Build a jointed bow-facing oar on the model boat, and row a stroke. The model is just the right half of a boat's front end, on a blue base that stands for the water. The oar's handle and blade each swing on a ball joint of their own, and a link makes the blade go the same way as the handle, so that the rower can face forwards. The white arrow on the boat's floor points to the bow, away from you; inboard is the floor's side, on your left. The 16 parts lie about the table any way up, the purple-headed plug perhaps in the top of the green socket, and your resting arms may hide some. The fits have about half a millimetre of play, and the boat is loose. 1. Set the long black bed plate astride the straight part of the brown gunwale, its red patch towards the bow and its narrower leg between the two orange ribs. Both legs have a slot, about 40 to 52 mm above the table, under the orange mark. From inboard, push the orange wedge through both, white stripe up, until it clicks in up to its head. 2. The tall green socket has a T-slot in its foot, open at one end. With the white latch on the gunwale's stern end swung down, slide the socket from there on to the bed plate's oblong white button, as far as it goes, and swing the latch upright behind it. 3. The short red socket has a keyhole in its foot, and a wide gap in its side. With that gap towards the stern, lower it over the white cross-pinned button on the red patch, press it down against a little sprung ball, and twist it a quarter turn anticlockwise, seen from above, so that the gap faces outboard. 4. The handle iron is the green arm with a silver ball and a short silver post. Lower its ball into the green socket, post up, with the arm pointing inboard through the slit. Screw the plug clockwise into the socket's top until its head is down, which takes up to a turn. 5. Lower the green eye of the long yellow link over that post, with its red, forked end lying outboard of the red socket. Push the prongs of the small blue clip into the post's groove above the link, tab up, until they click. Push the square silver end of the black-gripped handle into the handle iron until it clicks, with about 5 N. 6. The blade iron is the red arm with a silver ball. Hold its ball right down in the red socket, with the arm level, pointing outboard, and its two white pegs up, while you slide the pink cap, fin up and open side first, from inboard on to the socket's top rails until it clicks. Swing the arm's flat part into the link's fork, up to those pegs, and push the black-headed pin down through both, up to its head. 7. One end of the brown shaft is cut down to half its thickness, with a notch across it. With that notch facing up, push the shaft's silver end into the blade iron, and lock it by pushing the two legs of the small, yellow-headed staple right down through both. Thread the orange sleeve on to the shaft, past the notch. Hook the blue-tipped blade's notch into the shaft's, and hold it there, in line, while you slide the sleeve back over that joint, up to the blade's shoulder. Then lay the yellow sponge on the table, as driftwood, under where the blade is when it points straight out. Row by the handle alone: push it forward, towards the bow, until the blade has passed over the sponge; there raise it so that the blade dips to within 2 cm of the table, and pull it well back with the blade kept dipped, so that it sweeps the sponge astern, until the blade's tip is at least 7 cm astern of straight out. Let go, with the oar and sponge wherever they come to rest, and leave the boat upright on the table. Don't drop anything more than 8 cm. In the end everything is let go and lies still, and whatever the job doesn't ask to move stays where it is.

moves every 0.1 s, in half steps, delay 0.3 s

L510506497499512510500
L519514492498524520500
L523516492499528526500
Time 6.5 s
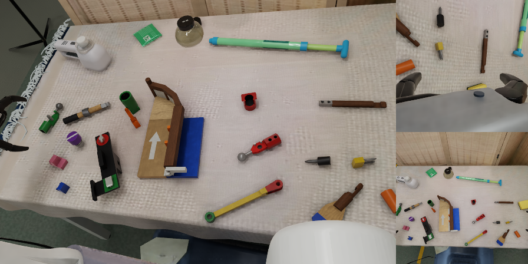C555 R564631322474583550511451587103e570563241 L362627355539580546507447585103e335560280

L521516492499528526500
L521516492498528524494
L519514492498526524494
L518512494498520518476
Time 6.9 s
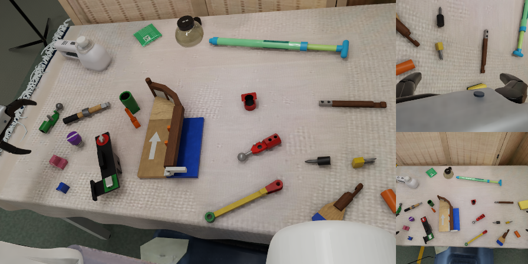C555 R564631322474583550511451587103e570563241 L366630353534586539530451582103e336559282

L512508497499516514479
L510508495499514514472
L510508495499514514480
L512508495499514512473
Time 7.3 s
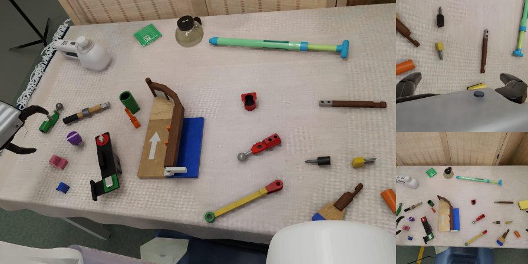C555 R564631322474583550511451587103e570563241 L369632352528590534547456577081e337556285

L512508497499514512480
L514510495498518516484
L516512494498522520491
L520514494498526524500
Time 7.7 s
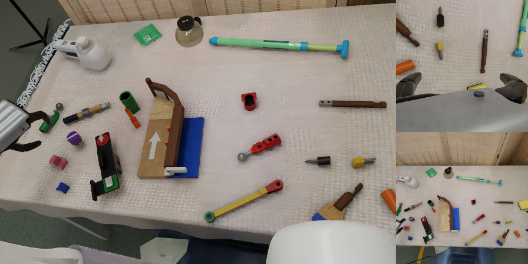C555 R564631322474583550511451587103e570563241 L372634351523592531557461572038e338554288

L521516492498528524500
L523516492498528524500
L521516492499528526500
L514508495500516516500
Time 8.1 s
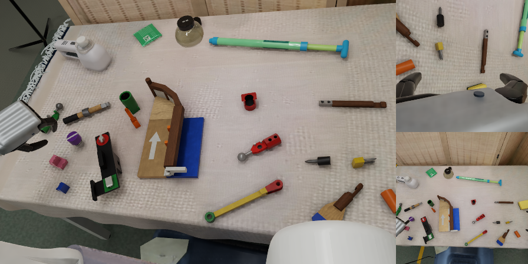C555 R564631322474583550511451587103e570563241 L375637349514595527573472562025e339551292

L514506495499514514500
L513510493498518516500
L516510494497518514500
L508506499499510508500
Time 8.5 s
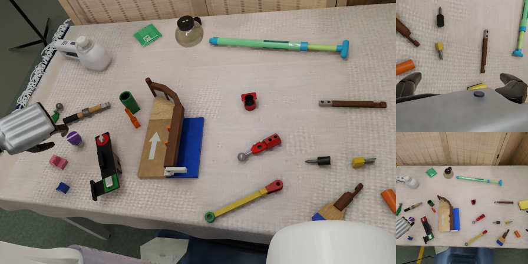C555 R564631322474583550511451587103e570563241 L379640348502597525586485549025e342547296

L508506497501510508500
L508506495499512512500
L511508493497514512500
L512506497499514512500
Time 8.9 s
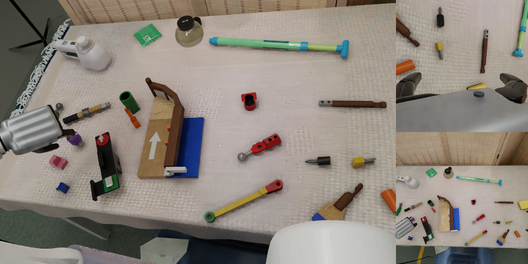C555 R564631322474583550511451587103e570563241 L381641347498597524591491541025e344545299

L508506497501510508500
hold
hold
hold
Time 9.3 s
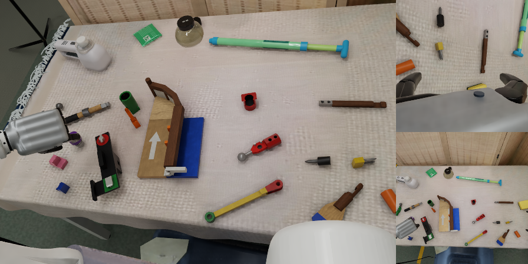C555 R564631322474583550511451587103e570563241 L383642346493597524594499533025e345543301

hold
L520520496
L541540492
L557548488
L551544489496498498500
L535530493
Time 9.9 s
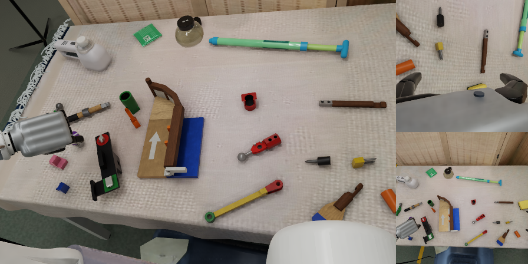C555 R564631322474583550511451587103e570563241 L385645346491596526595501532025e346544302

L526522496
L522522498
L516524496
L508524497
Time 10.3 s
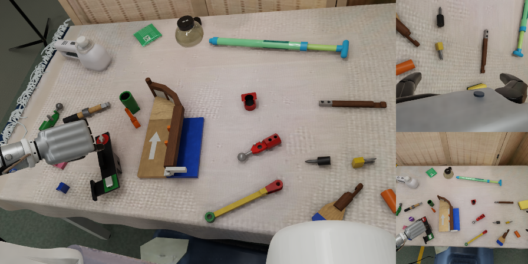C555 R564631322474583550511451587103e570563241 L394653344491597524595501532025e346551304

L504520500
L502516500
L500514502
L500514500
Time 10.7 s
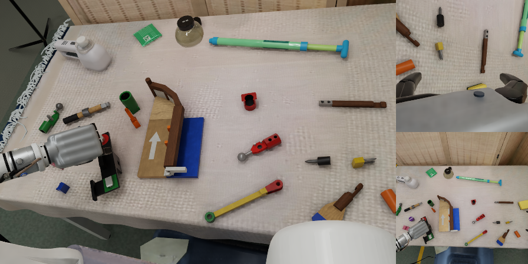C555 R564631322474583550511451587103e570563241 L396657344491597524595501532025e346555304

L502514500
L502514500
L502508500500500500477
L500502500500500500477
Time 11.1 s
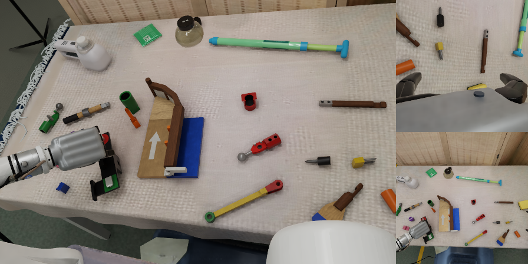C555 R564631322474583550511451587103e570563241 L396660344491597524595501532025e347558304

L500500500500500500493
L500500500500500500493
L500500500500500500493
hold
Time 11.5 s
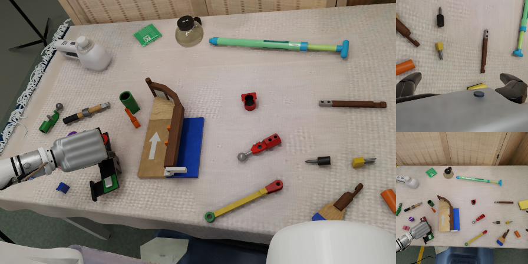C555 R564631322474583550511451587103e570563241 L396662344491597524595501532011e347559304

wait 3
L500478500
L500458500
L517434512502508500493
L532422523502516500493
L551424531502524500493
L558436537502528502493
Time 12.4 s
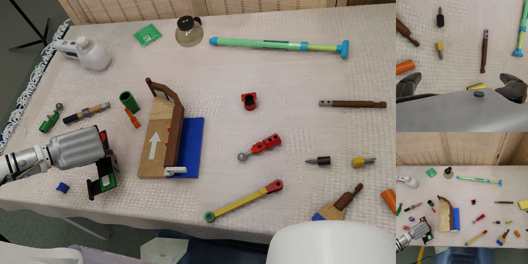C555 R564631322474583550511451587103e570563241 L398655344491597523595501530011e348553306

L562464536504530502493
L556486535504528500493
L551496525502524500493
L531496513502514500493
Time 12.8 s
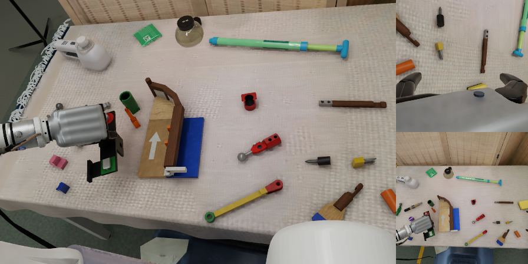C555 R564631322474583550511451587103e570563241 L407644349495597524599501515011e353543311

L525494510500512498493
L525494510500512498493
L529490511502512498493
L525492508500510500493
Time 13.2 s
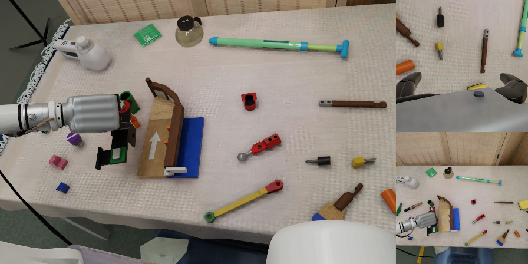C555 R564631322474583550511451587103e570563241 L415643354498597525600501502012e360543316

L519494508500508500493
L517494506500506498493
L515496507500506498493
L517496506500506500493
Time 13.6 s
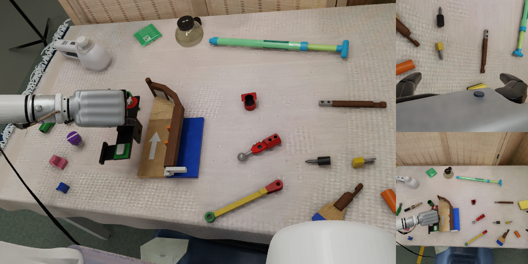C555 R564631322474583550511451587103e570563241 L419642356500597525600501495012e363543319

L517494504502506500493
L510496503
L504498502
L504498500
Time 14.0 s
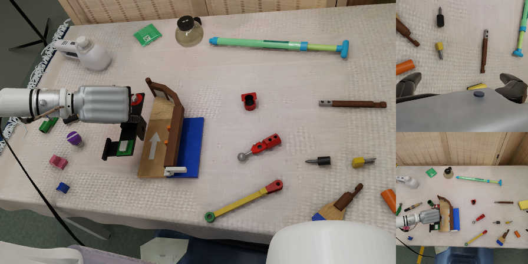C555 R564631322474583550511451587103e570563241 L422641357501597525600501491012e365544320

L504498498
L504498498
L504498500
L504498500
L504498500
L504496500
L502496500
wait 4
L530500497
L560500492
L553498491
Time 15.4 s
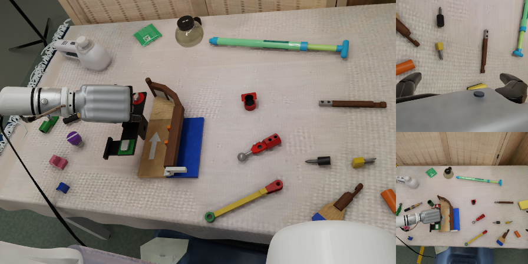C555 R564631322474583550511451587103e570563241 L423641357502597526599501489012e366544321

L543502492498502498493
L542504494
L545500492
L533502493
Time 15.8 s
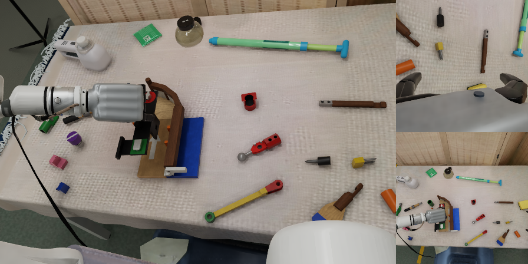C555 R564631322474583550511451587103e570563241 L431641356502597526599501489012e368543322

L526504496
L524504496
L522504496
L520504496
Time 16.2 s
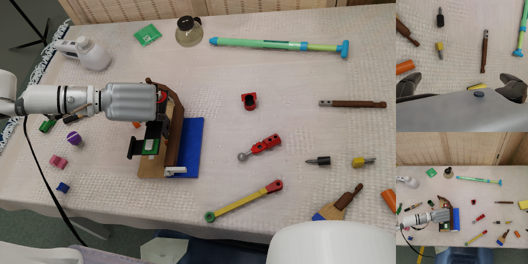C555 R564631322474583550511451587103e570563241 L438641355502597526599501489012e371544323

L518504494
L518504494
L516504496
L512502497
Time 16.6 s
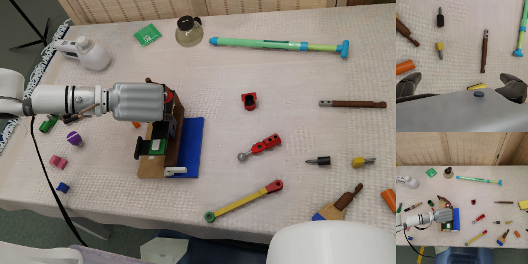C555 R564631322474583550511451587103e570563241 L442642355502597526599501489012e372544324

L506502497
hold
hold
hold
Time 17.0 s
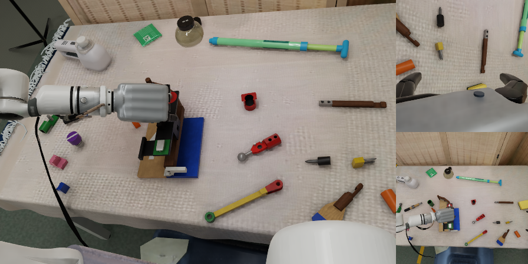C555 R564631322474583550511451587103e570563241 L444642355502597526599501489012e373545324

L502506498
L502512498
L500510500
L498510502
L498512502
L500514500
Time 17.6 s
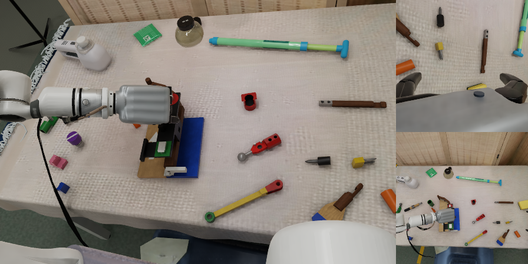C555 R564631322474583550511451587103e570563241 L444643354503597526599500488012e373546325

L500516498
L500500500
L500500500500500500493
hold
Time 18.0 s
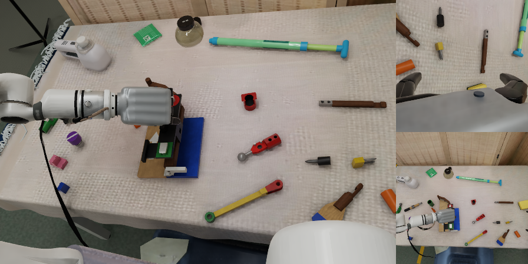C555 R564631322474583550511451587103e570563241 L445645355503597526599500488012e374548325

hold
hold
hold
L502502498
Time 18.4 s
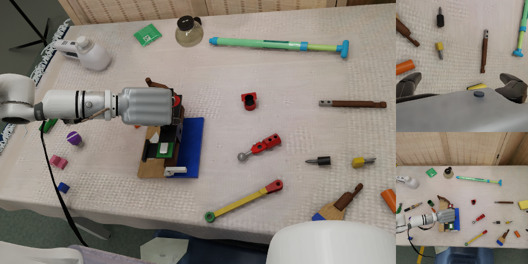C555 R564631322474583550511451587103e570563241 L445645355503597526599500488012e374548325

L502502498
L502506498
L500500500
hold
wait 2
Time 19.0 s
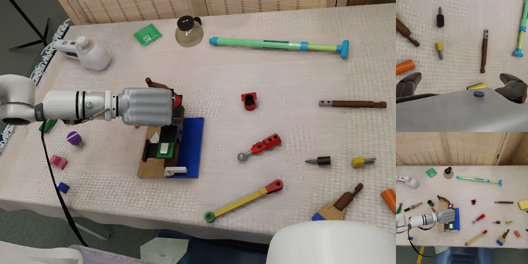C555 R564631322474583550511451587103e570563241 L445646354504596526599499488012e374549325

L500504500
L500508500
L500510500
L500506500
L498504500
hold
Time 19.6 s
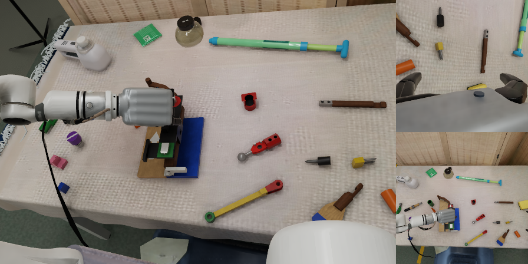C555 R564631322474583550511451587103e570563241 L445646355504596526599499488012e374549325

L498506500
L498508500
L498510500
L498508500
L498506498
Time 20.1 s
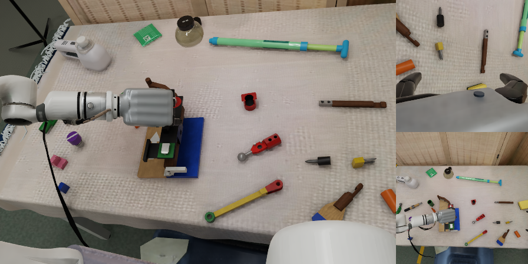C555 R564631322474583550511451587103e570563241 L445646355504597526599499488012e374550325

L496504498
L496502498
L496502498
L496506498
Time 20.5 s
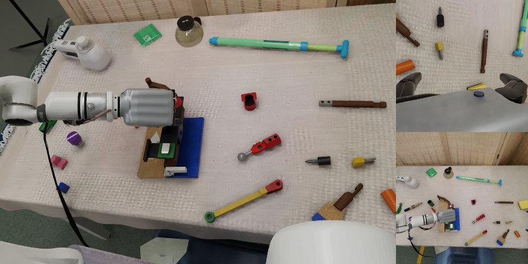C555 R564631322474583550511451587103e570563241 L446646355504596526599499488012e374550325

L496508498
L496510498
L496508498
L494506499
L494504499
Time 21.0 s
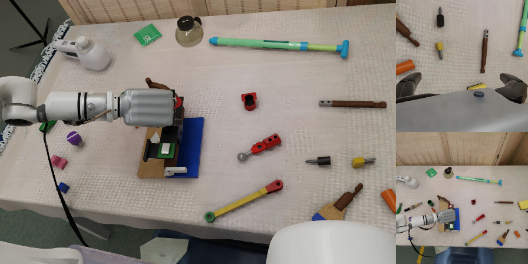C555 R564631322474583550511451587103e570563241 L446646355504596526599499488012e374550325

L494504501
L494506501
L494510501
L496512500
L496510500
L496506500
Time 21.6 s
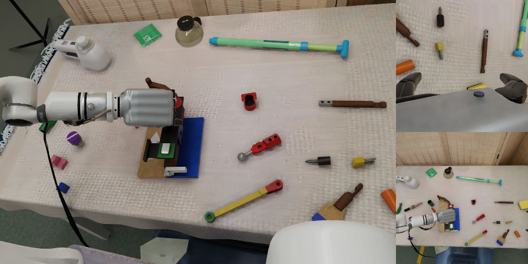C555 R564631322474583550511451587103e570563241 L446647355504596526599499488012e374550325

L498504498
L498506498
L498506498
L498506498
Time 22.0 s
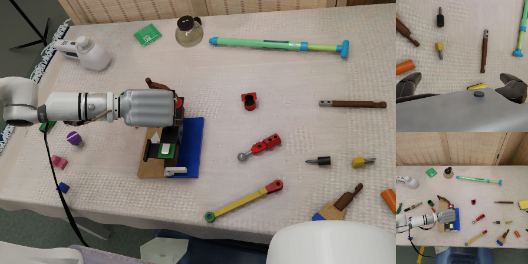C555 R564631322474583550511451587103e570563241 L446647355504596526599499488012e374551325

L496506498
L494504499
L492504499
L492506499
L496510500
L498512500
L496512500
L492506497
L489502495
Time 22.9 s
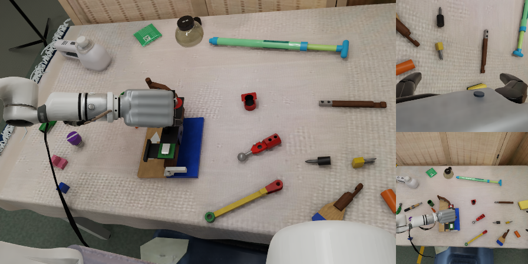C555 R564631322474583550511451587103e570563241 L446647355505596526599499488011e374551325

L490502497
L494506499
L498512502
L498514502
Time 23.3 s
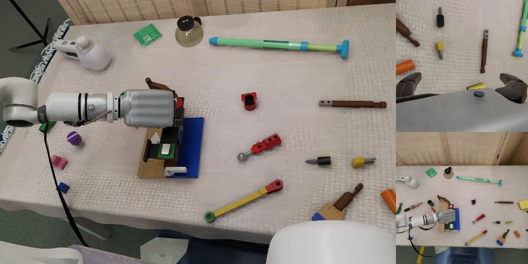C555 R564631322474583550511451587103e570563241 L446647355504596526599499488012e374551325

L496510500
L494506499
L492502497
L489502495
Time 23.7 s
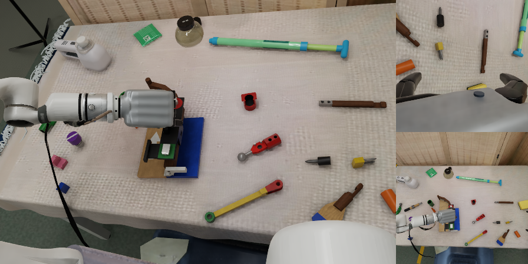C555 R564631322474583550511451587103e570563241 L446647355505596526599498488012e374551325

L494506497
L498510500
L500512502
L498510500
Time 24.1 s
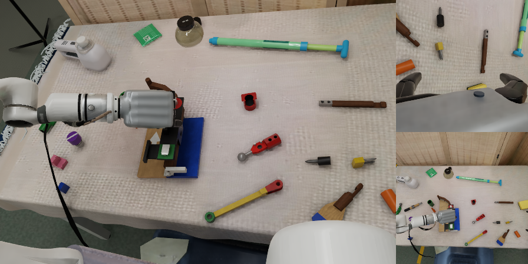C555 R564631322474583550511451587103e570563241 L445647354504596526599499488012e374551325

L494506499
L492500497
L491500495
L496504498
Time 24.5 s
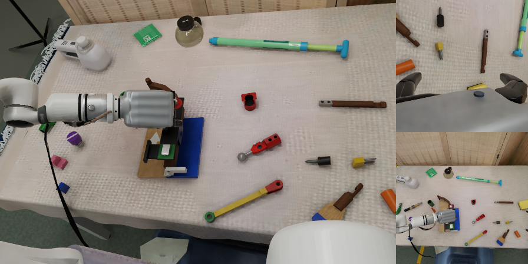C555 R564631322474583550511451587103e570563241 L446647354505596526599499488012e374551325

L500508502
L500500500
L500500500
hold
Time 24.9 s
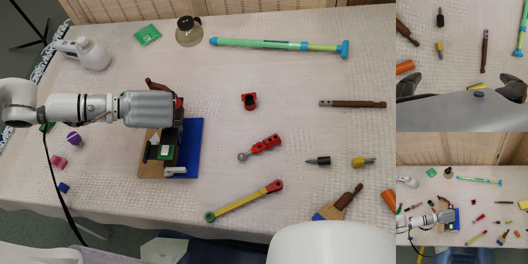C555 R564631322474583550511451587103e570563241 L445647354504596526599499488012e374550325

hold
hold
hold
hold
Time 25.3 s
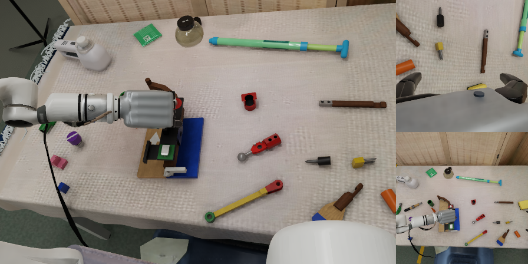C555 R564631322474583550511451587103e570563241 L445647354504597526599499488012e374550325

hold
L500506500
L500512500
L496518496
L500500500
L500500500500500500493
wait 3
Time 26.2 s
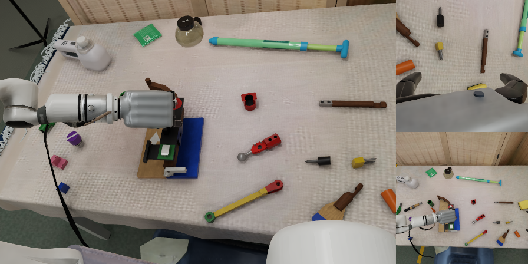C555 R564631322474583550511451587103e570563241 L445647354504596526599499488012e374551325

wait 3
L496500500500500502493
L490498501500498504493
L490500503
L500500500500500500493
L500500500
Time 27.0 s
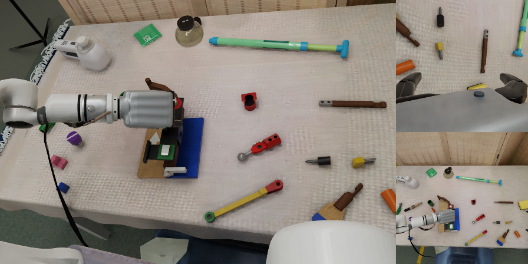C555 R564631322474583550511451587103e570563241 L445647354504596526599499488012e374551325

hold
hold
L500494500
L500488500
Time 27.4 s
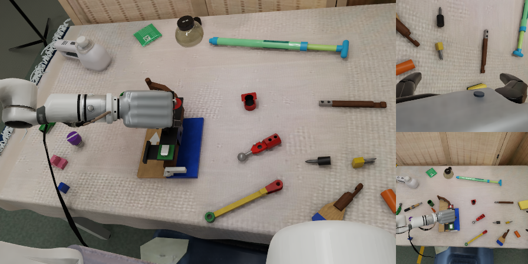C555 R564631322474583550511451587103e570563241 L445647354504596526599499489012e373550325

L500486500
L500486500
L502484502
L502484502
L502488502
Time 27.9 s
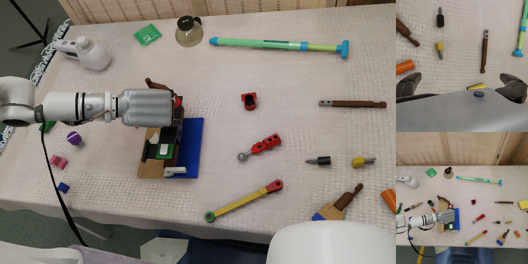C555 R564631322474583550511451587103e570563241 L445646354504596526599499488012e373549325

L502494502
L502498502
hold
hold
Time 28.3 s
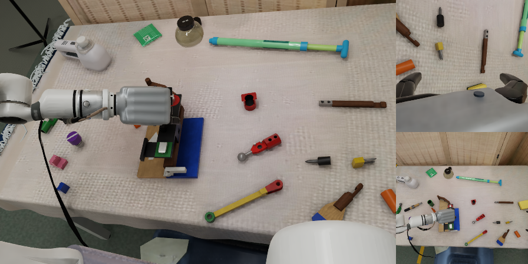C555 R564631322474583550511451587103e570563241 L445644354504596526599499488012e373547324

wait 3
L484486504
L468474505
L446482507
L440494506
L442502508
L468500505
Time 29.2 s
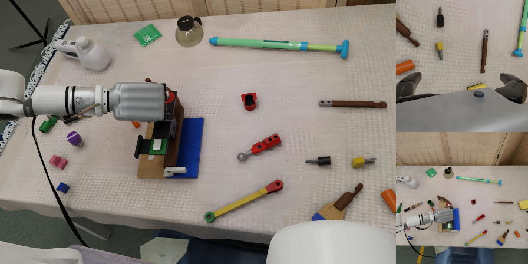C555 R564631322474583550511451587103e570563241 L441640355505596526599498488012e372545323

L474500502500500502493
L474498502
L470500505
L474500502
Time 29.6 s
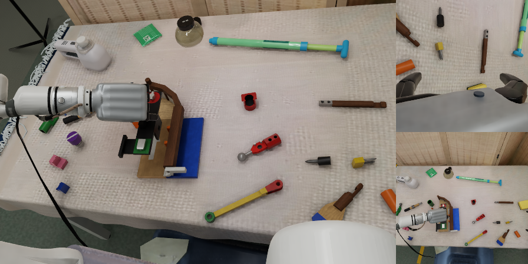C555 R564631322474583550511451587103e570563241 L433640356504596526599499488012e369544322

L478500500
L480500502
L482502502
L482502502
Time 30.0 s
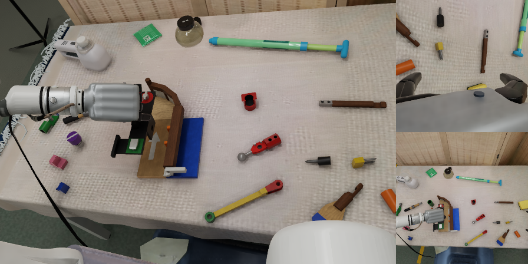C555 R564631322474583550511451587103e570563241 L428640356504596526599499488012e367544321

L484502500
L490502499
L494502499
L498500498
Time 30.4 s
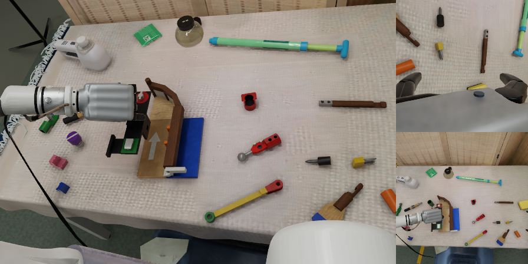C555 R564631322474583550511451587103e570563241 L425640357504596526599499489012e367544321

L498500498
L498502496
L498502498
L496502498
L496502498
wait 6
R470504501496492502500
R440506502495484507500
R426508503493478509500
R428508501491480507500
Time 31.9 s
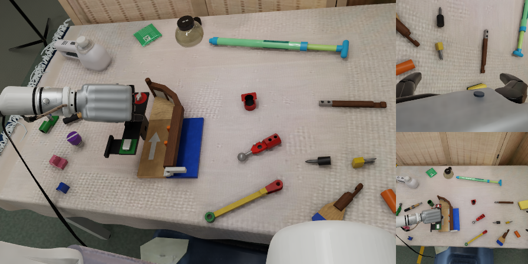C555 R563632322473583549510452587103e570563241 L424640357503596526599500488012e366544321

R428508501491480507500
R428508501493478509500
R428510501493478507492
R428508501493480507492
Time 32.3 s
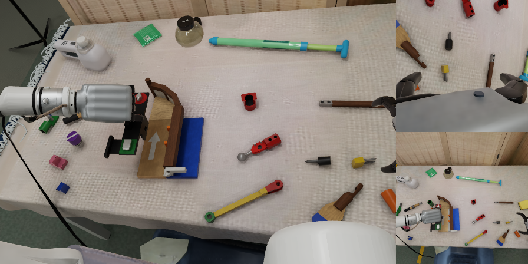C555 R549633322463584541501457590103e570561244 L424640357503596526599500488012e366544321

R444506501494484505500
R456506500494488505480
R456506500494488505480
R450506501494486505473
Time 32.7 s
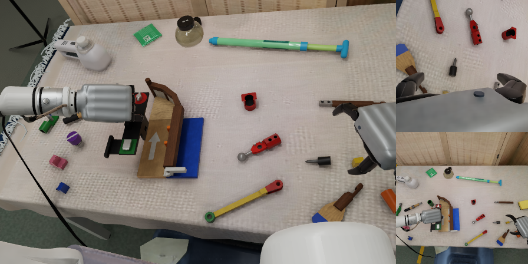C555 R535635323453583531490461591097e570560248 L424640357503596526599500488012e366544321

R450506501494486505480
R448506501495486507473
R448506501495486507480
R440508500493482507482
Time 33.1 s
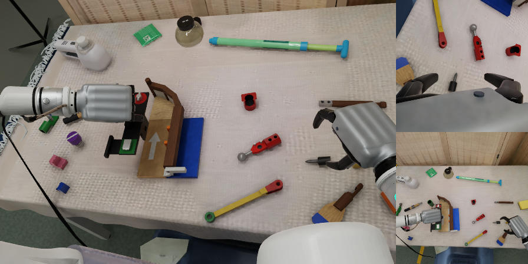C555 R524636323448583522482464592055e570560252 L424640357503596526599500488012e366544321

R430508501493480507489
R426508501493480507500
R424508501491480509500
R426508501491478509500
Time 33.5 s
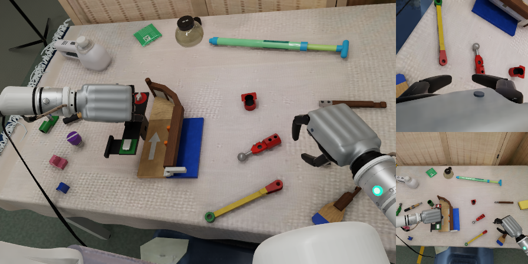C555 R514637324443581514474467591024e569561256 L424640357503596526599500488011e366544321

R426508501493478507500
R428508501495480507500
R428508501493480509500
R428508503493480507500
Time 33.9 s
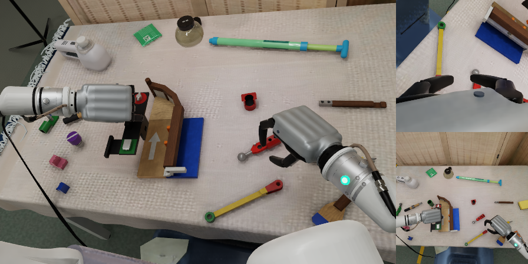C555 R499638324437578500463470588022e568563263 L424640357503596526599500488011e366544321

R426508503493478507500
R432506503493480507500
R456506502498488502500
R464504501498490502500
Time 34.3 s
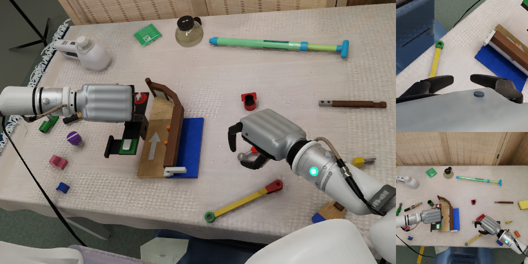C555 R485640324434574487452472584022e565566271 L424640357503596526599500488011e366544321

R464506501496490504500
R466504503496490504500
R472504501498492502500
R478502500498494500500
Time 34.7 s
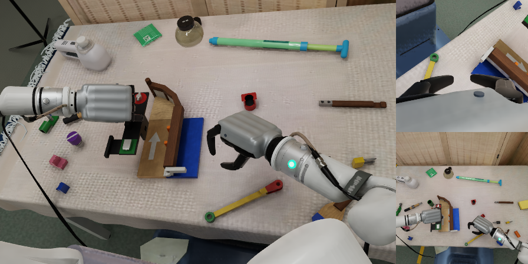C555 R475641324433571478446473580022e561568278 L424640357503596526599500488011e366544321

R482502500498494500500
R484500502
R484502502500496502500
R482502500498496504500
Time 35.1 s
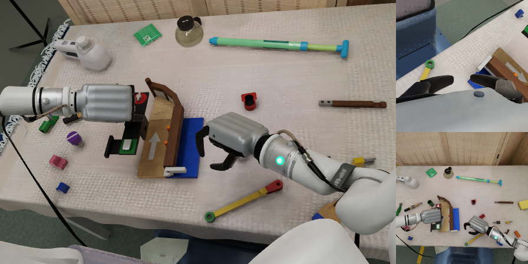C555 R470642325433570473442474577022e559570281 L424640357503596526599500488011e366544321

R484502502498496502500
R490500501
hold
hold
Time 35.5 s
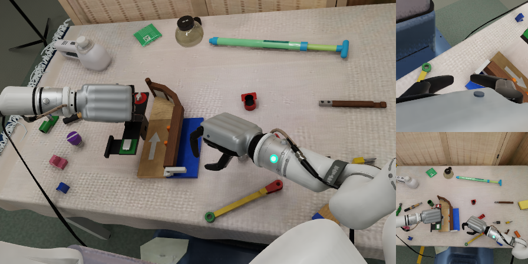C555 R467642325433568471441474576022e557571283 L424640357503596526599500488011e366544321

hold
R470500503
R440498508
R422494507
R448496505
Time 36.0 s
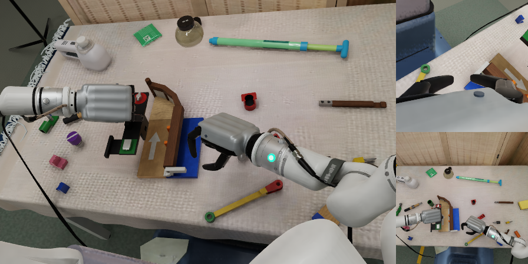C555 R465642325433569471440474576021e556572284 L424640357503596526599500488011e366544321

R450498503
R440500508
R432496507
R450496505
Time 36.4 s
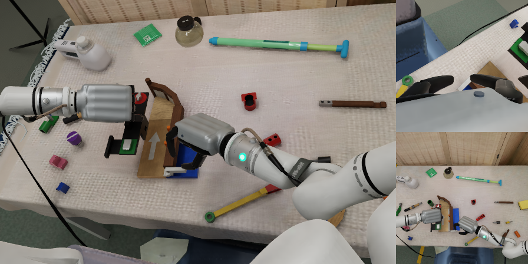C555 R454642327434569471440474576021e552576287 L424640357503596526599500488011e366544321

R472514503
R486528501
R492530501
R496518500
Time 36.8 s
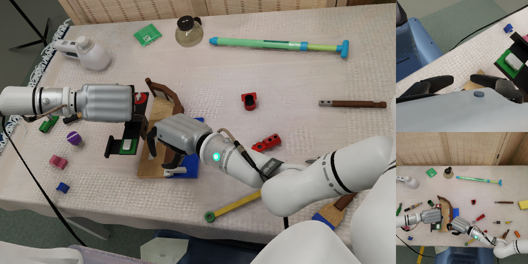C555 R443643328433568470440474576021e547581291 L424640357503596526599500488011e366544321

R500516500
R502516500
R504518498
R504516500
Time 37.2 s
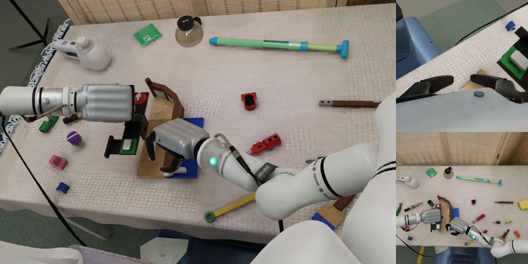C555 R441647329433568470440474576021e544585291 L424640357503596526599500488011e366544321

R504516500
R504514500
R502510498
R502504500
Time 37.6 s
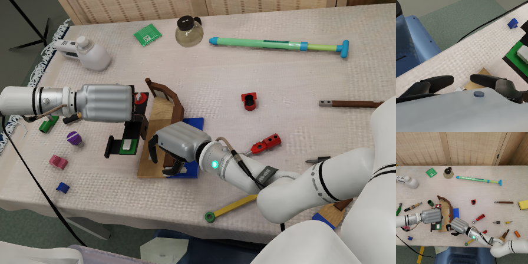C555 R442650329433568470440474576021e543587291 L424640357503596526599500488011e366544321

hold
hold
hold
R508500499
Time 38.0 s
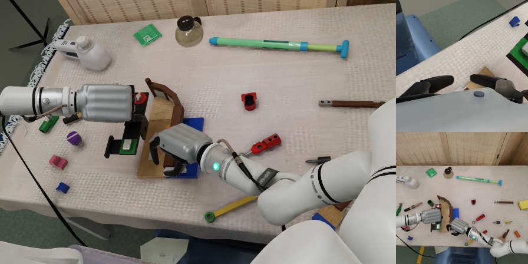C555 R442652328433568470440474576021e543588290 L424640357503596526599500488011e366544321

R514500499502498500500
R516500498
R516500500
R516500500
R516500498
R516502498
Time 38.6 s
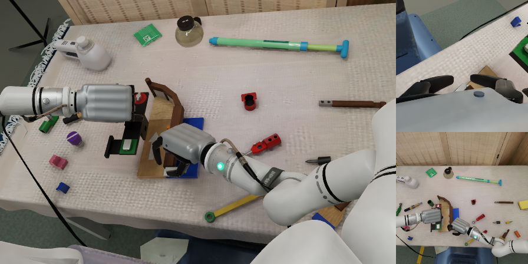C555 R444652328433568470439474575021e544587290 L424640357503596526599500488011e366544321

R516500498
R516502498
R516504498
R516506498
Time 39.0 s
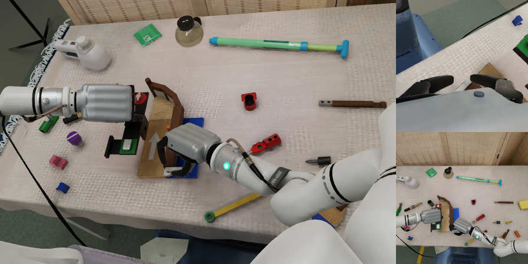C555 R447652328433568470439474575021e545586290 L424640357503596526599500488011e366544321

R516506500
R514508501
R514508501
R514510499
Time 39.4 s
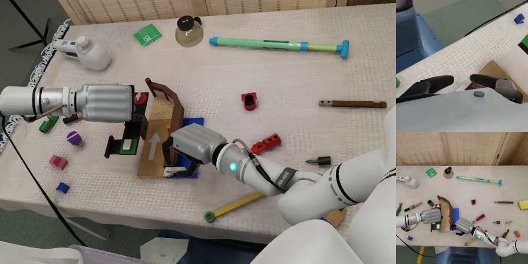C555 R449652327433568470439474575021e546585289 L424640357503596526599500488011e366544321

R514508499
R512510499
R510512499
R510514499
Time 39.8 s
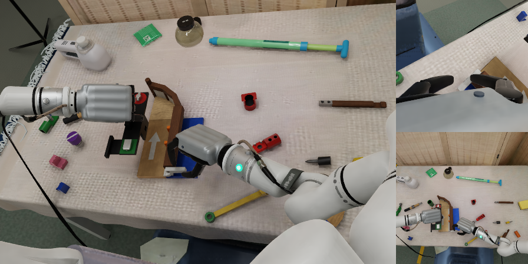C555 R452654327433568470439474575021e547585288 L424640357503596526599500488011e366544321

R508512497
R506512499
R504514500
R504514498
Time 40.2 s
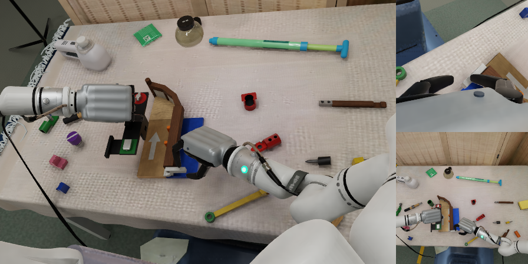C555 R454656327433568470439474575021e547586288 L424640357503596526599500488011e366544321

R504514498
R502508498
R502506498
R502506498
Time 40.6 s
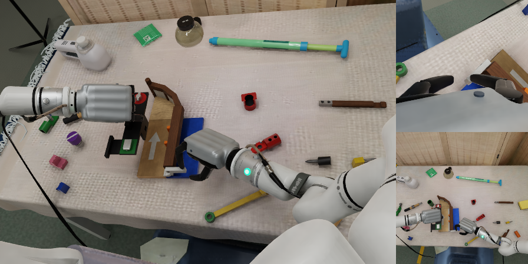C555 R455658327433568470439473575021e546587288 L424640357503596526599500488011e366544321

R502506498
R500500500
hold
hold
hold
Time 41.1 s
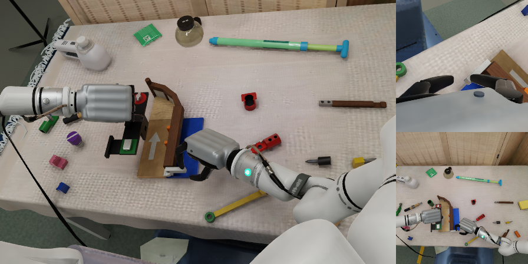C555 R455658327433568470439473575021e546588287 L424640357503596526599500488011e366544321

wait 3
R502484498
R502468498
R510448501 L530502495500498496493
R518442500 L560504492501498492493
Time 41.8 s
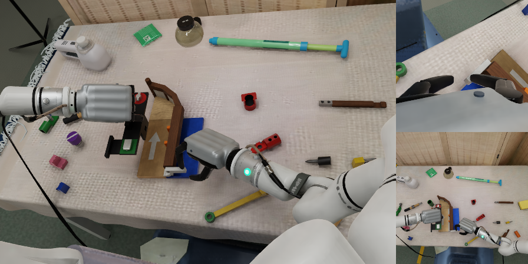C555 R455658327434569470439474575021e547586287 L424640357503596526599500488011e366544321

R534446499 L573504487499500488493
R542456496 L563506488499500490493
R538468498 L545506492499500494493
R534482497 L533504493
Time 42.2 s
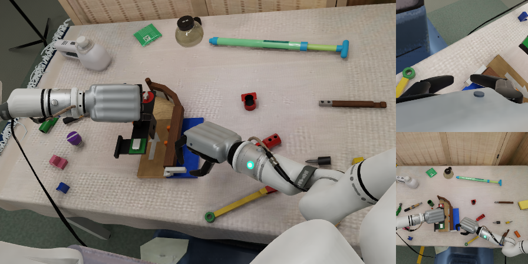C555 R458649326434568470439474575021e551579287 L431641356506596527599496489011e367546321

R532488495 L524504496
R530492495 L520502496
R524492498 L518502496
R518494498 L516502496
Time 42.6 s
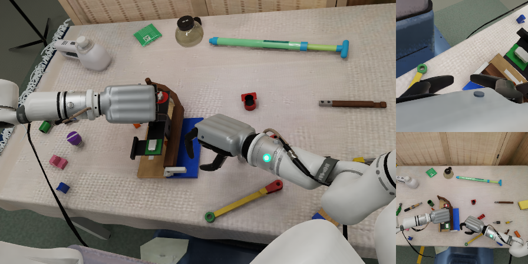C555 R465644325434568470439474575021e555572285 L439641355510596527599493489011e369548323

R516496498 L514502497
R516496498 L512502497
R516494500 L514502497
R516494498 L514502497
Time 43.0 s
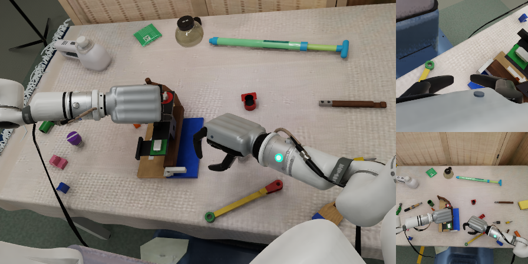C555 R469643324434569470439474575021e557570284 L442642355510596527599493489011e370549323

R510496499 L510500497
R504498500 L506500497
R502496502 L504500498
R500496502 L504500498
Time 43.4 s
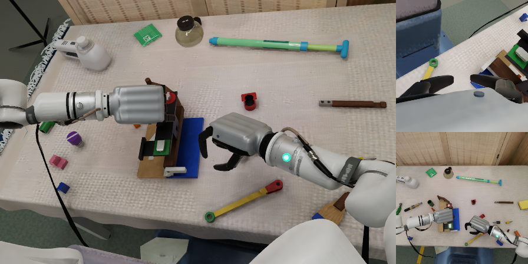C555 R472643324434569470439474575021e558568283 L443642355510596527599493489011e370550323

L504500498
L504500498
hold
hold
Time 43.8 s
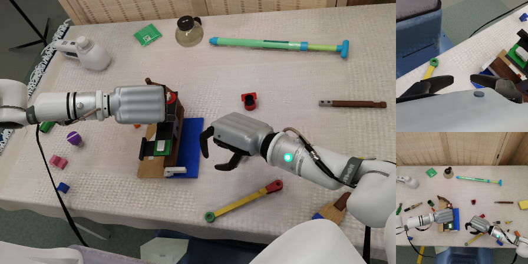C555 R472642324434568470439474575021e558568283 L444642355510596527599493489011e370550324

hold
L502506500
L502512500
L500508502
L498508502
L496512502
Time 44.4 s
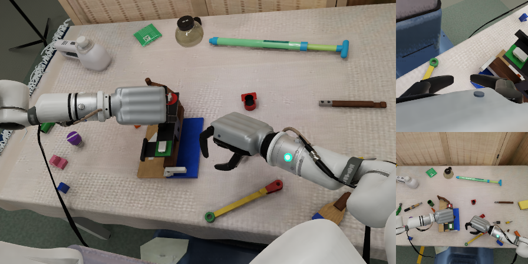C555 R472642324434568470439474575021e558568283 L444643354510596527599493489011e371550324

L498514500
L498514500
L500500500
L500500500
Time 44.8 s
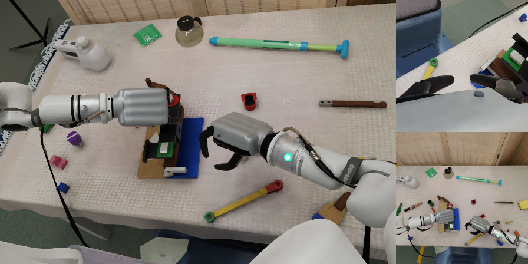C555 R472642324434568470439474575021e558568283 L445645354510596527599492489011e371552324

hold
hold
hold
L496500502502504496493
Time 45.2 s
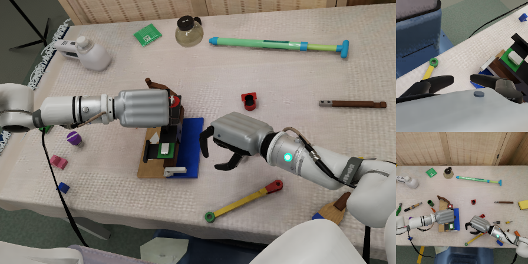C555 R472642324434568470439474575021e558568283 L445645354510596527599493489011e371553324

L494500503501506492493
L494508501502504496493
L496512500
L500500500
L500500500500500500493
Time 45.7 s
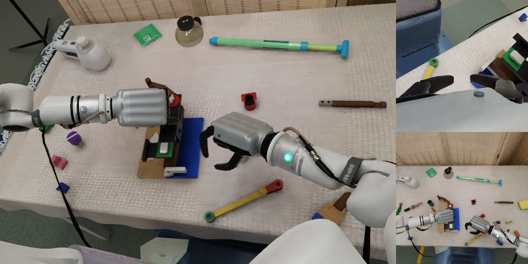C555 R472642324434568470439474575021e558568283 L445645355514595527598489487011e371554324

hold
hold
hold
hold
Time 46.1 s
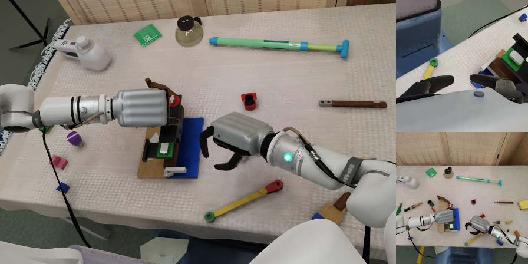C555 R472642324433568470439474575021e558568283 L445645355515595527598489486011e371555324

L498498498
L498496498498500502493
L496496496
L494498497
L494500497
L496500498
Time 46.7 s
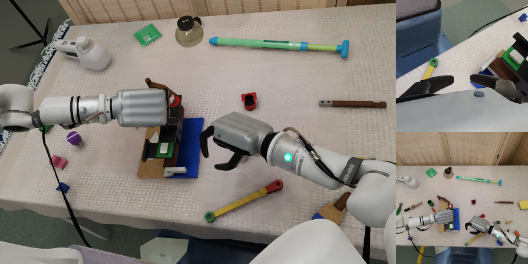C555 R472642324433568470439474575021e558568283 L445645354515595526598489486011e371554324

hold
hold
L496500498502500500493
L496504498504500498493
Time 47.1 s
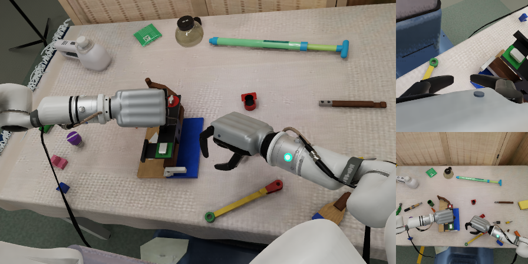C555 R472642324433568470439474575021e558568283 L444644354514595526598489486011e371554324

L498508500502500496493
L498508500502500496493
L498506498
L498504498
L498504498
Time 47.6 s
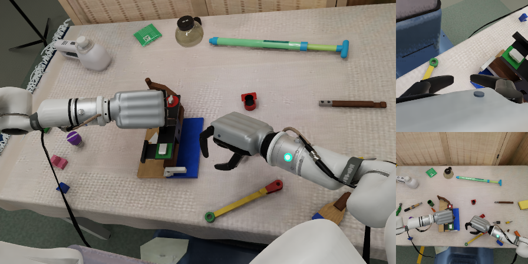C555 R472642324433568470439474575021e558568283 L444645354517594529598487486011e370556324

L498504500
L498506500
L498506500
L498504498
L498504498
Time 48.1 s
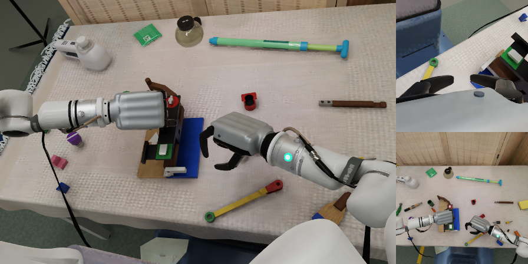C555 R472642324433568470439474575021e558568283 L444645354517594529598487486011e370557323

L498504498
L498506498
L498506498
L498506498
L498504498
L498504498
L496504498
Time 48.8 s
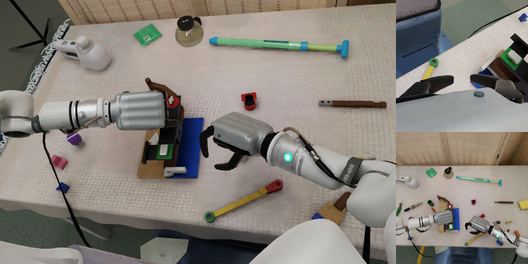C555 R472642324433568470439474575021e558568283 L444646354517594529598486486011e370557323

L498506498
L500500500
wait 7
L502502502
L506502503
L504506502
L500500500
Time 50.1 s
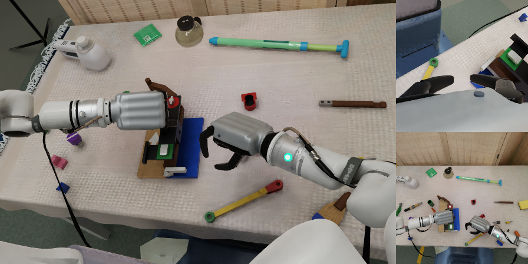C555 R472642324433568470439474575021e558568283 L444646354517594529598487486011e370557323

hold
hold
hold
hold
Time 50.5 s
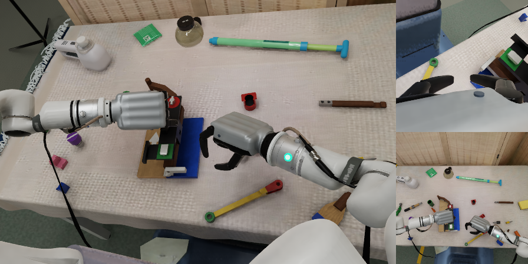C555 R472642324433568470439474575021e558568283 L445646354517594529598487486011e370557324

L500500500500500500507
L500504500
L500504500
hold
hold
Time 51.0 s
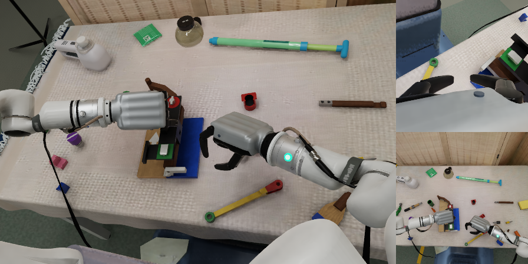C555 R472642324433568470439474575021e558568283 L445646354517594529598487486011e370557324

L500508500
L500506500
L500504500
L500502500
hold
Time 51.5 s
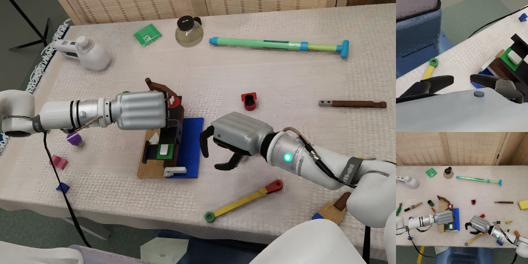C555 R472642324433568470439474575021e558568283 L445646354517594529598486486011e370558324

L500500500
hold
hold
hold
L500502500
hold
L500504500
hold
hold
hold
L500502500
L500500500
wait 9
L500500500500502500490
hold
L500500500500504500493
hold
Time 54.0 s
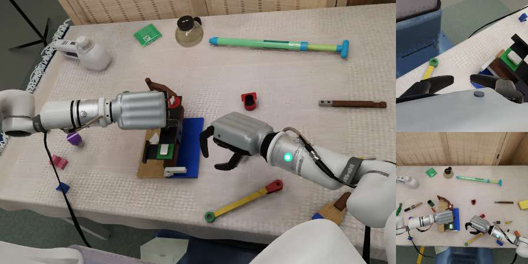C555 R472642324433568470439474575021e558568283 L445646354517594528598487486011e370557324

L500502500502504500493
hold
hold
L500502500
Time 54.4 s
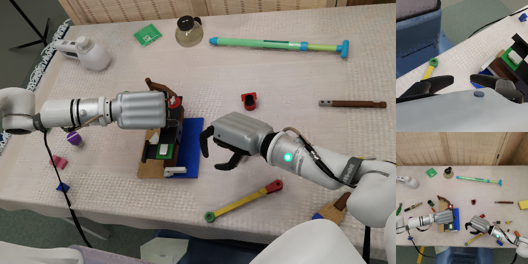C555 R472642324433568470439474575021e558568283 L445646354517594528598487484011e371557324

hold
hold
hold
hold
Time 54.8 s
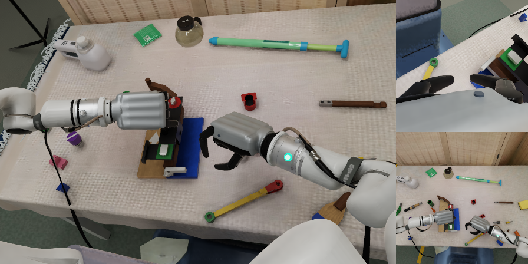C555 R472642324433568470439474575021e558568283 L445646354518594528598487483011e371558324

hold
hold
hold
L500500502
L500500500
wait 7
L498500500500500496493
L496500500499500494493
L496500500499498492493
L496498500497498492493
hold
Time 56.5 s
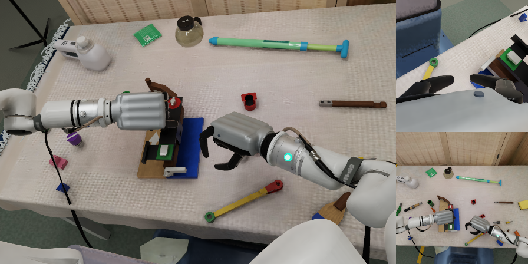C555 R472642324433568470439474575021e558568283 L444647354519594528597486483011e371559324

hold
hold
hold
hold
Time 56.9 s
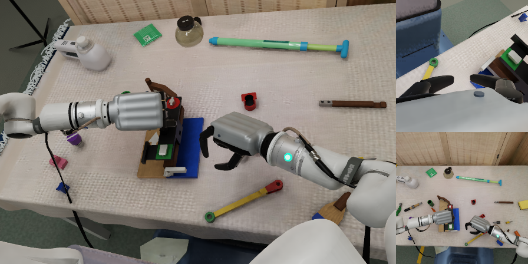C555 R472642324433568470439474575021e558568283 L444647354522594527597482484011e370561323

hold
L500506500
L500512500
L500518498
L500518498
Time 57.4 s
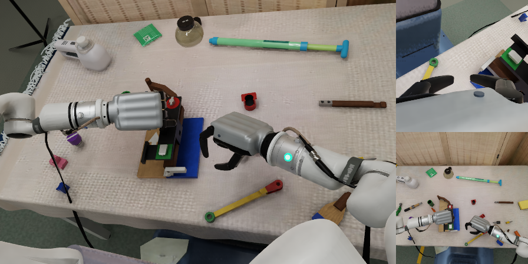C555 R472642324433568470439474575021e558568283 L444647354522594527597481484011e370562323

L498516498
L498516498
L498518498
L498520498
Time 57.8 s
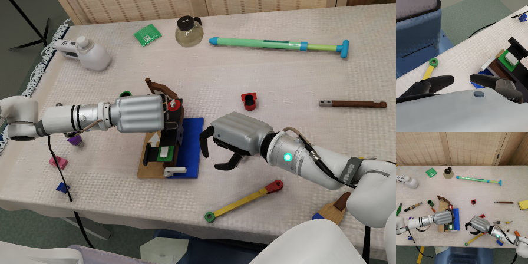C555 R472642324433568470439474575021e558568283 L444649354523593527597481484011e371564323

L498520498
L498518498
L498512498
L498508498
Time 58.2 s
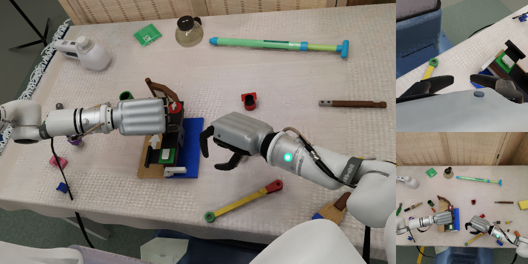C555 R472642324433568470439474575021e558568283 L444653354523593527597481484011e371567323

L498506498
L498504498
L498504498
L498504498
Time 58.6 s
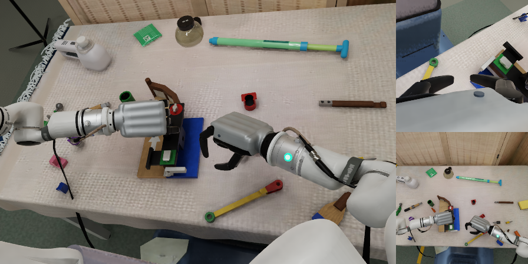C555 R472642324433568470439474575021e558568283 L444654354523593527597481484011e372569322

L498504498
L498504498
L498504498
L498504498
L500506498
L500510498
L500508498
L500500500
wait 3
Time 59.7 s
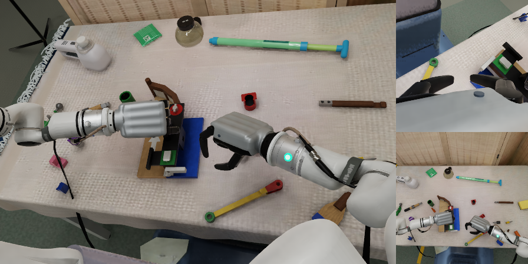C555 R472642324433568470439474575021e558568283 L444654354523593527597481484011e372569322

hold
L500500500500500498534
L500500500500500498534
L500500500502500500521
L506494501502500498505
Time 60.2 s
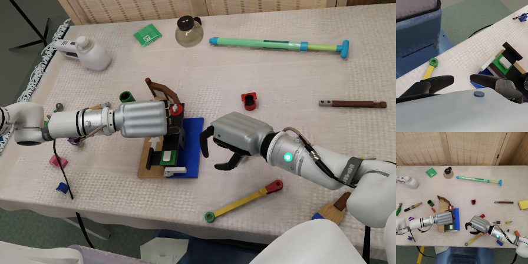C555 R472642324433568470439474575021e558568283 L444654354523594527597481484014e372569322

L506492501
L504492504
L504492504
L504478504
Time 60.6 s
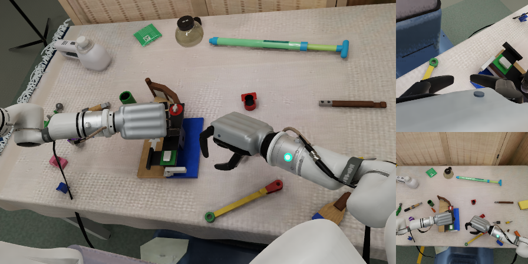C555 R472642324433568470439474575021e558568283 L443655354522594527597482484035e371569322

L506464501
L507438505
L505422508
L505444510
L505476508
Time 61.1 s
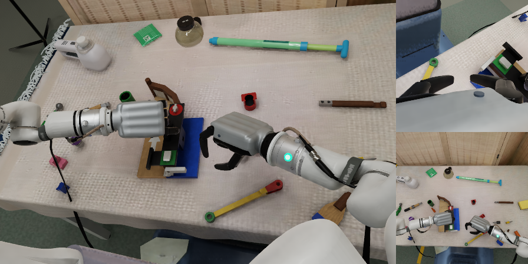C555 R472642324433568470439474575021e558568283 L443651353522594527597482484035e371566323

L504492504
L506490503
L506490503
L506490503
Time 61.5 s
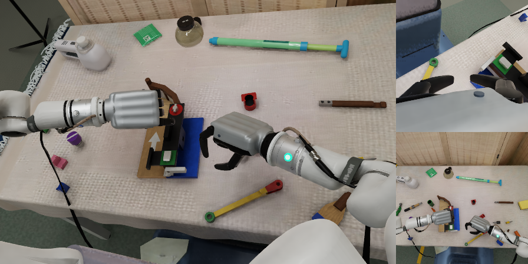C555 R472642324433568470439474575021e558568283 L443644354522594527597482484035e369558323

L506492501
L506492501
L506492501
L506492501
L506494503
L504494504
L504494504
L506494501
L506494501
L506494501
L506494501
L506494501
L504496500
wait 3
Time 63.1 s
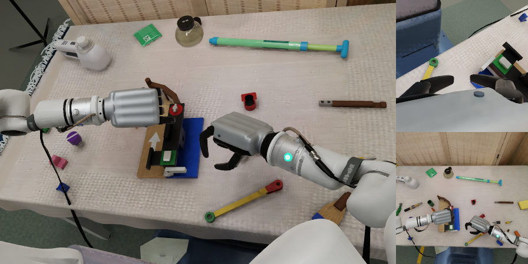C555 R472642324433568470439474575021e558568283 L443643354523593528597481484035e369558323

L478498518492488503500
L451500535484476506500
L455502532491482507500
L455502530491482507496
L446500539485476508500
L455502532491482507500
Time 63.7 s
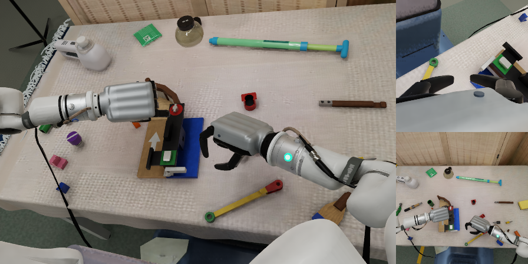C555 R472642324433568470439474575021e558568283 L439643358519595523598482494035e368556322

L455502534493482509493
L445502537485474508493
L457500532491480507500
L459508532493484507500
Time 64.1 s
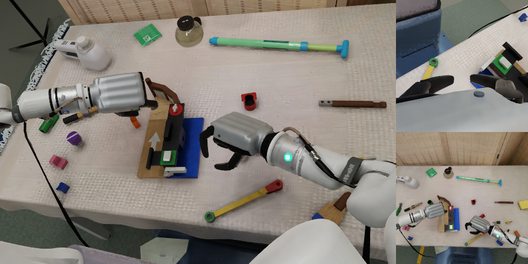C555 R472642324433568470439474575021e558568283 L431643364512598517599486509034e366553322

L455516532489480507500
L455518532491482507500
L468520523492486505500
L476520518494488505500
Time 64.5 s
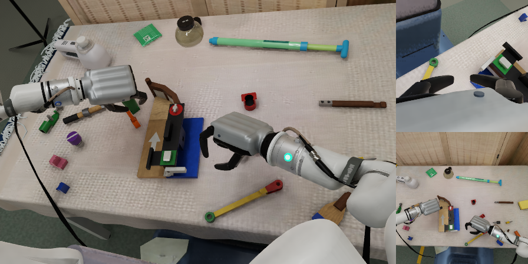C555 R472642324433568470439474575021e558568283 L422644370507599509597491524029e366551321

L479520512494490505500
L481516512494494505500
L483514510496494502500
L487510509498496502500
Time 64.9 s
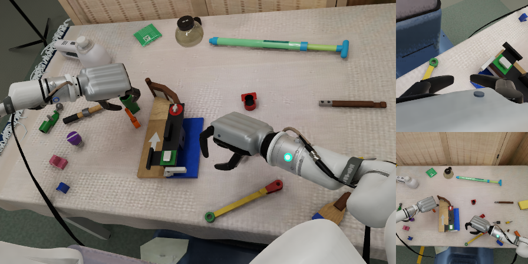C555 R472642324433568470439474575021e558568283 L416647375503600504594496534029e366552322

L487512507496496502500
L487512507496496502500
L489512507498496502500
L490508505
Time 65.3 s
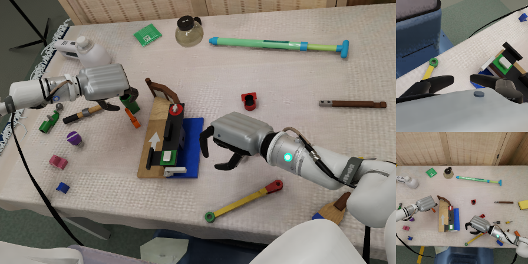C555 R472642324433568470439474575021e558568283 L413650377502600501592498539029e367553322

L494504503
L494502501
L496502500
L496502500
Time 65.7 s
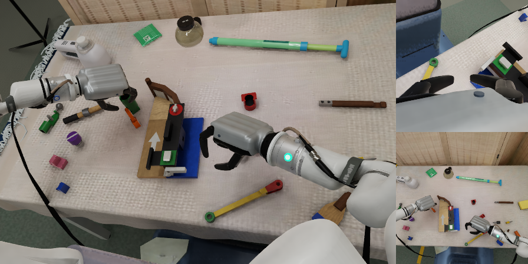C555 R472642324433568470439474575021e558568283 L412651378501600500592499540029e367554322

L496502500
L496502500
L496502500
L496502500
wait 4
L500514500498498502500
L500526498498496502500
L502518498
L502516500
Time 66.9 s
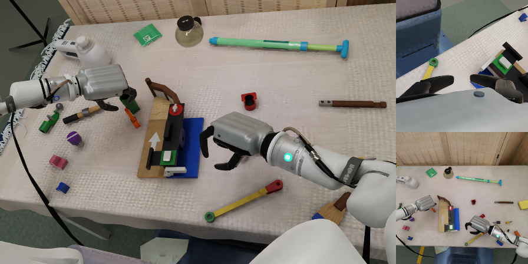C555 R472642324433568470439474575021e558568283 L412652378500600500591500541029e367555322

L502516502502498498500
L504518498
L504510500
L504508502500498500500
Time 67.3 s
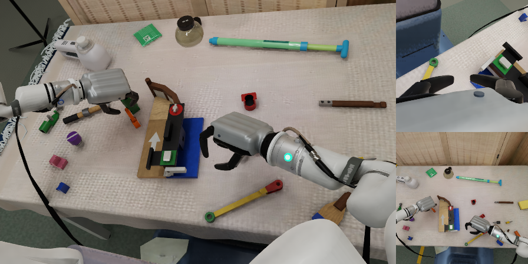C555 R472642324433568470439474575021e558568283 L411656378499600500591501542029e368558322

L504510502
L504514498
L502514500500498500500
L502508500
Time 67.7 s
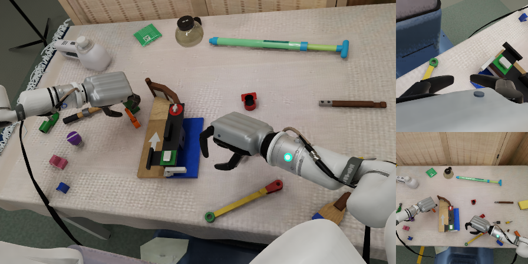C555 R472642324433568470439474575021e558568283 L412658378500600500590500543029e368560322

L502502502500498500473
L502500502500500500473
L502498500500500500495
L502498500500500500495
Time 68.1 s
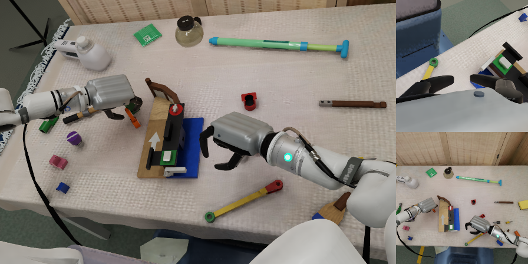C555 R472642324433568470439474575021e558568283 L412661378499600499590501544019e368562322

L502498500500500500495
hold
hold
hold
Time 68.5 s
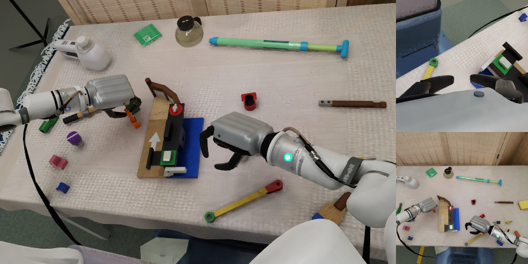C555 R472642324433568470439474575021e558568283 L412661378499600499589501545009e367562322

hold
L499480494506496497495
L495460486510492495495
L484462475517482488495
L477470472527474487495
L476488464523472484495
L481496472522474482495
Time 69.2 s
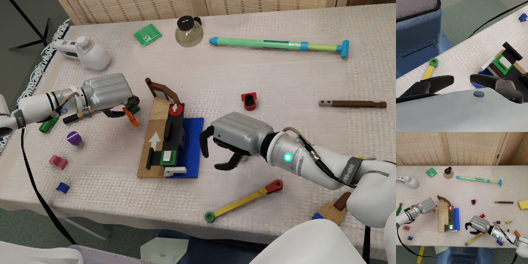C555 R472642324433568470439474575021e558568283 L412656376501600507588496547009e363559319

L485502473524474482495
L489504471524474482495
L487502473523474484495
L488502477523474486495
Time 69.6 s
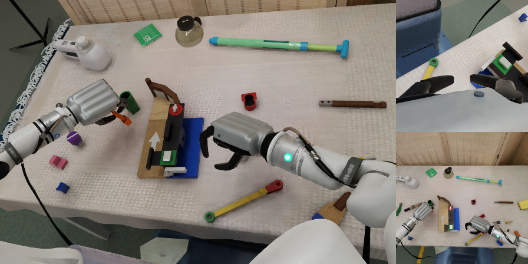C555 R472642324433568470439474575021e558568283 L407653371506596528578478558009e351566308

L489502487516474494495
L491502493506472501495
L494498503499472506495
L494502505491474511495
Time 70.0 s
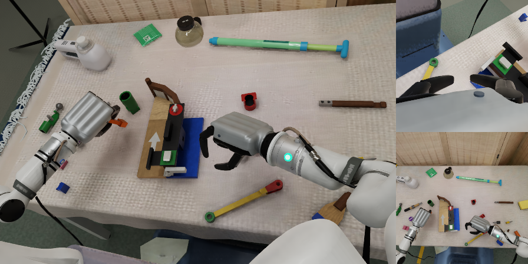C555 R472642324433568470439474575021e558568283 L404653367507589545565462565009e348580297

L495502509485474513495
L495502513483470516495
L501500514483472514495
L505502512483474512495
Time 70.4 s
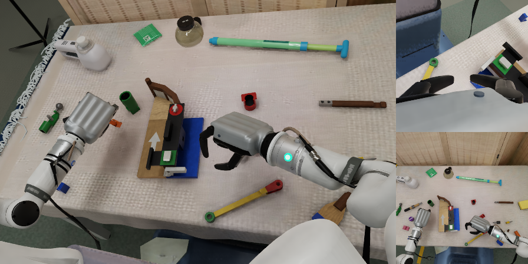C555 R472642324433568470439474575021e558568283 L401653368486589543554471579009e350586295

L500506516485472515495
L500512518483470516495
L502530524484470518495
L503544530484470520495
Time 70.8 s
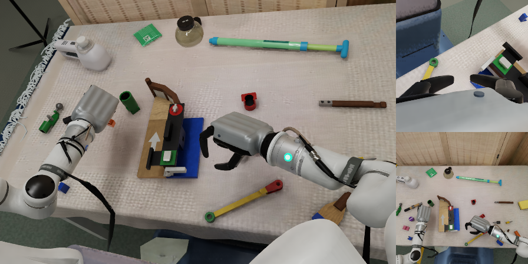C555 R472642324433568470439474575021e558568283 L400653371468590530542485590009e355588299

L508532515489482509495
L510510503496496500495
hold
hold
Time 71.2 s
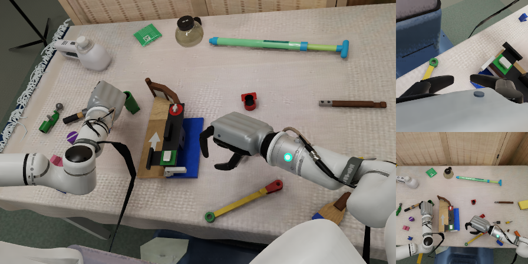C555 R472642324433568470439474575021e558568283 L399659376452587512524500597009e368594307

hold
L498504500
L498506500
L500508500
L502510500
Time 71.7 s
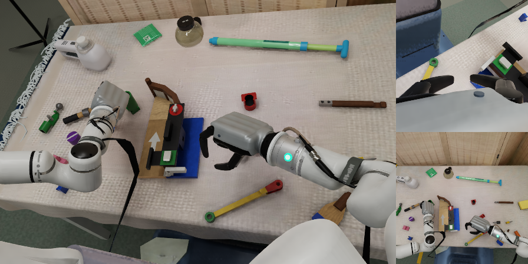C555 R472642324433568470439474575021e558568283 L399660376452587511523501597009e370594308

L502510498
L502510498
L500500500
L500500500500500500495
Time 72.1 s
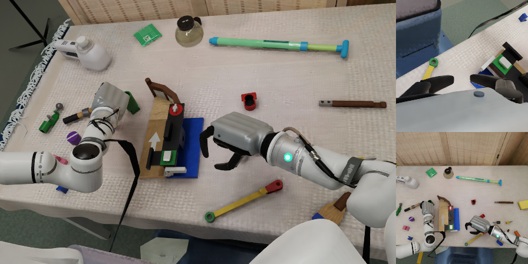C555 R472642324433568470439474575021e558568283 L399661377451587511523500597009e371595308

hold
hold
hold
hold
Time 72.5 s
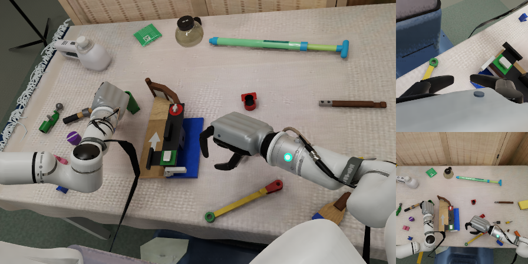C555 R472642324433568470439474575021e558568283 L399661377451587511523500597009e371595308

L511506493
L521512488498500498495
L529520487
L533526487
L537534484
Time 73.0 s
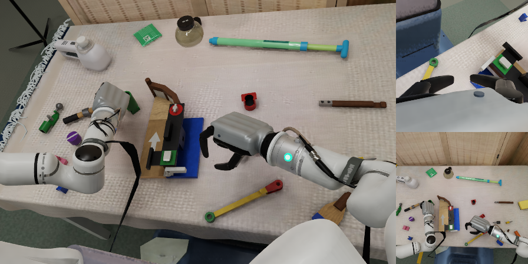C555 R472642324433568470439474575021e558568283 L399661377451586512522499597009e372595308

L536540482494500497495e535508509
L527534483494502497495e525500512
L518532482494502499495
L513530487
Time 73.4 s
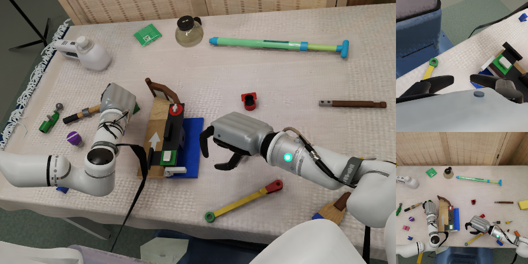C555 R472642324433568470439474575021e558568283 L404663377450586513522497598010e377598308

L511530487
L507524489494498499495
L503522490e513494511
L503522490e513492513
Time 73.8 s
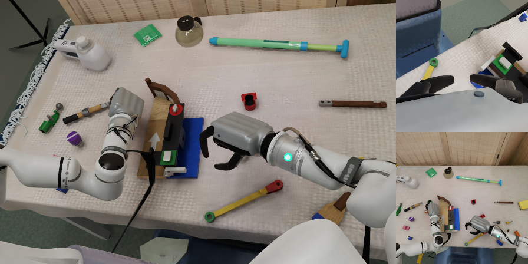C555 R472642324433568470439474575021e558568283 L407667375451586513523498597010e381598309

L503522492
L501520494
L503520492
L501514492
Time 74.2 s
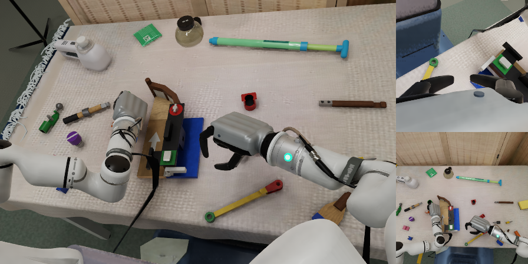C555 R472642324433568470439474575021e558568283 L409670375451586512522499597010e384598310

L499510492e503494506
L499508494e503494506
L500506496
L500506496
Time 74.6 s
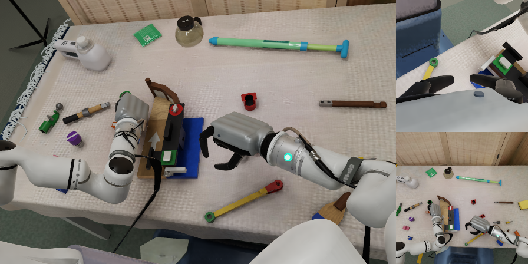C555 R472642324433568470439474575021e558568283 L409672374451586512522499598010e385599310

L500504496
L500504496
L500504496
L500504496
L500504496
L500504496
L500504496
L500504498
hold
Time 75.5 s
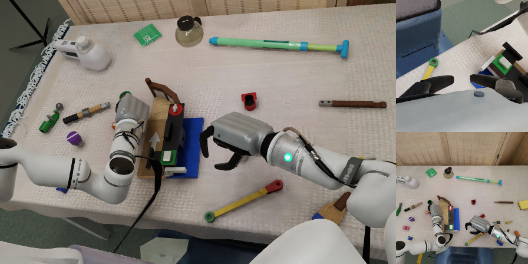C555 R472642324433568470439474575021e558568283 L409672374451587511522500598009e385598311

hold
L500502498500500498522
L500502498500500500522
L498502500500502500512
L499496506502502502505
L499492506
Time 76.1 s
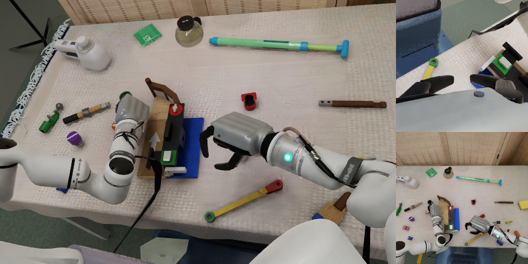C555 R472642324433568470439474575021e558568283 L409673373452587510522501598015e385598311

L499492506
L501480506
L503470506
L501450510
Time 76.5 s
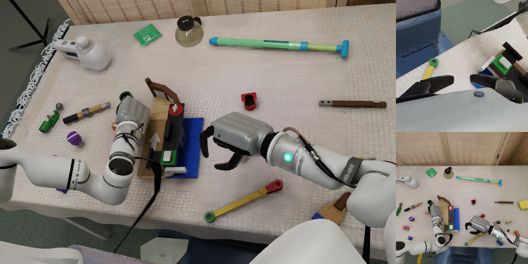C555 R472642324433568470439474575021e558568283 L409674373452587510522502598021e385598311

L497436510
L497452510e494474521
L497478510e503486514
L499490508
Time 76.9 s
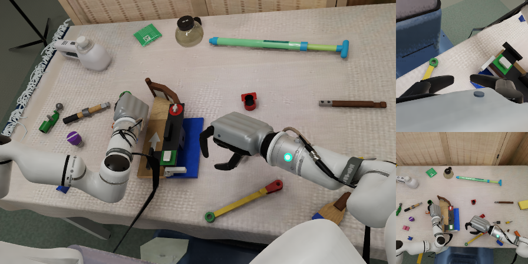C555 R472642324433568470439474575021e558568283 L410668372452587509523502597021e384596312

L499492506
L497492506
L497492506
L499492506
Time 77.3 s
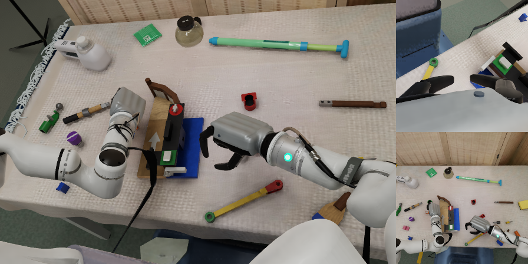C555 R472642324433568470439474575021e558568283 L409665373452587510522502597021e383594314

L499492506
L499492506
L499492506
L499492506
L499494506
L498496504
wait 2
L494480503495498486500
L488462505489498473500
L477452508489498467500
L475454506489498467500
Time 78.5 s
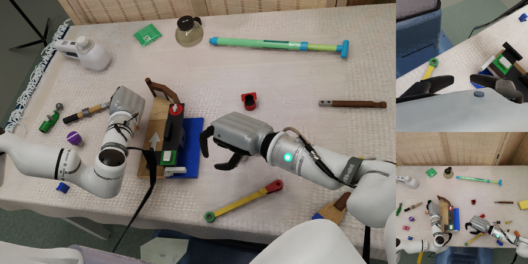C555 R472642324433568470439474575021e558568283 L410664373453588510522501597021e381592314

L475464506487498469505
L477474508487498469505
L476488506487498467507
L476496504487498467507
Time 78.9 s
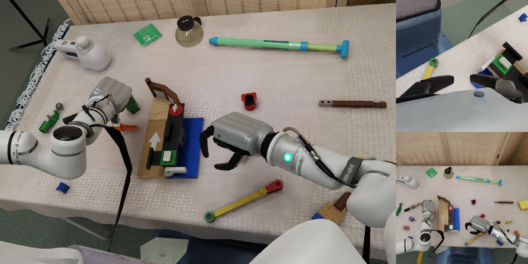C555 R472642324433568470439474575021e558568283 L407655374475597501522505597022e366582314

L476500504487500469505
L476498506487500467500
L476506506487498467500
L476516506487498467500
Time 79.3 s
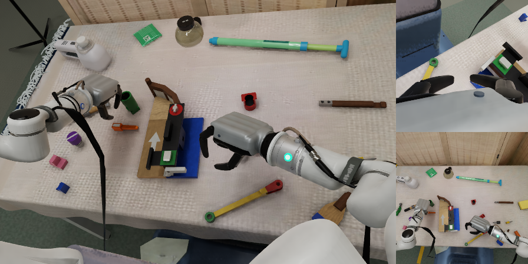C555 R472642324433568470439474575021e558568283 L404653375499600491524509597026e353573308

L480530504487498471500
L482534502490498475500
L492532501492498479500
L498518498495500486500
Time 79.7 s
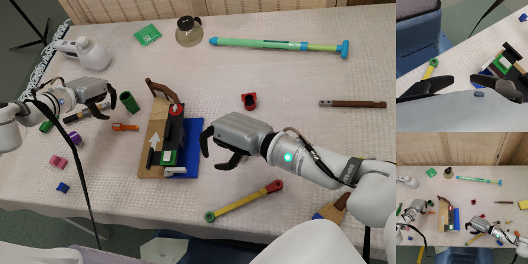C555 R472642324433568470439474575021e558568283 L400655376522596482526512596026e347570301

L500514500495500488500
L498516500495500488500
L494518501495500490500
L498516498495500490500
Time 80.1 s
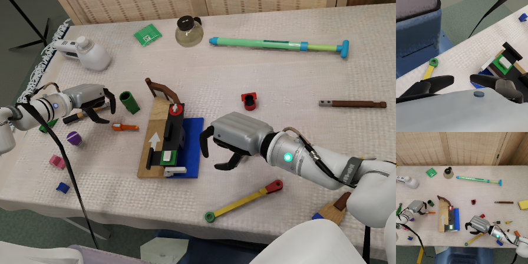C555 R472642324433568470439474575021e558568283 L398660377534591478527513595026e346573299

L498516500495498490500
L502516500497500488500
L502514500497500490500
L500508500
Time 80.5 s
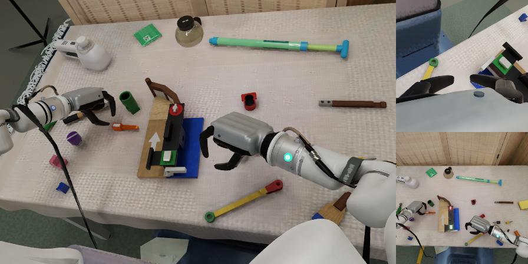C555 R472642324433568470439474575021e558568283 L397663377540588475527515595026e347575299

hold
L504500500
L504502500
hold
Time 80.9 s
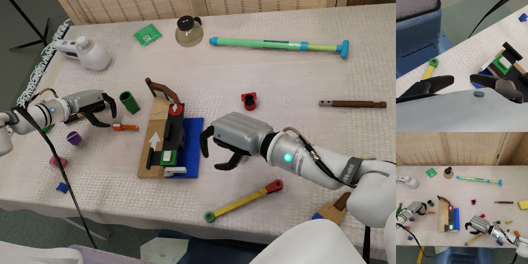C555 R472642324433568470439474575021e558568283 L396665377544586474528515595026e348577299

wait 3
L502508498
L500516498
L500518500
L498510500
L500508500
L500512500
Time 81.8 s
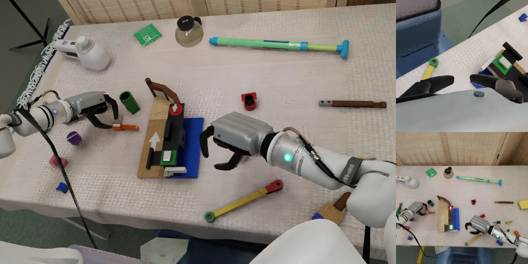C555 R472642324433568470439474575021e558568283 L397668377545585473528515595026e348579299

L500516500
L500514500
L498506500
hold
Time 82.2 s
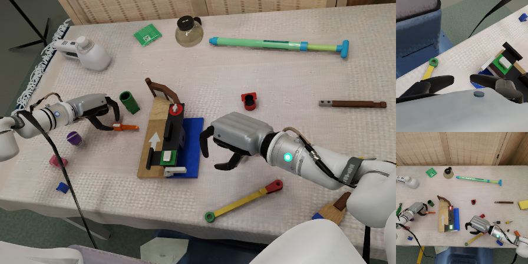C555 R472642324433568470439474575021e558568283 L397670377545585473528515595026e349581299

hold
hold
L498502502
L500504500
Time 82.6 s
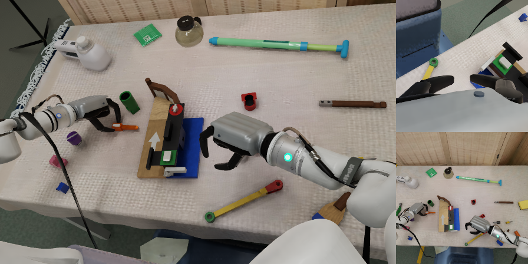C555 R472642324433568470439474575021e558568283 L397671377545585473528515595026e350582298

L500506500
L500506500
L500506500
L502506500
L502506500
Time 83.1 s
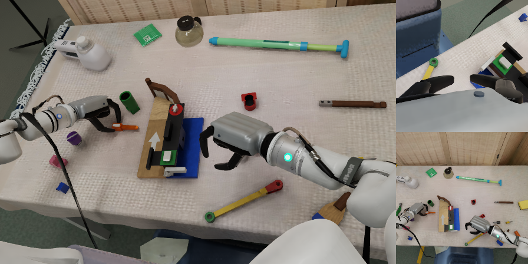C555 R472642324433568470439474575021e558568283 L397672377545585473528515595026e350583298

L502506500
L502506500
L502508500
L500500500
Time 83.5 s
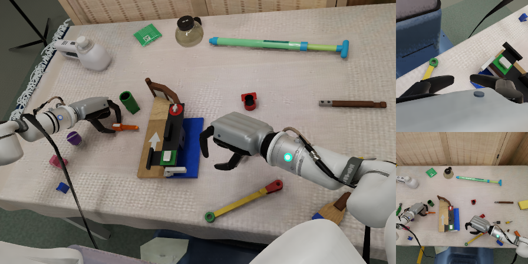C555 R472642324433568470439474575021e558568283 L397673377545585474527515595026e351584298

L500500500
L498504502
hold
hold
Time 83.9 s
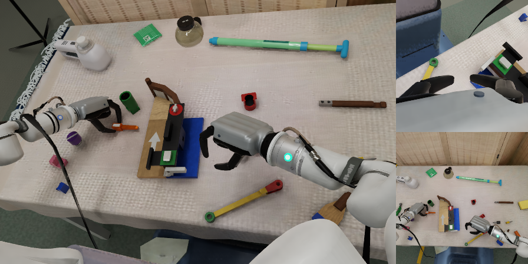C555 R472642324433568470439474575021e558568283 L397673377545585474528515595026e351584298

hold
L500498498500500500496
L498494496
L498494496500500500474
L496498498500500500475
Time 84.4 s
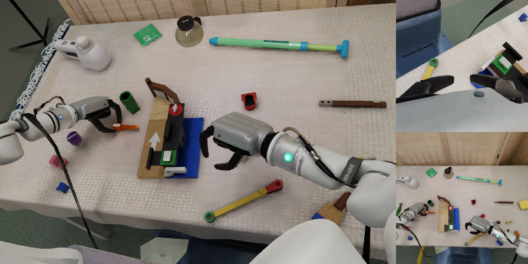C555 R472642324433568470439474575021e558568283 L397673377545585474528515595026e351584299

L498498498500500500488
L500498498500500500488
L500500500500500500488
hold
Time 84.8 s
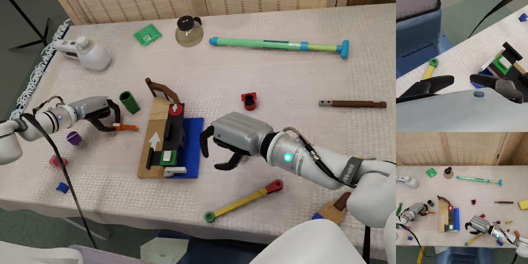C555 R472642324433568470439474575021e558568283 L397673377545585473528515595016e351583298

hold
hold
hold
L502476498
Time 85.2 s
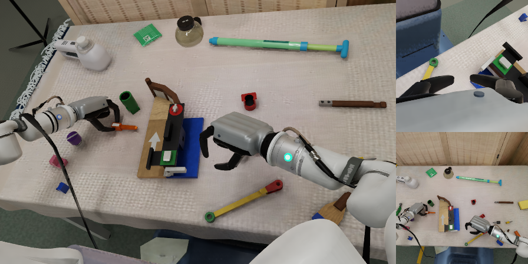C555 R472642324433568470439474575021e558568283 L396673377545586474528515595016e350582298

L500454498
L498428484
L497412466
L503430451500496502490
L503456445500494502490
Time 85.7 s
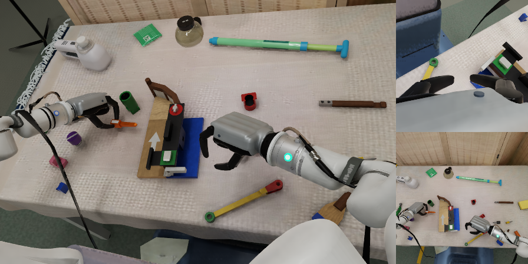C555 R472642324433568470439474575021e558568283 L398666376545585473529515595016e348579298

L507472449
L515484448500494502490
L523494444500494502490
L530500441500494500490
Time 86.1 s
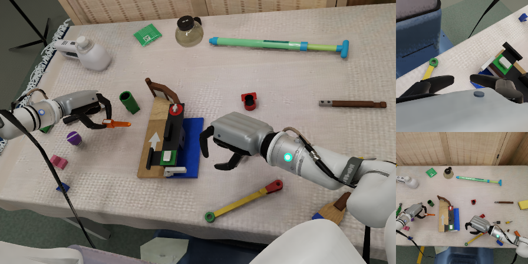C555 R472642324433568470439474575021e558568283 L401653365546585474527515595016e340570290

L540512472500494500490
L544522496500492500490e520540516
L545522504
L534514503502500500490
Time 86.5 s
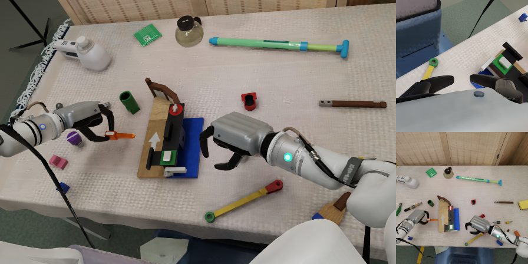C555 R472642324433568470439474575021e558568283 L406653356546585475523515596016e339573284

L522516504
L513522505
L511520505
L508514503
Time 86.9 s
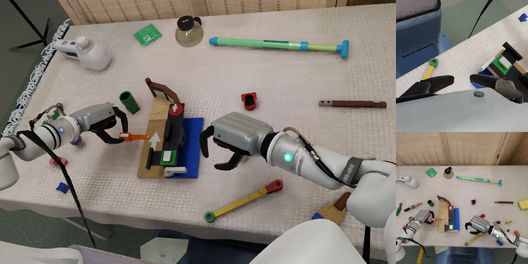C555 R472642324433568470439474575021e558568283 L414658356547585477521515597016e343580287

L506512501
L506512501500498500490
L508514503
L508514503
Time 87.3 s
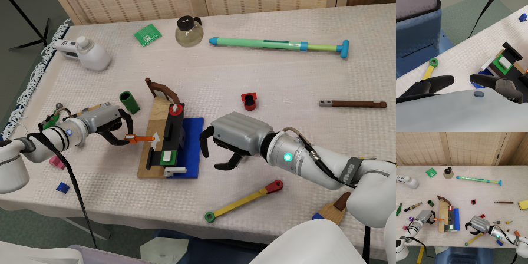C555 R472642324433568470439474575021e558568283 L415661356547585477520515597016e345584287

L504508502
hold
hold
hold
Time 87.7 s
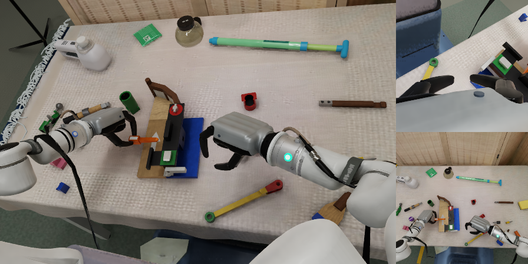C555 R472642324433568470439474575021e558568283 L417663357548585477519515597016e346586287

hold
L504500500
L510500499
L514500499
L518498498500498500490
L518498498
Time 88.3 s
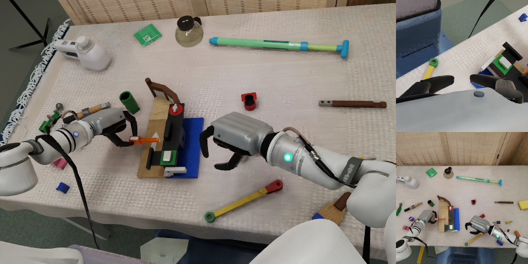C555 R472642324433568470439474575021e558568283 L417664357547585477519515597016e347587287

L516498496
L514500497
L516500498
L514498499
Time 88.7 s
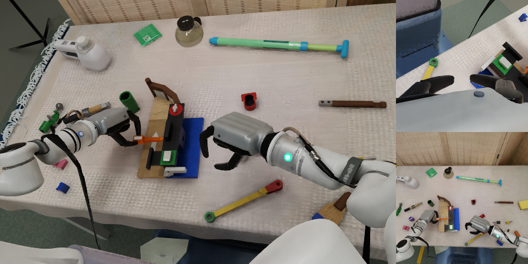C555 R472642324433568470439474575021e558568283 L420663357547585478518515597016e348588288

L514498497
L516498496
L514498497
L514498499
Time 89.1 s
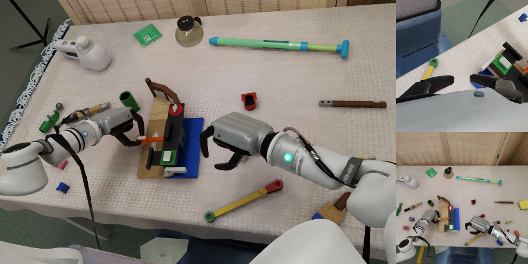C555 R472642324433568470439474575021e558568283 L422664356547585478518515597016e349590289

L514500499
L514498499
L514498497
L516498496
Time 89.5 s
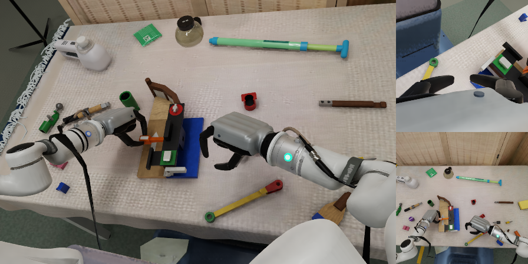C555 R472642324433568470439474575021e558568283 L424664356547585478518515597016e351591290

L514498497
L508498499
hold
hold
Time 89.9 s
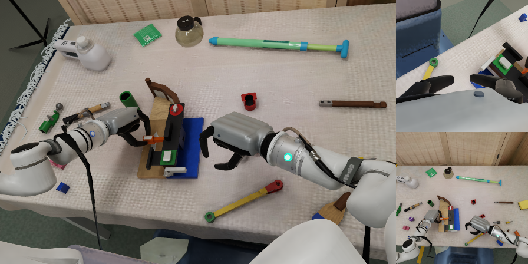C555 R472642324433568470439474575020e558568283 L427664356547585478518515597016e352592290

hold
L510500499
L518500498
L518498498
L518498498
L520498496
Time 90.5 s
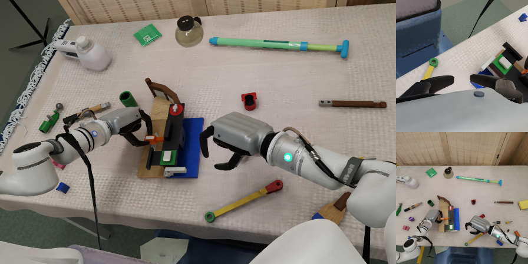C555 R472642324433568470439474575020e558568283 L428664356547585478518515597016e353593291

L518498496
L518498498
L520498498
L518498498
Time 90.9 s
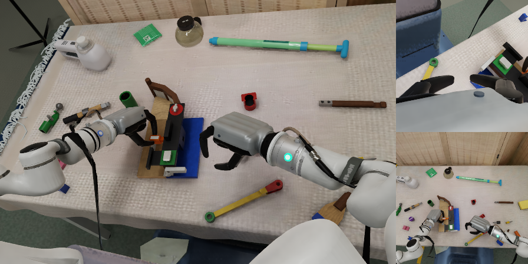C555 R472642324433568470439474575020e558568283 L432664355547585478518515597016e355594292

L518498498
L518498498
L520496498
L516496498
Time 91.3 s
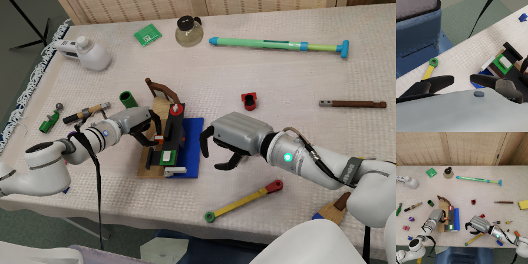C555 R472642324433568470439474575020e558568283 L434664355547585478518515597016e357596293

L510498499
L508498499
L506496499
L508496499
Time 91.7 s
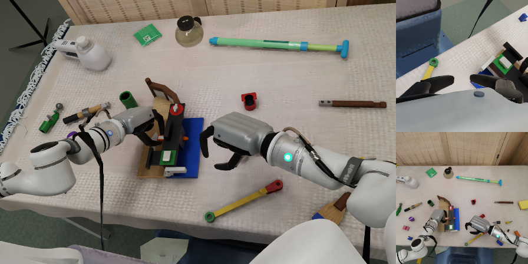C555 R472642324433568470439474575020e558568283 L436664355547586478517515597016e359597294

L508496499
L506496499
L506496499
L506496499
L508496497
L510496495
L510496495
L510496495
L510496495
L510496497
L510498497
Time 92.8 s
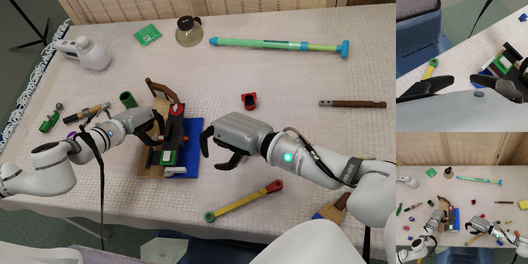C555 R472642324433568470439474575020e558568283 L436664355547586478517515597016e359597294

L510498497
L510498497
L510498497
L510498497
L510498497
L506498495500502498515
L504498496500502498515
L504498496500502498511
L492502501
L485492508
L481480512
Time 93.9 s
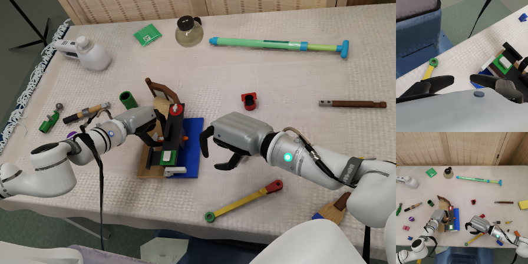C555 R472642324433568470439474575020e558568283 L438663354548585478519515597020e359597294

L467458517
L458444522
L466464519
L479490510
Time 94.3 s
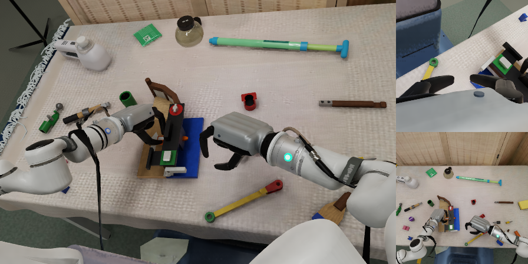C555 R472642324433568470439474575020e558568283 L437659354548584477519515597021e357594295

L488504503
L490504503
L490504503
L490504503
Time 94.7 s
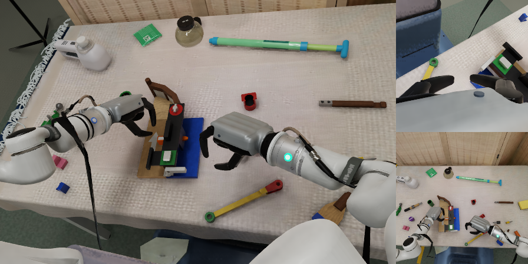C555 R472642324433568470439474575020e558568283 L433653356548585478519515597021e354589297

L490504503
L490504503
L490504503
L490504505
L492502503
L494502503
L494502503
L494502503
L494500503
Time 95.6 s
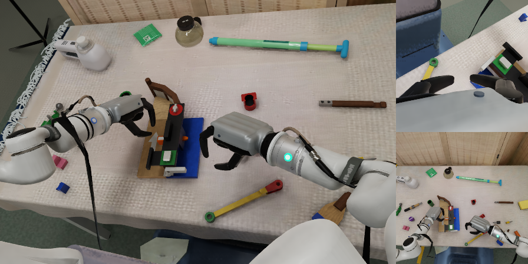C555 R472642324433568470439474575020e558568283 L432653357547585478519515597021e353587298

L494502503
L496502502
L496502502
L496502502
L496502502
L496500502
L496500502
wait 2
L477472530500494500500
L458444560500488500500
L453444571502486502514
L458462560500488502514
L470478541500492500508
L470488545502492500518
L463498554500490500518
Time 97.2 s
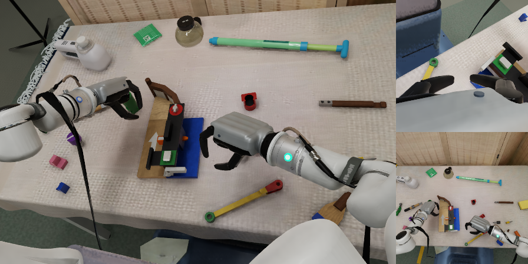C555 R472642324433568470439474575020e558568283 L425645367549585481511515598028e351580301

L468498545500492502510e501478514
L472506543500492500500
L471518549500492500500
L465524550500490500500
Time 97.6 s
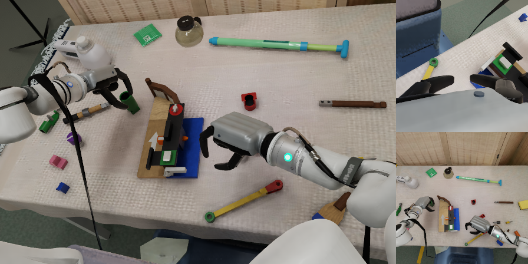C555 R472642324433568470439474575020e558568283 L418643376550585484504515599044e351576304

L485516528
L490518519
L490522519500498500500
L488524519500494500500
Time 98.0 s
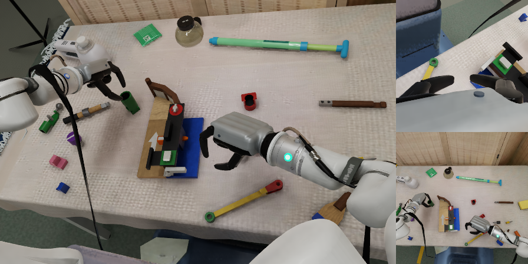C555 R472642324433568470439474575020e558568283 L411646386551585488498515599045e352575306

L493518515
L495514513
L495512511500498500500
L497512508
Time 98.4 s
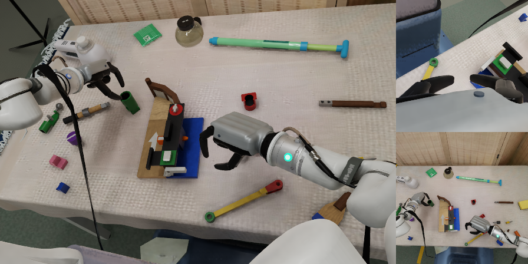C555 R472642324433568470439474575020e558568283 L409650390551585489496515599045e354577307

L497510508
L497510508
L497512508500498500500
L500508504
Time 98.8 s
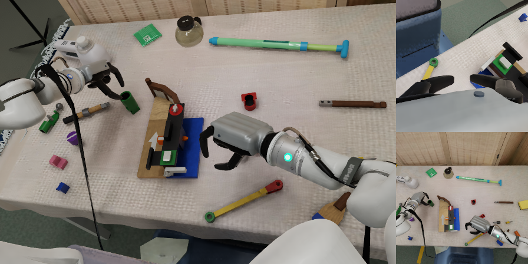C555 R472642324433568470439474575020e558568283 L407652392551585490495515599045e355578307

hold
hold
hold
hold
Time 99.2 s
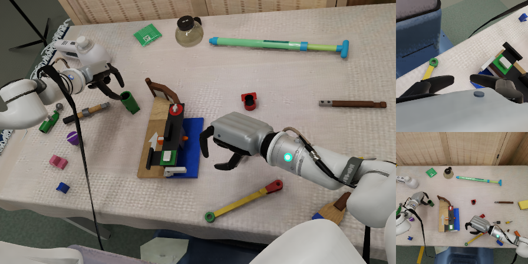C555 R472642324433568470439474575020e558568283 L407654393551585490494515599045e356579308

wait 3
L500514500
L500528500
L502538498
L502538498
L500524498
L502520498
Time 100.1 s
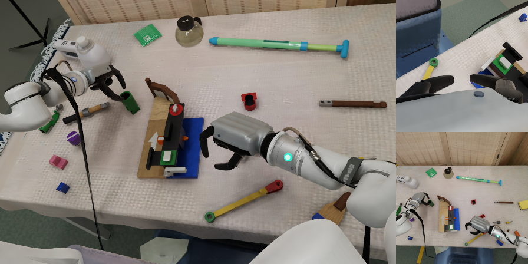C555 R472642324433568470439474575020e558568283 L407657394551586491494515599045e357582307

L500522500
L500524498
L500514498
L500512498498500498496
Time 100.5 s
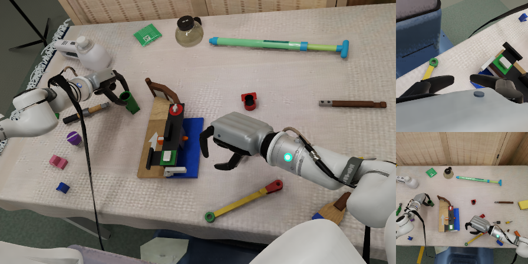C555 R472642324433568470439474575020e558568283 L407662394551586491494515599045e359585307

L500514500
L502516498
L504516498
L502514498
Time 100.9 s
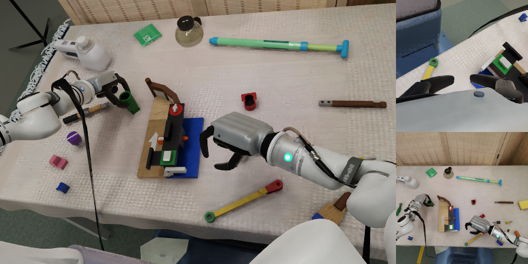C555 R472642324433568470439474575020e558568283 L407665394551585490493515599045e360587306

L500508500500500500474
L502502500500500500474
L500500500502500500486
L500500500502500500486
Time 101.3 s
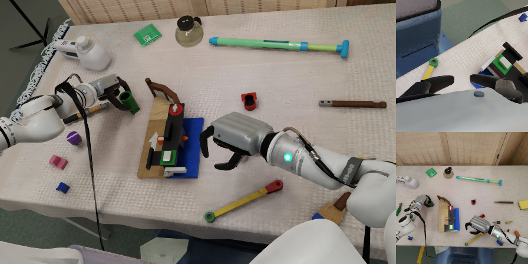C555 R472642324433568470439474575020e558568283 L407668394551585490494516599041e362589306

L502502498500500500486
hold
hold
hold
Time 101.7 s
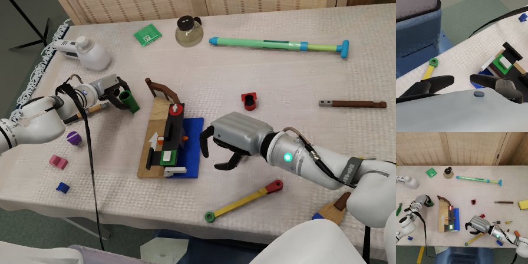C555 R472642324433568470439474575020e558568283 L407668394551585491493515599036e362589306

hold
L502476498
L500454496
L499438466500508500490
L499436430500516502490
L503436409500520502490
L501436407500520502490
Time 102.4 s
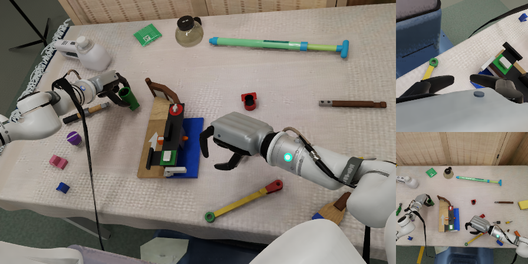C555 R472642324433568470439474575020e558568283 L409662392552585489495515599036e359586305

L500448420500516502490
L500462434500514502490
L500468438500514502490e472450477
L498478460500510500490e481462486
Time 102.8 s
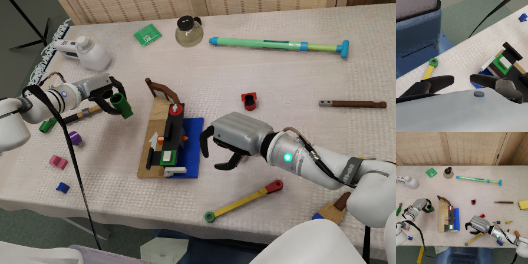C555 R472642324433568470439474575020e558568283 L412649374550585482510515598036e347576298

L500488458500514504490
L508494441500516502490
L515496428500520500490
L506498455500512500490
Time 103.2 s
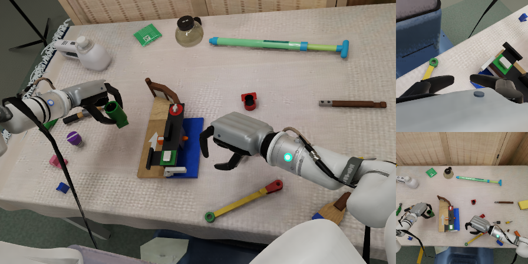C555 R472642324433568470439474575020e558568283 L413643362547585477519515597036e341569293

L510500457500514500490
L519500442500522500490
L524500431500526500490
L523502442500526500490
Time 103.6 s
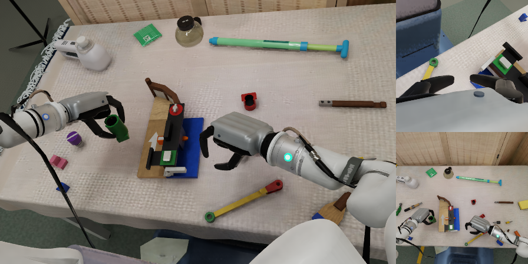C555 R472642324433568470439474575020e558568283 L416643352545585472530515594036e339567288

L523502452500526500490
L522502462500524500490e501482512
L516500476500516500490
L512502483502514502490
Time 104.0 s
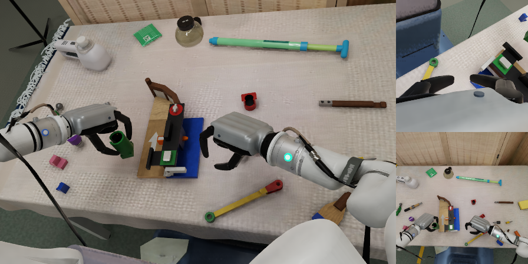C555 R472642324433568470439474575020e558568283 L421643340539585465546515587036e338565285

L512504483502512502490
L512502483500512500490
L513502485500512500490
L509502489500510502490
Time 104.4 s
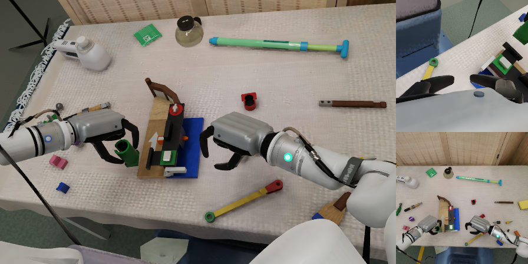C555 R472642324433568470439474575020e558568283 L425643334535585461556515582036e338563287

L507502491500508502490
L507502489500508500490
L507502487500508500490
L503502494
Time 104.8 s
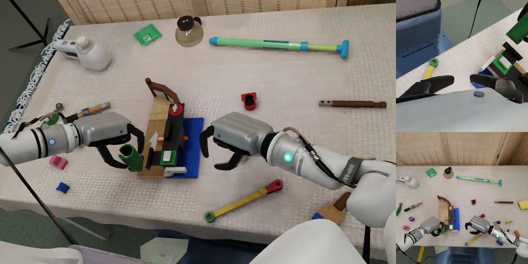C555 R472642324433568470439474575020e558568283 L427644331531585458562515577036e339562289

hold
hold
hold
hold
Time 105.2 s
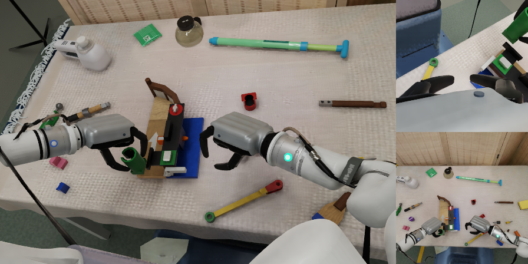C555 R472642324433568470439474575020e558568283 L429644330530585457565515575036e339562291

L522502498
L540502496
L537498492
L531500493
L528504495
L530502495
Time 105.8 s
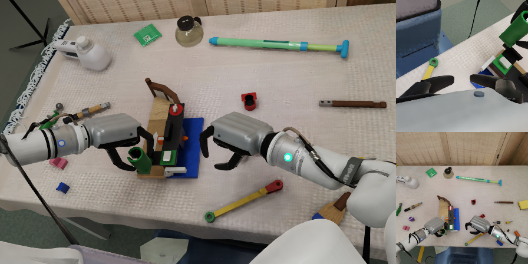C555 R472642324433568470439474575020e558568283 L433644329529586457565515574036e341565293

L524502496
L516500496
L514502495
L514504497
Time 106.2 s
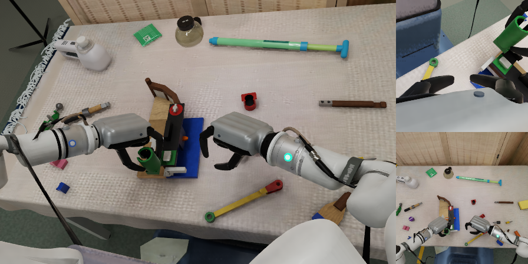C555 R472642324433568470439474575020e558568283 L438645329529586458565515575036e343568297

L516506496
L516506498
L512506499
L506502499
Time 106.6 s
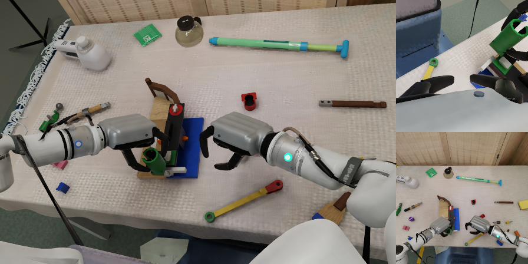C555 R472642324433568470439474575020e558568283 L441645328529585457565515574036e345570298

hold
hold
hold
L500506500
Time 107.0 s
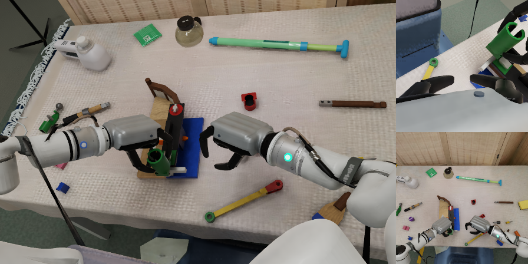C555 R472642324433568470439474575020e558568283 L443646328529585457565515574036e346572299

L500512500
L500512500
L500510500
L500508500
L500508498
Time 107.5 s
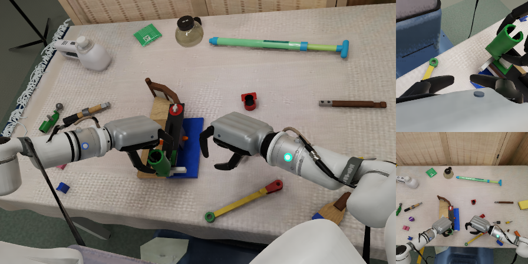C555 R472642324433568470439474575020e558568283 L443647328529586457565515574036e346573299

L500508498
L500508498
L500506500
L500500500
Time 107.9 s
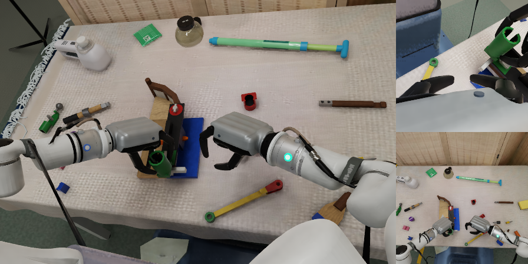C555 R472642324433568470439474575020e558568283 L443649328529586457565515574036e347575299

L500500500500500500490
L498498500
hold
L498498498
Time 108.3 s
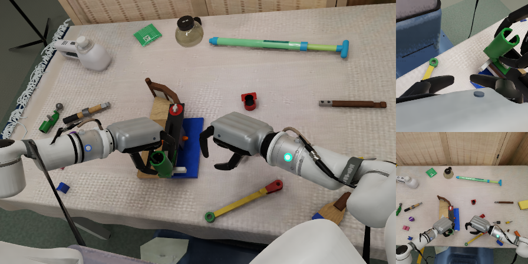C555 R472642324433568470439474575020e558568283 L443649328529586457565514574036e347575299

L496498498498498500490
L496498500
hold
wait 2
L500498504
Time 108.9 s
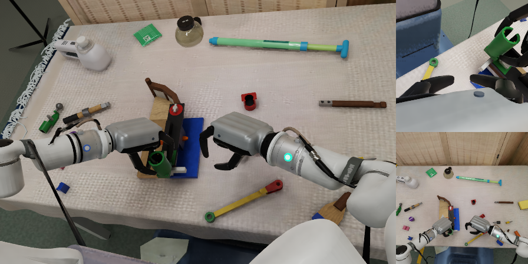C555 R472642324433568470439474575020e558568283 L443649328529585457565515575036e347575299

L501500510
L501500512
L501500514
L501500512
L501500514
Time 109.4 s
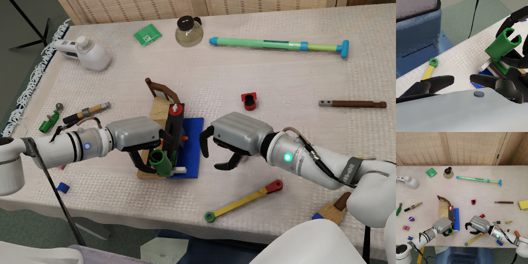C555 R472642324433568470439474575020e558568283 L443648329530585457565515575036e347574299

L501500510
L500500504
hold
hold
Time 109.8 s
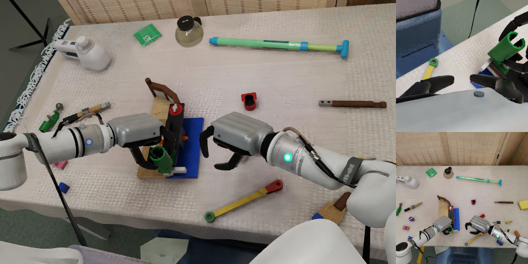C555 R472642324433568470439474575020e558568283 L443649331530585457565515575036e347574301

L501498508
L501498514
L502500516
L502500516
L502498516
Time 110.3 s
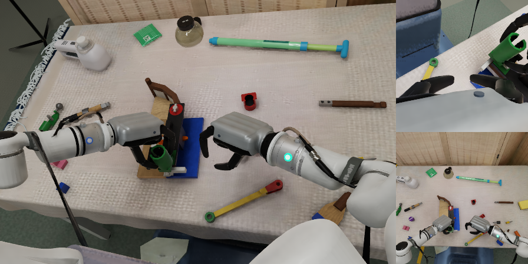C555 R472642324433568470439474575020e558568283 L443649332530585457565515575036e348573301

L502498516
L502500516
L502500516
L501498510
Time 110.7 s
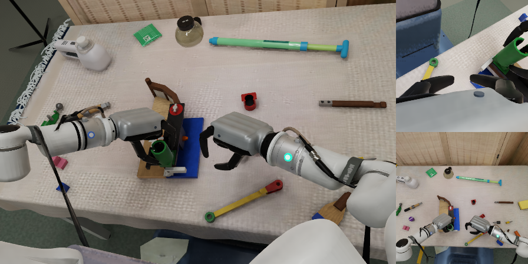C555 R472642324433568470439474575020e558568283 L444649335530585457565515575036e349572303

L499500506
L500500500
hold
hold
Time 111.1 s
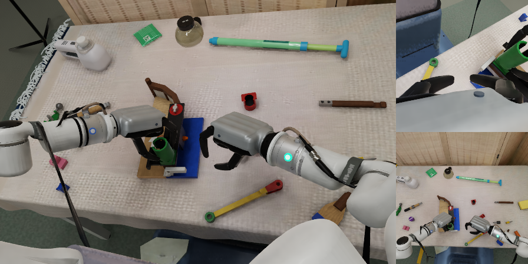C555 R472642324433568470439474575020e558568283 L444649337530585456565515574036e350571305

hold
hold
L500500502498500500520
L500500502498500500520
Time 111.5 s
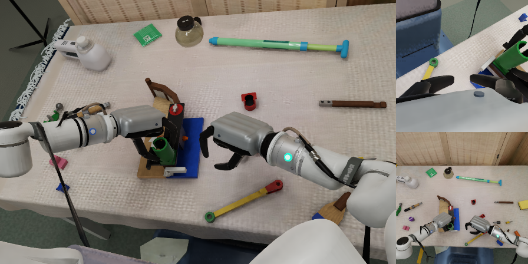C555 R472642324433568470439474575020e558568283 L444649337530585457565515575036e350571304

L500500500500500500510
L500500498500500500505
hold
hold
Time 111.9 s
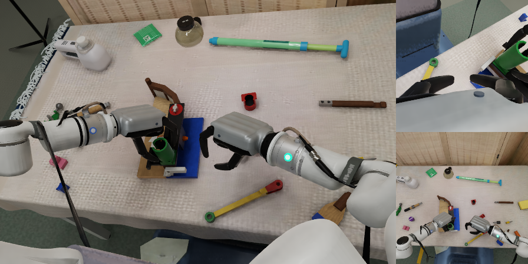C555 R472642324433568470439474575020e558568283 L444648337530585457565515574044e350571305

L496488502
L494474505
L491450513
L489434515
L491456513
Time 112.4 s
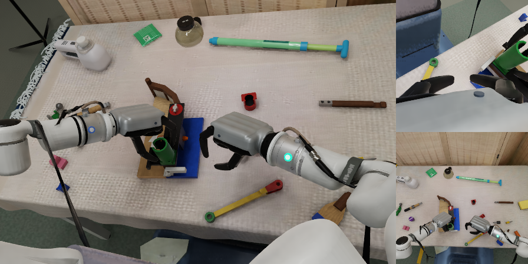C555 R472642324433568470439474575020e558568283 L444647337530585457565516575045e349569305

L494488505
hold
hold
hold
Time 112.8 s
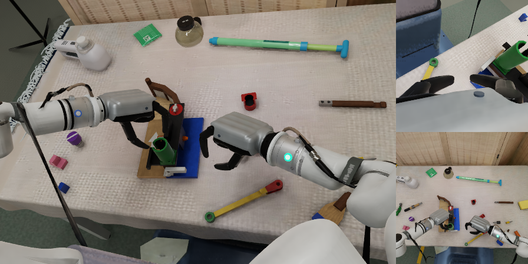C555 R472642324433568470439474575020e558568283 L442638340530585457565515575045e349559307

R500502500508498497500 L480502520503494506500
R500504500518494494500 L460504544509486511500
R498502500520492494500 L449504559511482515500
R498502502514496497500 L464502542509488509500
R498502502516496496500 L466502541509488509500
R498502502520492494500 L456502548511486511500
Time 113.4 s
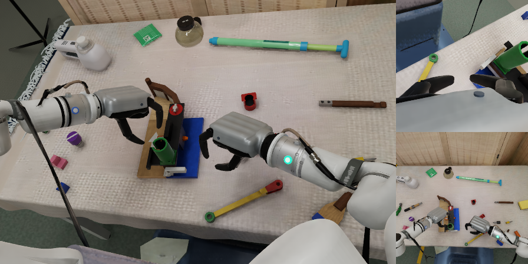C555 R473643324437573474436470571020e558570283 L437638345528588461560516579045e348558307

R496502502520492494500 L449504559511482513500
R498502502514494495500 L464502542509488509500e505492508
R498502500514494497500 L466502541509488511500
R498502502520494494500 L458502548511488515500
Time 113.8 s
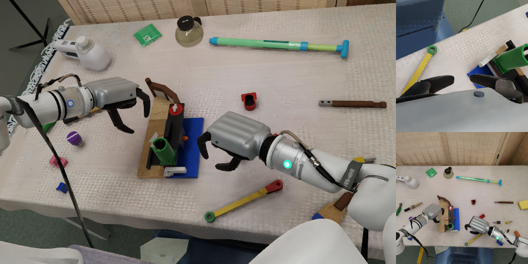C555 R472644325441578481432464564020e558571282 L429639354524592470551514585045e348557306

R496504500522492494500 L449502559511484515500
R498502500514494497500 L466502539507488509500
R498502500514494495500 L468504539509488509500
R498502502520494494500 L460504546511486511500
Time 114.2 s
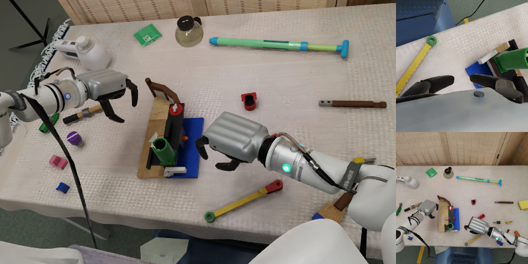C555 R472644325445583488427460555020e557573282 L421639363519596479541512590045e349556308

R496502502522492494500 L451504555511484515500
R498502500514494497500 L469504537507490509500
R498502500516494494500 L467504535509488509496
R498504502521494492500 L456504542511484513500
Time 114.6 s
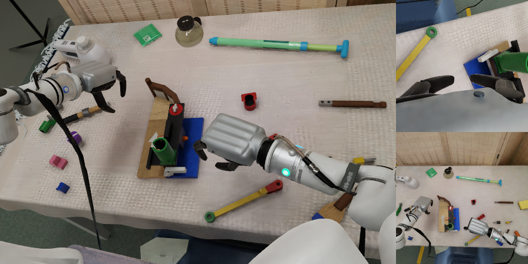C555 R472645325450587497422456545020e557575282 L412640374512599488530508595045e351558309

R498504500522492494500 L446504549511482515500
R498502500512494497500 L471504531507490509500
R498502500514494497500 L464504524506488501500
R498504502523492492500 L448504527508482495500
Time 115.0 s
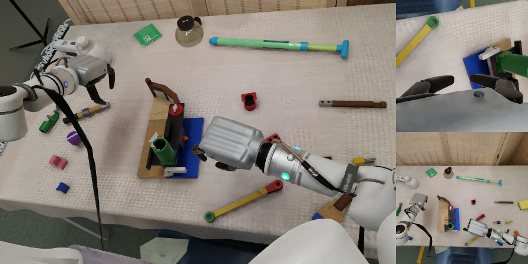C555 R472646325454588506418455537020e556577282 L404640381506600495521504598045e352560311

R496504500521492492500 L439506530508478495500
R496504500522492494500 L440506526507480489500
R498504502525490494500 L436506524506478483500e480510476
R498504500522492494500 L436508520505480487500e484506479
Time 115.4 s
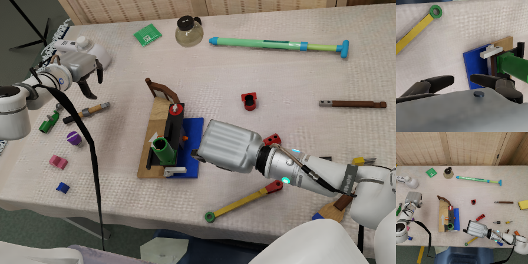C555 R471647326458589515415455526020e555578283 L395641387505600501510499599045e352563310

R498504500521492492500 L436504520505482489500
R496504500523490492500 L434504524506478483500
R496504502522492494500 L438506520507480485500
R496502502522492494500 L439508516505480485500
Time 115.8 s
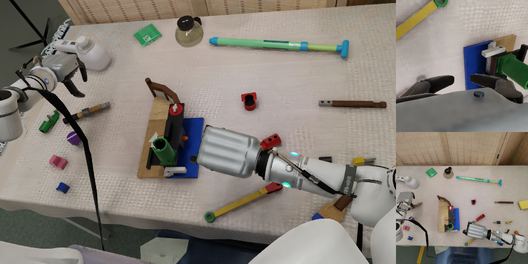C555 R471648326461588527411457513020e554580283 L384642392515599506495494600045e349566306

R496502502525490492500 L437508518506478483500
R498504500521492492500 L439506518505480485500
R496504500521492492500 L441508512505480485500
R496504502525490492500 L435506512506478481500
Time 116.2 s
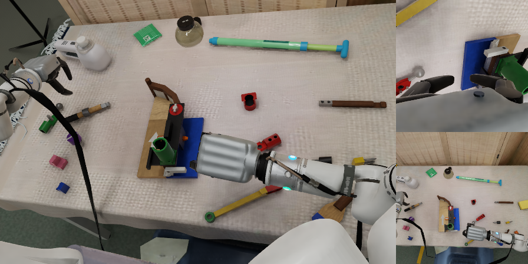C555 R471649326464585540408461501020e553582283 L371642397525596514479491597045e346569301

R496502502522490494500 L438508506505480485500
R496502500522490494500 L438508502505480485500
R496504500525490492500 L436506500506478483500
R496504500521492492500 L436508498505480485500
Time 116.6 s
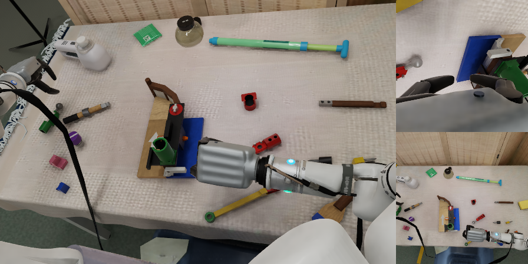C555 R471650327467578552406468488020e552584284 L357643400534591524462490592045e345573297

R496504502520492494500 L437508494505480485500e495504486
R496504502523490492500 L433506492506480483500e495504486
R496504500521490492500 L433506490505482487500
R496504500522492494500 L433506490505480487500
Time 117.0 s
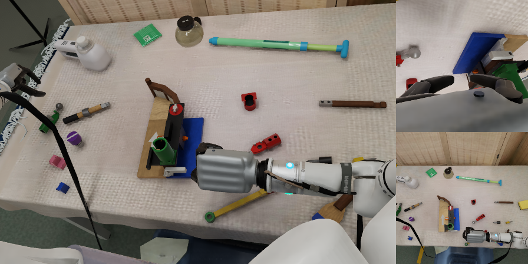C555 R470651327468572562405476478020e551585284 L346644400540586532449492586045e344576294

R496504502524492494500 L439506490505480485500
R496504500519492492500 L441506490505480485500
R498500500512494495500 L463506493503488492500
R498502502510496497500 L473506495501492492500
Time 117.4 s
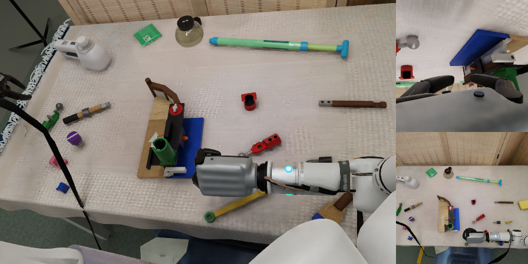C555 R470652327467562571406486469020e550586285 L333645399544580541437494578045e343577291

R500502504512496497500 L474504497503492492500
R498502500510496497500 L467502495503490494500
R498500500508496497500 L475504494501492494500
R498500500508496497500 L482504496501492494500
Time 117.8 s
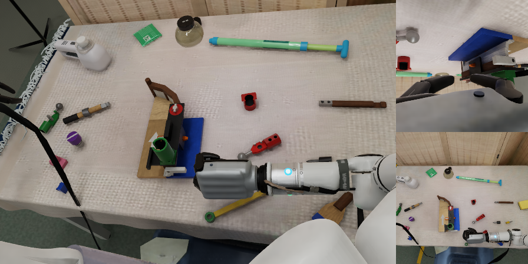C555 R470652327467556576407493464020e549587285 L325645398546575547430497572045e343578290

R498500500508498497500 L482502498502494496500
R496500500506498499500 L484502498502494496500
R498500500504498500500 L486502497502494496500
R498500500506498497500 L486502497502496496500
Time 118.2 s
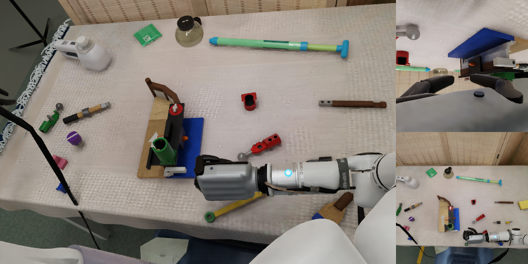C555 R470653327466553578408497462020e548587285 L320646397546573551426499568045e343579290

L490502499
L496502498
hold
hold
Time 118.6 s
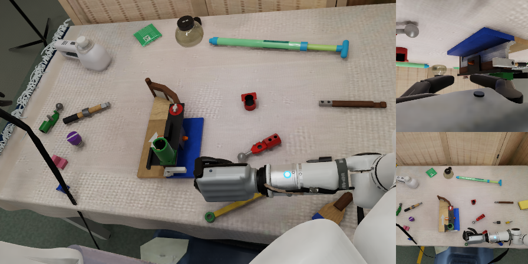C555 R469653327466550579408499461020e548587286 L317646397546571553424500565045e344579290

hold
R484522502
R470542503
R474530501
R476524500
R474526501
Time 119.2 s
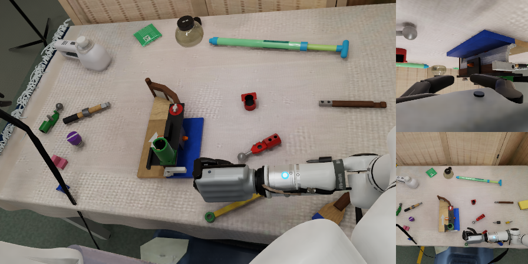C555 R467657328466550580408501461020e546590286 L317646396546571553424500565045e344579290

R472526501
R476518502
R478510504
R480506504
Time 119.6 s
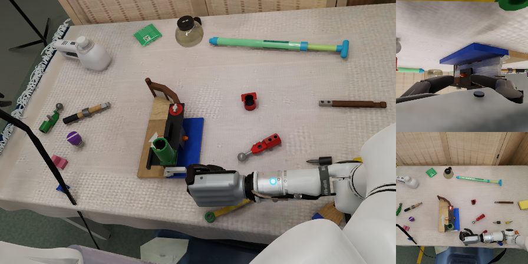C555 R462662328466550580408501461020e541596286 L317646396546571553424500565045e344580290

R484506506
R490504503
R493502507
R491502509
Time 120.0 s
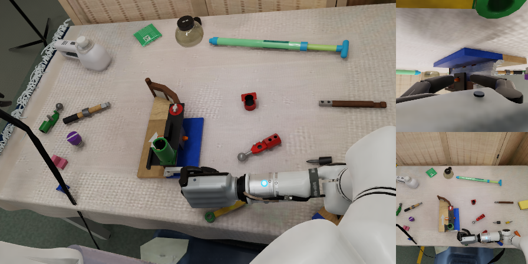C555 R459664329466550580408500460020e537598286 L317646396546571553424500565045e344580290

R487500511
R491498507
R494498505
hold
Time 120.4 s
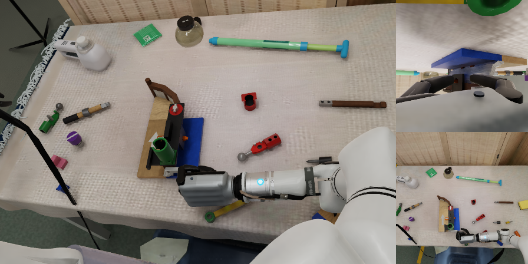C555 R457664330466550580408500460020e536599287 L317646396546571553424500565045e344580290

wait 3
R500494500
R502488500
R504486502
R504488502
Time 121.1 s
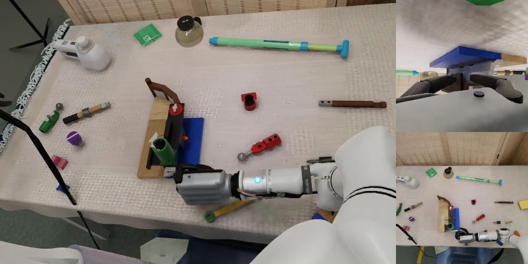C555 R456664331466550580408500460020e535599287 L317646396546571553424500565045e344580290

R504484502
R502482502
R502482504
R500486504
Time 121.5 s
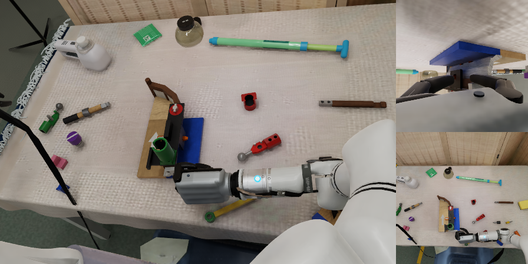C555 R456661331466550579408500460020e537596288 L317646396546571553424500565045e344580290

R500486504
R498484504
R496482504
R498484504
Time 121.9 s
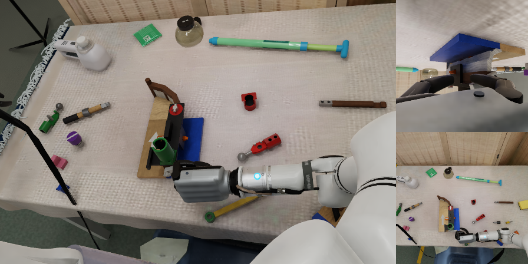C555 R456659331466550579408500460020e539594289 L317646396546571553424500565045e344580290

R496484504
R494484505
R492484503
R494486503
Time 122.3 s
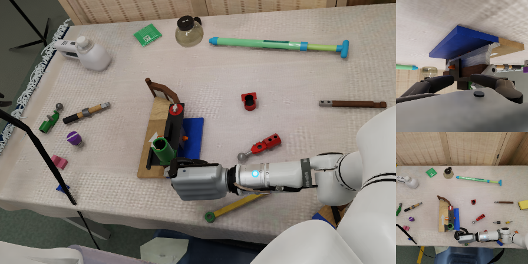C555 R455656331466550579408500460020e541591289 L317646396546571553424500565045e344580290

R494488505
R492488505
R490488505
R490488505
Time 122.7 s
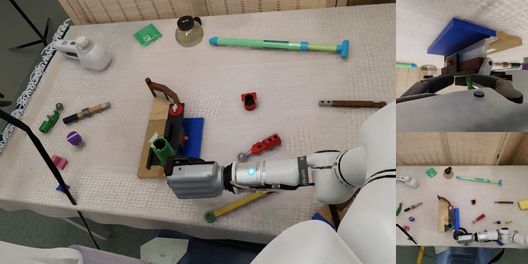C555 R454654331466550579408500460020e542590290 L317646396546571553424500565045e344580290

R490490503
R488490503
R488492503
R490492505
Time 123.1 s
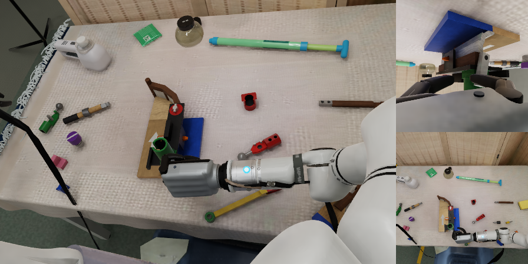C555 R452652331466550579408500460020e542588291 L317646396546571553424500565045e344580290

R490496505
R500500500
R500500500
hold
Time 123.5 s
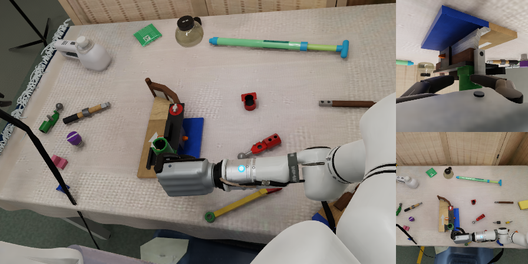C555 R450651331466550579408500460020e541588292 L317646396546571553424500565045e344580290

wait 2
R506486501
R514474501500498500500
R524462500
R530458497
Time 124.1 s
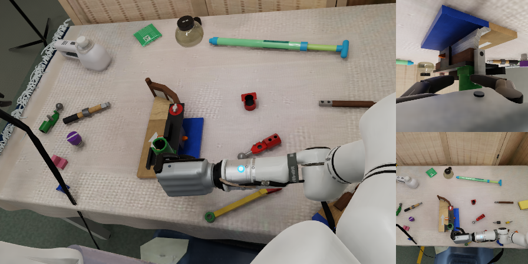C555 R450650331466550579408500460020e542587292 L317646396546571553424500565045e344580290

R536458497
R542462496
R528478495
R512496497
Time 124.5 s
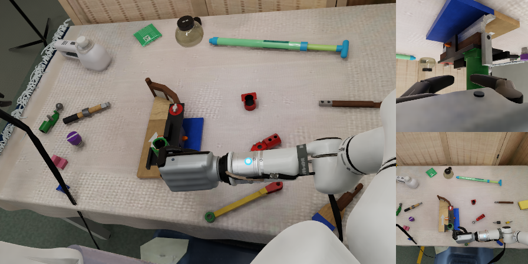C555 R454643331465550579409500460020e546581291 L317646396546571553424500565045e344580290

R504502496
R504502498
hold
hold
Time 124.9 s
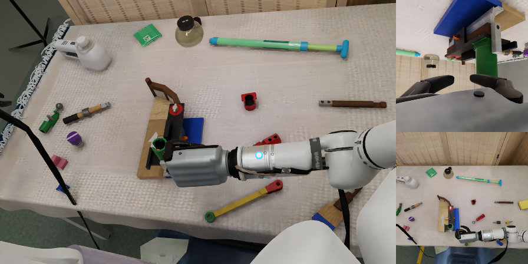C555 R458639331465550579408500460020e549576290 L317646396546571553424500565045e344579290

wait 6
Le496474517
Le495448533
L494494503497502506500e500440544
L493488507499502508500e509442549
L495488507501502506500e517448553
L494490505499504508500e525454554
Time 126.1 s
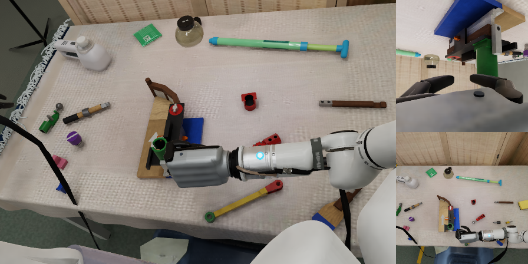C555 R459639331465550579408500460020e549576290 L318647396548569554423503564045e343574294

L497490506499504506500e533460555
L499490508499504506500e539470554
L499488510501504506500e545478554
L499488510
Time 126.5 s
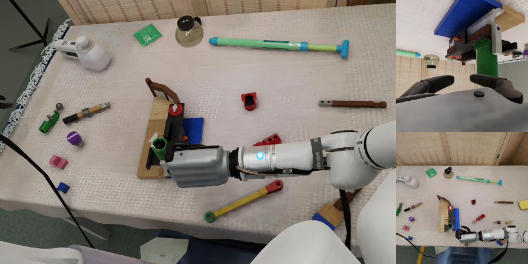C555 R459639331465550579408500460020e549576290 L317647395547569554423503564045e347564304

L503492508499504506500
L502496504
hold
L498496502
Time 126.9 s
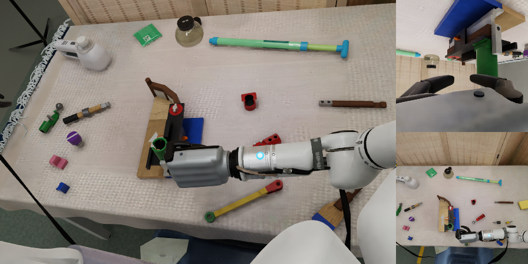C555 R459639331465550579408500460020e549576290 L317646396547571553424501565045e354560312

L498496502
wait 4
R524500498 L528498503502508504500
R548498495 L559496506505516508500
R560500496 L577496509507520509500
R542498498 L553496507505514506500
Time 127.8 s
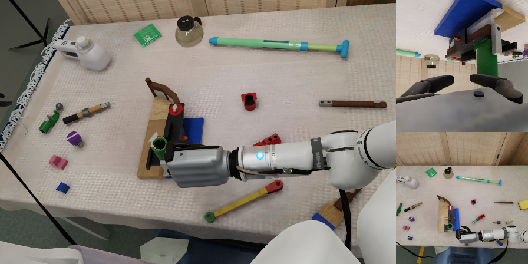C555 R459639330465550579409500460020e550576290 L318646396546571553425500566045e354560312

R542498496 L553498505505516506500
R552498495 L565498506505520510500
R560500496 L577498507505522510500
R540498498 L557500505503514506500
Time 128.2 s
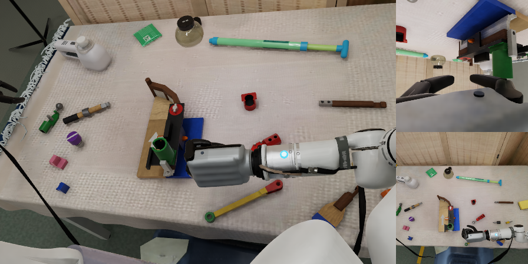C555 R469639330465550579409500460020e553574288 L329645398548572550433494574045e356559314

R540498496 L555500505503514506500
R552498495 L565498506505518508500
R562500494 L579500506505522508500
R542498496 L557502503503516506500
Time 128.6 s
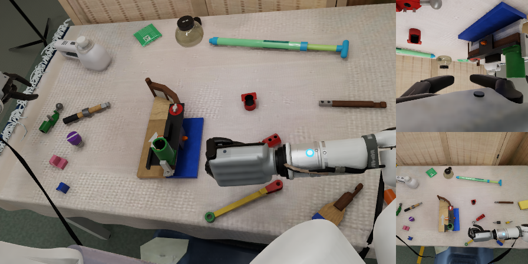C555 R479639329465550579409500460020e555574285 L341644399549574546443487581045e358559316

R540498496 L557500503503514506500
R550496497 L567500504505518508500
R560500494 L581500506505522508500
R538500494 L557502503503516506500
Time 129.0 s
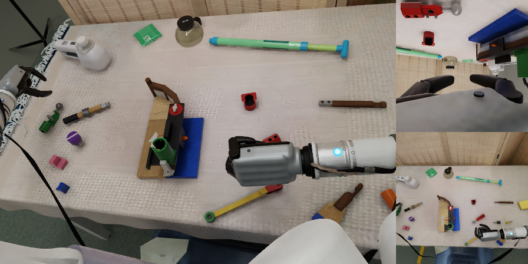C555 R489638328465550579408500460020e557574283 L354643400550575542454482587045e360559318

R514500497 L556500501503516506500
L566502498505518508500
L580500498505522508500
L558502498503516506500
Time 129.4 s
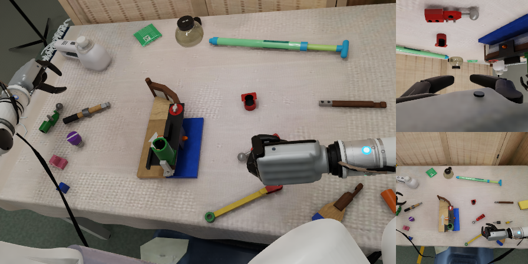C555 R499638327465550579408501460020e558576281 L366642401551577539466477591045e363560320

L556502499503516506500
L566504494505518508500
L580504492505522508500
L558504494503516506500
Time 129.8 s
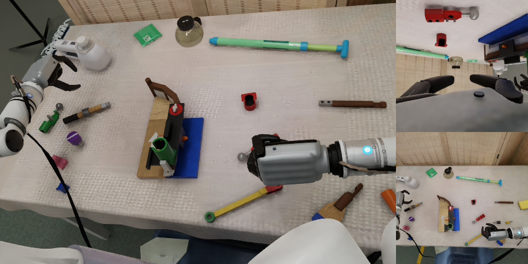C555 R499638327465550579408500460020e558576281 L378642402551579535479472594045e367561321

L558502494503516506508
L568502493505518508508
L582504492505522508500
L558504492503516506500
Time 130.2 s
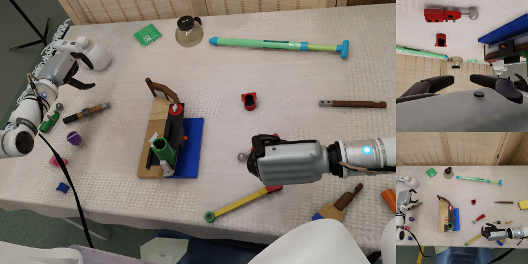C555 R499638327465550579408500460020e558576281 L390642401550581531492468595045e371563323

L556502493503516506506
L566502494505520508506
L580502492505524510505
L556502495503516506500
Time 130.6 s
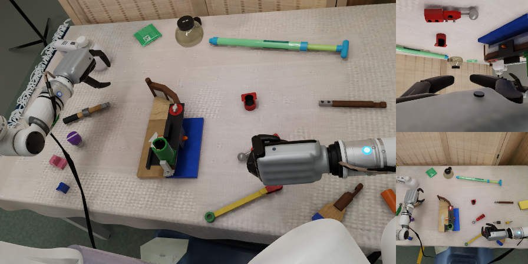C555 R499638327465550579409500460020e558576281 L403642400549583527507465594047e376564325

L556502495503516506507
L566504494505518510507
L582502492505522510505
L558502492503516506500
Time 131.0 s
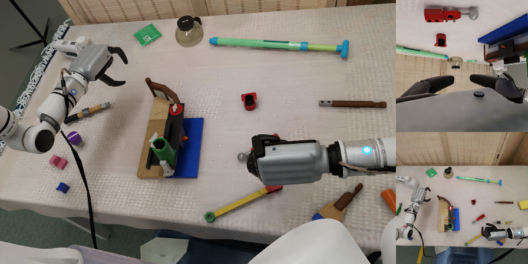C555 R499638327465550579409500460020e558576281 L415642399548585524519463591049e380564326

L556502493503516506506
L563504490503520510506
L579502486505524510500
L555504491503516506500
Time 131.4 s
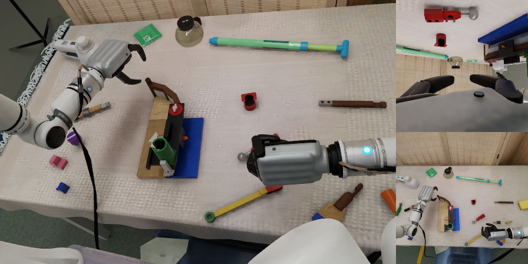C555 R499638327465550579409500460020e558576281 L427642398545587521532462587052e385564328

L553512487501514508500
L563518482499514512500
L576518479497516514500
L553512485497512508500
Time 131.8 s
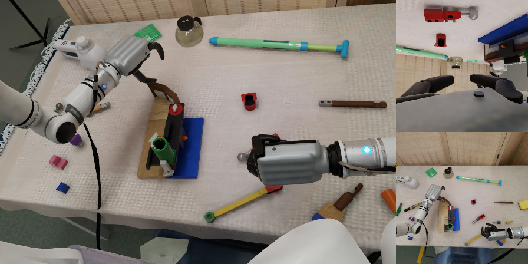C555 R499638327465550579409500460020e558576281 L439642397542589518545462581054e391564329

L551514485497512510500
L559522482497512514500
L574526477495514515500
L553520483497510510500
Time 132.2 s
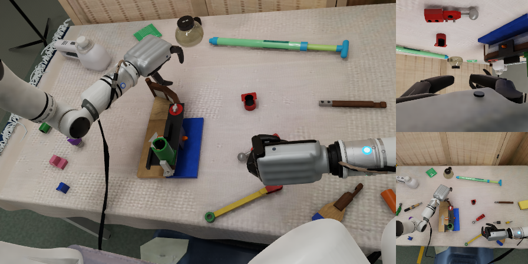C555 R499638327465550579409500460020e558576281 L450645394536592514556467576054e398563329

L551518483497510510500
L560524480495512515500
L574526477496516517500
L552518481497510510500
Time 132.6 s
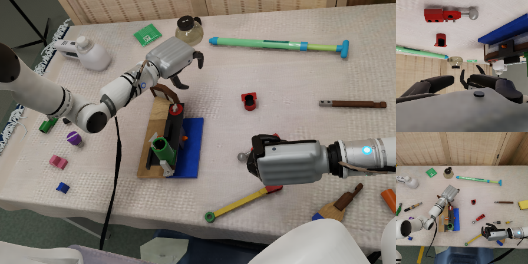C555 R499638327465550579409500460020e558576281 L461649391527596510565474572054e406563329

L550518481497510510500
L558524480495512515500
L568526477496514517500
L550520481497510512500
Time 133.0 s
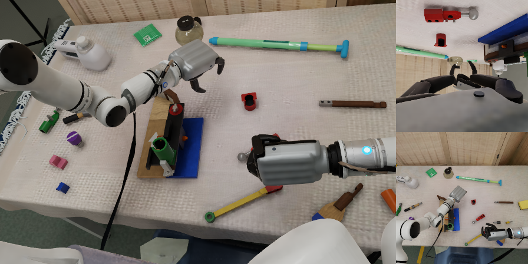C555 R499638327465550579408500460020e558576281 L473653388519598506572482567054e414563327

L542518482497508510500
L539518486497508508500
L537516484497508506500
L529514487497506508500
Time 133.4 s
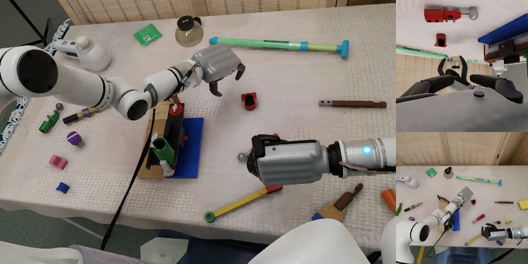C555 R499638327465550579408500460020e558576281 L483657385509600503579491561054e422564324

L523512488499504506500
L521508490498504504500
L515510491498504504500
L515508492500504504500
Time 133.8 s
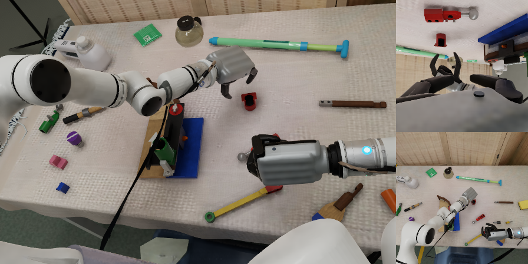C555 R499638327465550579408500460020e558576281 L490659383504600502581496558054e426566322

L515510491498504504500
L515508491
L510506495
L506506495
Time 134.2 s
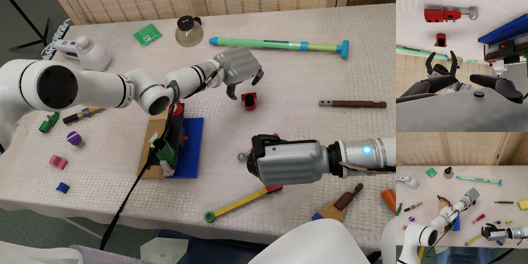C555 R499638327465550579408500460020e558576281 L493660382501600501583498556054e428568320

L502504496
L500504496
L500504496
L502502496
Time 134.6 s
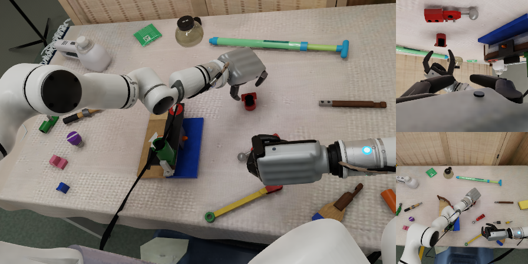C555 R499638327465550579408500460020e558576281 L495661382501600501583499555054e429569320

hold
hold
hold
hold
L499512494498504502500
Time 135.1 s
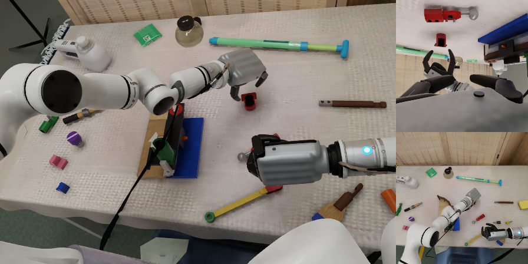C555 R499638327465550579408500460020e558576281 L495661381500600501583499555054e429570320

L501520490496506502500
L495528492
L494528497
L496526498
L498518498
L498516498
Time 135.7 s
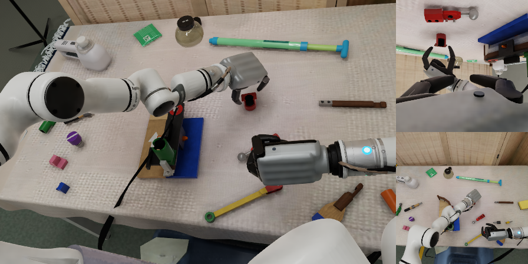C555 R499638327465550579408500460020e558576281 L495664380500600499585501553054e428573319

L498516500
L494518501
L494520499
L496518498
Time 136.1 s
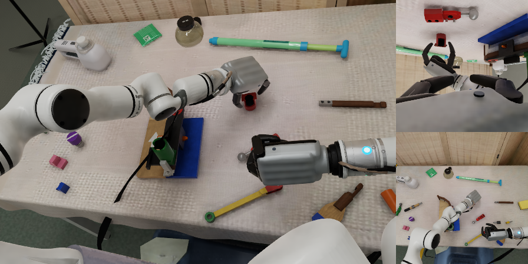C555 R499638327465550579408500460020e558576281 L495667380500600499585500553054e428577317

L496512498502500502460
L496506500500500502460
L498502498498498498482
L494502503502502502487
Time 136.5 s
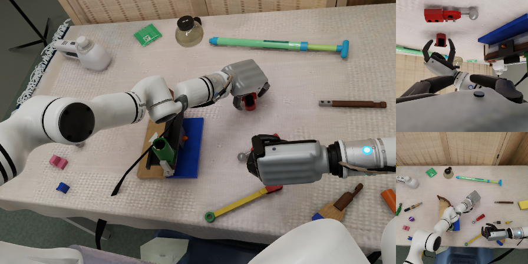C555 R499638327465550579408500460020e558576281 L495670380500600500585501553045e428581315

L498502498498498498487
L496502502500500502487
hold
L496502502
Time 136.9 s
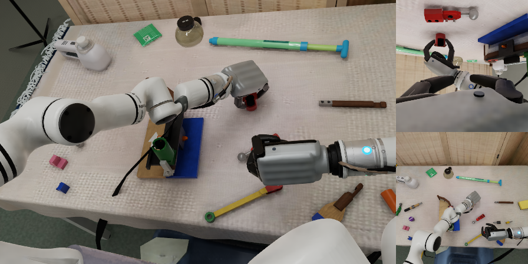C555 R499638327465550579408500460020e558576281 L495670380500600499585500553032e428582315

hold
hold
hold
hold
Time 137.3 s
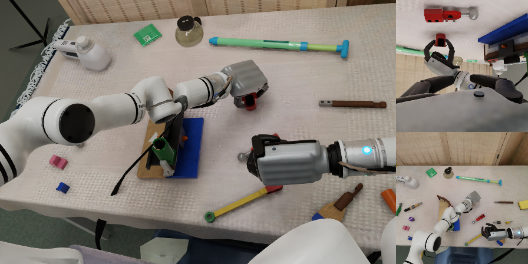C555 R499638327465550579408500460020e558576281 L495670380500600499585501553032e428581316

hold
L498480500
L500456498
L506414503497496494490
L509386509499498494490
L509372511
L507370511
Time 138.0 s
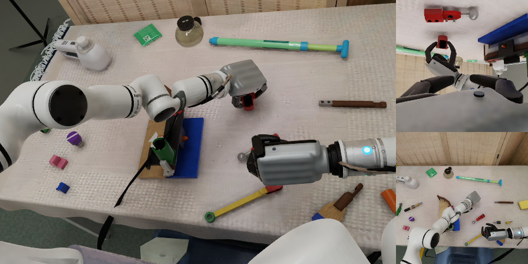C555 R499638327465550579408500460020e558576281 L494666379497600499585503552032e428573319

L505372510
L503374508
L503376506
L505376506
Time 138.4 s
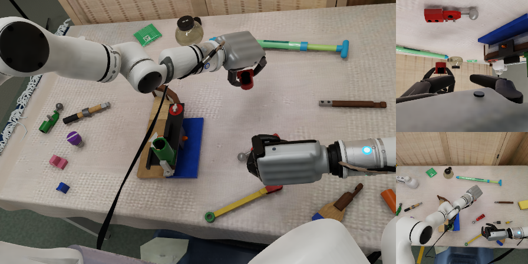C555 R499638327465550579408500460020e558576281 L495643379499600498585502553032e427550322

L505422506
L502468504
hold
hold
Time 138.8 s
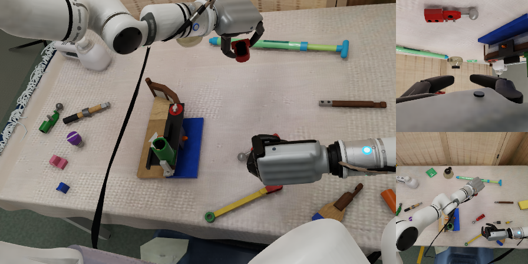C555 R499638327465550579408500460020e558576281 L495621380500600499585501553032e424533320

L502496502
hold
hold
hold
hold
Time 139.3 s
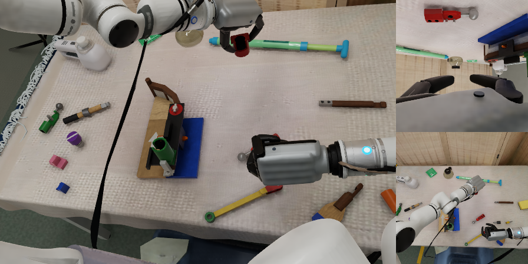C555 R499638327465550579408500460020e558576281 L495619380499600499585501553032e423531320

L490498501502500500490e496494500
L460496502504504502490e478482502
L423496493506510503490e456468502
L401496477506516503490e440460502
L403496455500516498490e438460498
L420494443496514496490e445466495
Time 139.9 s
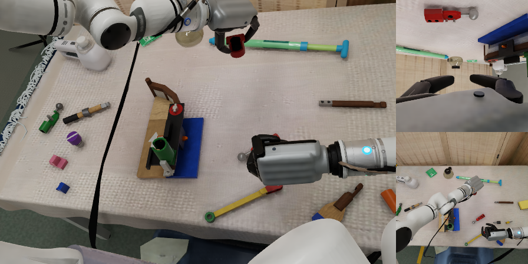C555 R499638327465550579408500460020e558576281 L488619379498600502587501549032e418527320

L450494457494510497490e463476495
L480494482e484490498
L494498499
hold
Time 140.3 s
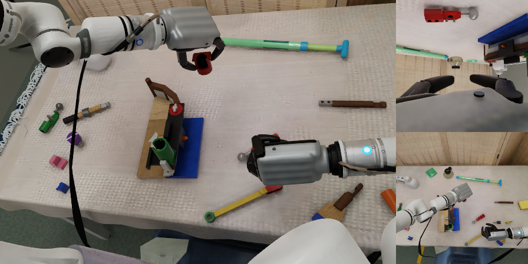C555 R499638327465550579408500460020e558576281 L473619370499600499591501541032e410522319

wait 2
L500530498
L500560498
L497560494
L499560494
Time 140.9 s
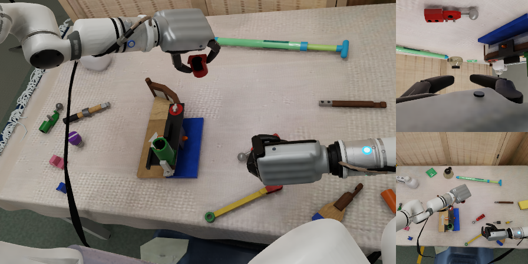C555 R499638327465550579408500460020e558576281 L471619369500600499592500540032e408522320

L502558498
L500558496
L500534498
L500528498
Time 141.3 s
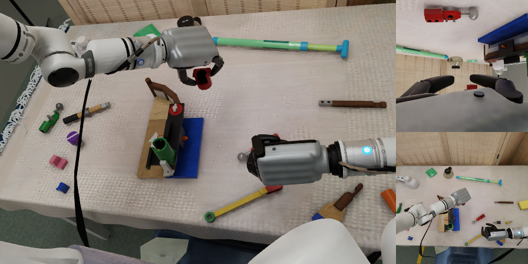C555 R499638327465550579408500460020e558576281 L471630368500600499592500540032e411529323

L500528500
L500530498
L500524500
L500518500
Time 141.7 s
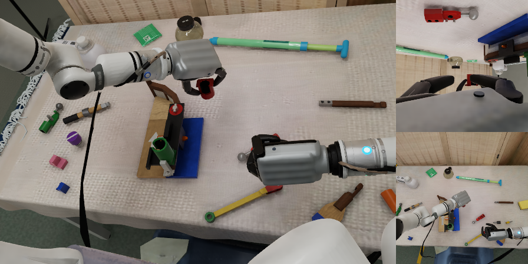C555 R499638327465550579408500460020e558576281 L471638368500600499592500540032e412536325

L500516500
L500516500
L500516500
L500516500
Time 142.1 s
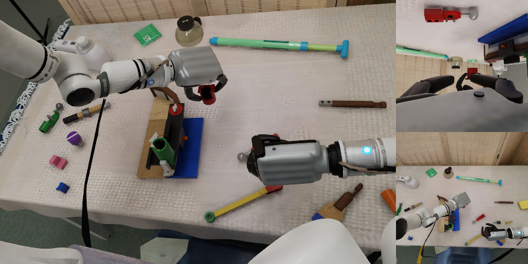C555 R499638327465550579408500460020e558576281 L471642368500600499592501540032e413540326

L500510500
L500504500
hold
hold
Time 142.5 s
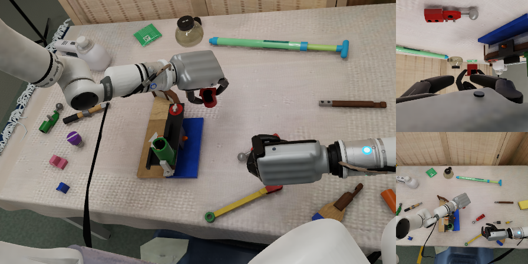C555 R499638327465550579408500460020e558576281 L472645368500600499592501540032e413542327

L470502505502500500490
L441502510
L425504511
L437500510
L454500506502500502490
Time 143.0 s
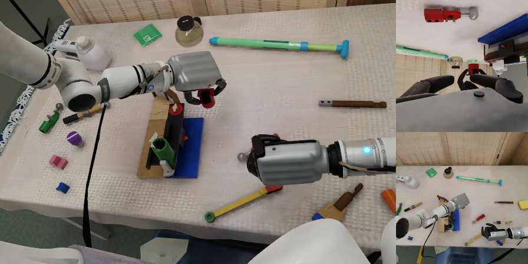C555 R499638327465550579408500460020e558576281 L468645368500600499592500539032e411543327

L462500506
L468500503
L470502505
L478500502
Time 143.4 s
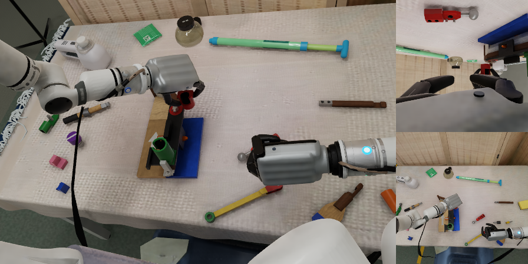C555 R499638327465550579408500460020e558576281 L457646370499600500592501540032e404543328

L486498503
L486500503
L486502501
L484504504
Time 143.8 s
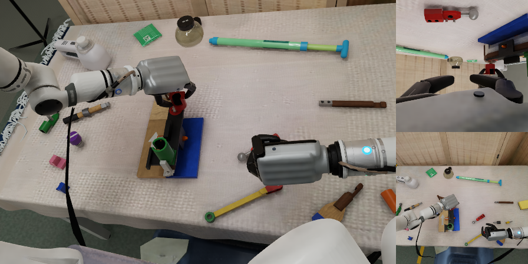C555 R499638327465550579408500460020e558576281 L452646370499600500592501540032e401543329

L484502504
L488502503
L494500503
hold
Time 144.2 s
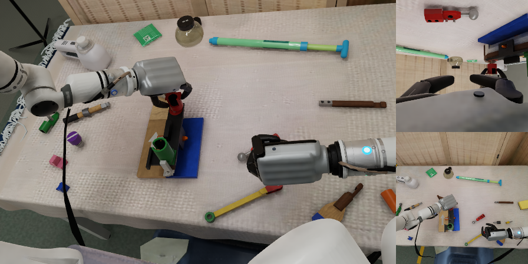C555 R499638327465550579408500460020e558576281 L449647371499600500592501540032e400543329

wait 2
L498502500
L498506500
L500508500
L502510498
L500510498
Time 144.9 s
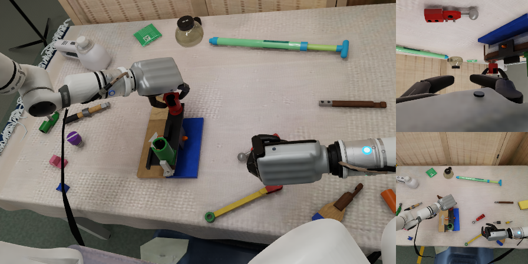C555 R499638327465550579408500460020e558576281 L448647371499600500592500540032e399544329

L500508498
L502508500
L502510500
L500510500
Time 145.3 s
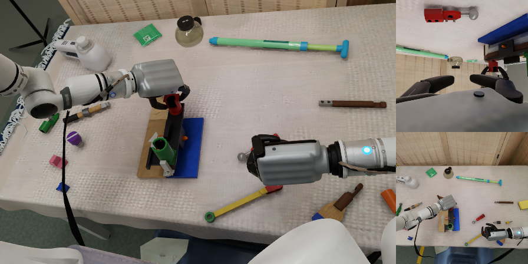C555 R499638327465550579408500460020e558576281 L448649371499600500592501540032e399545329

L500508500
L502504500
L500500500
hold
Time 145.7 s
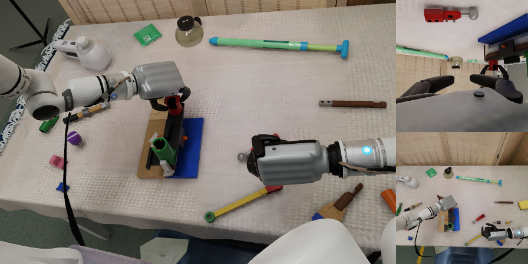C555 R499638327465550579408500460020e558576281 L448650371499600500592501539032e399547329

L500500498
hold
hold
hold
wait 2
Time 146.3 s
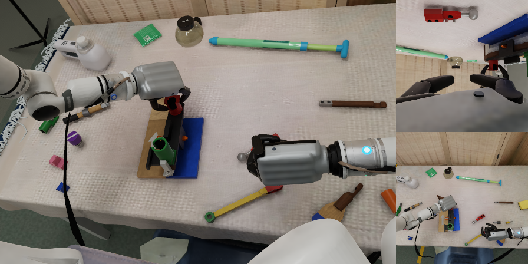C555 R499638327465550579408500460020e558576281 L448650371499600501592500540032e399547329

hold
L500504500
L500504500
L500504500500484500490
L500504498500468500490
L500498498498458498490
L500494500498458498490
L500496500498460498490
L500500500498460498490
L502504500500458498490
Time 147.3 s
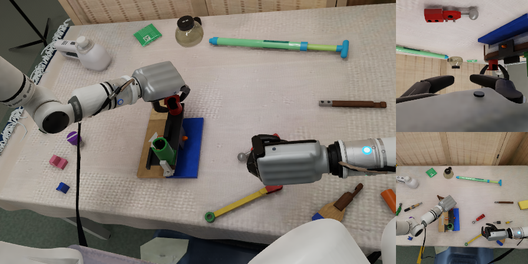C555 R499638327465550579408500460020e558576281 L448650371499600501579500561032e403546329

L502508500500460500490
L502508500500460500490
L502504500500460500490
L502498500500460500490
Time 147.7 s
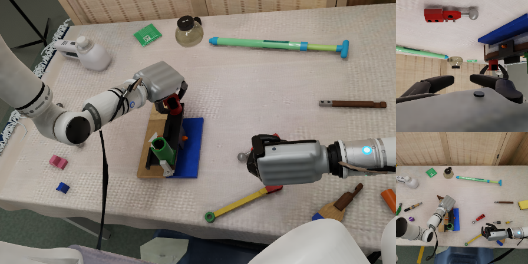C555 R499638327465550579408500460020e558576281 L448650371499600500558500581032e412546327

L502492500500460500490
L502492500500460500490
L502500502500460498490
L502504502502460498490
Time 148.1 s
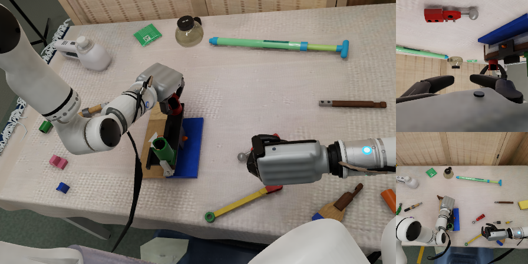C555 R499638327465550579408500460020e558576281 L448650371499600500536501593032e421547325

L502506502502462500490
L502506502502462500490
L502504502502460500490
L502500502500460498490
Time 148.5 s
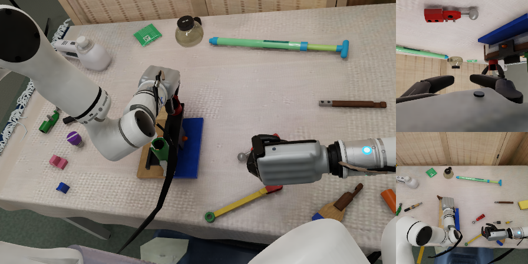C555 R499638327465550579408500460020e558576281 L448650371499600499508501600032e429549321

L502496502500460498490
L502496502502476498490
L502500500502492500490
L500504502
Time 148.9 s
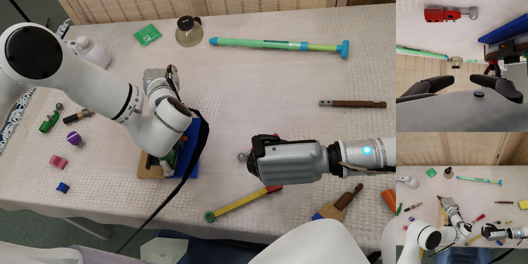C555 R499638327465550579408500460020e558576281 L448650371499600498480502598032e435553318

L500506502
L500500500
hold
hold
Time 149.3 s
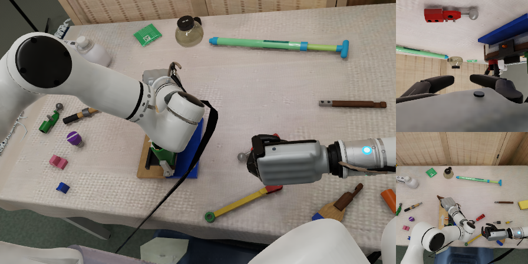C555 R499638327465550579408500460020e558576281 L448650371499600499473501596032e437556316

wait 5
L500500500500494500490
L500500500500490500490
L500500500500488500490
L500500500500488500490
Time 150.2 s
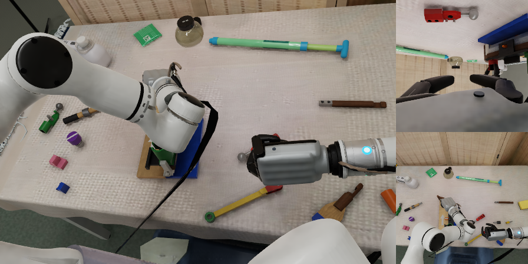C555 R499638327465550579408500460020e558576281 L448650371499600499472501596032e437556316

L500500500500488500490
L500500500502488500490
L500500500502486500490
L500500500500486502490
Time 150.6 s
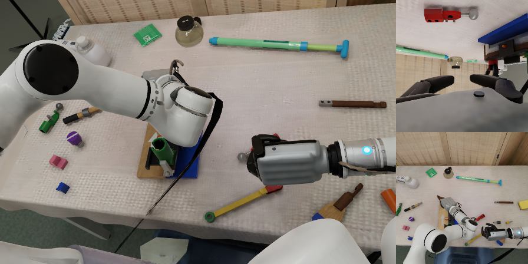C555 R499638327465550579408500460020e558576281 L448650371499600498465502594032e438559315

L500500500500488500490
L500500500500500500490
L500500500500500500490
hold
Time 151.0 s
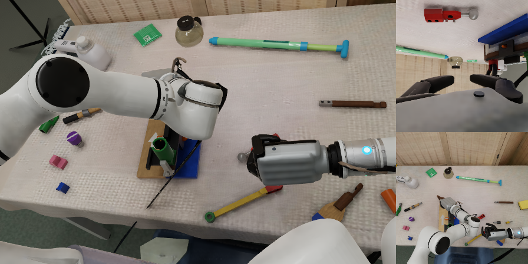C555 R499638327465550579408500460020e558576281 L448650371499600498457501590032e440562313

hold
hold
hold
L500500500500500500539
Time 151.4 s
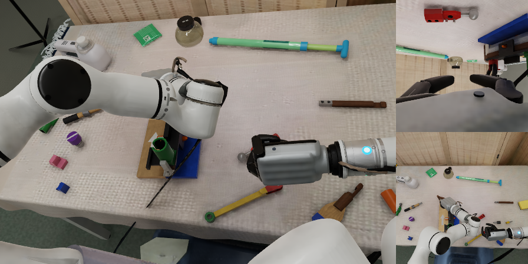C555 R499638327465550579408500460020e558576281 L448650371499600498456501590032e440563313

L500500500500500500539
L500500500500498500522
L498500500500498500506
hold
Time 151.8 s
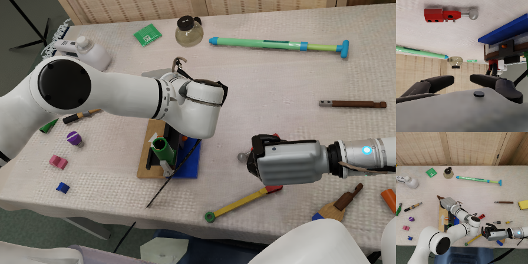C555 R499638327465550579408500460020e558576281 L448650371499600498456501590049e440563313

hold
hold
L498486496
L498472496
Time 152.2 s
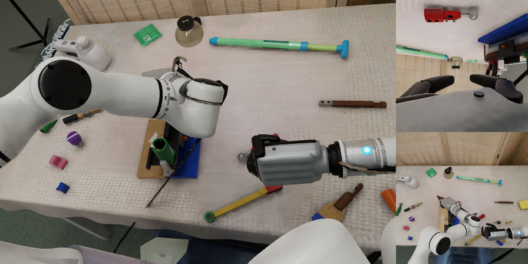C555 R499638327465550579408500460020e558576281 L448650371499600498456501590060e440562313

L500444502
L502426504
L503448506
L502480504
hold
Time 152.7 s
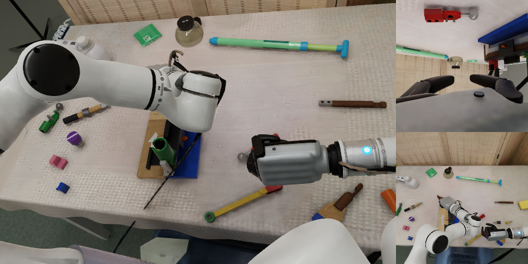C555 R499638327465550579408500460020e558576281 L447644370499600497456502590060e439557314

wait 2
L471504495505496493500
L443512487511492487500
L422512487511492489500
L447506495508496495500
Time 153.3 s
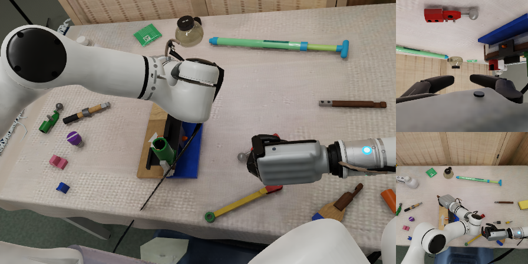C555 R499638327465550579408500460020e558576281 L447640371501600499455501589060e438552316

L446508499507496493493
L438512502513492487493
L419516498511490489500
L446510499507494491500
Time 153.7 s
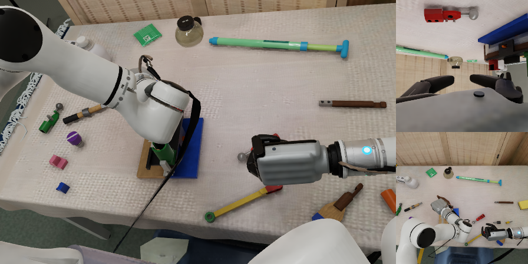C555 R499638327465550579408500460020e558576281 L436642368509599507451499587060e431549320

L446510501507494491492
L438512506511492487492
L422516502511490489500
L446510501507494493500
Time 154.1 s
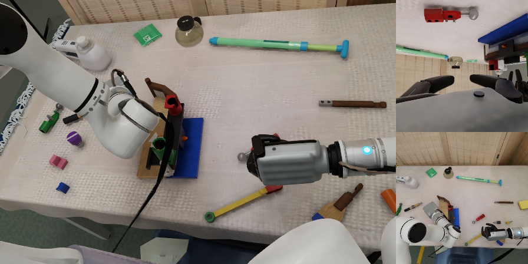C555 R499638327465550579408500460020e558576281 L424645368518597515445497584056e423549324

L448510507507494491500
L439510518511492485500
L423514515511490487500
L451510511507494491500
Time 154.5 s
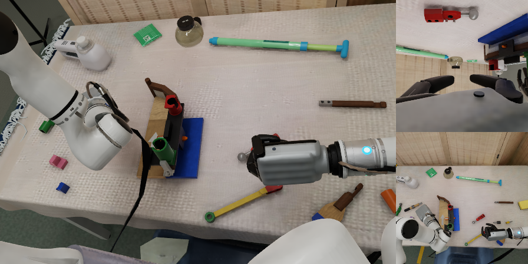C555 R499638327465550579408500460020e558576281 L412647369526594523440496580050e416551327

L453508517507494491500
L444508527511492487500
L427510531511490487500
L450506523507494491500
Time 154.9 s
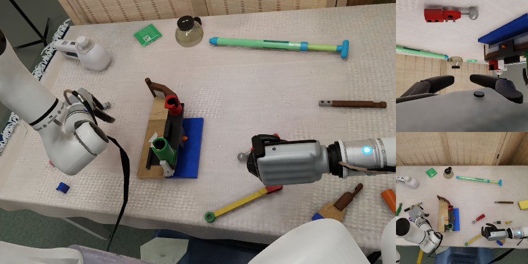C555 R499638327465550579408500460020e558576281 L401649372533589532435497576050e407554329

L452506523509494491500
L445510531513492487500
L431512533511490487500
L452508523507492491500
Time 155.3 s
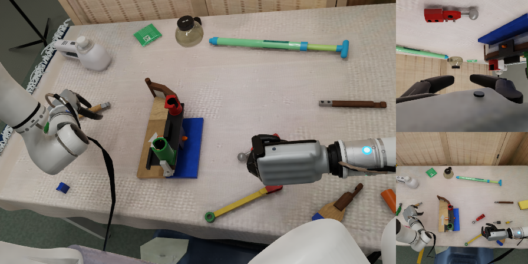C555 R499638327465550579408500460020e558576281 L390651377539583540431497573050e398556330

L464512522505494493500
L470516523505496493500
L469518517506496495500
L477516512504498496500
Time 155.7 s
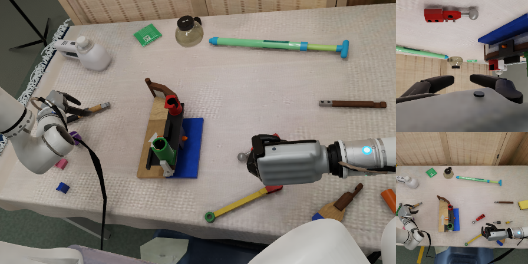C555 R499638327465550579408500460020e558576281 L380653383543577548427498568050e390559329

L483514510502498496500
L485510509
L487508509502498498500
L487508507502498498500
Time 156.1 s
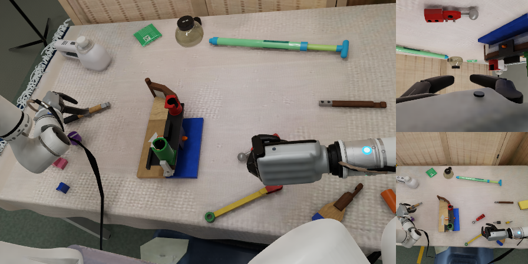C555 R499638327465550579408500460020e558576281 L375655386544573552425499566050e386562328

L489508507502500498500
L489508507502500498500
L490506505
L496504500
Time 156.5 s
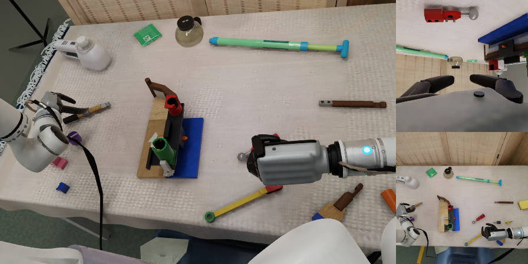C555 R499638327465550579408500460020e558576281 L373657388545572553424499565050e385563328

hold
hold
hold
L470504505
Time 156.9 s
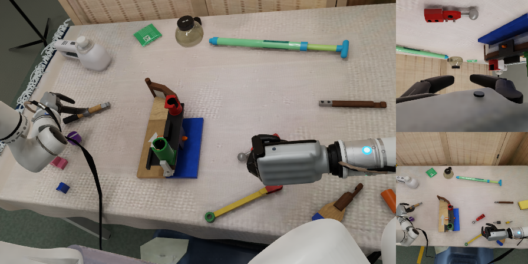C555 R499638327465550579408500460020e558576281 L372658389546571554424500565050e383564327

L439506510
L446502505
L448502507
L441506510
L446502507
L448502505500500500500
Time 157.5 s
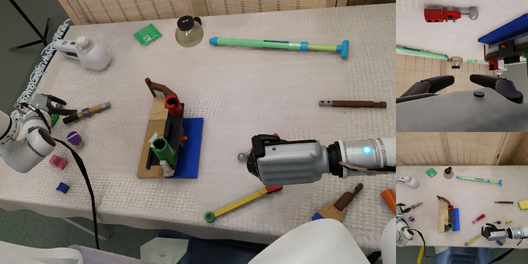C555 R499638327465550579408500460020e558576281 L363659390546571553424500565050e379565326

L439504510
L444502505
L450504505
L449506509
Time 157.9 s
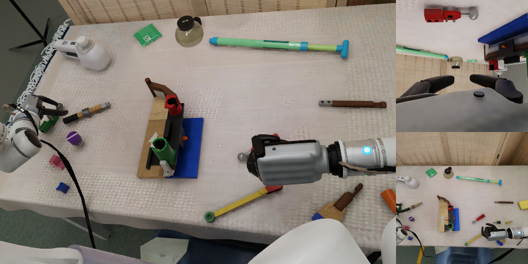C555 R499638327465550579408500460020e558576281 L353660392547570553425500566050e374566324

L454506502
L476514498
L486522501
L490530499500500500485
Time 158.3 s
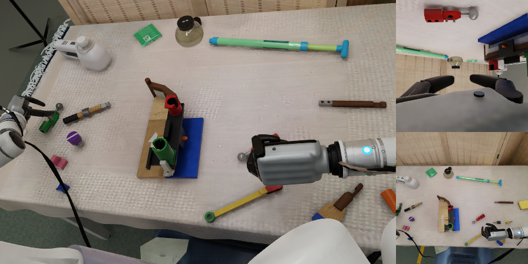C555 R499638327465550579408500460020e558576281 L342660394546570554424500565050e369568321

L496530496500500498485
L500528496
L500516498
L502514500500500500488
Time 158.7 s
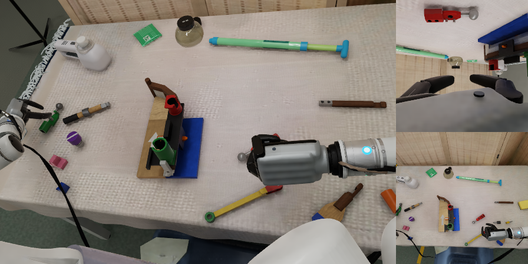C555 R499638327465550579408500460020e558576281 L339664394546570554424499565038e368573319

L500514500500500500488
L500516498
L500516498
L500518498
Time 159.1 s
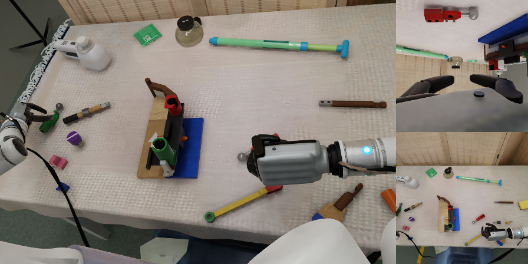C555 R499638327465550579408500460020e558576281 L339667394546570554424500565025e368577318

L500512498
L502508498498500500479
L500502500500500500479
L500500502500500500495
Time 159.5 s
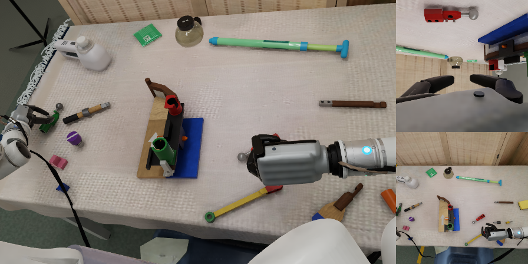C555 R499638327465550579408500460020e558576281 L339670394547570554424500565023e369580317

L500500500500500500495
L500500500500500500495
hold
hold
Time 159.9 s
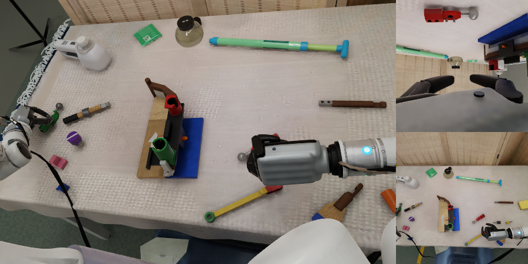C555 R499638327465550579408500460020e558576281 L339671394546570554424500565009e369579317

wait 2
L502478500
L502456500
L519426492502512502495
L540412480504522502495
L547428471502526502495
L545444472502524502495
L540458474502520502495
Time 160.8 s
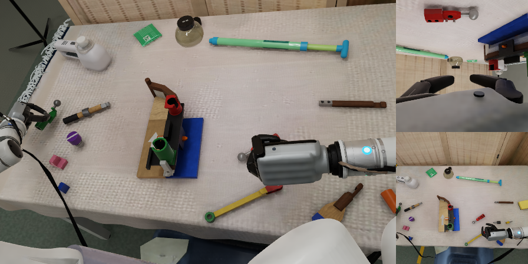C555 R499638327465550579408500460020e558576281 L343663390550570550428501569009e367570319

L545472472502522502495
L553482467502526502495
L549490465500524500495
L545490464500524500495
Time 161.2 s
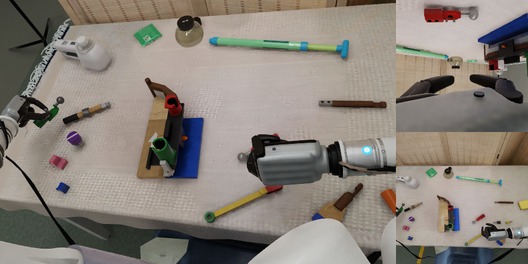C555 R499638327465550579408500460020e558576281 L353653384557570542441500580009e364560320

L551488463502526500495
L549490465502524500495
L549490465500524500495
L551488463500526500495
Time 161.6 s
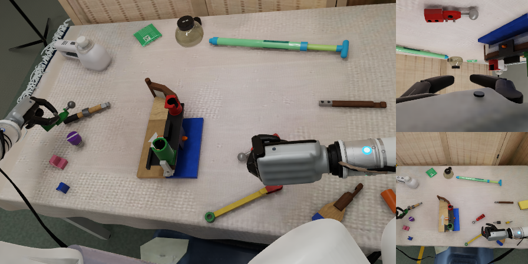C555 R499638327465550579408500460020e558576281 L364651376564570531457500590009e362558319

L549488465500524500495
L549484465502524502495
L553482465502526502495
L553480467502524500495
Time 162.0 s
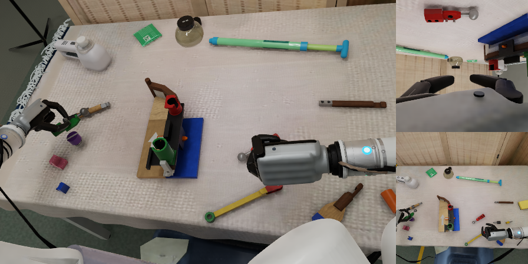C555 R499638327465550579408500460020e558576281 L375650369569570518474501596009e362557319

L553478467500524500495
L555476465500526500495
L553476467502524500495
L553476467502524498495
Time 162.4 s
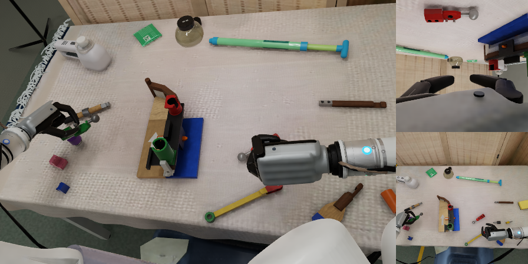C555 R499638327465550579408500460020e558576281 L386647361570571506491500600009e362556319

L555474465500526498495
L551476467500526500495
L553476467502524500495
L553476465502524500495
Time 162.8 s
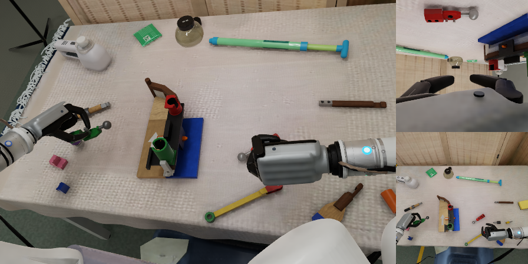C555 R499638327465550579408500460020e558576281 L397643353571570493509500600009e364553320

L551476467500524500495
L531484483500514500495
L525486486502512500495
L525488484502512500495
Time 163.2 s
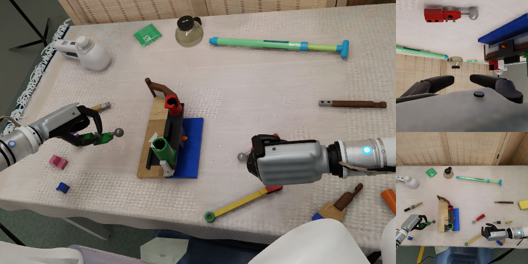C555 R499638327465550579408500460020e558576281 L408638345568570481527500596009e367549321

L527486483500512500495
L519490488500510500495
L515492491500508500495
L513494493
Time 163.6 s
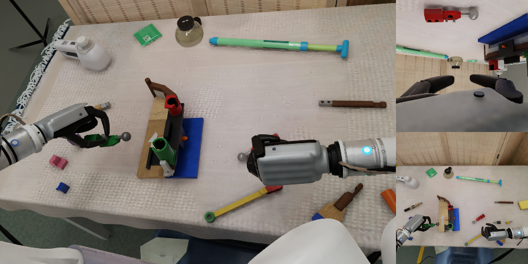C555 R499638327465550579408500460020e558576281 L414636342566570475536500593009e369547322

L511494493500506500495
L511494493500506500495
L511494493502506500495
L509494493
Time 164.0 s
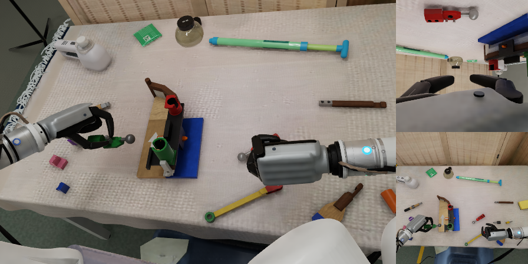C555 R499638327465550579408500460020e558576281 L417635340565570471540500592009e370545323

L506496497
L504498500
hold
hold
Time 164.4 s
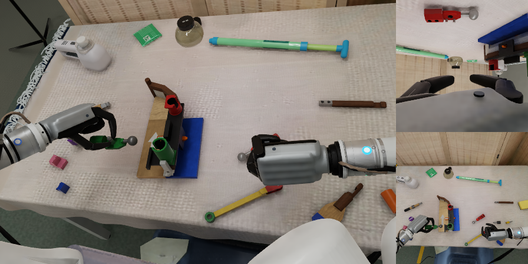C555 R499638327465550579408500460020e558576281 L419634338564570470543500590009e371545323

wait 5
L522500498
L538500496
L535500493
L526504496
L524504496
L524504496
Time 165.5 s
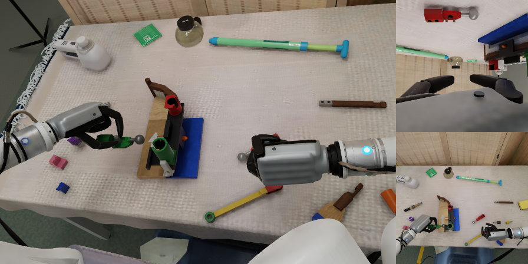C555 R499638327465550579408500460020e558576281 L424634338564570470543499590009e373545324

L518504496498500498495
L512502497
L512504497
L512506497
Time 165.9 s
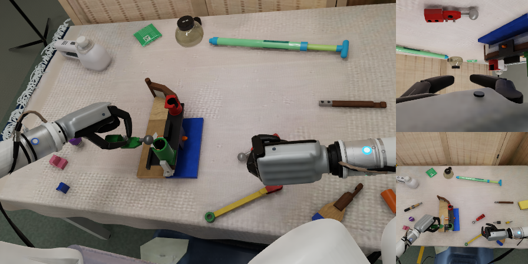C555 R499638327465550579408500460020e558576281 L428634337565570470543499590009e375546325

L514508497
L512508497
L508504497
hold
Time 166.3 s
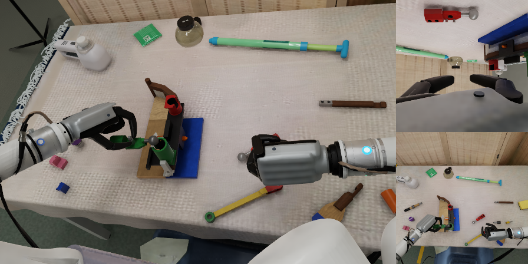C555 R499638327465550579408500460020e558576281 L431635337565570470543500590009e376548326

hold
hold
L500504500
L498510502
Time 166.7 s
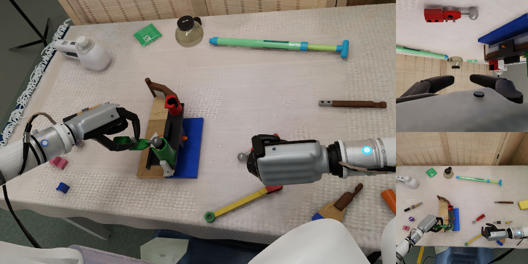C555 R499638327465550579408500460020e558576281 L432636337565570469543500590009e377549326

L498512502
L498512500
L498512500
L496512500
L498512500
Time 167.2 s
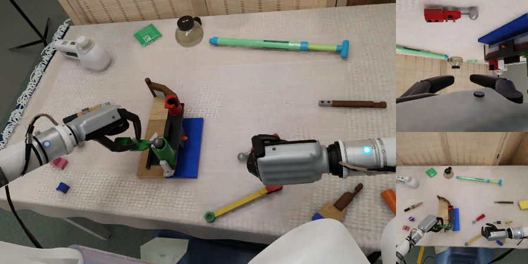C555 R499638327465550579408500460020e558576281 L432637337565570469543500590009e377550326

L498510500
L498510502
L498512502
L498512500
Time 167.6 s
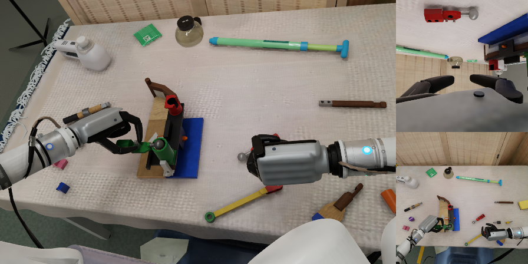C555 R499638327465550579408500460020e558576281 L432639337565570469543500590009e377552326

L498512500
L498508500
L498504500
hold
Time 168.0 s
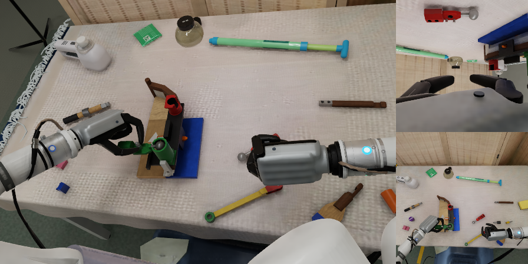C555 R499638327465550579408500460020e558576281 L432641337565570469543500590009e377554326

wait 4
L500506500
L500512500
L500512500
L500512500
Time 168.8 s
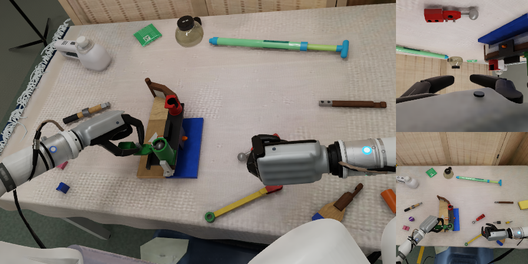C555 R499638327465550579408500460020e558576281 L432642337565570469543500590009e377555326

L500514500
L500512498
L500512498
L500512500
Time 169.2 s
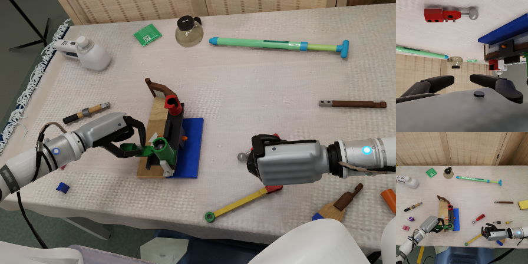C555 R499638327465550579408500460020e558576281 L432644337565570469543500590009e377557326

L500510500
L500512500
L500514500
L500512498
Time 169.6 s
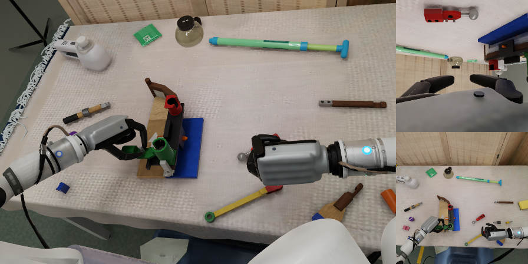C555 R499638327465550579408500460020e558576281 L432647337565570469543500590009e377560326

L500506498
hold
hold
hold
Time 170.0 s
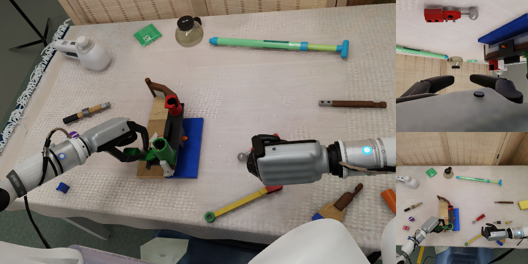C555 R499638327465550579408500460020e558576281 L432649337565570469543500590009e377561326

L501502506500516500495
L501500512500530500495
L499502514502536504495
L501502514502534504495
L501502514502536504495
L503502514502536502495
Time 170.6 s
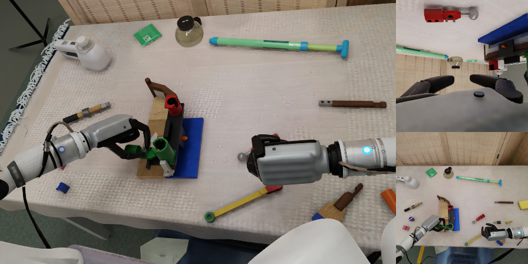C555 R499638327465550579408500460020e558576281 L433649339560568459556500583009e379559327

L501502510502522502495
L500500502502508502495
hold
hold
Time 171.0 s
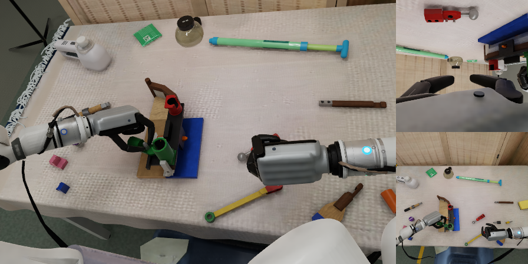C555 R499638327465550579408500460020e558576281 L433649341550569448572500569009e382557328

hold
L500500498500500502521
L500500500500500500521
L500500500500500500512
L500500500500500500505
hold
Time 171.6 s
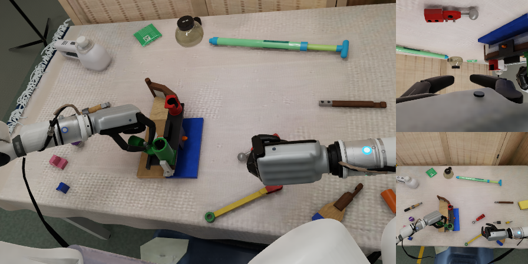C555 R499638327465550579408500460020e558576281 L433649341549570448573500569014e382557328

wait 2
L500486500
L500472500
L500448502
L500428502
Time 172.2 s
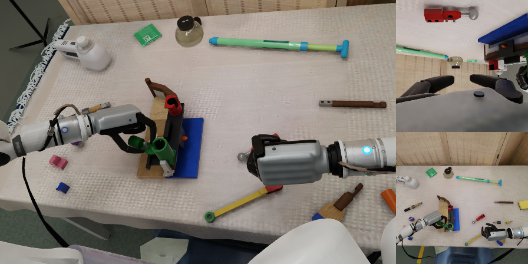C555 R499638327465550579408500460020e558576281 L433649341549570448573500569020e382556328

L500450504
L501482506
hold
hold
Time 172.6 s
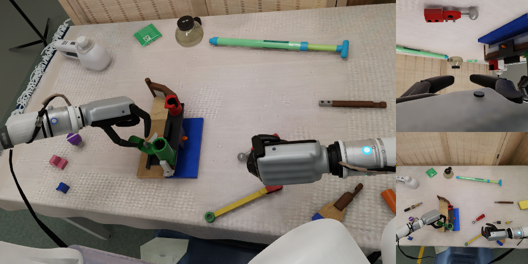C555 R499638327465550579408500460020e558576281 L433639341549569447573500569020e383548328

L480504520503494508500
L458510542504488516500
L451512551504484520500
L453512551506484520500
L453512551506484520500
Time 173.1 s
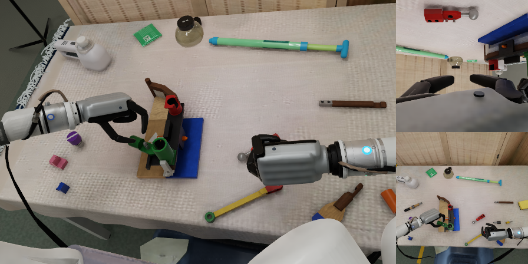C555 R499638327465550579408500460020e558576281 L431639343548571449571502571020e383545327

L454512547504484518500
L450508545504484518512
L444504546506482522512
L452502541506484520508
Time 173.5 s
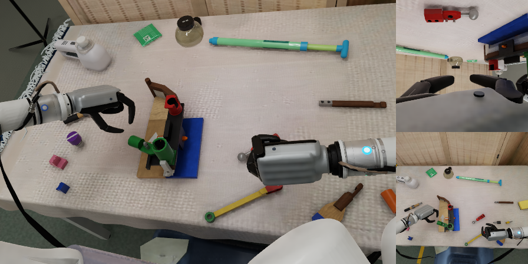C555 R499638327465550579408500460020e558576281 L420642354543580458560510579020e384541327

L453500535504484518520
L443498534504482522519
L452498527504484518510
L452496521506484518500
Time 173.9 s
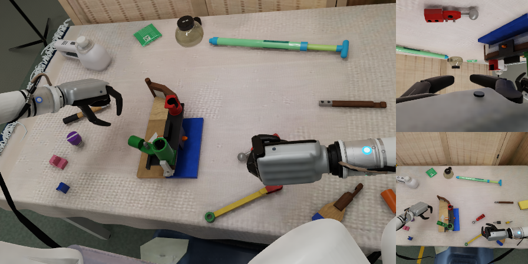C555 R499638327465550579408500460020e558576281 L410643362536586464550514585033e385537326

L439498518506482522500
L453498515504484516500
L455506508503484514500
L442514506504482520500
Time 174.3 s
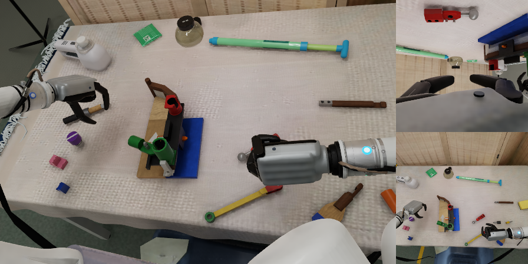C555 R499638327465550579408500460020e558576281 L399643367527592471537518591044e387534325

L450516501502484516500
L459524496501488514500
L451534495504486518500
L451538491504484516500
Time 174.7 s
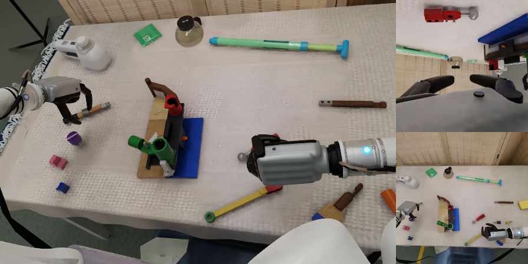C555 R499638327465550579408500460020e558576281 L388645369518596477524519595044e389534326

L471526491501490508500
L477522492501492508500
L474520497501492510500
L475520494501492508500
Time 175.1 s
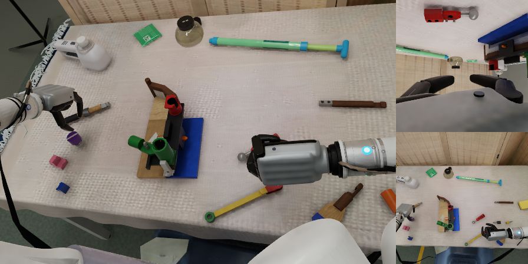C555 R499638327465550579408500460020e558576281 L379650368509598480513519597044e392539328

L480516498503494506500
L484512498503496506500
L486510497500496504500
L488510499500496504500
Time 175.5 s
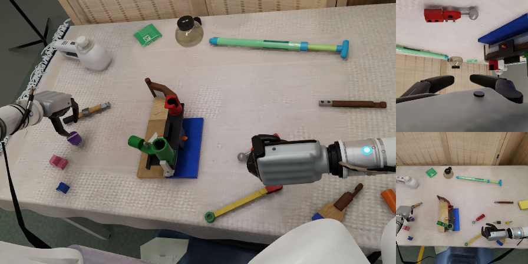C555 R499638327465550579408500460020e558576281 L374654367504598481507518598044e393543329

L486510499
L488510497500498504500
L488508499500496504500
L494504501
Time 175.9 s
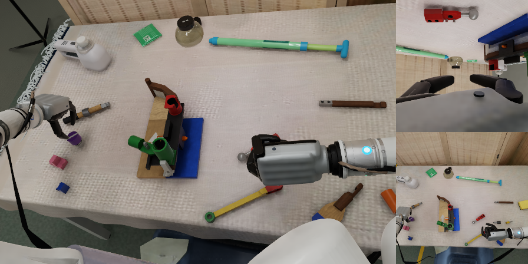C555 R499638327465550579408500460020e558576281 L371656367502598482503518598044e394546329

hold
hold
hold
L502512502
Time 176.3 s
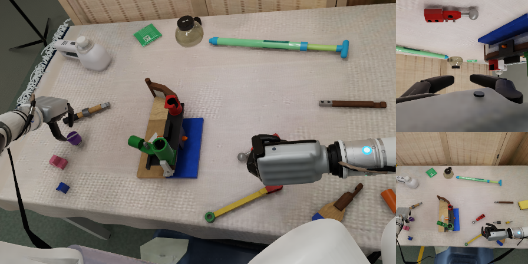C555 R499638327465550579408500460020e558576281 L369657367500598482501518598044e394548329

L502522502
L502526498
L500516496
L500512498500500500496
L498514500
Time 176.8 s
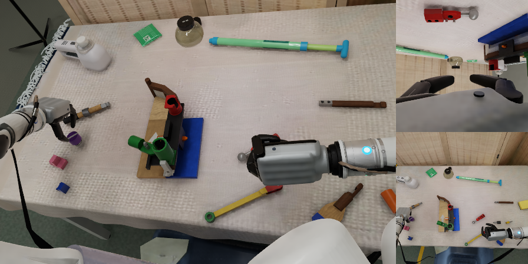C555 R499638327465550579408500460020e558576281 L370659367500598482501518598044e394550330

L500516500
L500516498
L500516498
L500512498
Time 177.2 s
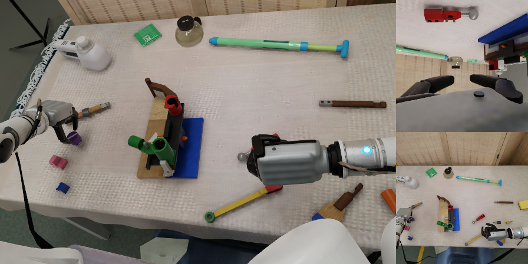C555 R499638327465550579408500460020e558576281 L369662367500598482501518598044e394552330

L500506500500500500474
L500502500502500500474
L500500498500500500487
L500500498500500500487
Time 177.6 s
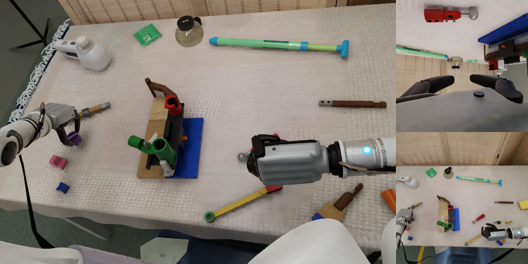C555 R499638327465550579408500460020e558576281 L369665367500598482501518598039e394555330

L500500498500500500487
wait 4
L500478500
L502454502
L523420508502516500490
L543400510502530500490
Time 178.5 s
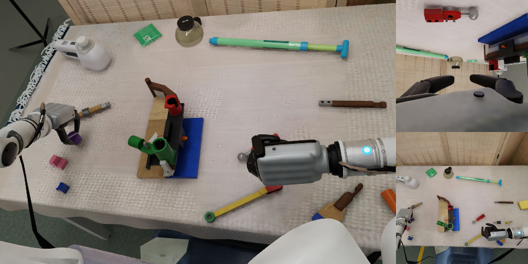C555 R499638327465550579408500460020e558576281 L369664367500598482502518598034e394554330

L553390513502536500490
L555386513504538500490
L555388511502538500490
L555388509502536500490
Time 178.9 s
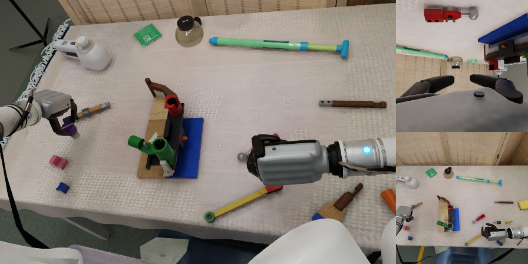C555 R499638327465550579408500460020e558576281 L375649366497598482515519597034e395539327

L555410505504538500490
L556434501504540500490
L554466493500540502490
L554484493502540502490
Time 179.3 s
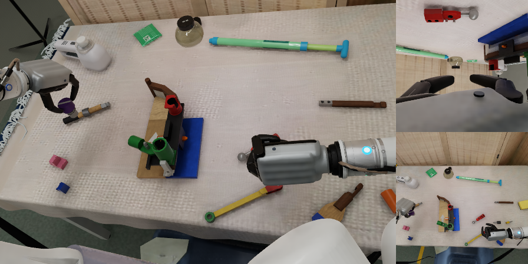C555 R499638327465550579408500460020e558576281 L387628367493598484541518589034e395520319

L555496485502540500490
L554498481500540500490
L551500471500540500490
L555500467500540500490
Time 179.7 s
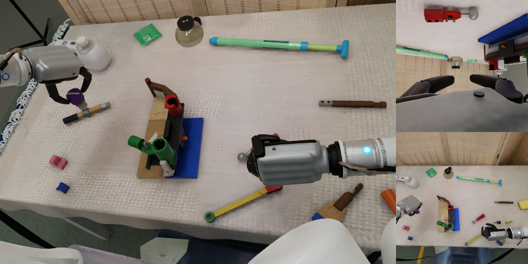C555 R499638327465550579408500460020e558576281 L398622365488598487565517574034e394514315

L555502463500540500490
L552502461500540500490
L554506455500540498490
L552510451500540500490
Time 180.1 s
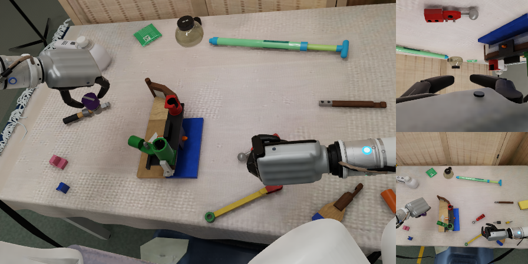C555 R499638327465550579408500460020e558576281 L409622359485598491583518553034e394514315

L533508467500524500490
L529506469500522500490
L531508465500524500490
L535508463498526500490
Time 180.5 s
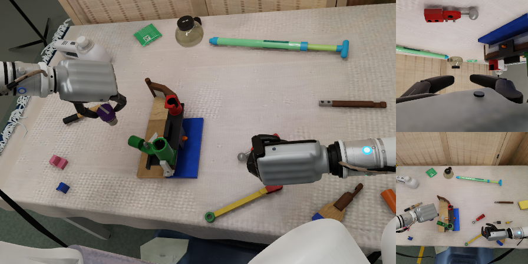C555 R499638327465550579408500460020e558576281 L419623350483598496594517529034e396515316

L520504478498514500490
L517504484500512500490
L516504482500512500490
L518504480500514500490
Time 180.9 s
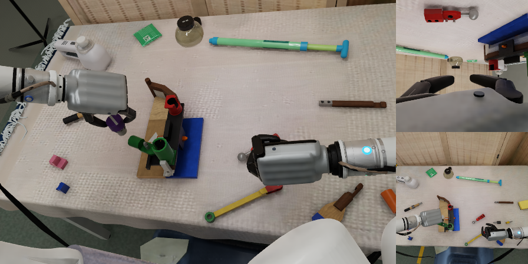C555 R499638327465550579408500460020e558576281 L425625343482598498598518513034e398516317

L515504485500512500490
L513502487500508500490
L511502489500508500490
L513502489500508500490
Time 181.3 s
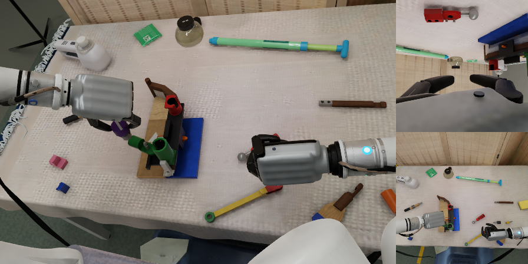C555 R499638327465550579408500460020e558576281 L427626340482598499598518506034e399516317

L511504489500510500490
L509502491500506500490
L504500498
hold
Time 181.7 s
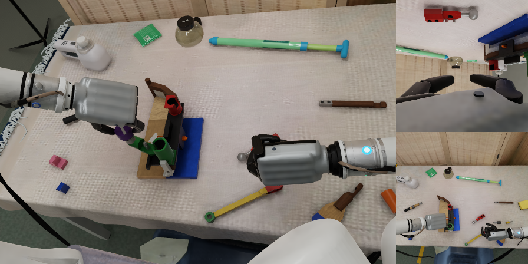C555 R499638327465550579408500460020e558576281 L429626338482598500598518501034e400517317

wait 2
L524500498
L542502496500500498490
L537502492
L526504496
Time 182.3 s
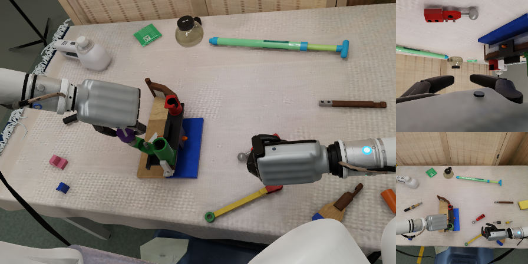C555 R499638327465550579408500460020e558576281 L431626337482598501598518499034e401517317

L526504496
L527502493
L522502494
L514502497498500500490
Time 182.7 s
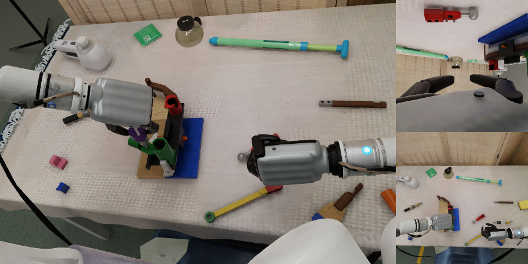C555 R499638327465550579408500460020e558576281 L438626336483599501599517499034e405516317

L512506497
L512508499
L514508499
L512508499
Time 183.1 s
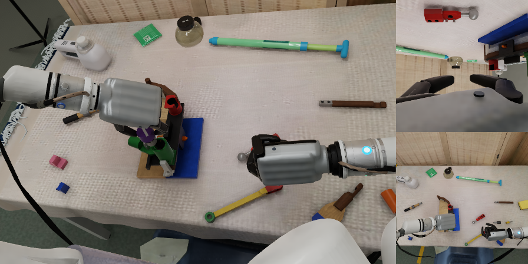C555 R499638327465550579408500460020e558576281 L442627336483599500599517499034e407516316

L508506499
hold
hold
hold
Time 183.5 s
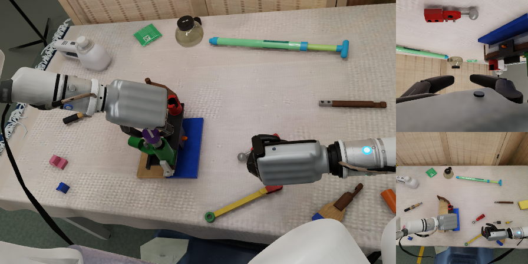C555 R499638327465550579408500460020e558576281 L444628335483599500599517499034e408517317

hold
L500506502
L500512502
L498510500
L498512498
L498514500
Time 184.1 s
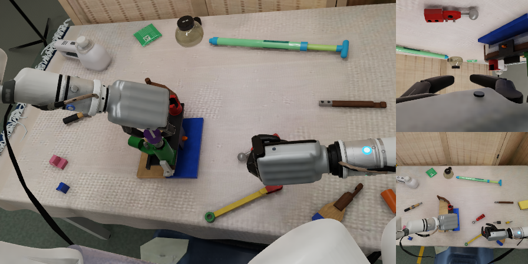C555 R499638327465550579408500460020e558576281 L444629336483599500599517498034e409518317

L498510498
L500510500
L500514500
L500514500
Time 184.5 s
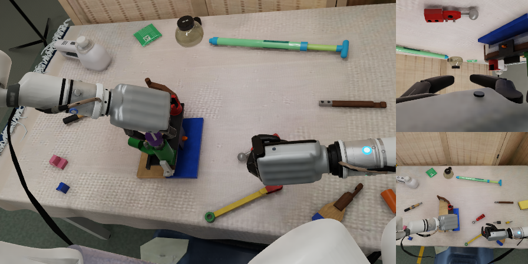C555 R499638327465550579408500460020e558576281 L444631336483599500599517499034e409520319

L500510500
L500508500
L498508500
L498508498
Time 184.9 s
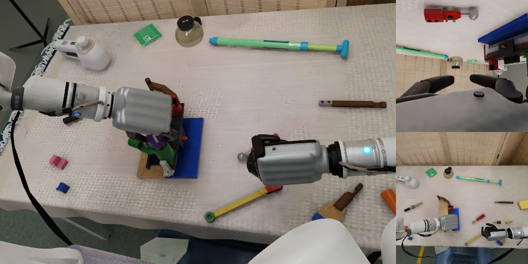C555 R499638327465550579408500460020e558576281 L444634336483599500599517499034e409522320

L500508500
L500500500
L500500500
L498498500
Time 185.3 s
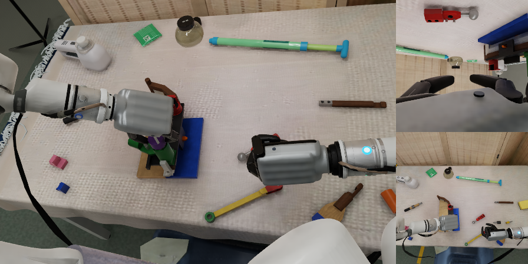C555 R499638327465550579408500460020e558576281 L444635336484599500599516498034e409523321

hold
hold
hold
hold
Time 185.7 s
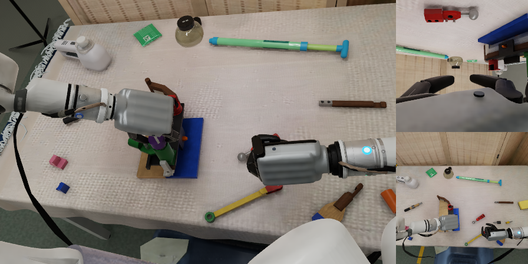C555 R499638327465550579408500460020e558576281 L445635336483599500599517499034e409523320

L500498498500516498490
L500500498500530498490
L498504500502536500490
L498506498502536500490
L498504498500536500490
L498504498500536500490
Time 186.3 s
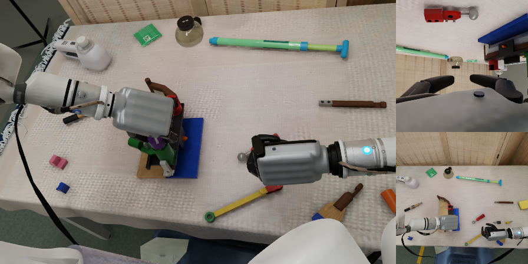C555 R499638327465550579408500460020e558576281 L444634335484599502598516485034e409525321

L498506498500538500490
L498506498500536500490
L498506498500536500490
L498504498500536500490
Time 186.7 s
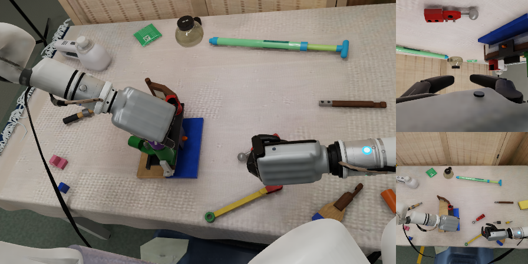C555 R499638327465550579408500460020e558576281 L444635335485599507590516461034e410529323

L498504500500536500490
L498504500500536500490
L500504498500536500490
L500504498500536500490
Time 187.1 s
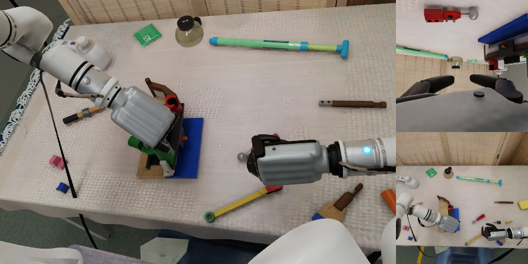C555 R499638327465550579408500460020e558576281 L444635335488599511577516438034e412535325

L500504498500536500490
L500504498498536500490
L500504498498522500490
L500504498500508500490
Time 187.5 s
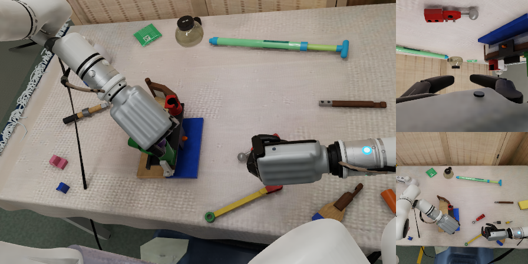C555 R499638327465550579408500460020e558576281 L444635336491599514559517421034e414542326

hold
hold
L500500500
hold
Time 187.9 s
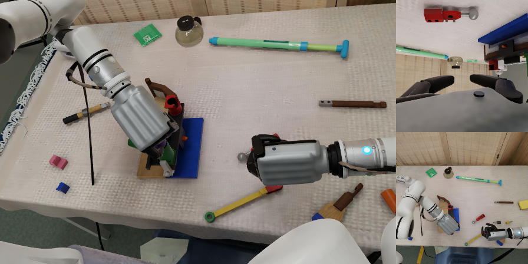C555 R499638327465550579408500460020e558576281 L444635335492599514548516414034e414548327

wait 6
L500500500500500500516
L500500500500500500516
L500500500500500500508
L500500500500500500505
hold
hold
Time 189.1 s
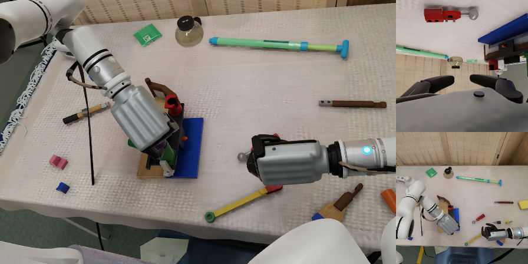C555 R499638327465550579408500460020e558576281 L444635335492599515548516414038e414548327

hold
L500500500500476500500
L502500500500454500500
L502496504500444500500
L503496506502442500500
L500496504502442500500
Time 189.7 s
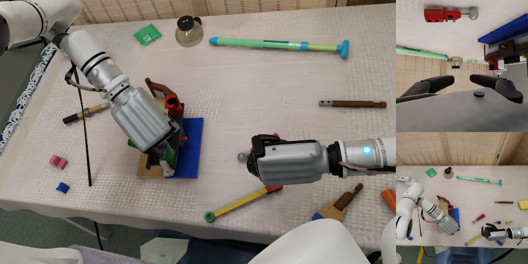C555 R499638327465550579408500460020e558576281 L444636335491599513557516419039e414544327

L500496504500442500500
L503496506500444500500
L502496504500444500500
L500496502500442500500
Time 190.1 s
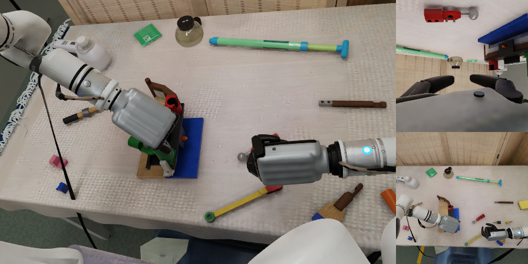C555 R499638327465550579408500460020e558576281 L444636335486599508584516449039e411532324

L500498502500442500500
L500498502498442500500
L500498500498442500500
L500498500498466500474
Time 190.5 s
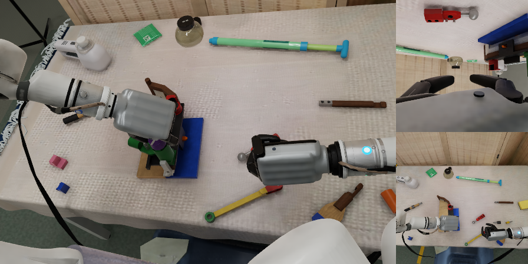C555 R499638327465550579408500460020e558576281 L445635336484599503598516486039e408525322

L500500498496488500474
L500500502500498500487
L500500502500500500487
L500500502500500500487
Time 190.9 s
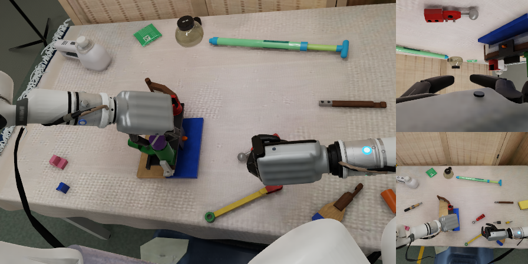C555 R499638327465550579408500460020e558576281 L445635335484599497597517515034e407522320

hold
hold
hold
hold
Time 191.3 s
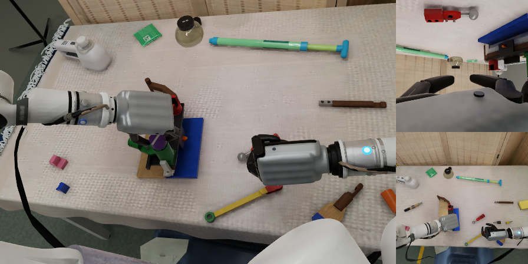C555 R499638327465550579408500460020e558576281 L445635336484599497597517515034e407522320

L500500500500516500490
L500500500500530500490
L498498498502538500490
L498498498502538500490
L498504500500538500490
L500508500500538498490
L500510500500538498490
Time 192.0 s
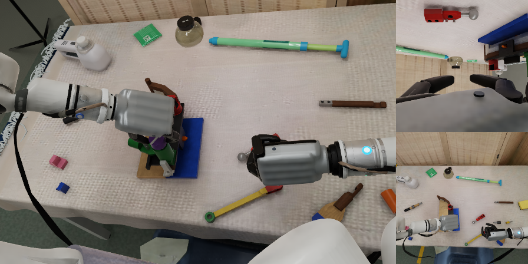C555 R499638327465550579408500460020e558576281 L445635335483599501598517495034e406523321

L496506500500536500490
L496502498502538502490
L496500498500538502490
L496500500500536500490
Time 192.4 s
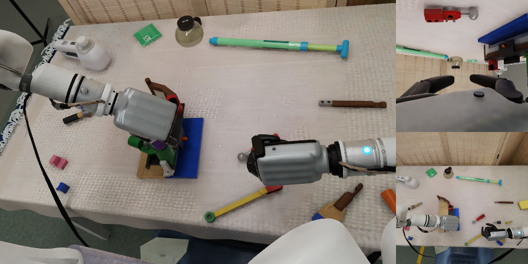C555 R499638327465550579408500460020e558576281 L445635335485599505594516468034e407528323

L498504500500538500490
L498508500500538500490
L498510500500536500490
L498508500500536500490
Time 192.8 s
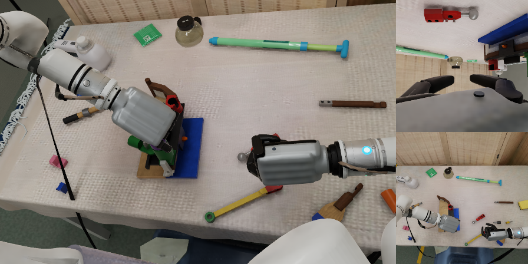C555 R499638327465550579408500460020e558576281 L444635335486599509582516444034e410533325

L498506500500538500490
L496504500500538502490
L496502500502536502490
L498504500502522500490
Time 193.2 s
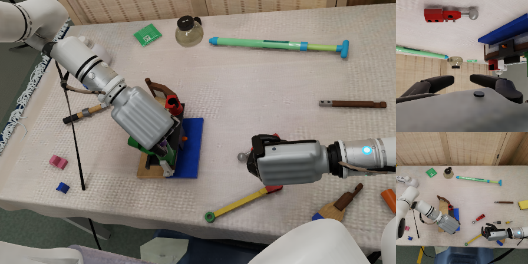C555 R499638327465550579408500460020e558576281 L444635335490599512564516425034e412541327

L498506500500506500490
L498506502
L498504502
L500500500
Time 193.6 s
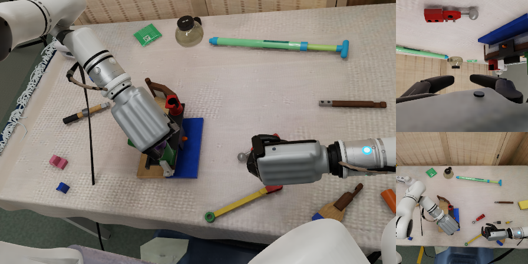C555 R499638327465550579408500460020e558576281 L444635335492599515548517414034e414548327

hold
hold
hold
hold
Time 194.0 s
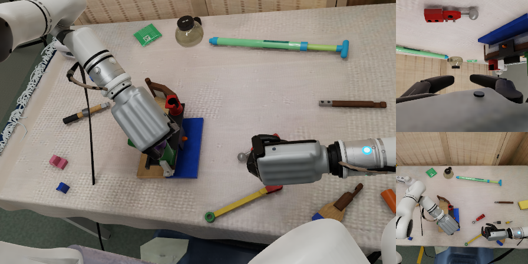C555 R499638327465550579408500460020e558576281 L444635335492599514548516414034e414548327

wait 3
L500500500500500500516
L500500500500500500516
L500500500500500500507
hold
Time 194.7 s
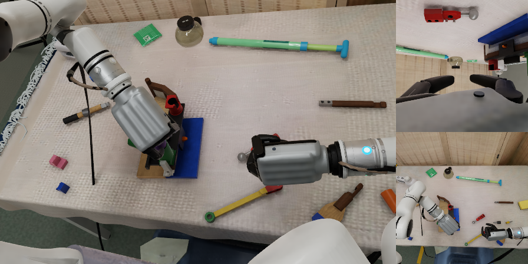C555 R499638327465550579408500460020e558576281 L444635335492599514548517414034e414548327

hold
hold
L500500498500478500500
L500500500500454500500
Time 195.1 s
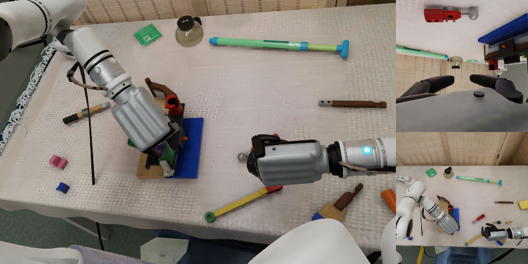C555 R499638327465550579408500460020e558576281 L444636335492599515548517414039e413547327

L500496504500444500500
L502496504500442500500
L503496506500442500500
L503496506502444500500
L502496504502444500500
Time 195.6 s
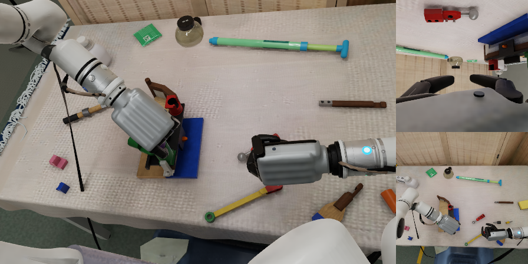C555 R499638327465550579408500460020e558576281 L444636335488599511572516432039e411538326

L502496504500442500500
L502498504498442500500
L500498502498444500500
L500498502498444500500
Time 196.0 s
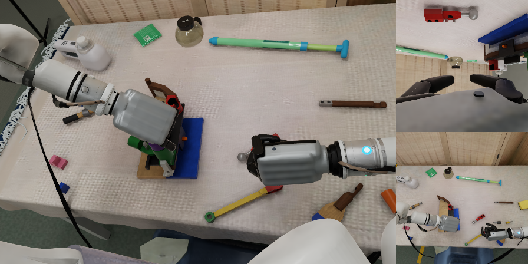C555 R499638327465550579408500460020e558576281 L444636335485599506593516466039e407528323

L500498500498442500500
L500500498498464500475
L500500496496488500475
L502500502500500500486
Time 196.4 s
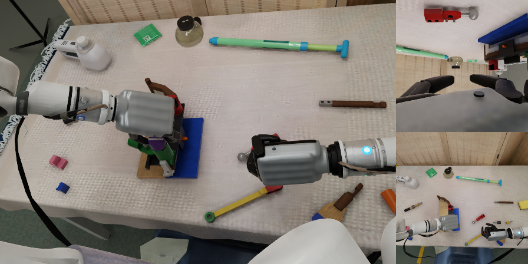C555 R499638327465550579408500460020e558576281 L445636336484599500599516505039e404523321

L502500500500500500486
L502500500500500500486
hold
hold
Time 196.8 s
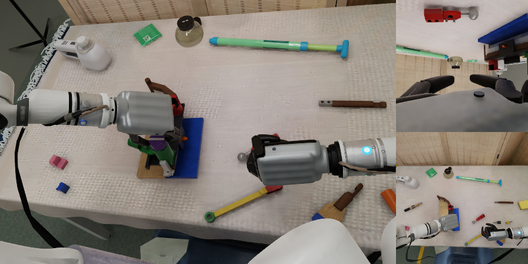C555 R499638327465550579408500460020e558576281 L445636336483599497597517515035e403522321

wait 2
L500500500500516500490
L500500500500532500490
L496504500502538500490
L496508500502538500490
L496506500500538500490
L496504500500540500490
L494502501502538502490
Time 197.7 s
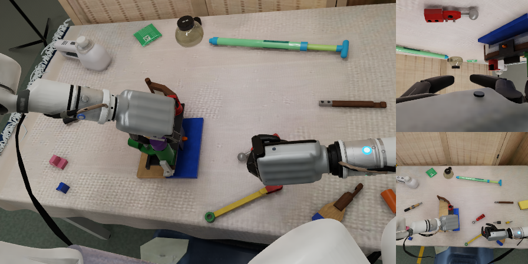C555 R499638327465550579408500460020e558576281 L445636335484599500599516495035e403523322

L494500501502538502490
L496500500500538500490
L498504500500538500490
L498508500502538500490
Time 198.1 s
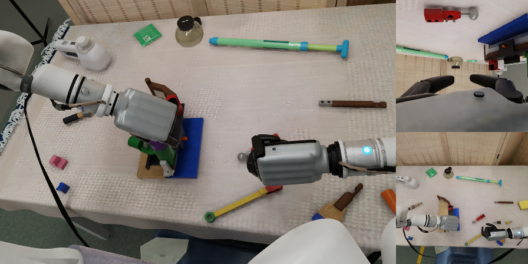C555 R499638327465550579408500460020e558576281 L445636335484599504594516469035e405527323

L498510500502538500490
L496508500500538500490
L494506501500538502490
L494504501500536502490
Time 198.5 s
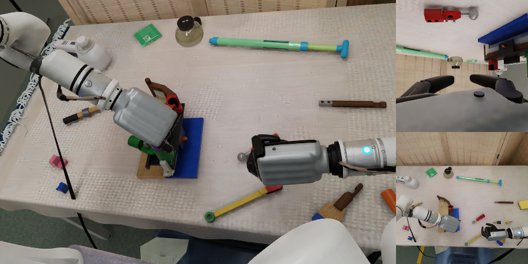C555 R499638327465550579408500460020e558576281 L445636335487599509582516444035e408533325

L494502501500536502490
L494502501500538500490
L496506502502538500490
L496506502502522500490
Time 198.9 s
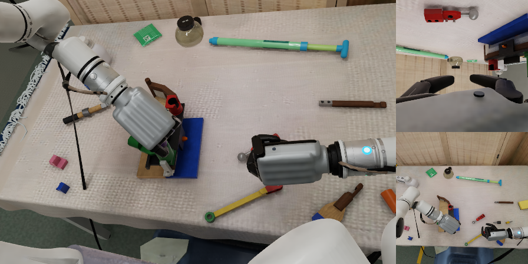C555 R499638327465550579408500460020e558576281 L444636335489599512564516425035e411541327

L496510502500506502490
L496508502
L496504502
L500500500500500500490
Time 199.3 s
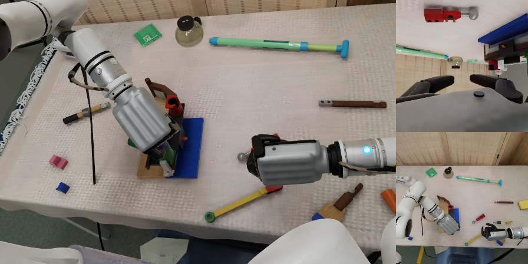C555 R499638327465550579408500460020e558576281 L444636335492599514548516413035e413548328

hold
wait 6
L500500500500500500515
L500500500500500500515
L500500500500500500508
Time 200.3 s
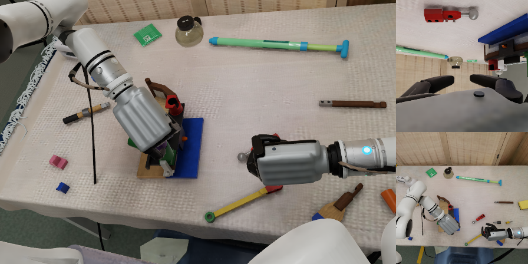C555 R499638327465550579408500460020e558576281 L444636335492599514547516413035e413549328

L498500500500500500505
hold
hold
hold
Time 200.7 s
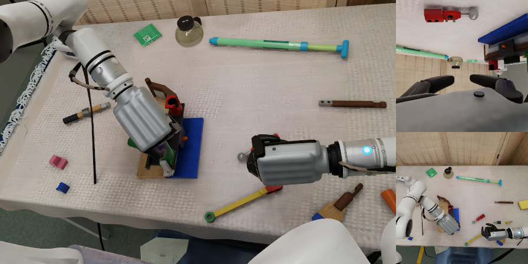C555 R499638327465550579408500460020e558576281 L444636335493599514548516413039e412548328

L500500500500476500500
L500500500500452500500
L503494506500442500500
L501494506500442500500
L501496506502442500500
L503496506502442502500
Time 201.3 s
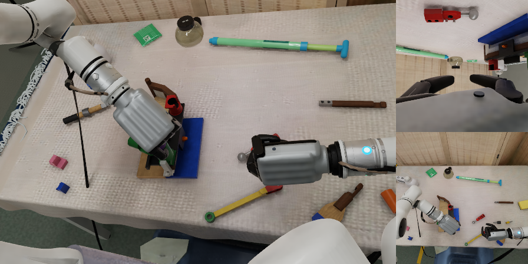C555 R499638327465550579408500460020e558576281 L444637335490599512565516426040e410541327

L503494506500440500500
L503494506500442500500
L498496504498440500500
L498498504500440500500
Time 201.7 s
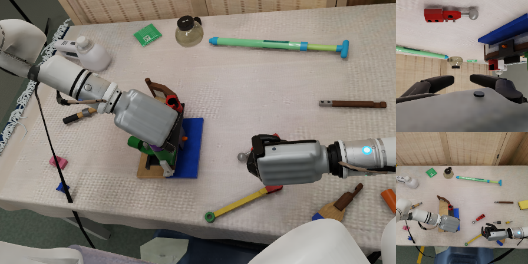C555 R499638327465550579408500460020e558576281 L445637335485599507589516458040e406530324

L498498502498464500474
L498498498496488500474
L500498502500498500487
L502498502500500500487
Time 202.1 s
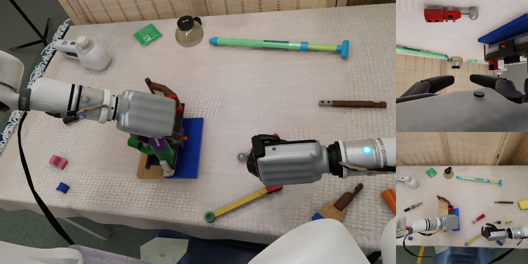C555 R499638327465550579408500460020e558576281 L445636336484599502599516495037e401524322

L502498502500500500487
hold
hold
hold
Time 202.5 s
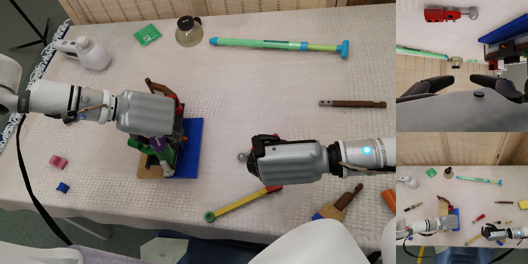C555 R499638327465550579408500460020e558576281 L445636336484599500599516498034e401524322

hold
L500498502502516498490
L500502500500530500490
L500506500500536500490
L502508500502538500490
L500508500502536500490
L498506500502536500490
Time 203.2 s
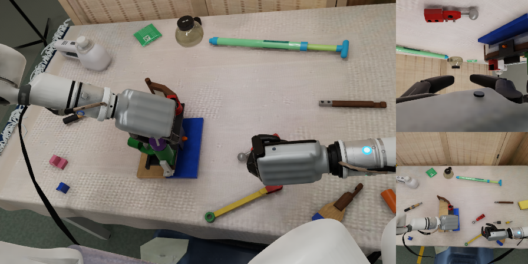C555 R499638327465550579408500460020e558576281 L445636336484599502597516481034e402526323

L496502500500536500490
L496498500500536502490
L498498500502536502490
L500502500502538500490
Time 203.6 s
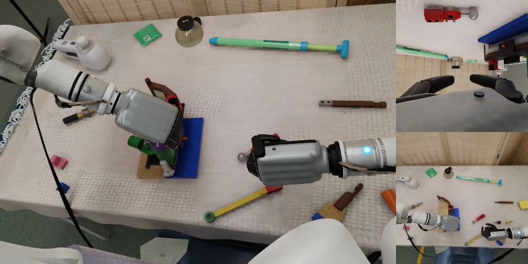C555 R499638327465550579408500460020e558576281 L445636336486599507590516460034e404530324

L500500500500500500490
L500500500500500500490
L498498502500506500490
L500500500500506500490
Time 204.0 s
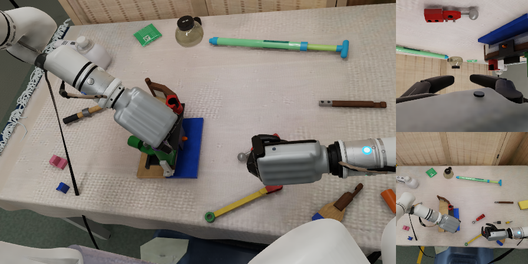C555 R499638327465550579408500460020e558576281 L445636336487599510579517442034e407534326

hold
hold
L500500500500500500521
L500500500500500500521
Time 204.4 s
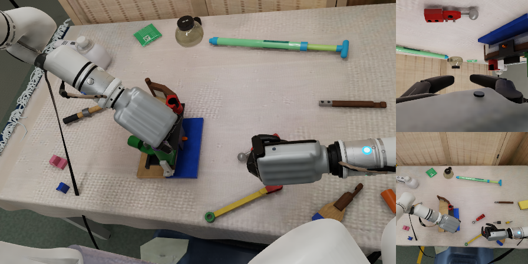C555 R499638327465550579408500460020e558576281 L445636336487599510579517441034e407534326

L500500500500500500511
L500500500500500500505
hold
hold
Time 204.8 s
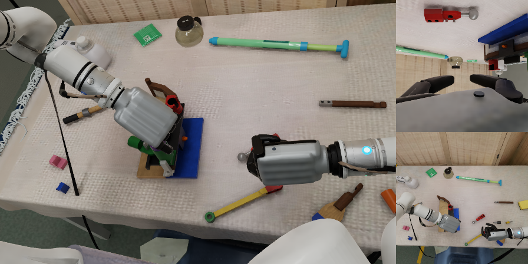C555 R499638327465550579408500460020e558576281 L445636336487599510579517441043e407534326

hold
L500488500
L500474502
L500448500
L498430500
L500452502
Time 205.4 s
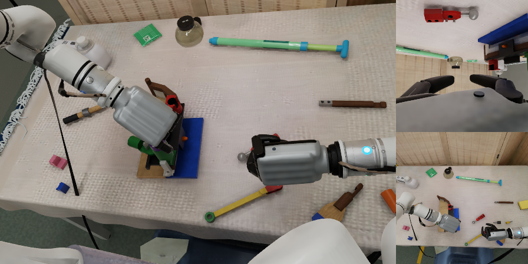C555 R499638327465550579408500460020e558576281 L445634336487599510579517441044e407532325

L500484502
L498500498
L498502498
hold
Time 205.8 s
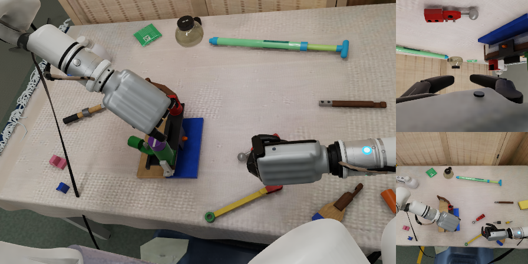C555 R499638327465550579408500460020e558576281 L445625336487599510579516441044e406526322

hold
R500504518491512507500 L466498505505488491500
R499508534483524516500 L435494510510476481500
R500512544484530518500 L417492516510468477500
R500512542482530518500 L421490516510466477500
R500512542482528518500 L421490514510466477500
R500512542482528518500 L421490514510468477500
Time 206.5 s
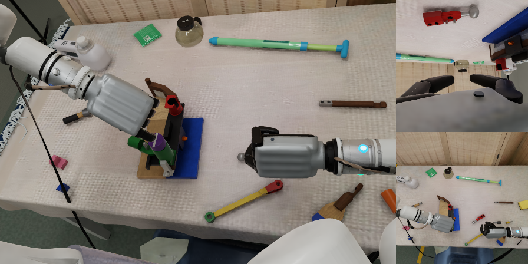C555 R499639332470554579405491470020e557579280 L437624337495599515585512448044e398525322

R500512544482530518500 L421492510510468477500
R500510542482530518500 L422494507510468475500
R497508530480532520500 L420496502510468477500
R496506522476534522500 L419500498510468479500
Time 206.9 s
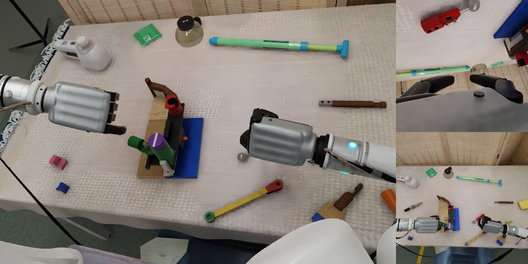C555 R499641340479562576403476493020e556583277 L422622340508597525595501468044e380527320

R495504511480530520500 L420502488511468489500
R498500504483526516500 L418502484514466499500
R496502498481524516500 L418500480515464507500
R496500500482526518500 L416500480515464511500
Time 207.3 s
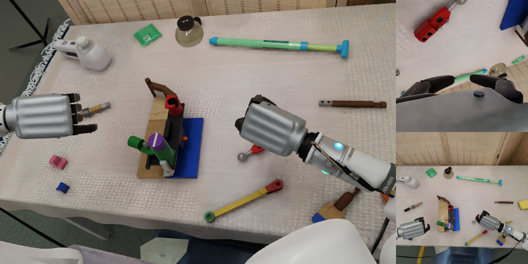C555 R498643346486570570409463519020e558585274 L406622341515592537599489488044e364533316

R496500500482528518506 L417504478513464511500
R494500499480530518506 L419510478513464511500
R492500497480528520500 L417522472513464509500
R492500497482524520500 L414534466515464509500
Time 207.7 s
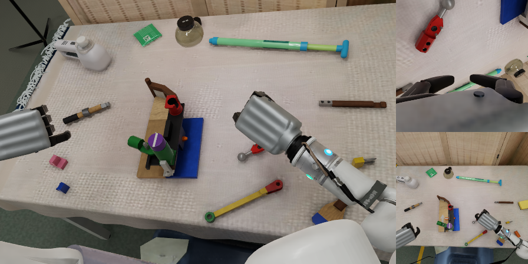C555 R497643347490577564419457540020e560586269 L390622337501586550599493510044e354535308

R491500495482526520505 L416554460515464509500
R489500493478530520505 L417568456513464509500
R486508477474526521500 L419576454513464509500
R484512461472522521500 L421576453515464509500
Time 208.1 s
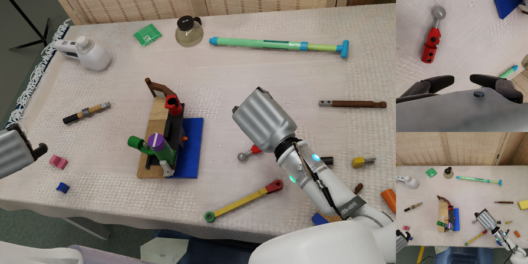C555 R497643347492583555435454560020e560589262 L372626332480578559594499533044e344543298

R483524451467514515500 L421576453515464507500
R481530448463508516500 L421576453517466506500
R485534447463506514500 L455546472511480505500
R487534447463506512500 L491518487502492500500
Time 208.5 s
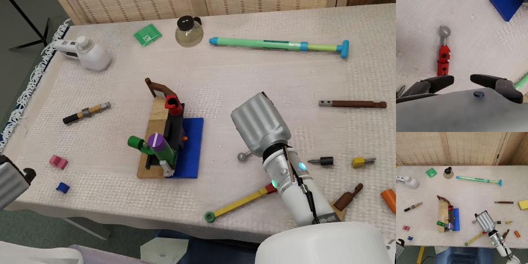C555 R494645341491591540452461579021e559593255 L355641324459569560583501555044e337561285

R485536445463506512500
R483536445463504512500
R485534447463504512500
R487534449463506512500
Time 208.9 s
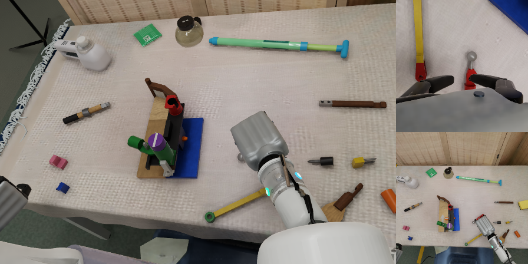C555 R492652330484598515459479589021e560592253 L347648320450564558576500564044e337573275

R493520471478504506500
R499504492
hold
hold
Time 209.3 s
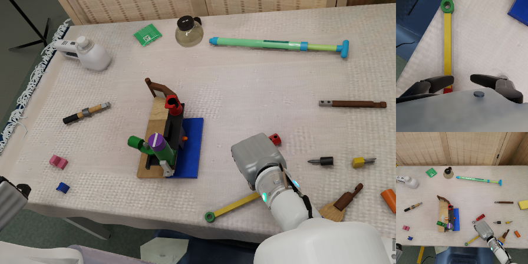C555 R489659320476597491463499593021e561590257 L347648320450564558576500565044e337573275

hold
R499518486
R496532476
R493538471500498500500
R494522482
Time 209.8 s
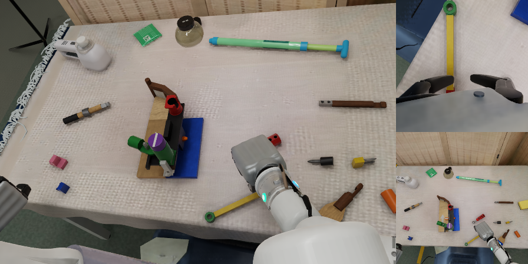C555 R489660319476597491464500593021e561590257 L347648320450564558576500565044e337573275

R497518486
R497518488
R497516488
R497514492
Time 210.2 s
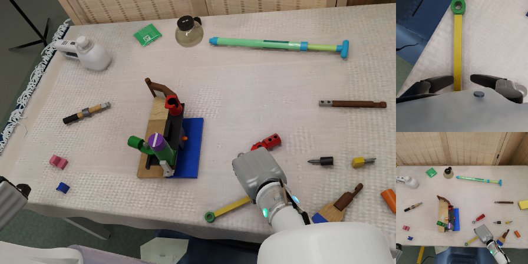C555 R488665315477597491463500593021e560593252 L347648320450564558576500565044e337573275

R498514496
R498516496
R498516496
R498516496
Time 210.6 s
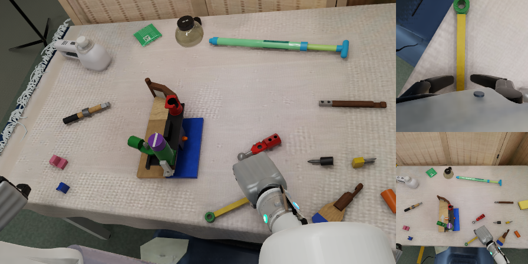C555 R488668314477597491463500593021e559595251 L347648320450564558576500565044e337573275

R498514498
R498508498
R498504498
R496502498
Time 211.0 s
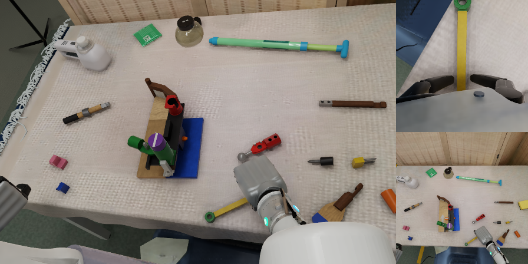C555 R488671314477597491463500593021e558596250 L347648320450564558576500565044e337573275

R496500496
R498500498
hold
hold
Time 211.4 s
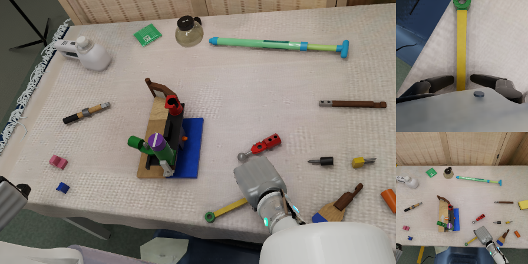C555 R488672314477597491463500593021e558596250 L347648320450564558576500565044e337573275

hold
R500504498
R500506498
R498506498
R498506498
R498506498
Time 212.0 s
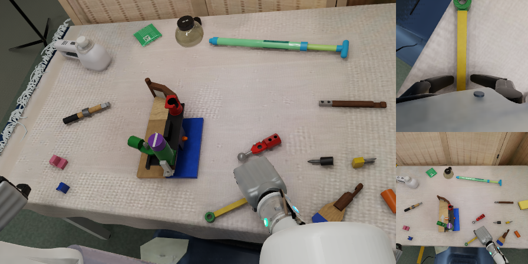C555 R488672314477597491463500593021e558596250 L347648320450564558576500565045e337573275

R498506498
R498506498
R498506498
R498506498
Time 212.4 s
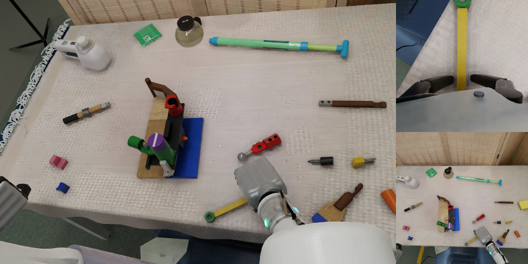C555 R488673314477597491463500593021e557597250 L347648320450564558576500565045e337573275

R498506498
R498506498
R498506498
R500500500
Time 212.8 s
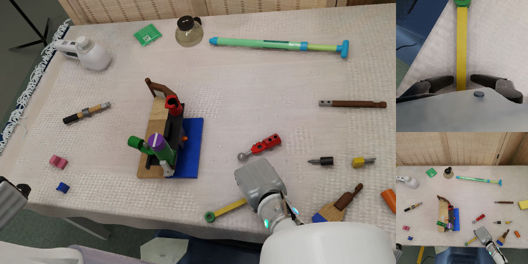C555 R488674314477597491463500593021e557597250 L347648320450564558576500565045e337573275

hold
hold
hold
hold
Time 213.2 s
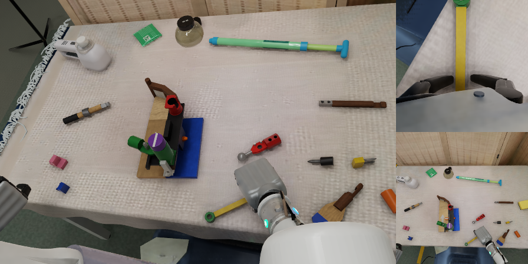C555 R488674314476597491463499593022e557597250 L347648320450564558576500565045e337573275

R498498498500500500496
R496496496
R498496498500500500478
R500498498500502500479
R500500500500502500493
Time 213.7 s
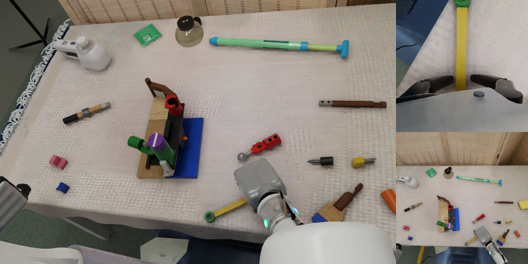C555 R488674314477597491463500593022e557597250 L347648320450564558576500565045e337573275

R500500500500500500493
R500500500500500500493
hold
hold
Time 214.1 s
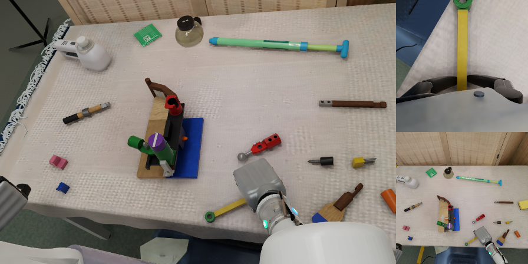C555 R487674314477597491463500593011e557597250 L347648320450564558576500565045e337573275

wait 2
R500478500
R500454500
R498420502
R500400504
R501394508507498507493
R503438506507498505493
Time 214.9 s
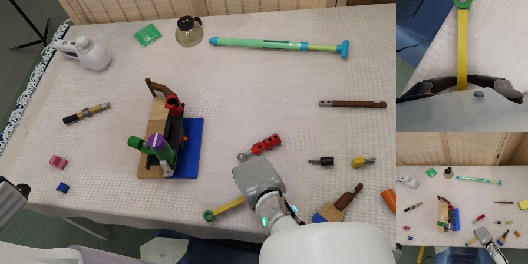C555 R487668313477597490463501593011e559594251 L347648320450564558576500565045e337573275

R504482502
hold
hold
hold
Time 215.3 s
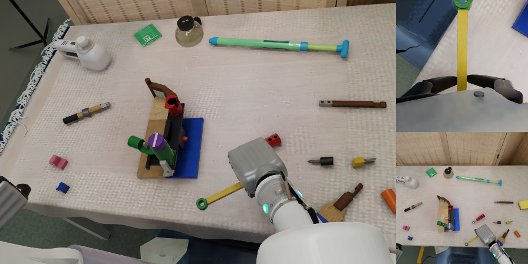C555 R488652314475597493462497592011e563586253 L347648320450564558576500565045e337573275

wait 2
R498500502e500500504
R498506502498496498493e501494514
R498514504493492495493e503486530
R503520508491488493493e502476544
R505520514493486491493e501468556
R508520521493484487493e498460566
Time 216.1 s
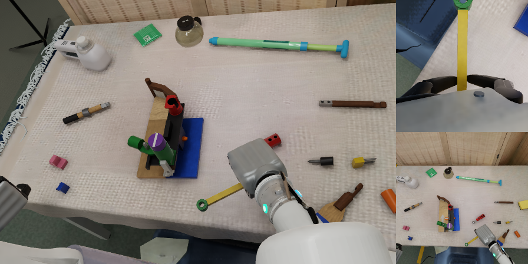C555 R488653314476597491460499592011e563585255 L347648320450564558576500565045e337573275

R511516527491484485493e493452573
R512508539491486485493e487444578
R511496553493488487493e479436578
R508482564495490486493e471426577
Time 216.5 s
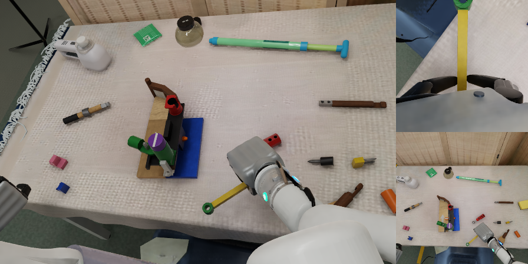C555 R489658316485597482452508587011e563579267 L347648320450564558576500565045e337573275

R501466574499492488493e465422572
R488448582501494492493e458418564
R476432585502496496493e451414555
R460416586504498500493e448412545
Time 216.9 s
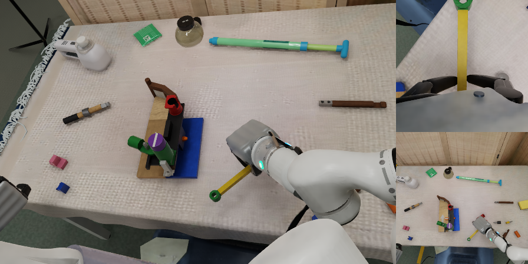C555 R491657327496597476447519582011e558565282 L347648320450564558576500565045e337573275

R446402582506500503493e445414535
R431392573509500509493e444416523
R419386560507498513493e445420513
R414384546507496513493e450426505
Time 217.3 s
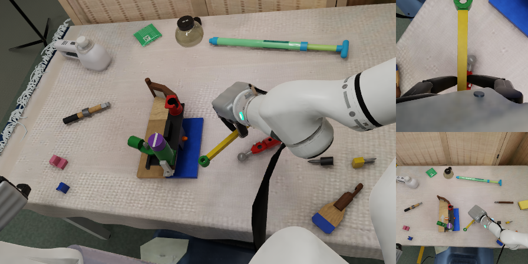C555 R486643343499597477446519582011e549548293 L347648320450564558576500565045e337573275

R409384535508498515493e454434498
R412390523508496517493e459444494
R419402514506496518493e467452489
R432418507505496514493e473462489
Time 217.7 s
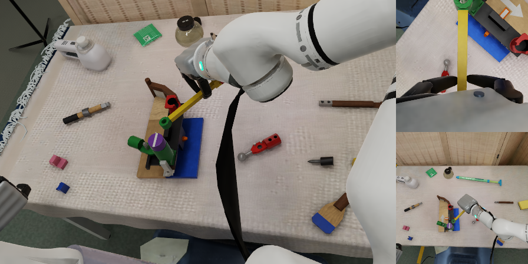C555 R470621354491598481444511582011e538533295 L347648320450564558576500565045e337573275

R448438501503496512493e481474490
R468462499501498508493e489484493
R486482499e496494496
R494492501
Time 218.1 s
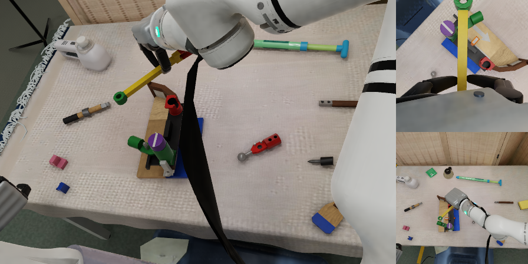C555 R455603356482597484441502581011e532524294 L347648320450564558576500565045e337573275

R498496500
R498496500
R498496500
R498496502
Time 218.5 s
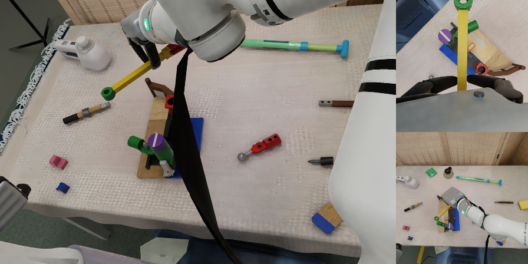C555 R452600356480597484441501581011e531523293 L347648320450564558576500565045e337573275

R498496502
R498496500
hold
R498496500
R498496502
R498496500
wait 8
R498530500
R498560502
R502574498
R502572498
R500574500
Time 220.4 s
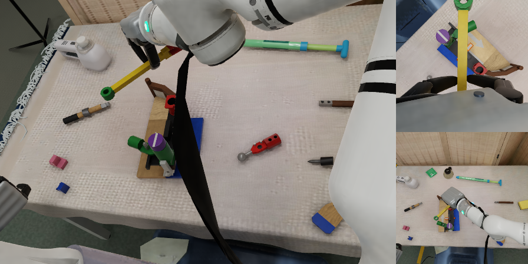C555 R452603357479597485441500581011e532526295 L347648320450564558576500565045e337573275

R500572498
R500570500500500500493
R500570502
R502566500
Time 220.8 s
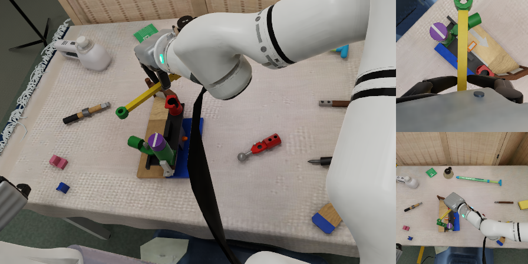C555 R452617356479597485441500581011e533539301 L347648320450564558576500565045e337573275

R502542500
R502536500
R500536502
R502538498
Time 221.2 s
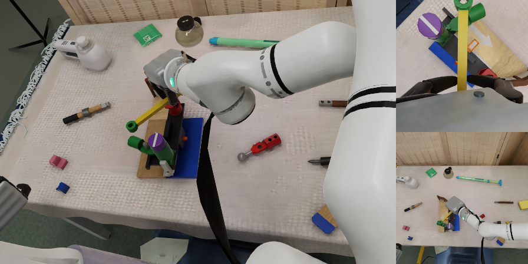C555 R452630357479597485441500580011e534552304 L347648320450564558576500565045e337573275

R502530500
R504524500
R502520500
R502520500
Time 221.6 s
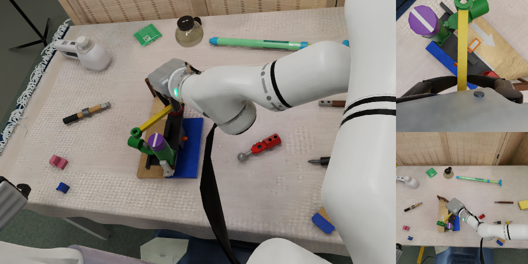C555 R452636357479597485441500580011e534558304 L347648320450564558576500565045e337573275

R502518500
R502518498
R502516498
R502512498
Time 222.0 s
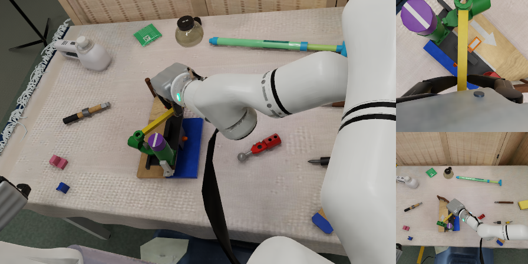C555 R452639357479597485441500581011e534561304 L347648320450564558576500565045e337573275

R502506500
R502504498
R502504498
R502504498
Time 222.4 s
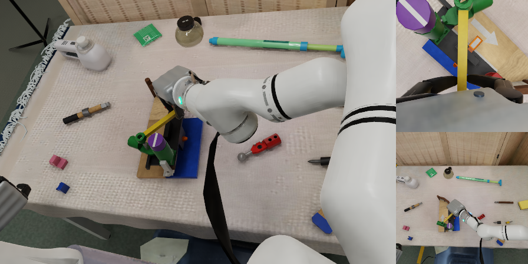C555 R452641357479597485441500581011e534563304 L347648320450564558576500565045e337573275

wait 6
R500506500
R502512500
R502510500
R502510502
R500510502
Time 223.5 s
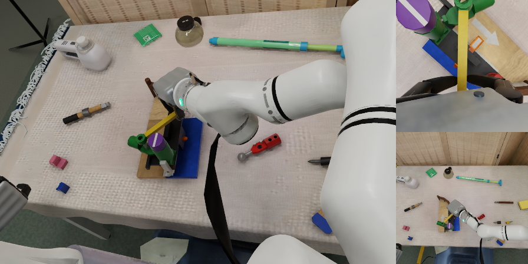C555 R452642357479597485441500581011e534564304 L347648320450564558576500565045e337573275

R502512502
R502512502
R502514504
R502514504
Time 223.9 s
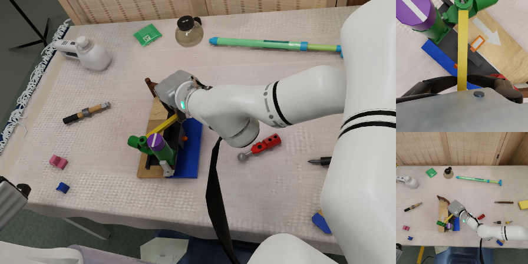C555 R452644356479597485441500580011e534566304 L347648320450564558576500565045e337573275

R502514502
R502514504
R502508504
R500500500
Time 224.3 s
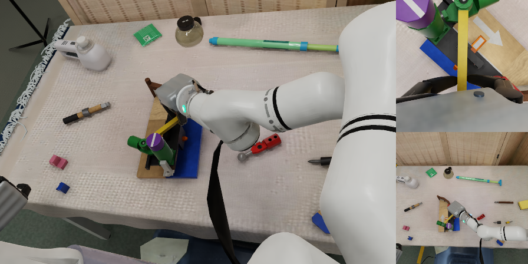C555 R452647356479597484441500580011e534569304 L347648320450564558576500565045e337573275

R500500500
hold
hold
hold
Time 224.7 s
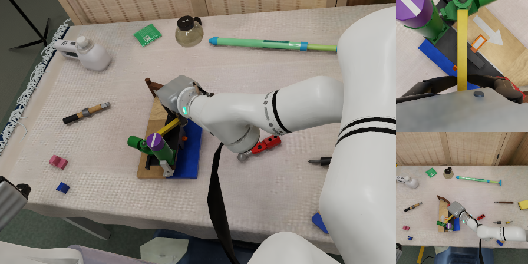C555 R452648356479597485441500581011e534570303 L347648320450564558576500565045e337573275

R502504502
R502508504
R500500500
R500500500
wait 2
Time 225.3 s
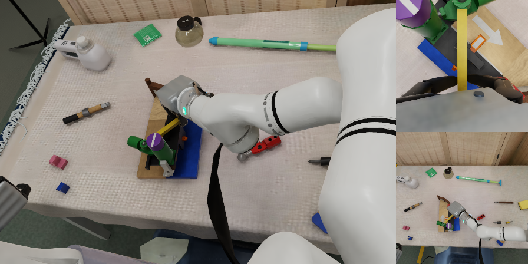C555 R452649357479597485441500581011e533570303 L347648320450564558576500565045e337573275

hold
R502496502504500498493
R502492500505500493493
R500496500503500494493
R500500500
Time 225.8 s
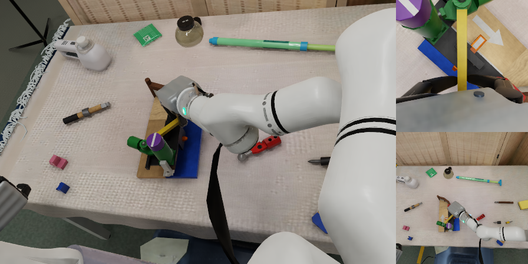C555 R452648357479597485441500581011e533570304 L347648320450564558576500565045e337573275

R502504500
R502508500
R502506502
hold
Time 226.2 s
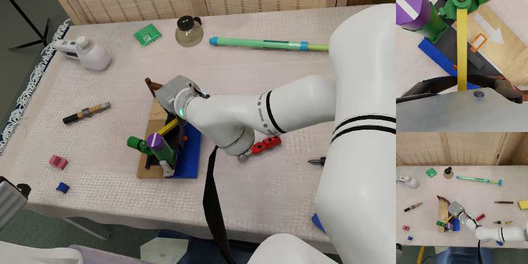C555 R452648356482598487441500581011e532569304 L347648320450564558576500565045e337573275

hold
hold
hold
R500504500
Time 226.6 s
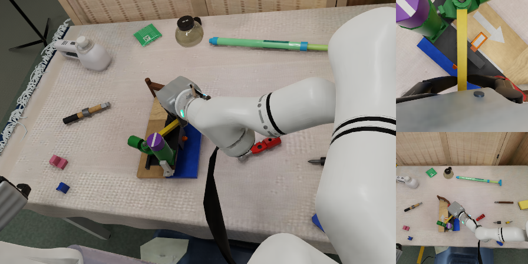C555 R452649357483598487441500581011e532570304 L347648320450564558576500565045e337573275

R500506500
R500504500
R500500500
hold
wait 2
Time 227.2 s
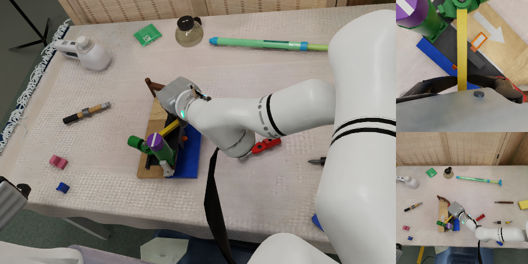C555 R452650357482598487441500581011e532571304 L347648320450564558576500565046e337574275

L500528502500500500490
L503558506500500500490
L502546502
L504546502500500500486
L500552504500500500486
L502548502
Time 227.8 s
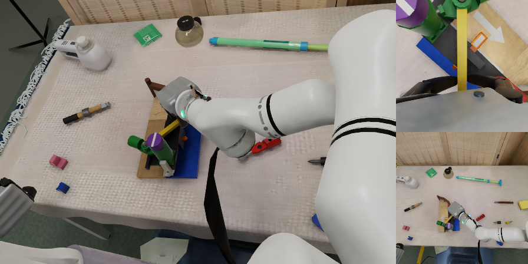C555 R452650357482598487441500581011e532571304 L347655320450564558576500565041e339579273

L502538502500498500491
L502534502500498500490
L502530502
L500524502
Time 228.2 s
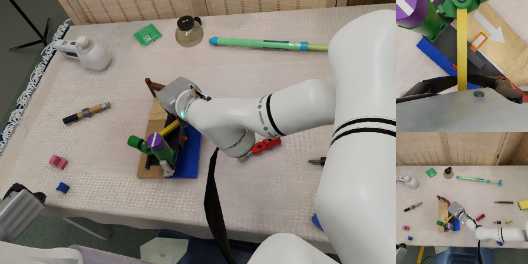C555 R452650357482598487441500581011e532571304 L347664321451564558576500565023e342586271

L500520502
L500512500
L500512500
L498514502
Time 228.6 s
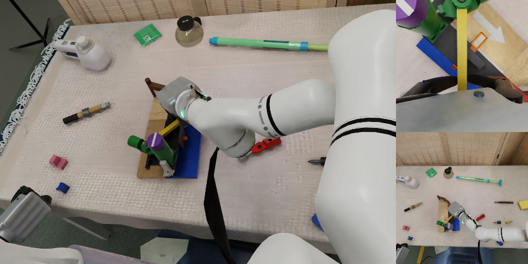C555 R452650357482598487441500581011e532571304 L348669322450564558576500565016e345591269

L498516502
L500514502
L500510500
L500504500
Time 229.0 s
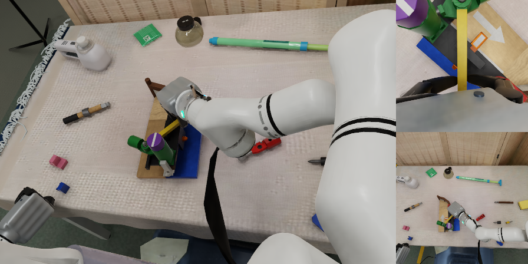C555 R452650357482598487441500581011e532571304 L348672322450564558576500565016e347594268

hold
hold
hold
L499502514
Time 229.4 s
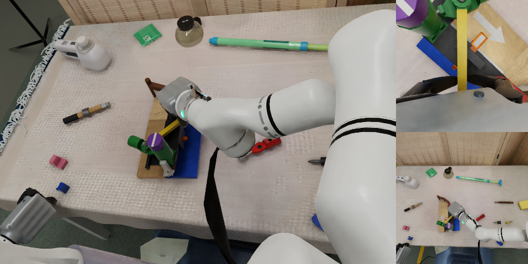C555 R452650357482598487441500581011e532571304 L348673322450564558576500565016e349595268

L501502530
L502498538
L502498538
L500498538
L502500538
L502500538
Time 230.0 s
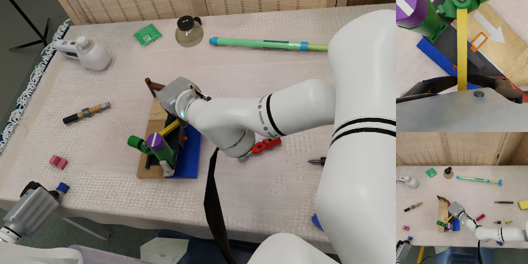C555 R452650357482598487441500581011e532571304 L348673327450564558576500565016e348595271

L501500536
L501498536
L502498538
L502498538
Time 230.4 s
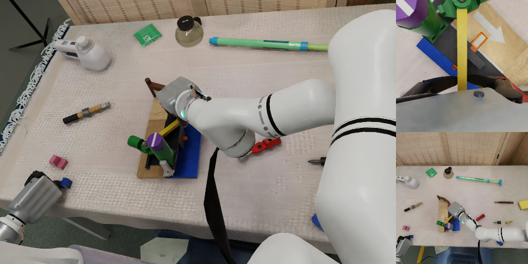C555 R452650357482598487441500581011e532571304 L349674335450565558576500565016e349594275

L502498538
L502498538
L502498538
L502498538
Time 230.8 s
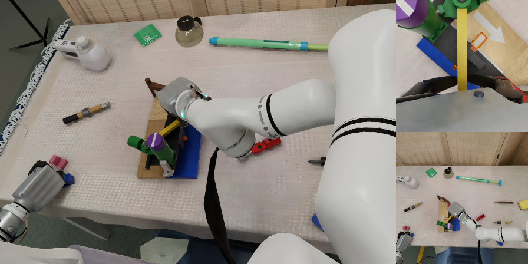C555 R452650357482598487441500581011e532571304 L349674342450565558576500565016e349594280

L502498538
L502498538
L502500538
L504500538
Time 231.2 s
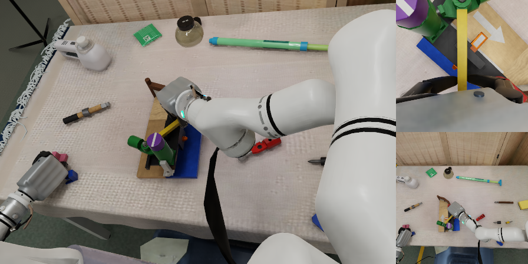C555 R452650357482598487441500581011e532571304 L350674349450565558576500565016e350594283

L506500538
L506500538
L506500538
L506500538
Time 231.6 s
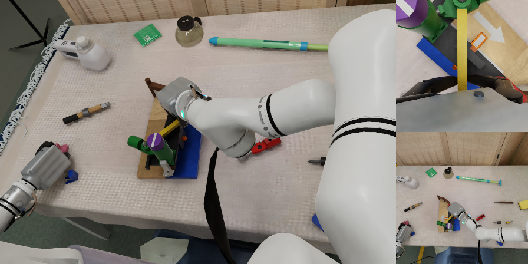C555 R452650357482598487441500581011e532571304 L350674356450565558576500565016e352594287

L505498536
L504498522
L503498512
L503496508
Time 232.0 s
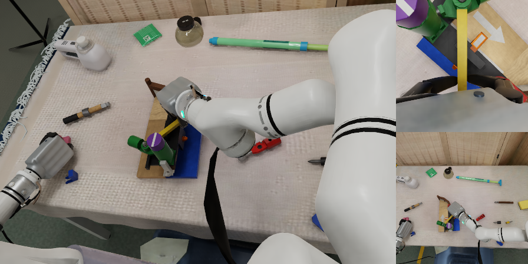C555 R452650357482598487441500581011e532571304 L350674364450565558576500565016e354594290

L502494500
L497494490
L497494486
L496494484
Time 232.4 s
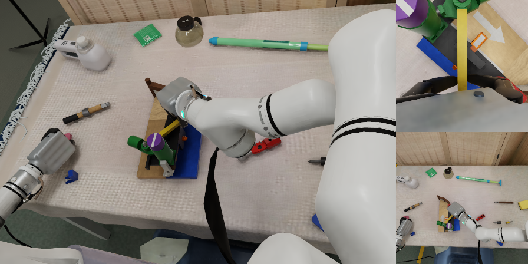C555 R452650357482598487441500581011e532571304 L351673366450564558576500565016e354594291

L497494486
L497494486
L499496490
L499498494
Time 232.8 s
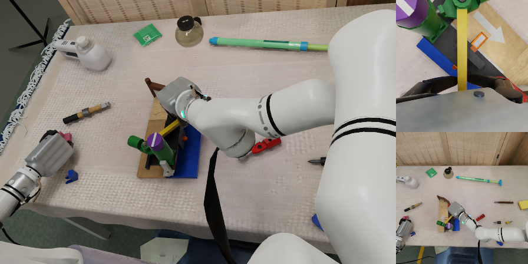C555 R452650357482598487441500581011e532571304 L351672364450564558576500565016e353593291

hold
hold
hold
L497478490
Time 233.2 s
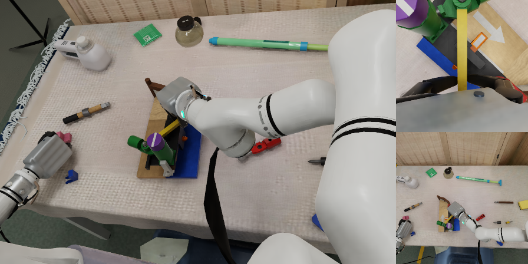C555 R452650357482598487441500581011e532571304 L351671362450564558576500565016e351591291

L496456482
L505448469
L514454454
L523468442
L523476442
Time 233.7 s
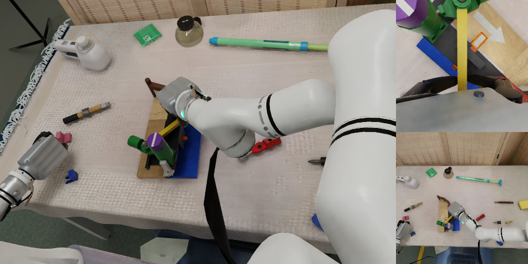C555 R452650357482598487441500581011e532571304 L351666359450564558576500565016e348586291

L523484448
L513490469
L510492475
L510490475
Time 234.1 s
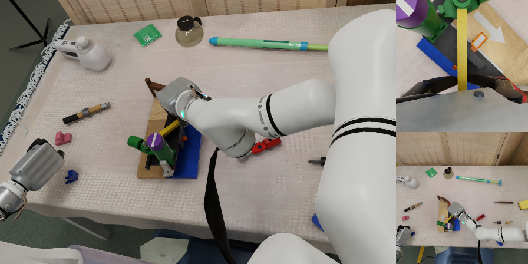C555 R452650357482598487441500581011e532571304 L356660348450564558576500565016e344580290

L511494473
L508494479
L506496483
L507496485
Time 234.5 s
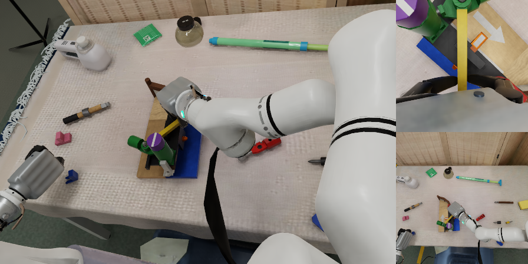C555 R452650357482598487441500581011e532571304 L358658342450564558576500565016e343579288

L507496485
L507496487
L505496487
L503496490
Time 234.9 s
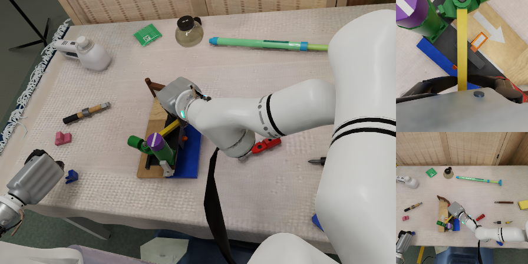C555 R452650357482598487441500581011e532571304 L360657339450564558576500565016e342579287

L501498494
hold
hold
hold
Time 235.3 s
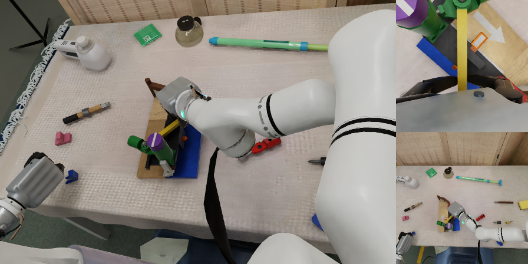C555 R452650357482598487441500581011e532571304 L361657337450564558576500565016e342579286

L507510473500506500500
L517520446500514500500
L519524442500514500500
L519524444500514500500
L519526444500514500500
L519526448498514498500
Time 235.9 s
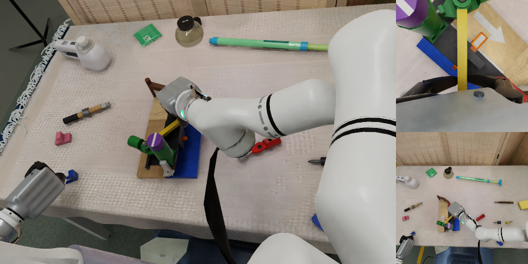C555 R452650357482598487441500581011e532571304 L362659330453564561580500560016e342581283

L511514471500508498500
L507520487
L505530493
L505532493
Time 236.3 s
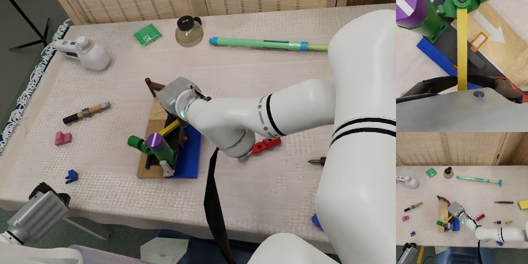C555 R452650357482598487441500581011e532571304 L366663319460564565585500552015e344587276

L504526496
L504520498
L502516500
L500516502
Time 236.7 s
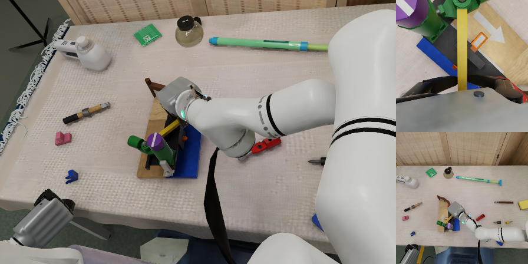C555 R452650357482598487441500581011e532571304 L366668318460564566586500552015e346591274

L500516504
L500516504
L500514504
L500508502
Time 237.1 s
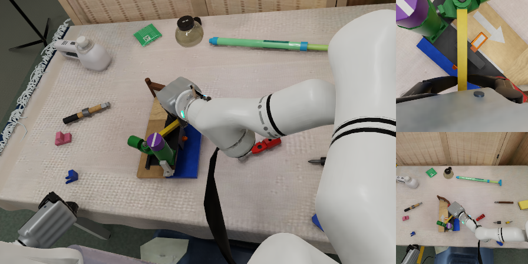C555 R452650357482598487441500581011e532571304 L367671318460564566586500552015e348594272

L500504502
hold
hold
L502502518
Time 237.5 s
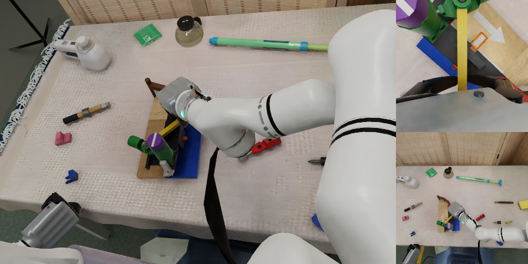C555 R452650357482598487441500581011e532571304 L367673318460564566586500552015e349596271

L503502532
L506498540
L504498540
L504500542
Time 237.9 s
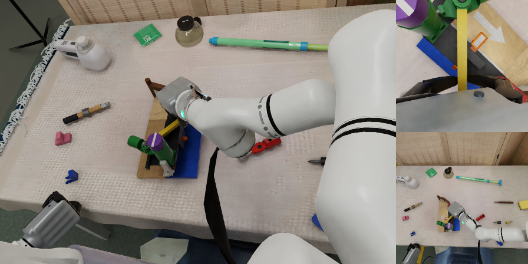C555 R452650357482598487441500581011e532571304 L367674320460564565585500552015e349596272

L504500542
L504498540
L504498540
L504500540
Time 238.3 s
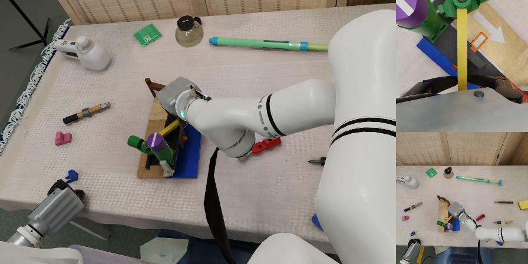C555 R452650357482598487441500581011e532571304 L368674328460564565585500552015e349595277

L506500542
L506498542
L506498540
L504498540
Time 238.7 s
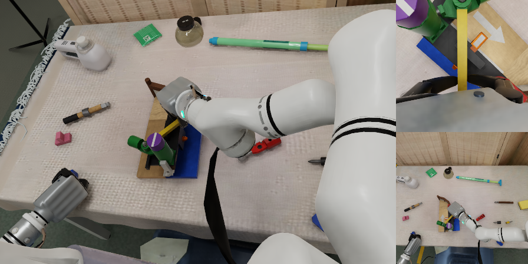C555 R452650357482598487441500581011e532571304 L369674335460564565585500552015e350594282

L504500540
L504498542
L506498542
L506498542
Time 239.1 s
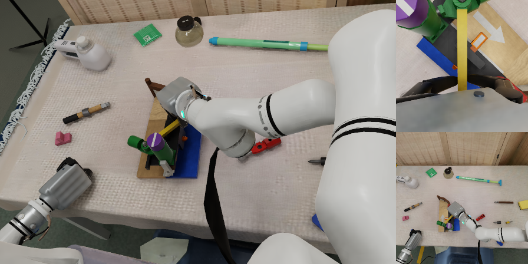C555 R452650357482598487441500581011e532571304 L370674344460565565585500552015e351593287

L506498542
L506498542
L506498542
L508498541
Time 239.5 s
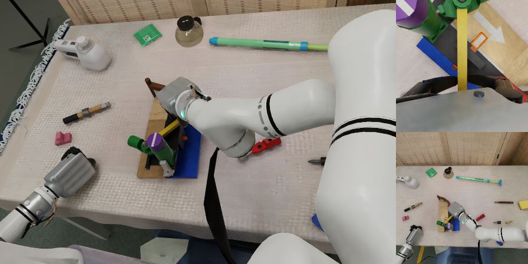C555 R452650357482598487441500581011e532571304 L371674351460565565585500552015e353593291

L510500539
L510500539
L508500539
L510498541
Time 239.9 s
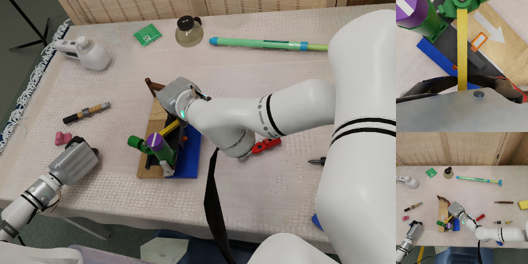C555 R452650357482598487441500581011e532571304 L372674359460564565585500552015e355592294

L510500541
L510500539
L510498537
L505494514
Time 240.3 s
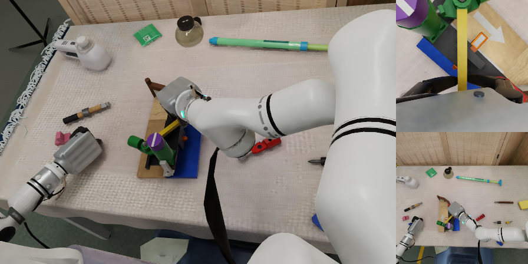C555 R452650357482598487441500581011e532571304 L374674366460564565585500552015e357592298

L501488492
L497470472
L493452467
L484442455
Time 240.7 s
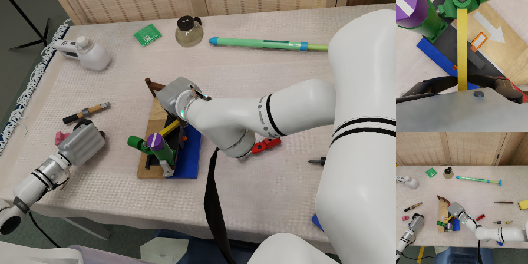C555 R452650357482598487441500581011e532571304 L375673371460564565585500552015e358591300

L479440444
L479458448
L482474464
L487484473
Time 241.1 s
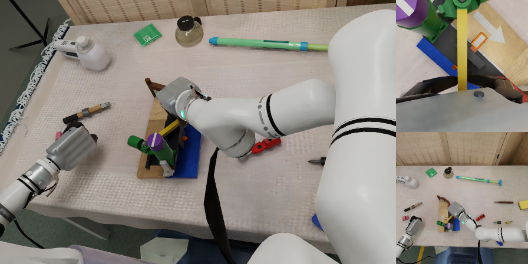C555 R452650357482598487441500581011e532571304 L374664362460564566585500552015e352583300

L492486479
L494490482
L495492486
L495492486
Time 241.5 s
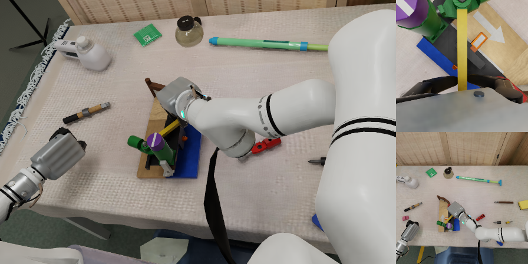C555 R452650357482598487441500581011e532571304 L371659355460564565585500552015e348578298

L495492486
L495492486
L497494488
L497496494
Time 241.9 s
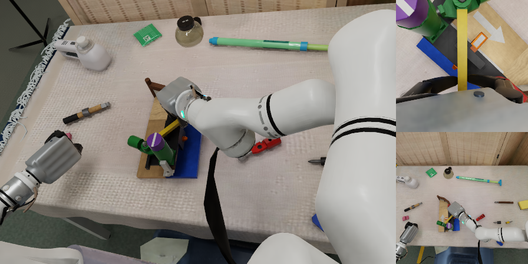C555 R452650357482598487441500581011e532571304 L370657352460564565585500552015e346577297

hold
hold
hold
hold
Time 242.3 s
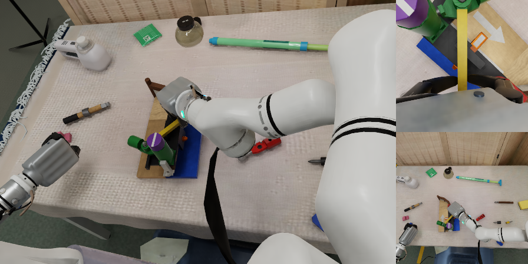C555 R452650357482598487441500581011e532571304 L370656350460564565585500552015e346576297

L497500514495490488500
L495500529490480477500
L494496539491478473500
L493498537491478473500
L493498537489478473500
L493498537489478473500
L493498537491478473500
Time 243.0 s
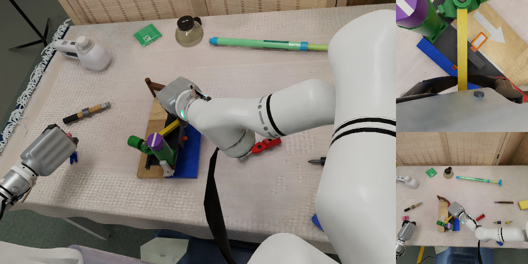C555 R452650357482598487441500581011e532571304 L369656355464575556577490563015e346575298

L493500537489476473500
L493498537489478473512
L493496537489478473512
L492498537490478475517
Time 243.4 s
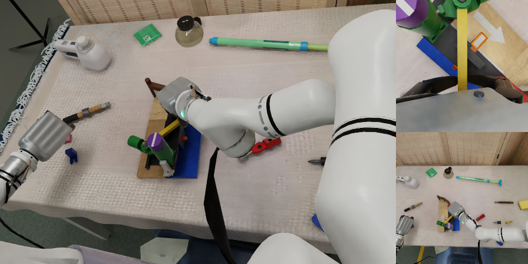C555 R452650357482598487441500581011e532571304 L367656362473586544562481576015e346573300

L493498537489478473515
L495498537489478473514
L493498537489478473509
L495498537489478473506
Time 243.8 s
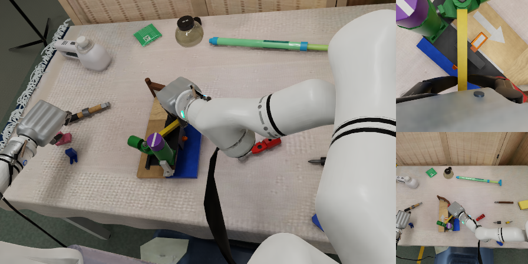C555 R452650357482598487441500581011e532571304 L366656369486593533543476587027e347570302

L492498537489476473500
L493498537489478473500
L492498537489478473500
L492498537489478473500
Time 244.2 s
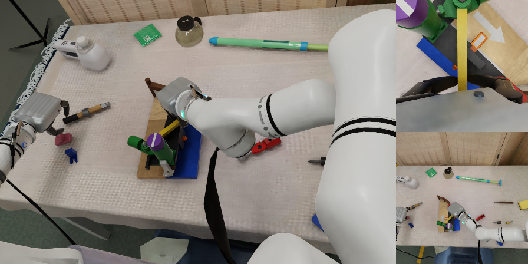C555 R452650357482598487441500581011e532571304 L365656376502597524523477594036e348567304

L493498537489478473500
L493498537490478475500
L493496537489478473500
L495496535492480475500
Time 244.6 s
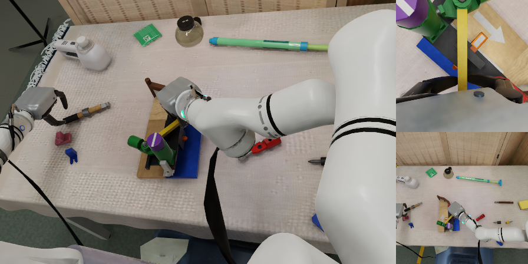C555 R452650357482598487441500581011e532571304 L363656383519597517502482598036e349564306

L495498529492482481500
L498500524492486483500
L500498516497492490500
L497498512497494492500
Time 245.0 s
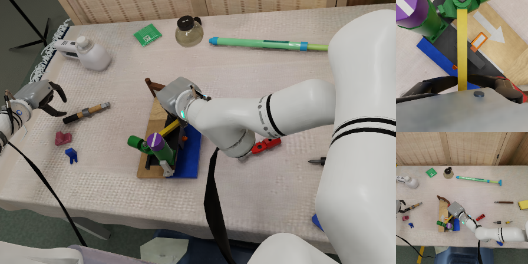C555 R452650357482598487441500581011e532571304 L362656389534593515484490598036e351562308

L499498514497492488500
L500498518497492488500
L500498518495490488500
L501500514495492488500
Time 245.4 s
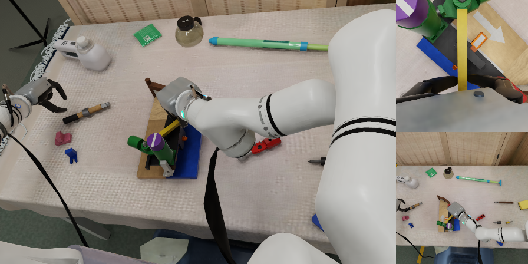C555 R452650357482598487441500581011e532571304 L361656392542590514477495597036e351562309

L503498510497496492500
L500500504
hold
hold
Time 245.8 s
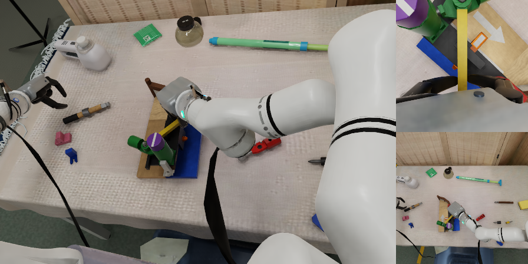C555 R452650357482598487441500581011e532571304 L361656395548587514471500596036e352561310

hold
hold
L504500502
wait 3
L520518498
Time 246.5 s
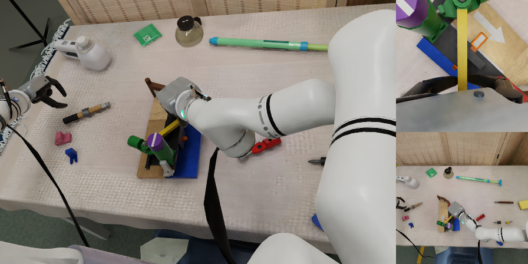C555 R452650357482598487441500581011e532571304 L361656395548587514470500596036e353562311

L538536494
L541542492
L533536493
L520526496
L516524496
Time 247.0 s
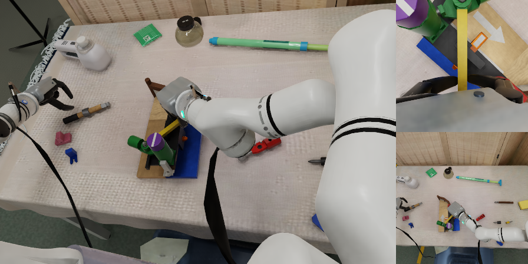C555 R452650357482598487441500581011e532571304 L365660395548587514471501596036e354565312

L506524499
L502524500
L500522498
L500514496
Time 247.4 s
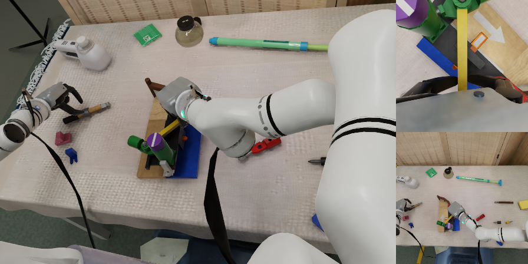C555 R452650357482598487441500581011e532571304 L369665394548586515470500595036e357570313

L498512496500502502496
L498514498
L498518496
L500518496
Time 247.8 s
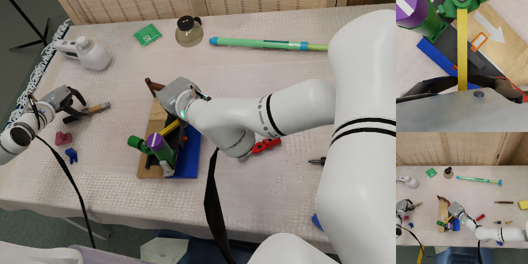C555 R452650357482598487441500581011e532571304 L370668395548586515471500596036e358573313

L498514496
L498508496498500500474
L498504496500500500474
L496502498500500500488
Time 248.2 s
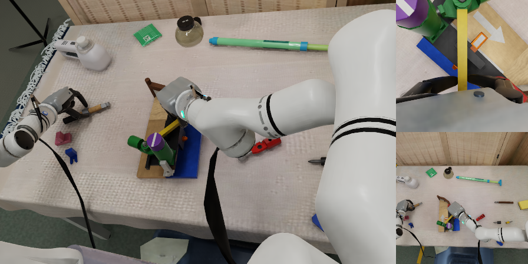C555 R452650357482598487441500581011e532571304 L370671395548587515471500596036e359576312

L496502498500500500488
L496502498500500502488
L498502496
hold
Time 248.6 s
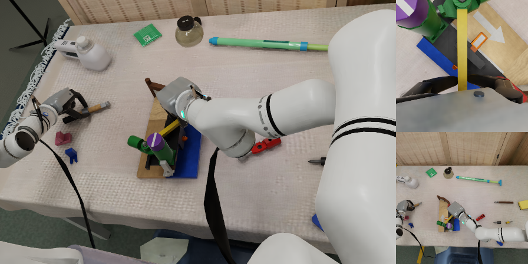C555 R452650357482598487441500581011e532571304 L370672394548586515471500596025e359576312

hold
hold
hold
hold
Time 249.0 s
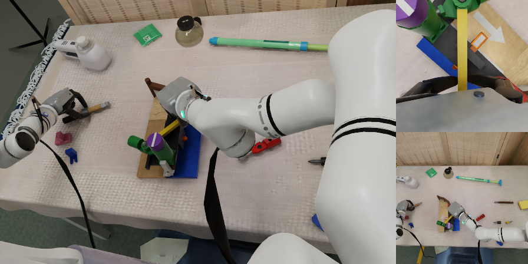C555 R452650357482598487441500581011e532571304 L370672394548587515471499596025e359576312

L500480498
L500458498
L509450493492508501490
L521456484484516502490
L531466471478522502490
L533468467476524502490
L533470467474526504490
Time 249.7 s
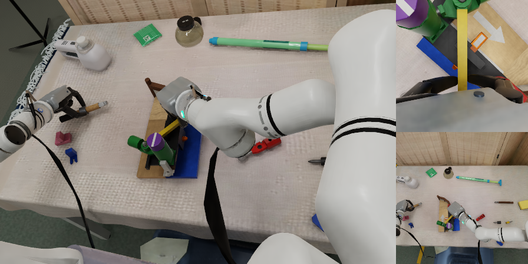C555 R452650357482598487441500581011e532571304 L372666391548587508475505597025e357567313

L535470466474526504490
L537470464474526502490
L537470464474526502490
L537472464474526502490
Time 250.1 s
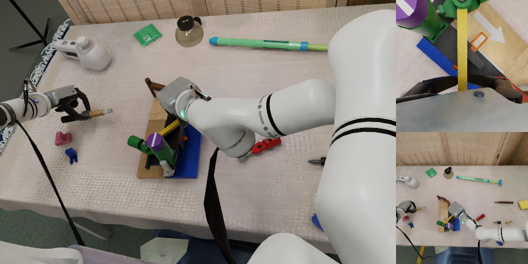C555 R452650357482598487441500581011e532571304 L379662382546587482492524597025e357554315

L537472466474524502490
L535472466474524502490
L537472464474526502490
L537474464474526502490
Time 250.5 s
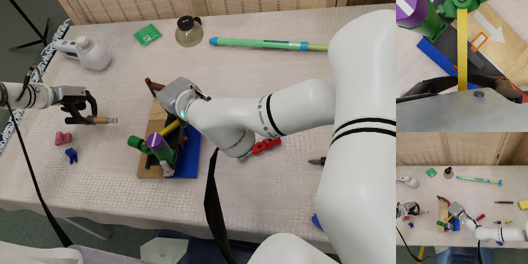C555 R452650357482598487441500581011e532571304 L387657373539581457508543590025e359547316

L535478466476524502490
L526486481486514501490
L525488484488510499490
L522488482486512501490
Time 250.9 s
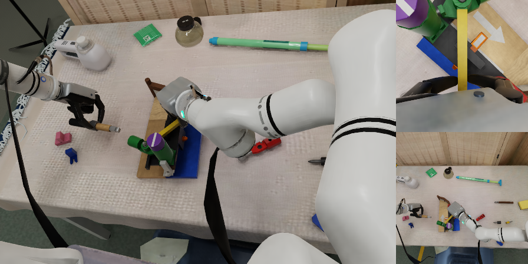C555 R452650357482598487441500581011e532571304 L393653365528572436523560577025e362545318

L525488484486512499490
L523490488490510499490
L515492492494504501490
L514494495
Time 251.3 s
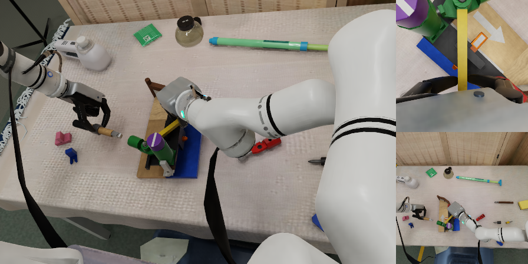C555 R452650357482598487441500581011e532571304 L397651360521565427529568568025e366545320

L514498497
L514498499500502500490
L514496499
L514496497
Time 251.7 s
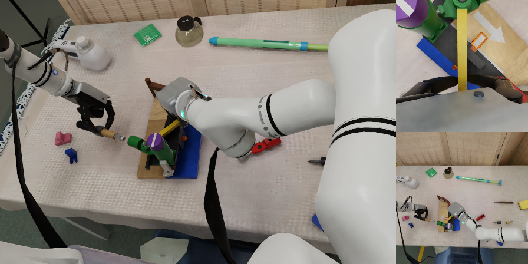C555 R452650357482598487441500581011e532571304 L400650358519561423530571564025e368545322

L508498499
L503496506
L501498506
L500498504
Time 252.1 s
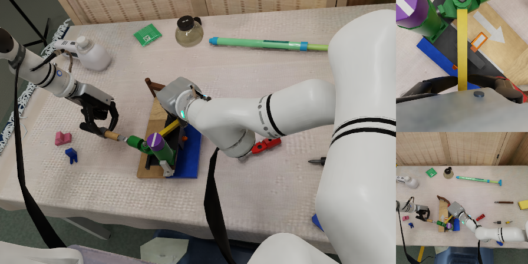C555 R452650357482598487441500581011e532571304 L403650356518561423531571563025e369544322

L500498504
L500498504
L501498506
L501498506
L500498504
L500498504
L500498504
L500498504
L500498504
L500498504
L500498504
L500498504
L500498504
L500498504
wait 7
L506500497
L511500493
L507500493
L506502495
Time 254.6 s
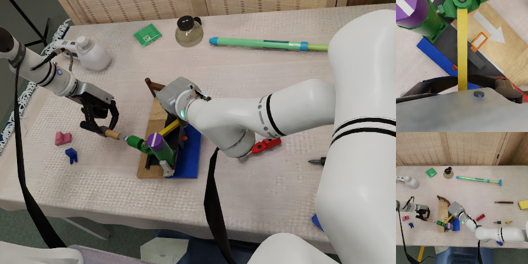C555 R452650357482598487441500581011e532571304 L403649357518561423531571564025e369544322

L508502495
L511502493
L509500493
L509500493
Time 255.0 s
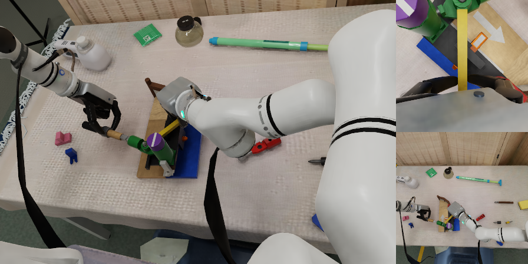C555 R452650357482598487441500581011e532571304 L405649356518561423531571564025e370543322

L509500493
L506502495
hold
hold
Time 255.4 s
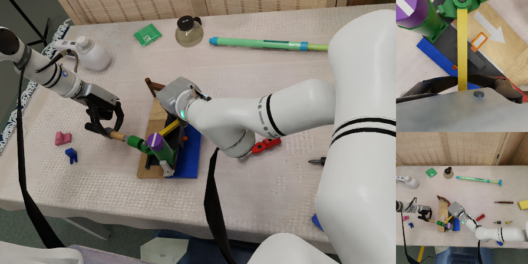C555 R452650357482598487441500581011e532571304 L407649355518561423531571564025e371542322

hold
L506500495
L511500493
L511500493
L513500493
L517500490
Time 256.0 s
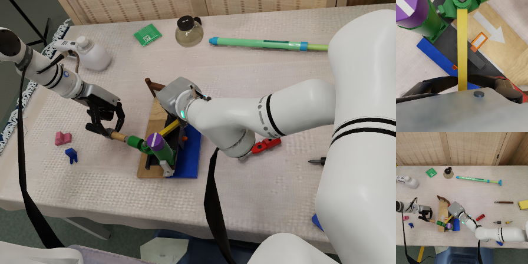C555 R452650357482598487441500581011e532571304 L408649355518562423531571564025e371542323

L517500490
L500500500500500500490
hold
hold
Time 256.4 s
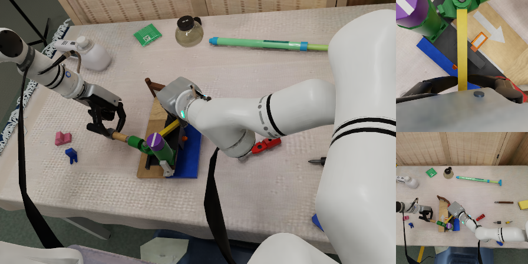C555 R452650357482598487441500581011e532571304 L409649354517563424530570564025e372541323

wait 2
L504500498498500496490
L506500495495502494490
L507502493
L511502491
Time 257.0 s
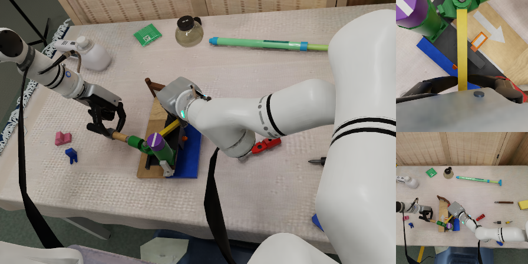C555 R452650357482598487441500581011e532571304 L409649354517562424531570564025e372541323

L515500491
L517500490
L519498490
L521498490
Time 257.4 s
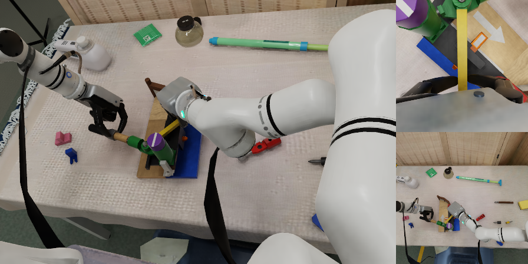C555 R452650357482598487441500581011e532571304 L410650354518561423532571563025e371542323

L500500500500500500490
hold
hold
hold
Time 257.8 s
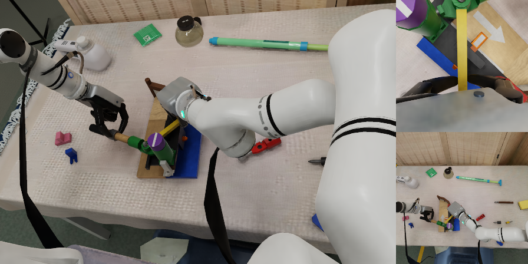C555 R452650357482598487441500581011e532571304 L410649353517562423531571564025e373541323

hold
L506500497
L508498495498500496490
L511498493
L513500493
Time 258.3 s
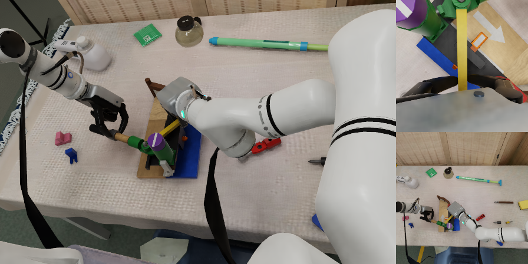C555 R452650357482598487441500581011e532571304 L410650353517562423531571564025e372541323

L517500492
L519498490
L515498492
L500500500500500500490
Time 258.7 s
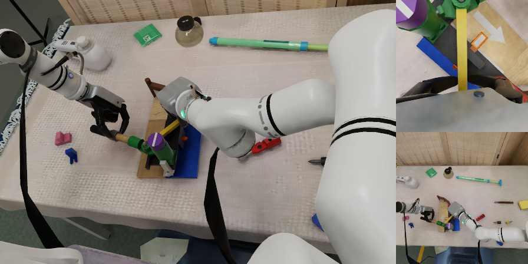C555 R452650357482598487441500581011e532571304 L411650353518561423532571563025e372541323

hold
hold
hold
L502500500500500500521
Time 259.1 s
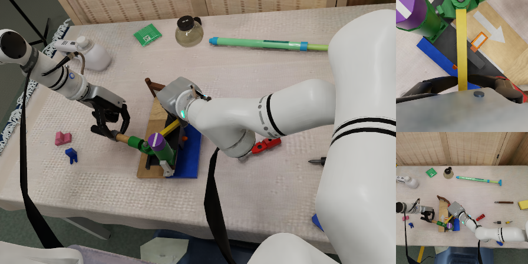C555 R452650357482598487441500581011e532571304 L411649353518561423531571563025e373541323

L502500500500500500521
L502500500500500500511
L500500500500500500505
hold
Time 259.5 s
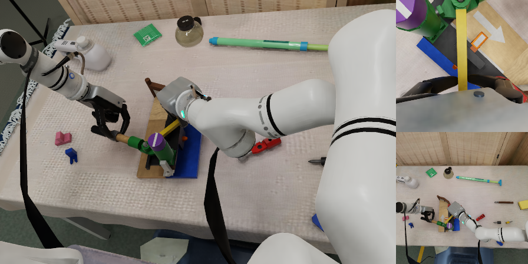C555 R452650357482598487441500581011e532571304 L412649353518561423531571563031e373541323

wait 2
L495492511
L492484521
L490468541
L487458553
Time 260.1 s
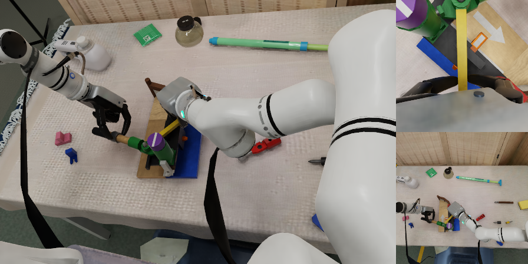C555 R452650357482598487441500581011e532571304 L412649353518561423532571563036e373541323

L493472537
L499492508
L500502496
hold
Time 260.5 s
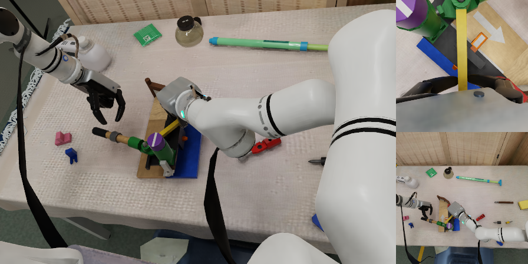C555 R452650357482598487441500581011e532571304 L410643361518561423531571564036e374542324

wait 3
L495492507516508500500
L493482515530514499500
L486476521538514498500
L482476524538514498500
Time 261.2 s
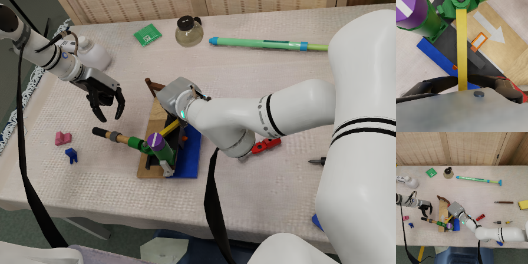C555 R452650357482598487441500581011e532571304 L410643361517562424532570564036e373541323

L484476522538514498500
L486476521538514498500
L486478517538514498500
L483480514538512498500
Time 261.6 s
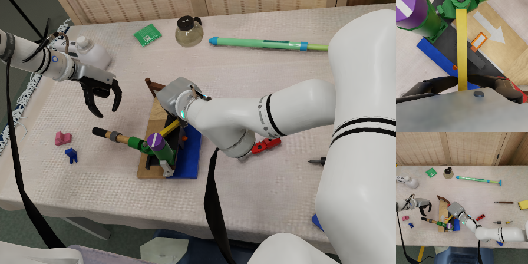C555 R452650357482598487441500581011e532571304 L409639364511579440541552575036e367533318

L482484506536514499500
L484486500536514499500
L483490494536512497494
L483492490536512497494
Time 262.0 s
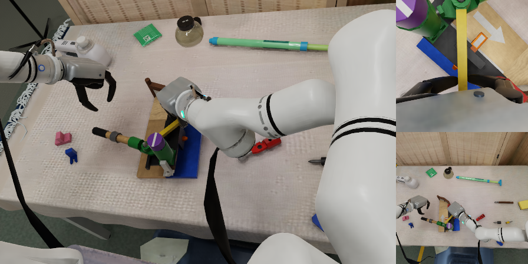C555 R452650357482598487441500581011e532571304 L407635367506592462550530581036e361529312

L482498484534514497493
L484502477534514497494
L483502473534514497492
L485502473534512497494
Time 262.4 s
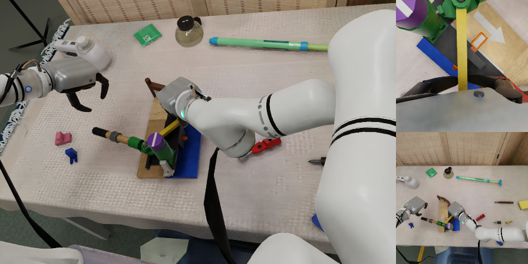C555 R452650357482598487441500581011e532571304 L404633367505599488560507580034e354531306

L485502473532512497492
L489502473528512497494
L483502466529516507500
L481502454531518513500
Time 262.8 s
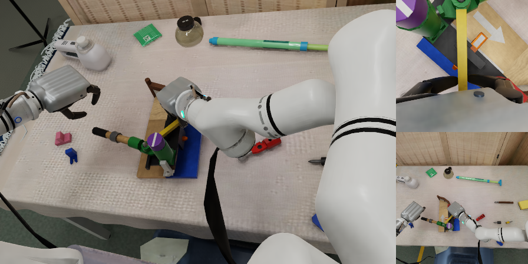C555 R452650357482598487441500581011e532571304 L400632362505599513568487572022e346540300

L480510442528518519500
L480516436524516522500
L479532430522516522500
L479544424520516522500
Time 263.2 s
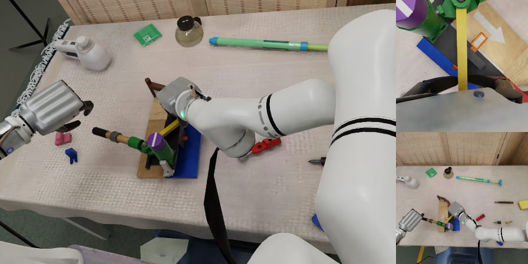C555 R452650357482598487441500581011e532571304 L397633355501594534578478559017e341548294

L478550420520516520500
L480548422522516520500
L480550420522516522500
L482550419522516522500
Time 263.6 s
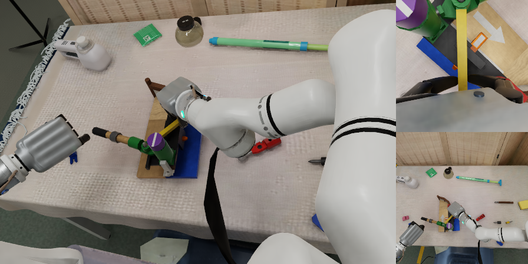C555 R452650357482598487441500581011e532571304 L391641339489584553589485543017e337557285

L482552421522514520500
L483552423520514520500
L488560443513510513500
L495568464509506507500
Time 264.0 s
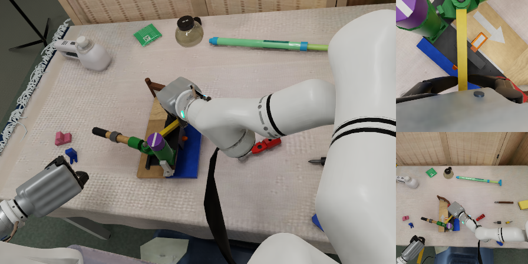C555 R452650357482598487441500581011e532571304 L387650325482572567595494532017e336568277

L502570484
L507572491
L508554499
L508538503
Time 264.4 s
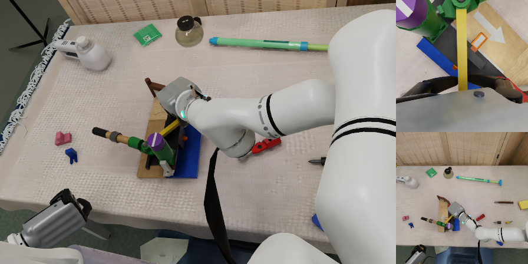C555 R452650357482598487441500581011e532571304 L383663316480564574597501525017e340581269

L506518501
L504504500
hold
hold
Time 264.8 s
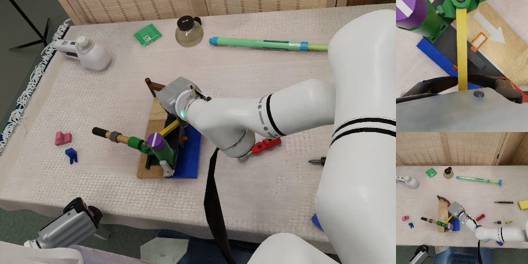C555 R452650357482598487441500581011e532571304 L384673315480564575597501525017e346592268

hold
L505500514
L511500527
L512498537498500498500
L511498535
L510498537
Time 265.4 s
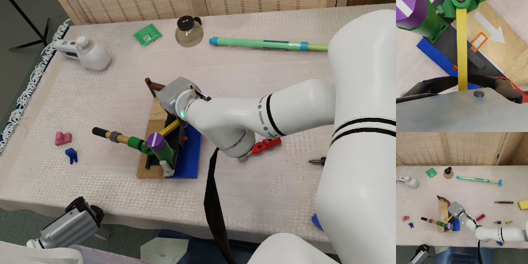C555 R452650357482598487441500581011e532571304 L385674317480564575597500525017e346593268

L511500535
L512500537
L513500535
L513498535
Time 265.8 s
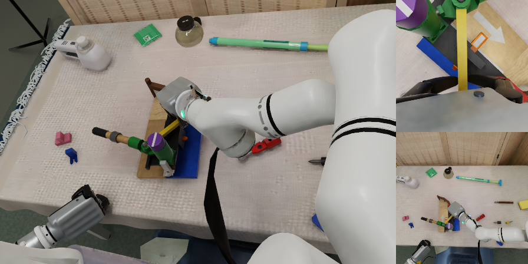C555 R452650357482598487441500581011e532571304 L388674324481565574597500525017e346592273

L513498535
L513498535
L513500535
L513498533
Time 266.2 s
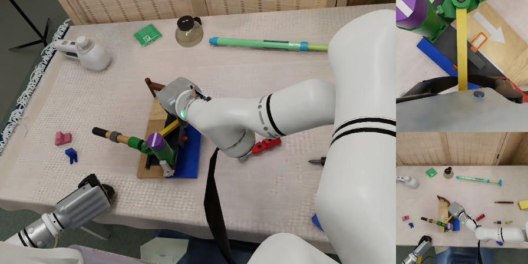C555 R452650357482598487441500581011e532571304 L391674332481565574597500525017e347592278

L513498529
L504492502
L492486479
L468472465
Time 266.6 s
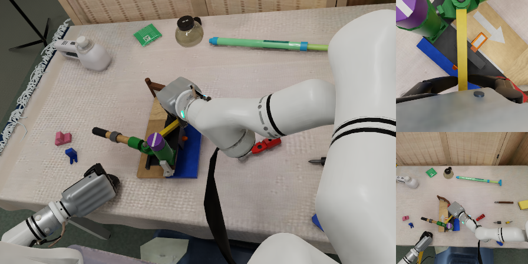C555 R452650357482598487441500581011e532571304 L393673337481565574597500525017e347591281

L452458462
L440448464
L438444462
L460466478
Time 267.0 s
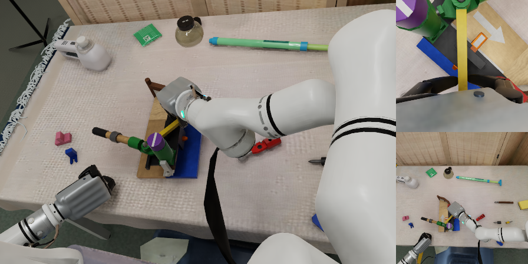C555 R452650357482598487441500581011e532571304 L390669333481565574597500525017e345587280

L483488494
hold
hold
hold
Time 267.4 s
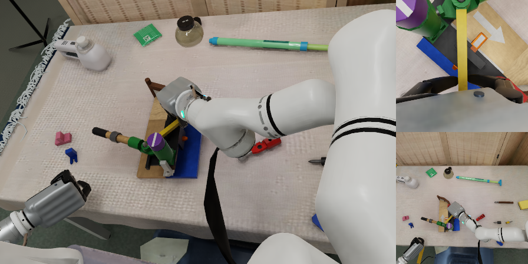C555 R452650357482598487441500581011e532571304 L381661328481565574597500525017e340579277

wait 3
L481494508497484494500
L462486518493470489500
L448484523491464487500
L446484523491464487500
L446486523491464489500
L448486523491466489500
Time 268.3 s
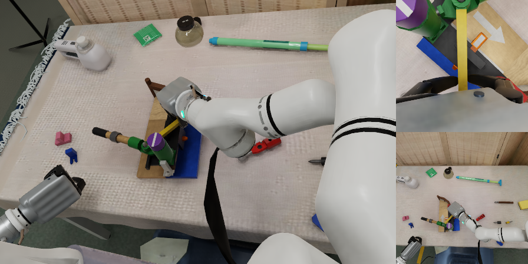C555 R452650357482598487441500581011e532571304 L376659330475568569593495538017e339578275

R496500498500494500493 L450488523491466489500
R490500497500490500493 L448490527491466489500
R487500493500486500493 L449494531491464487506
R485500491500484500493 L447494533491464487506
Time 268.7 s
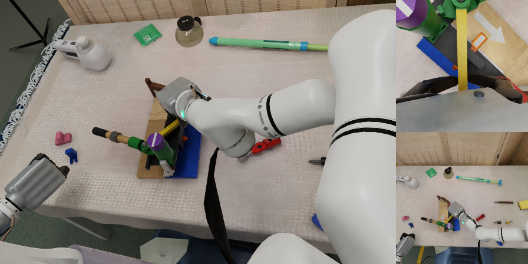C555 R452650357483598487440500580011e532571304 L365656336466576555578490562017e337573273

R487502491498484500493 L449498537491464487508
R489502491498486500493 L450500541491464489508
R489500491500486500493 L454502541491466487512
R489502491500484500493 L454504541491466487510
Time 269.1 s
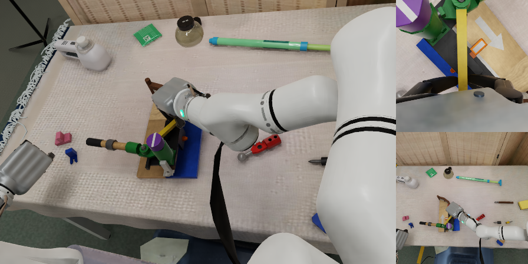C555 R449649356484598486433500574011e532570304 L356655341462582542560488579017e336570273

R491502491498484500493 L457502538493468489513
R493500491498486500493 L467502533493474489510
R495500492500490500493 L472502527493480491506
R498502496 L483500516498488496500
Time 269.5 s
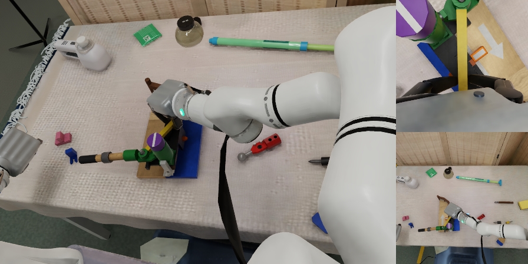C555 R447649355486598484426500567011e533570304 L346655349461588527538489592028e336567276

R500502496 L489500513498490496510
R499502494 L489504513497490494510
R501502494 L487500515498490496506
R501502494 L485500511498490498500
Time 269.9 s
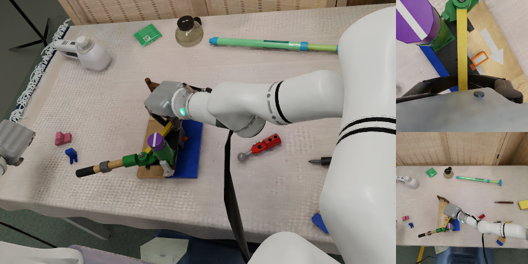C555 R446649354486598483422500563011e534570303 L341655354463591519525490596035e336566279

R499502494 L489500511498492496500
R499500494 L491502511498492496500
R501502494498498500493 L489500511498492496500
R499502494 L491500509498494498500
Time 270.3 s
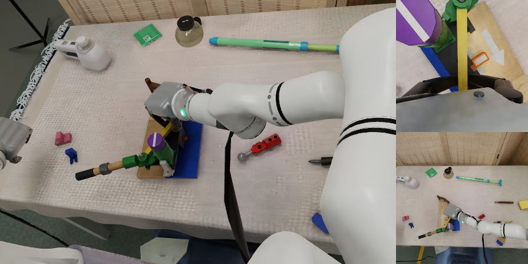C555 R446649353486598483422500563011e534570303 L338655356464592515518491598039e336565281

R500502496 L494500505
hold
hold
hold
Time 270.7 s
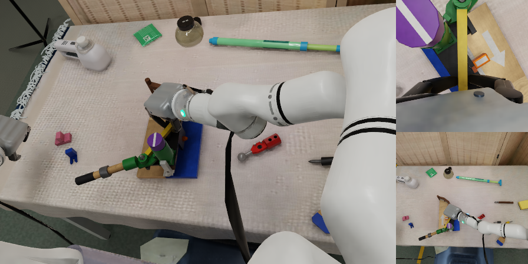C555 R446649353487598483422500562011e534570303 L337656358465593512513493599039e337565283

R500500498500500500515
R500500498500500500515
R500500498500500500509
hold
hold
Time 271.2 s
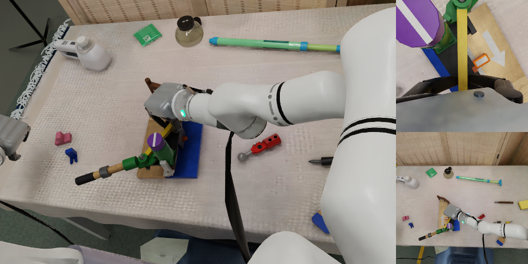C555 R446649353487598483422500562013e534570303 L337656358465593511513493599039e337565283

hold
R502488500
R500474500
R512458503500502502500
R524452500498506502500
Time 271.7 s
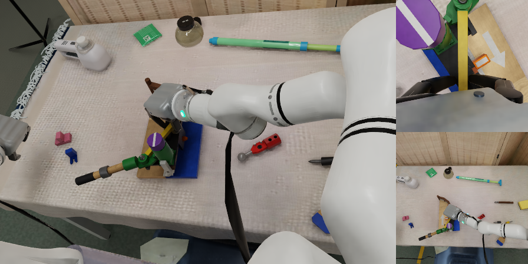C555 R447649352487598483422500562015e535569303 L336656358465593511513493599039e337565283

R548474499496512504500
R562496498497514506500
R572510497495518509500
R570504497495518509516
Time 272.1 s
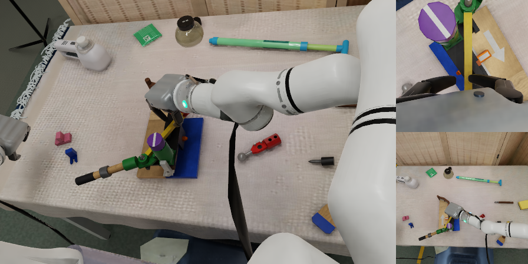C555 R450642352485597482424500565016e538563302 L336656358465593511513493599039e337565283

R570502495493516509516
R568500497495516509509
R568500497495516509512
R570498497495516509512
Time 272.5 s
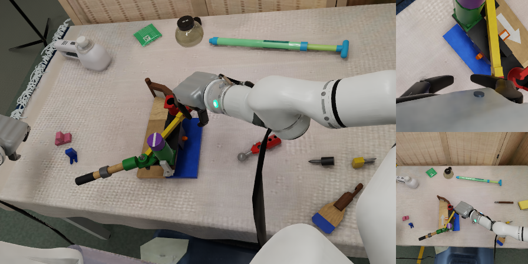C555 R465643351477595481432499574024e549566293 L336656358465593511513493599039e337565283

R570496497495518509507
R568510497495516507500
R564522496497514506500
R556526499497514506500
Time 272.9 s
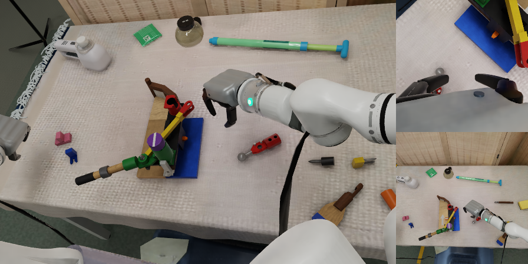C555 R480644351469593480442499582035e558568283 L336656358465593511513493599039e337565283

R546536498497512506500
R542546498497510506500
R540550498497510506500
R524530500498508504500
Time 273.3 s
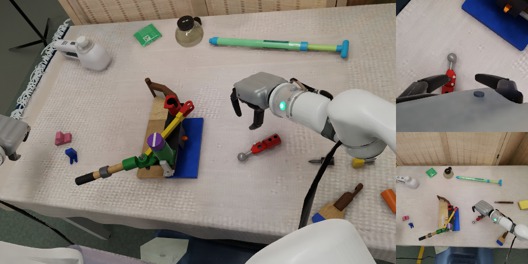C555 R493648350464591481451499587035e563573272 L336656358465593511513493599039e337565283

R518524500498506504500
R518524500498504504500
R520526500498506502500
R514518501
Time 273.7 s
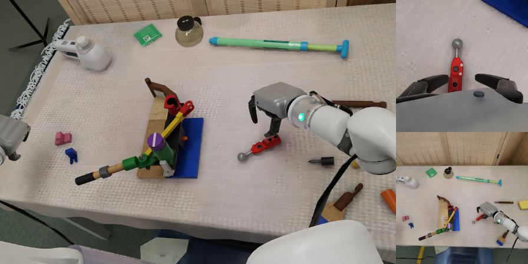C555 R500656350460590481457499590035e563582265 L336656358465593511513493599039e337565283

R510514499498502502500
R510512501
R506510501500502502500
R506510501
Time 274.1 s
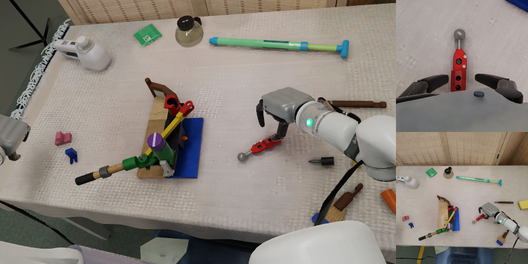C555 R504661349458589482459500591035e562586262 L336656358465593511513493599039e337565283

R506510499500502502500
R508510501498504502500
R504506500
R498500500
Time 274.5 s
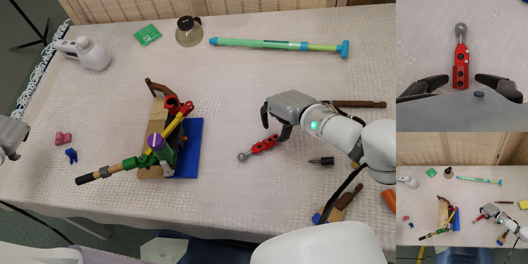C555 R506663349457589482461500592035e561588261 L336656358465593511513493599039e337565283

R496498500
hold
hold
hold
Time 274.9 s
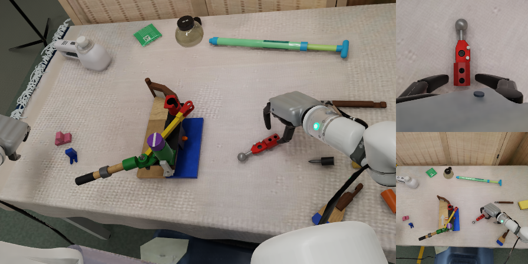C555 R507664349457588482462500593036e561589260 L336656358465593511513493599039e337565283

R498512500
R498522502500498500500
R498524500
R498512500
R498510500502500502496
R498512502
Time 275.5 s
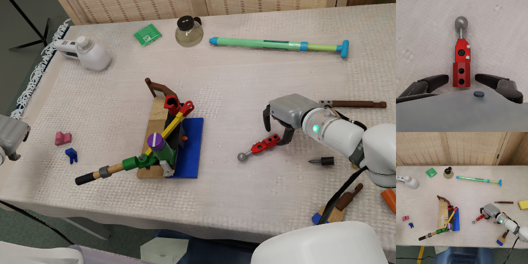C555 R507667349457588481462501592036e559592260 L336656358465593511513493599039e337565283

R498516500
R498514500
R500514500500498500500
R500510500
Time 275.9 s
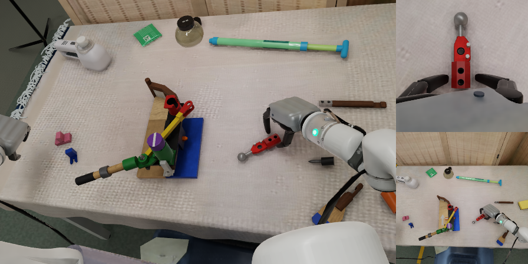C555 R506670350456588482461500592036e557595259 L336656358465593511513493599039e337565283

R498504500500498500475
R496498500500500500475
R498498502500500500489
R500500502500500500489
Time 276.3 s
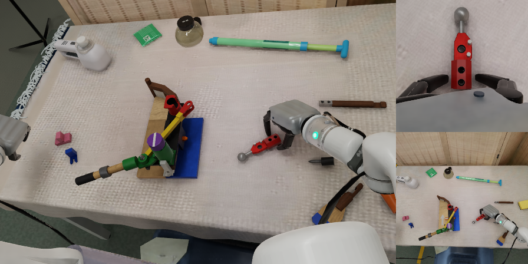C555 R506672349456588481461500592025e556597259 L336656358465593511513493599039e337565283

R500500502500500500489
hold
hold
hold
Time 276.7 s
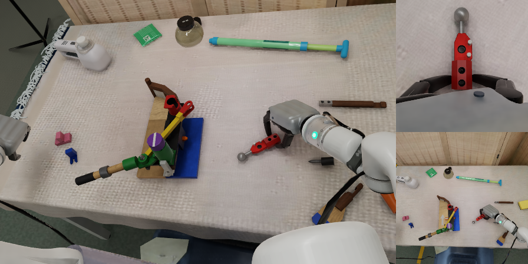C555 R506672349456588481461500592025e556596259 L336656358465593511513493599039e337565283

hold
R500480500
R500460500
R488444519502504500490
R477440536500508500490
R467436549500510500490
R465436556500514500490
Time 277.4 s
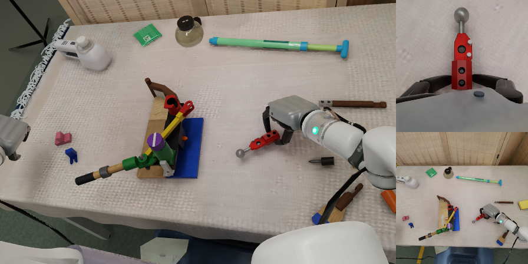C555 R506667350455588482462500593025e558592261 L336656358465593511513493599040e337565283

R461436558500516500490
R461436558500514500490
R461434558500514500490
R461434558500516500490
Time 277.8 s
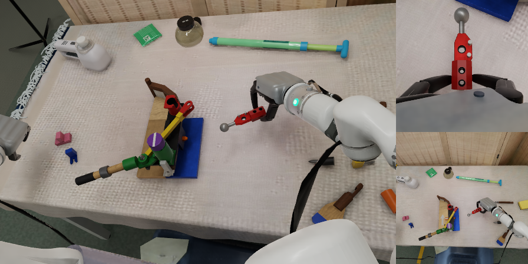C555 R499654361452587486471500596025e560580274 L336656358465593511513493599040e337565283

R477460532500508500490
R495488509
R506504499
hold
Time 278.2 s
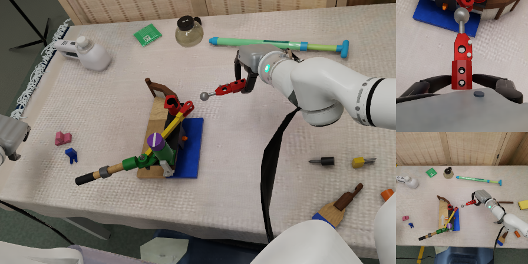C555 R491641372450586490481500598025e555569287 L336656358465593511513493599040e337565283

hold
hold
hold
R474502504
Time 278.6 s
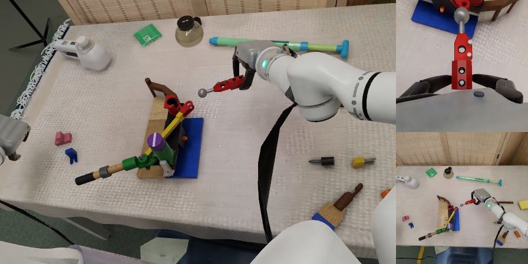C555 R491640372450586490481500598025e553568289 L336656358465593511513493599040e337565283

R449502509502498500490
R431502509502494500490
R441504510
R463502508
R468502505500496500490
R471502507
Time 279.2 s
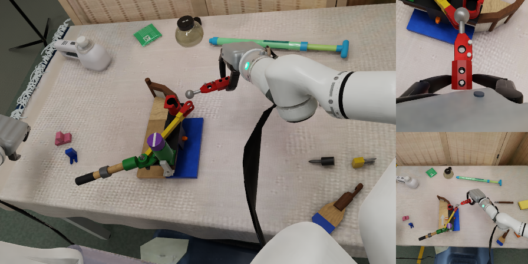C555 R480641374451586490479499598025e548570293 L336656358465593511513493599040e337565283

R468502505
R474502502
R482502504
R486500501
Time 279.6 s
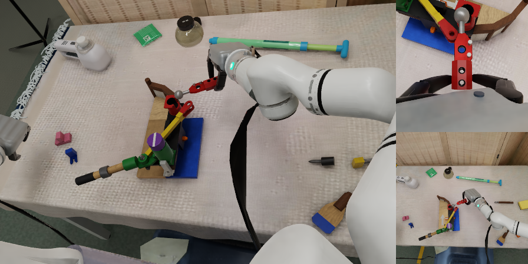C555 R475641375451586489478499598025e544570297 L336656358465593511513493599040e337565283

R488504501
R488508501500498498490
R486510501
R486508501
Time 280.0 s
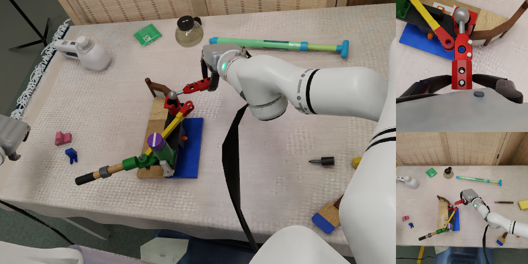C555 R472642376451586489478499598025e542571298 L336656358465593511513493599040e337565283

R490504501
R496500500
hold
hold
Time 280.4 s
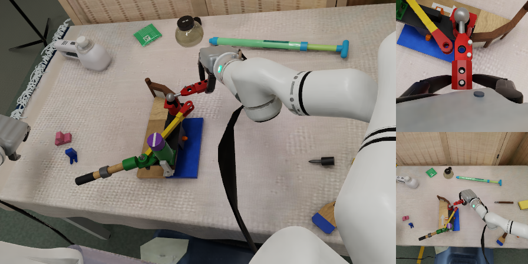C555 R470643376451586489477500597025e540572299 L336656358465593511513493599040e337565283

hold
R498506500
R498512500
R500510500
R500510500
R498514500
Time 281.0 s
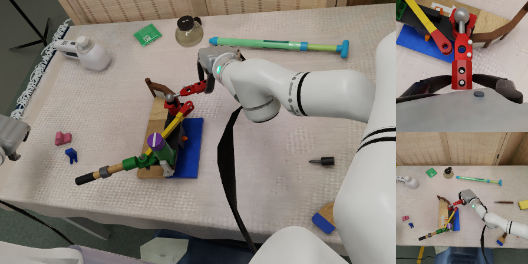C555 R469644376452587489477500597025e540573299 L336656358465593511513493599040e337565283

R498510498
R498510498
R500512500
R500510500
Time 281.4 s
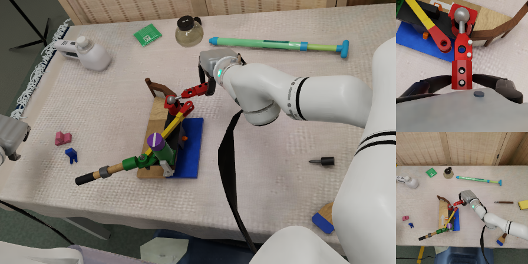C555 R469646376452587489477500597025e539575299 L336656358465593511513493599040e337565283

R500508500
R500512500
R500512500
R500510500
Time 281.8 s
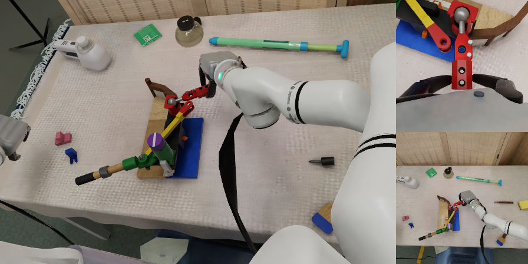C555 R469648376452587489477500597025e539577299 L336656358465593511513493599040e337565283

R500508500
R500500500
R500500500
hold
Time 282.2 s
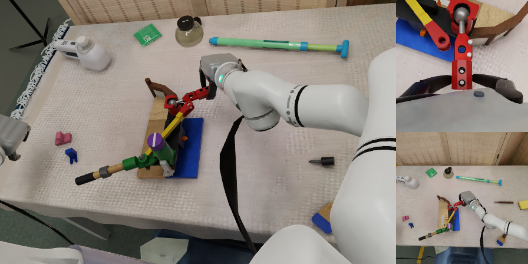C555 R469650376451587489477499597025e539578298 L336656358465593511513493599040e337565283

hold
hold
L522506520497490494500
L544512538493478491500
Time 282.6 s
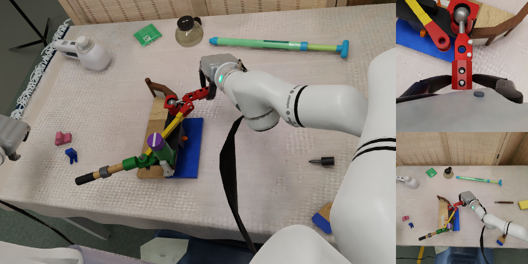C555 R469650376451587489477500597025e539578298 L336656358465593511513493599040e337565284

L565512550495476486500
L565514548494474484500
L558518543495476486500
L552518537495482490500
L532514523497490494500
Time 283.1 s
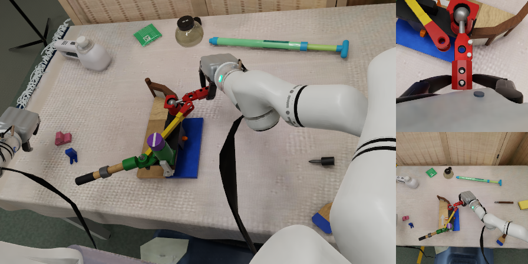C555 R469650376451587489477500597025e538578298 L344658365469595502498497600040e341568292

L521518514
L511524509
L513524507
L509522505
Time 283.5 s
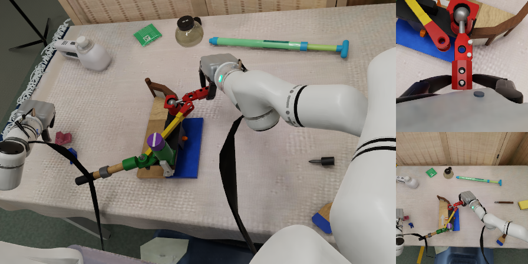C555 R469650376451587489477500597025e538578298 L352661371475597497487500599040e348573301

L504520502
L502518500
L502516500500500500496
L502514500
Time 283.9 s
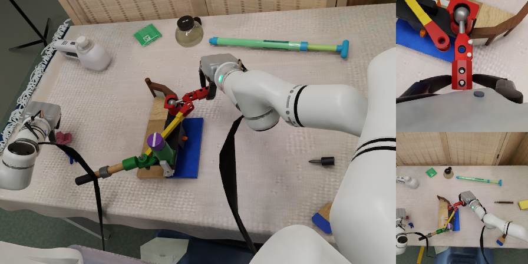C555 R469650376451587489477500597025e538578298 L353665373475597497486500599040e350577302

L502514500
L502512500
L502506500500502500469
L502502502500502500469
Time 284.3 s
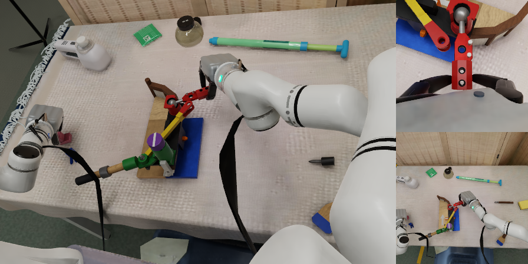C555 R469650376451587489477500597025e538578298 L353668372475597497486500599040e351579302

L500500502500500500489
L500500500500500500489
L500500500500500500489
hold
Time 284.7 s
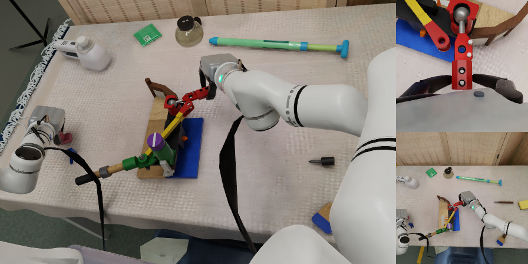C555 R469650376451587489477500597025e538578298 L354670372475597497487500599023e351579302

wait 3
L502476500
R500502500 L502454500
L515446505506514499490
L529452505508526499490
L538464498508534499490
L544466500510536497490
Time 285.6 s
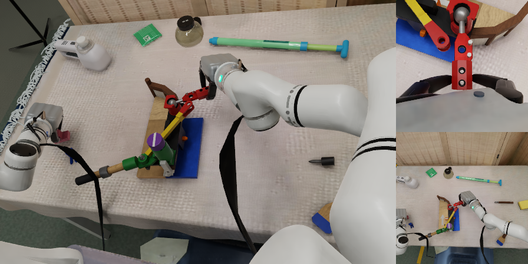C555 R469650376451587489477500597025e538578298 L355664372476597498489500599023e350576302

L544468498510538497490
L544468500510540499490
L544468498510540499490
L546468498512538499490
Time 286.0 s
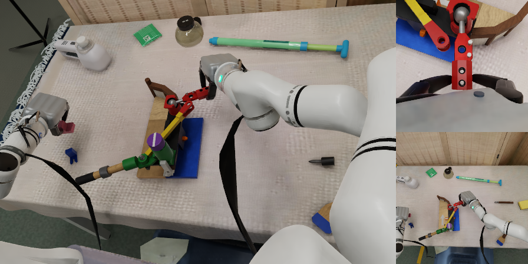C555 R469650377451587489477500597025e538578298 L365657373479597510513493599023e345570299

L544468500512538501490
L542470500510538501490
L542470500510538501490
L544472500508540501490
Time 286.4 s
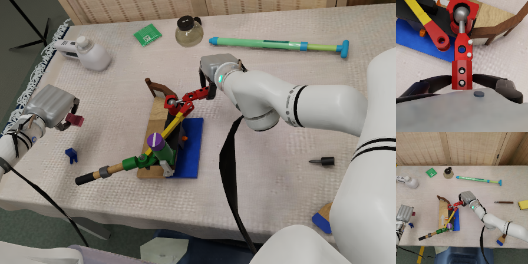C555 R469650377451587489477500597025e538578298 L376650373487596523539484591023e342565296

L549476503507540505490
L549478505509540507490
L553482503505540506490
L553484503505540508490
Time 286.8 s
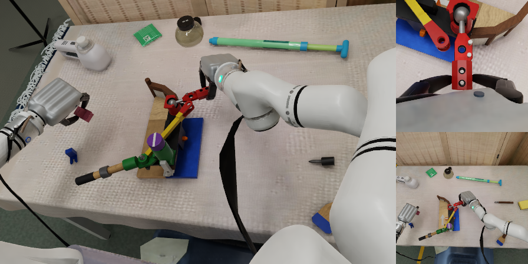C555 R469650377451587489477500597025e538578298 L387644372497595531565478573023e342560297

L555486507503540510490
L557490505501540510490
L557492507501540512490
L559496504501540514490
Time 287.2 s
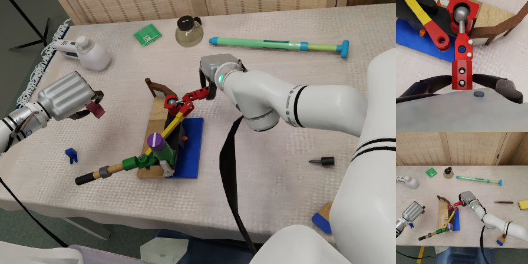C555 R469650376451587489477500597025e538578298 L397642372502595532581479555023e346556303

L561496504499540514490
L563496504497540512490
L559498504499536510490
L551500503501532510490
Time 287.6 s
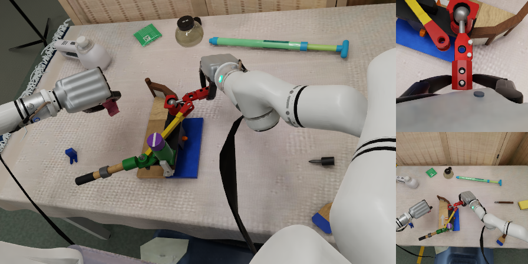C555 R469650376451587489477500597025e538578298 L408641372503595530594487531023e353553312

L540500500499526508490
L524500500500514504490
L520500500500512504490
L520502498498512504490
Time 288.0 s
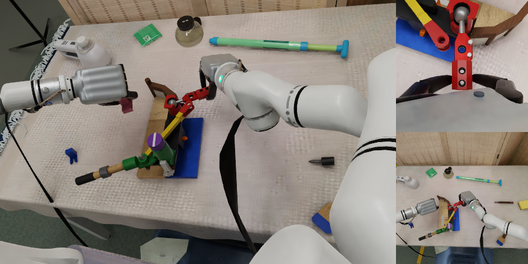C555 R469650376451587489477500597025e538578298 L420641373503596526600495506023e363552320

L522498500500514504490
L518500498500512502490
L516500500500510502490
L516502498498510504490
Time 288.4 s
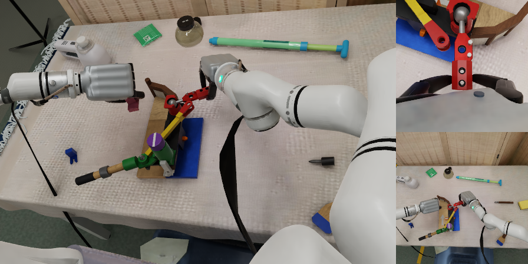C555 R469650376451587489477500597025e538578298 L423641373503597526600497500023e367552322

L518502498498512504490
L514500499500508502490
L506500499
hold
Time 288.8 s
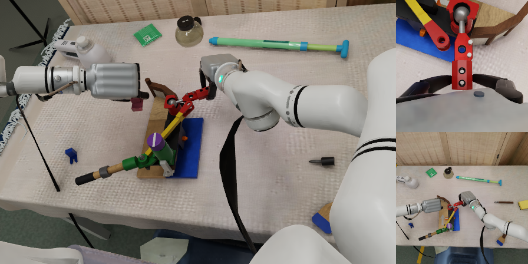C555 R469650376451587489477500597025e538578298 L426641373502597525600500492023e371552324

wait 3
L518502496
L532504495500502500490
L528500495
L524500498500502498490
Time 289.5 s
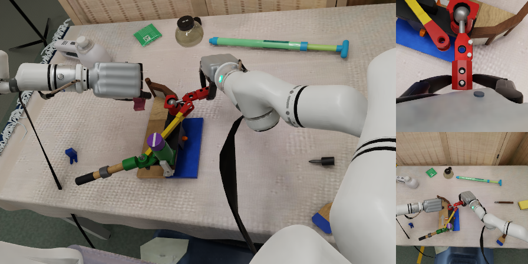C555 R469650376451587489477500597025e538578298 L427642373502597525600500490023e372553325

L524502498
L524500500
L520500500500502500490
L514500499
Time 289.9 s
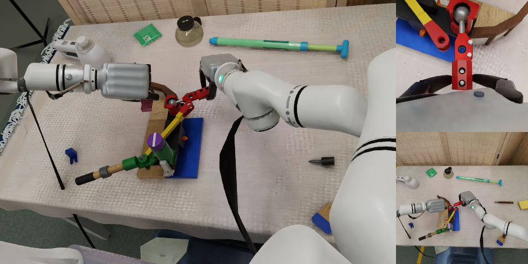C555 R469650376451587489477500597025e538578298 L432642372503597525599500489023e374553325

L512500499
L512500499
L516500500
L514500501
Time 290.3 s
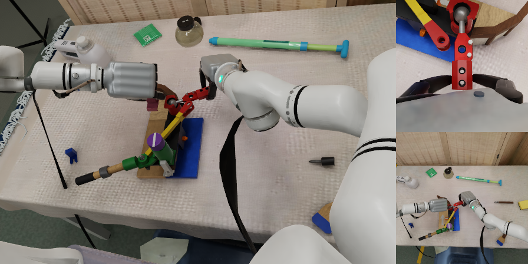C555 R469650376451587489477500597025e538578298 L436642372503597525599500488023e376553326

L510498499
L504498500
hold
hold
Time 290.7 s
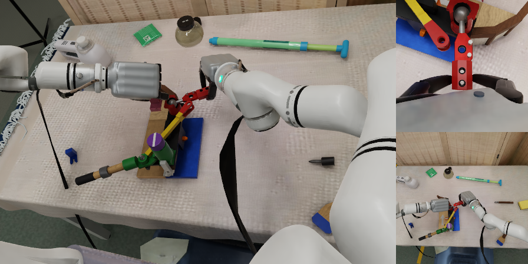C555 R469650376451587489477500597025e538578298 L438643372503597525599500487023e377553326

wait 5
L504500500
L508500499
L510500499
L512500499
L512500497
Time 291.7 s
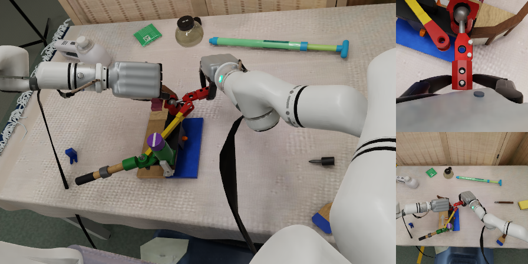C555 R469650376451587489477500597025e538578298 L438643372503597525599500488023e377552326

L514500495
L508500497
L504500500
hold
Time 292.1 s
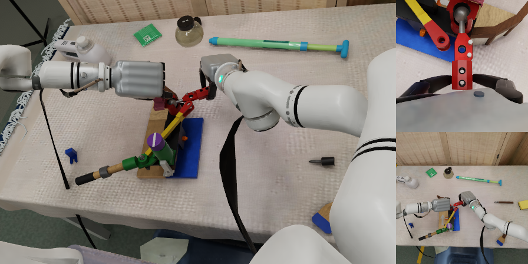C555 R469650376451587489477500597025e538578298 L440642372503597525599500488023e378552327

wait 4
L502504498
L500506500
L498510500
L496512500
L496510498
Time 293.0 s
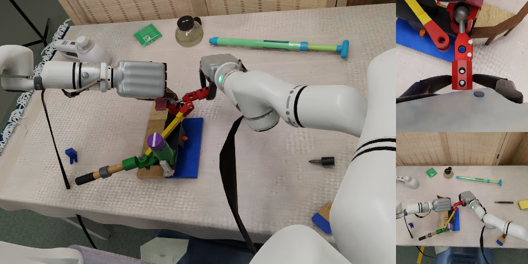C555 R469650376451587489477500597025e538578298 L441643372503597525599500488023e378552327

L500500500
L500500500500500500490
hold
hold
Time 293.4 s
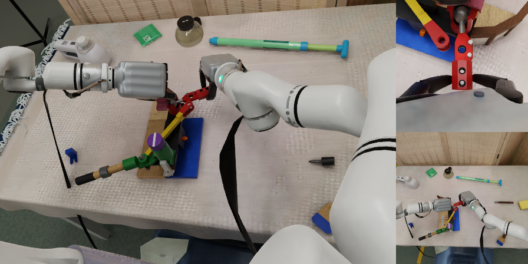C555 R469650376451587489477500597025e538578298 L442643372504597525599499487023e379554327

hold
hold
L502502500
L508500497
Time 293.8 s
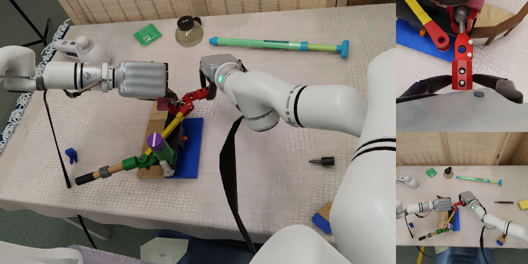C555 R469650376451587489477500597025e538578298 L442643372504597525599499487023e379554327

L514500497
L514500497
L514498499
L514496499
L514496497
L516498496
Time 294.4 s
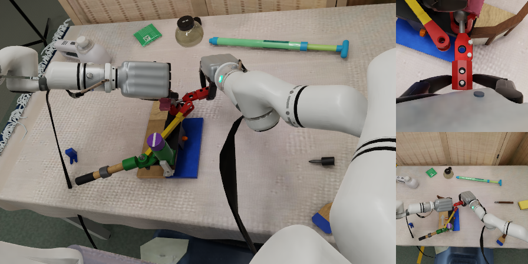C555 R469650376451587489477500597025e538578298 L444643371504597525599499487023e380553327

L512498499
L510496497
L510496497
L510496497
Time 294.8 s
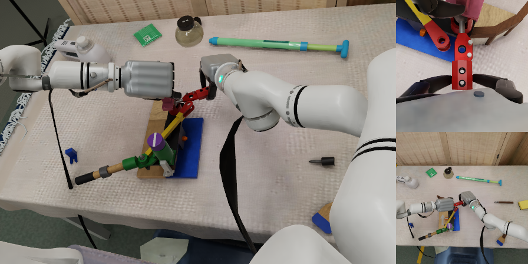C555 R469650376452587489477500597025e538578298 L445643371503597525599500488023e380553327

L508496497
L508496497
L508496497
L508496497
L512496497
L516496496
L518494496
L500500500500500500490
hold
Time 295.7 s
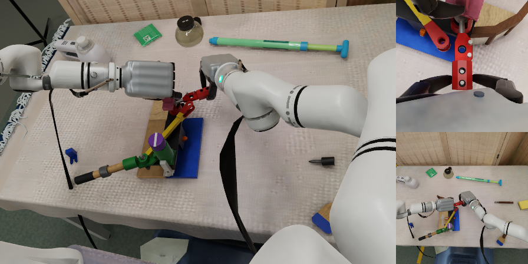C555 R469650376452587489477500597025e538579298 L446643371503597525599500488023e381552327

hold
hold
hold
L500500500
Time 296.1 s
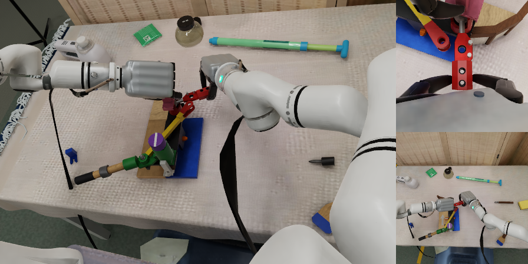C555 R469650376452587489477500597025e538578298 L446643371503597526599501487023e381552327

L498500500
L496500500
L494500501
L494500501
L496500500
hold
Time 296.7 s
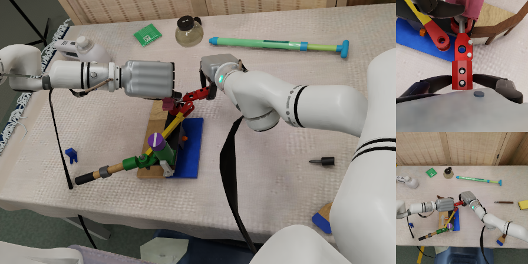C555 R469650377452587489477500597025e538578298 L445643371503597525599500487023e381552327

hold
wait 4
L498500500500500502522
L498500500500500502522
L498502500500500500511
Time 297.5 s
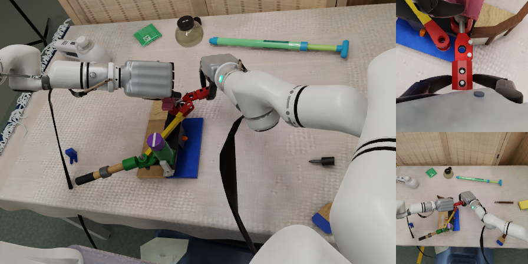C555 R469650376451587489477500597025e538578298 L445643371503597525599500487023e380552327

hold
hold
hold
L506506497
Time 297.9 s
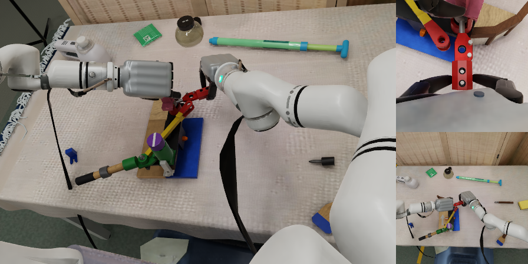C555 R469650376451587489477500597025e538578298 L444643372503597525599501488034e380552327

L508510497
L506510497
L506510499
L508512501
L508510499
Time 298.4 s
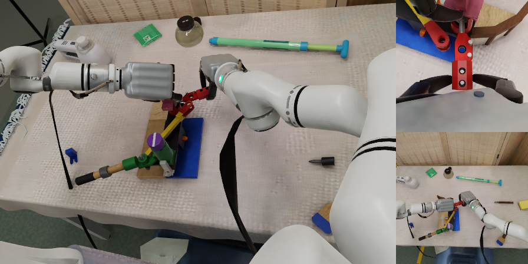C555 R469650376451587489477500597025e538578298 L445644371503597525599500487034e381553328

L504504500
hold
hold
hold
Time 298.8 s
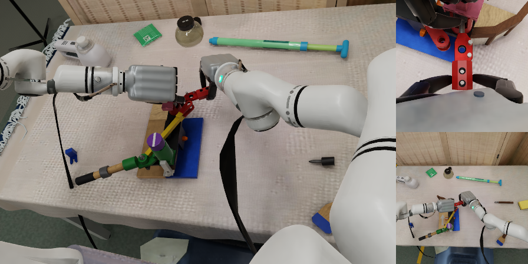C555 R469650376451587489477500597025e538578298 L446646371503597525599501487034e381555328

L504500500
L506500499
L508500499
L510498499
L512498499
L500500500
hold
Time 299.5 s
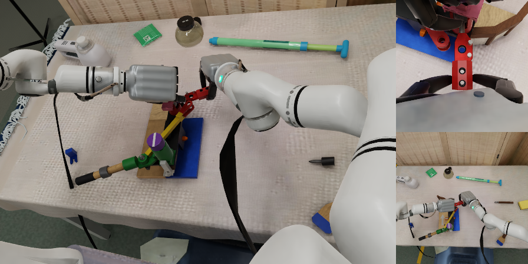C555 R469650376451587489477500597025e538578298 L446646371502597525599501488034e382555328

hold
hold
hold
L506502499
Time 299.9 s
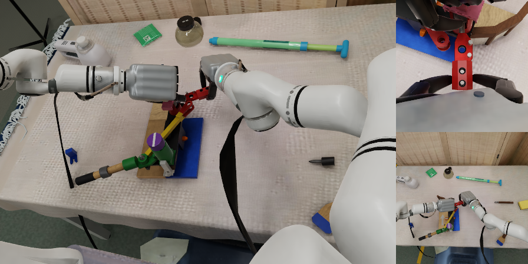C555 R469650376451587489477500597025e538578298 L447646371503597525599500488034e382555328

L510500499
L512500497
L516498496
L520498496
L500500500500500500500
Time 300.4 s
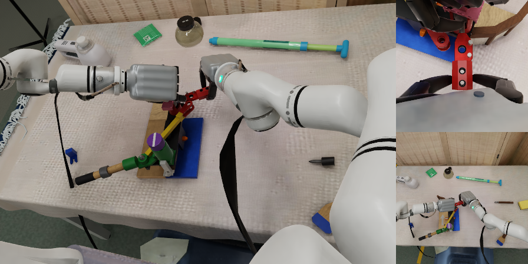C555 R469650376451587489477500597025e538578298 L447647372502597525599501488034e382555328

L500500500
hold
hold
hold
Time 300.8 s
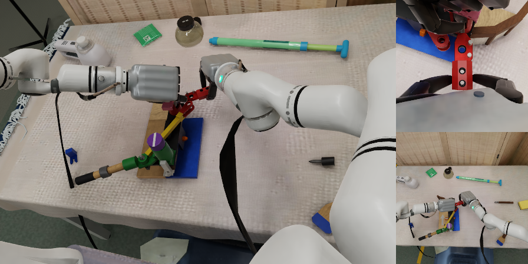C555 R469650376451587489477500597025e538578298 L447647372501597526599502488034e382555328

L498480500
L492462501
L478448504
L467448507
L445466509
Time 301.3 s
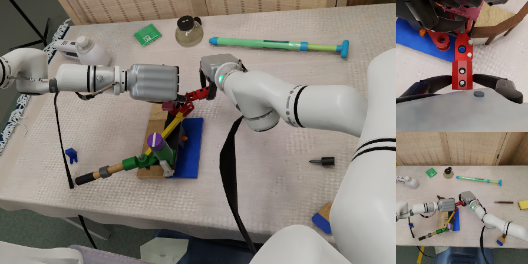C555 R469650376451587489477500597025e538578298 L447645371502597525599501488034e382554328

L430486507
L418498508
L450498505
L450498505
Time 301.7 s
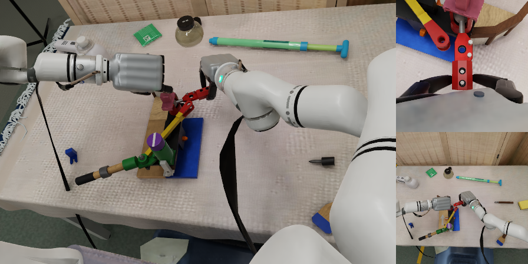C555 R469650376451587489477500597025e538578298 L437637372502597525599501488034e378547326

L438496504
L418498508
L452498505
L454500500
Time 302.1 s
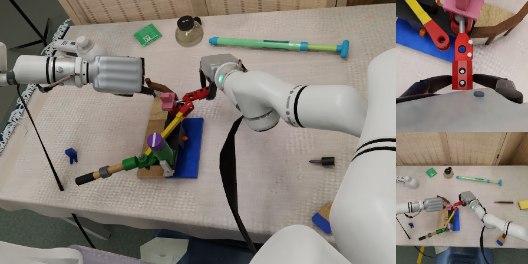C555 R469650376451587489477500597025e538578298 L426637373502597525599501488034e373549325

L440498502
L426502503
L452502501
L462502500
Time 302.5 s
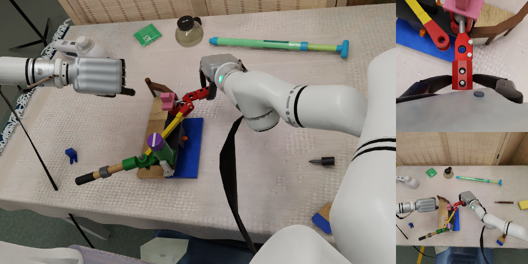C555 R469650376451587489477500597025e538578298 L416636373503597525599501488034e370551323

L464500501
L464502501
L470502499
L476502498
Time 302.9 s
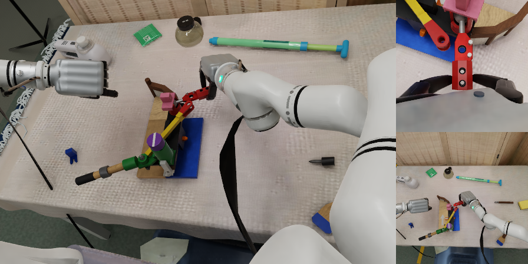C555 R469650376451587489477500597025e538578298 L406635374502597526599501488034e367556322

L480502500
L482502500
L482502500
L482502500
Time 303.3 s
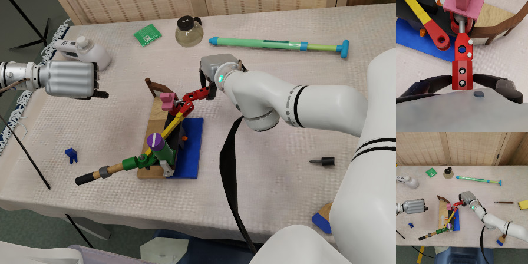C555 R469650376451587489477500597025e538578298 L401635374502597526599501488034e365560321

L484502502
L492502501
hold
hold
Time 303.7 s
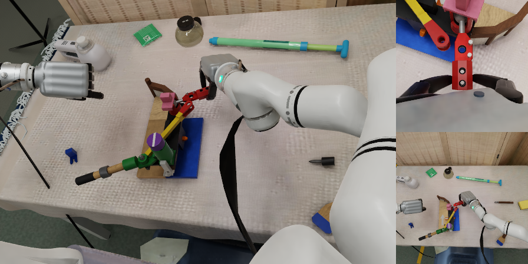C555 R469650376451587489477500597025e538578298 L398635374502597525599501488034e365564320

hold
R501500494500508500490
R503498488502514500490
R501498490502512500490
R501500490500514500490
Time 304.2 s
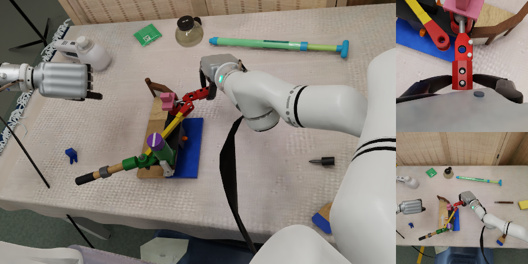C555 R469650376451587489478500598025e538579298 L397635374502597525599501488034e365566320

R503498488500516500490
R501498490500512500490
R499500490500514500490
R499500488500518500490
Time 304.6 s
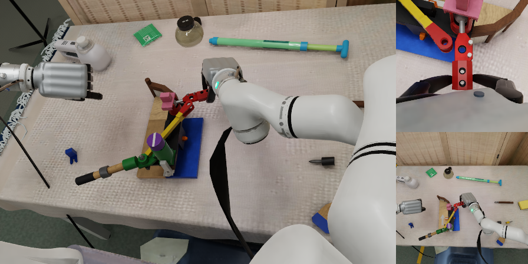C555 R470650374451587495488499599025e537581298 L397635374502597525599501488034e365566320

R499498490500512500490
R499498490500512500490
R499500488500516500490
R499500490500512500490
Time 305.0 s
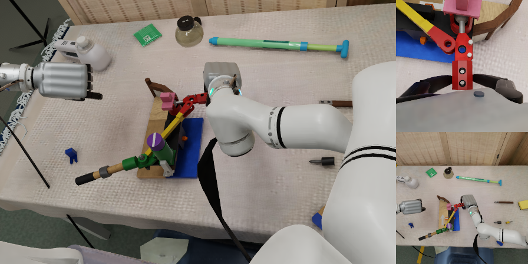C555 R470650372450587500498499600025e535584298 L397635374502597525599501488035e365566320

R499500490500512498490
R499500488500516498490
R497500490500512500490
R497500490500512500490
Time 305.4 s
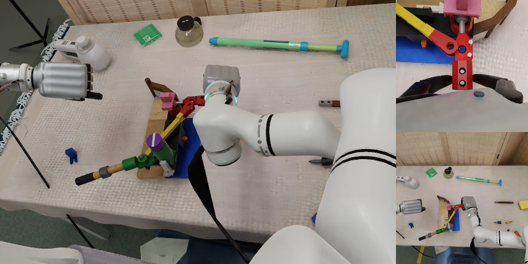C555 R470650370451587504507499600025e531586299 L397635374502597525599501488035e365566320

R497500486500516500490
R497500488500514500490
R497500490500512500490
R497500488500516500490
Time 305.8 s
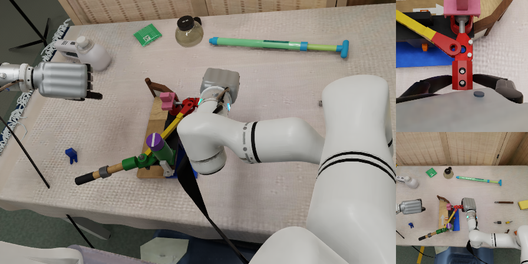C555 R469650367452587510519499598025e526589299 L397635374502597526599501488035e365566320

R497500490500512500490
R495500490500512500490
R497500488500516500490
R495500490500512500490
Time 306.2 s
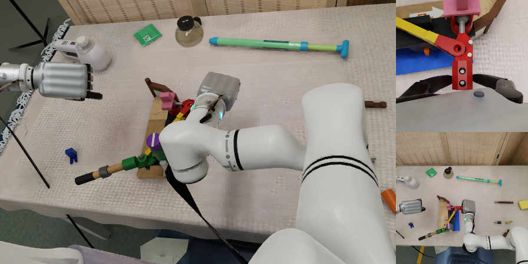C555 R469650365452587514527500596025e521592300 L397635374502597526599501488035e365566320

R495500490500514500490e467496509
R495500488500518500490e457494510
R495498492502510498490
R495498492500512498490
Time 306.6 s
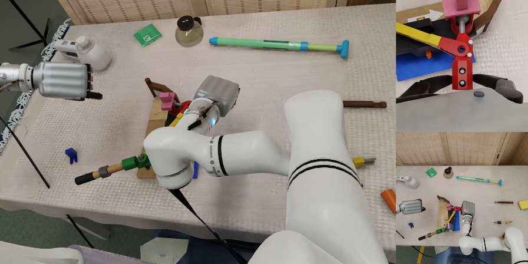C555 R468650363454586519538500592025e514593300 L397635374502597526599501488035e365566320

R493500489500516500490
R495500490500512500490
R498498496e485486509
Re493484511
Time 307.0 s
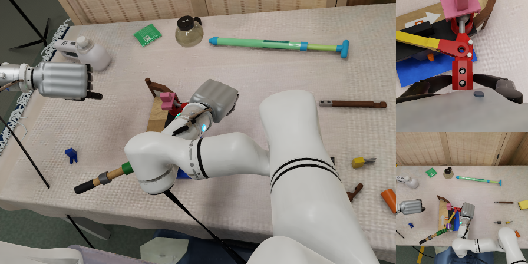C555 R467650361456587523546500589025e509593301 L397635374502597526599501488035e365566320

hold
hold
hold
L479492514512488497500
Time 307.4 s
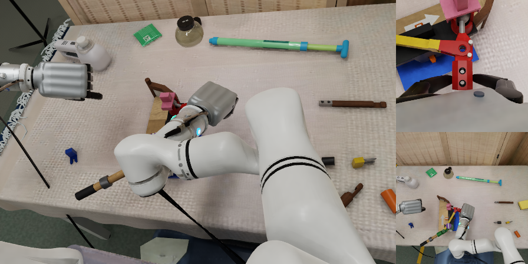C555 R467650360457587525549500587025e505592302 L397635374502597526599501488035e364565319

L460482528523476492500
L446484519523470490490
L444492507523470490490
L447500495521472490485
L449498493519472490488
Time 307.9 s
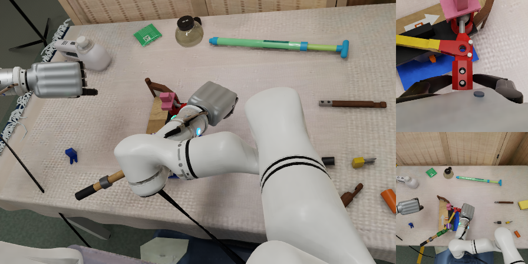C555 R467650360457587525549499587025e505592302 L392633378503592540600497500034e358559316

L453500468516474496500
L453502448512476501500
L456500442506478501500
L458498444507478505500
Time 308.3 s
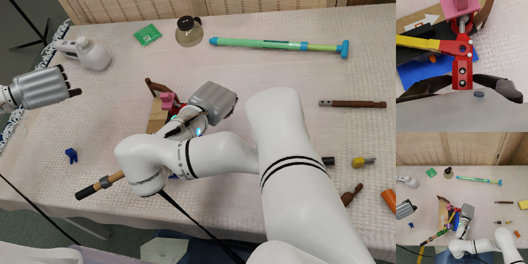C555 R467650360457587525549499587025e505592302 L383633377499585553598491515017e350556309

L462498439507480507500
L462500435505480506500
L472500455502486502500
L472502455502486504500
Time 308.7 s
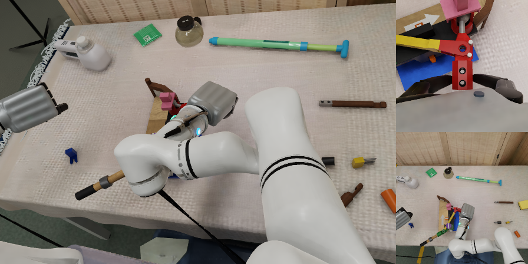C555 R467650360457587525549499587025e505592302 L375633365488580559595493529017e343550299

L467498447507484507500
L463502433505480506500
L474502454502486502500
L475510454502488502500
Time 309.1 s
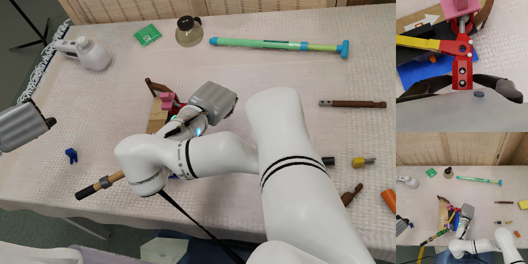C555 R467650360457587525549499587025e505592302 L368633355478577560592496539017e340547292

L471512447507486505500
L470522435504482504500
L474534442504484504500
L479546446502488502500
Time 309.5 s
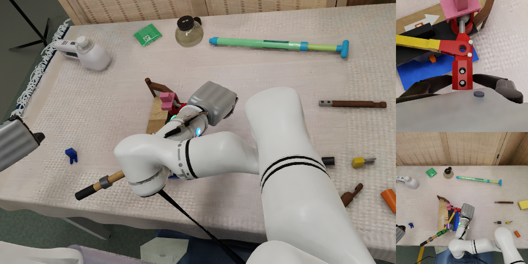C555 R467650360457587525549499587025e505592302 L362633345468573561588498548017e337548284

L481552448502488502500
L491532469502494500500
L493538473502494498500
L489548469504494502500
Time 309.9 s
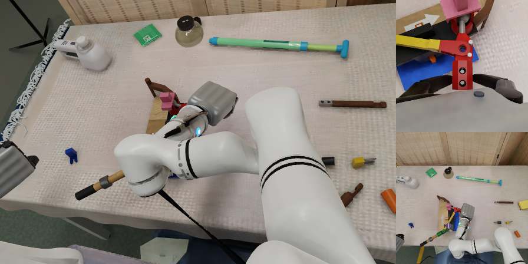C555 R467650360457587525549499587025e505592302 L356640334459569559583500556017e334556275

L488562457502492502500
L495542470
L498546478502496500500
L496556482
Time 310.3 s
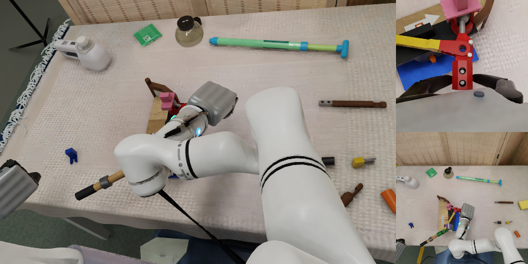C555 R467650360457587525549499587025e505592302 L353649327455568559580500560017e335566270

L498558480500498500500
L503548490
L504540496
L504534500
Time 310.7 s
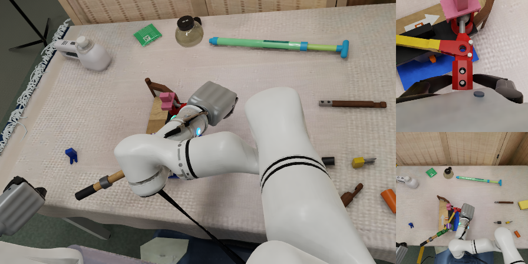C555 R467650360457587525549499587025e505592302 L351660322453567558578501562017e338577265

L504528500
L504522500
L504514500
L504512502
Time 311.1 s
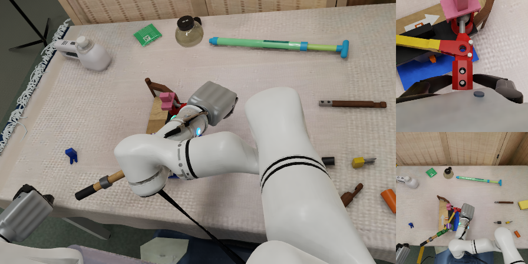C555 R467650360457587525549499587025e505592302 L351668321453567558578501563017e341585263

L502512502
L502514502
L504514504
L504512504
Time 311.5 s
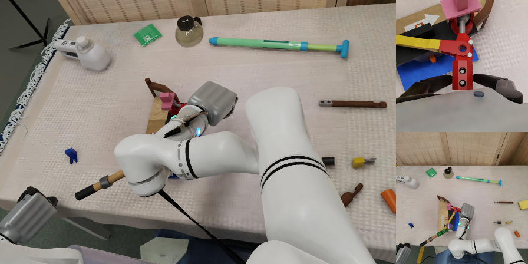C555 R467650360457587525549499587025e505592302 L351671321453567558578501563017e344589263

L502506504
hold
hold
hold
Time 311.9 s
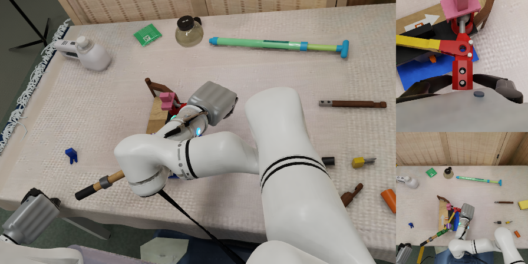C555 R467650360457587525549499587025e505592302 L351673321453567557578501563017e345591263

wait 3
L504500516502502500500
L505500530502506500500
L508500537500508500500
L508500537500508500500
L504498538500508500500
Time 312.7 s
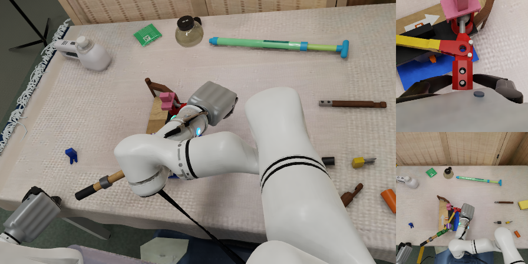C555 R467650360457587525549499587025e505592302 L352673323454567559579500562017e346592264

L504500538500508502500
L506500538500508502500
L506500538500506500500
L506500540
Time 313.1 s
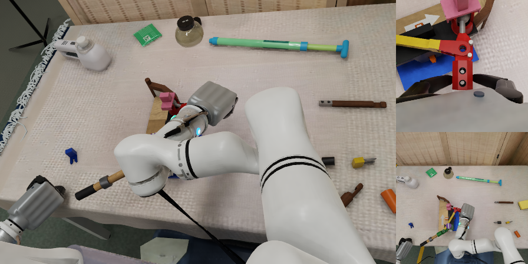C555 R467650360457587525549499587025e505592302 L353673332458567561582500557017e346592270

L506502538
L508502537
L508502537
L508500537500502500500
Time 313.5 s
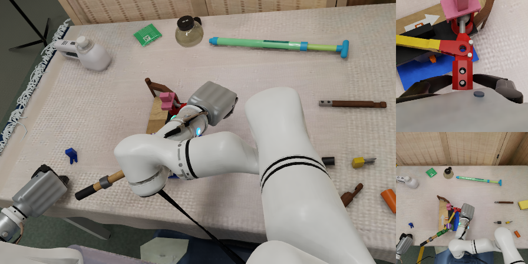C555 R467650360457587525549499587025e505592302 L354673339460567563584499555017e347593274

L506500538
L506500538
L508500537
L507502535
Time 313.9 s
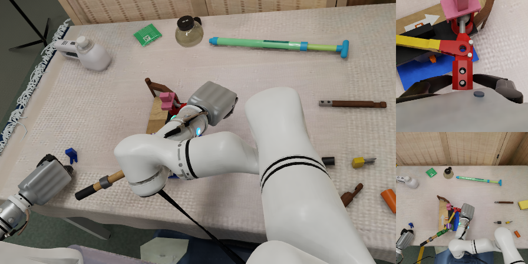C555 R467650360457587525549499587025e505592302 L355673346460567563584499554017e348593278

L509502535
L512502537
L512500537
L512500537
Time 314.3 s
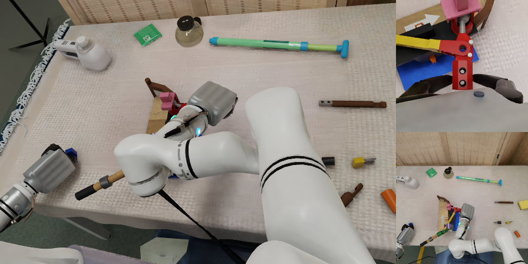C555 R467650360457587525549499587025e505592302 L357673354460567563584499554017e349593282

L511500535
L511500535
L511502535
L514502537
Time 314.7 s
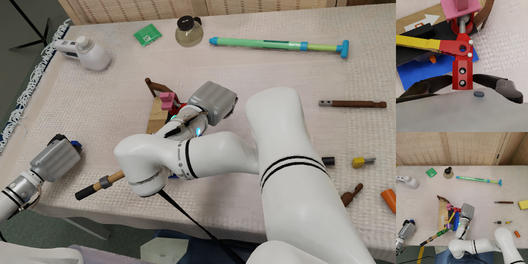C555 R467650360457587525549499587025e505592302 L359673361460567563584499554017e351593286

L514502537
L510498521
L507494505500498502500
L498482480
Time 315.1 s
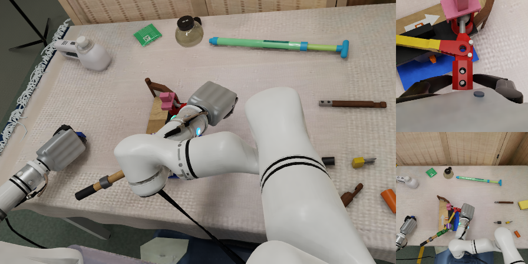C555 R467650360457587525549499587025e505592302 L361673369460567563584499554017e353594290

L491468465
L486452455
L489442453
L496458442
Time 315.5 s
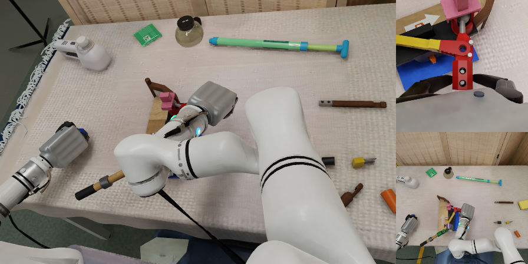C555 R467650360457587525549499587025e505592302 L363671368460566563584500554017e351590291

L502478434
L506492433
L502494458
L503496466
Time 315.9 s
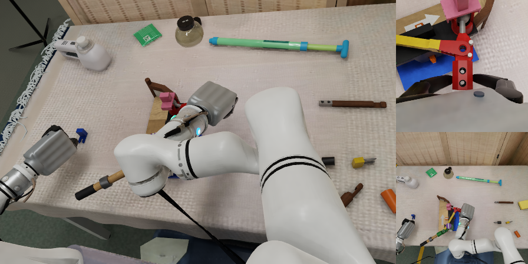C555 R467650360457587525549499587025e505592302 L363661358459566563584500554017e343579288

L505494465
L505496465
L501496472
L502496476
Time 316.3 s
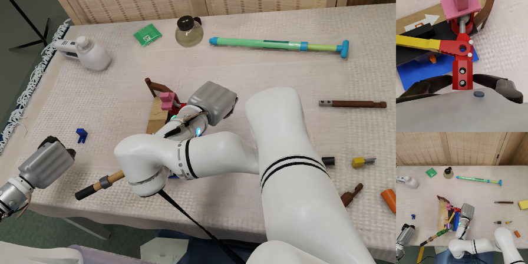C555 R467650360457587525549499587025e505592302 L364660349459566563584500555017e341578284

L502498480
L502498482
L502498482
L502498482
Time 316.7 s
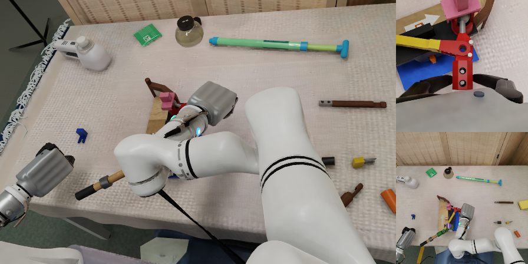C555 R467650360457587525549499587025e505592302 L365659344459566563584500555017e340577282

L500498484
L501500490
L500500496
hold
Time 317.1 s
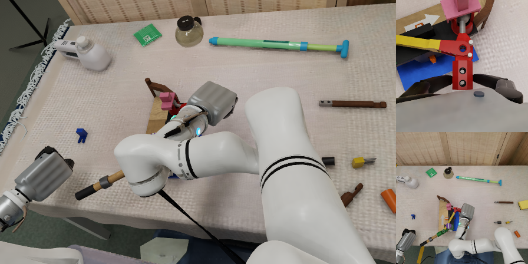C555 R467650360457587525549499587025e505592302 L366659341459566563584500555017e339576280

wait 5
L499502508491494487500
L500502520483488473500
L497498530483484473500
L497498530483484473500
L499498530481484474505
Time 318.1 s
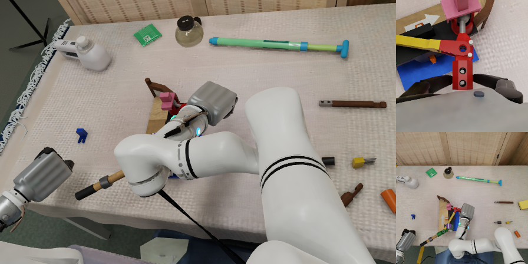C555 R467650360457587525549499587025e505592302 L366659341463573558582496558017e339575281

L497498532483486473505
L497498532483486471500
L495500531484486475500
L495498533484484475505
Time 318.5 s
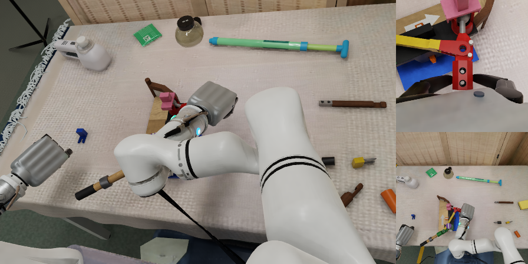C555 R467650360457587525549499587025e505592302 L366660347474587543572488568017e339571285

L497498532481484474505
L497498532483486473506
L497498532483486473506
L495500531483484473506
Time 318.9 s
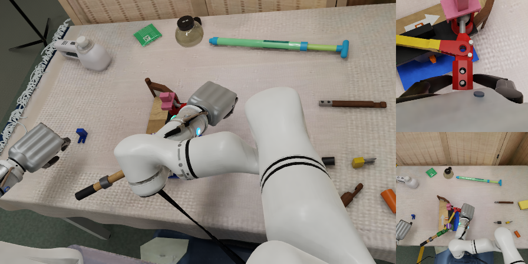C555 R467650360457587525549499587025e505592302 L366660352490596527561484578017e340568290

L495498533484486475505
L495500533483486473506
L497500532483486473506
L497502530482486476506
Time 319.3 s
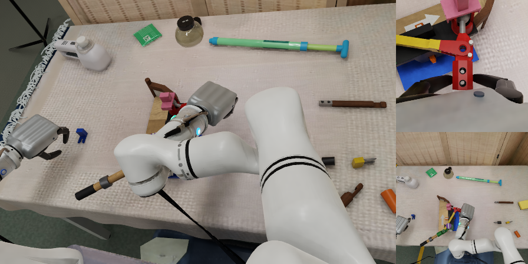C555 R467650360457587525549499587025e505592302 L366660357510599514548483586020e341565294

L499502528481486474505
L501506534483484473505
L505512536484486475505
L514516539481488474500
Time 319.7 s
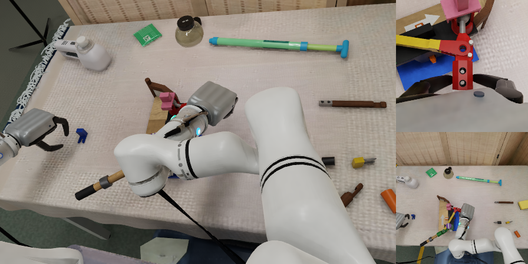C555 R467650360457587525549499587025e505592302 L365660363530595502534487593024e343565298

L516518541481488474500
L518522536486490477500
L515524529488492483500
L511518515493496491500
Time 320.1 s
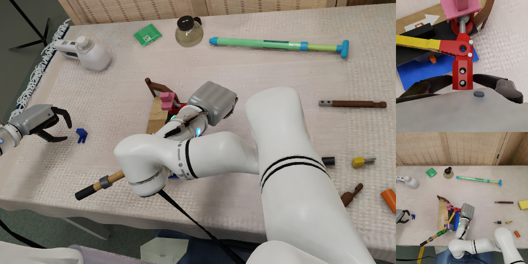C555 R467650360457587525549499587025e505592302 L366662371551586494520495598026e347568302

L511518505
L508520499
L508520499
L504512500
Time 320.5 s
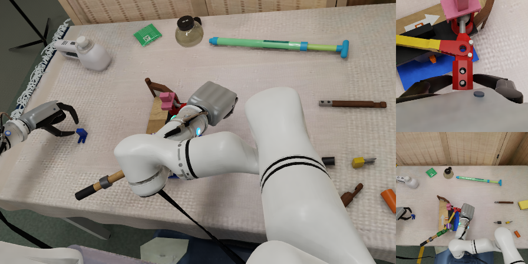C555 R467650360457587525549499587025e505592302 L368665375560580492514500599026e351574305

L504510500
L504512498
L506516497
L506516497
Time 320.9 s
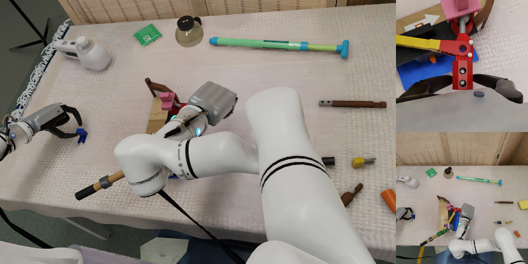C555 R467650360457587525549499587025e505592302 L369668376560580492514500599026e352578305

L504510500500500500471
L504504500500500500471
L502502500500500500492
L502502500500500500492
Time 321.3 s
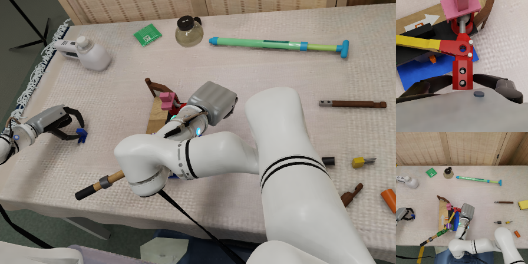C555 R467650360457587525549499587025e505592302 L370670375560580492514500599019e353580304

L500502500500500500492
hold
hold
hold
hold
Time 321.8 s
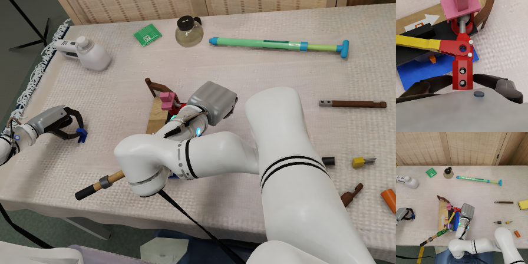C555 R467650360457587525549499587025e505592302 L370670375560580492514500599012e353580304

L502478500
L504456500
L527448507504496498492
L549454509506494497492
L564462502502494496492
L563464504502492496492
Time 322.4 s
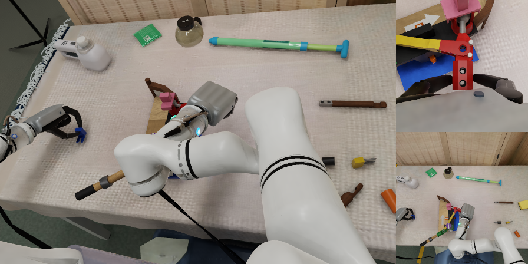C555 R467650360457587525549499587025e505592302 L372665375559580492514499599012e351573305

L567464504504492496492
L568466501504492496492
L545476504502494496492
L544476494500502496492
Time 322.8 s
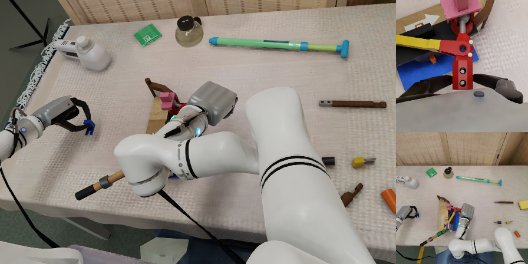C555 R467650360457587525549499587025e505592302 L384660374560580495511497599012e349565306

L552472481500508500492
L566468476500510498492
L541476488500506498492
L539478486500506498492
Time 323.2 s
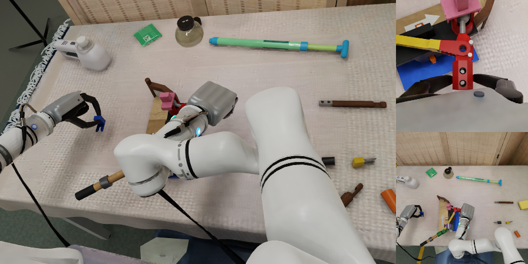C555 R467650360457587525549499587025e505592302 L394656372560580496511497599012e350562308

L548474477500508500492
L561470468500510500492
L538476482500506500492
L538478478500506498492
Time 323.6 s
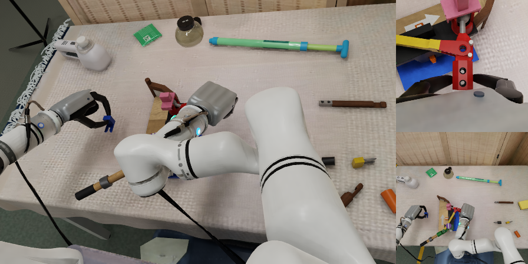C555 R467650360457587525549499587025e505592302 L404652367560579492517498599012e351558309

L543478468500508500492
L556474458498510500492
L534480477500506500492
L534480475500506498492
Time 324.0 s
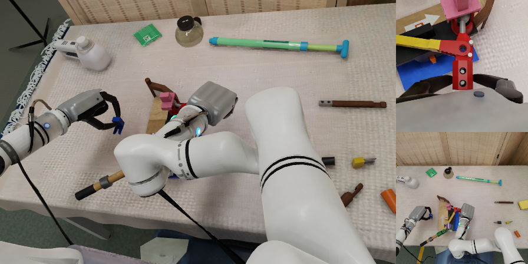C555 R467650360457587525549499587025e505592302 L413647361559580488523498597012e352555311

L539480462500508500492
L552476451498510500492
L531482469
L528484473500504498492
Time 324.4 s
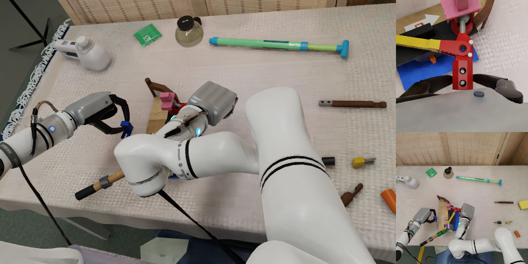C555 R467650360457587525549499587025e505592302 L422644354558580484528499596012e354554312

L525486471500504500492
L533486467498506498492
L526488473
L520490480500504500492
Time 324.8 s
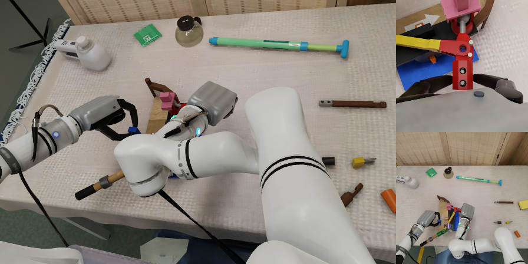C555 R467650360457587525549499587025e505592302 L429640346557580480533499594012e355553314

L517492484
L513494489
L509502491
L505510493
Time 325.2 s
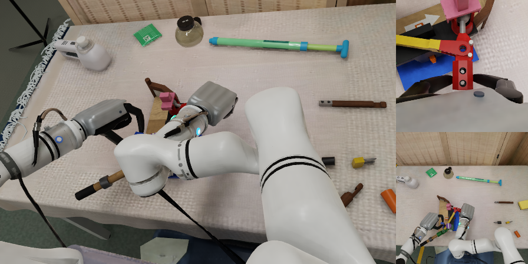C555 R467650360457587525549499587025e505592302 L433638342557580479536500593012e357554315

L504514496498502500492
L502514498
L504510498
L504504498
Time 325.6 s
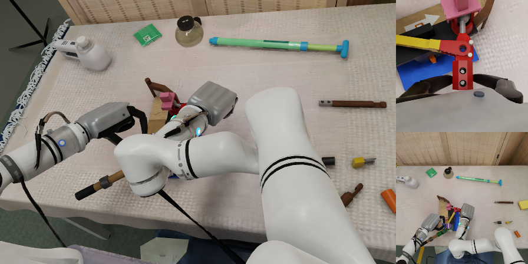C555 R467650360457587525549499587025e505592302 L435639340557579478536500593012e358556316

hold
hold
hold
L498504498
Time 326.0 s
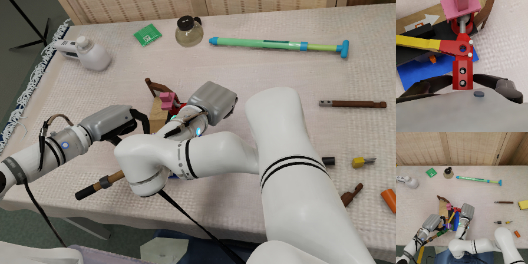C555 R467650360457587525549499587025e505592302 L435641339556579477537501593012e358557316

L495508494
L497510494
L498508498500498500492
L500506500
L500506500
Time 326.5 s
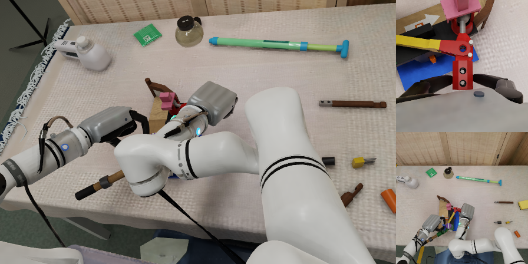C555 R467650360457587525549499587025e505592302 L435642339556580477537500593012e358558316

L500506500
L500506500
L500508500
L500500500
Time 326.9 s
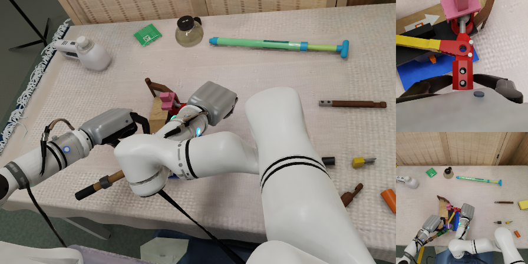C555 R467650360457587525549499587025e505592302 L435643339556580478536500593012e358560315

L500500500500500500492
hold
hold
hold
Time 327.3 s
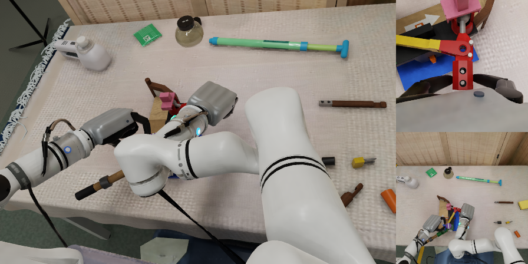C555 R467650360457587525549499587025e505592302 L435643339557579478536499593012e358561315

hold
L498500496
L493500495498500500492
L493500491
L495500490
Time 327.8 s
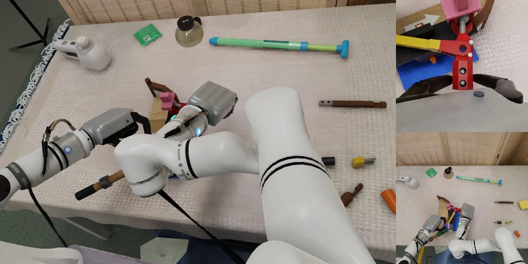C555 R467650360457587525549499587025e505592302 L435643339557579478536499593012e358561315

L495500488
L495500488
L500500500
L500500500
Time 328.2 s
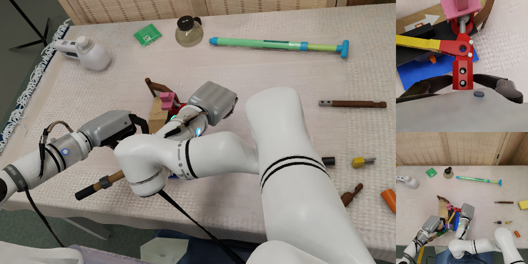C555 R467650360457587525549499587025e505592302 L434643338557579478536500593012e357561315

hold
hold
hold
L500498496
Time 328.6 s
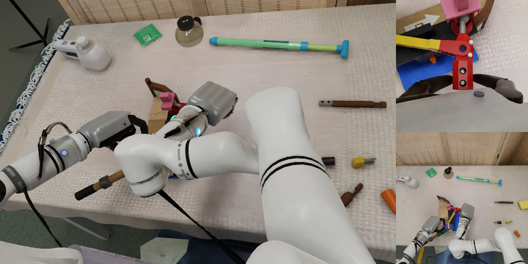C555 R467650360457587525549499587025e505592302 L434643337557579478536500593012e357561315

L497498492
L497500488
L495500488
L495500488
L497500488
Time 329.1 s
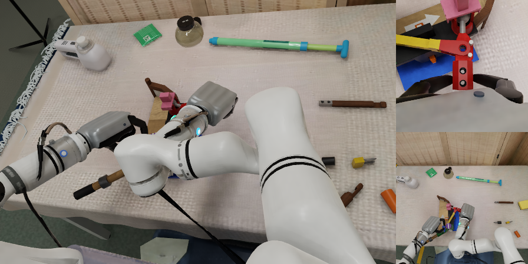C555 R467650360457587525549499587025e505592302 L434643336557579478537500593012e356561314

L497500490
L495502486
L500500500500500500492
L500500500
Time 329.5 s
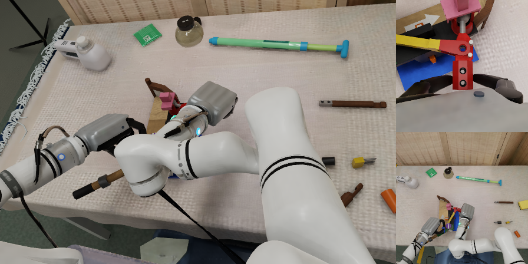C555 R467650360457587524549499587025e505592302 L433643335557579478537499593012e356561314

hold
hold
hold
hold
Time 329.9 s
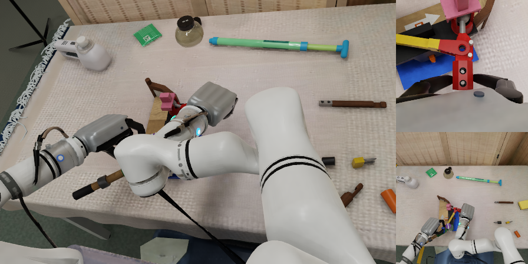C555 R467650360457587524549500587025e505592302 L433643335557580479536499593012e355561313

L502500500
L504504500
L504502500
hold
hold
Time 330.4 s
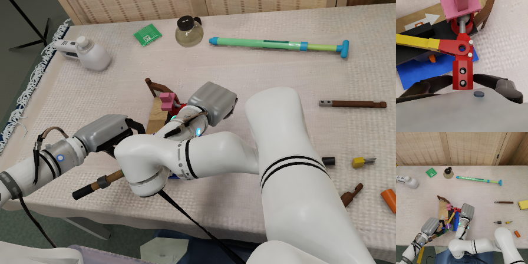C555 R467650360457587524549500587025e505592302 L433643335557580479536499593012e355561313

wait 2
L500502496
L499502494
L497502490
L495502488
L500500500
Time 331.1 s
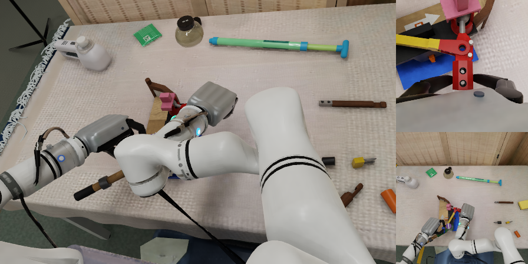C555 R467650360457587524549500587025e505592302 L433643335557580479537499593012e356562313

L500500500500500500492
hold
hold
hold
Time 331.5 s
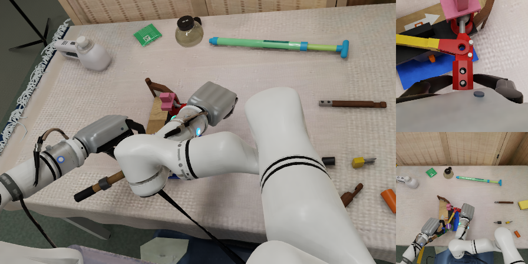C555 R467650360457587524549500587025e505592302 L433643334557580479536498593012e355562313

hold
hold
hold
hold
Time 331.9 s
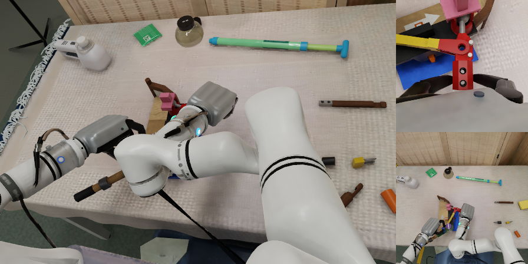C555 R467650360457587524549500587025e505592302 L433643334557580479537498593012e355562313

L500500500500500500514
L500500500500500500514
L500500500500500500510
hold
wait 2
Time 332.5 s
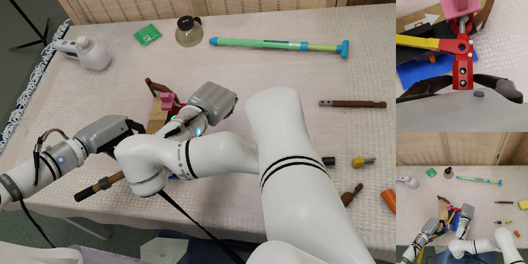C555 R467650360457587524549500587025e505592302 L433643334557580479537498593015e355562313

L496490500
L494478501
L483464512
L474454521
L457464538
L446478549
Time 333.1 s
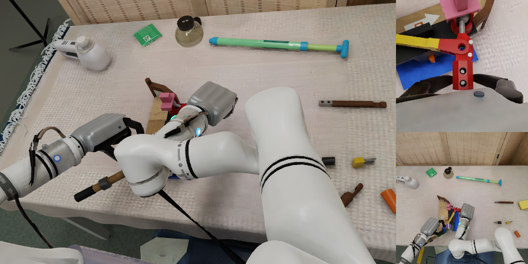C555 R467650360457587524549499587025e505592302 L432640334557579479537498593016e354559313

L448490545
L448492543
L448492543
L446494545
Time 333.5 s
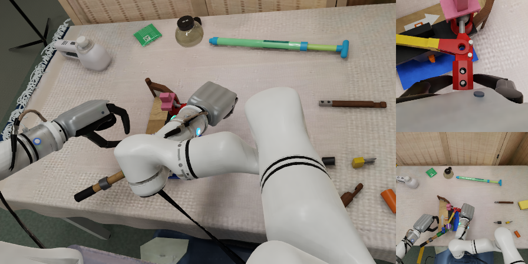C555 R467650360457587524549499587025e505592302 L425634341558578479536499593016e352546310

L466496527
L474496523
L476496520
L472496525
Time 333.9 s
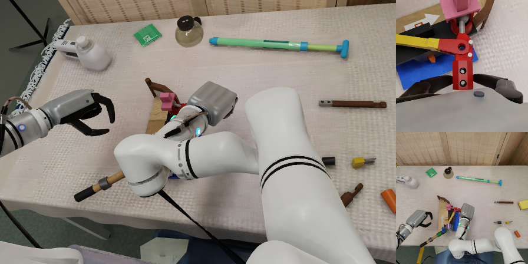C555 R467650360457587524549499587025e505592302 L415633349557579479536498593016e351539307

L478496518
L481498516
L483498514
L485498511
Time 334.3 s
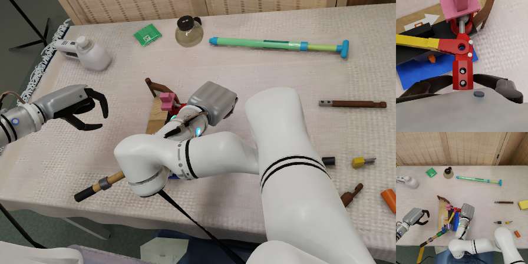C555 R467650360457587524549499587025e505592302 L411632352558579479537498593016e351537307

L485498511
L485498511
L487500509
L490500505
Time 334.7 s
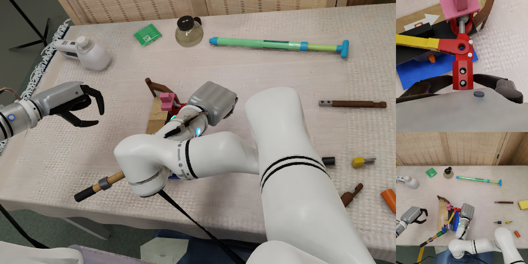C555 R467650360457587524549499587025e505592302 L409632354557579479537498593016e351537306

L494500503
L496500502
L496500502
L496500502
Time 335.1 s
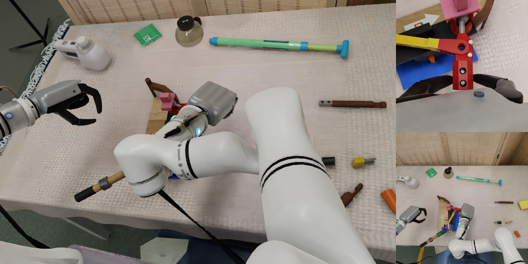C555 R467650360457587524549499587025e505592302 L408632355557579479537498593016e351536306

L496498502
L496498502
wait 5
R498502498
R498502496500502500490
R495500494500506500490
R495500494500506500490e478486506
R496502496e487484507
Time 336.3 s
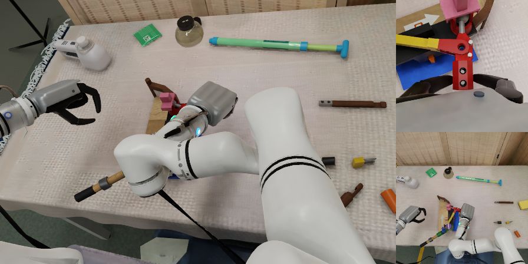C555 R467650360457587525549499587025e505591302 L407632356557580479537498593016e351536306

hold
hold
hold
hold
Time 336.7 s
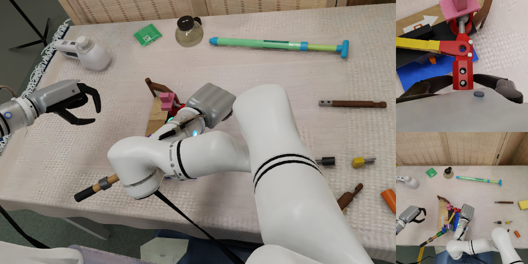C555 R466650360458587527552499585025e502590302 L407631356557580479537498593016e351536306

R498500498
R500500496
R499500494
R499500494
R498500496e495484509
R498502496e495484509
R498500496
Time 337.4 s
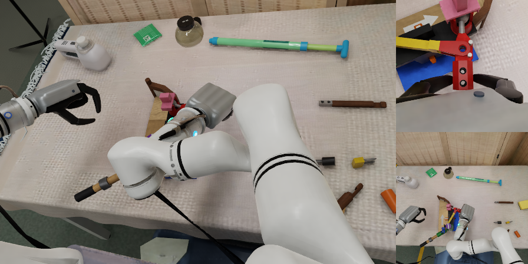C555 R466649359458587527552499585025e502590303 L407631356557580479537498593016e351536306

R498502496
R498502496
R498502496
R498502496
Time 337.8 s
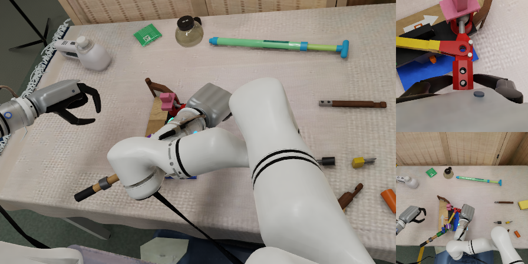C555 R466649359458587527552499585025e502588303 L407632356557580479537498593016e351536306

R498502496
R498502496
R498502496
R498502496
R498502498
R498504500
R498504500
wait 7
R500502498500500500520
R500502498500500500520
R500502498498500500510
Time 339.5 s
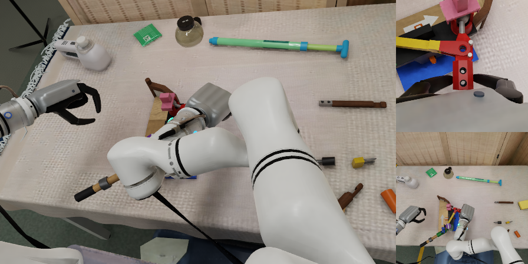C555 R466650360458587527552499585025e502588303 L407631356557580479537498593016e351536306

R504498502
R504496502
R504494504
R505480506
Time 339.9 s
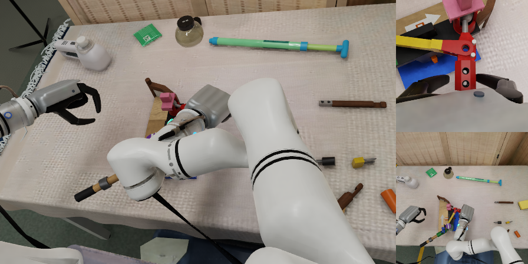C555 R466650359458587525551500586034e502588303 L407631356557580479537498593016e351536306

R505466506
R518446516508500501500
R534434523510498503500
R556446535514498503500e562460516
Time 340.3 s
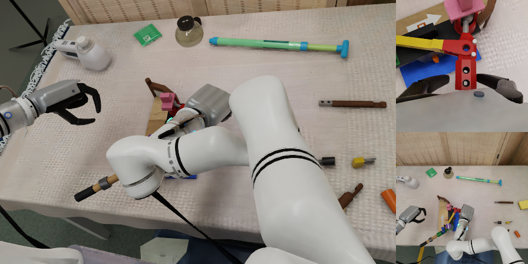C555 R466649359458587525551500586034e503587304 L407632356557580479537498593016e351536306

R566466540514496503500e571466507
R570478539512494501500
R549482529510498501500
R551482527510498501500
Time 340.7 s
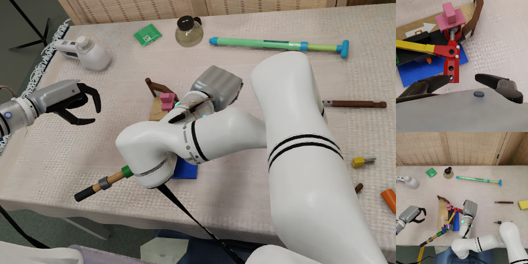C555 R472639363455585529548496587034e511581306 L407632356557580479537498593017e351536306

R557478533514494503500
R574476537516494502500
R550484523510496501500
R555492509508496499496
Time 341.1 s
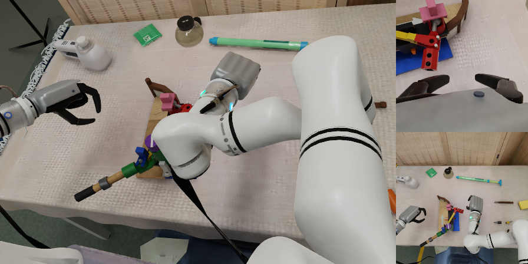C555 R484635370452581534544489589034e525577305 L407632356557580479537498593017e351536306

R564494500508492501500
R586496496508492497500
R552494499506494497500
R547496483498494496500
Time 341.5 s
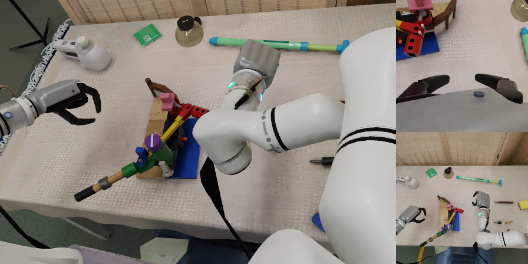C555 R492634373449578536540485590034e535575301 L407632356557580479537498593017e351536306

R551494469491490495500
R575496465491490491500
R550496477495494494500
R543506472496494496500
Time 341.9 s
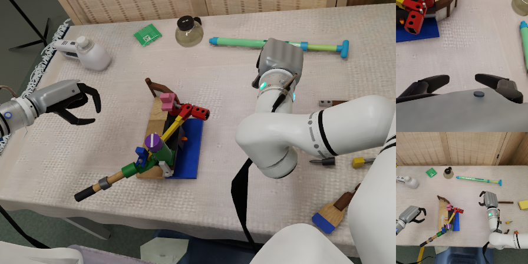C555 R503634370448579532534484593034e547570295 L407632356557580479537498593017e351536306

R544512460493490495500
R560520452491492493500
R548526453493494495500
R539536450493494495500
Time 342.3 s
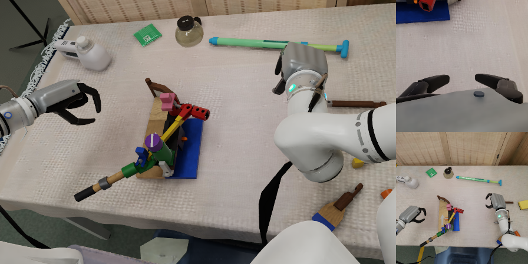C555 R513635363449583524527488596034e555562287 L407632356557580479537498593017e351536306

R535540448493494495500
R527524465
R527524467498496496500
R530530459498494496500
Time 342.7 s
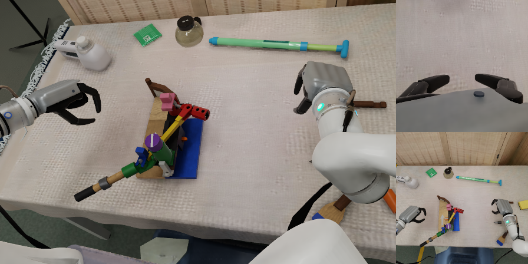C555 R521642352451586516521493598034e561560279 L407632356557580479537498593017e351536306

R538540452495496494500
R527526467
R522520474498498498500
R520518474498496498500
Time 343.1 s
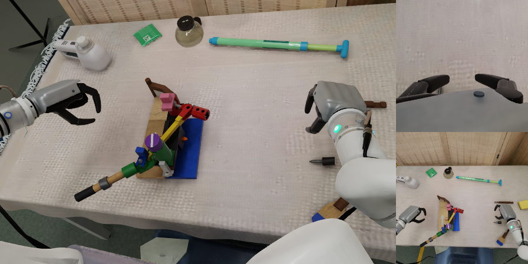C555 R526650343453587511516497599034e565562272 L407632356557580479537498593017e351536306

R522518476498496496500
R520514482
R517510486500500498500
R513508489500500498500
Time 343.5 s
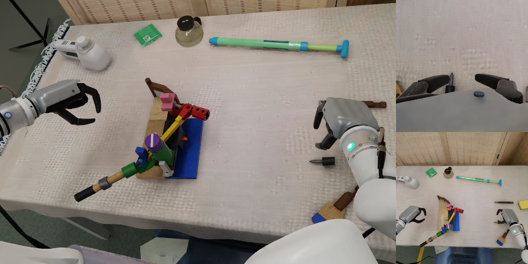C555 R529654338453588508514499599034e566563269 L407632356557580479537498593017e351536306

R509506491
R509506491500498498500
R509506491
R511504493
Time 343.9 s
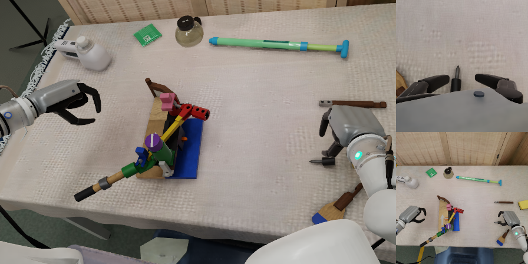C555 R531657335454589507513499599034e567563266 L407632356557580479537498593017e351536306

R512502495
R506500499
R502498502
R504496502
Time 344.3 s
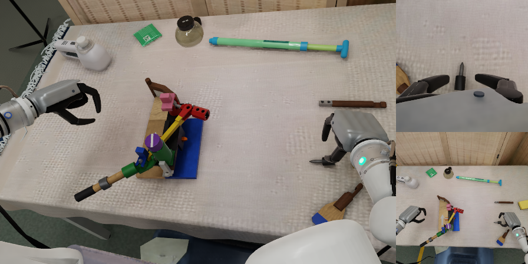C555 R532658332454589505512500599034e567564265 L407632356557580479537498593017e351536306

R504496502
R504496504
R504496504
R504496504
R504496504
R504496504
R504496502
R502496502
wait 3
R502512502
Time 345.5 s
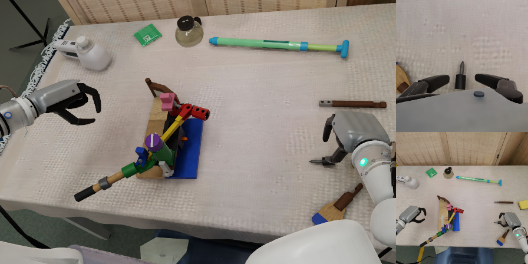C555 R533658332455589506512500599034e567565265 L407632356557580479537498593017e351536306

R502524502
R500526498
R500516498
R500514498
R498514498
R498516498
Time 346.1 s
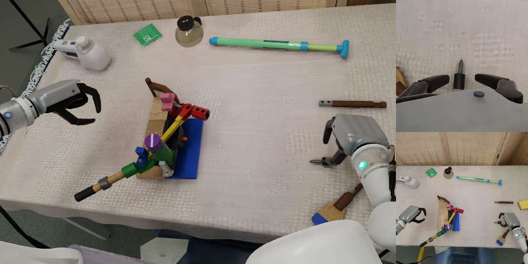C555 R533662333455589506512499599034e567567265 L407632356557580479537498593017e351536306

R500516498498500500500
R500518498
R498516498
R498508498
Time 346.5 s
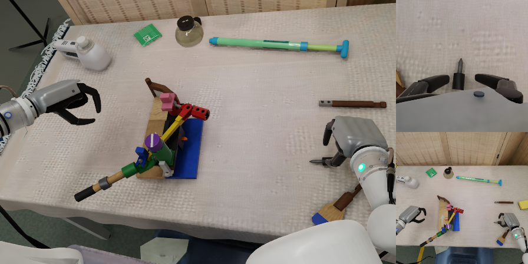C555 R533664333455589506512499599034e566570265 L407632356557580479537498593017e351536306

R496502498
R498502498
hold
hold
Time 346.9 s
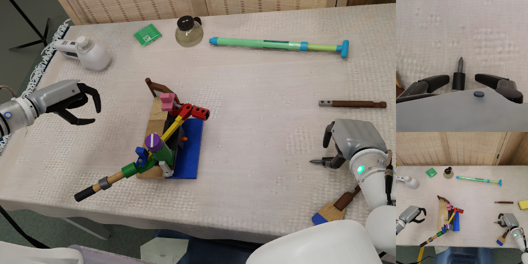C555 R534666333455589506512500599034e566571265 L407632356557580479537498593017e351536306

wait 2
R498508498
R498514498
R500512498
R500512500
R500512500
R498512498
R500512498
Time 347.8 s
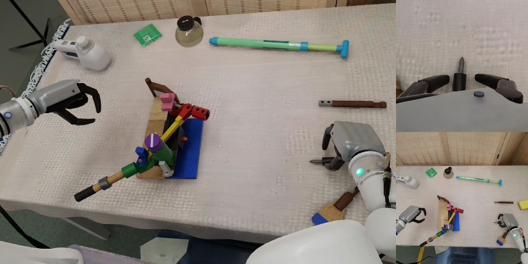C555 R533668333455589506512500599034e566573265 L407632356557580479537498593017e351536306

R500514500
R500512500
R498512498
R498514498
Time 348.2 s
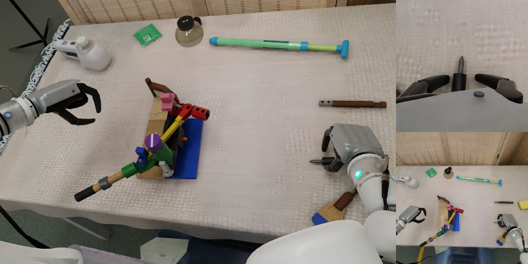C555 R533671333455589506512500599034e565575265 L407632356557580479537498593017e351536306

R500512498
R500504500
hold
hold
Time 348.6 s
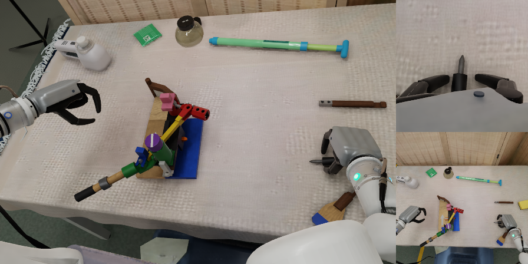C555 R533673333455589506512500599034e564577266 L407632356557580479537498593017e351536306

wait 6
R500500500500498500467
R500500500500498500467
R502500502500500498487
R502500502500500498487
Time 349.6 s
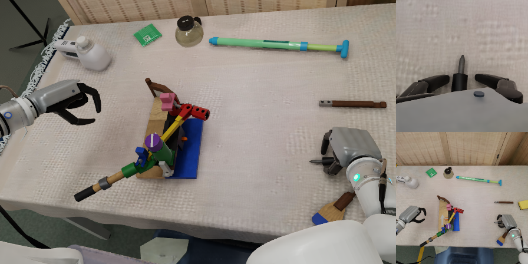C555 R533673332455589505512500599026e564577265 L407632356557580479537498593017e351536306

R502500502500500500487
hold
hold
hold
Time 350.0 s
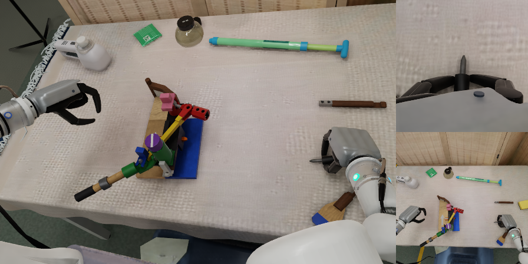C555 R533674332455589505512500599017e564577266 L407632356557580479537498593017e351536306

hold
R498474500
R494450501
R485440513502500500490
R480442526504498498490
R470454543506496495490
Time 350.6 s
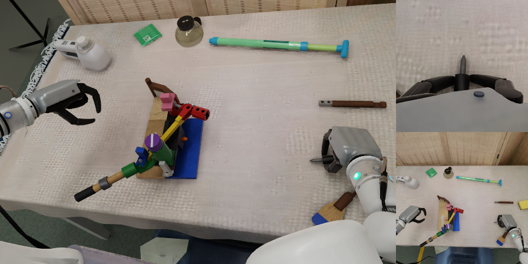C555 R533671332455589504511501599017e565575266 L407632356557580479537498593017e351536306

R467466551508496495490
R465472550508496497490
R477484530
R482486526502498498490
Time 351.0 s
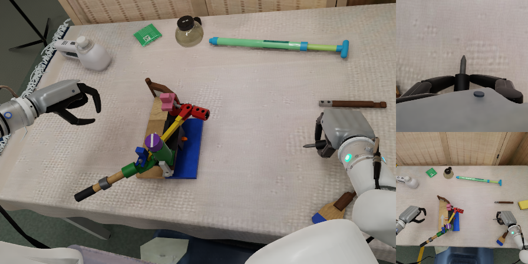C555 R529661338458591505509499600017e565568270 L407632356557580479537498593017e351536306

R482488524502498498490
R478484526504498500490
R484490520504498498490
R488492517
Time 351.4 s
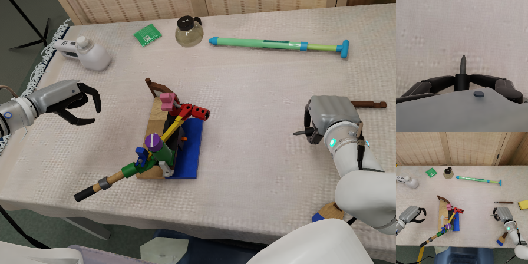C555 R524658344460592506507496600017e563568275 L407632356557580479537498593017e351536306

R489492515
R491492515
R491492513502498500490
R491494513
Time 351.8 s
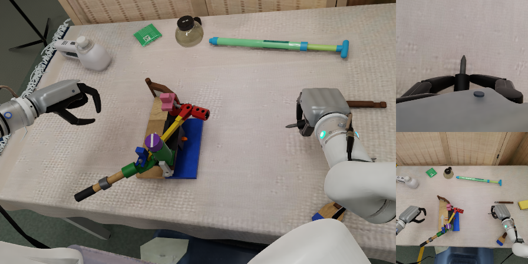C555 R521656348461592507505494600017e561568278 L407632356557580479537498593017e351536306

R493496511
R495496507
hold
hold
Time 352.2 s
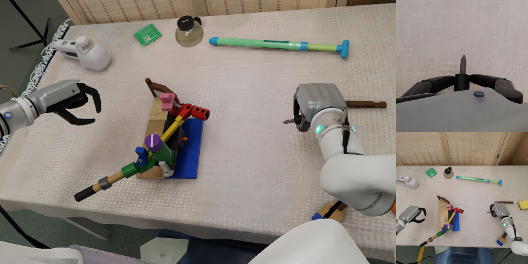C555 R520655351462592508504494600017e560567280 L407632356557580479537498593017e351536306

hold
R478490506516486494490
R459480512529474489490
R453480511531470489490
R457480512531470491490
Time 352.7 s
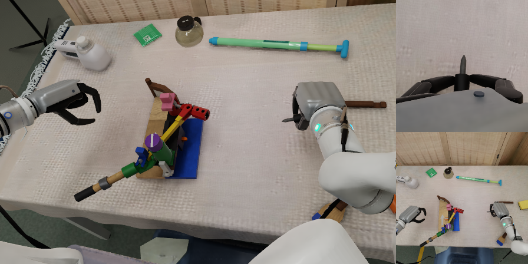C555 R519654352462592509502491600017e560568280 L407632356557580479537498593017e351536306

R457480514533470489490
R457482512533470489490
R455480512531470489490
R457480514533470489490
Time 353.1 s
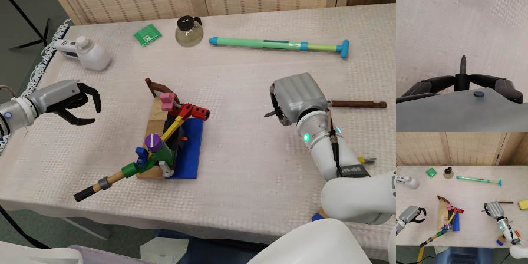C555 R509649355465591522480469593017e559574279 L407632356557580479537498593017e351536306

R453478515533468489490
R453480515533468489490
R453478515533468489490
R453478515535468489490
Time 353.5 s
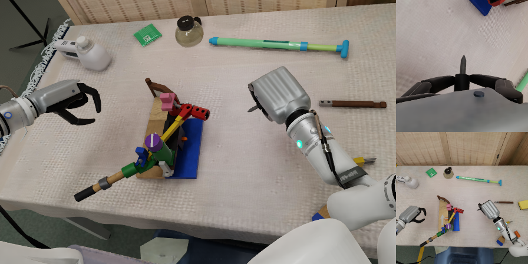C555 R500644358466587536458452577017e556580281 L407632356557580479537498593017e351536306

R451476515535468489490
R451478513533470489490
R451476513533468489490
R451478513533468489490
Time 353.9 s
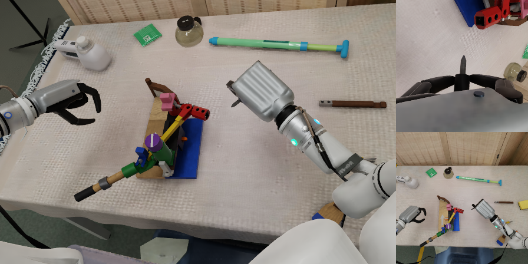C555 R489639361462578549436439548017e548586286 L407632356557580479537498593017e351536306

R471486509522482494490
R488496499508494497490
R498502496
hold
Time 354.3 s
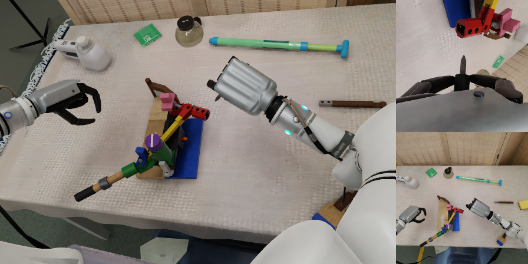C555 R481635364457571556426437524017e541591290 L407632356557580479537498593017e351536306

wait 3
R486500499504498483490
R474500502509496467490
R468498501508496461490
R470500501508496461490
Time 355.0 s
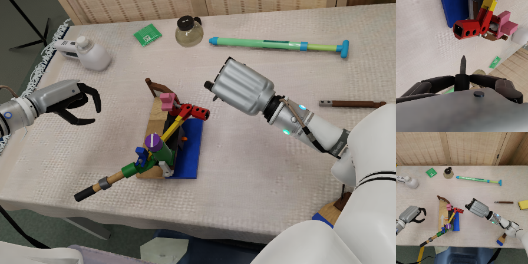C555 R480635364459571558424439521017e539590291 L407632356557580479537498593017e351536306

R468500501507496463490
R470500505508496461490
R470502503508496461490
R470502503510498461490
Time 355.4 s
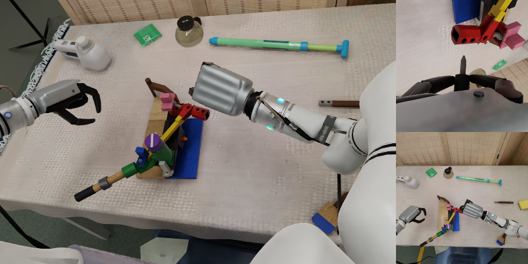C555 R473635364477575563409460514017e542577296 L407632356557580479537498593017e351536306

R468500501508498461490
R468498501508496461490
R464502503507496469490
R460506504504498478490
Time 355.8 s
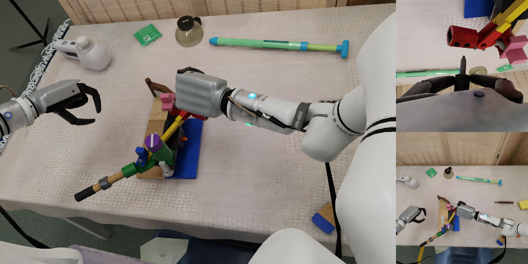C555 R467636365498573569401487510017e540566301 L407632356557580479537498593017e351536306

R468514503501500490490
R474520499
R490516501
R496504500
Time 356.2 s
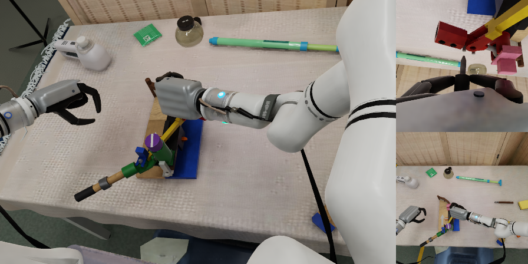C555 R460636366511568573401507508017e535559304 L407632356557580479537498593017e351536306

hold
hold
hold
R500504500
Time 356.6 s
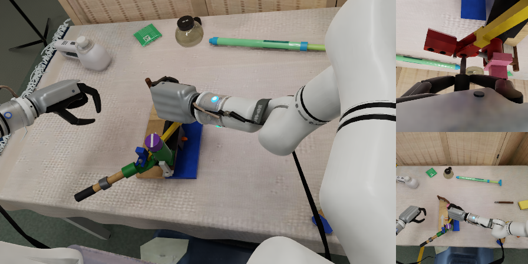C555 R458638366511568572401508508017e533562305 L407632356557580479537498593017e351536306

R500510500
R502514502
R504514500
R502514500
R502514500
R500500500
R500500500
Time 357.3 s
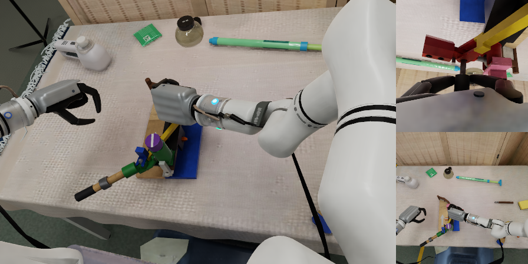C555 R458640366511568572401507508017e533563305 L407632356557580479537498593017e351536306

hold
R502502500
R502500498
R504498498
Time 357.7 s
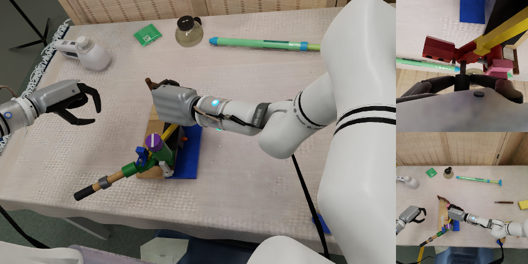C555 R458641366511568572401507508017e533564305 L407632356557580479537498593017e351536306

R504500498
hold
hold
hold
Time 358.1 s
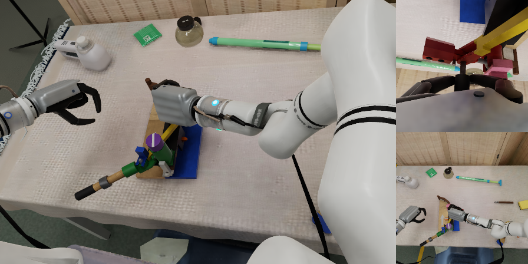C555 R458641366511568573401507508017e533564305 L407632356557580479537498593017e351536306

R506502499
R506500501
R504502504
R504506504
R502510502
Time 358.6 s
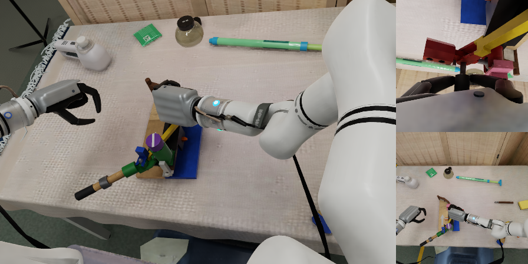C555 R458641366511568572401507508017e533564305 L407632356557580479537498593017e351536306

R502512502
R502510502
R502510502
R502510502
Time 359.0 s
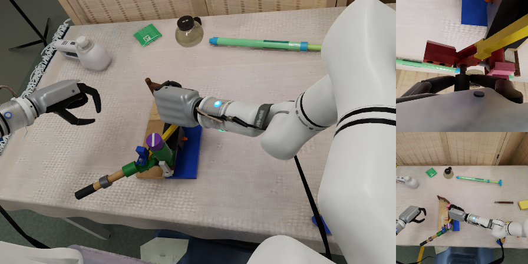C555 R458642366511568572401507508017e533565305 L407632356557580479537498593017e351536306

R502512502
R502512502
R502510502
R502506502
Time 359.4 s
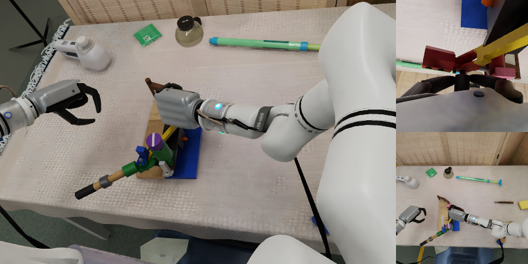C555 R458644366511568572401507508017e532566305 L407632356557580479537498593017e351536306

R504506500
R504504500
R504504500
R504504500
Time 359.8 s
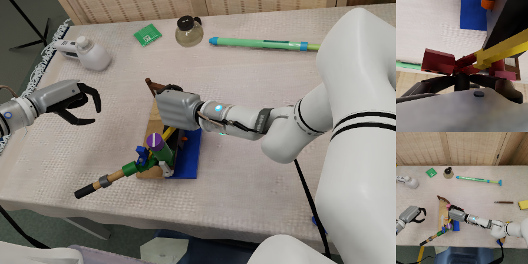C555 R458645366510568573401507508017e532567305 L407632356557580479537498593018e351536306

R504504500
R504504500
R502504500
hold
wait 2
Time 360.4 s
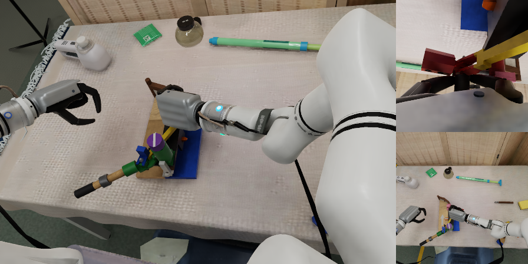C555 R459645366511568573401507508017e532568305 L407632356557580479537498593018e351536306

R502502502498502500519
R502502502498500500519
R500502500500500500513
R498500500502500500505
hold
R496498498
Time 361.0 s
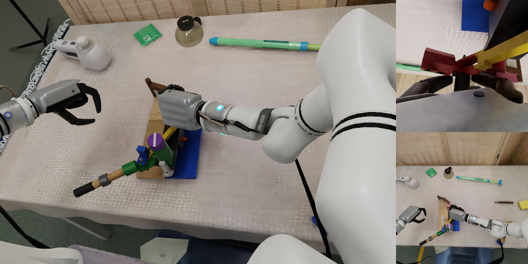C555 R459646366511568572401507508025e532568305 L407632356557580479537498593018e351536306

R496496498
R494482499
R494470501
R498450502
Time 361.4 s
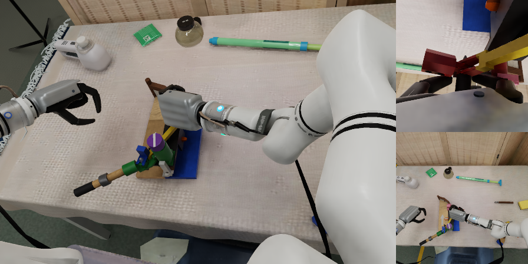C555 R459646366512568572401507509026e532567305 L407632356557580479537498593018e351536306

R502438504
R501458506502498500471
R501482506502498500471
R500496502
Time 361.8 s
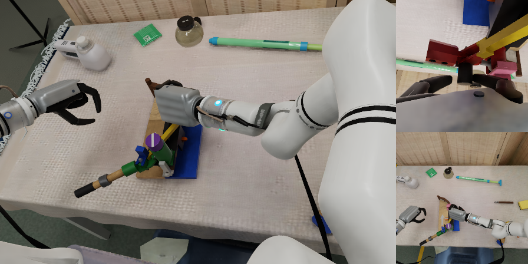C555 R459640366511569572401507509026e533563305 L407632356557580479537498593018e351536306

R500496504
R498496502
R498494502
R496494502
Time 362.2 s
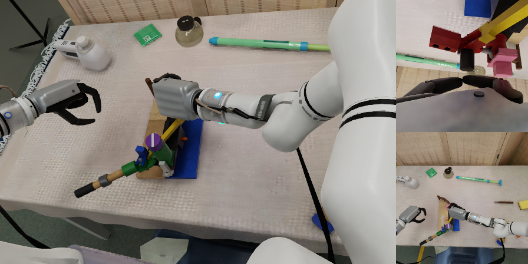C555 R460637367511569572401507508000e534559304 L407632356557580479537498593018e351536306

R496496500
R498496500
R498496500
R498496500
R498496500
R498496500
R498496500
R498496500
R498496500
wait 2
R498504502
R498510502
R498514500
R500516498
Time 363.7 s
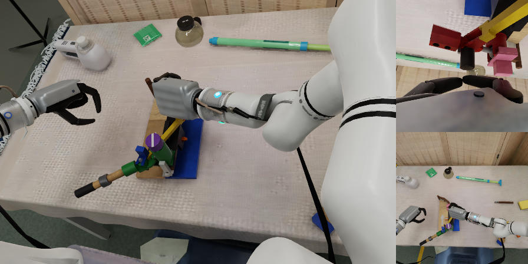C555 R460636367511568572401507508000e534559304 L407632356557580479537498593018e351536306

R500516500
R500516500
R502512498
R504512496
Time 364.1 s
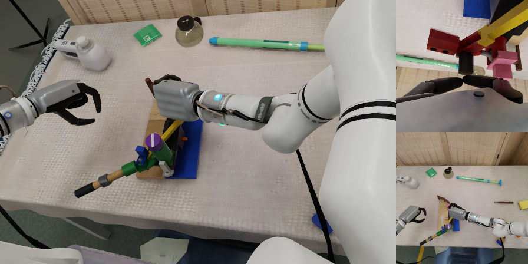C555 R459639367511568573401507508000e533561305 L407632356557580479537498593018e351536306

R504510496
R504510496
R504510498
R504510498
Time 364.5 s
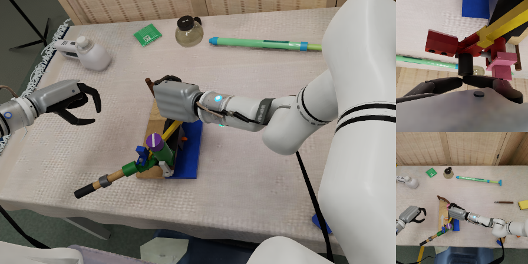C555 R459639367510567573401506508000e533562305 L407632356557580479537498593018e351536306

R502510496
R502510496
R502510496
R502508496
R508490497496502500500
R514470499496504502500
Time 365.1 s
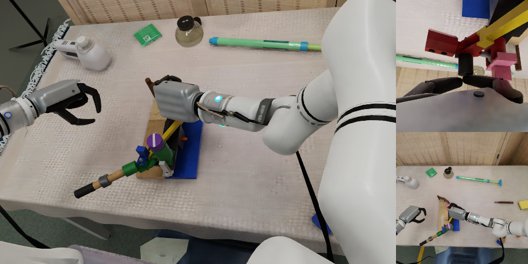C555 R459639367510567573401507508000e533562305 L407632356557580479537498593018e351536306

R537470505493512511500
R555484505490522519500
R569496503486526521500
R566496502484526522500
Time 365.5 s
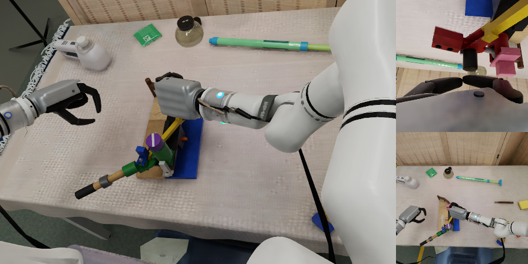C555 R461636367510570571401505510000e535559304 L407632356557580479537498593018e351536306

R567492504486528521500
R566494502486528523500
R566496502484528524500
R567496504484528522500
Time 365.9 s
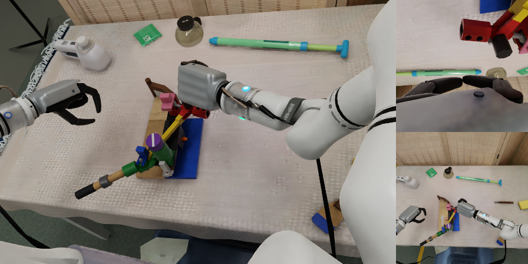C555 R474635367511578561404492528000e542559300 L407632356557580479537498593018e351536306

R567494504486526521514
R567496504486526521508
R569498503486528521512
R566498502486528521511
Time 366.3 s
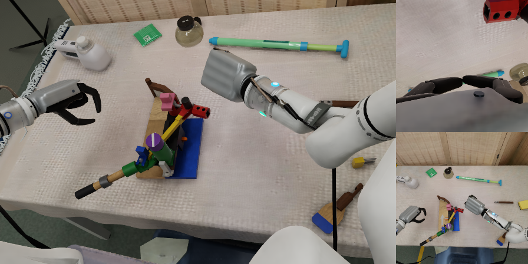C555 R488634367508586550414481547001e549559295 L407632356557580479537498593018e351536306

R566498502486526521517
R569498503486526521514
R571498503486528521514
R569498503486528521509
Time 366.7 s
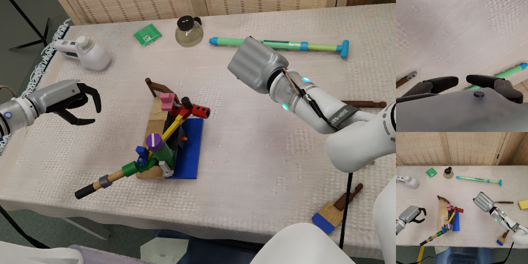C555 R503634368501593537431474567016e554557289 L407632356557580479537498593018e351536306

R566500502484526522506
R568500501484526520500
R570502501486526519500
R566504502486526519500
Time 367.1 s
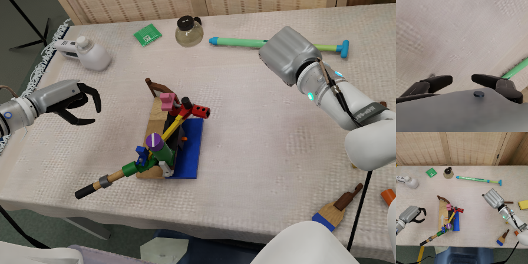C555 R514633368493596529447472580025e557555285 L407632356557580479537498593018e351536306

R568518501484526520500
R568528501484526520500
R546524500491516511500
R536532501493514509500
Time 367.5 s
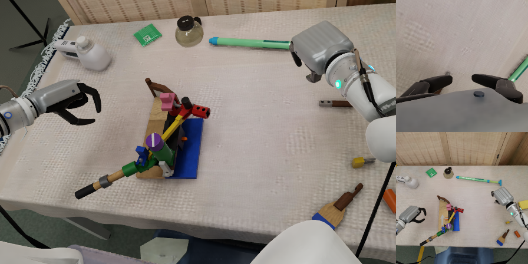C555 R528634368482596520468475591026e559552282 L407632356557580479537498593018e351536306

R538546500489518515500
R544550498489518515500
R544550500489516513500
R546554500487518513500
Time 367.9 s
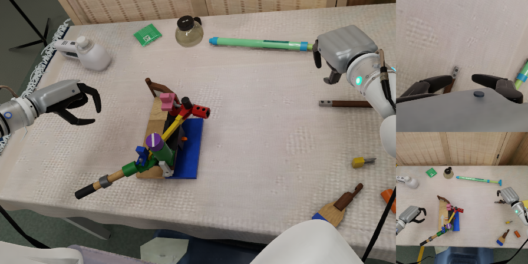C555 R537640369474595516483479596026e560554281 L407632356557580479537498593018e351536306

R542552498489516513500
R542552498489518513500
R544552500489518513500
R540548500489516513500
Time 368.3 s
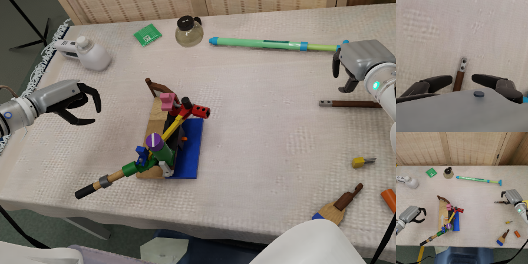C555 R547650368465593512498486599026e560561281 L407632356557580479537498593018e351536306

R526532498494508505500
R520526498494506505500
R520526498495508509500
R524526498494508505500
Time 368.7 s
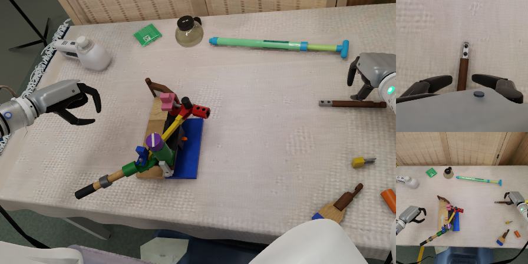C555 R555659369458590511510493599026e559567281 L407632356557580479537498593018e351536306

R518524496494506505500
R514520497496506502500
R512518497496504500500
R510516497496504504500
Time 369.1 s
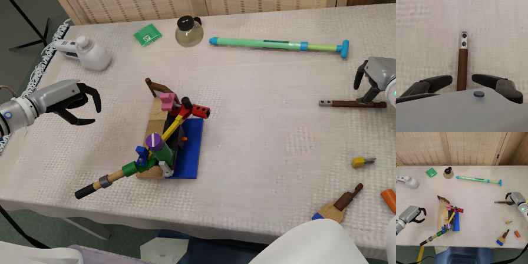C555 R558663369454588510516496599026e558571282 L407632356557580479537498593018e351536306

R510514497496504502500
R510516497496504502500
R508512497
R506508497
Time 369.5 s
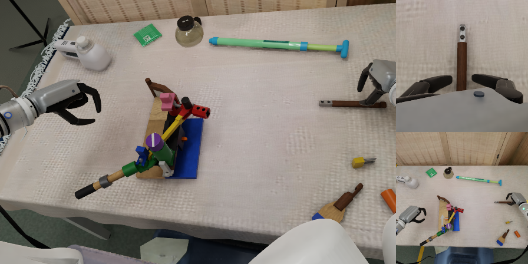C555 R561666369452587510519499598026e558573282 L407632356557580479537498593018e351536306

R502506498
R500504498
R500504498
R500504498
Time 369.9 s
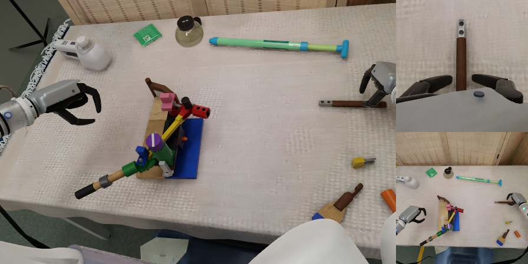C555 R562667369451587510520500598026e557574282 L407632356557580479537498593018e351536306

R500504498
R500504498
R500504498
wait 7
R502510498
R502518498
R500520498
R498510502
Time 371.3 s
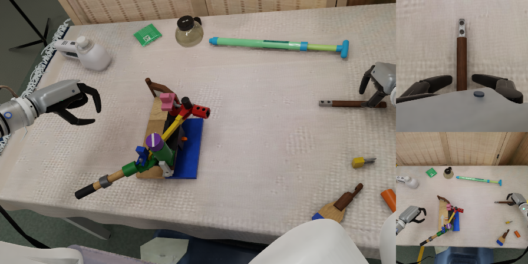C555 R562668369451587510520500598026e557575282 L407632356557580479537498593018e351536306

R498508502500500500496
R498510502
R498514500
R498514500
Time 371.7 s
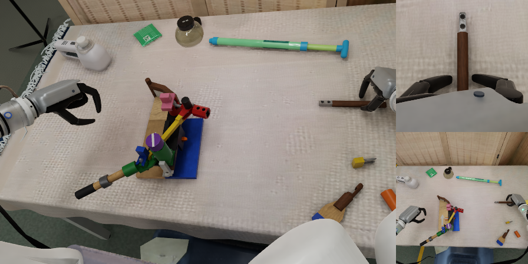C555 R562671368451587510520501598026e555578282 L407632356557580479537498593018e351536306

R498508502
R498502502500500500475
R498500500500500500475
R498500500500500500489
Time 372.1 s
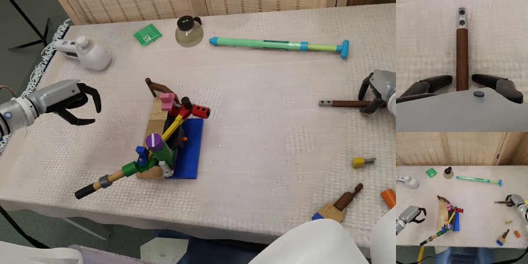C555 R562674368451587510521501598026e554581283 L407632356557580479537498593018e351536306

R498500500500500500489
R498500500500500500489
hold
hold
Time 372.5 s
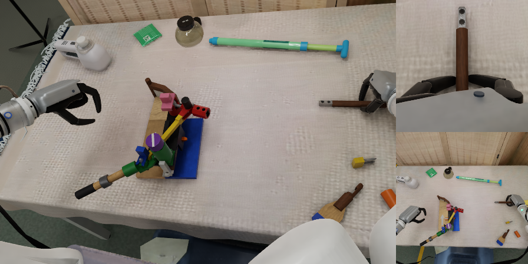C555 R562674368451587510521501598015e554581283 L407632356557580479537498593018e351536306

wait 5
R500476500
R500454498
R481422488502504502490
R457406474502506502490
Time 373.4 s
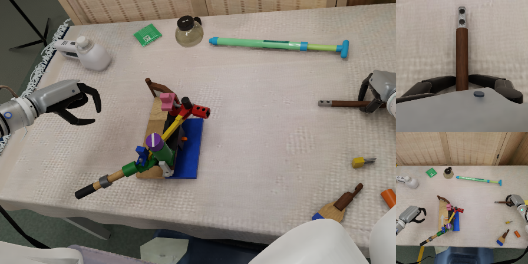C555 R562674368452587509520501598015e555579282 L407632356557580479537498593018e351536306

R434414464503510508490
R428430459503510506490
R430462459500508504490
R438484466500508502490
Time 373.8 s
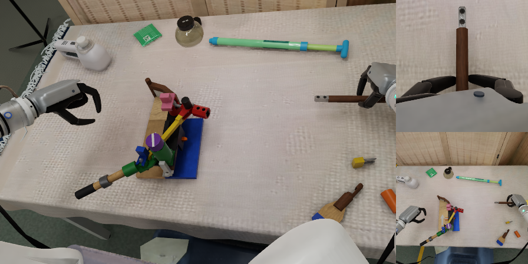C555 R556660363453588509522501598015e560565280 L407632356557580479537498593018e351536306

R439494468502508502490
R460496480502506502490
R458498480500506502490
R450496477500508498490
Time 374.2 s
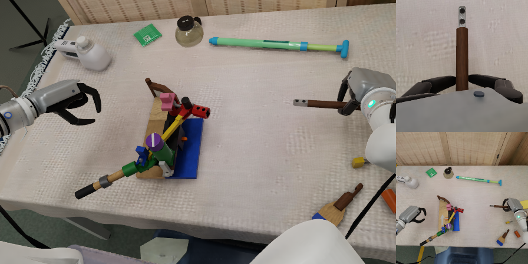C555 R542653355453587512527502596015e560556281 L407632356557580479537498593018e351536306

R429498471500506500490
R454496482
R455494490502506502490
R443494493502510500490
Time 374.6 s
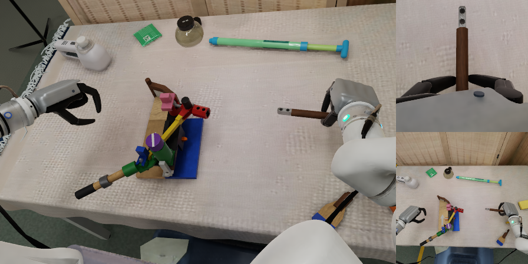C555 R532653349453588513531502595015e558559284 L407632356557580479537498593018e351536306

R421494492500508502490
R451494497
R454494500502506502490
R442494504502508500490
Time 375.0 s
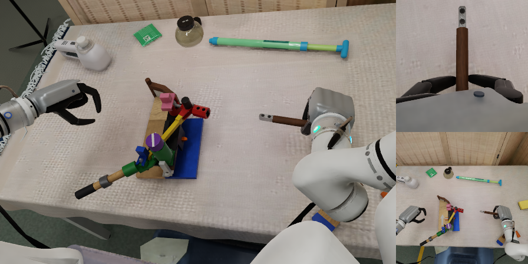C555 R521653346454587515535502594015e553565289 L407632356557580479537498593018e351536306

R424492503500506502490
R448492503
R460492506500506500490
R467492509500506498490
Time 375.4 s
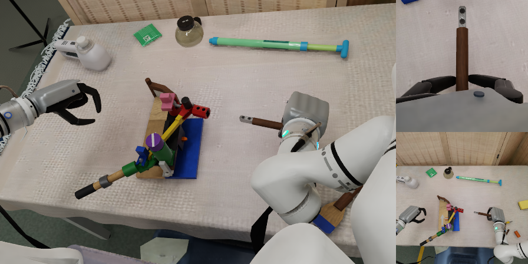C555 R509652345454587517539502592015e546571295 L407632356557580479537498593018e351536306

R465490509502504500490
R473490509
R478492506502504500490
R484494506
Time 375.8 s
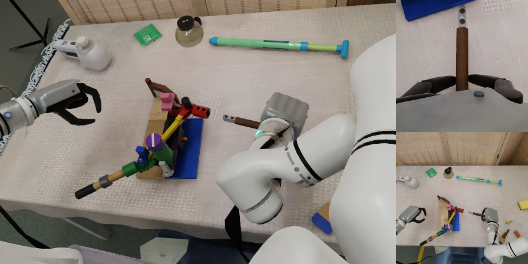C555 R500651346455587518542503591015e537575300 L407632356557580479537498593018e351536306

R486496505
R488494505500504498490
R486494505
R486494505
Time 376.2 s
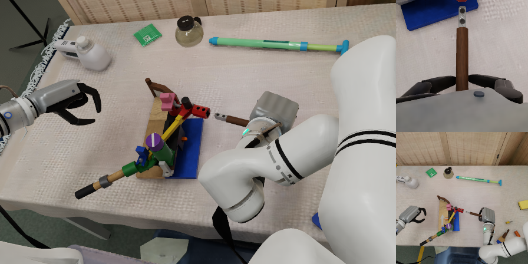C555 R496650347455587519543503590015e533577302 L407632356557580479537498593018e351536306

R492496505
R498498502
hold
hold
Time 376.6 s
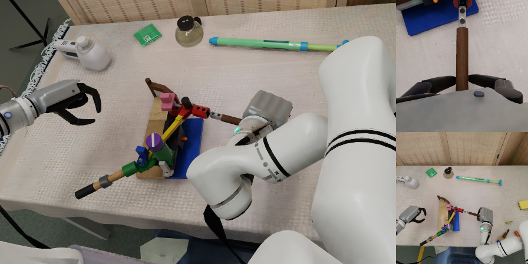C555 R494649347455587519544503590015e530578303 L407632356557580479537498593018e351536306

hold
hold
hold
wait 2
R496500502
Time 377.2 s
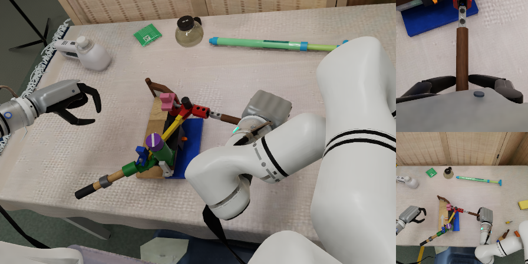C555 R493649348456588520545502589015e529578303 L407632356557580479537498593018e351536306

R492502505
R490502505
R490502505
R488500503
R488500503
R488500505
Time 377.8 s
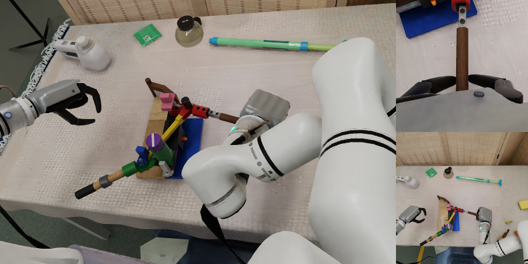C555 R492649348456588520545502589015e528578304 L407632356557580479537498593018e351536306

R487500507
R488500505
R488500505
R488502505
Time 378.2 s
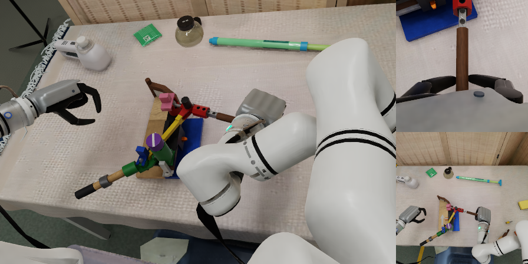C555 R490649349456588520545502589015e527578304 L407632356557580479537498593018e351536306

R490500503
R488500503
R484500506
R500500500500500500490
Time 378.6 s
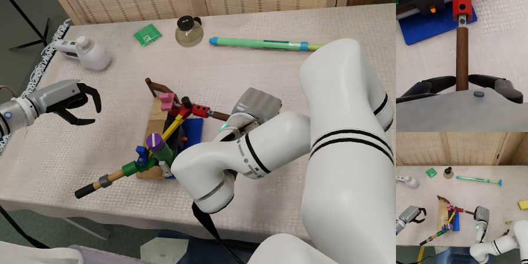C555 R489649350456588520545502589015e525579305 L407632356557580479537498593018e351536306

R500500500
hold
hold
hold
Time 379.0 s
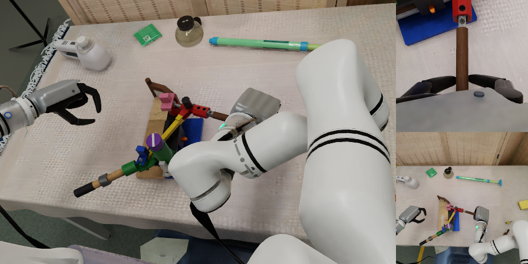C555 R488650350457588520546502589015e524579305 L407632356557580479537498593018e351536306

R496500500498500498490
R494496499496500496490
R488496501
R484498504
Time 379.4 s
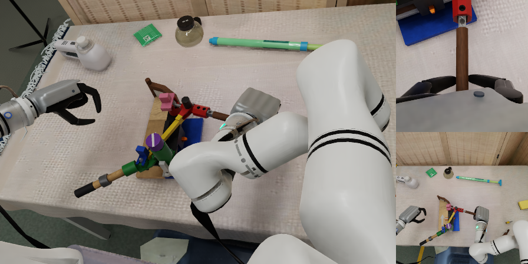C555 R488650351457588520546502589015e524579305 L407632356557580479537498593018e351536306

R480498506
R475498508
R500500500500500500490
R500500500
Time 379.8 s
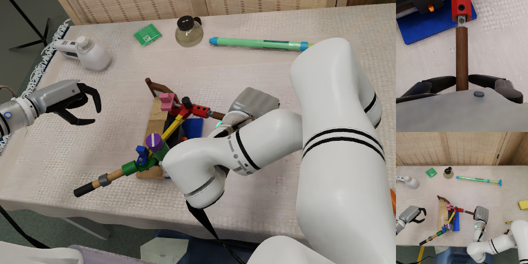C555 R488650351460590519547503588015e522578305 L407632356557580479537498593018e351536306

hold
hold
hold
hold
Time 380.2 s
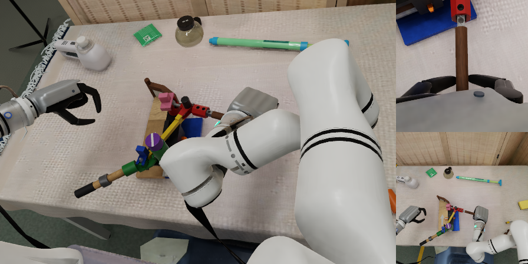C555 R488650351460590519547503588015e522579305 L407632356557580479537498593018e351536306

R500500500502500500490
R502500498504498502490
R502502496504496504490
R504502496504496504490
R502500498
hold
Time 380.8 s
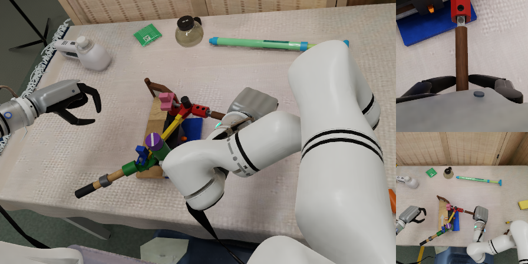C555 R488650351458589520546501589015e522579305 L407632356557580479537498593018e351536306

hold
hold
R496498502
R492498505
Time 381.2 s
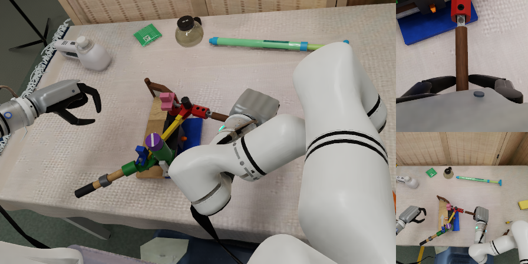C555 R488650351457588521545501589015e523580305 L407632356557580479537498593018e351536306

R489498507
R487500507
R485500508
R484500506
R484498506
R485498508
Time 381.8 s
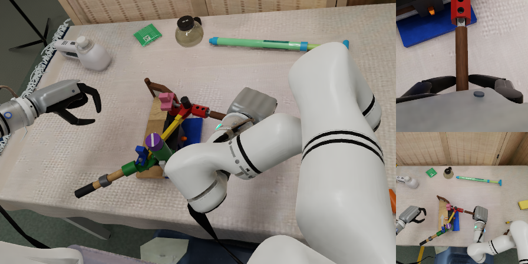C555 R487650352458588521545501589015e522580305 L407632356557580479537498593018e351536306

R488500505
R492500503
R492498501
R492498501
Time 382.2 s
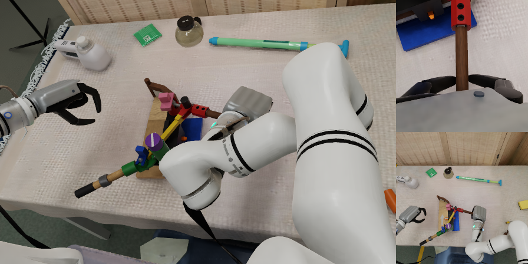C555 R485650353458588521545501589015e520580306 L407632356557580479537498593018e351536306

R492498503
R492498503
R492498501
R492498501
R492498501500500502522
R492498501500500502522
R492498503500500502513
R498498502500500500505
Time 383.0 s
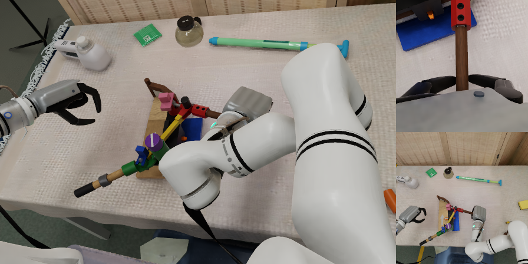C555 R485650353458588521546501589015e520580306 L407632356557580479537498593018e351536306

hold
hold
hold
R502484500
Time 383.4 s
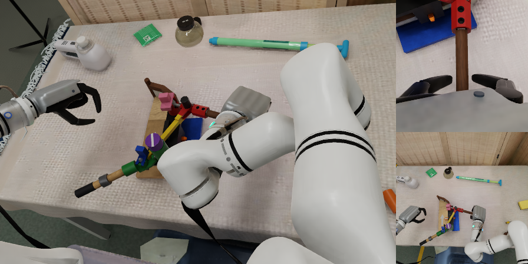C555 R484650353458588521545501589026e520579306 L407632356557580479537498593018e351536306

R506468499
R516456502501496494500
R524454502503490490500
R541474504502482482500
R557494505501474474500
R562506502501472474500
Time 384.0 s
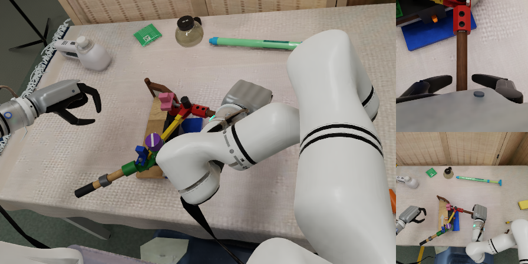C555 R486643353460590519542499591026e524574306 L407632356557580479537498593018e351536306

R562506502503472474500
R562506500501472472500
R562506498501472472500
R560504492501472474500
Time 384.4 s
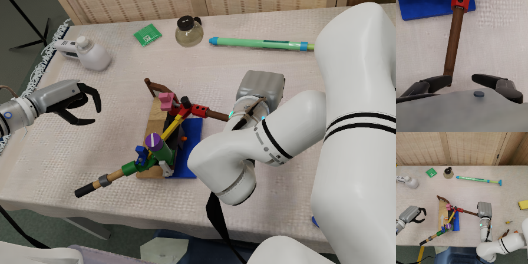C555 R497642354474595514522491597026e532567305 L407632356557580479537498593018e351536306

R561504486501472472500
R560504478501472472491
R560504472501472472490
R559504466499472472488
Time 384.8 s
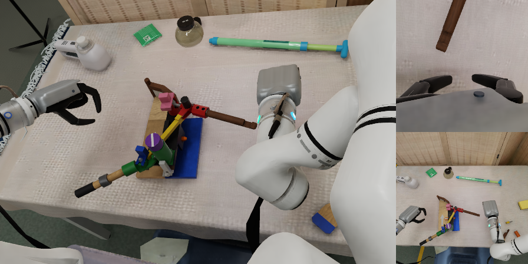C555 R508642353488599512502488599026e539561302 L407632356557580479537498593018e351536306

R557504464499474474491
R556502454501472474500
R557502444501472472500
R556504434501472472500
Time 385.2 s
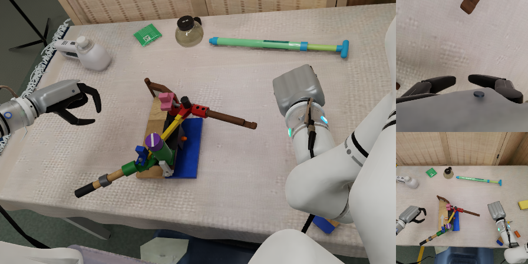C555 R519643348505599513479488597014e545556297 L407632356557580479537498593019e351536306

R554502431501472472500
R553504427501474474500
R549506427502476476500
R550518413501474472500
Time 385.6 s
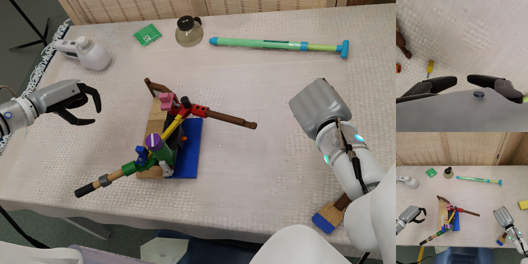C555 R529643337522596518456493590013e552555291 L407632356557580479537498593019e351536306

R551526401501470472500
R548536393499472474500
R544536393499472474500
R540538394500472476500
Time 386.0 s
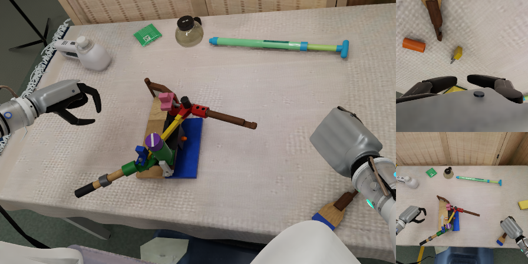C555 R539645320536590525439502579013e558558284 L407632356557580479537498593019e351536306

R542538393501472474500
R542538393501472474500
R540536394500472476500
R522522436499484488500
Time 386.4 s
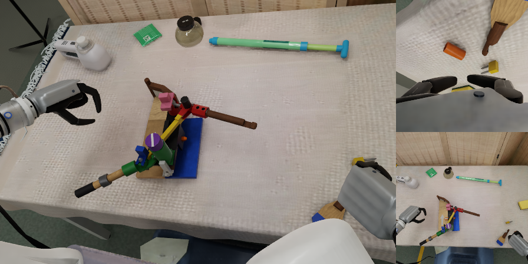C555 R548652299547581535425516565013e564567273 L407632356557580479537498593019e351536306

R504508478
hold
hold
hold
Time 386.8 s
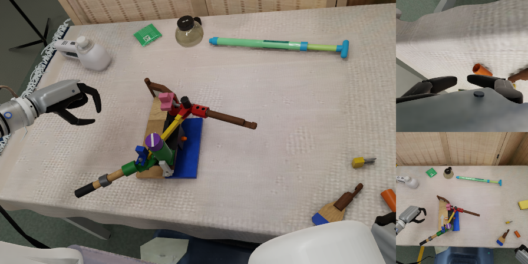C555 R555658283552574542419526553013e566575262 L407632356557580479537498593019e351536306

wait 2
R500528496
R499558492
R499550492
R498542498
R500546502
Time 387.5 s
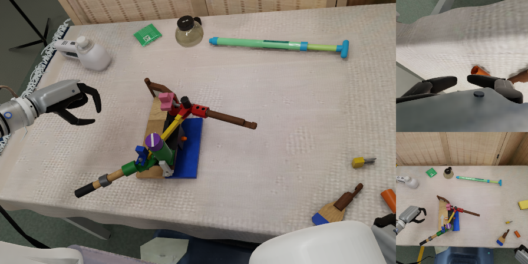C555 R554663282551574543419525553013e565578260 L407632356557580479537498593019e351536306

R501538510
R504524522
R507512535
R508506541
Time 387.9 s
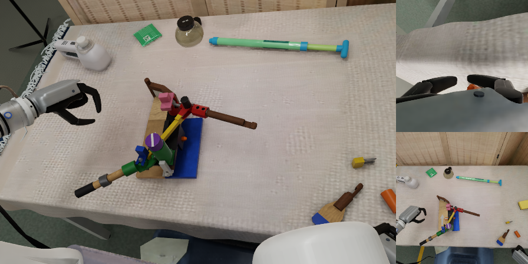C555 R554671282551575543419525553013e564585258 L407632356557580479537498593019e351536306

R509502547
R511500551
R513498555
R513498555
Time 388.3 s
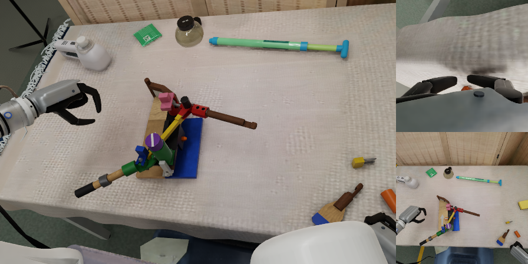C555 R555673289551575543419525553013e562585261 L407632356557580479537498593019e351536306

R513498555
R513498553
R513498553
R513500555
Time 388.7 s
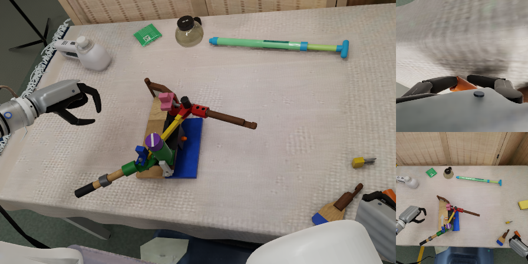C555 R557673299551575542419525553013e562583267 L407632356557580479537498593019e351536306

R514498557
R513498555
R513498555
R513498555
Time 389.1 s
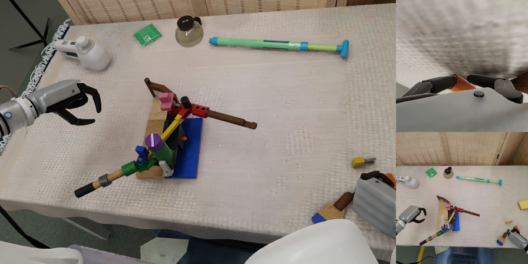C555 R558673310551575542419525553013e560581272 L407632356557580479537498593019e351536306

R511498555
R509500553
R509500555
R509500555
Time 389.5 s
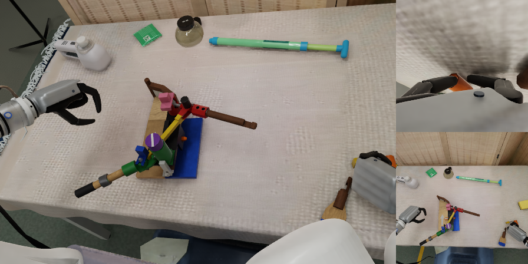C555 R561673320551575542419525553013e558580277 L407632356557580479537498593019e351536306

R509498555
R509498553
R511498555
R511498555
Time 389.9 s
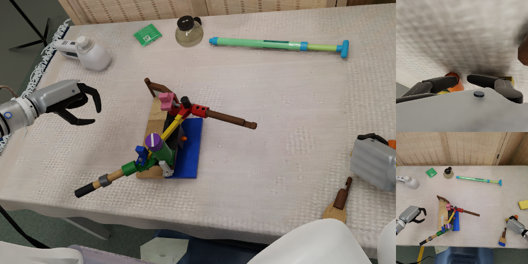C555 R563673331551575542419525553013e556580280 L407632356557580479537498593019e351536306

R509498547
R506498540
R505498532
R505494528
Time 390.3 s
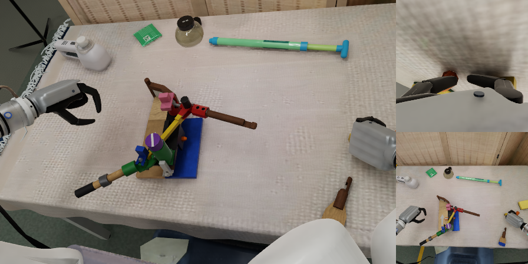C555 R565673341551575542419525553013e554581282 L407632356557580479537498593019e351536306

R500474502
R496456478
R497434464
R494420460
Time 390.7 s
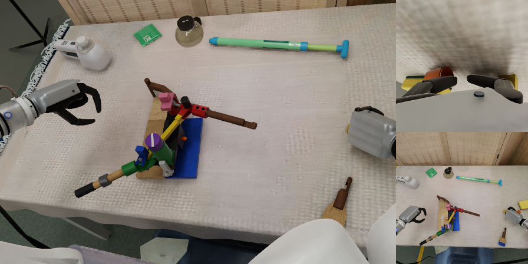C555 R565672346551574543419526553013e553581283 L407632356557580479537498593019e351536306

R487444451
R478476440
R473494432
R475496432
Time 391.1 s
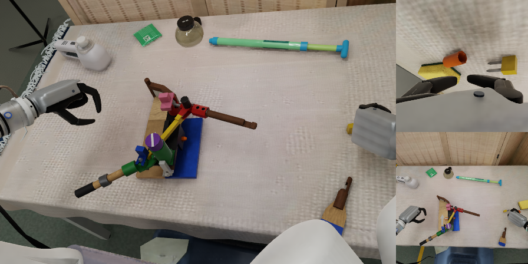C555 R564660339552574543419526553012e556568286 L407632356557580479537498593019e351536306

R475498432
R473500430
R484500455
R484500455e514502479
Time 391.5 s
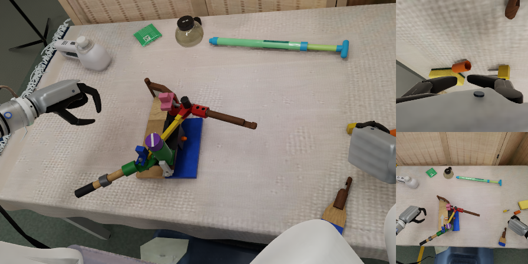C555 R557658324552574544419526552012e558565284 L407632356557580479537498593019e351536306

R479498444e517506472
R471500430
R482500456
R481502454
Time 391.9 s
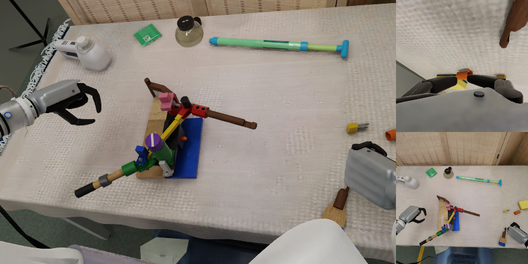C555 R553658313552574543419526552012e560566280 L407632356557580479537498593019e351536306

R476500442
R471502432
R479502454
R484500463
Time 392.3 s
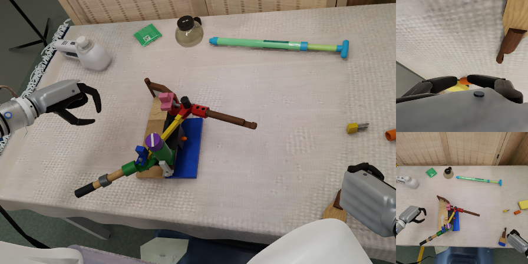C555 R549657304552573544419526553012e562568276 L407632356557580479537498593019e351536306

R484500463
R484502463
R489502471
R492500479
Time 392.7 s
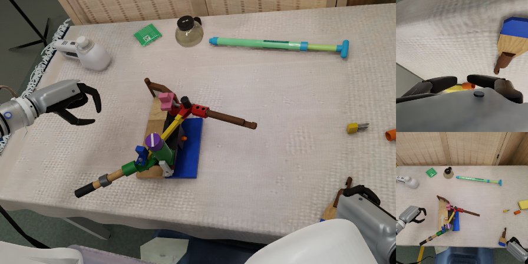C555 R545657295552574543419526553012e564572271 L407632356557580479537498593019e351536306

R492500483
R492500485
R494500484
R494500484
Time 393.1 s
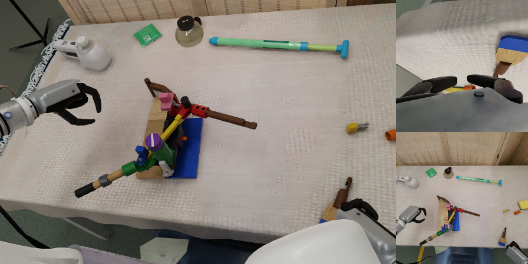C555 R543658289552574543419526553012e565574268 L407632356557580479537498593019e351536306

R492502485
R495502488
R497500494
hold
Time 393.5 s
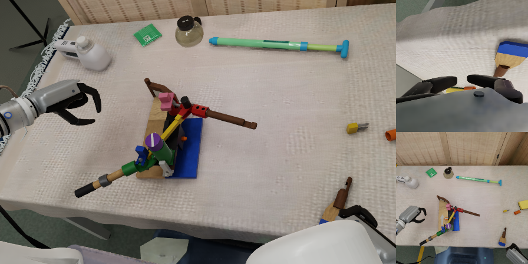C555 R541658287552574543419526553012e565575266 L407632356557580479537498593019e351536306

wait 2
R480522500
R462544500
R466540499
R474540502
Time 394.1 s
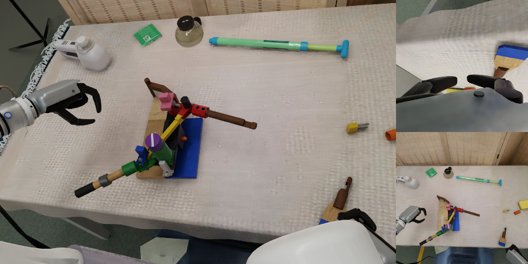C555 R540658286552574543419526553012e565577265 L407632356557580479537498593019e351536306

R476548504
R483546508
R495536513
R504520524
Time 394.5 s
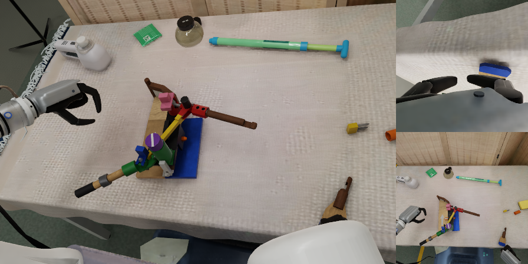C555 R534667286552574543419526553012e562584264 L407632356557580479537498593019e351536306

R505510534
R506504546
R507502550
R505500550
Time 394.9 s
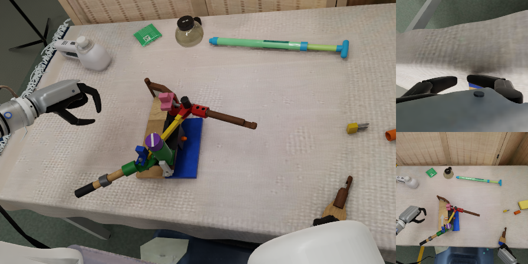C555 R533673289551575542419525553012e560588265 L407632356557580479537498593019e351536306

R505500550
R507500550
R507500552
R505502552
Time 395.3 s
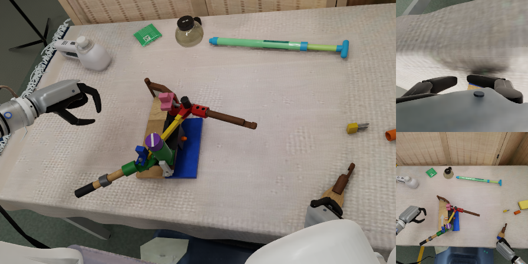C555 R533673298551575543419525553012e559585271 L407632356557580479537498593019e351536306

R505502550
R507502550
R509502549
R509502549
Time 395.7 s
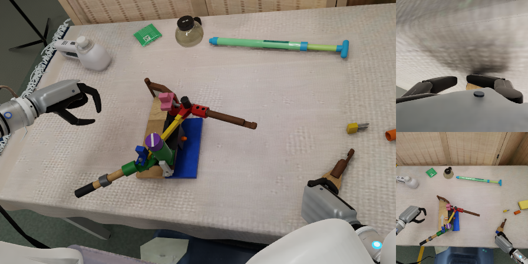C555 R533673308551575543419525553012e557582277 L407632356557580479537498593019e351536306

R509504549
R509504549
R509504549
R509504549
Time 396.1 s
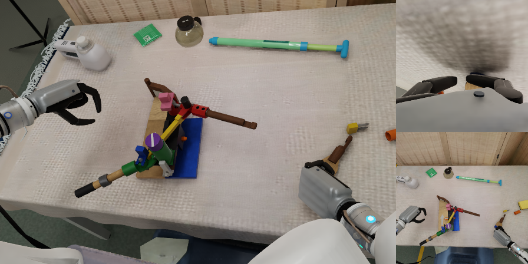C555 R534672318551575543419524553011e555579282 L407632356557580479537498593019e351536306

R509504549
R511506547
R511506547
R510506541
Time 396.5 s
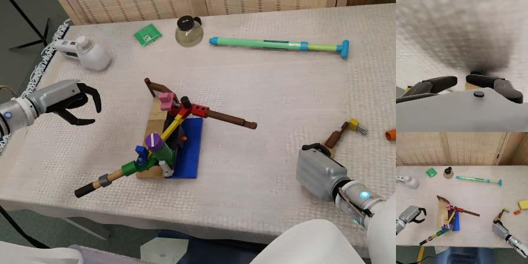C555 R534672328550575544419524553011e553577287 L407632356557580479537498593019e351536306

R509506535
R506502524
R506498516
R509478487
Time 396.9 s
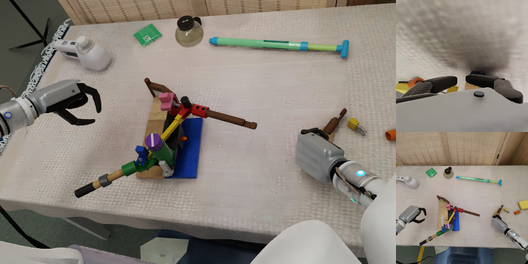C555 R536672338551574544419524553010e551575290 L407632356557580479537498593019e351536306

R512458463
R519440450
R529432447
R536452454
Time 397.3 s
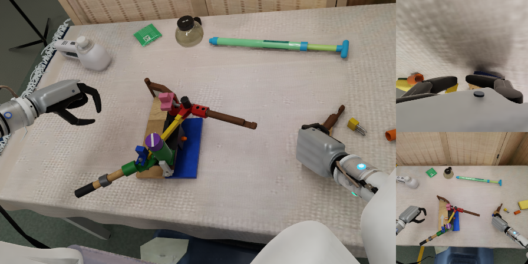C555 R537669338551574543419526553010e551571290 L407632356557580479537498593019e351536306

R533476465
R526488473
R520488480
R516490482
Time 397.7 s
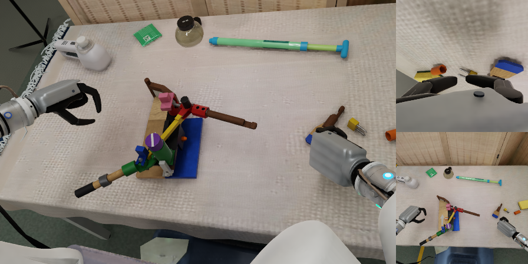C555 R542659328551574543419525553010e556563287 L407632356557580479537498593019e351536306

R513492487
R511494489
R511494489
R513494489
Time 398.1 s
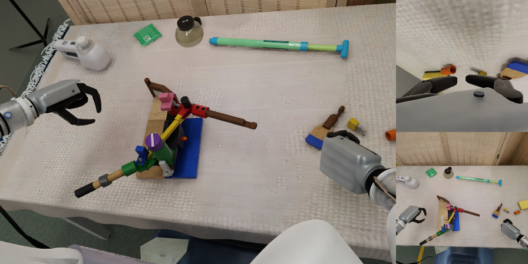C555 R545657324551574543419526553010e558562284 L407632356557580479537498593019e351536306

R513494491
R509496493
R506498497
hold
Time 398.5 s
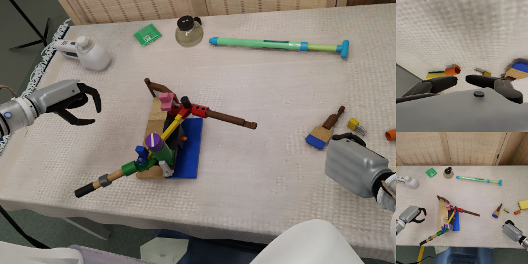C555 R547656322551574543419526553010e559561283 L407632356557580479537498593019e351536306

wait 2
R520512520
R536528541
R536528541
R534528541
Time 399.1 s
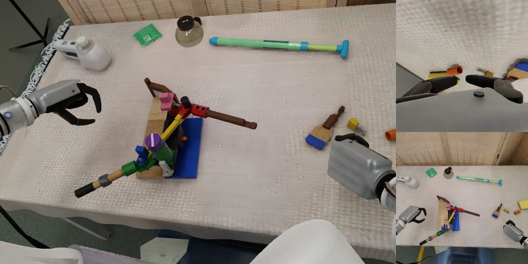C555 R548656322551575543419525553010e559561283 L407632356557580479537498593019e351536306

R538532545
R534528541
R528534540
R526542544
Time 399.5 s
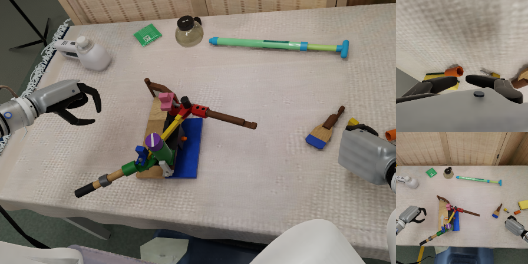C555 R556662330551575542419525553010e558566283 L407632356557580479537498593019e351536306

R518542540
R509540535
R503526530
R503510528
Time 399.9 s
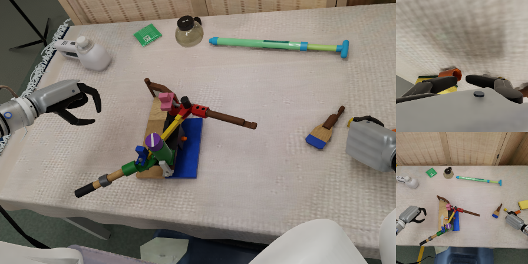C555 R562669338551575543419525553010e556574283 L407632356557580479537498593019e351536306

R503500528
R503500528
R502500526
R502500526
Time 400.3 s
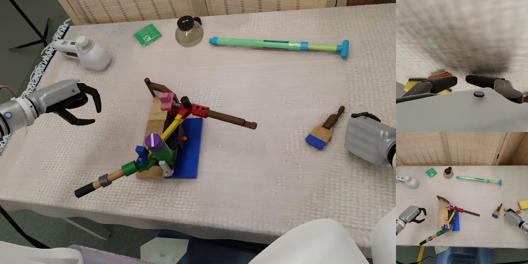C555 R563673344551574542419526553010e554580283 L407632356557580479537498593019e351536306

R499490510
R497482494
R503456492502504500500
R508432499502506500500
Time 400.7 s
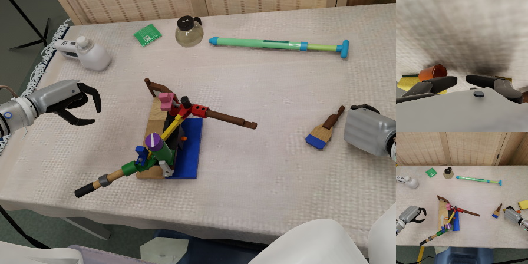C555 R564673348552574543419526553010e554580283 L407632356557580479537498593019e351536306

R512444517506516503507
R515470527508522503507
R510488523506522503500
R508488521506518501512
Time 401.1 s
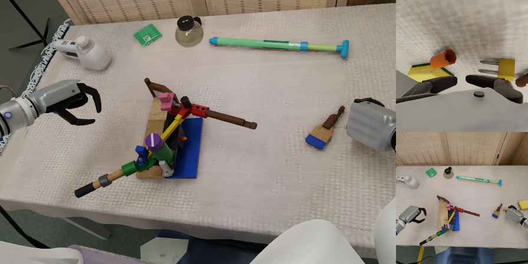C555 R565664348553574542421525556011e555572286 L407632356557580479537498593019e351536306

R506492518504514502511
R506494516502512502507
R505494514504512502500
R505494514504512502500
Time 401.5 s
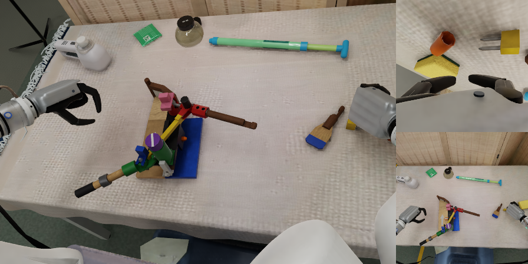C555 R567660352558572538429521567017e555569287 L407632356557580479537498593019e351536306

R503496514502512504500
R501496510502508502500
R501496506
hold
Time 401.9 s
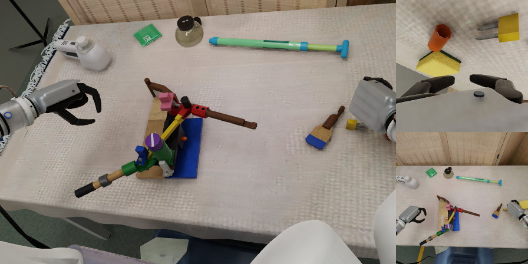C555 R568659354560572535435519574019e554568288 L407632356557580479537498593019e351536306

hold
hold
R492500501502516502500
R484502500506530501500
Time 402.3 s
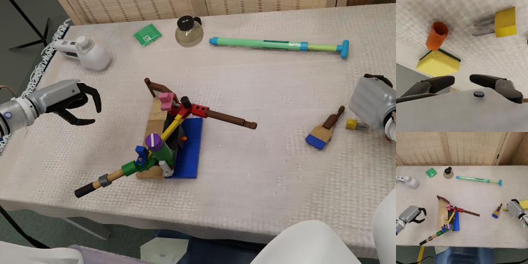C555 R568659355560572534436518575019e554568288 L407632356557580479537498593019e351536306

R472506497507536505500
R472508497507538505500
R472506499507536505500
R472506499507536507500
R472504499507536505500
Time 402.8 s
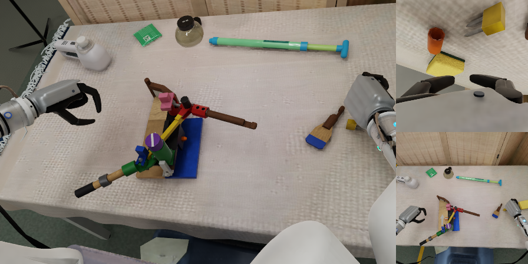C555 R567659355567570523454515587019e552568290 L407632356557580479537498593019e351536306

R472504499507536505500
R472506499509536505500
R472508499508536503500
R472510499506536503500
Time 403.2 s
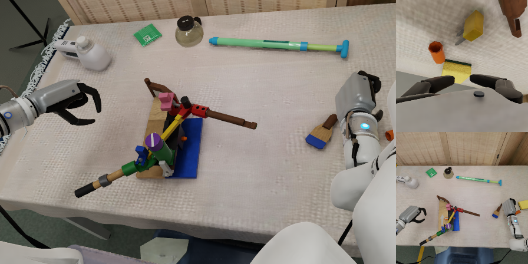C555 R563659354570571508478510597019e546573294 L407632356557580479537498593019e351536306

R474510499507536505500
R476510498508536503500
R476510498508536503500
R476516500506532503500
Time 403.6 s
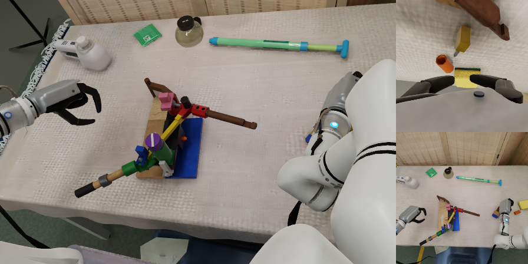C555 R558661354569572493504505600019e538581298 L407632356557580479537498593019e351536306

R478518502506528501500
R486526499504516502500
R492528501
R498526500
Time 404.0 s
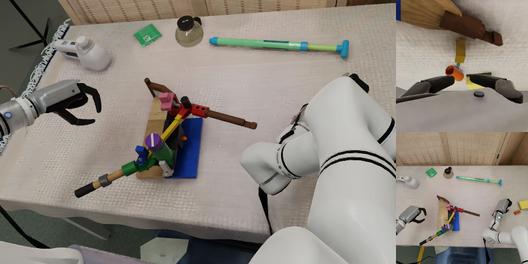C555 R554663354565574481528500596019e527588299 L407632356557580479537498593019e351536306

R498518500
R498516498
R500516498
R500518498
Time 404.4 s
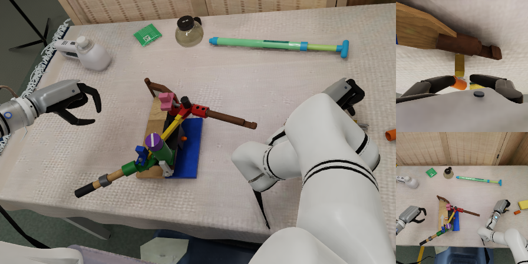C555 R553667354563574479533499594019e522593298 L407632356557580479537498593019e351536306

R498518498
R498514498
R498508498498500500478
R500502500498500500478
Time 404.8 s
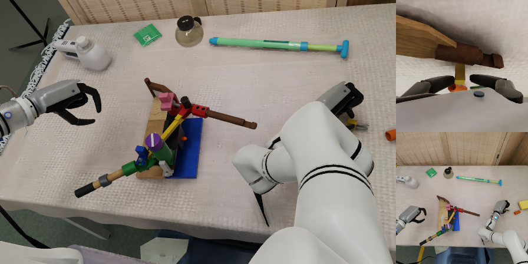C555 R553671354563574479533499594019e520596297 L407632356557580479537498593019e351536306

R500502498500500500492
R498502500500500500492
R500502500500500500492
hold
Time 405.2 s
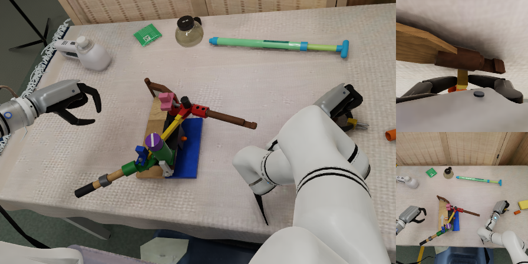C555 R553671354563574478533500594012e519597297 L407632356557580479537498593019e351536306

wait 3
R498480498
R500456500
R491432511505502506493
R476426518507502513493
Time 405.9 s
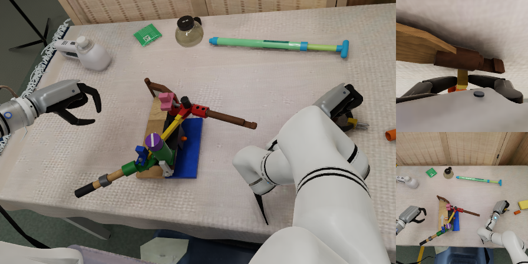C555 R552671354563574478533500595012e520595297 L407632356557580479537498593019e351536306

R453418529510502525493
R443412532513504533493
R437408536515504535493
R437410536515504533493
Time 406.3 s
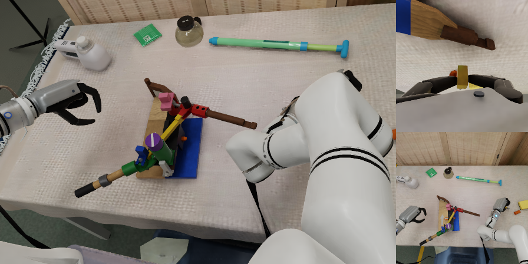C555 R548659356557580480533500594012e526585301 L407632356557580479537498593019e351536306

R433416537515502535493
R431422535516502537493
R432450527515504535493
R434474520515502533493
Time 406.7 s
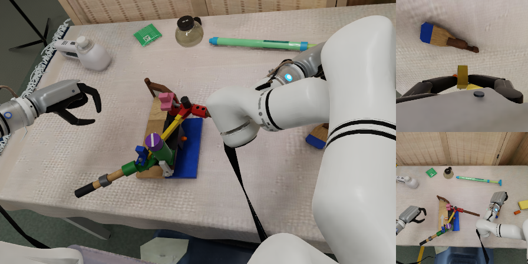C555 R535642363535593487535499593012e531571304 L407632356557580479537498593019e351536306

R435492512511502533493e498490502
R435496512511502535493e498494502
R431496511513502535493
R430498505513502533493
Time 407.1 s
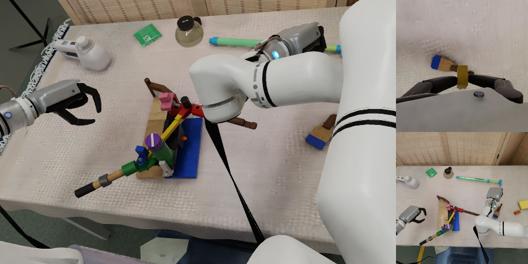C555 R521634368511599497538498593012e532566305 L407632356557580479537498593019e351536306

R429502497513502533493
R429502495513502533493
R431502491511502533493
R430502487511502533493
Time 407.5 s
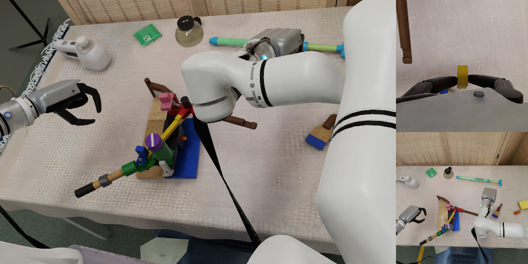C555 R507633370485599507540499592012e532567305 L407632356557580479537498593019e351536306

R459502490508500519493
R458504486508500519493
R444504483511504527493
R456508482506500520493
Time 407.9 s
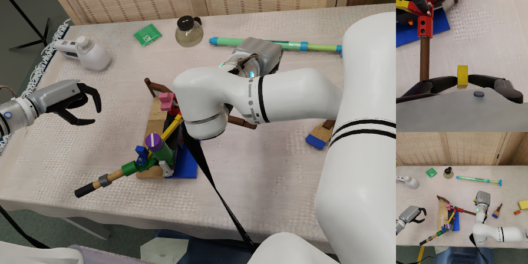C555 R493633368463591516541501591012e531572304 L407632356557580479537498593019e351536306

R460504486506500518493
R456504486508502521493
R454508482508500519493
R479506488505500510493
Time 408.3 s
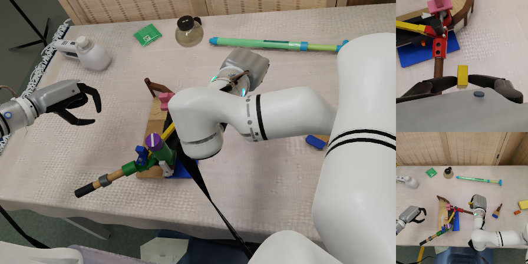C555 R483634366448582523543502590012e530578303 L407632356557580479537498593019e351536306

R483504492503502508493
R479502494503502510493e490508501
R477504492503500510493
R481502494505500508493
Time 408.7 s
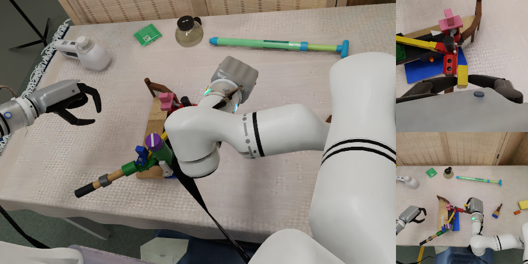C555 R476635364440575526543502590012e529583302 L407632356557580479537498593019e351536306

R483502494503500506493
R487502493503500506493
R487500495503500506493
R487504493501500506493
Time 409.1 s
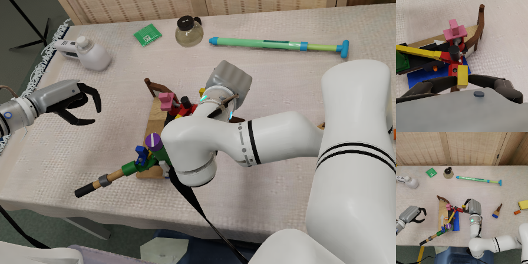C555 R472635363435570529543503590012e527585301 L407632356557580479537498593019e351536306

R491502495
R498502496
hold
hold
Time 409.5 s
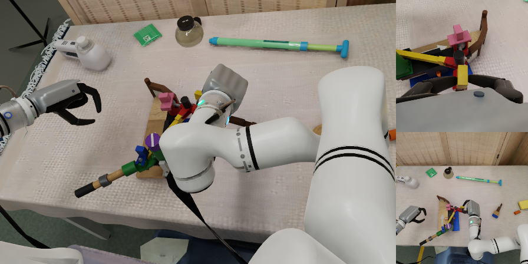C555 R469635362432567530543504590012e526586301 L407632356557580479537498593019e351536306

hold
R496504502502500502493
R491506507
R490508505502498502493
R492506505
R496508502
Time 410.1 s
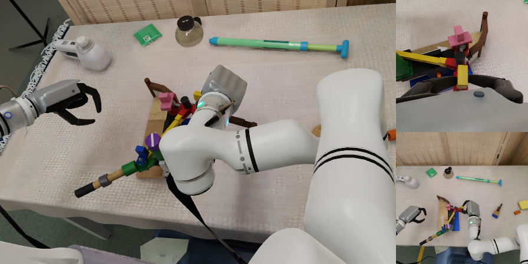C555 R469636362431566530543503590012e526587301 L407632356557580479537498593019e351536306

R498508502
R498510500
R498512500
R498512500
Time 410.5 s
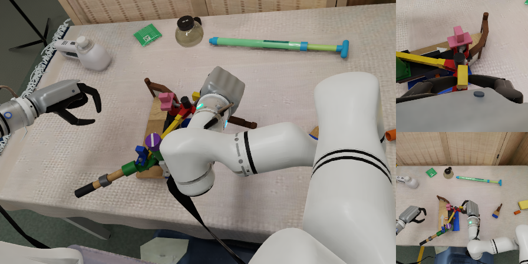C555 R468637362431565530542503591012e525588300 L407632356557580479537498593019e351536306

R500512500
R500514500
R498512500
R498514500
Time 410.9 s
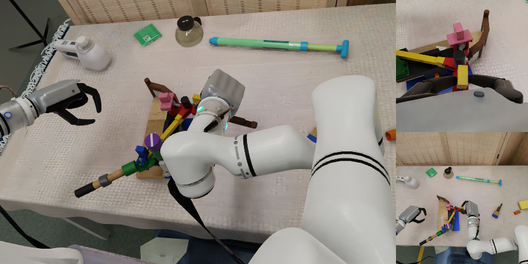C555 R467639362431565531542503590012e525589300 L407632356557580479537498593019e351536306

R498514500
R500500500
R500500500
hold
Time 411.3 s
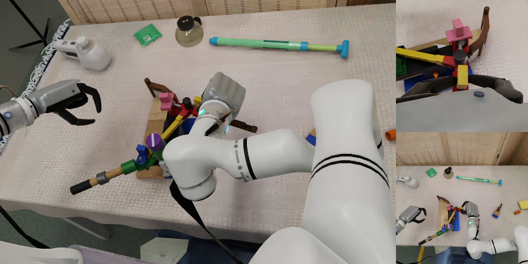C555 R468642363431565531543503590012e525590299 L407632356557580479537498593019e351536306

hold
hold
hold
hold
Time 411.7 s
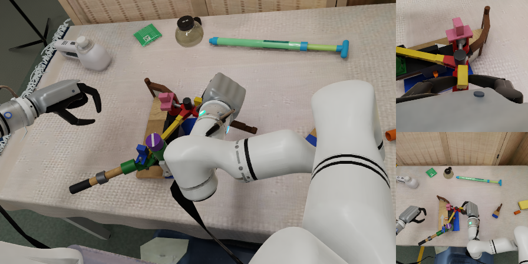C555 R468642362431565530542503591012e525590299 L407632356557580479537498593019e351536306

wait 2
R502498498502500502493
R502498498503502506493
R504496496503500506493
R504496496503500506493
R502498498
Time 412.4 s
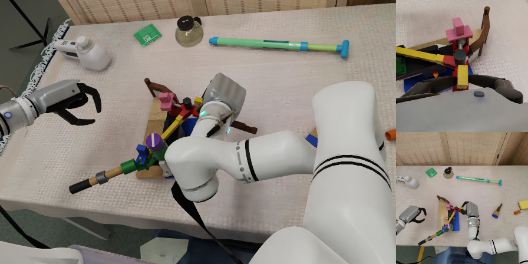C555 R468642362430564531543503590012e526591299 L407632356557580479537498593019e351536306

R498500500
R496498502
R496498504
R498498504
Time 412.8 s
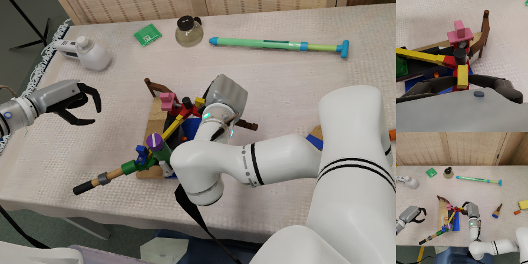C555 R468642362428561532543503590012e527591298 L407632356557580479537498593019e351536306

R498498504500500496493
R500496502
R502496500
R500496498
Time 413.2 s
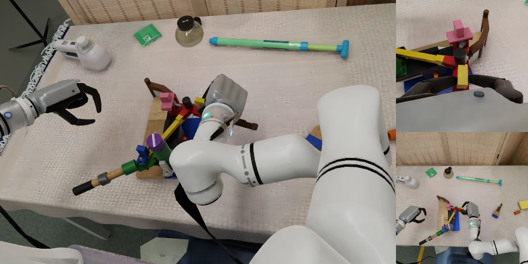C555 R468642362428562532543503590012e527591298 L407632356557580479537498593019e351536306

hold
hold
hold
hold
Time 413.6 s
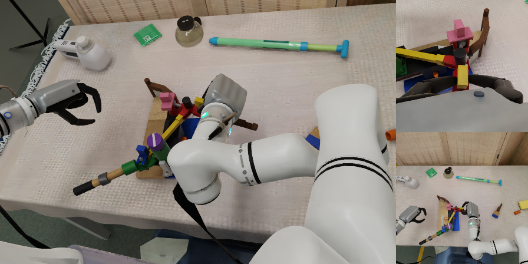C555 R468642362429563532543503590012e526591298 L407632356557580479537498593019e351536306

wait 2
R500504500
R500508502
R498512500
R498514500
R500500500
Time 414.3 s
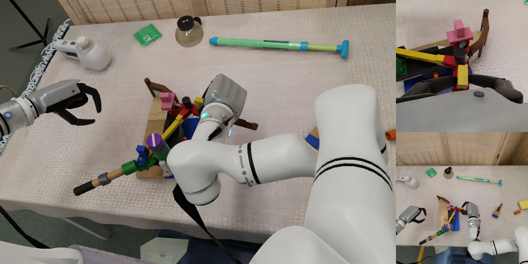C555 R468642362429563532543502590012e526591298 L407632356557580479537498593019e351536306

R500500500
hold
hold
hold
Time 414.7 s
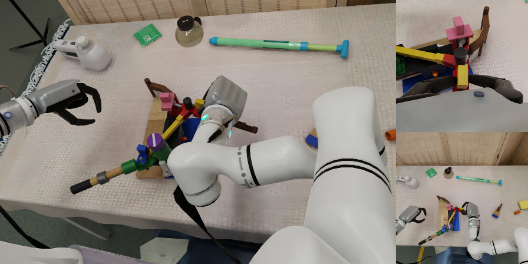C555 R468643362429563532543502590012e526592298 L407632356557580479537498593019e351536306

hold
hold
hold
hold
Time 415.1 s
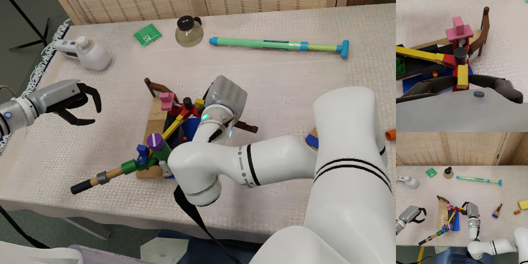C555 R468643362429563532543502590012e526592298 L407632356557580479537498593019e351536306

R500500500500500500523
R500500500500500500523
R500500500500500500513
R500500500500502500505
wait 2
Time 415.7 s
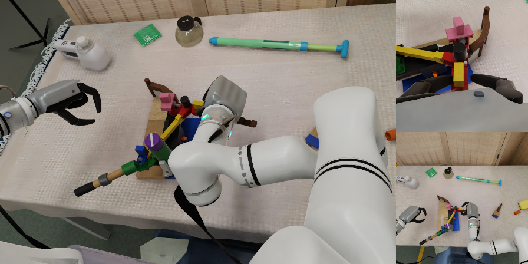C555 R468643362429563532543502590023e526592298 L407632356557580479537498593019e351536306

hold
hold
hold
hold
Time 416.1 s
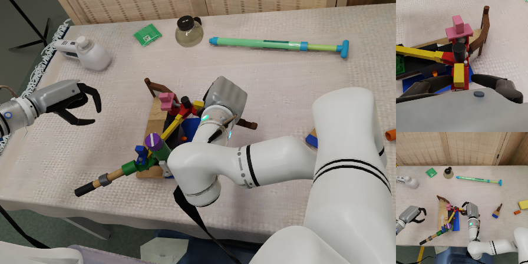C555 R468643362429563532543502590024e526592298 L407632356557580479537498593019e351536306

hold
R514484495
R525466490500498498500
R548480481501494492500
R562504474501492490500
R569520467497490486500
R567518467497488486500
R565516470499488486500
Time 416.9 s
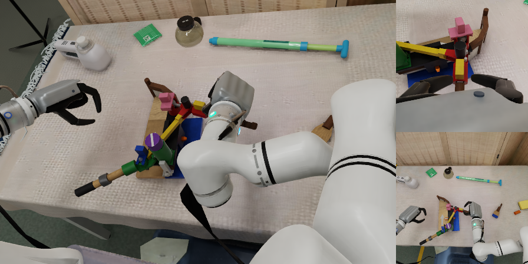C555 R474639359430564531541501591024e532589297 L407632356557580479537498593019e351536306

R567518469499488486500
R542512480499492492500
R542514480499492490500
R552516473499488488500
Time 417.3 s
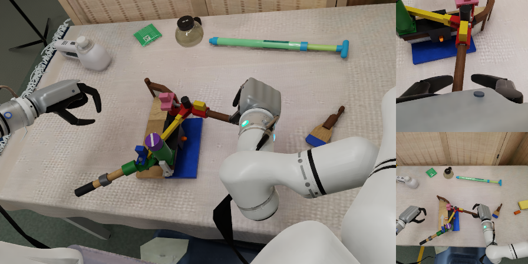C555 R487643353434571525534498594024e544584291 L407632356557580479537498593019e351536306

R571520469497490486500
R544514480497494492500
R542512482499492490508
R554516481499488488508
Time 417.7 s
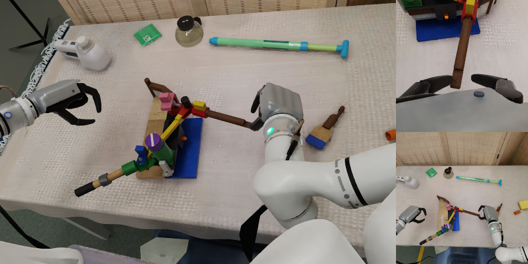C555 R497645349438576520527496596024e553578286 L407632356557580479537498593019e351536306

R576522477496490484505
R547514483497494490500
R545514486499492490508
R557516484499488488508
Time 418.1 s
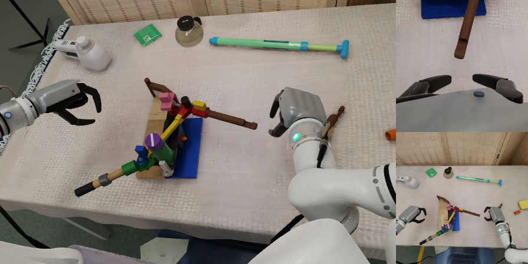C555 R508648345442580516521495598028e559572280 L407632356557580479537498593019e351536306

R579522482496490484506
R549514487499492490500
R547514489499492490500
R559518490497490488500
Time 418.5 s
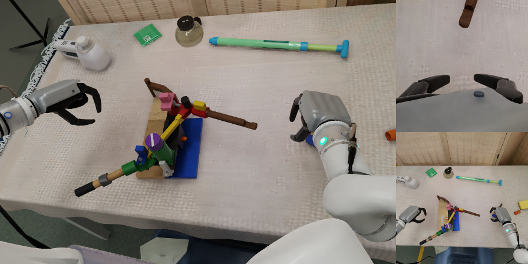C555 R518651343447584512514495599032e563567275 L407632356557580479537498593019e351536306

R579522490496490482500
R549516491497492488500
R548514493497492490500
R562518496499488488500
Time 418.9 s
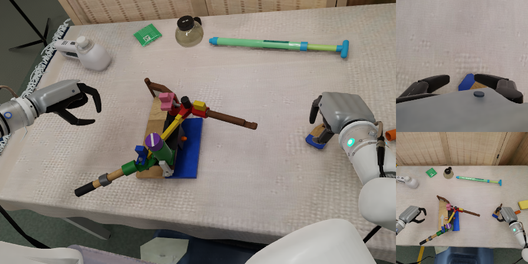C555 R531654341454589508506494600033e566562270 L407632356557580479537498593019e351536306

R582522496498488482500
R552516493497494488500
R548514497497494488500
R560518502497490488500
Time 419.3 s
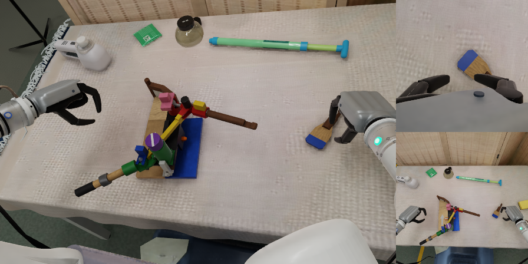C555 R542657341460592505499494600033e566560268 L407632356557580479537498593019e351536306

R577520505498488484500
R548514501499492488500
R544516502497492488500
R557518505497488488500
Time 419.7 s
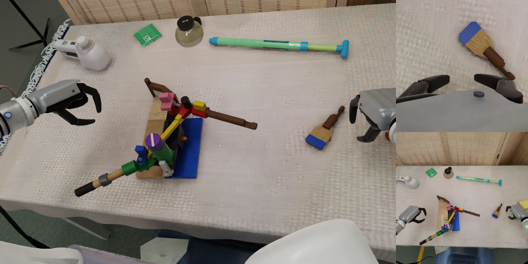C555 R554659342467594502493495600033e566560268 L407632356557580479537498593019e351536306

R571520505498488484500
R547514504499492488500
R534512503499494490500
R532510503499492492500
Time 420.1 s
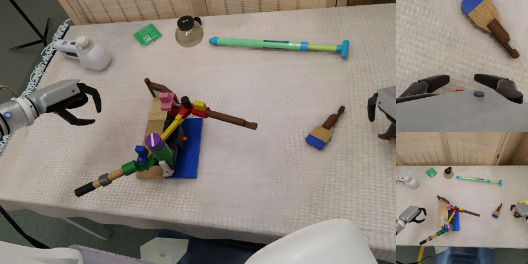C555 R563661344472596500488497599033e566562269 L407632356557580479537498593019e351536306

R534510503499494492500
R528508501499494492500
R520508500498496496500
R518508500498496496500
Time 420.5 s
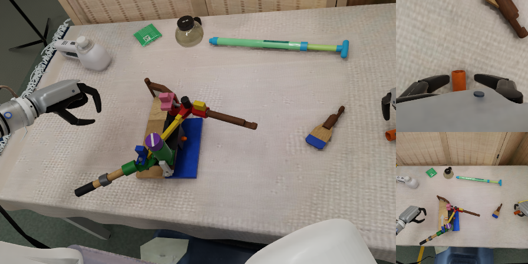C555 R571663345478598498483498599033e565566271 L407632356557580479537498593019e351536306

R516506500500496496500
R514506501500496496500
R514506499
R514506499500498496500
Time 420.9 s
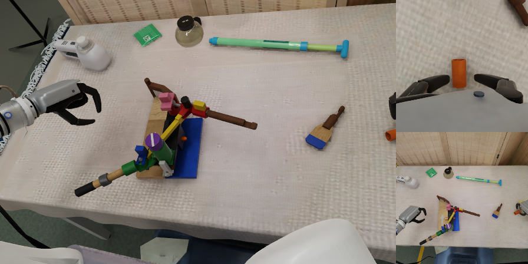C555 R575664345481598497481499598033e564569272 L407632356557580479537498593020e351536306

R510504497
R504504496
R501504494
R502504496
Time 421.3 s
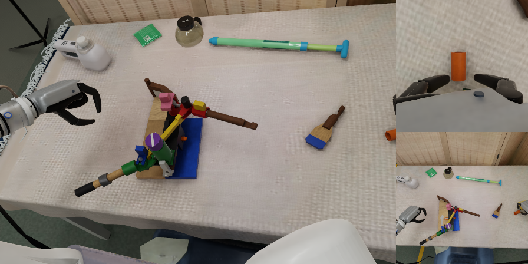C555 R577665346483598498479499598033e563571273 L407632356557580479537498593020e351536306

R502504496
R502502496
R502502496
R502502496
R504502496
R504502496
R504502496
R502502496
R502502496
R502502496
R502502496
R502502496
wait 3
R502512498
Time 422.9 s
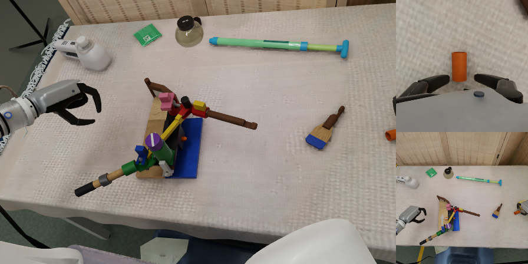C555 R577665346483598497479499598033e563572273 L407632356557580479537498593020e351536306

R502522498
R498524498
R498514498
R498512500498500500496
R498514500
R498516500
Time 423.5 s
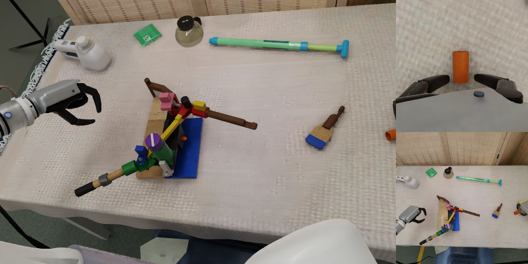C555 R578669345483599497479499598033e562575273 L407632356557580479537498593020e351536306

R498516500
R498516498
R496510498500498500476
R498504500500498500476
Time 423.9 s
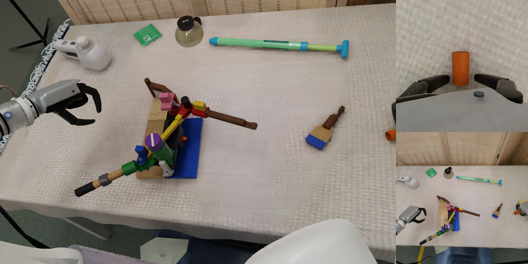C555 R578671345483599496479500598033e561578273 L407632356557580479537498593020e351536306

R498500500500500500490
R498502500500500500490
R498500500500502500490
R500500502
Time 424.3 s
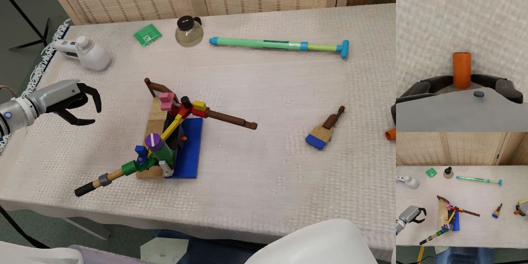C555 R578673345484599496479500598021e561580273 L407632356557580479537498593020e351536306

hold
hold
hold
hold
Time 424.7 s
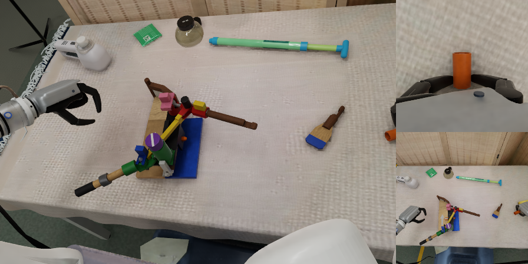C555 R578673345484599496479500598021e561579273 L407632356557580479537498593020e351536306

R498480500
R500458498
R489424491502504500490
R476408480500508500490
R455424474501512506490
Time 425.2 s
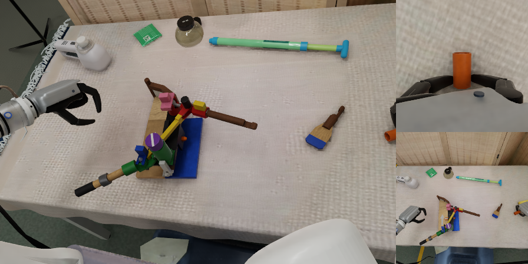C555 R577671344484599495479501598021e562575272 L407632356557580479537498593020e351536306

R449448471500514504490
R453472470499512506490
R449484475501514506490
R441494476500516502490
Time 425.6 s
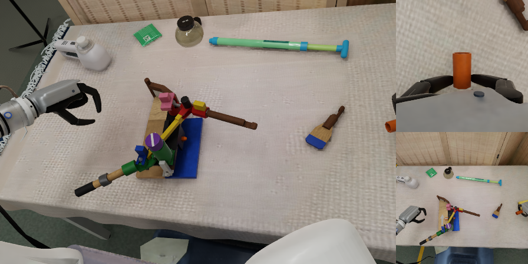C555 R572656340485599497484500599021e566556269 L407632356557580479537498593020e351536306

R431498474501518506490
R434496498503520506490
R433498516501520506490
R430496525501518508490
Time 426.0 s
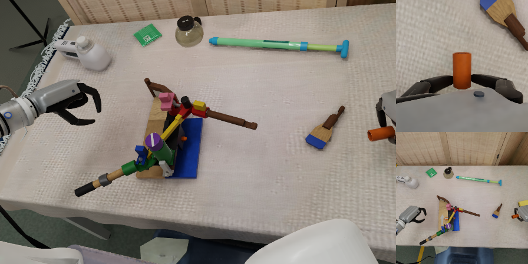C555 R561654335485599498492501600021e567551266 L407632356557580479537498593020e351536306

R459496516503510506490
R471498517502508504490
R476500520500508500490
R468498523500506502490
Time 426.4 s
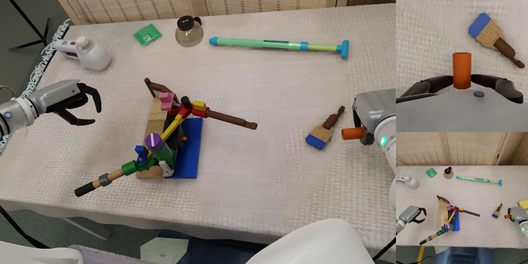C555 R548653337481598501505500600021e565554271 L407632356557580479537498593020e351536306

R478498518500506502490
R483498516502506502490
R485500513
R485500511500504500490
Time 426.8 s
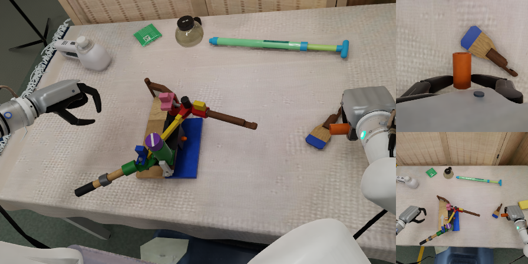C555 R544654340481598501509501600021e563556275 L407632356557580479537498593020e351536306

R487498511
R487498511500504502490
R489500509
R494498505
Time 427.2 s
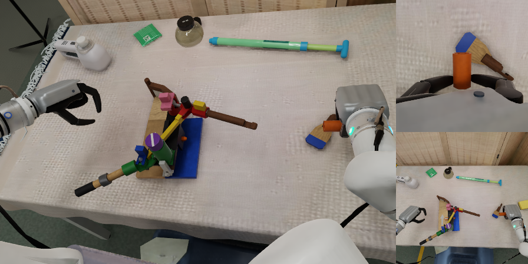C555 R541654343481598502512500599021e562558278 L407632356557580479537498593020e351536306

hold
hold
hold
hold
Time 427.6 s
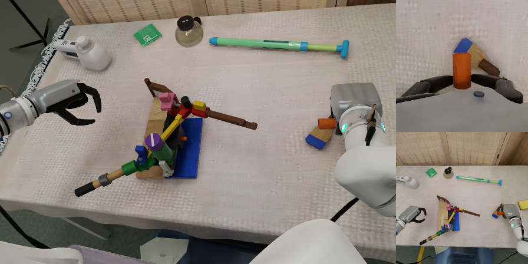C555 R539654344480598502514501599021e560559281 L407632356557580479537498593020e351536306

R472498497502512500490
R441498494502520500490
R435502494500514504490
R443500495500514504490
R437498494500520502490
R441498496500514504490
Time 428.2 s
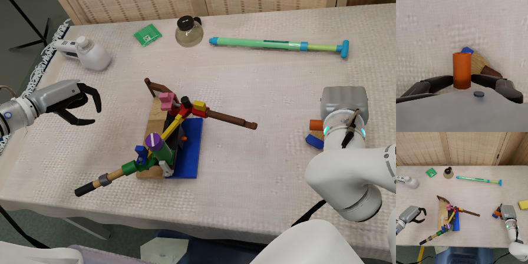C555 R533653343481598504522500598021e557564285 L407632356557580479537498593020e351536306

R445500495500514504490
R451500493500516502490
R443500495502514502490
R468500497500510500490
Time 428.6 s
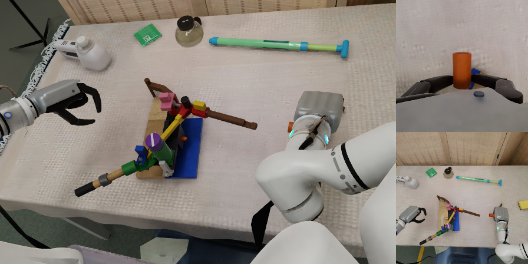C555 R522653342481598507533500594021e549573292 L407632356557580479537498593020e351536306

R474500501
R478500504500504500490
R474500504
R480500504
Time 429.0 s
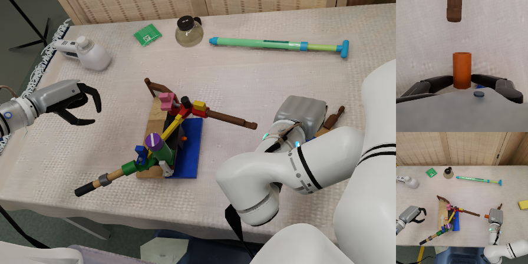C555 R514653341480598509541500591021e540580297 L407632356557580479537498593020e351536306

R486500505
R486500505
R484500506
R484500506
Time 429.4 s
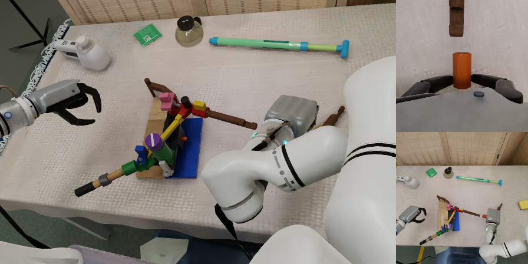C555 R510653342481598509542500591021e536582298 L407632356557580479537498593020e351536306

R488500505
R494500503
hold
hold
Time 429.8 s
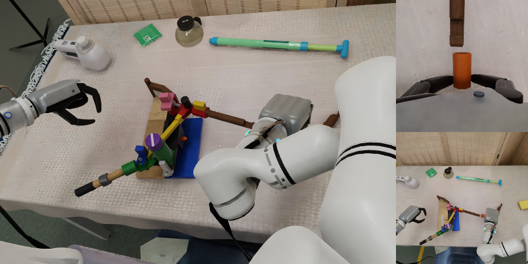C555 R507653343481598509542500591021e533583299 L407632356557580479537498593020e351536306

hold
R494500501500502500490
R490500503
R488500505
R488500505
R488500505
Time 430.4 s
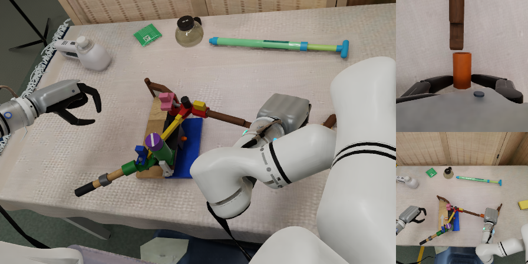C555 R506653344481598509543500590021e532583300 L407632356557580479537498593020e351536306

R485498508
R500500500500500500490
hold
hold
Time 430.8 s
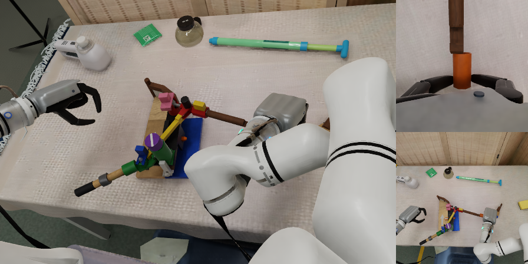C555 R506653344482598509544500590021e530583301 L407632356557580479537498593020e351536306

hold
hold
R502500500
R504500498500498502490
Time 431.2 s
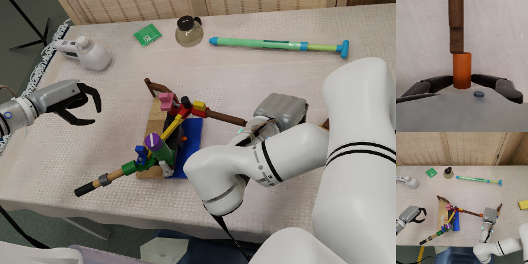C555 R506653344482598509544500590021e530583301 L407632356557580479537498593020e351536306

R504498498
R504496498
R500494498
R500494496
R500496498
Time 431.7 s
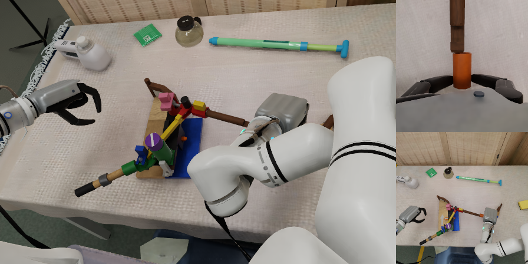C555 R506652344481598509543500590021e532583300 L407632356557580479537498593020e351536306

hold
hold
hold
R498498500500502498490
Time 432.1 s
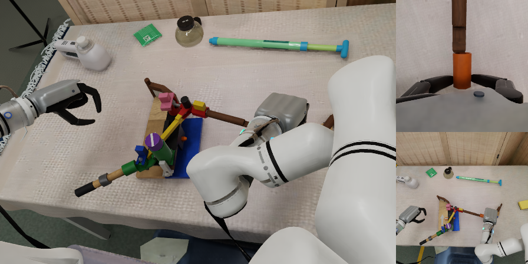C555 R506652344481598509543500590021e531583300 L407632356557580479537498593020e351536306

R494498503
R490498503
R490500505
R486500505
R500500500500500500490
hold
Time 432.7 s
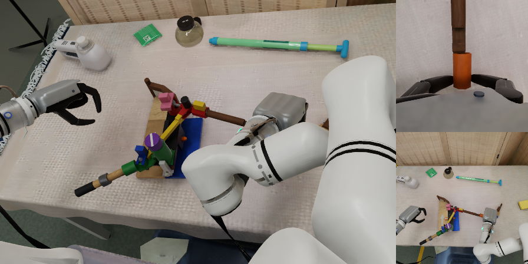C555 R505651344482598509544500590021e530583301 L407632356557580479537498593020e351536306

hold
hold
hold
R496502502
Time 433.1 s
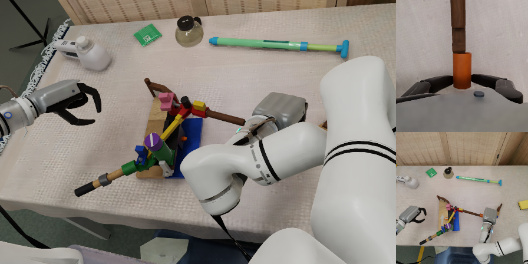C555 R505651344483598509545500590021e530583301 L407632356557580479537498593020e351536306

R494504503502498504490
R494504505
R494502505
R494498505
R494496503
R492496501
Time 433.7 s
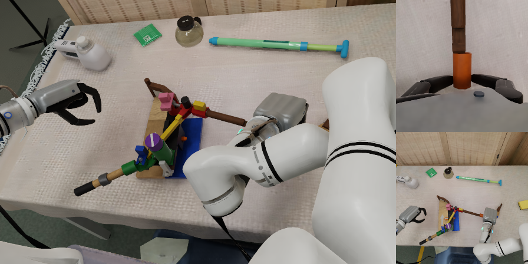C555 R505652344482598509544500590021e530583301 L407632356557580479537498593020e351536306

R492498499
R492500499
R490500499e493492507
R490502501e493492507
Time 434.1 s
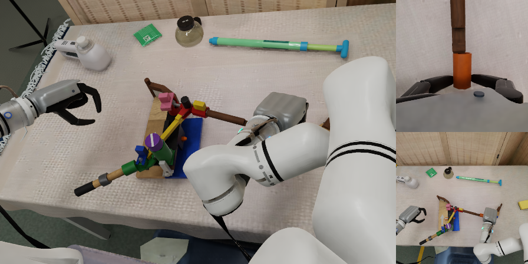C555 R506652344482598510544500590021e530583301 L407632356557580479537498593020e351536306

R492502503
R492502505
R492502505
R492500505
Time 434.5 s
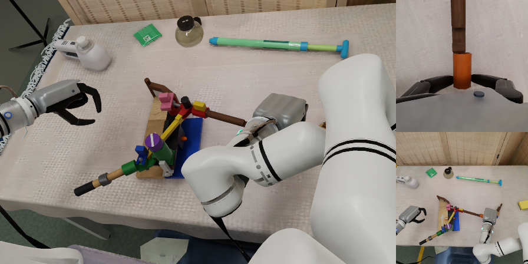C555 R505652344482598509544500590021e529582301 L407632356557580479537498593020e351536306

R492500505
R492498505
R492496503
R492498501
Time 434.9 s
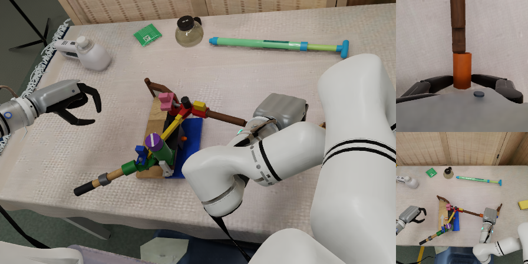C555 R505652344482598509545500590021e529582301 L407632356557580479537498593020e351536306

R492498501
R492498503e496492504
R492498503
R500500500500500500490
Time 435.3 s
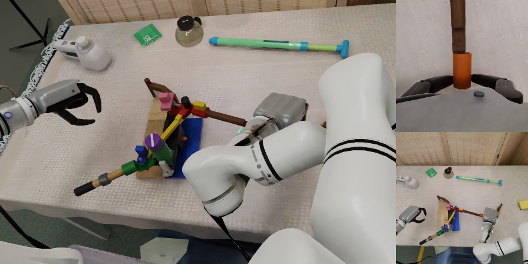C555 R505652344482598509544500590021e529582301 L407632356557580479537498593020e351536306

hold
hold
hold
hold
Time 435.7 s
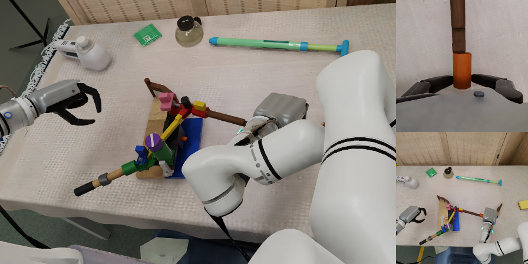C555 R505652344482598510545499590021e529582302 L407632356557580479537498593020e351536306

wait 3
R501498492
R502496484500496502490
R498496474
R493498467
R494500476
R487500493
R482498500e471496513
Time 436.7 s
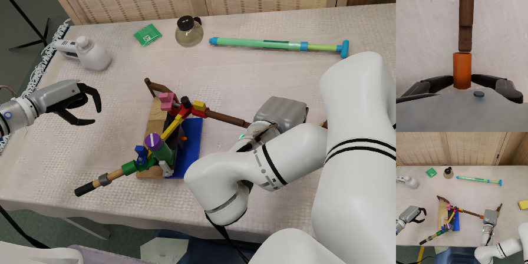C555 R504652339480597510543500590021e529582302 L407632356557580479537498593020e351536306

R486498499e473492513
R485496508
R481496514
R481498512
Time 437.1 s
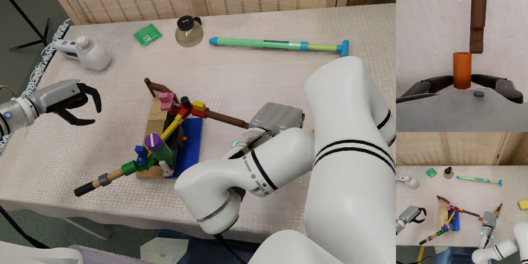C555 R502652338481598509544500590021e526583302 L407632356557580479537498593020e351536306

R483498514
R485498515
R488496519e495480509
R490496519e495478511
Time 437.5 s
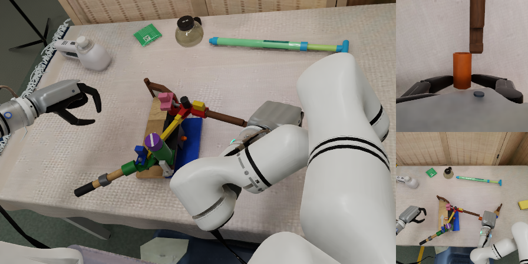C555 R503652339483598509545500590021e524582303 L407632356557580479537498593020e351536306

R489496515
R487498509
R485498508
R484498506
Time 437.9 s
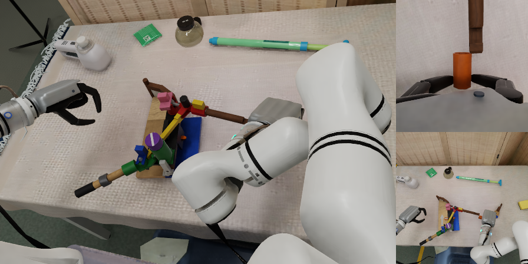C555 R503652341482598509544500590021e524580304 L407632356557580479537498593020e351536306

R484498506
R484498506
R484498506
R484498506
R492498503
R500498500500498502490
R506500497
R512500495500500498490
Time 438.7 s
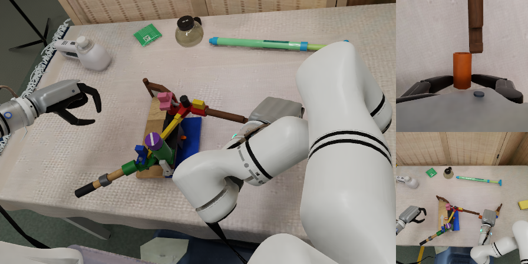C555 R503652341482598509544500590021e525579304 L407632356557580479537498593020e351536306

R516498502
R517494510500500496490
R515494511e503474508
R513494511500498498490e501472508
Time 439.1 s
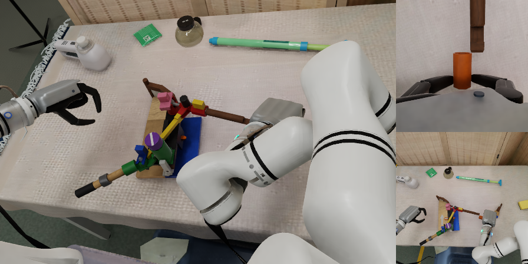C555 R504652341481598508543500590021e526578304 L407632356557580479537498593020e351536306

R511494513
R511494511500498498490
R511494509
R509496505
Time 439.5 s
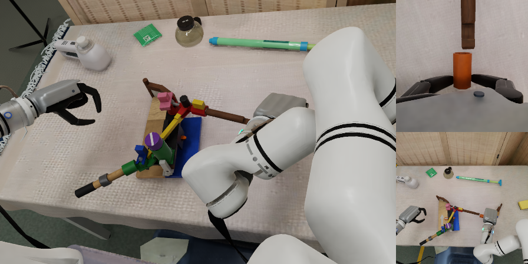C555 R505651343482598508542500591021e527575305 L407632356557580479537498593020e351536306

R504498500
R504500500
R504500500
R504500500
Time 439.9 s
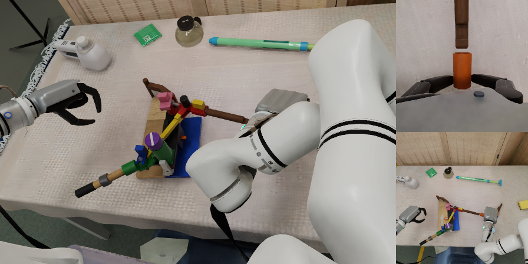C555 R506650345482598508541500591021e528573305 L407632356557580479537498593020e351536306

R504500500
R504500500
R504498500
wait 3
R498498502
R494498503
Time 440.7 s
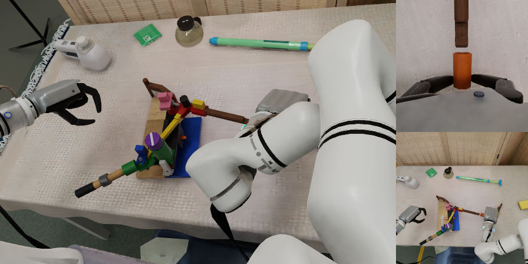C555 R507650345482598508541500591021e528573305 L407632356557580479537498593020e351536306

R490498505
R488500503
R488500505
R488500505
R488500505
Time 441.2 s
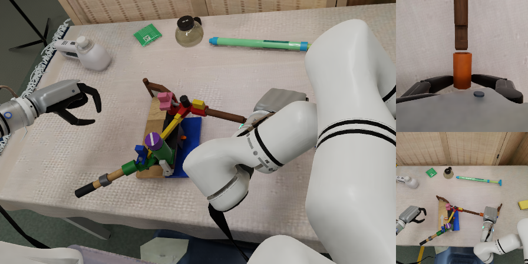C555 R506650345483598508541500591021e527573305 L407632356557580479537498593020e351536306

R488500505
R488500505500500498490e483492508
R488500503e481492508
R486500503
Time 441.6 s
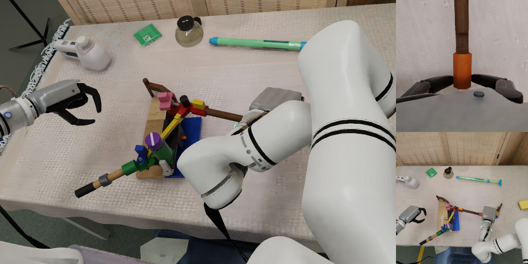C555 R504650346483598508542500591021e525573306 L407632356557580479537498593020e351536306

R488500505
R486500505
R486500505
R486500503
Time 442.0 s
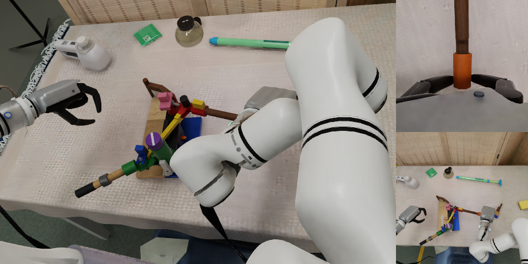C555 R502649347484598508542499591021e522572307 L407632356557580479537498593020e351536306

R486500505
R486500505
R486500505
R482500506e484490506
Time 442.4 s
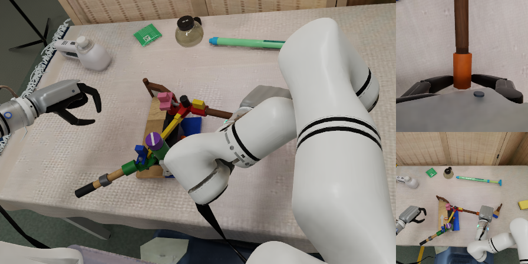C555 R500649348484598508542499591021e520572308 L407632356557580479537498593020e351536306

R481498508e482490506
R500500500500500500490
hold
hold
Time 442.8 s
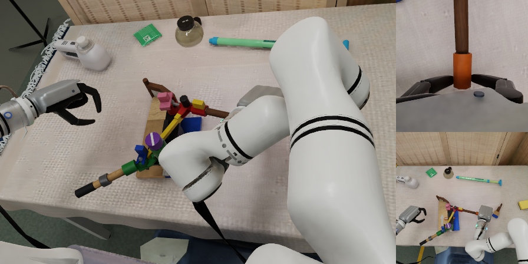C555 R499649348485599507543500590021e518572308 L407632356557580479537498593020e351536306

hold
hold
hold
R500500502500500502490
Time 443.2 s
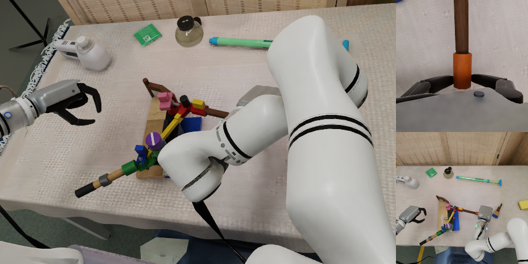C555 R499649348485599507543500590021e518571308 L407632356557580479537498593020e351536306

R500498502503498506490
R498498502503498506490
R494498503
R492500503
R488500505
R486500505
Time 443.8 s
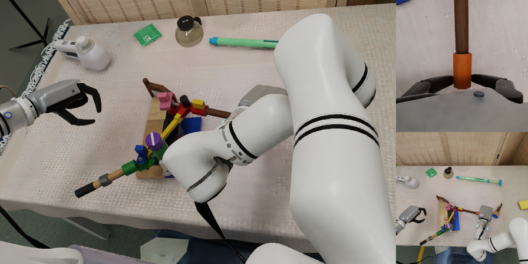C555 R499649348482598508542500591021e519571308 L407632356557580479537498593020e351536306

R483498508
R479496510
R500500500500500500490
hold
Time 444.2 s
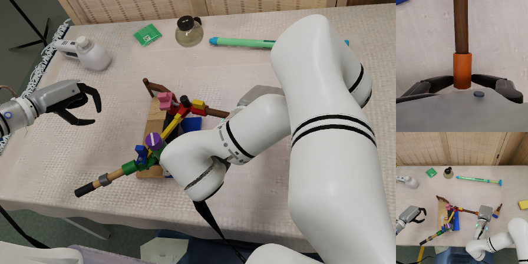C555 R499650348484598507543500590021e519571308 L407632356557580479537498593020e351536306

hold
hold
hold
hold
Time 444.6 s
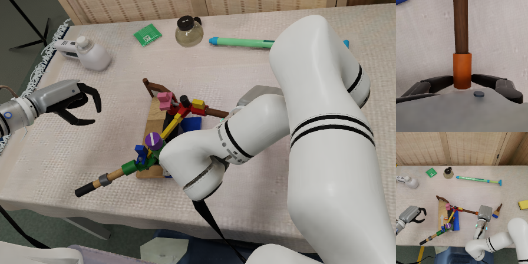C555 R499650348484598507543500590021e518571308 L407632356557580479537498593020e351536306

R500498500
R502494498
R504492498502498502490
R506492497
R508496497
R504498500
hold
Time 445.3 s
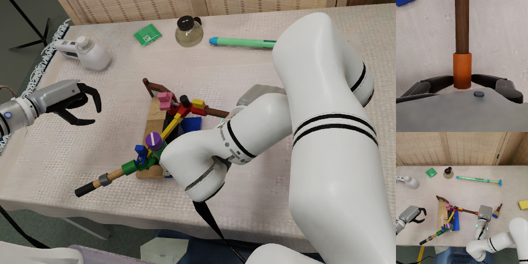C555 R499649348482598508541500591021e519571308 L407632356557580479537498593020e351536306

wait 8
R498500500
R494500503
R490500503
R488500503
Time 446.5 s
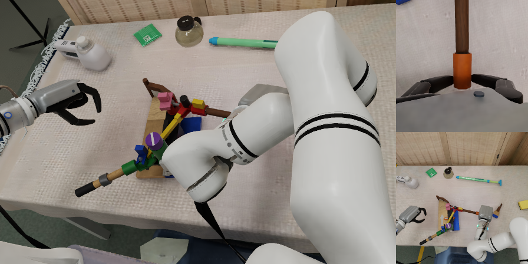C555 R499648348483598508542500591021e520570308 L407632356557580479537498593020e351536306

R488502503
R486502503
R482500504
R480498506
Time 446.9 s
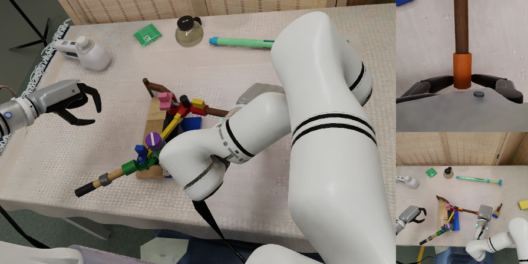C555 R498648349484598508542500591021e519571308 L407632356557580479537498593020e351536306

R500500500500500500490
hold
hold
hold
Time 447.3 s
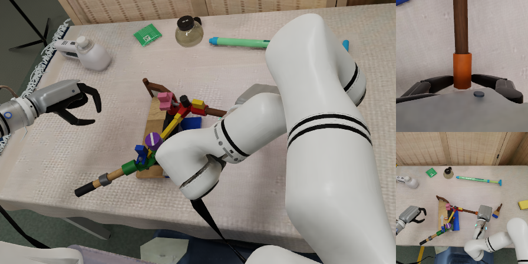C555 R498649349485599507543500590021e517571309 L407632356557580479537498593020e351536306

hold
R498502500500496502490
R498502502503492506490
R496502502503494508490
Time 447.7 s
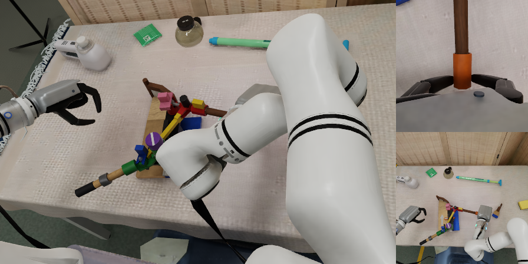C555 R498649349485599507543500590021e518571308 L407632356557580479537498593020e351536306

R496502500503498506490
R492502501500498502490
R494502501498496498490
R492502503498496496490
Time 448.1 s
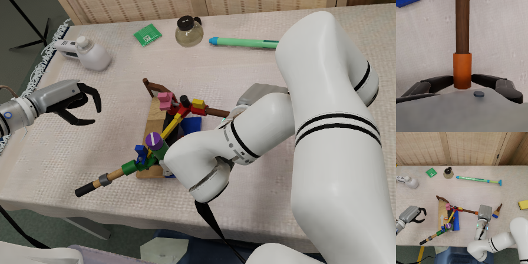C555 R498649349481598509540500592021e520570308 L407632356557580479537498593020e351536306

R492500503498496496490
R492500501498500496490
R492502501497504494490
R490502501498504496490
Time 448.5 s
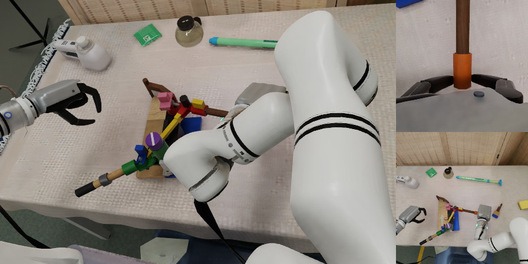C555 R497649350482598508538500593021e519570308 L407632356557580479537498593020e351536306

R488500501498506500490
R492500499500506502490
R494500499502504504490
R494502501503502506490
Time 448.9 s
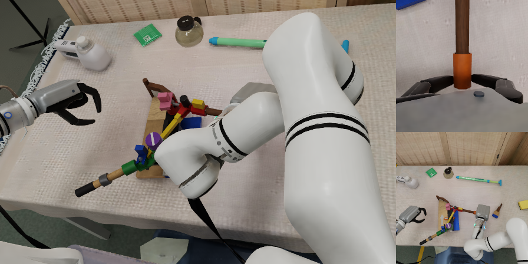C555 R495649350484599507540500592021e516571309 L407632356557580479537498593020e351536306

R494502503503500506490
R492500503500496502490
R492498503500494498490
R494498503
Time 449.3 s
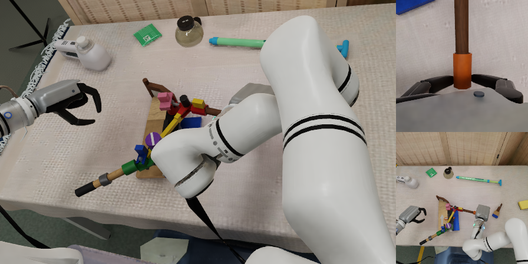C555 R495649350482598508542500591021e516571309 L407632356557580479537498593020e351536306

R496500500
R492500503
R490500503
R500500500
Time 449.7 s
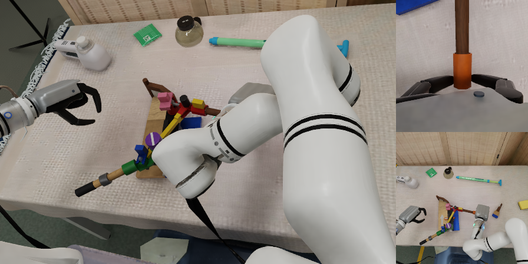C555 R494649351482598508541500591021e516571309 L407632356557580479537498593020e351536306

hold
hold
hold
hold
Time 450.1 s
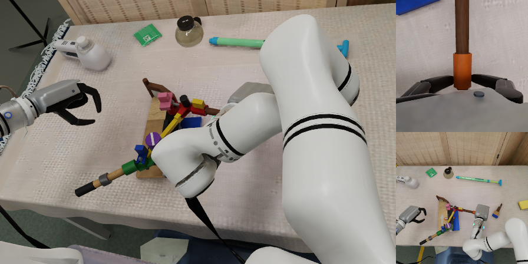C555 R494649351483598508540500592021e516571309 L407632356557580479537498593020e351536306

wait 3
R494502503500502498490
R488502505
R488500503
R484498506
R481498508
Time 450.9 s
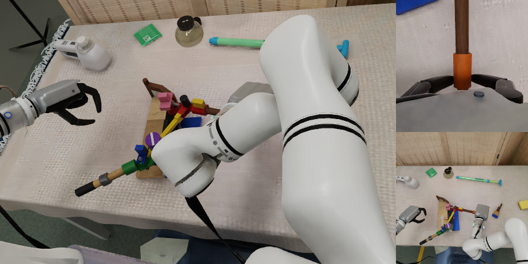C555 R494649351483598508541500591021e515571309 L407632356557580479537498593020e351536306

R500500500500500500490
R500500500
hold
hold
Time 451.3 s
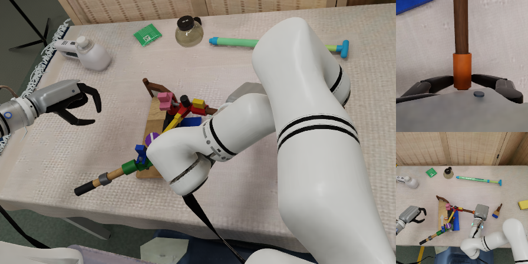C555 R494649351485599507542500591021e514571309 L407632356557580479537498593020e351536306

hold
R502500500500500500507
R502500500500498502500
R496500502
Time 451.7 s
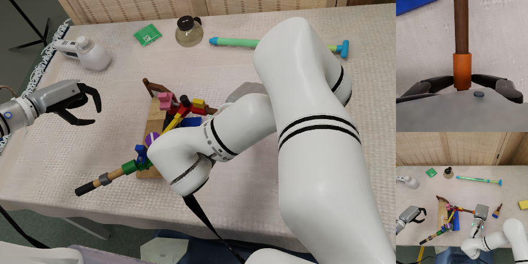C555 R493649351484598508541500591021e514571309 L407632356557580479537498593020e351536306

R490500503
R490500503
R486500503
R484500506
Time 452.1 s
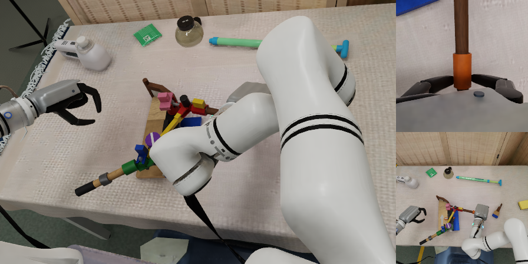C555 R494649352484598508541500591021e515571309 L407632356557580479537498593020e351536306

R484498506
R500500500500500500500
hold
hold
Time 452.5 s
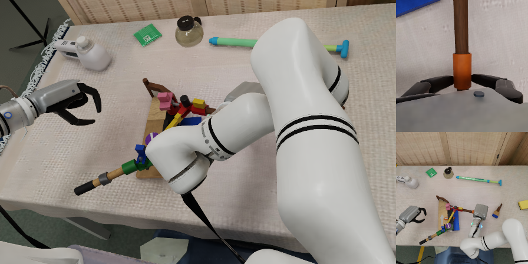C555 R493650352485599507541500591021e513571309 L407632356557580479537498593020e351536306

hold
hold
R500498500500498502500
R496498502503494506500
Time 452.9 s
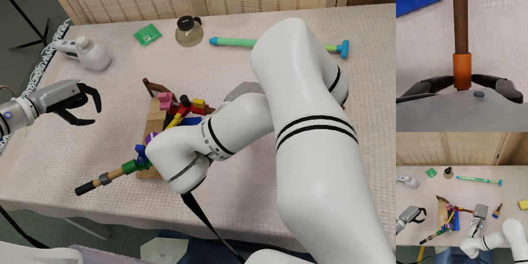C555 R493650352485599507541500591021e513571309 L407632356557580479537498593020e351536306

R494498503503496506500
R494500503503498506500
R492500505500496504500
R490498505500494500500
R488496505500496496500
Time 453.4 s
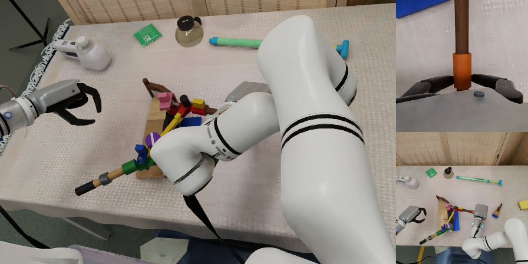C555 R492650352482598508539500592021e515571309 L407632356557580479537498593020e351536306

R488496503497500494500
R490498501498504498500
R494500501500506500500
R494500501502506502500
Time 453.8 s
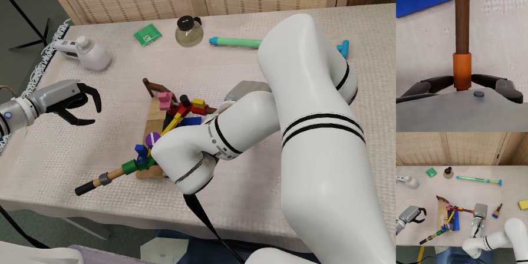C555 R492649353483598507537500593021e515571309 L407632356557580479537498593020e351536306

R490500501503504506500
R490500503503500506500
R490500505503496506500
R490498505502492502500
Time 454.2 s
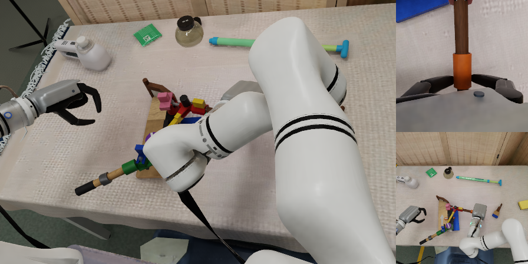C555 R491649353483598507541500591021e513571309 L407632356557580479537498593020e351536306

R490496505500492500500
R488496505498494496500
R488496503497498494500
R490498501500504498500
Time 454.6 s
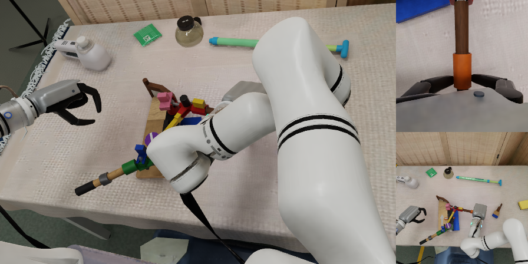C555 R490650353482598508539500592021e513571309 L407632356557580479537498593020e351536306

R492500501500508500500
R492500503500506502500
R492500501503504506500
R492500503502500504500
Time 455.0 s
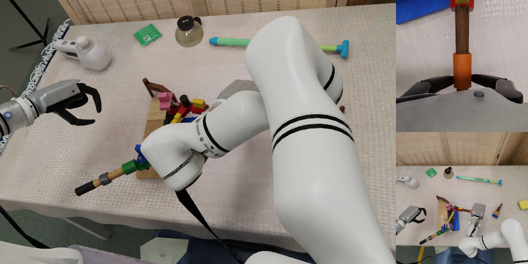C555 R489649354484598507539500592021e512571309 L407631356557580479537498593020e351536306

R492498505502494500500
R492496505
R494498503
R494498503
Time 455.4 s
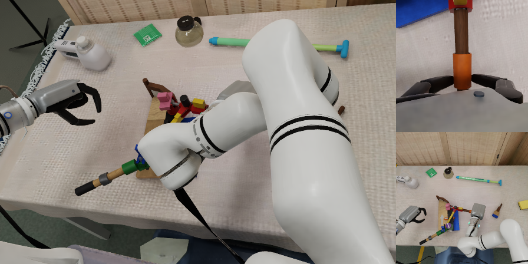C555 R488650354482598508540500592021e511572309 L407631356557580479537498593020e351536306

R490498503
R500500500
R500500500
hold
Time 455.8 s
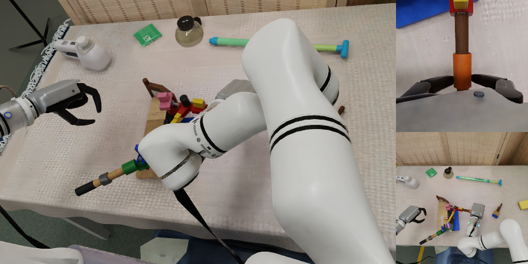C555 R488649355483598508539500592021e511571309 L407631356557580479537498593020e351536306

hold
hold
hold
hold
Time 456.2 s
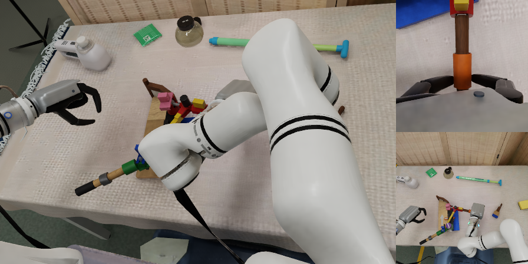C555 R488649355482598508539500592021e511571309 L407631356557580479537498593020e351536306

hold
R496500502
R492500503
R488500503
R486498503
R484500504
R484500506
R486500503
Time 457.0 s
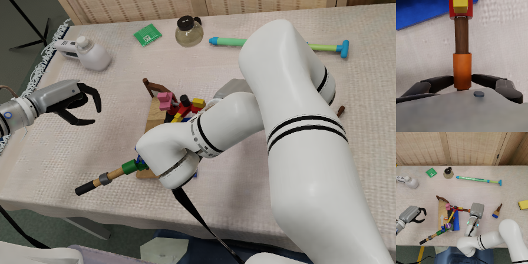C555 R487649355483598508539500592021e510571309 L407631356557580479537498593020e351536306

R492500501
R494500501
R496500500
R496500498
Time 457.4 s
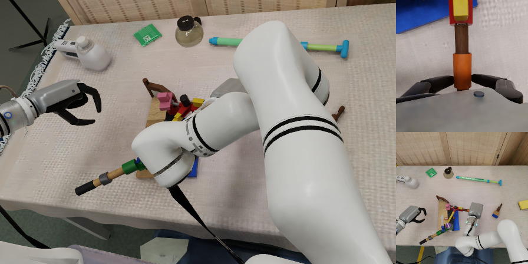C555 R485649356483598508539500592021e508572309 L407631356557580479537498593020e351536306

hold
hold
hold
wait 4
R500500500500500500521
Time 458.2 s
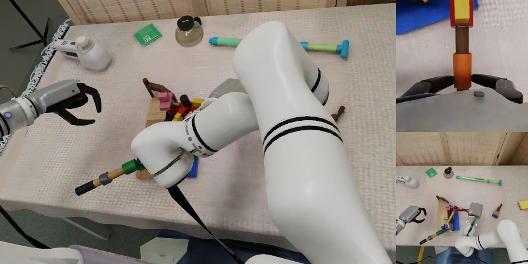C555 R485649356482598508539500592021e508572309 L407631356557580479537498593020e351536306

R500500500500500500521
R500500500500500500510
hold
hold
hold
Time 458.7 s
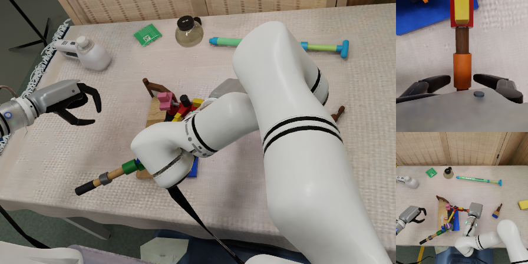C555 R484649356482598508539500592031e508571309 L407631356557580479537498593020e351536306

R500486500
R500470500
R515454509502496496500
R527448513501490492500
R546458524503482486500
R559470528504474483500
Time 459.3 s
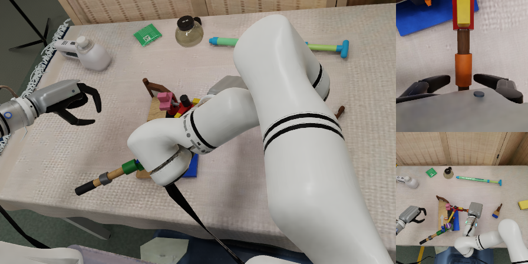C555 R484646356483598507538500593031e509569310 L407631356557580479537498593020e351536306

R546486518503484488500
R548486517501484488500
R553482525502474484500
R550486521503484488500
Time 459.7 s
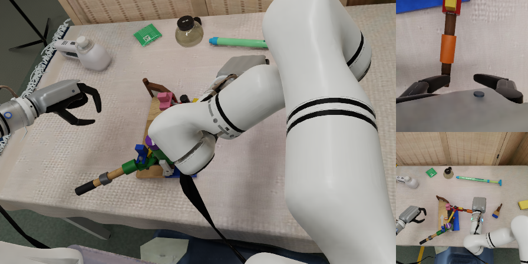C555 R493638360491599508525494597031e518560309 L407631356557580479537498593020e351536306

R550492515501482488500
R558488519502472482500
R576492517504470478500
R572500513502470480500
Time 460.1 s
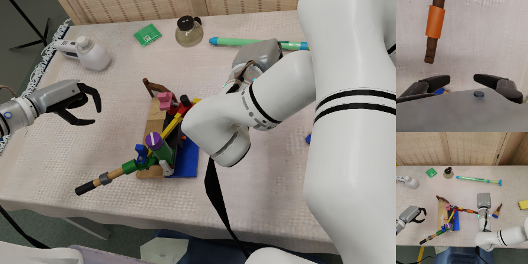C555 R501634365498600509510491599031e527555307 L407631356557580479537498593020e351536306

R573504505502472480500
R573502503504472480500
R572504497502470478500
R571504491502470478500
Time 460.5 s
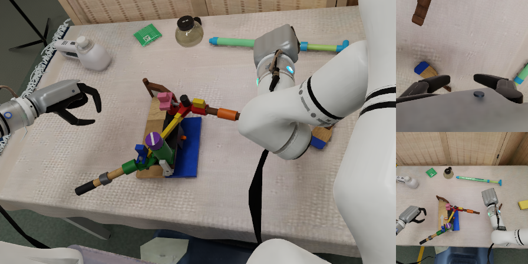C555 R513633368509599513486488598031e539549301 L407631356557580479537498593020e351536306

R571510487504472480500
R571516483502472478500
R566536478502474478500
R560550476502476480500
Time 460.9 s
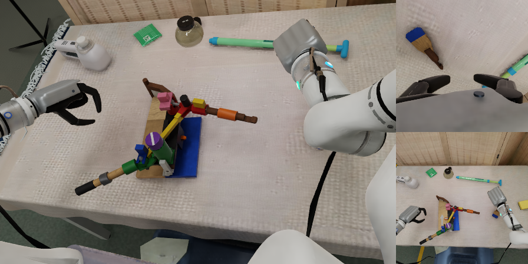C555 R527633368520596521461488591031e550546292 L407631356557580479537498593020e351536306

R550554475500482484500
R546550477501482486500
R544552478503480486500
R544550478503482486500
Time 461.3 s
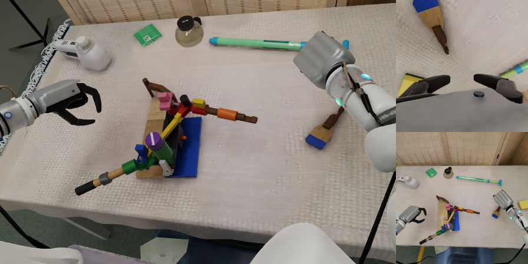C555 R536640364527593526445492583031e556550286 L407631356557580479537498593020e351536306

R527532485501490492500
R521524490501490492500
R521524490501490492500
R525528486501492492500
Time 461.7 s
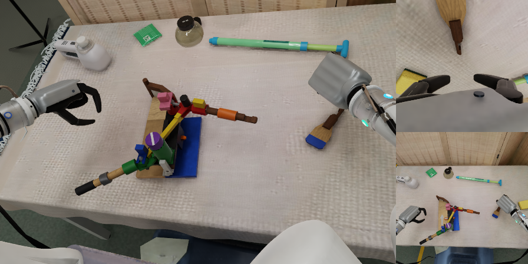C555 R544649361531590531435496576031e558558284 L407631356557580479537498593020e351536306

R519522490501492494500
R515518491499494494500
R513514493500496496500
R513514493500496498500
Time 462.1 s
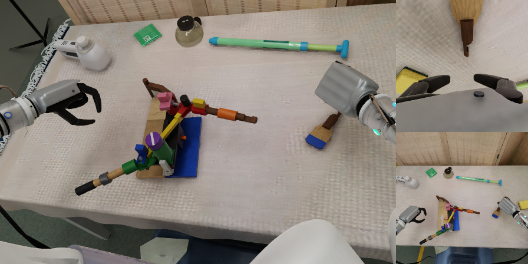C555 R547653359532588535430498571031e558563284 L407631356557580479537498593020e351536306

R513514493500496496500
R513514493500496496500
R509510493500496496500
R508506495
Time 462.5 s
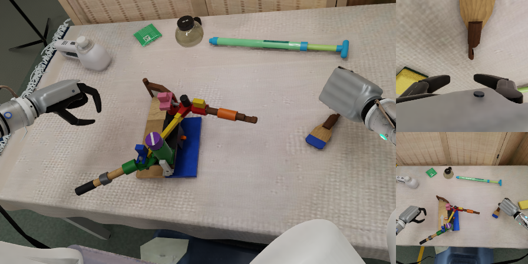C555 R549656358533587536427499568031e558566283 L407631356557580479537498593020e351536306

R504504498
R504502498
R504502498
R504502498
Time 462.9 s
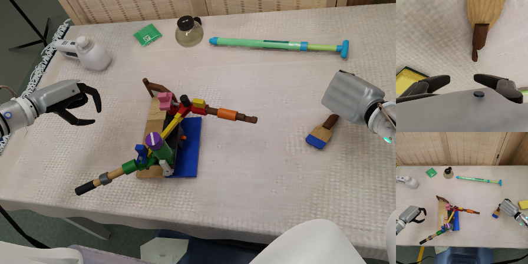C555 R550657357534587537426501567031e558567283 L407631356557580479537498593020e351536306

R504502498
R504502498
R504502498
R504502498
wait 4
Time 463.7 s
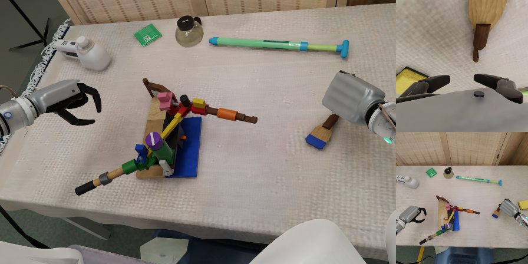C555 R550657357534587537426501567032e558568283 L407631356557580479537498593020e351536306

R480520502502502500500
R464538505
R464534501
R476526504
R480524506
R484520502
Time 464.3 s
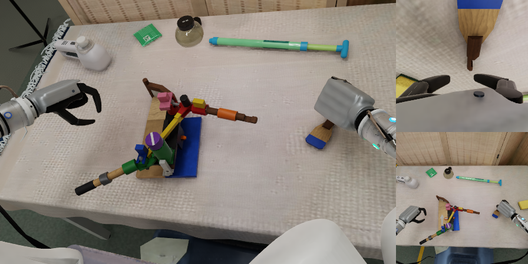C555 R546662357535586537426501567032e557572284 L407631356557580479537498593020e351536306

R494518501
R498520502
R496520502
R498516502498502502496
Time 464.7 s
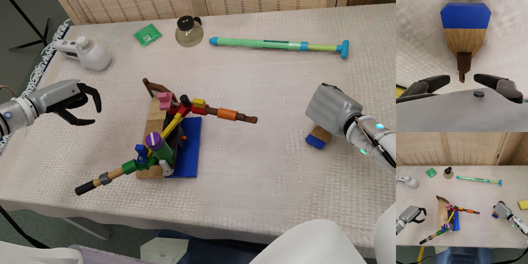C555 R543666358534586537426500567032e555576284 L407631356557580479537498593020e351536306

R500514500
R502516500
R502518498
R500516498
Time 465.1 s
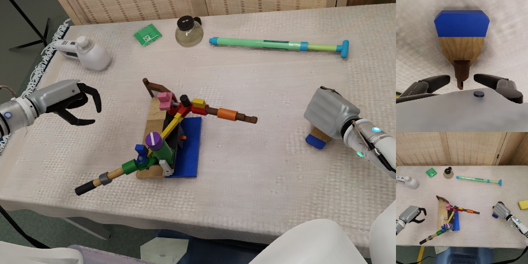C555 R542670358534586537426500568032e554579284 L407631356557580479537498593020e351536306

R498510500
R498504500500500500476
R500500500500500500476
R500500500500500500492
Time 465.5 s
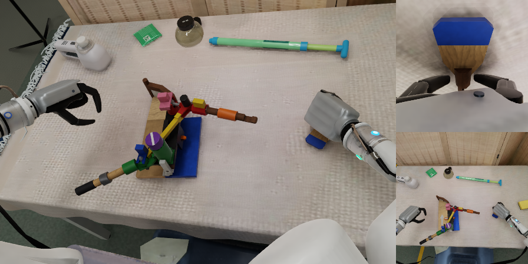C555 R542673358534587537427500568032e553582284 L407631356557580479537498593020e351536306

R500500500500500500492
R500500500500500500492
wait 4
R500478500
R500456500
R496442502503494492490
R490442501504486483490
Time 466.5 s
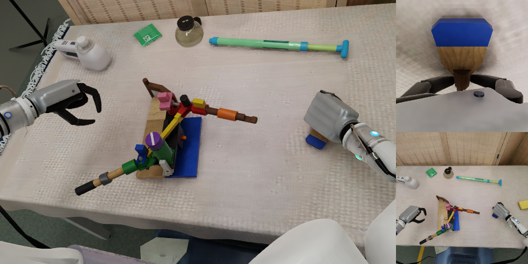C555 R542672358534587537426500568019e553581284 L407631356557580479537498593020e351536306

R482444500504480478490
R480444498505476471490
R478452496505472469490
R475458494505472467490
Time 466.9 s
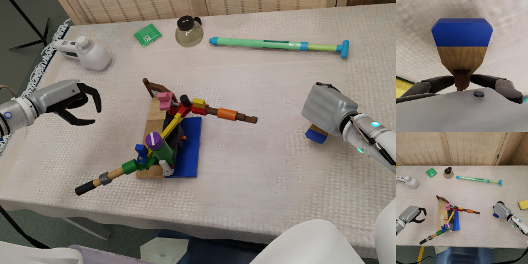C555 R540662358539582541422506562019e555571286 L407631356557580479537498593020e351536306

R480470496505476469490
R480478496504478476490
R481484494503478474490
R479482494505476471490
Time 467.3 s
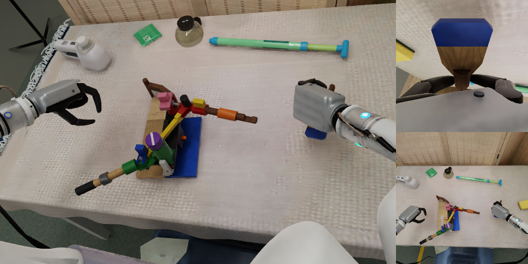C555 R536653357548570554414522547018e554559289 L407631356557580479537498593020e351536306

R477484494503476472490
R478484496505476471490
R477484494505476471490
R479486492503476472490
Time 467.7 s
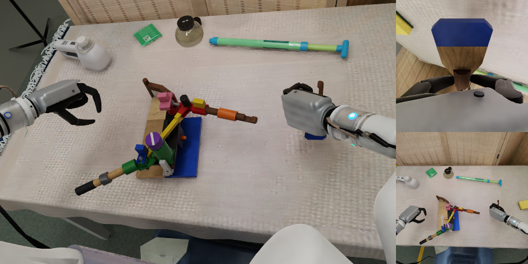C555 R531649356550557565414538533018e552553291 L407631356557580479537498593020e351536306

R479484494505476471490
R480484496505476469490
R488492497502488484490
R498496500
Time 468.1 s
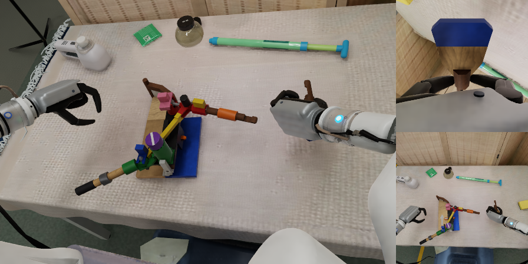C555 R527646355548543576419555520018e549547293 L407631356557580479537498593020e351536306

hold
hold
hold
R492498497501490488490 L542504520503500508500
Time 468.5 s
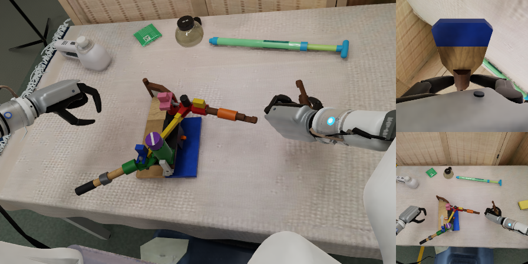C555 R525644354546537581424563514018e547543294 L407631356557580479537498593020e352536307

R481496494503478474490 L582506540505500514500
R477496492505476469490 L618500535503502512507
R479498492505476471490 L615502527503500514507
R479500492503476472490 L619500523503500514511
R479498494505476471490 L619500523503500514510
R477498492505476471490 L622498512506502516510
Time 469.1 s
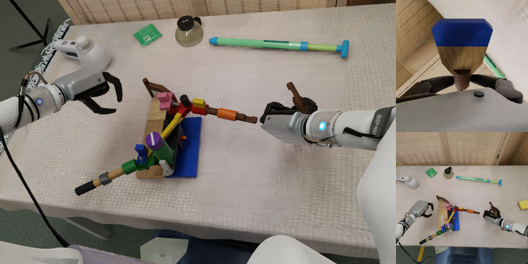C555 R521643353539526588435575506018e544540295 L421633363546587484537498593021e362537315

R479500490503476470490 L617498503508502517507
R479502488503476470490 L619500487506502518505
R481502488503478472490 L616500475506502518500
R483504488503478472490 L617502467506504518500
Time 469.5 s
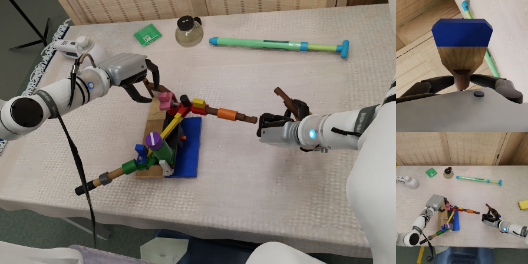C555 R517643352526514596452588500018e539537297 L443633368535593488536499593031e386536325

R483504488505478471490 L613506465508502519500
R485506487503478472490 L604526458506502518500
R485504487503478472490 L596546451506502516500
R485502489505476471490 L553536465503500510500
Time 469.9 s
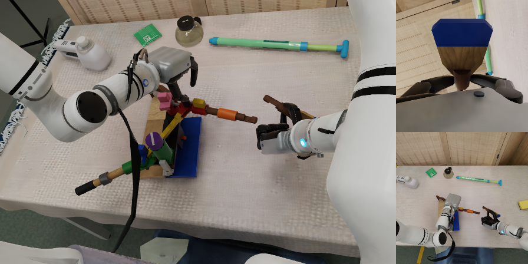C555 R513643350510506599473596497018e531535300 L465633364521597492537499593032e414536324

R485504487505476471490 L518516482
R479508492504482480490
R476514496501490488490
R484510498499494494490
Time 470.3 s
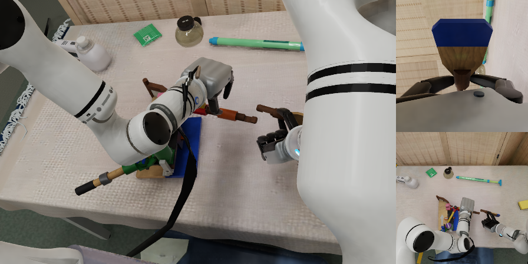C555 R510643348491501600498600499018e519534304 L480639357513599495537500593032e433542318

R494504499
hold
hold
hold
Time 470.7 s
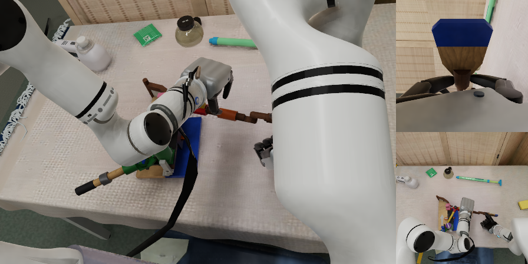C555 R507645347487501599503600499018e512536306 L480639357513599495537499593032e433542318

hold
R490510503502500502490
R484518506
R488514505500500504490
R492512503
R496514502
R496516500
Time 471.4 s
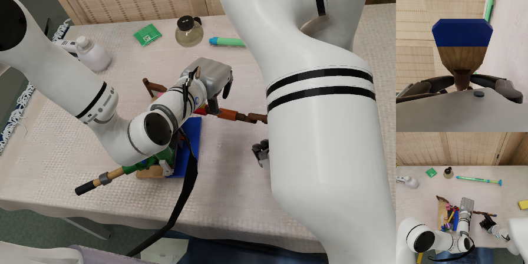C555 R505647348486500599502600500018e511539307 L480639357513599496537499593032e433542318

R498514502
R496510500
R494504503
R492502503
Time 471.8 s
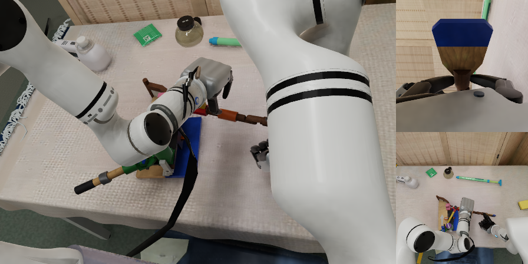C555 R504650348486500599502600500018e511541308 L480639357513599496537499593032e433542318

R492502503
R492502503
R492500503
R492498503
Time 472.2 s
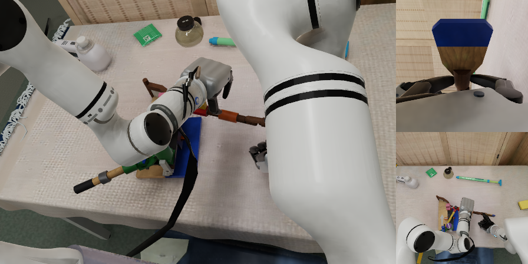C555 R503651349486500599502600500018e510543309 L480639357513599496537499593032e433542318

R492498501
R494498501
R498498500
hold
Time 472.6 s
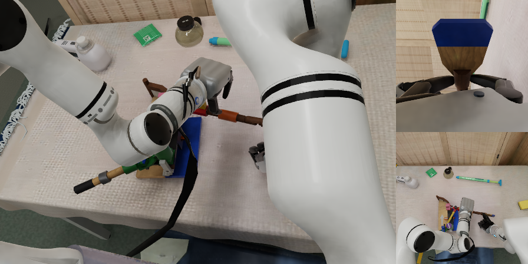C555 R503651349487501599502600500018e509543309 L480639357513599496537499593032e433542318

hold
hold
hold
hold
hold
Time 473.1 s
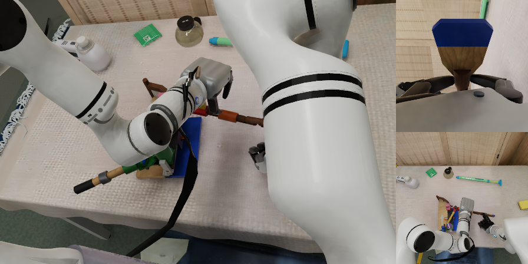C555 R503651349486501599502600500018e510543309 L480639357513599496537499593032e433542318

R496500500 L504514498
R496500500 L508530497500502502500
R496500500 L510536495
R494500501 L510532495
R494500501 L508526495500502502500
R496500500 L504522496
R496500500 L502518496
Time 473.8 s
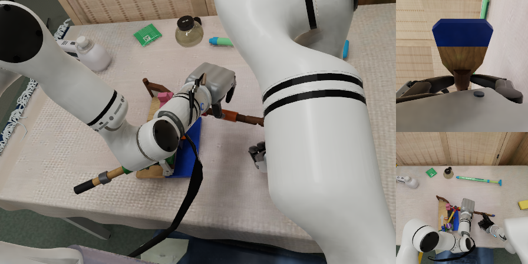C555 R503651349487500599502600500018e510543309 L481644357512599496538499593032e435546317

R496500498 L502516498
R496500500 L502516500
R496500500 L500516498
R496500500 L500514498
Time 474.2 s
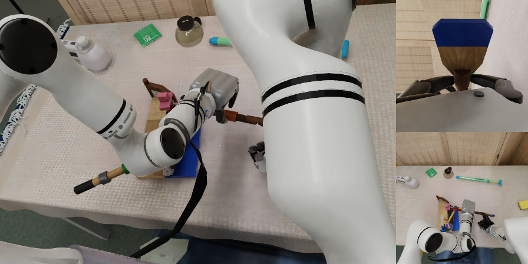C555 R503651349487500599502600500018e509543309 L482648357511599496538499592032e436550316

R496500500 L500508498
R496500500
R496500500
R496500500
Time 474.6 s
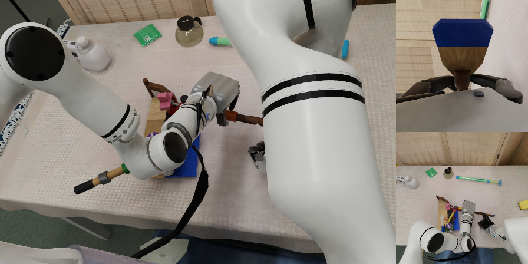C555 R503651349487500599502600500018e509543309 L482650357511599496538499592032e437552316

R496500500
R496500500
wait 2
L500500500498500500495
L498502498498500500495
L498500500500498500489
L498498500500498500489
L500498500500500500489
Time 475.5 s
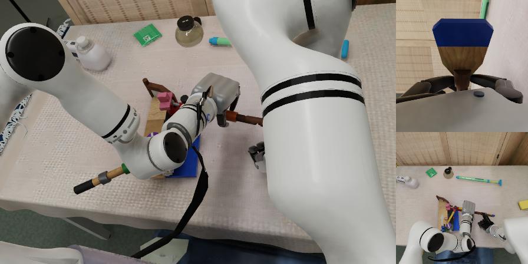C555 R503651349487500599502600500018e509543309 L482651356511599495539500592032e437552316

L500500500500500500490
L502500500500500500491
L502498500500500500495
L500498500500500500495
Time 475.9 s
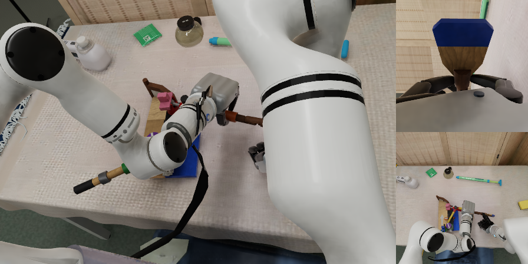C555 R503651349487501599502600500018e509543309 L482651356511599496538500592022e437552316

L500498500500500500495
L506498497500500500505
L512500495
L514500495
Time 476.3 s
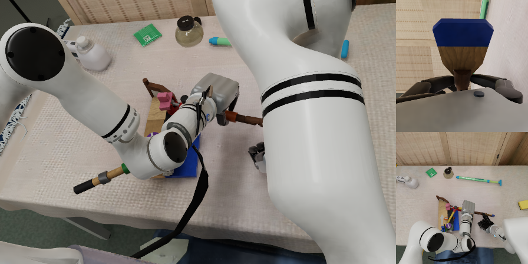C555 R503651349487501599502600500018e509543309 L482651356511599495538500592022e437553316

L514500495
L514500495
L512500495
L512500495
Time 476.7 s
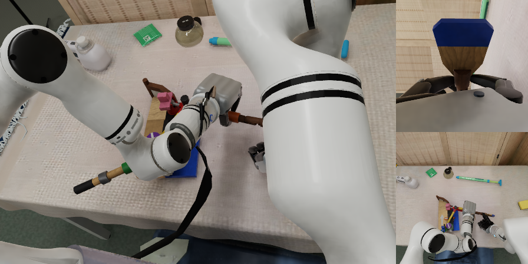C555 R503651349487501599502600500018e509543309 L484651356511599495538500592022e438553316

L512500495
L513498493
L513500493
L515500492
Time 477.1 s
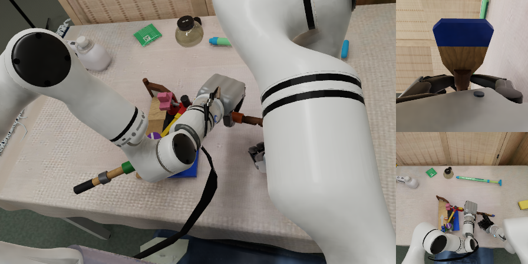C555 R503651349487501599502600500018e509543309 L486651355511599496538500593022e439553315

L515500492
L515500492
L517500490
L519500490
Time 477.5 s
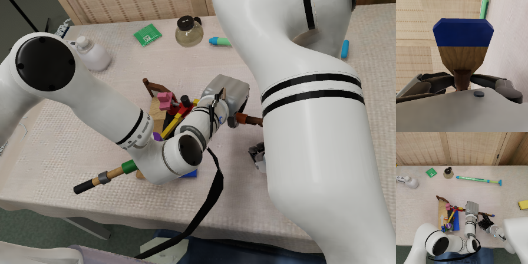C555 R503651349487501599502600500018e509543309 L487651354510599496538500593022e440554313

L519500490
L519500490
R496498500 L500500500500500500500
R496498500 L500500500
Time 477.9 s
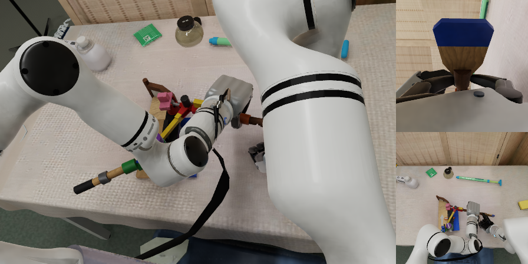C555 R503651349487501599502600500018e509543309 L489651354510599496537500593022e442555312

R496498500
R496498500
R496498502
R496498502502500502522
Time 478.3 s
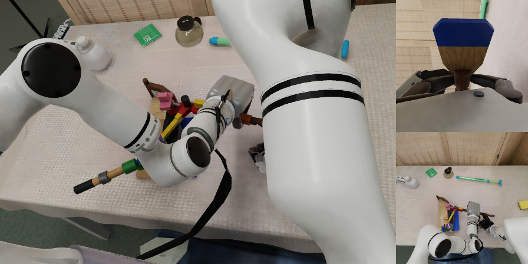C555 R503651349487501599502600499018e509543309 L490652353510599496537500593022e442555312

R496498500502500502522
R496498500502500500512
R508502497500502498505
R510502499
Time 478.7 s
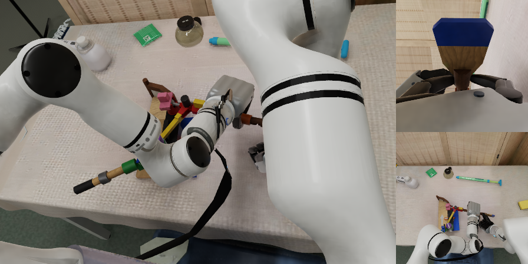C555 R502651349486500599501600500024e509543309 L490652353510599496537500593022e442555312

R510502499
R510502499
R512502499
R512502499
R510502499
R512502499
R512502499
R512502499
R512502499
R512502499 L506500497
R508502499 L512500495
R506500499 L509502493
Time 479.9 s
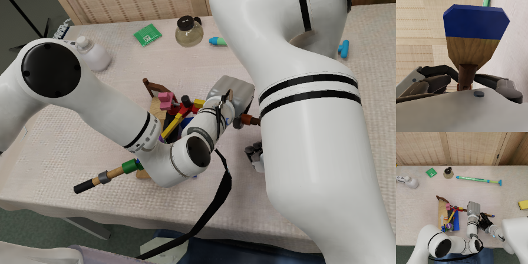C555 R501651349486499599501600501030e509543309 L490652353510599496537500593022e442555312

L509504493
L513504493
L511504491
L513502491
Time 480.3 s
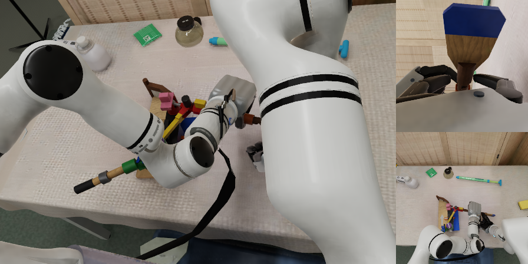C555 R502651349486499599501600501030e509543309 L491651353510599496537500593022e443555311

L515502491
L513504491
L513504491
L513504491
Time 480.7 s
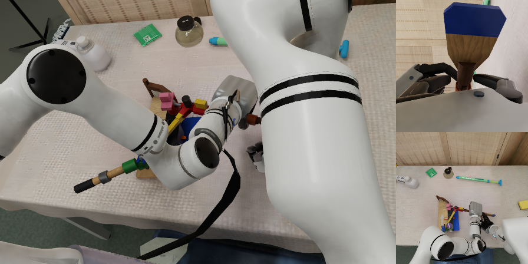C555 R502651349487499599501600501030e509543309 L493651353510599497537500593022e444556310

L511502491
L511504491
L513504491
L511504491
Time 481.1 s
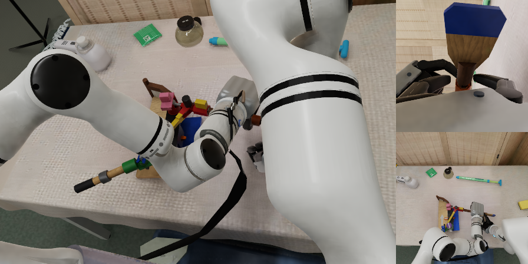C555 R502651349487499599501600501030e509543309 L495651352510599497537499593022e445557309

L505504493
L504504496
L504502496
L503502494
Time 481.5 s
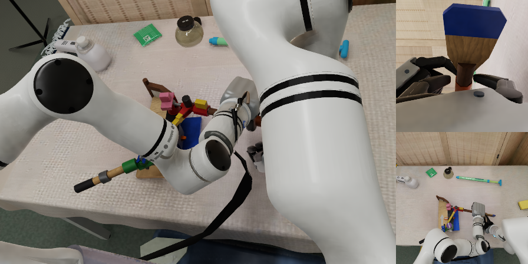C555 R502651349487499599501600501030e509543309 L497652351510599497537499593022e446557308

L503502494
L504502496
L504502496
L504502496
L504502496
L504502496
L504502496
L502502496
L502502496
L500500500
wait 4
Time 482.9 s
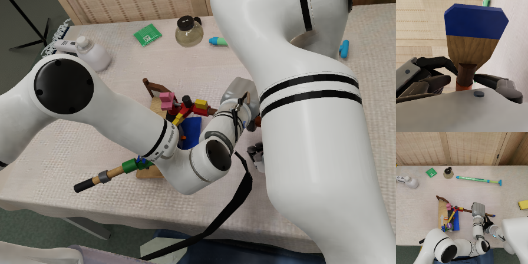C555 R502651349487499599501600501030e509543309 L497652351510599496537500593022e446557308

R502500484500500500509 L500500500500500500490
R505500467500500500509
R507502445500500500506
R509502431
R507504449
R515500464499508508500 L500500500500500500522
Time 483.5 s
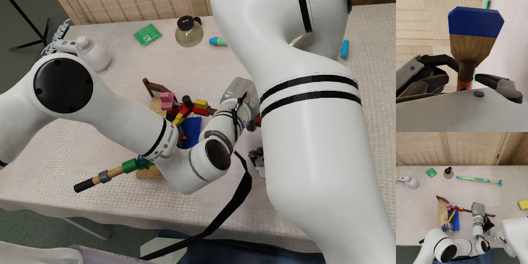C555 R503650345486499599502600501035e509544309 L497652351510599496537500593022e446557308

R523496464501514514500 L500500500500500500522
R533496469500520518500 L500500500500500500511
R537494484502524524500 L496498502
R540492494504526526500 L496484502
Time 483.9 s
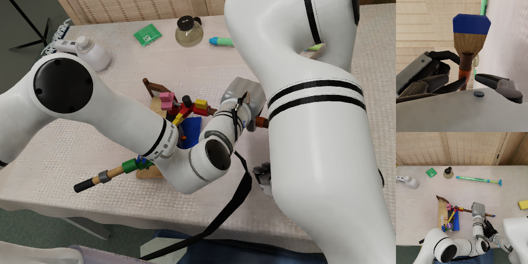C555 R506651335490499599498600501035e513549309 L497652351510599496537500593027e446557308

R544494494502526526500 L498468502
R542492496502526526500 L496444504
R542492496504526526500 L494430503
R524494500504516516500e546506477 L497450506
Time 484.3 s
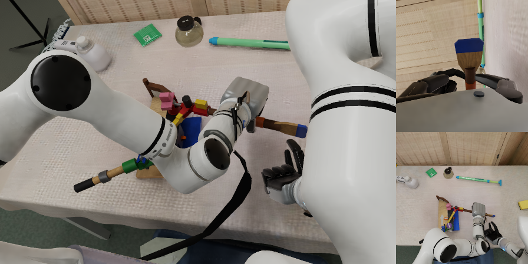C555 R513650331508498600481598503035e526553307 L497650350510599495538500593033e445555308

R518494500503512514500e536500480 L476460500496492500500
R522494498502516518500 L449462491488488503500
R528494497502516518500 L442454498486488503500
R526492499504516518500 L440454500486486501500
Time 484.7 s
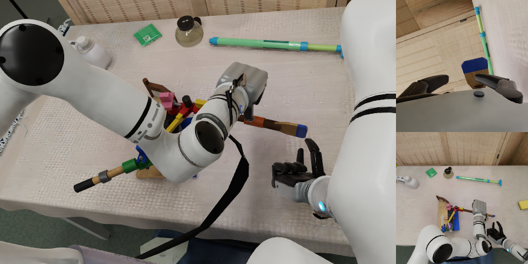C555 R520649330523499597468594509035e537555303 L496640350510599495537501593033e443546310

R526494499504516518500 L439456496486486501500
R526494499504518518500 L435458494486486503500
R516494500503510510500 L458472498492490501500
R514494501503510510500 L456474498490490501500
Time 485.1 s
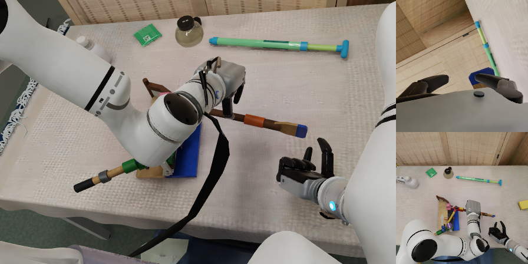C555 R526648329535503594457589514035e543556299 L485632348509599486530511595033e436535313

R522496500502516516500 L441472492484488502500
R528496501502518518500 L431466495484484502500
R516494502503510510500 L458478498492490501500
R514494503503510510513 L455490496490490501506
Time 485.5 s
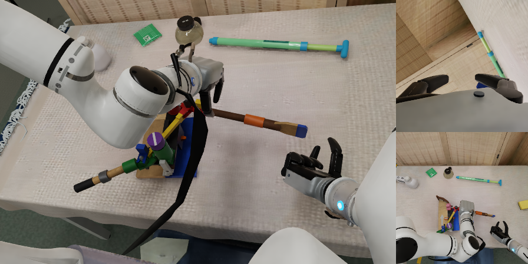C555 R530647329544506590450585519035e547556296 L475626346508597478523520595033e428527315

R520496502504514516513 L437496488484488504506
R528496501504516518507 L423496489482484504500
R518496502503510510500 L453496494488488501500
R516496502503510510513 L453498494488488501500
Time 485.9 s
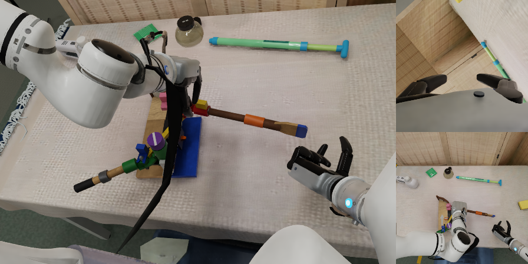C555 R534647329552510585444579525042e550557293 L465622344509595470516529594034e419522316

R522496504504516516513 L439500488484488502500
R528496503504516518508 L420500488482484504500
R516496502503510512500 L449498493488488501500
R518496504503510510512 L453500494488488501500
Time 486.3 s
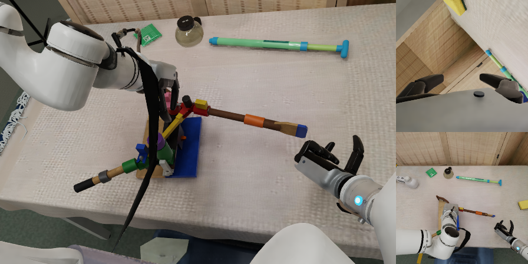C555 R539647329559515579439573532051e553558290 L454622342510592461508538592035e410518317

R524496504502516516512 L439504488484488502500
R531496505504518516508 L422506487482482502500
R517496504503510510505 L449504493488488501500
R517496504503510510513 L453514494488488503500
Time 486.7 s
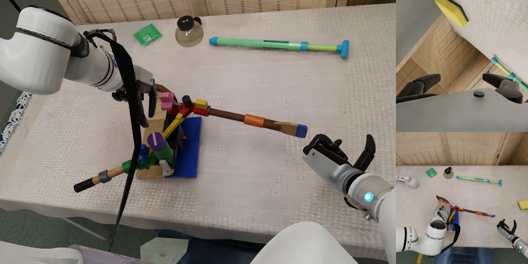C555 R543647329565521573436566539059e555558288 L442622340512587453501548588035e401516317

R522498504504514516513 L445528489486488503500
R529498505504516516508 L431534489484484504500
R517496504503508508500 L457520490490492501500
R517496506503510510506 L459524492490490501500
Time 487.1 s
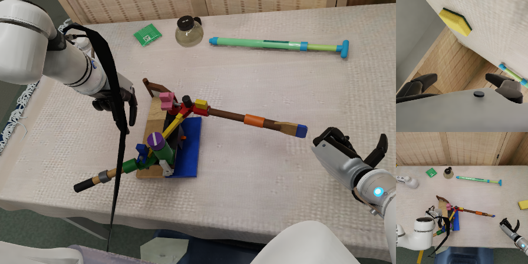C555 R548646329570527566434559546068e557558286 L432624338515583446493556583035e393516317

R525498508502516516506 L449536489486490501500
R531496509504518516505 L433544488482486504500
R521498506503510510500 L459528490488490503500
R521500506503510510500 L461528490490488501500
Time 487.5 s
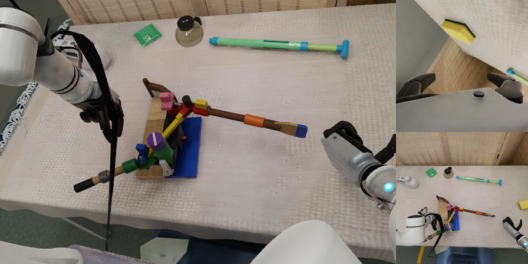C555 R552647330573534559433553552072e558558284 L422629336518578440488562577035e387518318

R525500510502516516500 L449538487486488501500
R531498513502518518500 L432544484482486504500
R521498508503510510500 L461528490488490501500
R527500509503514512500 L485512493496494500500
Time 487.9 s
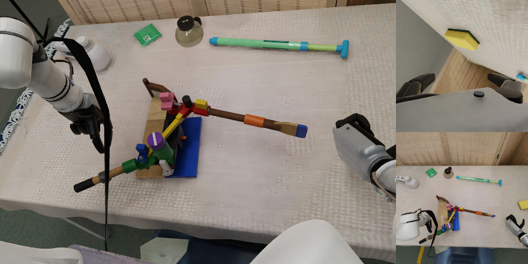C555 R557647331575541552434545560073e559558283 L412636335521573435482568571035e382522319

R540502514502524524500 L498504496
R548500519504526524500 L496502496
R548502517504526522500 L496502496
R546504520502526524500 L496502496
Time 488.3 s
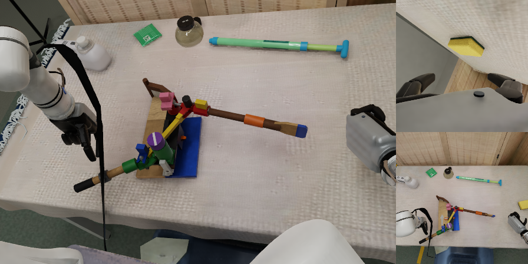C555 R563647333575550543436536568073e560558282 L406640334524569432478572566035e379526320

R548504523502526526500 L496502496
R551504525502526524500 L496502496
R553504527502528524500 L496502496
R551506529502528526500
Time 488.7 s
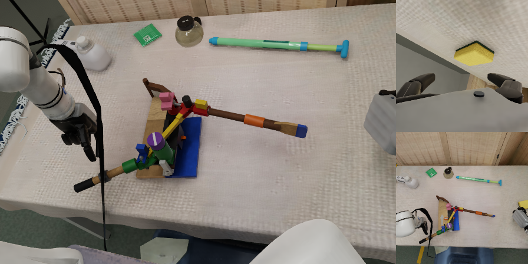C555 R572648337571564529445523580073e560557280 L406640334523569432478572566035e379526320

R551506531504526524500
R549506531502526524500
R547510530502526526500
R547508532502526524500
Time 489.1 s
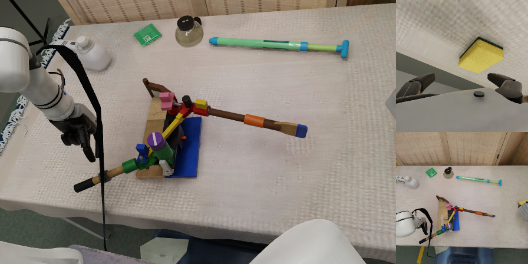C555 R583650342561577517460512591073e561557280 L405641333523569432478572565035e379526320

R549510529502526524500
R528506517501514514500
R526504516501512510500
R528510515500516516500
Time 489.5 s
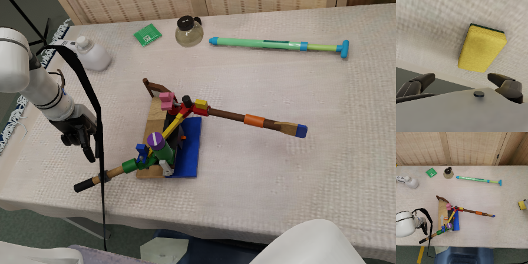C555 R594652349545589506479504598073e560558281 L405641333523569432478572565035e379526320

R530506517501516514500
R515504511501508508500
R513506509501506508500
R515506509501508508500
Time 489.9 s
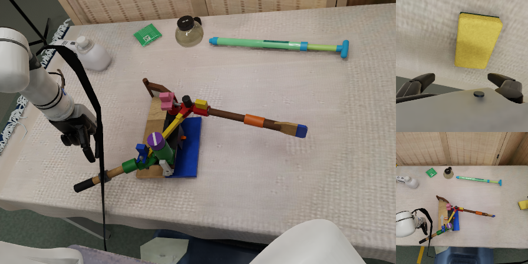C555 R599652352538593503488502599073e560560281 L405641333523569432477572565035e379526320

R515504509499508506500
R511506507501506508500
R511504509501506506500
R513506507499506506500
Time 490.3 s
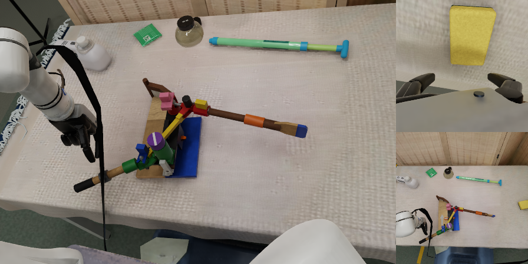C555 R602653354532595501494501600073e560561281 L405641333523569432477572565035e379526320

R511504507501506506500
R505502506
hold
hold
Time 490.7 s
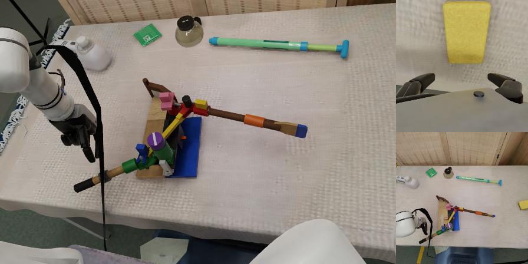C555 R605654355527596500499500600073e559562282 L405641333523569432477572565035e379526320

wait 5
R480518502
R462536506
R464530505
R471524507
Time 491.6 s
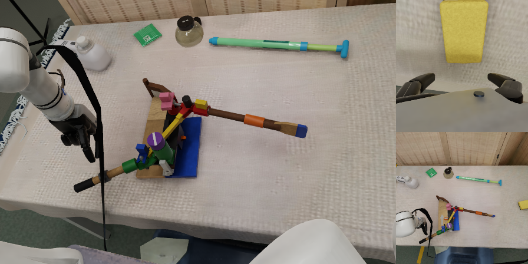C555 R605654356527596500500500600073e559564282 L405641333523569432477572565035e379526320

R475524506
R472526505
R486522503
R496522502
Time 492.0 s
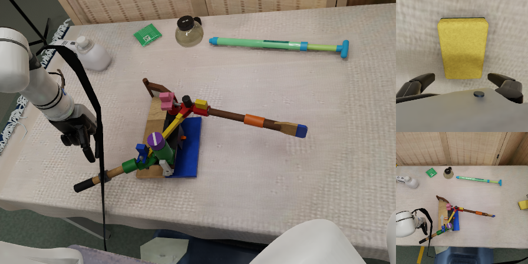C555 R599661356527596500500500600073e558567283 L405641333523569432477572565035e379526320

R498522500
R498512500
R498510502
R500512502
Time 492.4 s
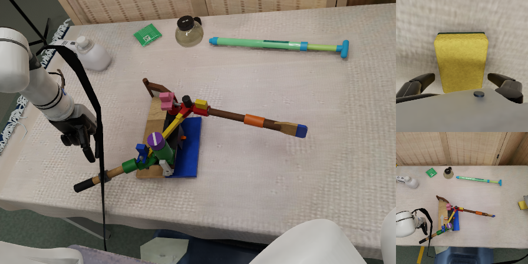C555 R597666356526597500500500600073e557572284 L405641333523569432477572565035e379526320

R498516498
R498516498
R498516500
R498510500
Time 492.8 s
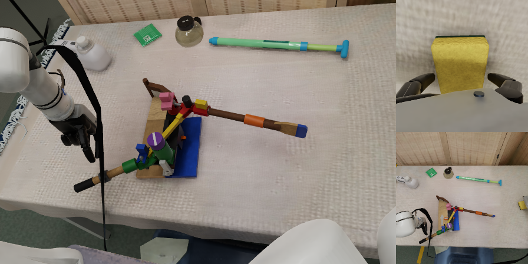C555 R597668357526597500500500600073e556575283 L405641333523569432477572565035e379526320

R500504500498500500470
R500500500498500500470
R500498502500500500488
R500498502
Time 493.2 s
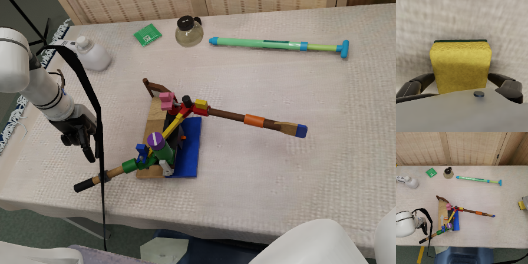C555 R597670357526597500500500600068e555577283 L405641333523569432477572565035e379526320

hold
hold
R498498502500500500506
hold
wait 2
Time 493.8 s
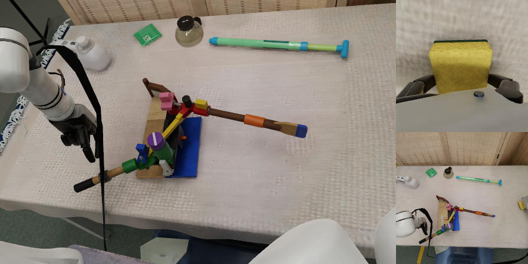C555 R597671356526597499501500600055e555577283 L405641333523569432477572565035e379526320

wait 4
R498476502
R494452503
R470426523500502500500
R447418537496502502500
R430440543496502504500
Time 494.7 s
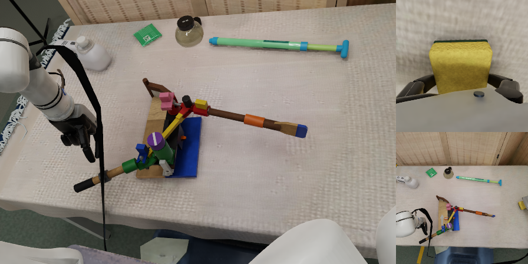C555 R596668356526597499500501600055e556573284 L405641333523569432477572565036e379526320

R435468532
R434488522494502503500
R438492524494504503500
R434496526
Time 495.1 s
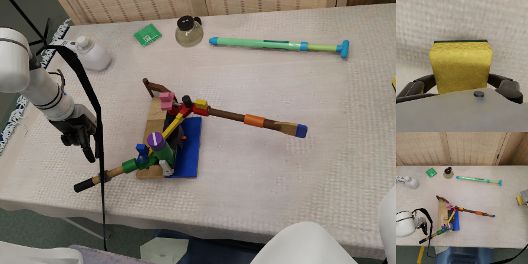C555 R586654363526596496502503600055e554558289 L405641333523569432477572565036e379526320

R430504525494502503500
R455506514
R453502513496502500500
R443504510494502499500
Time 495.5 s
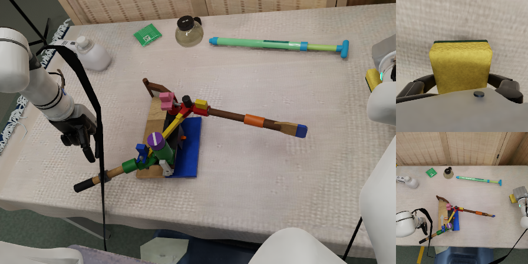C555 R573653368525596492504507600055e547553296 L405641333523569432477572565036e379526320

R421502518496500500500
R427502509496502500500
R426502499494502501500
R425500497494502501500
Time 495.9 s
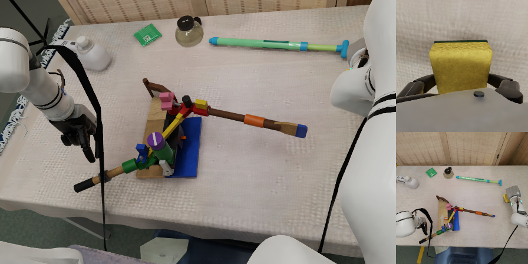C555 R560653372525596488505511599055e537551302 L405641333523569432477572565036e379526320

R458500498
R457502496498502500500
R445502491496504500500
R423502491
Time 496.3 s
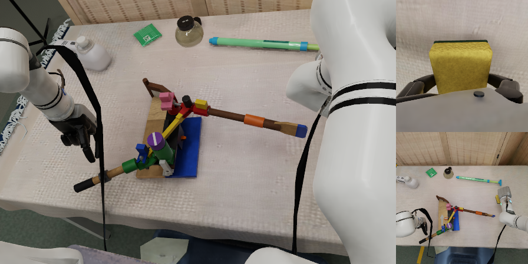C555 R547653372525596485506514599055e529549306 L405641333523569432477572565036e379526320

R451500495498500500500
R455512490496502500500
R447522487
R437526488496500500500
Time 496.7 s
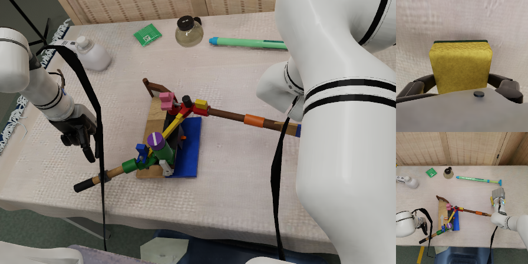C555 R537653370524595482508516598055e521549308 L405641333523569432477572565036e379526320

R465514495
R478518498
R481524494500502500500
R477530490
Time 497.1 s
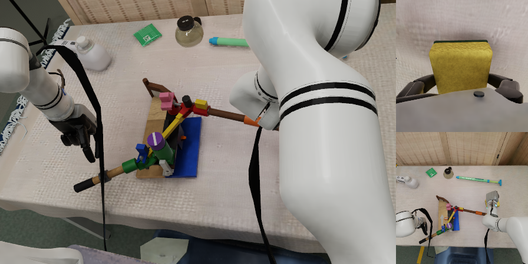C555 R527657368524595479509519598055e514551310 L405641333523569432477572565036e379526320

R485522493
R487518495498502500500
R491516495
R490514497
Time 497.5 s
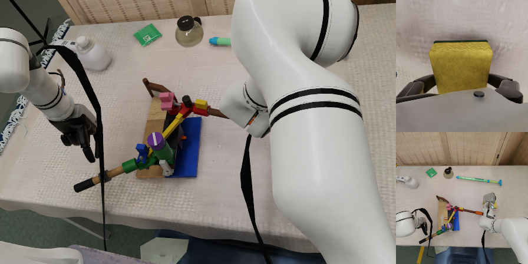C555 R522661367524595479509520598055e511555310 L405641333523569432477572565036e379526320

R490512497
R492512497
R492512497
R496508498
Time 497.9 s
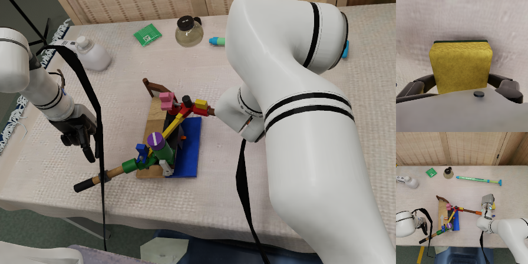C555 R520664366523595477509521597055e509557311 L405641333523569432477572565036e379526320

R500504500
hold
hold
R502502498
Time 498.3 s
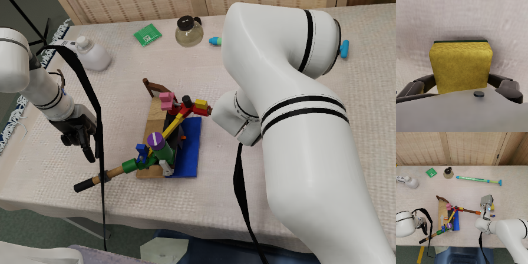C555 R519666366523595478509521597055e508559311 L405641333523569432477572565036e379526320

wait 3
R502506498
R502512498
R500514500
R500514502
R500514502
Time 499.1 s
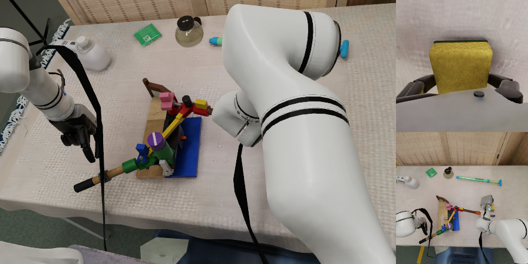C555 R519667365523595477510521597055e508560311 L405641333523569432477572565036e379526320

R502514500
R502508500
hold
hold
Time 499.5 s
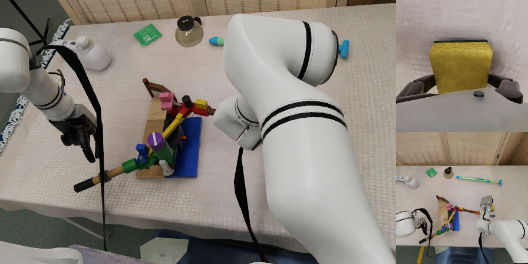C555 R519669366523595478510521597055e508562311 L405641333523569432477572565036e379526320

hold
R500500500498500498534 L505516487502500500500
R500500500498500498534 L512532475504502498500
R498500502500500500516 L511536469502506498500
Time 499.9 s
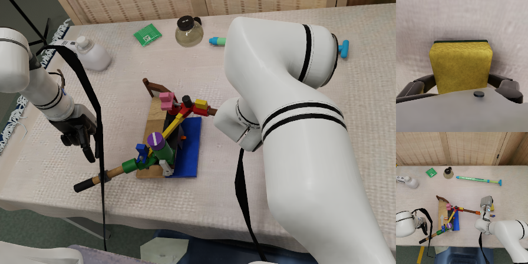C555 R519670366523595478510521597055e508563311 L405641333523569432477572565036e379526320

R498500502500500500505 L511532473502506498500
R500480504 L508526475
R503462506502500502500 L508522477
R505440514 L503512488
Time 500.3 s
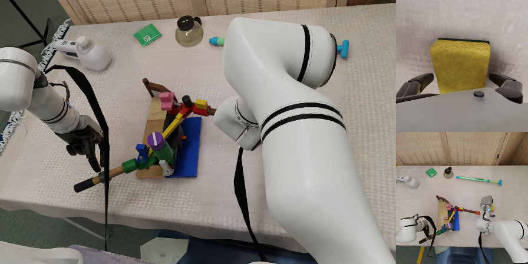C555 R519670366524594477510521597077e508562311 L407646329525570433478571567036e380529322

R510430517 L499504494
R505452514
R522464498500506500500 L500500500500500500471
R542464482498510500500 L500500500500500500471
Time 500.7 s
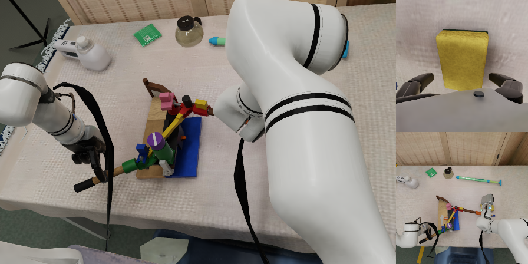C555 R520662367523594477510521597077e510556310 L408650326524570433479571567036e381531323

R541464488502508500500 L500500500500500500488
R546472481502510500500 L500500500500500500488
R556478473500512500500 L500500500500500500488
R568474471500514498500
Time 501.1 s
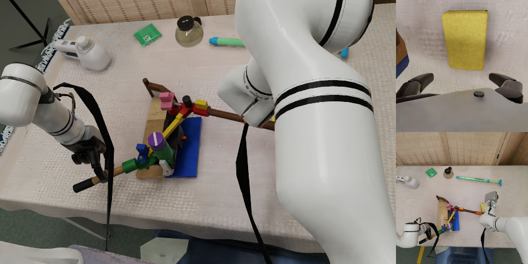C555 R526654366522595476514521597077e514548309 L408650325524570433479571567026e381531323

R544482482500508500500
R542482480500508500500
R552480473500512500500
R565476470500514500500
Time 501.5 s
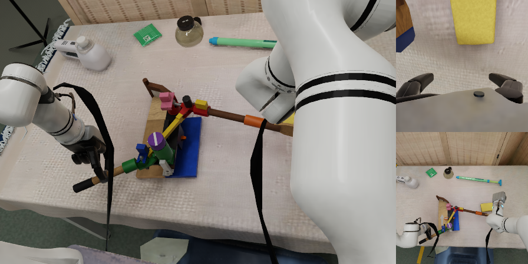C555 R536650361520595475521521595077e520543307 L408650325524570433479571567026e381531323

R544482480502510498500
R542484480502510500500
R550480473500510500500
R562476472500512500500
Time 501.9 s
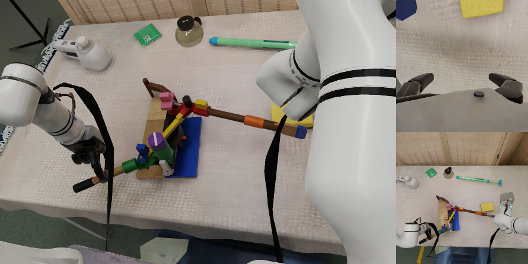C555 R546646356519595473528521594077e526539304 L408650325524570433479571567026e381531323

R540484480500508500500
R533488483500508500500
R531488485500508500500
R533488485500508500500
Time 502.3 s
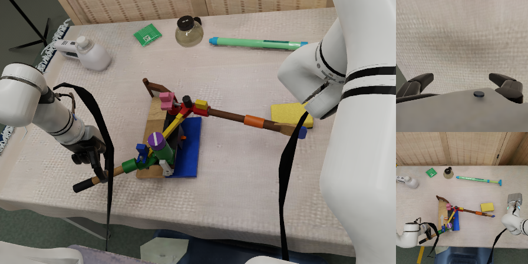C555 R556642351517595472535521591077e531536301 L408650325524570433479571567026e381531323

R525490486
R521492488500504500500
R517494492
R513494493500504500500
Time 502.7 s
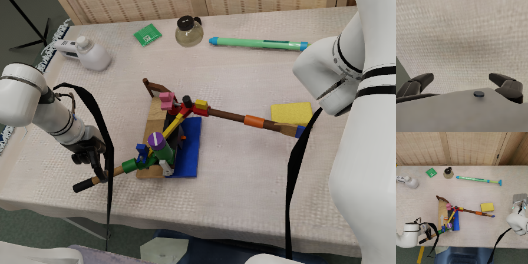C555 R562640348515595472539521590077e534533299 L408650325524570433479571567026e381531323

R513494493e498492498
R513494493
R511494493500502498500
R508496497
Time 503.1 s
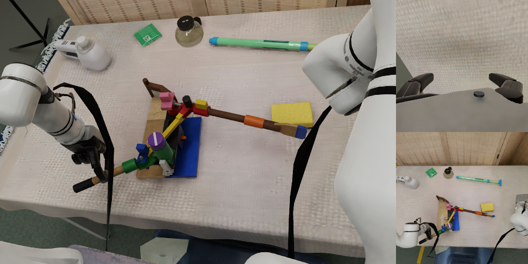C555 R565639347514595471541521589077e535532297 L408650325524570433479571567026e381531323

R504496500
hold
hold
hold
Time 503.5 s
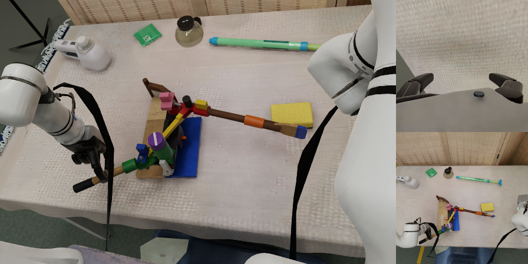C555 R567639345515595471542521588077e535531297 L408650325524570433479571567026e381531323

L496498520500516502490
L492498539500530502490
L495498549500532500490
L497498549500532498490
L501500548502532498490
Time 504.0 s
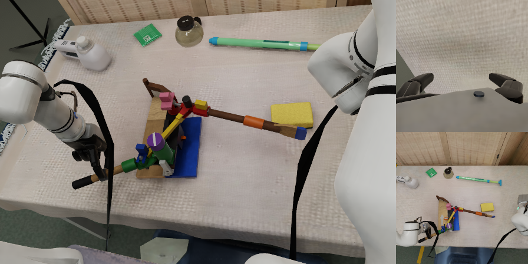C555 R567638346515595471543520588077e535531297 L407650328517570431485571569026e381531323

L505500548502530498490
L509500547500532500490
L511500547500530498490
L509502529500516498490
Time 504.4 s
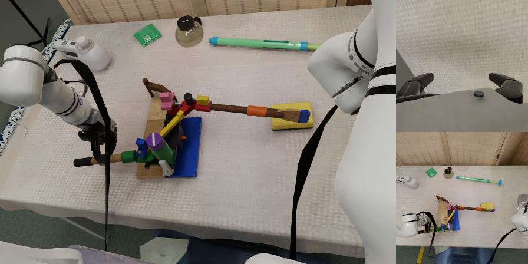C555 R567638346515595471543520588077e535531297 L406649338498570429503571570026e381532323

L510500523500512500490
L510496525500520502490
L513494529500518502490
L510496519500510502490
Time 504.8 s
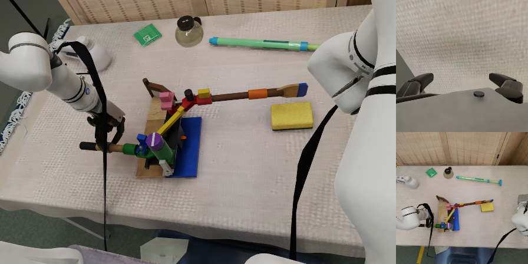C555 R567638346515595471543520588077e535531297 L407649345484570430516571568026e382534324

L509480509503502514490
L509462505503502528490
L509472507502506520490
L506492503503502506490
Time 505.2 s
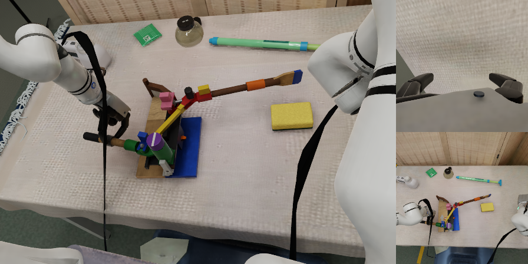C555 R567638346515595471543520588077e535531297 L408648349474569432519573566026e386535326

hold
hold
hold
hold
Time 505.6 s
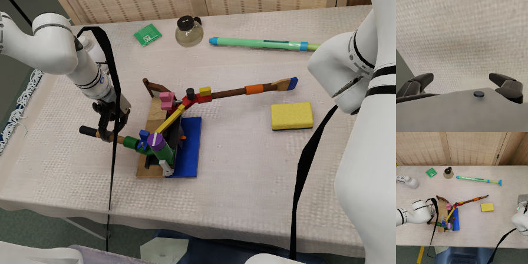C555 R567638346515595471543520588077e535531297 L409644349467567433513573567026e391534326

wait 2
L499496490502490502490
L496492476504480504490
L493492471504478502490
L493496469504476500490
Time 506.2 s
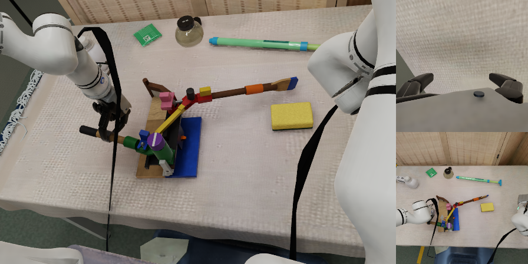C555 R567638346515595471543520588077e535531297 L409644349468567433512573567026e392533326

L493498465504474500490
L495498464504474500490
L497498464504476500490
L499498464504476500490
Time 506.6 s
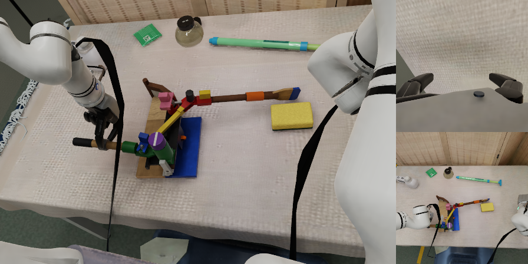C555 R567638346515595471543520588077e535531297 L408644342480569430499571570026e392530325

L501498464504476502490
L501500464504474502490
L503500468504478500490
L503500474504482500490
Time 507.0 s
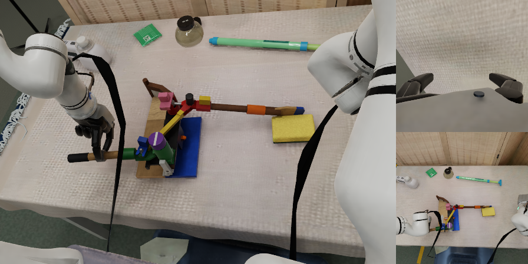C555 R567638346515595471543520588077e535531297 L407644335495571430485568571026e393528324

L502498478502486502490
L501498488500494502490
L503500488500494500490
L502502484502490500490
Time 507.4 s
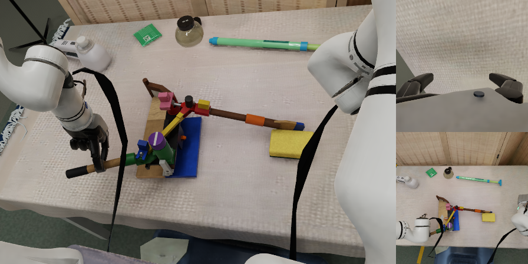C555 R567638346515595471543520588077e535531297 L408644329506574433473566570026e394527324

L502500484502490500490
L503500486500490502490
L502500484500490502490
L503500488
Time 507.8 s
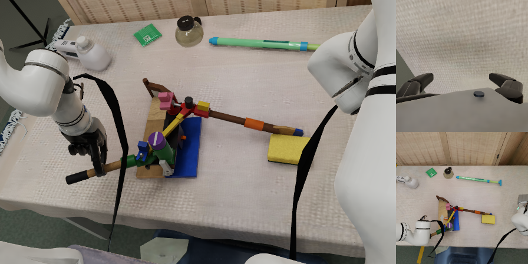C555 R567638346515595471543520588077e535531297 L409644326511575435468565569026e395527323

L500500496
hold
hold
hold
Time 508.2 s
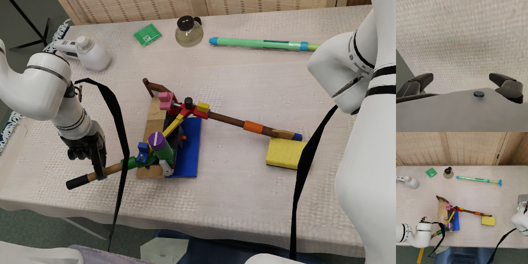C555 R567638346515595471543520588077e535531297 L409644324514575436465565568026e396527323

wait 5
L501500494500496500490
L503502490502494500490
L503502488502494500490
L503500490500494500490
L501500494
hold
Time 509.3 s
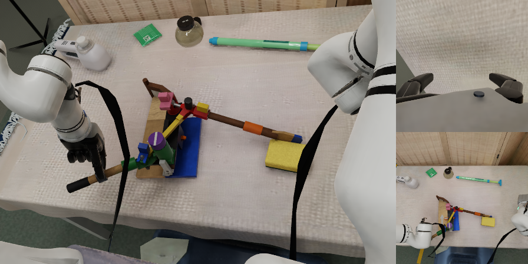C555 R567638346515595471543520588077e535531297 L410644323517575436462564567026e397527324

hold
hold
hold
L498508502499502492490
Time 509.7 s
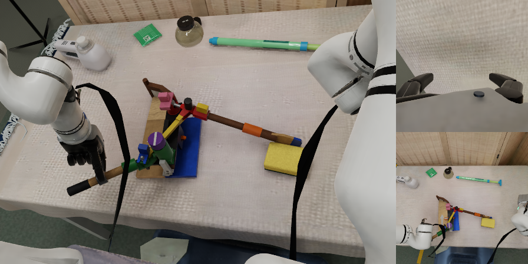C555 R567638346515595471543520588077e535531297 L410644322518575437461565566026e397527324

L496516502499504486490
L494516505499502486490
L496514504499502486490
L498508502501500492490
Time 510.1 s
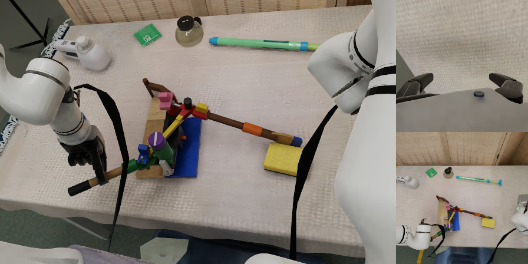C555 R567638346515595471543520588077e535531297 L410645322520574436464566566026e395527324

L498508502501500492490
L498512504499502488490
L496514504499502486490
L498508502499500492490
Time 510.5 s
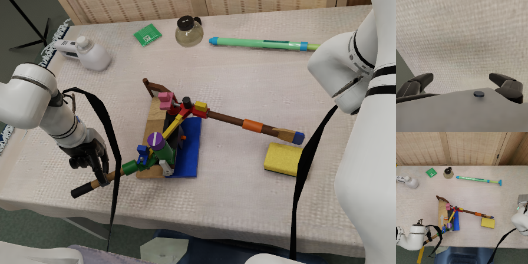C555 R567638346515595471543520588077e535531297 L410648322525572436469569566026e389528324

hold
hold
hold
L500500502500500500521
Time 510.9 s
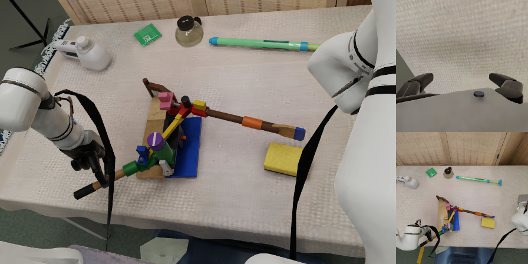C555 R567638346515595471543520588078e535531297 L409650323529570435475571565026e385529323

L500500502500500500521
L500500502502500500511
L500500502502500500505
hold
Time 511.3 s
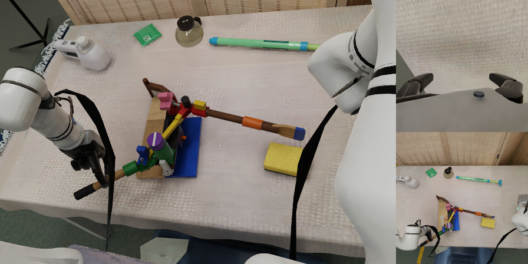C555 R567638346515595471543520588078e535531297 L409650322529570435475571565031e385529323

hold
hold
L497484508
L493470515
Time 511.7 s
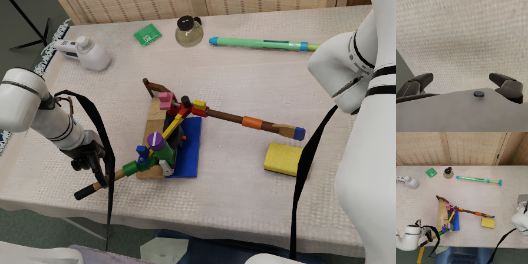C555 R567638346515595471543520588078e535531297 L409650323529570435475571566036e385529323

L495442527
L493422535
L494414543
L490414541504494498500
L497448526504494498500
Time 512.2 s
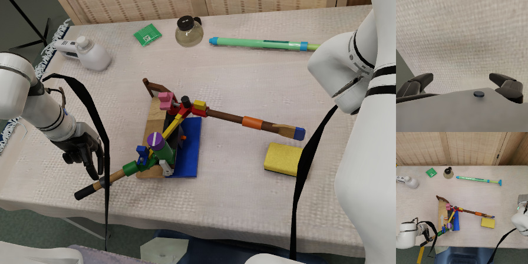C555 R567638346515595471543520588078e535531297 L407642325527570433475572565036e383523319

L499482514
hold
hold
hold
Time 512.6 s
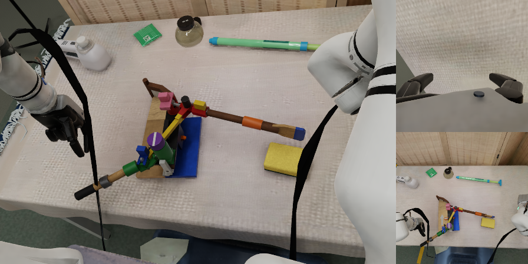C555 R567638346515595471543520588078e535531297 L406629331529571435475571566036e379514312

hold
hold
hold
hold
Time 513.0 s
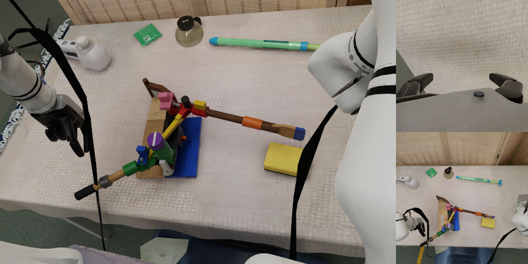C555 R567638346515595471543520588078e535531297 L406629331529571435475571566036e379514312

hold
hold
hold
hold
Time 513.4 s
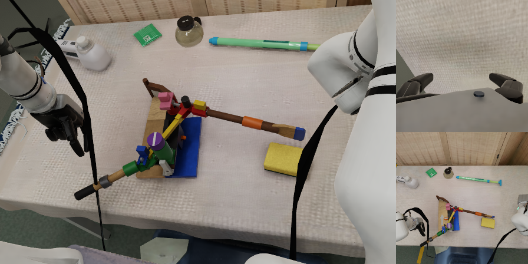C555 R567638346515595471543520588078e535531297 L406629331529571435475571566036e379514312

hold
hold
hold
hold
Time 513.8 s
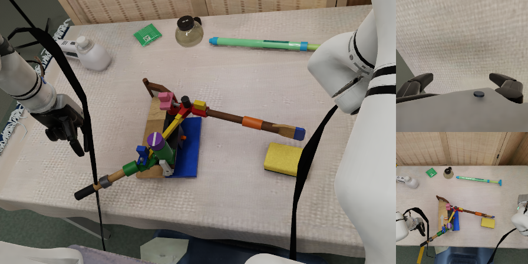C555 R567638346515595471543520588078e535531297 L406629331529571435475571566036e379514312

done
